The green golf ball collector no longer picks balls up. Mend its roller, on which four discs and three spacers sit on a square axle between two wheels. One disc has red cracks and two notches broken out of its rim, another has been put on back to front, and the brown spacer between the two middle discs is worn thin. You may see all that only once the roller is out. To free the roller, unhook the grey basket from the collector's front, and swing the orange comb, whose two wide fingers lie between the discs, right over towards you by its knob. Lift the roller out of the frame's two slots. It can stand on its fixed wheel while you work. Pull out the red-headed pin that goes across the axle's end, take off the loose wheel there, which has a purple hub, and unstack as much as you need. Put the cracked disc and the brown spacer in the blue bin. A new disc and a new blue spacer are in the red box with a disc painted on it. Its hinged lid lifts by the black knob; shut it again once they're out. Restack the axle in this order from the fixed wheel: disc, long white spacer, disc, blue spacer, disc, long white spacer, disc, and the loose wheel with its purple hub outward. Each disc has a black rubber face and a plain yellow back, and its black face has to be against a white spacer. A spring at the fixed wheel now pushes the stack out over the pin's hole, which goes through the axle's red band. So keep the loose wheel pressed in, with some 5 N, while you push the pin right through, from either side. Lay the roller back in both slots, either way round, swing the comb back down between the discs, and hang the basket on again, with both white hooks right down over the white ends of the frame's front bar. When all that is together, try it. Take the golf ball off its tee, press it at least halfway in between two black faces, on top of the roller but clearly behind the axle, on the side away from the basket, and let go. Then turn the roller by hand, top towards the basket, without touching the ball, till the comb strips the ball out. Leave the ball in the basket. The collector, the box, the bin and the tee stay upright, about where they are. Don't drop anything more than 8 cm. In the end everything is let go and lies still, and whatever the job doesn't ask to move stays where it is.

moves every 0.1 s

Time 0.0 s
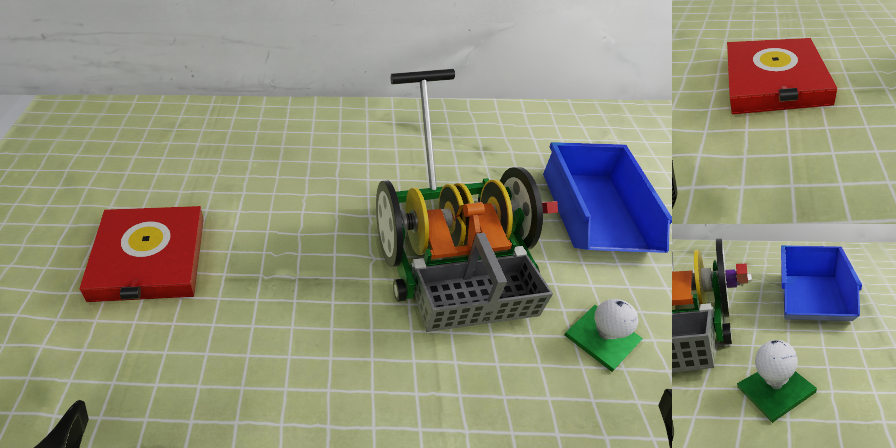C546 R581597296504527596600497497100 L437599296510533594600499490100

R494490503493497502492
R489480506487495503492
R484471512482493504488
R482469516481493504491
R481473522480493504487 L501493505492499499490
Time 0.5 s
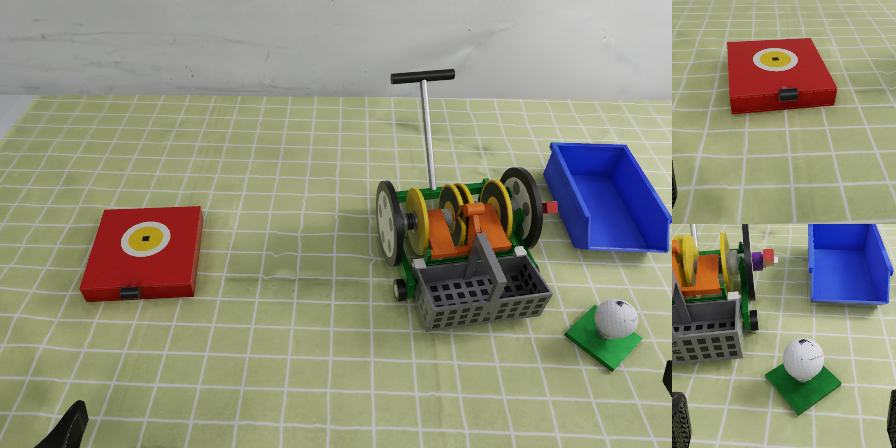C546 R576589300496546588600500505082 L437599296509534594600499490098

R480477525479494503491 L502485509484499498490
R478482530479495502488 L503480518479498497485
R477485533479495500491 L503481524478497497489
R485491524486497499495 L502490518484497497494
R484495524487497498491 L502496521484496498489
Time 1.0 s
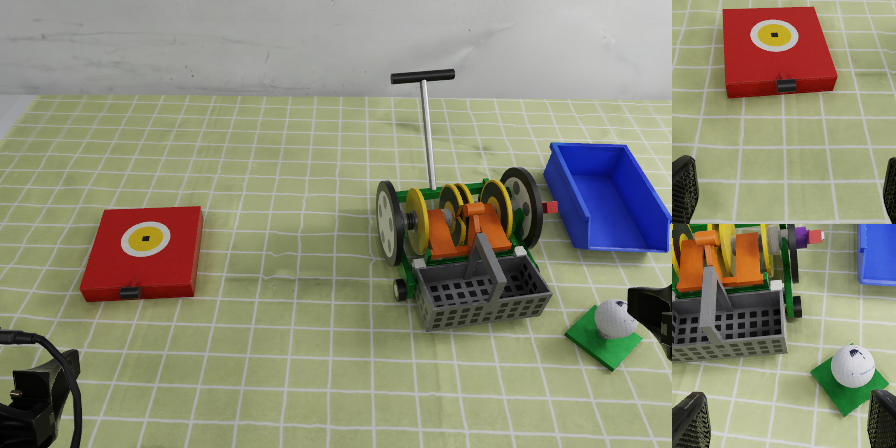C546 R567583311487568572599507511066 L438593303508556582600495493078

R481498528485497497491 L503500526482497499490
R483498526487497498495 L502499525485497499495
R481502527487498497491 L503502528485497499489
R478507529486497496491 L504507531484496499489
R477506528487498496495 L503509531484496499494
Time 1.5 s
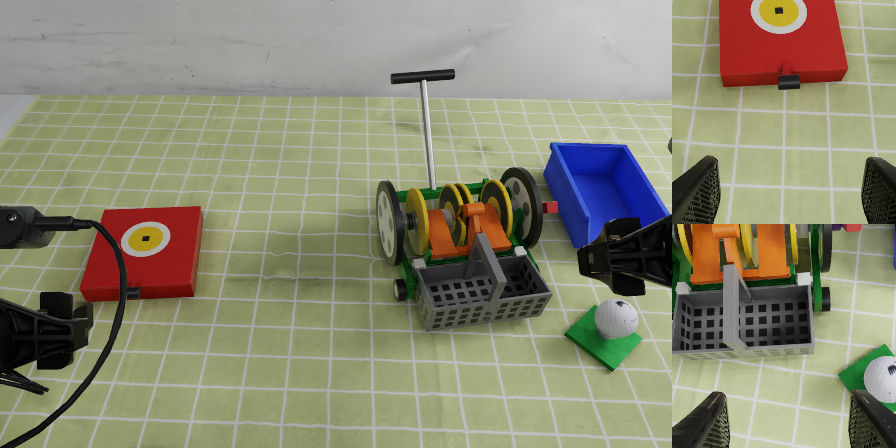C546 R559585322487582555599507513051 L439594315505574567600494499061

R478511528487498495491 L504514533484496500489
R477514527487498495491 L504519534484496501489
R477516526488498495495 L504521533484496501494
R484510518492499496500 L502515522489497501500
R488509513494499496492 L502513517492497501490
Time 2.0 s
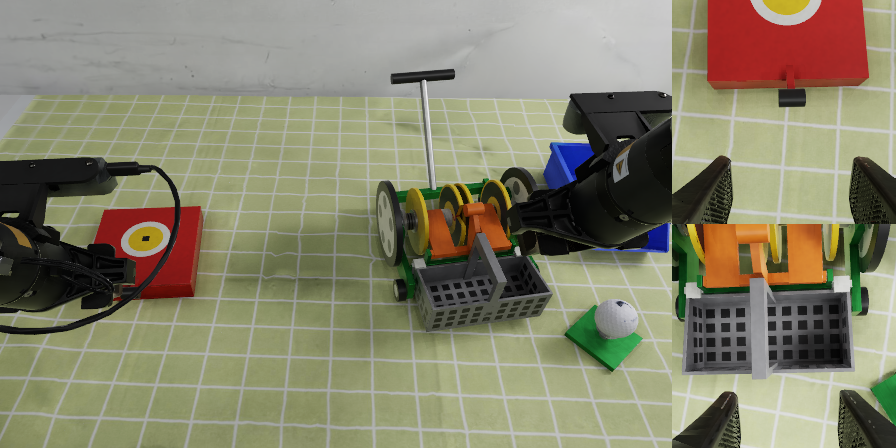C546 R550591332490591540599505514040 L441601327501586551600496504048

R489509511495499496492 L502514514493498501490
R489509511495499496500 L502515514493498501495
R491508510496499496500 L502513512493498501500
R493506509497500497500 L502511510494498501500
R494505507498500497500 L502509508495498501500
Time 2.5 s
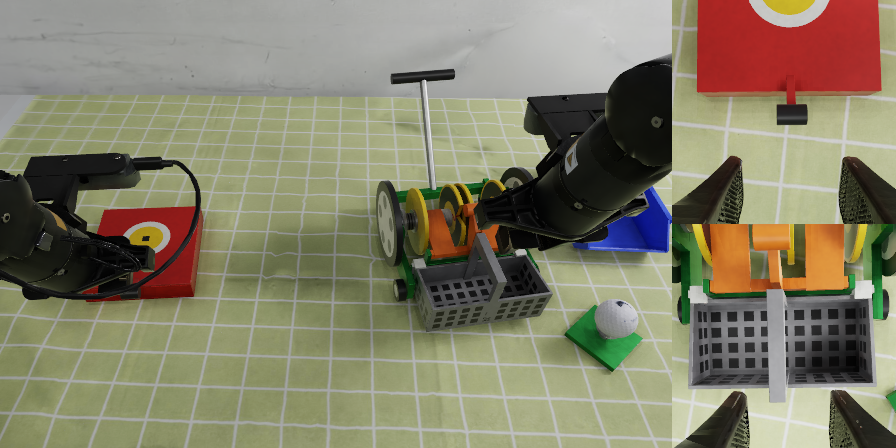C546 R546595335492594534599503515034 L441607333499590543600498507041

R495504507498499497500 L502508507496499501500
R496503506498499497500 L501507506496499501500
R496503506498499497500 L501506506496499501500
R496503506498499498500 L501507506496499500500
R497502505 L501505504
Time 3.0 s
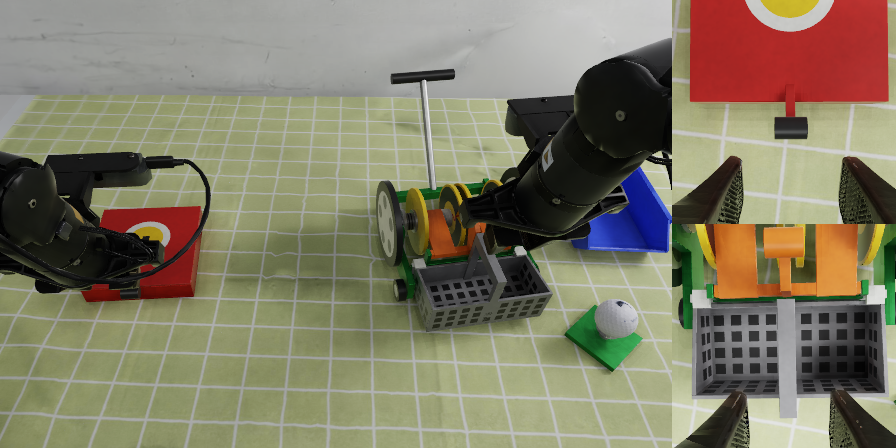C546 R544597337494595531599502515034 L441609335497592539600500508041

R499500503 L501503502
R499499502
R499498502
R499498502
R500498502
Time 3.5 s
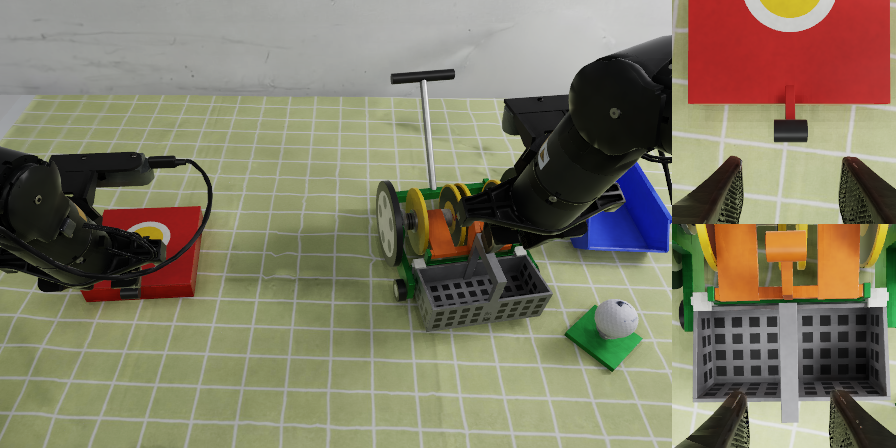C546 R544597338494595530599501515034 L441610336497592538600500508041

hold
hold
hold
hold
hold
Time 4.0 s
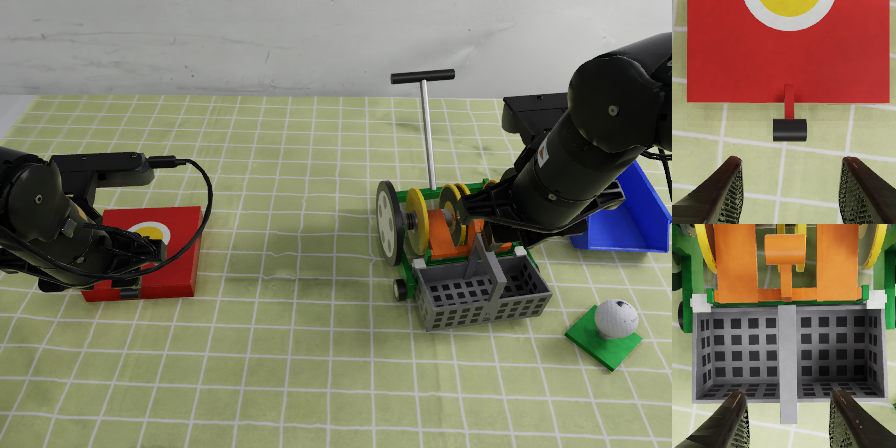C546 R544597338495595530599501515034 L442610336497592538600500508041

hold
L500513504
L499525508500499501500
R499513503500500499500 L499531511
R498525505 L498532511
R498531508 L499528510
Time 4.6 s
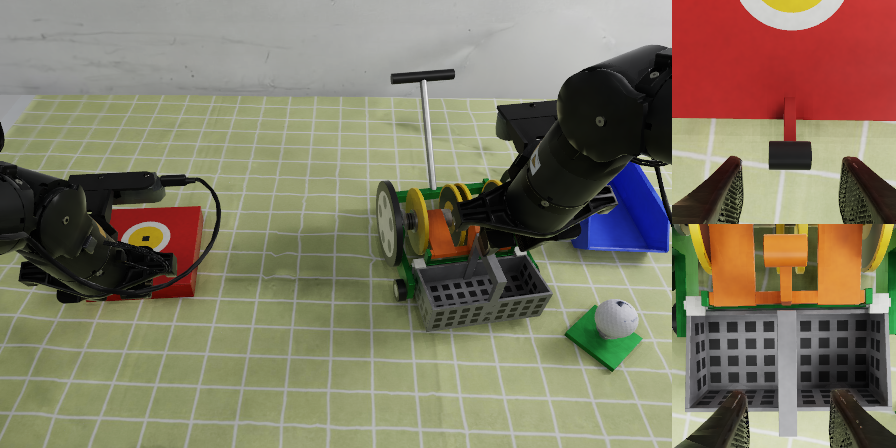C546 R544601339496595530599500516034 L441620339496593537600500509041

R498532508501500499500 L499525510
R498528508 L499515507
R499525508 L499508503
R499517505 L499503501501500500471
R500509502 L499502500501500500471
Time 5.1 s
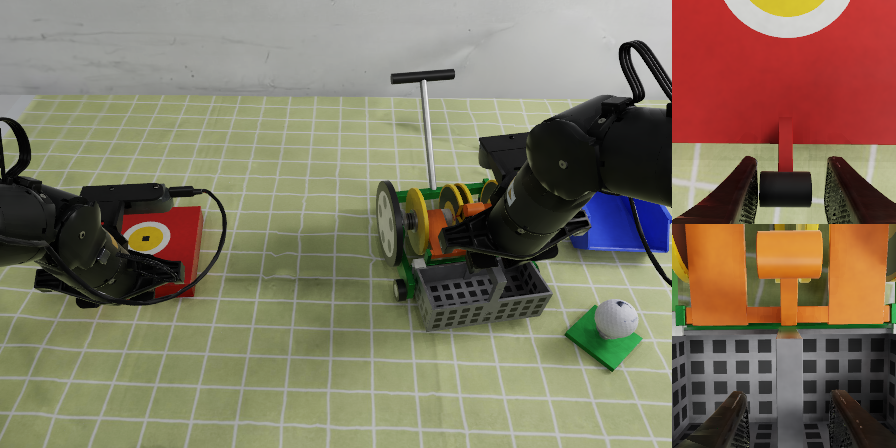C546 R543610342497595531599498516034 L442624341496593537600500509024

R501504500 L499502500501500500484
R501502500 L499501500501500500493
R501502499 L499501499500500500493
R501502499 L499501499500500500493
R501502499500500500466 L500488499503500500490
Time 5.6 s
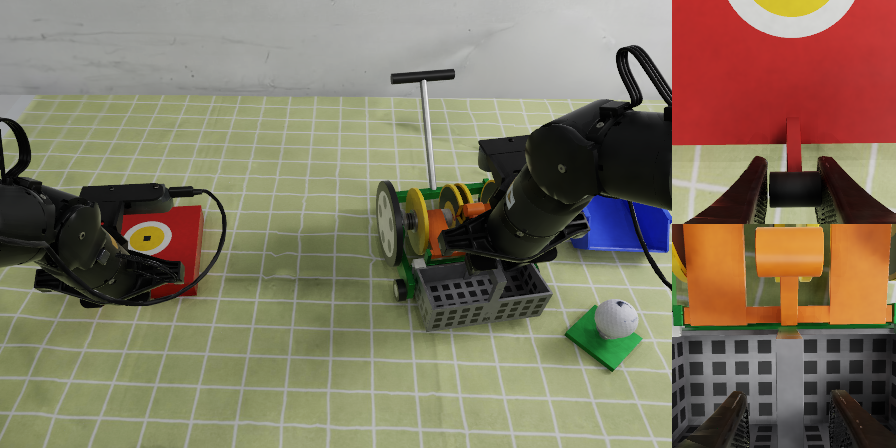C546 R543611342496595531599498516034 L442624341496593537600500509020

R500501500500500500466 L500474499505500500490
R500488500500500500481 L500463503507500501490
R500476500500500500491 L499458507507500501490
R503464496500500500491 L499457512507499501490
R504453493501500501491 L498457516508499501490
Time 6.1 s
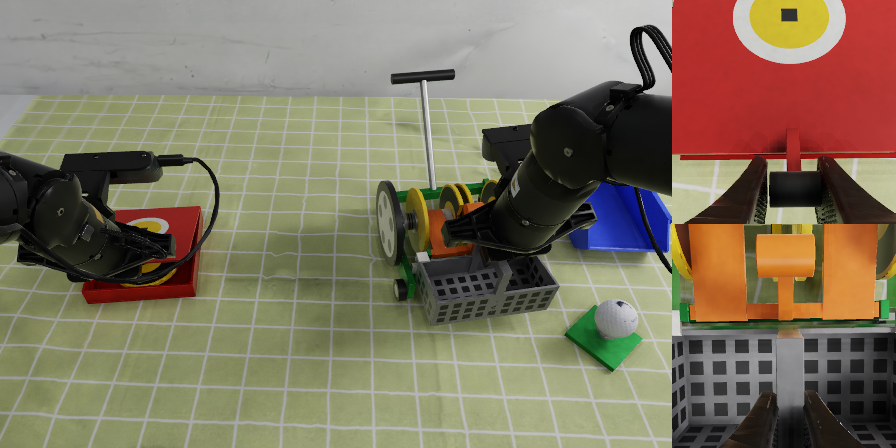C546 R544606341497595530599498516010 L441612344496589546600500509020

R509456482 L499462517507500501490
R514462474 L499466517507500501490
R517468469 L498469518507500501490
R513479476 L498475513505500501490
R515488473 L498476515505500501490
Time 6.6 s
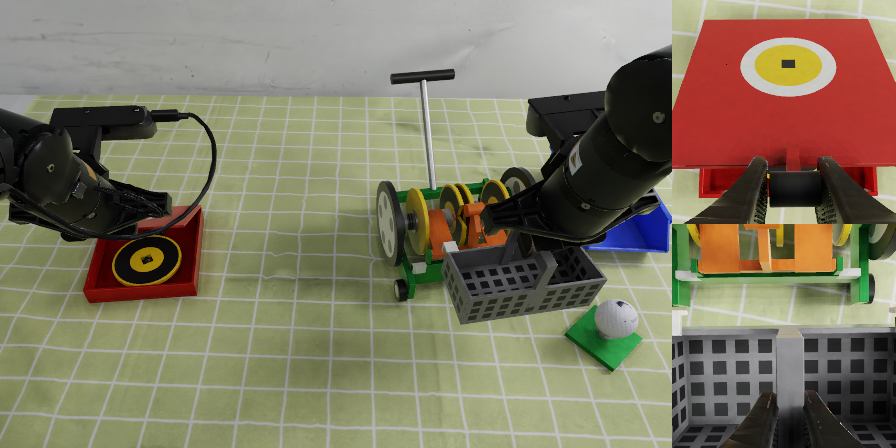C546 R549593332497595531599498516010 L441603350495585552600500509020

R518493469 L498476516505500501490
R522494462 L498475519506500500490
R515494473 L498482514504500500490
R514501474 L498483515504500500490
R515509472499500501491 L497483518504500501490
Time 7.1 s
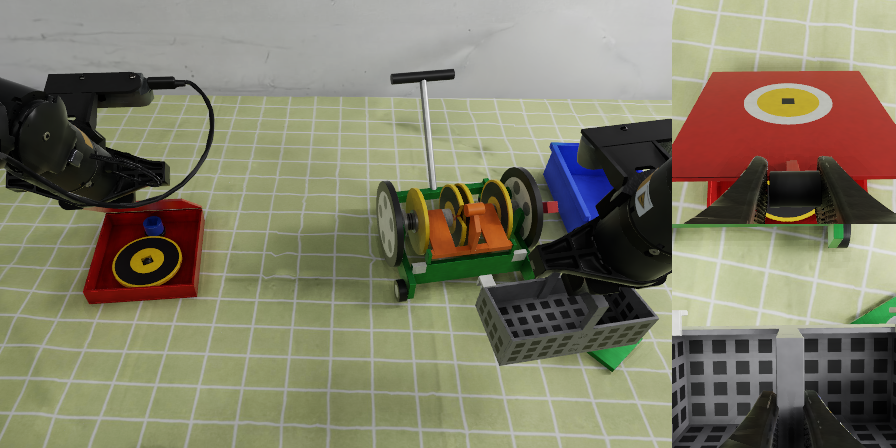C546 R556593319497595530599498516010 L441597356495582557600500508020

R518514467 L497481521505499501490
R512509477 L497485516503499500490
R511513480 L497486517503499500490
R511518480 L497486520504499500490
R513524477 L497485523505500500490
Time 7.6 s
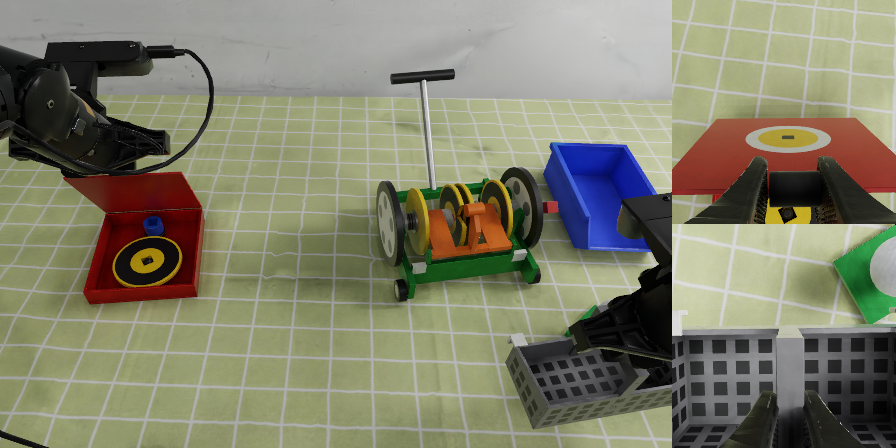C546 R562600309498596529599497516010 L440592363494579561600501508020

R511528480 L496485529504500500490
R508531485 L496485535504500500490
R504529493501500503491 L495487538
R500525498 L495490538
R498514502 L496494534
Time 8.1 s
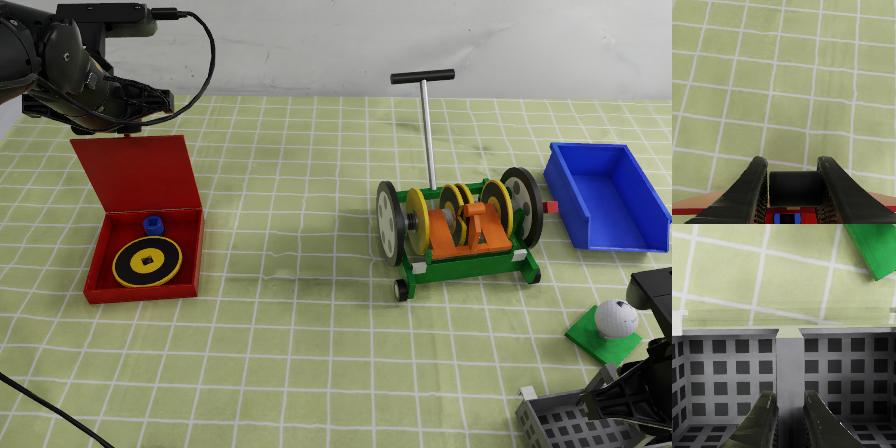C546 R566614302497596529599498516010 L439589379494576565600501508020

R498506503 L497497529
R498501503501500501521 L497499524
R499500502500500501521 L497500522
R498485498500501501515 L499499514
R499471495 L500498506
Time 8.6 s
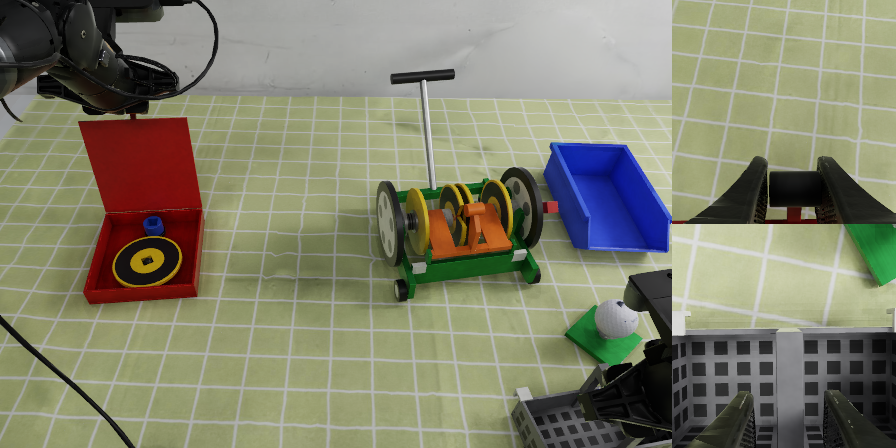C546 R566613302496595531599499516029 L438590388494576565600501508020

R499460493 L500497500
R492466507501500501500 L501497499499500500517
R485475521502500501500 L501497499499500500517
R480482531503500502500 L501496499499500499512
R480487536503500501506 L502486488
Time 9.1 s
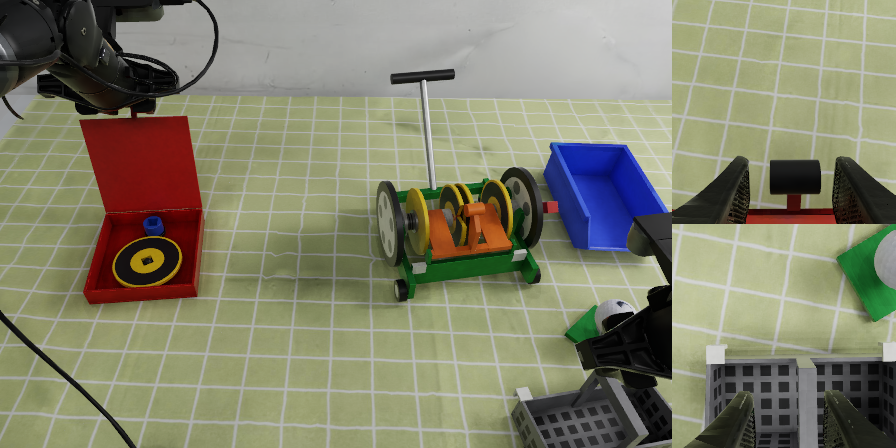C546 R562602308495594533599500516031 L438590388494577564600500509035

R480491538504500501506 L504477477
R480490541505500501500 L504469469
R486492529504500501500 L504475476
R485492529504500500500 L507489472502500501500
R484492533504500500500 L510503465
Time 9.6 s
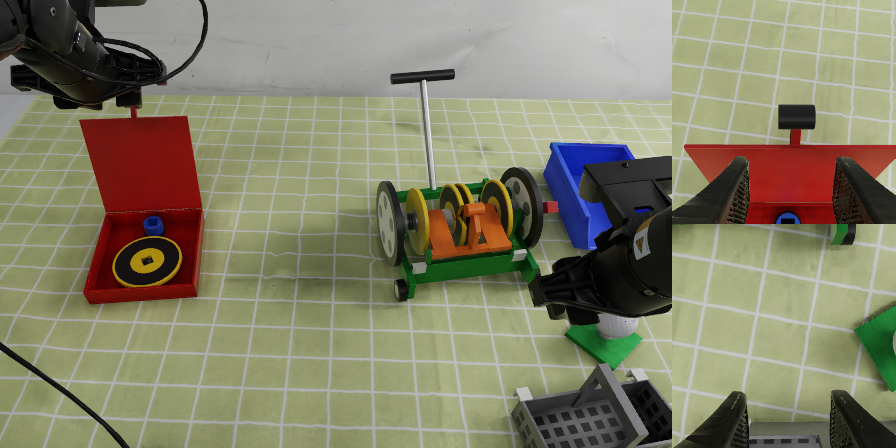C546 R555600322495593536599500516035 L438583378494577564600500509035

R480491540505500501500 L513508459
R486492529504500501500 L509501474503500500500
R485492529504500501505 L509501475505501500500
R484492532504500501505 L510504471505501500500
R481491536505499501500 L512508466505501500500
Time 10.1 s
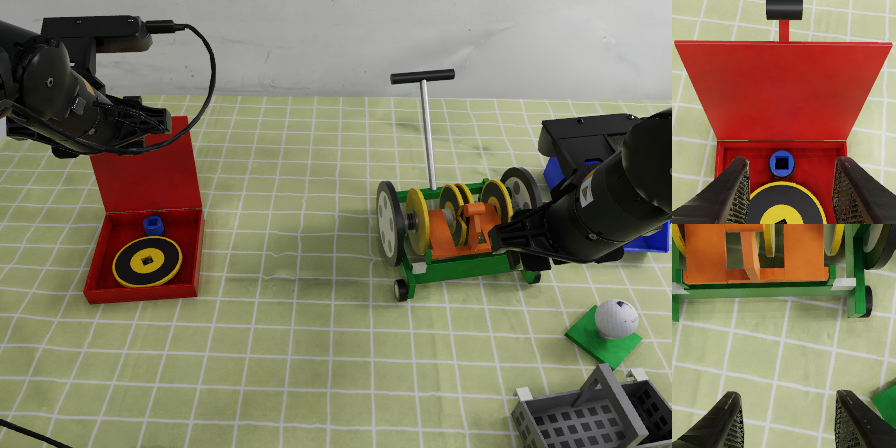C546 R549598335494591540599500515039 L442587363494576564600500510035

R485492528504499500500 L510505474504501500500
R487492524504499500500 L508503479504501500500
R488493522503500500500 L508502481504501500500
R489493521503500500500 L508502482504501500500
R491494518 L507502485503501500500
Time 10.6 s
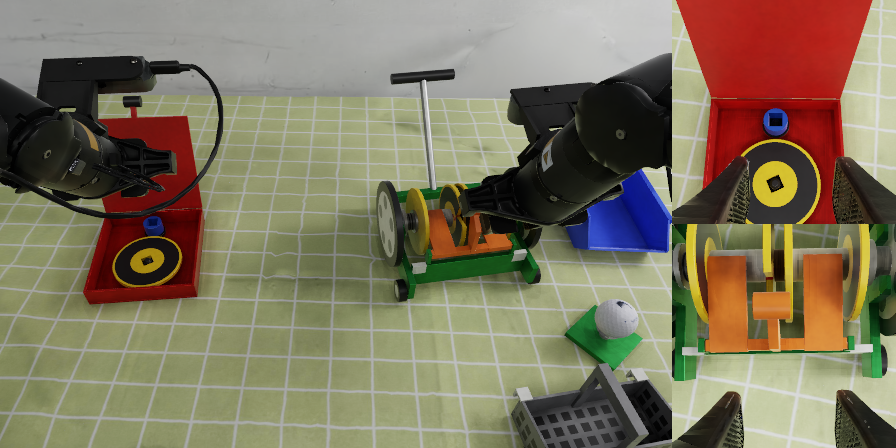C546 R545596345493590544599500516039 L444591354493575566600500510035

R493495514502500500500 L506500488503501500500
R494495511 L505499490
R494496509 L505499491503501500500
R494496508501500500500 L505499492
R495496508 L505500492
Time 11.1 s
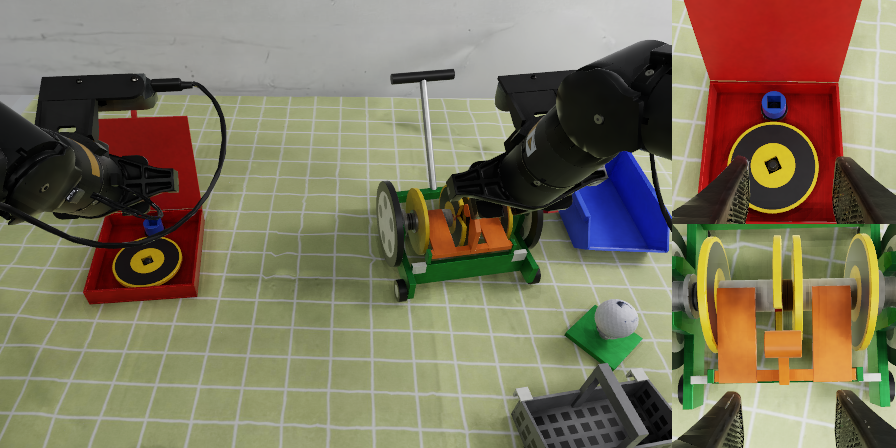C546 R543596349493589545599500516039 L445592350493574566599500510035

R496496508501500500500 L505500492
R497496506 L504498494
R498496503 L504497497
R499497501 L503497499
R499497501 L503497499
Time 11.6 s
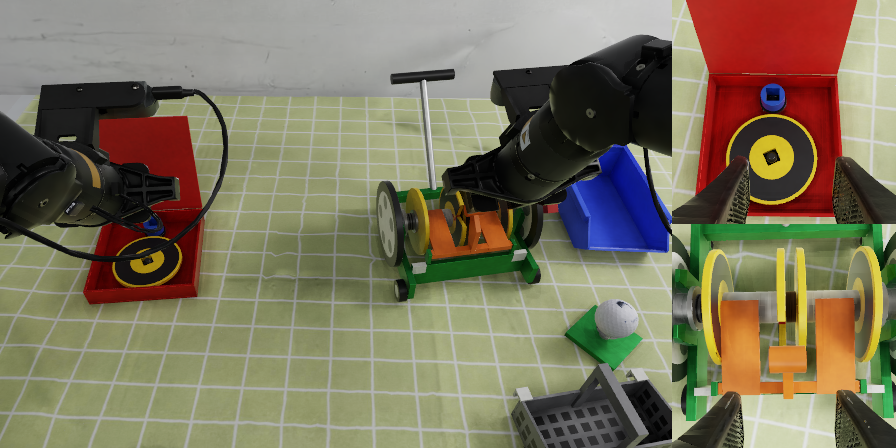C546 R542595351493589546599500515039 L445593348493574567599500510035

R499497501 L503497499
R499497500 L503497500
L502497500
L501498500
hold
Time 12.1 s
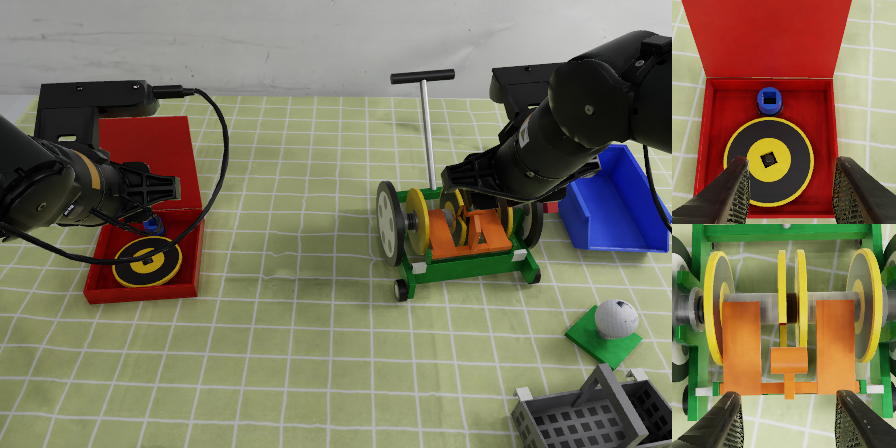C546 R542595351493589546599500516039 L446592348494573568600500509035

hold
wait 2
R499510506
R498519511
R498524515501499500505
R498524516501499501505
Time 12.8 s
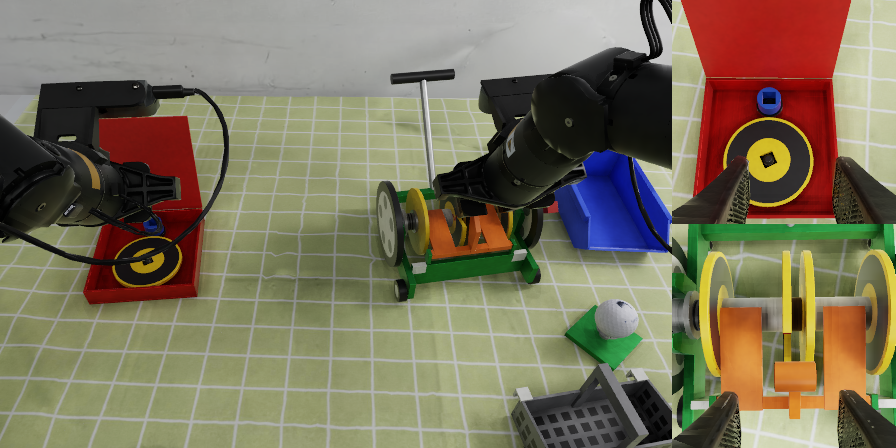C546 R540600353493589545599500516043 L446592348494573568600500509035

R499522514
R500522513
R501515508
R502508505
R503503502501501500468
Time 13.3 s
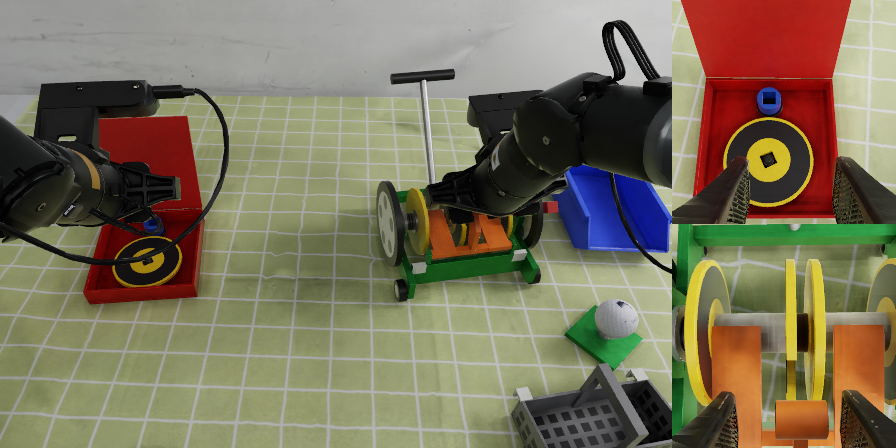C546 R540606357492589546599500517037 L446592348494573568600500509035

R503502502501501500468
R503503501501501500481
R501503501500500500493
R500502500500500500493
R500502500500500500493
R502499492
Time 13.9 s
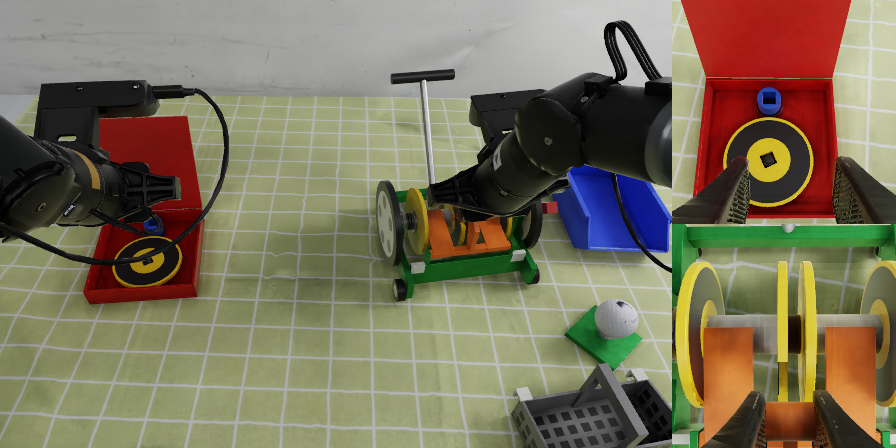C546 R540606357493588546599499516020 L446592348494573568600500509035

R503496483502500501490
R505498475
R506501471
R506507471500500500490
R505511472501500500490
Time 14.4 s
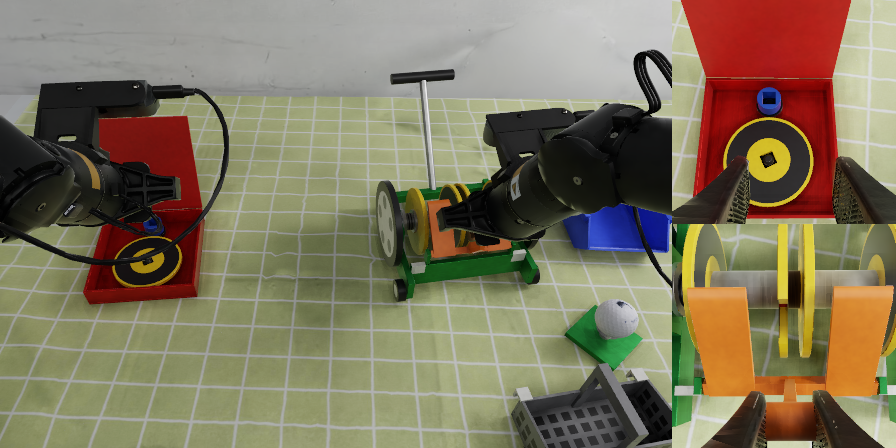C546 R542606348492587549599500516020 L446592348494573568600500509035

R505516475
R505519478501500500490
R504522482
R503524486502500500490
R502523492
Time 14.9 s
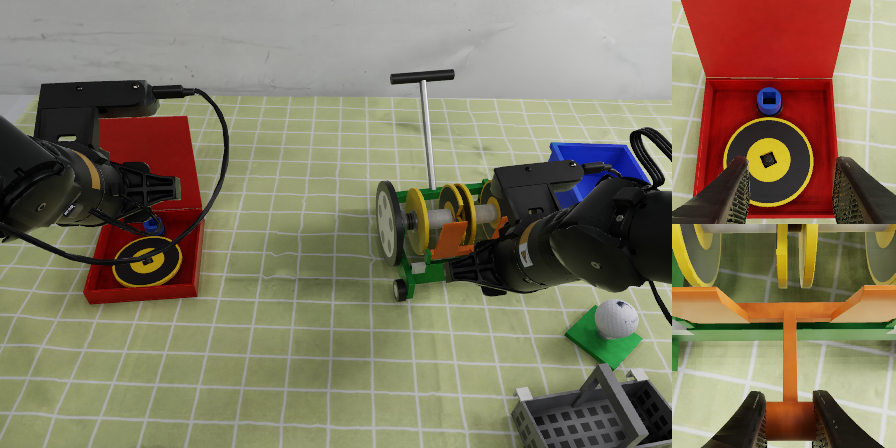C546 R543614340491585551599500517020 L446592348494573568600500509035

R502524494
R501525500502501499490
R500526504
R501517505
R501507503
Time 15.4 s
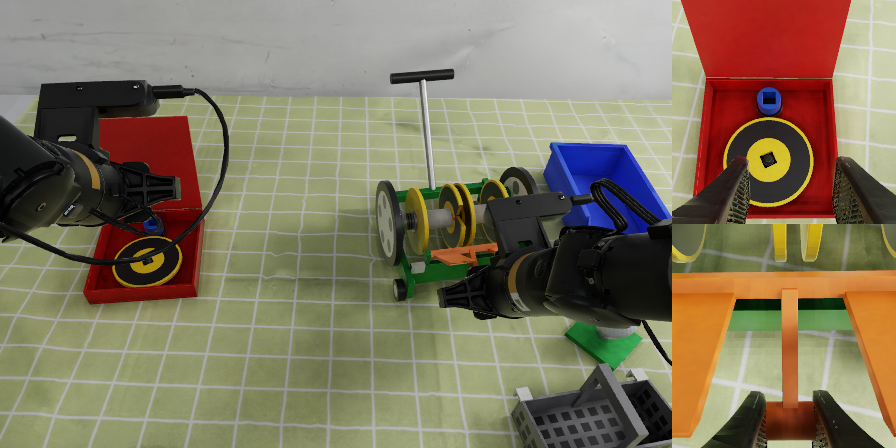C546 R543623340491584554599500516020 L446592348494573568600500509035

R502503501500501499517
R502503500500501499517
R502502500499500499511
R503500500
R502500500
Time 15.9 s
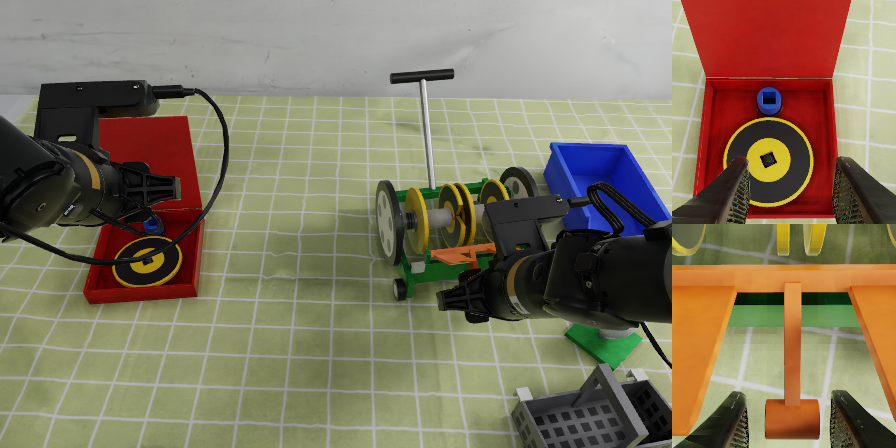C546 R543624340491584553599500517035 L446592348494573568600500509035

R502499501
R505481489501501500500
R507462477502501501500
R511451467506498506500
R512450463509495510500
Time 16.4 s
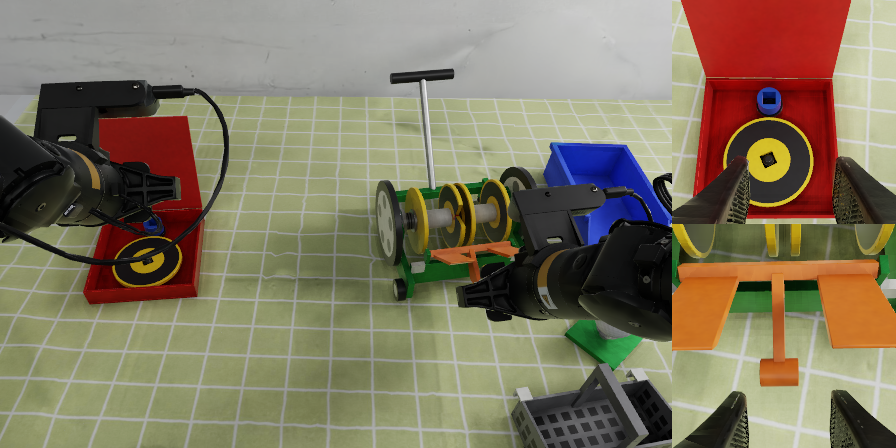C546 R546612333489582557599502517035 L446592348494573568600500509035

R512457473514494511500
R513460485518495511500
R512463504522497509496
R512464517524498507500
R510471531521499505495
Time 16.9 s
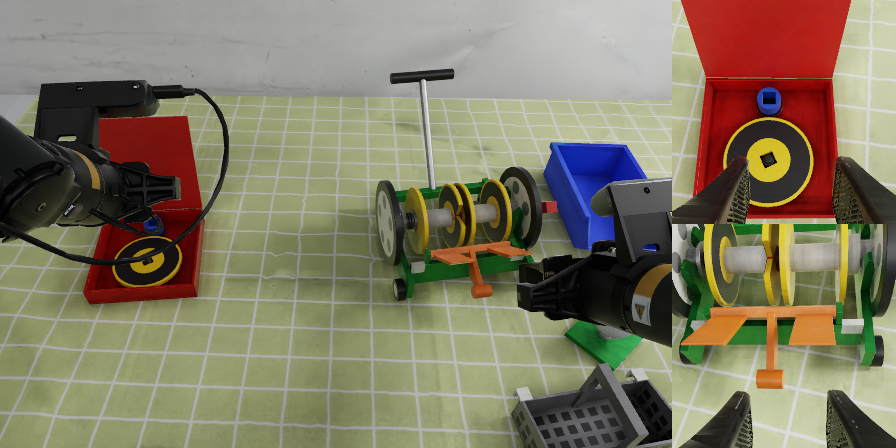C546 R552598331477564574597509522031 L446592348494573568600500509035

R508476538518500502500
R506482541515501501500
R507487545513503500500
R509491546511503499500
R510494544510504498500
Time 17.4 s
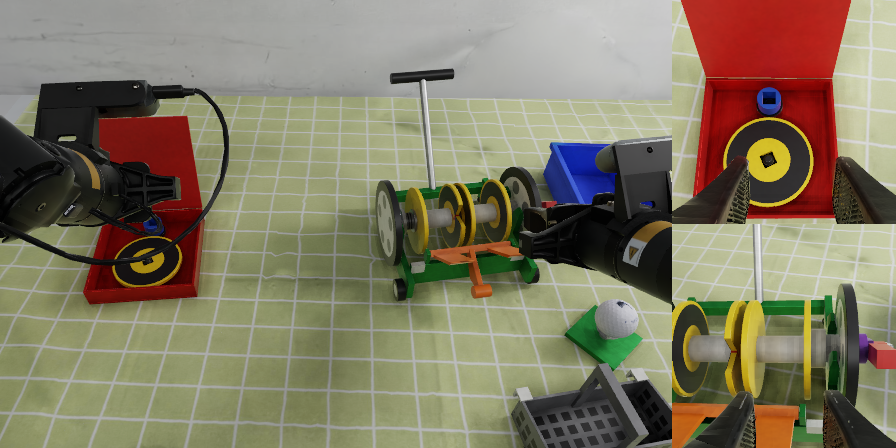C546 R555595346478552582597506522029 L446592348494573568600500509035

R508495532507503498500
R508496526506503498500
R508498523505503499500
R508498522505503499500
R507498520505503499500
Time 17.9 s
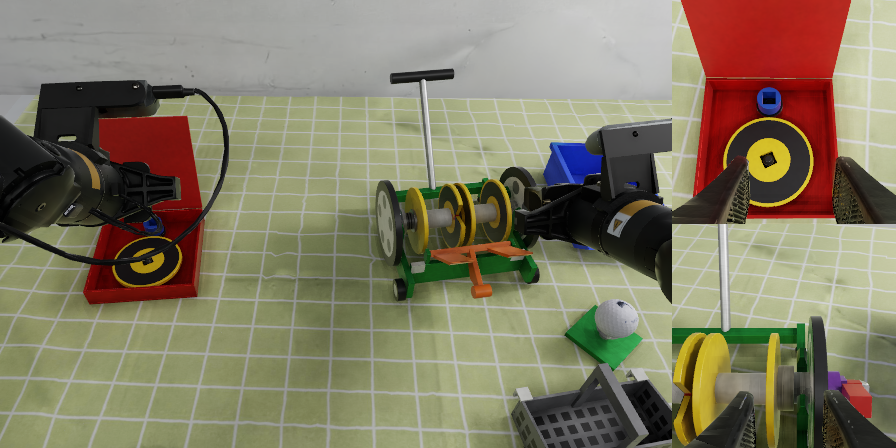C546 R559597357483549586598501518029 L446592348494573568600500509035

R506497517504502499500
R505496514504502499500
R505495513504502500500
R504495512504502499500
R504495513504502500500
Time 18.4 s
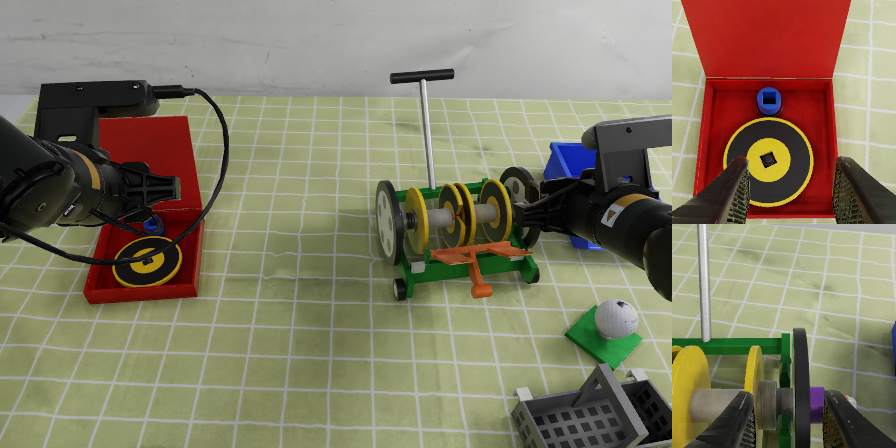C546 R560599361486548586599499516029 L446592348494573568600500509035

R504495512504502500500
R503494509503501500500
R502493507503501500500
R501493505503501500500
R501494504
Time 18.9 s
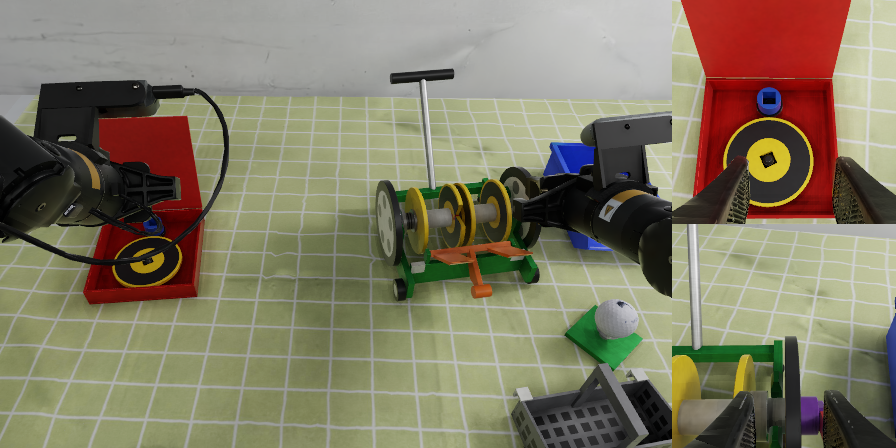C546 R561599362487548587599499515029 L446592348494573568600500509035

R501494504
R500494503
R500494503
R500496502
R500497501
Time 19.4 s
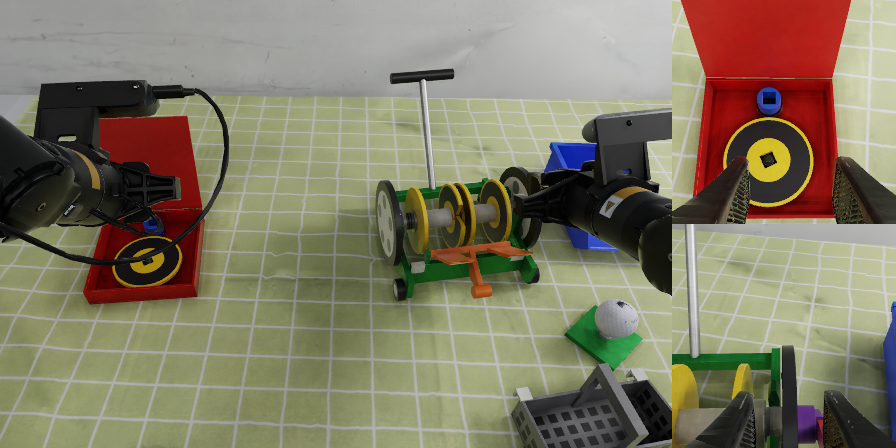C546 R561598363488546588599499515029 L446592348494573568600500509035

hold
hold
hold
R500509504
R499517507
R499525510
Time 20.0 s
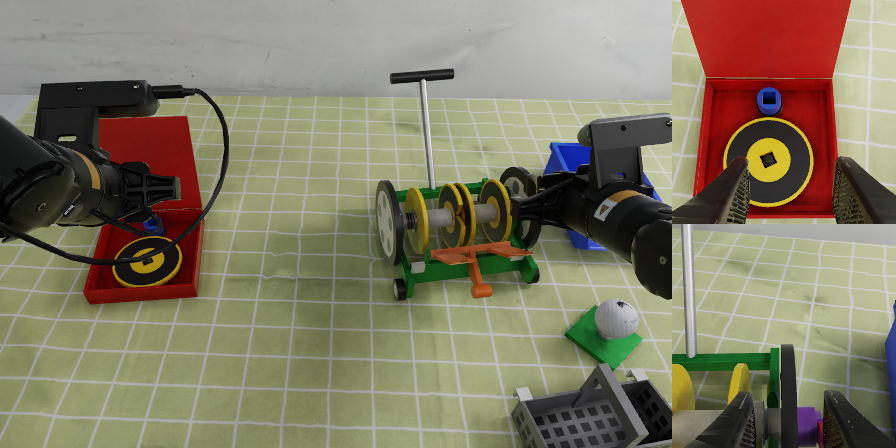C546 R561600364488546588599499514029 L446592348494573568600500509035

R500527511
R500518507
R501508504
R500501501501500501477
R500500501501499501477
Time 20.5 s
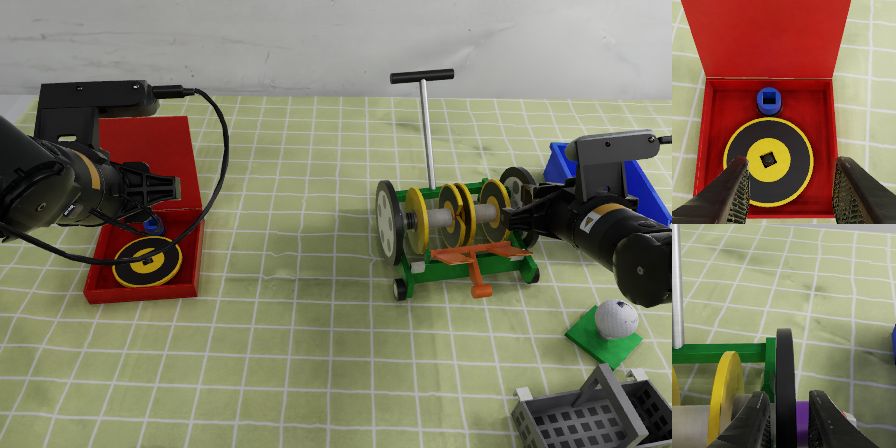C546 R561606367488545588599498514012 L446592348494573568600500509035

R500501500500499500490
R501502500
hold
hold
R500501503492500499500
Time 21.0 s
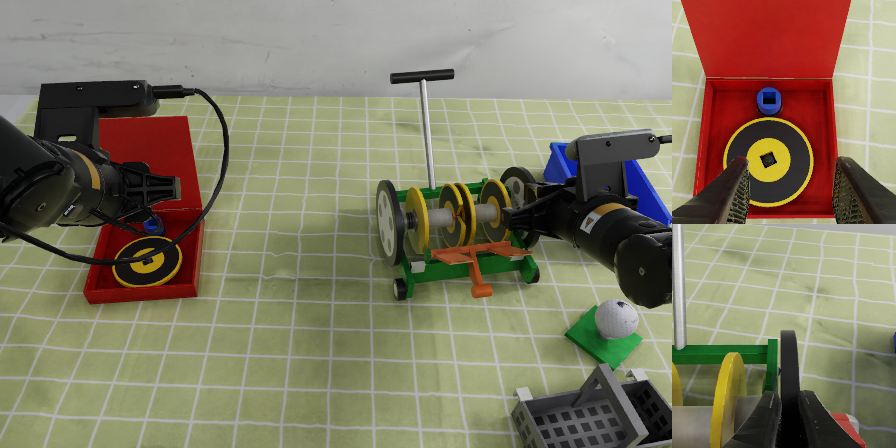C546 R561606367487545588599499515008 L446592348494573568600500509035

R499500506484501498500
R499500507478501496500
R499502505475501496500
R498501505474500496500
R497501505474500496500
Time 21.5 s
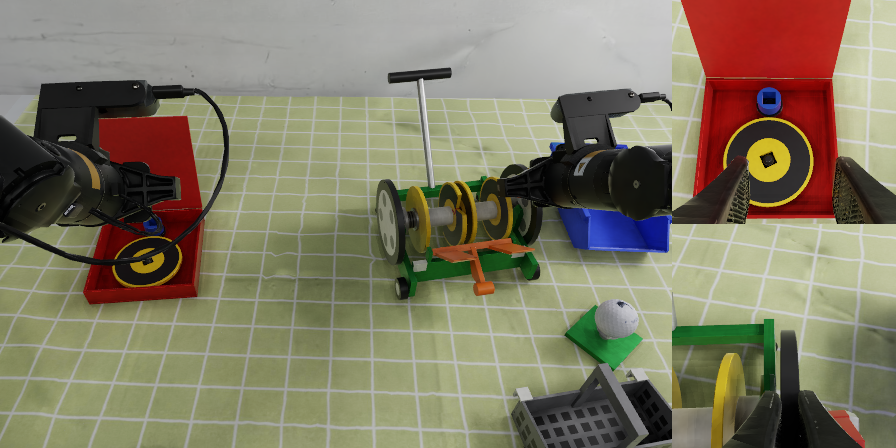C546 R561606372490569572599498515008 L446592348494573568600500509035

R497502505474501496500
R497503504474501496500
R497504504474501496500
R497504503474500496500
R497505502475500496500
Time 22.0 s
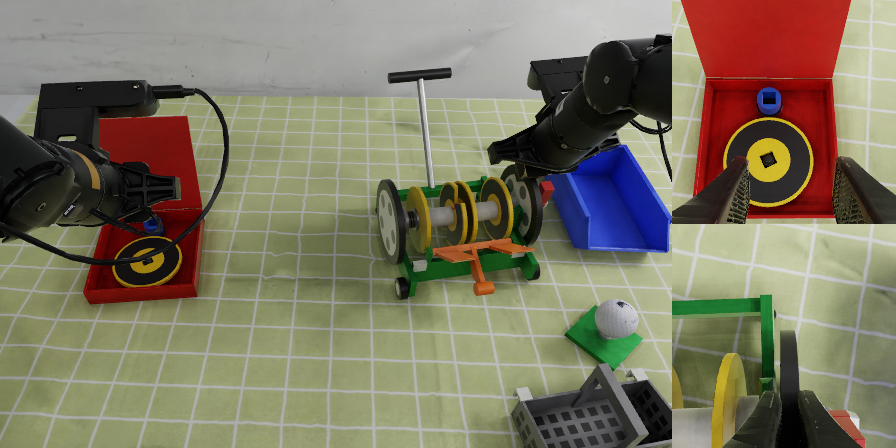C546 R560606375494588546599498515008 L446592348494573568600500509035

R497505502475500496500
R497504499482500498500
R497503496490500499500
R498501495496500500516
R498501494497500500516
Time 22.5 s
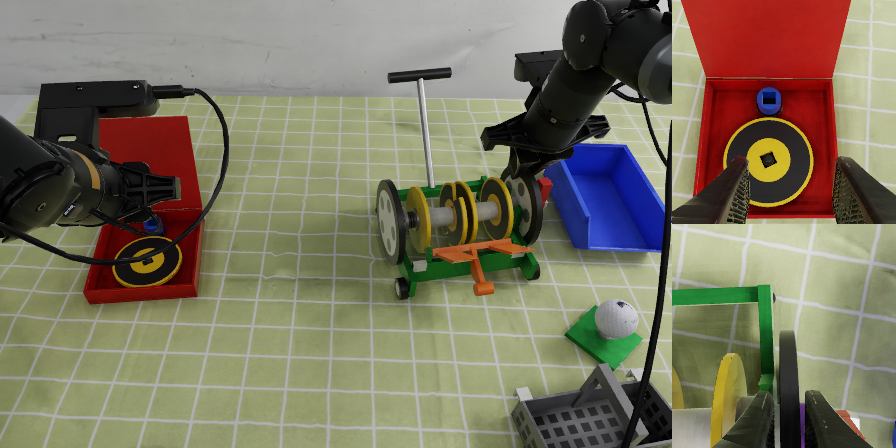C546 R560608377497596528599498515018 L446592348494573568600500509035

R497501494497500500510
R497500495
R497499496
R497499497
R498499499
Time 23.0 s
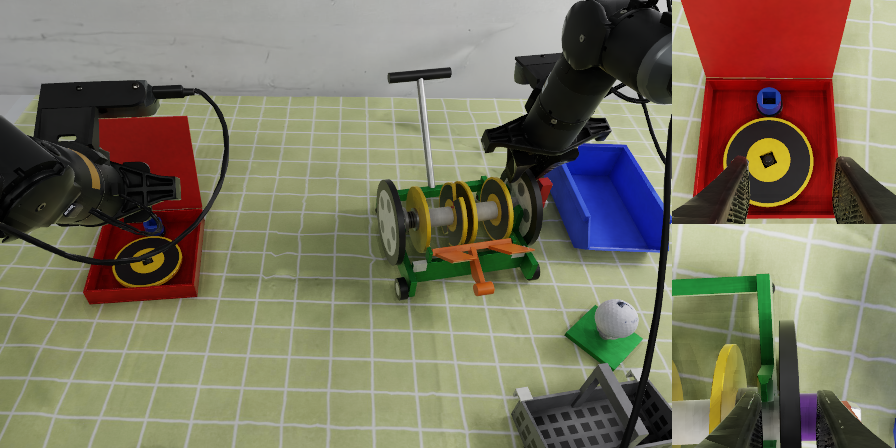C546 R560608376498597526599499515023 L446592348494573568600500509035

R499497497508499502500
R500494495516499503500
R500492495523499504500
R499489497526500505500
R500490497527500505500
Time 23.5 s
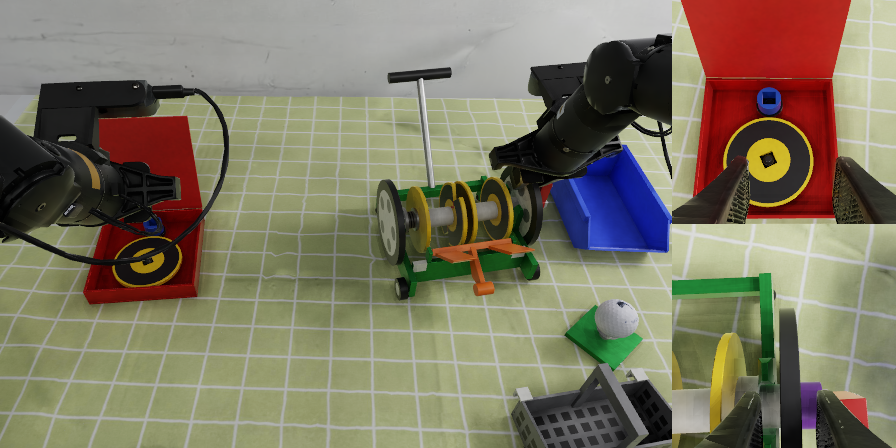C546 R561607372494589546599499515023 L446592348494573568600500509035

R500491496527500505500
R501493494527500505500
R502494494527500505500
R501495494527499504500
R500495494527499504500
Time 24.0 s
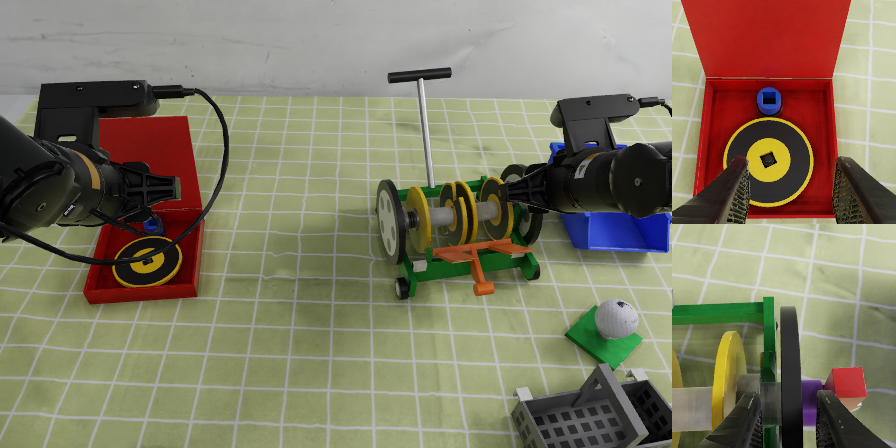C546 R561607369490568573599499514023 L446592348494573568600500509035

R500496494528499505500
R501497495528499504500
R500495497520500503500
R500495499511500502500
R500497500505500501483
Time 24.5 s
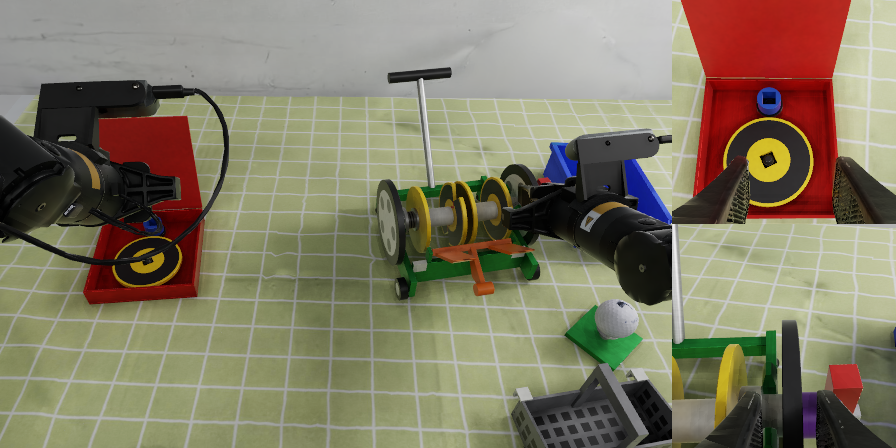C546 R561606367487546588599499515019 L446592348494573568600500509035

R501499500502500500483
R501501499501500500493
hold
hold
hold
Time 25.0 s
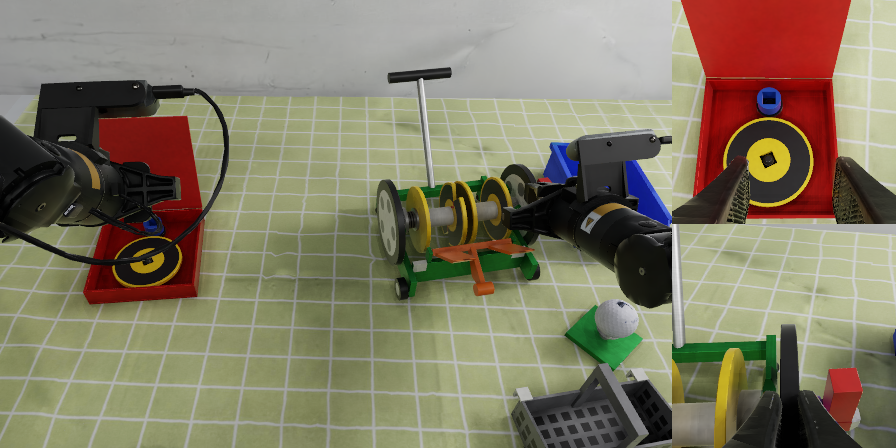C546 R561606367487545588599499514008 L446592348494573568600500509035

R499500503492500498500
R499499506484500497500
R499499508478500496500
R499500508475501496500
R499501508475501496500
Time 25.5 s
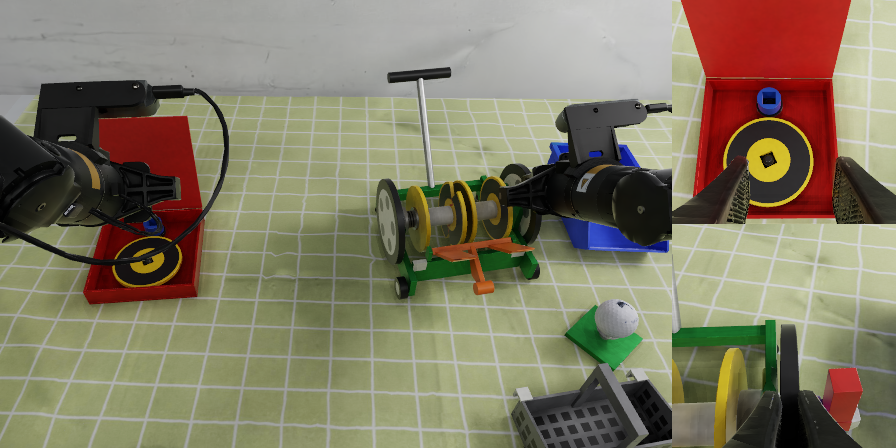C546 R561606370489564576599499515008 L446592348494573568600500509035

R499501508474500495500
R498502508474500496500
R498503507474500496500
R498504506475500496500
R498505506475501496500
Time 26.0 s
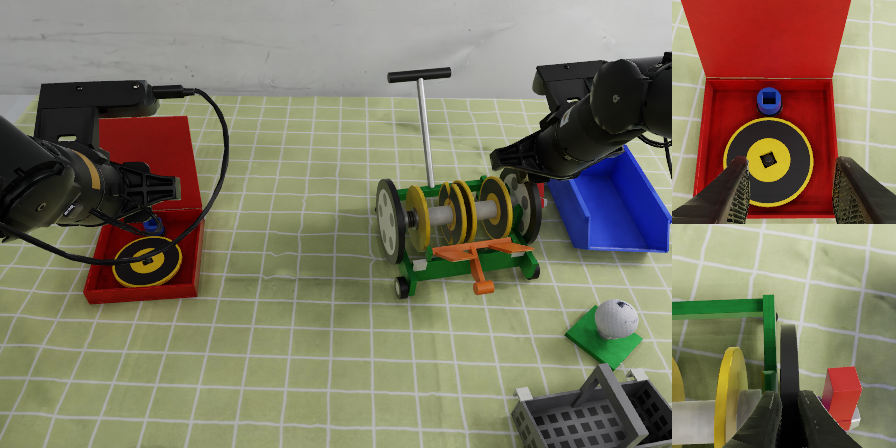C546 R560606374494587550599498515008 L446592348494573568600500509035

R498506505475501496500
R499506505475501496500
R499505502482500498500
R500504499490500499500
R499503497496500500516
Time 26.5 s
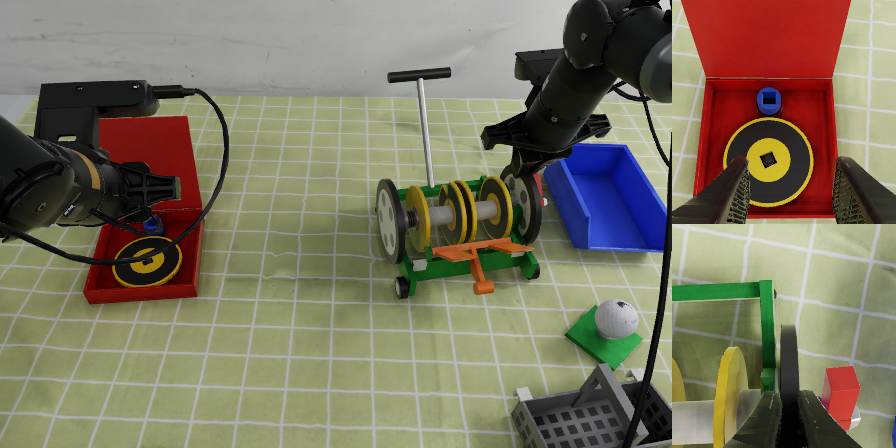C546 R560607377497596528599498515011 L446592348494573568600500509035

R499503497497500500516
R499502497498500500510
R499499497
R499497499
R499497499
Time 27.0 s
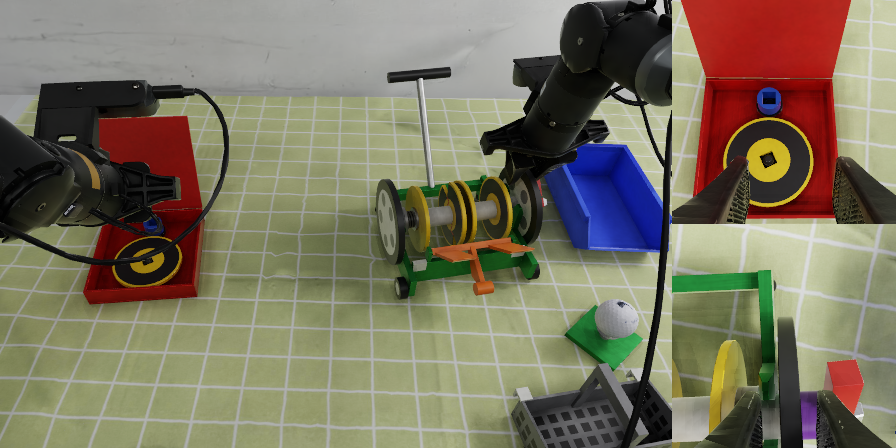C546 R560609376498597526599498515023 L446592348494573568600500509035

R500496500
R502493491507499502500
R503490484513499504500
R502490486514499504500
R504494490513499503500
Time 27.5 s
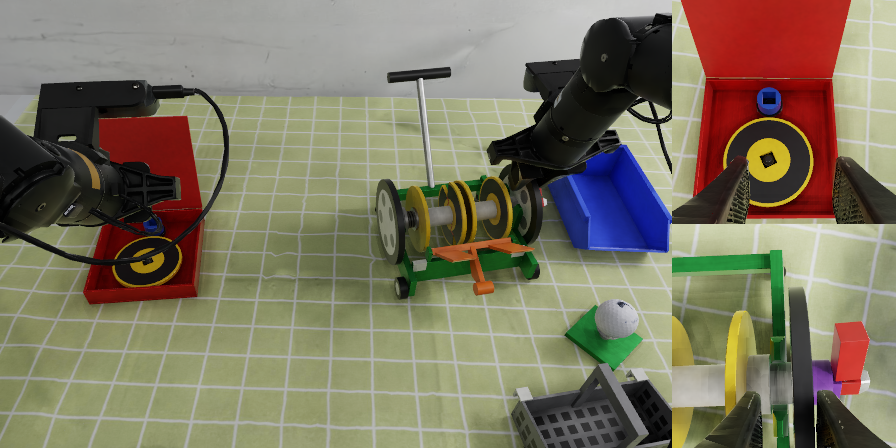C546 R559606370494593535599501516023 L446592348494573568600500509035

R505498491511499502500
R506501491509500501500
R506501492508500501500
R505500494507500501500
R505500494506500501500
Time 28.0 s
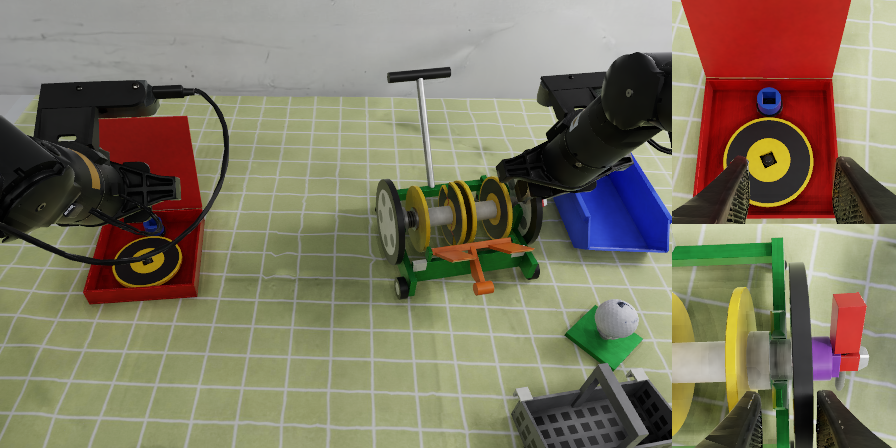C546 R560606366492590544599501516023 L446592348494573568600500509035

R505500494506500500500
R505501494506500500500
R505500496505500500500
R504500499504500500500
R504499501
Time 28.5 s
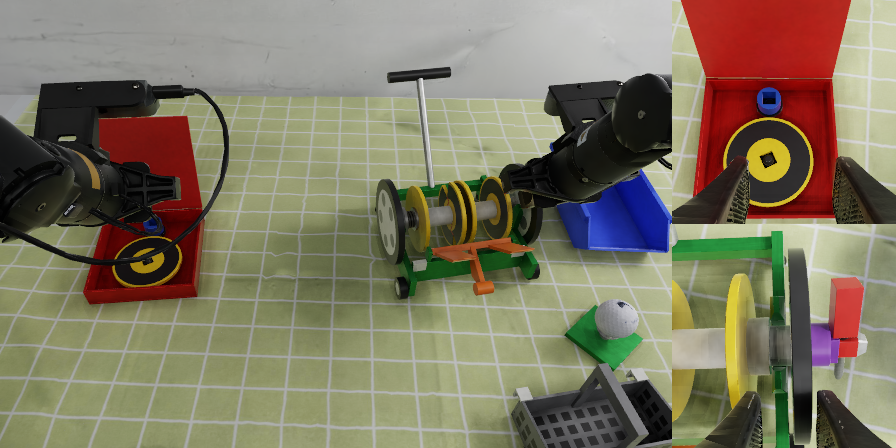C546 R561607364491587548599501516023 L446592348494573568600500509035

R504499501
R504500501
R503500501
R503500501
hold
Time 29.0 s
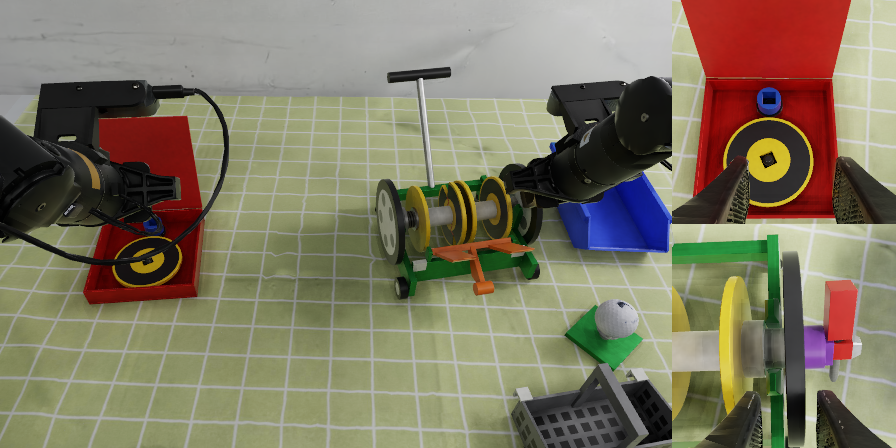C546 R562606364492587549599500516023 L446592348494573568600500509035

hold
hold
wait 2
R500505505500499500506
R500510511500498501506
R500514513
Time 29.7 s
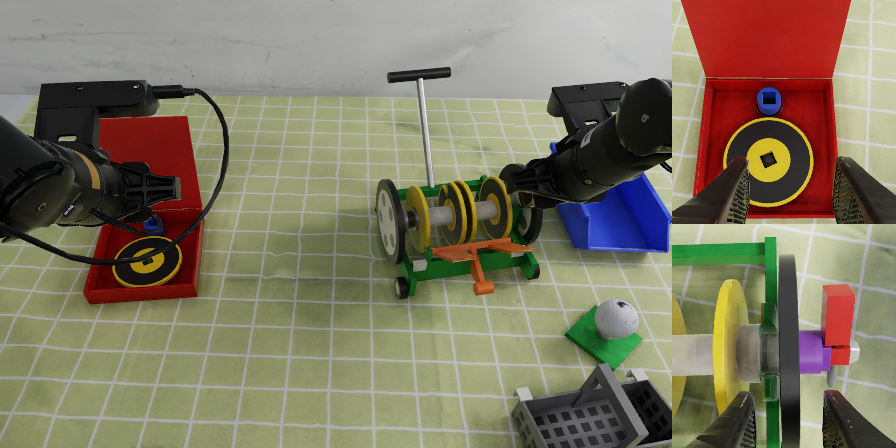C546 R562608365491586550598501517029 L446592348494573568600500509035

R499515513
R499510510
R499504507
R499501505500499500471
R499500504500499500471
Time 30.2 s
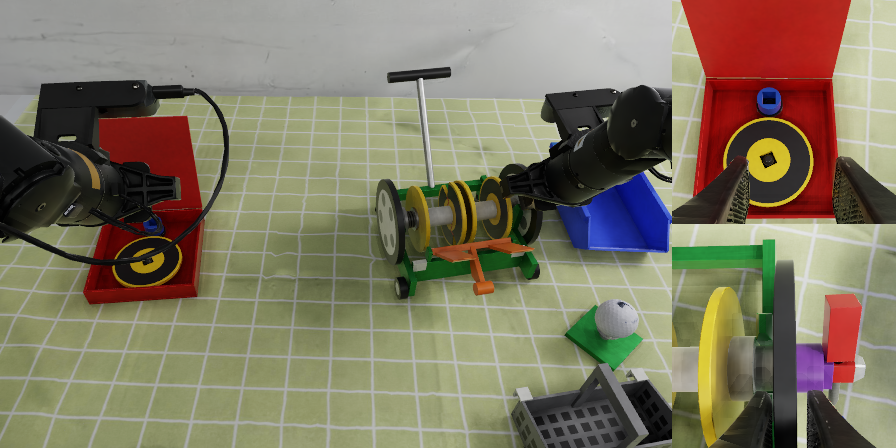C546 R562611367490586549598501518012 L446592348494573568600500509035

R499501503500500500485
R500501503500500500493
R500501503500500500493
R500501502500500500493
R500491501499500503493
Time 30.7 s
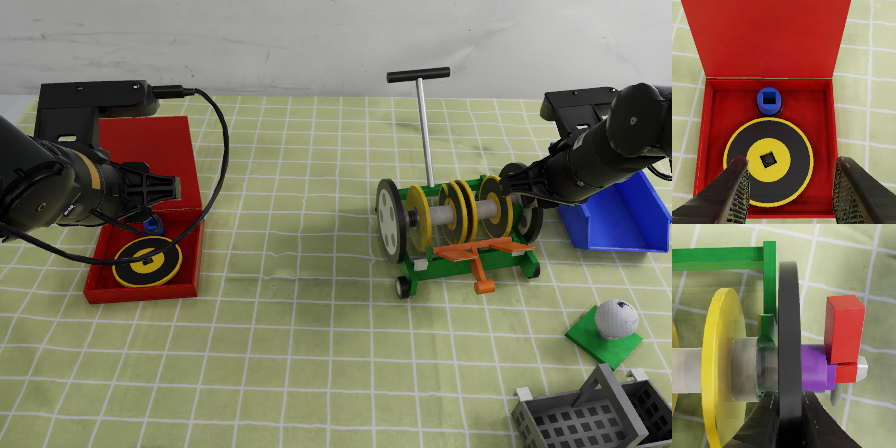C546 R562611368489587549598501519008 L446592348494573568600500509035

R499482500499500506493
R499468499501500505493
R499454499505500504493
R498447500507501503493
R498437502510501504493
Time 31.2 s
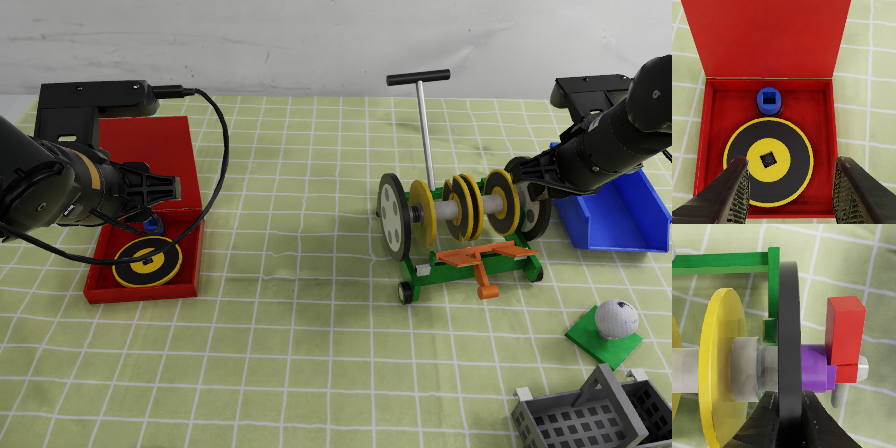C546 R562605366486588546598505520008 L446592348494573568600500509035

R498432503512502504493
R498435503512502504493
R498434503512503504493
R498432502512503504493
R499435502512503504493
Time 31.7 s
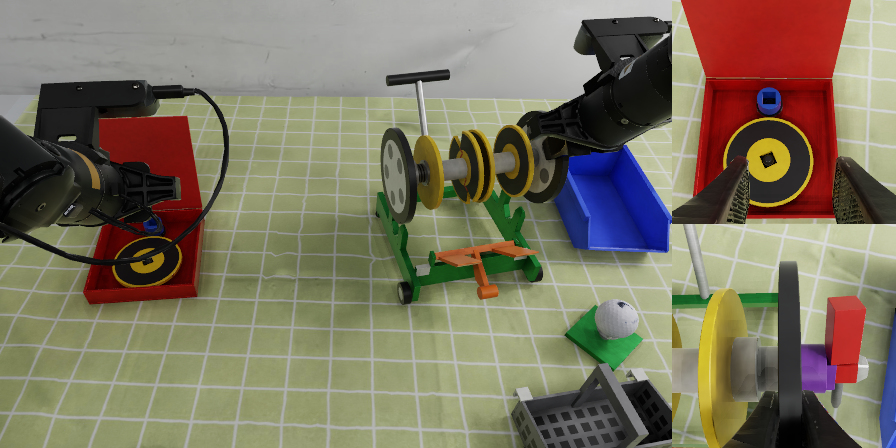C546 R562588366485584552598505521008 L446592348494573568600500509035

R492442505515499502493
R486448507517495499493
R478462510519489495493
R471470513521485493493
R466476513523484492493
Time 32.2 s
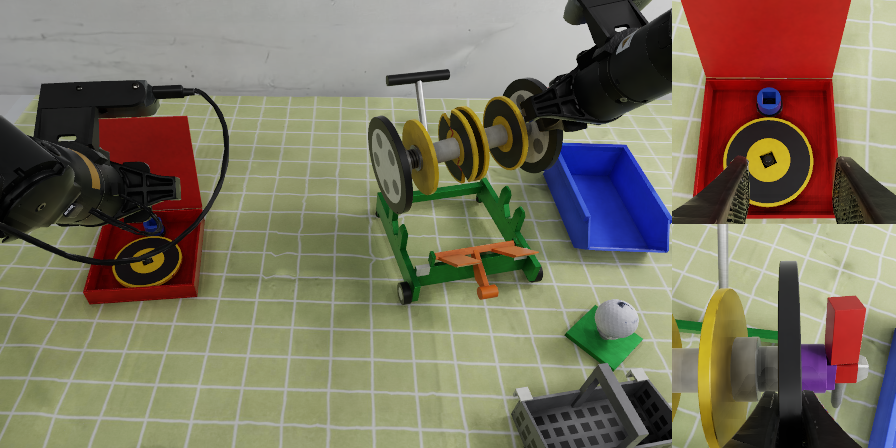C546 R557582369483578560594494534008 L446592348494573568600500509035

R466479512523484492493
R466480510523484492493
R465478509523484492493
R464477507523484493493
R464477506523485493493
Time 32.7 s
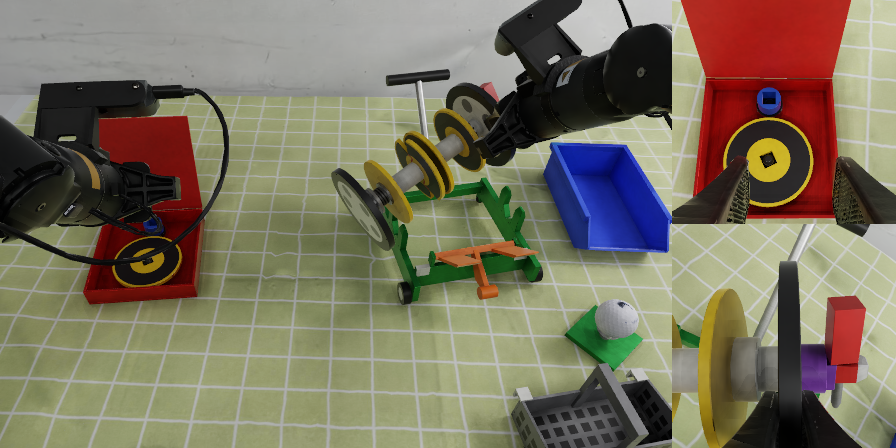C546 R544584371478568570579471554008 L446592348494573568600500509035

R464477504523485493493
R463477502523485494493
R463476500524485494493
R463475498524485494493
R463473496524486495493
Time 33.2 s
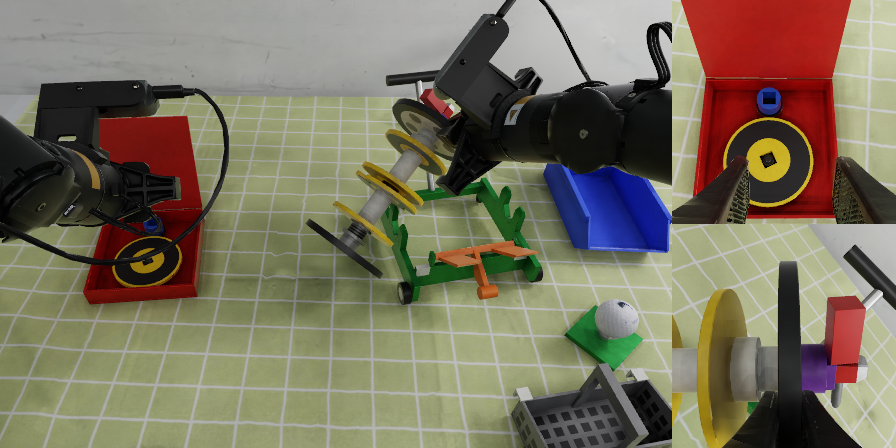C546 R531587370469557576558448562008 L446592348494573568600500509035

R463472494525486495493
R464472491525486495493
R464472489525486495493
R464470487526486496493
R465470485525487496493
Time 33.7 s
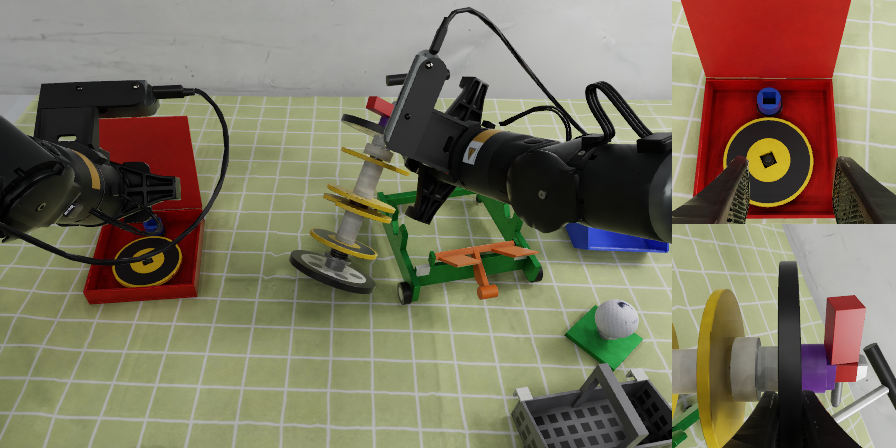C546 R517586366459542581535426557008 L446592348494573568600500509035

R465473481525487496493
R466475478525486495493
R467477475524487496493
R467478472524487496493
R468479469524487496493
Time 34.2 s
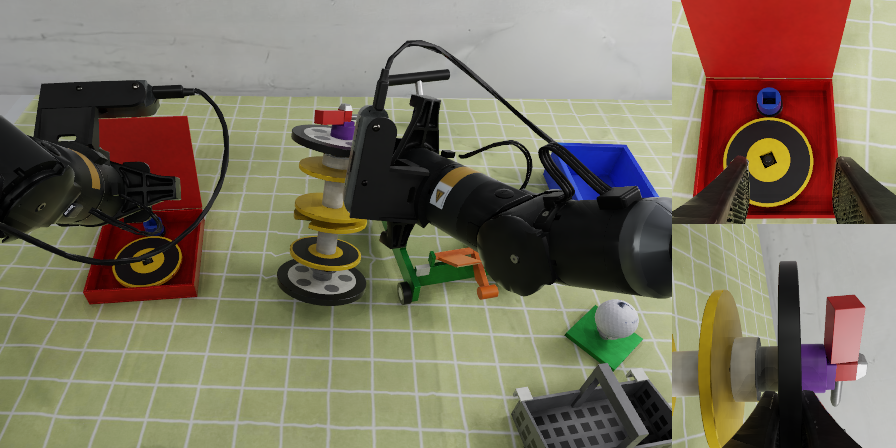C546 R505584357448526581515409539008 L446592348494573568600500509035

R469479467524487496493
R470478465524487497493 L511493492501506500500
R472476464524487498493 L522485485501513500500
R479475472519490501493 L521486485500513500500
R480477472519491502493 L524485482500514500500
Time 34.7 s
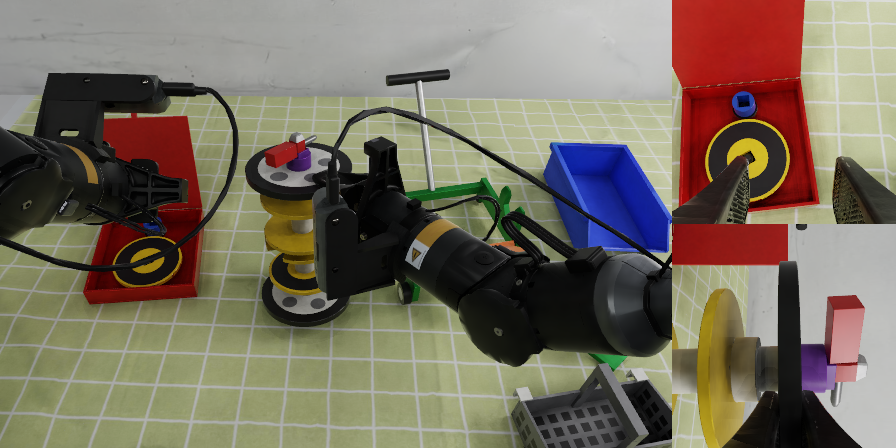C546 R496585346437515576499402518008 L451587345502572570600500497035

R480478470521490502493 L526485479499516500500
R484477474519492503493 L522487482499513500500
R489484482514494505493 L524486481499515500500
R493491489509496506493 L526483480500516500500
R495491493507497506493 L522484484500513500500
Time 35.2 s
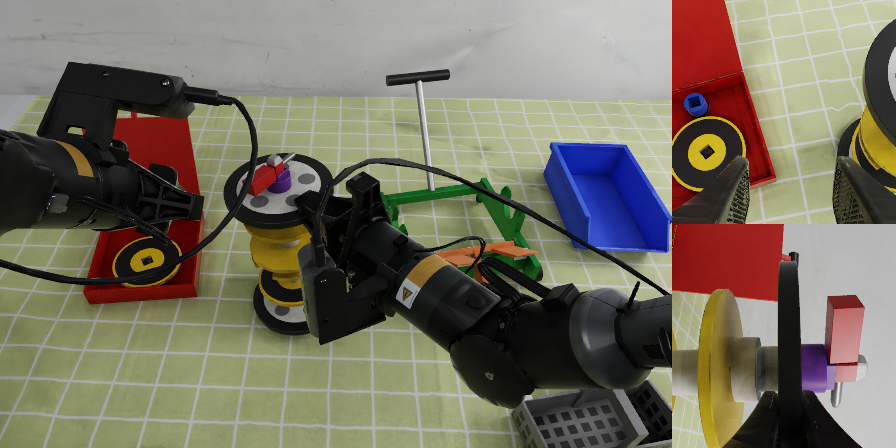C546 R492586340432505573497400504008 L461581337516571568597501476036

R496493494505498505493 L524483483500513499500
R496496494504498504493 L523484484500513499500
R496498493503498503493 L523484483500514499500
R496497493503498502493 L516488489500510499500
R497498493502498502493 L514490490500508499500
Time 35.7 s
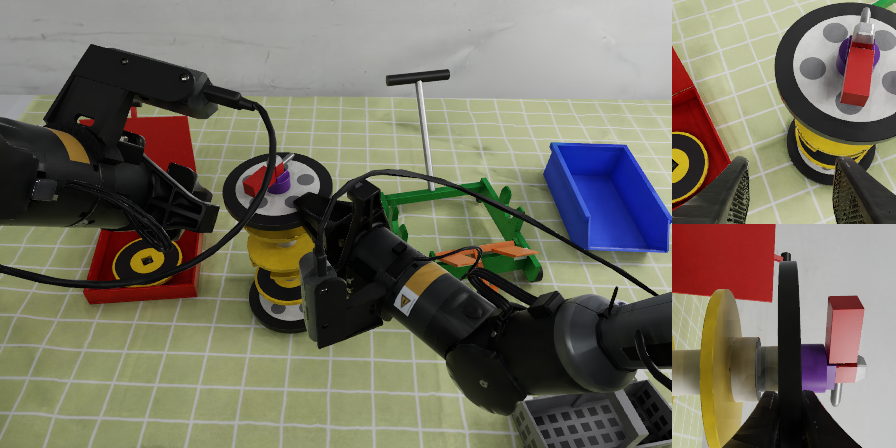C546 R492587340432501573499400501008 L468575331528571565591501460036

R497499493502498502493 L513491491500507499500
R497500493501498501493 L512490491500507500500
R497501493 L511491492500506500500
R497501493 L510492493499505499500
R497501493 L509493494499504499500
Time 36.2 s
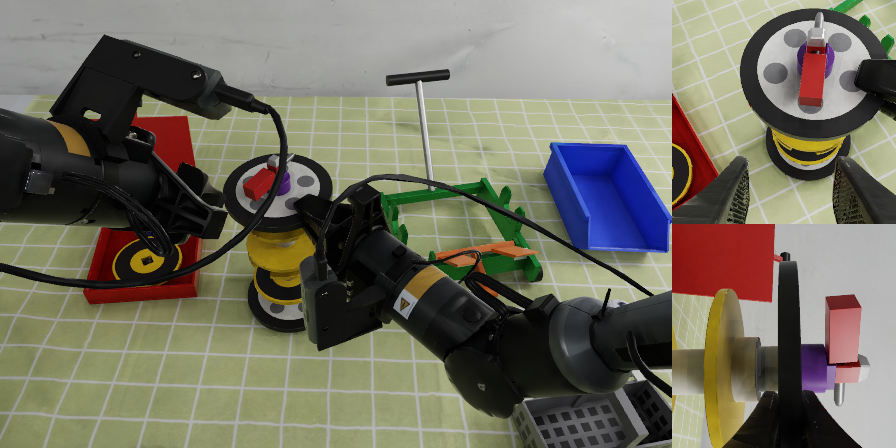C546 R492587340432500573500400500008 L472572328533571562588501452036

R497501493 L508493494499504499500
R497502493 L508493494500504499500
R497502493 L507494495500504499500
R497502493 L506496497
R497502493 L504497498
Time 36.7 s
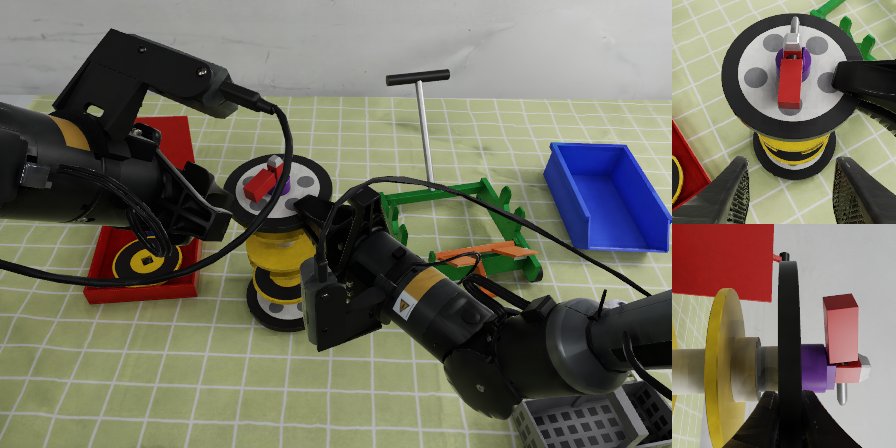C546 R492587340432500573500400499008 L474571327536571561586501448036

R497502493 L503497498
R497501493 L502497499
R497501494 L502498499
R497501495 L502498499
R497501496
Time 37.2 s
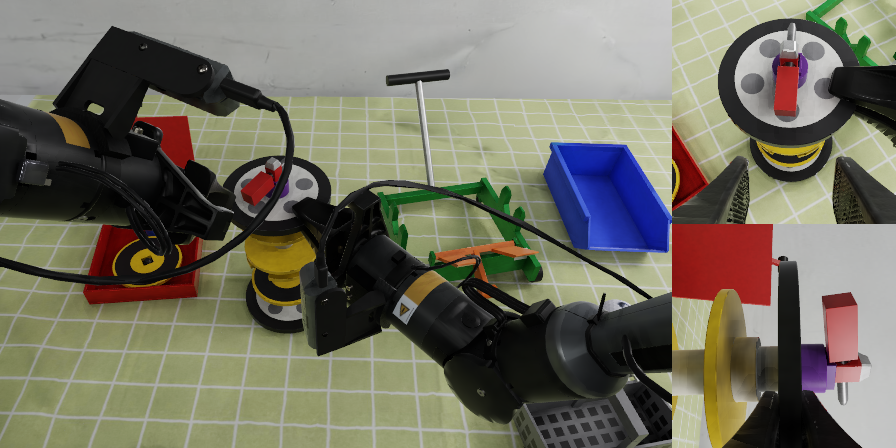C546 R491587339432499573501400499008 L475570327536571561585501448036

R498501497
R499502498
R500501498
R500501499
hold
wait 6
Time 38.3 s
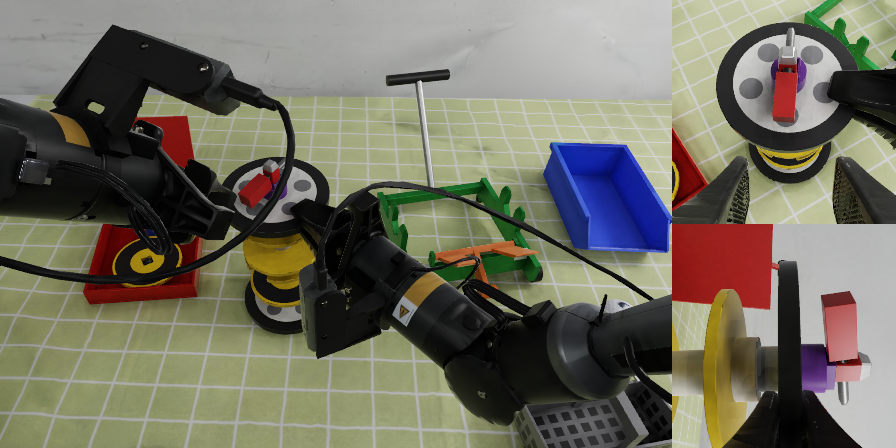C546 R491587339431499572501400499008 L475570327537571561585501448036

L505508512501502499500
L510516524501505498500
L510516524502505498500
L510520527502504498500
L510521527502502498500
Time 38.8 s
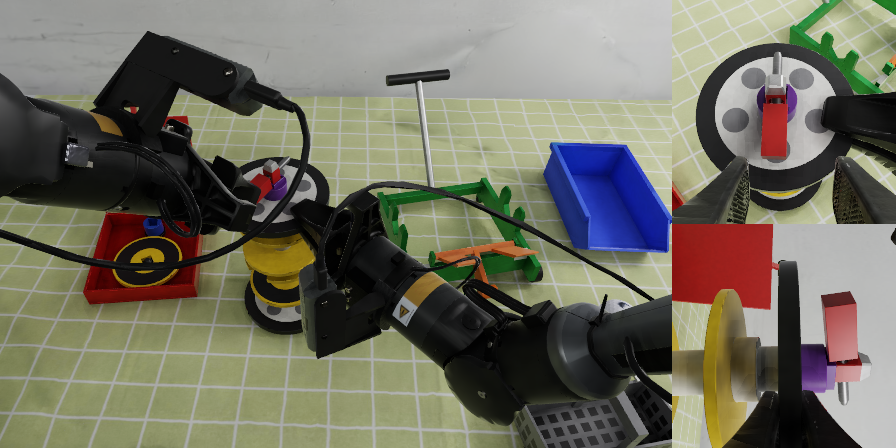C546 R491587339431499572501400499008 L479574332542569559582498443036

L510525527
L509526524
L504519516
L501512509
L499507504
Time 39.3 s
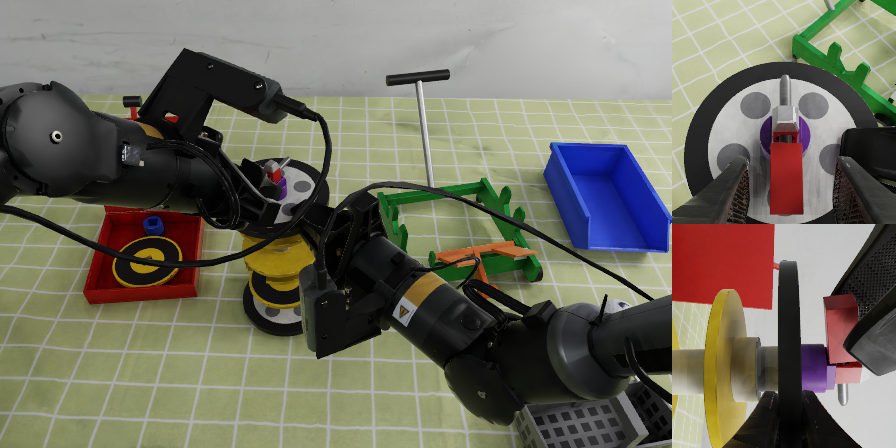C546 R491588339431499572500400500008 L483580339544568559582498442036

L499507503
L499507503500500501471
L499507503500500501471
L498506502499500501484
L499505501499500501493
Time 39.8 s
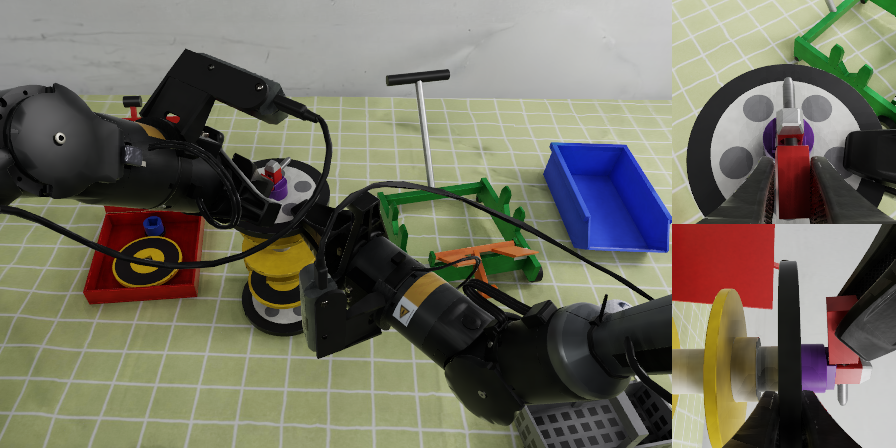C546 R491588339431500572501400500008 L483580340544567560581499442014

L499505500499500501494
L499504500499500501494
L494505493
L490505486
L487505479
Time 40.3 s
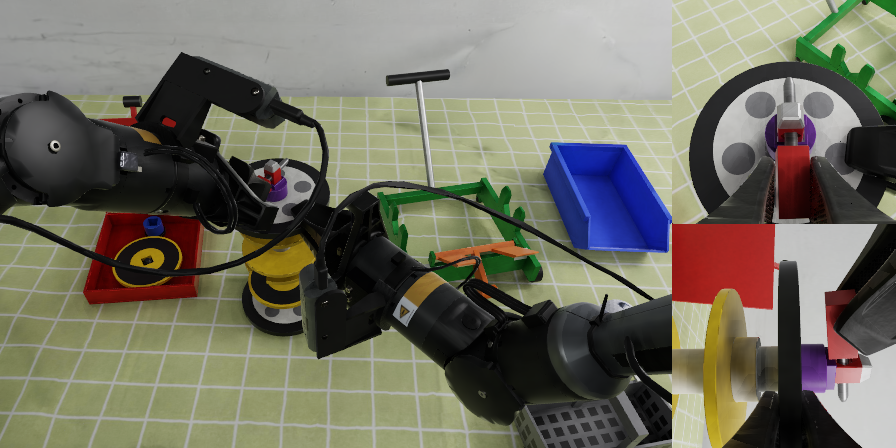C546 R491588339431500572500400500008 L482581339544566561582499442014

L484506475
L482506473497500501490
L481506472497500501490
R502500502 L474512474496496501490
R501500502 L467517478496491501490
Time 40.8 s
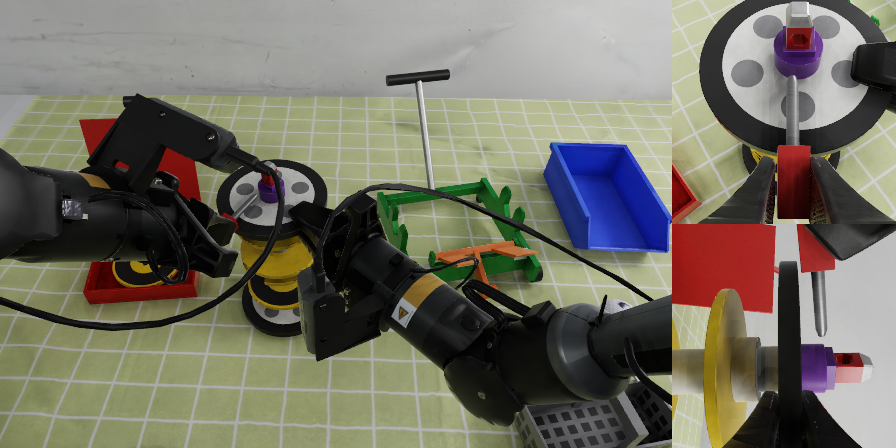C546 R491588338430500572500400499008 L473585330541569559583498444013

L467512485498489500490
L465512489499486500490
L462517490499485501490
L462520490498485502490
L462516492499485502490
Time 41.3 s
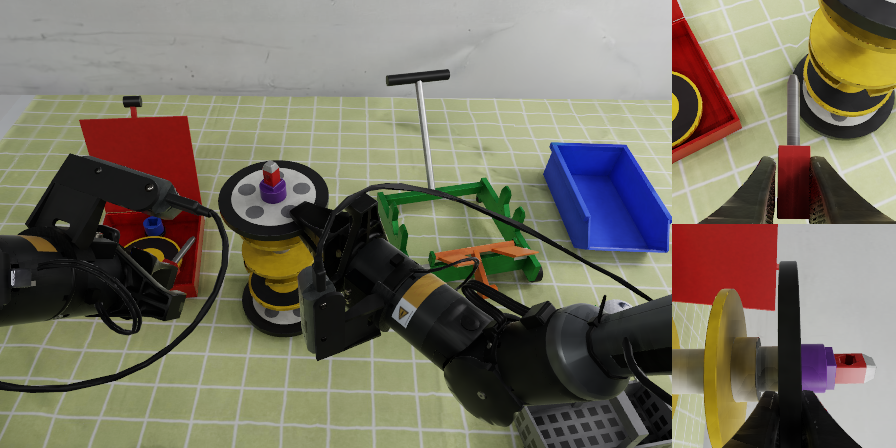C546 R491588339431500572500400500008 L459595325528574562592497461013

L462511494501484501490
L463510495502484501490
L463511494502484501490
L462511495502484501490
L463511495501485501490
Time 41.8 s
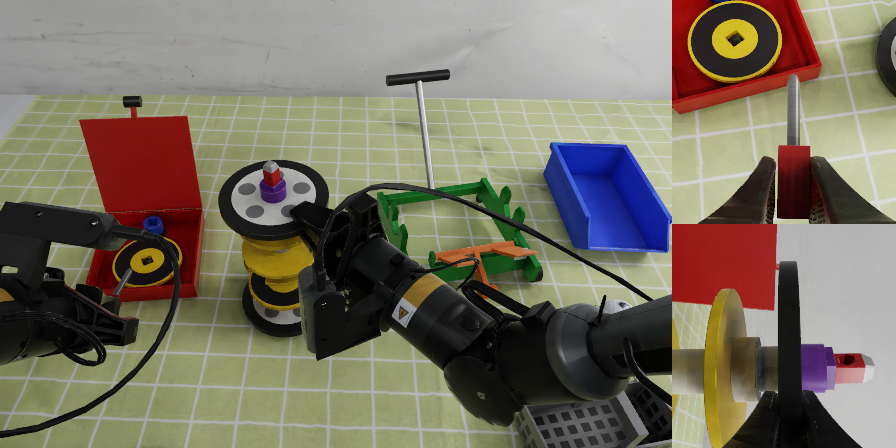C546 R491588339431500572500400500008 L444603321513576563598498482013

L463511495501485501490
L462512494501484502490
L463512495502485502490
R500500500500500500521 L462514495501485502490
R500500500500500500521 L462515495501485502490
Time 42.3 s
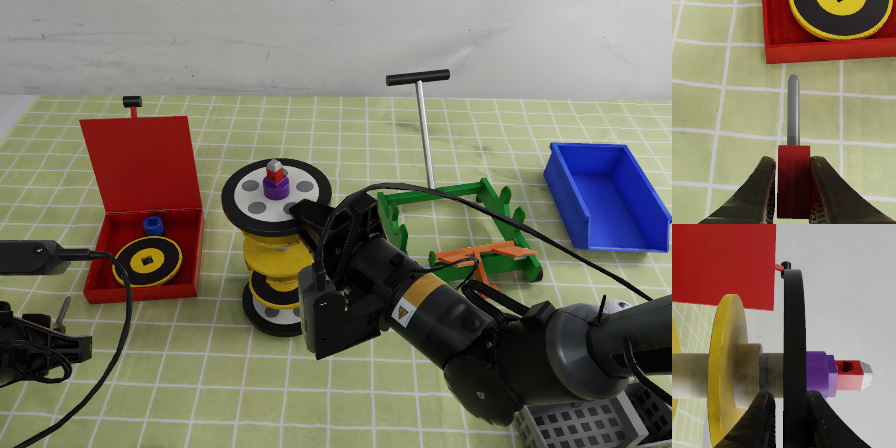C546 R491588339431500572500400500019 L429611318498578563600500504013

R500500500500500500515 L464515495500485502490
R512500490 L465515495500485502490
R522501480 L464516495500485502490
R531500471 L463516495500485502490
R526497476495500504505 L468521496500488502490
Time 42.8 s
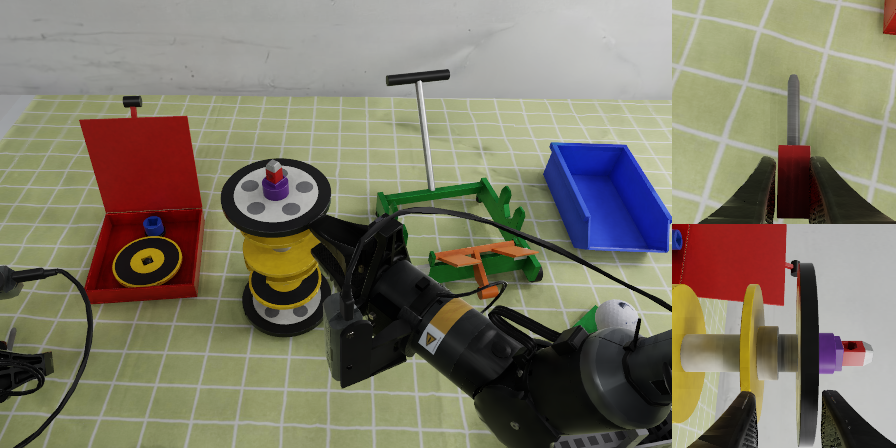C546 R496590333431502572499400501028 L416619315485580558597502523013

R519497483488500506505 L473525498501490503490
R508498494483500508508 L483526500502494502490
R502501500479501508506 L490524502503497502490
R499503503478502508509 L495512504504499501490
R497500505478502508507 L498507501
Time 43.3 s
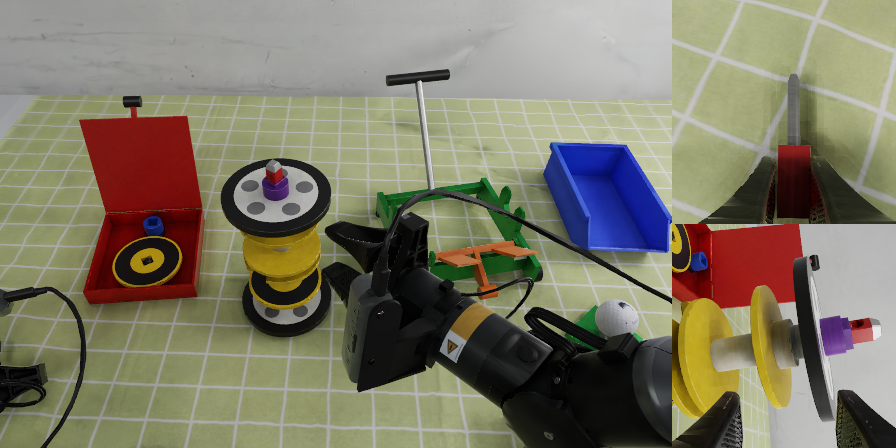C546 R499590330431512571510404526042 L409628316477577560595504532013

R498498505478503508509 L501507495497500499490
R499497505478504508506 L502507493496500498490
R500497504478505508508 L502508493496500498518
R500497503478505508506 L502508493496500498518
R501496502480505508509 L506495485496501499513
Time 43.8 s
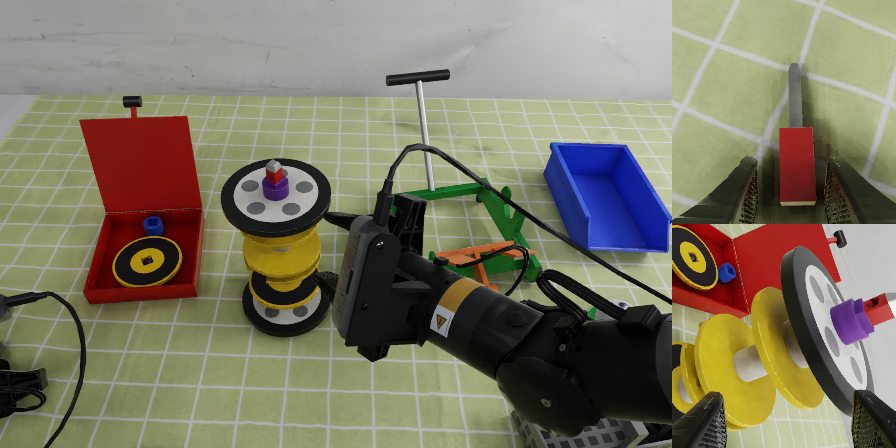C546 R498591331433526569522418553056 L409630315477578558595503532029

R502496502483505507506 L510477481
R503495501485505506500 L512466478
R502495501491503504500 L509472486
R502494501491504504506 L516473494502504500500
R503494501490504504506 L523469501503507500500
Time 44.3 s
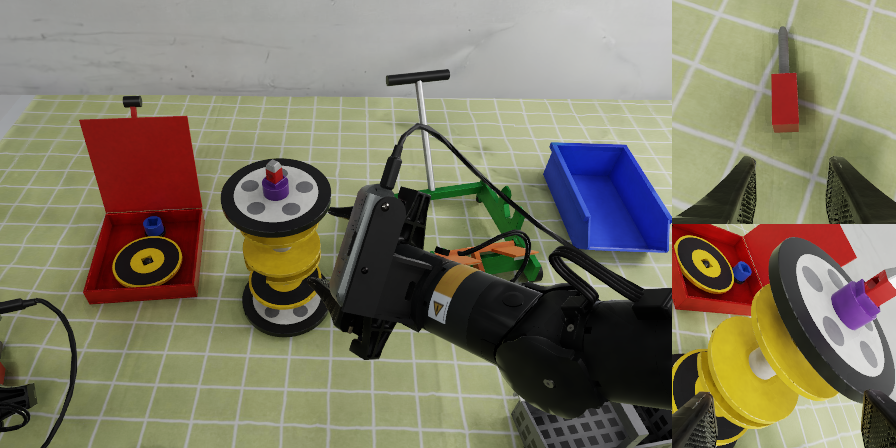C546 R498591331434535567530431565064 L414621307481581556596502529030

R503493501487505505500 L528463505504510501500
R503494501491504504500 L518470507504507502500
R503494500491504504506 L520471510504508501505
R504493499490504504506 L526469514505510501505
R505492499488506504500 L533465517506513500500
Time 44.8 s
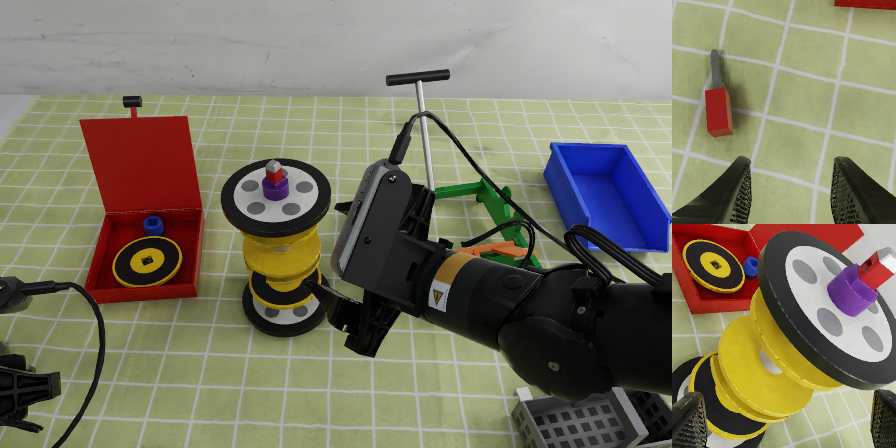C546 R498590330436542565538444573071 L425612309488581558599503516034

R504493500492504503500 L524471514505509500500
R504493500491505503506 L524471514505509500500
R505493499489506505506 L529468514505510500500
R506492498488507505500 L534464516506513500500
R505493499491505504500 L525470513506509499500
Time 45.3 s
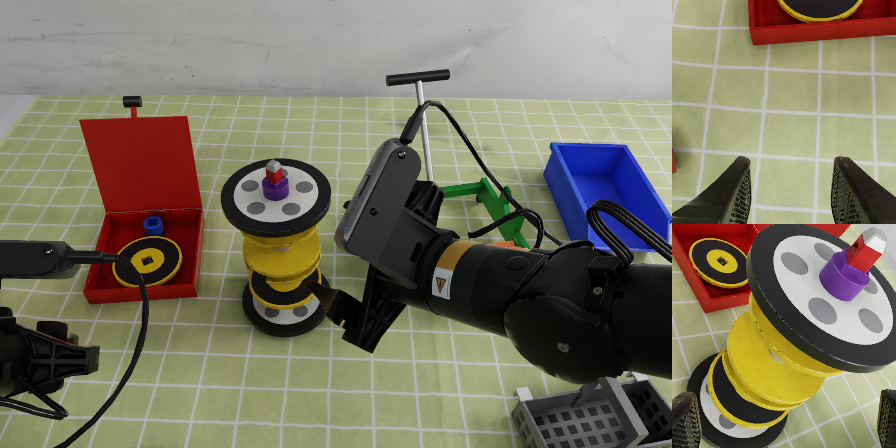C546 R500589329439548562545456578076 L436604313497580560600503500034

R505493499491505504506 L525471513505510499505
R505492499490507505506 L529469513505511499505
R507491498489507504500 L536465515505514499500
R506492499492505503500 L528472512504510499500
R506492498491506504506 L528473512504510499500
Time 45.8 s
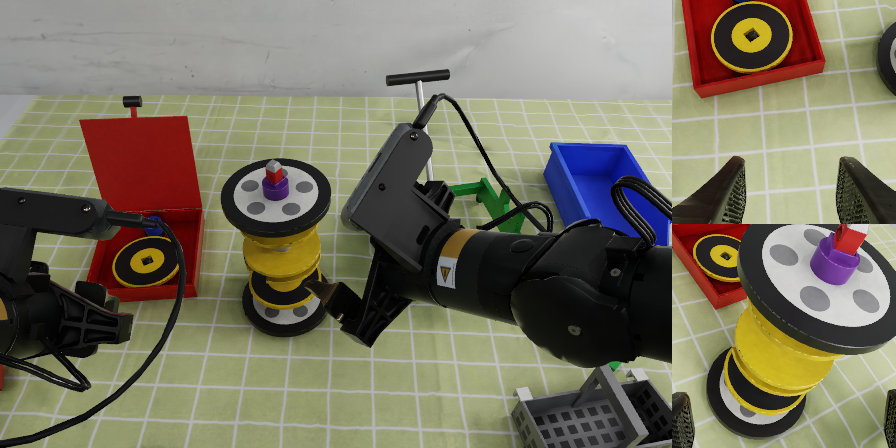C546 R501588328441554560552468580083 L447594317507577563599503486038

R507492497490507504506 L531472512503511499500
R508490496488508505500 L536468514504513498500
R506491497491507504500 L528473511504510498500
R507492497491507504506 L528474510503511498505
R508492497490508504506 L531471511503512498505
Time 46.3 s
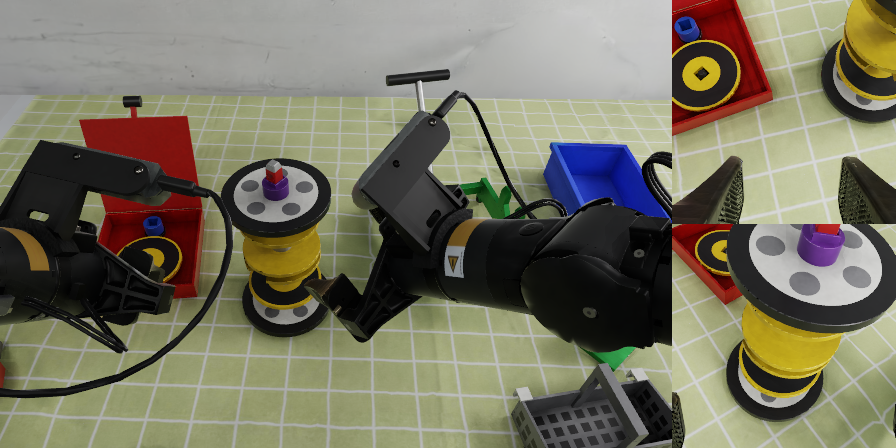C546 R503587326444560557561483578091 L458587321516577561596502472042

R508491496490508503500 L535468512504513498500
R507491497492506502500 L529473509504510498500
R507492497494505502506 L525475508503509498500
R507492497495504502506 L522477507503508499500
R506492497495505502500 L521478507503508499500
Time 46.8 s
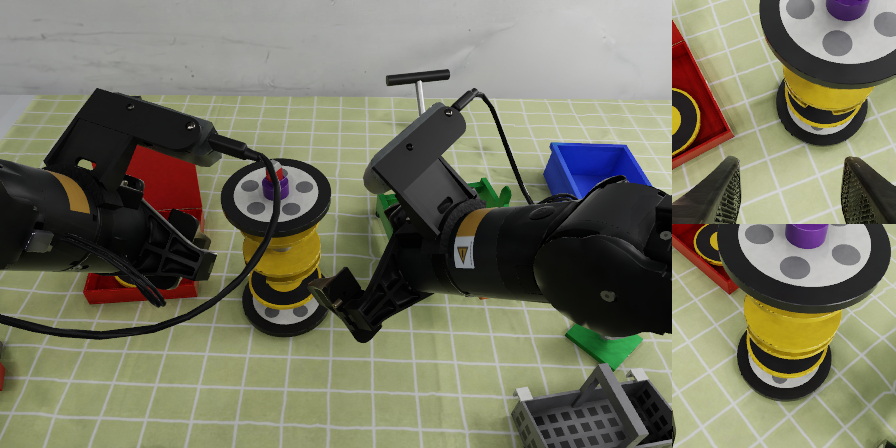C546 R505586324447565554566492574098 L468580324524577559591503459043

R505492498495505502500 L518479506503507498500
R505493498496504502500 L515481505503505498500
R505493499498503501500 L514483504503505498500
R504493499498502501500 L512484503503504498500
R503493500498502502500 L511484503503504498500
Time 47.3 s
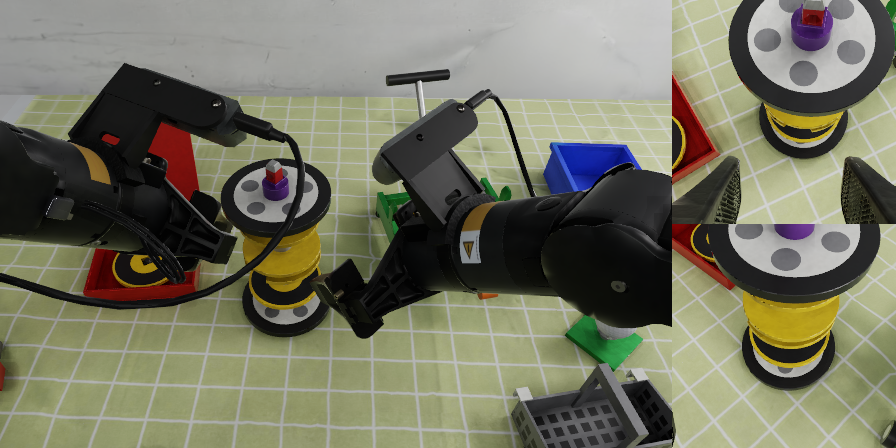C546 R506585323448567553570498571098 L472577325528577558589502454043

R503494499 L511484503503504498500
R503494499499502501500 L512484503504504498500
R504494500 L509486503503503498500
R503494500 L507487502503502498500
R503494501 L505488502503501498500
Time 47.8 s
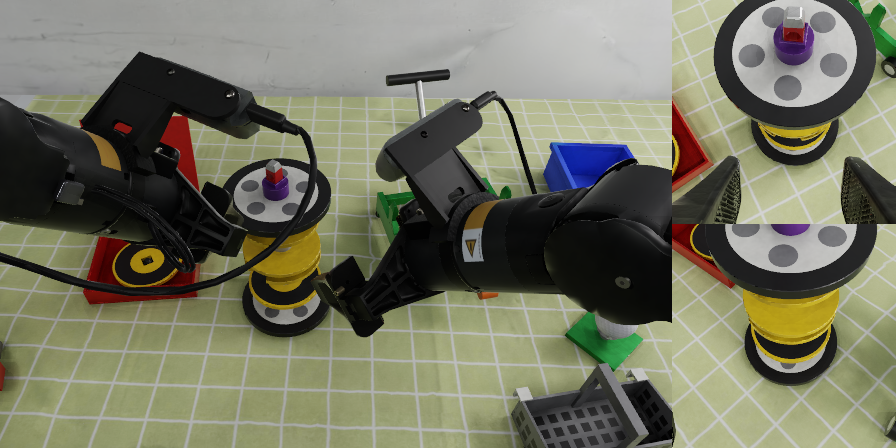C546 R506585323449568552572501569098 L475576326530577557587503451043

R502494501 L504488501503500498500
R502494501 L504489501503500498500
R502495501 L503489501503500498500
R501497501 L502491502503500498500
L501493501
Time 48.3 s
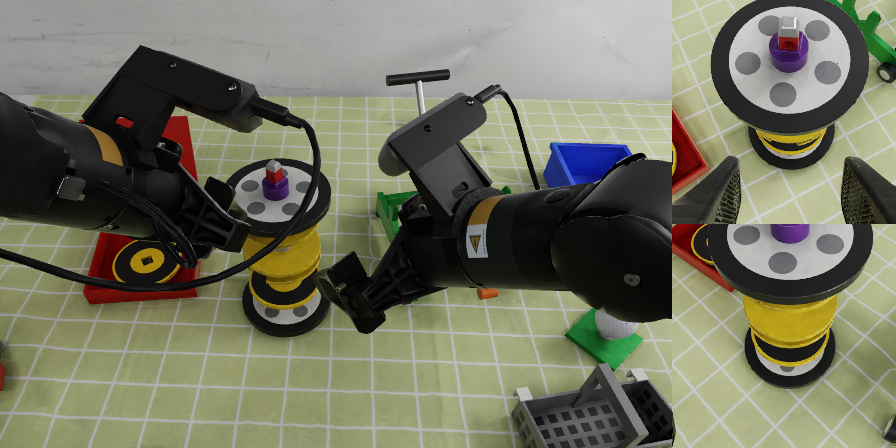C546 R507583323448567553572500569098 L476575326531576557587502450043

L501494501
L500495501
L500495501
L500497501
hold
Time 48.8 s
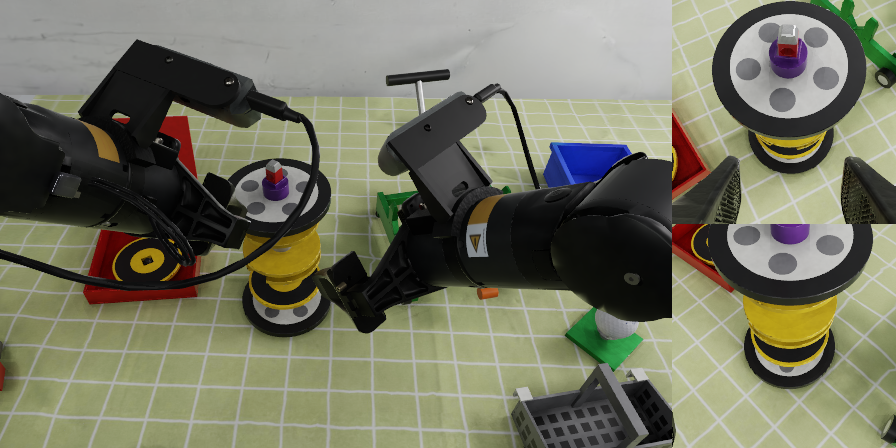C546 R507583323448567553572500570098 L476573326532575558587502450043

hold
hold
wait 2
L506505512
L513509525499500501500
L518514535
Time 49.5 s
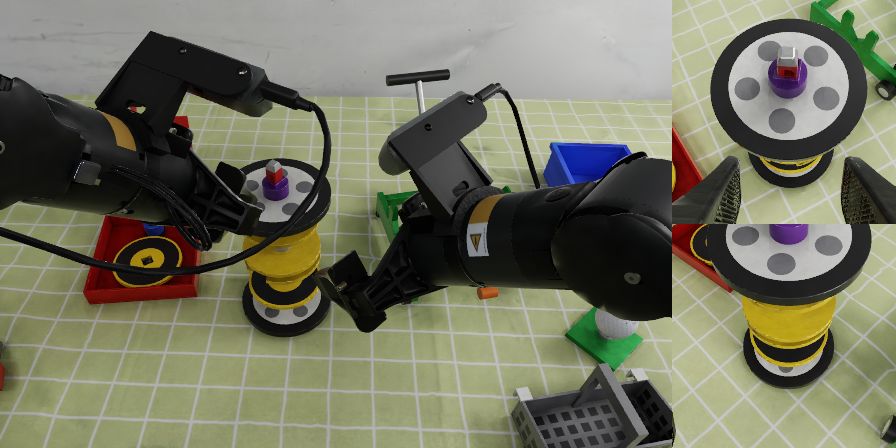C546 R507583323449567553572500570098 L477573329532574559587502450043

L515514528498500502500
L514517528
L515520530498500501500
L513519527
L512522523
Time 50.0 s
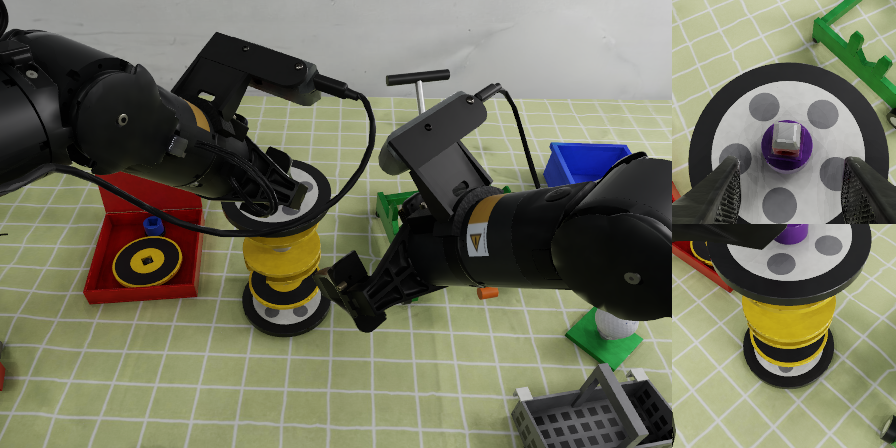C546 R507583323449567553572500570098 L485580342531576558587502450043

L510524521
L507519515
L503512509
L501506504
L500504503
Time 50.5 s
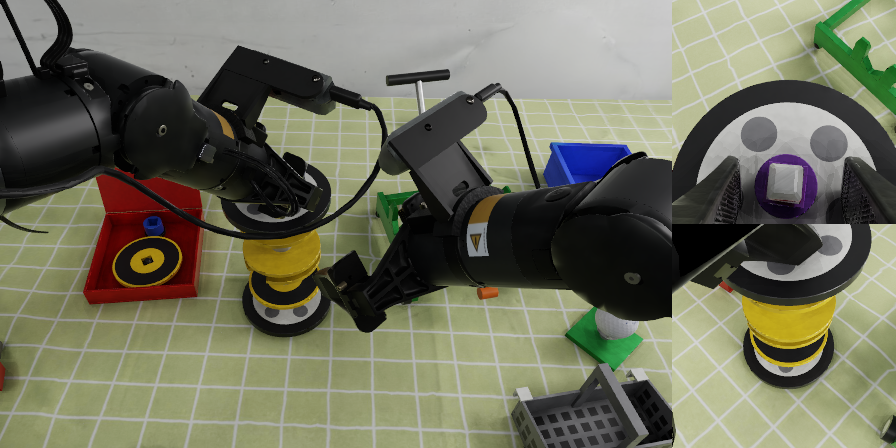C546 R507583323449567553572500570098 L487585346531576558587502450043

L500504502498500501472
L500504502498500501472
L499504501498500501484
L500505499498500500490
L500504498498500500490
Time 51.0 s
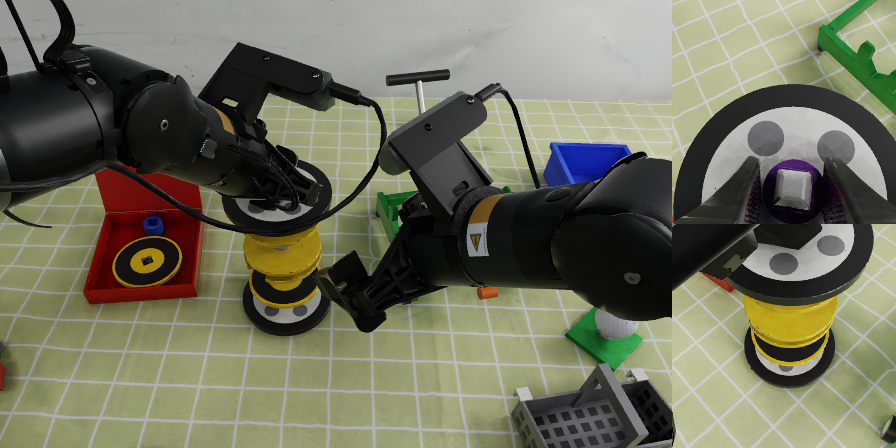C546 R507583323449567553572500570098 L487584347531575558587503450026

L500504498498500500490
L499493496
L498481494
L498471494
L499462496
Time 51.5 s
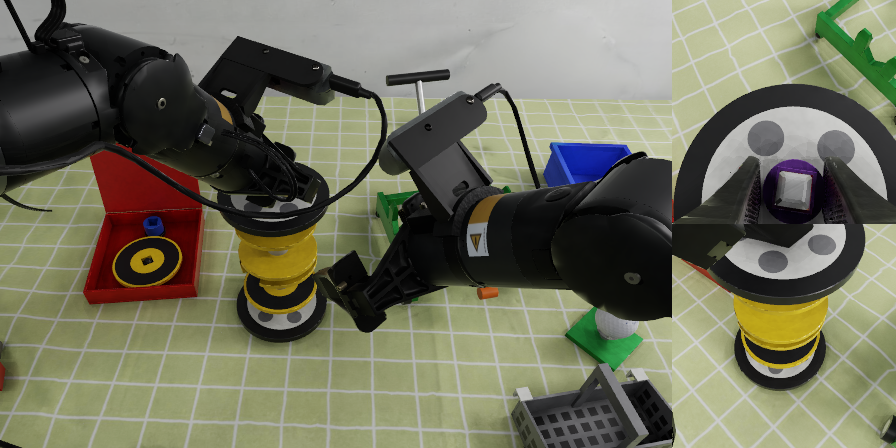C546 R507583323449567553572500570098 L486583345529579554587502450026

L499454499504500499490
L500450500505500498490
L499449500505500498490
L498450499505500498490
L498462499505500498490
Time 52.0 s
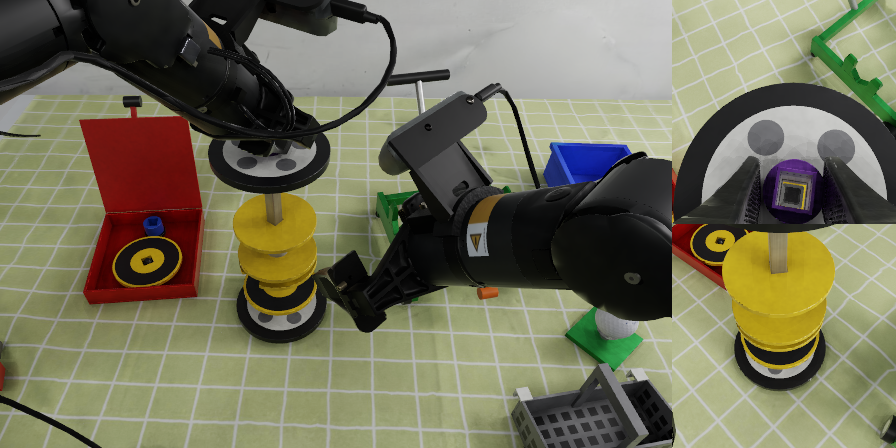C546 R507583323449567553572500570098 L486569345529579554587502450026

L499475500504500498490
L499484500504500499490
L498487500503500499490
L498489500503499499490
L499489500503499499490
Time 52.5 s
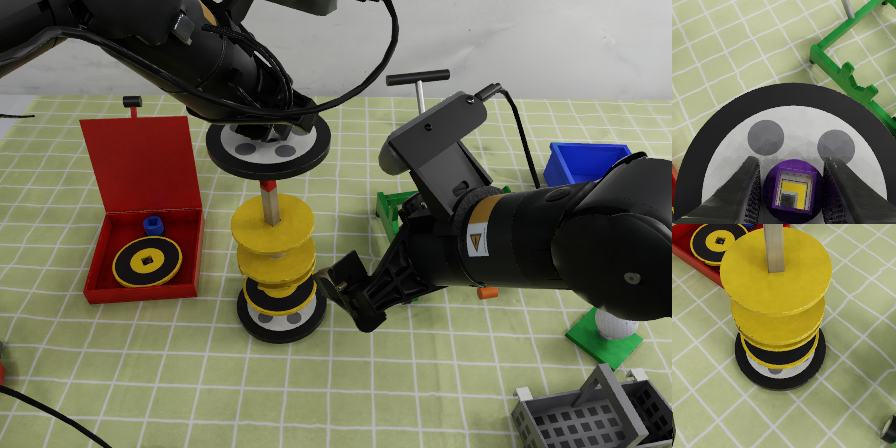C546 R507583323449567553572500570098 L486566345530578554586502450026

L499490500503500499490
L499491500
L499494500
L499497501
hold
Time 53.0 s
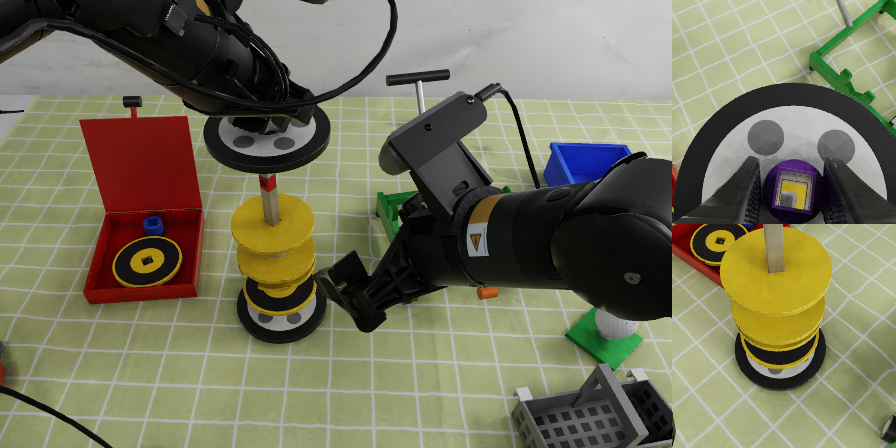C546 R507583323449567553572500570098 L486563345531577556587502450026

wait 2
L492497489
L483494476501499500490
L477494467
L483498475
L484512477499498500490
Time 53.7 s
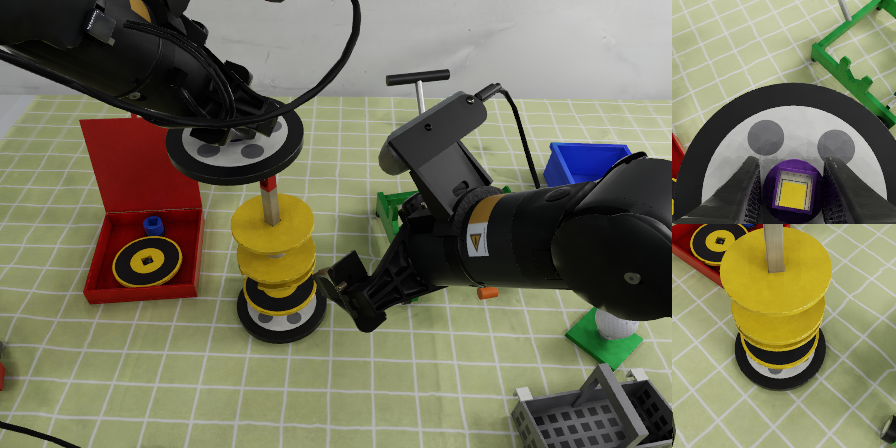C546 R507583323449567553572500570098 L481559337531575558587502450026

L483525475498498501490
L481532473498498501490
L486524481
L488526484
L488531484
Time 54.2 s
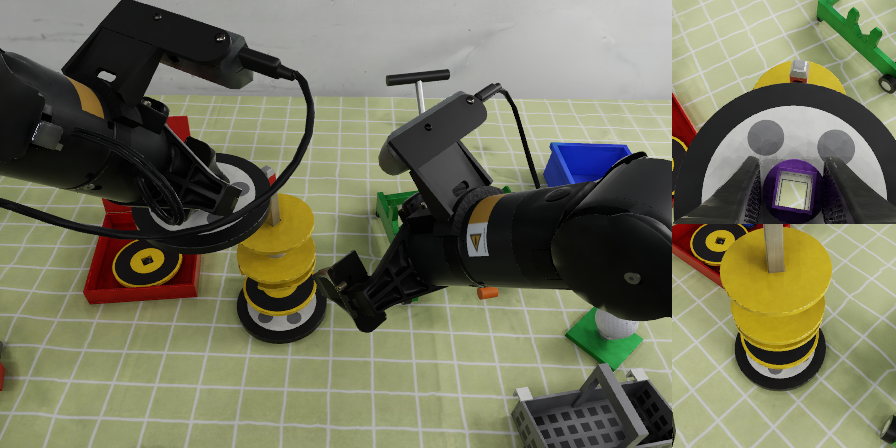C546 R507583323449567553572500570098 L474569327530576558587503451026

L487538482
L490531487
L492531488
L492534487500499499490
L491541485
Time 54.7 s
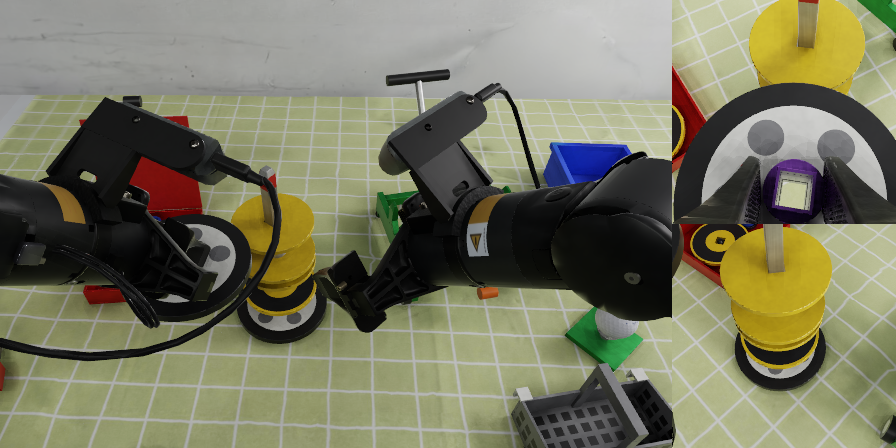C546 R507583323449567553572500570098 L469582320529576558588503452026

L493533488
R490504508 L493533489
R480507517 L493535489
R472511523499499500500 L492542487
R476509518 L493533490
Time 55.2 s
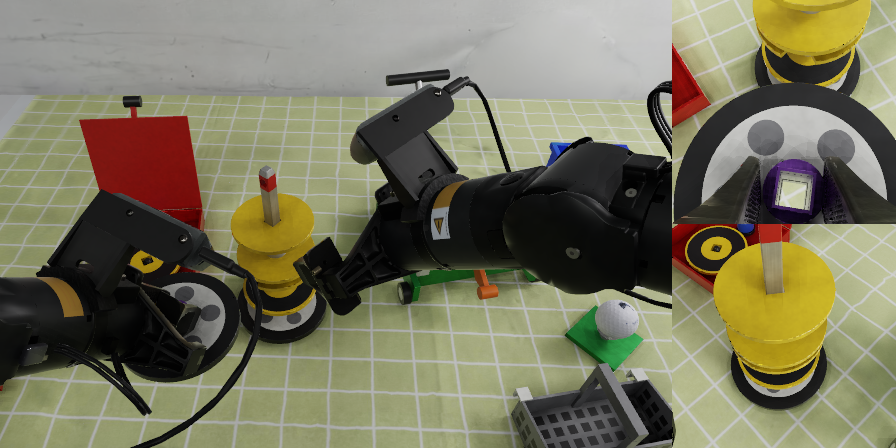C546 R502585328449568553572499570098 L466597315529576558588503452026

R474509519 L494532491499498499490
R470509522 L495534492
R467510524 L494539490
R467515525 L494544490
R467518524 L495546491
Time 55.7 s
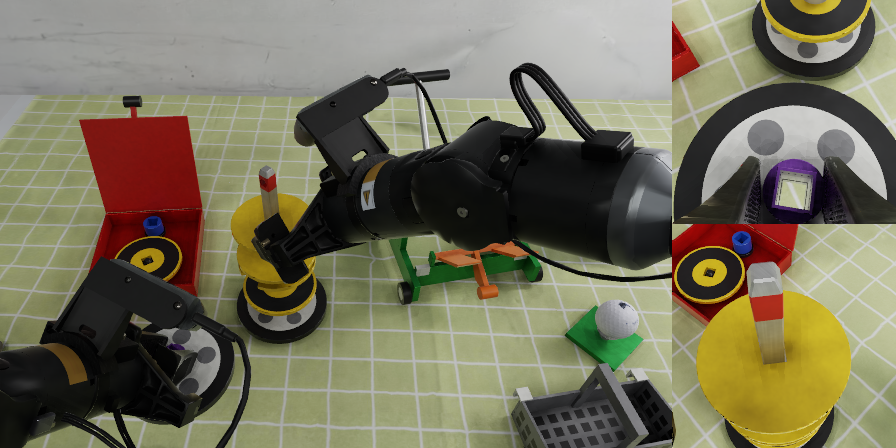C546 R491590339449568552572500570098 L463610312529575559588503453026

R476514515 L497533494
R481514512 L499529496
R482514512 L500529497
R485511509 L499525497
R491507504 L498516496
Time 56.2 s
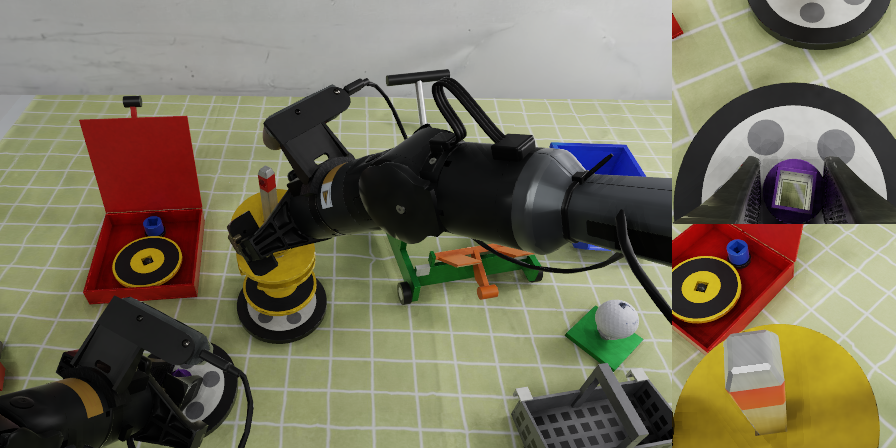C546 R485595344449568552572500570098 L463619312529574560588503453026

R495503500 L499509496
R496502498 L499508495
R496502498500499501476 L498509495497500501521
R496502498500499501476 L499509495497500501521
R497502498500499501488 L499507495498500501514
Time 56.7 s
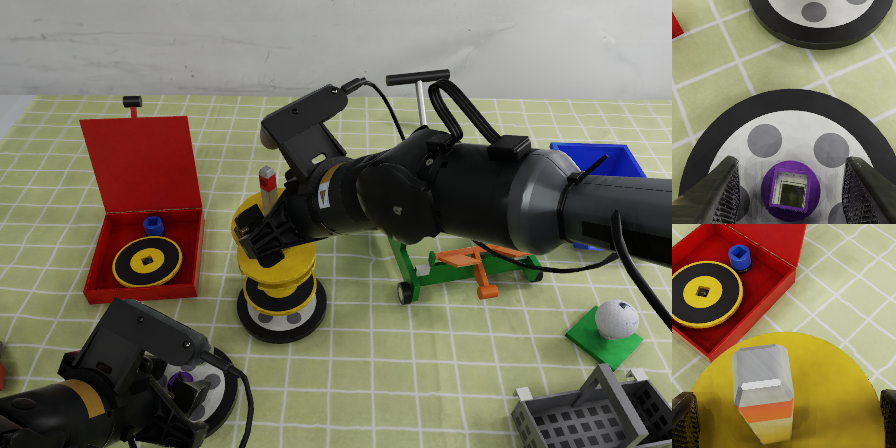C546 R484595345448568553571500570076 L463620312529574560589503454044

R498503498 L499506495
R499503498 L499504496
R500503498 L499503498
R500502499
R502490498 L494485488
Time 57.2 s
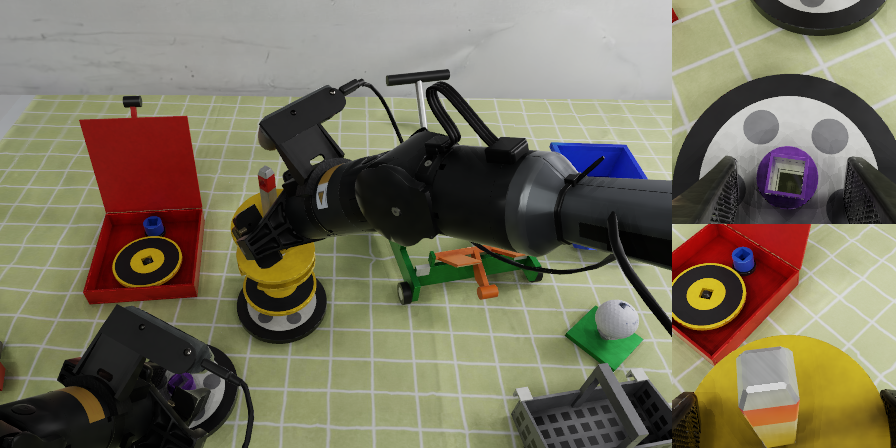C546 R483595345448567553571500570075 L462621311529576559588503453045

R503478496 L489468477
R504468496 L494454480499501500500
R503458497 L499449490
R501452499 L510446509499501501500
R501452499 L517446520500502500500
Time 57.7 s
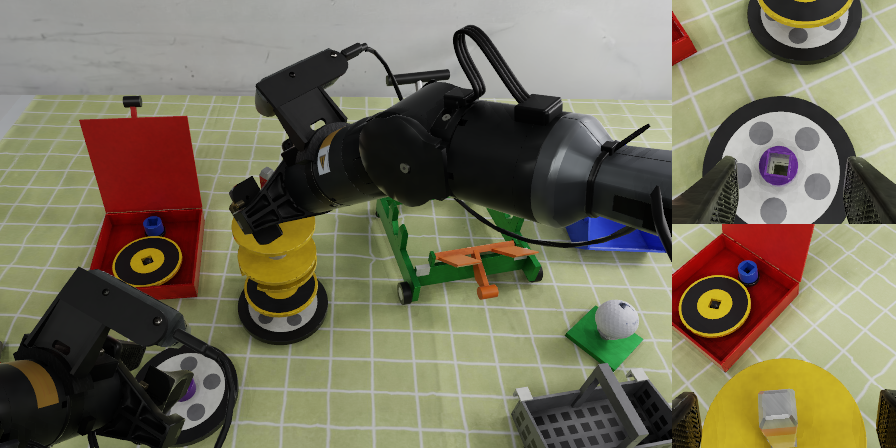C546 R484586344448568552571500571075 L462605307530576558588502452045

R502454498 L521447525
R503455498 L523449527500503500500
R503468498 L515468517
R502480498 L507485507
R502489498 L501497499
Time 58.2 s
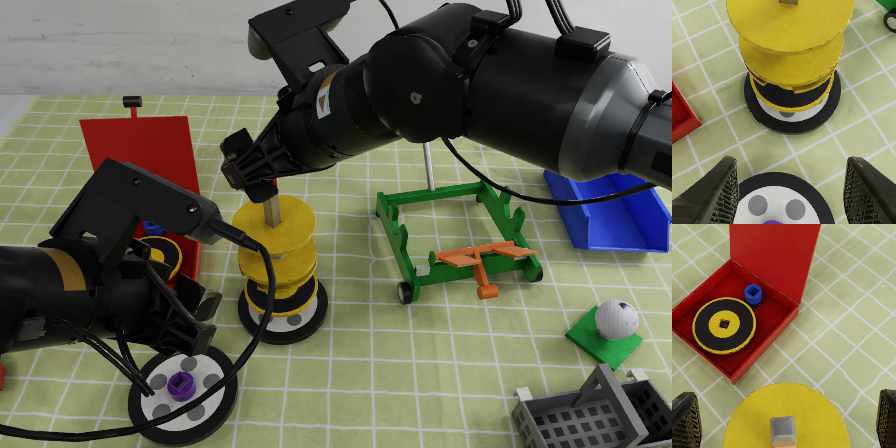C546 R484574344448568552571500571075 L470588316532575558586502450045

R501491499 L500498499
R501491500 L501497499
R501491500 L501497500
R501492500 L500498500
R501494500
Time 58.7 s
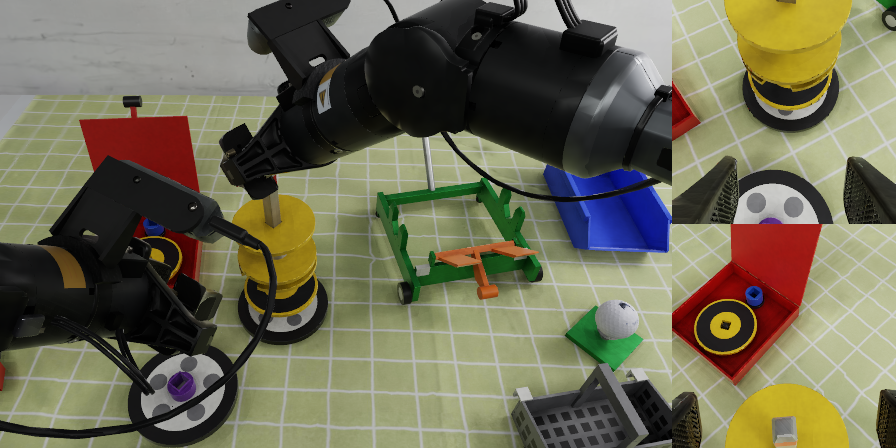C546 R484573343448568552571500571075 L470588316532575558586502449045

R501496500
hold
hold
hold
hold
R500515501500500500512
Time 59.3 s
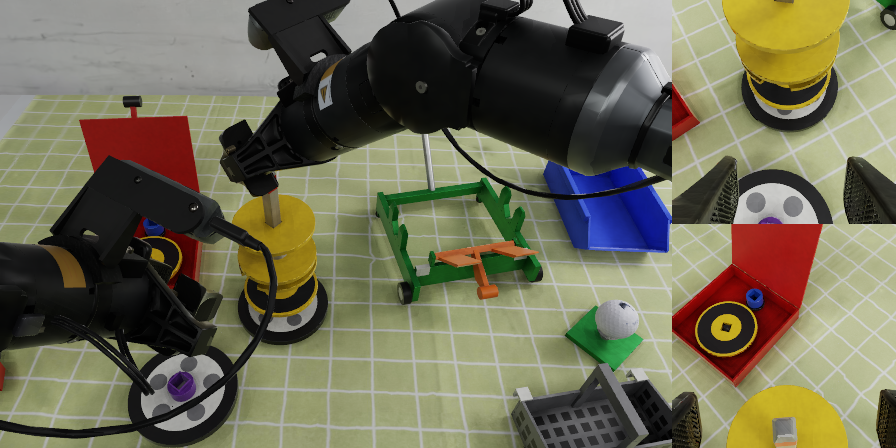C546 R484572343448568552571500571078 L470588315532575557586502449045

R499530501500500500513
R498534501500500500507
R498537502500500500511
R497536502501500501511
R497536502500500500506
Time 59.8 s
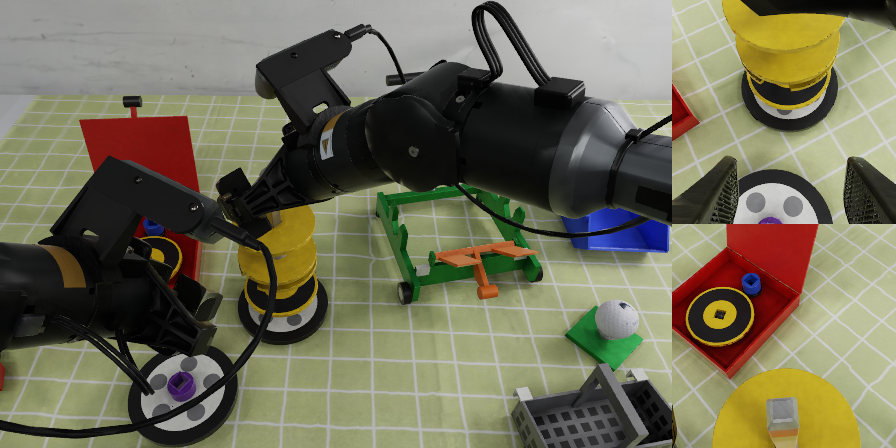C546 R484583343447567552571500571098 L470588315532575557586502449045

R498529502
R498524501
R499521501
R499521500
R499518500
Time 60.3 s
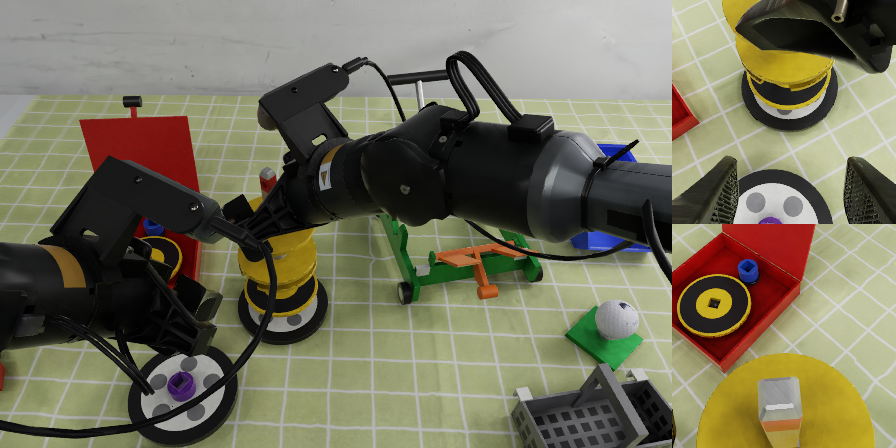C546 R484590344447567552571500571098 L470588315532575557586502449045

R499517500
R499517500
R500518500
R500519500
R500517500
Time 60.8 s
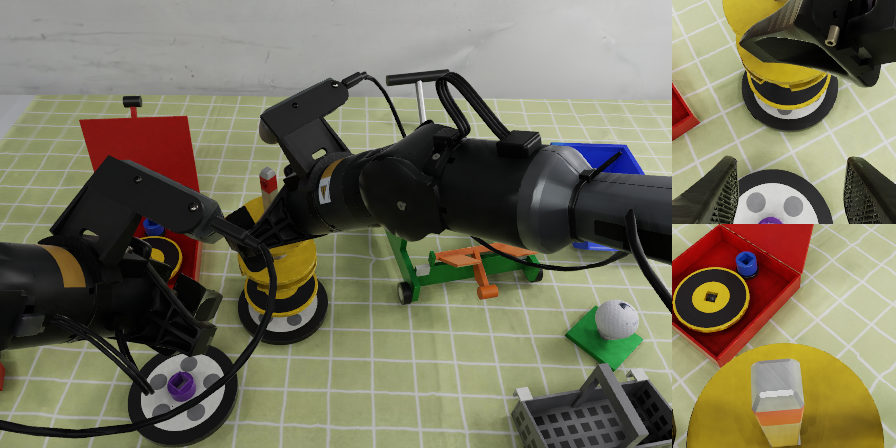C546 R484593344447567553571501571098 L470588315532575557586502449045

R500514500
R500511500
R500509500
R500509499
R500509499
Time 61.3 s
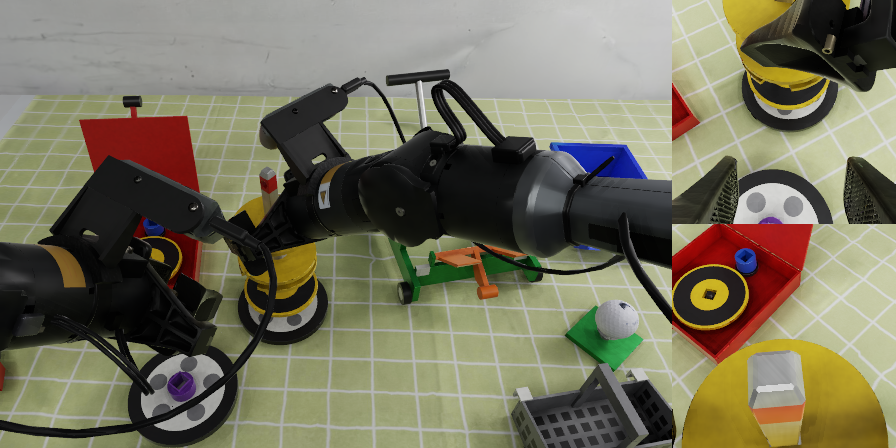C546 R484595344447567552571501571098 L470588315532575557586502449045

R500508499
R500505500
R500502500
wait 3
R499500499
R498500497
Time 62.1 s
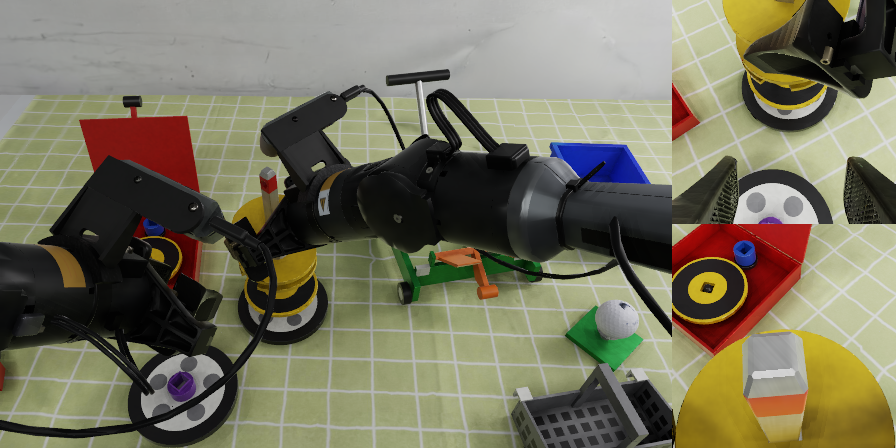C546 R484596344448567552571501570098 L470588315532575557586502449045

R498499498
R499500499
hold
hold
R501499500501499500477
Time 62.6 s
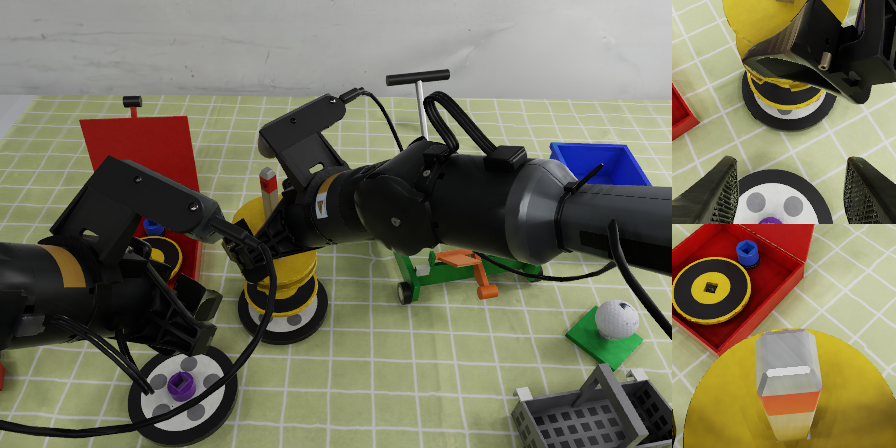C546 R483596343447567552571502570098 L470588315532575557586502449045

R500499500501499500477
R500499500501499500488
R501499500500500500490
R501499500500500500490
R501499500500500500490
R501488499
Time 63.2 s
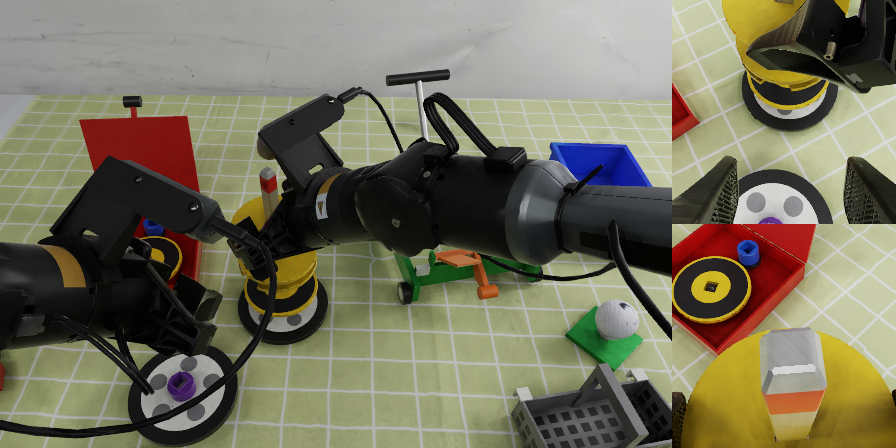C546 R483596343447567552570500571085 L470588315532575557586502449045

R502478498
R502467498
R501458499
R501455499
R501455499
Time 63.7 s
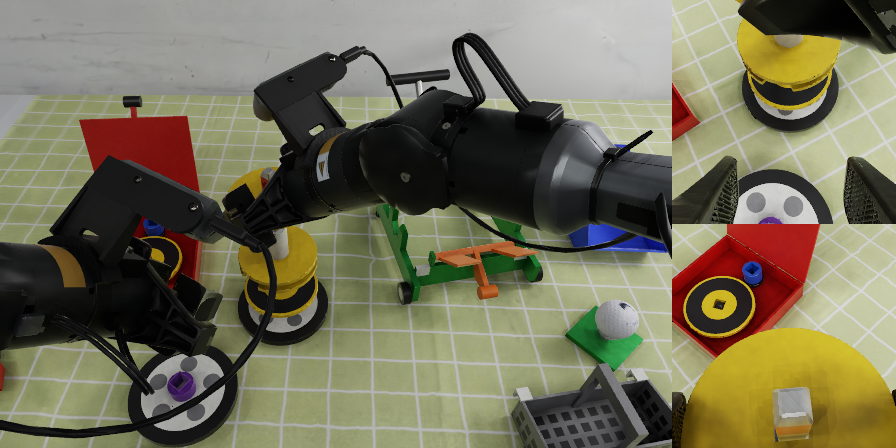C546 R484585343448567552570500571085 L470588315532575557586502449045

R502456498
R502457498
R502469498
R501482498
R501491499
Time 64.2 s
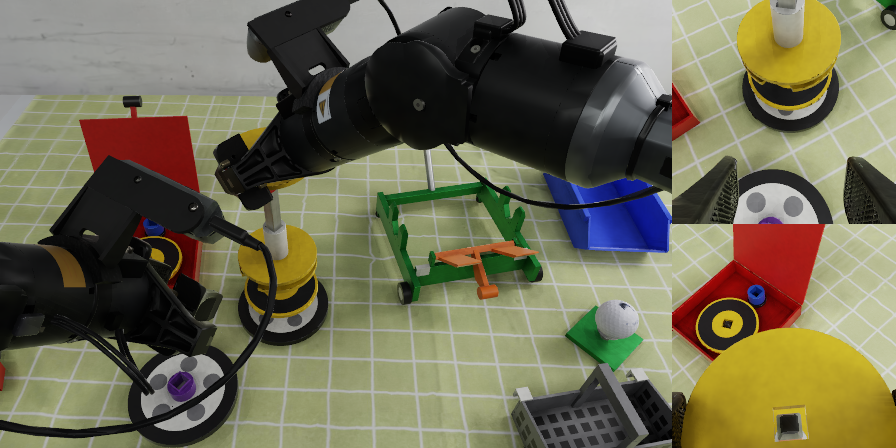C546 R484574342448568552570500571085 L470588315532575557586502449045

R500494500
R500493500
R500493500
R500495500
R500496500
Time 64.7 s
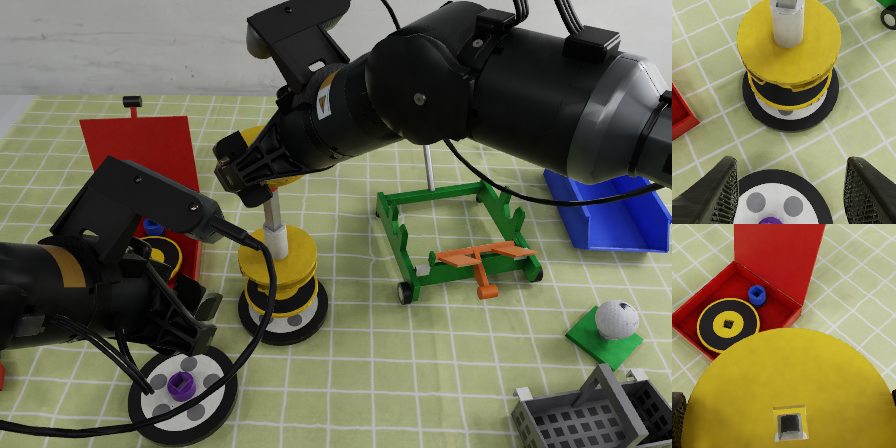C546 R484573342448568552570500571085 L470588315532575557586502449045

R500497500
hold
hold
hold
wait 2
R511498490
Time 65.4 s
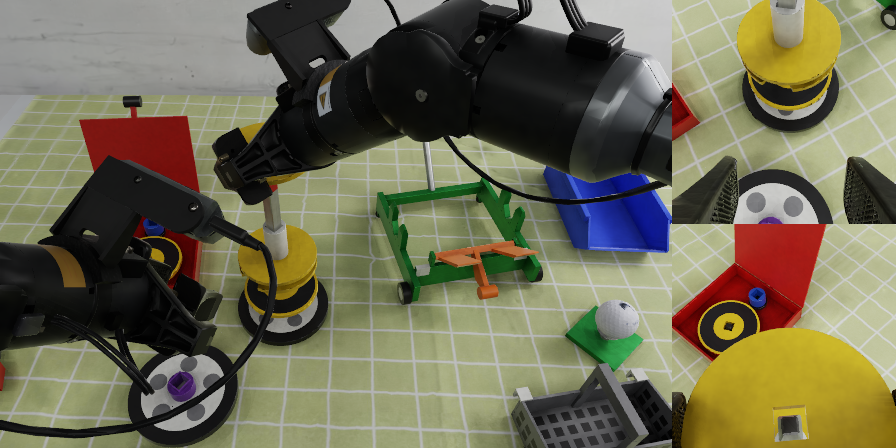C546 R484572342447567552570500571085 L470588315532575557586502449045

R522496480
R530495473
R521497482
R518510485
R519524484
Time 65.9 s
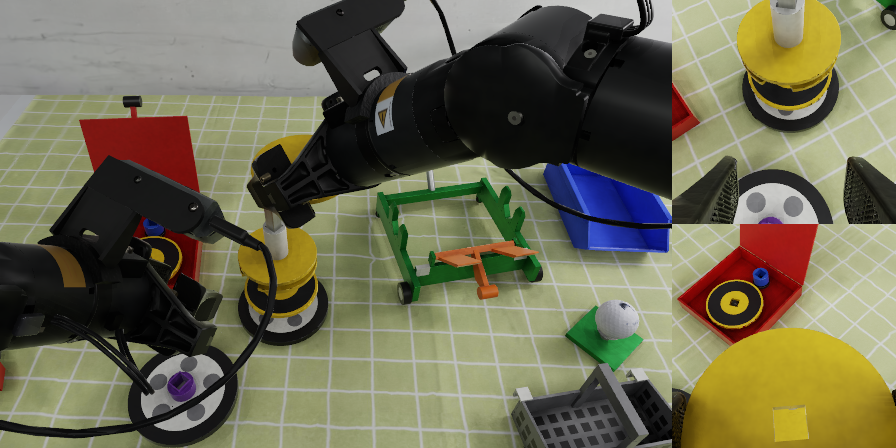C546 R493571333447567552570501571085 L470588315532575557586502449045

R523532481500501500490
R518525487
R515526490
R515530490
R517538488
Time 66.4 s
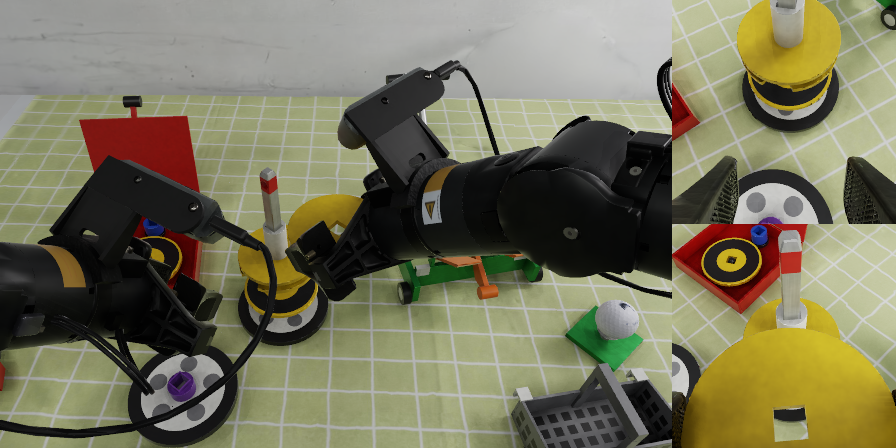C546 R500582326447567552570501571085 L470588315532575557586502449045

R514530492
R512530493 L507502512
R513533493 L513505524
R514539491 L518506534
R512531494 L515504527
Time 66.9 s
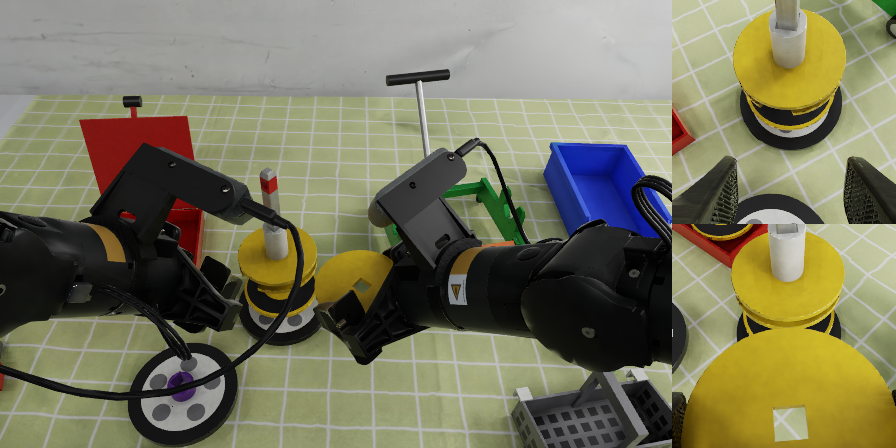C546 R506596321447567552571501571085 L474590322531577556586502449045

R511531495 L515503528
R511536494 L516503531
R513544492 L519505536
R510537494 L514503527
R509537494 L513506525
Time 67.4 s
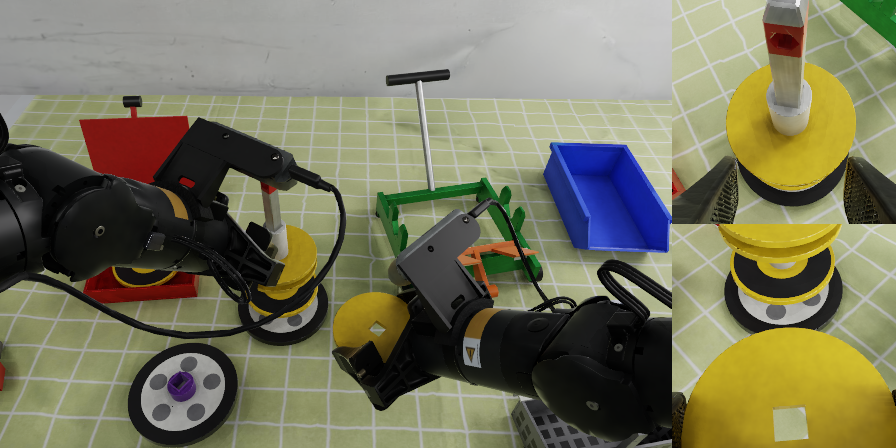C546 R510608318447567553572501570085 L480593334531577556586502449045

R509540494 L513509525
R510541494 L513510524
R510543494501500499490 L512513523
R509543495 L511516521
R507541496 L507511515
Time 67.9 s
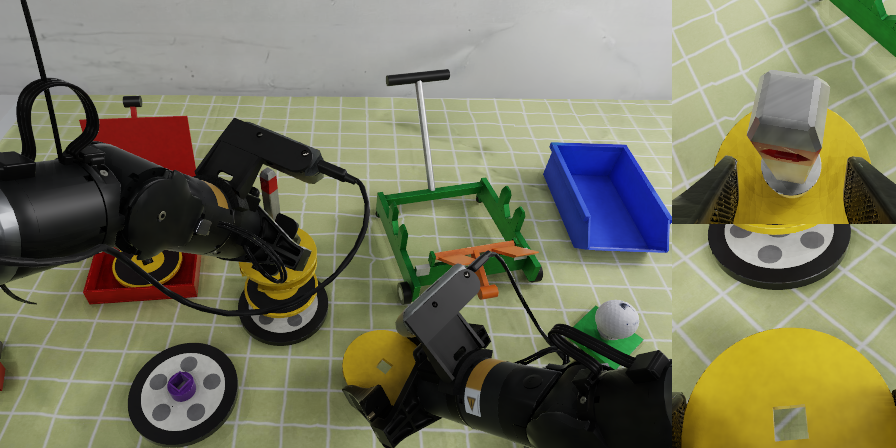C546 R512623316447566553571501570085 L485600342531577556586502449045

R505538497 L504504508
R504525498 L502498504
R504514498 L502496503
R504508497 L502497503502499499469
R504507497 L501497502502499499469
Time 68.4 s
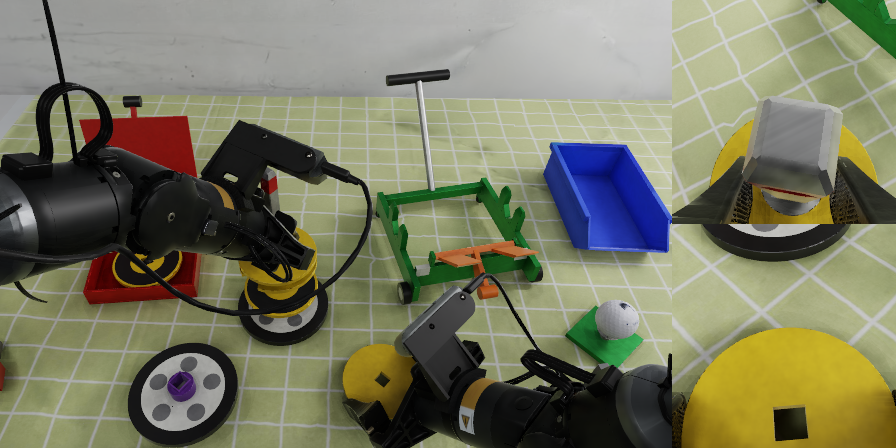C546 R512629316447565554571501570085 L485600343532576557586502450028

R505508497 L501498502501499499482
R505508496 L501499500501500500492
R504506497 L501499500501500500492
R503503499 L501499500501500500492
R501501500499501500515 L499486498
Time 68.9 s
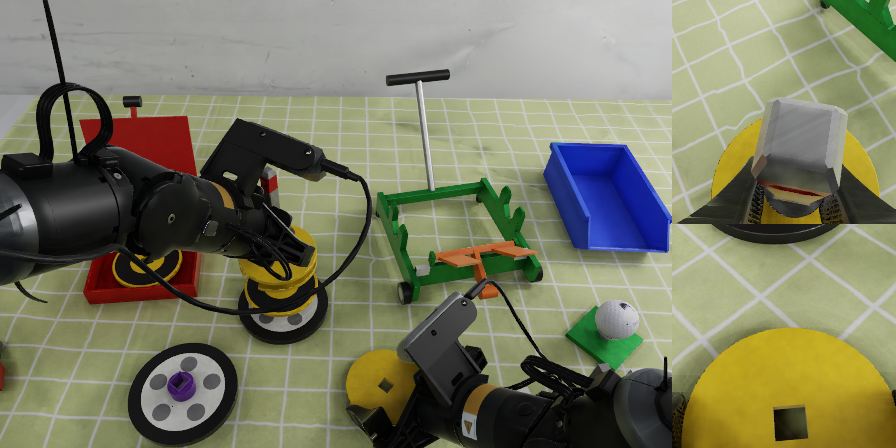C546 R513631315447566553571500570085 L485600344531576558587502451023

R501501500499501500515 L498473496
R511487489500500500509 L498461496
R522473479 L498455495
R516461483503500503482 L498456494
R505456493506500507482 L497456494
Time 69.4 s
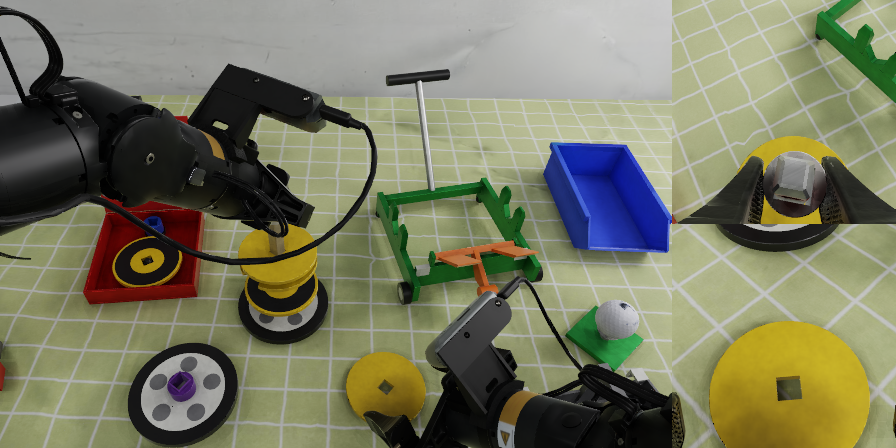C546 R517622311446563555572500570086 L485585344532575559587502451023

R490458506509499510470 L497457494
R481462514511499511478 L497457494
R475463519512499512469 L497458493
R470459523513499514479 L497458493
R478471516509499510490 L496471493
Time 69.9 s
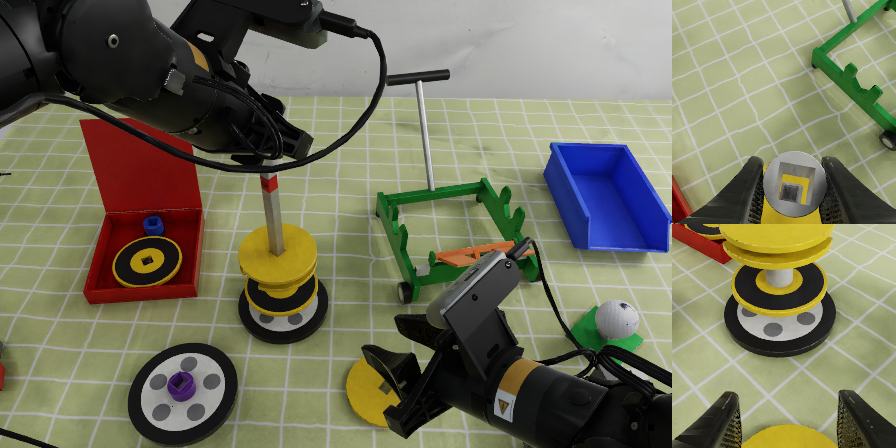C546 R511608318438546563572500570041 L486568344532574559587503450023

R486484508505499506500 L496486494
R492493502502499503500 L497496494
R494496500 L497499495
R494496500 L497499495
R495496500 L498499496
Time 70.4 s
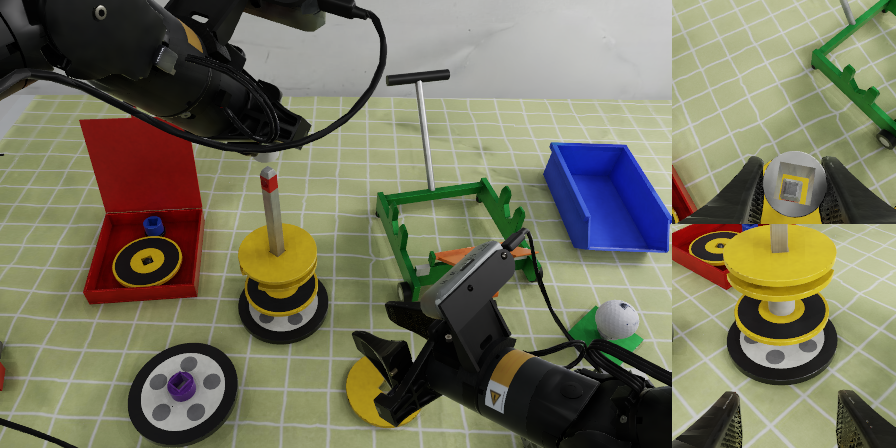C546 R510606319437543564571500570041 L485566343531575558587503450023

R496496500 L498498496
R497497500 L499498497
R498498500 L499498499
hold
hold
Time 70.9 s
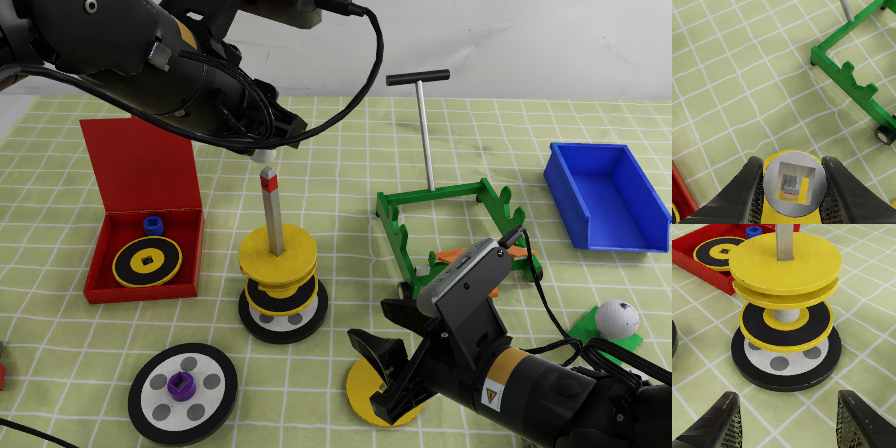C546 R509605319436542564571500571041 L485566342531575558587502450023

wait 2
L489507493499497500490
L477514487499494500490
L469521483499491501490
L467524484500490501490
L466525485501490501490
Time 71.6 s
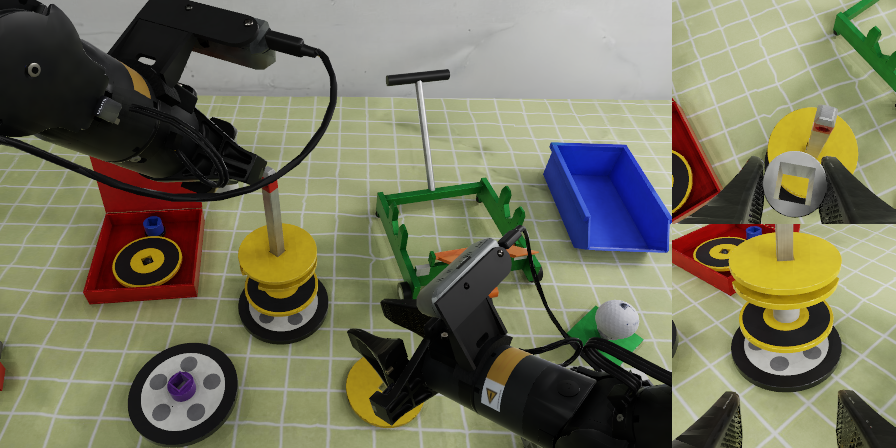C546 R509605319436542564571500571041 L475572336526577558591502458023

L467525486502490500490
L468526486502491500490
L469527486502491500490
L470527486501491500490
L470528486501491500490
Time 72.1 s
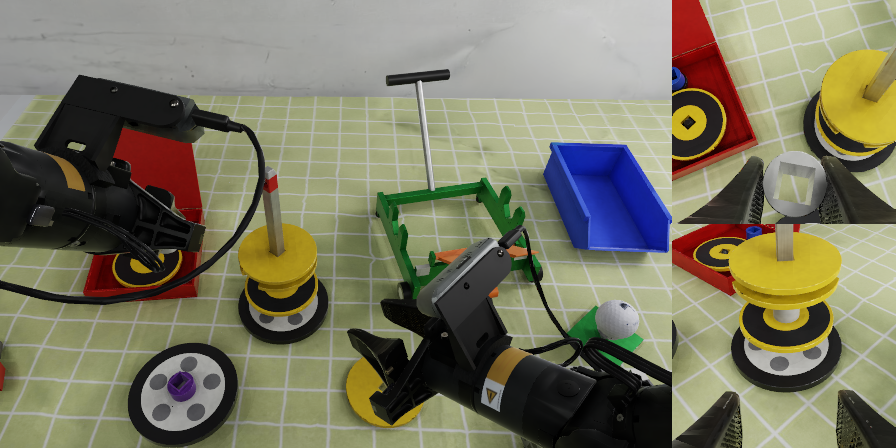C546 R509605319436542564571500571041 L461582329518577562595502470023

L470529487501491501490
L471530487502492501490
L472531487502492501490
L473532487501492500490
L474531487501492500490
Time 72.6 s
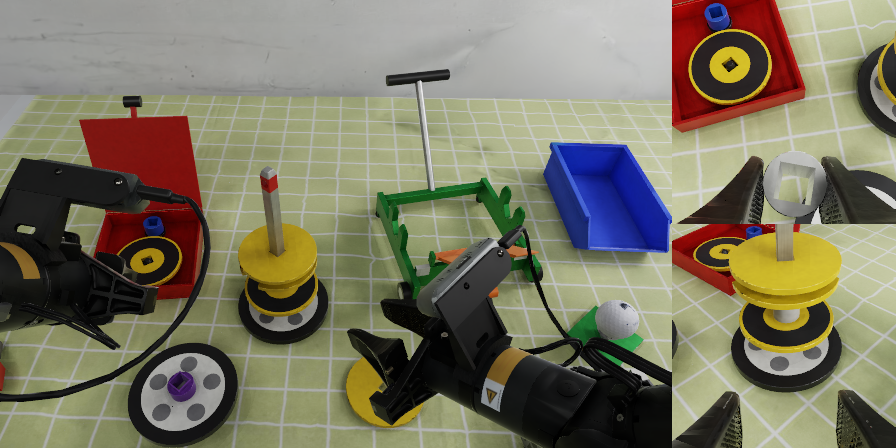C546 R509605319436542564571500571041 L449595322510577563598502482023

L474532487501493500490
L474533488501493500490
L475533488502494501490
L476534488502494501490
L477535488502494500490
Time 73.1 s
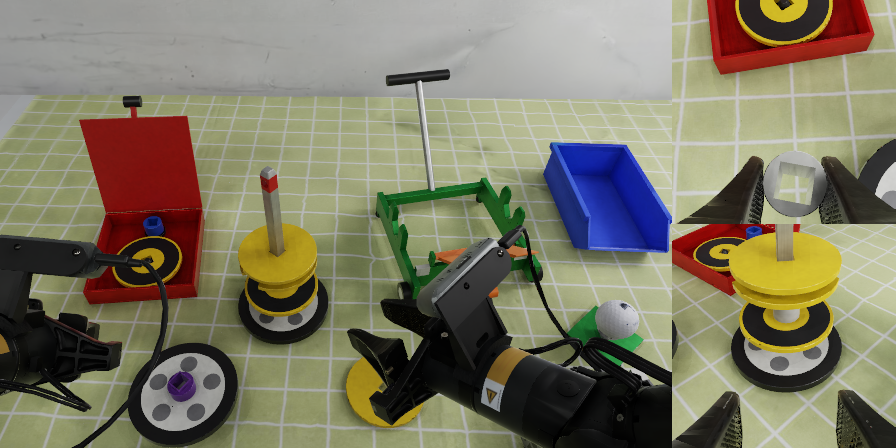C546 R509605319436542564571500571041 L438608317502576564600503493023

L480532489501495500490
L484534491500497501490
L488538493500498500490
L493537496
L498534497
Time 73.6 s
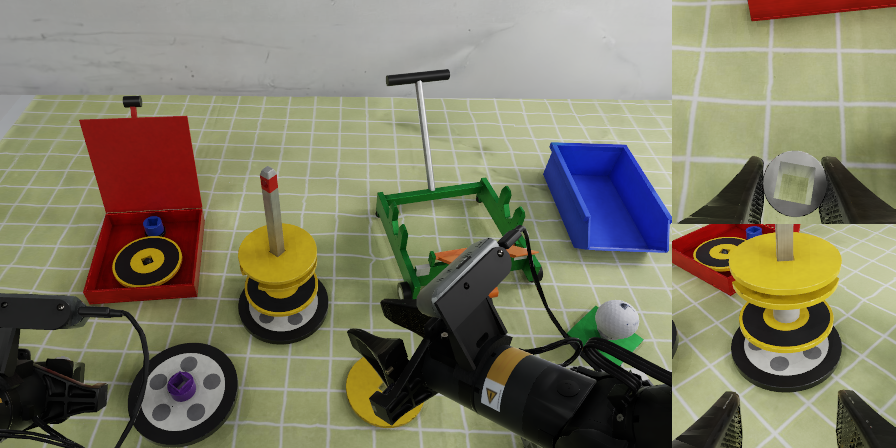C546 R509605319436542564571500571041 L432622314499576565600502498023

L500521499
L500511499
L500505498
L501506497
L501506496499500500522
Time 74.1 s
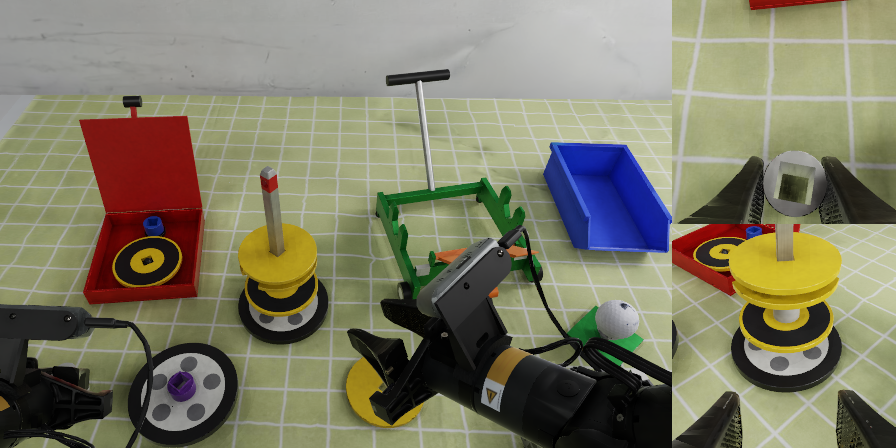C546 R509605319436542564571500571041 L432624314499575566600503499026

L501506496499501500522
L501505497499501500514
L501503498
hold
hold
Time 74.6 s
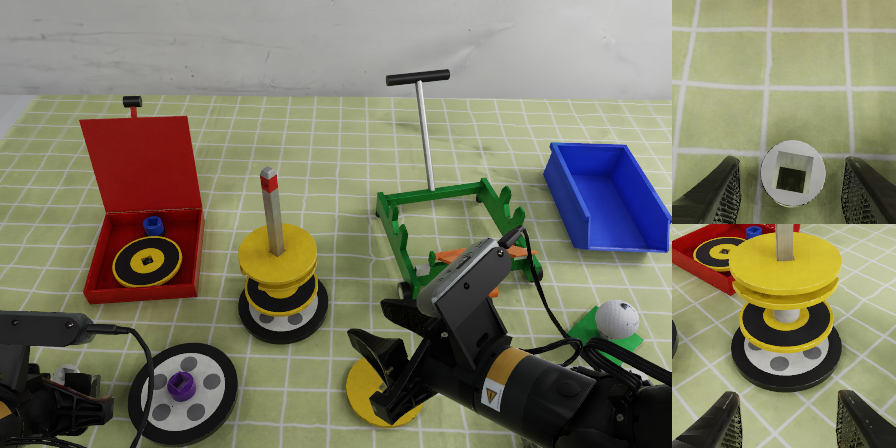C546 R509605319436542564571500571041 L432626314499576565600503498043

hold
L502483486
L503467473
L515457474500505500510
L527456483501510499510
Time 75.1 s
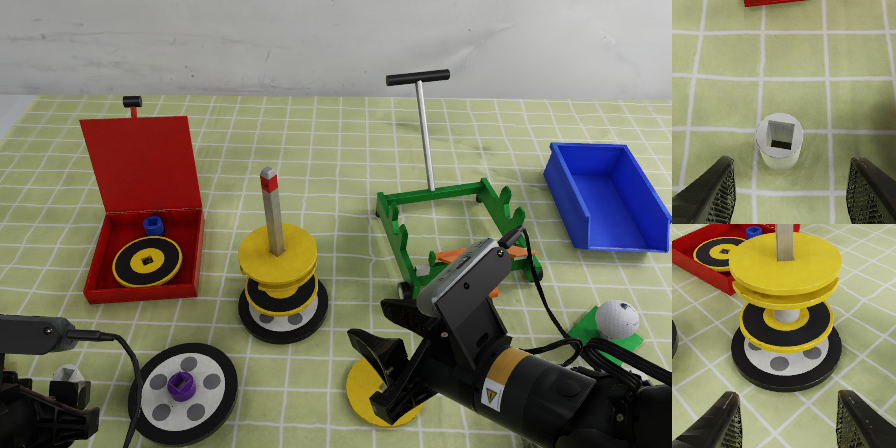C546 R509605319436542564571500571041 L435616307502575566600502495050

L538455501504514499517
L544456512506516498512
L547457518508516498518
L548458520508517497513
L548459520508517497518
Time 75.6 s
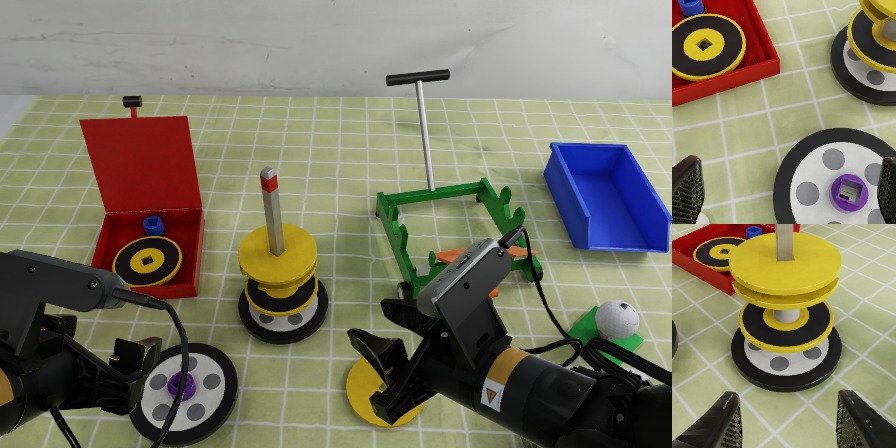C546 R509605319436542564571500571041 L453598313521567571596501471078

L549460520507518498512
L551460520507518498518
L551459520508518497512
L535471514506513498506
L519482507504507498500
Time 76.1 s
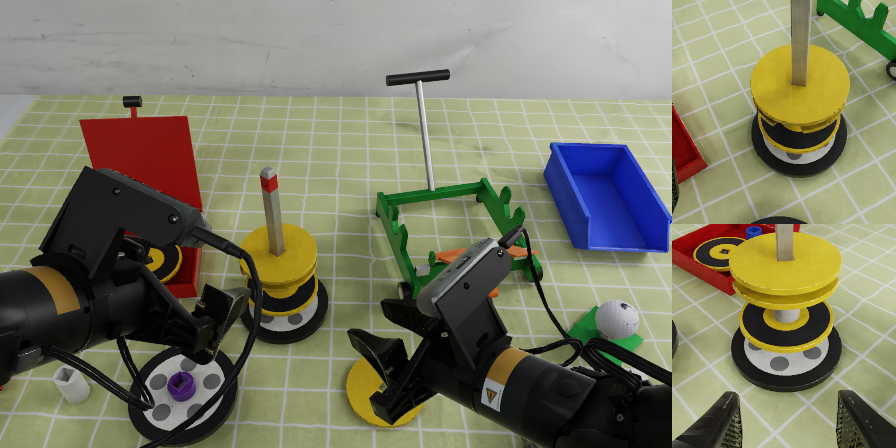C546 R509605319436542564571500571041 L471587319537562569587502451098

L508493502501503499500
L504494501
L504494501
L503493501
L502495501
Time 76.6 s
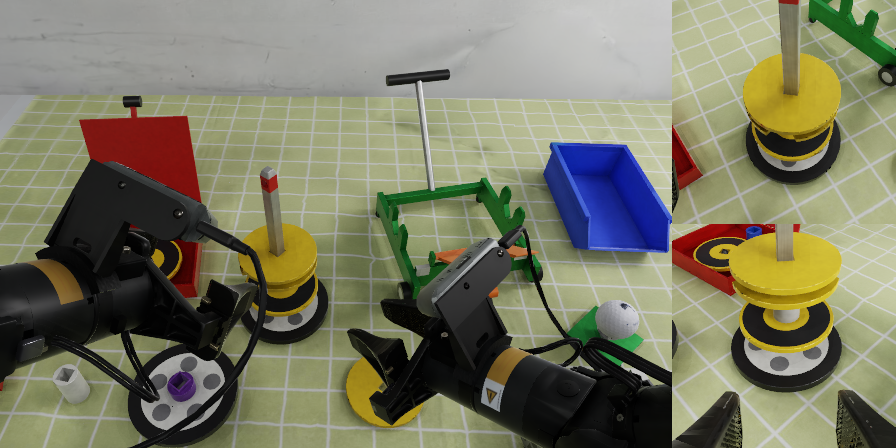C546 R509605319436542564571500571041 L472585320539561569586502450098

L501497500
hold
hold
hold
hold
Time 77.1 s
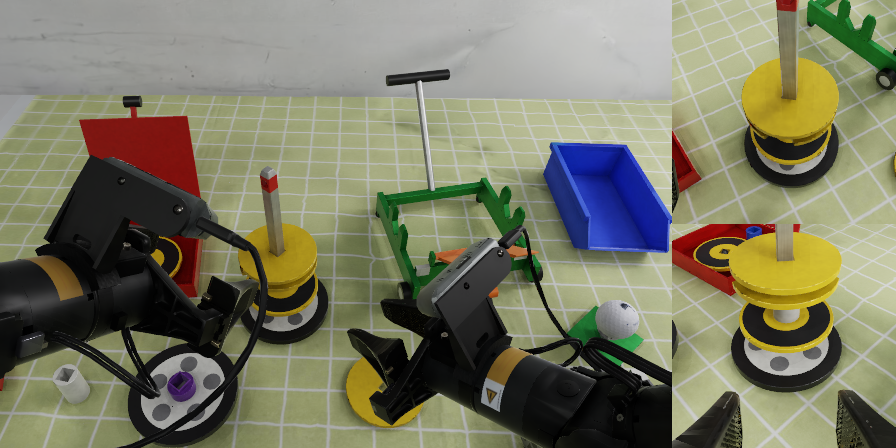C546 R509605319436542564571500571041 L472585320539560569586502449098

L506510510
L511519520
L516524529
L513517523
L513516524
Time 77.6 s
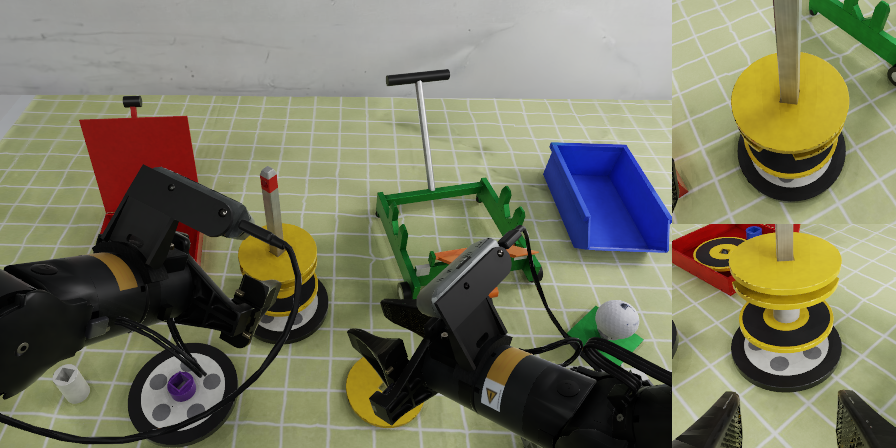C546 R509605319436542564571500571041 L476593327538563568586502449098

L515517527503500499500
L517521530
L513515523
L511512520
L510510519
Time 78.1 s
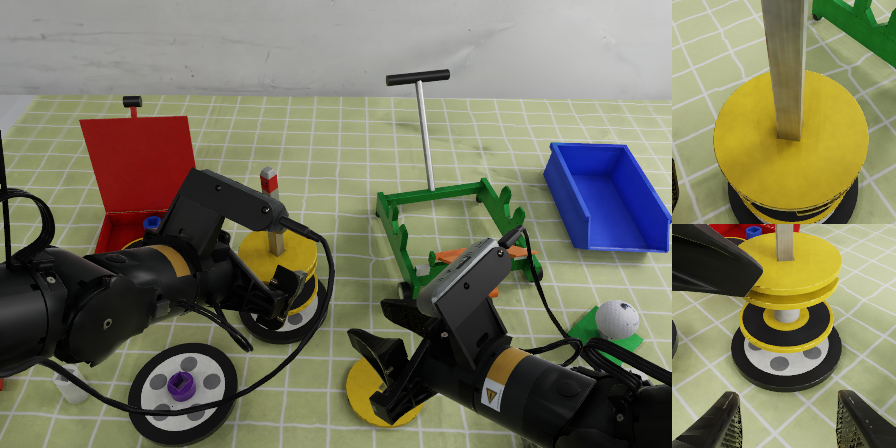C546 R509605319436542564571500571041 L481601336538562568586502449098

L510510518
L509509516
L507505511
L506503509
L505502508
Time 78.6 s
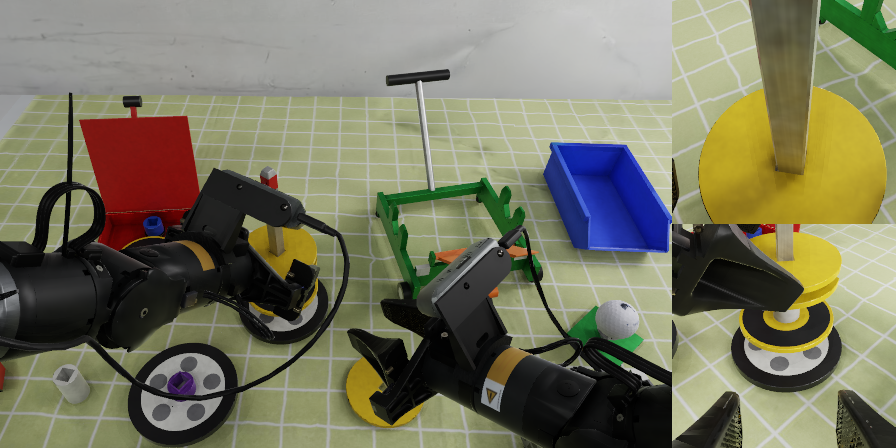C546 R509605319436542564571500571041 L484605341538562568586502450098

L505503508
L505503508
L505503508
L505503508
L504502506
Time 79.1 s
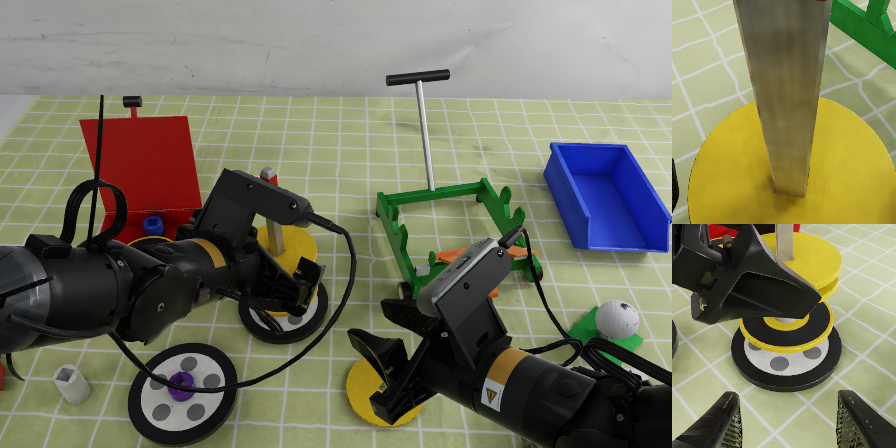C546 R509605319436542564571500571041 L485608343538562568586502450098

L503500504
L502498503
L502498502
L502498502
L501498501
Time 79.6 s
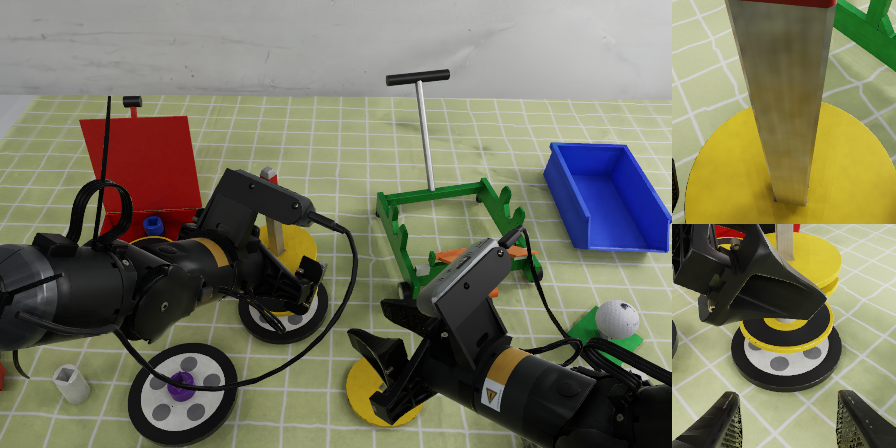C546 R509605319436542564571500571041 L486608344538562569586502450098

L501498501
hold
hold
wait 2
L500500499499498498500
L499499499498497496500
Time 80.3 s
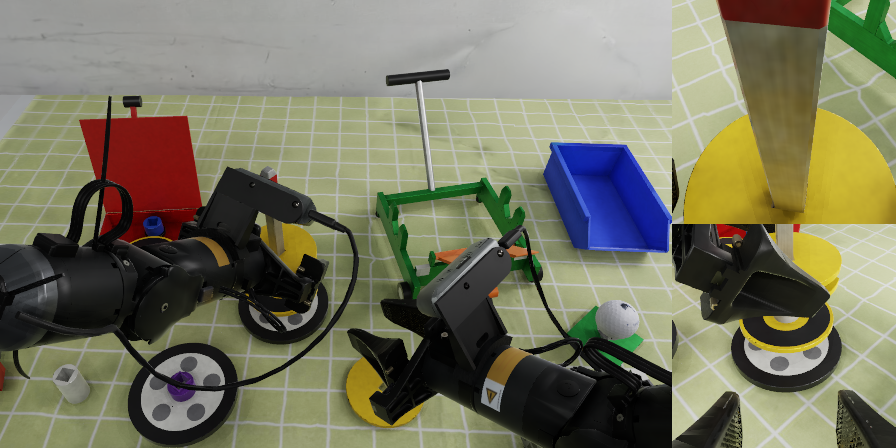C546 R509605319436542564571500571041 L486607344539561569587501450098

L499499499498498497500
hold
hold
L498500500
L498499500500499500477
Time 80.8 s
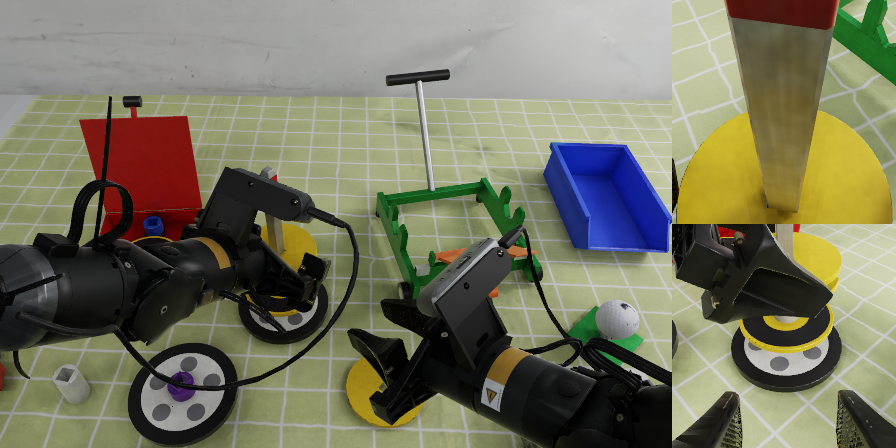C546 R509605319436542564571500571041 L487607344540561569587499451093

L498499500500499500477
L498500500500499500487
L499500500500500500491
L499500499500500500491
L500500499500500500491
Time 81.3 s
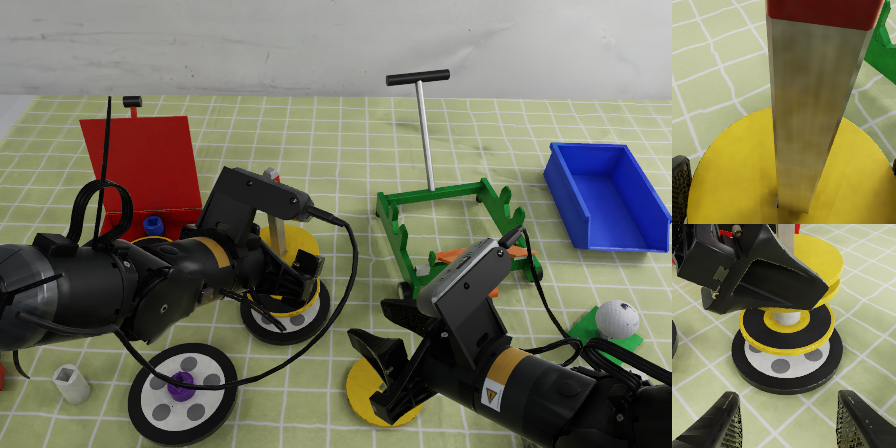C546 R509605319436542564571500571041 L486607344539561569587499451085

L499489499
L499479499
L499469499
L500464500
L500462500
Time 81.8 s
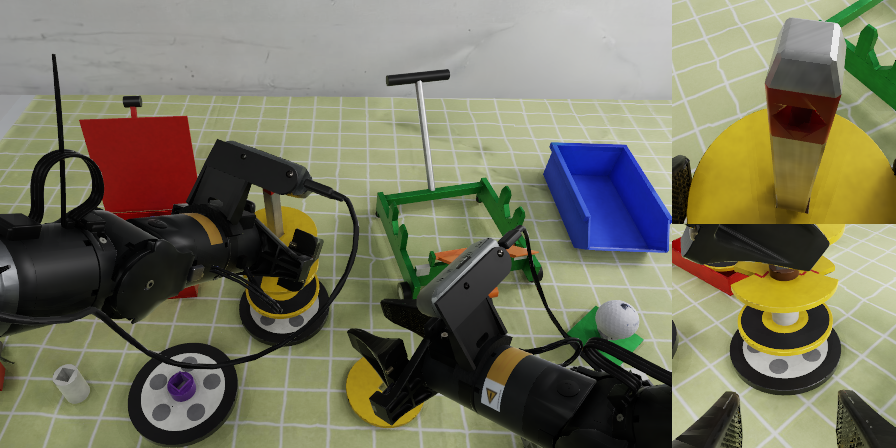C546 R509605319436542564571500571041 L486598343539561569587499451085

L500462500
L500462500
L500462500
L499461500
L499461500
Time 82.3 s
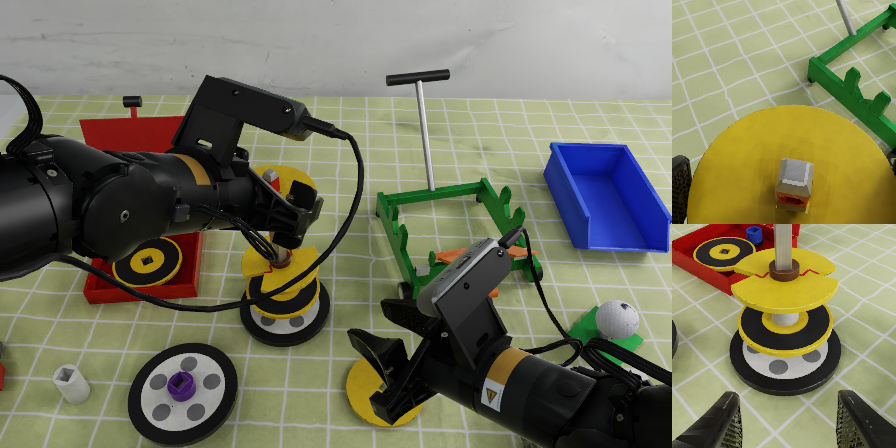C546 R509605319436542564571500571041 L486583343539561569587499451085

L499460500
L499460500
L499473500
L499485500
L498495501
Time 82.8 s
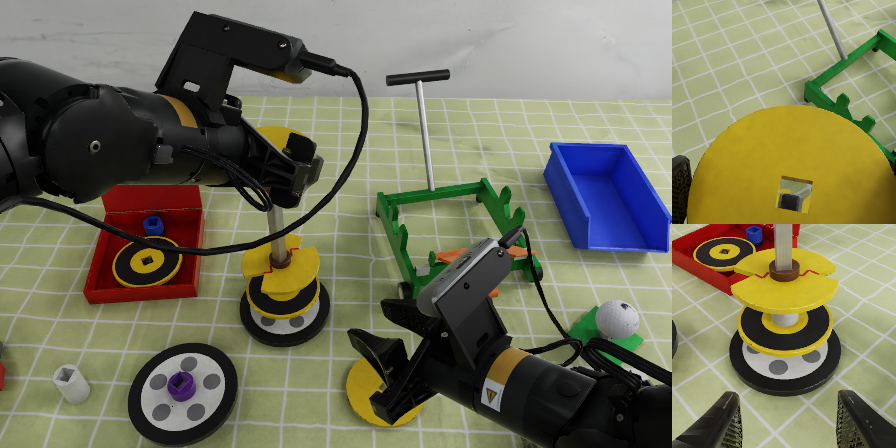C546 R509605319436542564571500571041 L486573343539561569587499451085

L499497502
L499496502
L499495502
L499497502
L499498501
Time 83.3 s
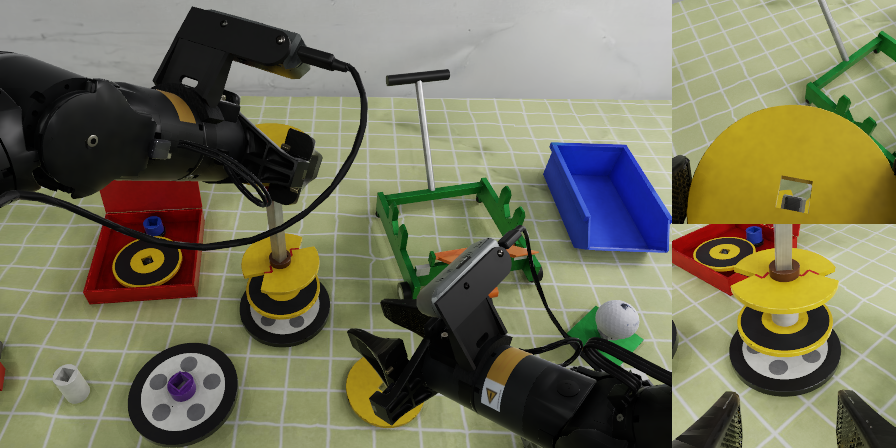C546 R509605319436542564571500571041 L486572344539561569587499451085

hold
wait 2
R489500510
R478499520
R470500528
R479503519
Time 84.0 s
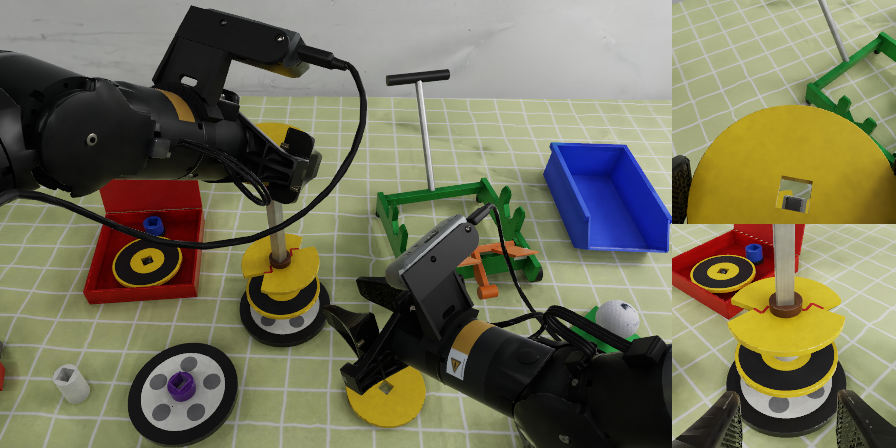C546 R502604326435540565571500571041 L486572344539561569587499451085

R479504519 L494499489
R476505522 L488498478
R471503527 L483499470
R471505527 L480501465
R472509525 L479503462
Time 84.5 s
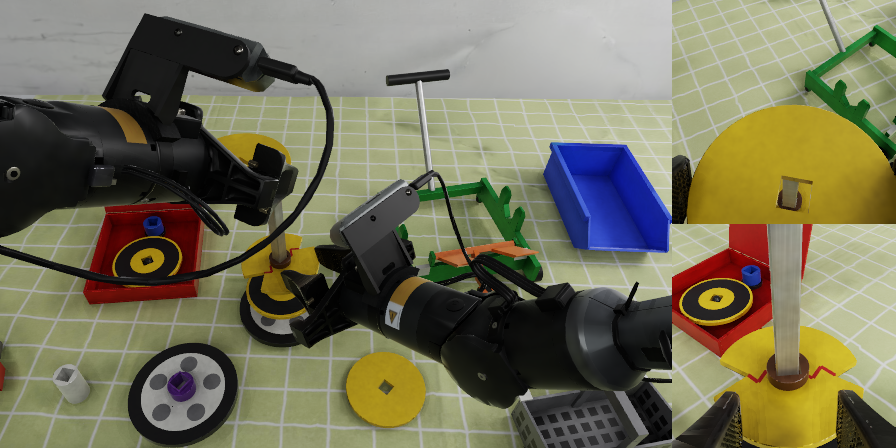C546 R492603335435541565571501571041 L481569336540560570587499451085

R478510520 L482503467
R482512517 L482503467
R484512516 L480503465
R487512513 L482504468
R492509507 L481504467
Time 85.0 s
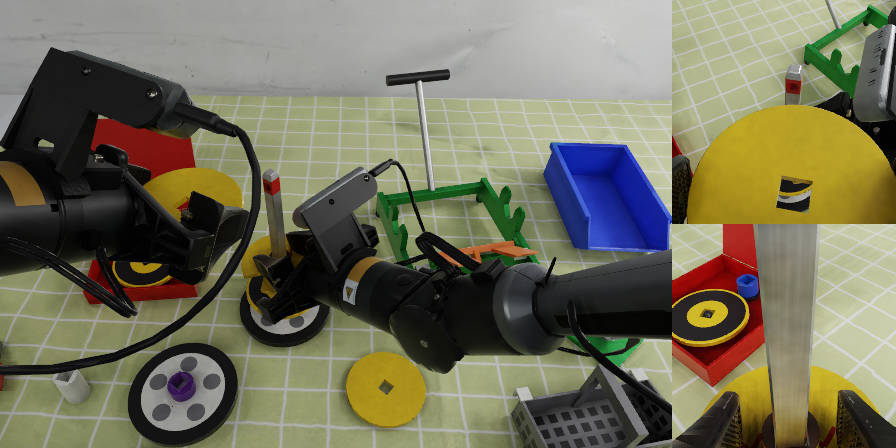C546 R483607343436541564571501570041 L472567320540559570587499451085

R497506503 L480504465
R499504501 L482504468
R500504500 L489505480
R500504500 L496506491
R500504500500499499474 L499507498
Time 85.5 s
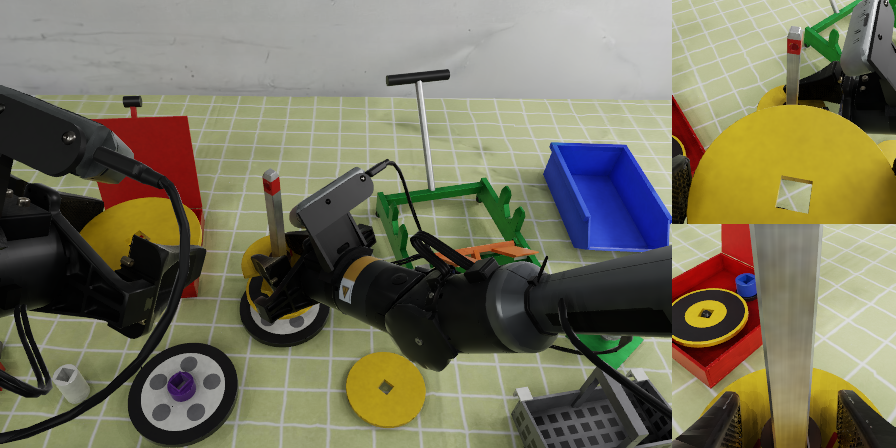C546 R483608343436542564571501570035 L467566312540559570587499451085

R500503500500499499474 L499506499
R500501500500500499487 L499506499
R500501500500500499493 L500506499
R500501500500500500493 L500505499
R500501500500499500493 L500503500
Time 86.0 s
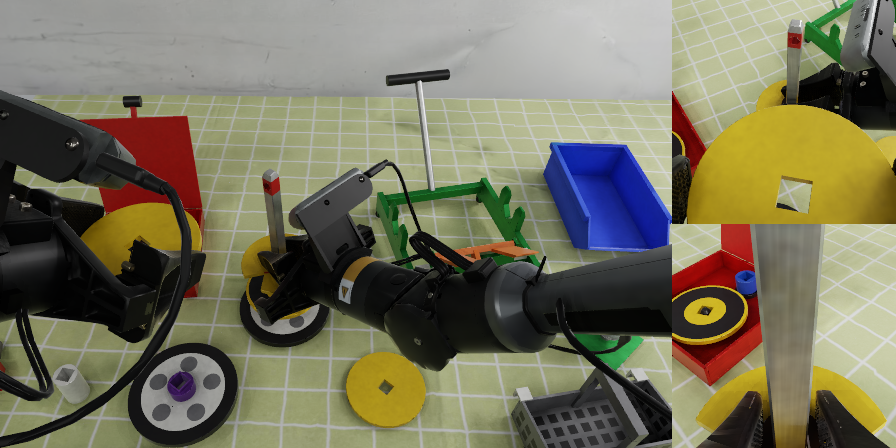C546 R483608343436542564571501571022 L467567311540560570587499451085

R501486500 L500502500
R501471499
R501472499
R501464500
R501459499
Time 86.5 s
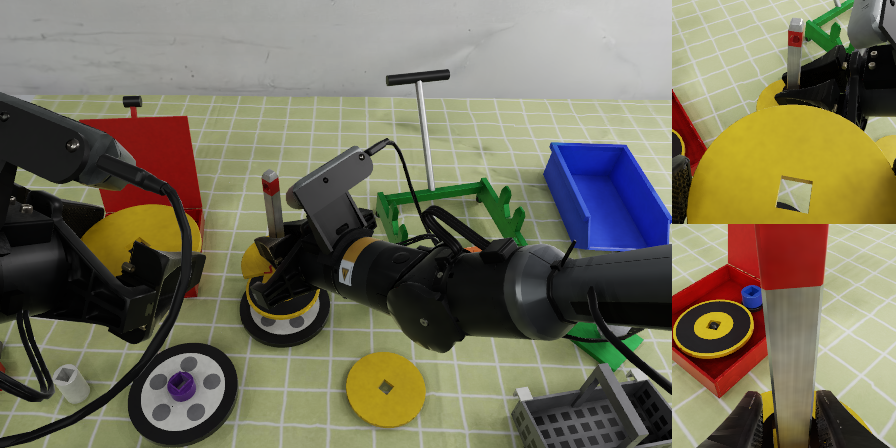C546 R483601343436543563570501571022 L467568311539560570588498452085

R501467499
R500462500
R501460499
R501468499
R501467499
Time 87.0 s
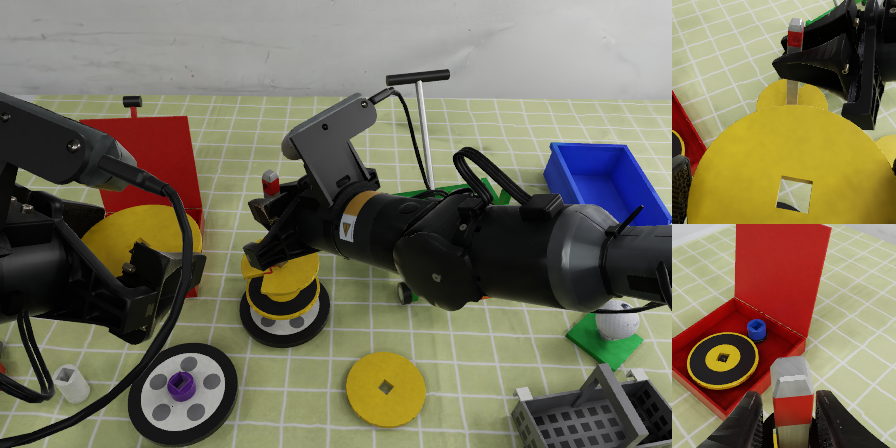C546 R483588343435543563570501571022 L467568311539560569587499452085

R502468500
R502467500
R502474500
R502478499
R501481499
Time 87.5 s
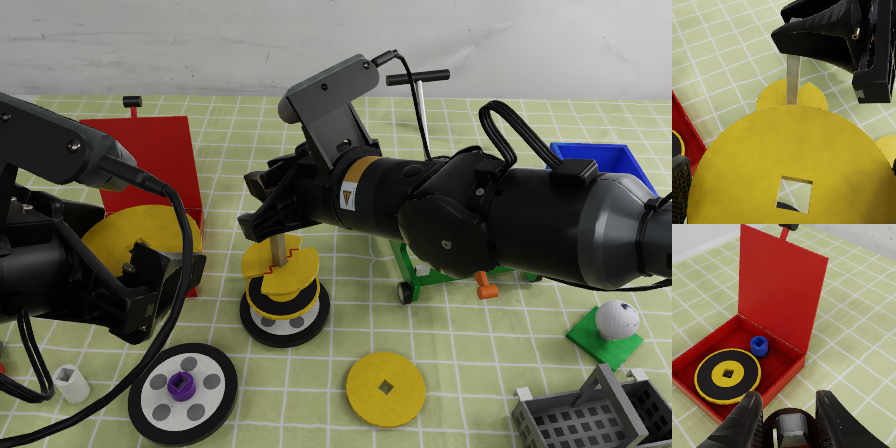C546 R483579343436543563570501571022 L467568311539560569587499452085

R501480499
R501480500
R502482500
R502483499
R502483499
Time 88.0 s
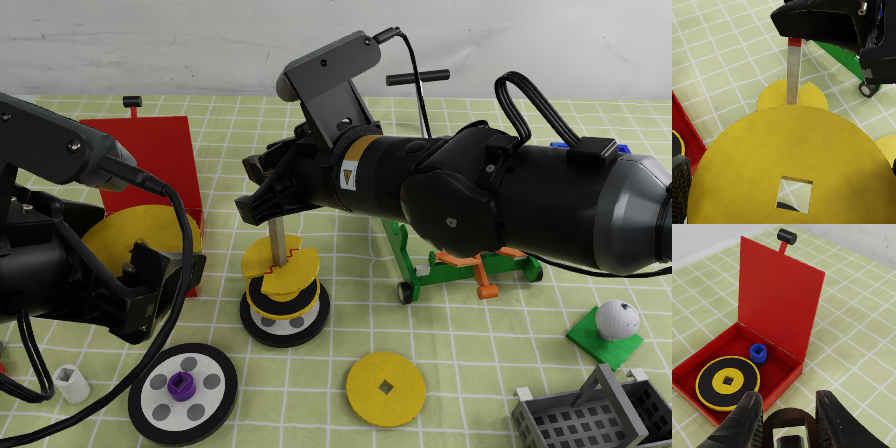C546 R483575343436544563570500571022 L467568311539560569587499452085

R501483499
R501486499
R501489499
R502491500
R501491500
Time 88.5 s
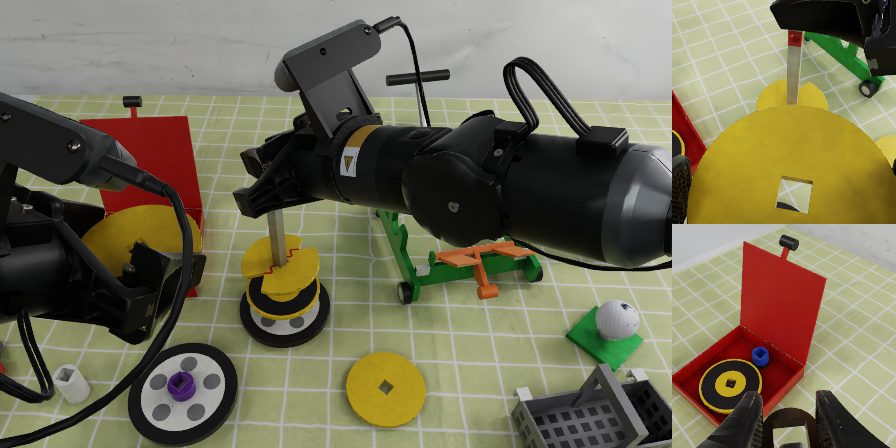C546 R483573343436544563570501571022 L467568311539560569587499452085

R501491500
R501491500
R501493500
R501496500
hold
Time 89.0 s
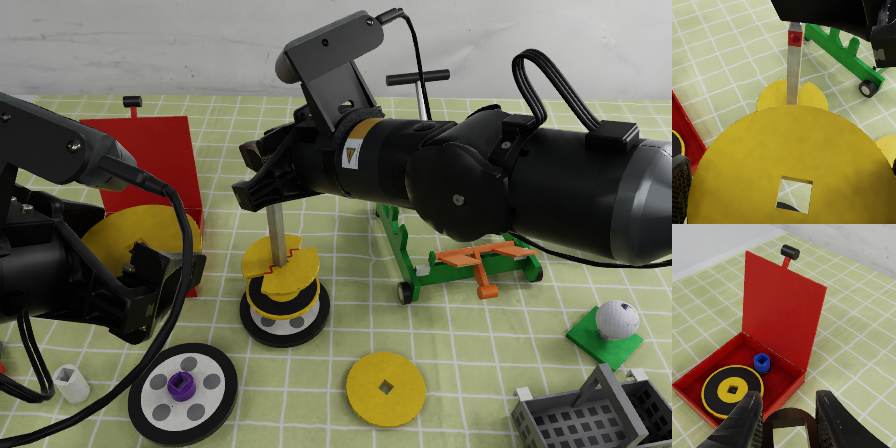C546 R483571343435542563570501571022 L467568311539560569587499452085

hold
hold
hold
R515500504499503499490
R529499509497506498490
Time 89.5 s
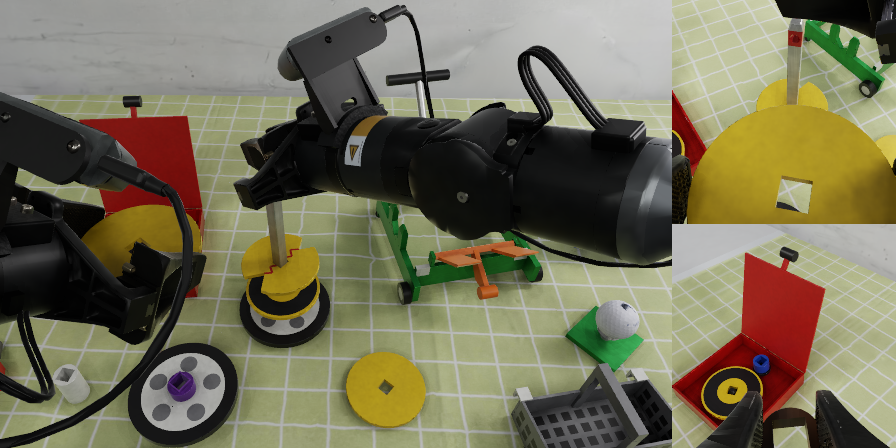C546 R485570343436542564571501571022 L467568311539560569587499452085

R540500513495509498490
R545505515494510497490
R546508514493510497490
R546509513493510497490
R545510513493509497490
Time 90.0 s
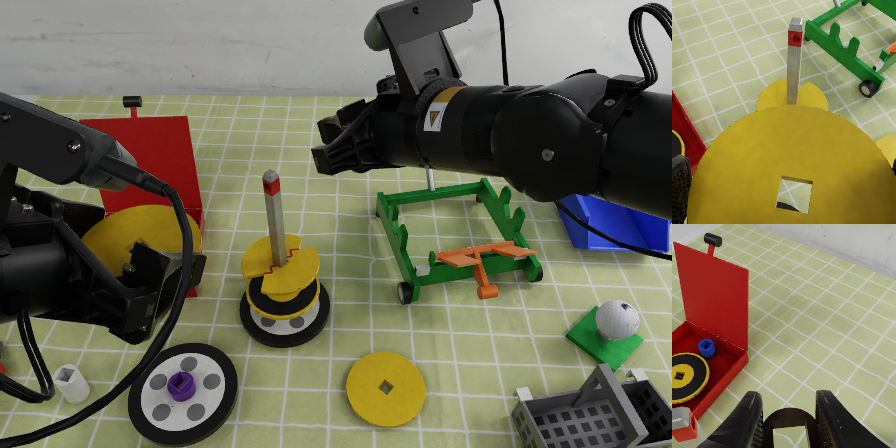C546 R502569349446548569579503561022 L467568311539560569587499452085

R545511513494509497490
R545512513494509497490
R545514512493509497490
R544514512493509497490
R544515511493509497490
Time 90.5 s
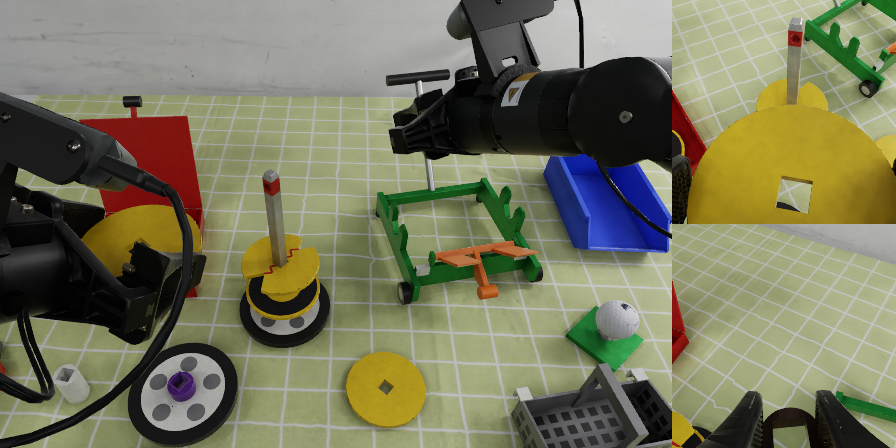C546 R520572354456554572587505550022 L467568311539560569587499452085

R544517511494509497490
R544518511494509497490
R543518511493508497490
R543519511493508497490
R543521511493508497490
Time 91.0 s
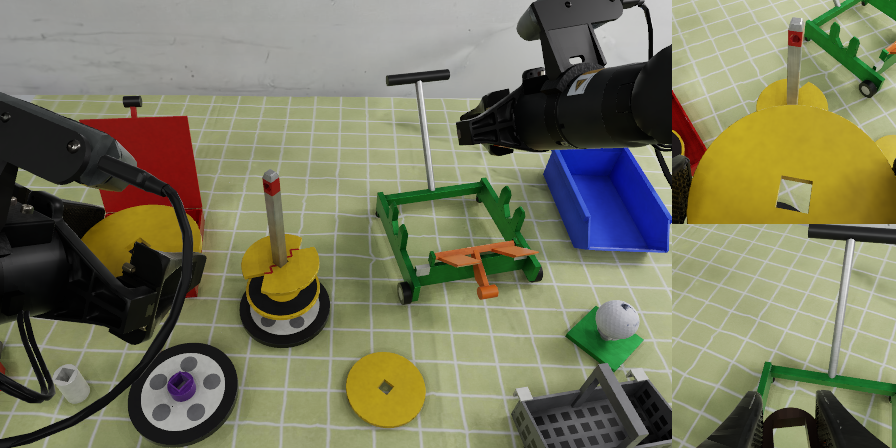C546 R536575359466560572592505540022 L467568311539560569587499452085

R542523512494508498490
R541527512493509498490
R541529511492509497490
R541530510492508497490
R541530510492508497490
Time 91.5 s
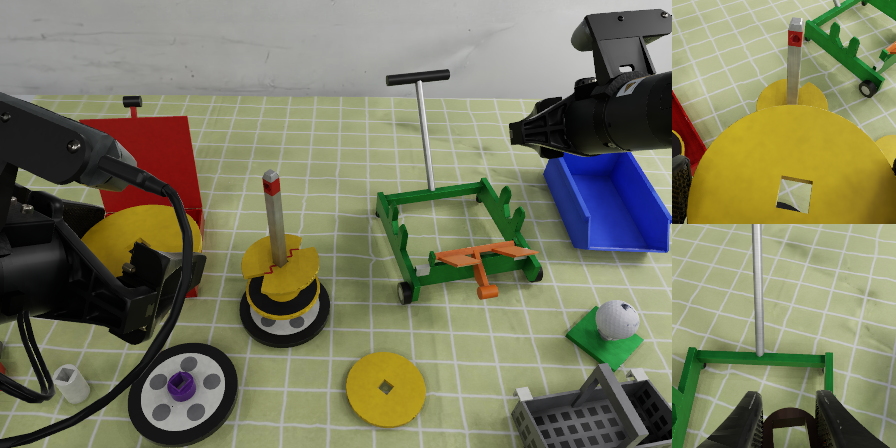C546 R554582364477566572596505527022 L467568311539560569587499452085

R541530511493508497490
R540529511493508498490
R539529511494508498490
R539528512494508498490
R539528512494508498490
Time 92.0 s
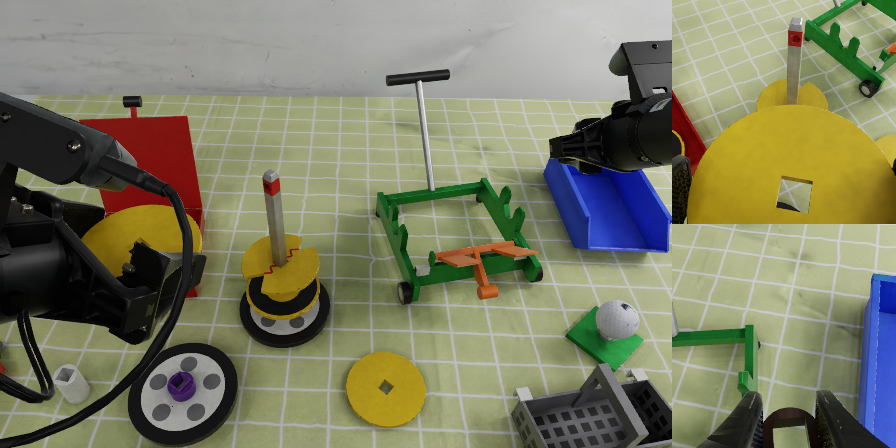C546 R570593368487572569599504515022 L467568311539560569587499452085

R539528513495508498490
R539529512495508498490
R538529512495508498490
R538529512496508498490
R538530512496508497490
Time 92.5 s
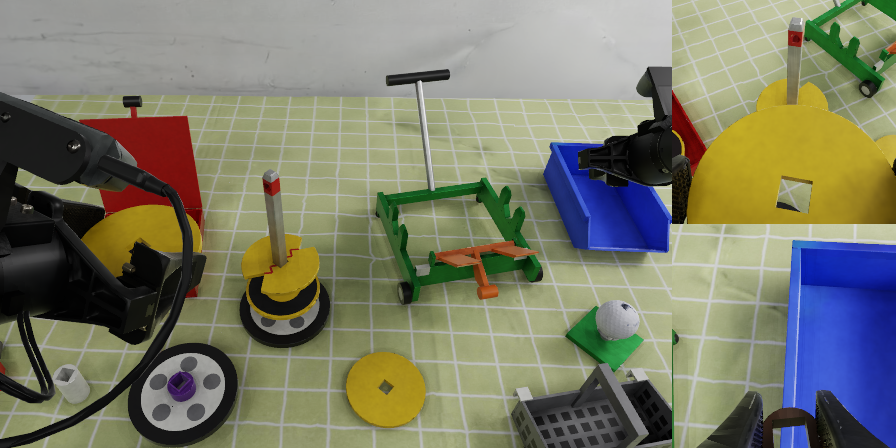C546 R584603372495576565600503505022 L467568311539560569587499452085

R537530511496507497490
R531535509496506498490
R526540507497505498490
R517532505498503499490
R510533503
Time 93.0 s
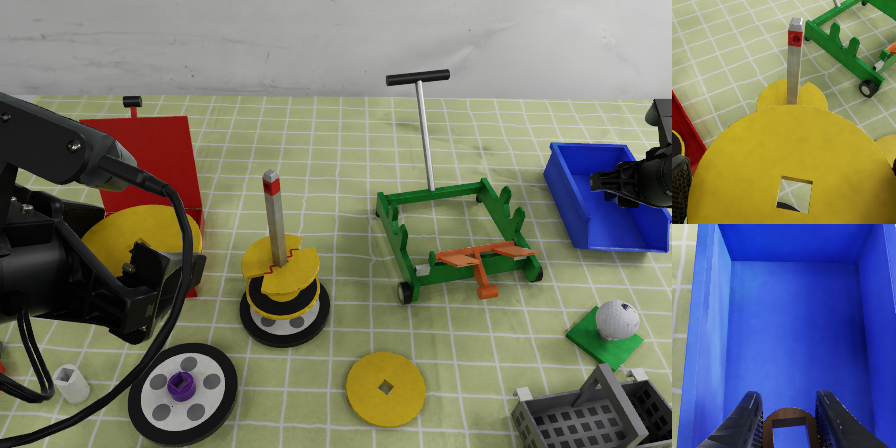C546 R594615375501579562600500499022 L467568311539560569587499452085

R506537501
R505531499
R504522497
R504512497499502499518
R504508497499502499518
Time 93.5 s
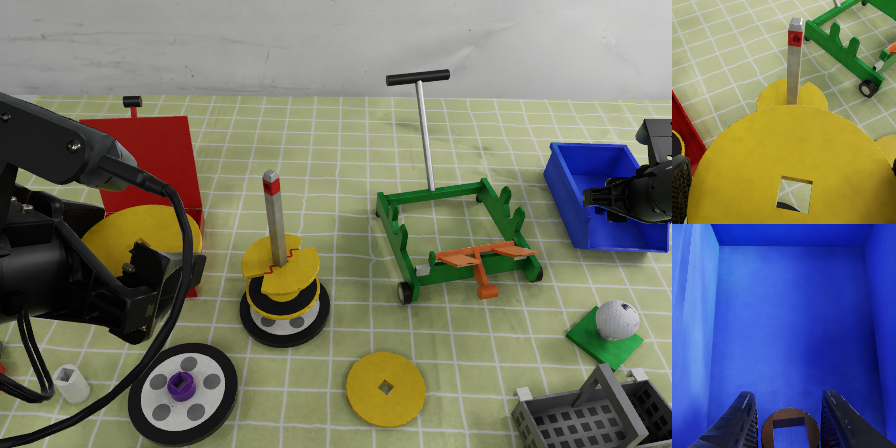C546 R595622376500578562600501498027 L467568311539560569587499452085

R503508496498501500512
R502509496
R502508496
R502506497
R501503498
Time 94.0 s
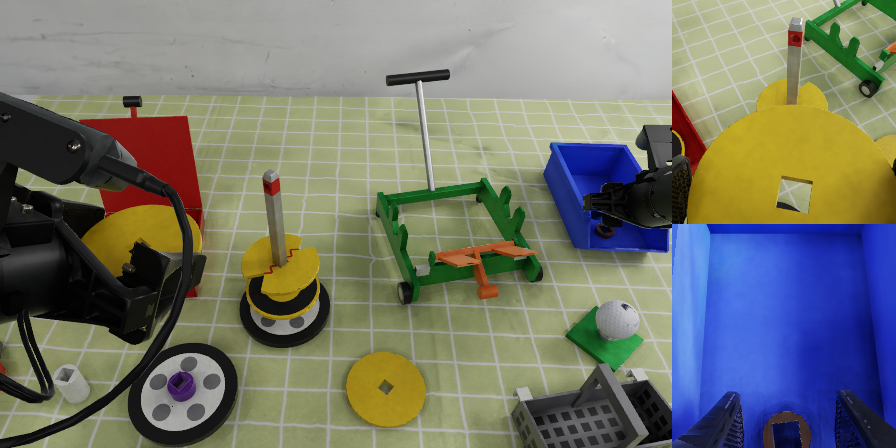C546 R595623375501579561600501497039 L467568311539560569587499452085

R501477497
R500452495
R490435494504499499500
R481426496508498498500
R470441495510496498509
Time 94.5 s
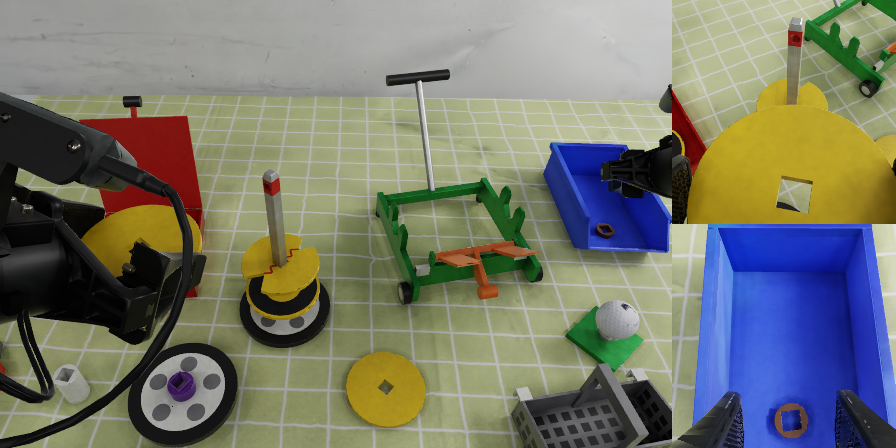C546 R594608373502578563600500497039 L467568311539560569587499452085

R461457494511493498509
R458470493511493498505
R469480496509495499500
R469480495509495499507
R465479493510494500507
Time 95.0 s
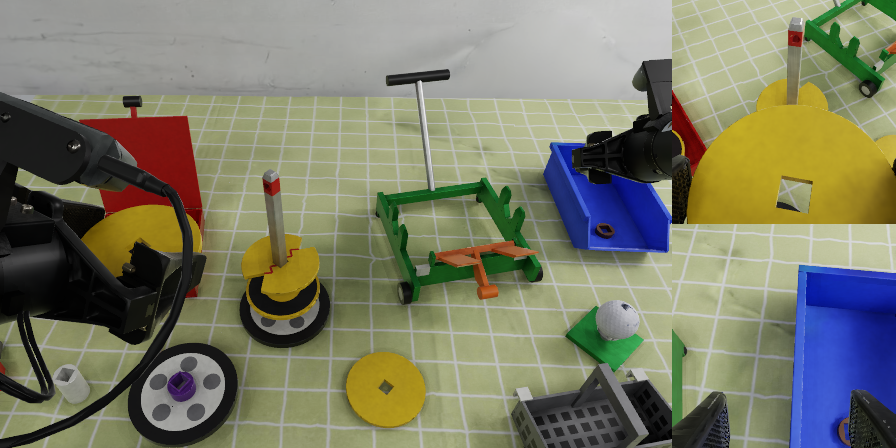C546 R579597370498570572600497506053 L467568311539560569587499452085

R460477491512492500500
R467481494510494500500
R467483492510493500507
R464484489510493501507
R459484486511491501500
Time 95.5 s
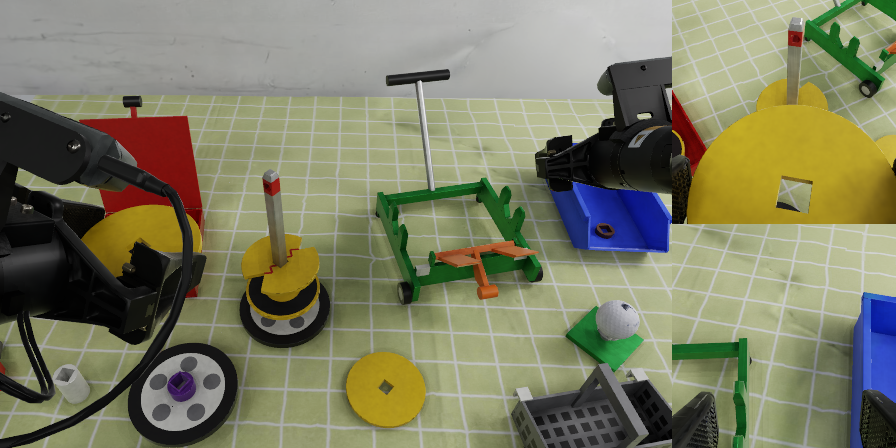C546 R567593367492562578599495514061 L467568311539560569587499452085

R467485490509493501500
R467487489509493502507
R464489486509492503507
R459490482510491503500
R467491486508493503500
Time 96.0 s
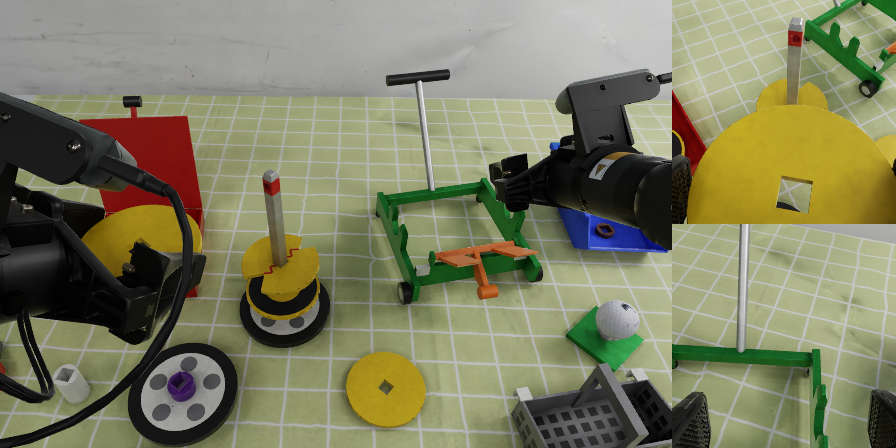C546 R551591360481553582596494526068 L467568311539560569587499452085

R468492485508493503507
R465494483508492503507
R461496480508490503500
R469495484506492503500
R470497483506492504507
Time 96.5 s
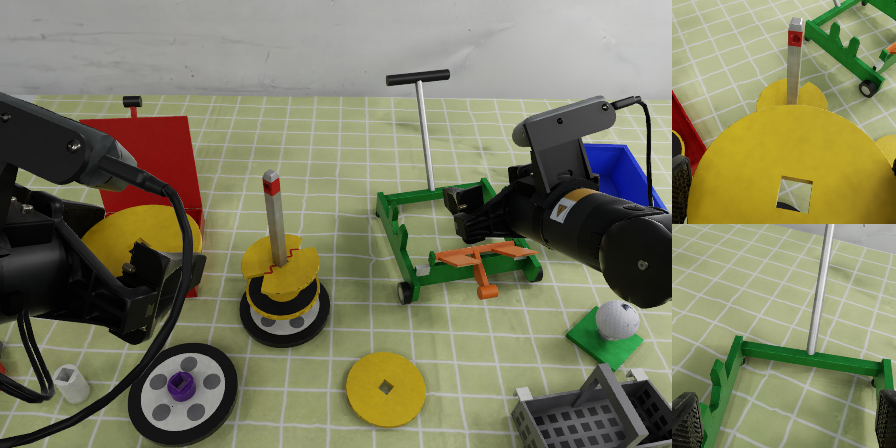C546 R539592353471547583593494536076 L467568311539560569587499452085

R468499480505491504507
R463501476506490504500
R470499481505492503500
R471501480504491503507
R470505478503491503507
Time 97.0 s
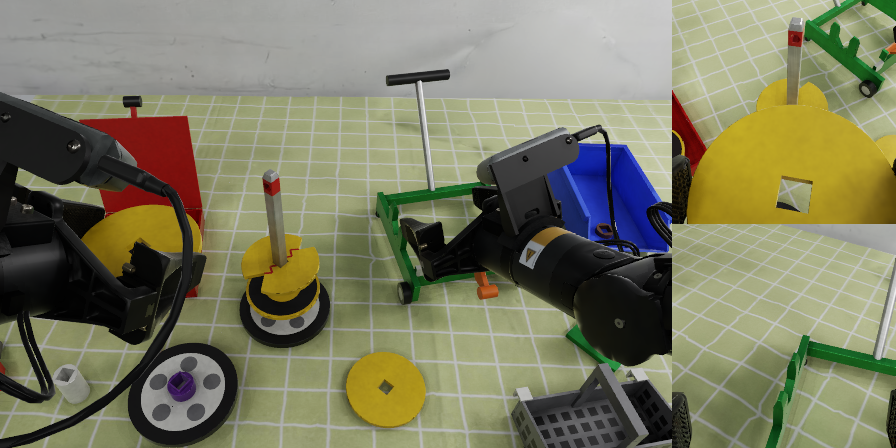C546 R527594345460542581588495547086 L467568311539560569587499452085

R467509474502489504500
R473508479502491503500
R474509478501491503506
R472511475501490503506
R470513472501489503500
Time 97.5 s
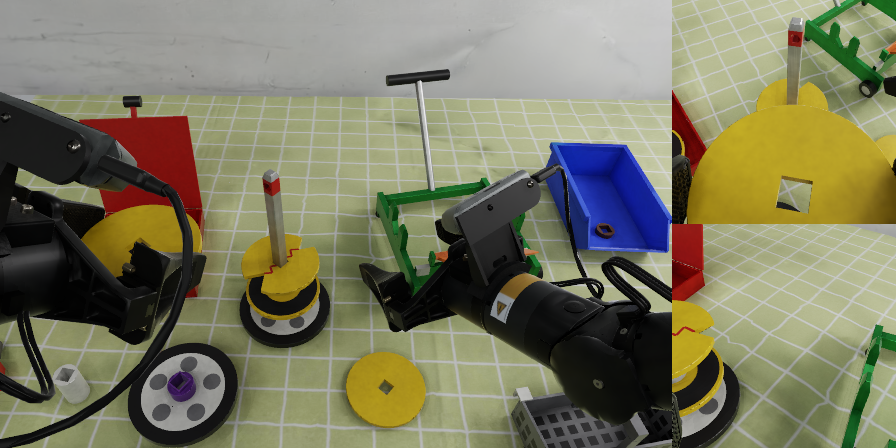C546 R517599336448540576582497558093 L467568311539560569587499452085

R475510477500491503500
R479508479500492503506
R482507481500493503506
R483507482500493502500
R485506484500494502500
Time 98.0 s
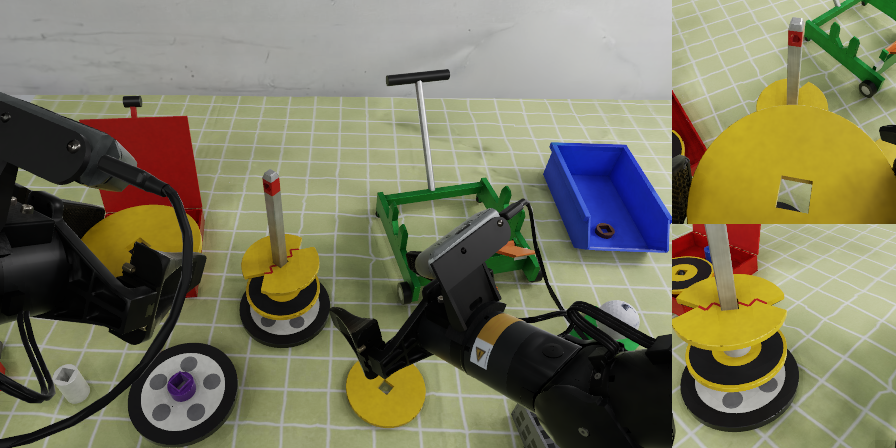C546 R510604328441540570576499565099 L467568311539560569587499452085

R487504487500495502500
R489503489500495502500
R491502490500496501500
R491502490500496501500
R491503491500496501500
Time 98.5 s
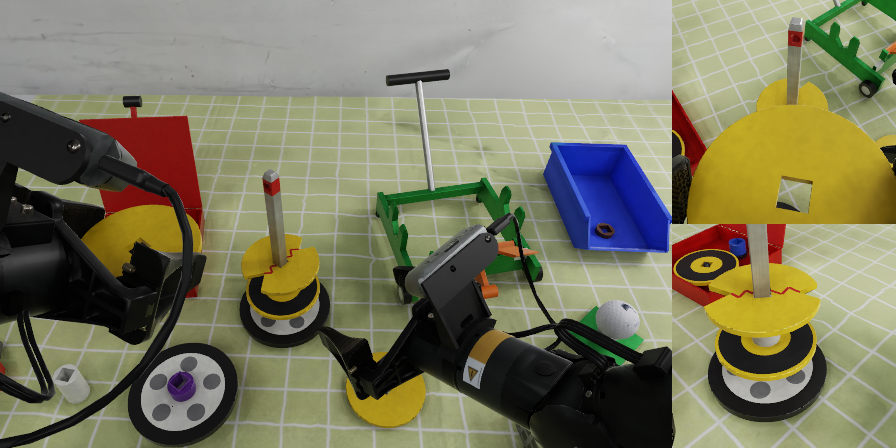C546 R507606324437540567573500568099 L467568311539560569587499452085

R491503491500496501500
R493501493500497501500
R494500494
R495499496
R496499497
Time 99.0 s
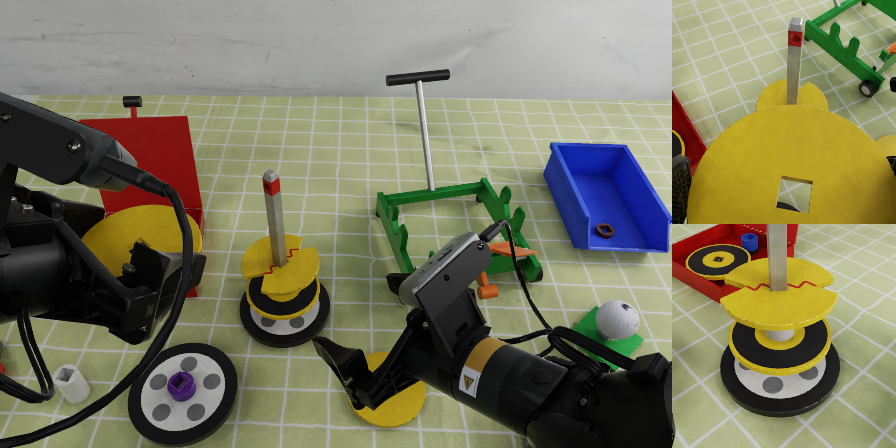C546 R506607323436540565571500570099 L467568311539560569587499452085

R497499498
R497499498
R497499498
R498499498
hold
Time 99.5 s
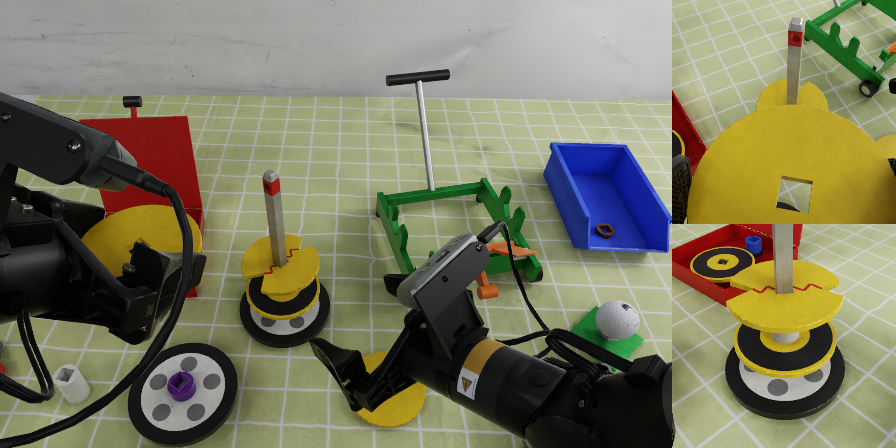C546 R505606322435539565571500571099 L467568311539560569587499452085

hold
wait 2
R489500510
R478500520
R470499527
R468499530
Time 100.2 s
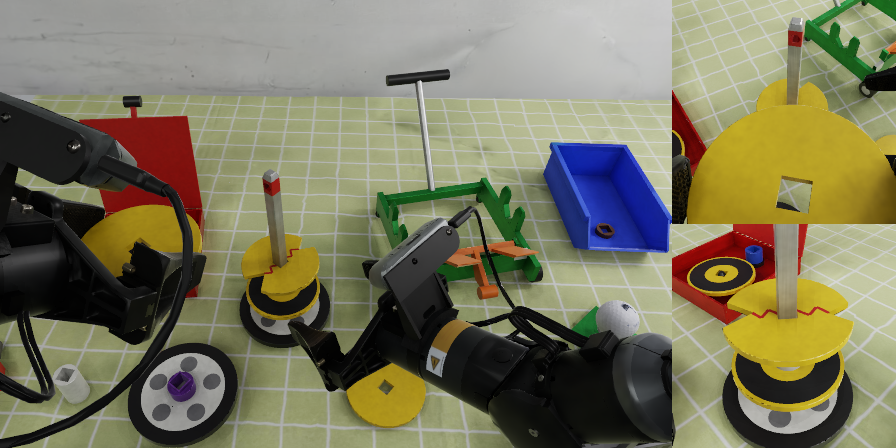C546 R498607328435539565571500571099 L467568311539560569587499452085

R468500530
R470501528
R471504527500500500500
R471506528
R474508526
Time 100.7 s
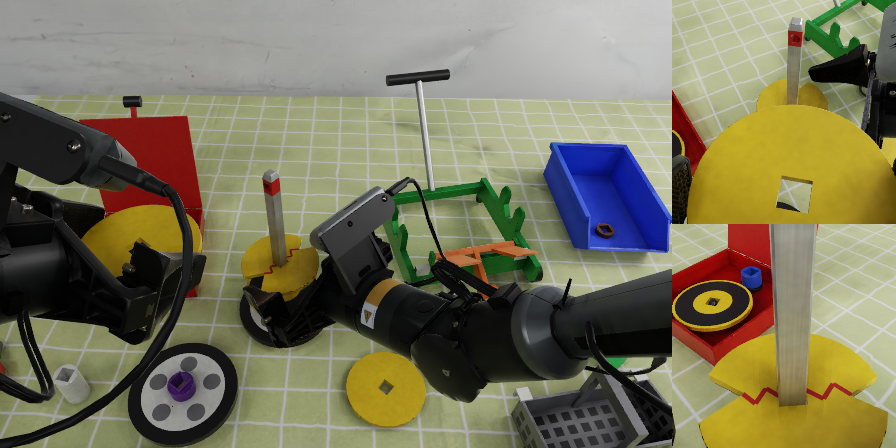C546 R486609340434538565570500571099 L467568311539560569587499452085

R476508523
R485505515
R493502508
R497499503
R498498503
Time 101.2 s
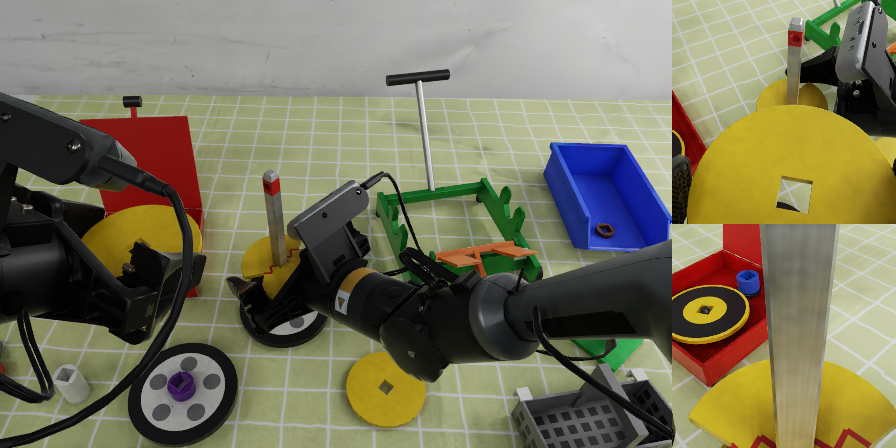C546 R482611344434539565570500571099 L467568311539560569587499452085

R498497503500500500475
R499498502500500500475
R499498502500500500487
R500499501500500500492
R500498501500500500492
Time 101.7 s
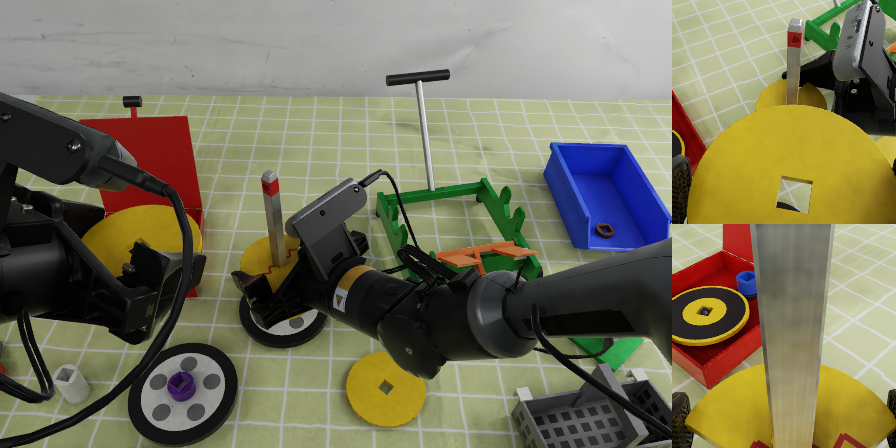C546 R481611344435539565570500571082 L467568311539560569587499452085

R500498501500500501492
R500486500
R500473500
R501461500
R500455500
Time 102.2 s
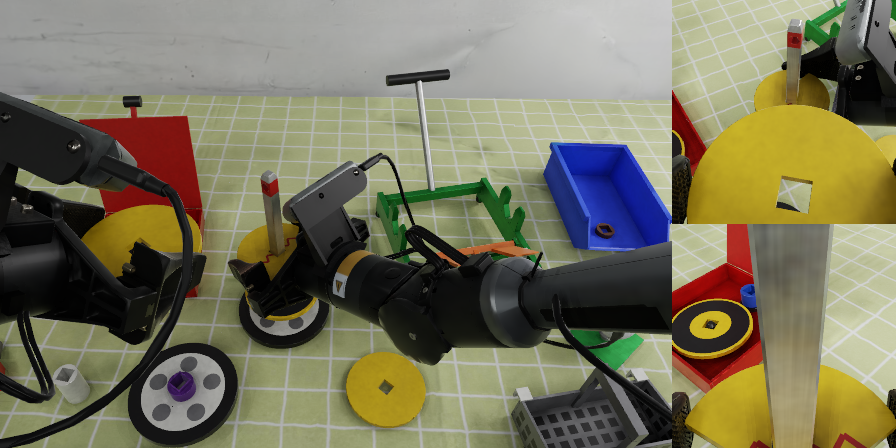C546 R481604344434540564570501571082 L467568311539560569587499452085

R500454499
R501456499
R502456499
R502457499
R501457499
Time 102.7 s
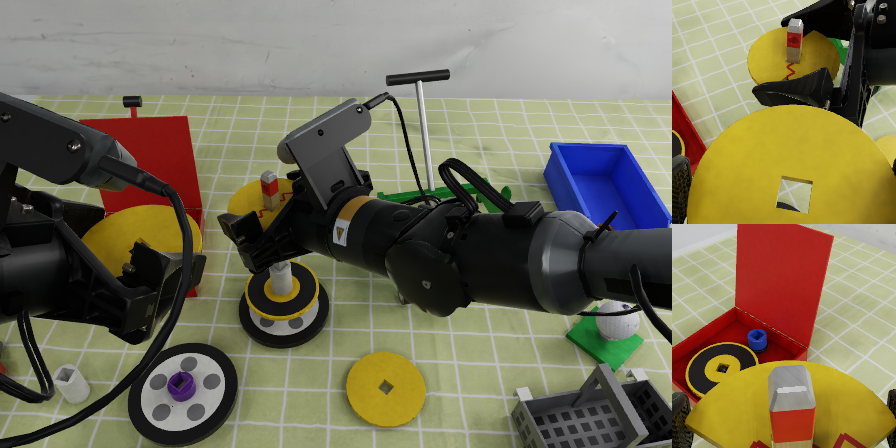C546 R481588344434539564570501571082 L467568311539560569587499452085

R501457499
R502457499
R502456499
R502469499
R501483498
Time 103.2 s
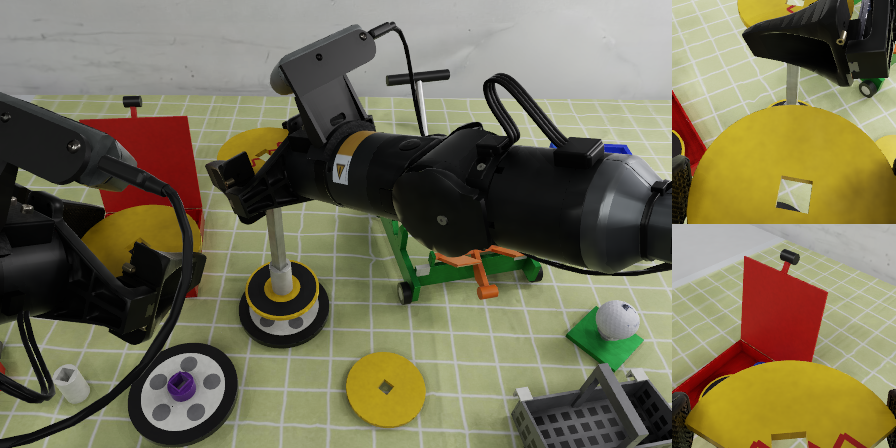C546 R481573345434539564570501571082 L467568311539560569587499452085

R501494498
R501496499
R501496499
R501496499
R501495499
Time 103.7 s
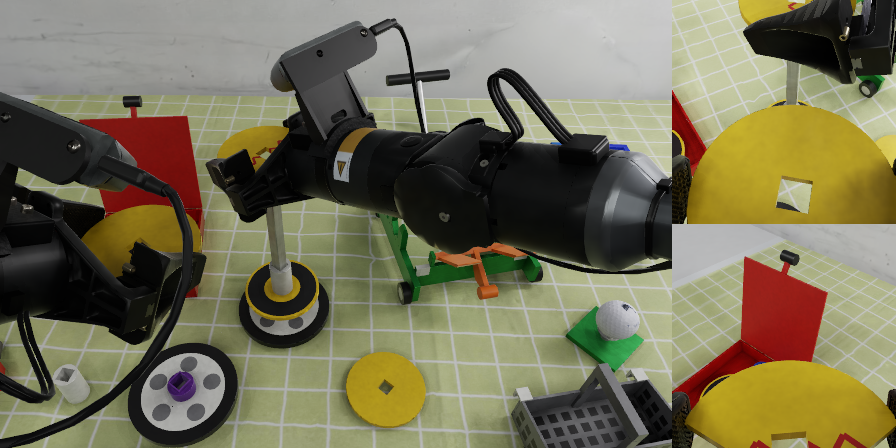C546 R481573344434539564570501571082 L467568311539560569587499452085

R501497499
R500498500
hold
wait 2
R513496507501502497490
R526493514502504494490
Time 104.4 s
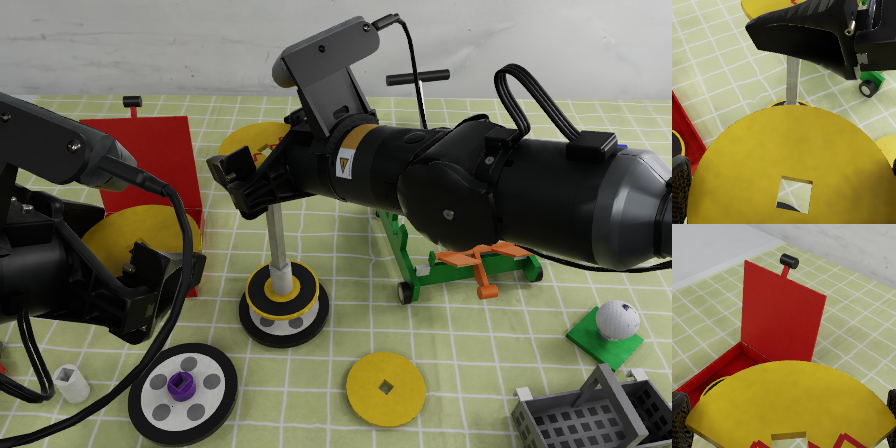C546 R483571345435539565571500571082 L467568311539560569587499452085

R536489519503506492490
R530491517503505494490
R531492516503504493490
R534492517503505492490
R540492519503506491490
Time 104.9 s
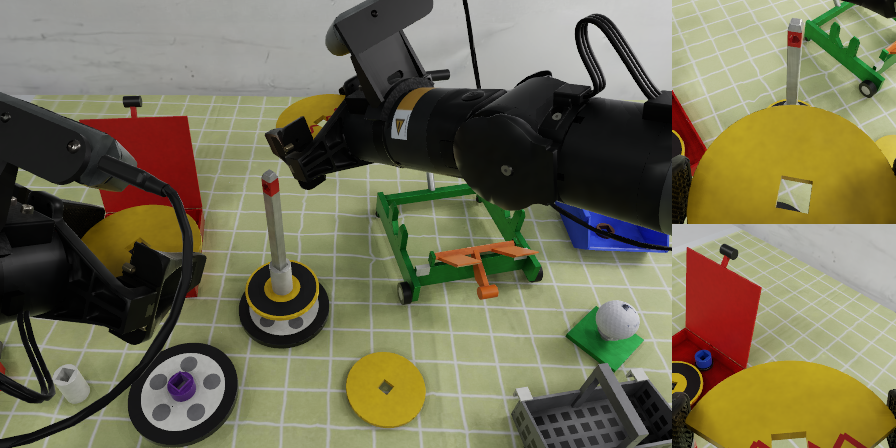C546 R496568351444543570575490566082 L467568311539560569587499452085

R531493515502505494490
R532494515502504493490
R535495516501504491490
R541494518501505490490
R531495513500504493490
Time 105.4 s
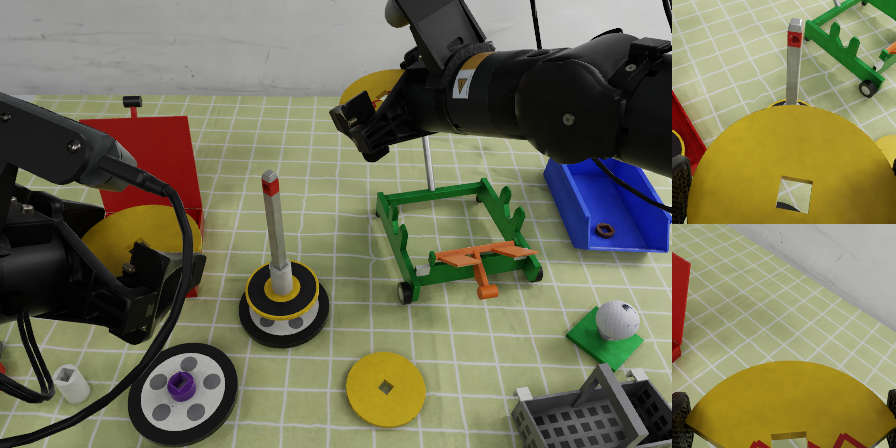C546 R510566357454548575577480561082 L467568311539560569587499452085

R532497512500503493490
R535499513499503492490
R542499516498504490490
R532499512498503492490
R532501511498502492490
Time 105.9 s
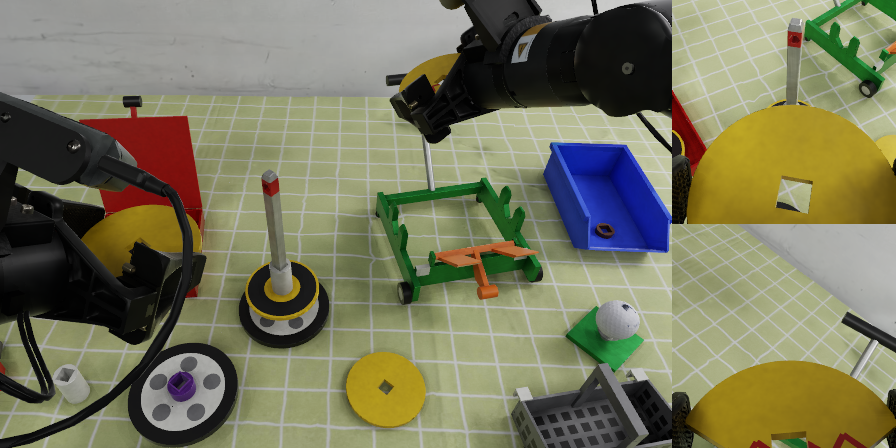C546 R524565362463554576576471558082 L467568311539560569587499452085

R534503512497501491490
R540504515497501490490
R531504511497501492490
R530509512495500492490
R532513514494498492490
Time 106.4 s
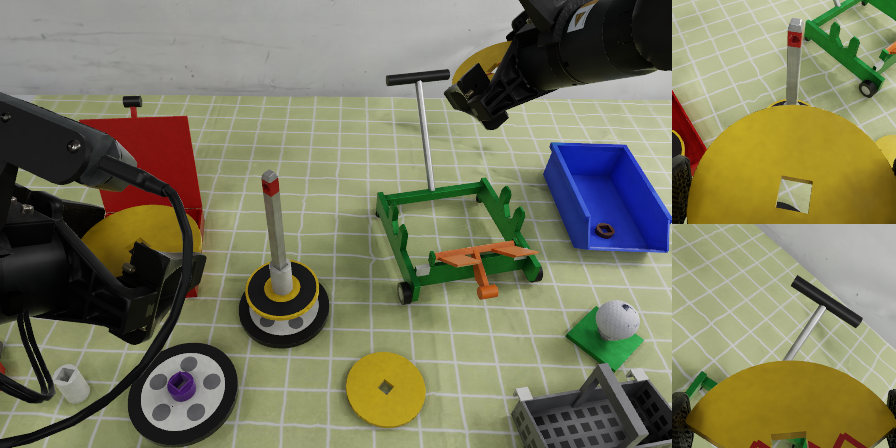C546 R538565367471560575573463558082 L467568311539560569587499452085

R538515516493498491490
R529513512494498493490
R528515512494497494490
R530518513493495494490
R535520516492494494490
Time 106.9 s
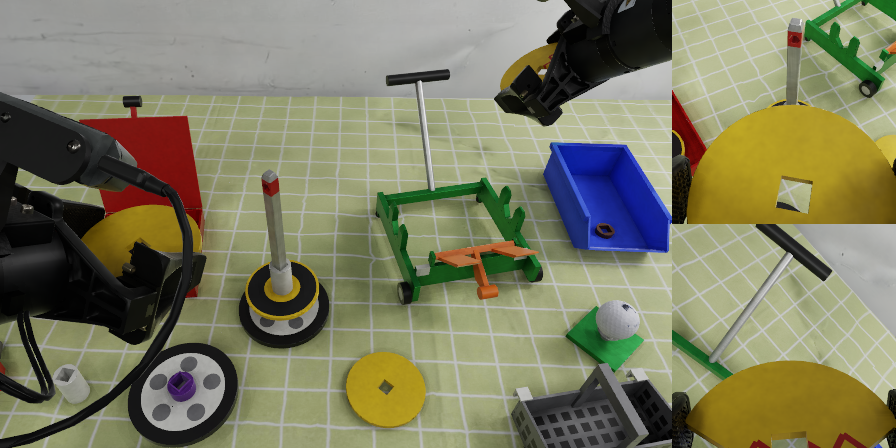C546 R552570372475568569566460564082 L467568311539560569587499452085

R526517512493495496490
R525518512494494497490
R527520513494493497490
R532524515493492497490
R524520511494493499490
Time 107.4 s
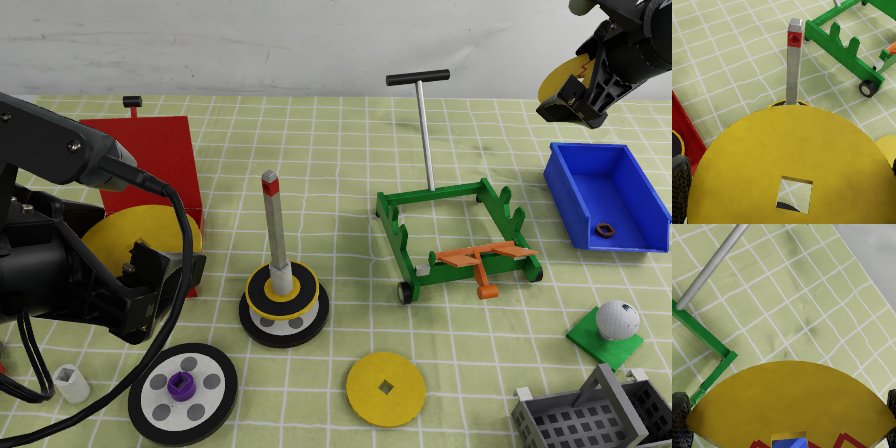C546 R564576377474574562559461571082 L467568311539560569587499452085

R524521511495493500490
R525523512495492501490
R530526514495491501490
R522522509496493502490
R522523508496492503490
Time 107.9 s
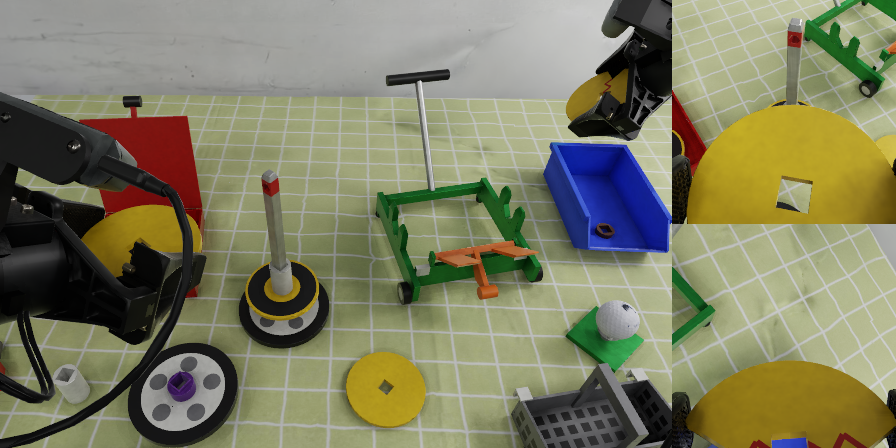C546 R576585382469578555550465579082 L467568311539560569587499452085

R523524509497491504490
R528528510497491504490
R521523506497493503490
R519525505498493504490
R519527505499492505490
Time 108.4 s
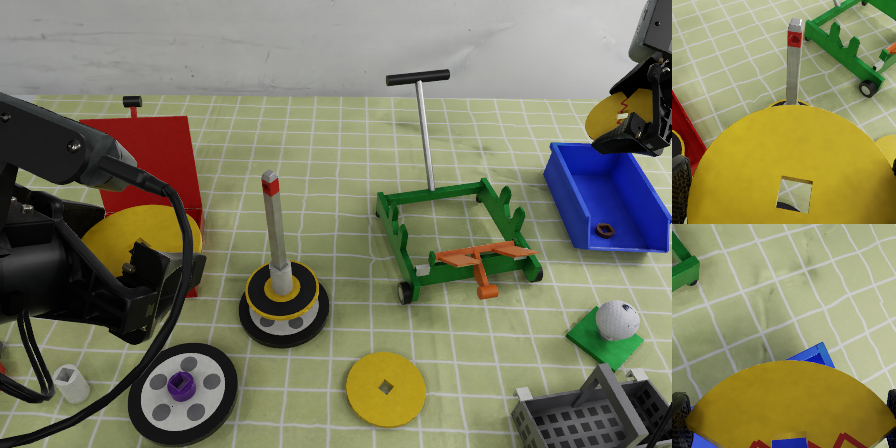C546 R586594386463578549543468584082 L467568311539560569587499452085

R523531506499492506490
R519538504498494505490
R513542502499495504490
R504531500499497504490
R500533501500498503490
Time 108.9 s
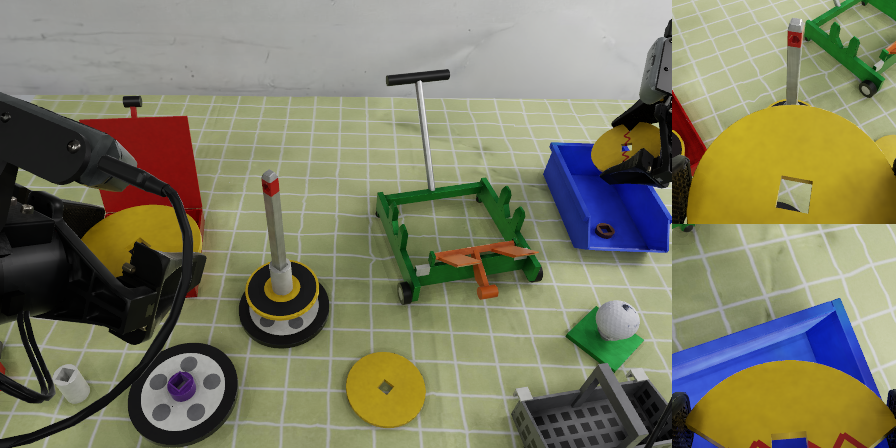C546 R593608387457578546538470587082 L467568311539560569587499452085

R500538501500500503490
R500546501
R500550500
R499535500
R499519499
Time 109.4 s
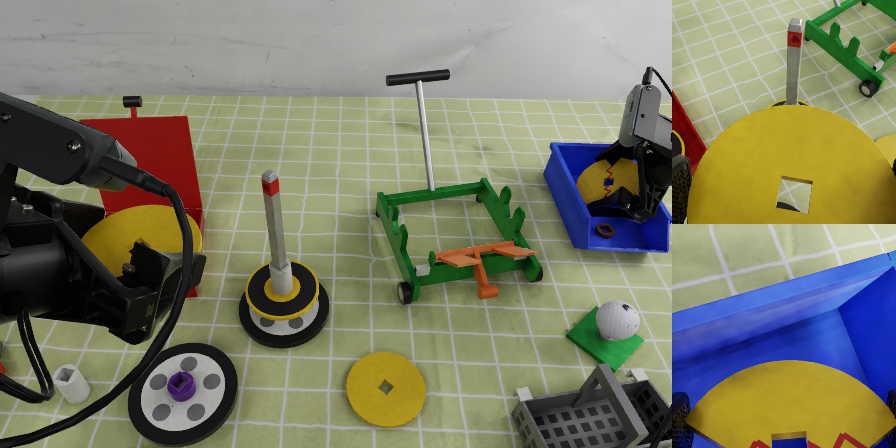C546 R593623387456578546538470587082 L467568311539560569587499452085

R499507499
R498503499
R498503499499500503514
R498503499499500503512
R499503499499500502508
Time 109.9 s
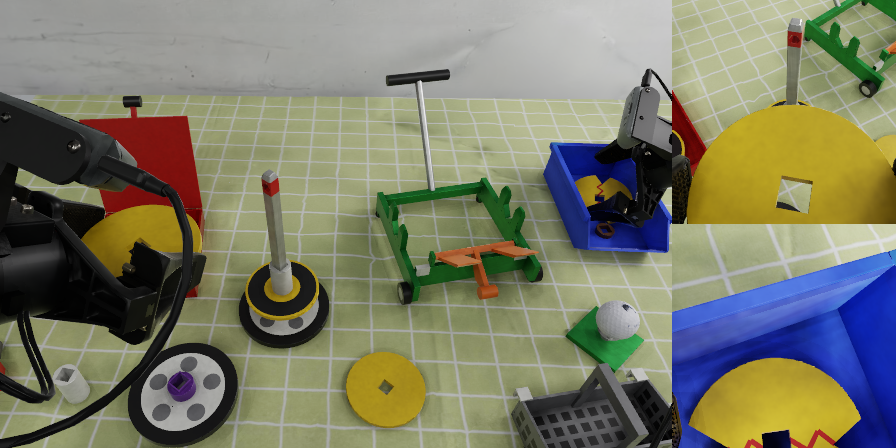C546 R593623388456577546539470587093 L467568311539560569587499452085

R500503499
R501502499
hold
R501486498
R501470497
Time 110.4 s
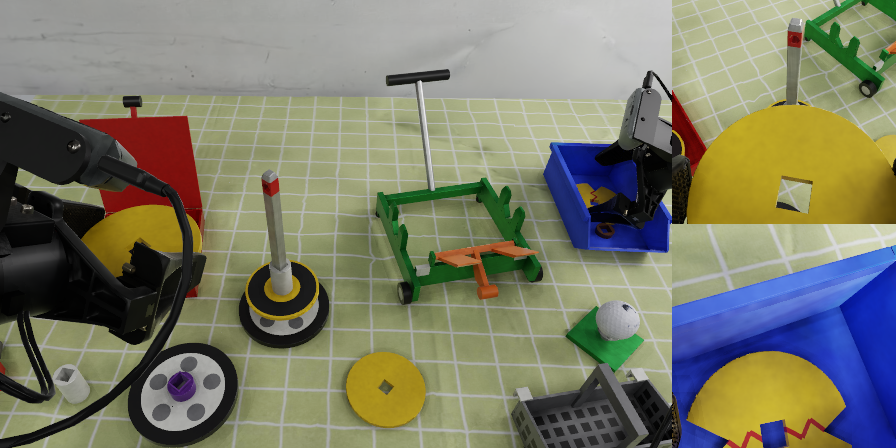C546 R593623387455577546539471587093 L467568311539560569587499452085

R501458496
R498450495501501499500
R493450494501502498500
R490453493500503498500
R480460490500504498500
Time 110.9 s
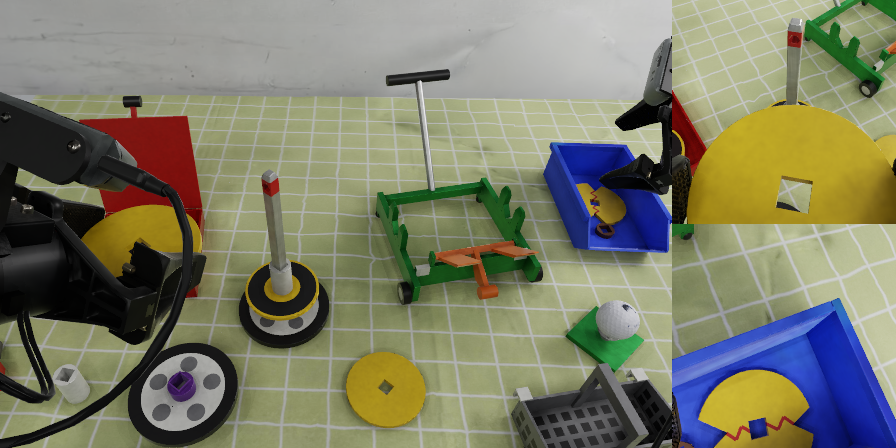C546 R592605386456576548542470586093 L467568311539560569587499452085

R471465487499505498500
R465470486499505498500
R464474485500507498500
R466477483501508498500
R467479482502508498500
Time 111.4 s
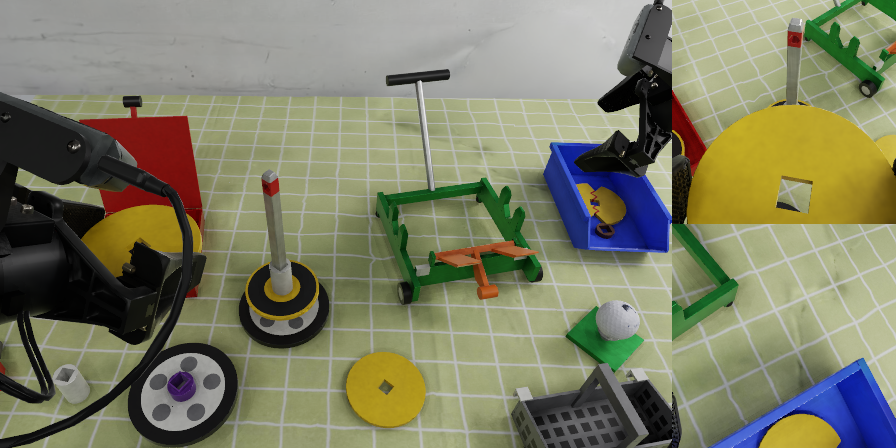C546 R578594379460577550548471583093 L467568311539560569587499452085

R467481479502508499500
R467483477502508499500
R467485476502509499500
R467488475503509500500
R468490473503509501500
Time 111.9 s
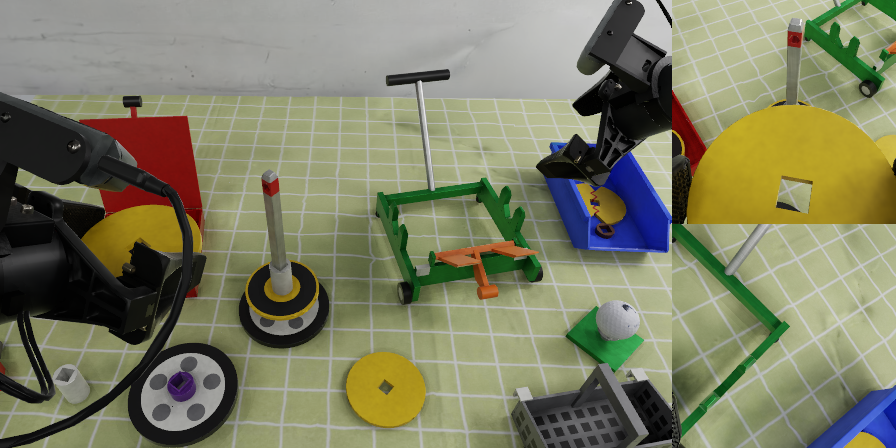C546 R564589369466576555557471577093 L467568311539560569587499452085

R469492472503508502500
R471495471503508503500
R471497470504508503500
R472499470504507503500
R473502470504506504500
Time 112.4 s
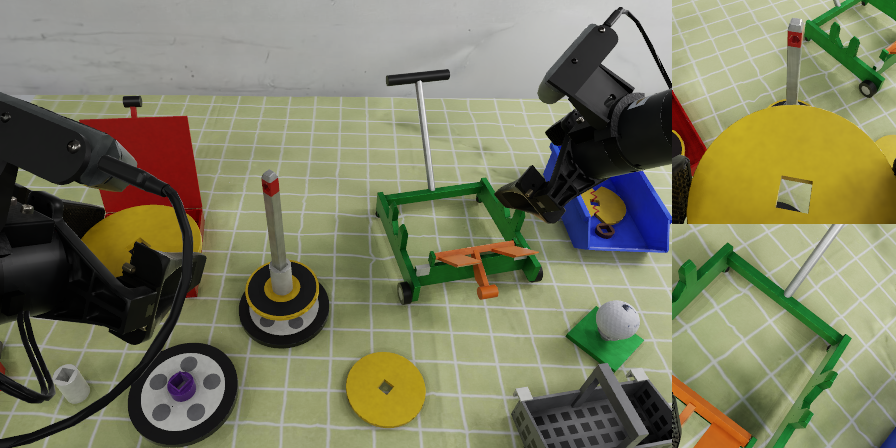C546 R552589357468574559566473570093 L467568311539560569587499452085

R474505470503506505500
R474506469503506505500
R475508469503505506500
R476510469504504506500
R477511470504503507500
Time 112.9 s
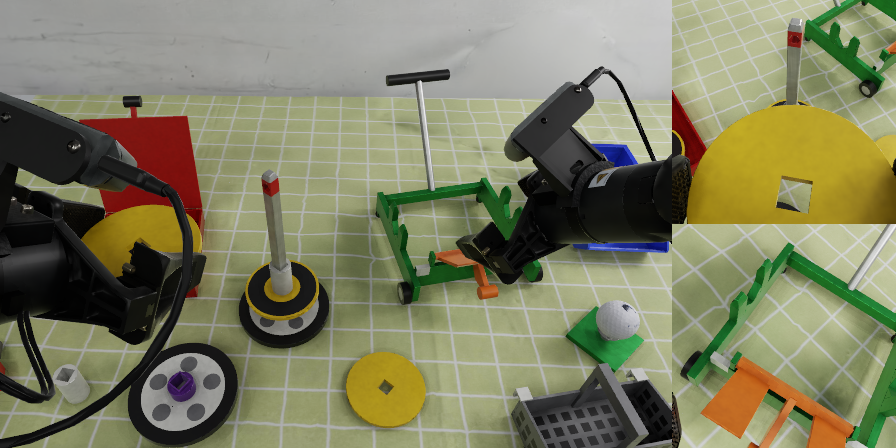C546 R540594342467571562573478565093 L467568311539560569587499452085

R477512471503503507500 L507500513
R478513471502502507500 L514501527500499500490
R479513471502502508500 L520498537501498500490
R485508481503501505500 L516496529
R486509481502501505500 L516495530502498499490
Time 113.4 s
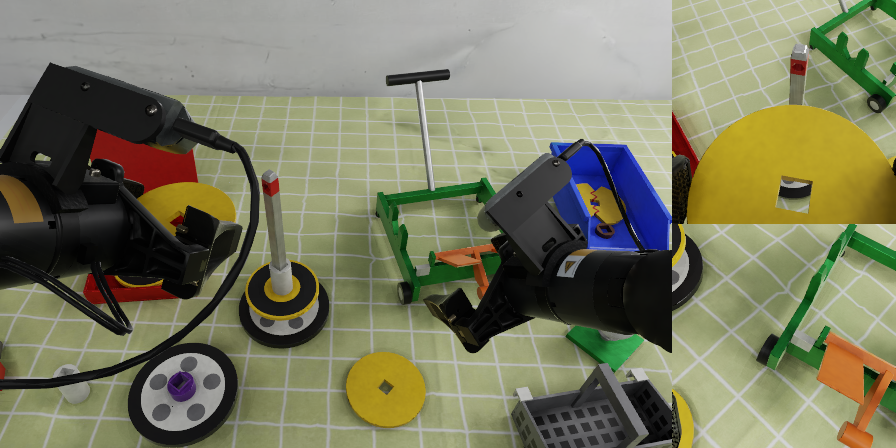C546 R533601331463569562576483563093 L472570320537562569588499453085

R485512478501501506500 L518496533502498499490
R483516472500501507500 L522495539502497499490
R488511480501500506500 L517495529502498499490
R488512480500500506505 L517496529502498499490
R487515477500499506505 L518496533502498499490
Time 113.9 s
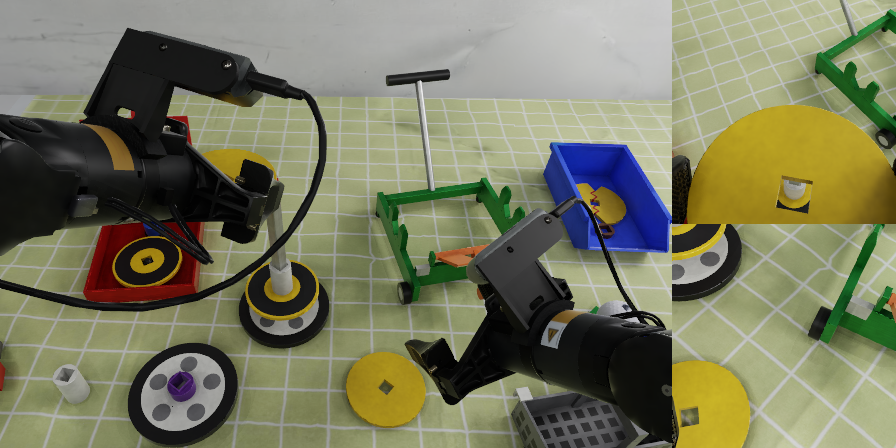C546 R528609321459567562579491561097 L479570333535562570590499456085

R485519473499498505500 L521497536502498499490
R489515479500498504500 L516497528
R491512482500498503500 L510499517
R491510484500498503500 L506501509
R491510485500497503500 L504502506
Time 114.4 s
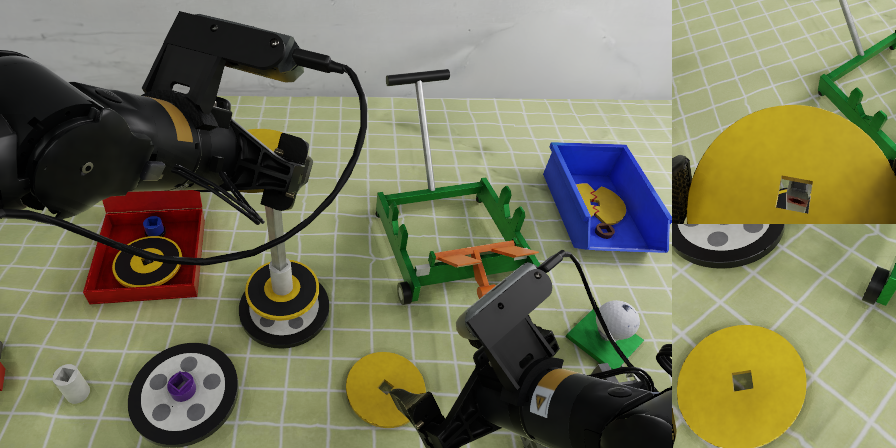C546 R525615313456567559578496562098 L484572341534562571590500457085

R493509487499498503500 L503502504
R493508489 L503503503
R493506490 L502504502
R494505491501497501500 L502504502
R495504492 L502504502
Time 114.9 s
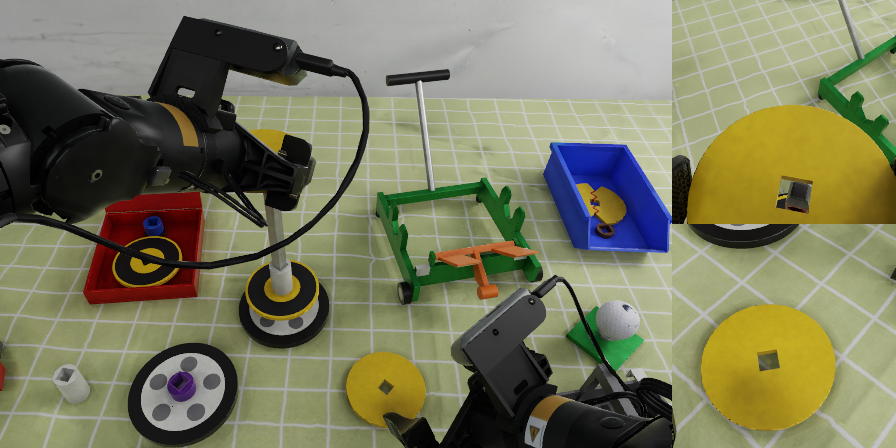C546 R523619308454568558577499563098 L484573342534561572591500458085

R496504492500498502500 L502504502
R495504492 L502504502
R496503495 L502503501
R496501496 L501502501
R496500497
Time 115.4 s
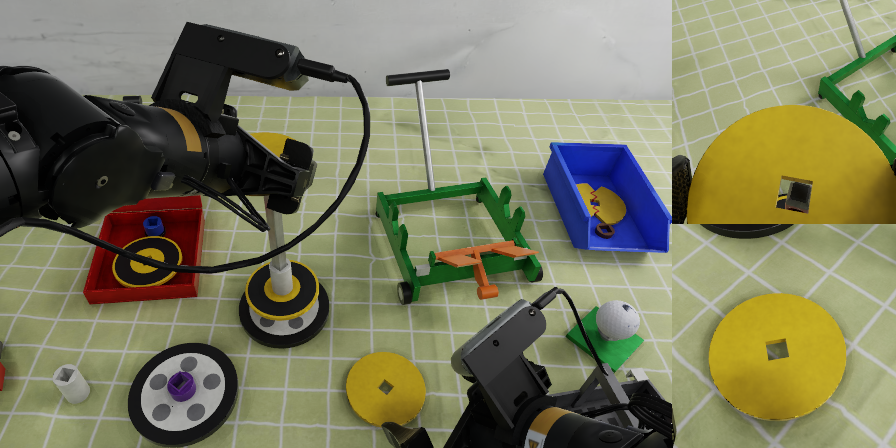C546 R523620307453568557578501563098 L485574343534561572591500458085

R496499497
R497499498
R497499498
R498499498
R498500499
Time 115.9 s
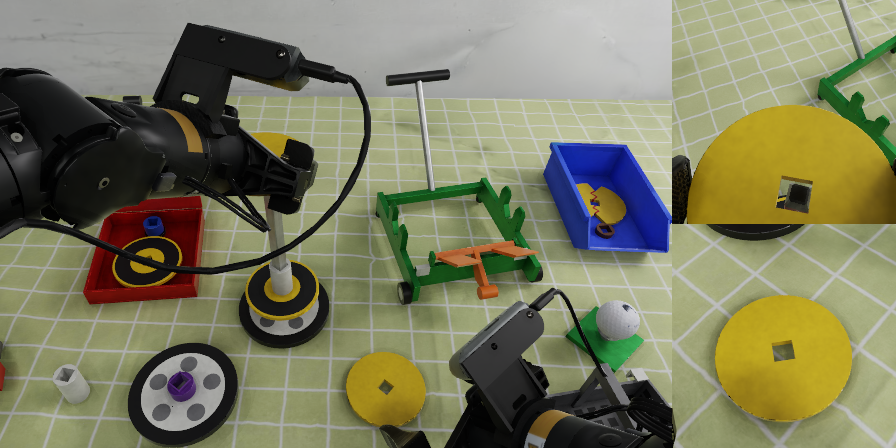C546 R522620306452567557577500564098 L485574343534561572590499457085

hold
hold
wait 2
L502501501
L504502503
L504505503
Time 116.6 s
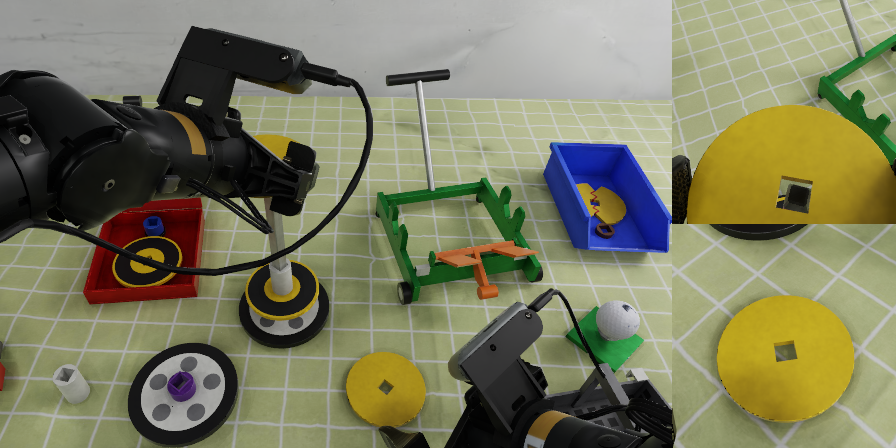C546 R522620306452567557576500565098 L485575343534561571590500457085

L503505502
L502504501
L501506500
L501507499
L501506499
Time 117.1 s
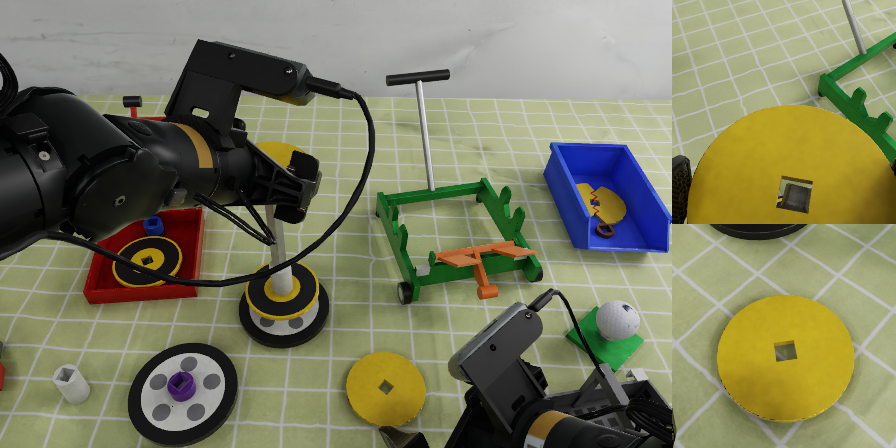C546 R522620306452567557576500565098 L486578343534561572590500457085

L501506500
L501507500
L501506500
L500504500
hold
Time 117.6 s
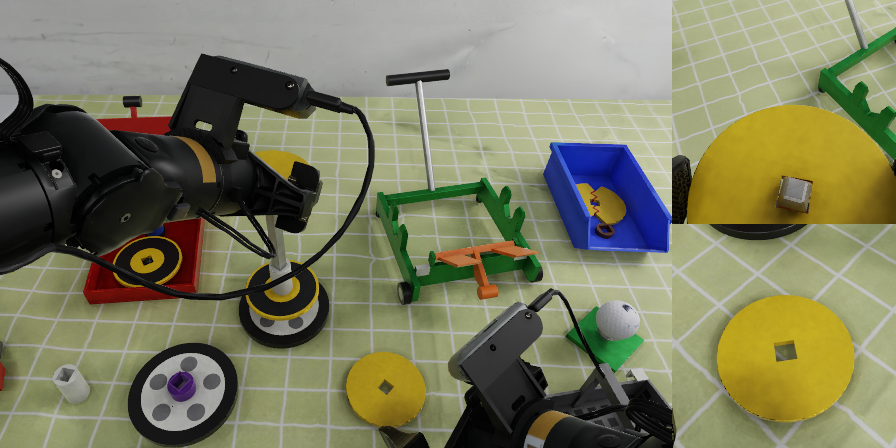C546 R522620306452567557576500565098 L486580343534561572590500457085

hold
hold
L500512500500502500490
L500524500500504500490
L501533500501505500490
L500536500500505500490
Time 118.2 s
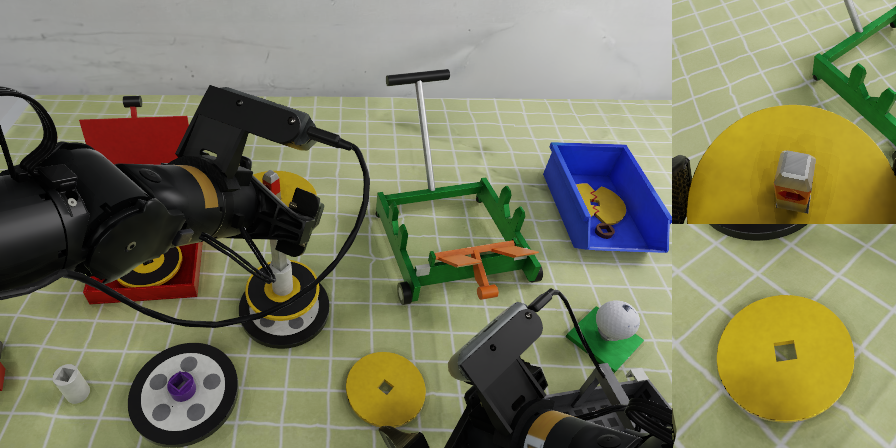C546 R522620306452567557576500565098 L486588343537561570588501453085

L500535500
L500534501
L500534501
L499535501
L499535501
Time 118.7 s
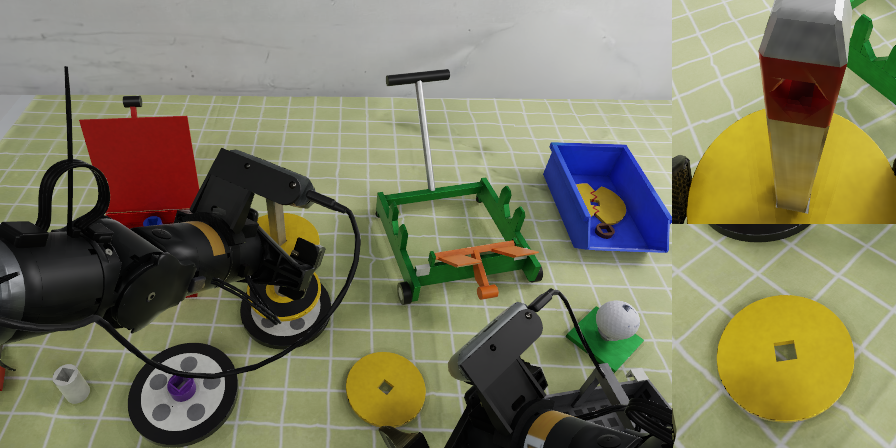C546 R522620306452567557576500565098 L487601343540561569586500450085

L498536501
L499523501
L499511500
hold
hold
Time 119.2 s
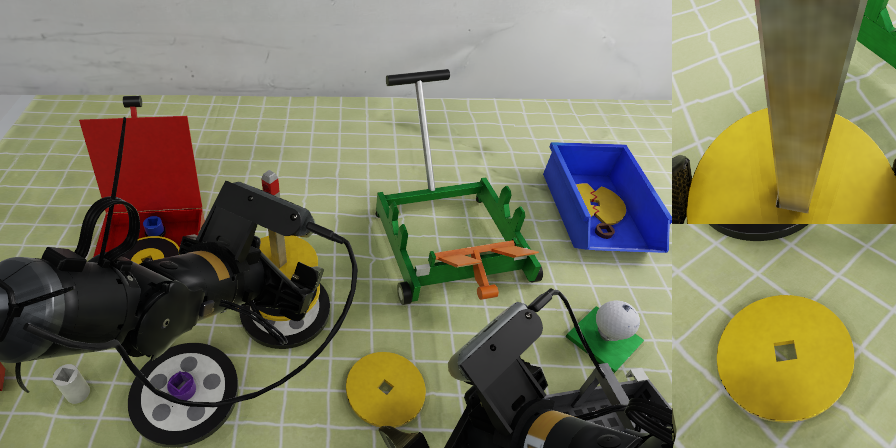C546 R522620306452567557576500565098 L486610343539561569587500451085

L500500500500500500515
L500500500500500500515
L500500500500500500510
hold
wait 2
L491487484
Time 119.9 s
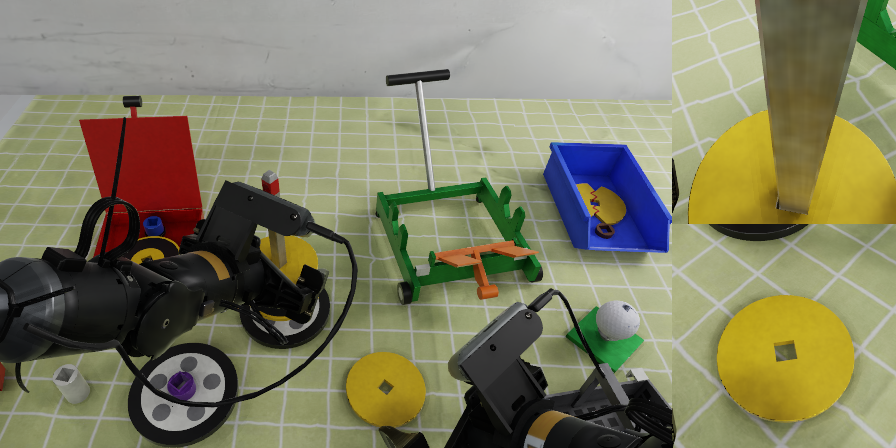C546 R522620306452567557576500565098 L486610342539560569587500451098

L482473468
L470469473498495500491
L464474487495491500491
L463481498494489500495
L463490510494487501486
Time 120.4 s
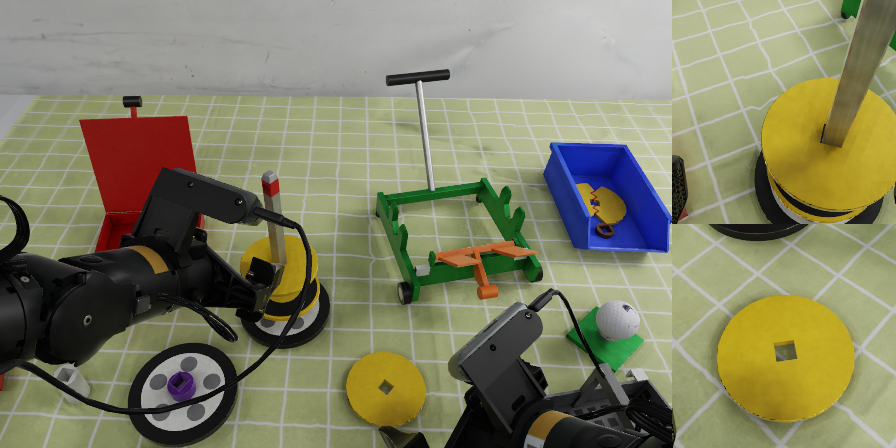C546 R522620306452567557576500565098 L474601336533563570591498458087

L464494520494486501487
L465496525495485502493
L464503526494485502487
L463509527494484503487
L462512527493484502493
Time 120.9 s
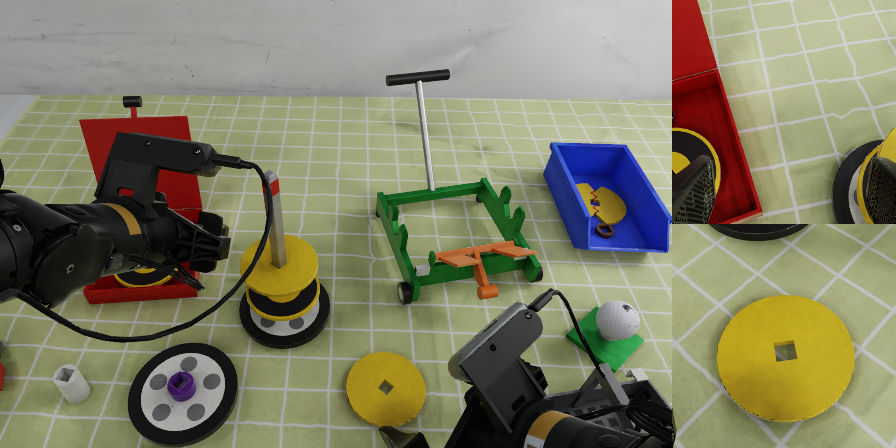C546 R522620306452567557576500565098 L462600345520568571597498475066

L462515527493484502487
L462517526494485502488
L465517524494486501494
L473512517496489501500
L478511514497491501489
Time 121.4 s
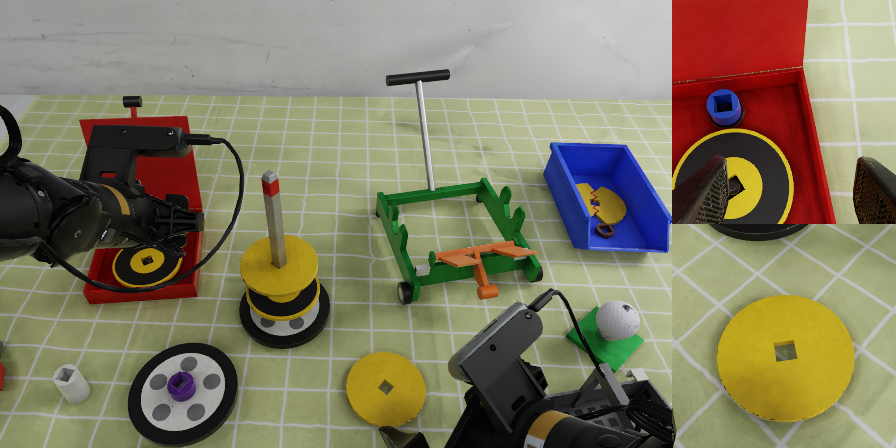C546 R522620306452567557576500565098 L449608356505574567600498494051

L480510512497492501489
L481510512497493502494
L482508511498493502500
L484506509498494501500
L486505507498495501500
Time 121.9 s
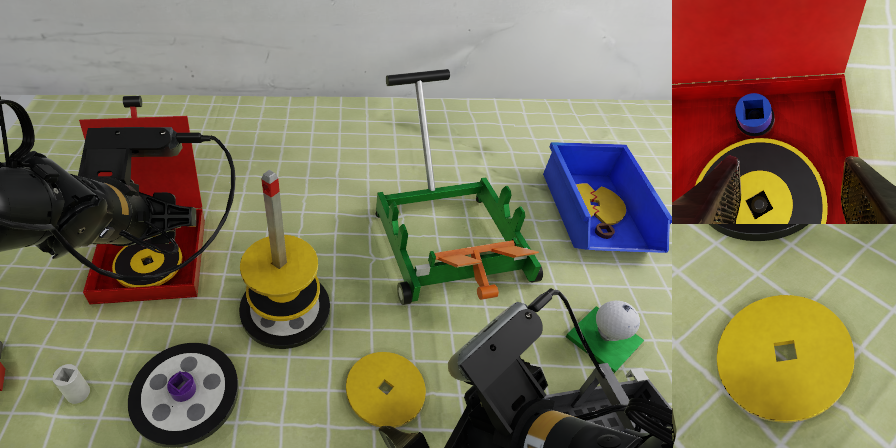C546 R522620306452567557576500565098 L445612360500576565600499502043

L487504506498495501500
L488504505498495501500
L488504506499495501500
L487503506499496502500
L489501504499497501500
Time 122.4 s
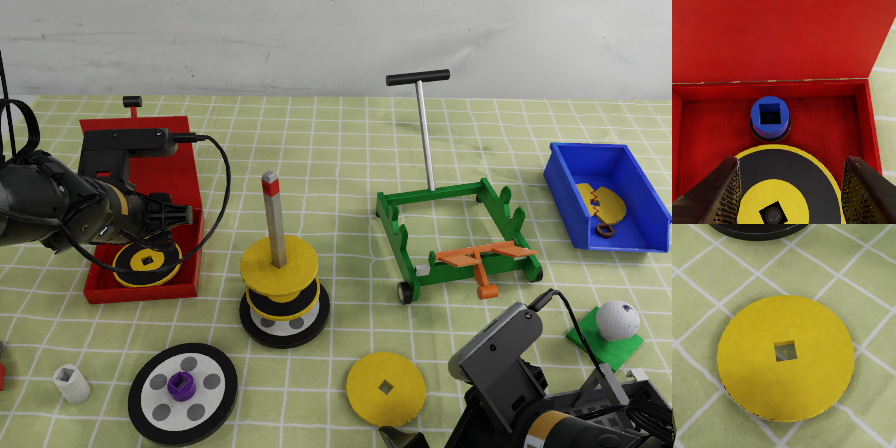C546 R522620306452567557576500565098 L442615362497577564600499505043

L492499503
L493498502
L494499501
L494499501
L494499501
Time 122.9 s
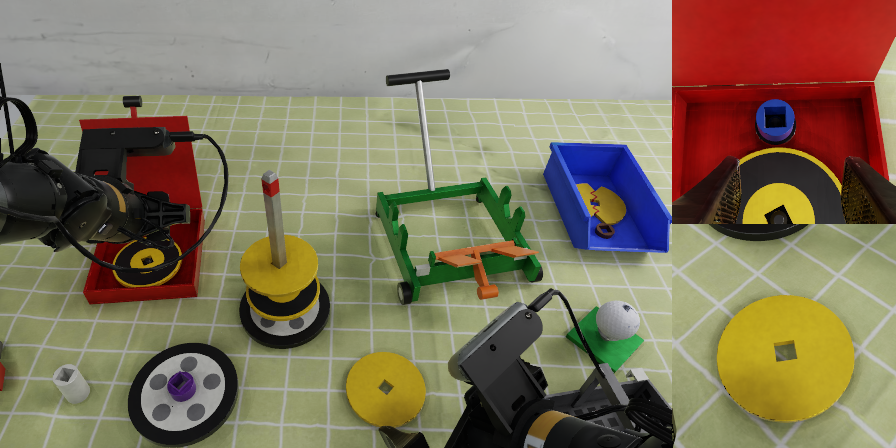C546 R522620306452567557576500565098 L441615362497577564600499506043

L495499501
L496499501
L498499500
hold
hold
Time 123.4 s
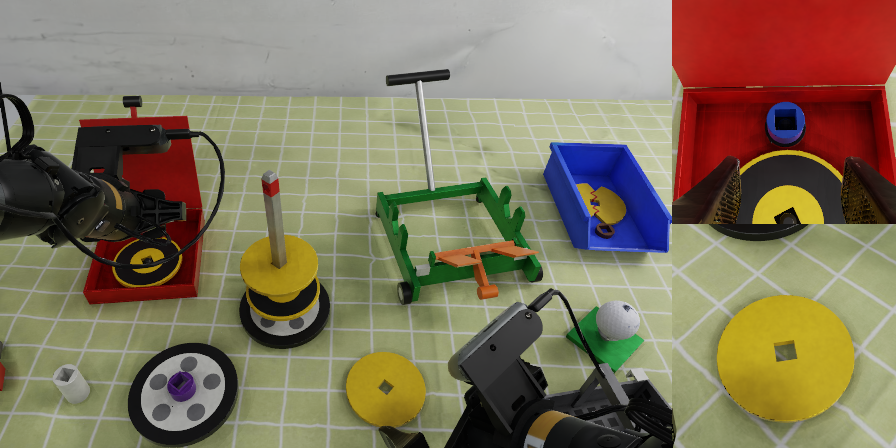C546 R522620306452567557576500565098 L440614362496577564600500507043

hold
L499510508501494501500
L499512509501494500500
L498521516502489500500
L499524520503491501500
L499525522504491501500
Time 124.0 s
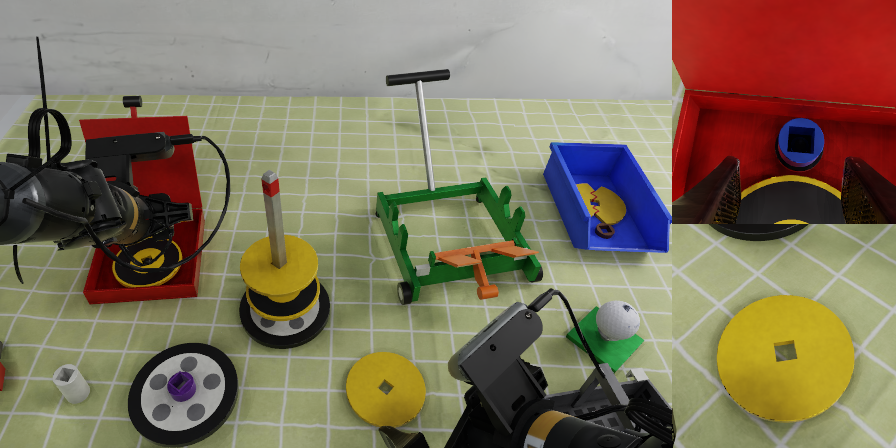C546 R522620306452567557576500565098 L438622367488576564598500519043

L499522521504495502500
L500518519503498501500
L500511512
L501504506
L503500502
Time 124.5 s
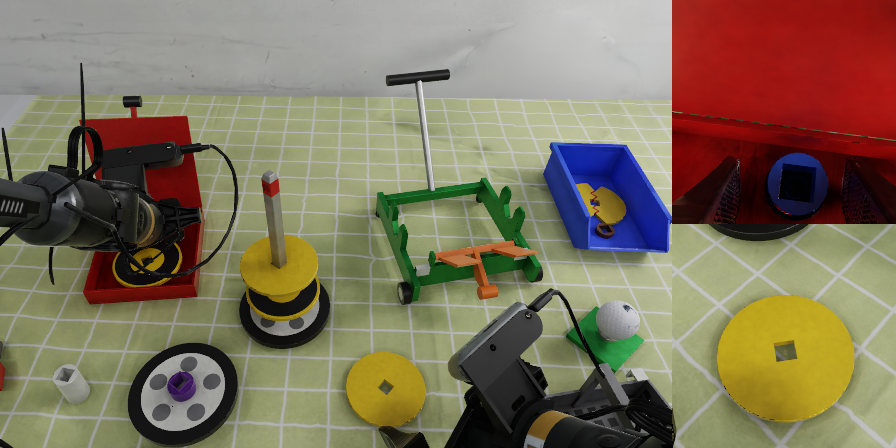C546 R522620306452567557576500565098 L438628373485574565598500522043

L503499502
L502499501500500500471
L502499501500501500471
L502500500500501501484
L502500500500500500492
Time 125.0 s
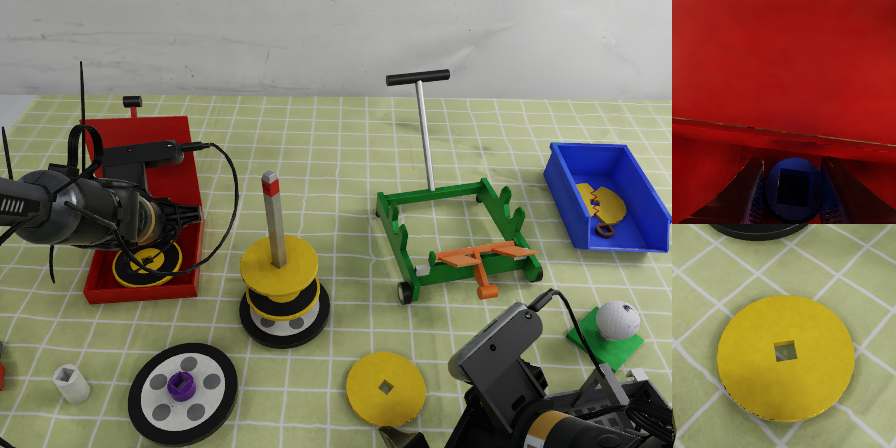C546 R522620306452567557576500565098 L438628373486574566598500522023

L501500500500500500492
L501500500500500500492
L501493500
L501485499
L501476497
L501467496
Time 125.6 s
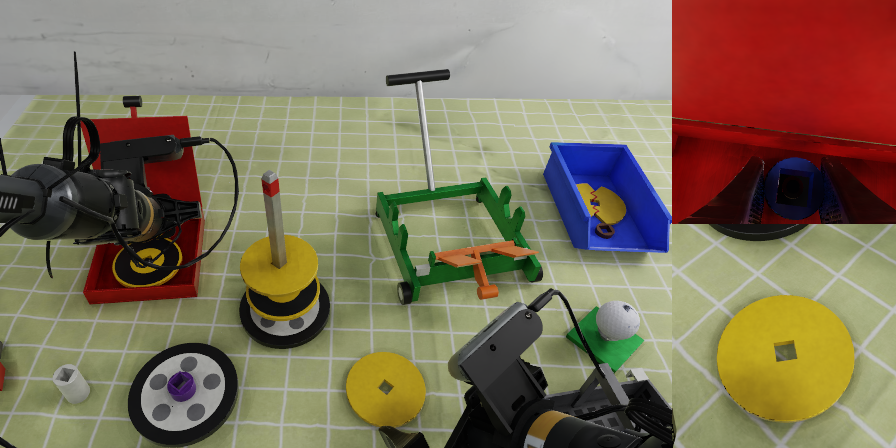C546 R522620306452567557576500565098 L438625372485575565598500522023

L504459486
L506455476
L505469480
L502486487
L500497493
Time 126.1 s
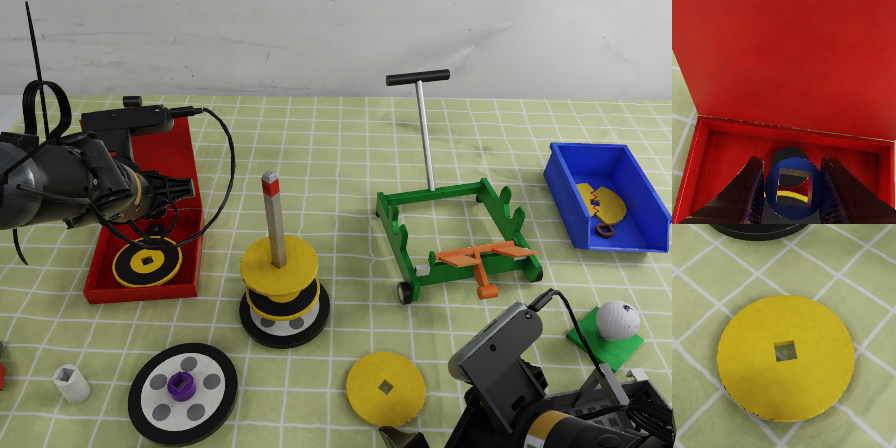C546 R522620306452567557576500565098 L440612368485574566597500523023

L500499495
L500498497
L500498498
hold
hold
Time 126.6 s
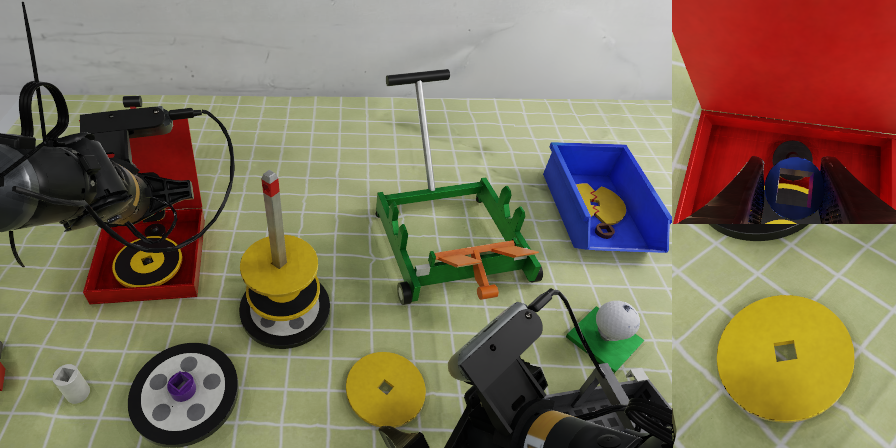C546 R522620306452567557576500565098 L439612367485574565597501522023

hold
hold
L513482494500506500490
L525465487500512499490
L536453483500517499490
L541449481500519499490
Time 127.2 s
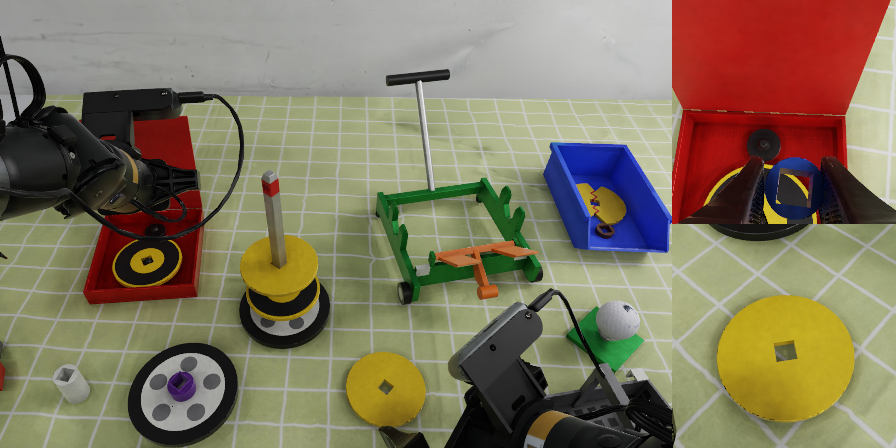C546 R522620306452567557576500565098 L447601362493574566599500510023

L543449481500520499490
L544450481500520499490
L546452480500521499490
L548453479500522499490
L549456477500523499490
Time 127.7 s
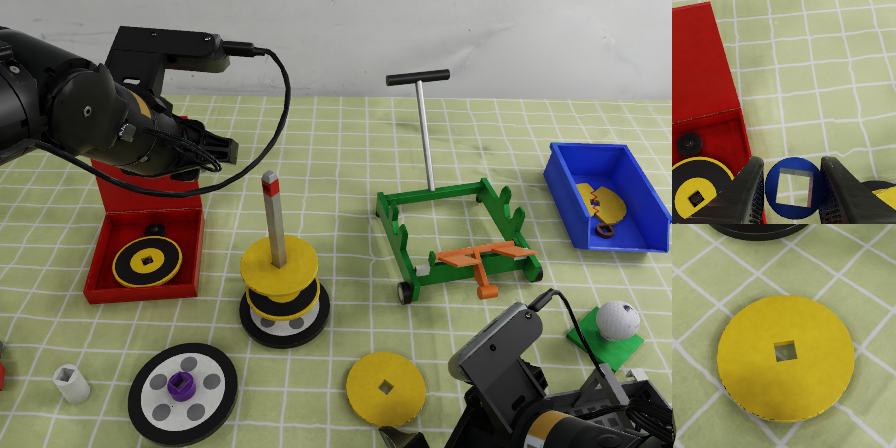C546 R522620306452567557576500565098 L463583354511575565599499484023

L550459476500523499490
L544468480500520498490
L535476484500516499490
L526483489501512499490
L520487492501509499490
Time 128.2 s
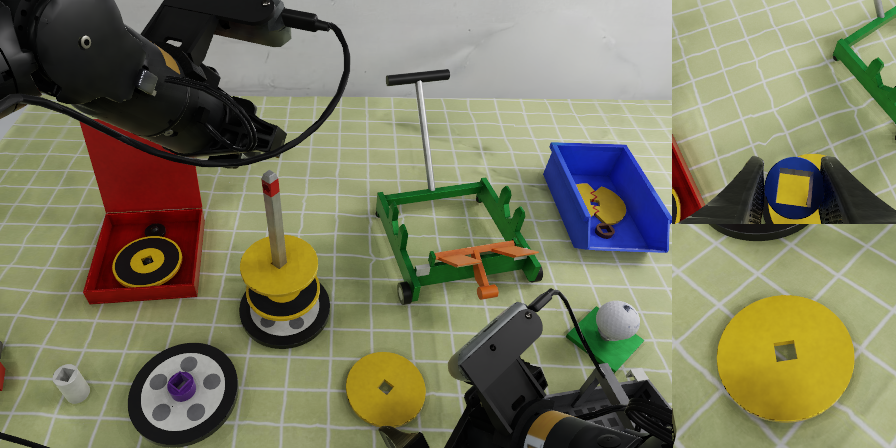C546 R522620306452567557576500565098 L480572345530576558590497457023

L516488495501507499490
L512489497501505499490
L509495499501504499490
L507500500501503499490
L506503501
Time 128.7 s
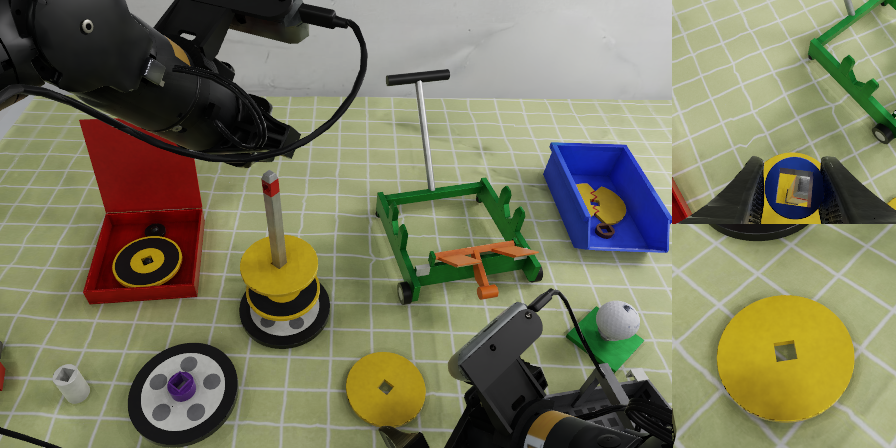C546 R522620306452567557576500565098 L484570343534576556587497452023

L506506501
L506507502502501499490
L505504503
L504501504502501498490
L503498504
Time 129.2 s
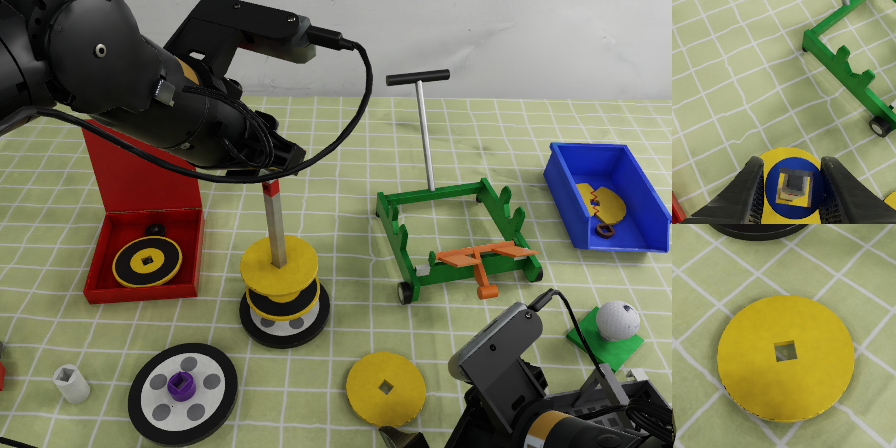C546 R522620306452567557576500565098 L485573342535576554587496450023

L502497504
L501497505
L501497505
L501498504
L500499503
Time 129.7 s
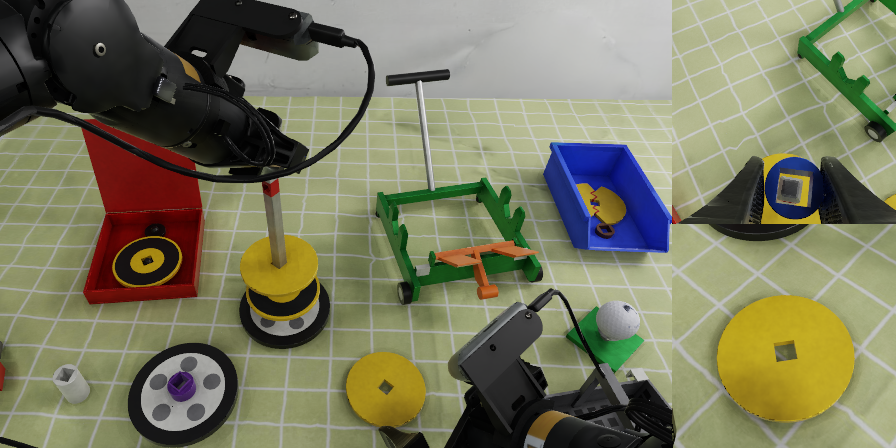C546 R522620306452567557576500565098 L486572342536575555586496449023

L500500502
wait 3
L499504501
L499506501
L500509501
L500511500
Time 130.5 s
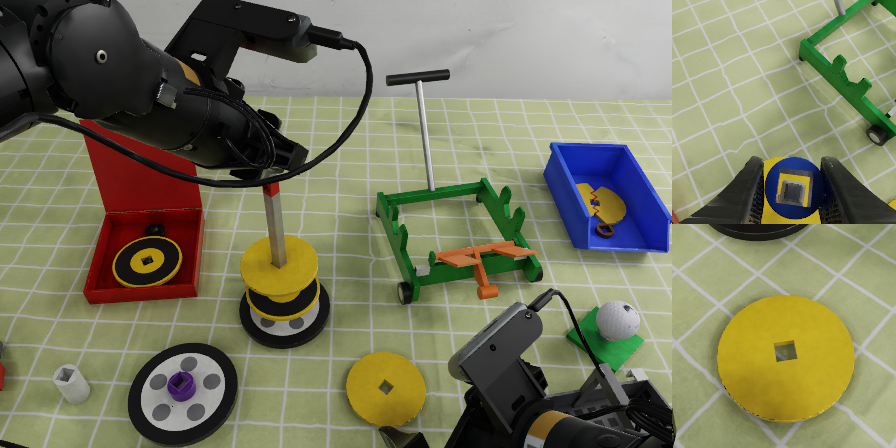C546 R522620306452567557576500565098 L486573343536575556586496450023

L500509500
L500509500
L500510500
L500509500
L500510500
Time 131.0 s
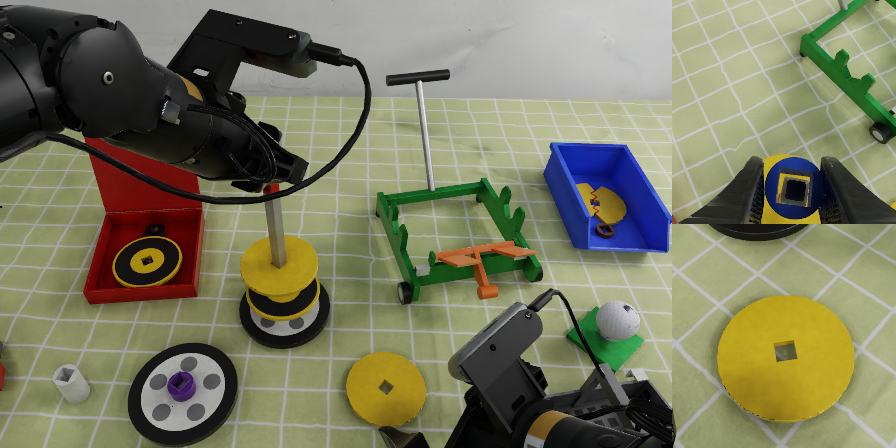C546 R522620306452567557576500565098 L485576343536574556586496450023

L500510500
L500509500
L500507500
L500506499
L500505500
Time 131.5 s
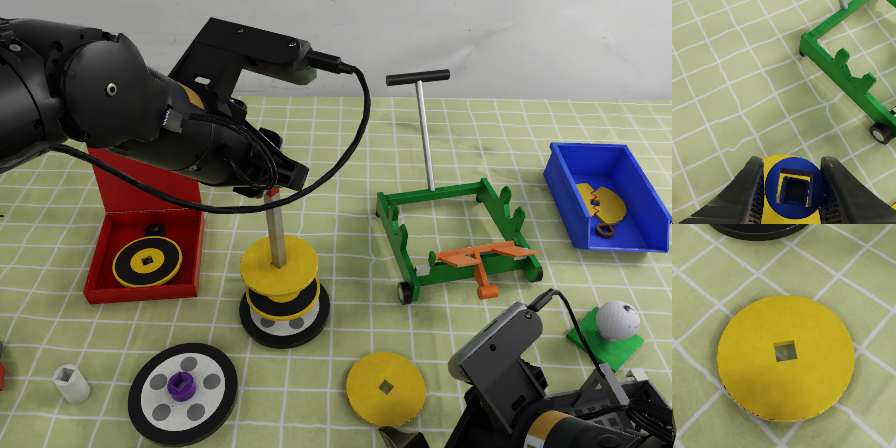C546 R522620306452567557576500565098 L486578343537574556586495450023

L500505500
L500504500
L500502499
hold
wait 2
L500514500
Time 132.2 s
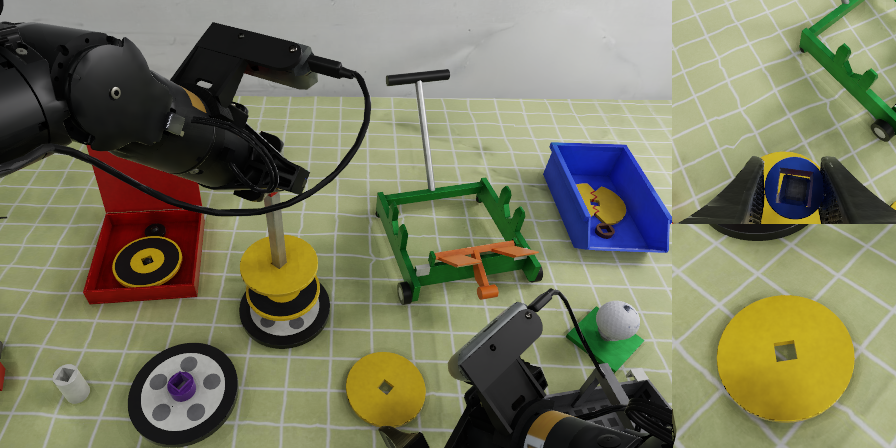C546 R522620306452567557576500565098 L486579343536575556586495450023

L500528500
L500538500
L501540500
L502540500
L502540499
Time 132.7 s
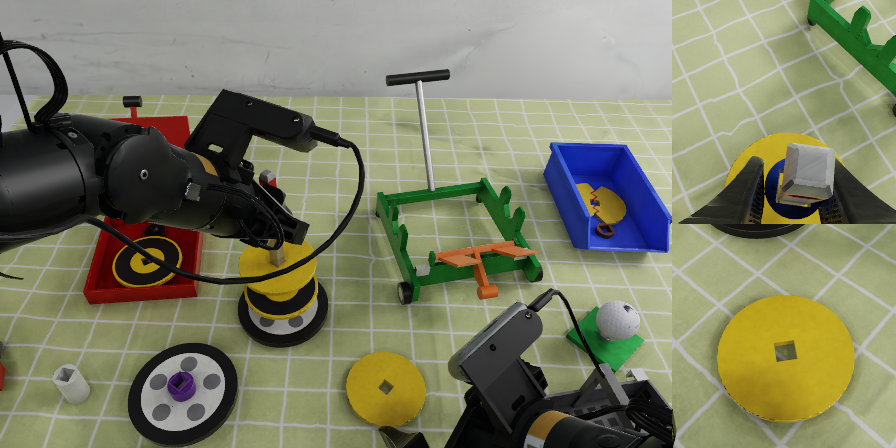C546 R522620306452567557576500565098 L485594343536575556586497450023

L502540500
L502540500
L502526500
L502512500
L502501500
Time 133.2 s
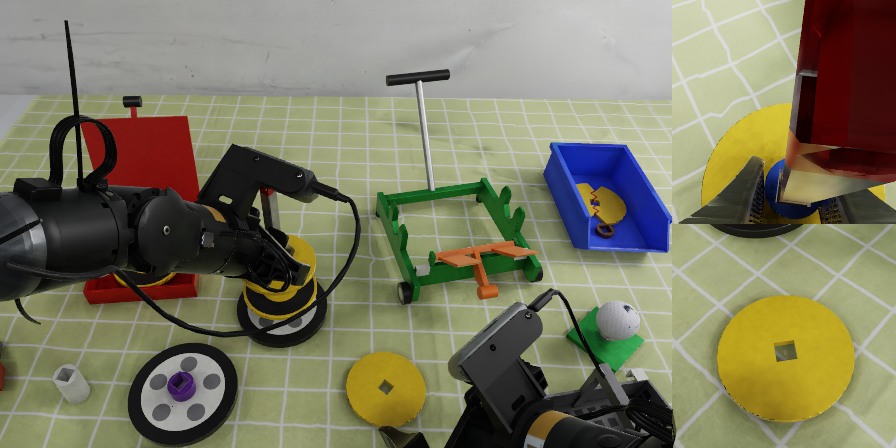C546 R522620306452567557576500565098 L485606342535575555586497449023

L502499500
L502499499500499499520
L502499499500499499520
L501499499500499500513
hold
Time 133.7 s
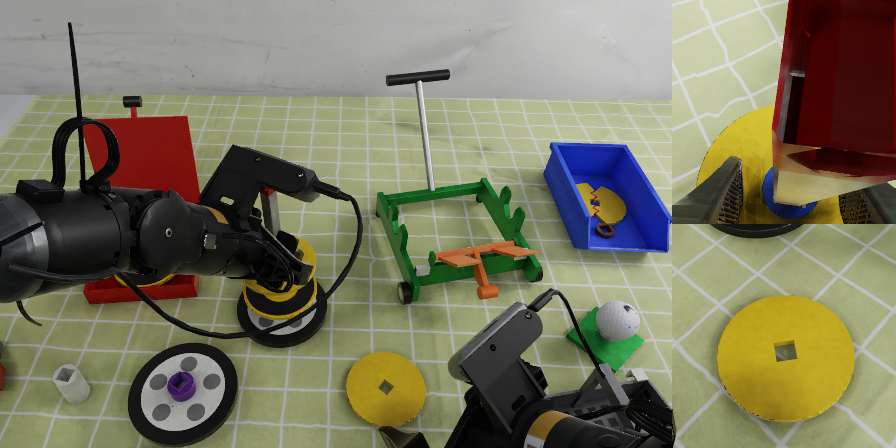C546 R522620306452567557576500565098 L485606342536575556587496450041

hold
hold
hold
L493482487
L485466473
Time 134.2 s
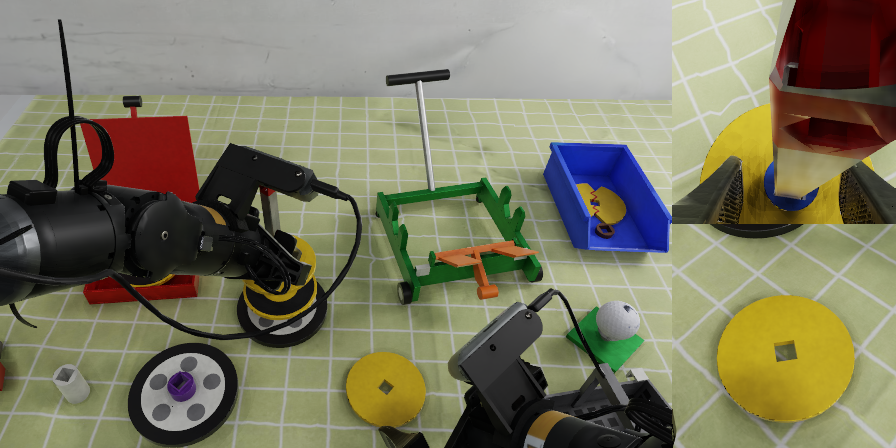C546 R522620306452567557576500565098 L484603340535575556587496451041

L483465465501499493511
L483475464502498487511
L476496480503492487517
L469509498504485490512
L475508508504486494506
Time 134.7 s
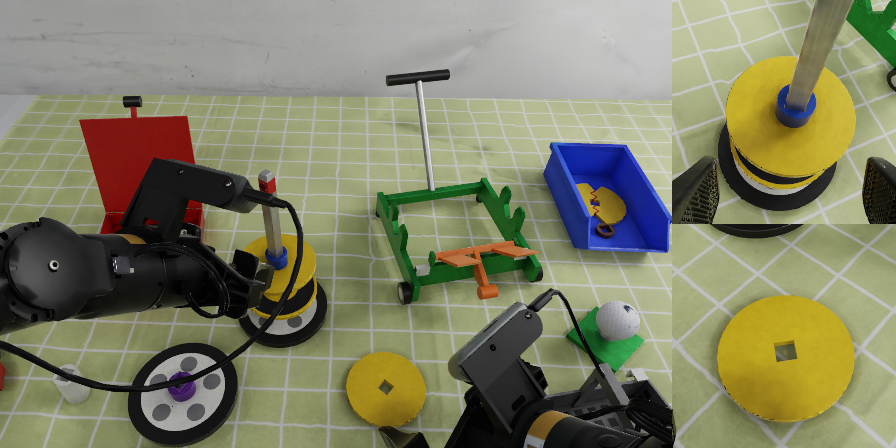C546 R522620306452567557576500565098 L476599331540568561589486457062

L472509513504485498509
L468512515503484500509
L468513513502485501505
L466517515501484502510
L463519517500483503509
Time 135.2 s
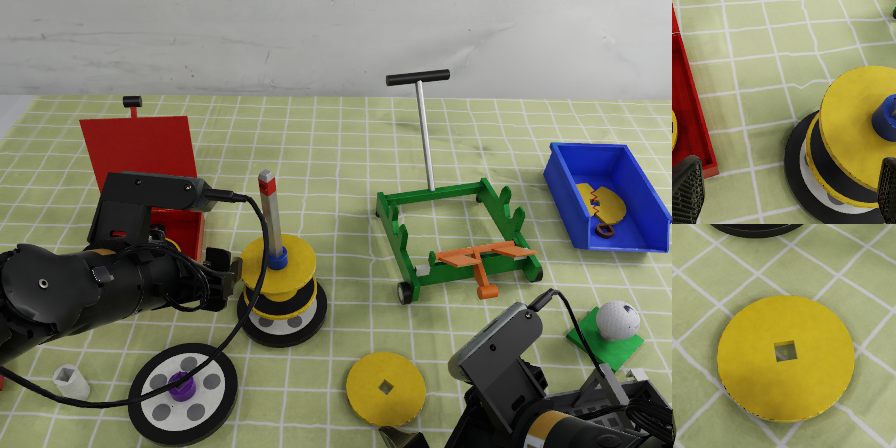C546 R522620306452567557576500565098 L465603336526565571596488476077

L466518516500484503505
L465518516499483504509
L466518516499484504509
L467518515499485505505
L476512511499489503500
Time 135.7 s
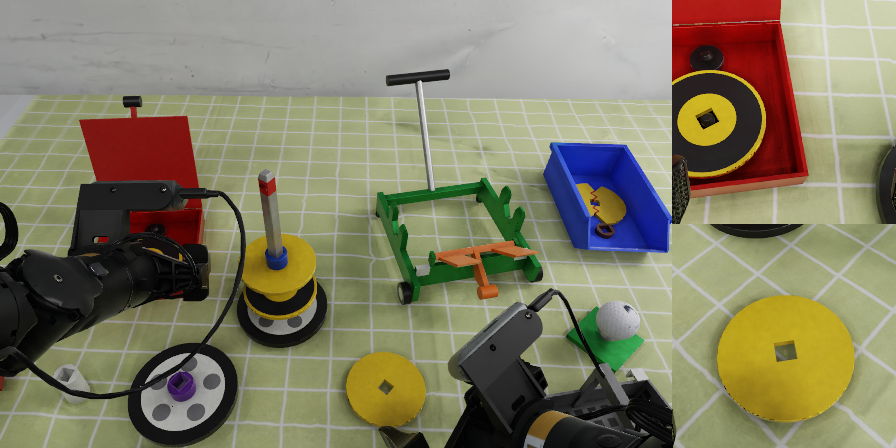C546 R522620306452567557576500565098 L453611342507567574600493496088

L480509509499492503507
L482508508499492503507
L483508508499492503500
L484507507499493503500
L486505507499494502500
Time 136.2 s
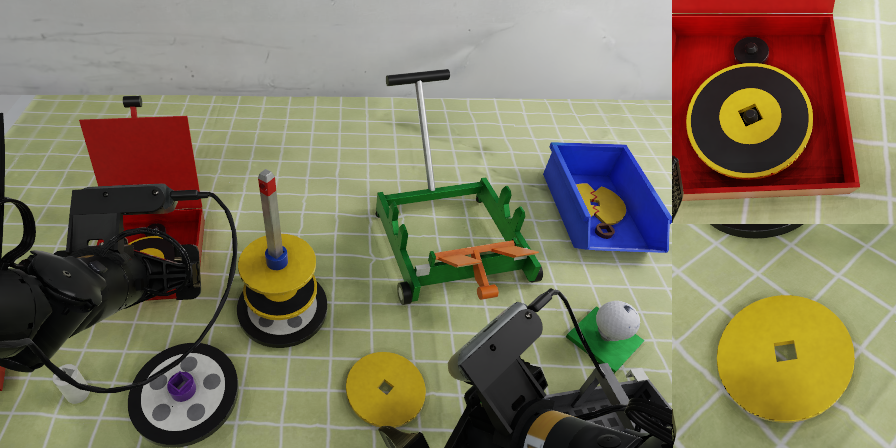C546 R522620306452567557576500565098 L447614344499568573600497505095

L488504506499495502500
L489504506499496502500
L489504506499496502500
L489504506499495502500
L491502505500496501500
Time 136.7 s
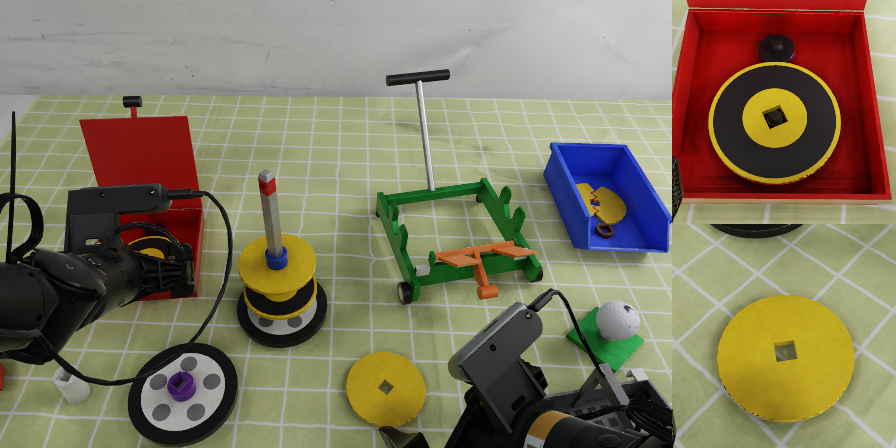C546 R522620306452567557576500565098 L444616345493569572599500510095

L494501504
L496500503
L497500503
L497500503
L497500503
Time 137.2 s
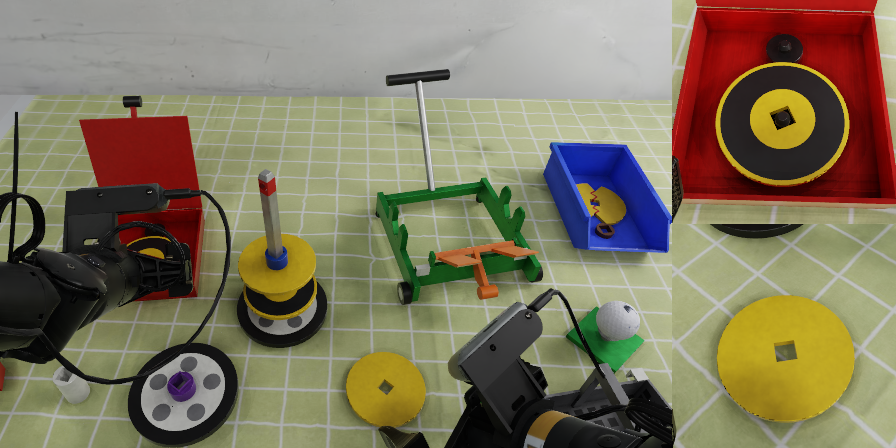C546 R522620306452567557576500565098 L443616345491569572599500512095

L498500503
L499499502
hold
hold
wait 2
L498510510500497500500
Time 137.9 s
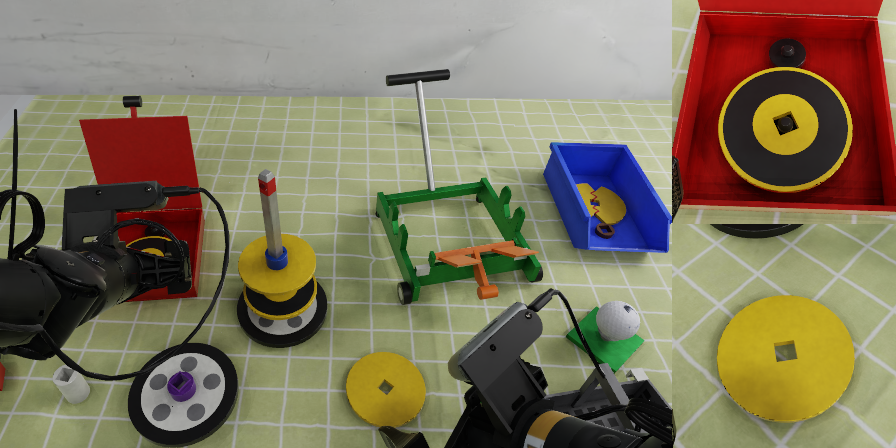C546 R522620306452567557576500565098 L442617346491569572599500513095

L495521521500494500500
L496518519500495500500
L496516518501496500500
L496516519501497499500
L495518521501497499500
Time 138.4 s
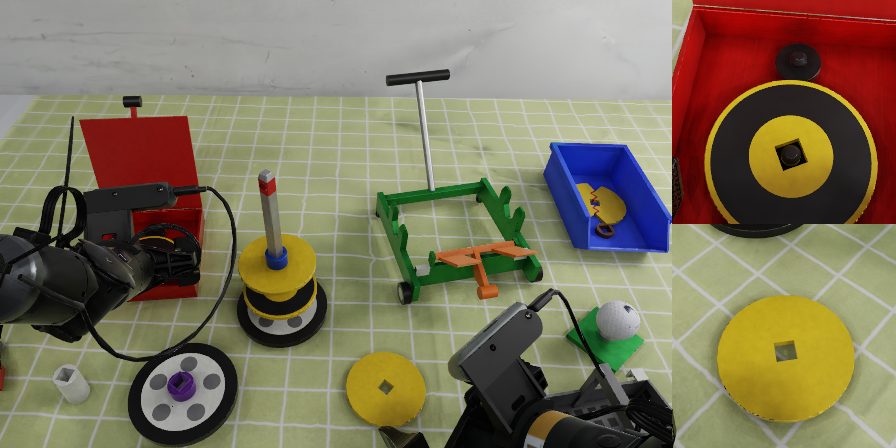C546 R522620306452567557576500565098 L441625354486570570598500519095

L496518521
L497511513
L499504507
L501502501
hold
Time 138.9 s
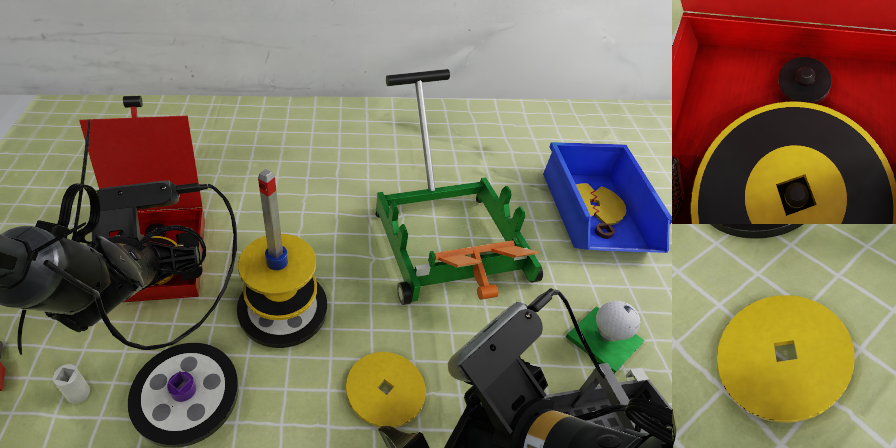C546 R522620306452567557576500565098 L440628359486569571598500520095

L501502500500500500480
L501501500500500500480
L501500500500500500490
L501500499500500500491
L501500500500501500491
L501500500500500500491
L501493499
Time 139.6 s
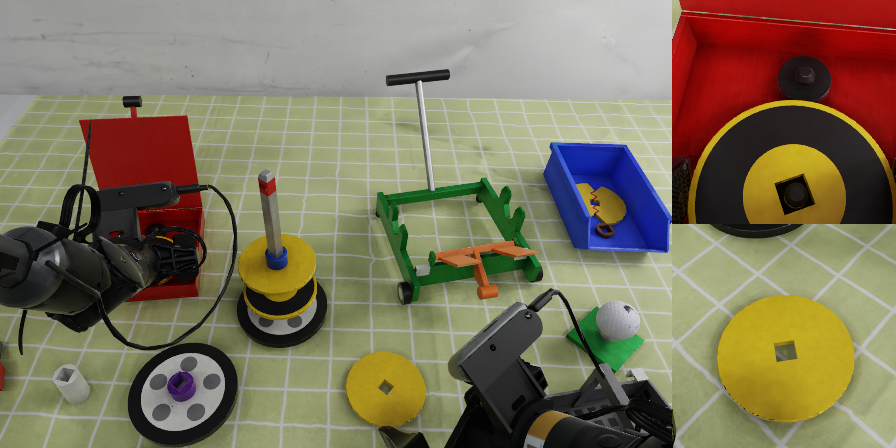C546 R522620306452567557576500565098 L440628359486569571598500520085

L500485499
L501476497
L503468495
L506462484
L509459474
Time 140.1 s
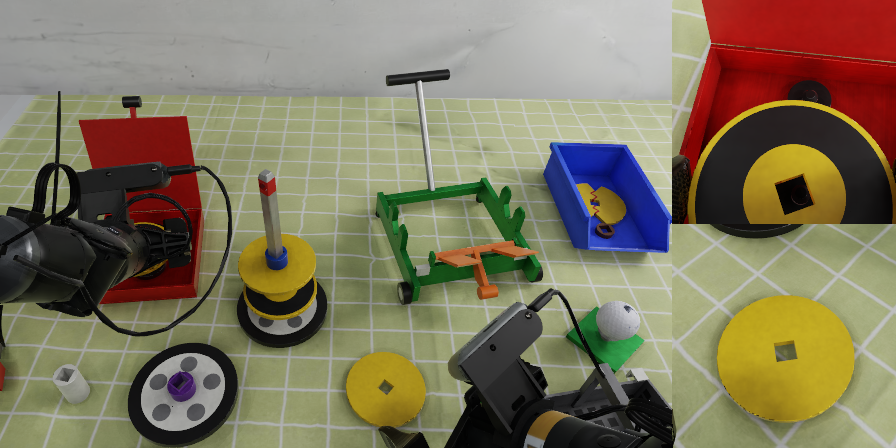C546 R522620306452567557576500565098 L439618356483568571598501522085

L509471478
L506487486
L504497494
L503498497
L503498497
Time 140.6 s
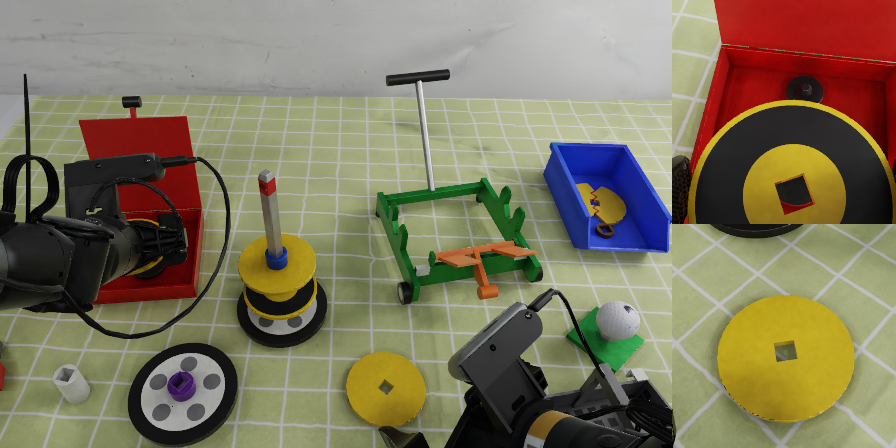C546 R522620306452567557576500565098 L440613352484569571598501522085

L503497497
L503498498
L503499499
L502500500
hold
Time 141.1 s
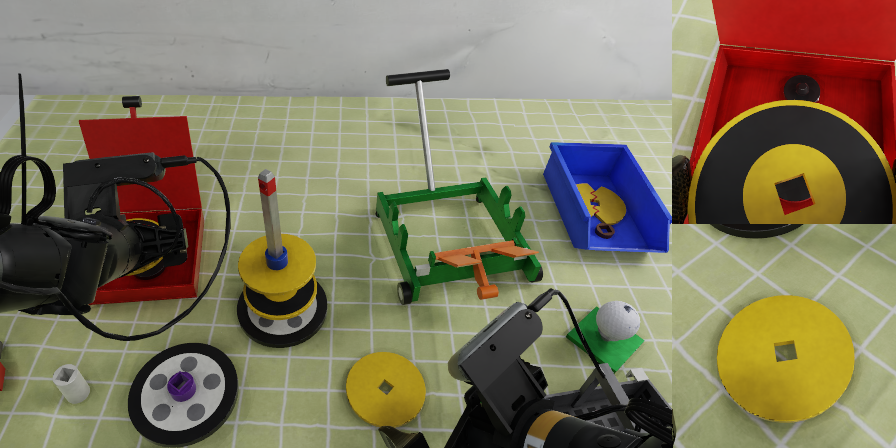C546 R522620306452567557576500565098 L441613352485569571598501521085

hold
hold
hold
hold
L511483509505505498490
L522465518511510495490
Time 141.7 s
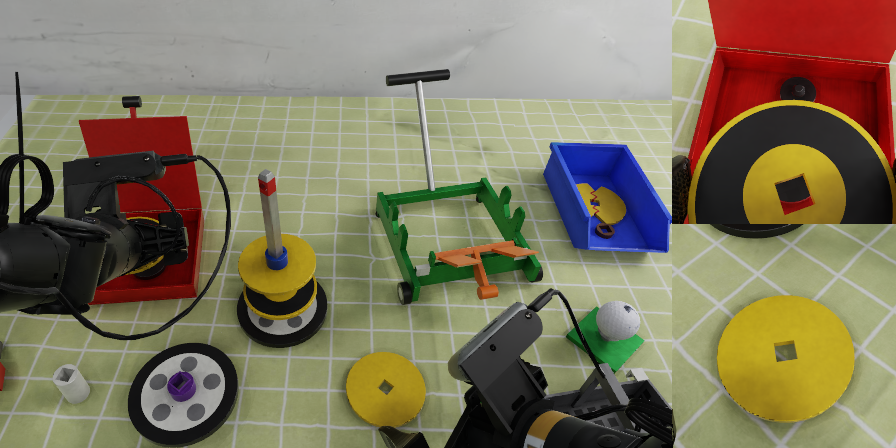C546 R522620306452567557576500565098 L442611352487568573598499519085

L532449523515514492490
L538441523517517491490
L540439517515519492490
L540438511513521494490
L540439504511522496490
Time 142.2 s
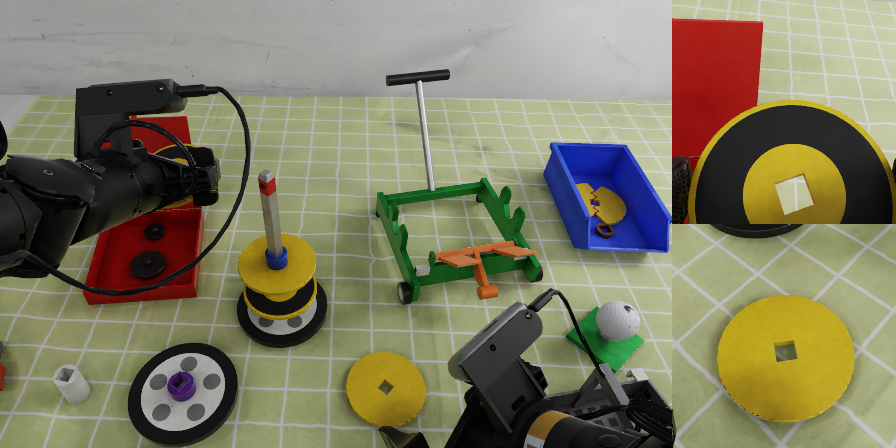C546 R522620306452567557576500565098 L459589359516552584598485491085

L538440500510522498490
L536445495509523500490
L534448493508523502490
L533454489507523503490
L531459487506523504490
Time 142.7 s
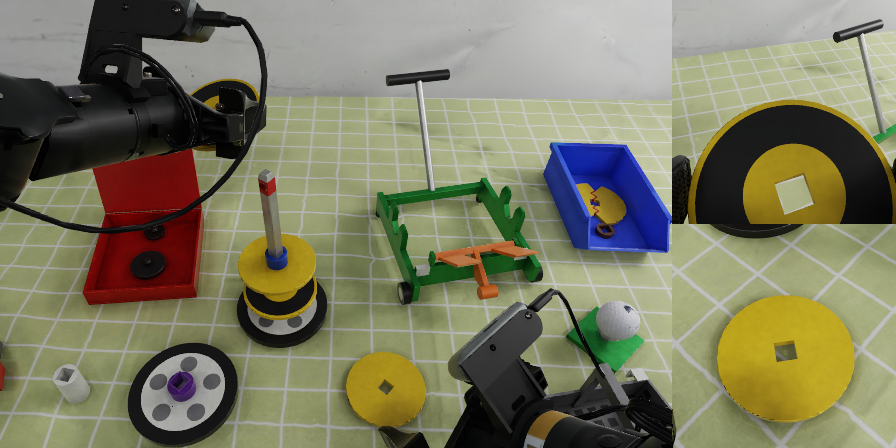C546 R522620306452567557576500565098 L474568355544543579589487457085

L528468485504523506490
L526475483503523508490
L521486483500522510490
L518493483497521511490
L512505485494520512490
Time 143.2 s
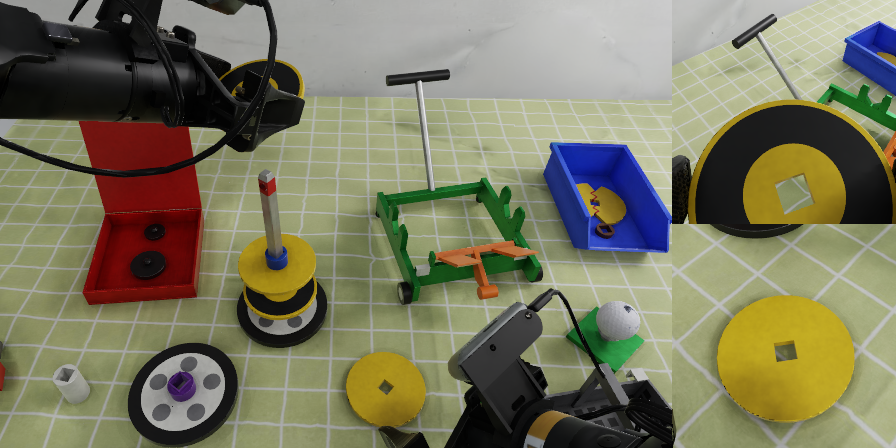C546 R522620306452567557576500565098 L485560347563548561571496430085

L508515488491518513490
L503524491489515513490
L500525494490511512490
L497522497491508509490
L497516500493505506490
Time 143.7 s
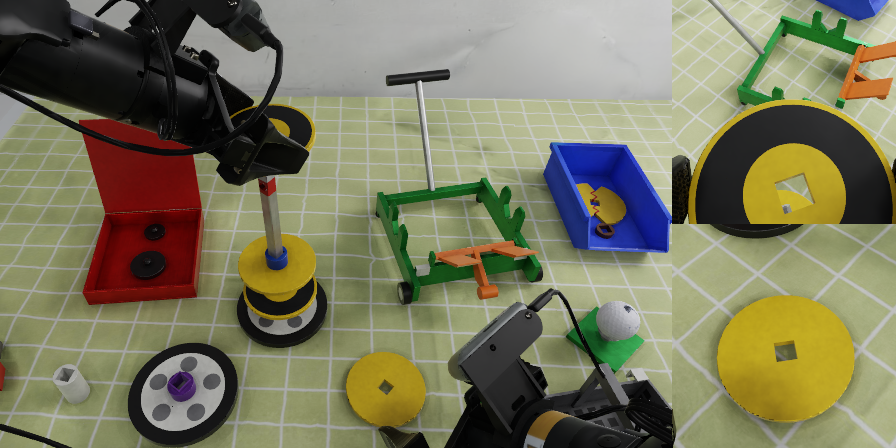C546 R522620306452567557576500565098 L487567342564565541556497417085

L497513503495502504490
L497511504497500502490
L497511505
L498511505
L497514505499499501490
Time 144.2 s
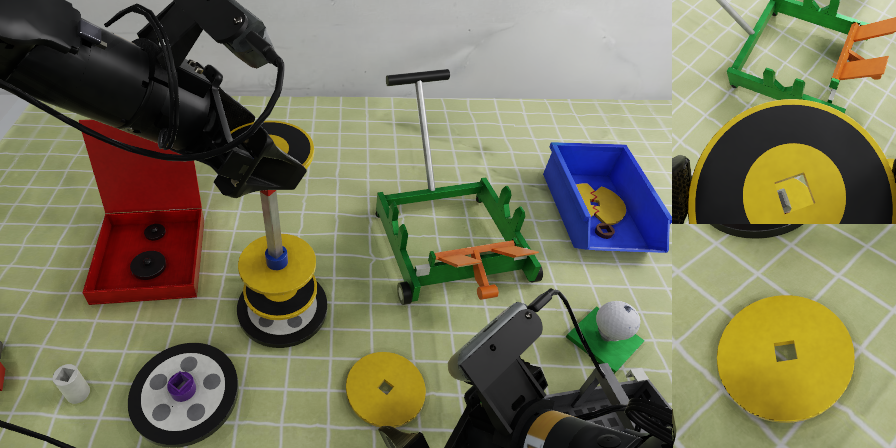C546 R522620306452567557576500565098 L486571341563568537554496416085

L498513506
L498510507
L499506507
L499504507
L499503507
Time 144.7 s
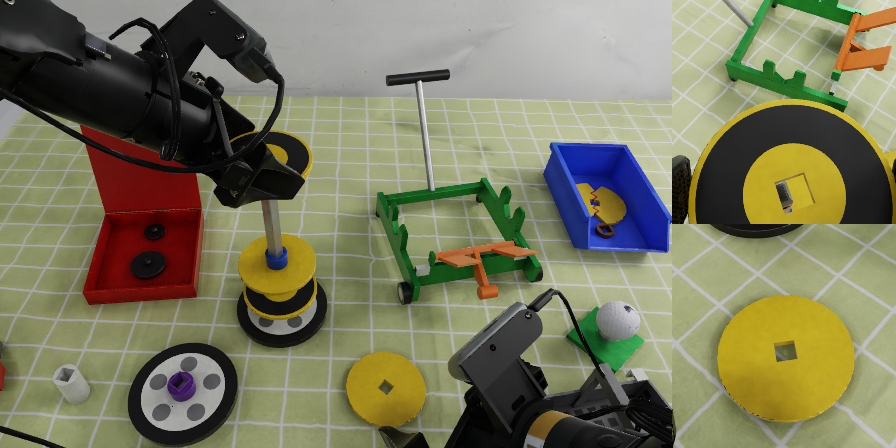C546 R522620306452567557576500565098 L486573341563569537553496415085

L499503507
L499504507
L499503506
L499502504
L499500502
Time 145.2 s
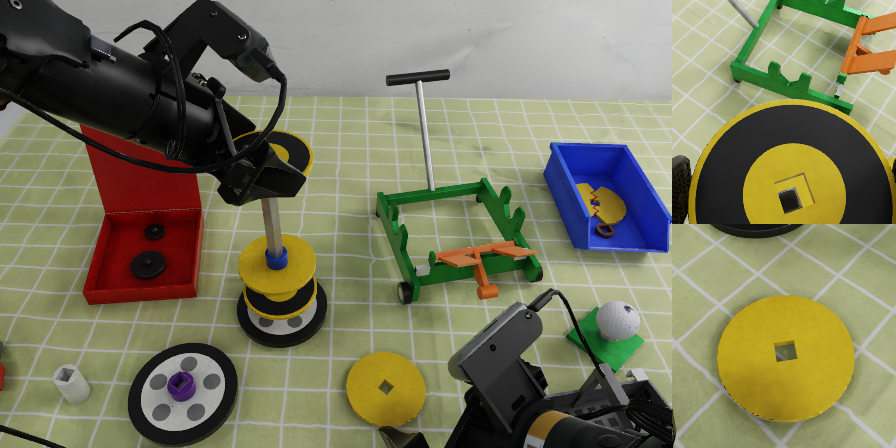C546 R522620306452567557576500565098 L486574342563568538555496416085

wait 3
L499503500
L499506500
L499508500
L500509500
L500506500
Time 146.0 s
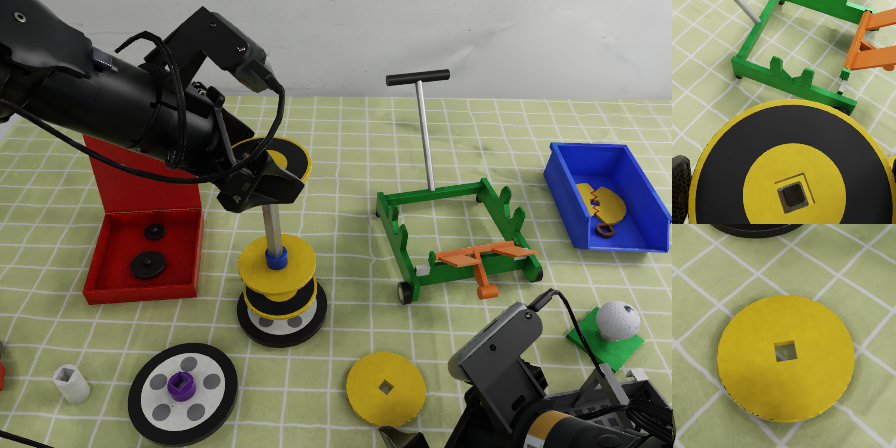C546 R522620306452567557576500565098 L486576343563568538555496417085

L500506500
L500507500
L500506499
L500507499
L501507500
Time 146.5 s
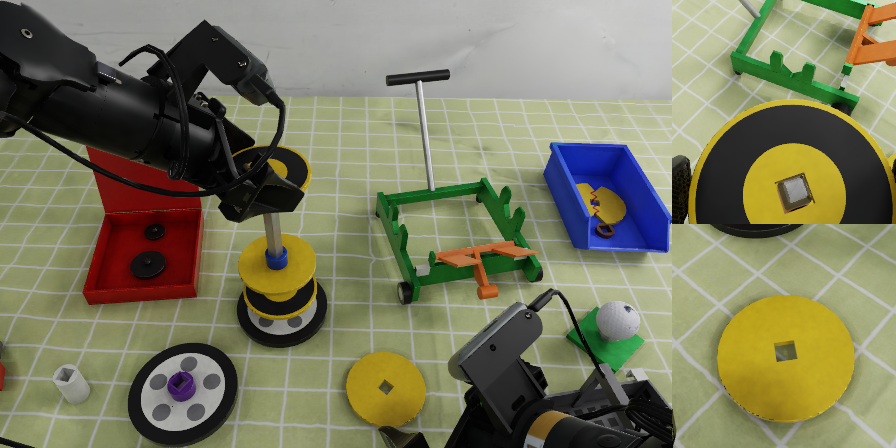C546 R522620306452567557576500565098 L486578342563568538555496416085

L501506500
L501504499
L500502499
hold
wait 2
L501516499
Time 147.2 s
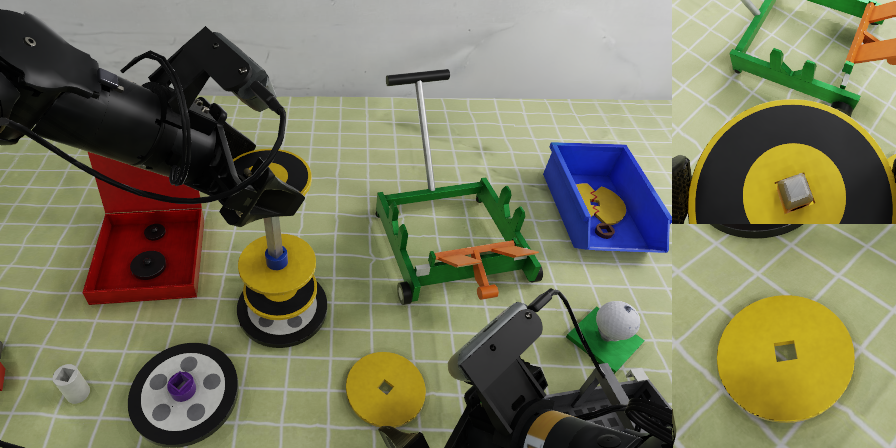C546 R522620306452567557576500565098 L486579343563568538555496417085

L501531500
L501530500
L501533499
L502536499
L502530499
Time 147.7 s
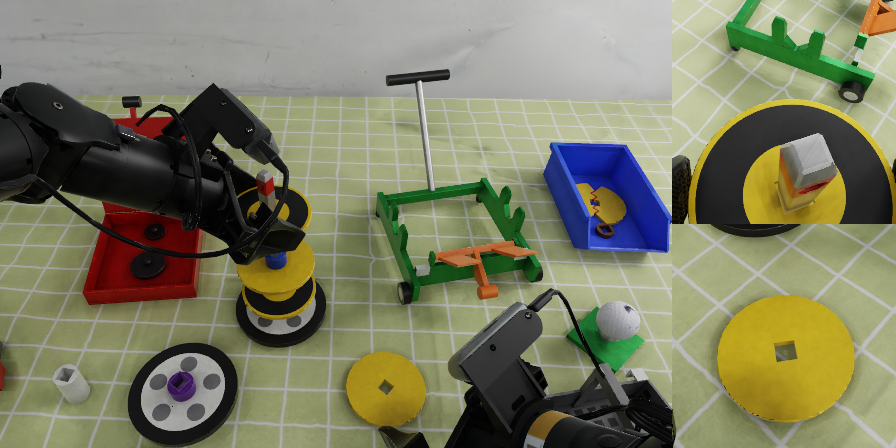C546 R522620306452567557576500565098 L485593342563568538556496417085

L501534500499501501490
L502537499
L502531499
L502517499
L502505499
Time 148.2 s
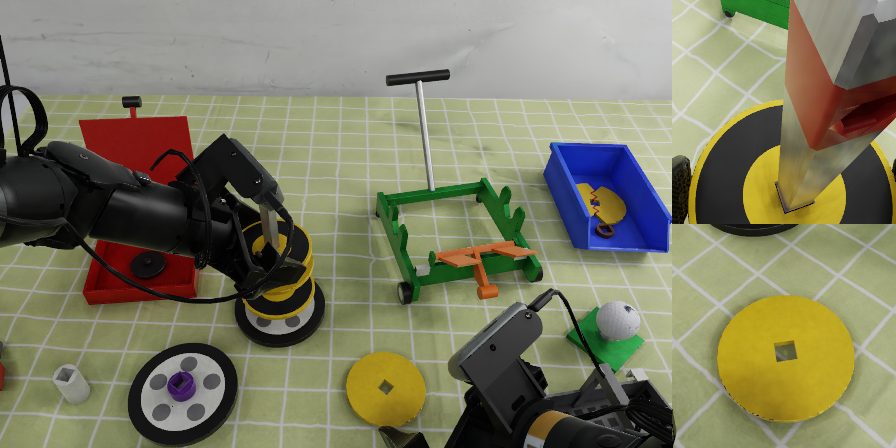C546 R522620306452567557576500565098 L485604342562569538555495417085

L503501499
L502500499
L502500499500501500514
L502500499500501500511
L502500499500501500506
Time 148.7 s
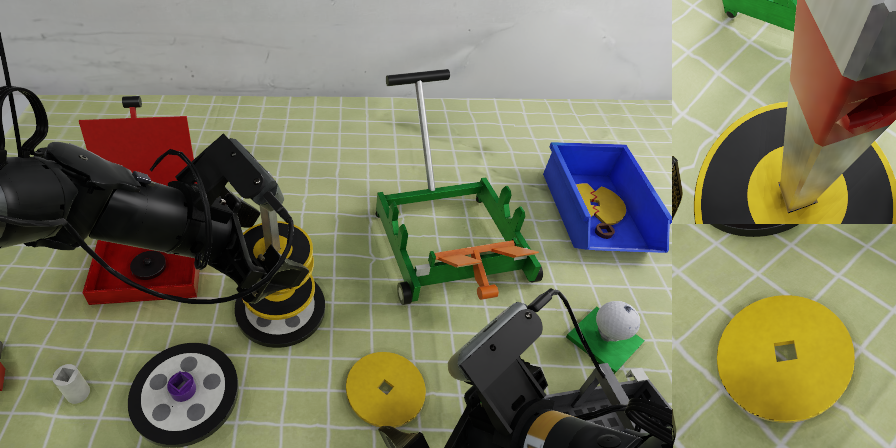C546 R522620306452567557576500565098 L485604343562569538556496417095

L502500499
L502500499
L502500499
L487484489
L471469480
L462470473499495500494
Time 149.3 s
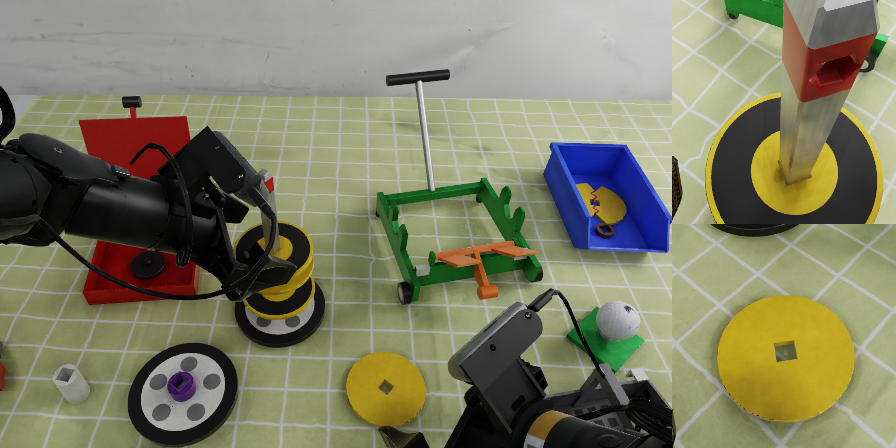C546 R522620306452567557576500565098 L481599340562568539556497417094

L460480470499490501494
L464491471498488501500
L465501472498485502491
L465508474498481502491
L472509481499484502500
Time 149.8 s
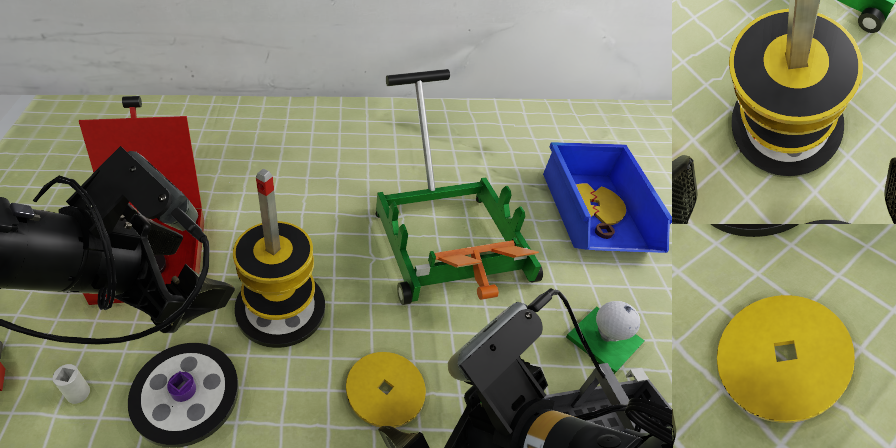C546 R522620306452567557576500565098 L467597328553570547569495428082

L470510483500482503492
L468511481500480503492
L472509484500483502500
L470510483500482502492
L468511480500480503492
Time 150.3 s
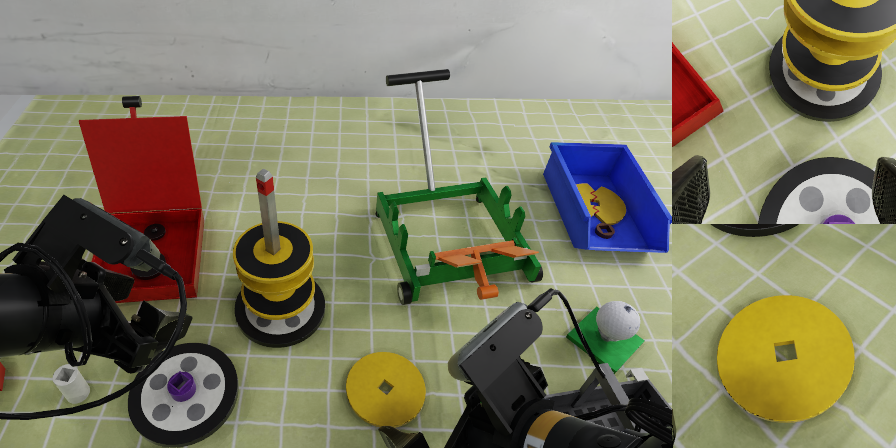C546 R522620306452567557576500565098 L458601321541572555582496443071

L472509483500483503500
L471510482500482503492
L468511481500480503492
L472509484500482502500
L471509484500482502492
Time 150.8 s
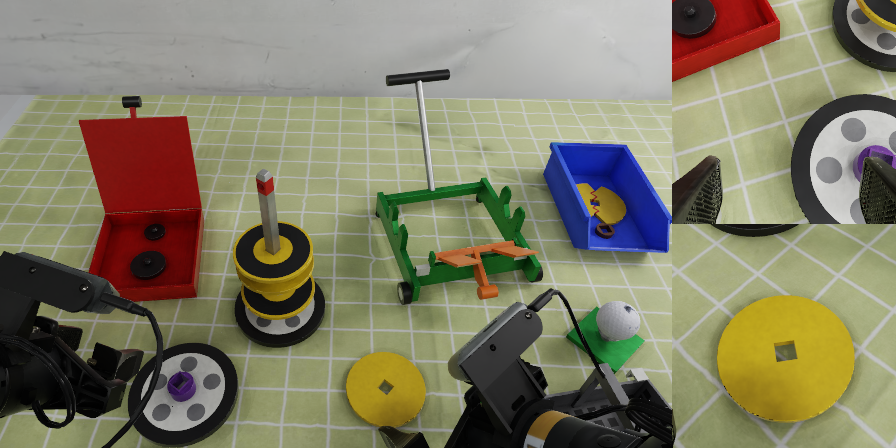C546 R522620306452567557576500565098 L447607312523575562594499467058

L472509484501483502492
L472509484501483502500
L480505490501488502500
L483503492501490502492
L484502493502491502492
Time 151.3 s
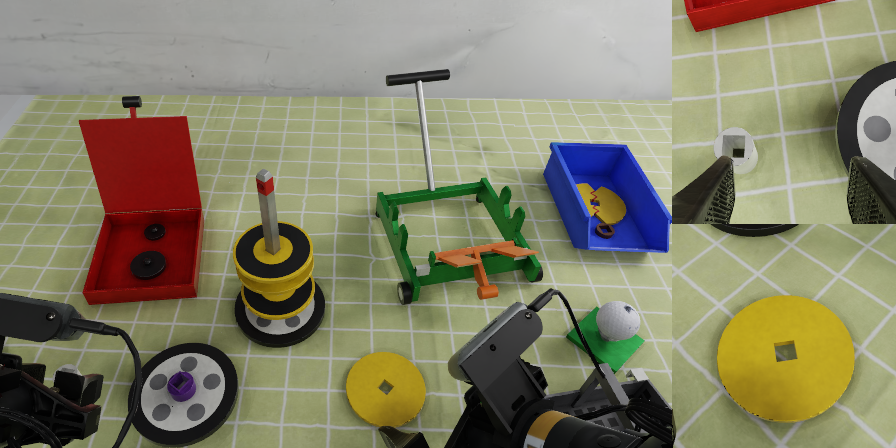C546 R522620306452567557576500565098 L440610307512576563598500482048

L485503493502491502500
L486502494502492502500
L488501495502493502500
L489500496502494501500
L490501496502494501500
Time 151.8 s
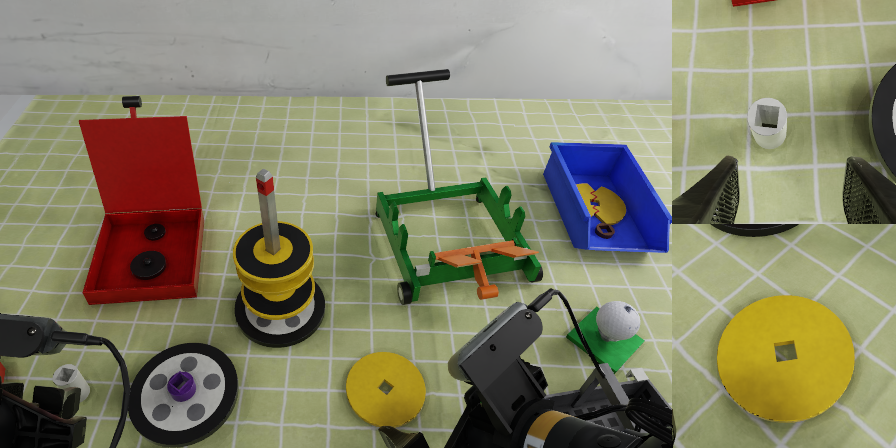C546 R522620306452567557576500565098 L435612304504577564600502492044

L491501496502495501500
L491501496501495501500
L494500498501497501500
L496499499
L496499499
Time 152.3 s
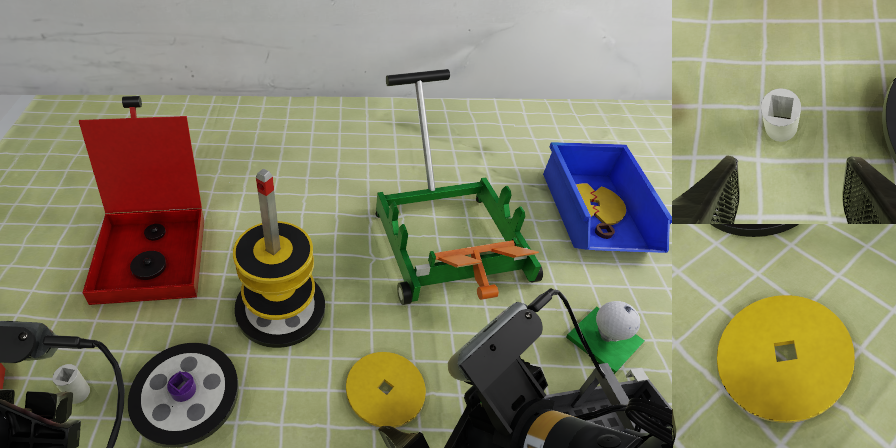C546 R522620306452567557576500565098 L433612303501576565600502496044

L497499499
L497500499
L497500499
L498500500
hold
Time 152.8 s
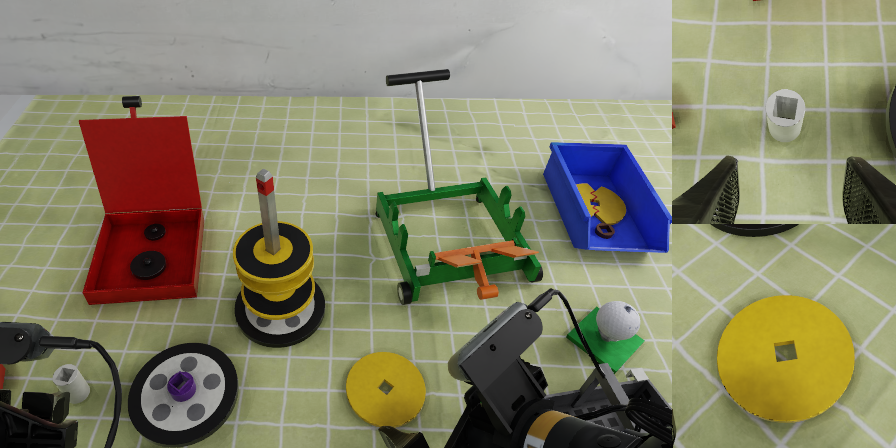C546 R522620306452567557576500565098 L433612302500576566600502497044

hold
hold
hold
hold
L499510511
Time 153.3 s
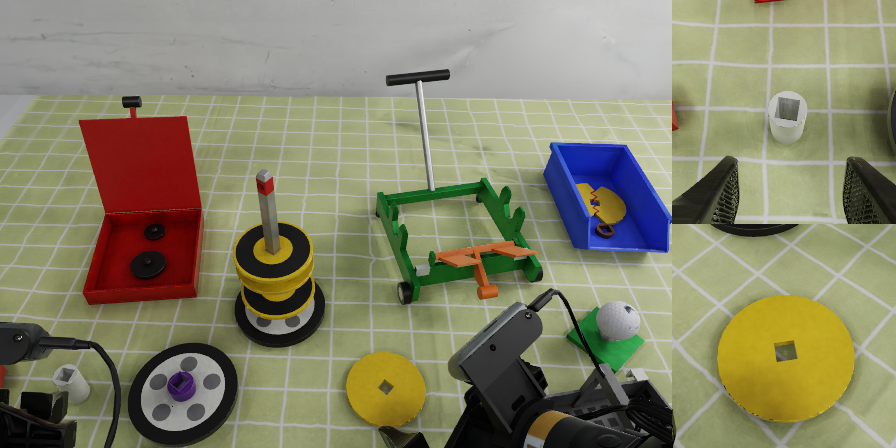C546 R522620306452567557576500565098 L432612303500575566600503497044

L498520522501499500500
L498517520
L498517521
L499519521
L499522522
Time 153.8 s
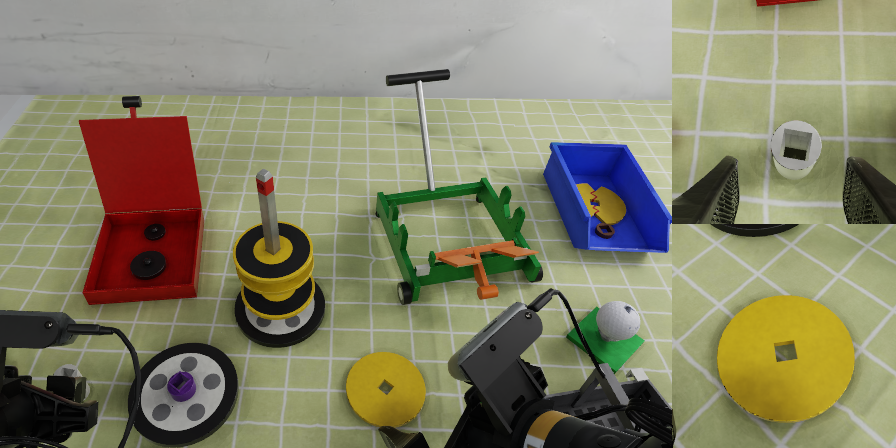C546 R522620306452567557576500565098 L431620311498575566600503499044

L500520521
L501513514
L501507507
L500502504
L499501502
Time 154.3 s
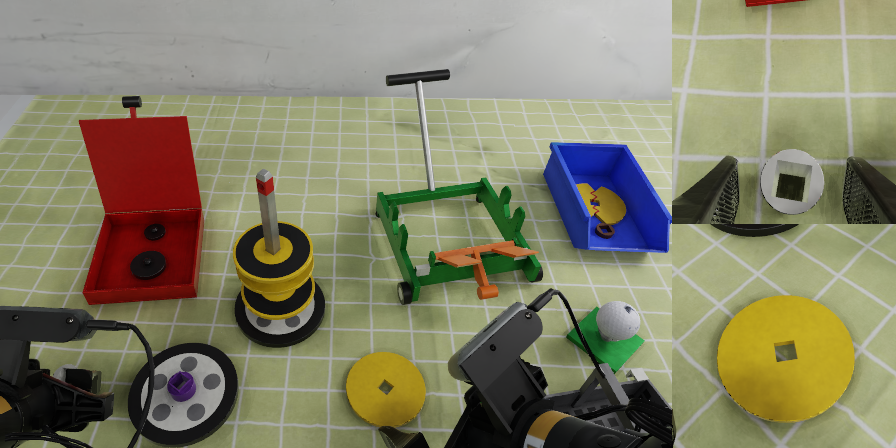C546 R522620306452567557576500565098 L432625314499576566600503497044

L499501501500499500470
L499501501500499500470
L499501501500500500483
L500501501500500500492
L500501500500500500492
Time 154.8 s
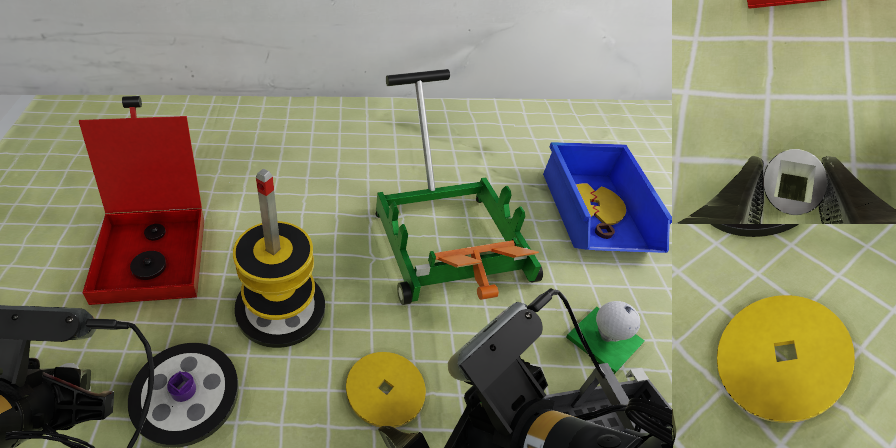C546 R522620306452567557576500565098 L432625315499575566600503498023

L500501500500500500492
L500481499
L500460499
L500465500
L500480499
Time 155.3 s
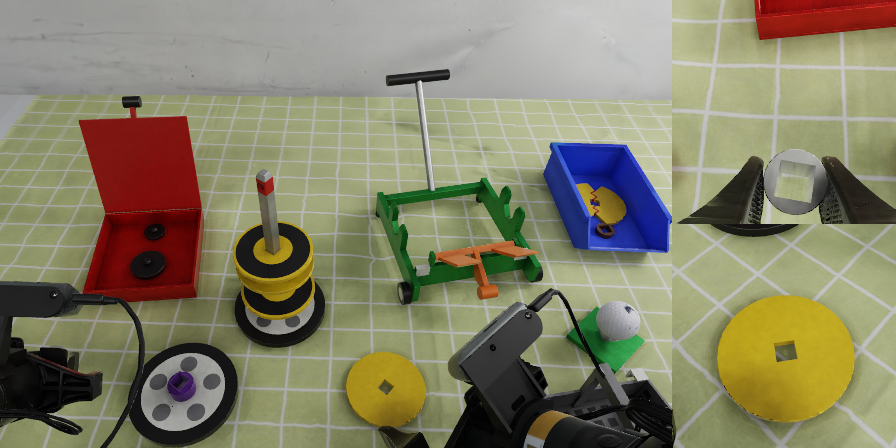C546 R522620306452567557576500565098 L431617315498575566600503499023

L501493498
L501495500
L501495501
L501494502
L500496502
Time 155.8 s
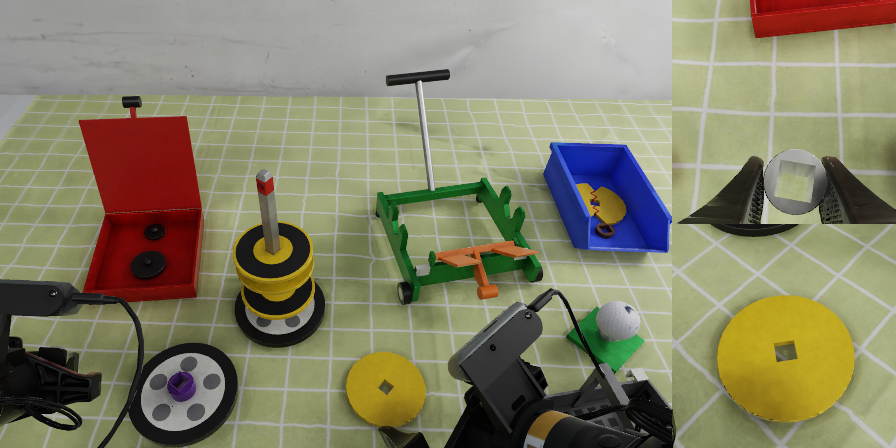C546 R522620306452567557576500565098 L432616315499576565600503498023

L500498501
hold
hold
hold
hold
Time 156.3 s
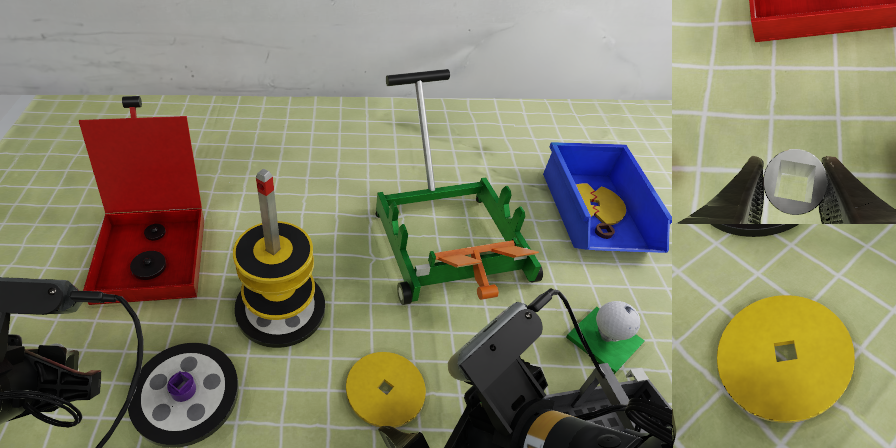C546 R522620306452567557576500565098 L432615315499575566600503498023

hold
hold
hold
L510480505500503500490
L521461511500505500490
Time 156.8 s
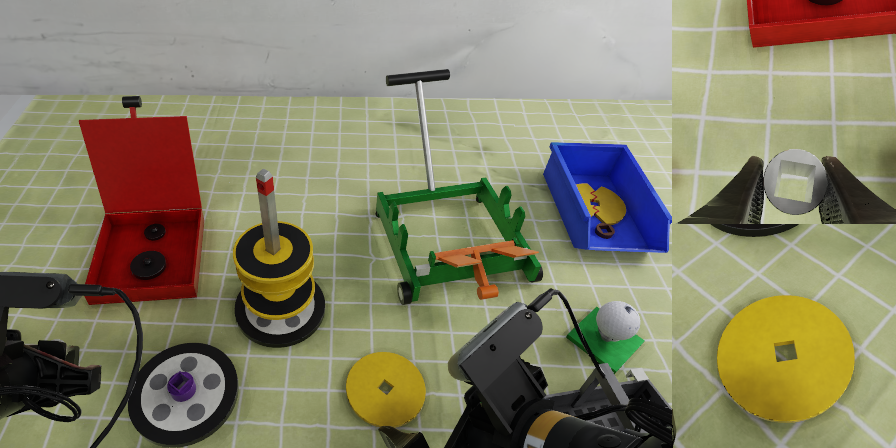C546 R522620306452567557576500565098 L432614315500575566600502498023

L529447516499507500490
L531445516499508501490
L534447515498509500490
L536448515498510500490
L539450517498510500490
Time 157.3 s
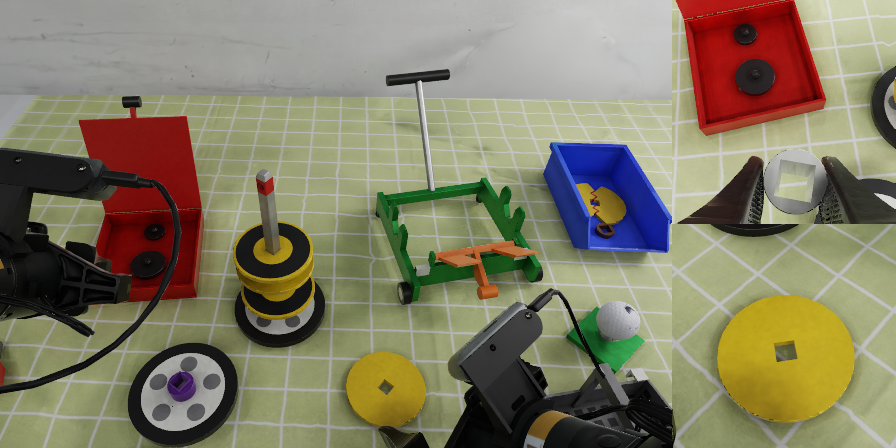C546 R522620306452567557576500565098 L447587324509574566599502484023

L540455519497510500490
L543459521497511500490
L546462522497512500490
L544471520497511500490
L541478518497511501490
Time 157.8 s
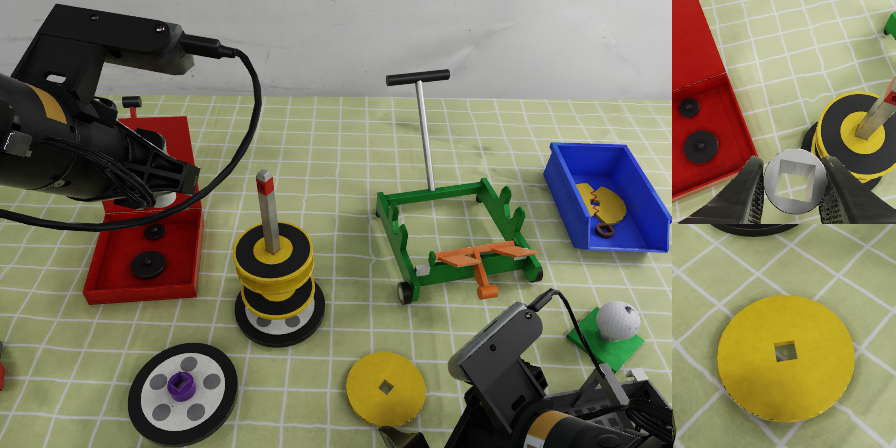C546 R522620306452567557576500565098 L463570332519575564596501471023

L538484517497510501490
L527491511498507501490
L526496511498507500490
L526498512498507500490
L528499513498508500490
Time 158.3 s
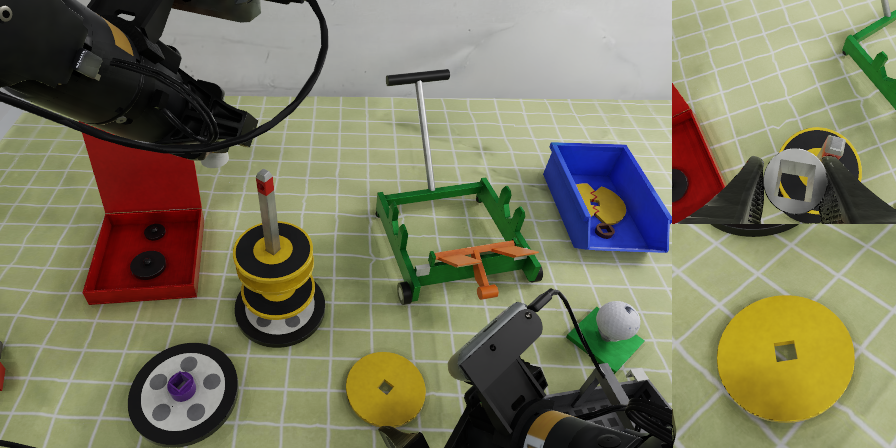C546 R522620306452567557576500565098 L476564339526575560592500461023

L526499510498507501490
L522500508498506501490
L517501506499504501490
L512506504499503500490
L509510502
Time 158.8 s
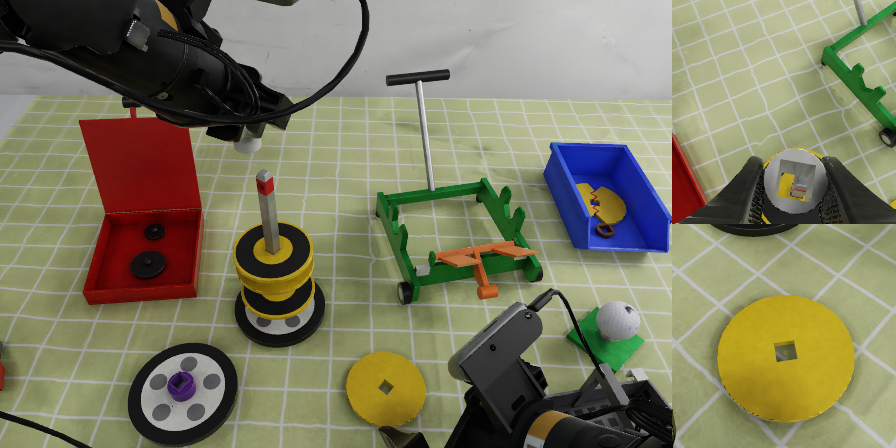C546 R522620306452567557576500565098 L482563342529576558590500456023

L508512502
L508514502
L508515502499502501490
L507514503
L506511502
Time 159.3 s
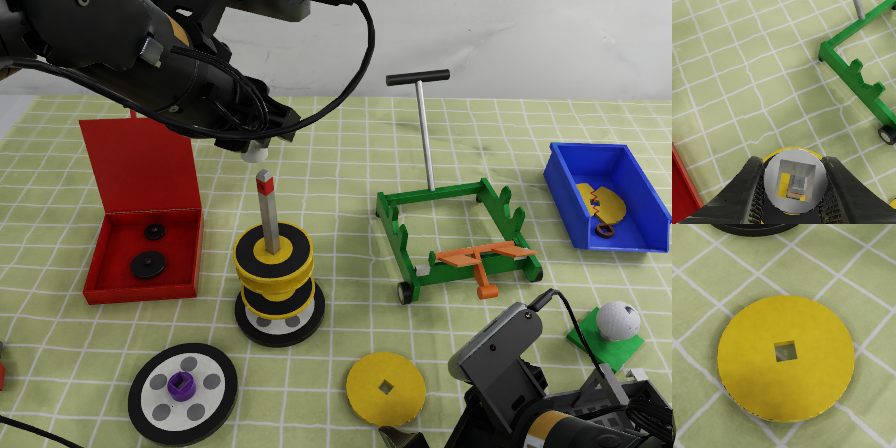C546 R522620306452567557576500565098 L483566342529577557589499455023

L505509502
L505507501
L505506501
L505506501
L505506501
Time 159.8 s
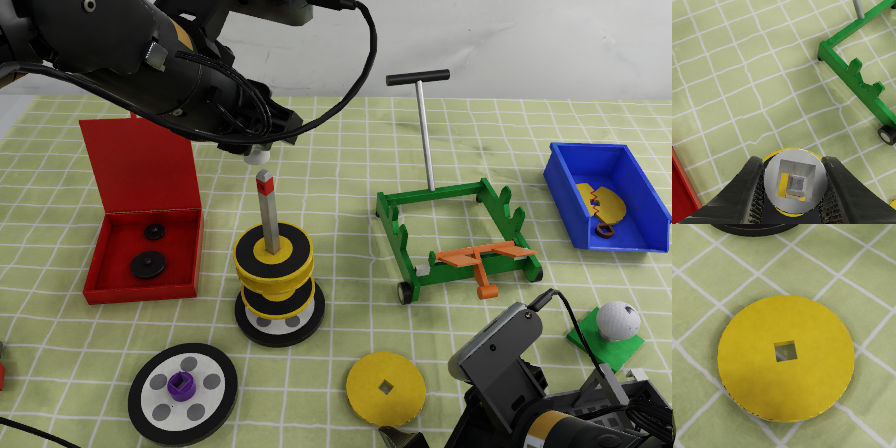C546 R522620306452567557576500565098 L483567342529577557589499455023

L504506501
L502504501
hold
hold
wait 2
L500503500
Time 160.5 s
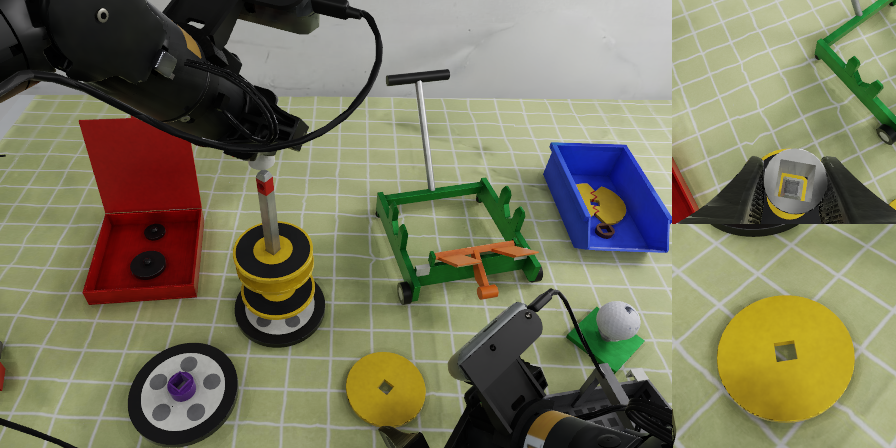C546 R522620306452567557576500565098 L484568342530577557589499454023

L500505500
L500507500
L500508500
L500505500
L500505500
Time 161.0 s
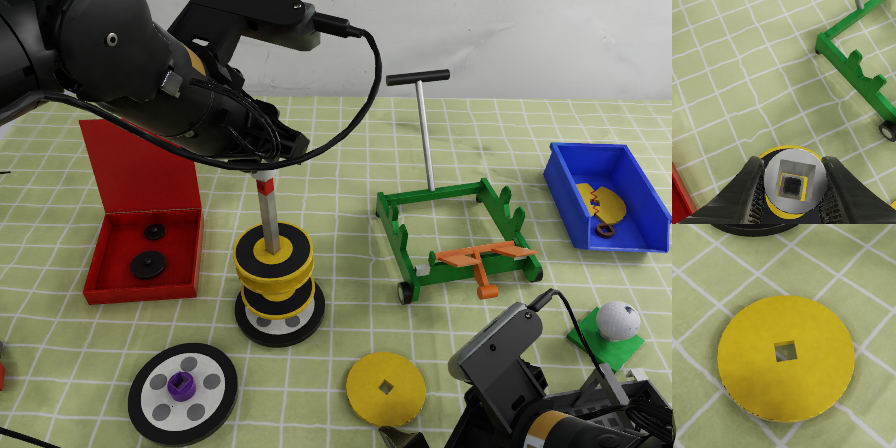C546 R522620306452567557576500565098 L484571342529577556589499454023

L500506500
L500505500
L500504500
L500505500
L500504500
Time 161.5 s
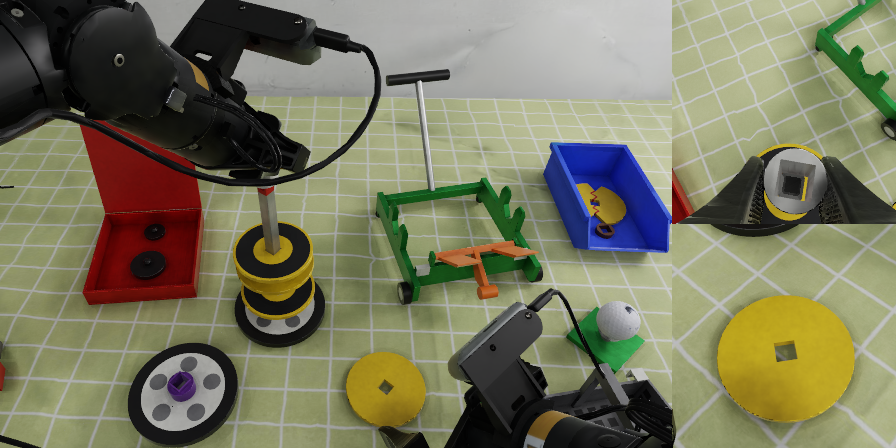C546 R522620306452567557576500565098 L484574342530577556589499454023

L500502500
hold
hold
hold
R492509508
R484518516
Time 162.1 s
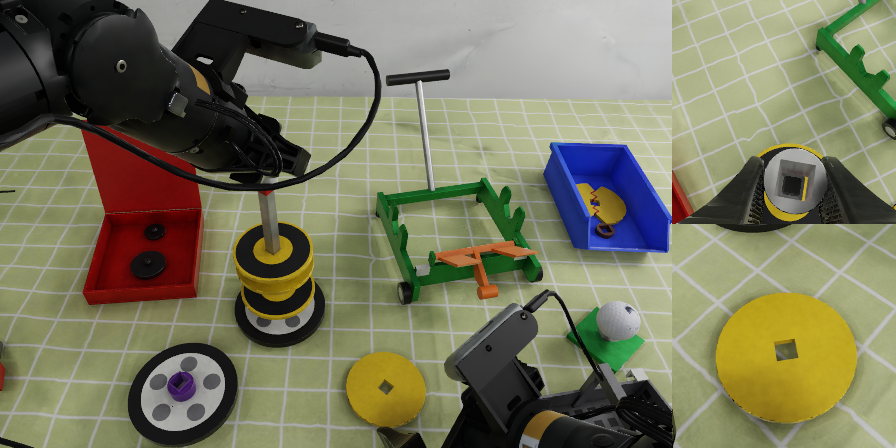C546 R521622307453568556576500565098 L484574342530577557589500454023

R479521520 L500514500
R480519521 L500529500
R487511516 L500527500
R489510514 L501530500
R489510514 L501535501
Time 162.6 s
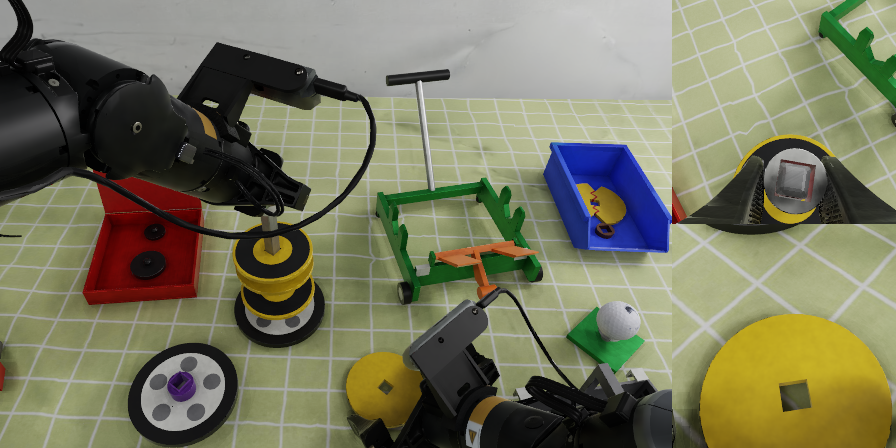C546 R514630313452568556576500565098 L484584342530577557589500454023

R492508511 L501529501
R496503507 L501531501
R499502503 L501531501
R501502502 L501529501
R501502502 L501518501
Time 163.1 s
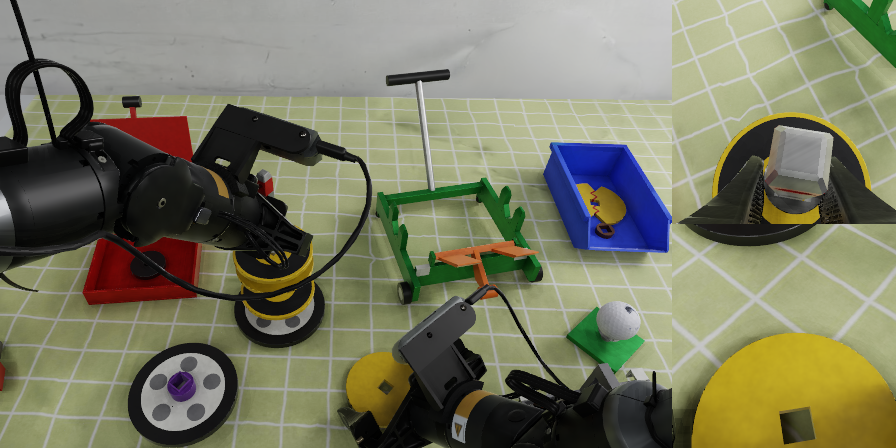C546 R513631315452567557576500565098 L484597342529577557589500454023

R501502501 L501507501
R501502501500500499477
R501502500500500499477
R502501500500500499488
R502502499499500499491
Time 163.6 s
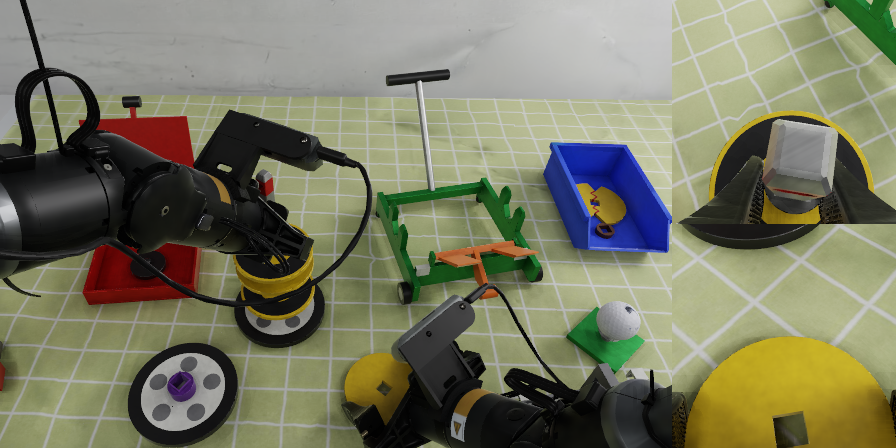C546 R512631316451566557576500565085 L484597342529577557589500454023

R502502499499500499491
R502501499499500499491
R501493499 L500501500500501499522
R501487499 L500500500500501499522
R501483499 L500500500500501500514
R499480501
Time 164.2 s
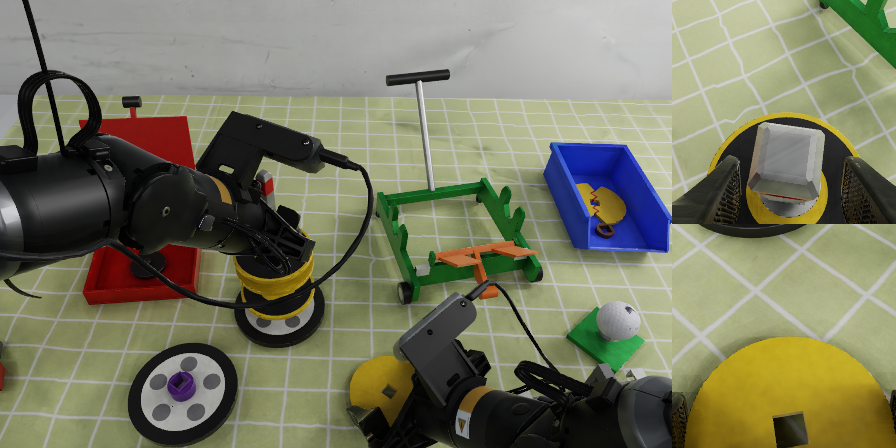C546 R514629314453570555575499566085 L485598342531576557588500453043

R497478504502501503490
R496479504502501504490
R496480504502501503490
R496481504502501503490
R496481504502501503490
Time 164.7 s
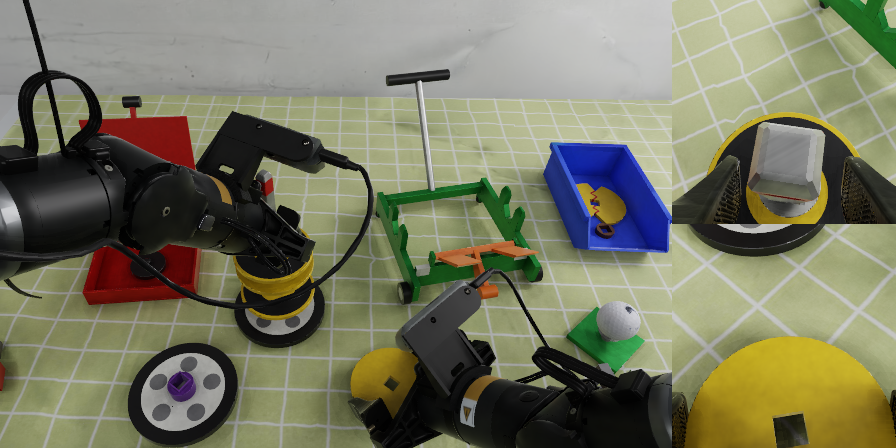C546 R514626314453570554575499566085 L485598342531576557588500453043

R496482504502501504490
R496485504502501504490
R496488504502501504490
R495489503502501504490
R495489503502501503490
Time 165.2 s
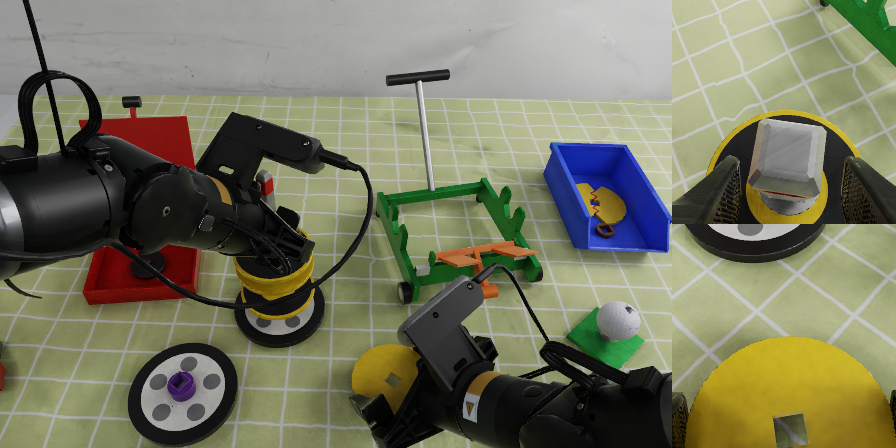C546 R514624315453569555575499566085 L485598342530577556588499453043

R495489503502501503490
R496491502502501503490
R497495501
R498497501
R498498500
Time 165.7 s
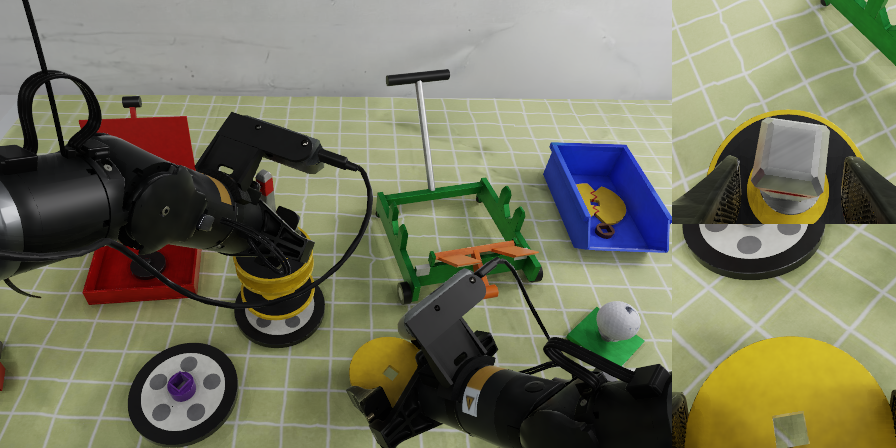C546 R513622316452568556576500565085 L485598342530577556588499453043

R499498500
hold
hold
hold
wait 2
R496486500501499502490
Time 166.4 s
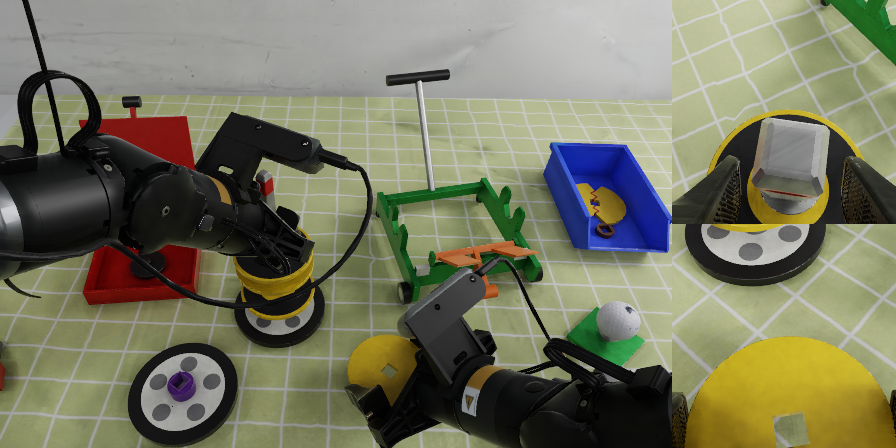C546 R513621316452567557576500565085 L485598342530577556588499453043

R493471500502498505490
R490461500502497506490
R493472499500498504490
R491465500501497504490 L494485488
R489453500502496505490 L488470476
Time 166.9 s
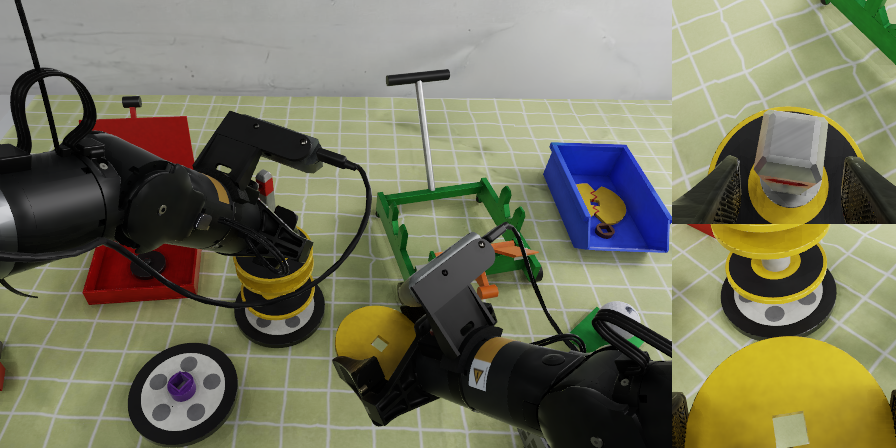C546 R509606316445560558574504567085 L484596340530577556588500453043

R488448502502496505490 L483470469
R488451503502496504490 L481480466
R490458502502496502490 L481491466
R494473502501497500490 L486497476
R494474504501497499490 L486505478
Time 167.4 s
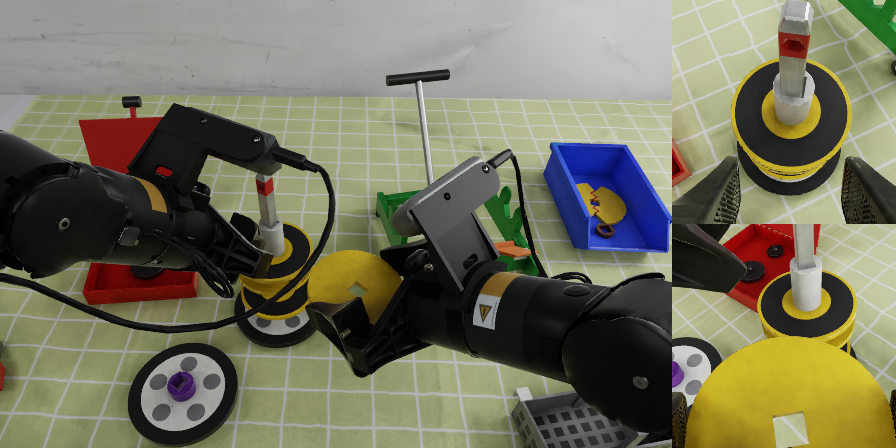C546 R503587317437554557571508570085 L477588329530577557588499453043

R491470507501497499490 L485514476
R489463509501497499490 L483519472501500501500
R493473507 L488513481
R491476511499499498490 L489512482
R488476515499499497490 L487513480
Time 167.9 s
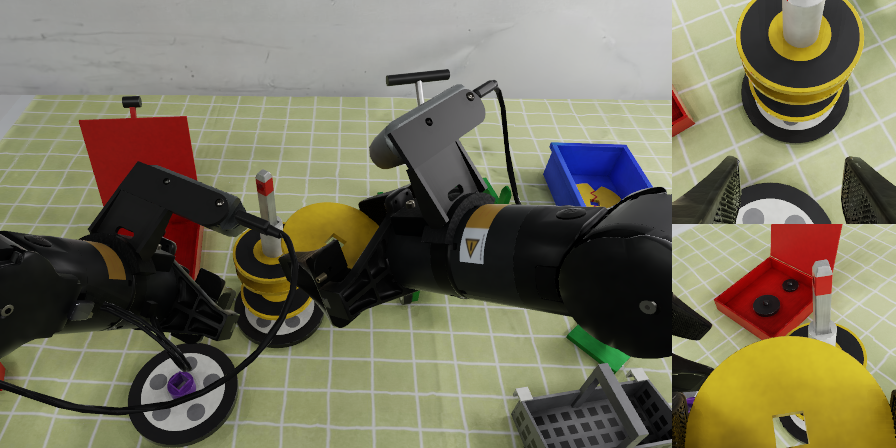C546 R498574320435552555568508573085 L471595319529578556589500454043

R483472520499498496490 L484517476
R489484515498499496490 L489512483
R488492520497500494490 L489513483
R484497527497501492490 L487514481502501500500
R479496534496502491490 L484519476
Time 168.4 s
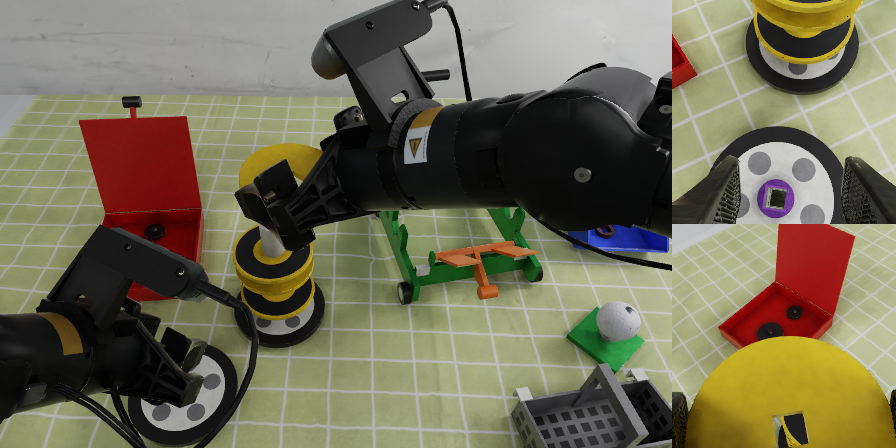C546 R491566327435555553566507574085 L465601312529578556588501453043

R487499525497502493490 L489513483
R491507524497503492490 L490512484
R492512524497503492490 L490511485
R491514525497503492490 L490513484
R494513522497503493490 L491512485502500500500
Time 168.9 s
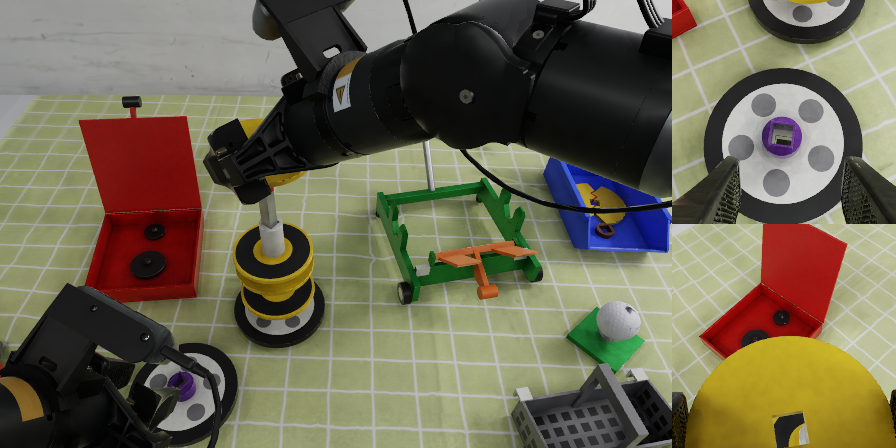C546 R483566337441562552568504573085 L460607303529578556588501453043

R496511519498503494490 L493509489
R499509515499502496490 L495505492
R502510511499502497490 L497502497
R503512508499502497490
R503512507499502497490
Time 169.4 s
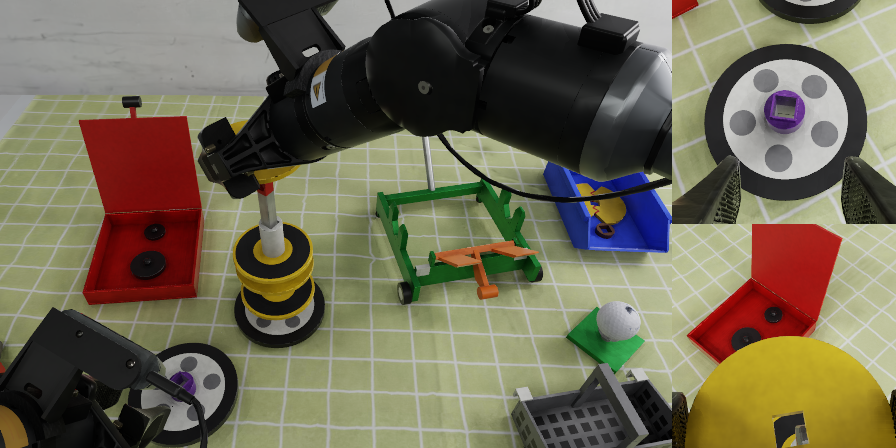C546 R481569340444565551569503572085 L458609300529578556588501453043

R503512507
R502513507
R502513507
R503511506
R504510505
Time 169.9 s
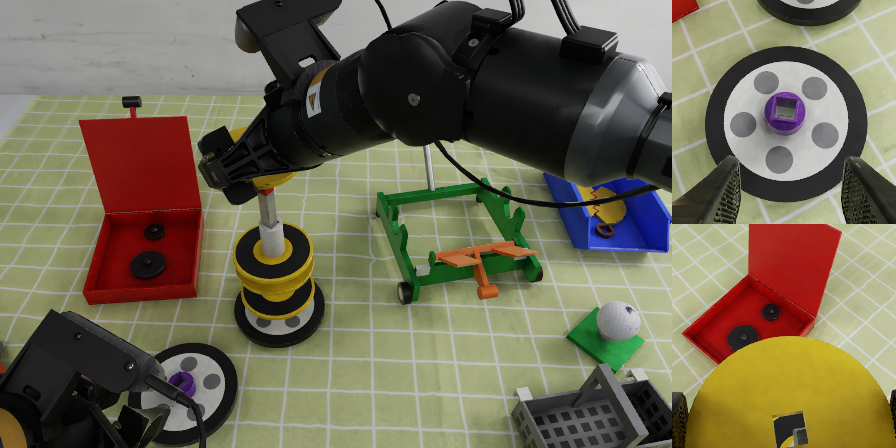C546 R481571341444565552570503572085 L458609300529577557588502453043

R504508505
R504507505
R504507505
R504507505
R504506504
R503504503
R501502501
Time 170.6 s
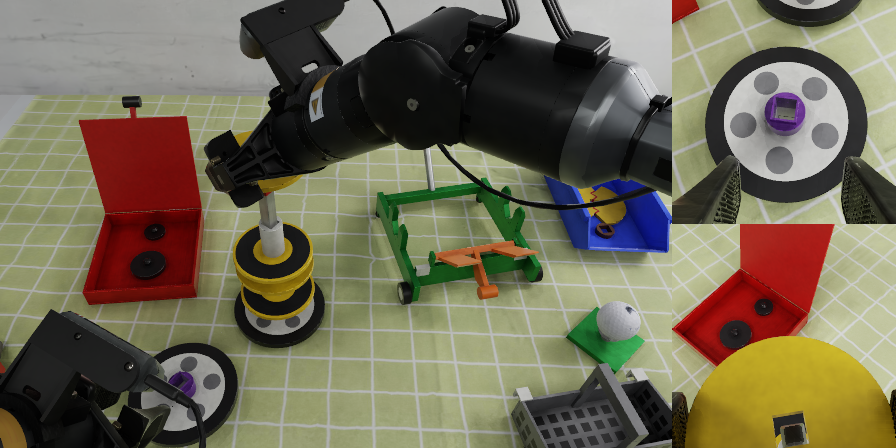C546 R482573342446566552570502571085 L458609301529577557588502453043

hold
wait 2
R500502500
R500505500
R500508500
R500508500
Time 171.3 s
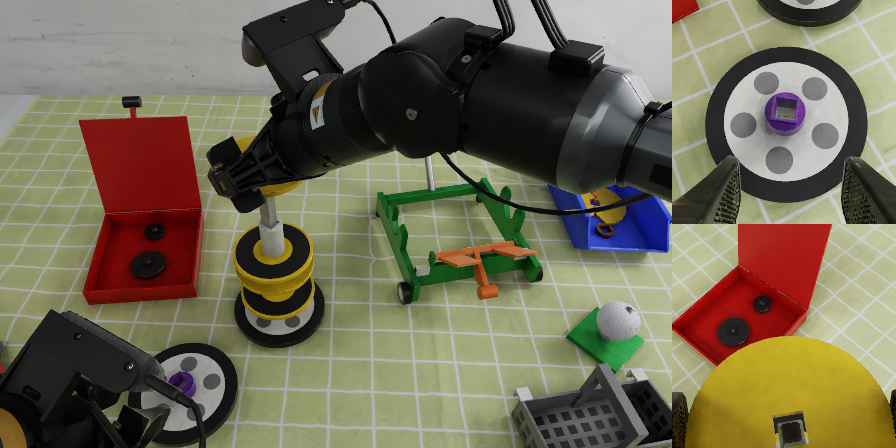C546 R482575342446566552570502571085 L458609301529577557588502453043

R500509501
R499508501
R499508500
R500508500
R500506500
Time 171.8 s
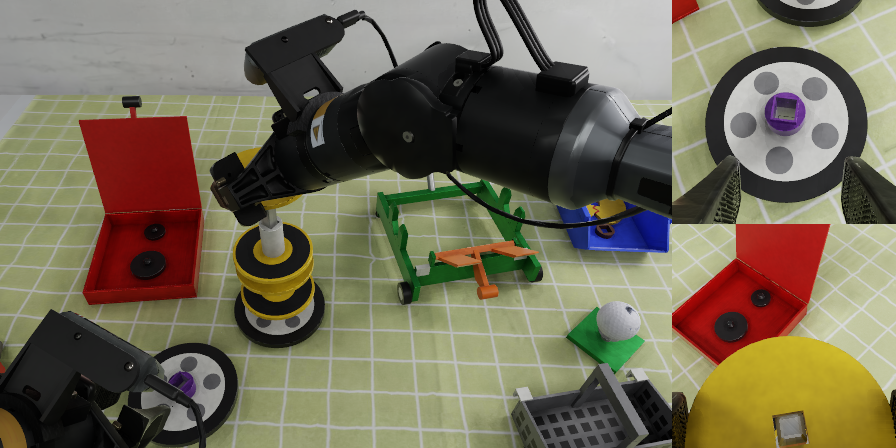C546 R482579342446566552570502571085 L458609301529577557588502453043

R500503500
hold
hold
hold
L504510510500500500505
L508521520500499500505
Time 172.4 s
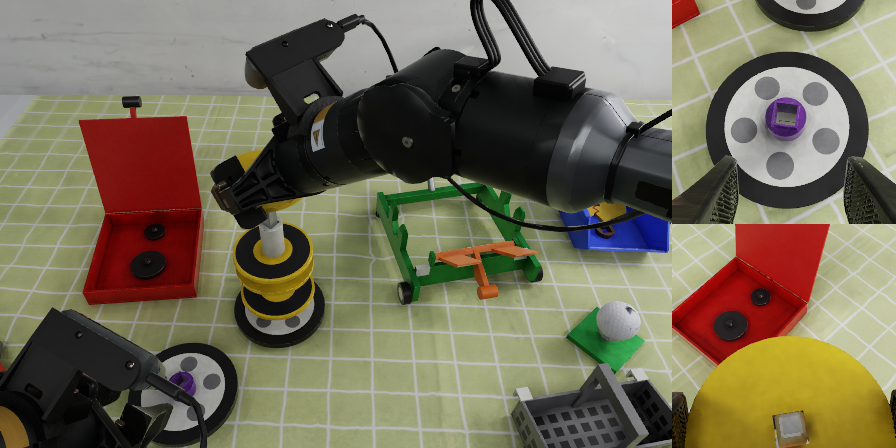C546 R482579342446566552570502571085 L458610302529576558588502453046

L507518519
L508519519
L508522519
R500513500 L509524519
R499526500 L508524518
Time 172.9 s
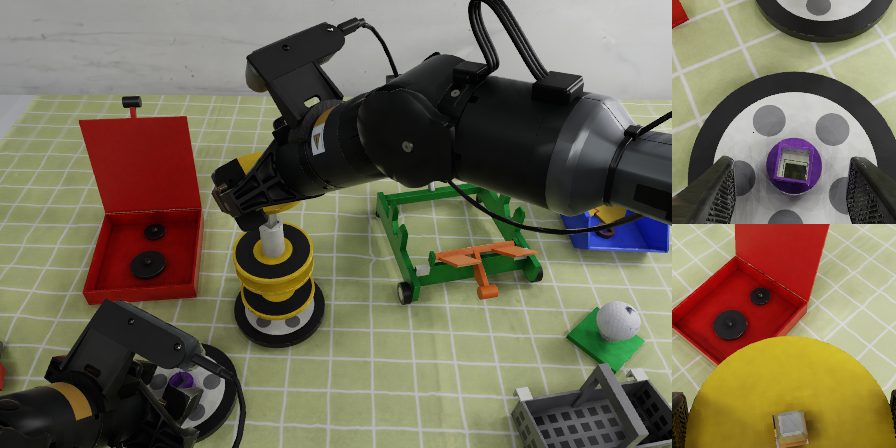C546 R482581342446566552570502571085 L461619310528577558589503454048

R499536501 L505516511
R499538501 L504508505
R499527500 L502503501
R499513500 L501503500
R499503500 L500503500
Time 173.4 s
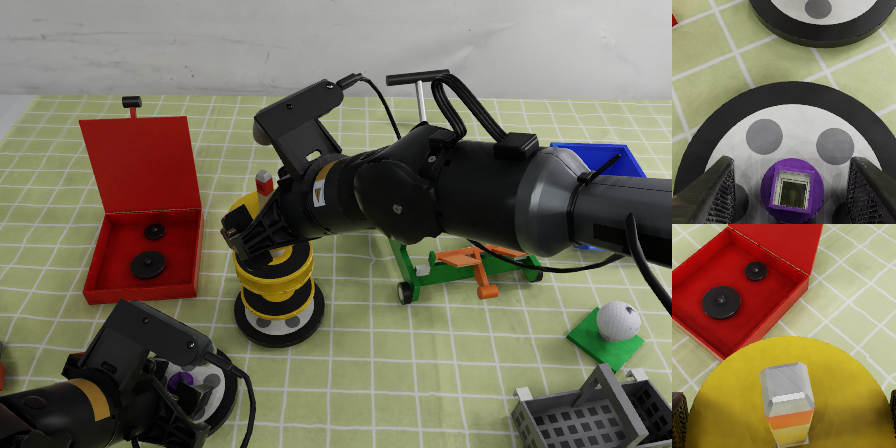C546 R482592342446566552571502571085 L463622312529576558588502453048

L500503500499499500467
L500502500500499500467
L500501500500500500481
L501501500500500500490
L501501499500500500490
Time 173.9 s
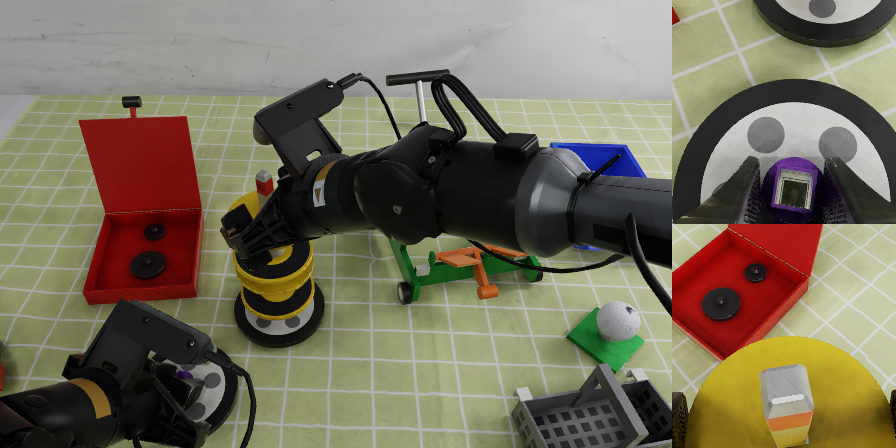C546 R482592342446566552571502571085 L462622312528576558589502455026

L501501499500500500490
R500501500500500500515 L500493499
R500500500500500500515 L500486499
R500501500500500500510 L500482499
L502479502
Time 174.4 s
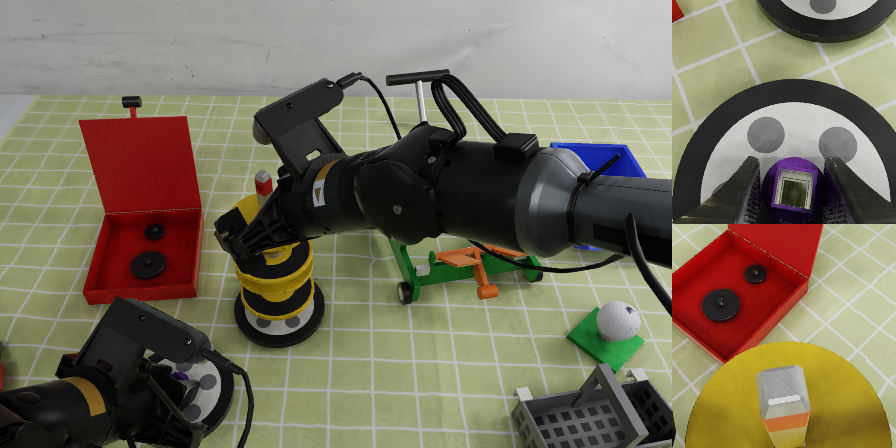C546 R482592343446566552571502571098 L462620311527577557589502455026

L503480503
L503482503
L503483503
L503483503
L503483503
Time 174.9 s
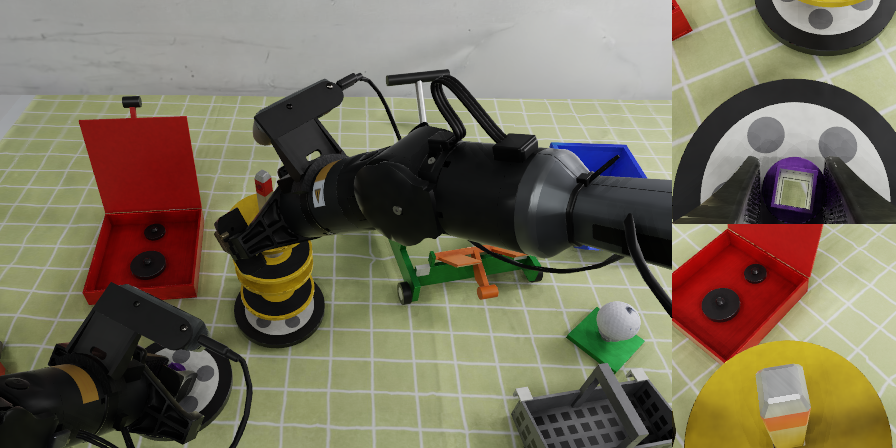C546 R482592343446566552571502571098 L462616311527578557589502455026

L503484503
L502487503
L502490503
L502491503
L502491503
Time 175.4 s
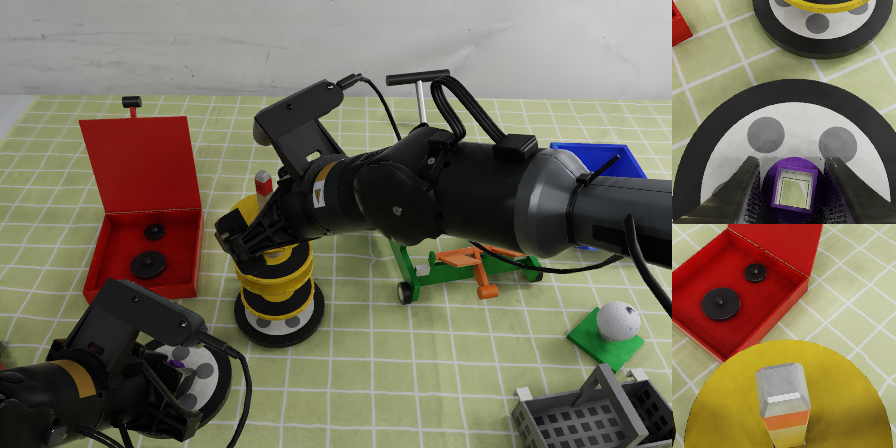C546 R482592343446566552571502571098 L462615311527578557589502454026

L502491503
L502493503
L501496502
L500498501
hold
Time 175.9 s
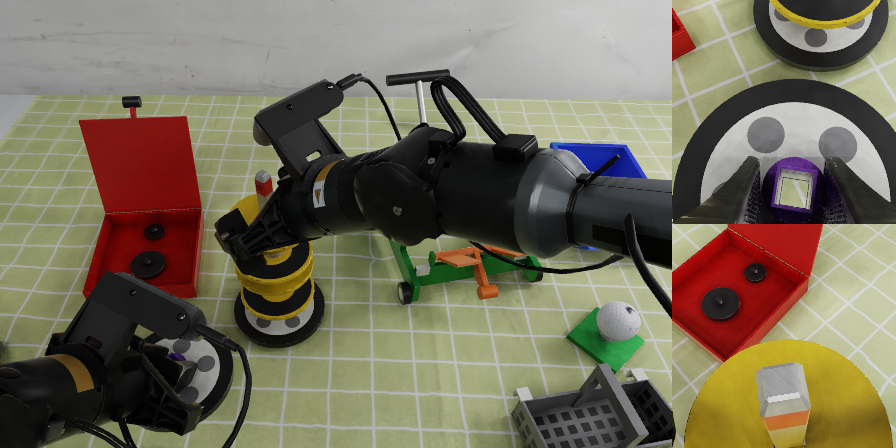C546 R482592343446566552571502571098 L463613312528576558589502454026

hold
hold
hold
R508490492
R517480484
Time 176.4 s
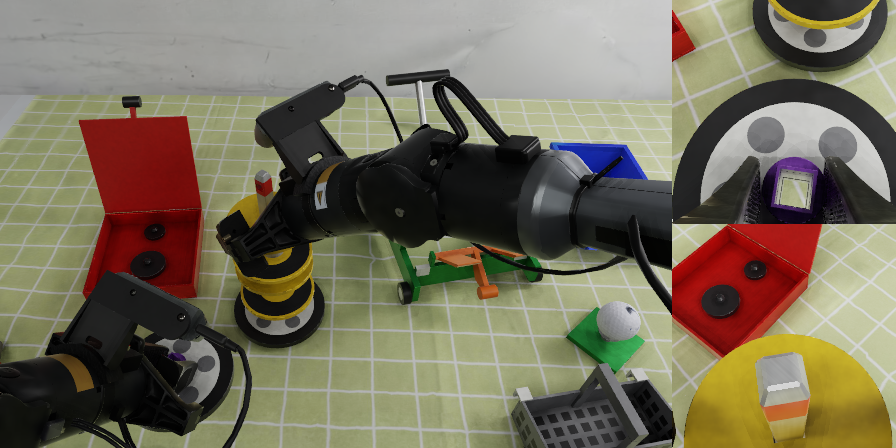C546 R483592341446566552571502571098 L463613312528576558589502454026

R523471478501499500500
R518474483
R515479483506495498494
R515483482511490495494
R512488484516486494491
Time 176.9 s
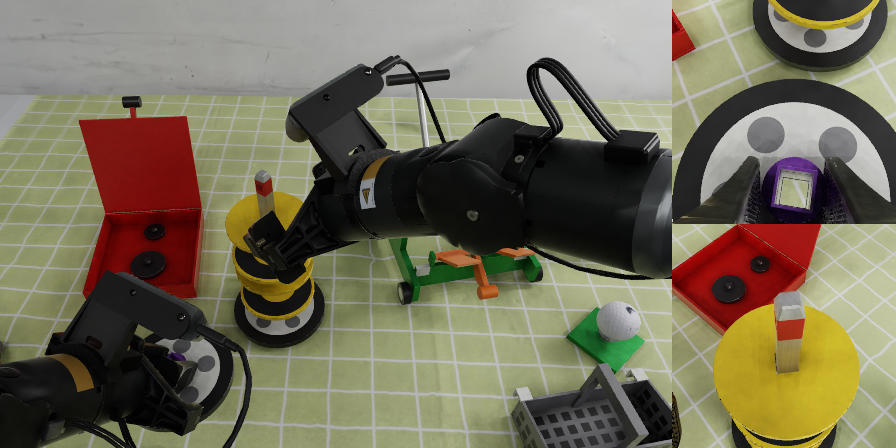C546 R491584334445564553566494575092 L463613312528576558589502454026

R506490489519485494494
R501493493520486495491
R500495494520486495493
R501495495521487494490
R501494494522487494493
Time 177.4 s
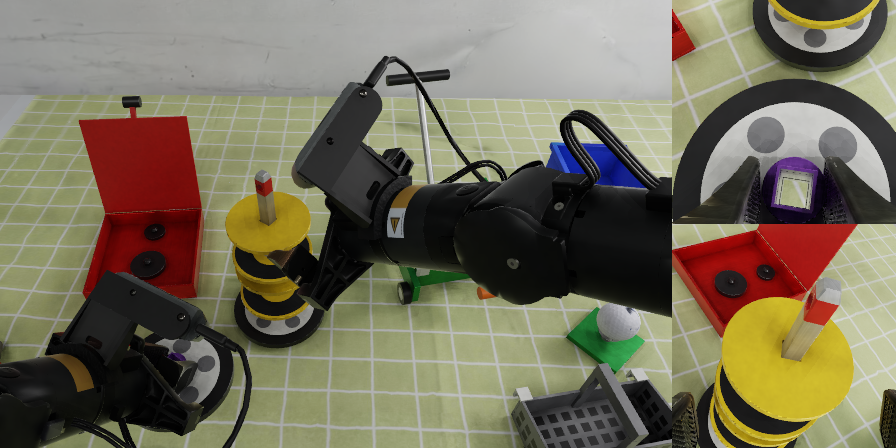C546 R493584332440556557548468582077 L463613312528576558589502454026

R502493494522488494491
R502493493522488493494
R502493493520489494491 L503485504
R502493493518491495493 L505471507
R501493494516492496500 L506461509
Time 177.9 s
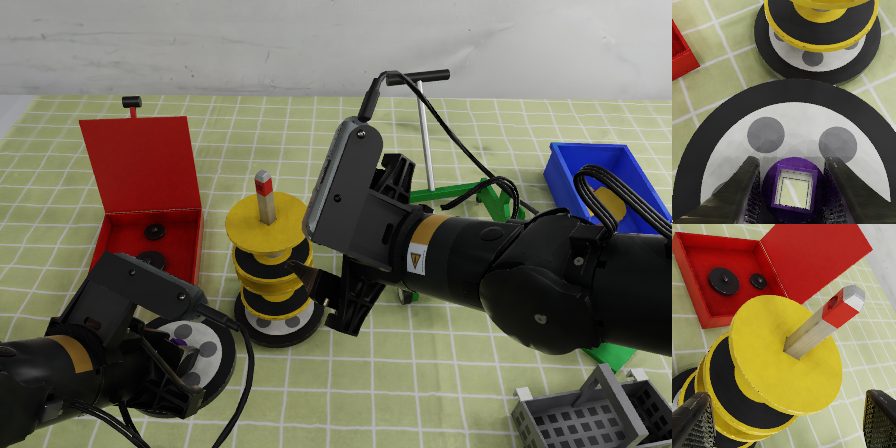C546 R494584329436547561532444576064 L464606314529576559589501455026

R501493496512494497500 L504471506
R501493496511495498494 L504472505
R502493495512495497494 L505469506499501501490
R503493494515494496500 L507463509
R502493495511496497500 L506471507
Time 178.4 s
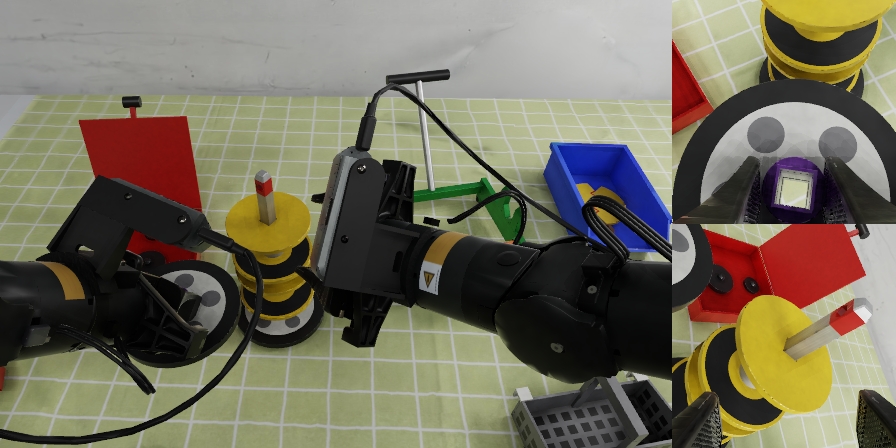C546 R495584328434542563523432569058 L466593318529576559589501455026

R503493496511496497493 L506472507
R504494495511496497493 L507470508
R504494495513496497500 L509466511
R503494496511497498500 L507476509
R504493496512497497494 L507477510497501502490
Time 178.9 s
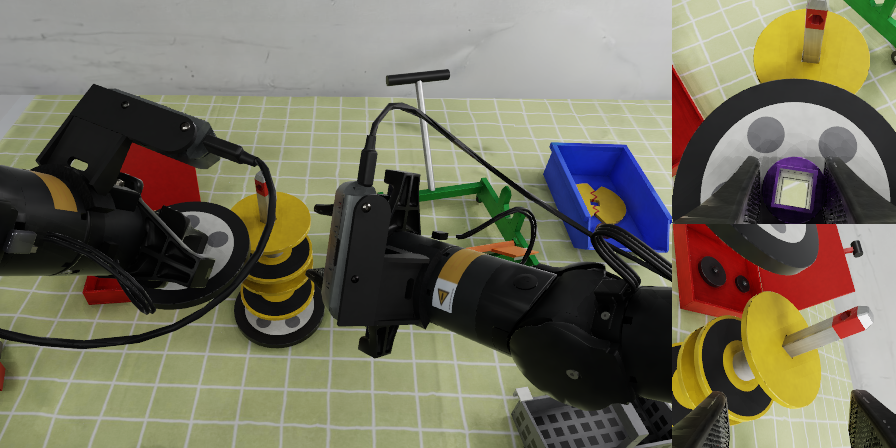C546 R497584326432536564513420558050 L470577322530575559589501454026

R505493495512497497494 L508475512497501502490
R506493495513497496500 L510469515498501502490
R504493496511498497500 L508478511
R504493496511498497494 L511480514
R506493495512498497494 L513480518498501502490
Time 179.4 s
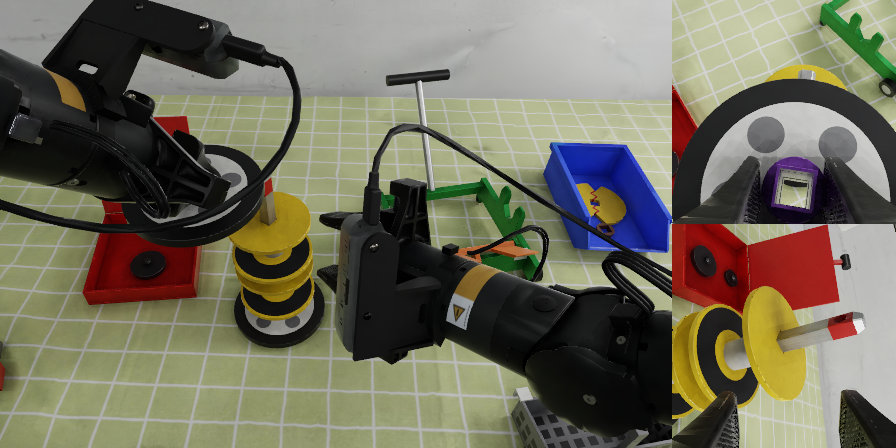C546 R498583325432530566505411546042 L474565328530575559588501453026

R507494495513497496500 L516475523
R505494496510498497500 L512482517
R505493496511499497494 L513494519
R506493496511499497494 L515503522
R507494496511499497500 L516506524498500502490
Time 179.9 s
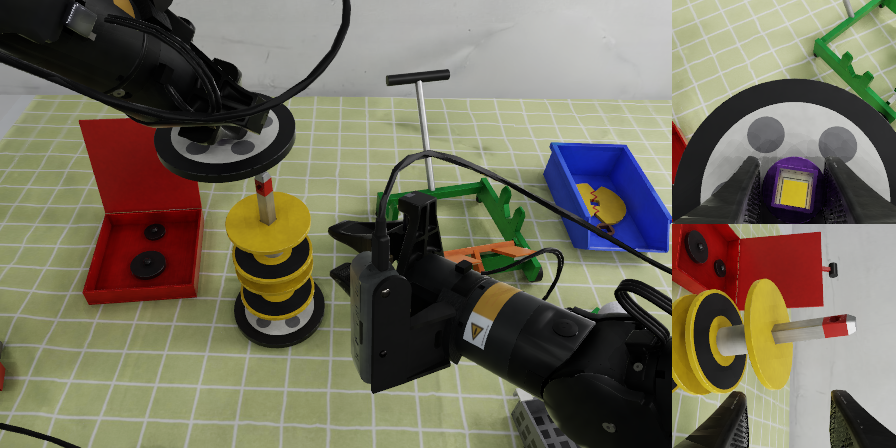C546 R501583323431525568497405532035 L480558336531575558588501452026

R506494497509499498500 L514506522
R505494498507500498500 L511505517
R503494499505500499500 L507504512
R504494498506500499493 L505508507
R505494498507500499493 L503511504
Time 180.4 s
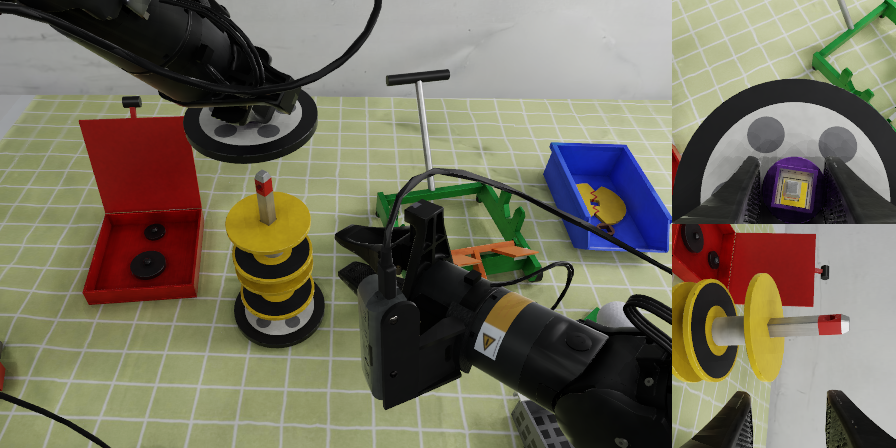C546 R502583322431522569493403523030 L484559342530576557588501452026

R506494497508500498500 L502513503
R506494498508500498500 L502515504
R506495498507500498500 L502516504
R506495498507500498500 L503515504
R504495498505501499500 L502512504
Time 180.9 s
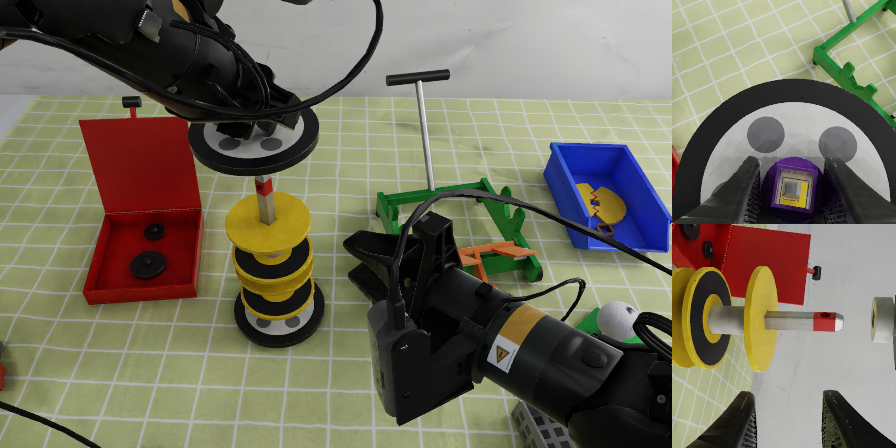C546 R504582321431519570488402514028 L484562342530577557588501452026

R502495499504501500500 L502509503
R502495500 L502507503
R501495500 L501507503
R501496500 L501506503
R501496500 L501506503
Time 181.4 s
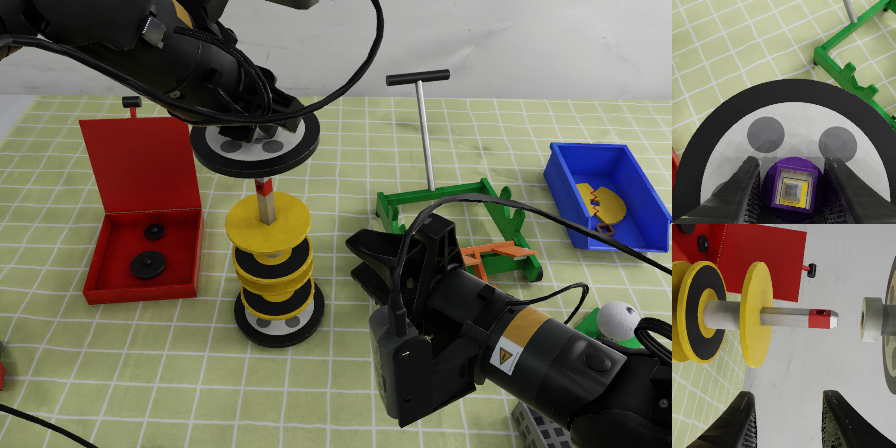C546 R505582321431517571487401512028 L484563342530576557588502452026

R501497500 L501506502
R501498500 L501504501
hold
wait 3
L499502501
L498504501
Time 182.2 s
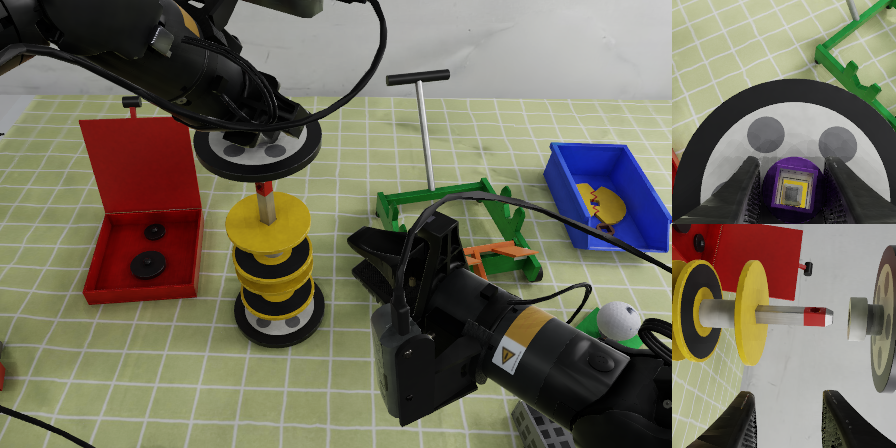C546 R505581321432516571488401511028 L484565343529577557588502452026

L498507501
L498508501
L499505501
L499505501
L499505500
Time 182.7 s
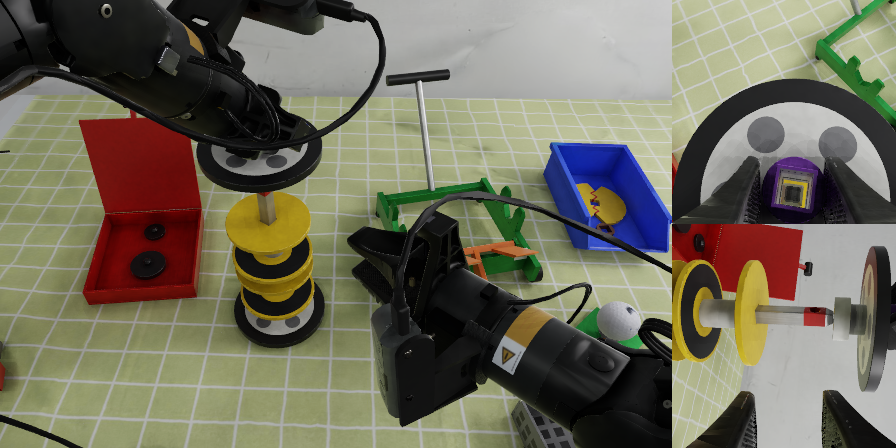C546 R505581321432516571488401511028 L484568343529577557588502452026

L499504500
L499505500
L499505500
L498504500
L498501500
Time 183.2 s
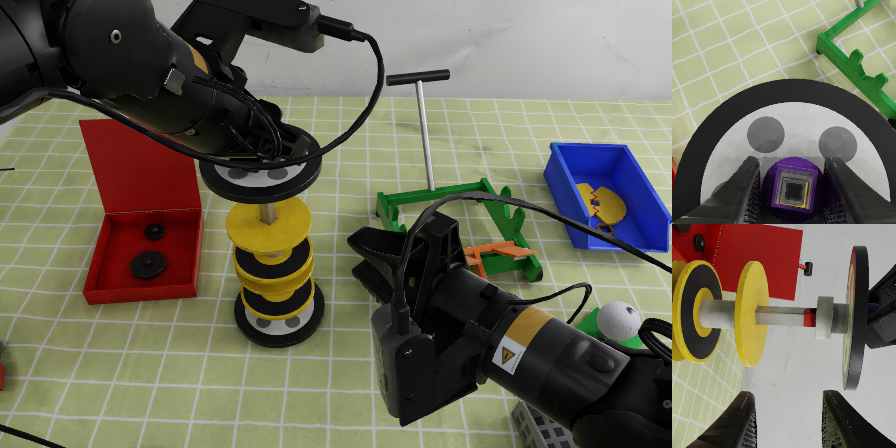C546 R505581321432516571488401511028 L484571343529577556588502452026

L498498500
L499497500
L499497500
L499497500
L499497500
L499498500
L499498500
L499498500
L499498500
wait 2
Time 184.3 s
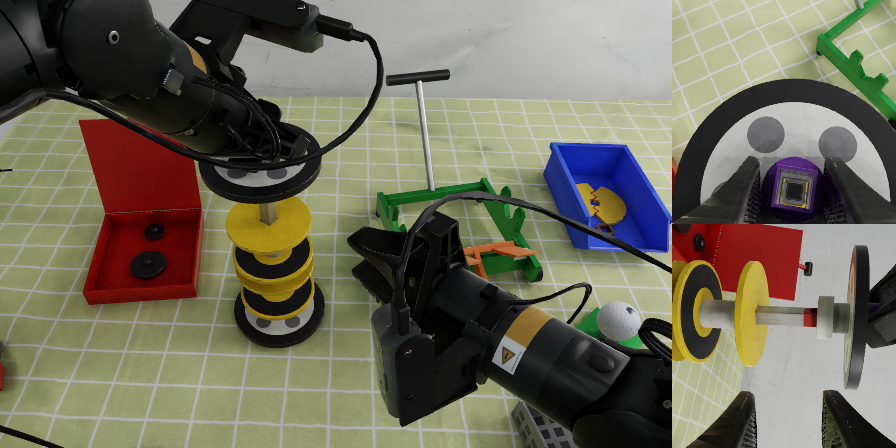C546 R505581321432516571488401511028 L484571343529577557588502452026

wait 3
L500512500
L501524500
L501534500
L501537500
L501525501
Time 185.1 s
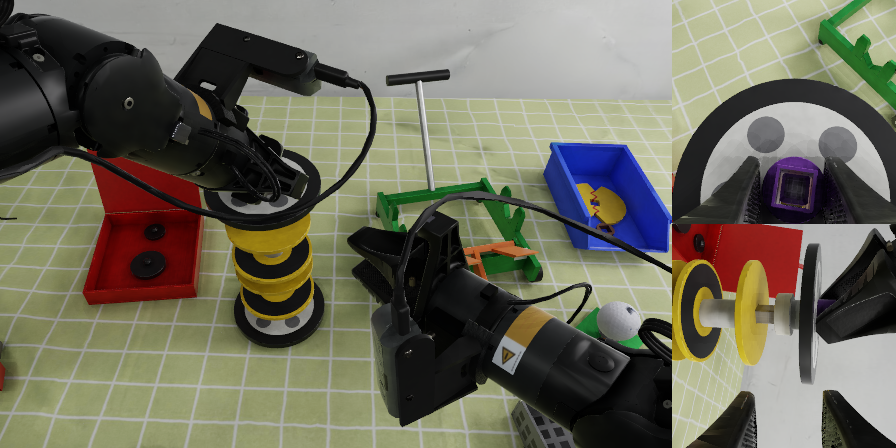C546 R505581321432516571488401512028 L484580343530576557588502452026

L501514501
L501508500
L501507500
L501506500499500500521
L501506500498500500521
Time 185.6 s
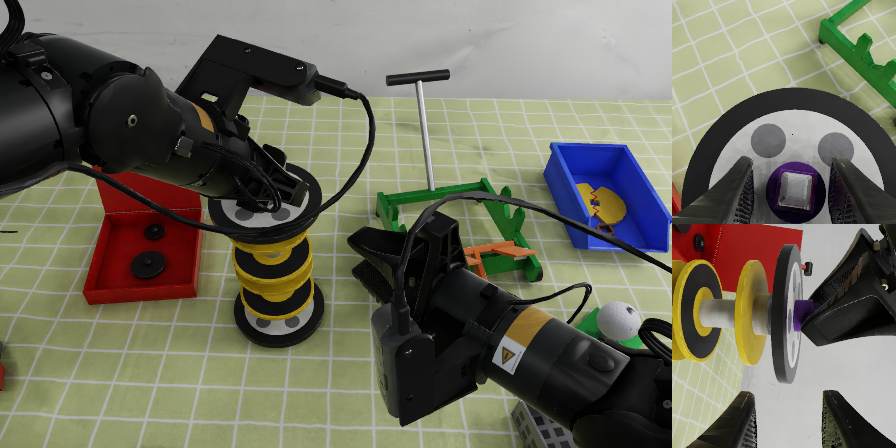C546 R505581321432516571488401512028 L484581343530575558588502452038

L501506500498500501514
L500506499
L500505499
L500503499
L500502499
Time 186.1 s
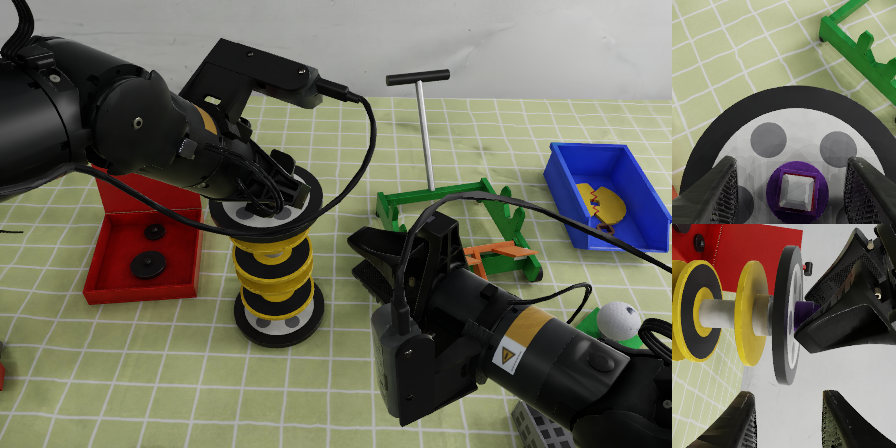C546 R505581321432516571488401512028 L484582343530576557588502452045

L493485485
L486467473
L476468467500496500500
L470477468501493499500
L469491473501492500500
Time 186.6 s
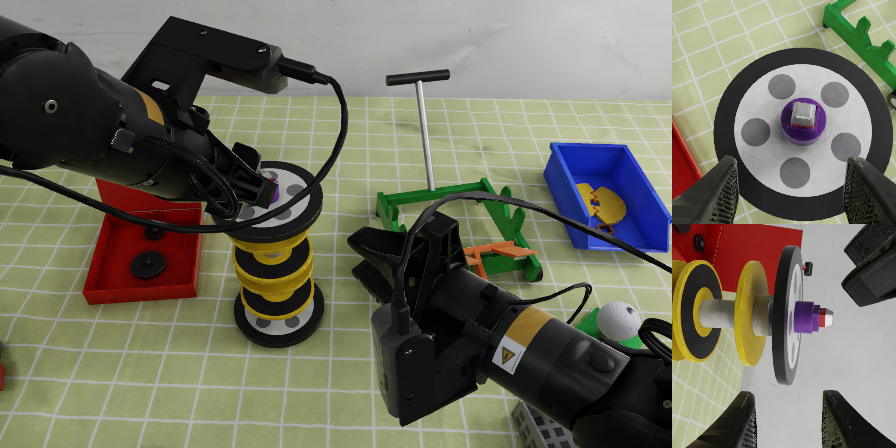C546 R505581321432516571488401512028 L477574333528577558589501455045

L467507477500490500500
L465516482500489501500
L464521484500488500500
L464521487501487500496
L465520487502487499500
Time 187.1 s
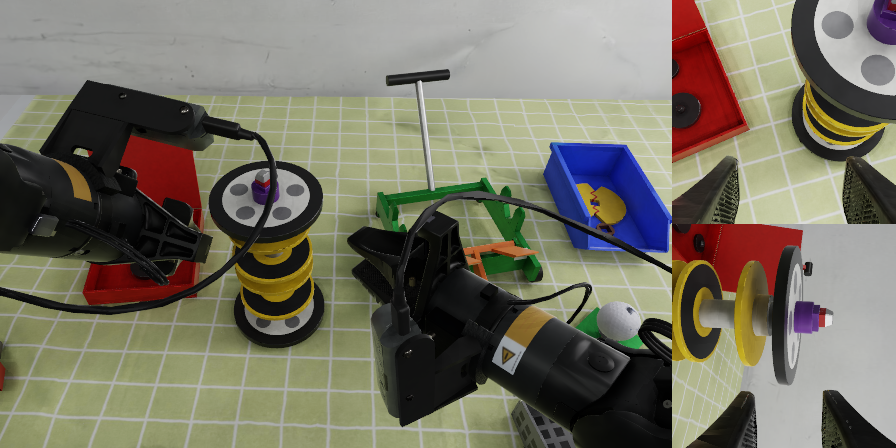C546 R505581321432516571488401512028 L464581326518579559595502468044

L465519488502488499500
L465519488502488499500
L466520488503488500500
L466520487503488500500
L466520487502488500495
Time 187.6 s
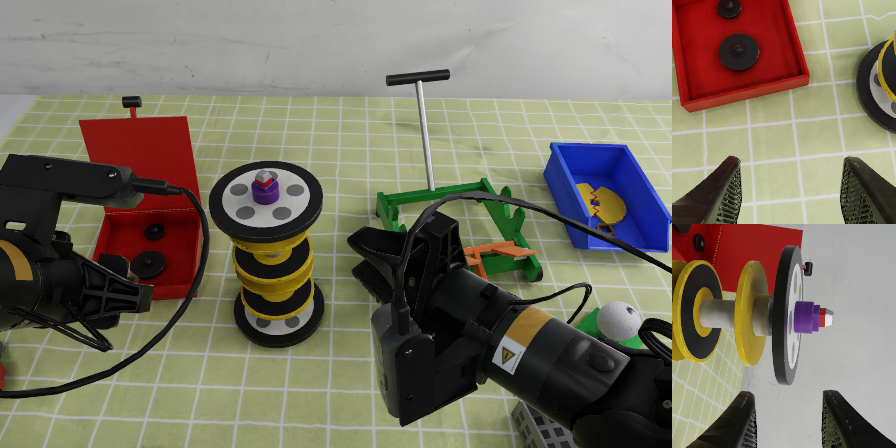C546 R505581321432516571488401512028 L448592319506579561599502488041

L466520487502488500495
L467520488502488500500
L466521487502488500500
L466521487502488500500
L467521487502488500500
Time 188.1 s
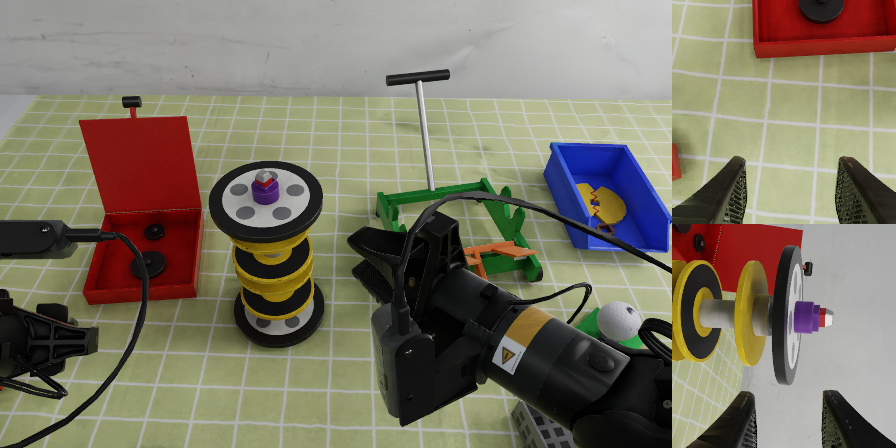C546 R505581321432516571488401512028 L434602313494580560600503506038

L468521487503489500500
L467521487503489501500
L469520489502490501500
L479513493502493500500
L483510494502494500495
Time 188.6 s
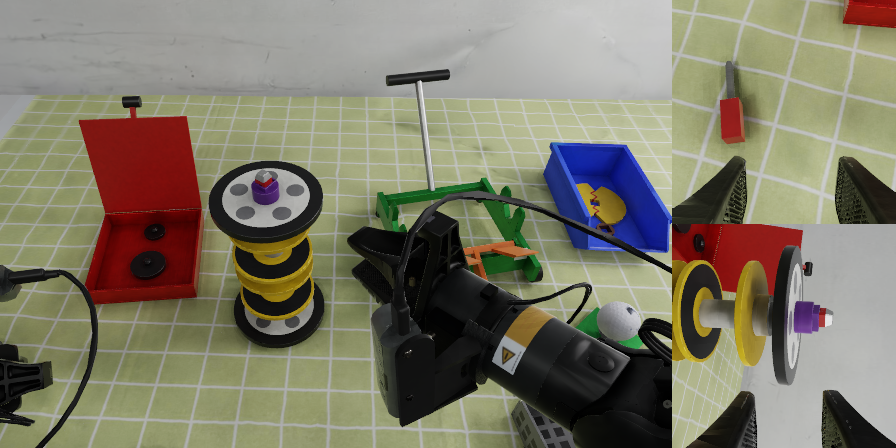C546 R505581321432516571488401512028 L421610308484579559598503521037

L485510495502495500495
L485511494501495500500
L488509495501496500500
L490507497501497500500
L492507497501497500500
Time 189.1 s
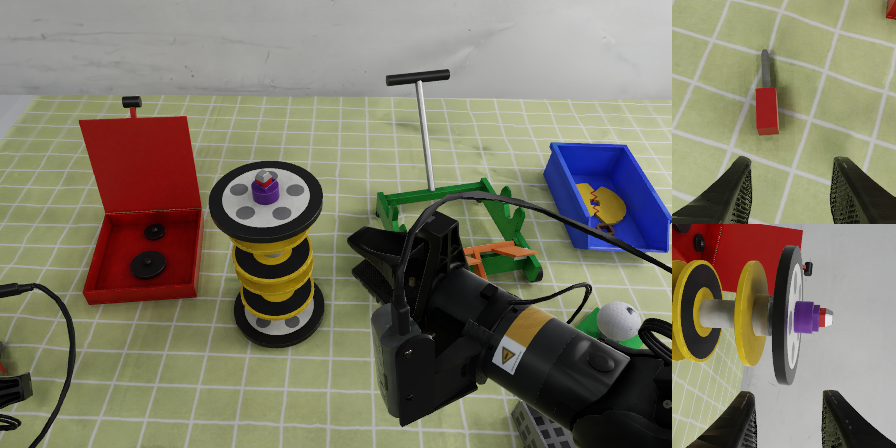C546 R505581321432516571488401512028 L416613306481579559596503527033

L492507497
L493506497501497500500
L493506498
L493506498501497500500
L495504499
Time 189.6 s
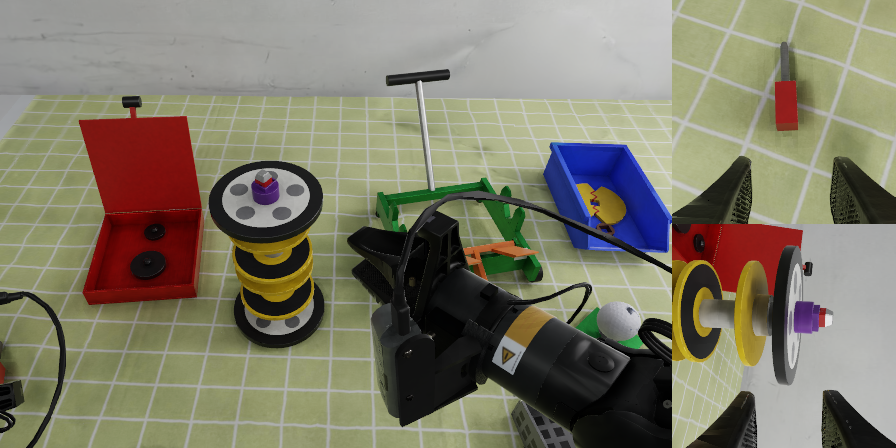C546 R505581321432516571488401512028 L413616305479578558595503530033

L497502499
L499501500
L499501500
hold
hold
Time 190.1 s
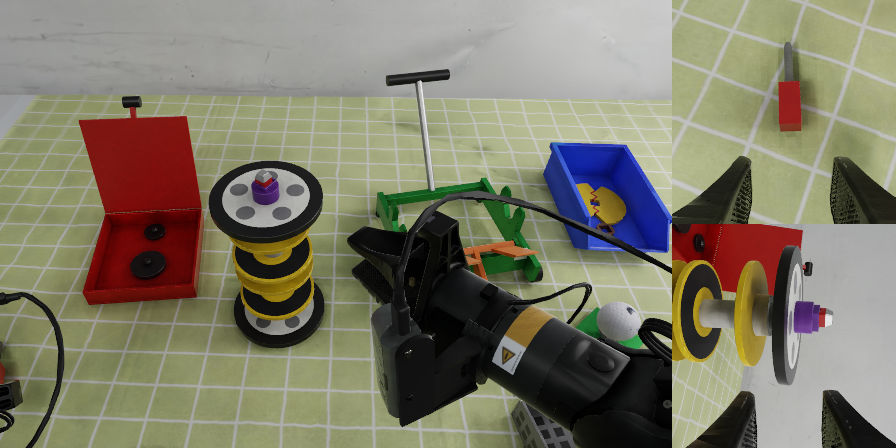C546 R505581321432516571488401512028 L413616305478578559595503531033

hold
hold
hold
hold
L496511510
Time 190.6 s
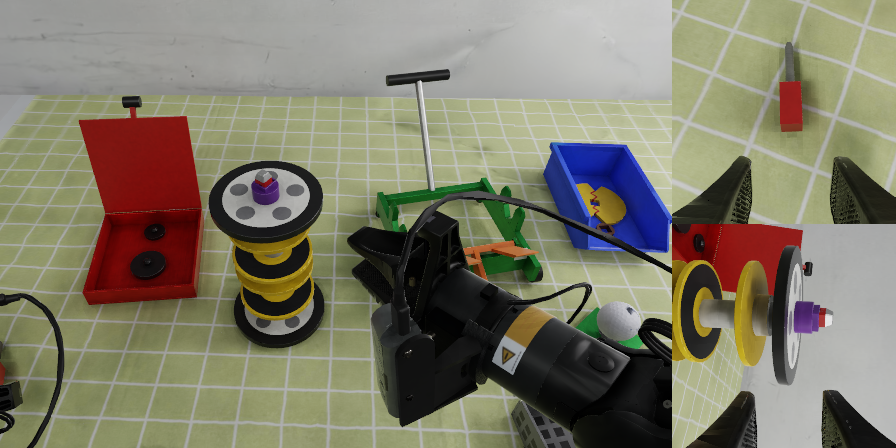C546 R505581321432516571488401512028 L413616305478578559595503531033

L492521520
L493519519
R489505509504500504500 L493517520
R478510518508500508500 L494517520
R478510519508500508500 L495514517
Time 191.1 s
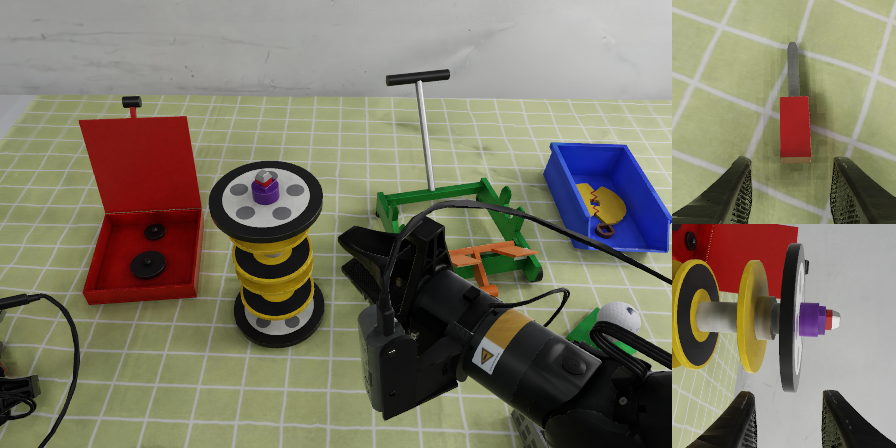C546 R502584324432511572492401508028 L410627312479580556595503532033

R475505520508499508500 L495513518
R472503522508499508500 L494513520
R473501522506499506500 L496508516
R477500519504499504500 L499504509
R479498517 L502505501
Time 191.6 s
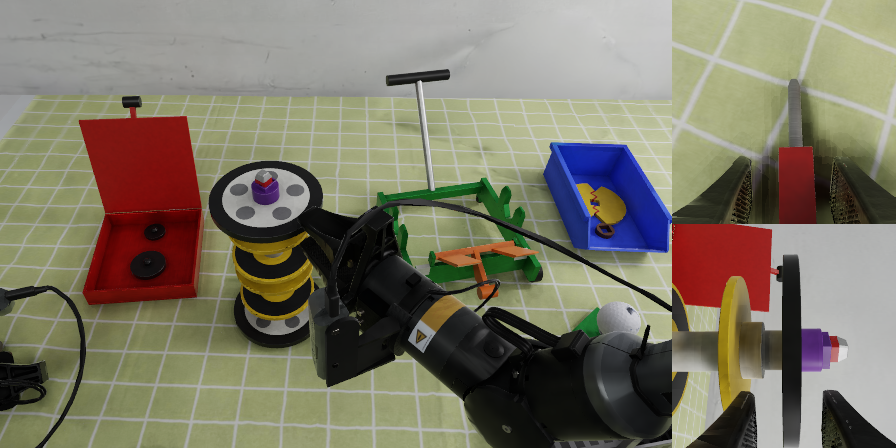C546 R493586332431500573500400500028 L408630317477577559595503532033

R480499516 L502505499
R486500511 L502505498497501499473
R492503506 L503505498497501499473
R496504503 L503504497497501499487
R497504503 L502504496497500499494
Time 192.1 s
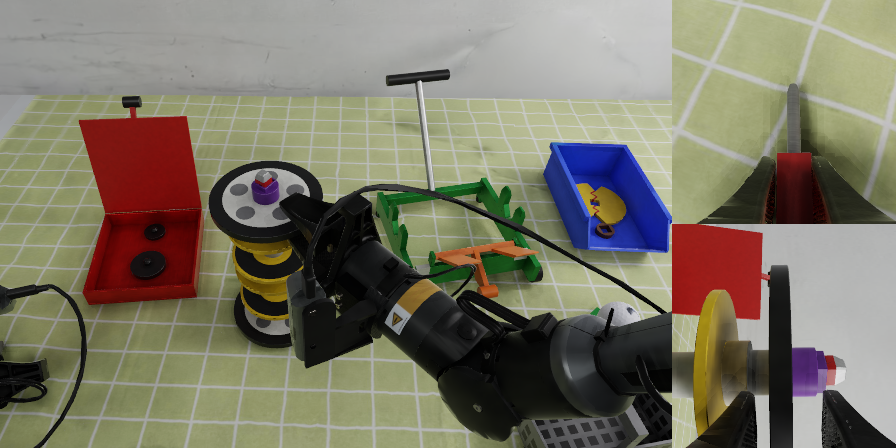C546 R489585335431498572502400499028 L408630318478577560595503532013

R497503502 L501504496498500499494
R498503502 L501503497498500499494
R499501501499499499472 L501495497
R500501501500500499472 L502489496
R500500501500500500486 L502485497
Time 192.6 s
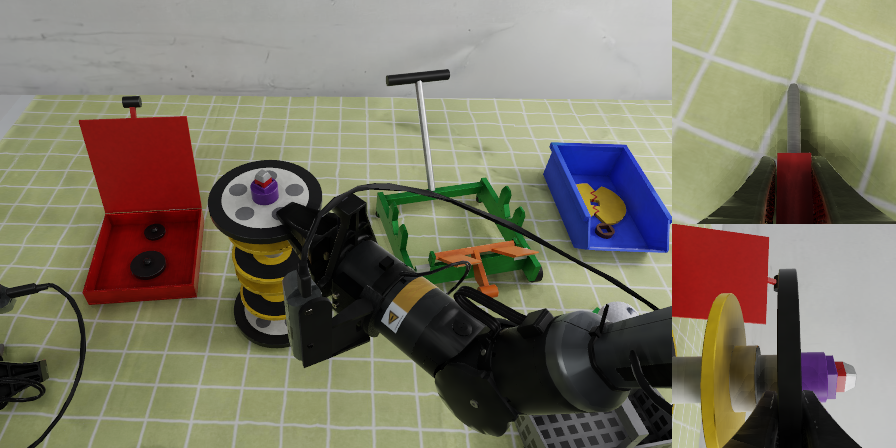C546 R488586336430499572500400500008 L409629317479580557595503531013

R500500501500500500493 L500483499
R500500501500500500493 L499481503
R500500500500500500493 L498480506504500502490
R500500500 L497480506504500502490
L497481507504500502490
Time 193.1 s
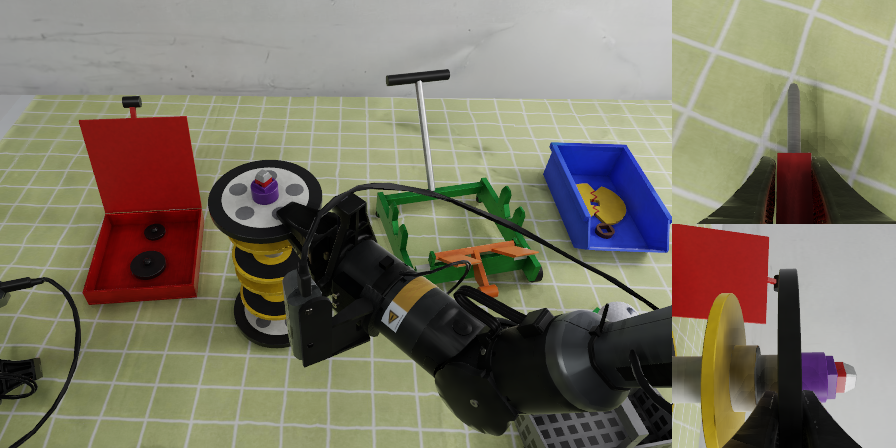C546 R488586336430499572500400500008 L409626315479581554595503531013

L498481507504500501490
L498482506504500501490
L498485506504500501490
L498488506505500501490
L498489507505500501490
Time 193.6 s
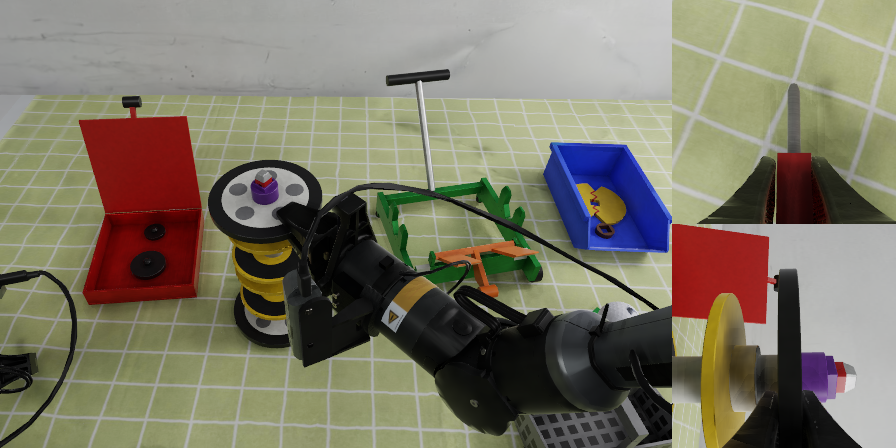C546 R488586336430499572500400500008 L409624315479582554595504531013

L498489507505500501490
L498489507505500501490
L498491506504500501490
L498493505503500500490
L499496503
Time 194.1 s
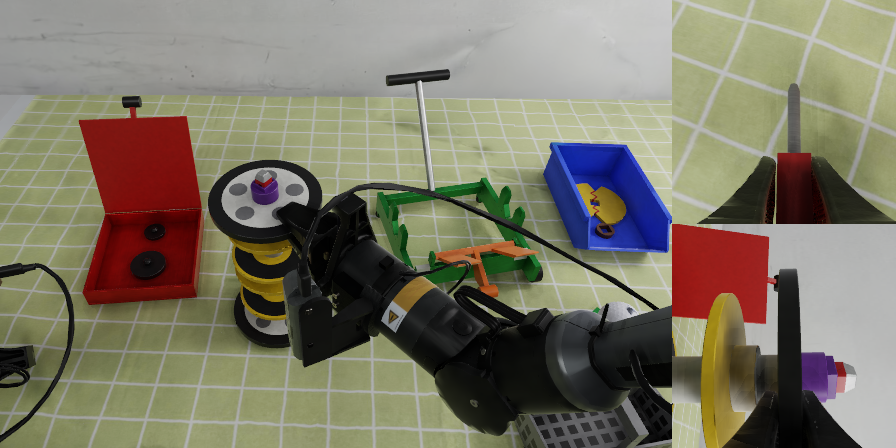C546 R488586336430499572500400500008 L409622317479580556595503531013

L499498502
hold
hold
hold
hold
L512491501501506500490
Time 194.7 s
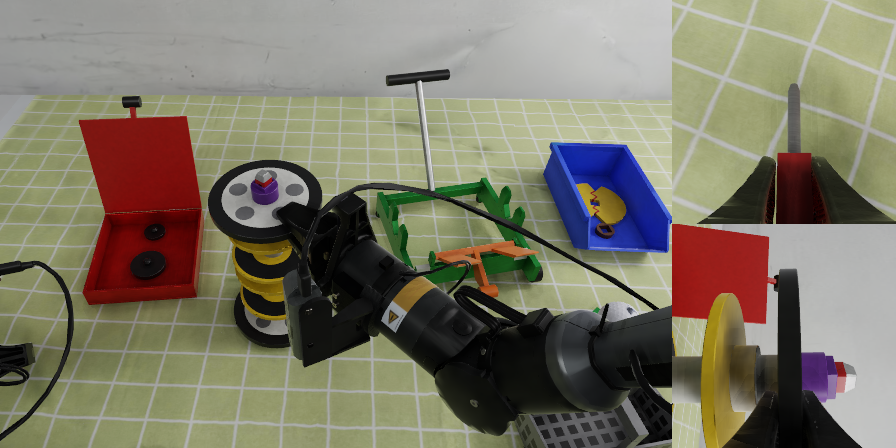C546 R488586336430499572500400500008 L409621317478579558595503531013

L525483503501512501490
L533478503501516501490
L537478502500517499490
L539478501500517498490
L539479501499517497490
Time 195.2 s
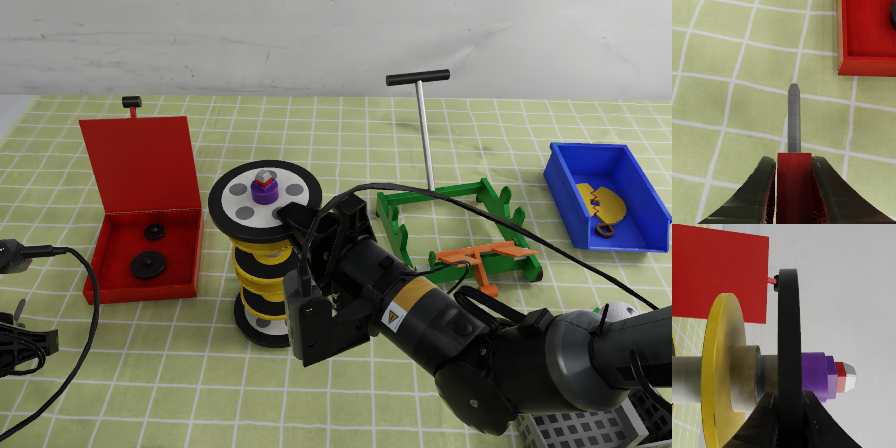C546 R488586336430499572500400500008 L421610320490576564599504511013

L539479501499517498490
L540479501499517498490
L540478501500517498490
L539478501500517499490
L539478501500518499490
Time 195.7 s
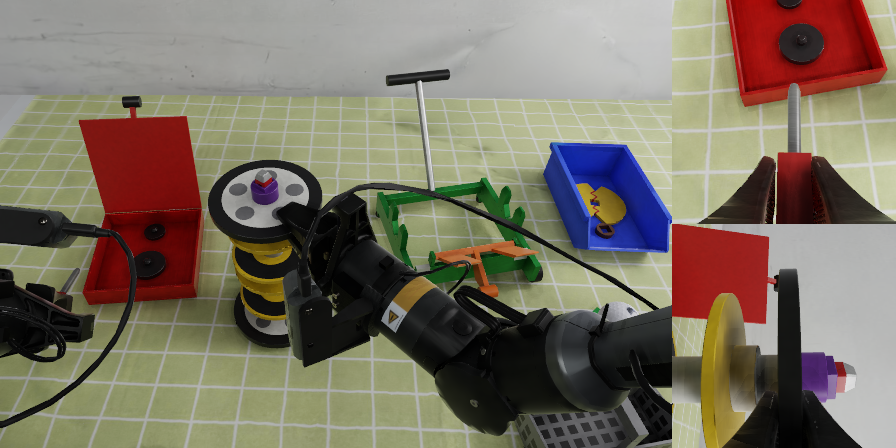C546 R488586336430499572500400500008 L436600321506574567599503488013

L539478501500517499490
L539478501500517500490
L540477500500517500490
L538478500499517500490
R500503500499500499493 L538478500499517500490
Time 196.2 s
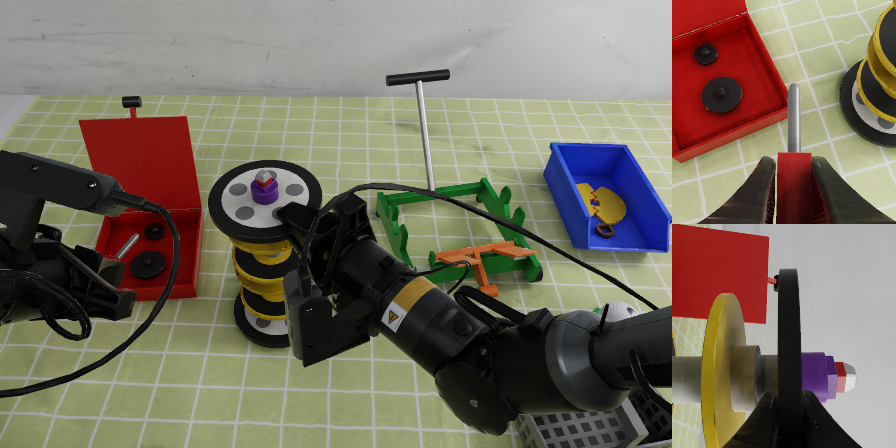C546 R488586336430499572500400500008 L450590323520572566595503468013

R500507500 L538479500499518500490
R500510500498500498493 L539482500499518500490
R500512500497500497493 L538485501498517500490
R500514500496500496493 L534488501498515500490
R500516500496500496493 L529491501497513500490
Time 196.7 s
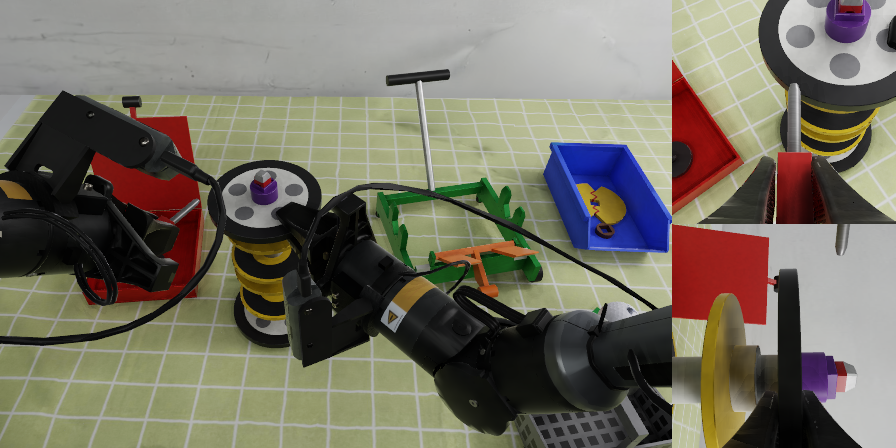C546 R488586336430499571501400500008 L465579325535570562584505447013

R500517500496500495493 L525495500497511500490
R501518500496501495493 L521498499497509500490
R501517500496500496493 L516503500497506500490
R501516500496500496493 L513507502497504500490
R500516500496500496493 L511510503497503500490
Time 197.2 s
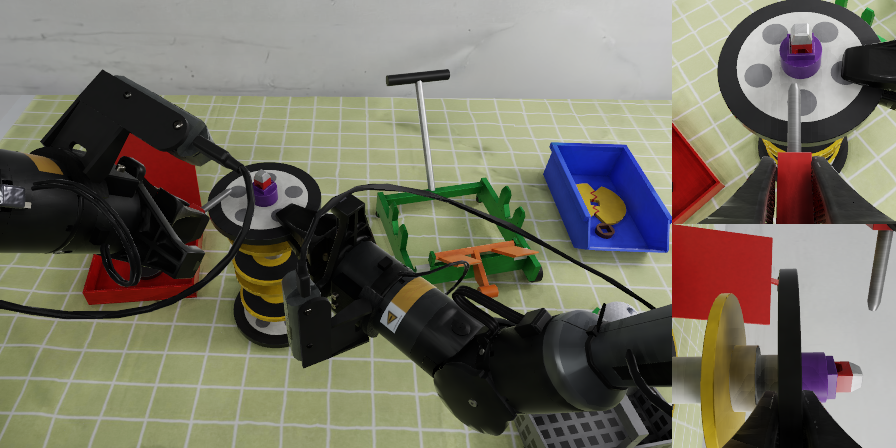C546 R488586336430500571500400500008 L471578326540570559580505440013

R501515500496500496493 L510510504498502500490
R501516500496500496493 L509508505
R501514500497500496493 L509507505
R501512500497500497493 L508507505
R501510500498500497493 L506506503
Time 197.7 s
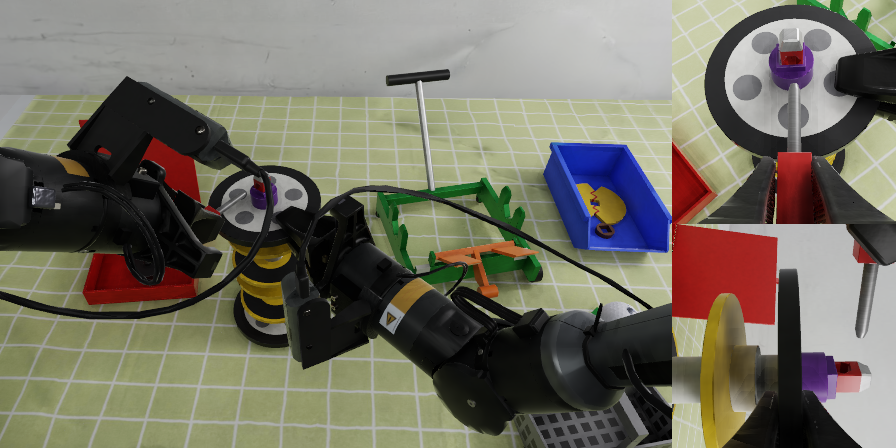C546 R488587336430501571500400501008 L473580328541570558579505439013

R501509500498501497493 L504504501
R501508499498501497493 L504503500
R501507499 L504503500
R501506499 L503503500
R501506499 L502503500
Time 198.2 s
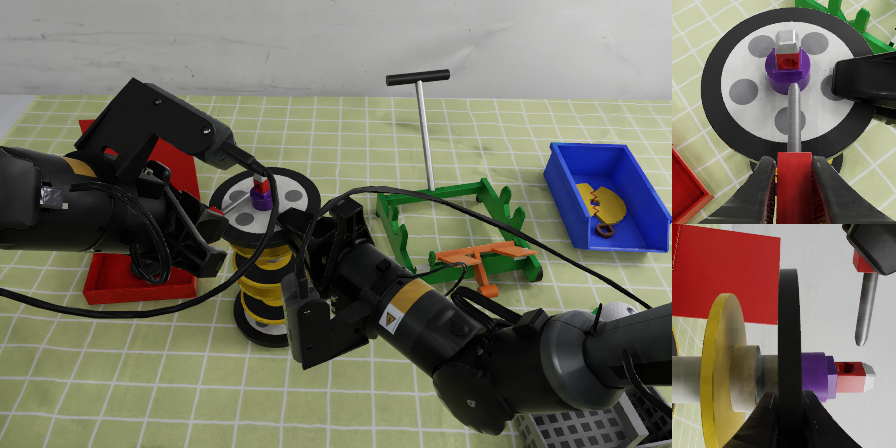C546 R488588336430502571499400502008 L474580328541571558579504439013

R501506499 L501502500
R501506499
R501506499
R501506499
R501506499
R501506499 L500501502
R501506499 L500501505
R501506499 L501501507
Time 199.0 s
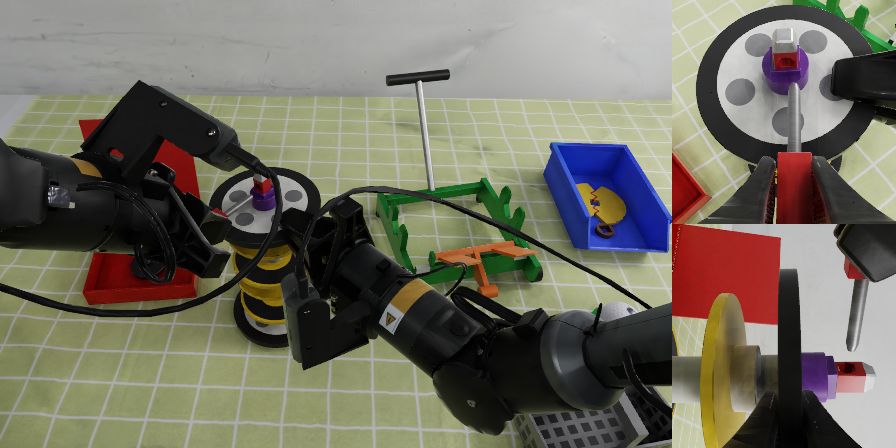C546 R488588336430502571499400502008 L474581329541571557579504438013

R501506499 L502500508
R501506499 L502499506
R501506499 L502499506
R501506499 L503499507
R501506499 L503499505
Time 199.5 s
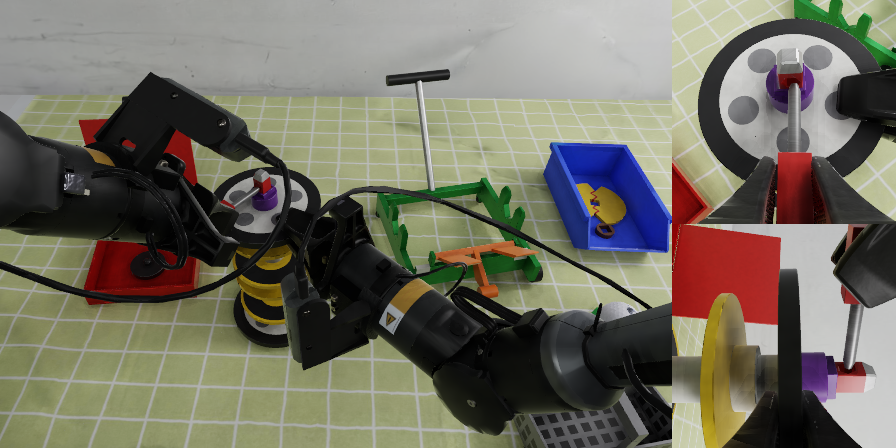C546 R488588336430502571499400502008 L476581332541571557579504438013

R501506499 L503499505
R501506499 L503499506
R500506499 L503499506
R501506499 L504499506
R501506499 L504499506
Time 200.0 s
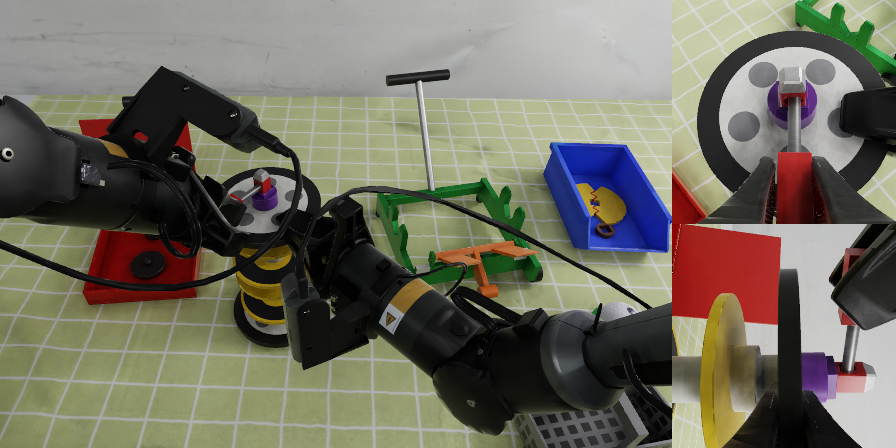C546 R488588336430502571499400502008 L477581334541571557579504439013

R501506499 L504499505
R501506499 L504499505
R501506499 L504499506
R501506499 L503499505
R501506499 L504499505
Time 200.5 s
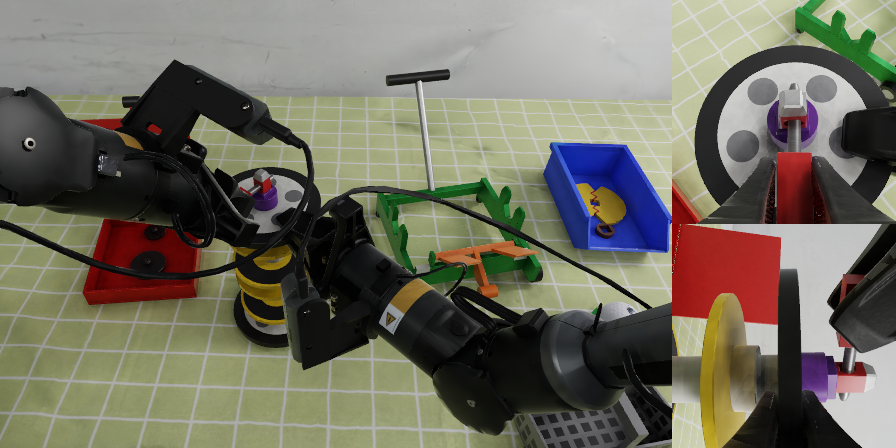C546 R488588336430502571499400502008 L479581336541571557579504439013

R500506499 L504498506
R501506499 L503498505
R501506499 L504498505
R501506499 L504498506
R501506499 L503498505
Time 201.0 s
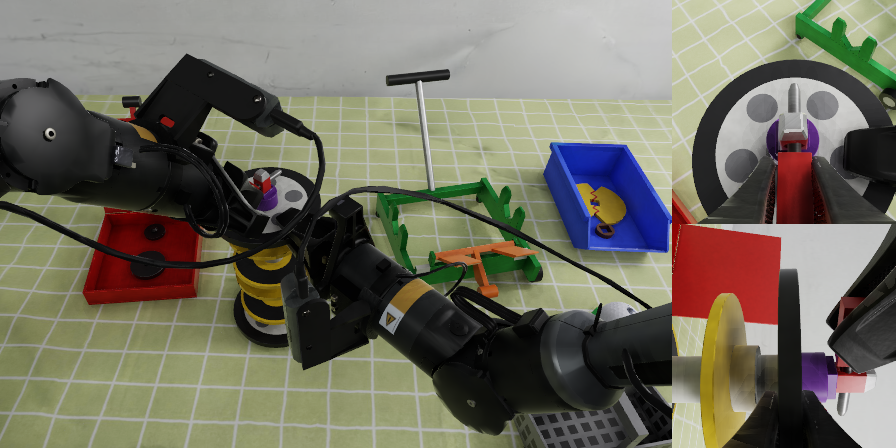C546 R488588336430502571499400502008 L480581338541571557579504439013

R501506499 L502498503
R501506499 L501498501
R500506499
R501506499
R501506499
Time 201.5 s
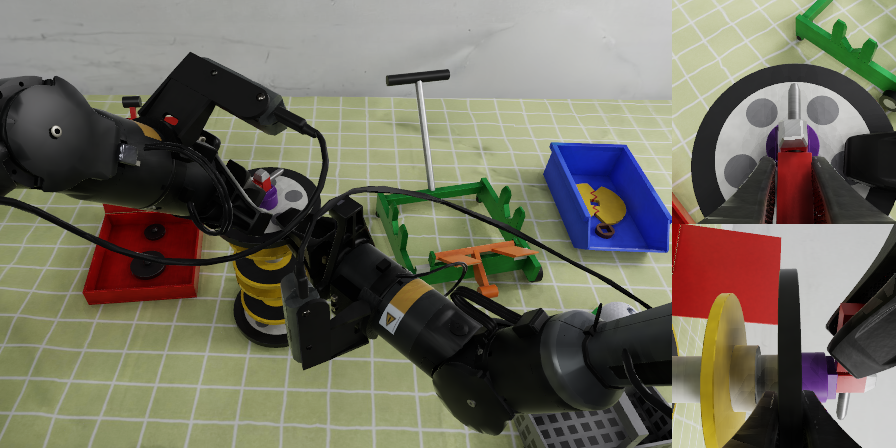C546 R488588336430502571499400502008 L481581338541572557579504439013

R501506499
R501506499
R501506499
R501506499 L500499500500501500516
R501506499 L500499500500501499516
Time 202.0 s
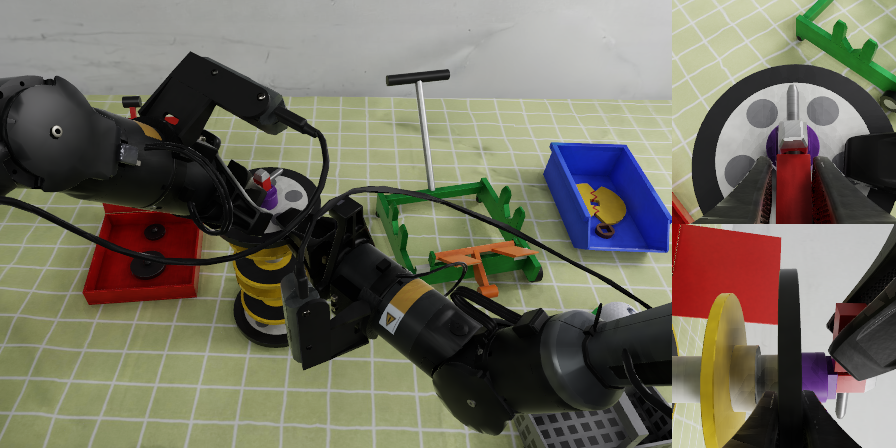C546 R488588336430502571499400502008 L481581339541571557579504438021

R501506499 L500499500500501500512
R501506499
R501506499 L498502500
R501506499 L498502500
R501506499 L499502499
R501506499 L492492491
R501506499 L485481482499499500500
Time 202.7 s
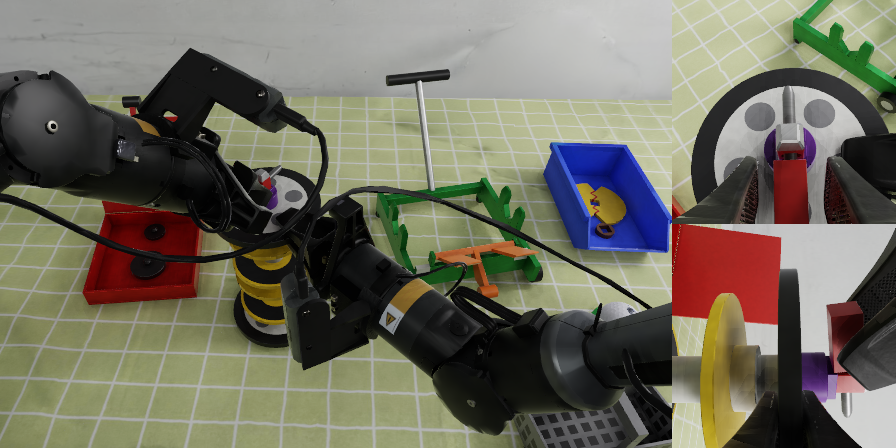C546 R488588336430502571499400502008 L480580338542571557578504438028

R501506499 L480472475
R501506499 L484477480
R501496499501500501493 L475486491499493500500
R501486499502500503493 L465493500498486500500
R501484499503500504493 L465495502498486500500
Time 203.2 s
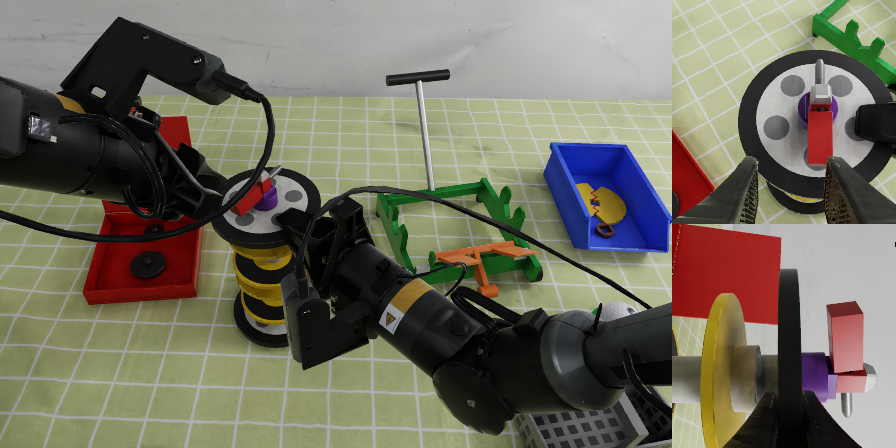C546 R488588336430502571499400502008 L471572334537571559583502445028

R502470499500500506493 L468499508498486500505
R502456499497500509493 L470503514498485500505
R502444499495500511493 L469504519498484500500
R501449499498500511493 L477505516499488501500
R503443503498502514493 L477505522499488500500
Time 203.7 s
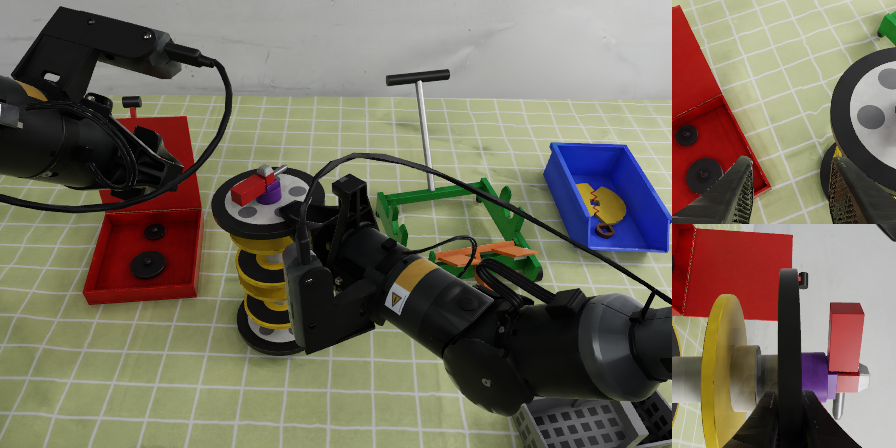C546 R489585336431512571497401514008 L460573339526573563592501461032

R505437509498504517493 L475505528499486500500
R508431513497505519493 L472505534499484500500
R511434518497507520493 L472505537499484500500
R514436522498508521493 L473505539500484500500
R515438524499509521493 L474505540500484500500
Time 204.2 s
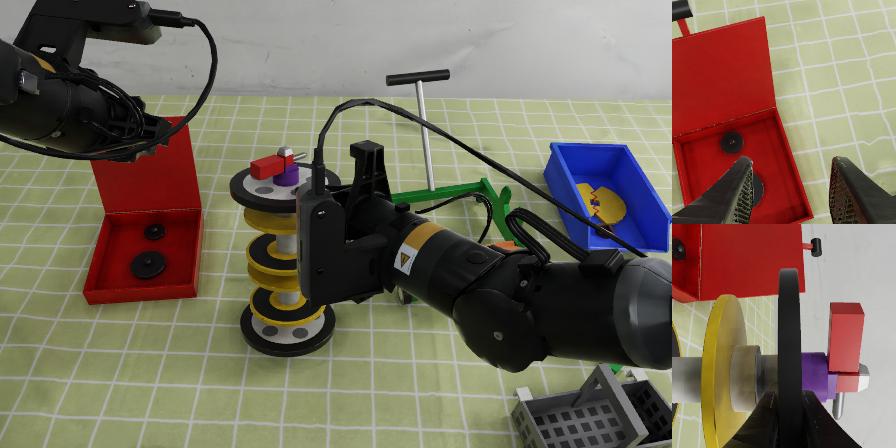C546 R493584341436524573504406534008 L451576353513575565598500480032

R511438518504507519493 L481503529500488500500
R512440518504507518493 L482503530500489501506
R514441520504508518493 L482503534500489500506
R517442523502510519493 L480504539499487500500
R513442518505508517493 L483505528498490501500
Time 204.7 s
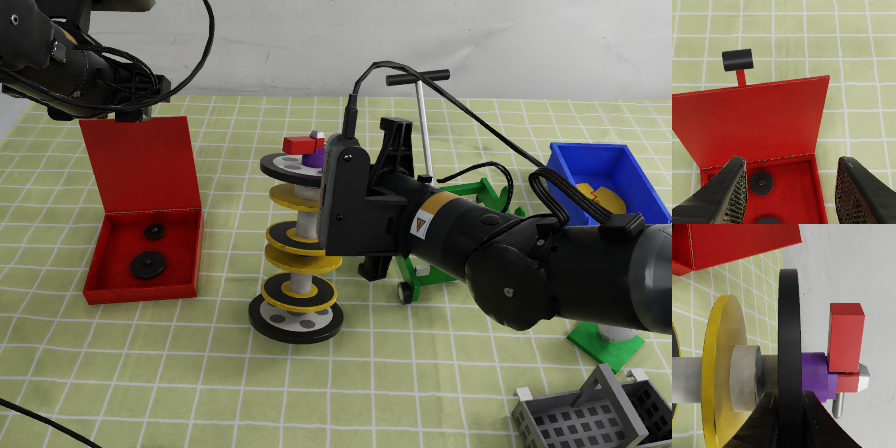C546 R499584348443531576513412546008 L445577368503574567600499496038

R513443518505508517493 L484505527498491501500
R515443519504508518493 L483505531498490501500
R517444522502509518493 L481506538498488500500
R513443517505507517493 L485506527498491500500
R516443519504509517493 L490505512498494501500
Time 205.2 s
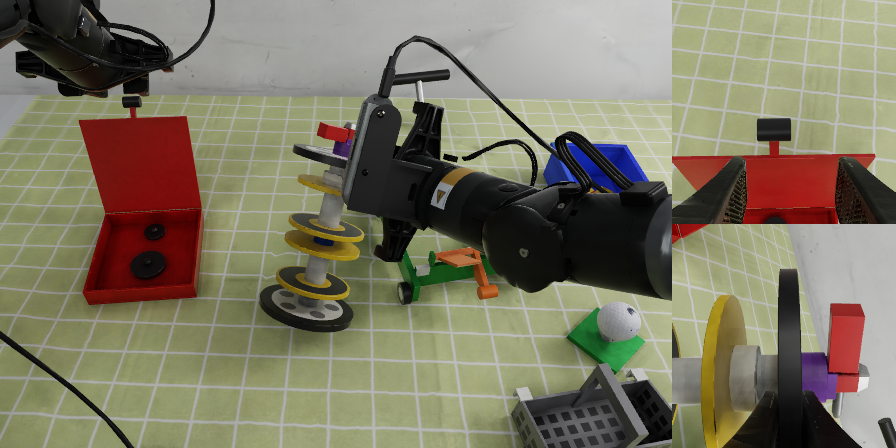C546 R506585353449538577524420555008 L440579381496576565600499508038

R520443522502511519493 L494502502498497501500
R527443526499514520493 L495500500
R530442527498516522493 L497500499
R530440526498516523493 L497502499
R530438525499517523493 L497502499
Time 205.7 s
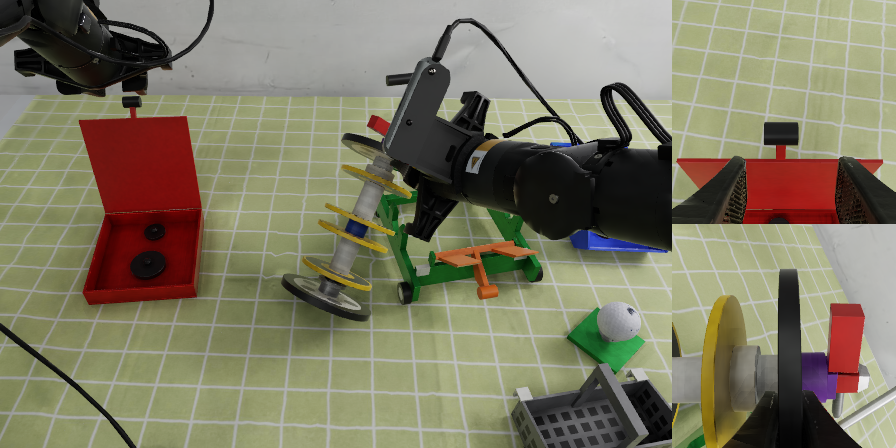C546 R518588359459551576540435565008 L440579381494576565600499510038

R529436524500517524493 L498501499
R530435524502518523493
R530435522502518523493
R530435520503519523493
R530435518503520523493
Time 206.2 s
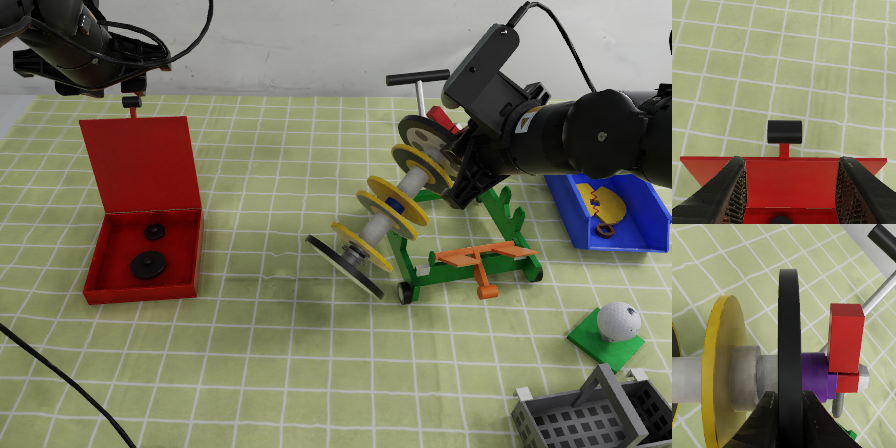C546 R534588364470564571565460564008 L439579381494576564599500510038

R530435517503520523493
R530435516504520521493
R530436515504520520493
R529437513504520521493
R529437511505520520493
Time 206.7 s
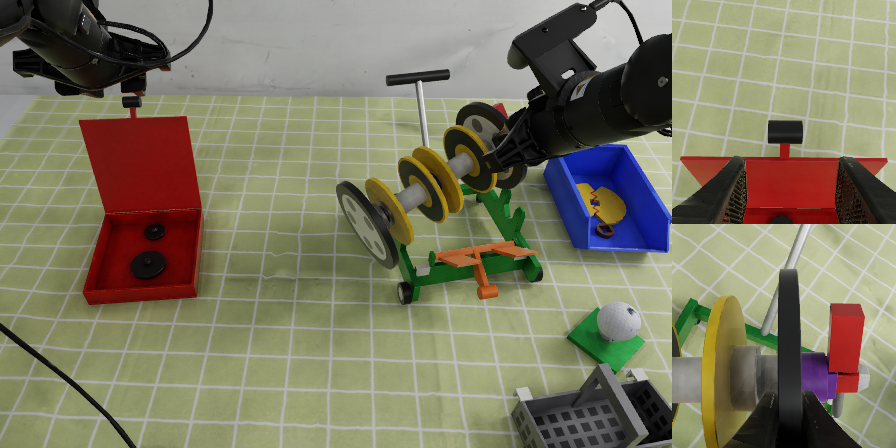C546 R547586365477572565583480551008 L439579381494576564599500510038

R529438509505520520493
R527438508505521520493
R525442507505520519493
R523447507504520517493
R514461510505515511493
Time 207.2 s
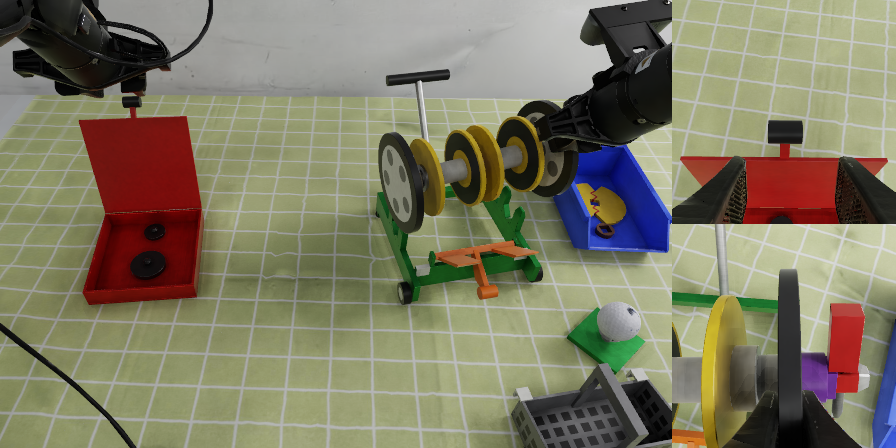C546 R561584362483581555596501528008 L439579381494576564599500510038

R504472513506510506493
R498479516508506503493
R496475516510504502493
R494470518512502502493
R493467519514502502493
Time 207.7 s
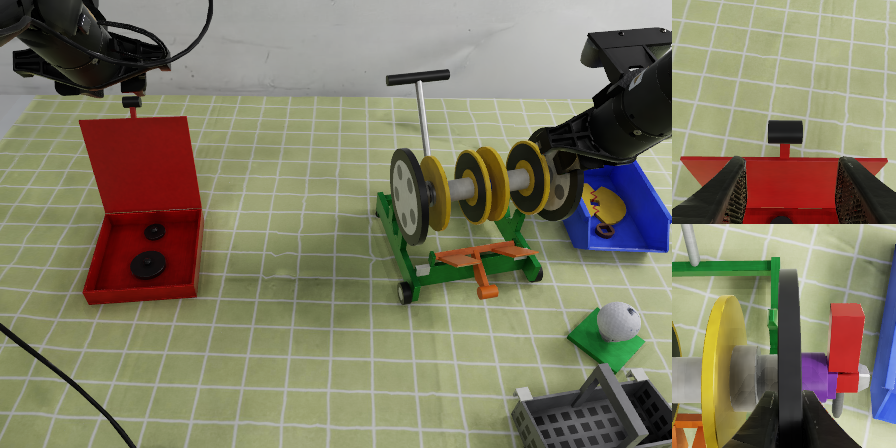C546 R564592361488588546598502522008 L439579381494576564599500510038

R492466520514502502493
R491466519514501502493
R491468519514501502493
R492471518513500501493
R491472518513500501493
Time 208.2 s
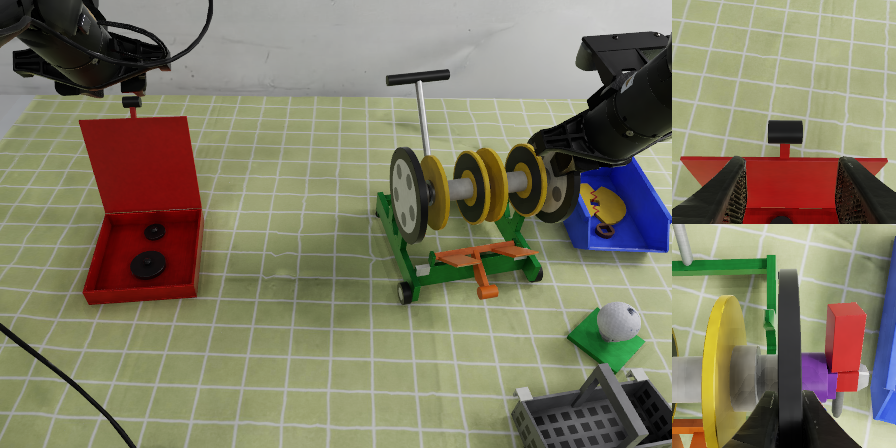C546 R564593362489588545598502520008 L439579381494576564599500510038

R491474517512499501493
R491474516512499501493
R491473516513499501493
R491473516513499501493
R493471516513499501493
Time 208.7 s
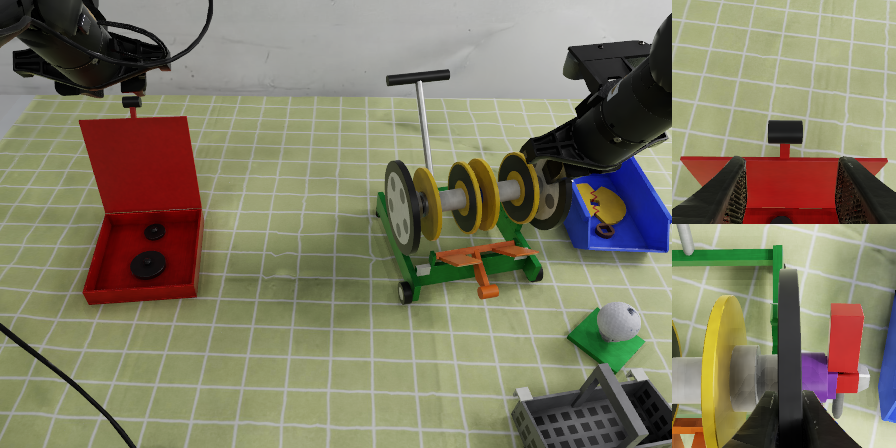C546 R563596362490590542598501521008 L439579381494576564599500510038

R495465517515500502493
R494460518516501503493
R494462517516501503493
R495468516513501503493
R497479511509501502493
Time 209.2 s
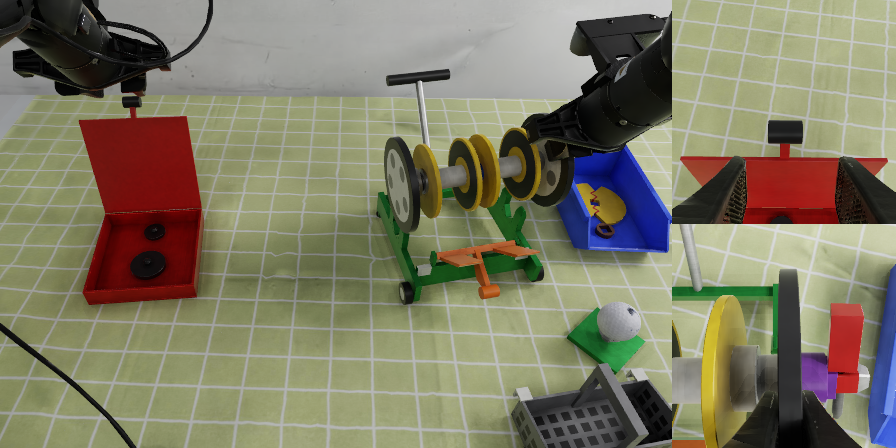C546 R562589366489585552598499522008 L439579381494576564599500510038

R498491506504501501493
R499499501
R500501500
hold
hold
L498511508
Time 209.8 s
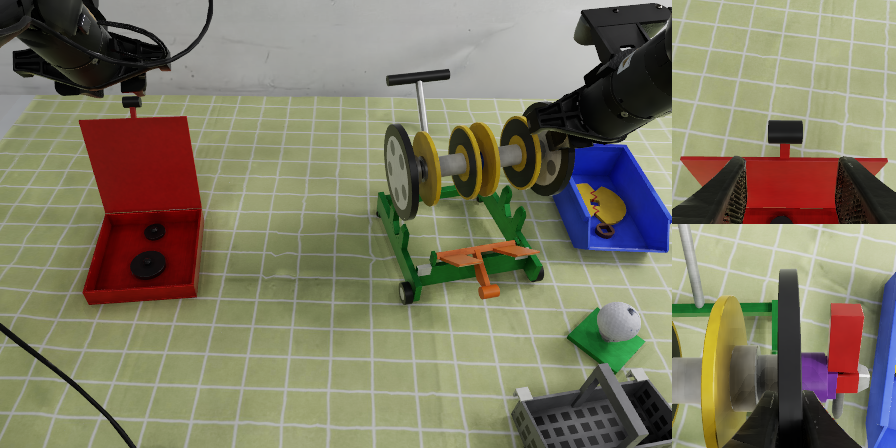C546 R562587367489583554598500520008 L439579381494576564599500510038

L496522515
L496527520
L497526522
L498520521
L499515521503501500500
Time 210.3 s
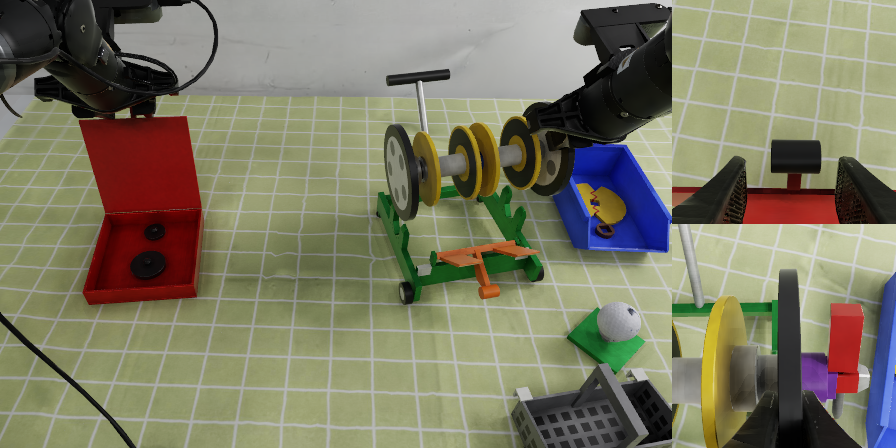C546 R562587367489583554598499520008 L437591387493578562599500511038

L500506516504501500500
L501499510504501500500
L501496506503501500474
L501496505502501500474
L501496505502501500486
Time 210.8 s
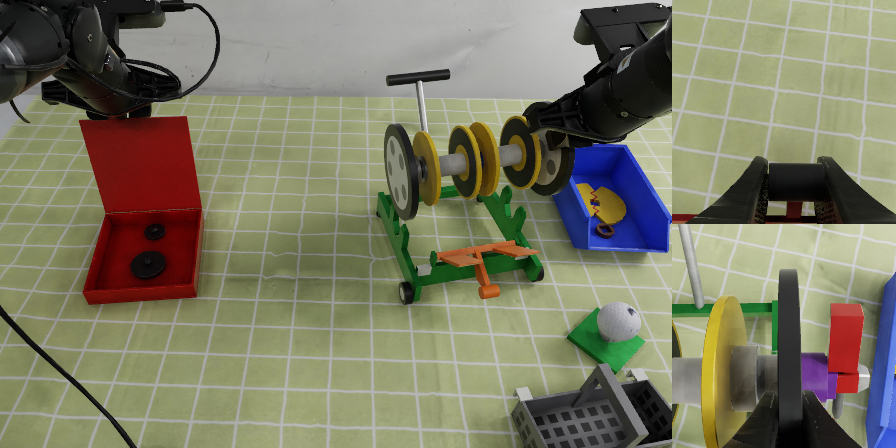C546 R562587367489583554598499520008 L437593389493577563599500511019

L501496505502501500493
L501496504502501500493
L501496503502500500493
L502491490
L504487477
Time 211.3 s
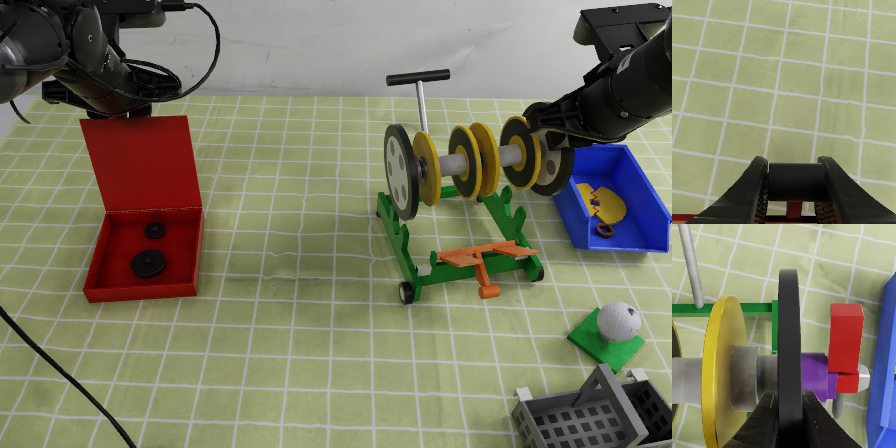C546 R562587367489583554598499520008 L437592388493577563599500511019

L505488465
L507489460
L507494459
L508497459
R499504501 L508501460499501500490
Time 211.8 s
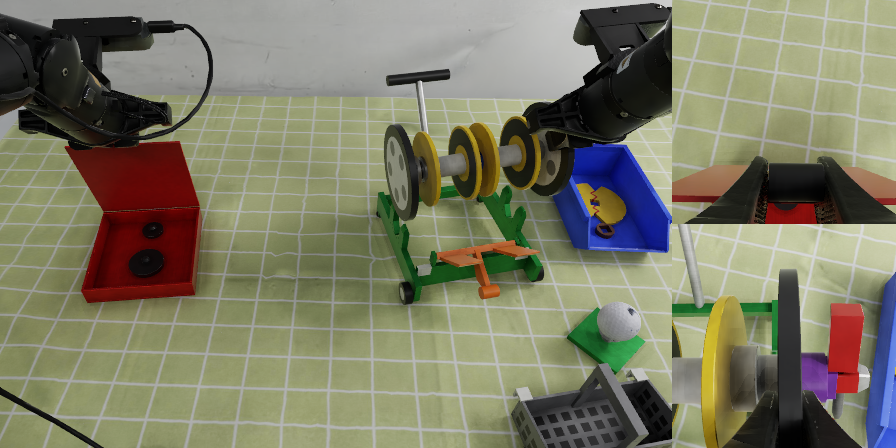C546 R562587367489583554598499520008 L438591374493578563599500511019

R498508503500499500493 L507504461498501500490
R498518503 L507508462496501499490
R499526503 L507512462495500499490
R499532502 L507517462493500499490
R499535501 L507524461491500499490
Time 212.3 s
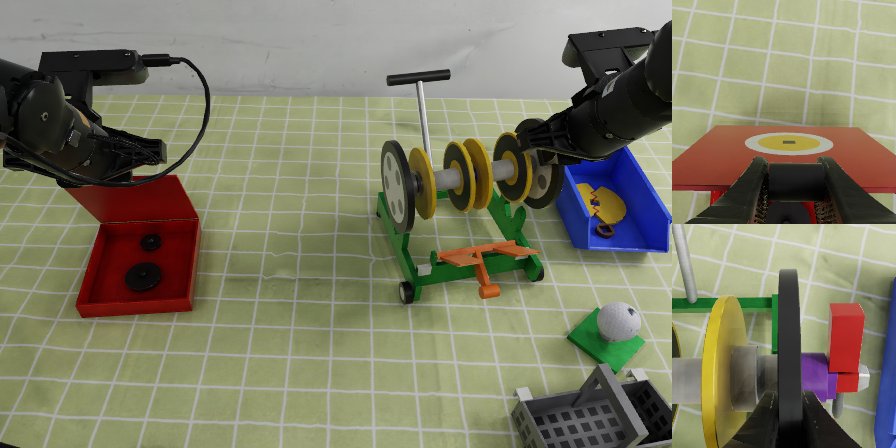C546 R561595368489583554598499521008 L440593359494579561600500509019

R499535500 L506533461489499498490
R500535500 L506542459487499498490
R500533500 L506551457484498498490
R500530501 L506560454481497498490
R500526501 L506569453478496497490
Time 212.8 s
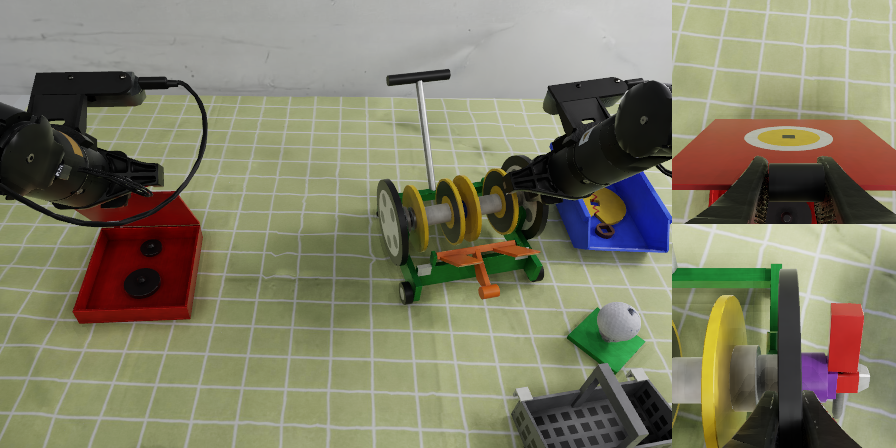C546 R561608367489584553598499522008 L440595355496576565600500505019

R500516500 L506566456477495497490
R500508500 L506561458477495497490
R500511499 L506571454474494497490
R500511499 L506570454474494497490
R501510499 L506569455474494497490
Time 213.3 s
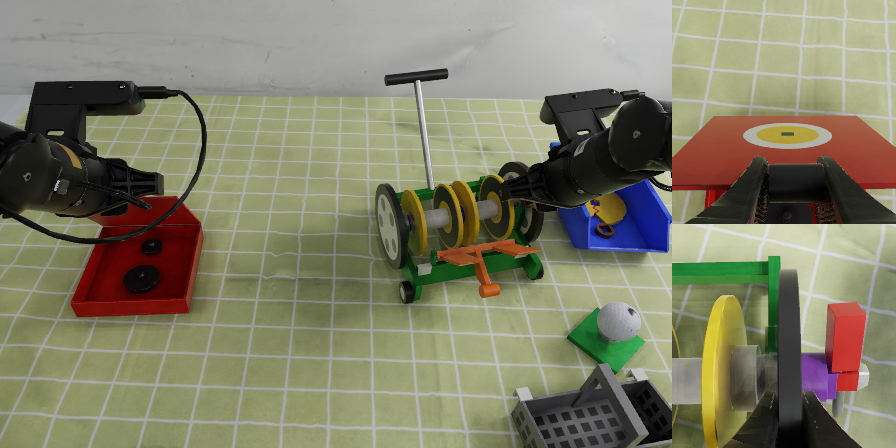C546 R561610368488583555598500521008 L441596354497575566600500504019

R501509498 L506567455473494497490
R501509498 L505567454473494497490
R501509498 L505567454473494498490
R501508498 L505566454473494498490
R501508497 L505566454473493497490
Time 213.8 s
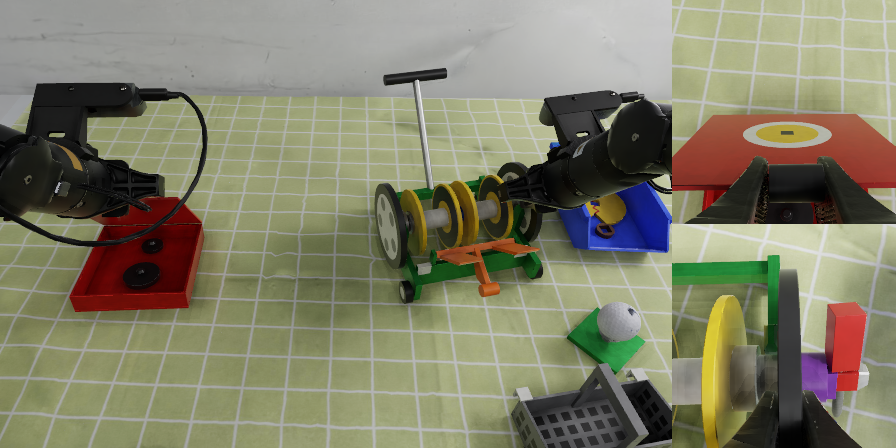C546 R561611368488583555598500521008 L441596354498574567600500504020

R501507497 L505566454473493497490
R501505497 L505566454473493498490
R501505497 L505566454473493498490
R501505497 L505566454473493497490
R501505497 L504566454473493497490
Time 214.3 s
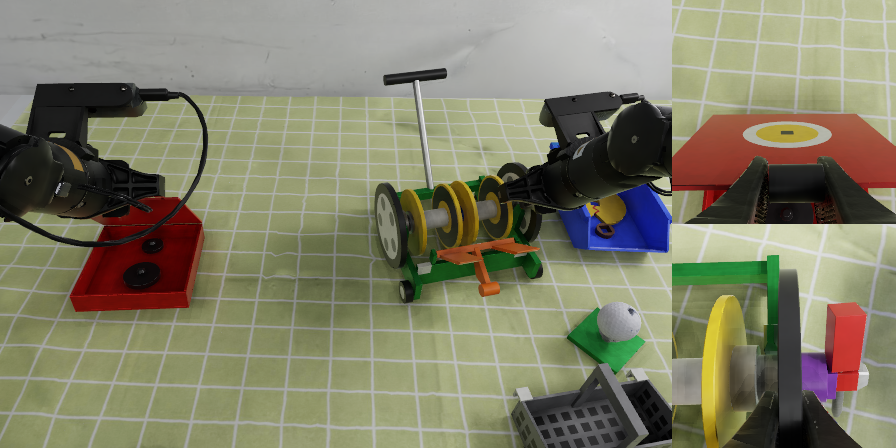C546 R561611368488582556598500521008 L441596354498574567600500504020

R501505497 L504566454473494498490
R500500500500500500493 L500500500500500500490
hold
L500509496497499500490
L501515493494499500490
L500516492494499500490
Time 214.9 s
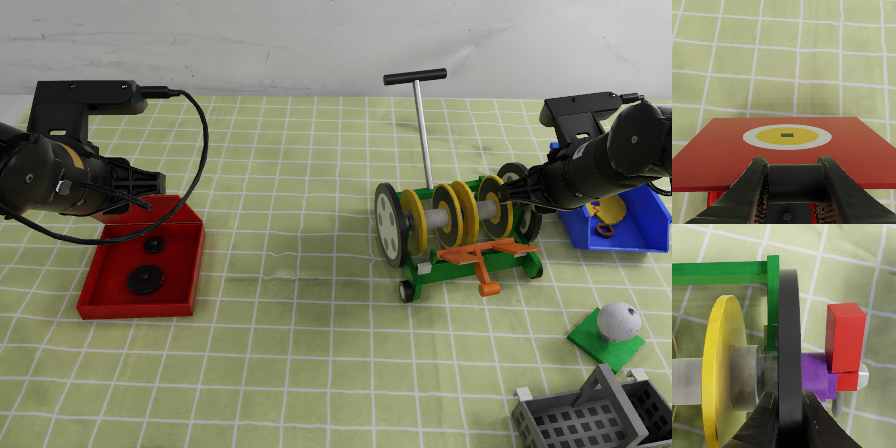C546 R561611368488582556598500521008 L441595355498574567600500503020

L500516492494499500490
L500516492494499500507
L500515492494499500500
L499515493495499500500
L499515493495499500500
L499515493495499500500
L500518483491498500500
L500521473487497499500
L500526465485497499500
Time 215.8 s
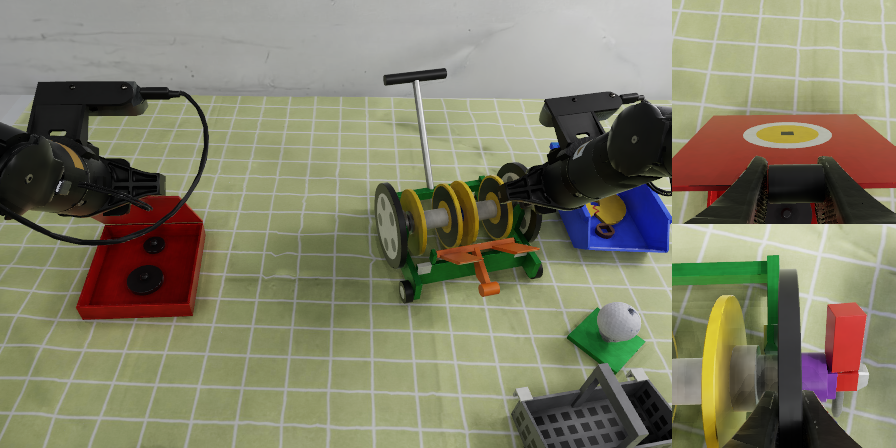C546 R561611368488582556598500521008 L441596354498575566600500503020

L501530459483497499500
L502534457483496499500
L502537458484496498500
R500500500500500500519 L501536462486497498500
R500500500500500500519 L502525473492499499500
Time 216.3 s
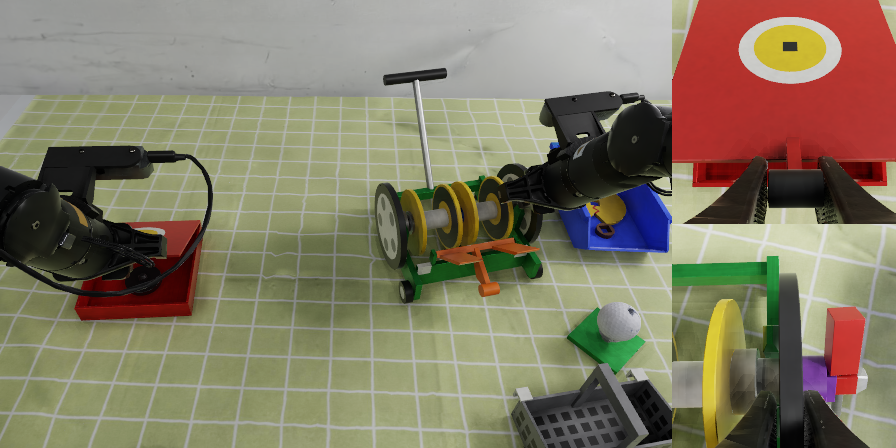C546 R561611368488582556598500521018 L441609339496587550600501506020

R501489490500500500514 L502517481495499499500
R503478479 L503515485497499499500
R504470473 L503513489498500499500
R503471466500500500500 L503513491498500499500
R502477461 L503515491497501499500
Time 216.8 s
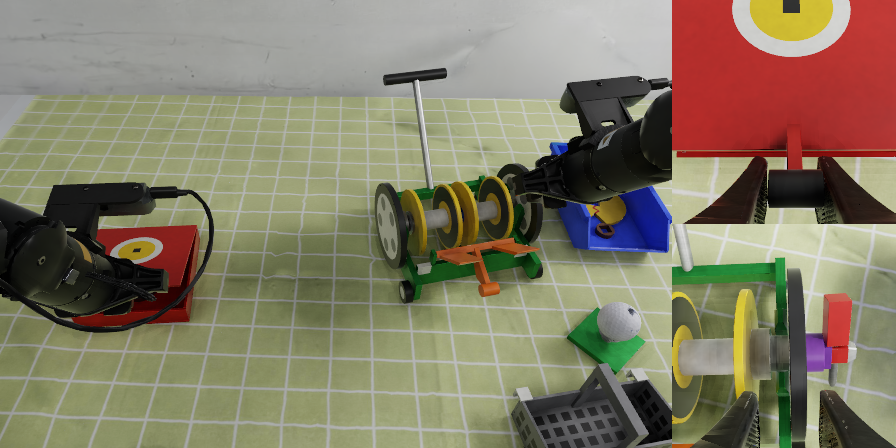C546 R561602362487580558598501520026 L441615334496589545600501507020

R502482458500500498500 L503515491497501499500
R500486456 L503516493497501499500
R498489455501499498500 L503516495497501499500
R497491455501499498500 L503515496
R496498455501500499508 L502513500498500499500
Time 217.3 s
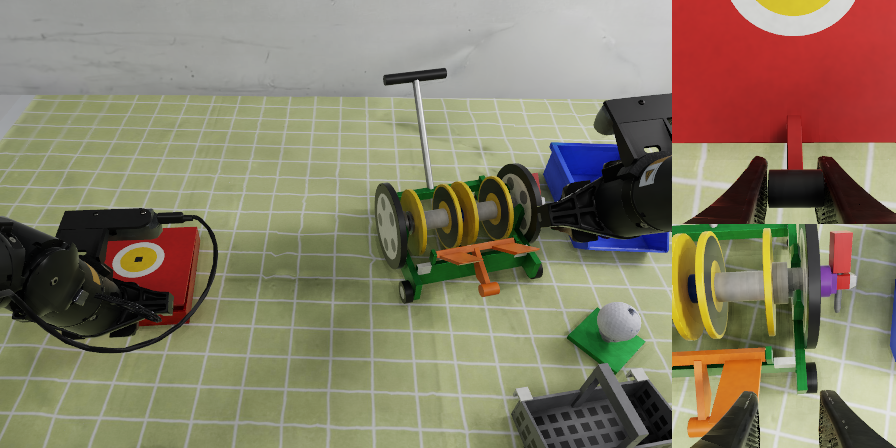C546 R561596344488579560598500518028 L441623331496592539600501507020

R495503456502500499508 L501511503
R495507458 L501509506499500499500
R488517471499498499506 L501504510
R481524484497498499506 L500503512
R478527492496497499500 L499504511501499500500
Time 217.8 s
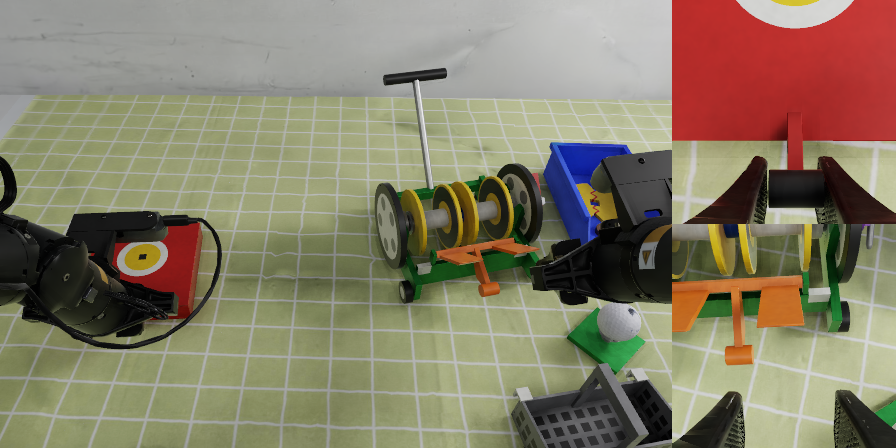C546 R556601331488579560598501518039 L442626333497593537600500507020

R485520496497498498500 L499504507
R489518501497498498500 L499504506
R489516504497498497500 L499504505
R489516506497498497500 L499505504
R490512507497498498500 L498505503
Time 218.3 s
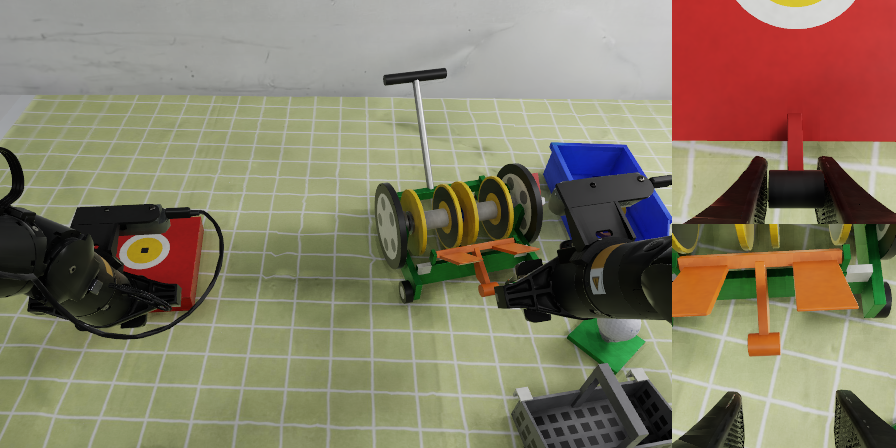C546 R551608332488582556598501519039 L442626335497592538600500508020

R491508507 L498505503
R492506506499498498500 L498505502
R492506505 L498505502
R493505505499498498500 L498505501
R494505505 L498506501
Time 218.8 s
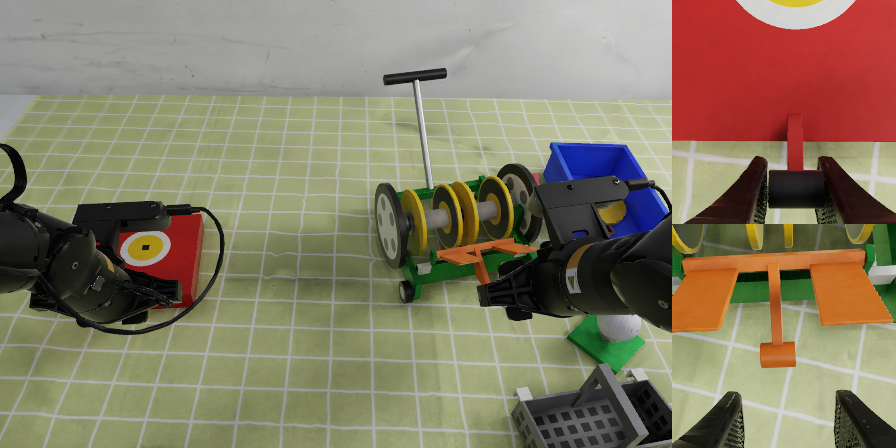C546 R549611333488583554598502519039 L442626336497592539600500508020

R494504505499498498500 L498506501
R496503503 L498506500
R497501502 L498506500
L498506499
L498506499
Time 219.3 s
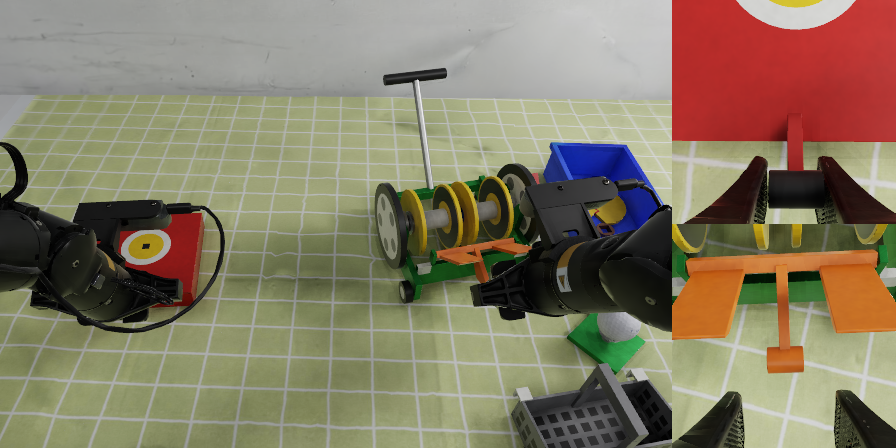C546 R548612334488584553598502520039 L442626337497592539600500508020

L498506499
L498506499
L498506499
L498506499
L498506499
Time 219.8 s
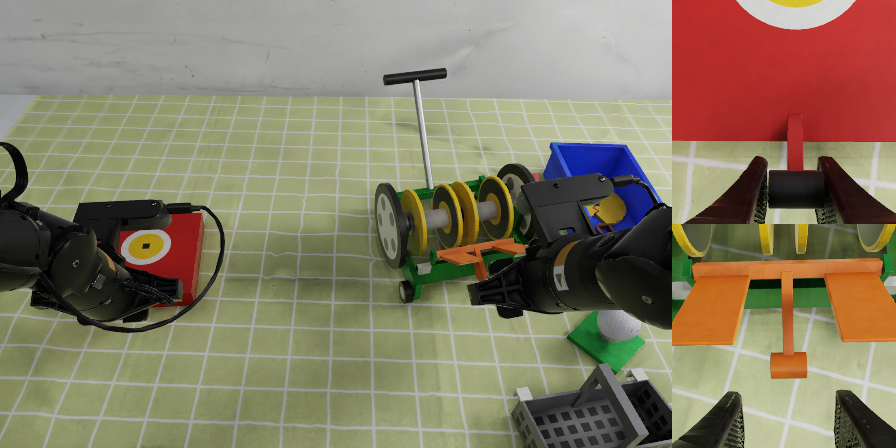C546 R547612335488584554598500521039 L442626337497592539600500508020

L498506499
L498506499
L498506498
L498506498
L498506498
R499510506500499500505 L498506498
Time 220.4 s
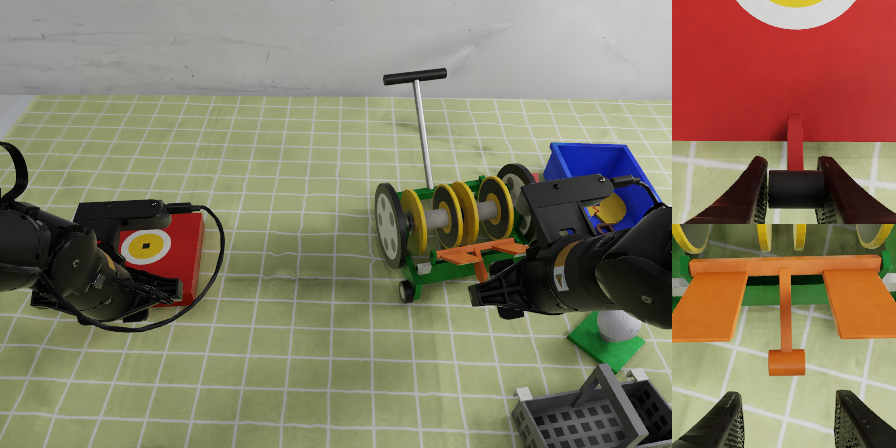C546 R547613334489584553598500522040 L442626337497592539600500508020

R497519511500499500505 L498506499
R495523515 L498506498
R495521516 L498505498
R496518516 L498506498
R497516515 L498506498
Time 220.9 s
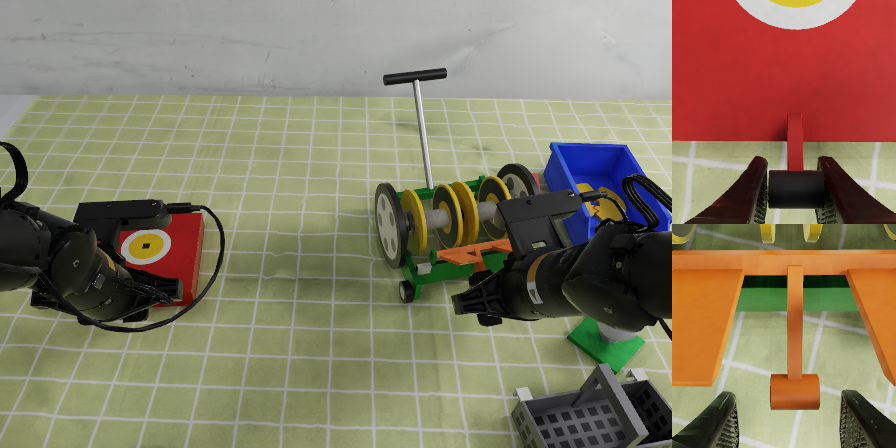C546 R545622339489585552597499523043 L442626337497592539600500508020

R499509511 L498506498
R500503507 L498506498
R500499504501500501471 L498506498
R500499503501500501471 L498506498
R501499503500500501483 L498506498
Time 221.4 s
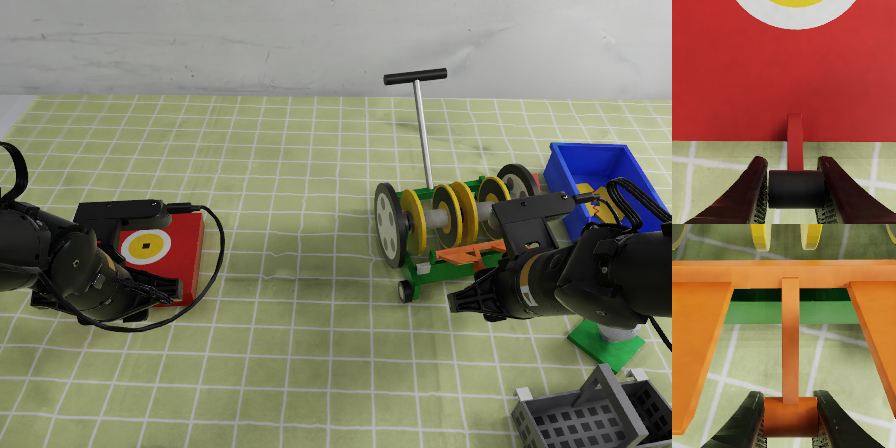C546 R545624341489584552597499523020 L442626337497592539600500508020

R500499502500500501495 L498506498
R500499502500499501495 L498506498
R500499501501500501495 L498506498
R500491498500500500505 L498506498
R501482494 L498506498
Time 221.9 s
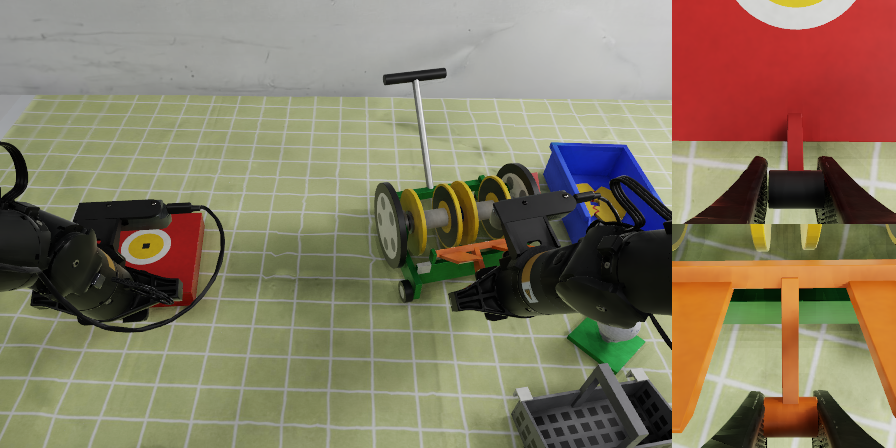C546 R545623341488584552597500523020 L442626337497592539600500508020

R501474495498500500500 L498505498
R500470498 L498506498
R498470503497500500500 L498506498
R497470507 L498506498
R496471512498500500500 L498506498
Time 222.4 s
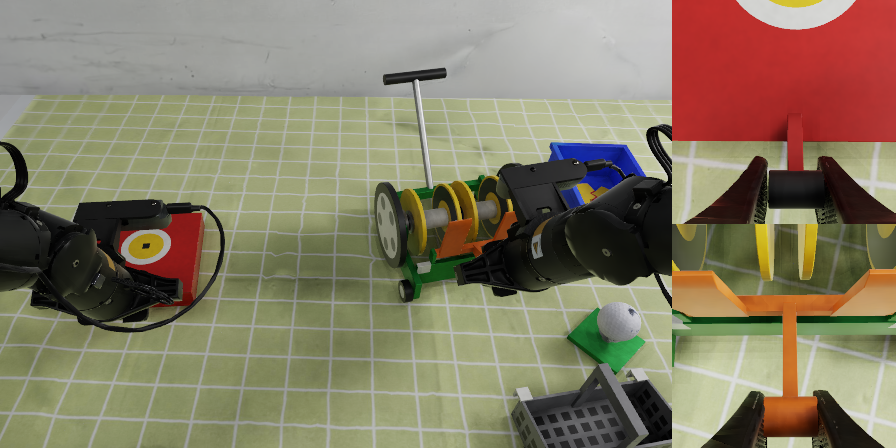C546 R545614341489586549597500523020 L442626337497592539600500508020

R495473516 L498505498
R493478520499500500500 L498506498
R494485518497500500500 L498506498
R494490519496500499500 L498505498
R493493521496500499500 L498506498
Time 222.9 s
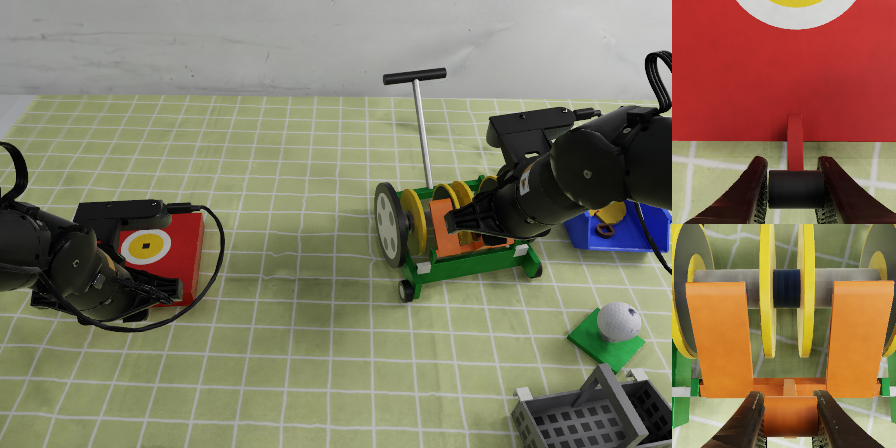C546 R543606352489587548597500523020 L442626337497592539600500508020

R492498522496500500500 L498501499
R493503521497500500500 L498497499
R495502513 L498497499
R496501505 L498498498
R497500501499499501517 L498502498
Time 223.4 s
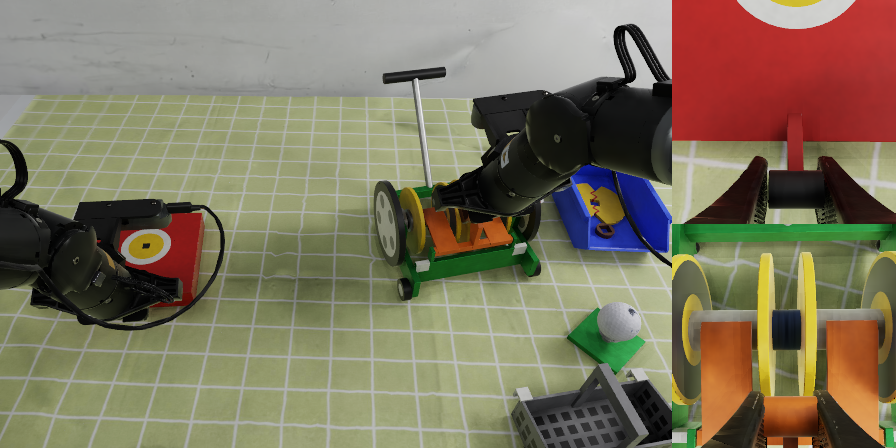C546 R541607358490588546597500522023 L442626337497592538600500508020

R498500500500499501517 L498506498
R501488491499499501510 L498505498
R503476481 L498505498
R506466473 L498505498
R505474477 L498505498
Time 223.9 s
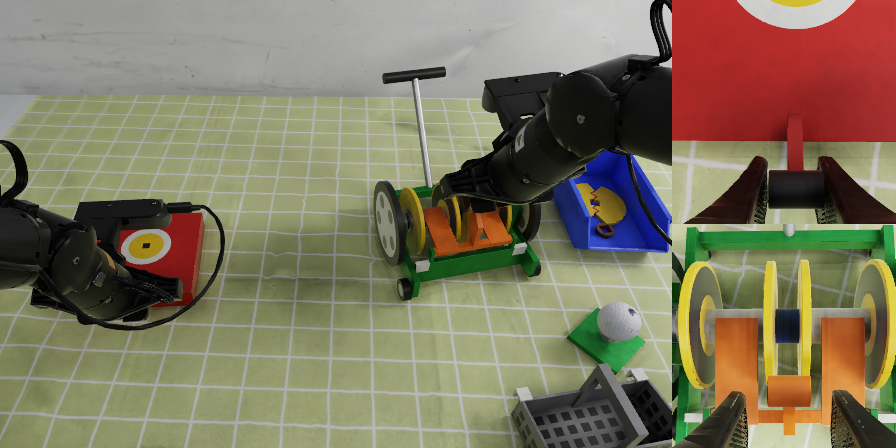C546 R542599355489587547597500523036 L442626337497592538600500508020

R509488469496501499500 L498505498499500500517
R513499461494501498500 L498505498499500500517
R517501453494501498500 L498503498499500500510
R512501464495501499500 L499498501
R513502465495501499500 L500484496
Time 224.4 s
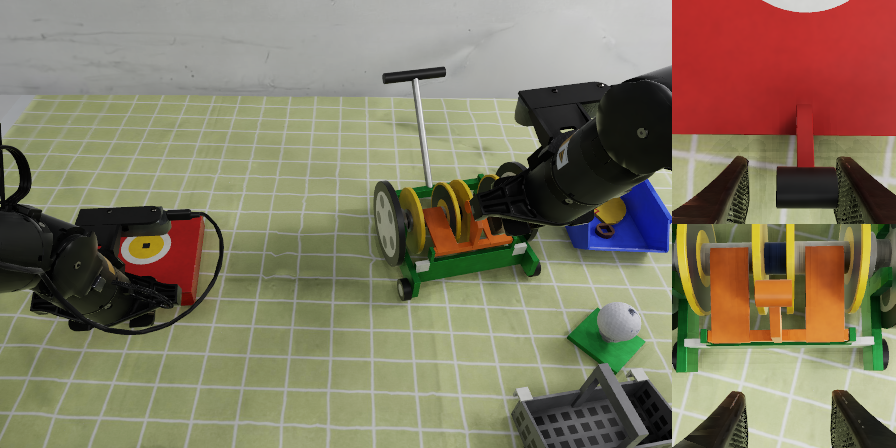C546 R547596343490589544598500522036 L441628336496593536600501508036

R515504461495501499500 L501470491
R518506455494502499500 L501460485
R514505464495502499500 L501468487501500500500
R515505464495502499500 L501468487504502500500
R516505461495502499500 L499464486506503500500
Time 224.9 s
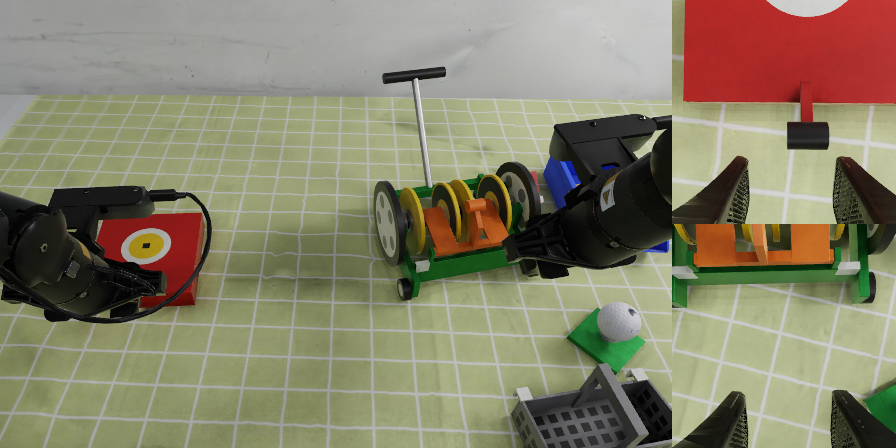C546 R552597330492591541598500521036 L440616332497592540600500508036

R519506455494502499500 L498460481507504500500
R515506465494502499500 L498471484504503500500
R515506464494502499500 L497471483505503500500
R516506460494502500500 L495468482507504500500
R518507456494502500500 L495464480508505500500
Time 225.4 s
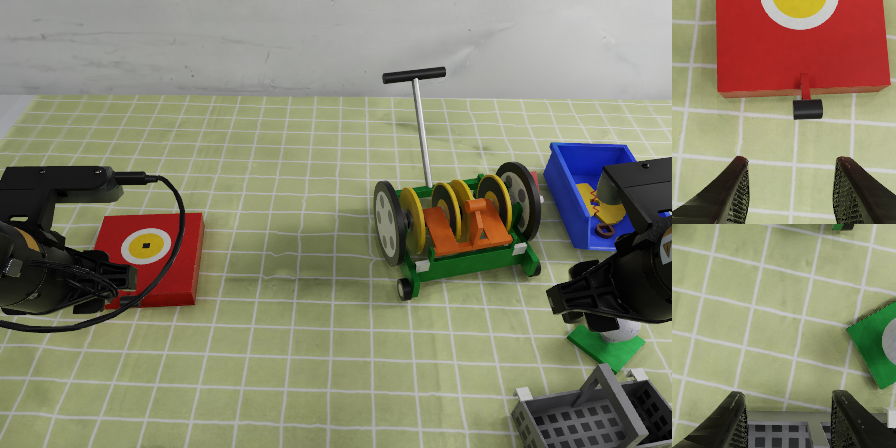C546 R558598318493592538598499519036 L439604327499588548600500503036

R514507463494502500500 L496472484506504500500
R512506468495501499500 L497476485505503499500
R511506471495501499500 L498479486504503499500
R510506472495501499500 L498480487504503499500
R509506475495500499500 L499483489504503500500
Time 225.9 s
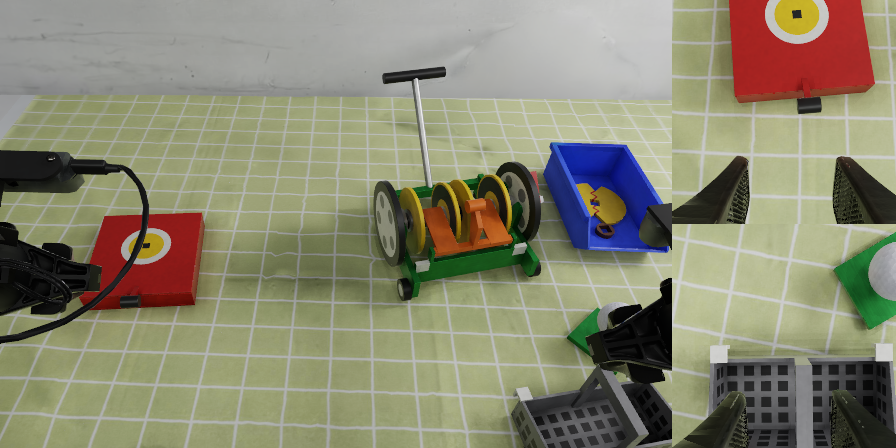C546 R563599306494594534599500516036 L437593322502583556600500497036

R507505478496500499500 L499485490503502500500
R506505481496500500500 L500488491
R506505482496500500500 L500489492502501499500
R505505483496500500500 L500489493
R504505483496500500500 L500488494503502499500
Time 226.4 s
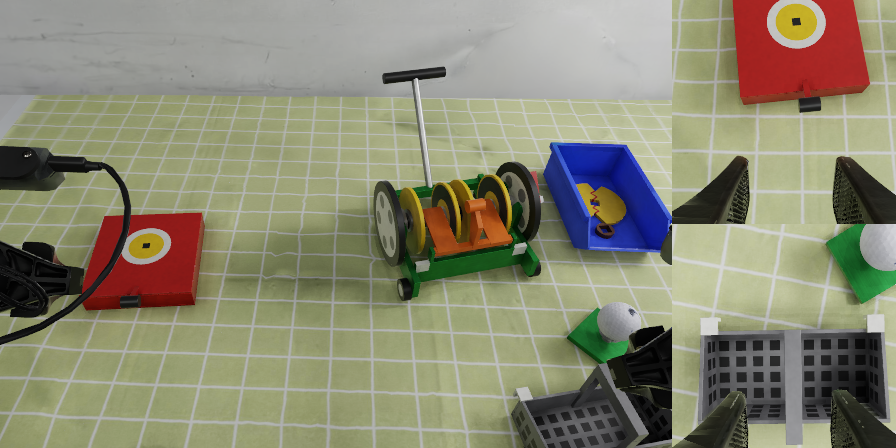C546 R565599302495594533599500516036 L436589320503581559600500496036

R504505484496500500500 L500489494
R503505486496500500500 L501490495
R502505488496500500500 L502493496
R501505490497500499500 L502493498
R501505491 L502493499
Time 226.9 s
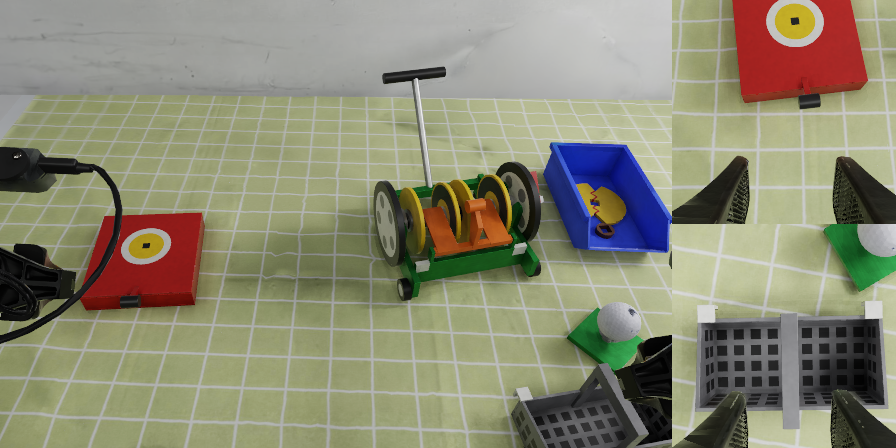C546 R566599300495595532599500516036 L436588318503580559600500494036

R501505492 L501493499
R501504492 L501493499
R501503494 L501495499
R500502496 L501497500
R500501498
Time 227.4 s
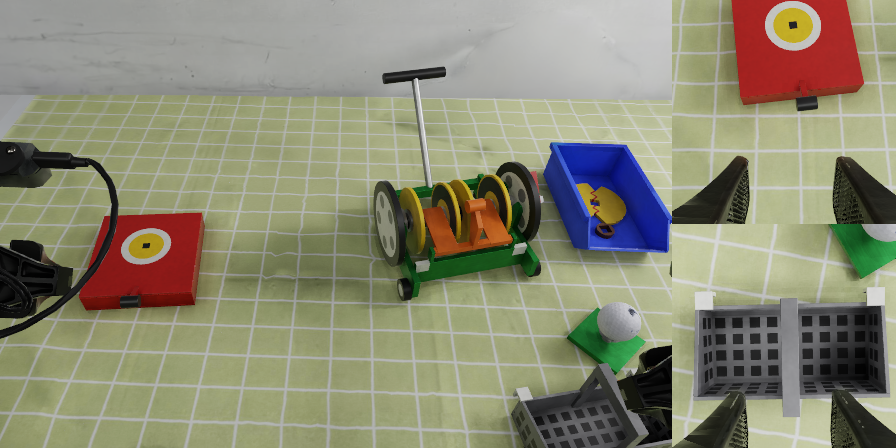C546 R566600298495595530599500516036 L436587318504580560600499495036

hold
hold
hold
R500512505499499500500
R500524509498499499500
R499529512
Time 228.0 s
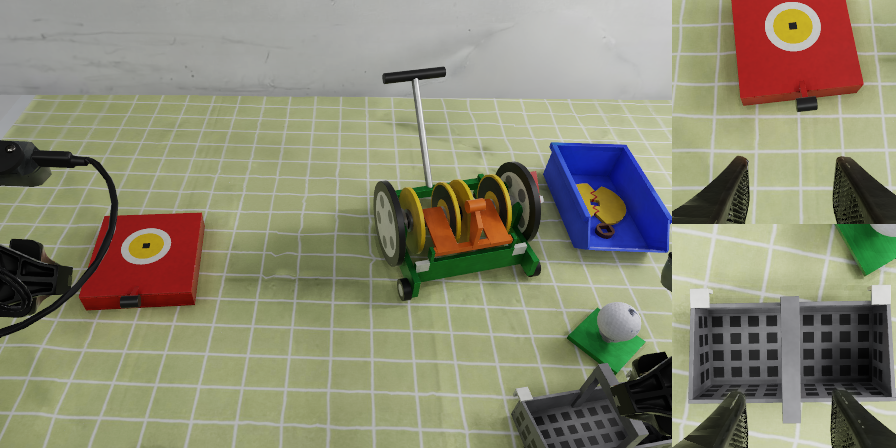C546 R566604299496596529599500516036 L436586318504580560600499495036

R498529514
R499526513
R499524512
R500516509
R500508507
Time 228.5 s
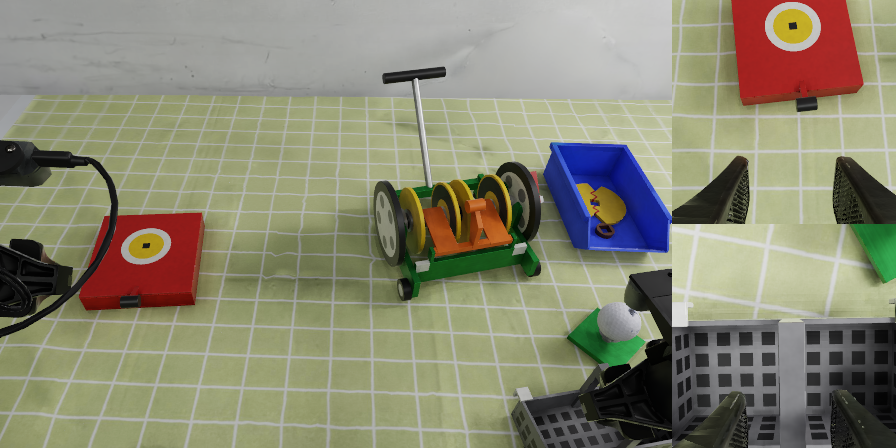C546 R565614302496596528599500516036 L436586318504580560600499495036

R500503505501500499464
R501502504500500499464
R501501503500500499479
R500501503500500500491
R500501503500500500491
R499500503501500500491
R500479503
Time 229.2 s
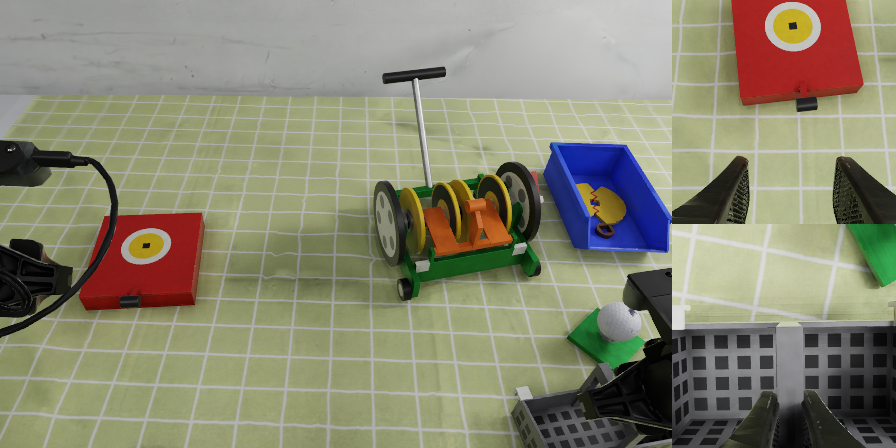C546 R566614302496596528599499516010 L436586318504580560600499495036

R500459502
R500464500
R500477498
R500491498
R500494499
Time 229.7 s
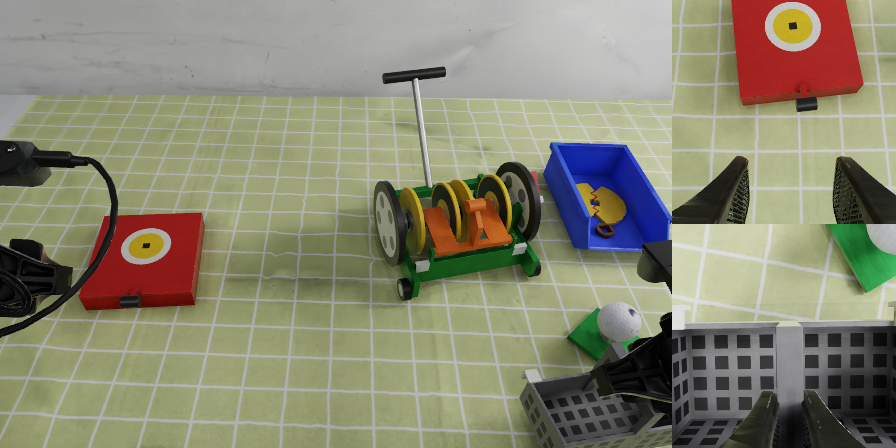C546 R566606303497596527599498516010 L436586318504580560600499495036

R499493499
R499493500
R499495500
R499497500
hold
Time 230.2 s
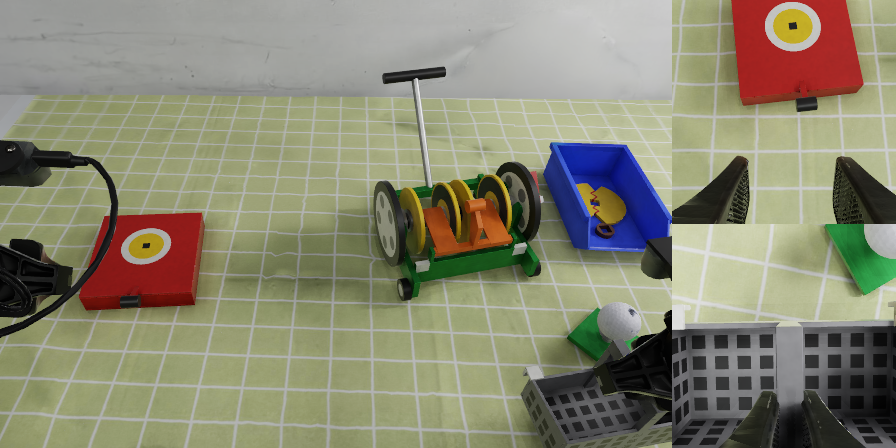C546 R566604303497596528599498516010 L436586318504580560600499495036

hold
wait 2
R492482513
R484464527500499501491
R479463534500498501491
R478473533
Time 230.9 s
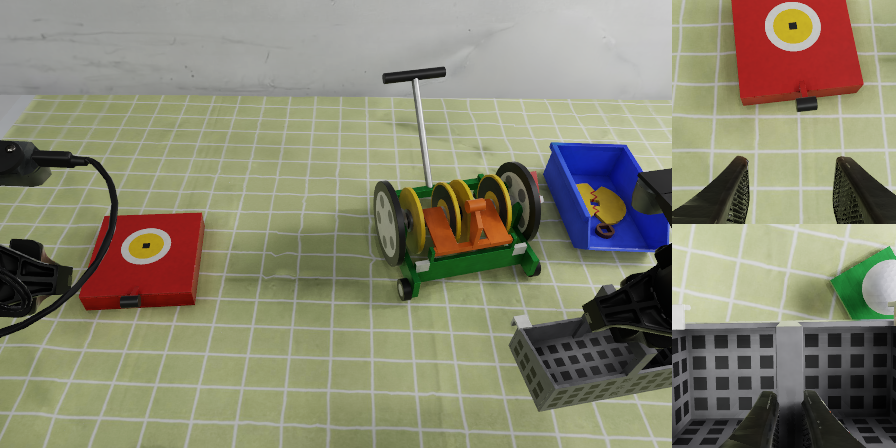C546 R561593312496595530598499518010 L436586318504580560600499495036

R479482531
R485490521
R484500523499499500491
R482508527
R478511534500499500491
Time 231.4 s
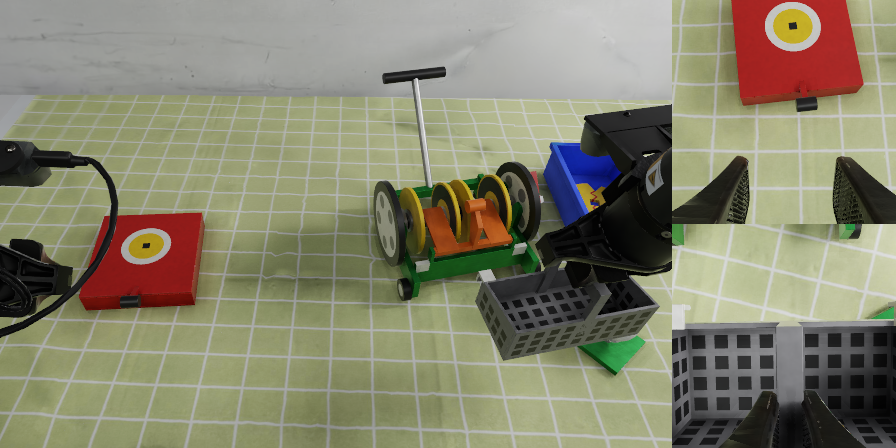C546 R555590321495596528598499520010 L436586318504580560600499495036

R483508527
R485514526501499501491
R486518525
R486521525
R487519522
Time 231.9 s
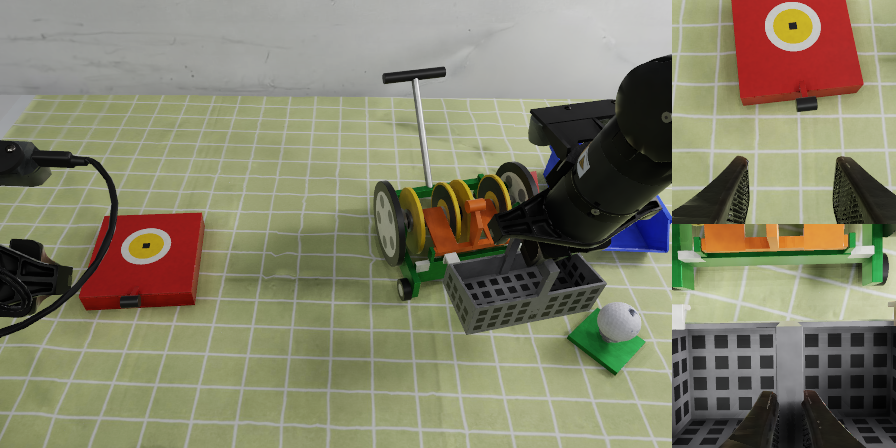C546 R549597333494596528598500521010 L436586318504580560600499495036

R491512515
R493509513
R493507513
R494508513502500501491
R494508512
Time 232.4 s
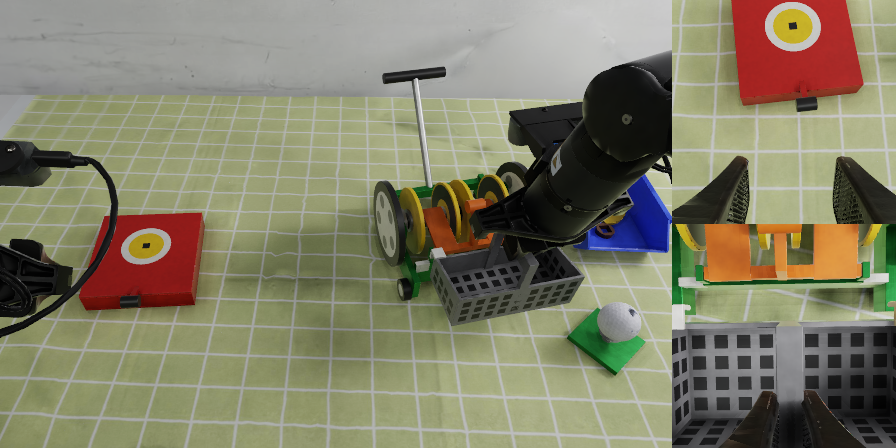C546 R547600337494596528598500522010 L436586318504580560600499495036

R495507511
R495506510
R496506510
R496506510
R496505507
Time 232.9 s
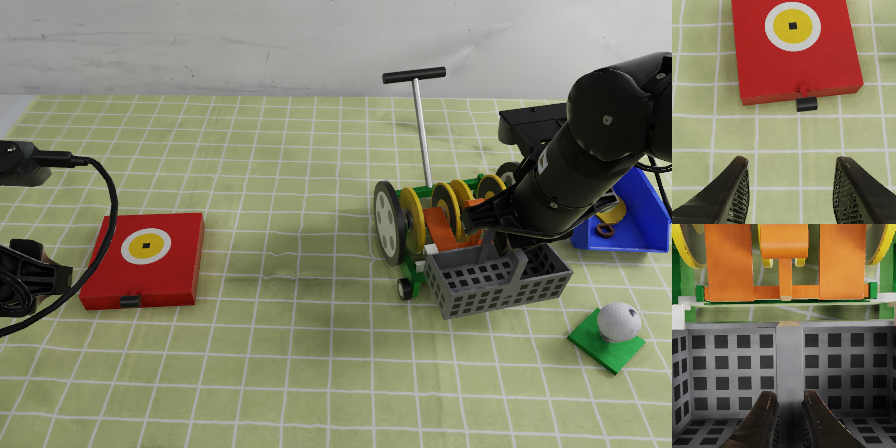C546 R546602340494596529598500522010 L436586318504580560600499495036

R497503505
R498502503
R498502503
R498502503
R498502503
R498502502
R499501501
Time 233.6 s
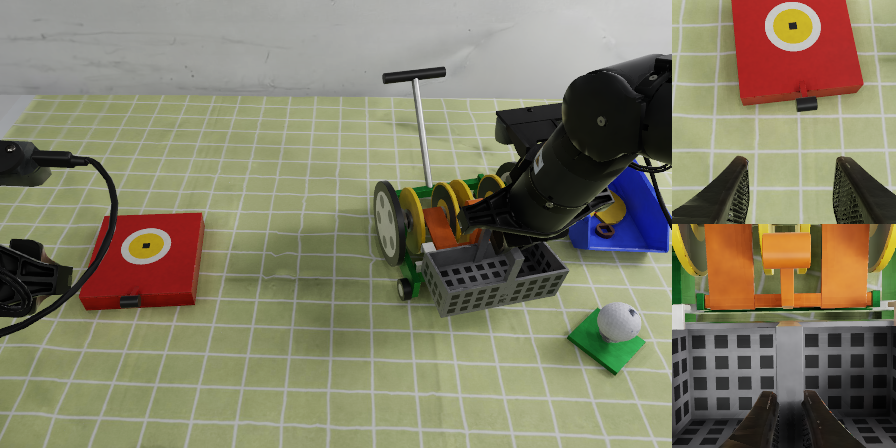C546 R545602341493595529598500522010 L436586318504580560600499495036

hold
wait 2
R500504501
R499508503
R499512502
R499514501
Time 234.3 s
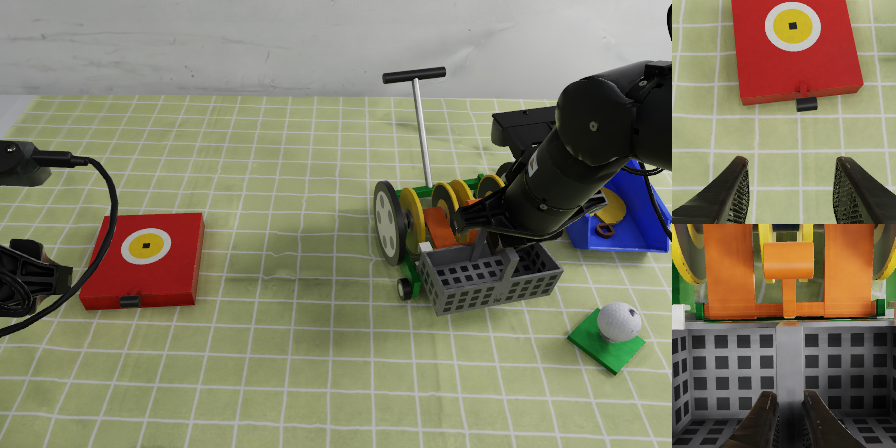C546 R545604342493595530598501521010 L436586318504580560600499495036

R500516499
R501516499
R501516499
R501516499
R501512499
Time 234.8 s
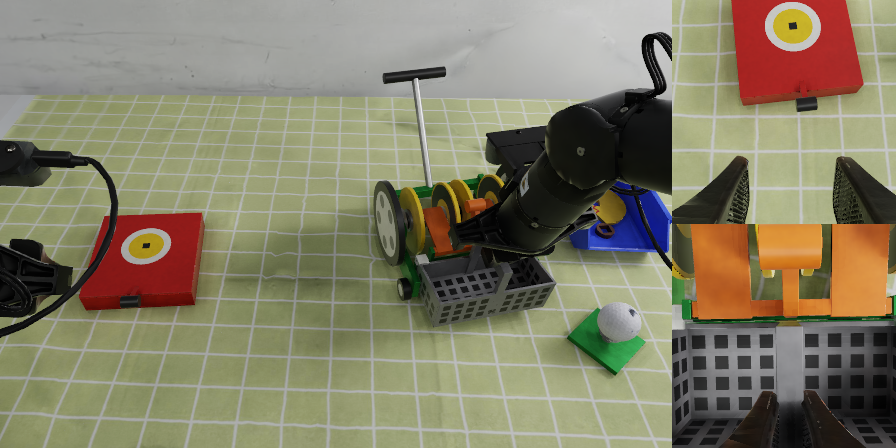C546 R545610342493595530598501521010 L436586318504580560600499495036

R501507499
R501504499500499499519
R501504499500499499519
R502504498499499499514
R503505496
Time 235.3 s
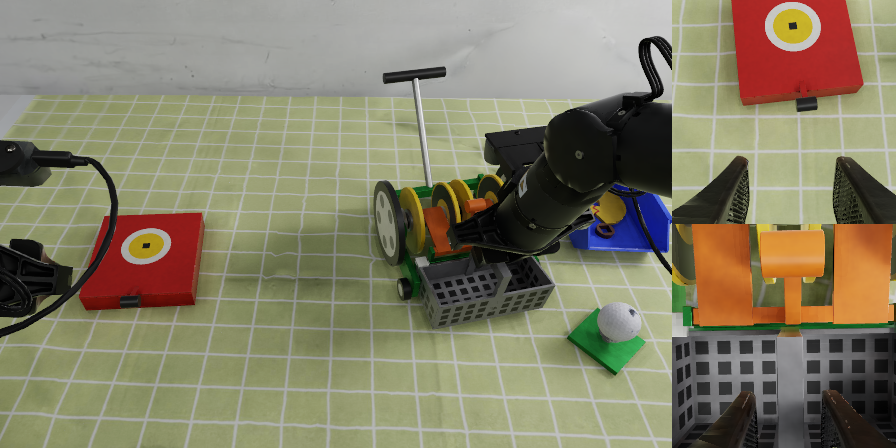C546 R544610343492595531598501521027 L436586318504580560600499495036

R503505496
R502504497
R502503498
R504482492
R507461485500499499500
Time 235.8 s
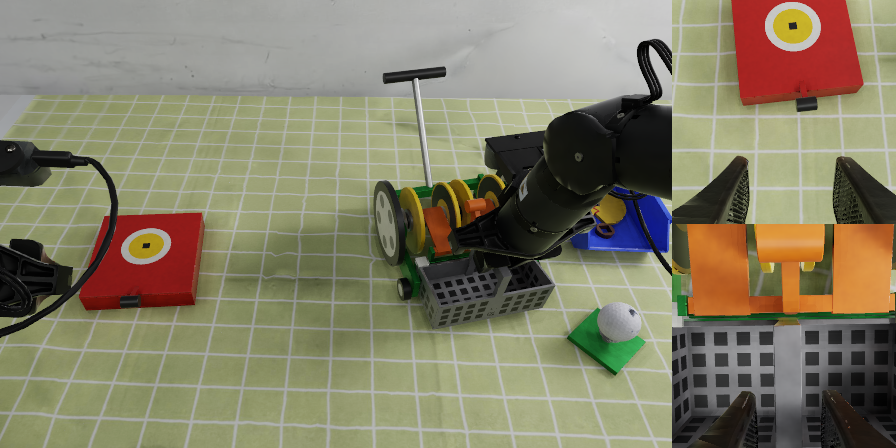C546 R545609341493596529598501522027 L436586318504580560600499495036

R517448482500494497507
R525443484501489496507
R533455486501485494511
R537468486500484494508
R529479489500487496500
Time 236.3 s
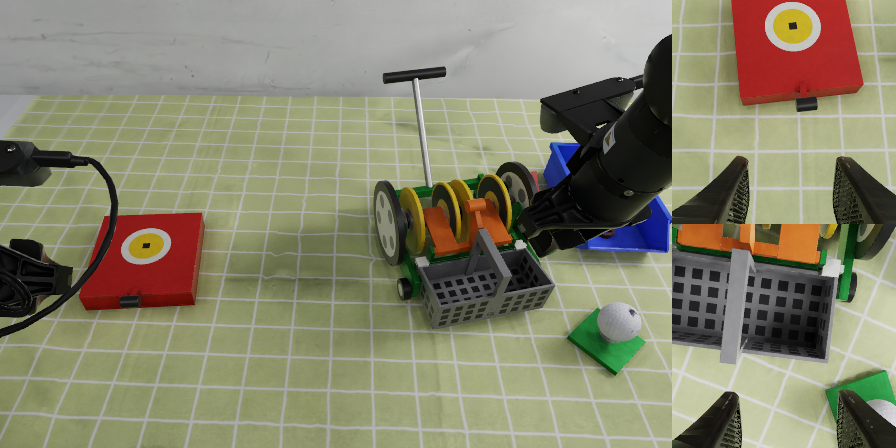C546 R556593335496596527592493538041 L436586318504580560600499495036

R530490489500487495509
R533500487500486495508
R528503488500488496500
R526510489500488496508
R524514492501488496508
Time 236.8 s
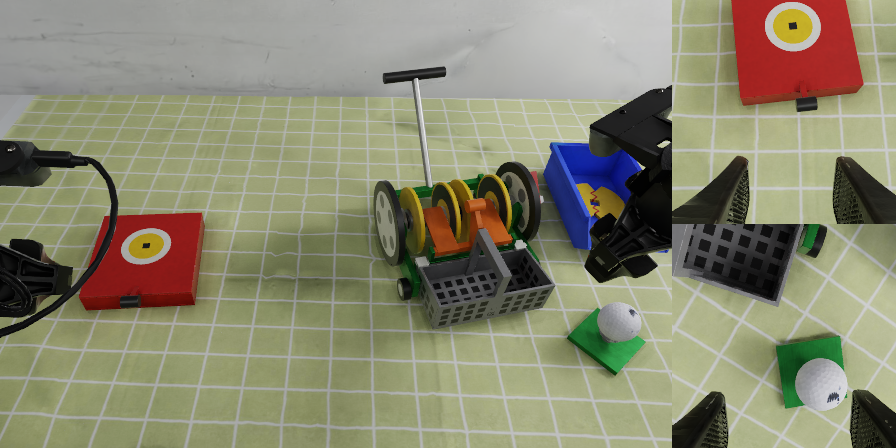C546 R568594330499597525584488552053 L436586318504580560600499495036

R525517493502488496500
R517511496502492498500
R512509498503494499506
R509509499503495500506
R509510499503496500500
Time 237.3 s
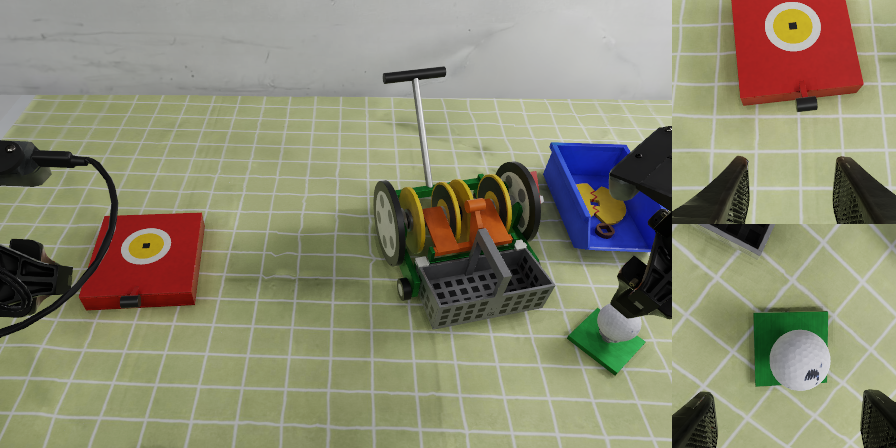C546 R575601326501597524576484563062 L436586318504580560600499495036

R508508500502497500500
R507506501502498500500
R505504501502498500500
R505505501
R504505501502499501500
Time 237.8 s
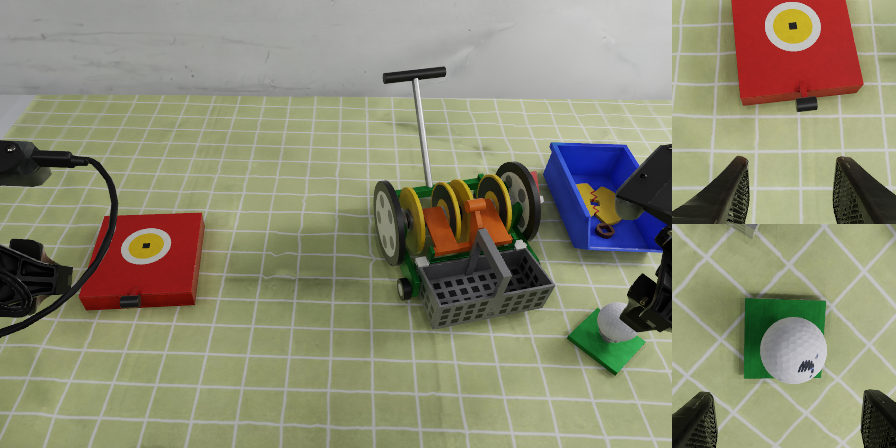C546 R579605325501597524573483567062 L436586318504580560600499495036

R505505501502499501500
R503504501
R502502501
R500500502
R500498502
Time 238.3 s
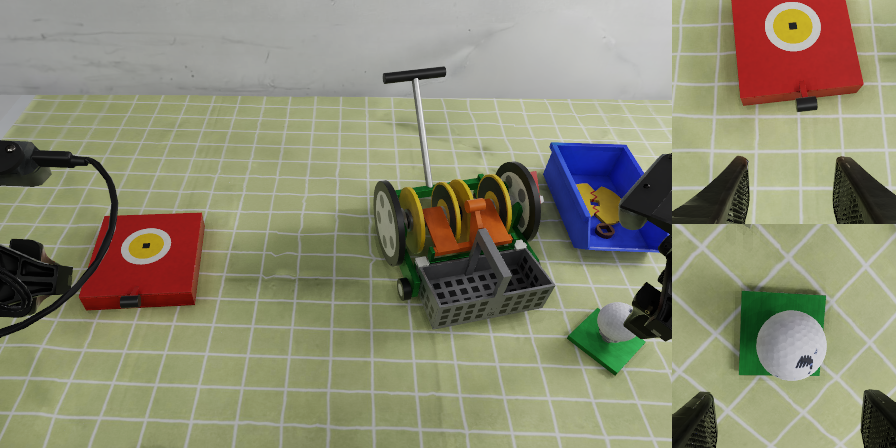C546 R580607325501597525571482568062 L436586318504580560600499495036

R500498502
R500498502
R500498502
R499498502
hold
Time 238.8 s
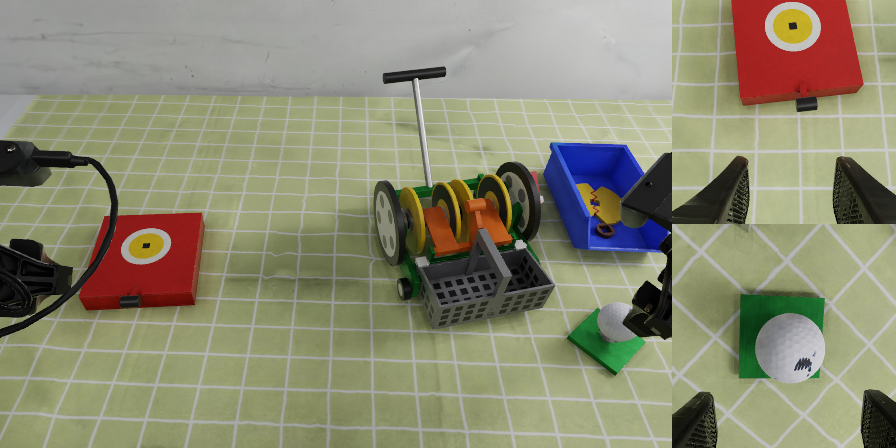C546 R580607325500597525572482567062 L436586318504580560600499495036

hold
R500513505500499499500
R500527509
R499536510
R499538508
R499533507
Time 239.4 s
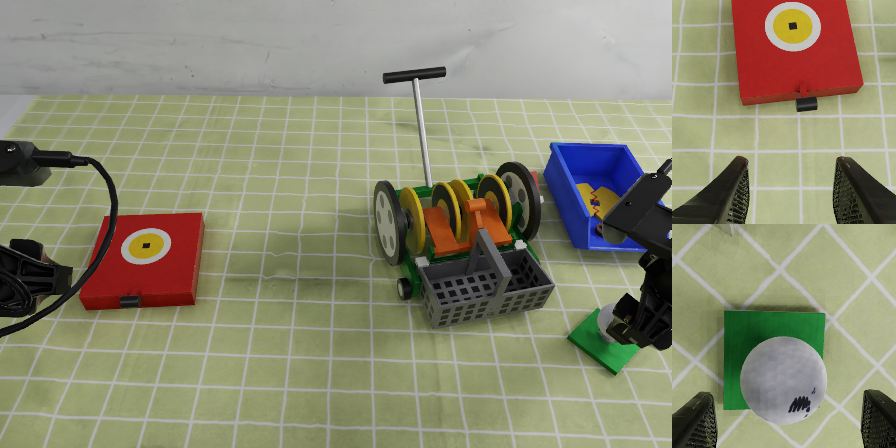C546 R580617328501597526572482567062 L436586318504580560600499495036

R499530507
R499520504
R499512501
R498506499
R498504498
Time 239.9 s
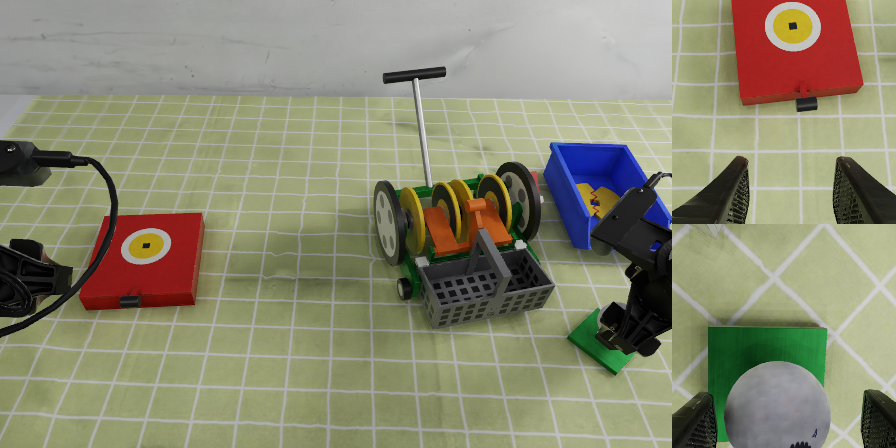C546 R581622330501596527573481566062 L436586318504580560600499495036

R498504498499499500468
R498504498499499500468
R499503498499499500481
R499503498499499500489
R499503498499500500489
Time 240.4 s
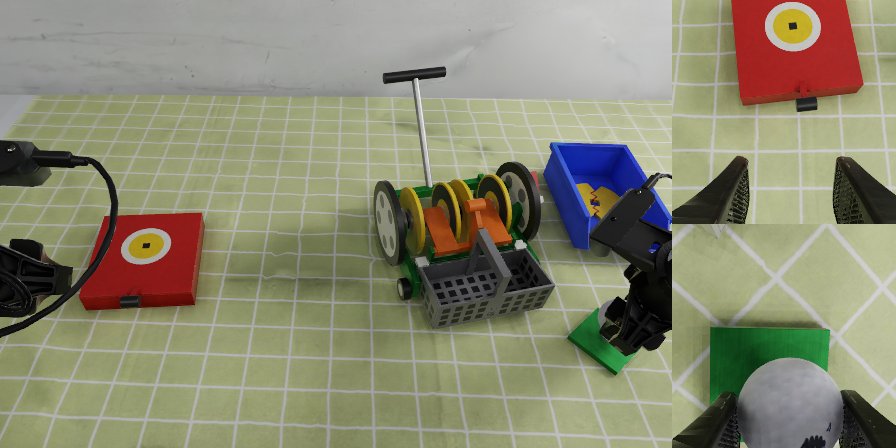C546 R580622330501596527572481567042 L436586318504580560600499495036

R499502498499500500489
R499490498
R499477498
R499466498
R500456502
R501465504
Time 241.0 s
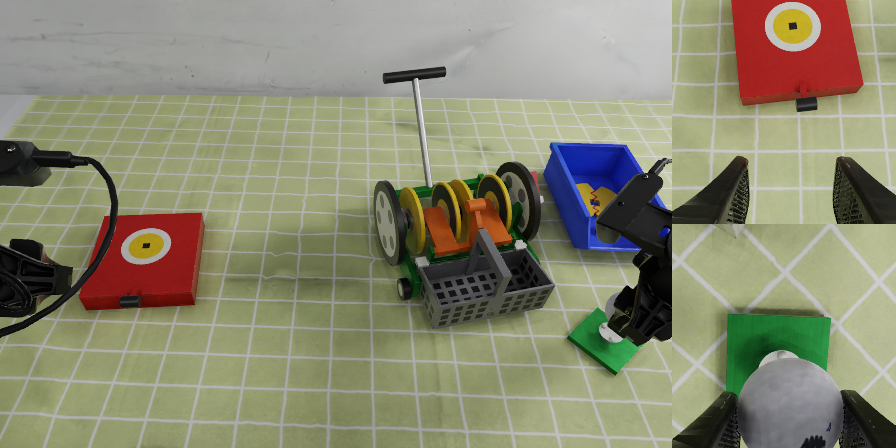C546 R580615329500597523571483568042 L436586318504580560600499495036

R502477504
R502486503
R502489504
R502489504503501500490
R502489505503501500490
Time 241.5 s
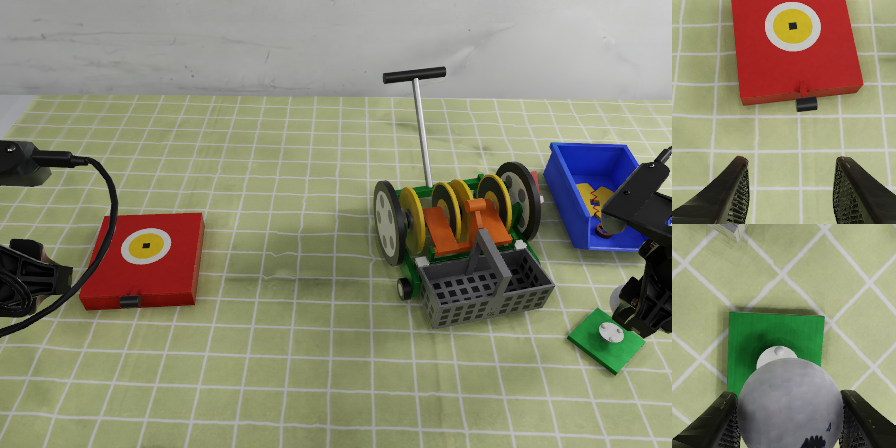C546 R580613329500597524571483568042 L436586318504580560600499495036

R501491504
R501494502
R501497501
hold
hold
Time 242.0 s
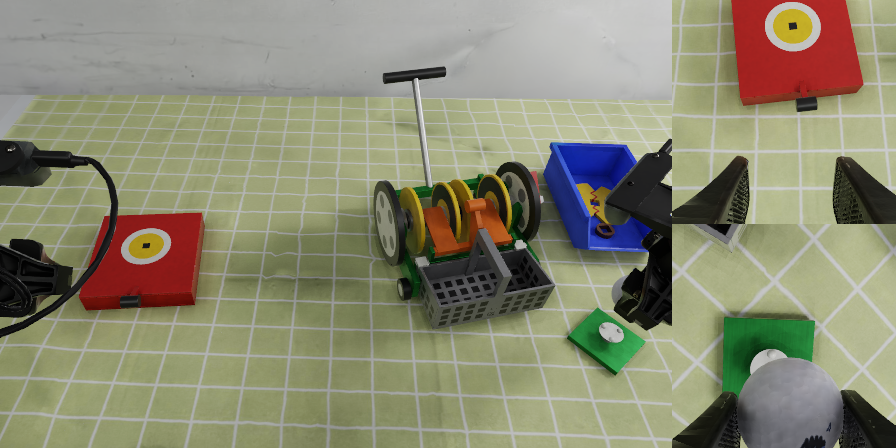C546 R580611330500597525571482568042 L436586318504580560600499495036

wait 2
R493493511502494499490
R485486521504489498490
R482484525504486498490
R478486527503483497490
R477488528503482497490
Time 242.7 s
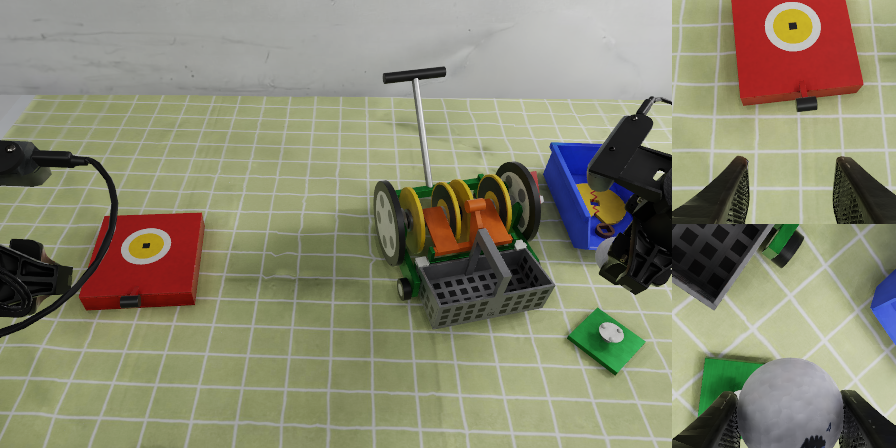C546 R575604339498595532562476575042 L436586318504580560600499495036

R478491525502484497490
R477492527503483497490
R475492529503482497490
R478494525503484497490
R477495526503483498490
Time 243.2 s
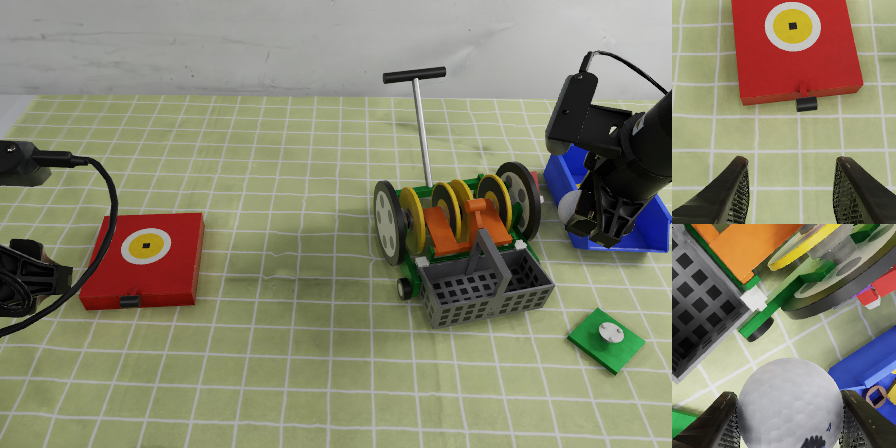C546 R567599351495593536543469585042 L436586318504580560600499495036

R474495529503482498490
R477497525502484498490
R475498526503484498490
R474500529503482497490
R477501525503484498490
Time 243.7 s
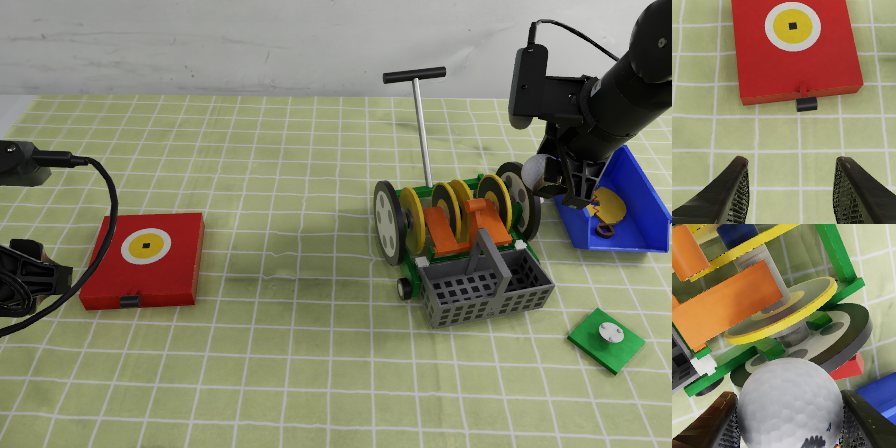C546 R560596362490591540525464590042 L436586318504580560600499495036

R475503526503483498490
R473503528504482498490
R476504524503484498490
R477505523503485498490
R479507521502486498490
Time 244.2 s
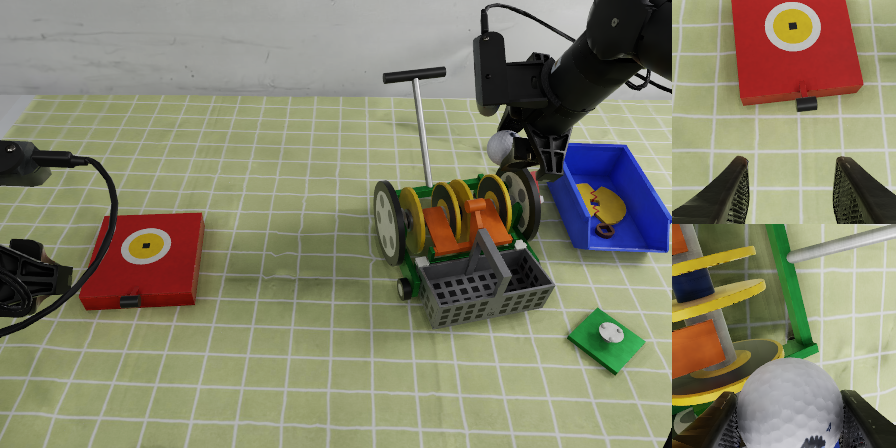C546 R551596375484589542502458591042 L436586318504580560600499495036

R479507520502486498490
R481507516502488498490
R486511508500491499490
R489513502498493499490
R492515498497495499490
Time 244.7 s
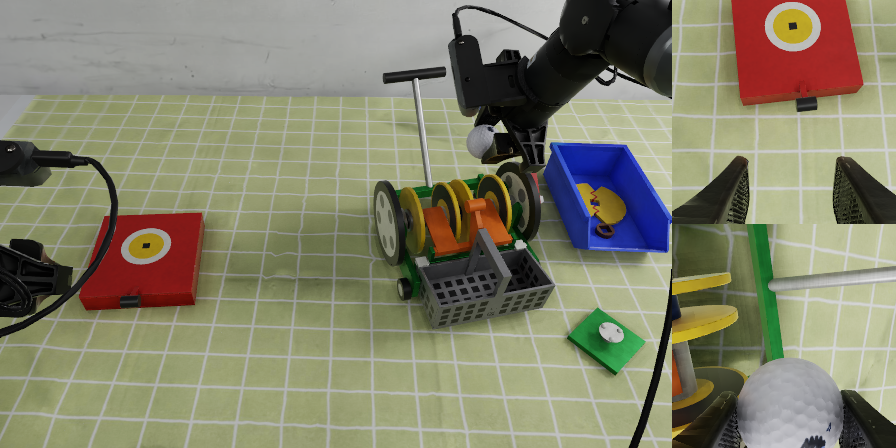C546 R547599380481589541491457590042 L436586318504580560600499495036

R493514497497495499490
R493513497497496500490
R493513497496496500490
R493513497496496500490
R493511498497496500490
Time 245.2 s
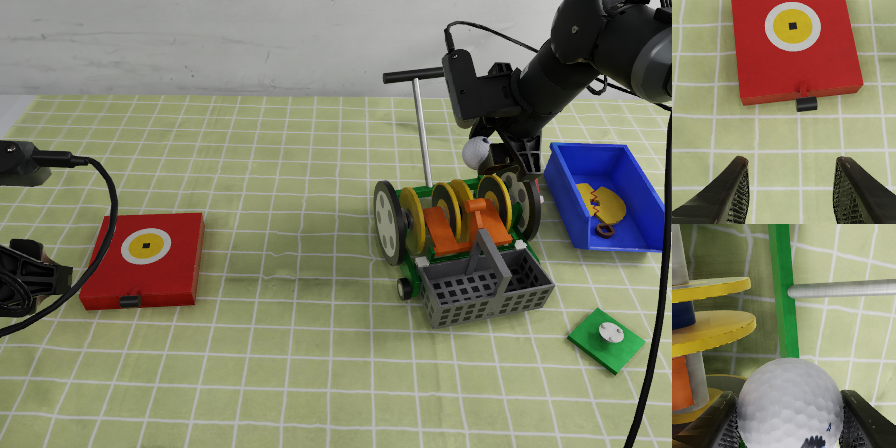C546 R546603379481591537487460591042 L436586318504580560600499495036

R494508498499497500490
R494505499
R495504499
R495504499
R495504499
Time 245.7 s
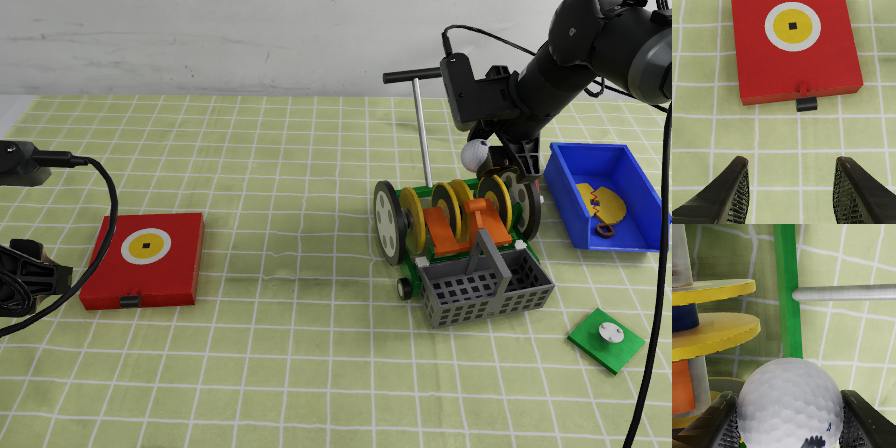C546 R546604379480591536486461591042 L436586318504580560600499495036

R495504499
R497503499
R499503500
R500502500
hold
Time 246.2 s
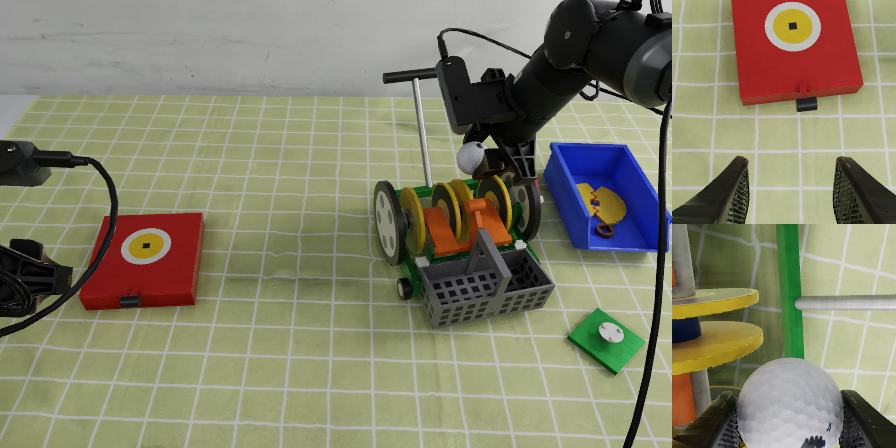C546 R545605379479591536485461591042 L436586318504580560600499495036

hold
hold
R502504498
R503507496499500500490
R503510494498500500490
R503509493
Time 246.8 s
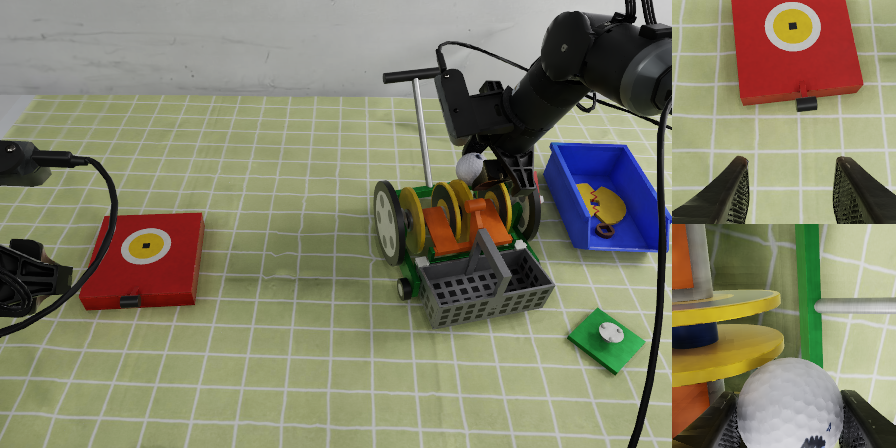C546 R545608378480592534484462591042 L436586318504580560600499495036

R502504496
R501506494
R501506493498500500490
R501508491
R501508492497500499490
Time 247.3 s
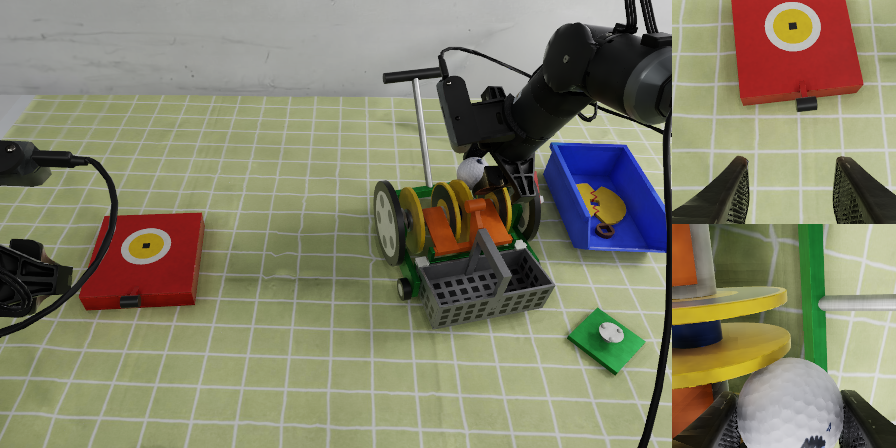C546 R546609377479591536485460591042 L436586318504580560600499495036

R502510490496499499490
R503512489496499499490
R503514488495499499490
R503514488495499499490
R502510491497499499490
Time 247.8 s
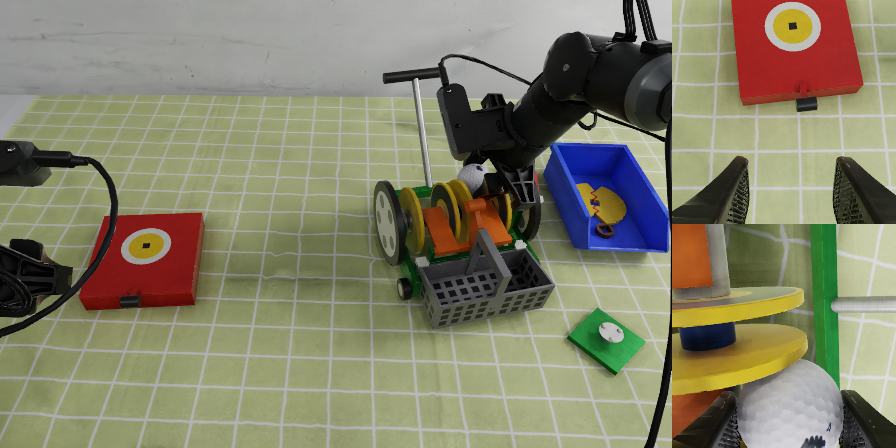C546 R546611376479591536485460591042 L436586318504580560600499495036

R502510491496499499490
R502510491496499499490
R502510491495499498490
R502510491495499498490
R502510491495499499490
R503509493496500499490
R502509493496500499490
R501508493496499499490
R501505497498500499490
R500502501
R500503501499500500514
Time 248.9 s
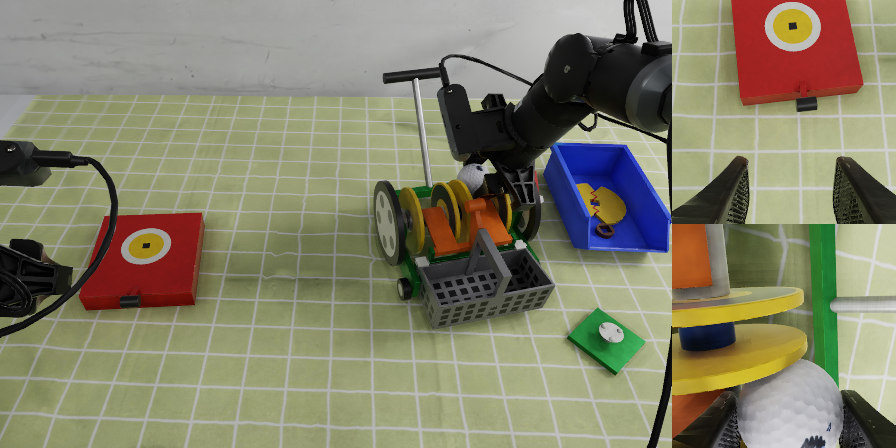C546 R546611376479591537485460590044 L436586318504580560600499495036

R500503501499500500511
R500503500499500500507
R501505497
R501505497
R500505497
R503484489497502500500
R506464482497504501500
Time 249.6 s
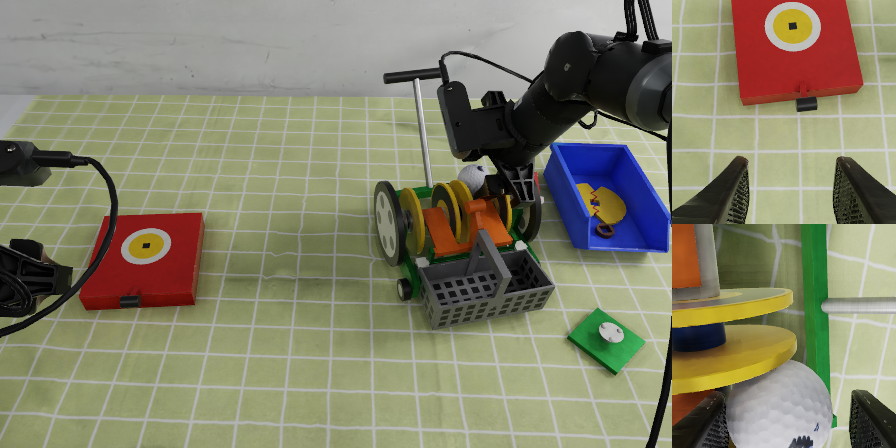C546 R546610375479591536485461591052 L436586318504580560600499495036

R501459481496510503500
R494456490499517506500
R488462501502522507496
R483466506503524508500
R482468508504524508495
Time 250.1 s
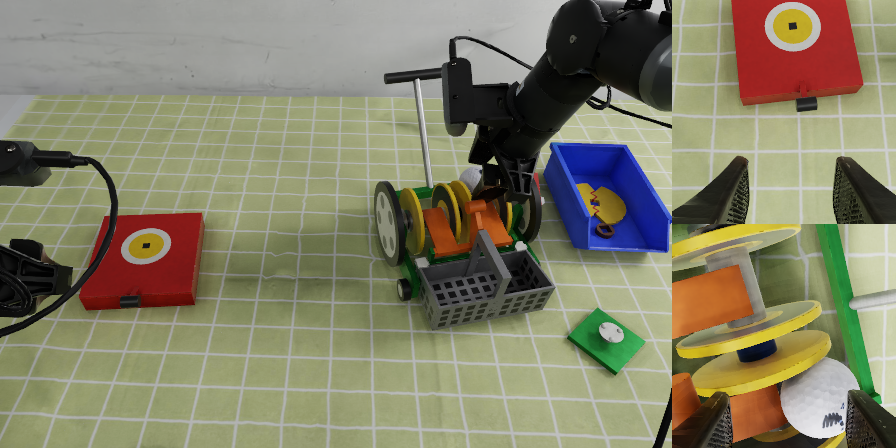C546 R543603368481594529509472596048 L436586318504580560600499495036

R483469509504524509500
R482470509505524509500
R482471509505524509500
R482473509504524509500
R482474509504524509500
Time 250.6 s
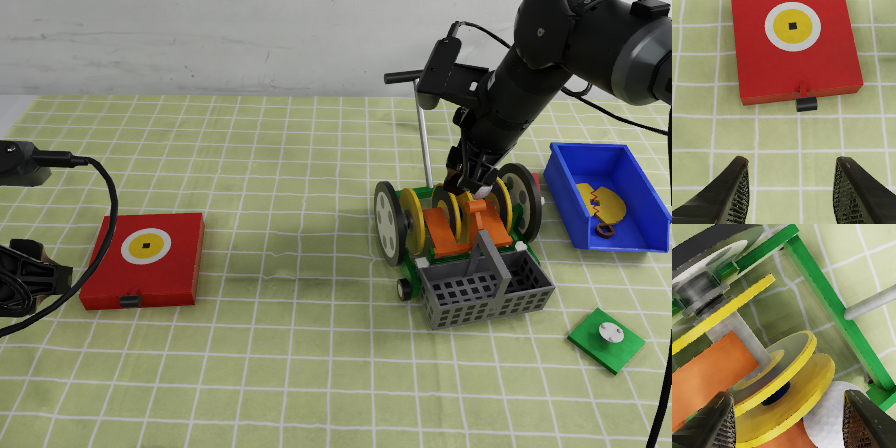C546 R537600367484594531538477590046 L436586318504580560600499495036

R482477509504525509494
R481480509504524509494
R481483509504524509495
R481483509504524509500
R481484509504524510500
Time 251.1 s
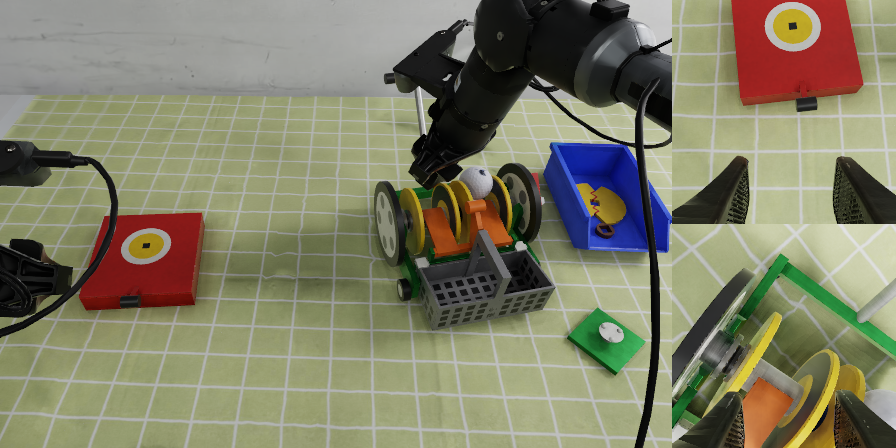C546 R529599367487594532569485571039 L436586318504580560600499495036

R481485509503524510500
R480487509503524510495
R480488509503524510495
R481488508504523509500
R483488509505520508500
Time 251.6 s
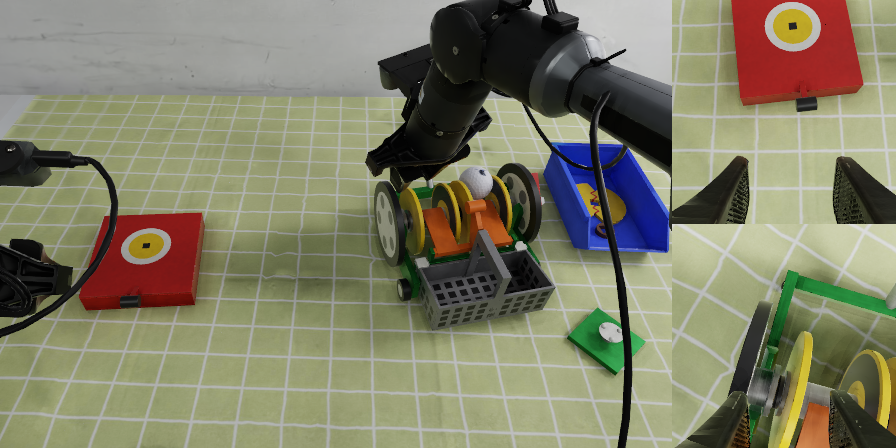C546 R522601366490594532589494545034 L436586318504580560600499495036

R486487509505517507500
R488486510505514507500
R489486510506512507500
R489486510506511506500
R488486510506510506500
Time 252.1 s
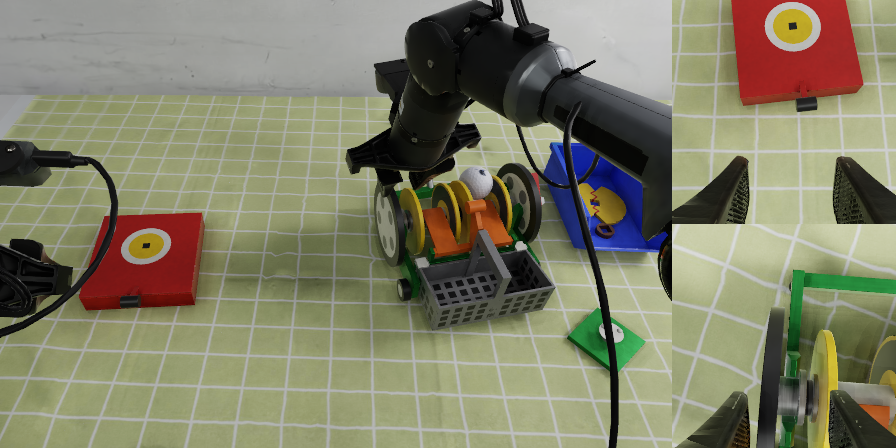C546 R519603365492595532596499529034 L436586318504580560600499495036

R489486511506509506500
R491484511506506505500
R494482511507503504500
R495481511507502503500
R496481511507501503500
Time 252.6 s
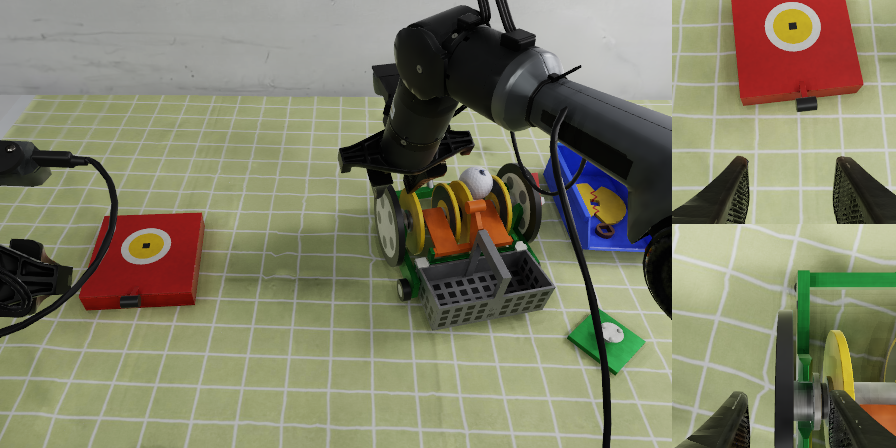C546 R518604366492595532597500523034 L436586318504580560600499495036

R496481511507501503500
R496485509506500502500
R497488506505500502500
R498491504504500502500
R499494502
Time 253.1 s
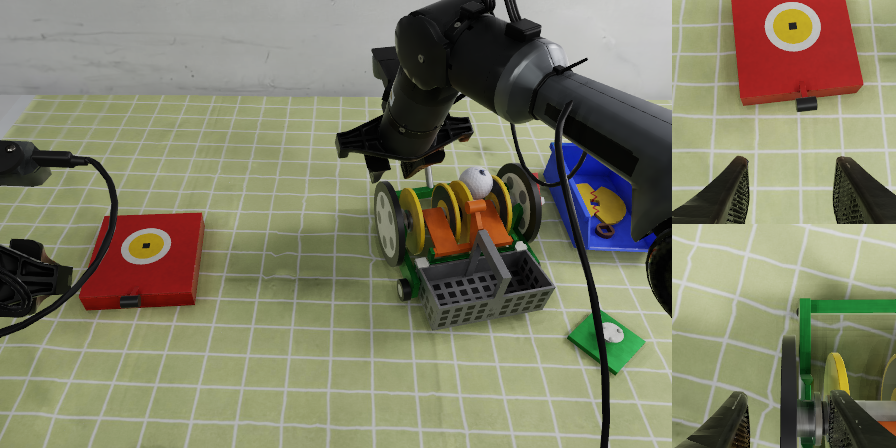C546 R517600368490592537598501522034 L436586318504580560600499495036

hold
R501502499
R501504498
R501503499
hold
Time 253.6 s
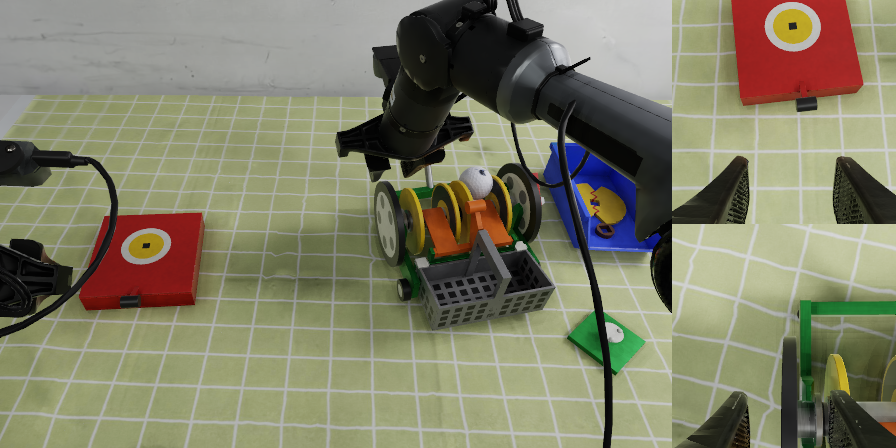C546 R517600368490592537598501522034 L436586318504580560600499495036

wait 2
R500509500497500499500
R500518500494500498500
R500526500491500498500
R499531499489500497500
R499523498492500498500
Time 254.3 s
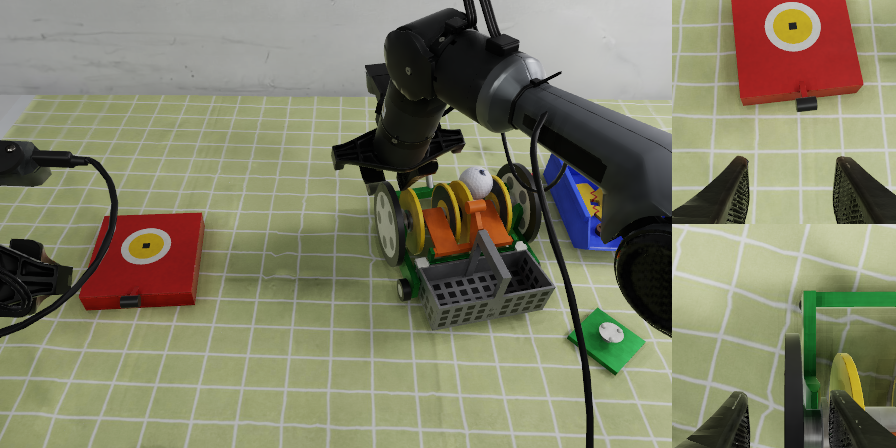C546 R516607368493595531598500522034 L436586318504580560600499495036

R501513498495500499500
R501505499497500500473
R501502500498500501472
R501502499498500501486
R500503499
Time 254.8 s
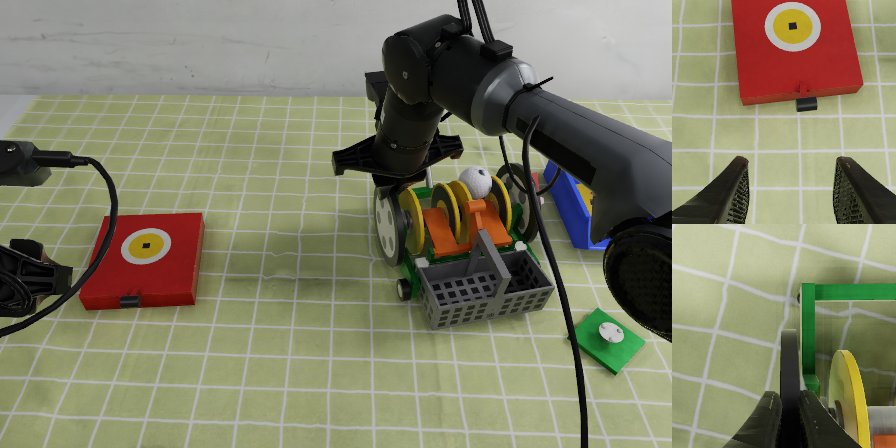C546 R516608368493595529598500521008 L436586318504580560600499495036

R500503499
R500503499
R500501497507499502500
R501500495515499504500
R500499493520500506500
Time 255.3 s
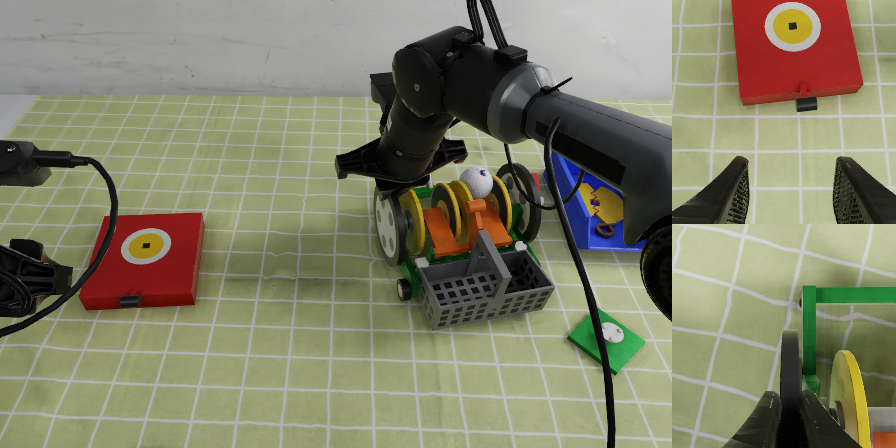C546 R517608367489592538597502522008 L436586318504580560600499495036

R502499493523500506500
R501500493521497510500
R500500493520494513500
R500501493518492515500
R499501492518491515500
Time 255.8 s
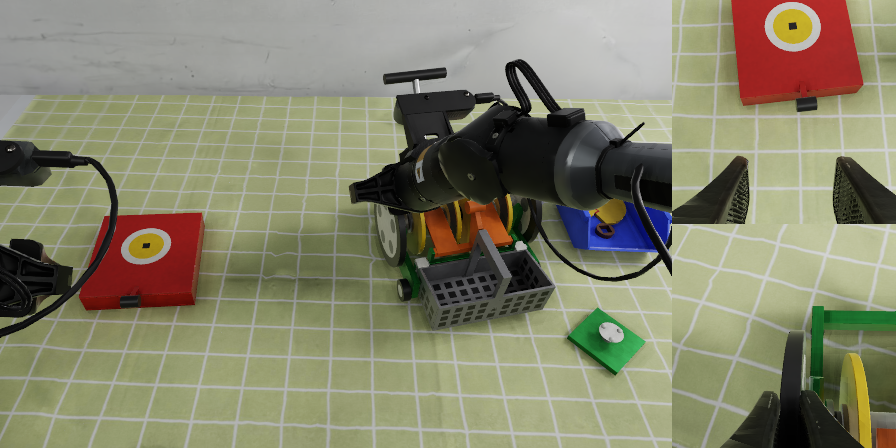C546 R517606364474575561595510529009 L436586318504580560600499495036

R500502492519492513500
R500502491521494511500
R500503491523500508500
R502503492525505504490
R502503491525509503490
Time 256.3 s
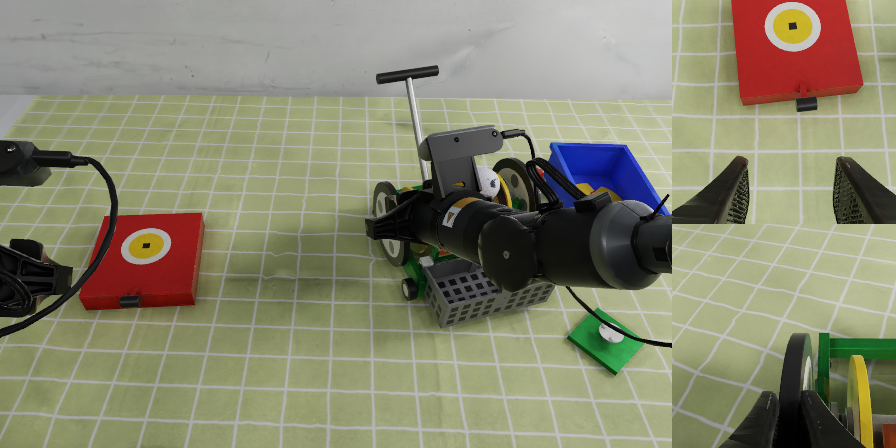C546 R518607362463553577592511537010 L436586318504580560600499495036

R502504491524509502504
R501504493516506502500
R500503495508503502500
R499503497
R499503497
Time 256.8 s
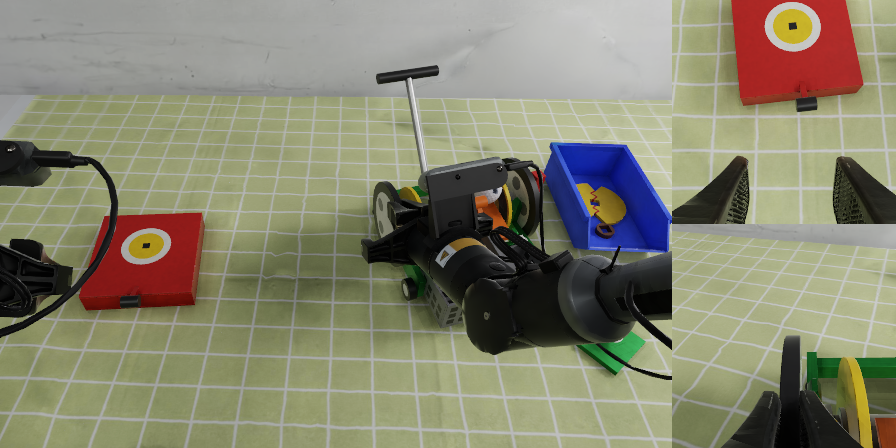C546 R519607360469535588595504531009 L436586318504580560600499495036

R499503497500500501516
R499503497500500501516
R499502498500500500510
R499499499
R499497499
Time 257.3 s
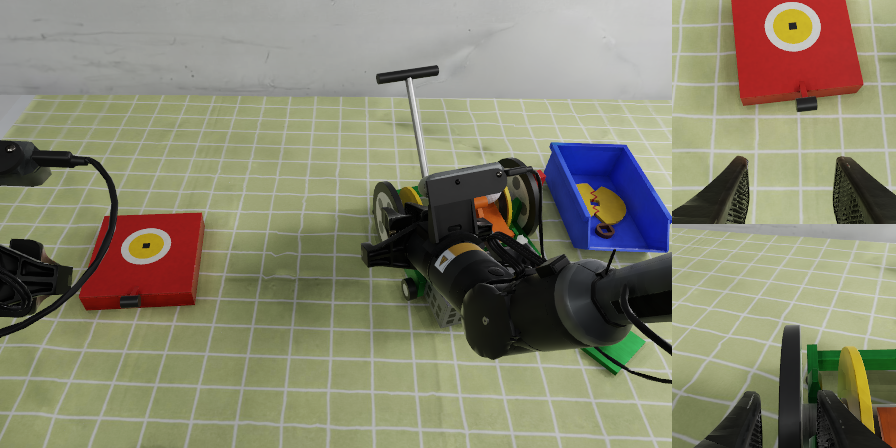C546 R519608360469535588595505531024 L436586318504580560600499495036

R499498499
R499497502493497500500
R498496506485495499500
R497495508479493498500
R497493509477492498500
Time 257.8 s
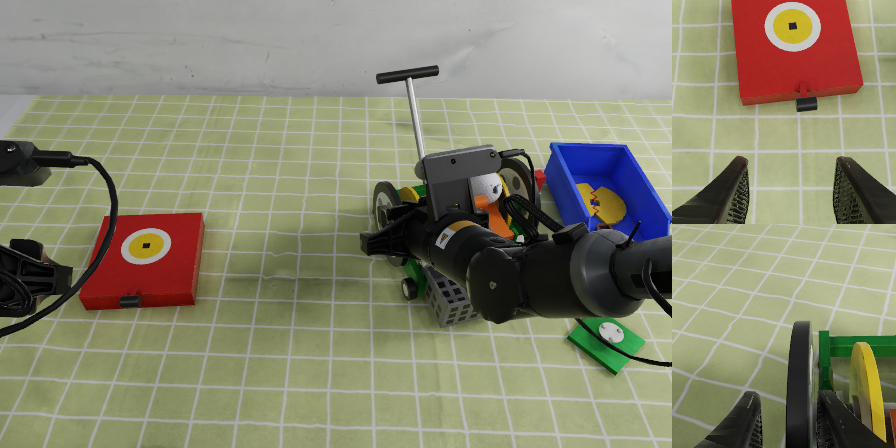C546 R517608361465549580593510535024 L436586318504580560600499495036

R498495508477494496500
R499496508476497495500
R501497508479502490500
R502499508480507486500
R505501509483510482500
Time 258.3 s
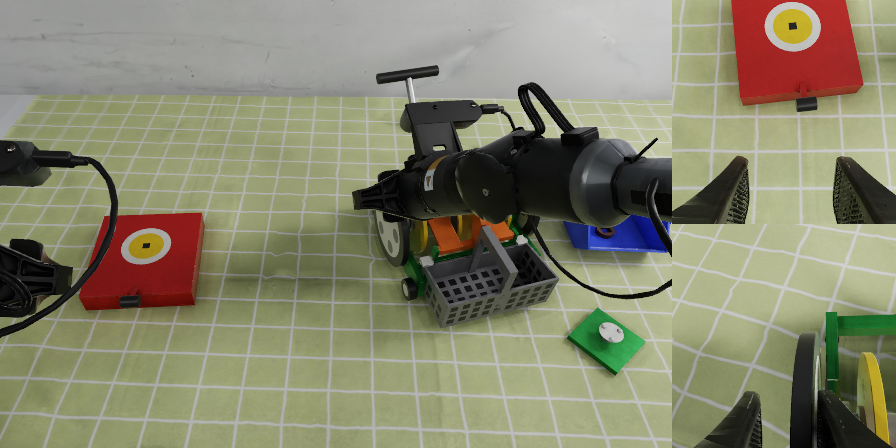C546 R516607364470574561594513530024 L436586318504580560600499495036

R505502508484510480500
R505504506481507483500
R505504506478504486500
R504504504476501489500
R504505503475500492500
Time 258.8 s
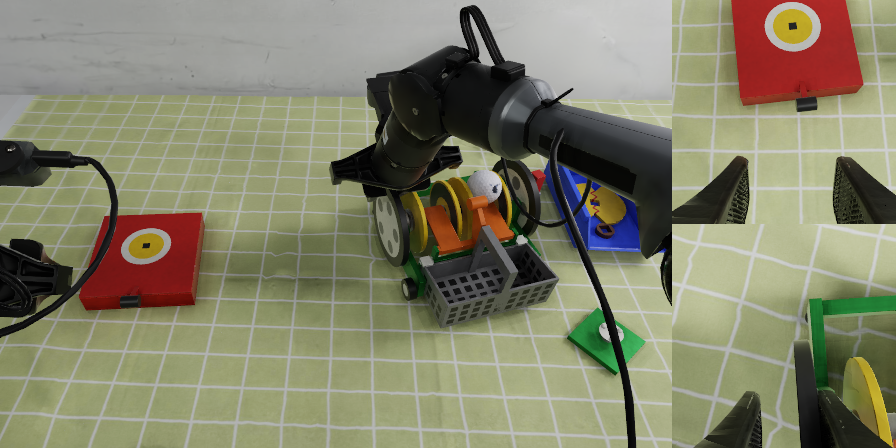C546 R515608368489591540598502522024 L436586318504580560600499495036

R506504500482500494500
R507502498489500497500
R506500497495500498482
R505497499498500499482
R503497500499500499493
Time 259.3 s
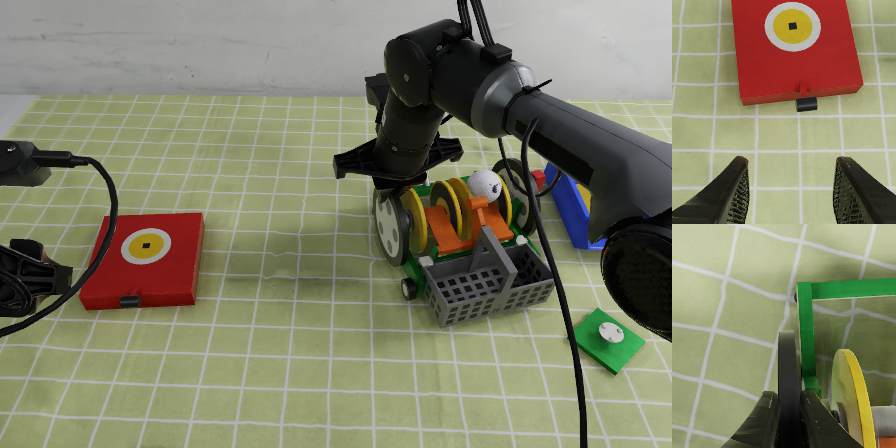C546 R516610368493596528597501523009 L436586318504580560600499495036

R501497499
R501497499
R501497499
R501496497508501503500
R501494495516501505500
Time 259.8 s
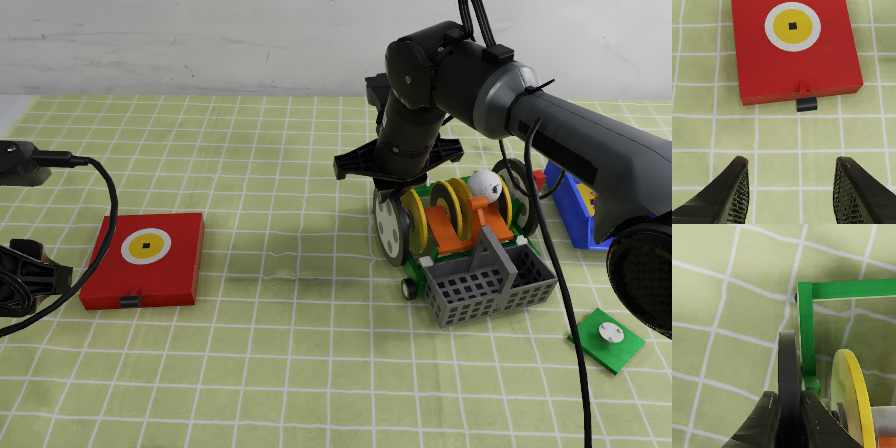C546 R516610368492595529597501523009 L436586318504580560600499495036

R502494493522501507500
R502495493523501507500
R501496492521498511500
R501496492519495514500
R501497492518492516500
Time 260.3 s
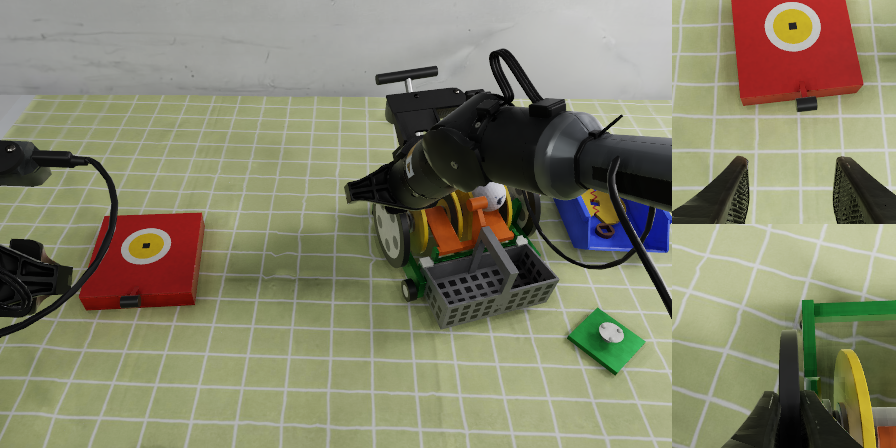C546 R517608365479579557596505528009 L436586318504580560600499495036

R500497492517491516500
R500498493519493515500
R500500493521496513500
R501500493524501509500
R502501494526506505500
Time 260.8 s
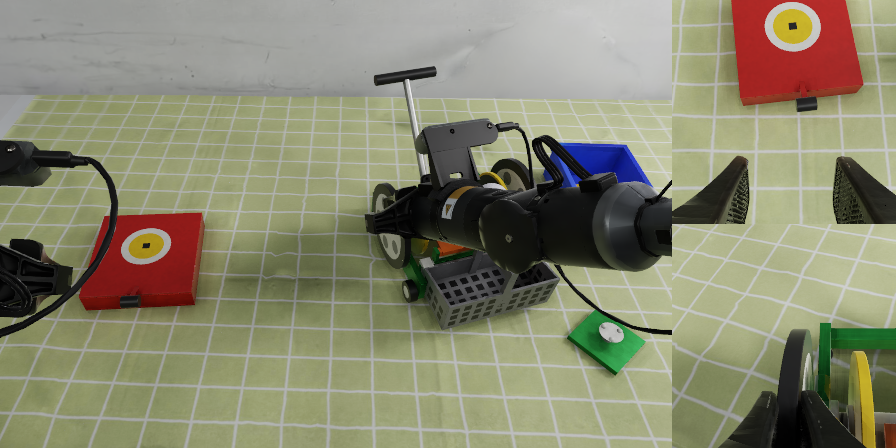C546 R518607361463557573592512538010 L436586318504580560600499495036

R503501493526509503500
R504501493525509502500
R503500495518506501500
R502500497510503500500
R502500499504501500515
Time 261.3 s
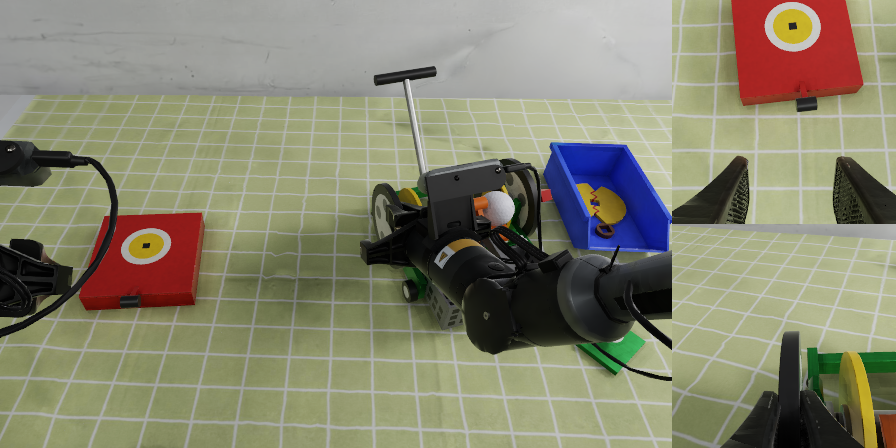C546 R518608360469536588595506532012 L436586318504580560600499495036

R502500499502501499515
R502500499502500499510
R501500499502500498500
R502501499
R501502498
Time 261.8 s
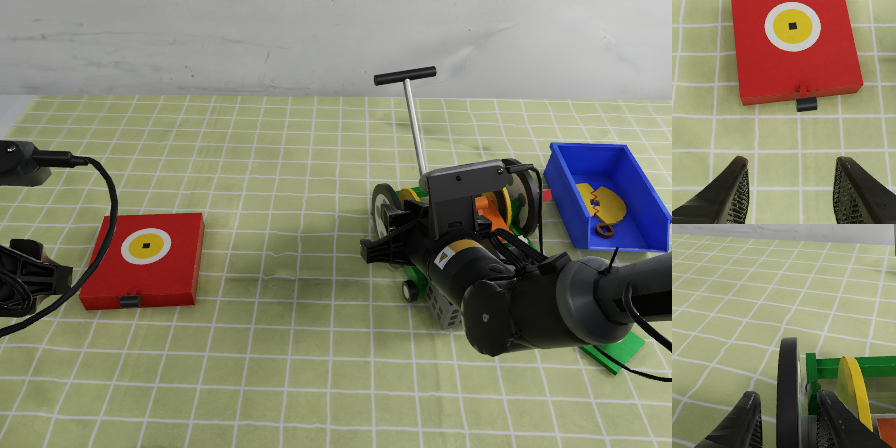C546 R519607360469535588595506531024 L436586318504580560600499495036

R501502499
R503483487494497498500
R505463475488495497500
R507462464487491497500
R508472459488489498500
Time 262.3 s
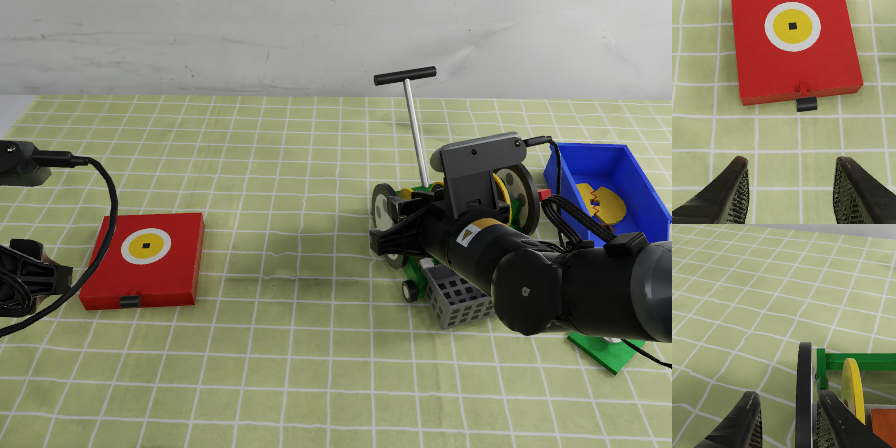C546 R519597352464544583593507537024 L436586318504580560600499495036

R509485456490488499500
R508493469493492499500
R513498473493494497500
R518501475493496495500
R520502475493497494500
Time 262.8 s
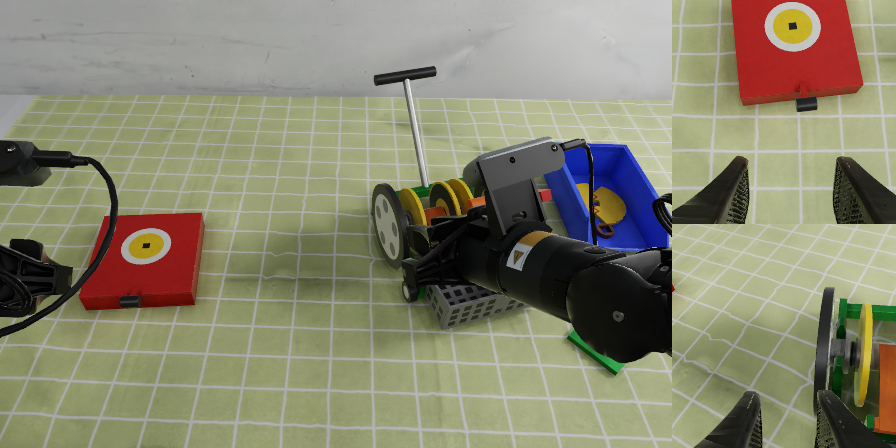C546 R523595338457553573589509545024 L436586318504580560600499495036

R518502479494498494500
R516502483495498495500
R512501489496499497500
R512500494496500496500
R512500497495500494500
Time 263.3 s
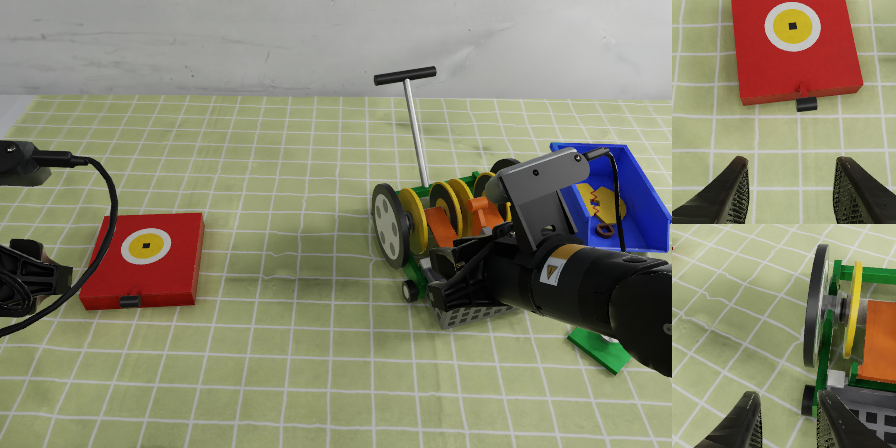C546 R528596332459560568588506547024 L436586318504580560600499495036

R513499498495500493500
R512497500496500494500
R512495501497500494500
R512494501497500494500
R510494502498501495500
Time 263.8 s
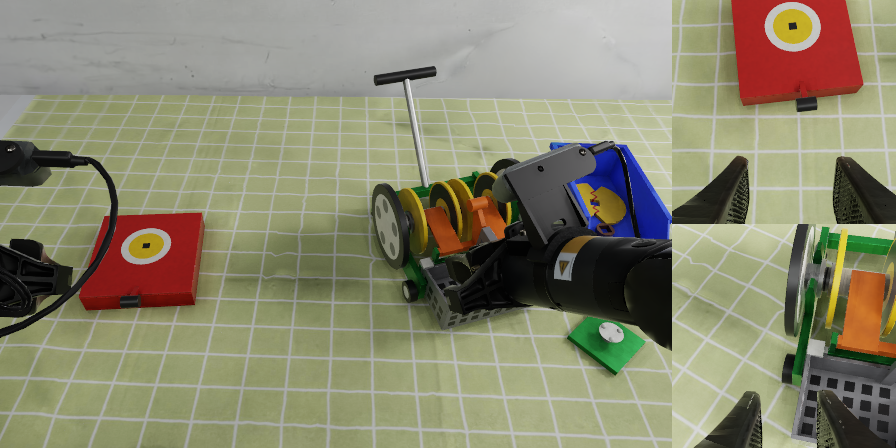C546 R532597331464568564588502548024 L436586318504580560600499495036

R507494502499501497500
R505494502
R504494503
R503493503
R503493503
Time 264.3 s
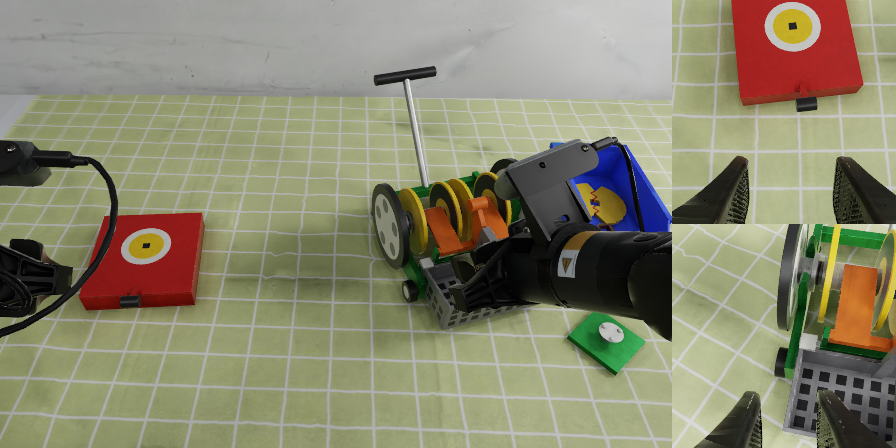C546 R533597331465570563588501548024 L436586318504580560600499495036

R502495502
R501497501
hold
hold
hold
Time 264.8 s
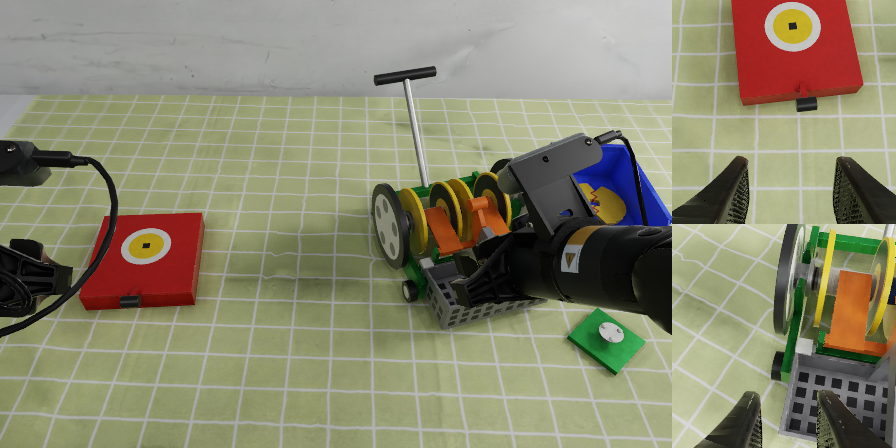C546 R533596332466569564588500548024 L436586318504580560600499495036

hold
hold
hold
hold
hold
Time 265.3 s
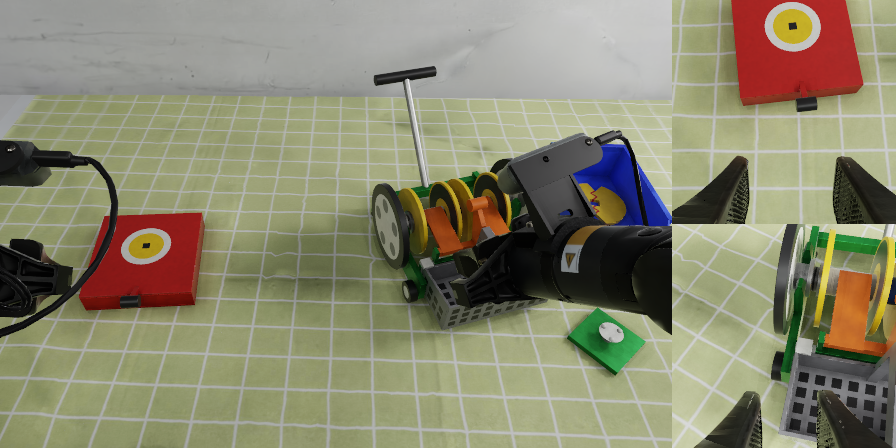C546 R534596332466569564588500548024 L436586318504580560600499495036

hold
hold
hold
hold
hold
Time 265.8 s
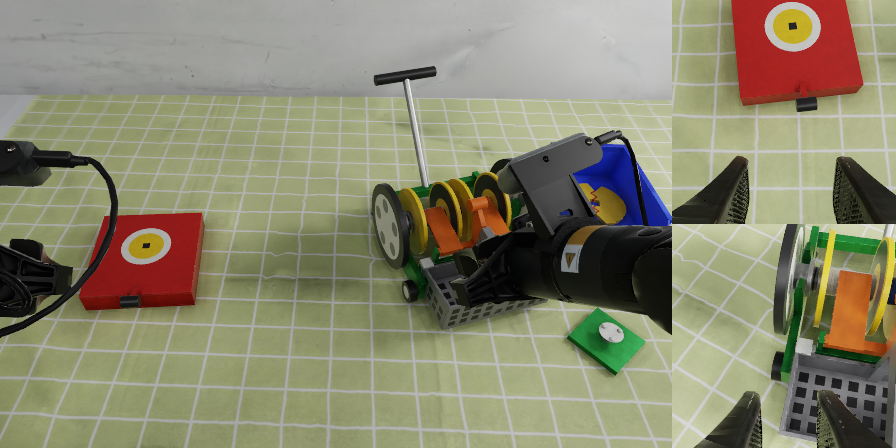C546 R533596332466569564588500548024 L436586318504580560600499495036

hold
hold
hold
hold
hold
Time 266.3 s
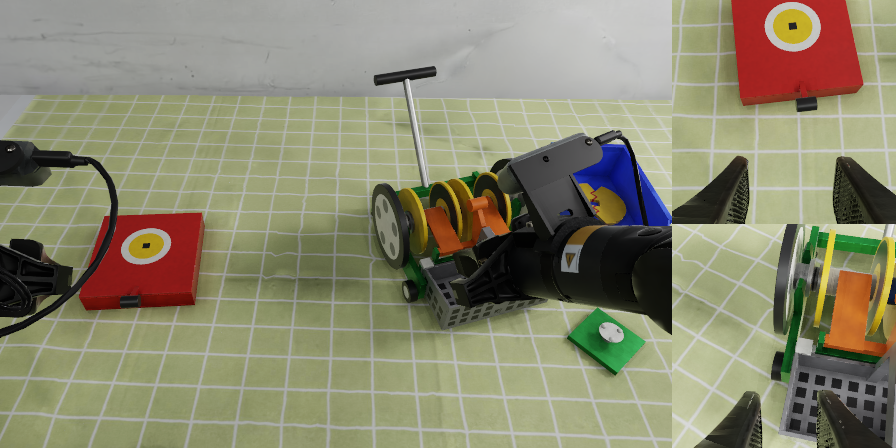C546 R533596332466569564588500548024 L436586318504580560600499495036

done
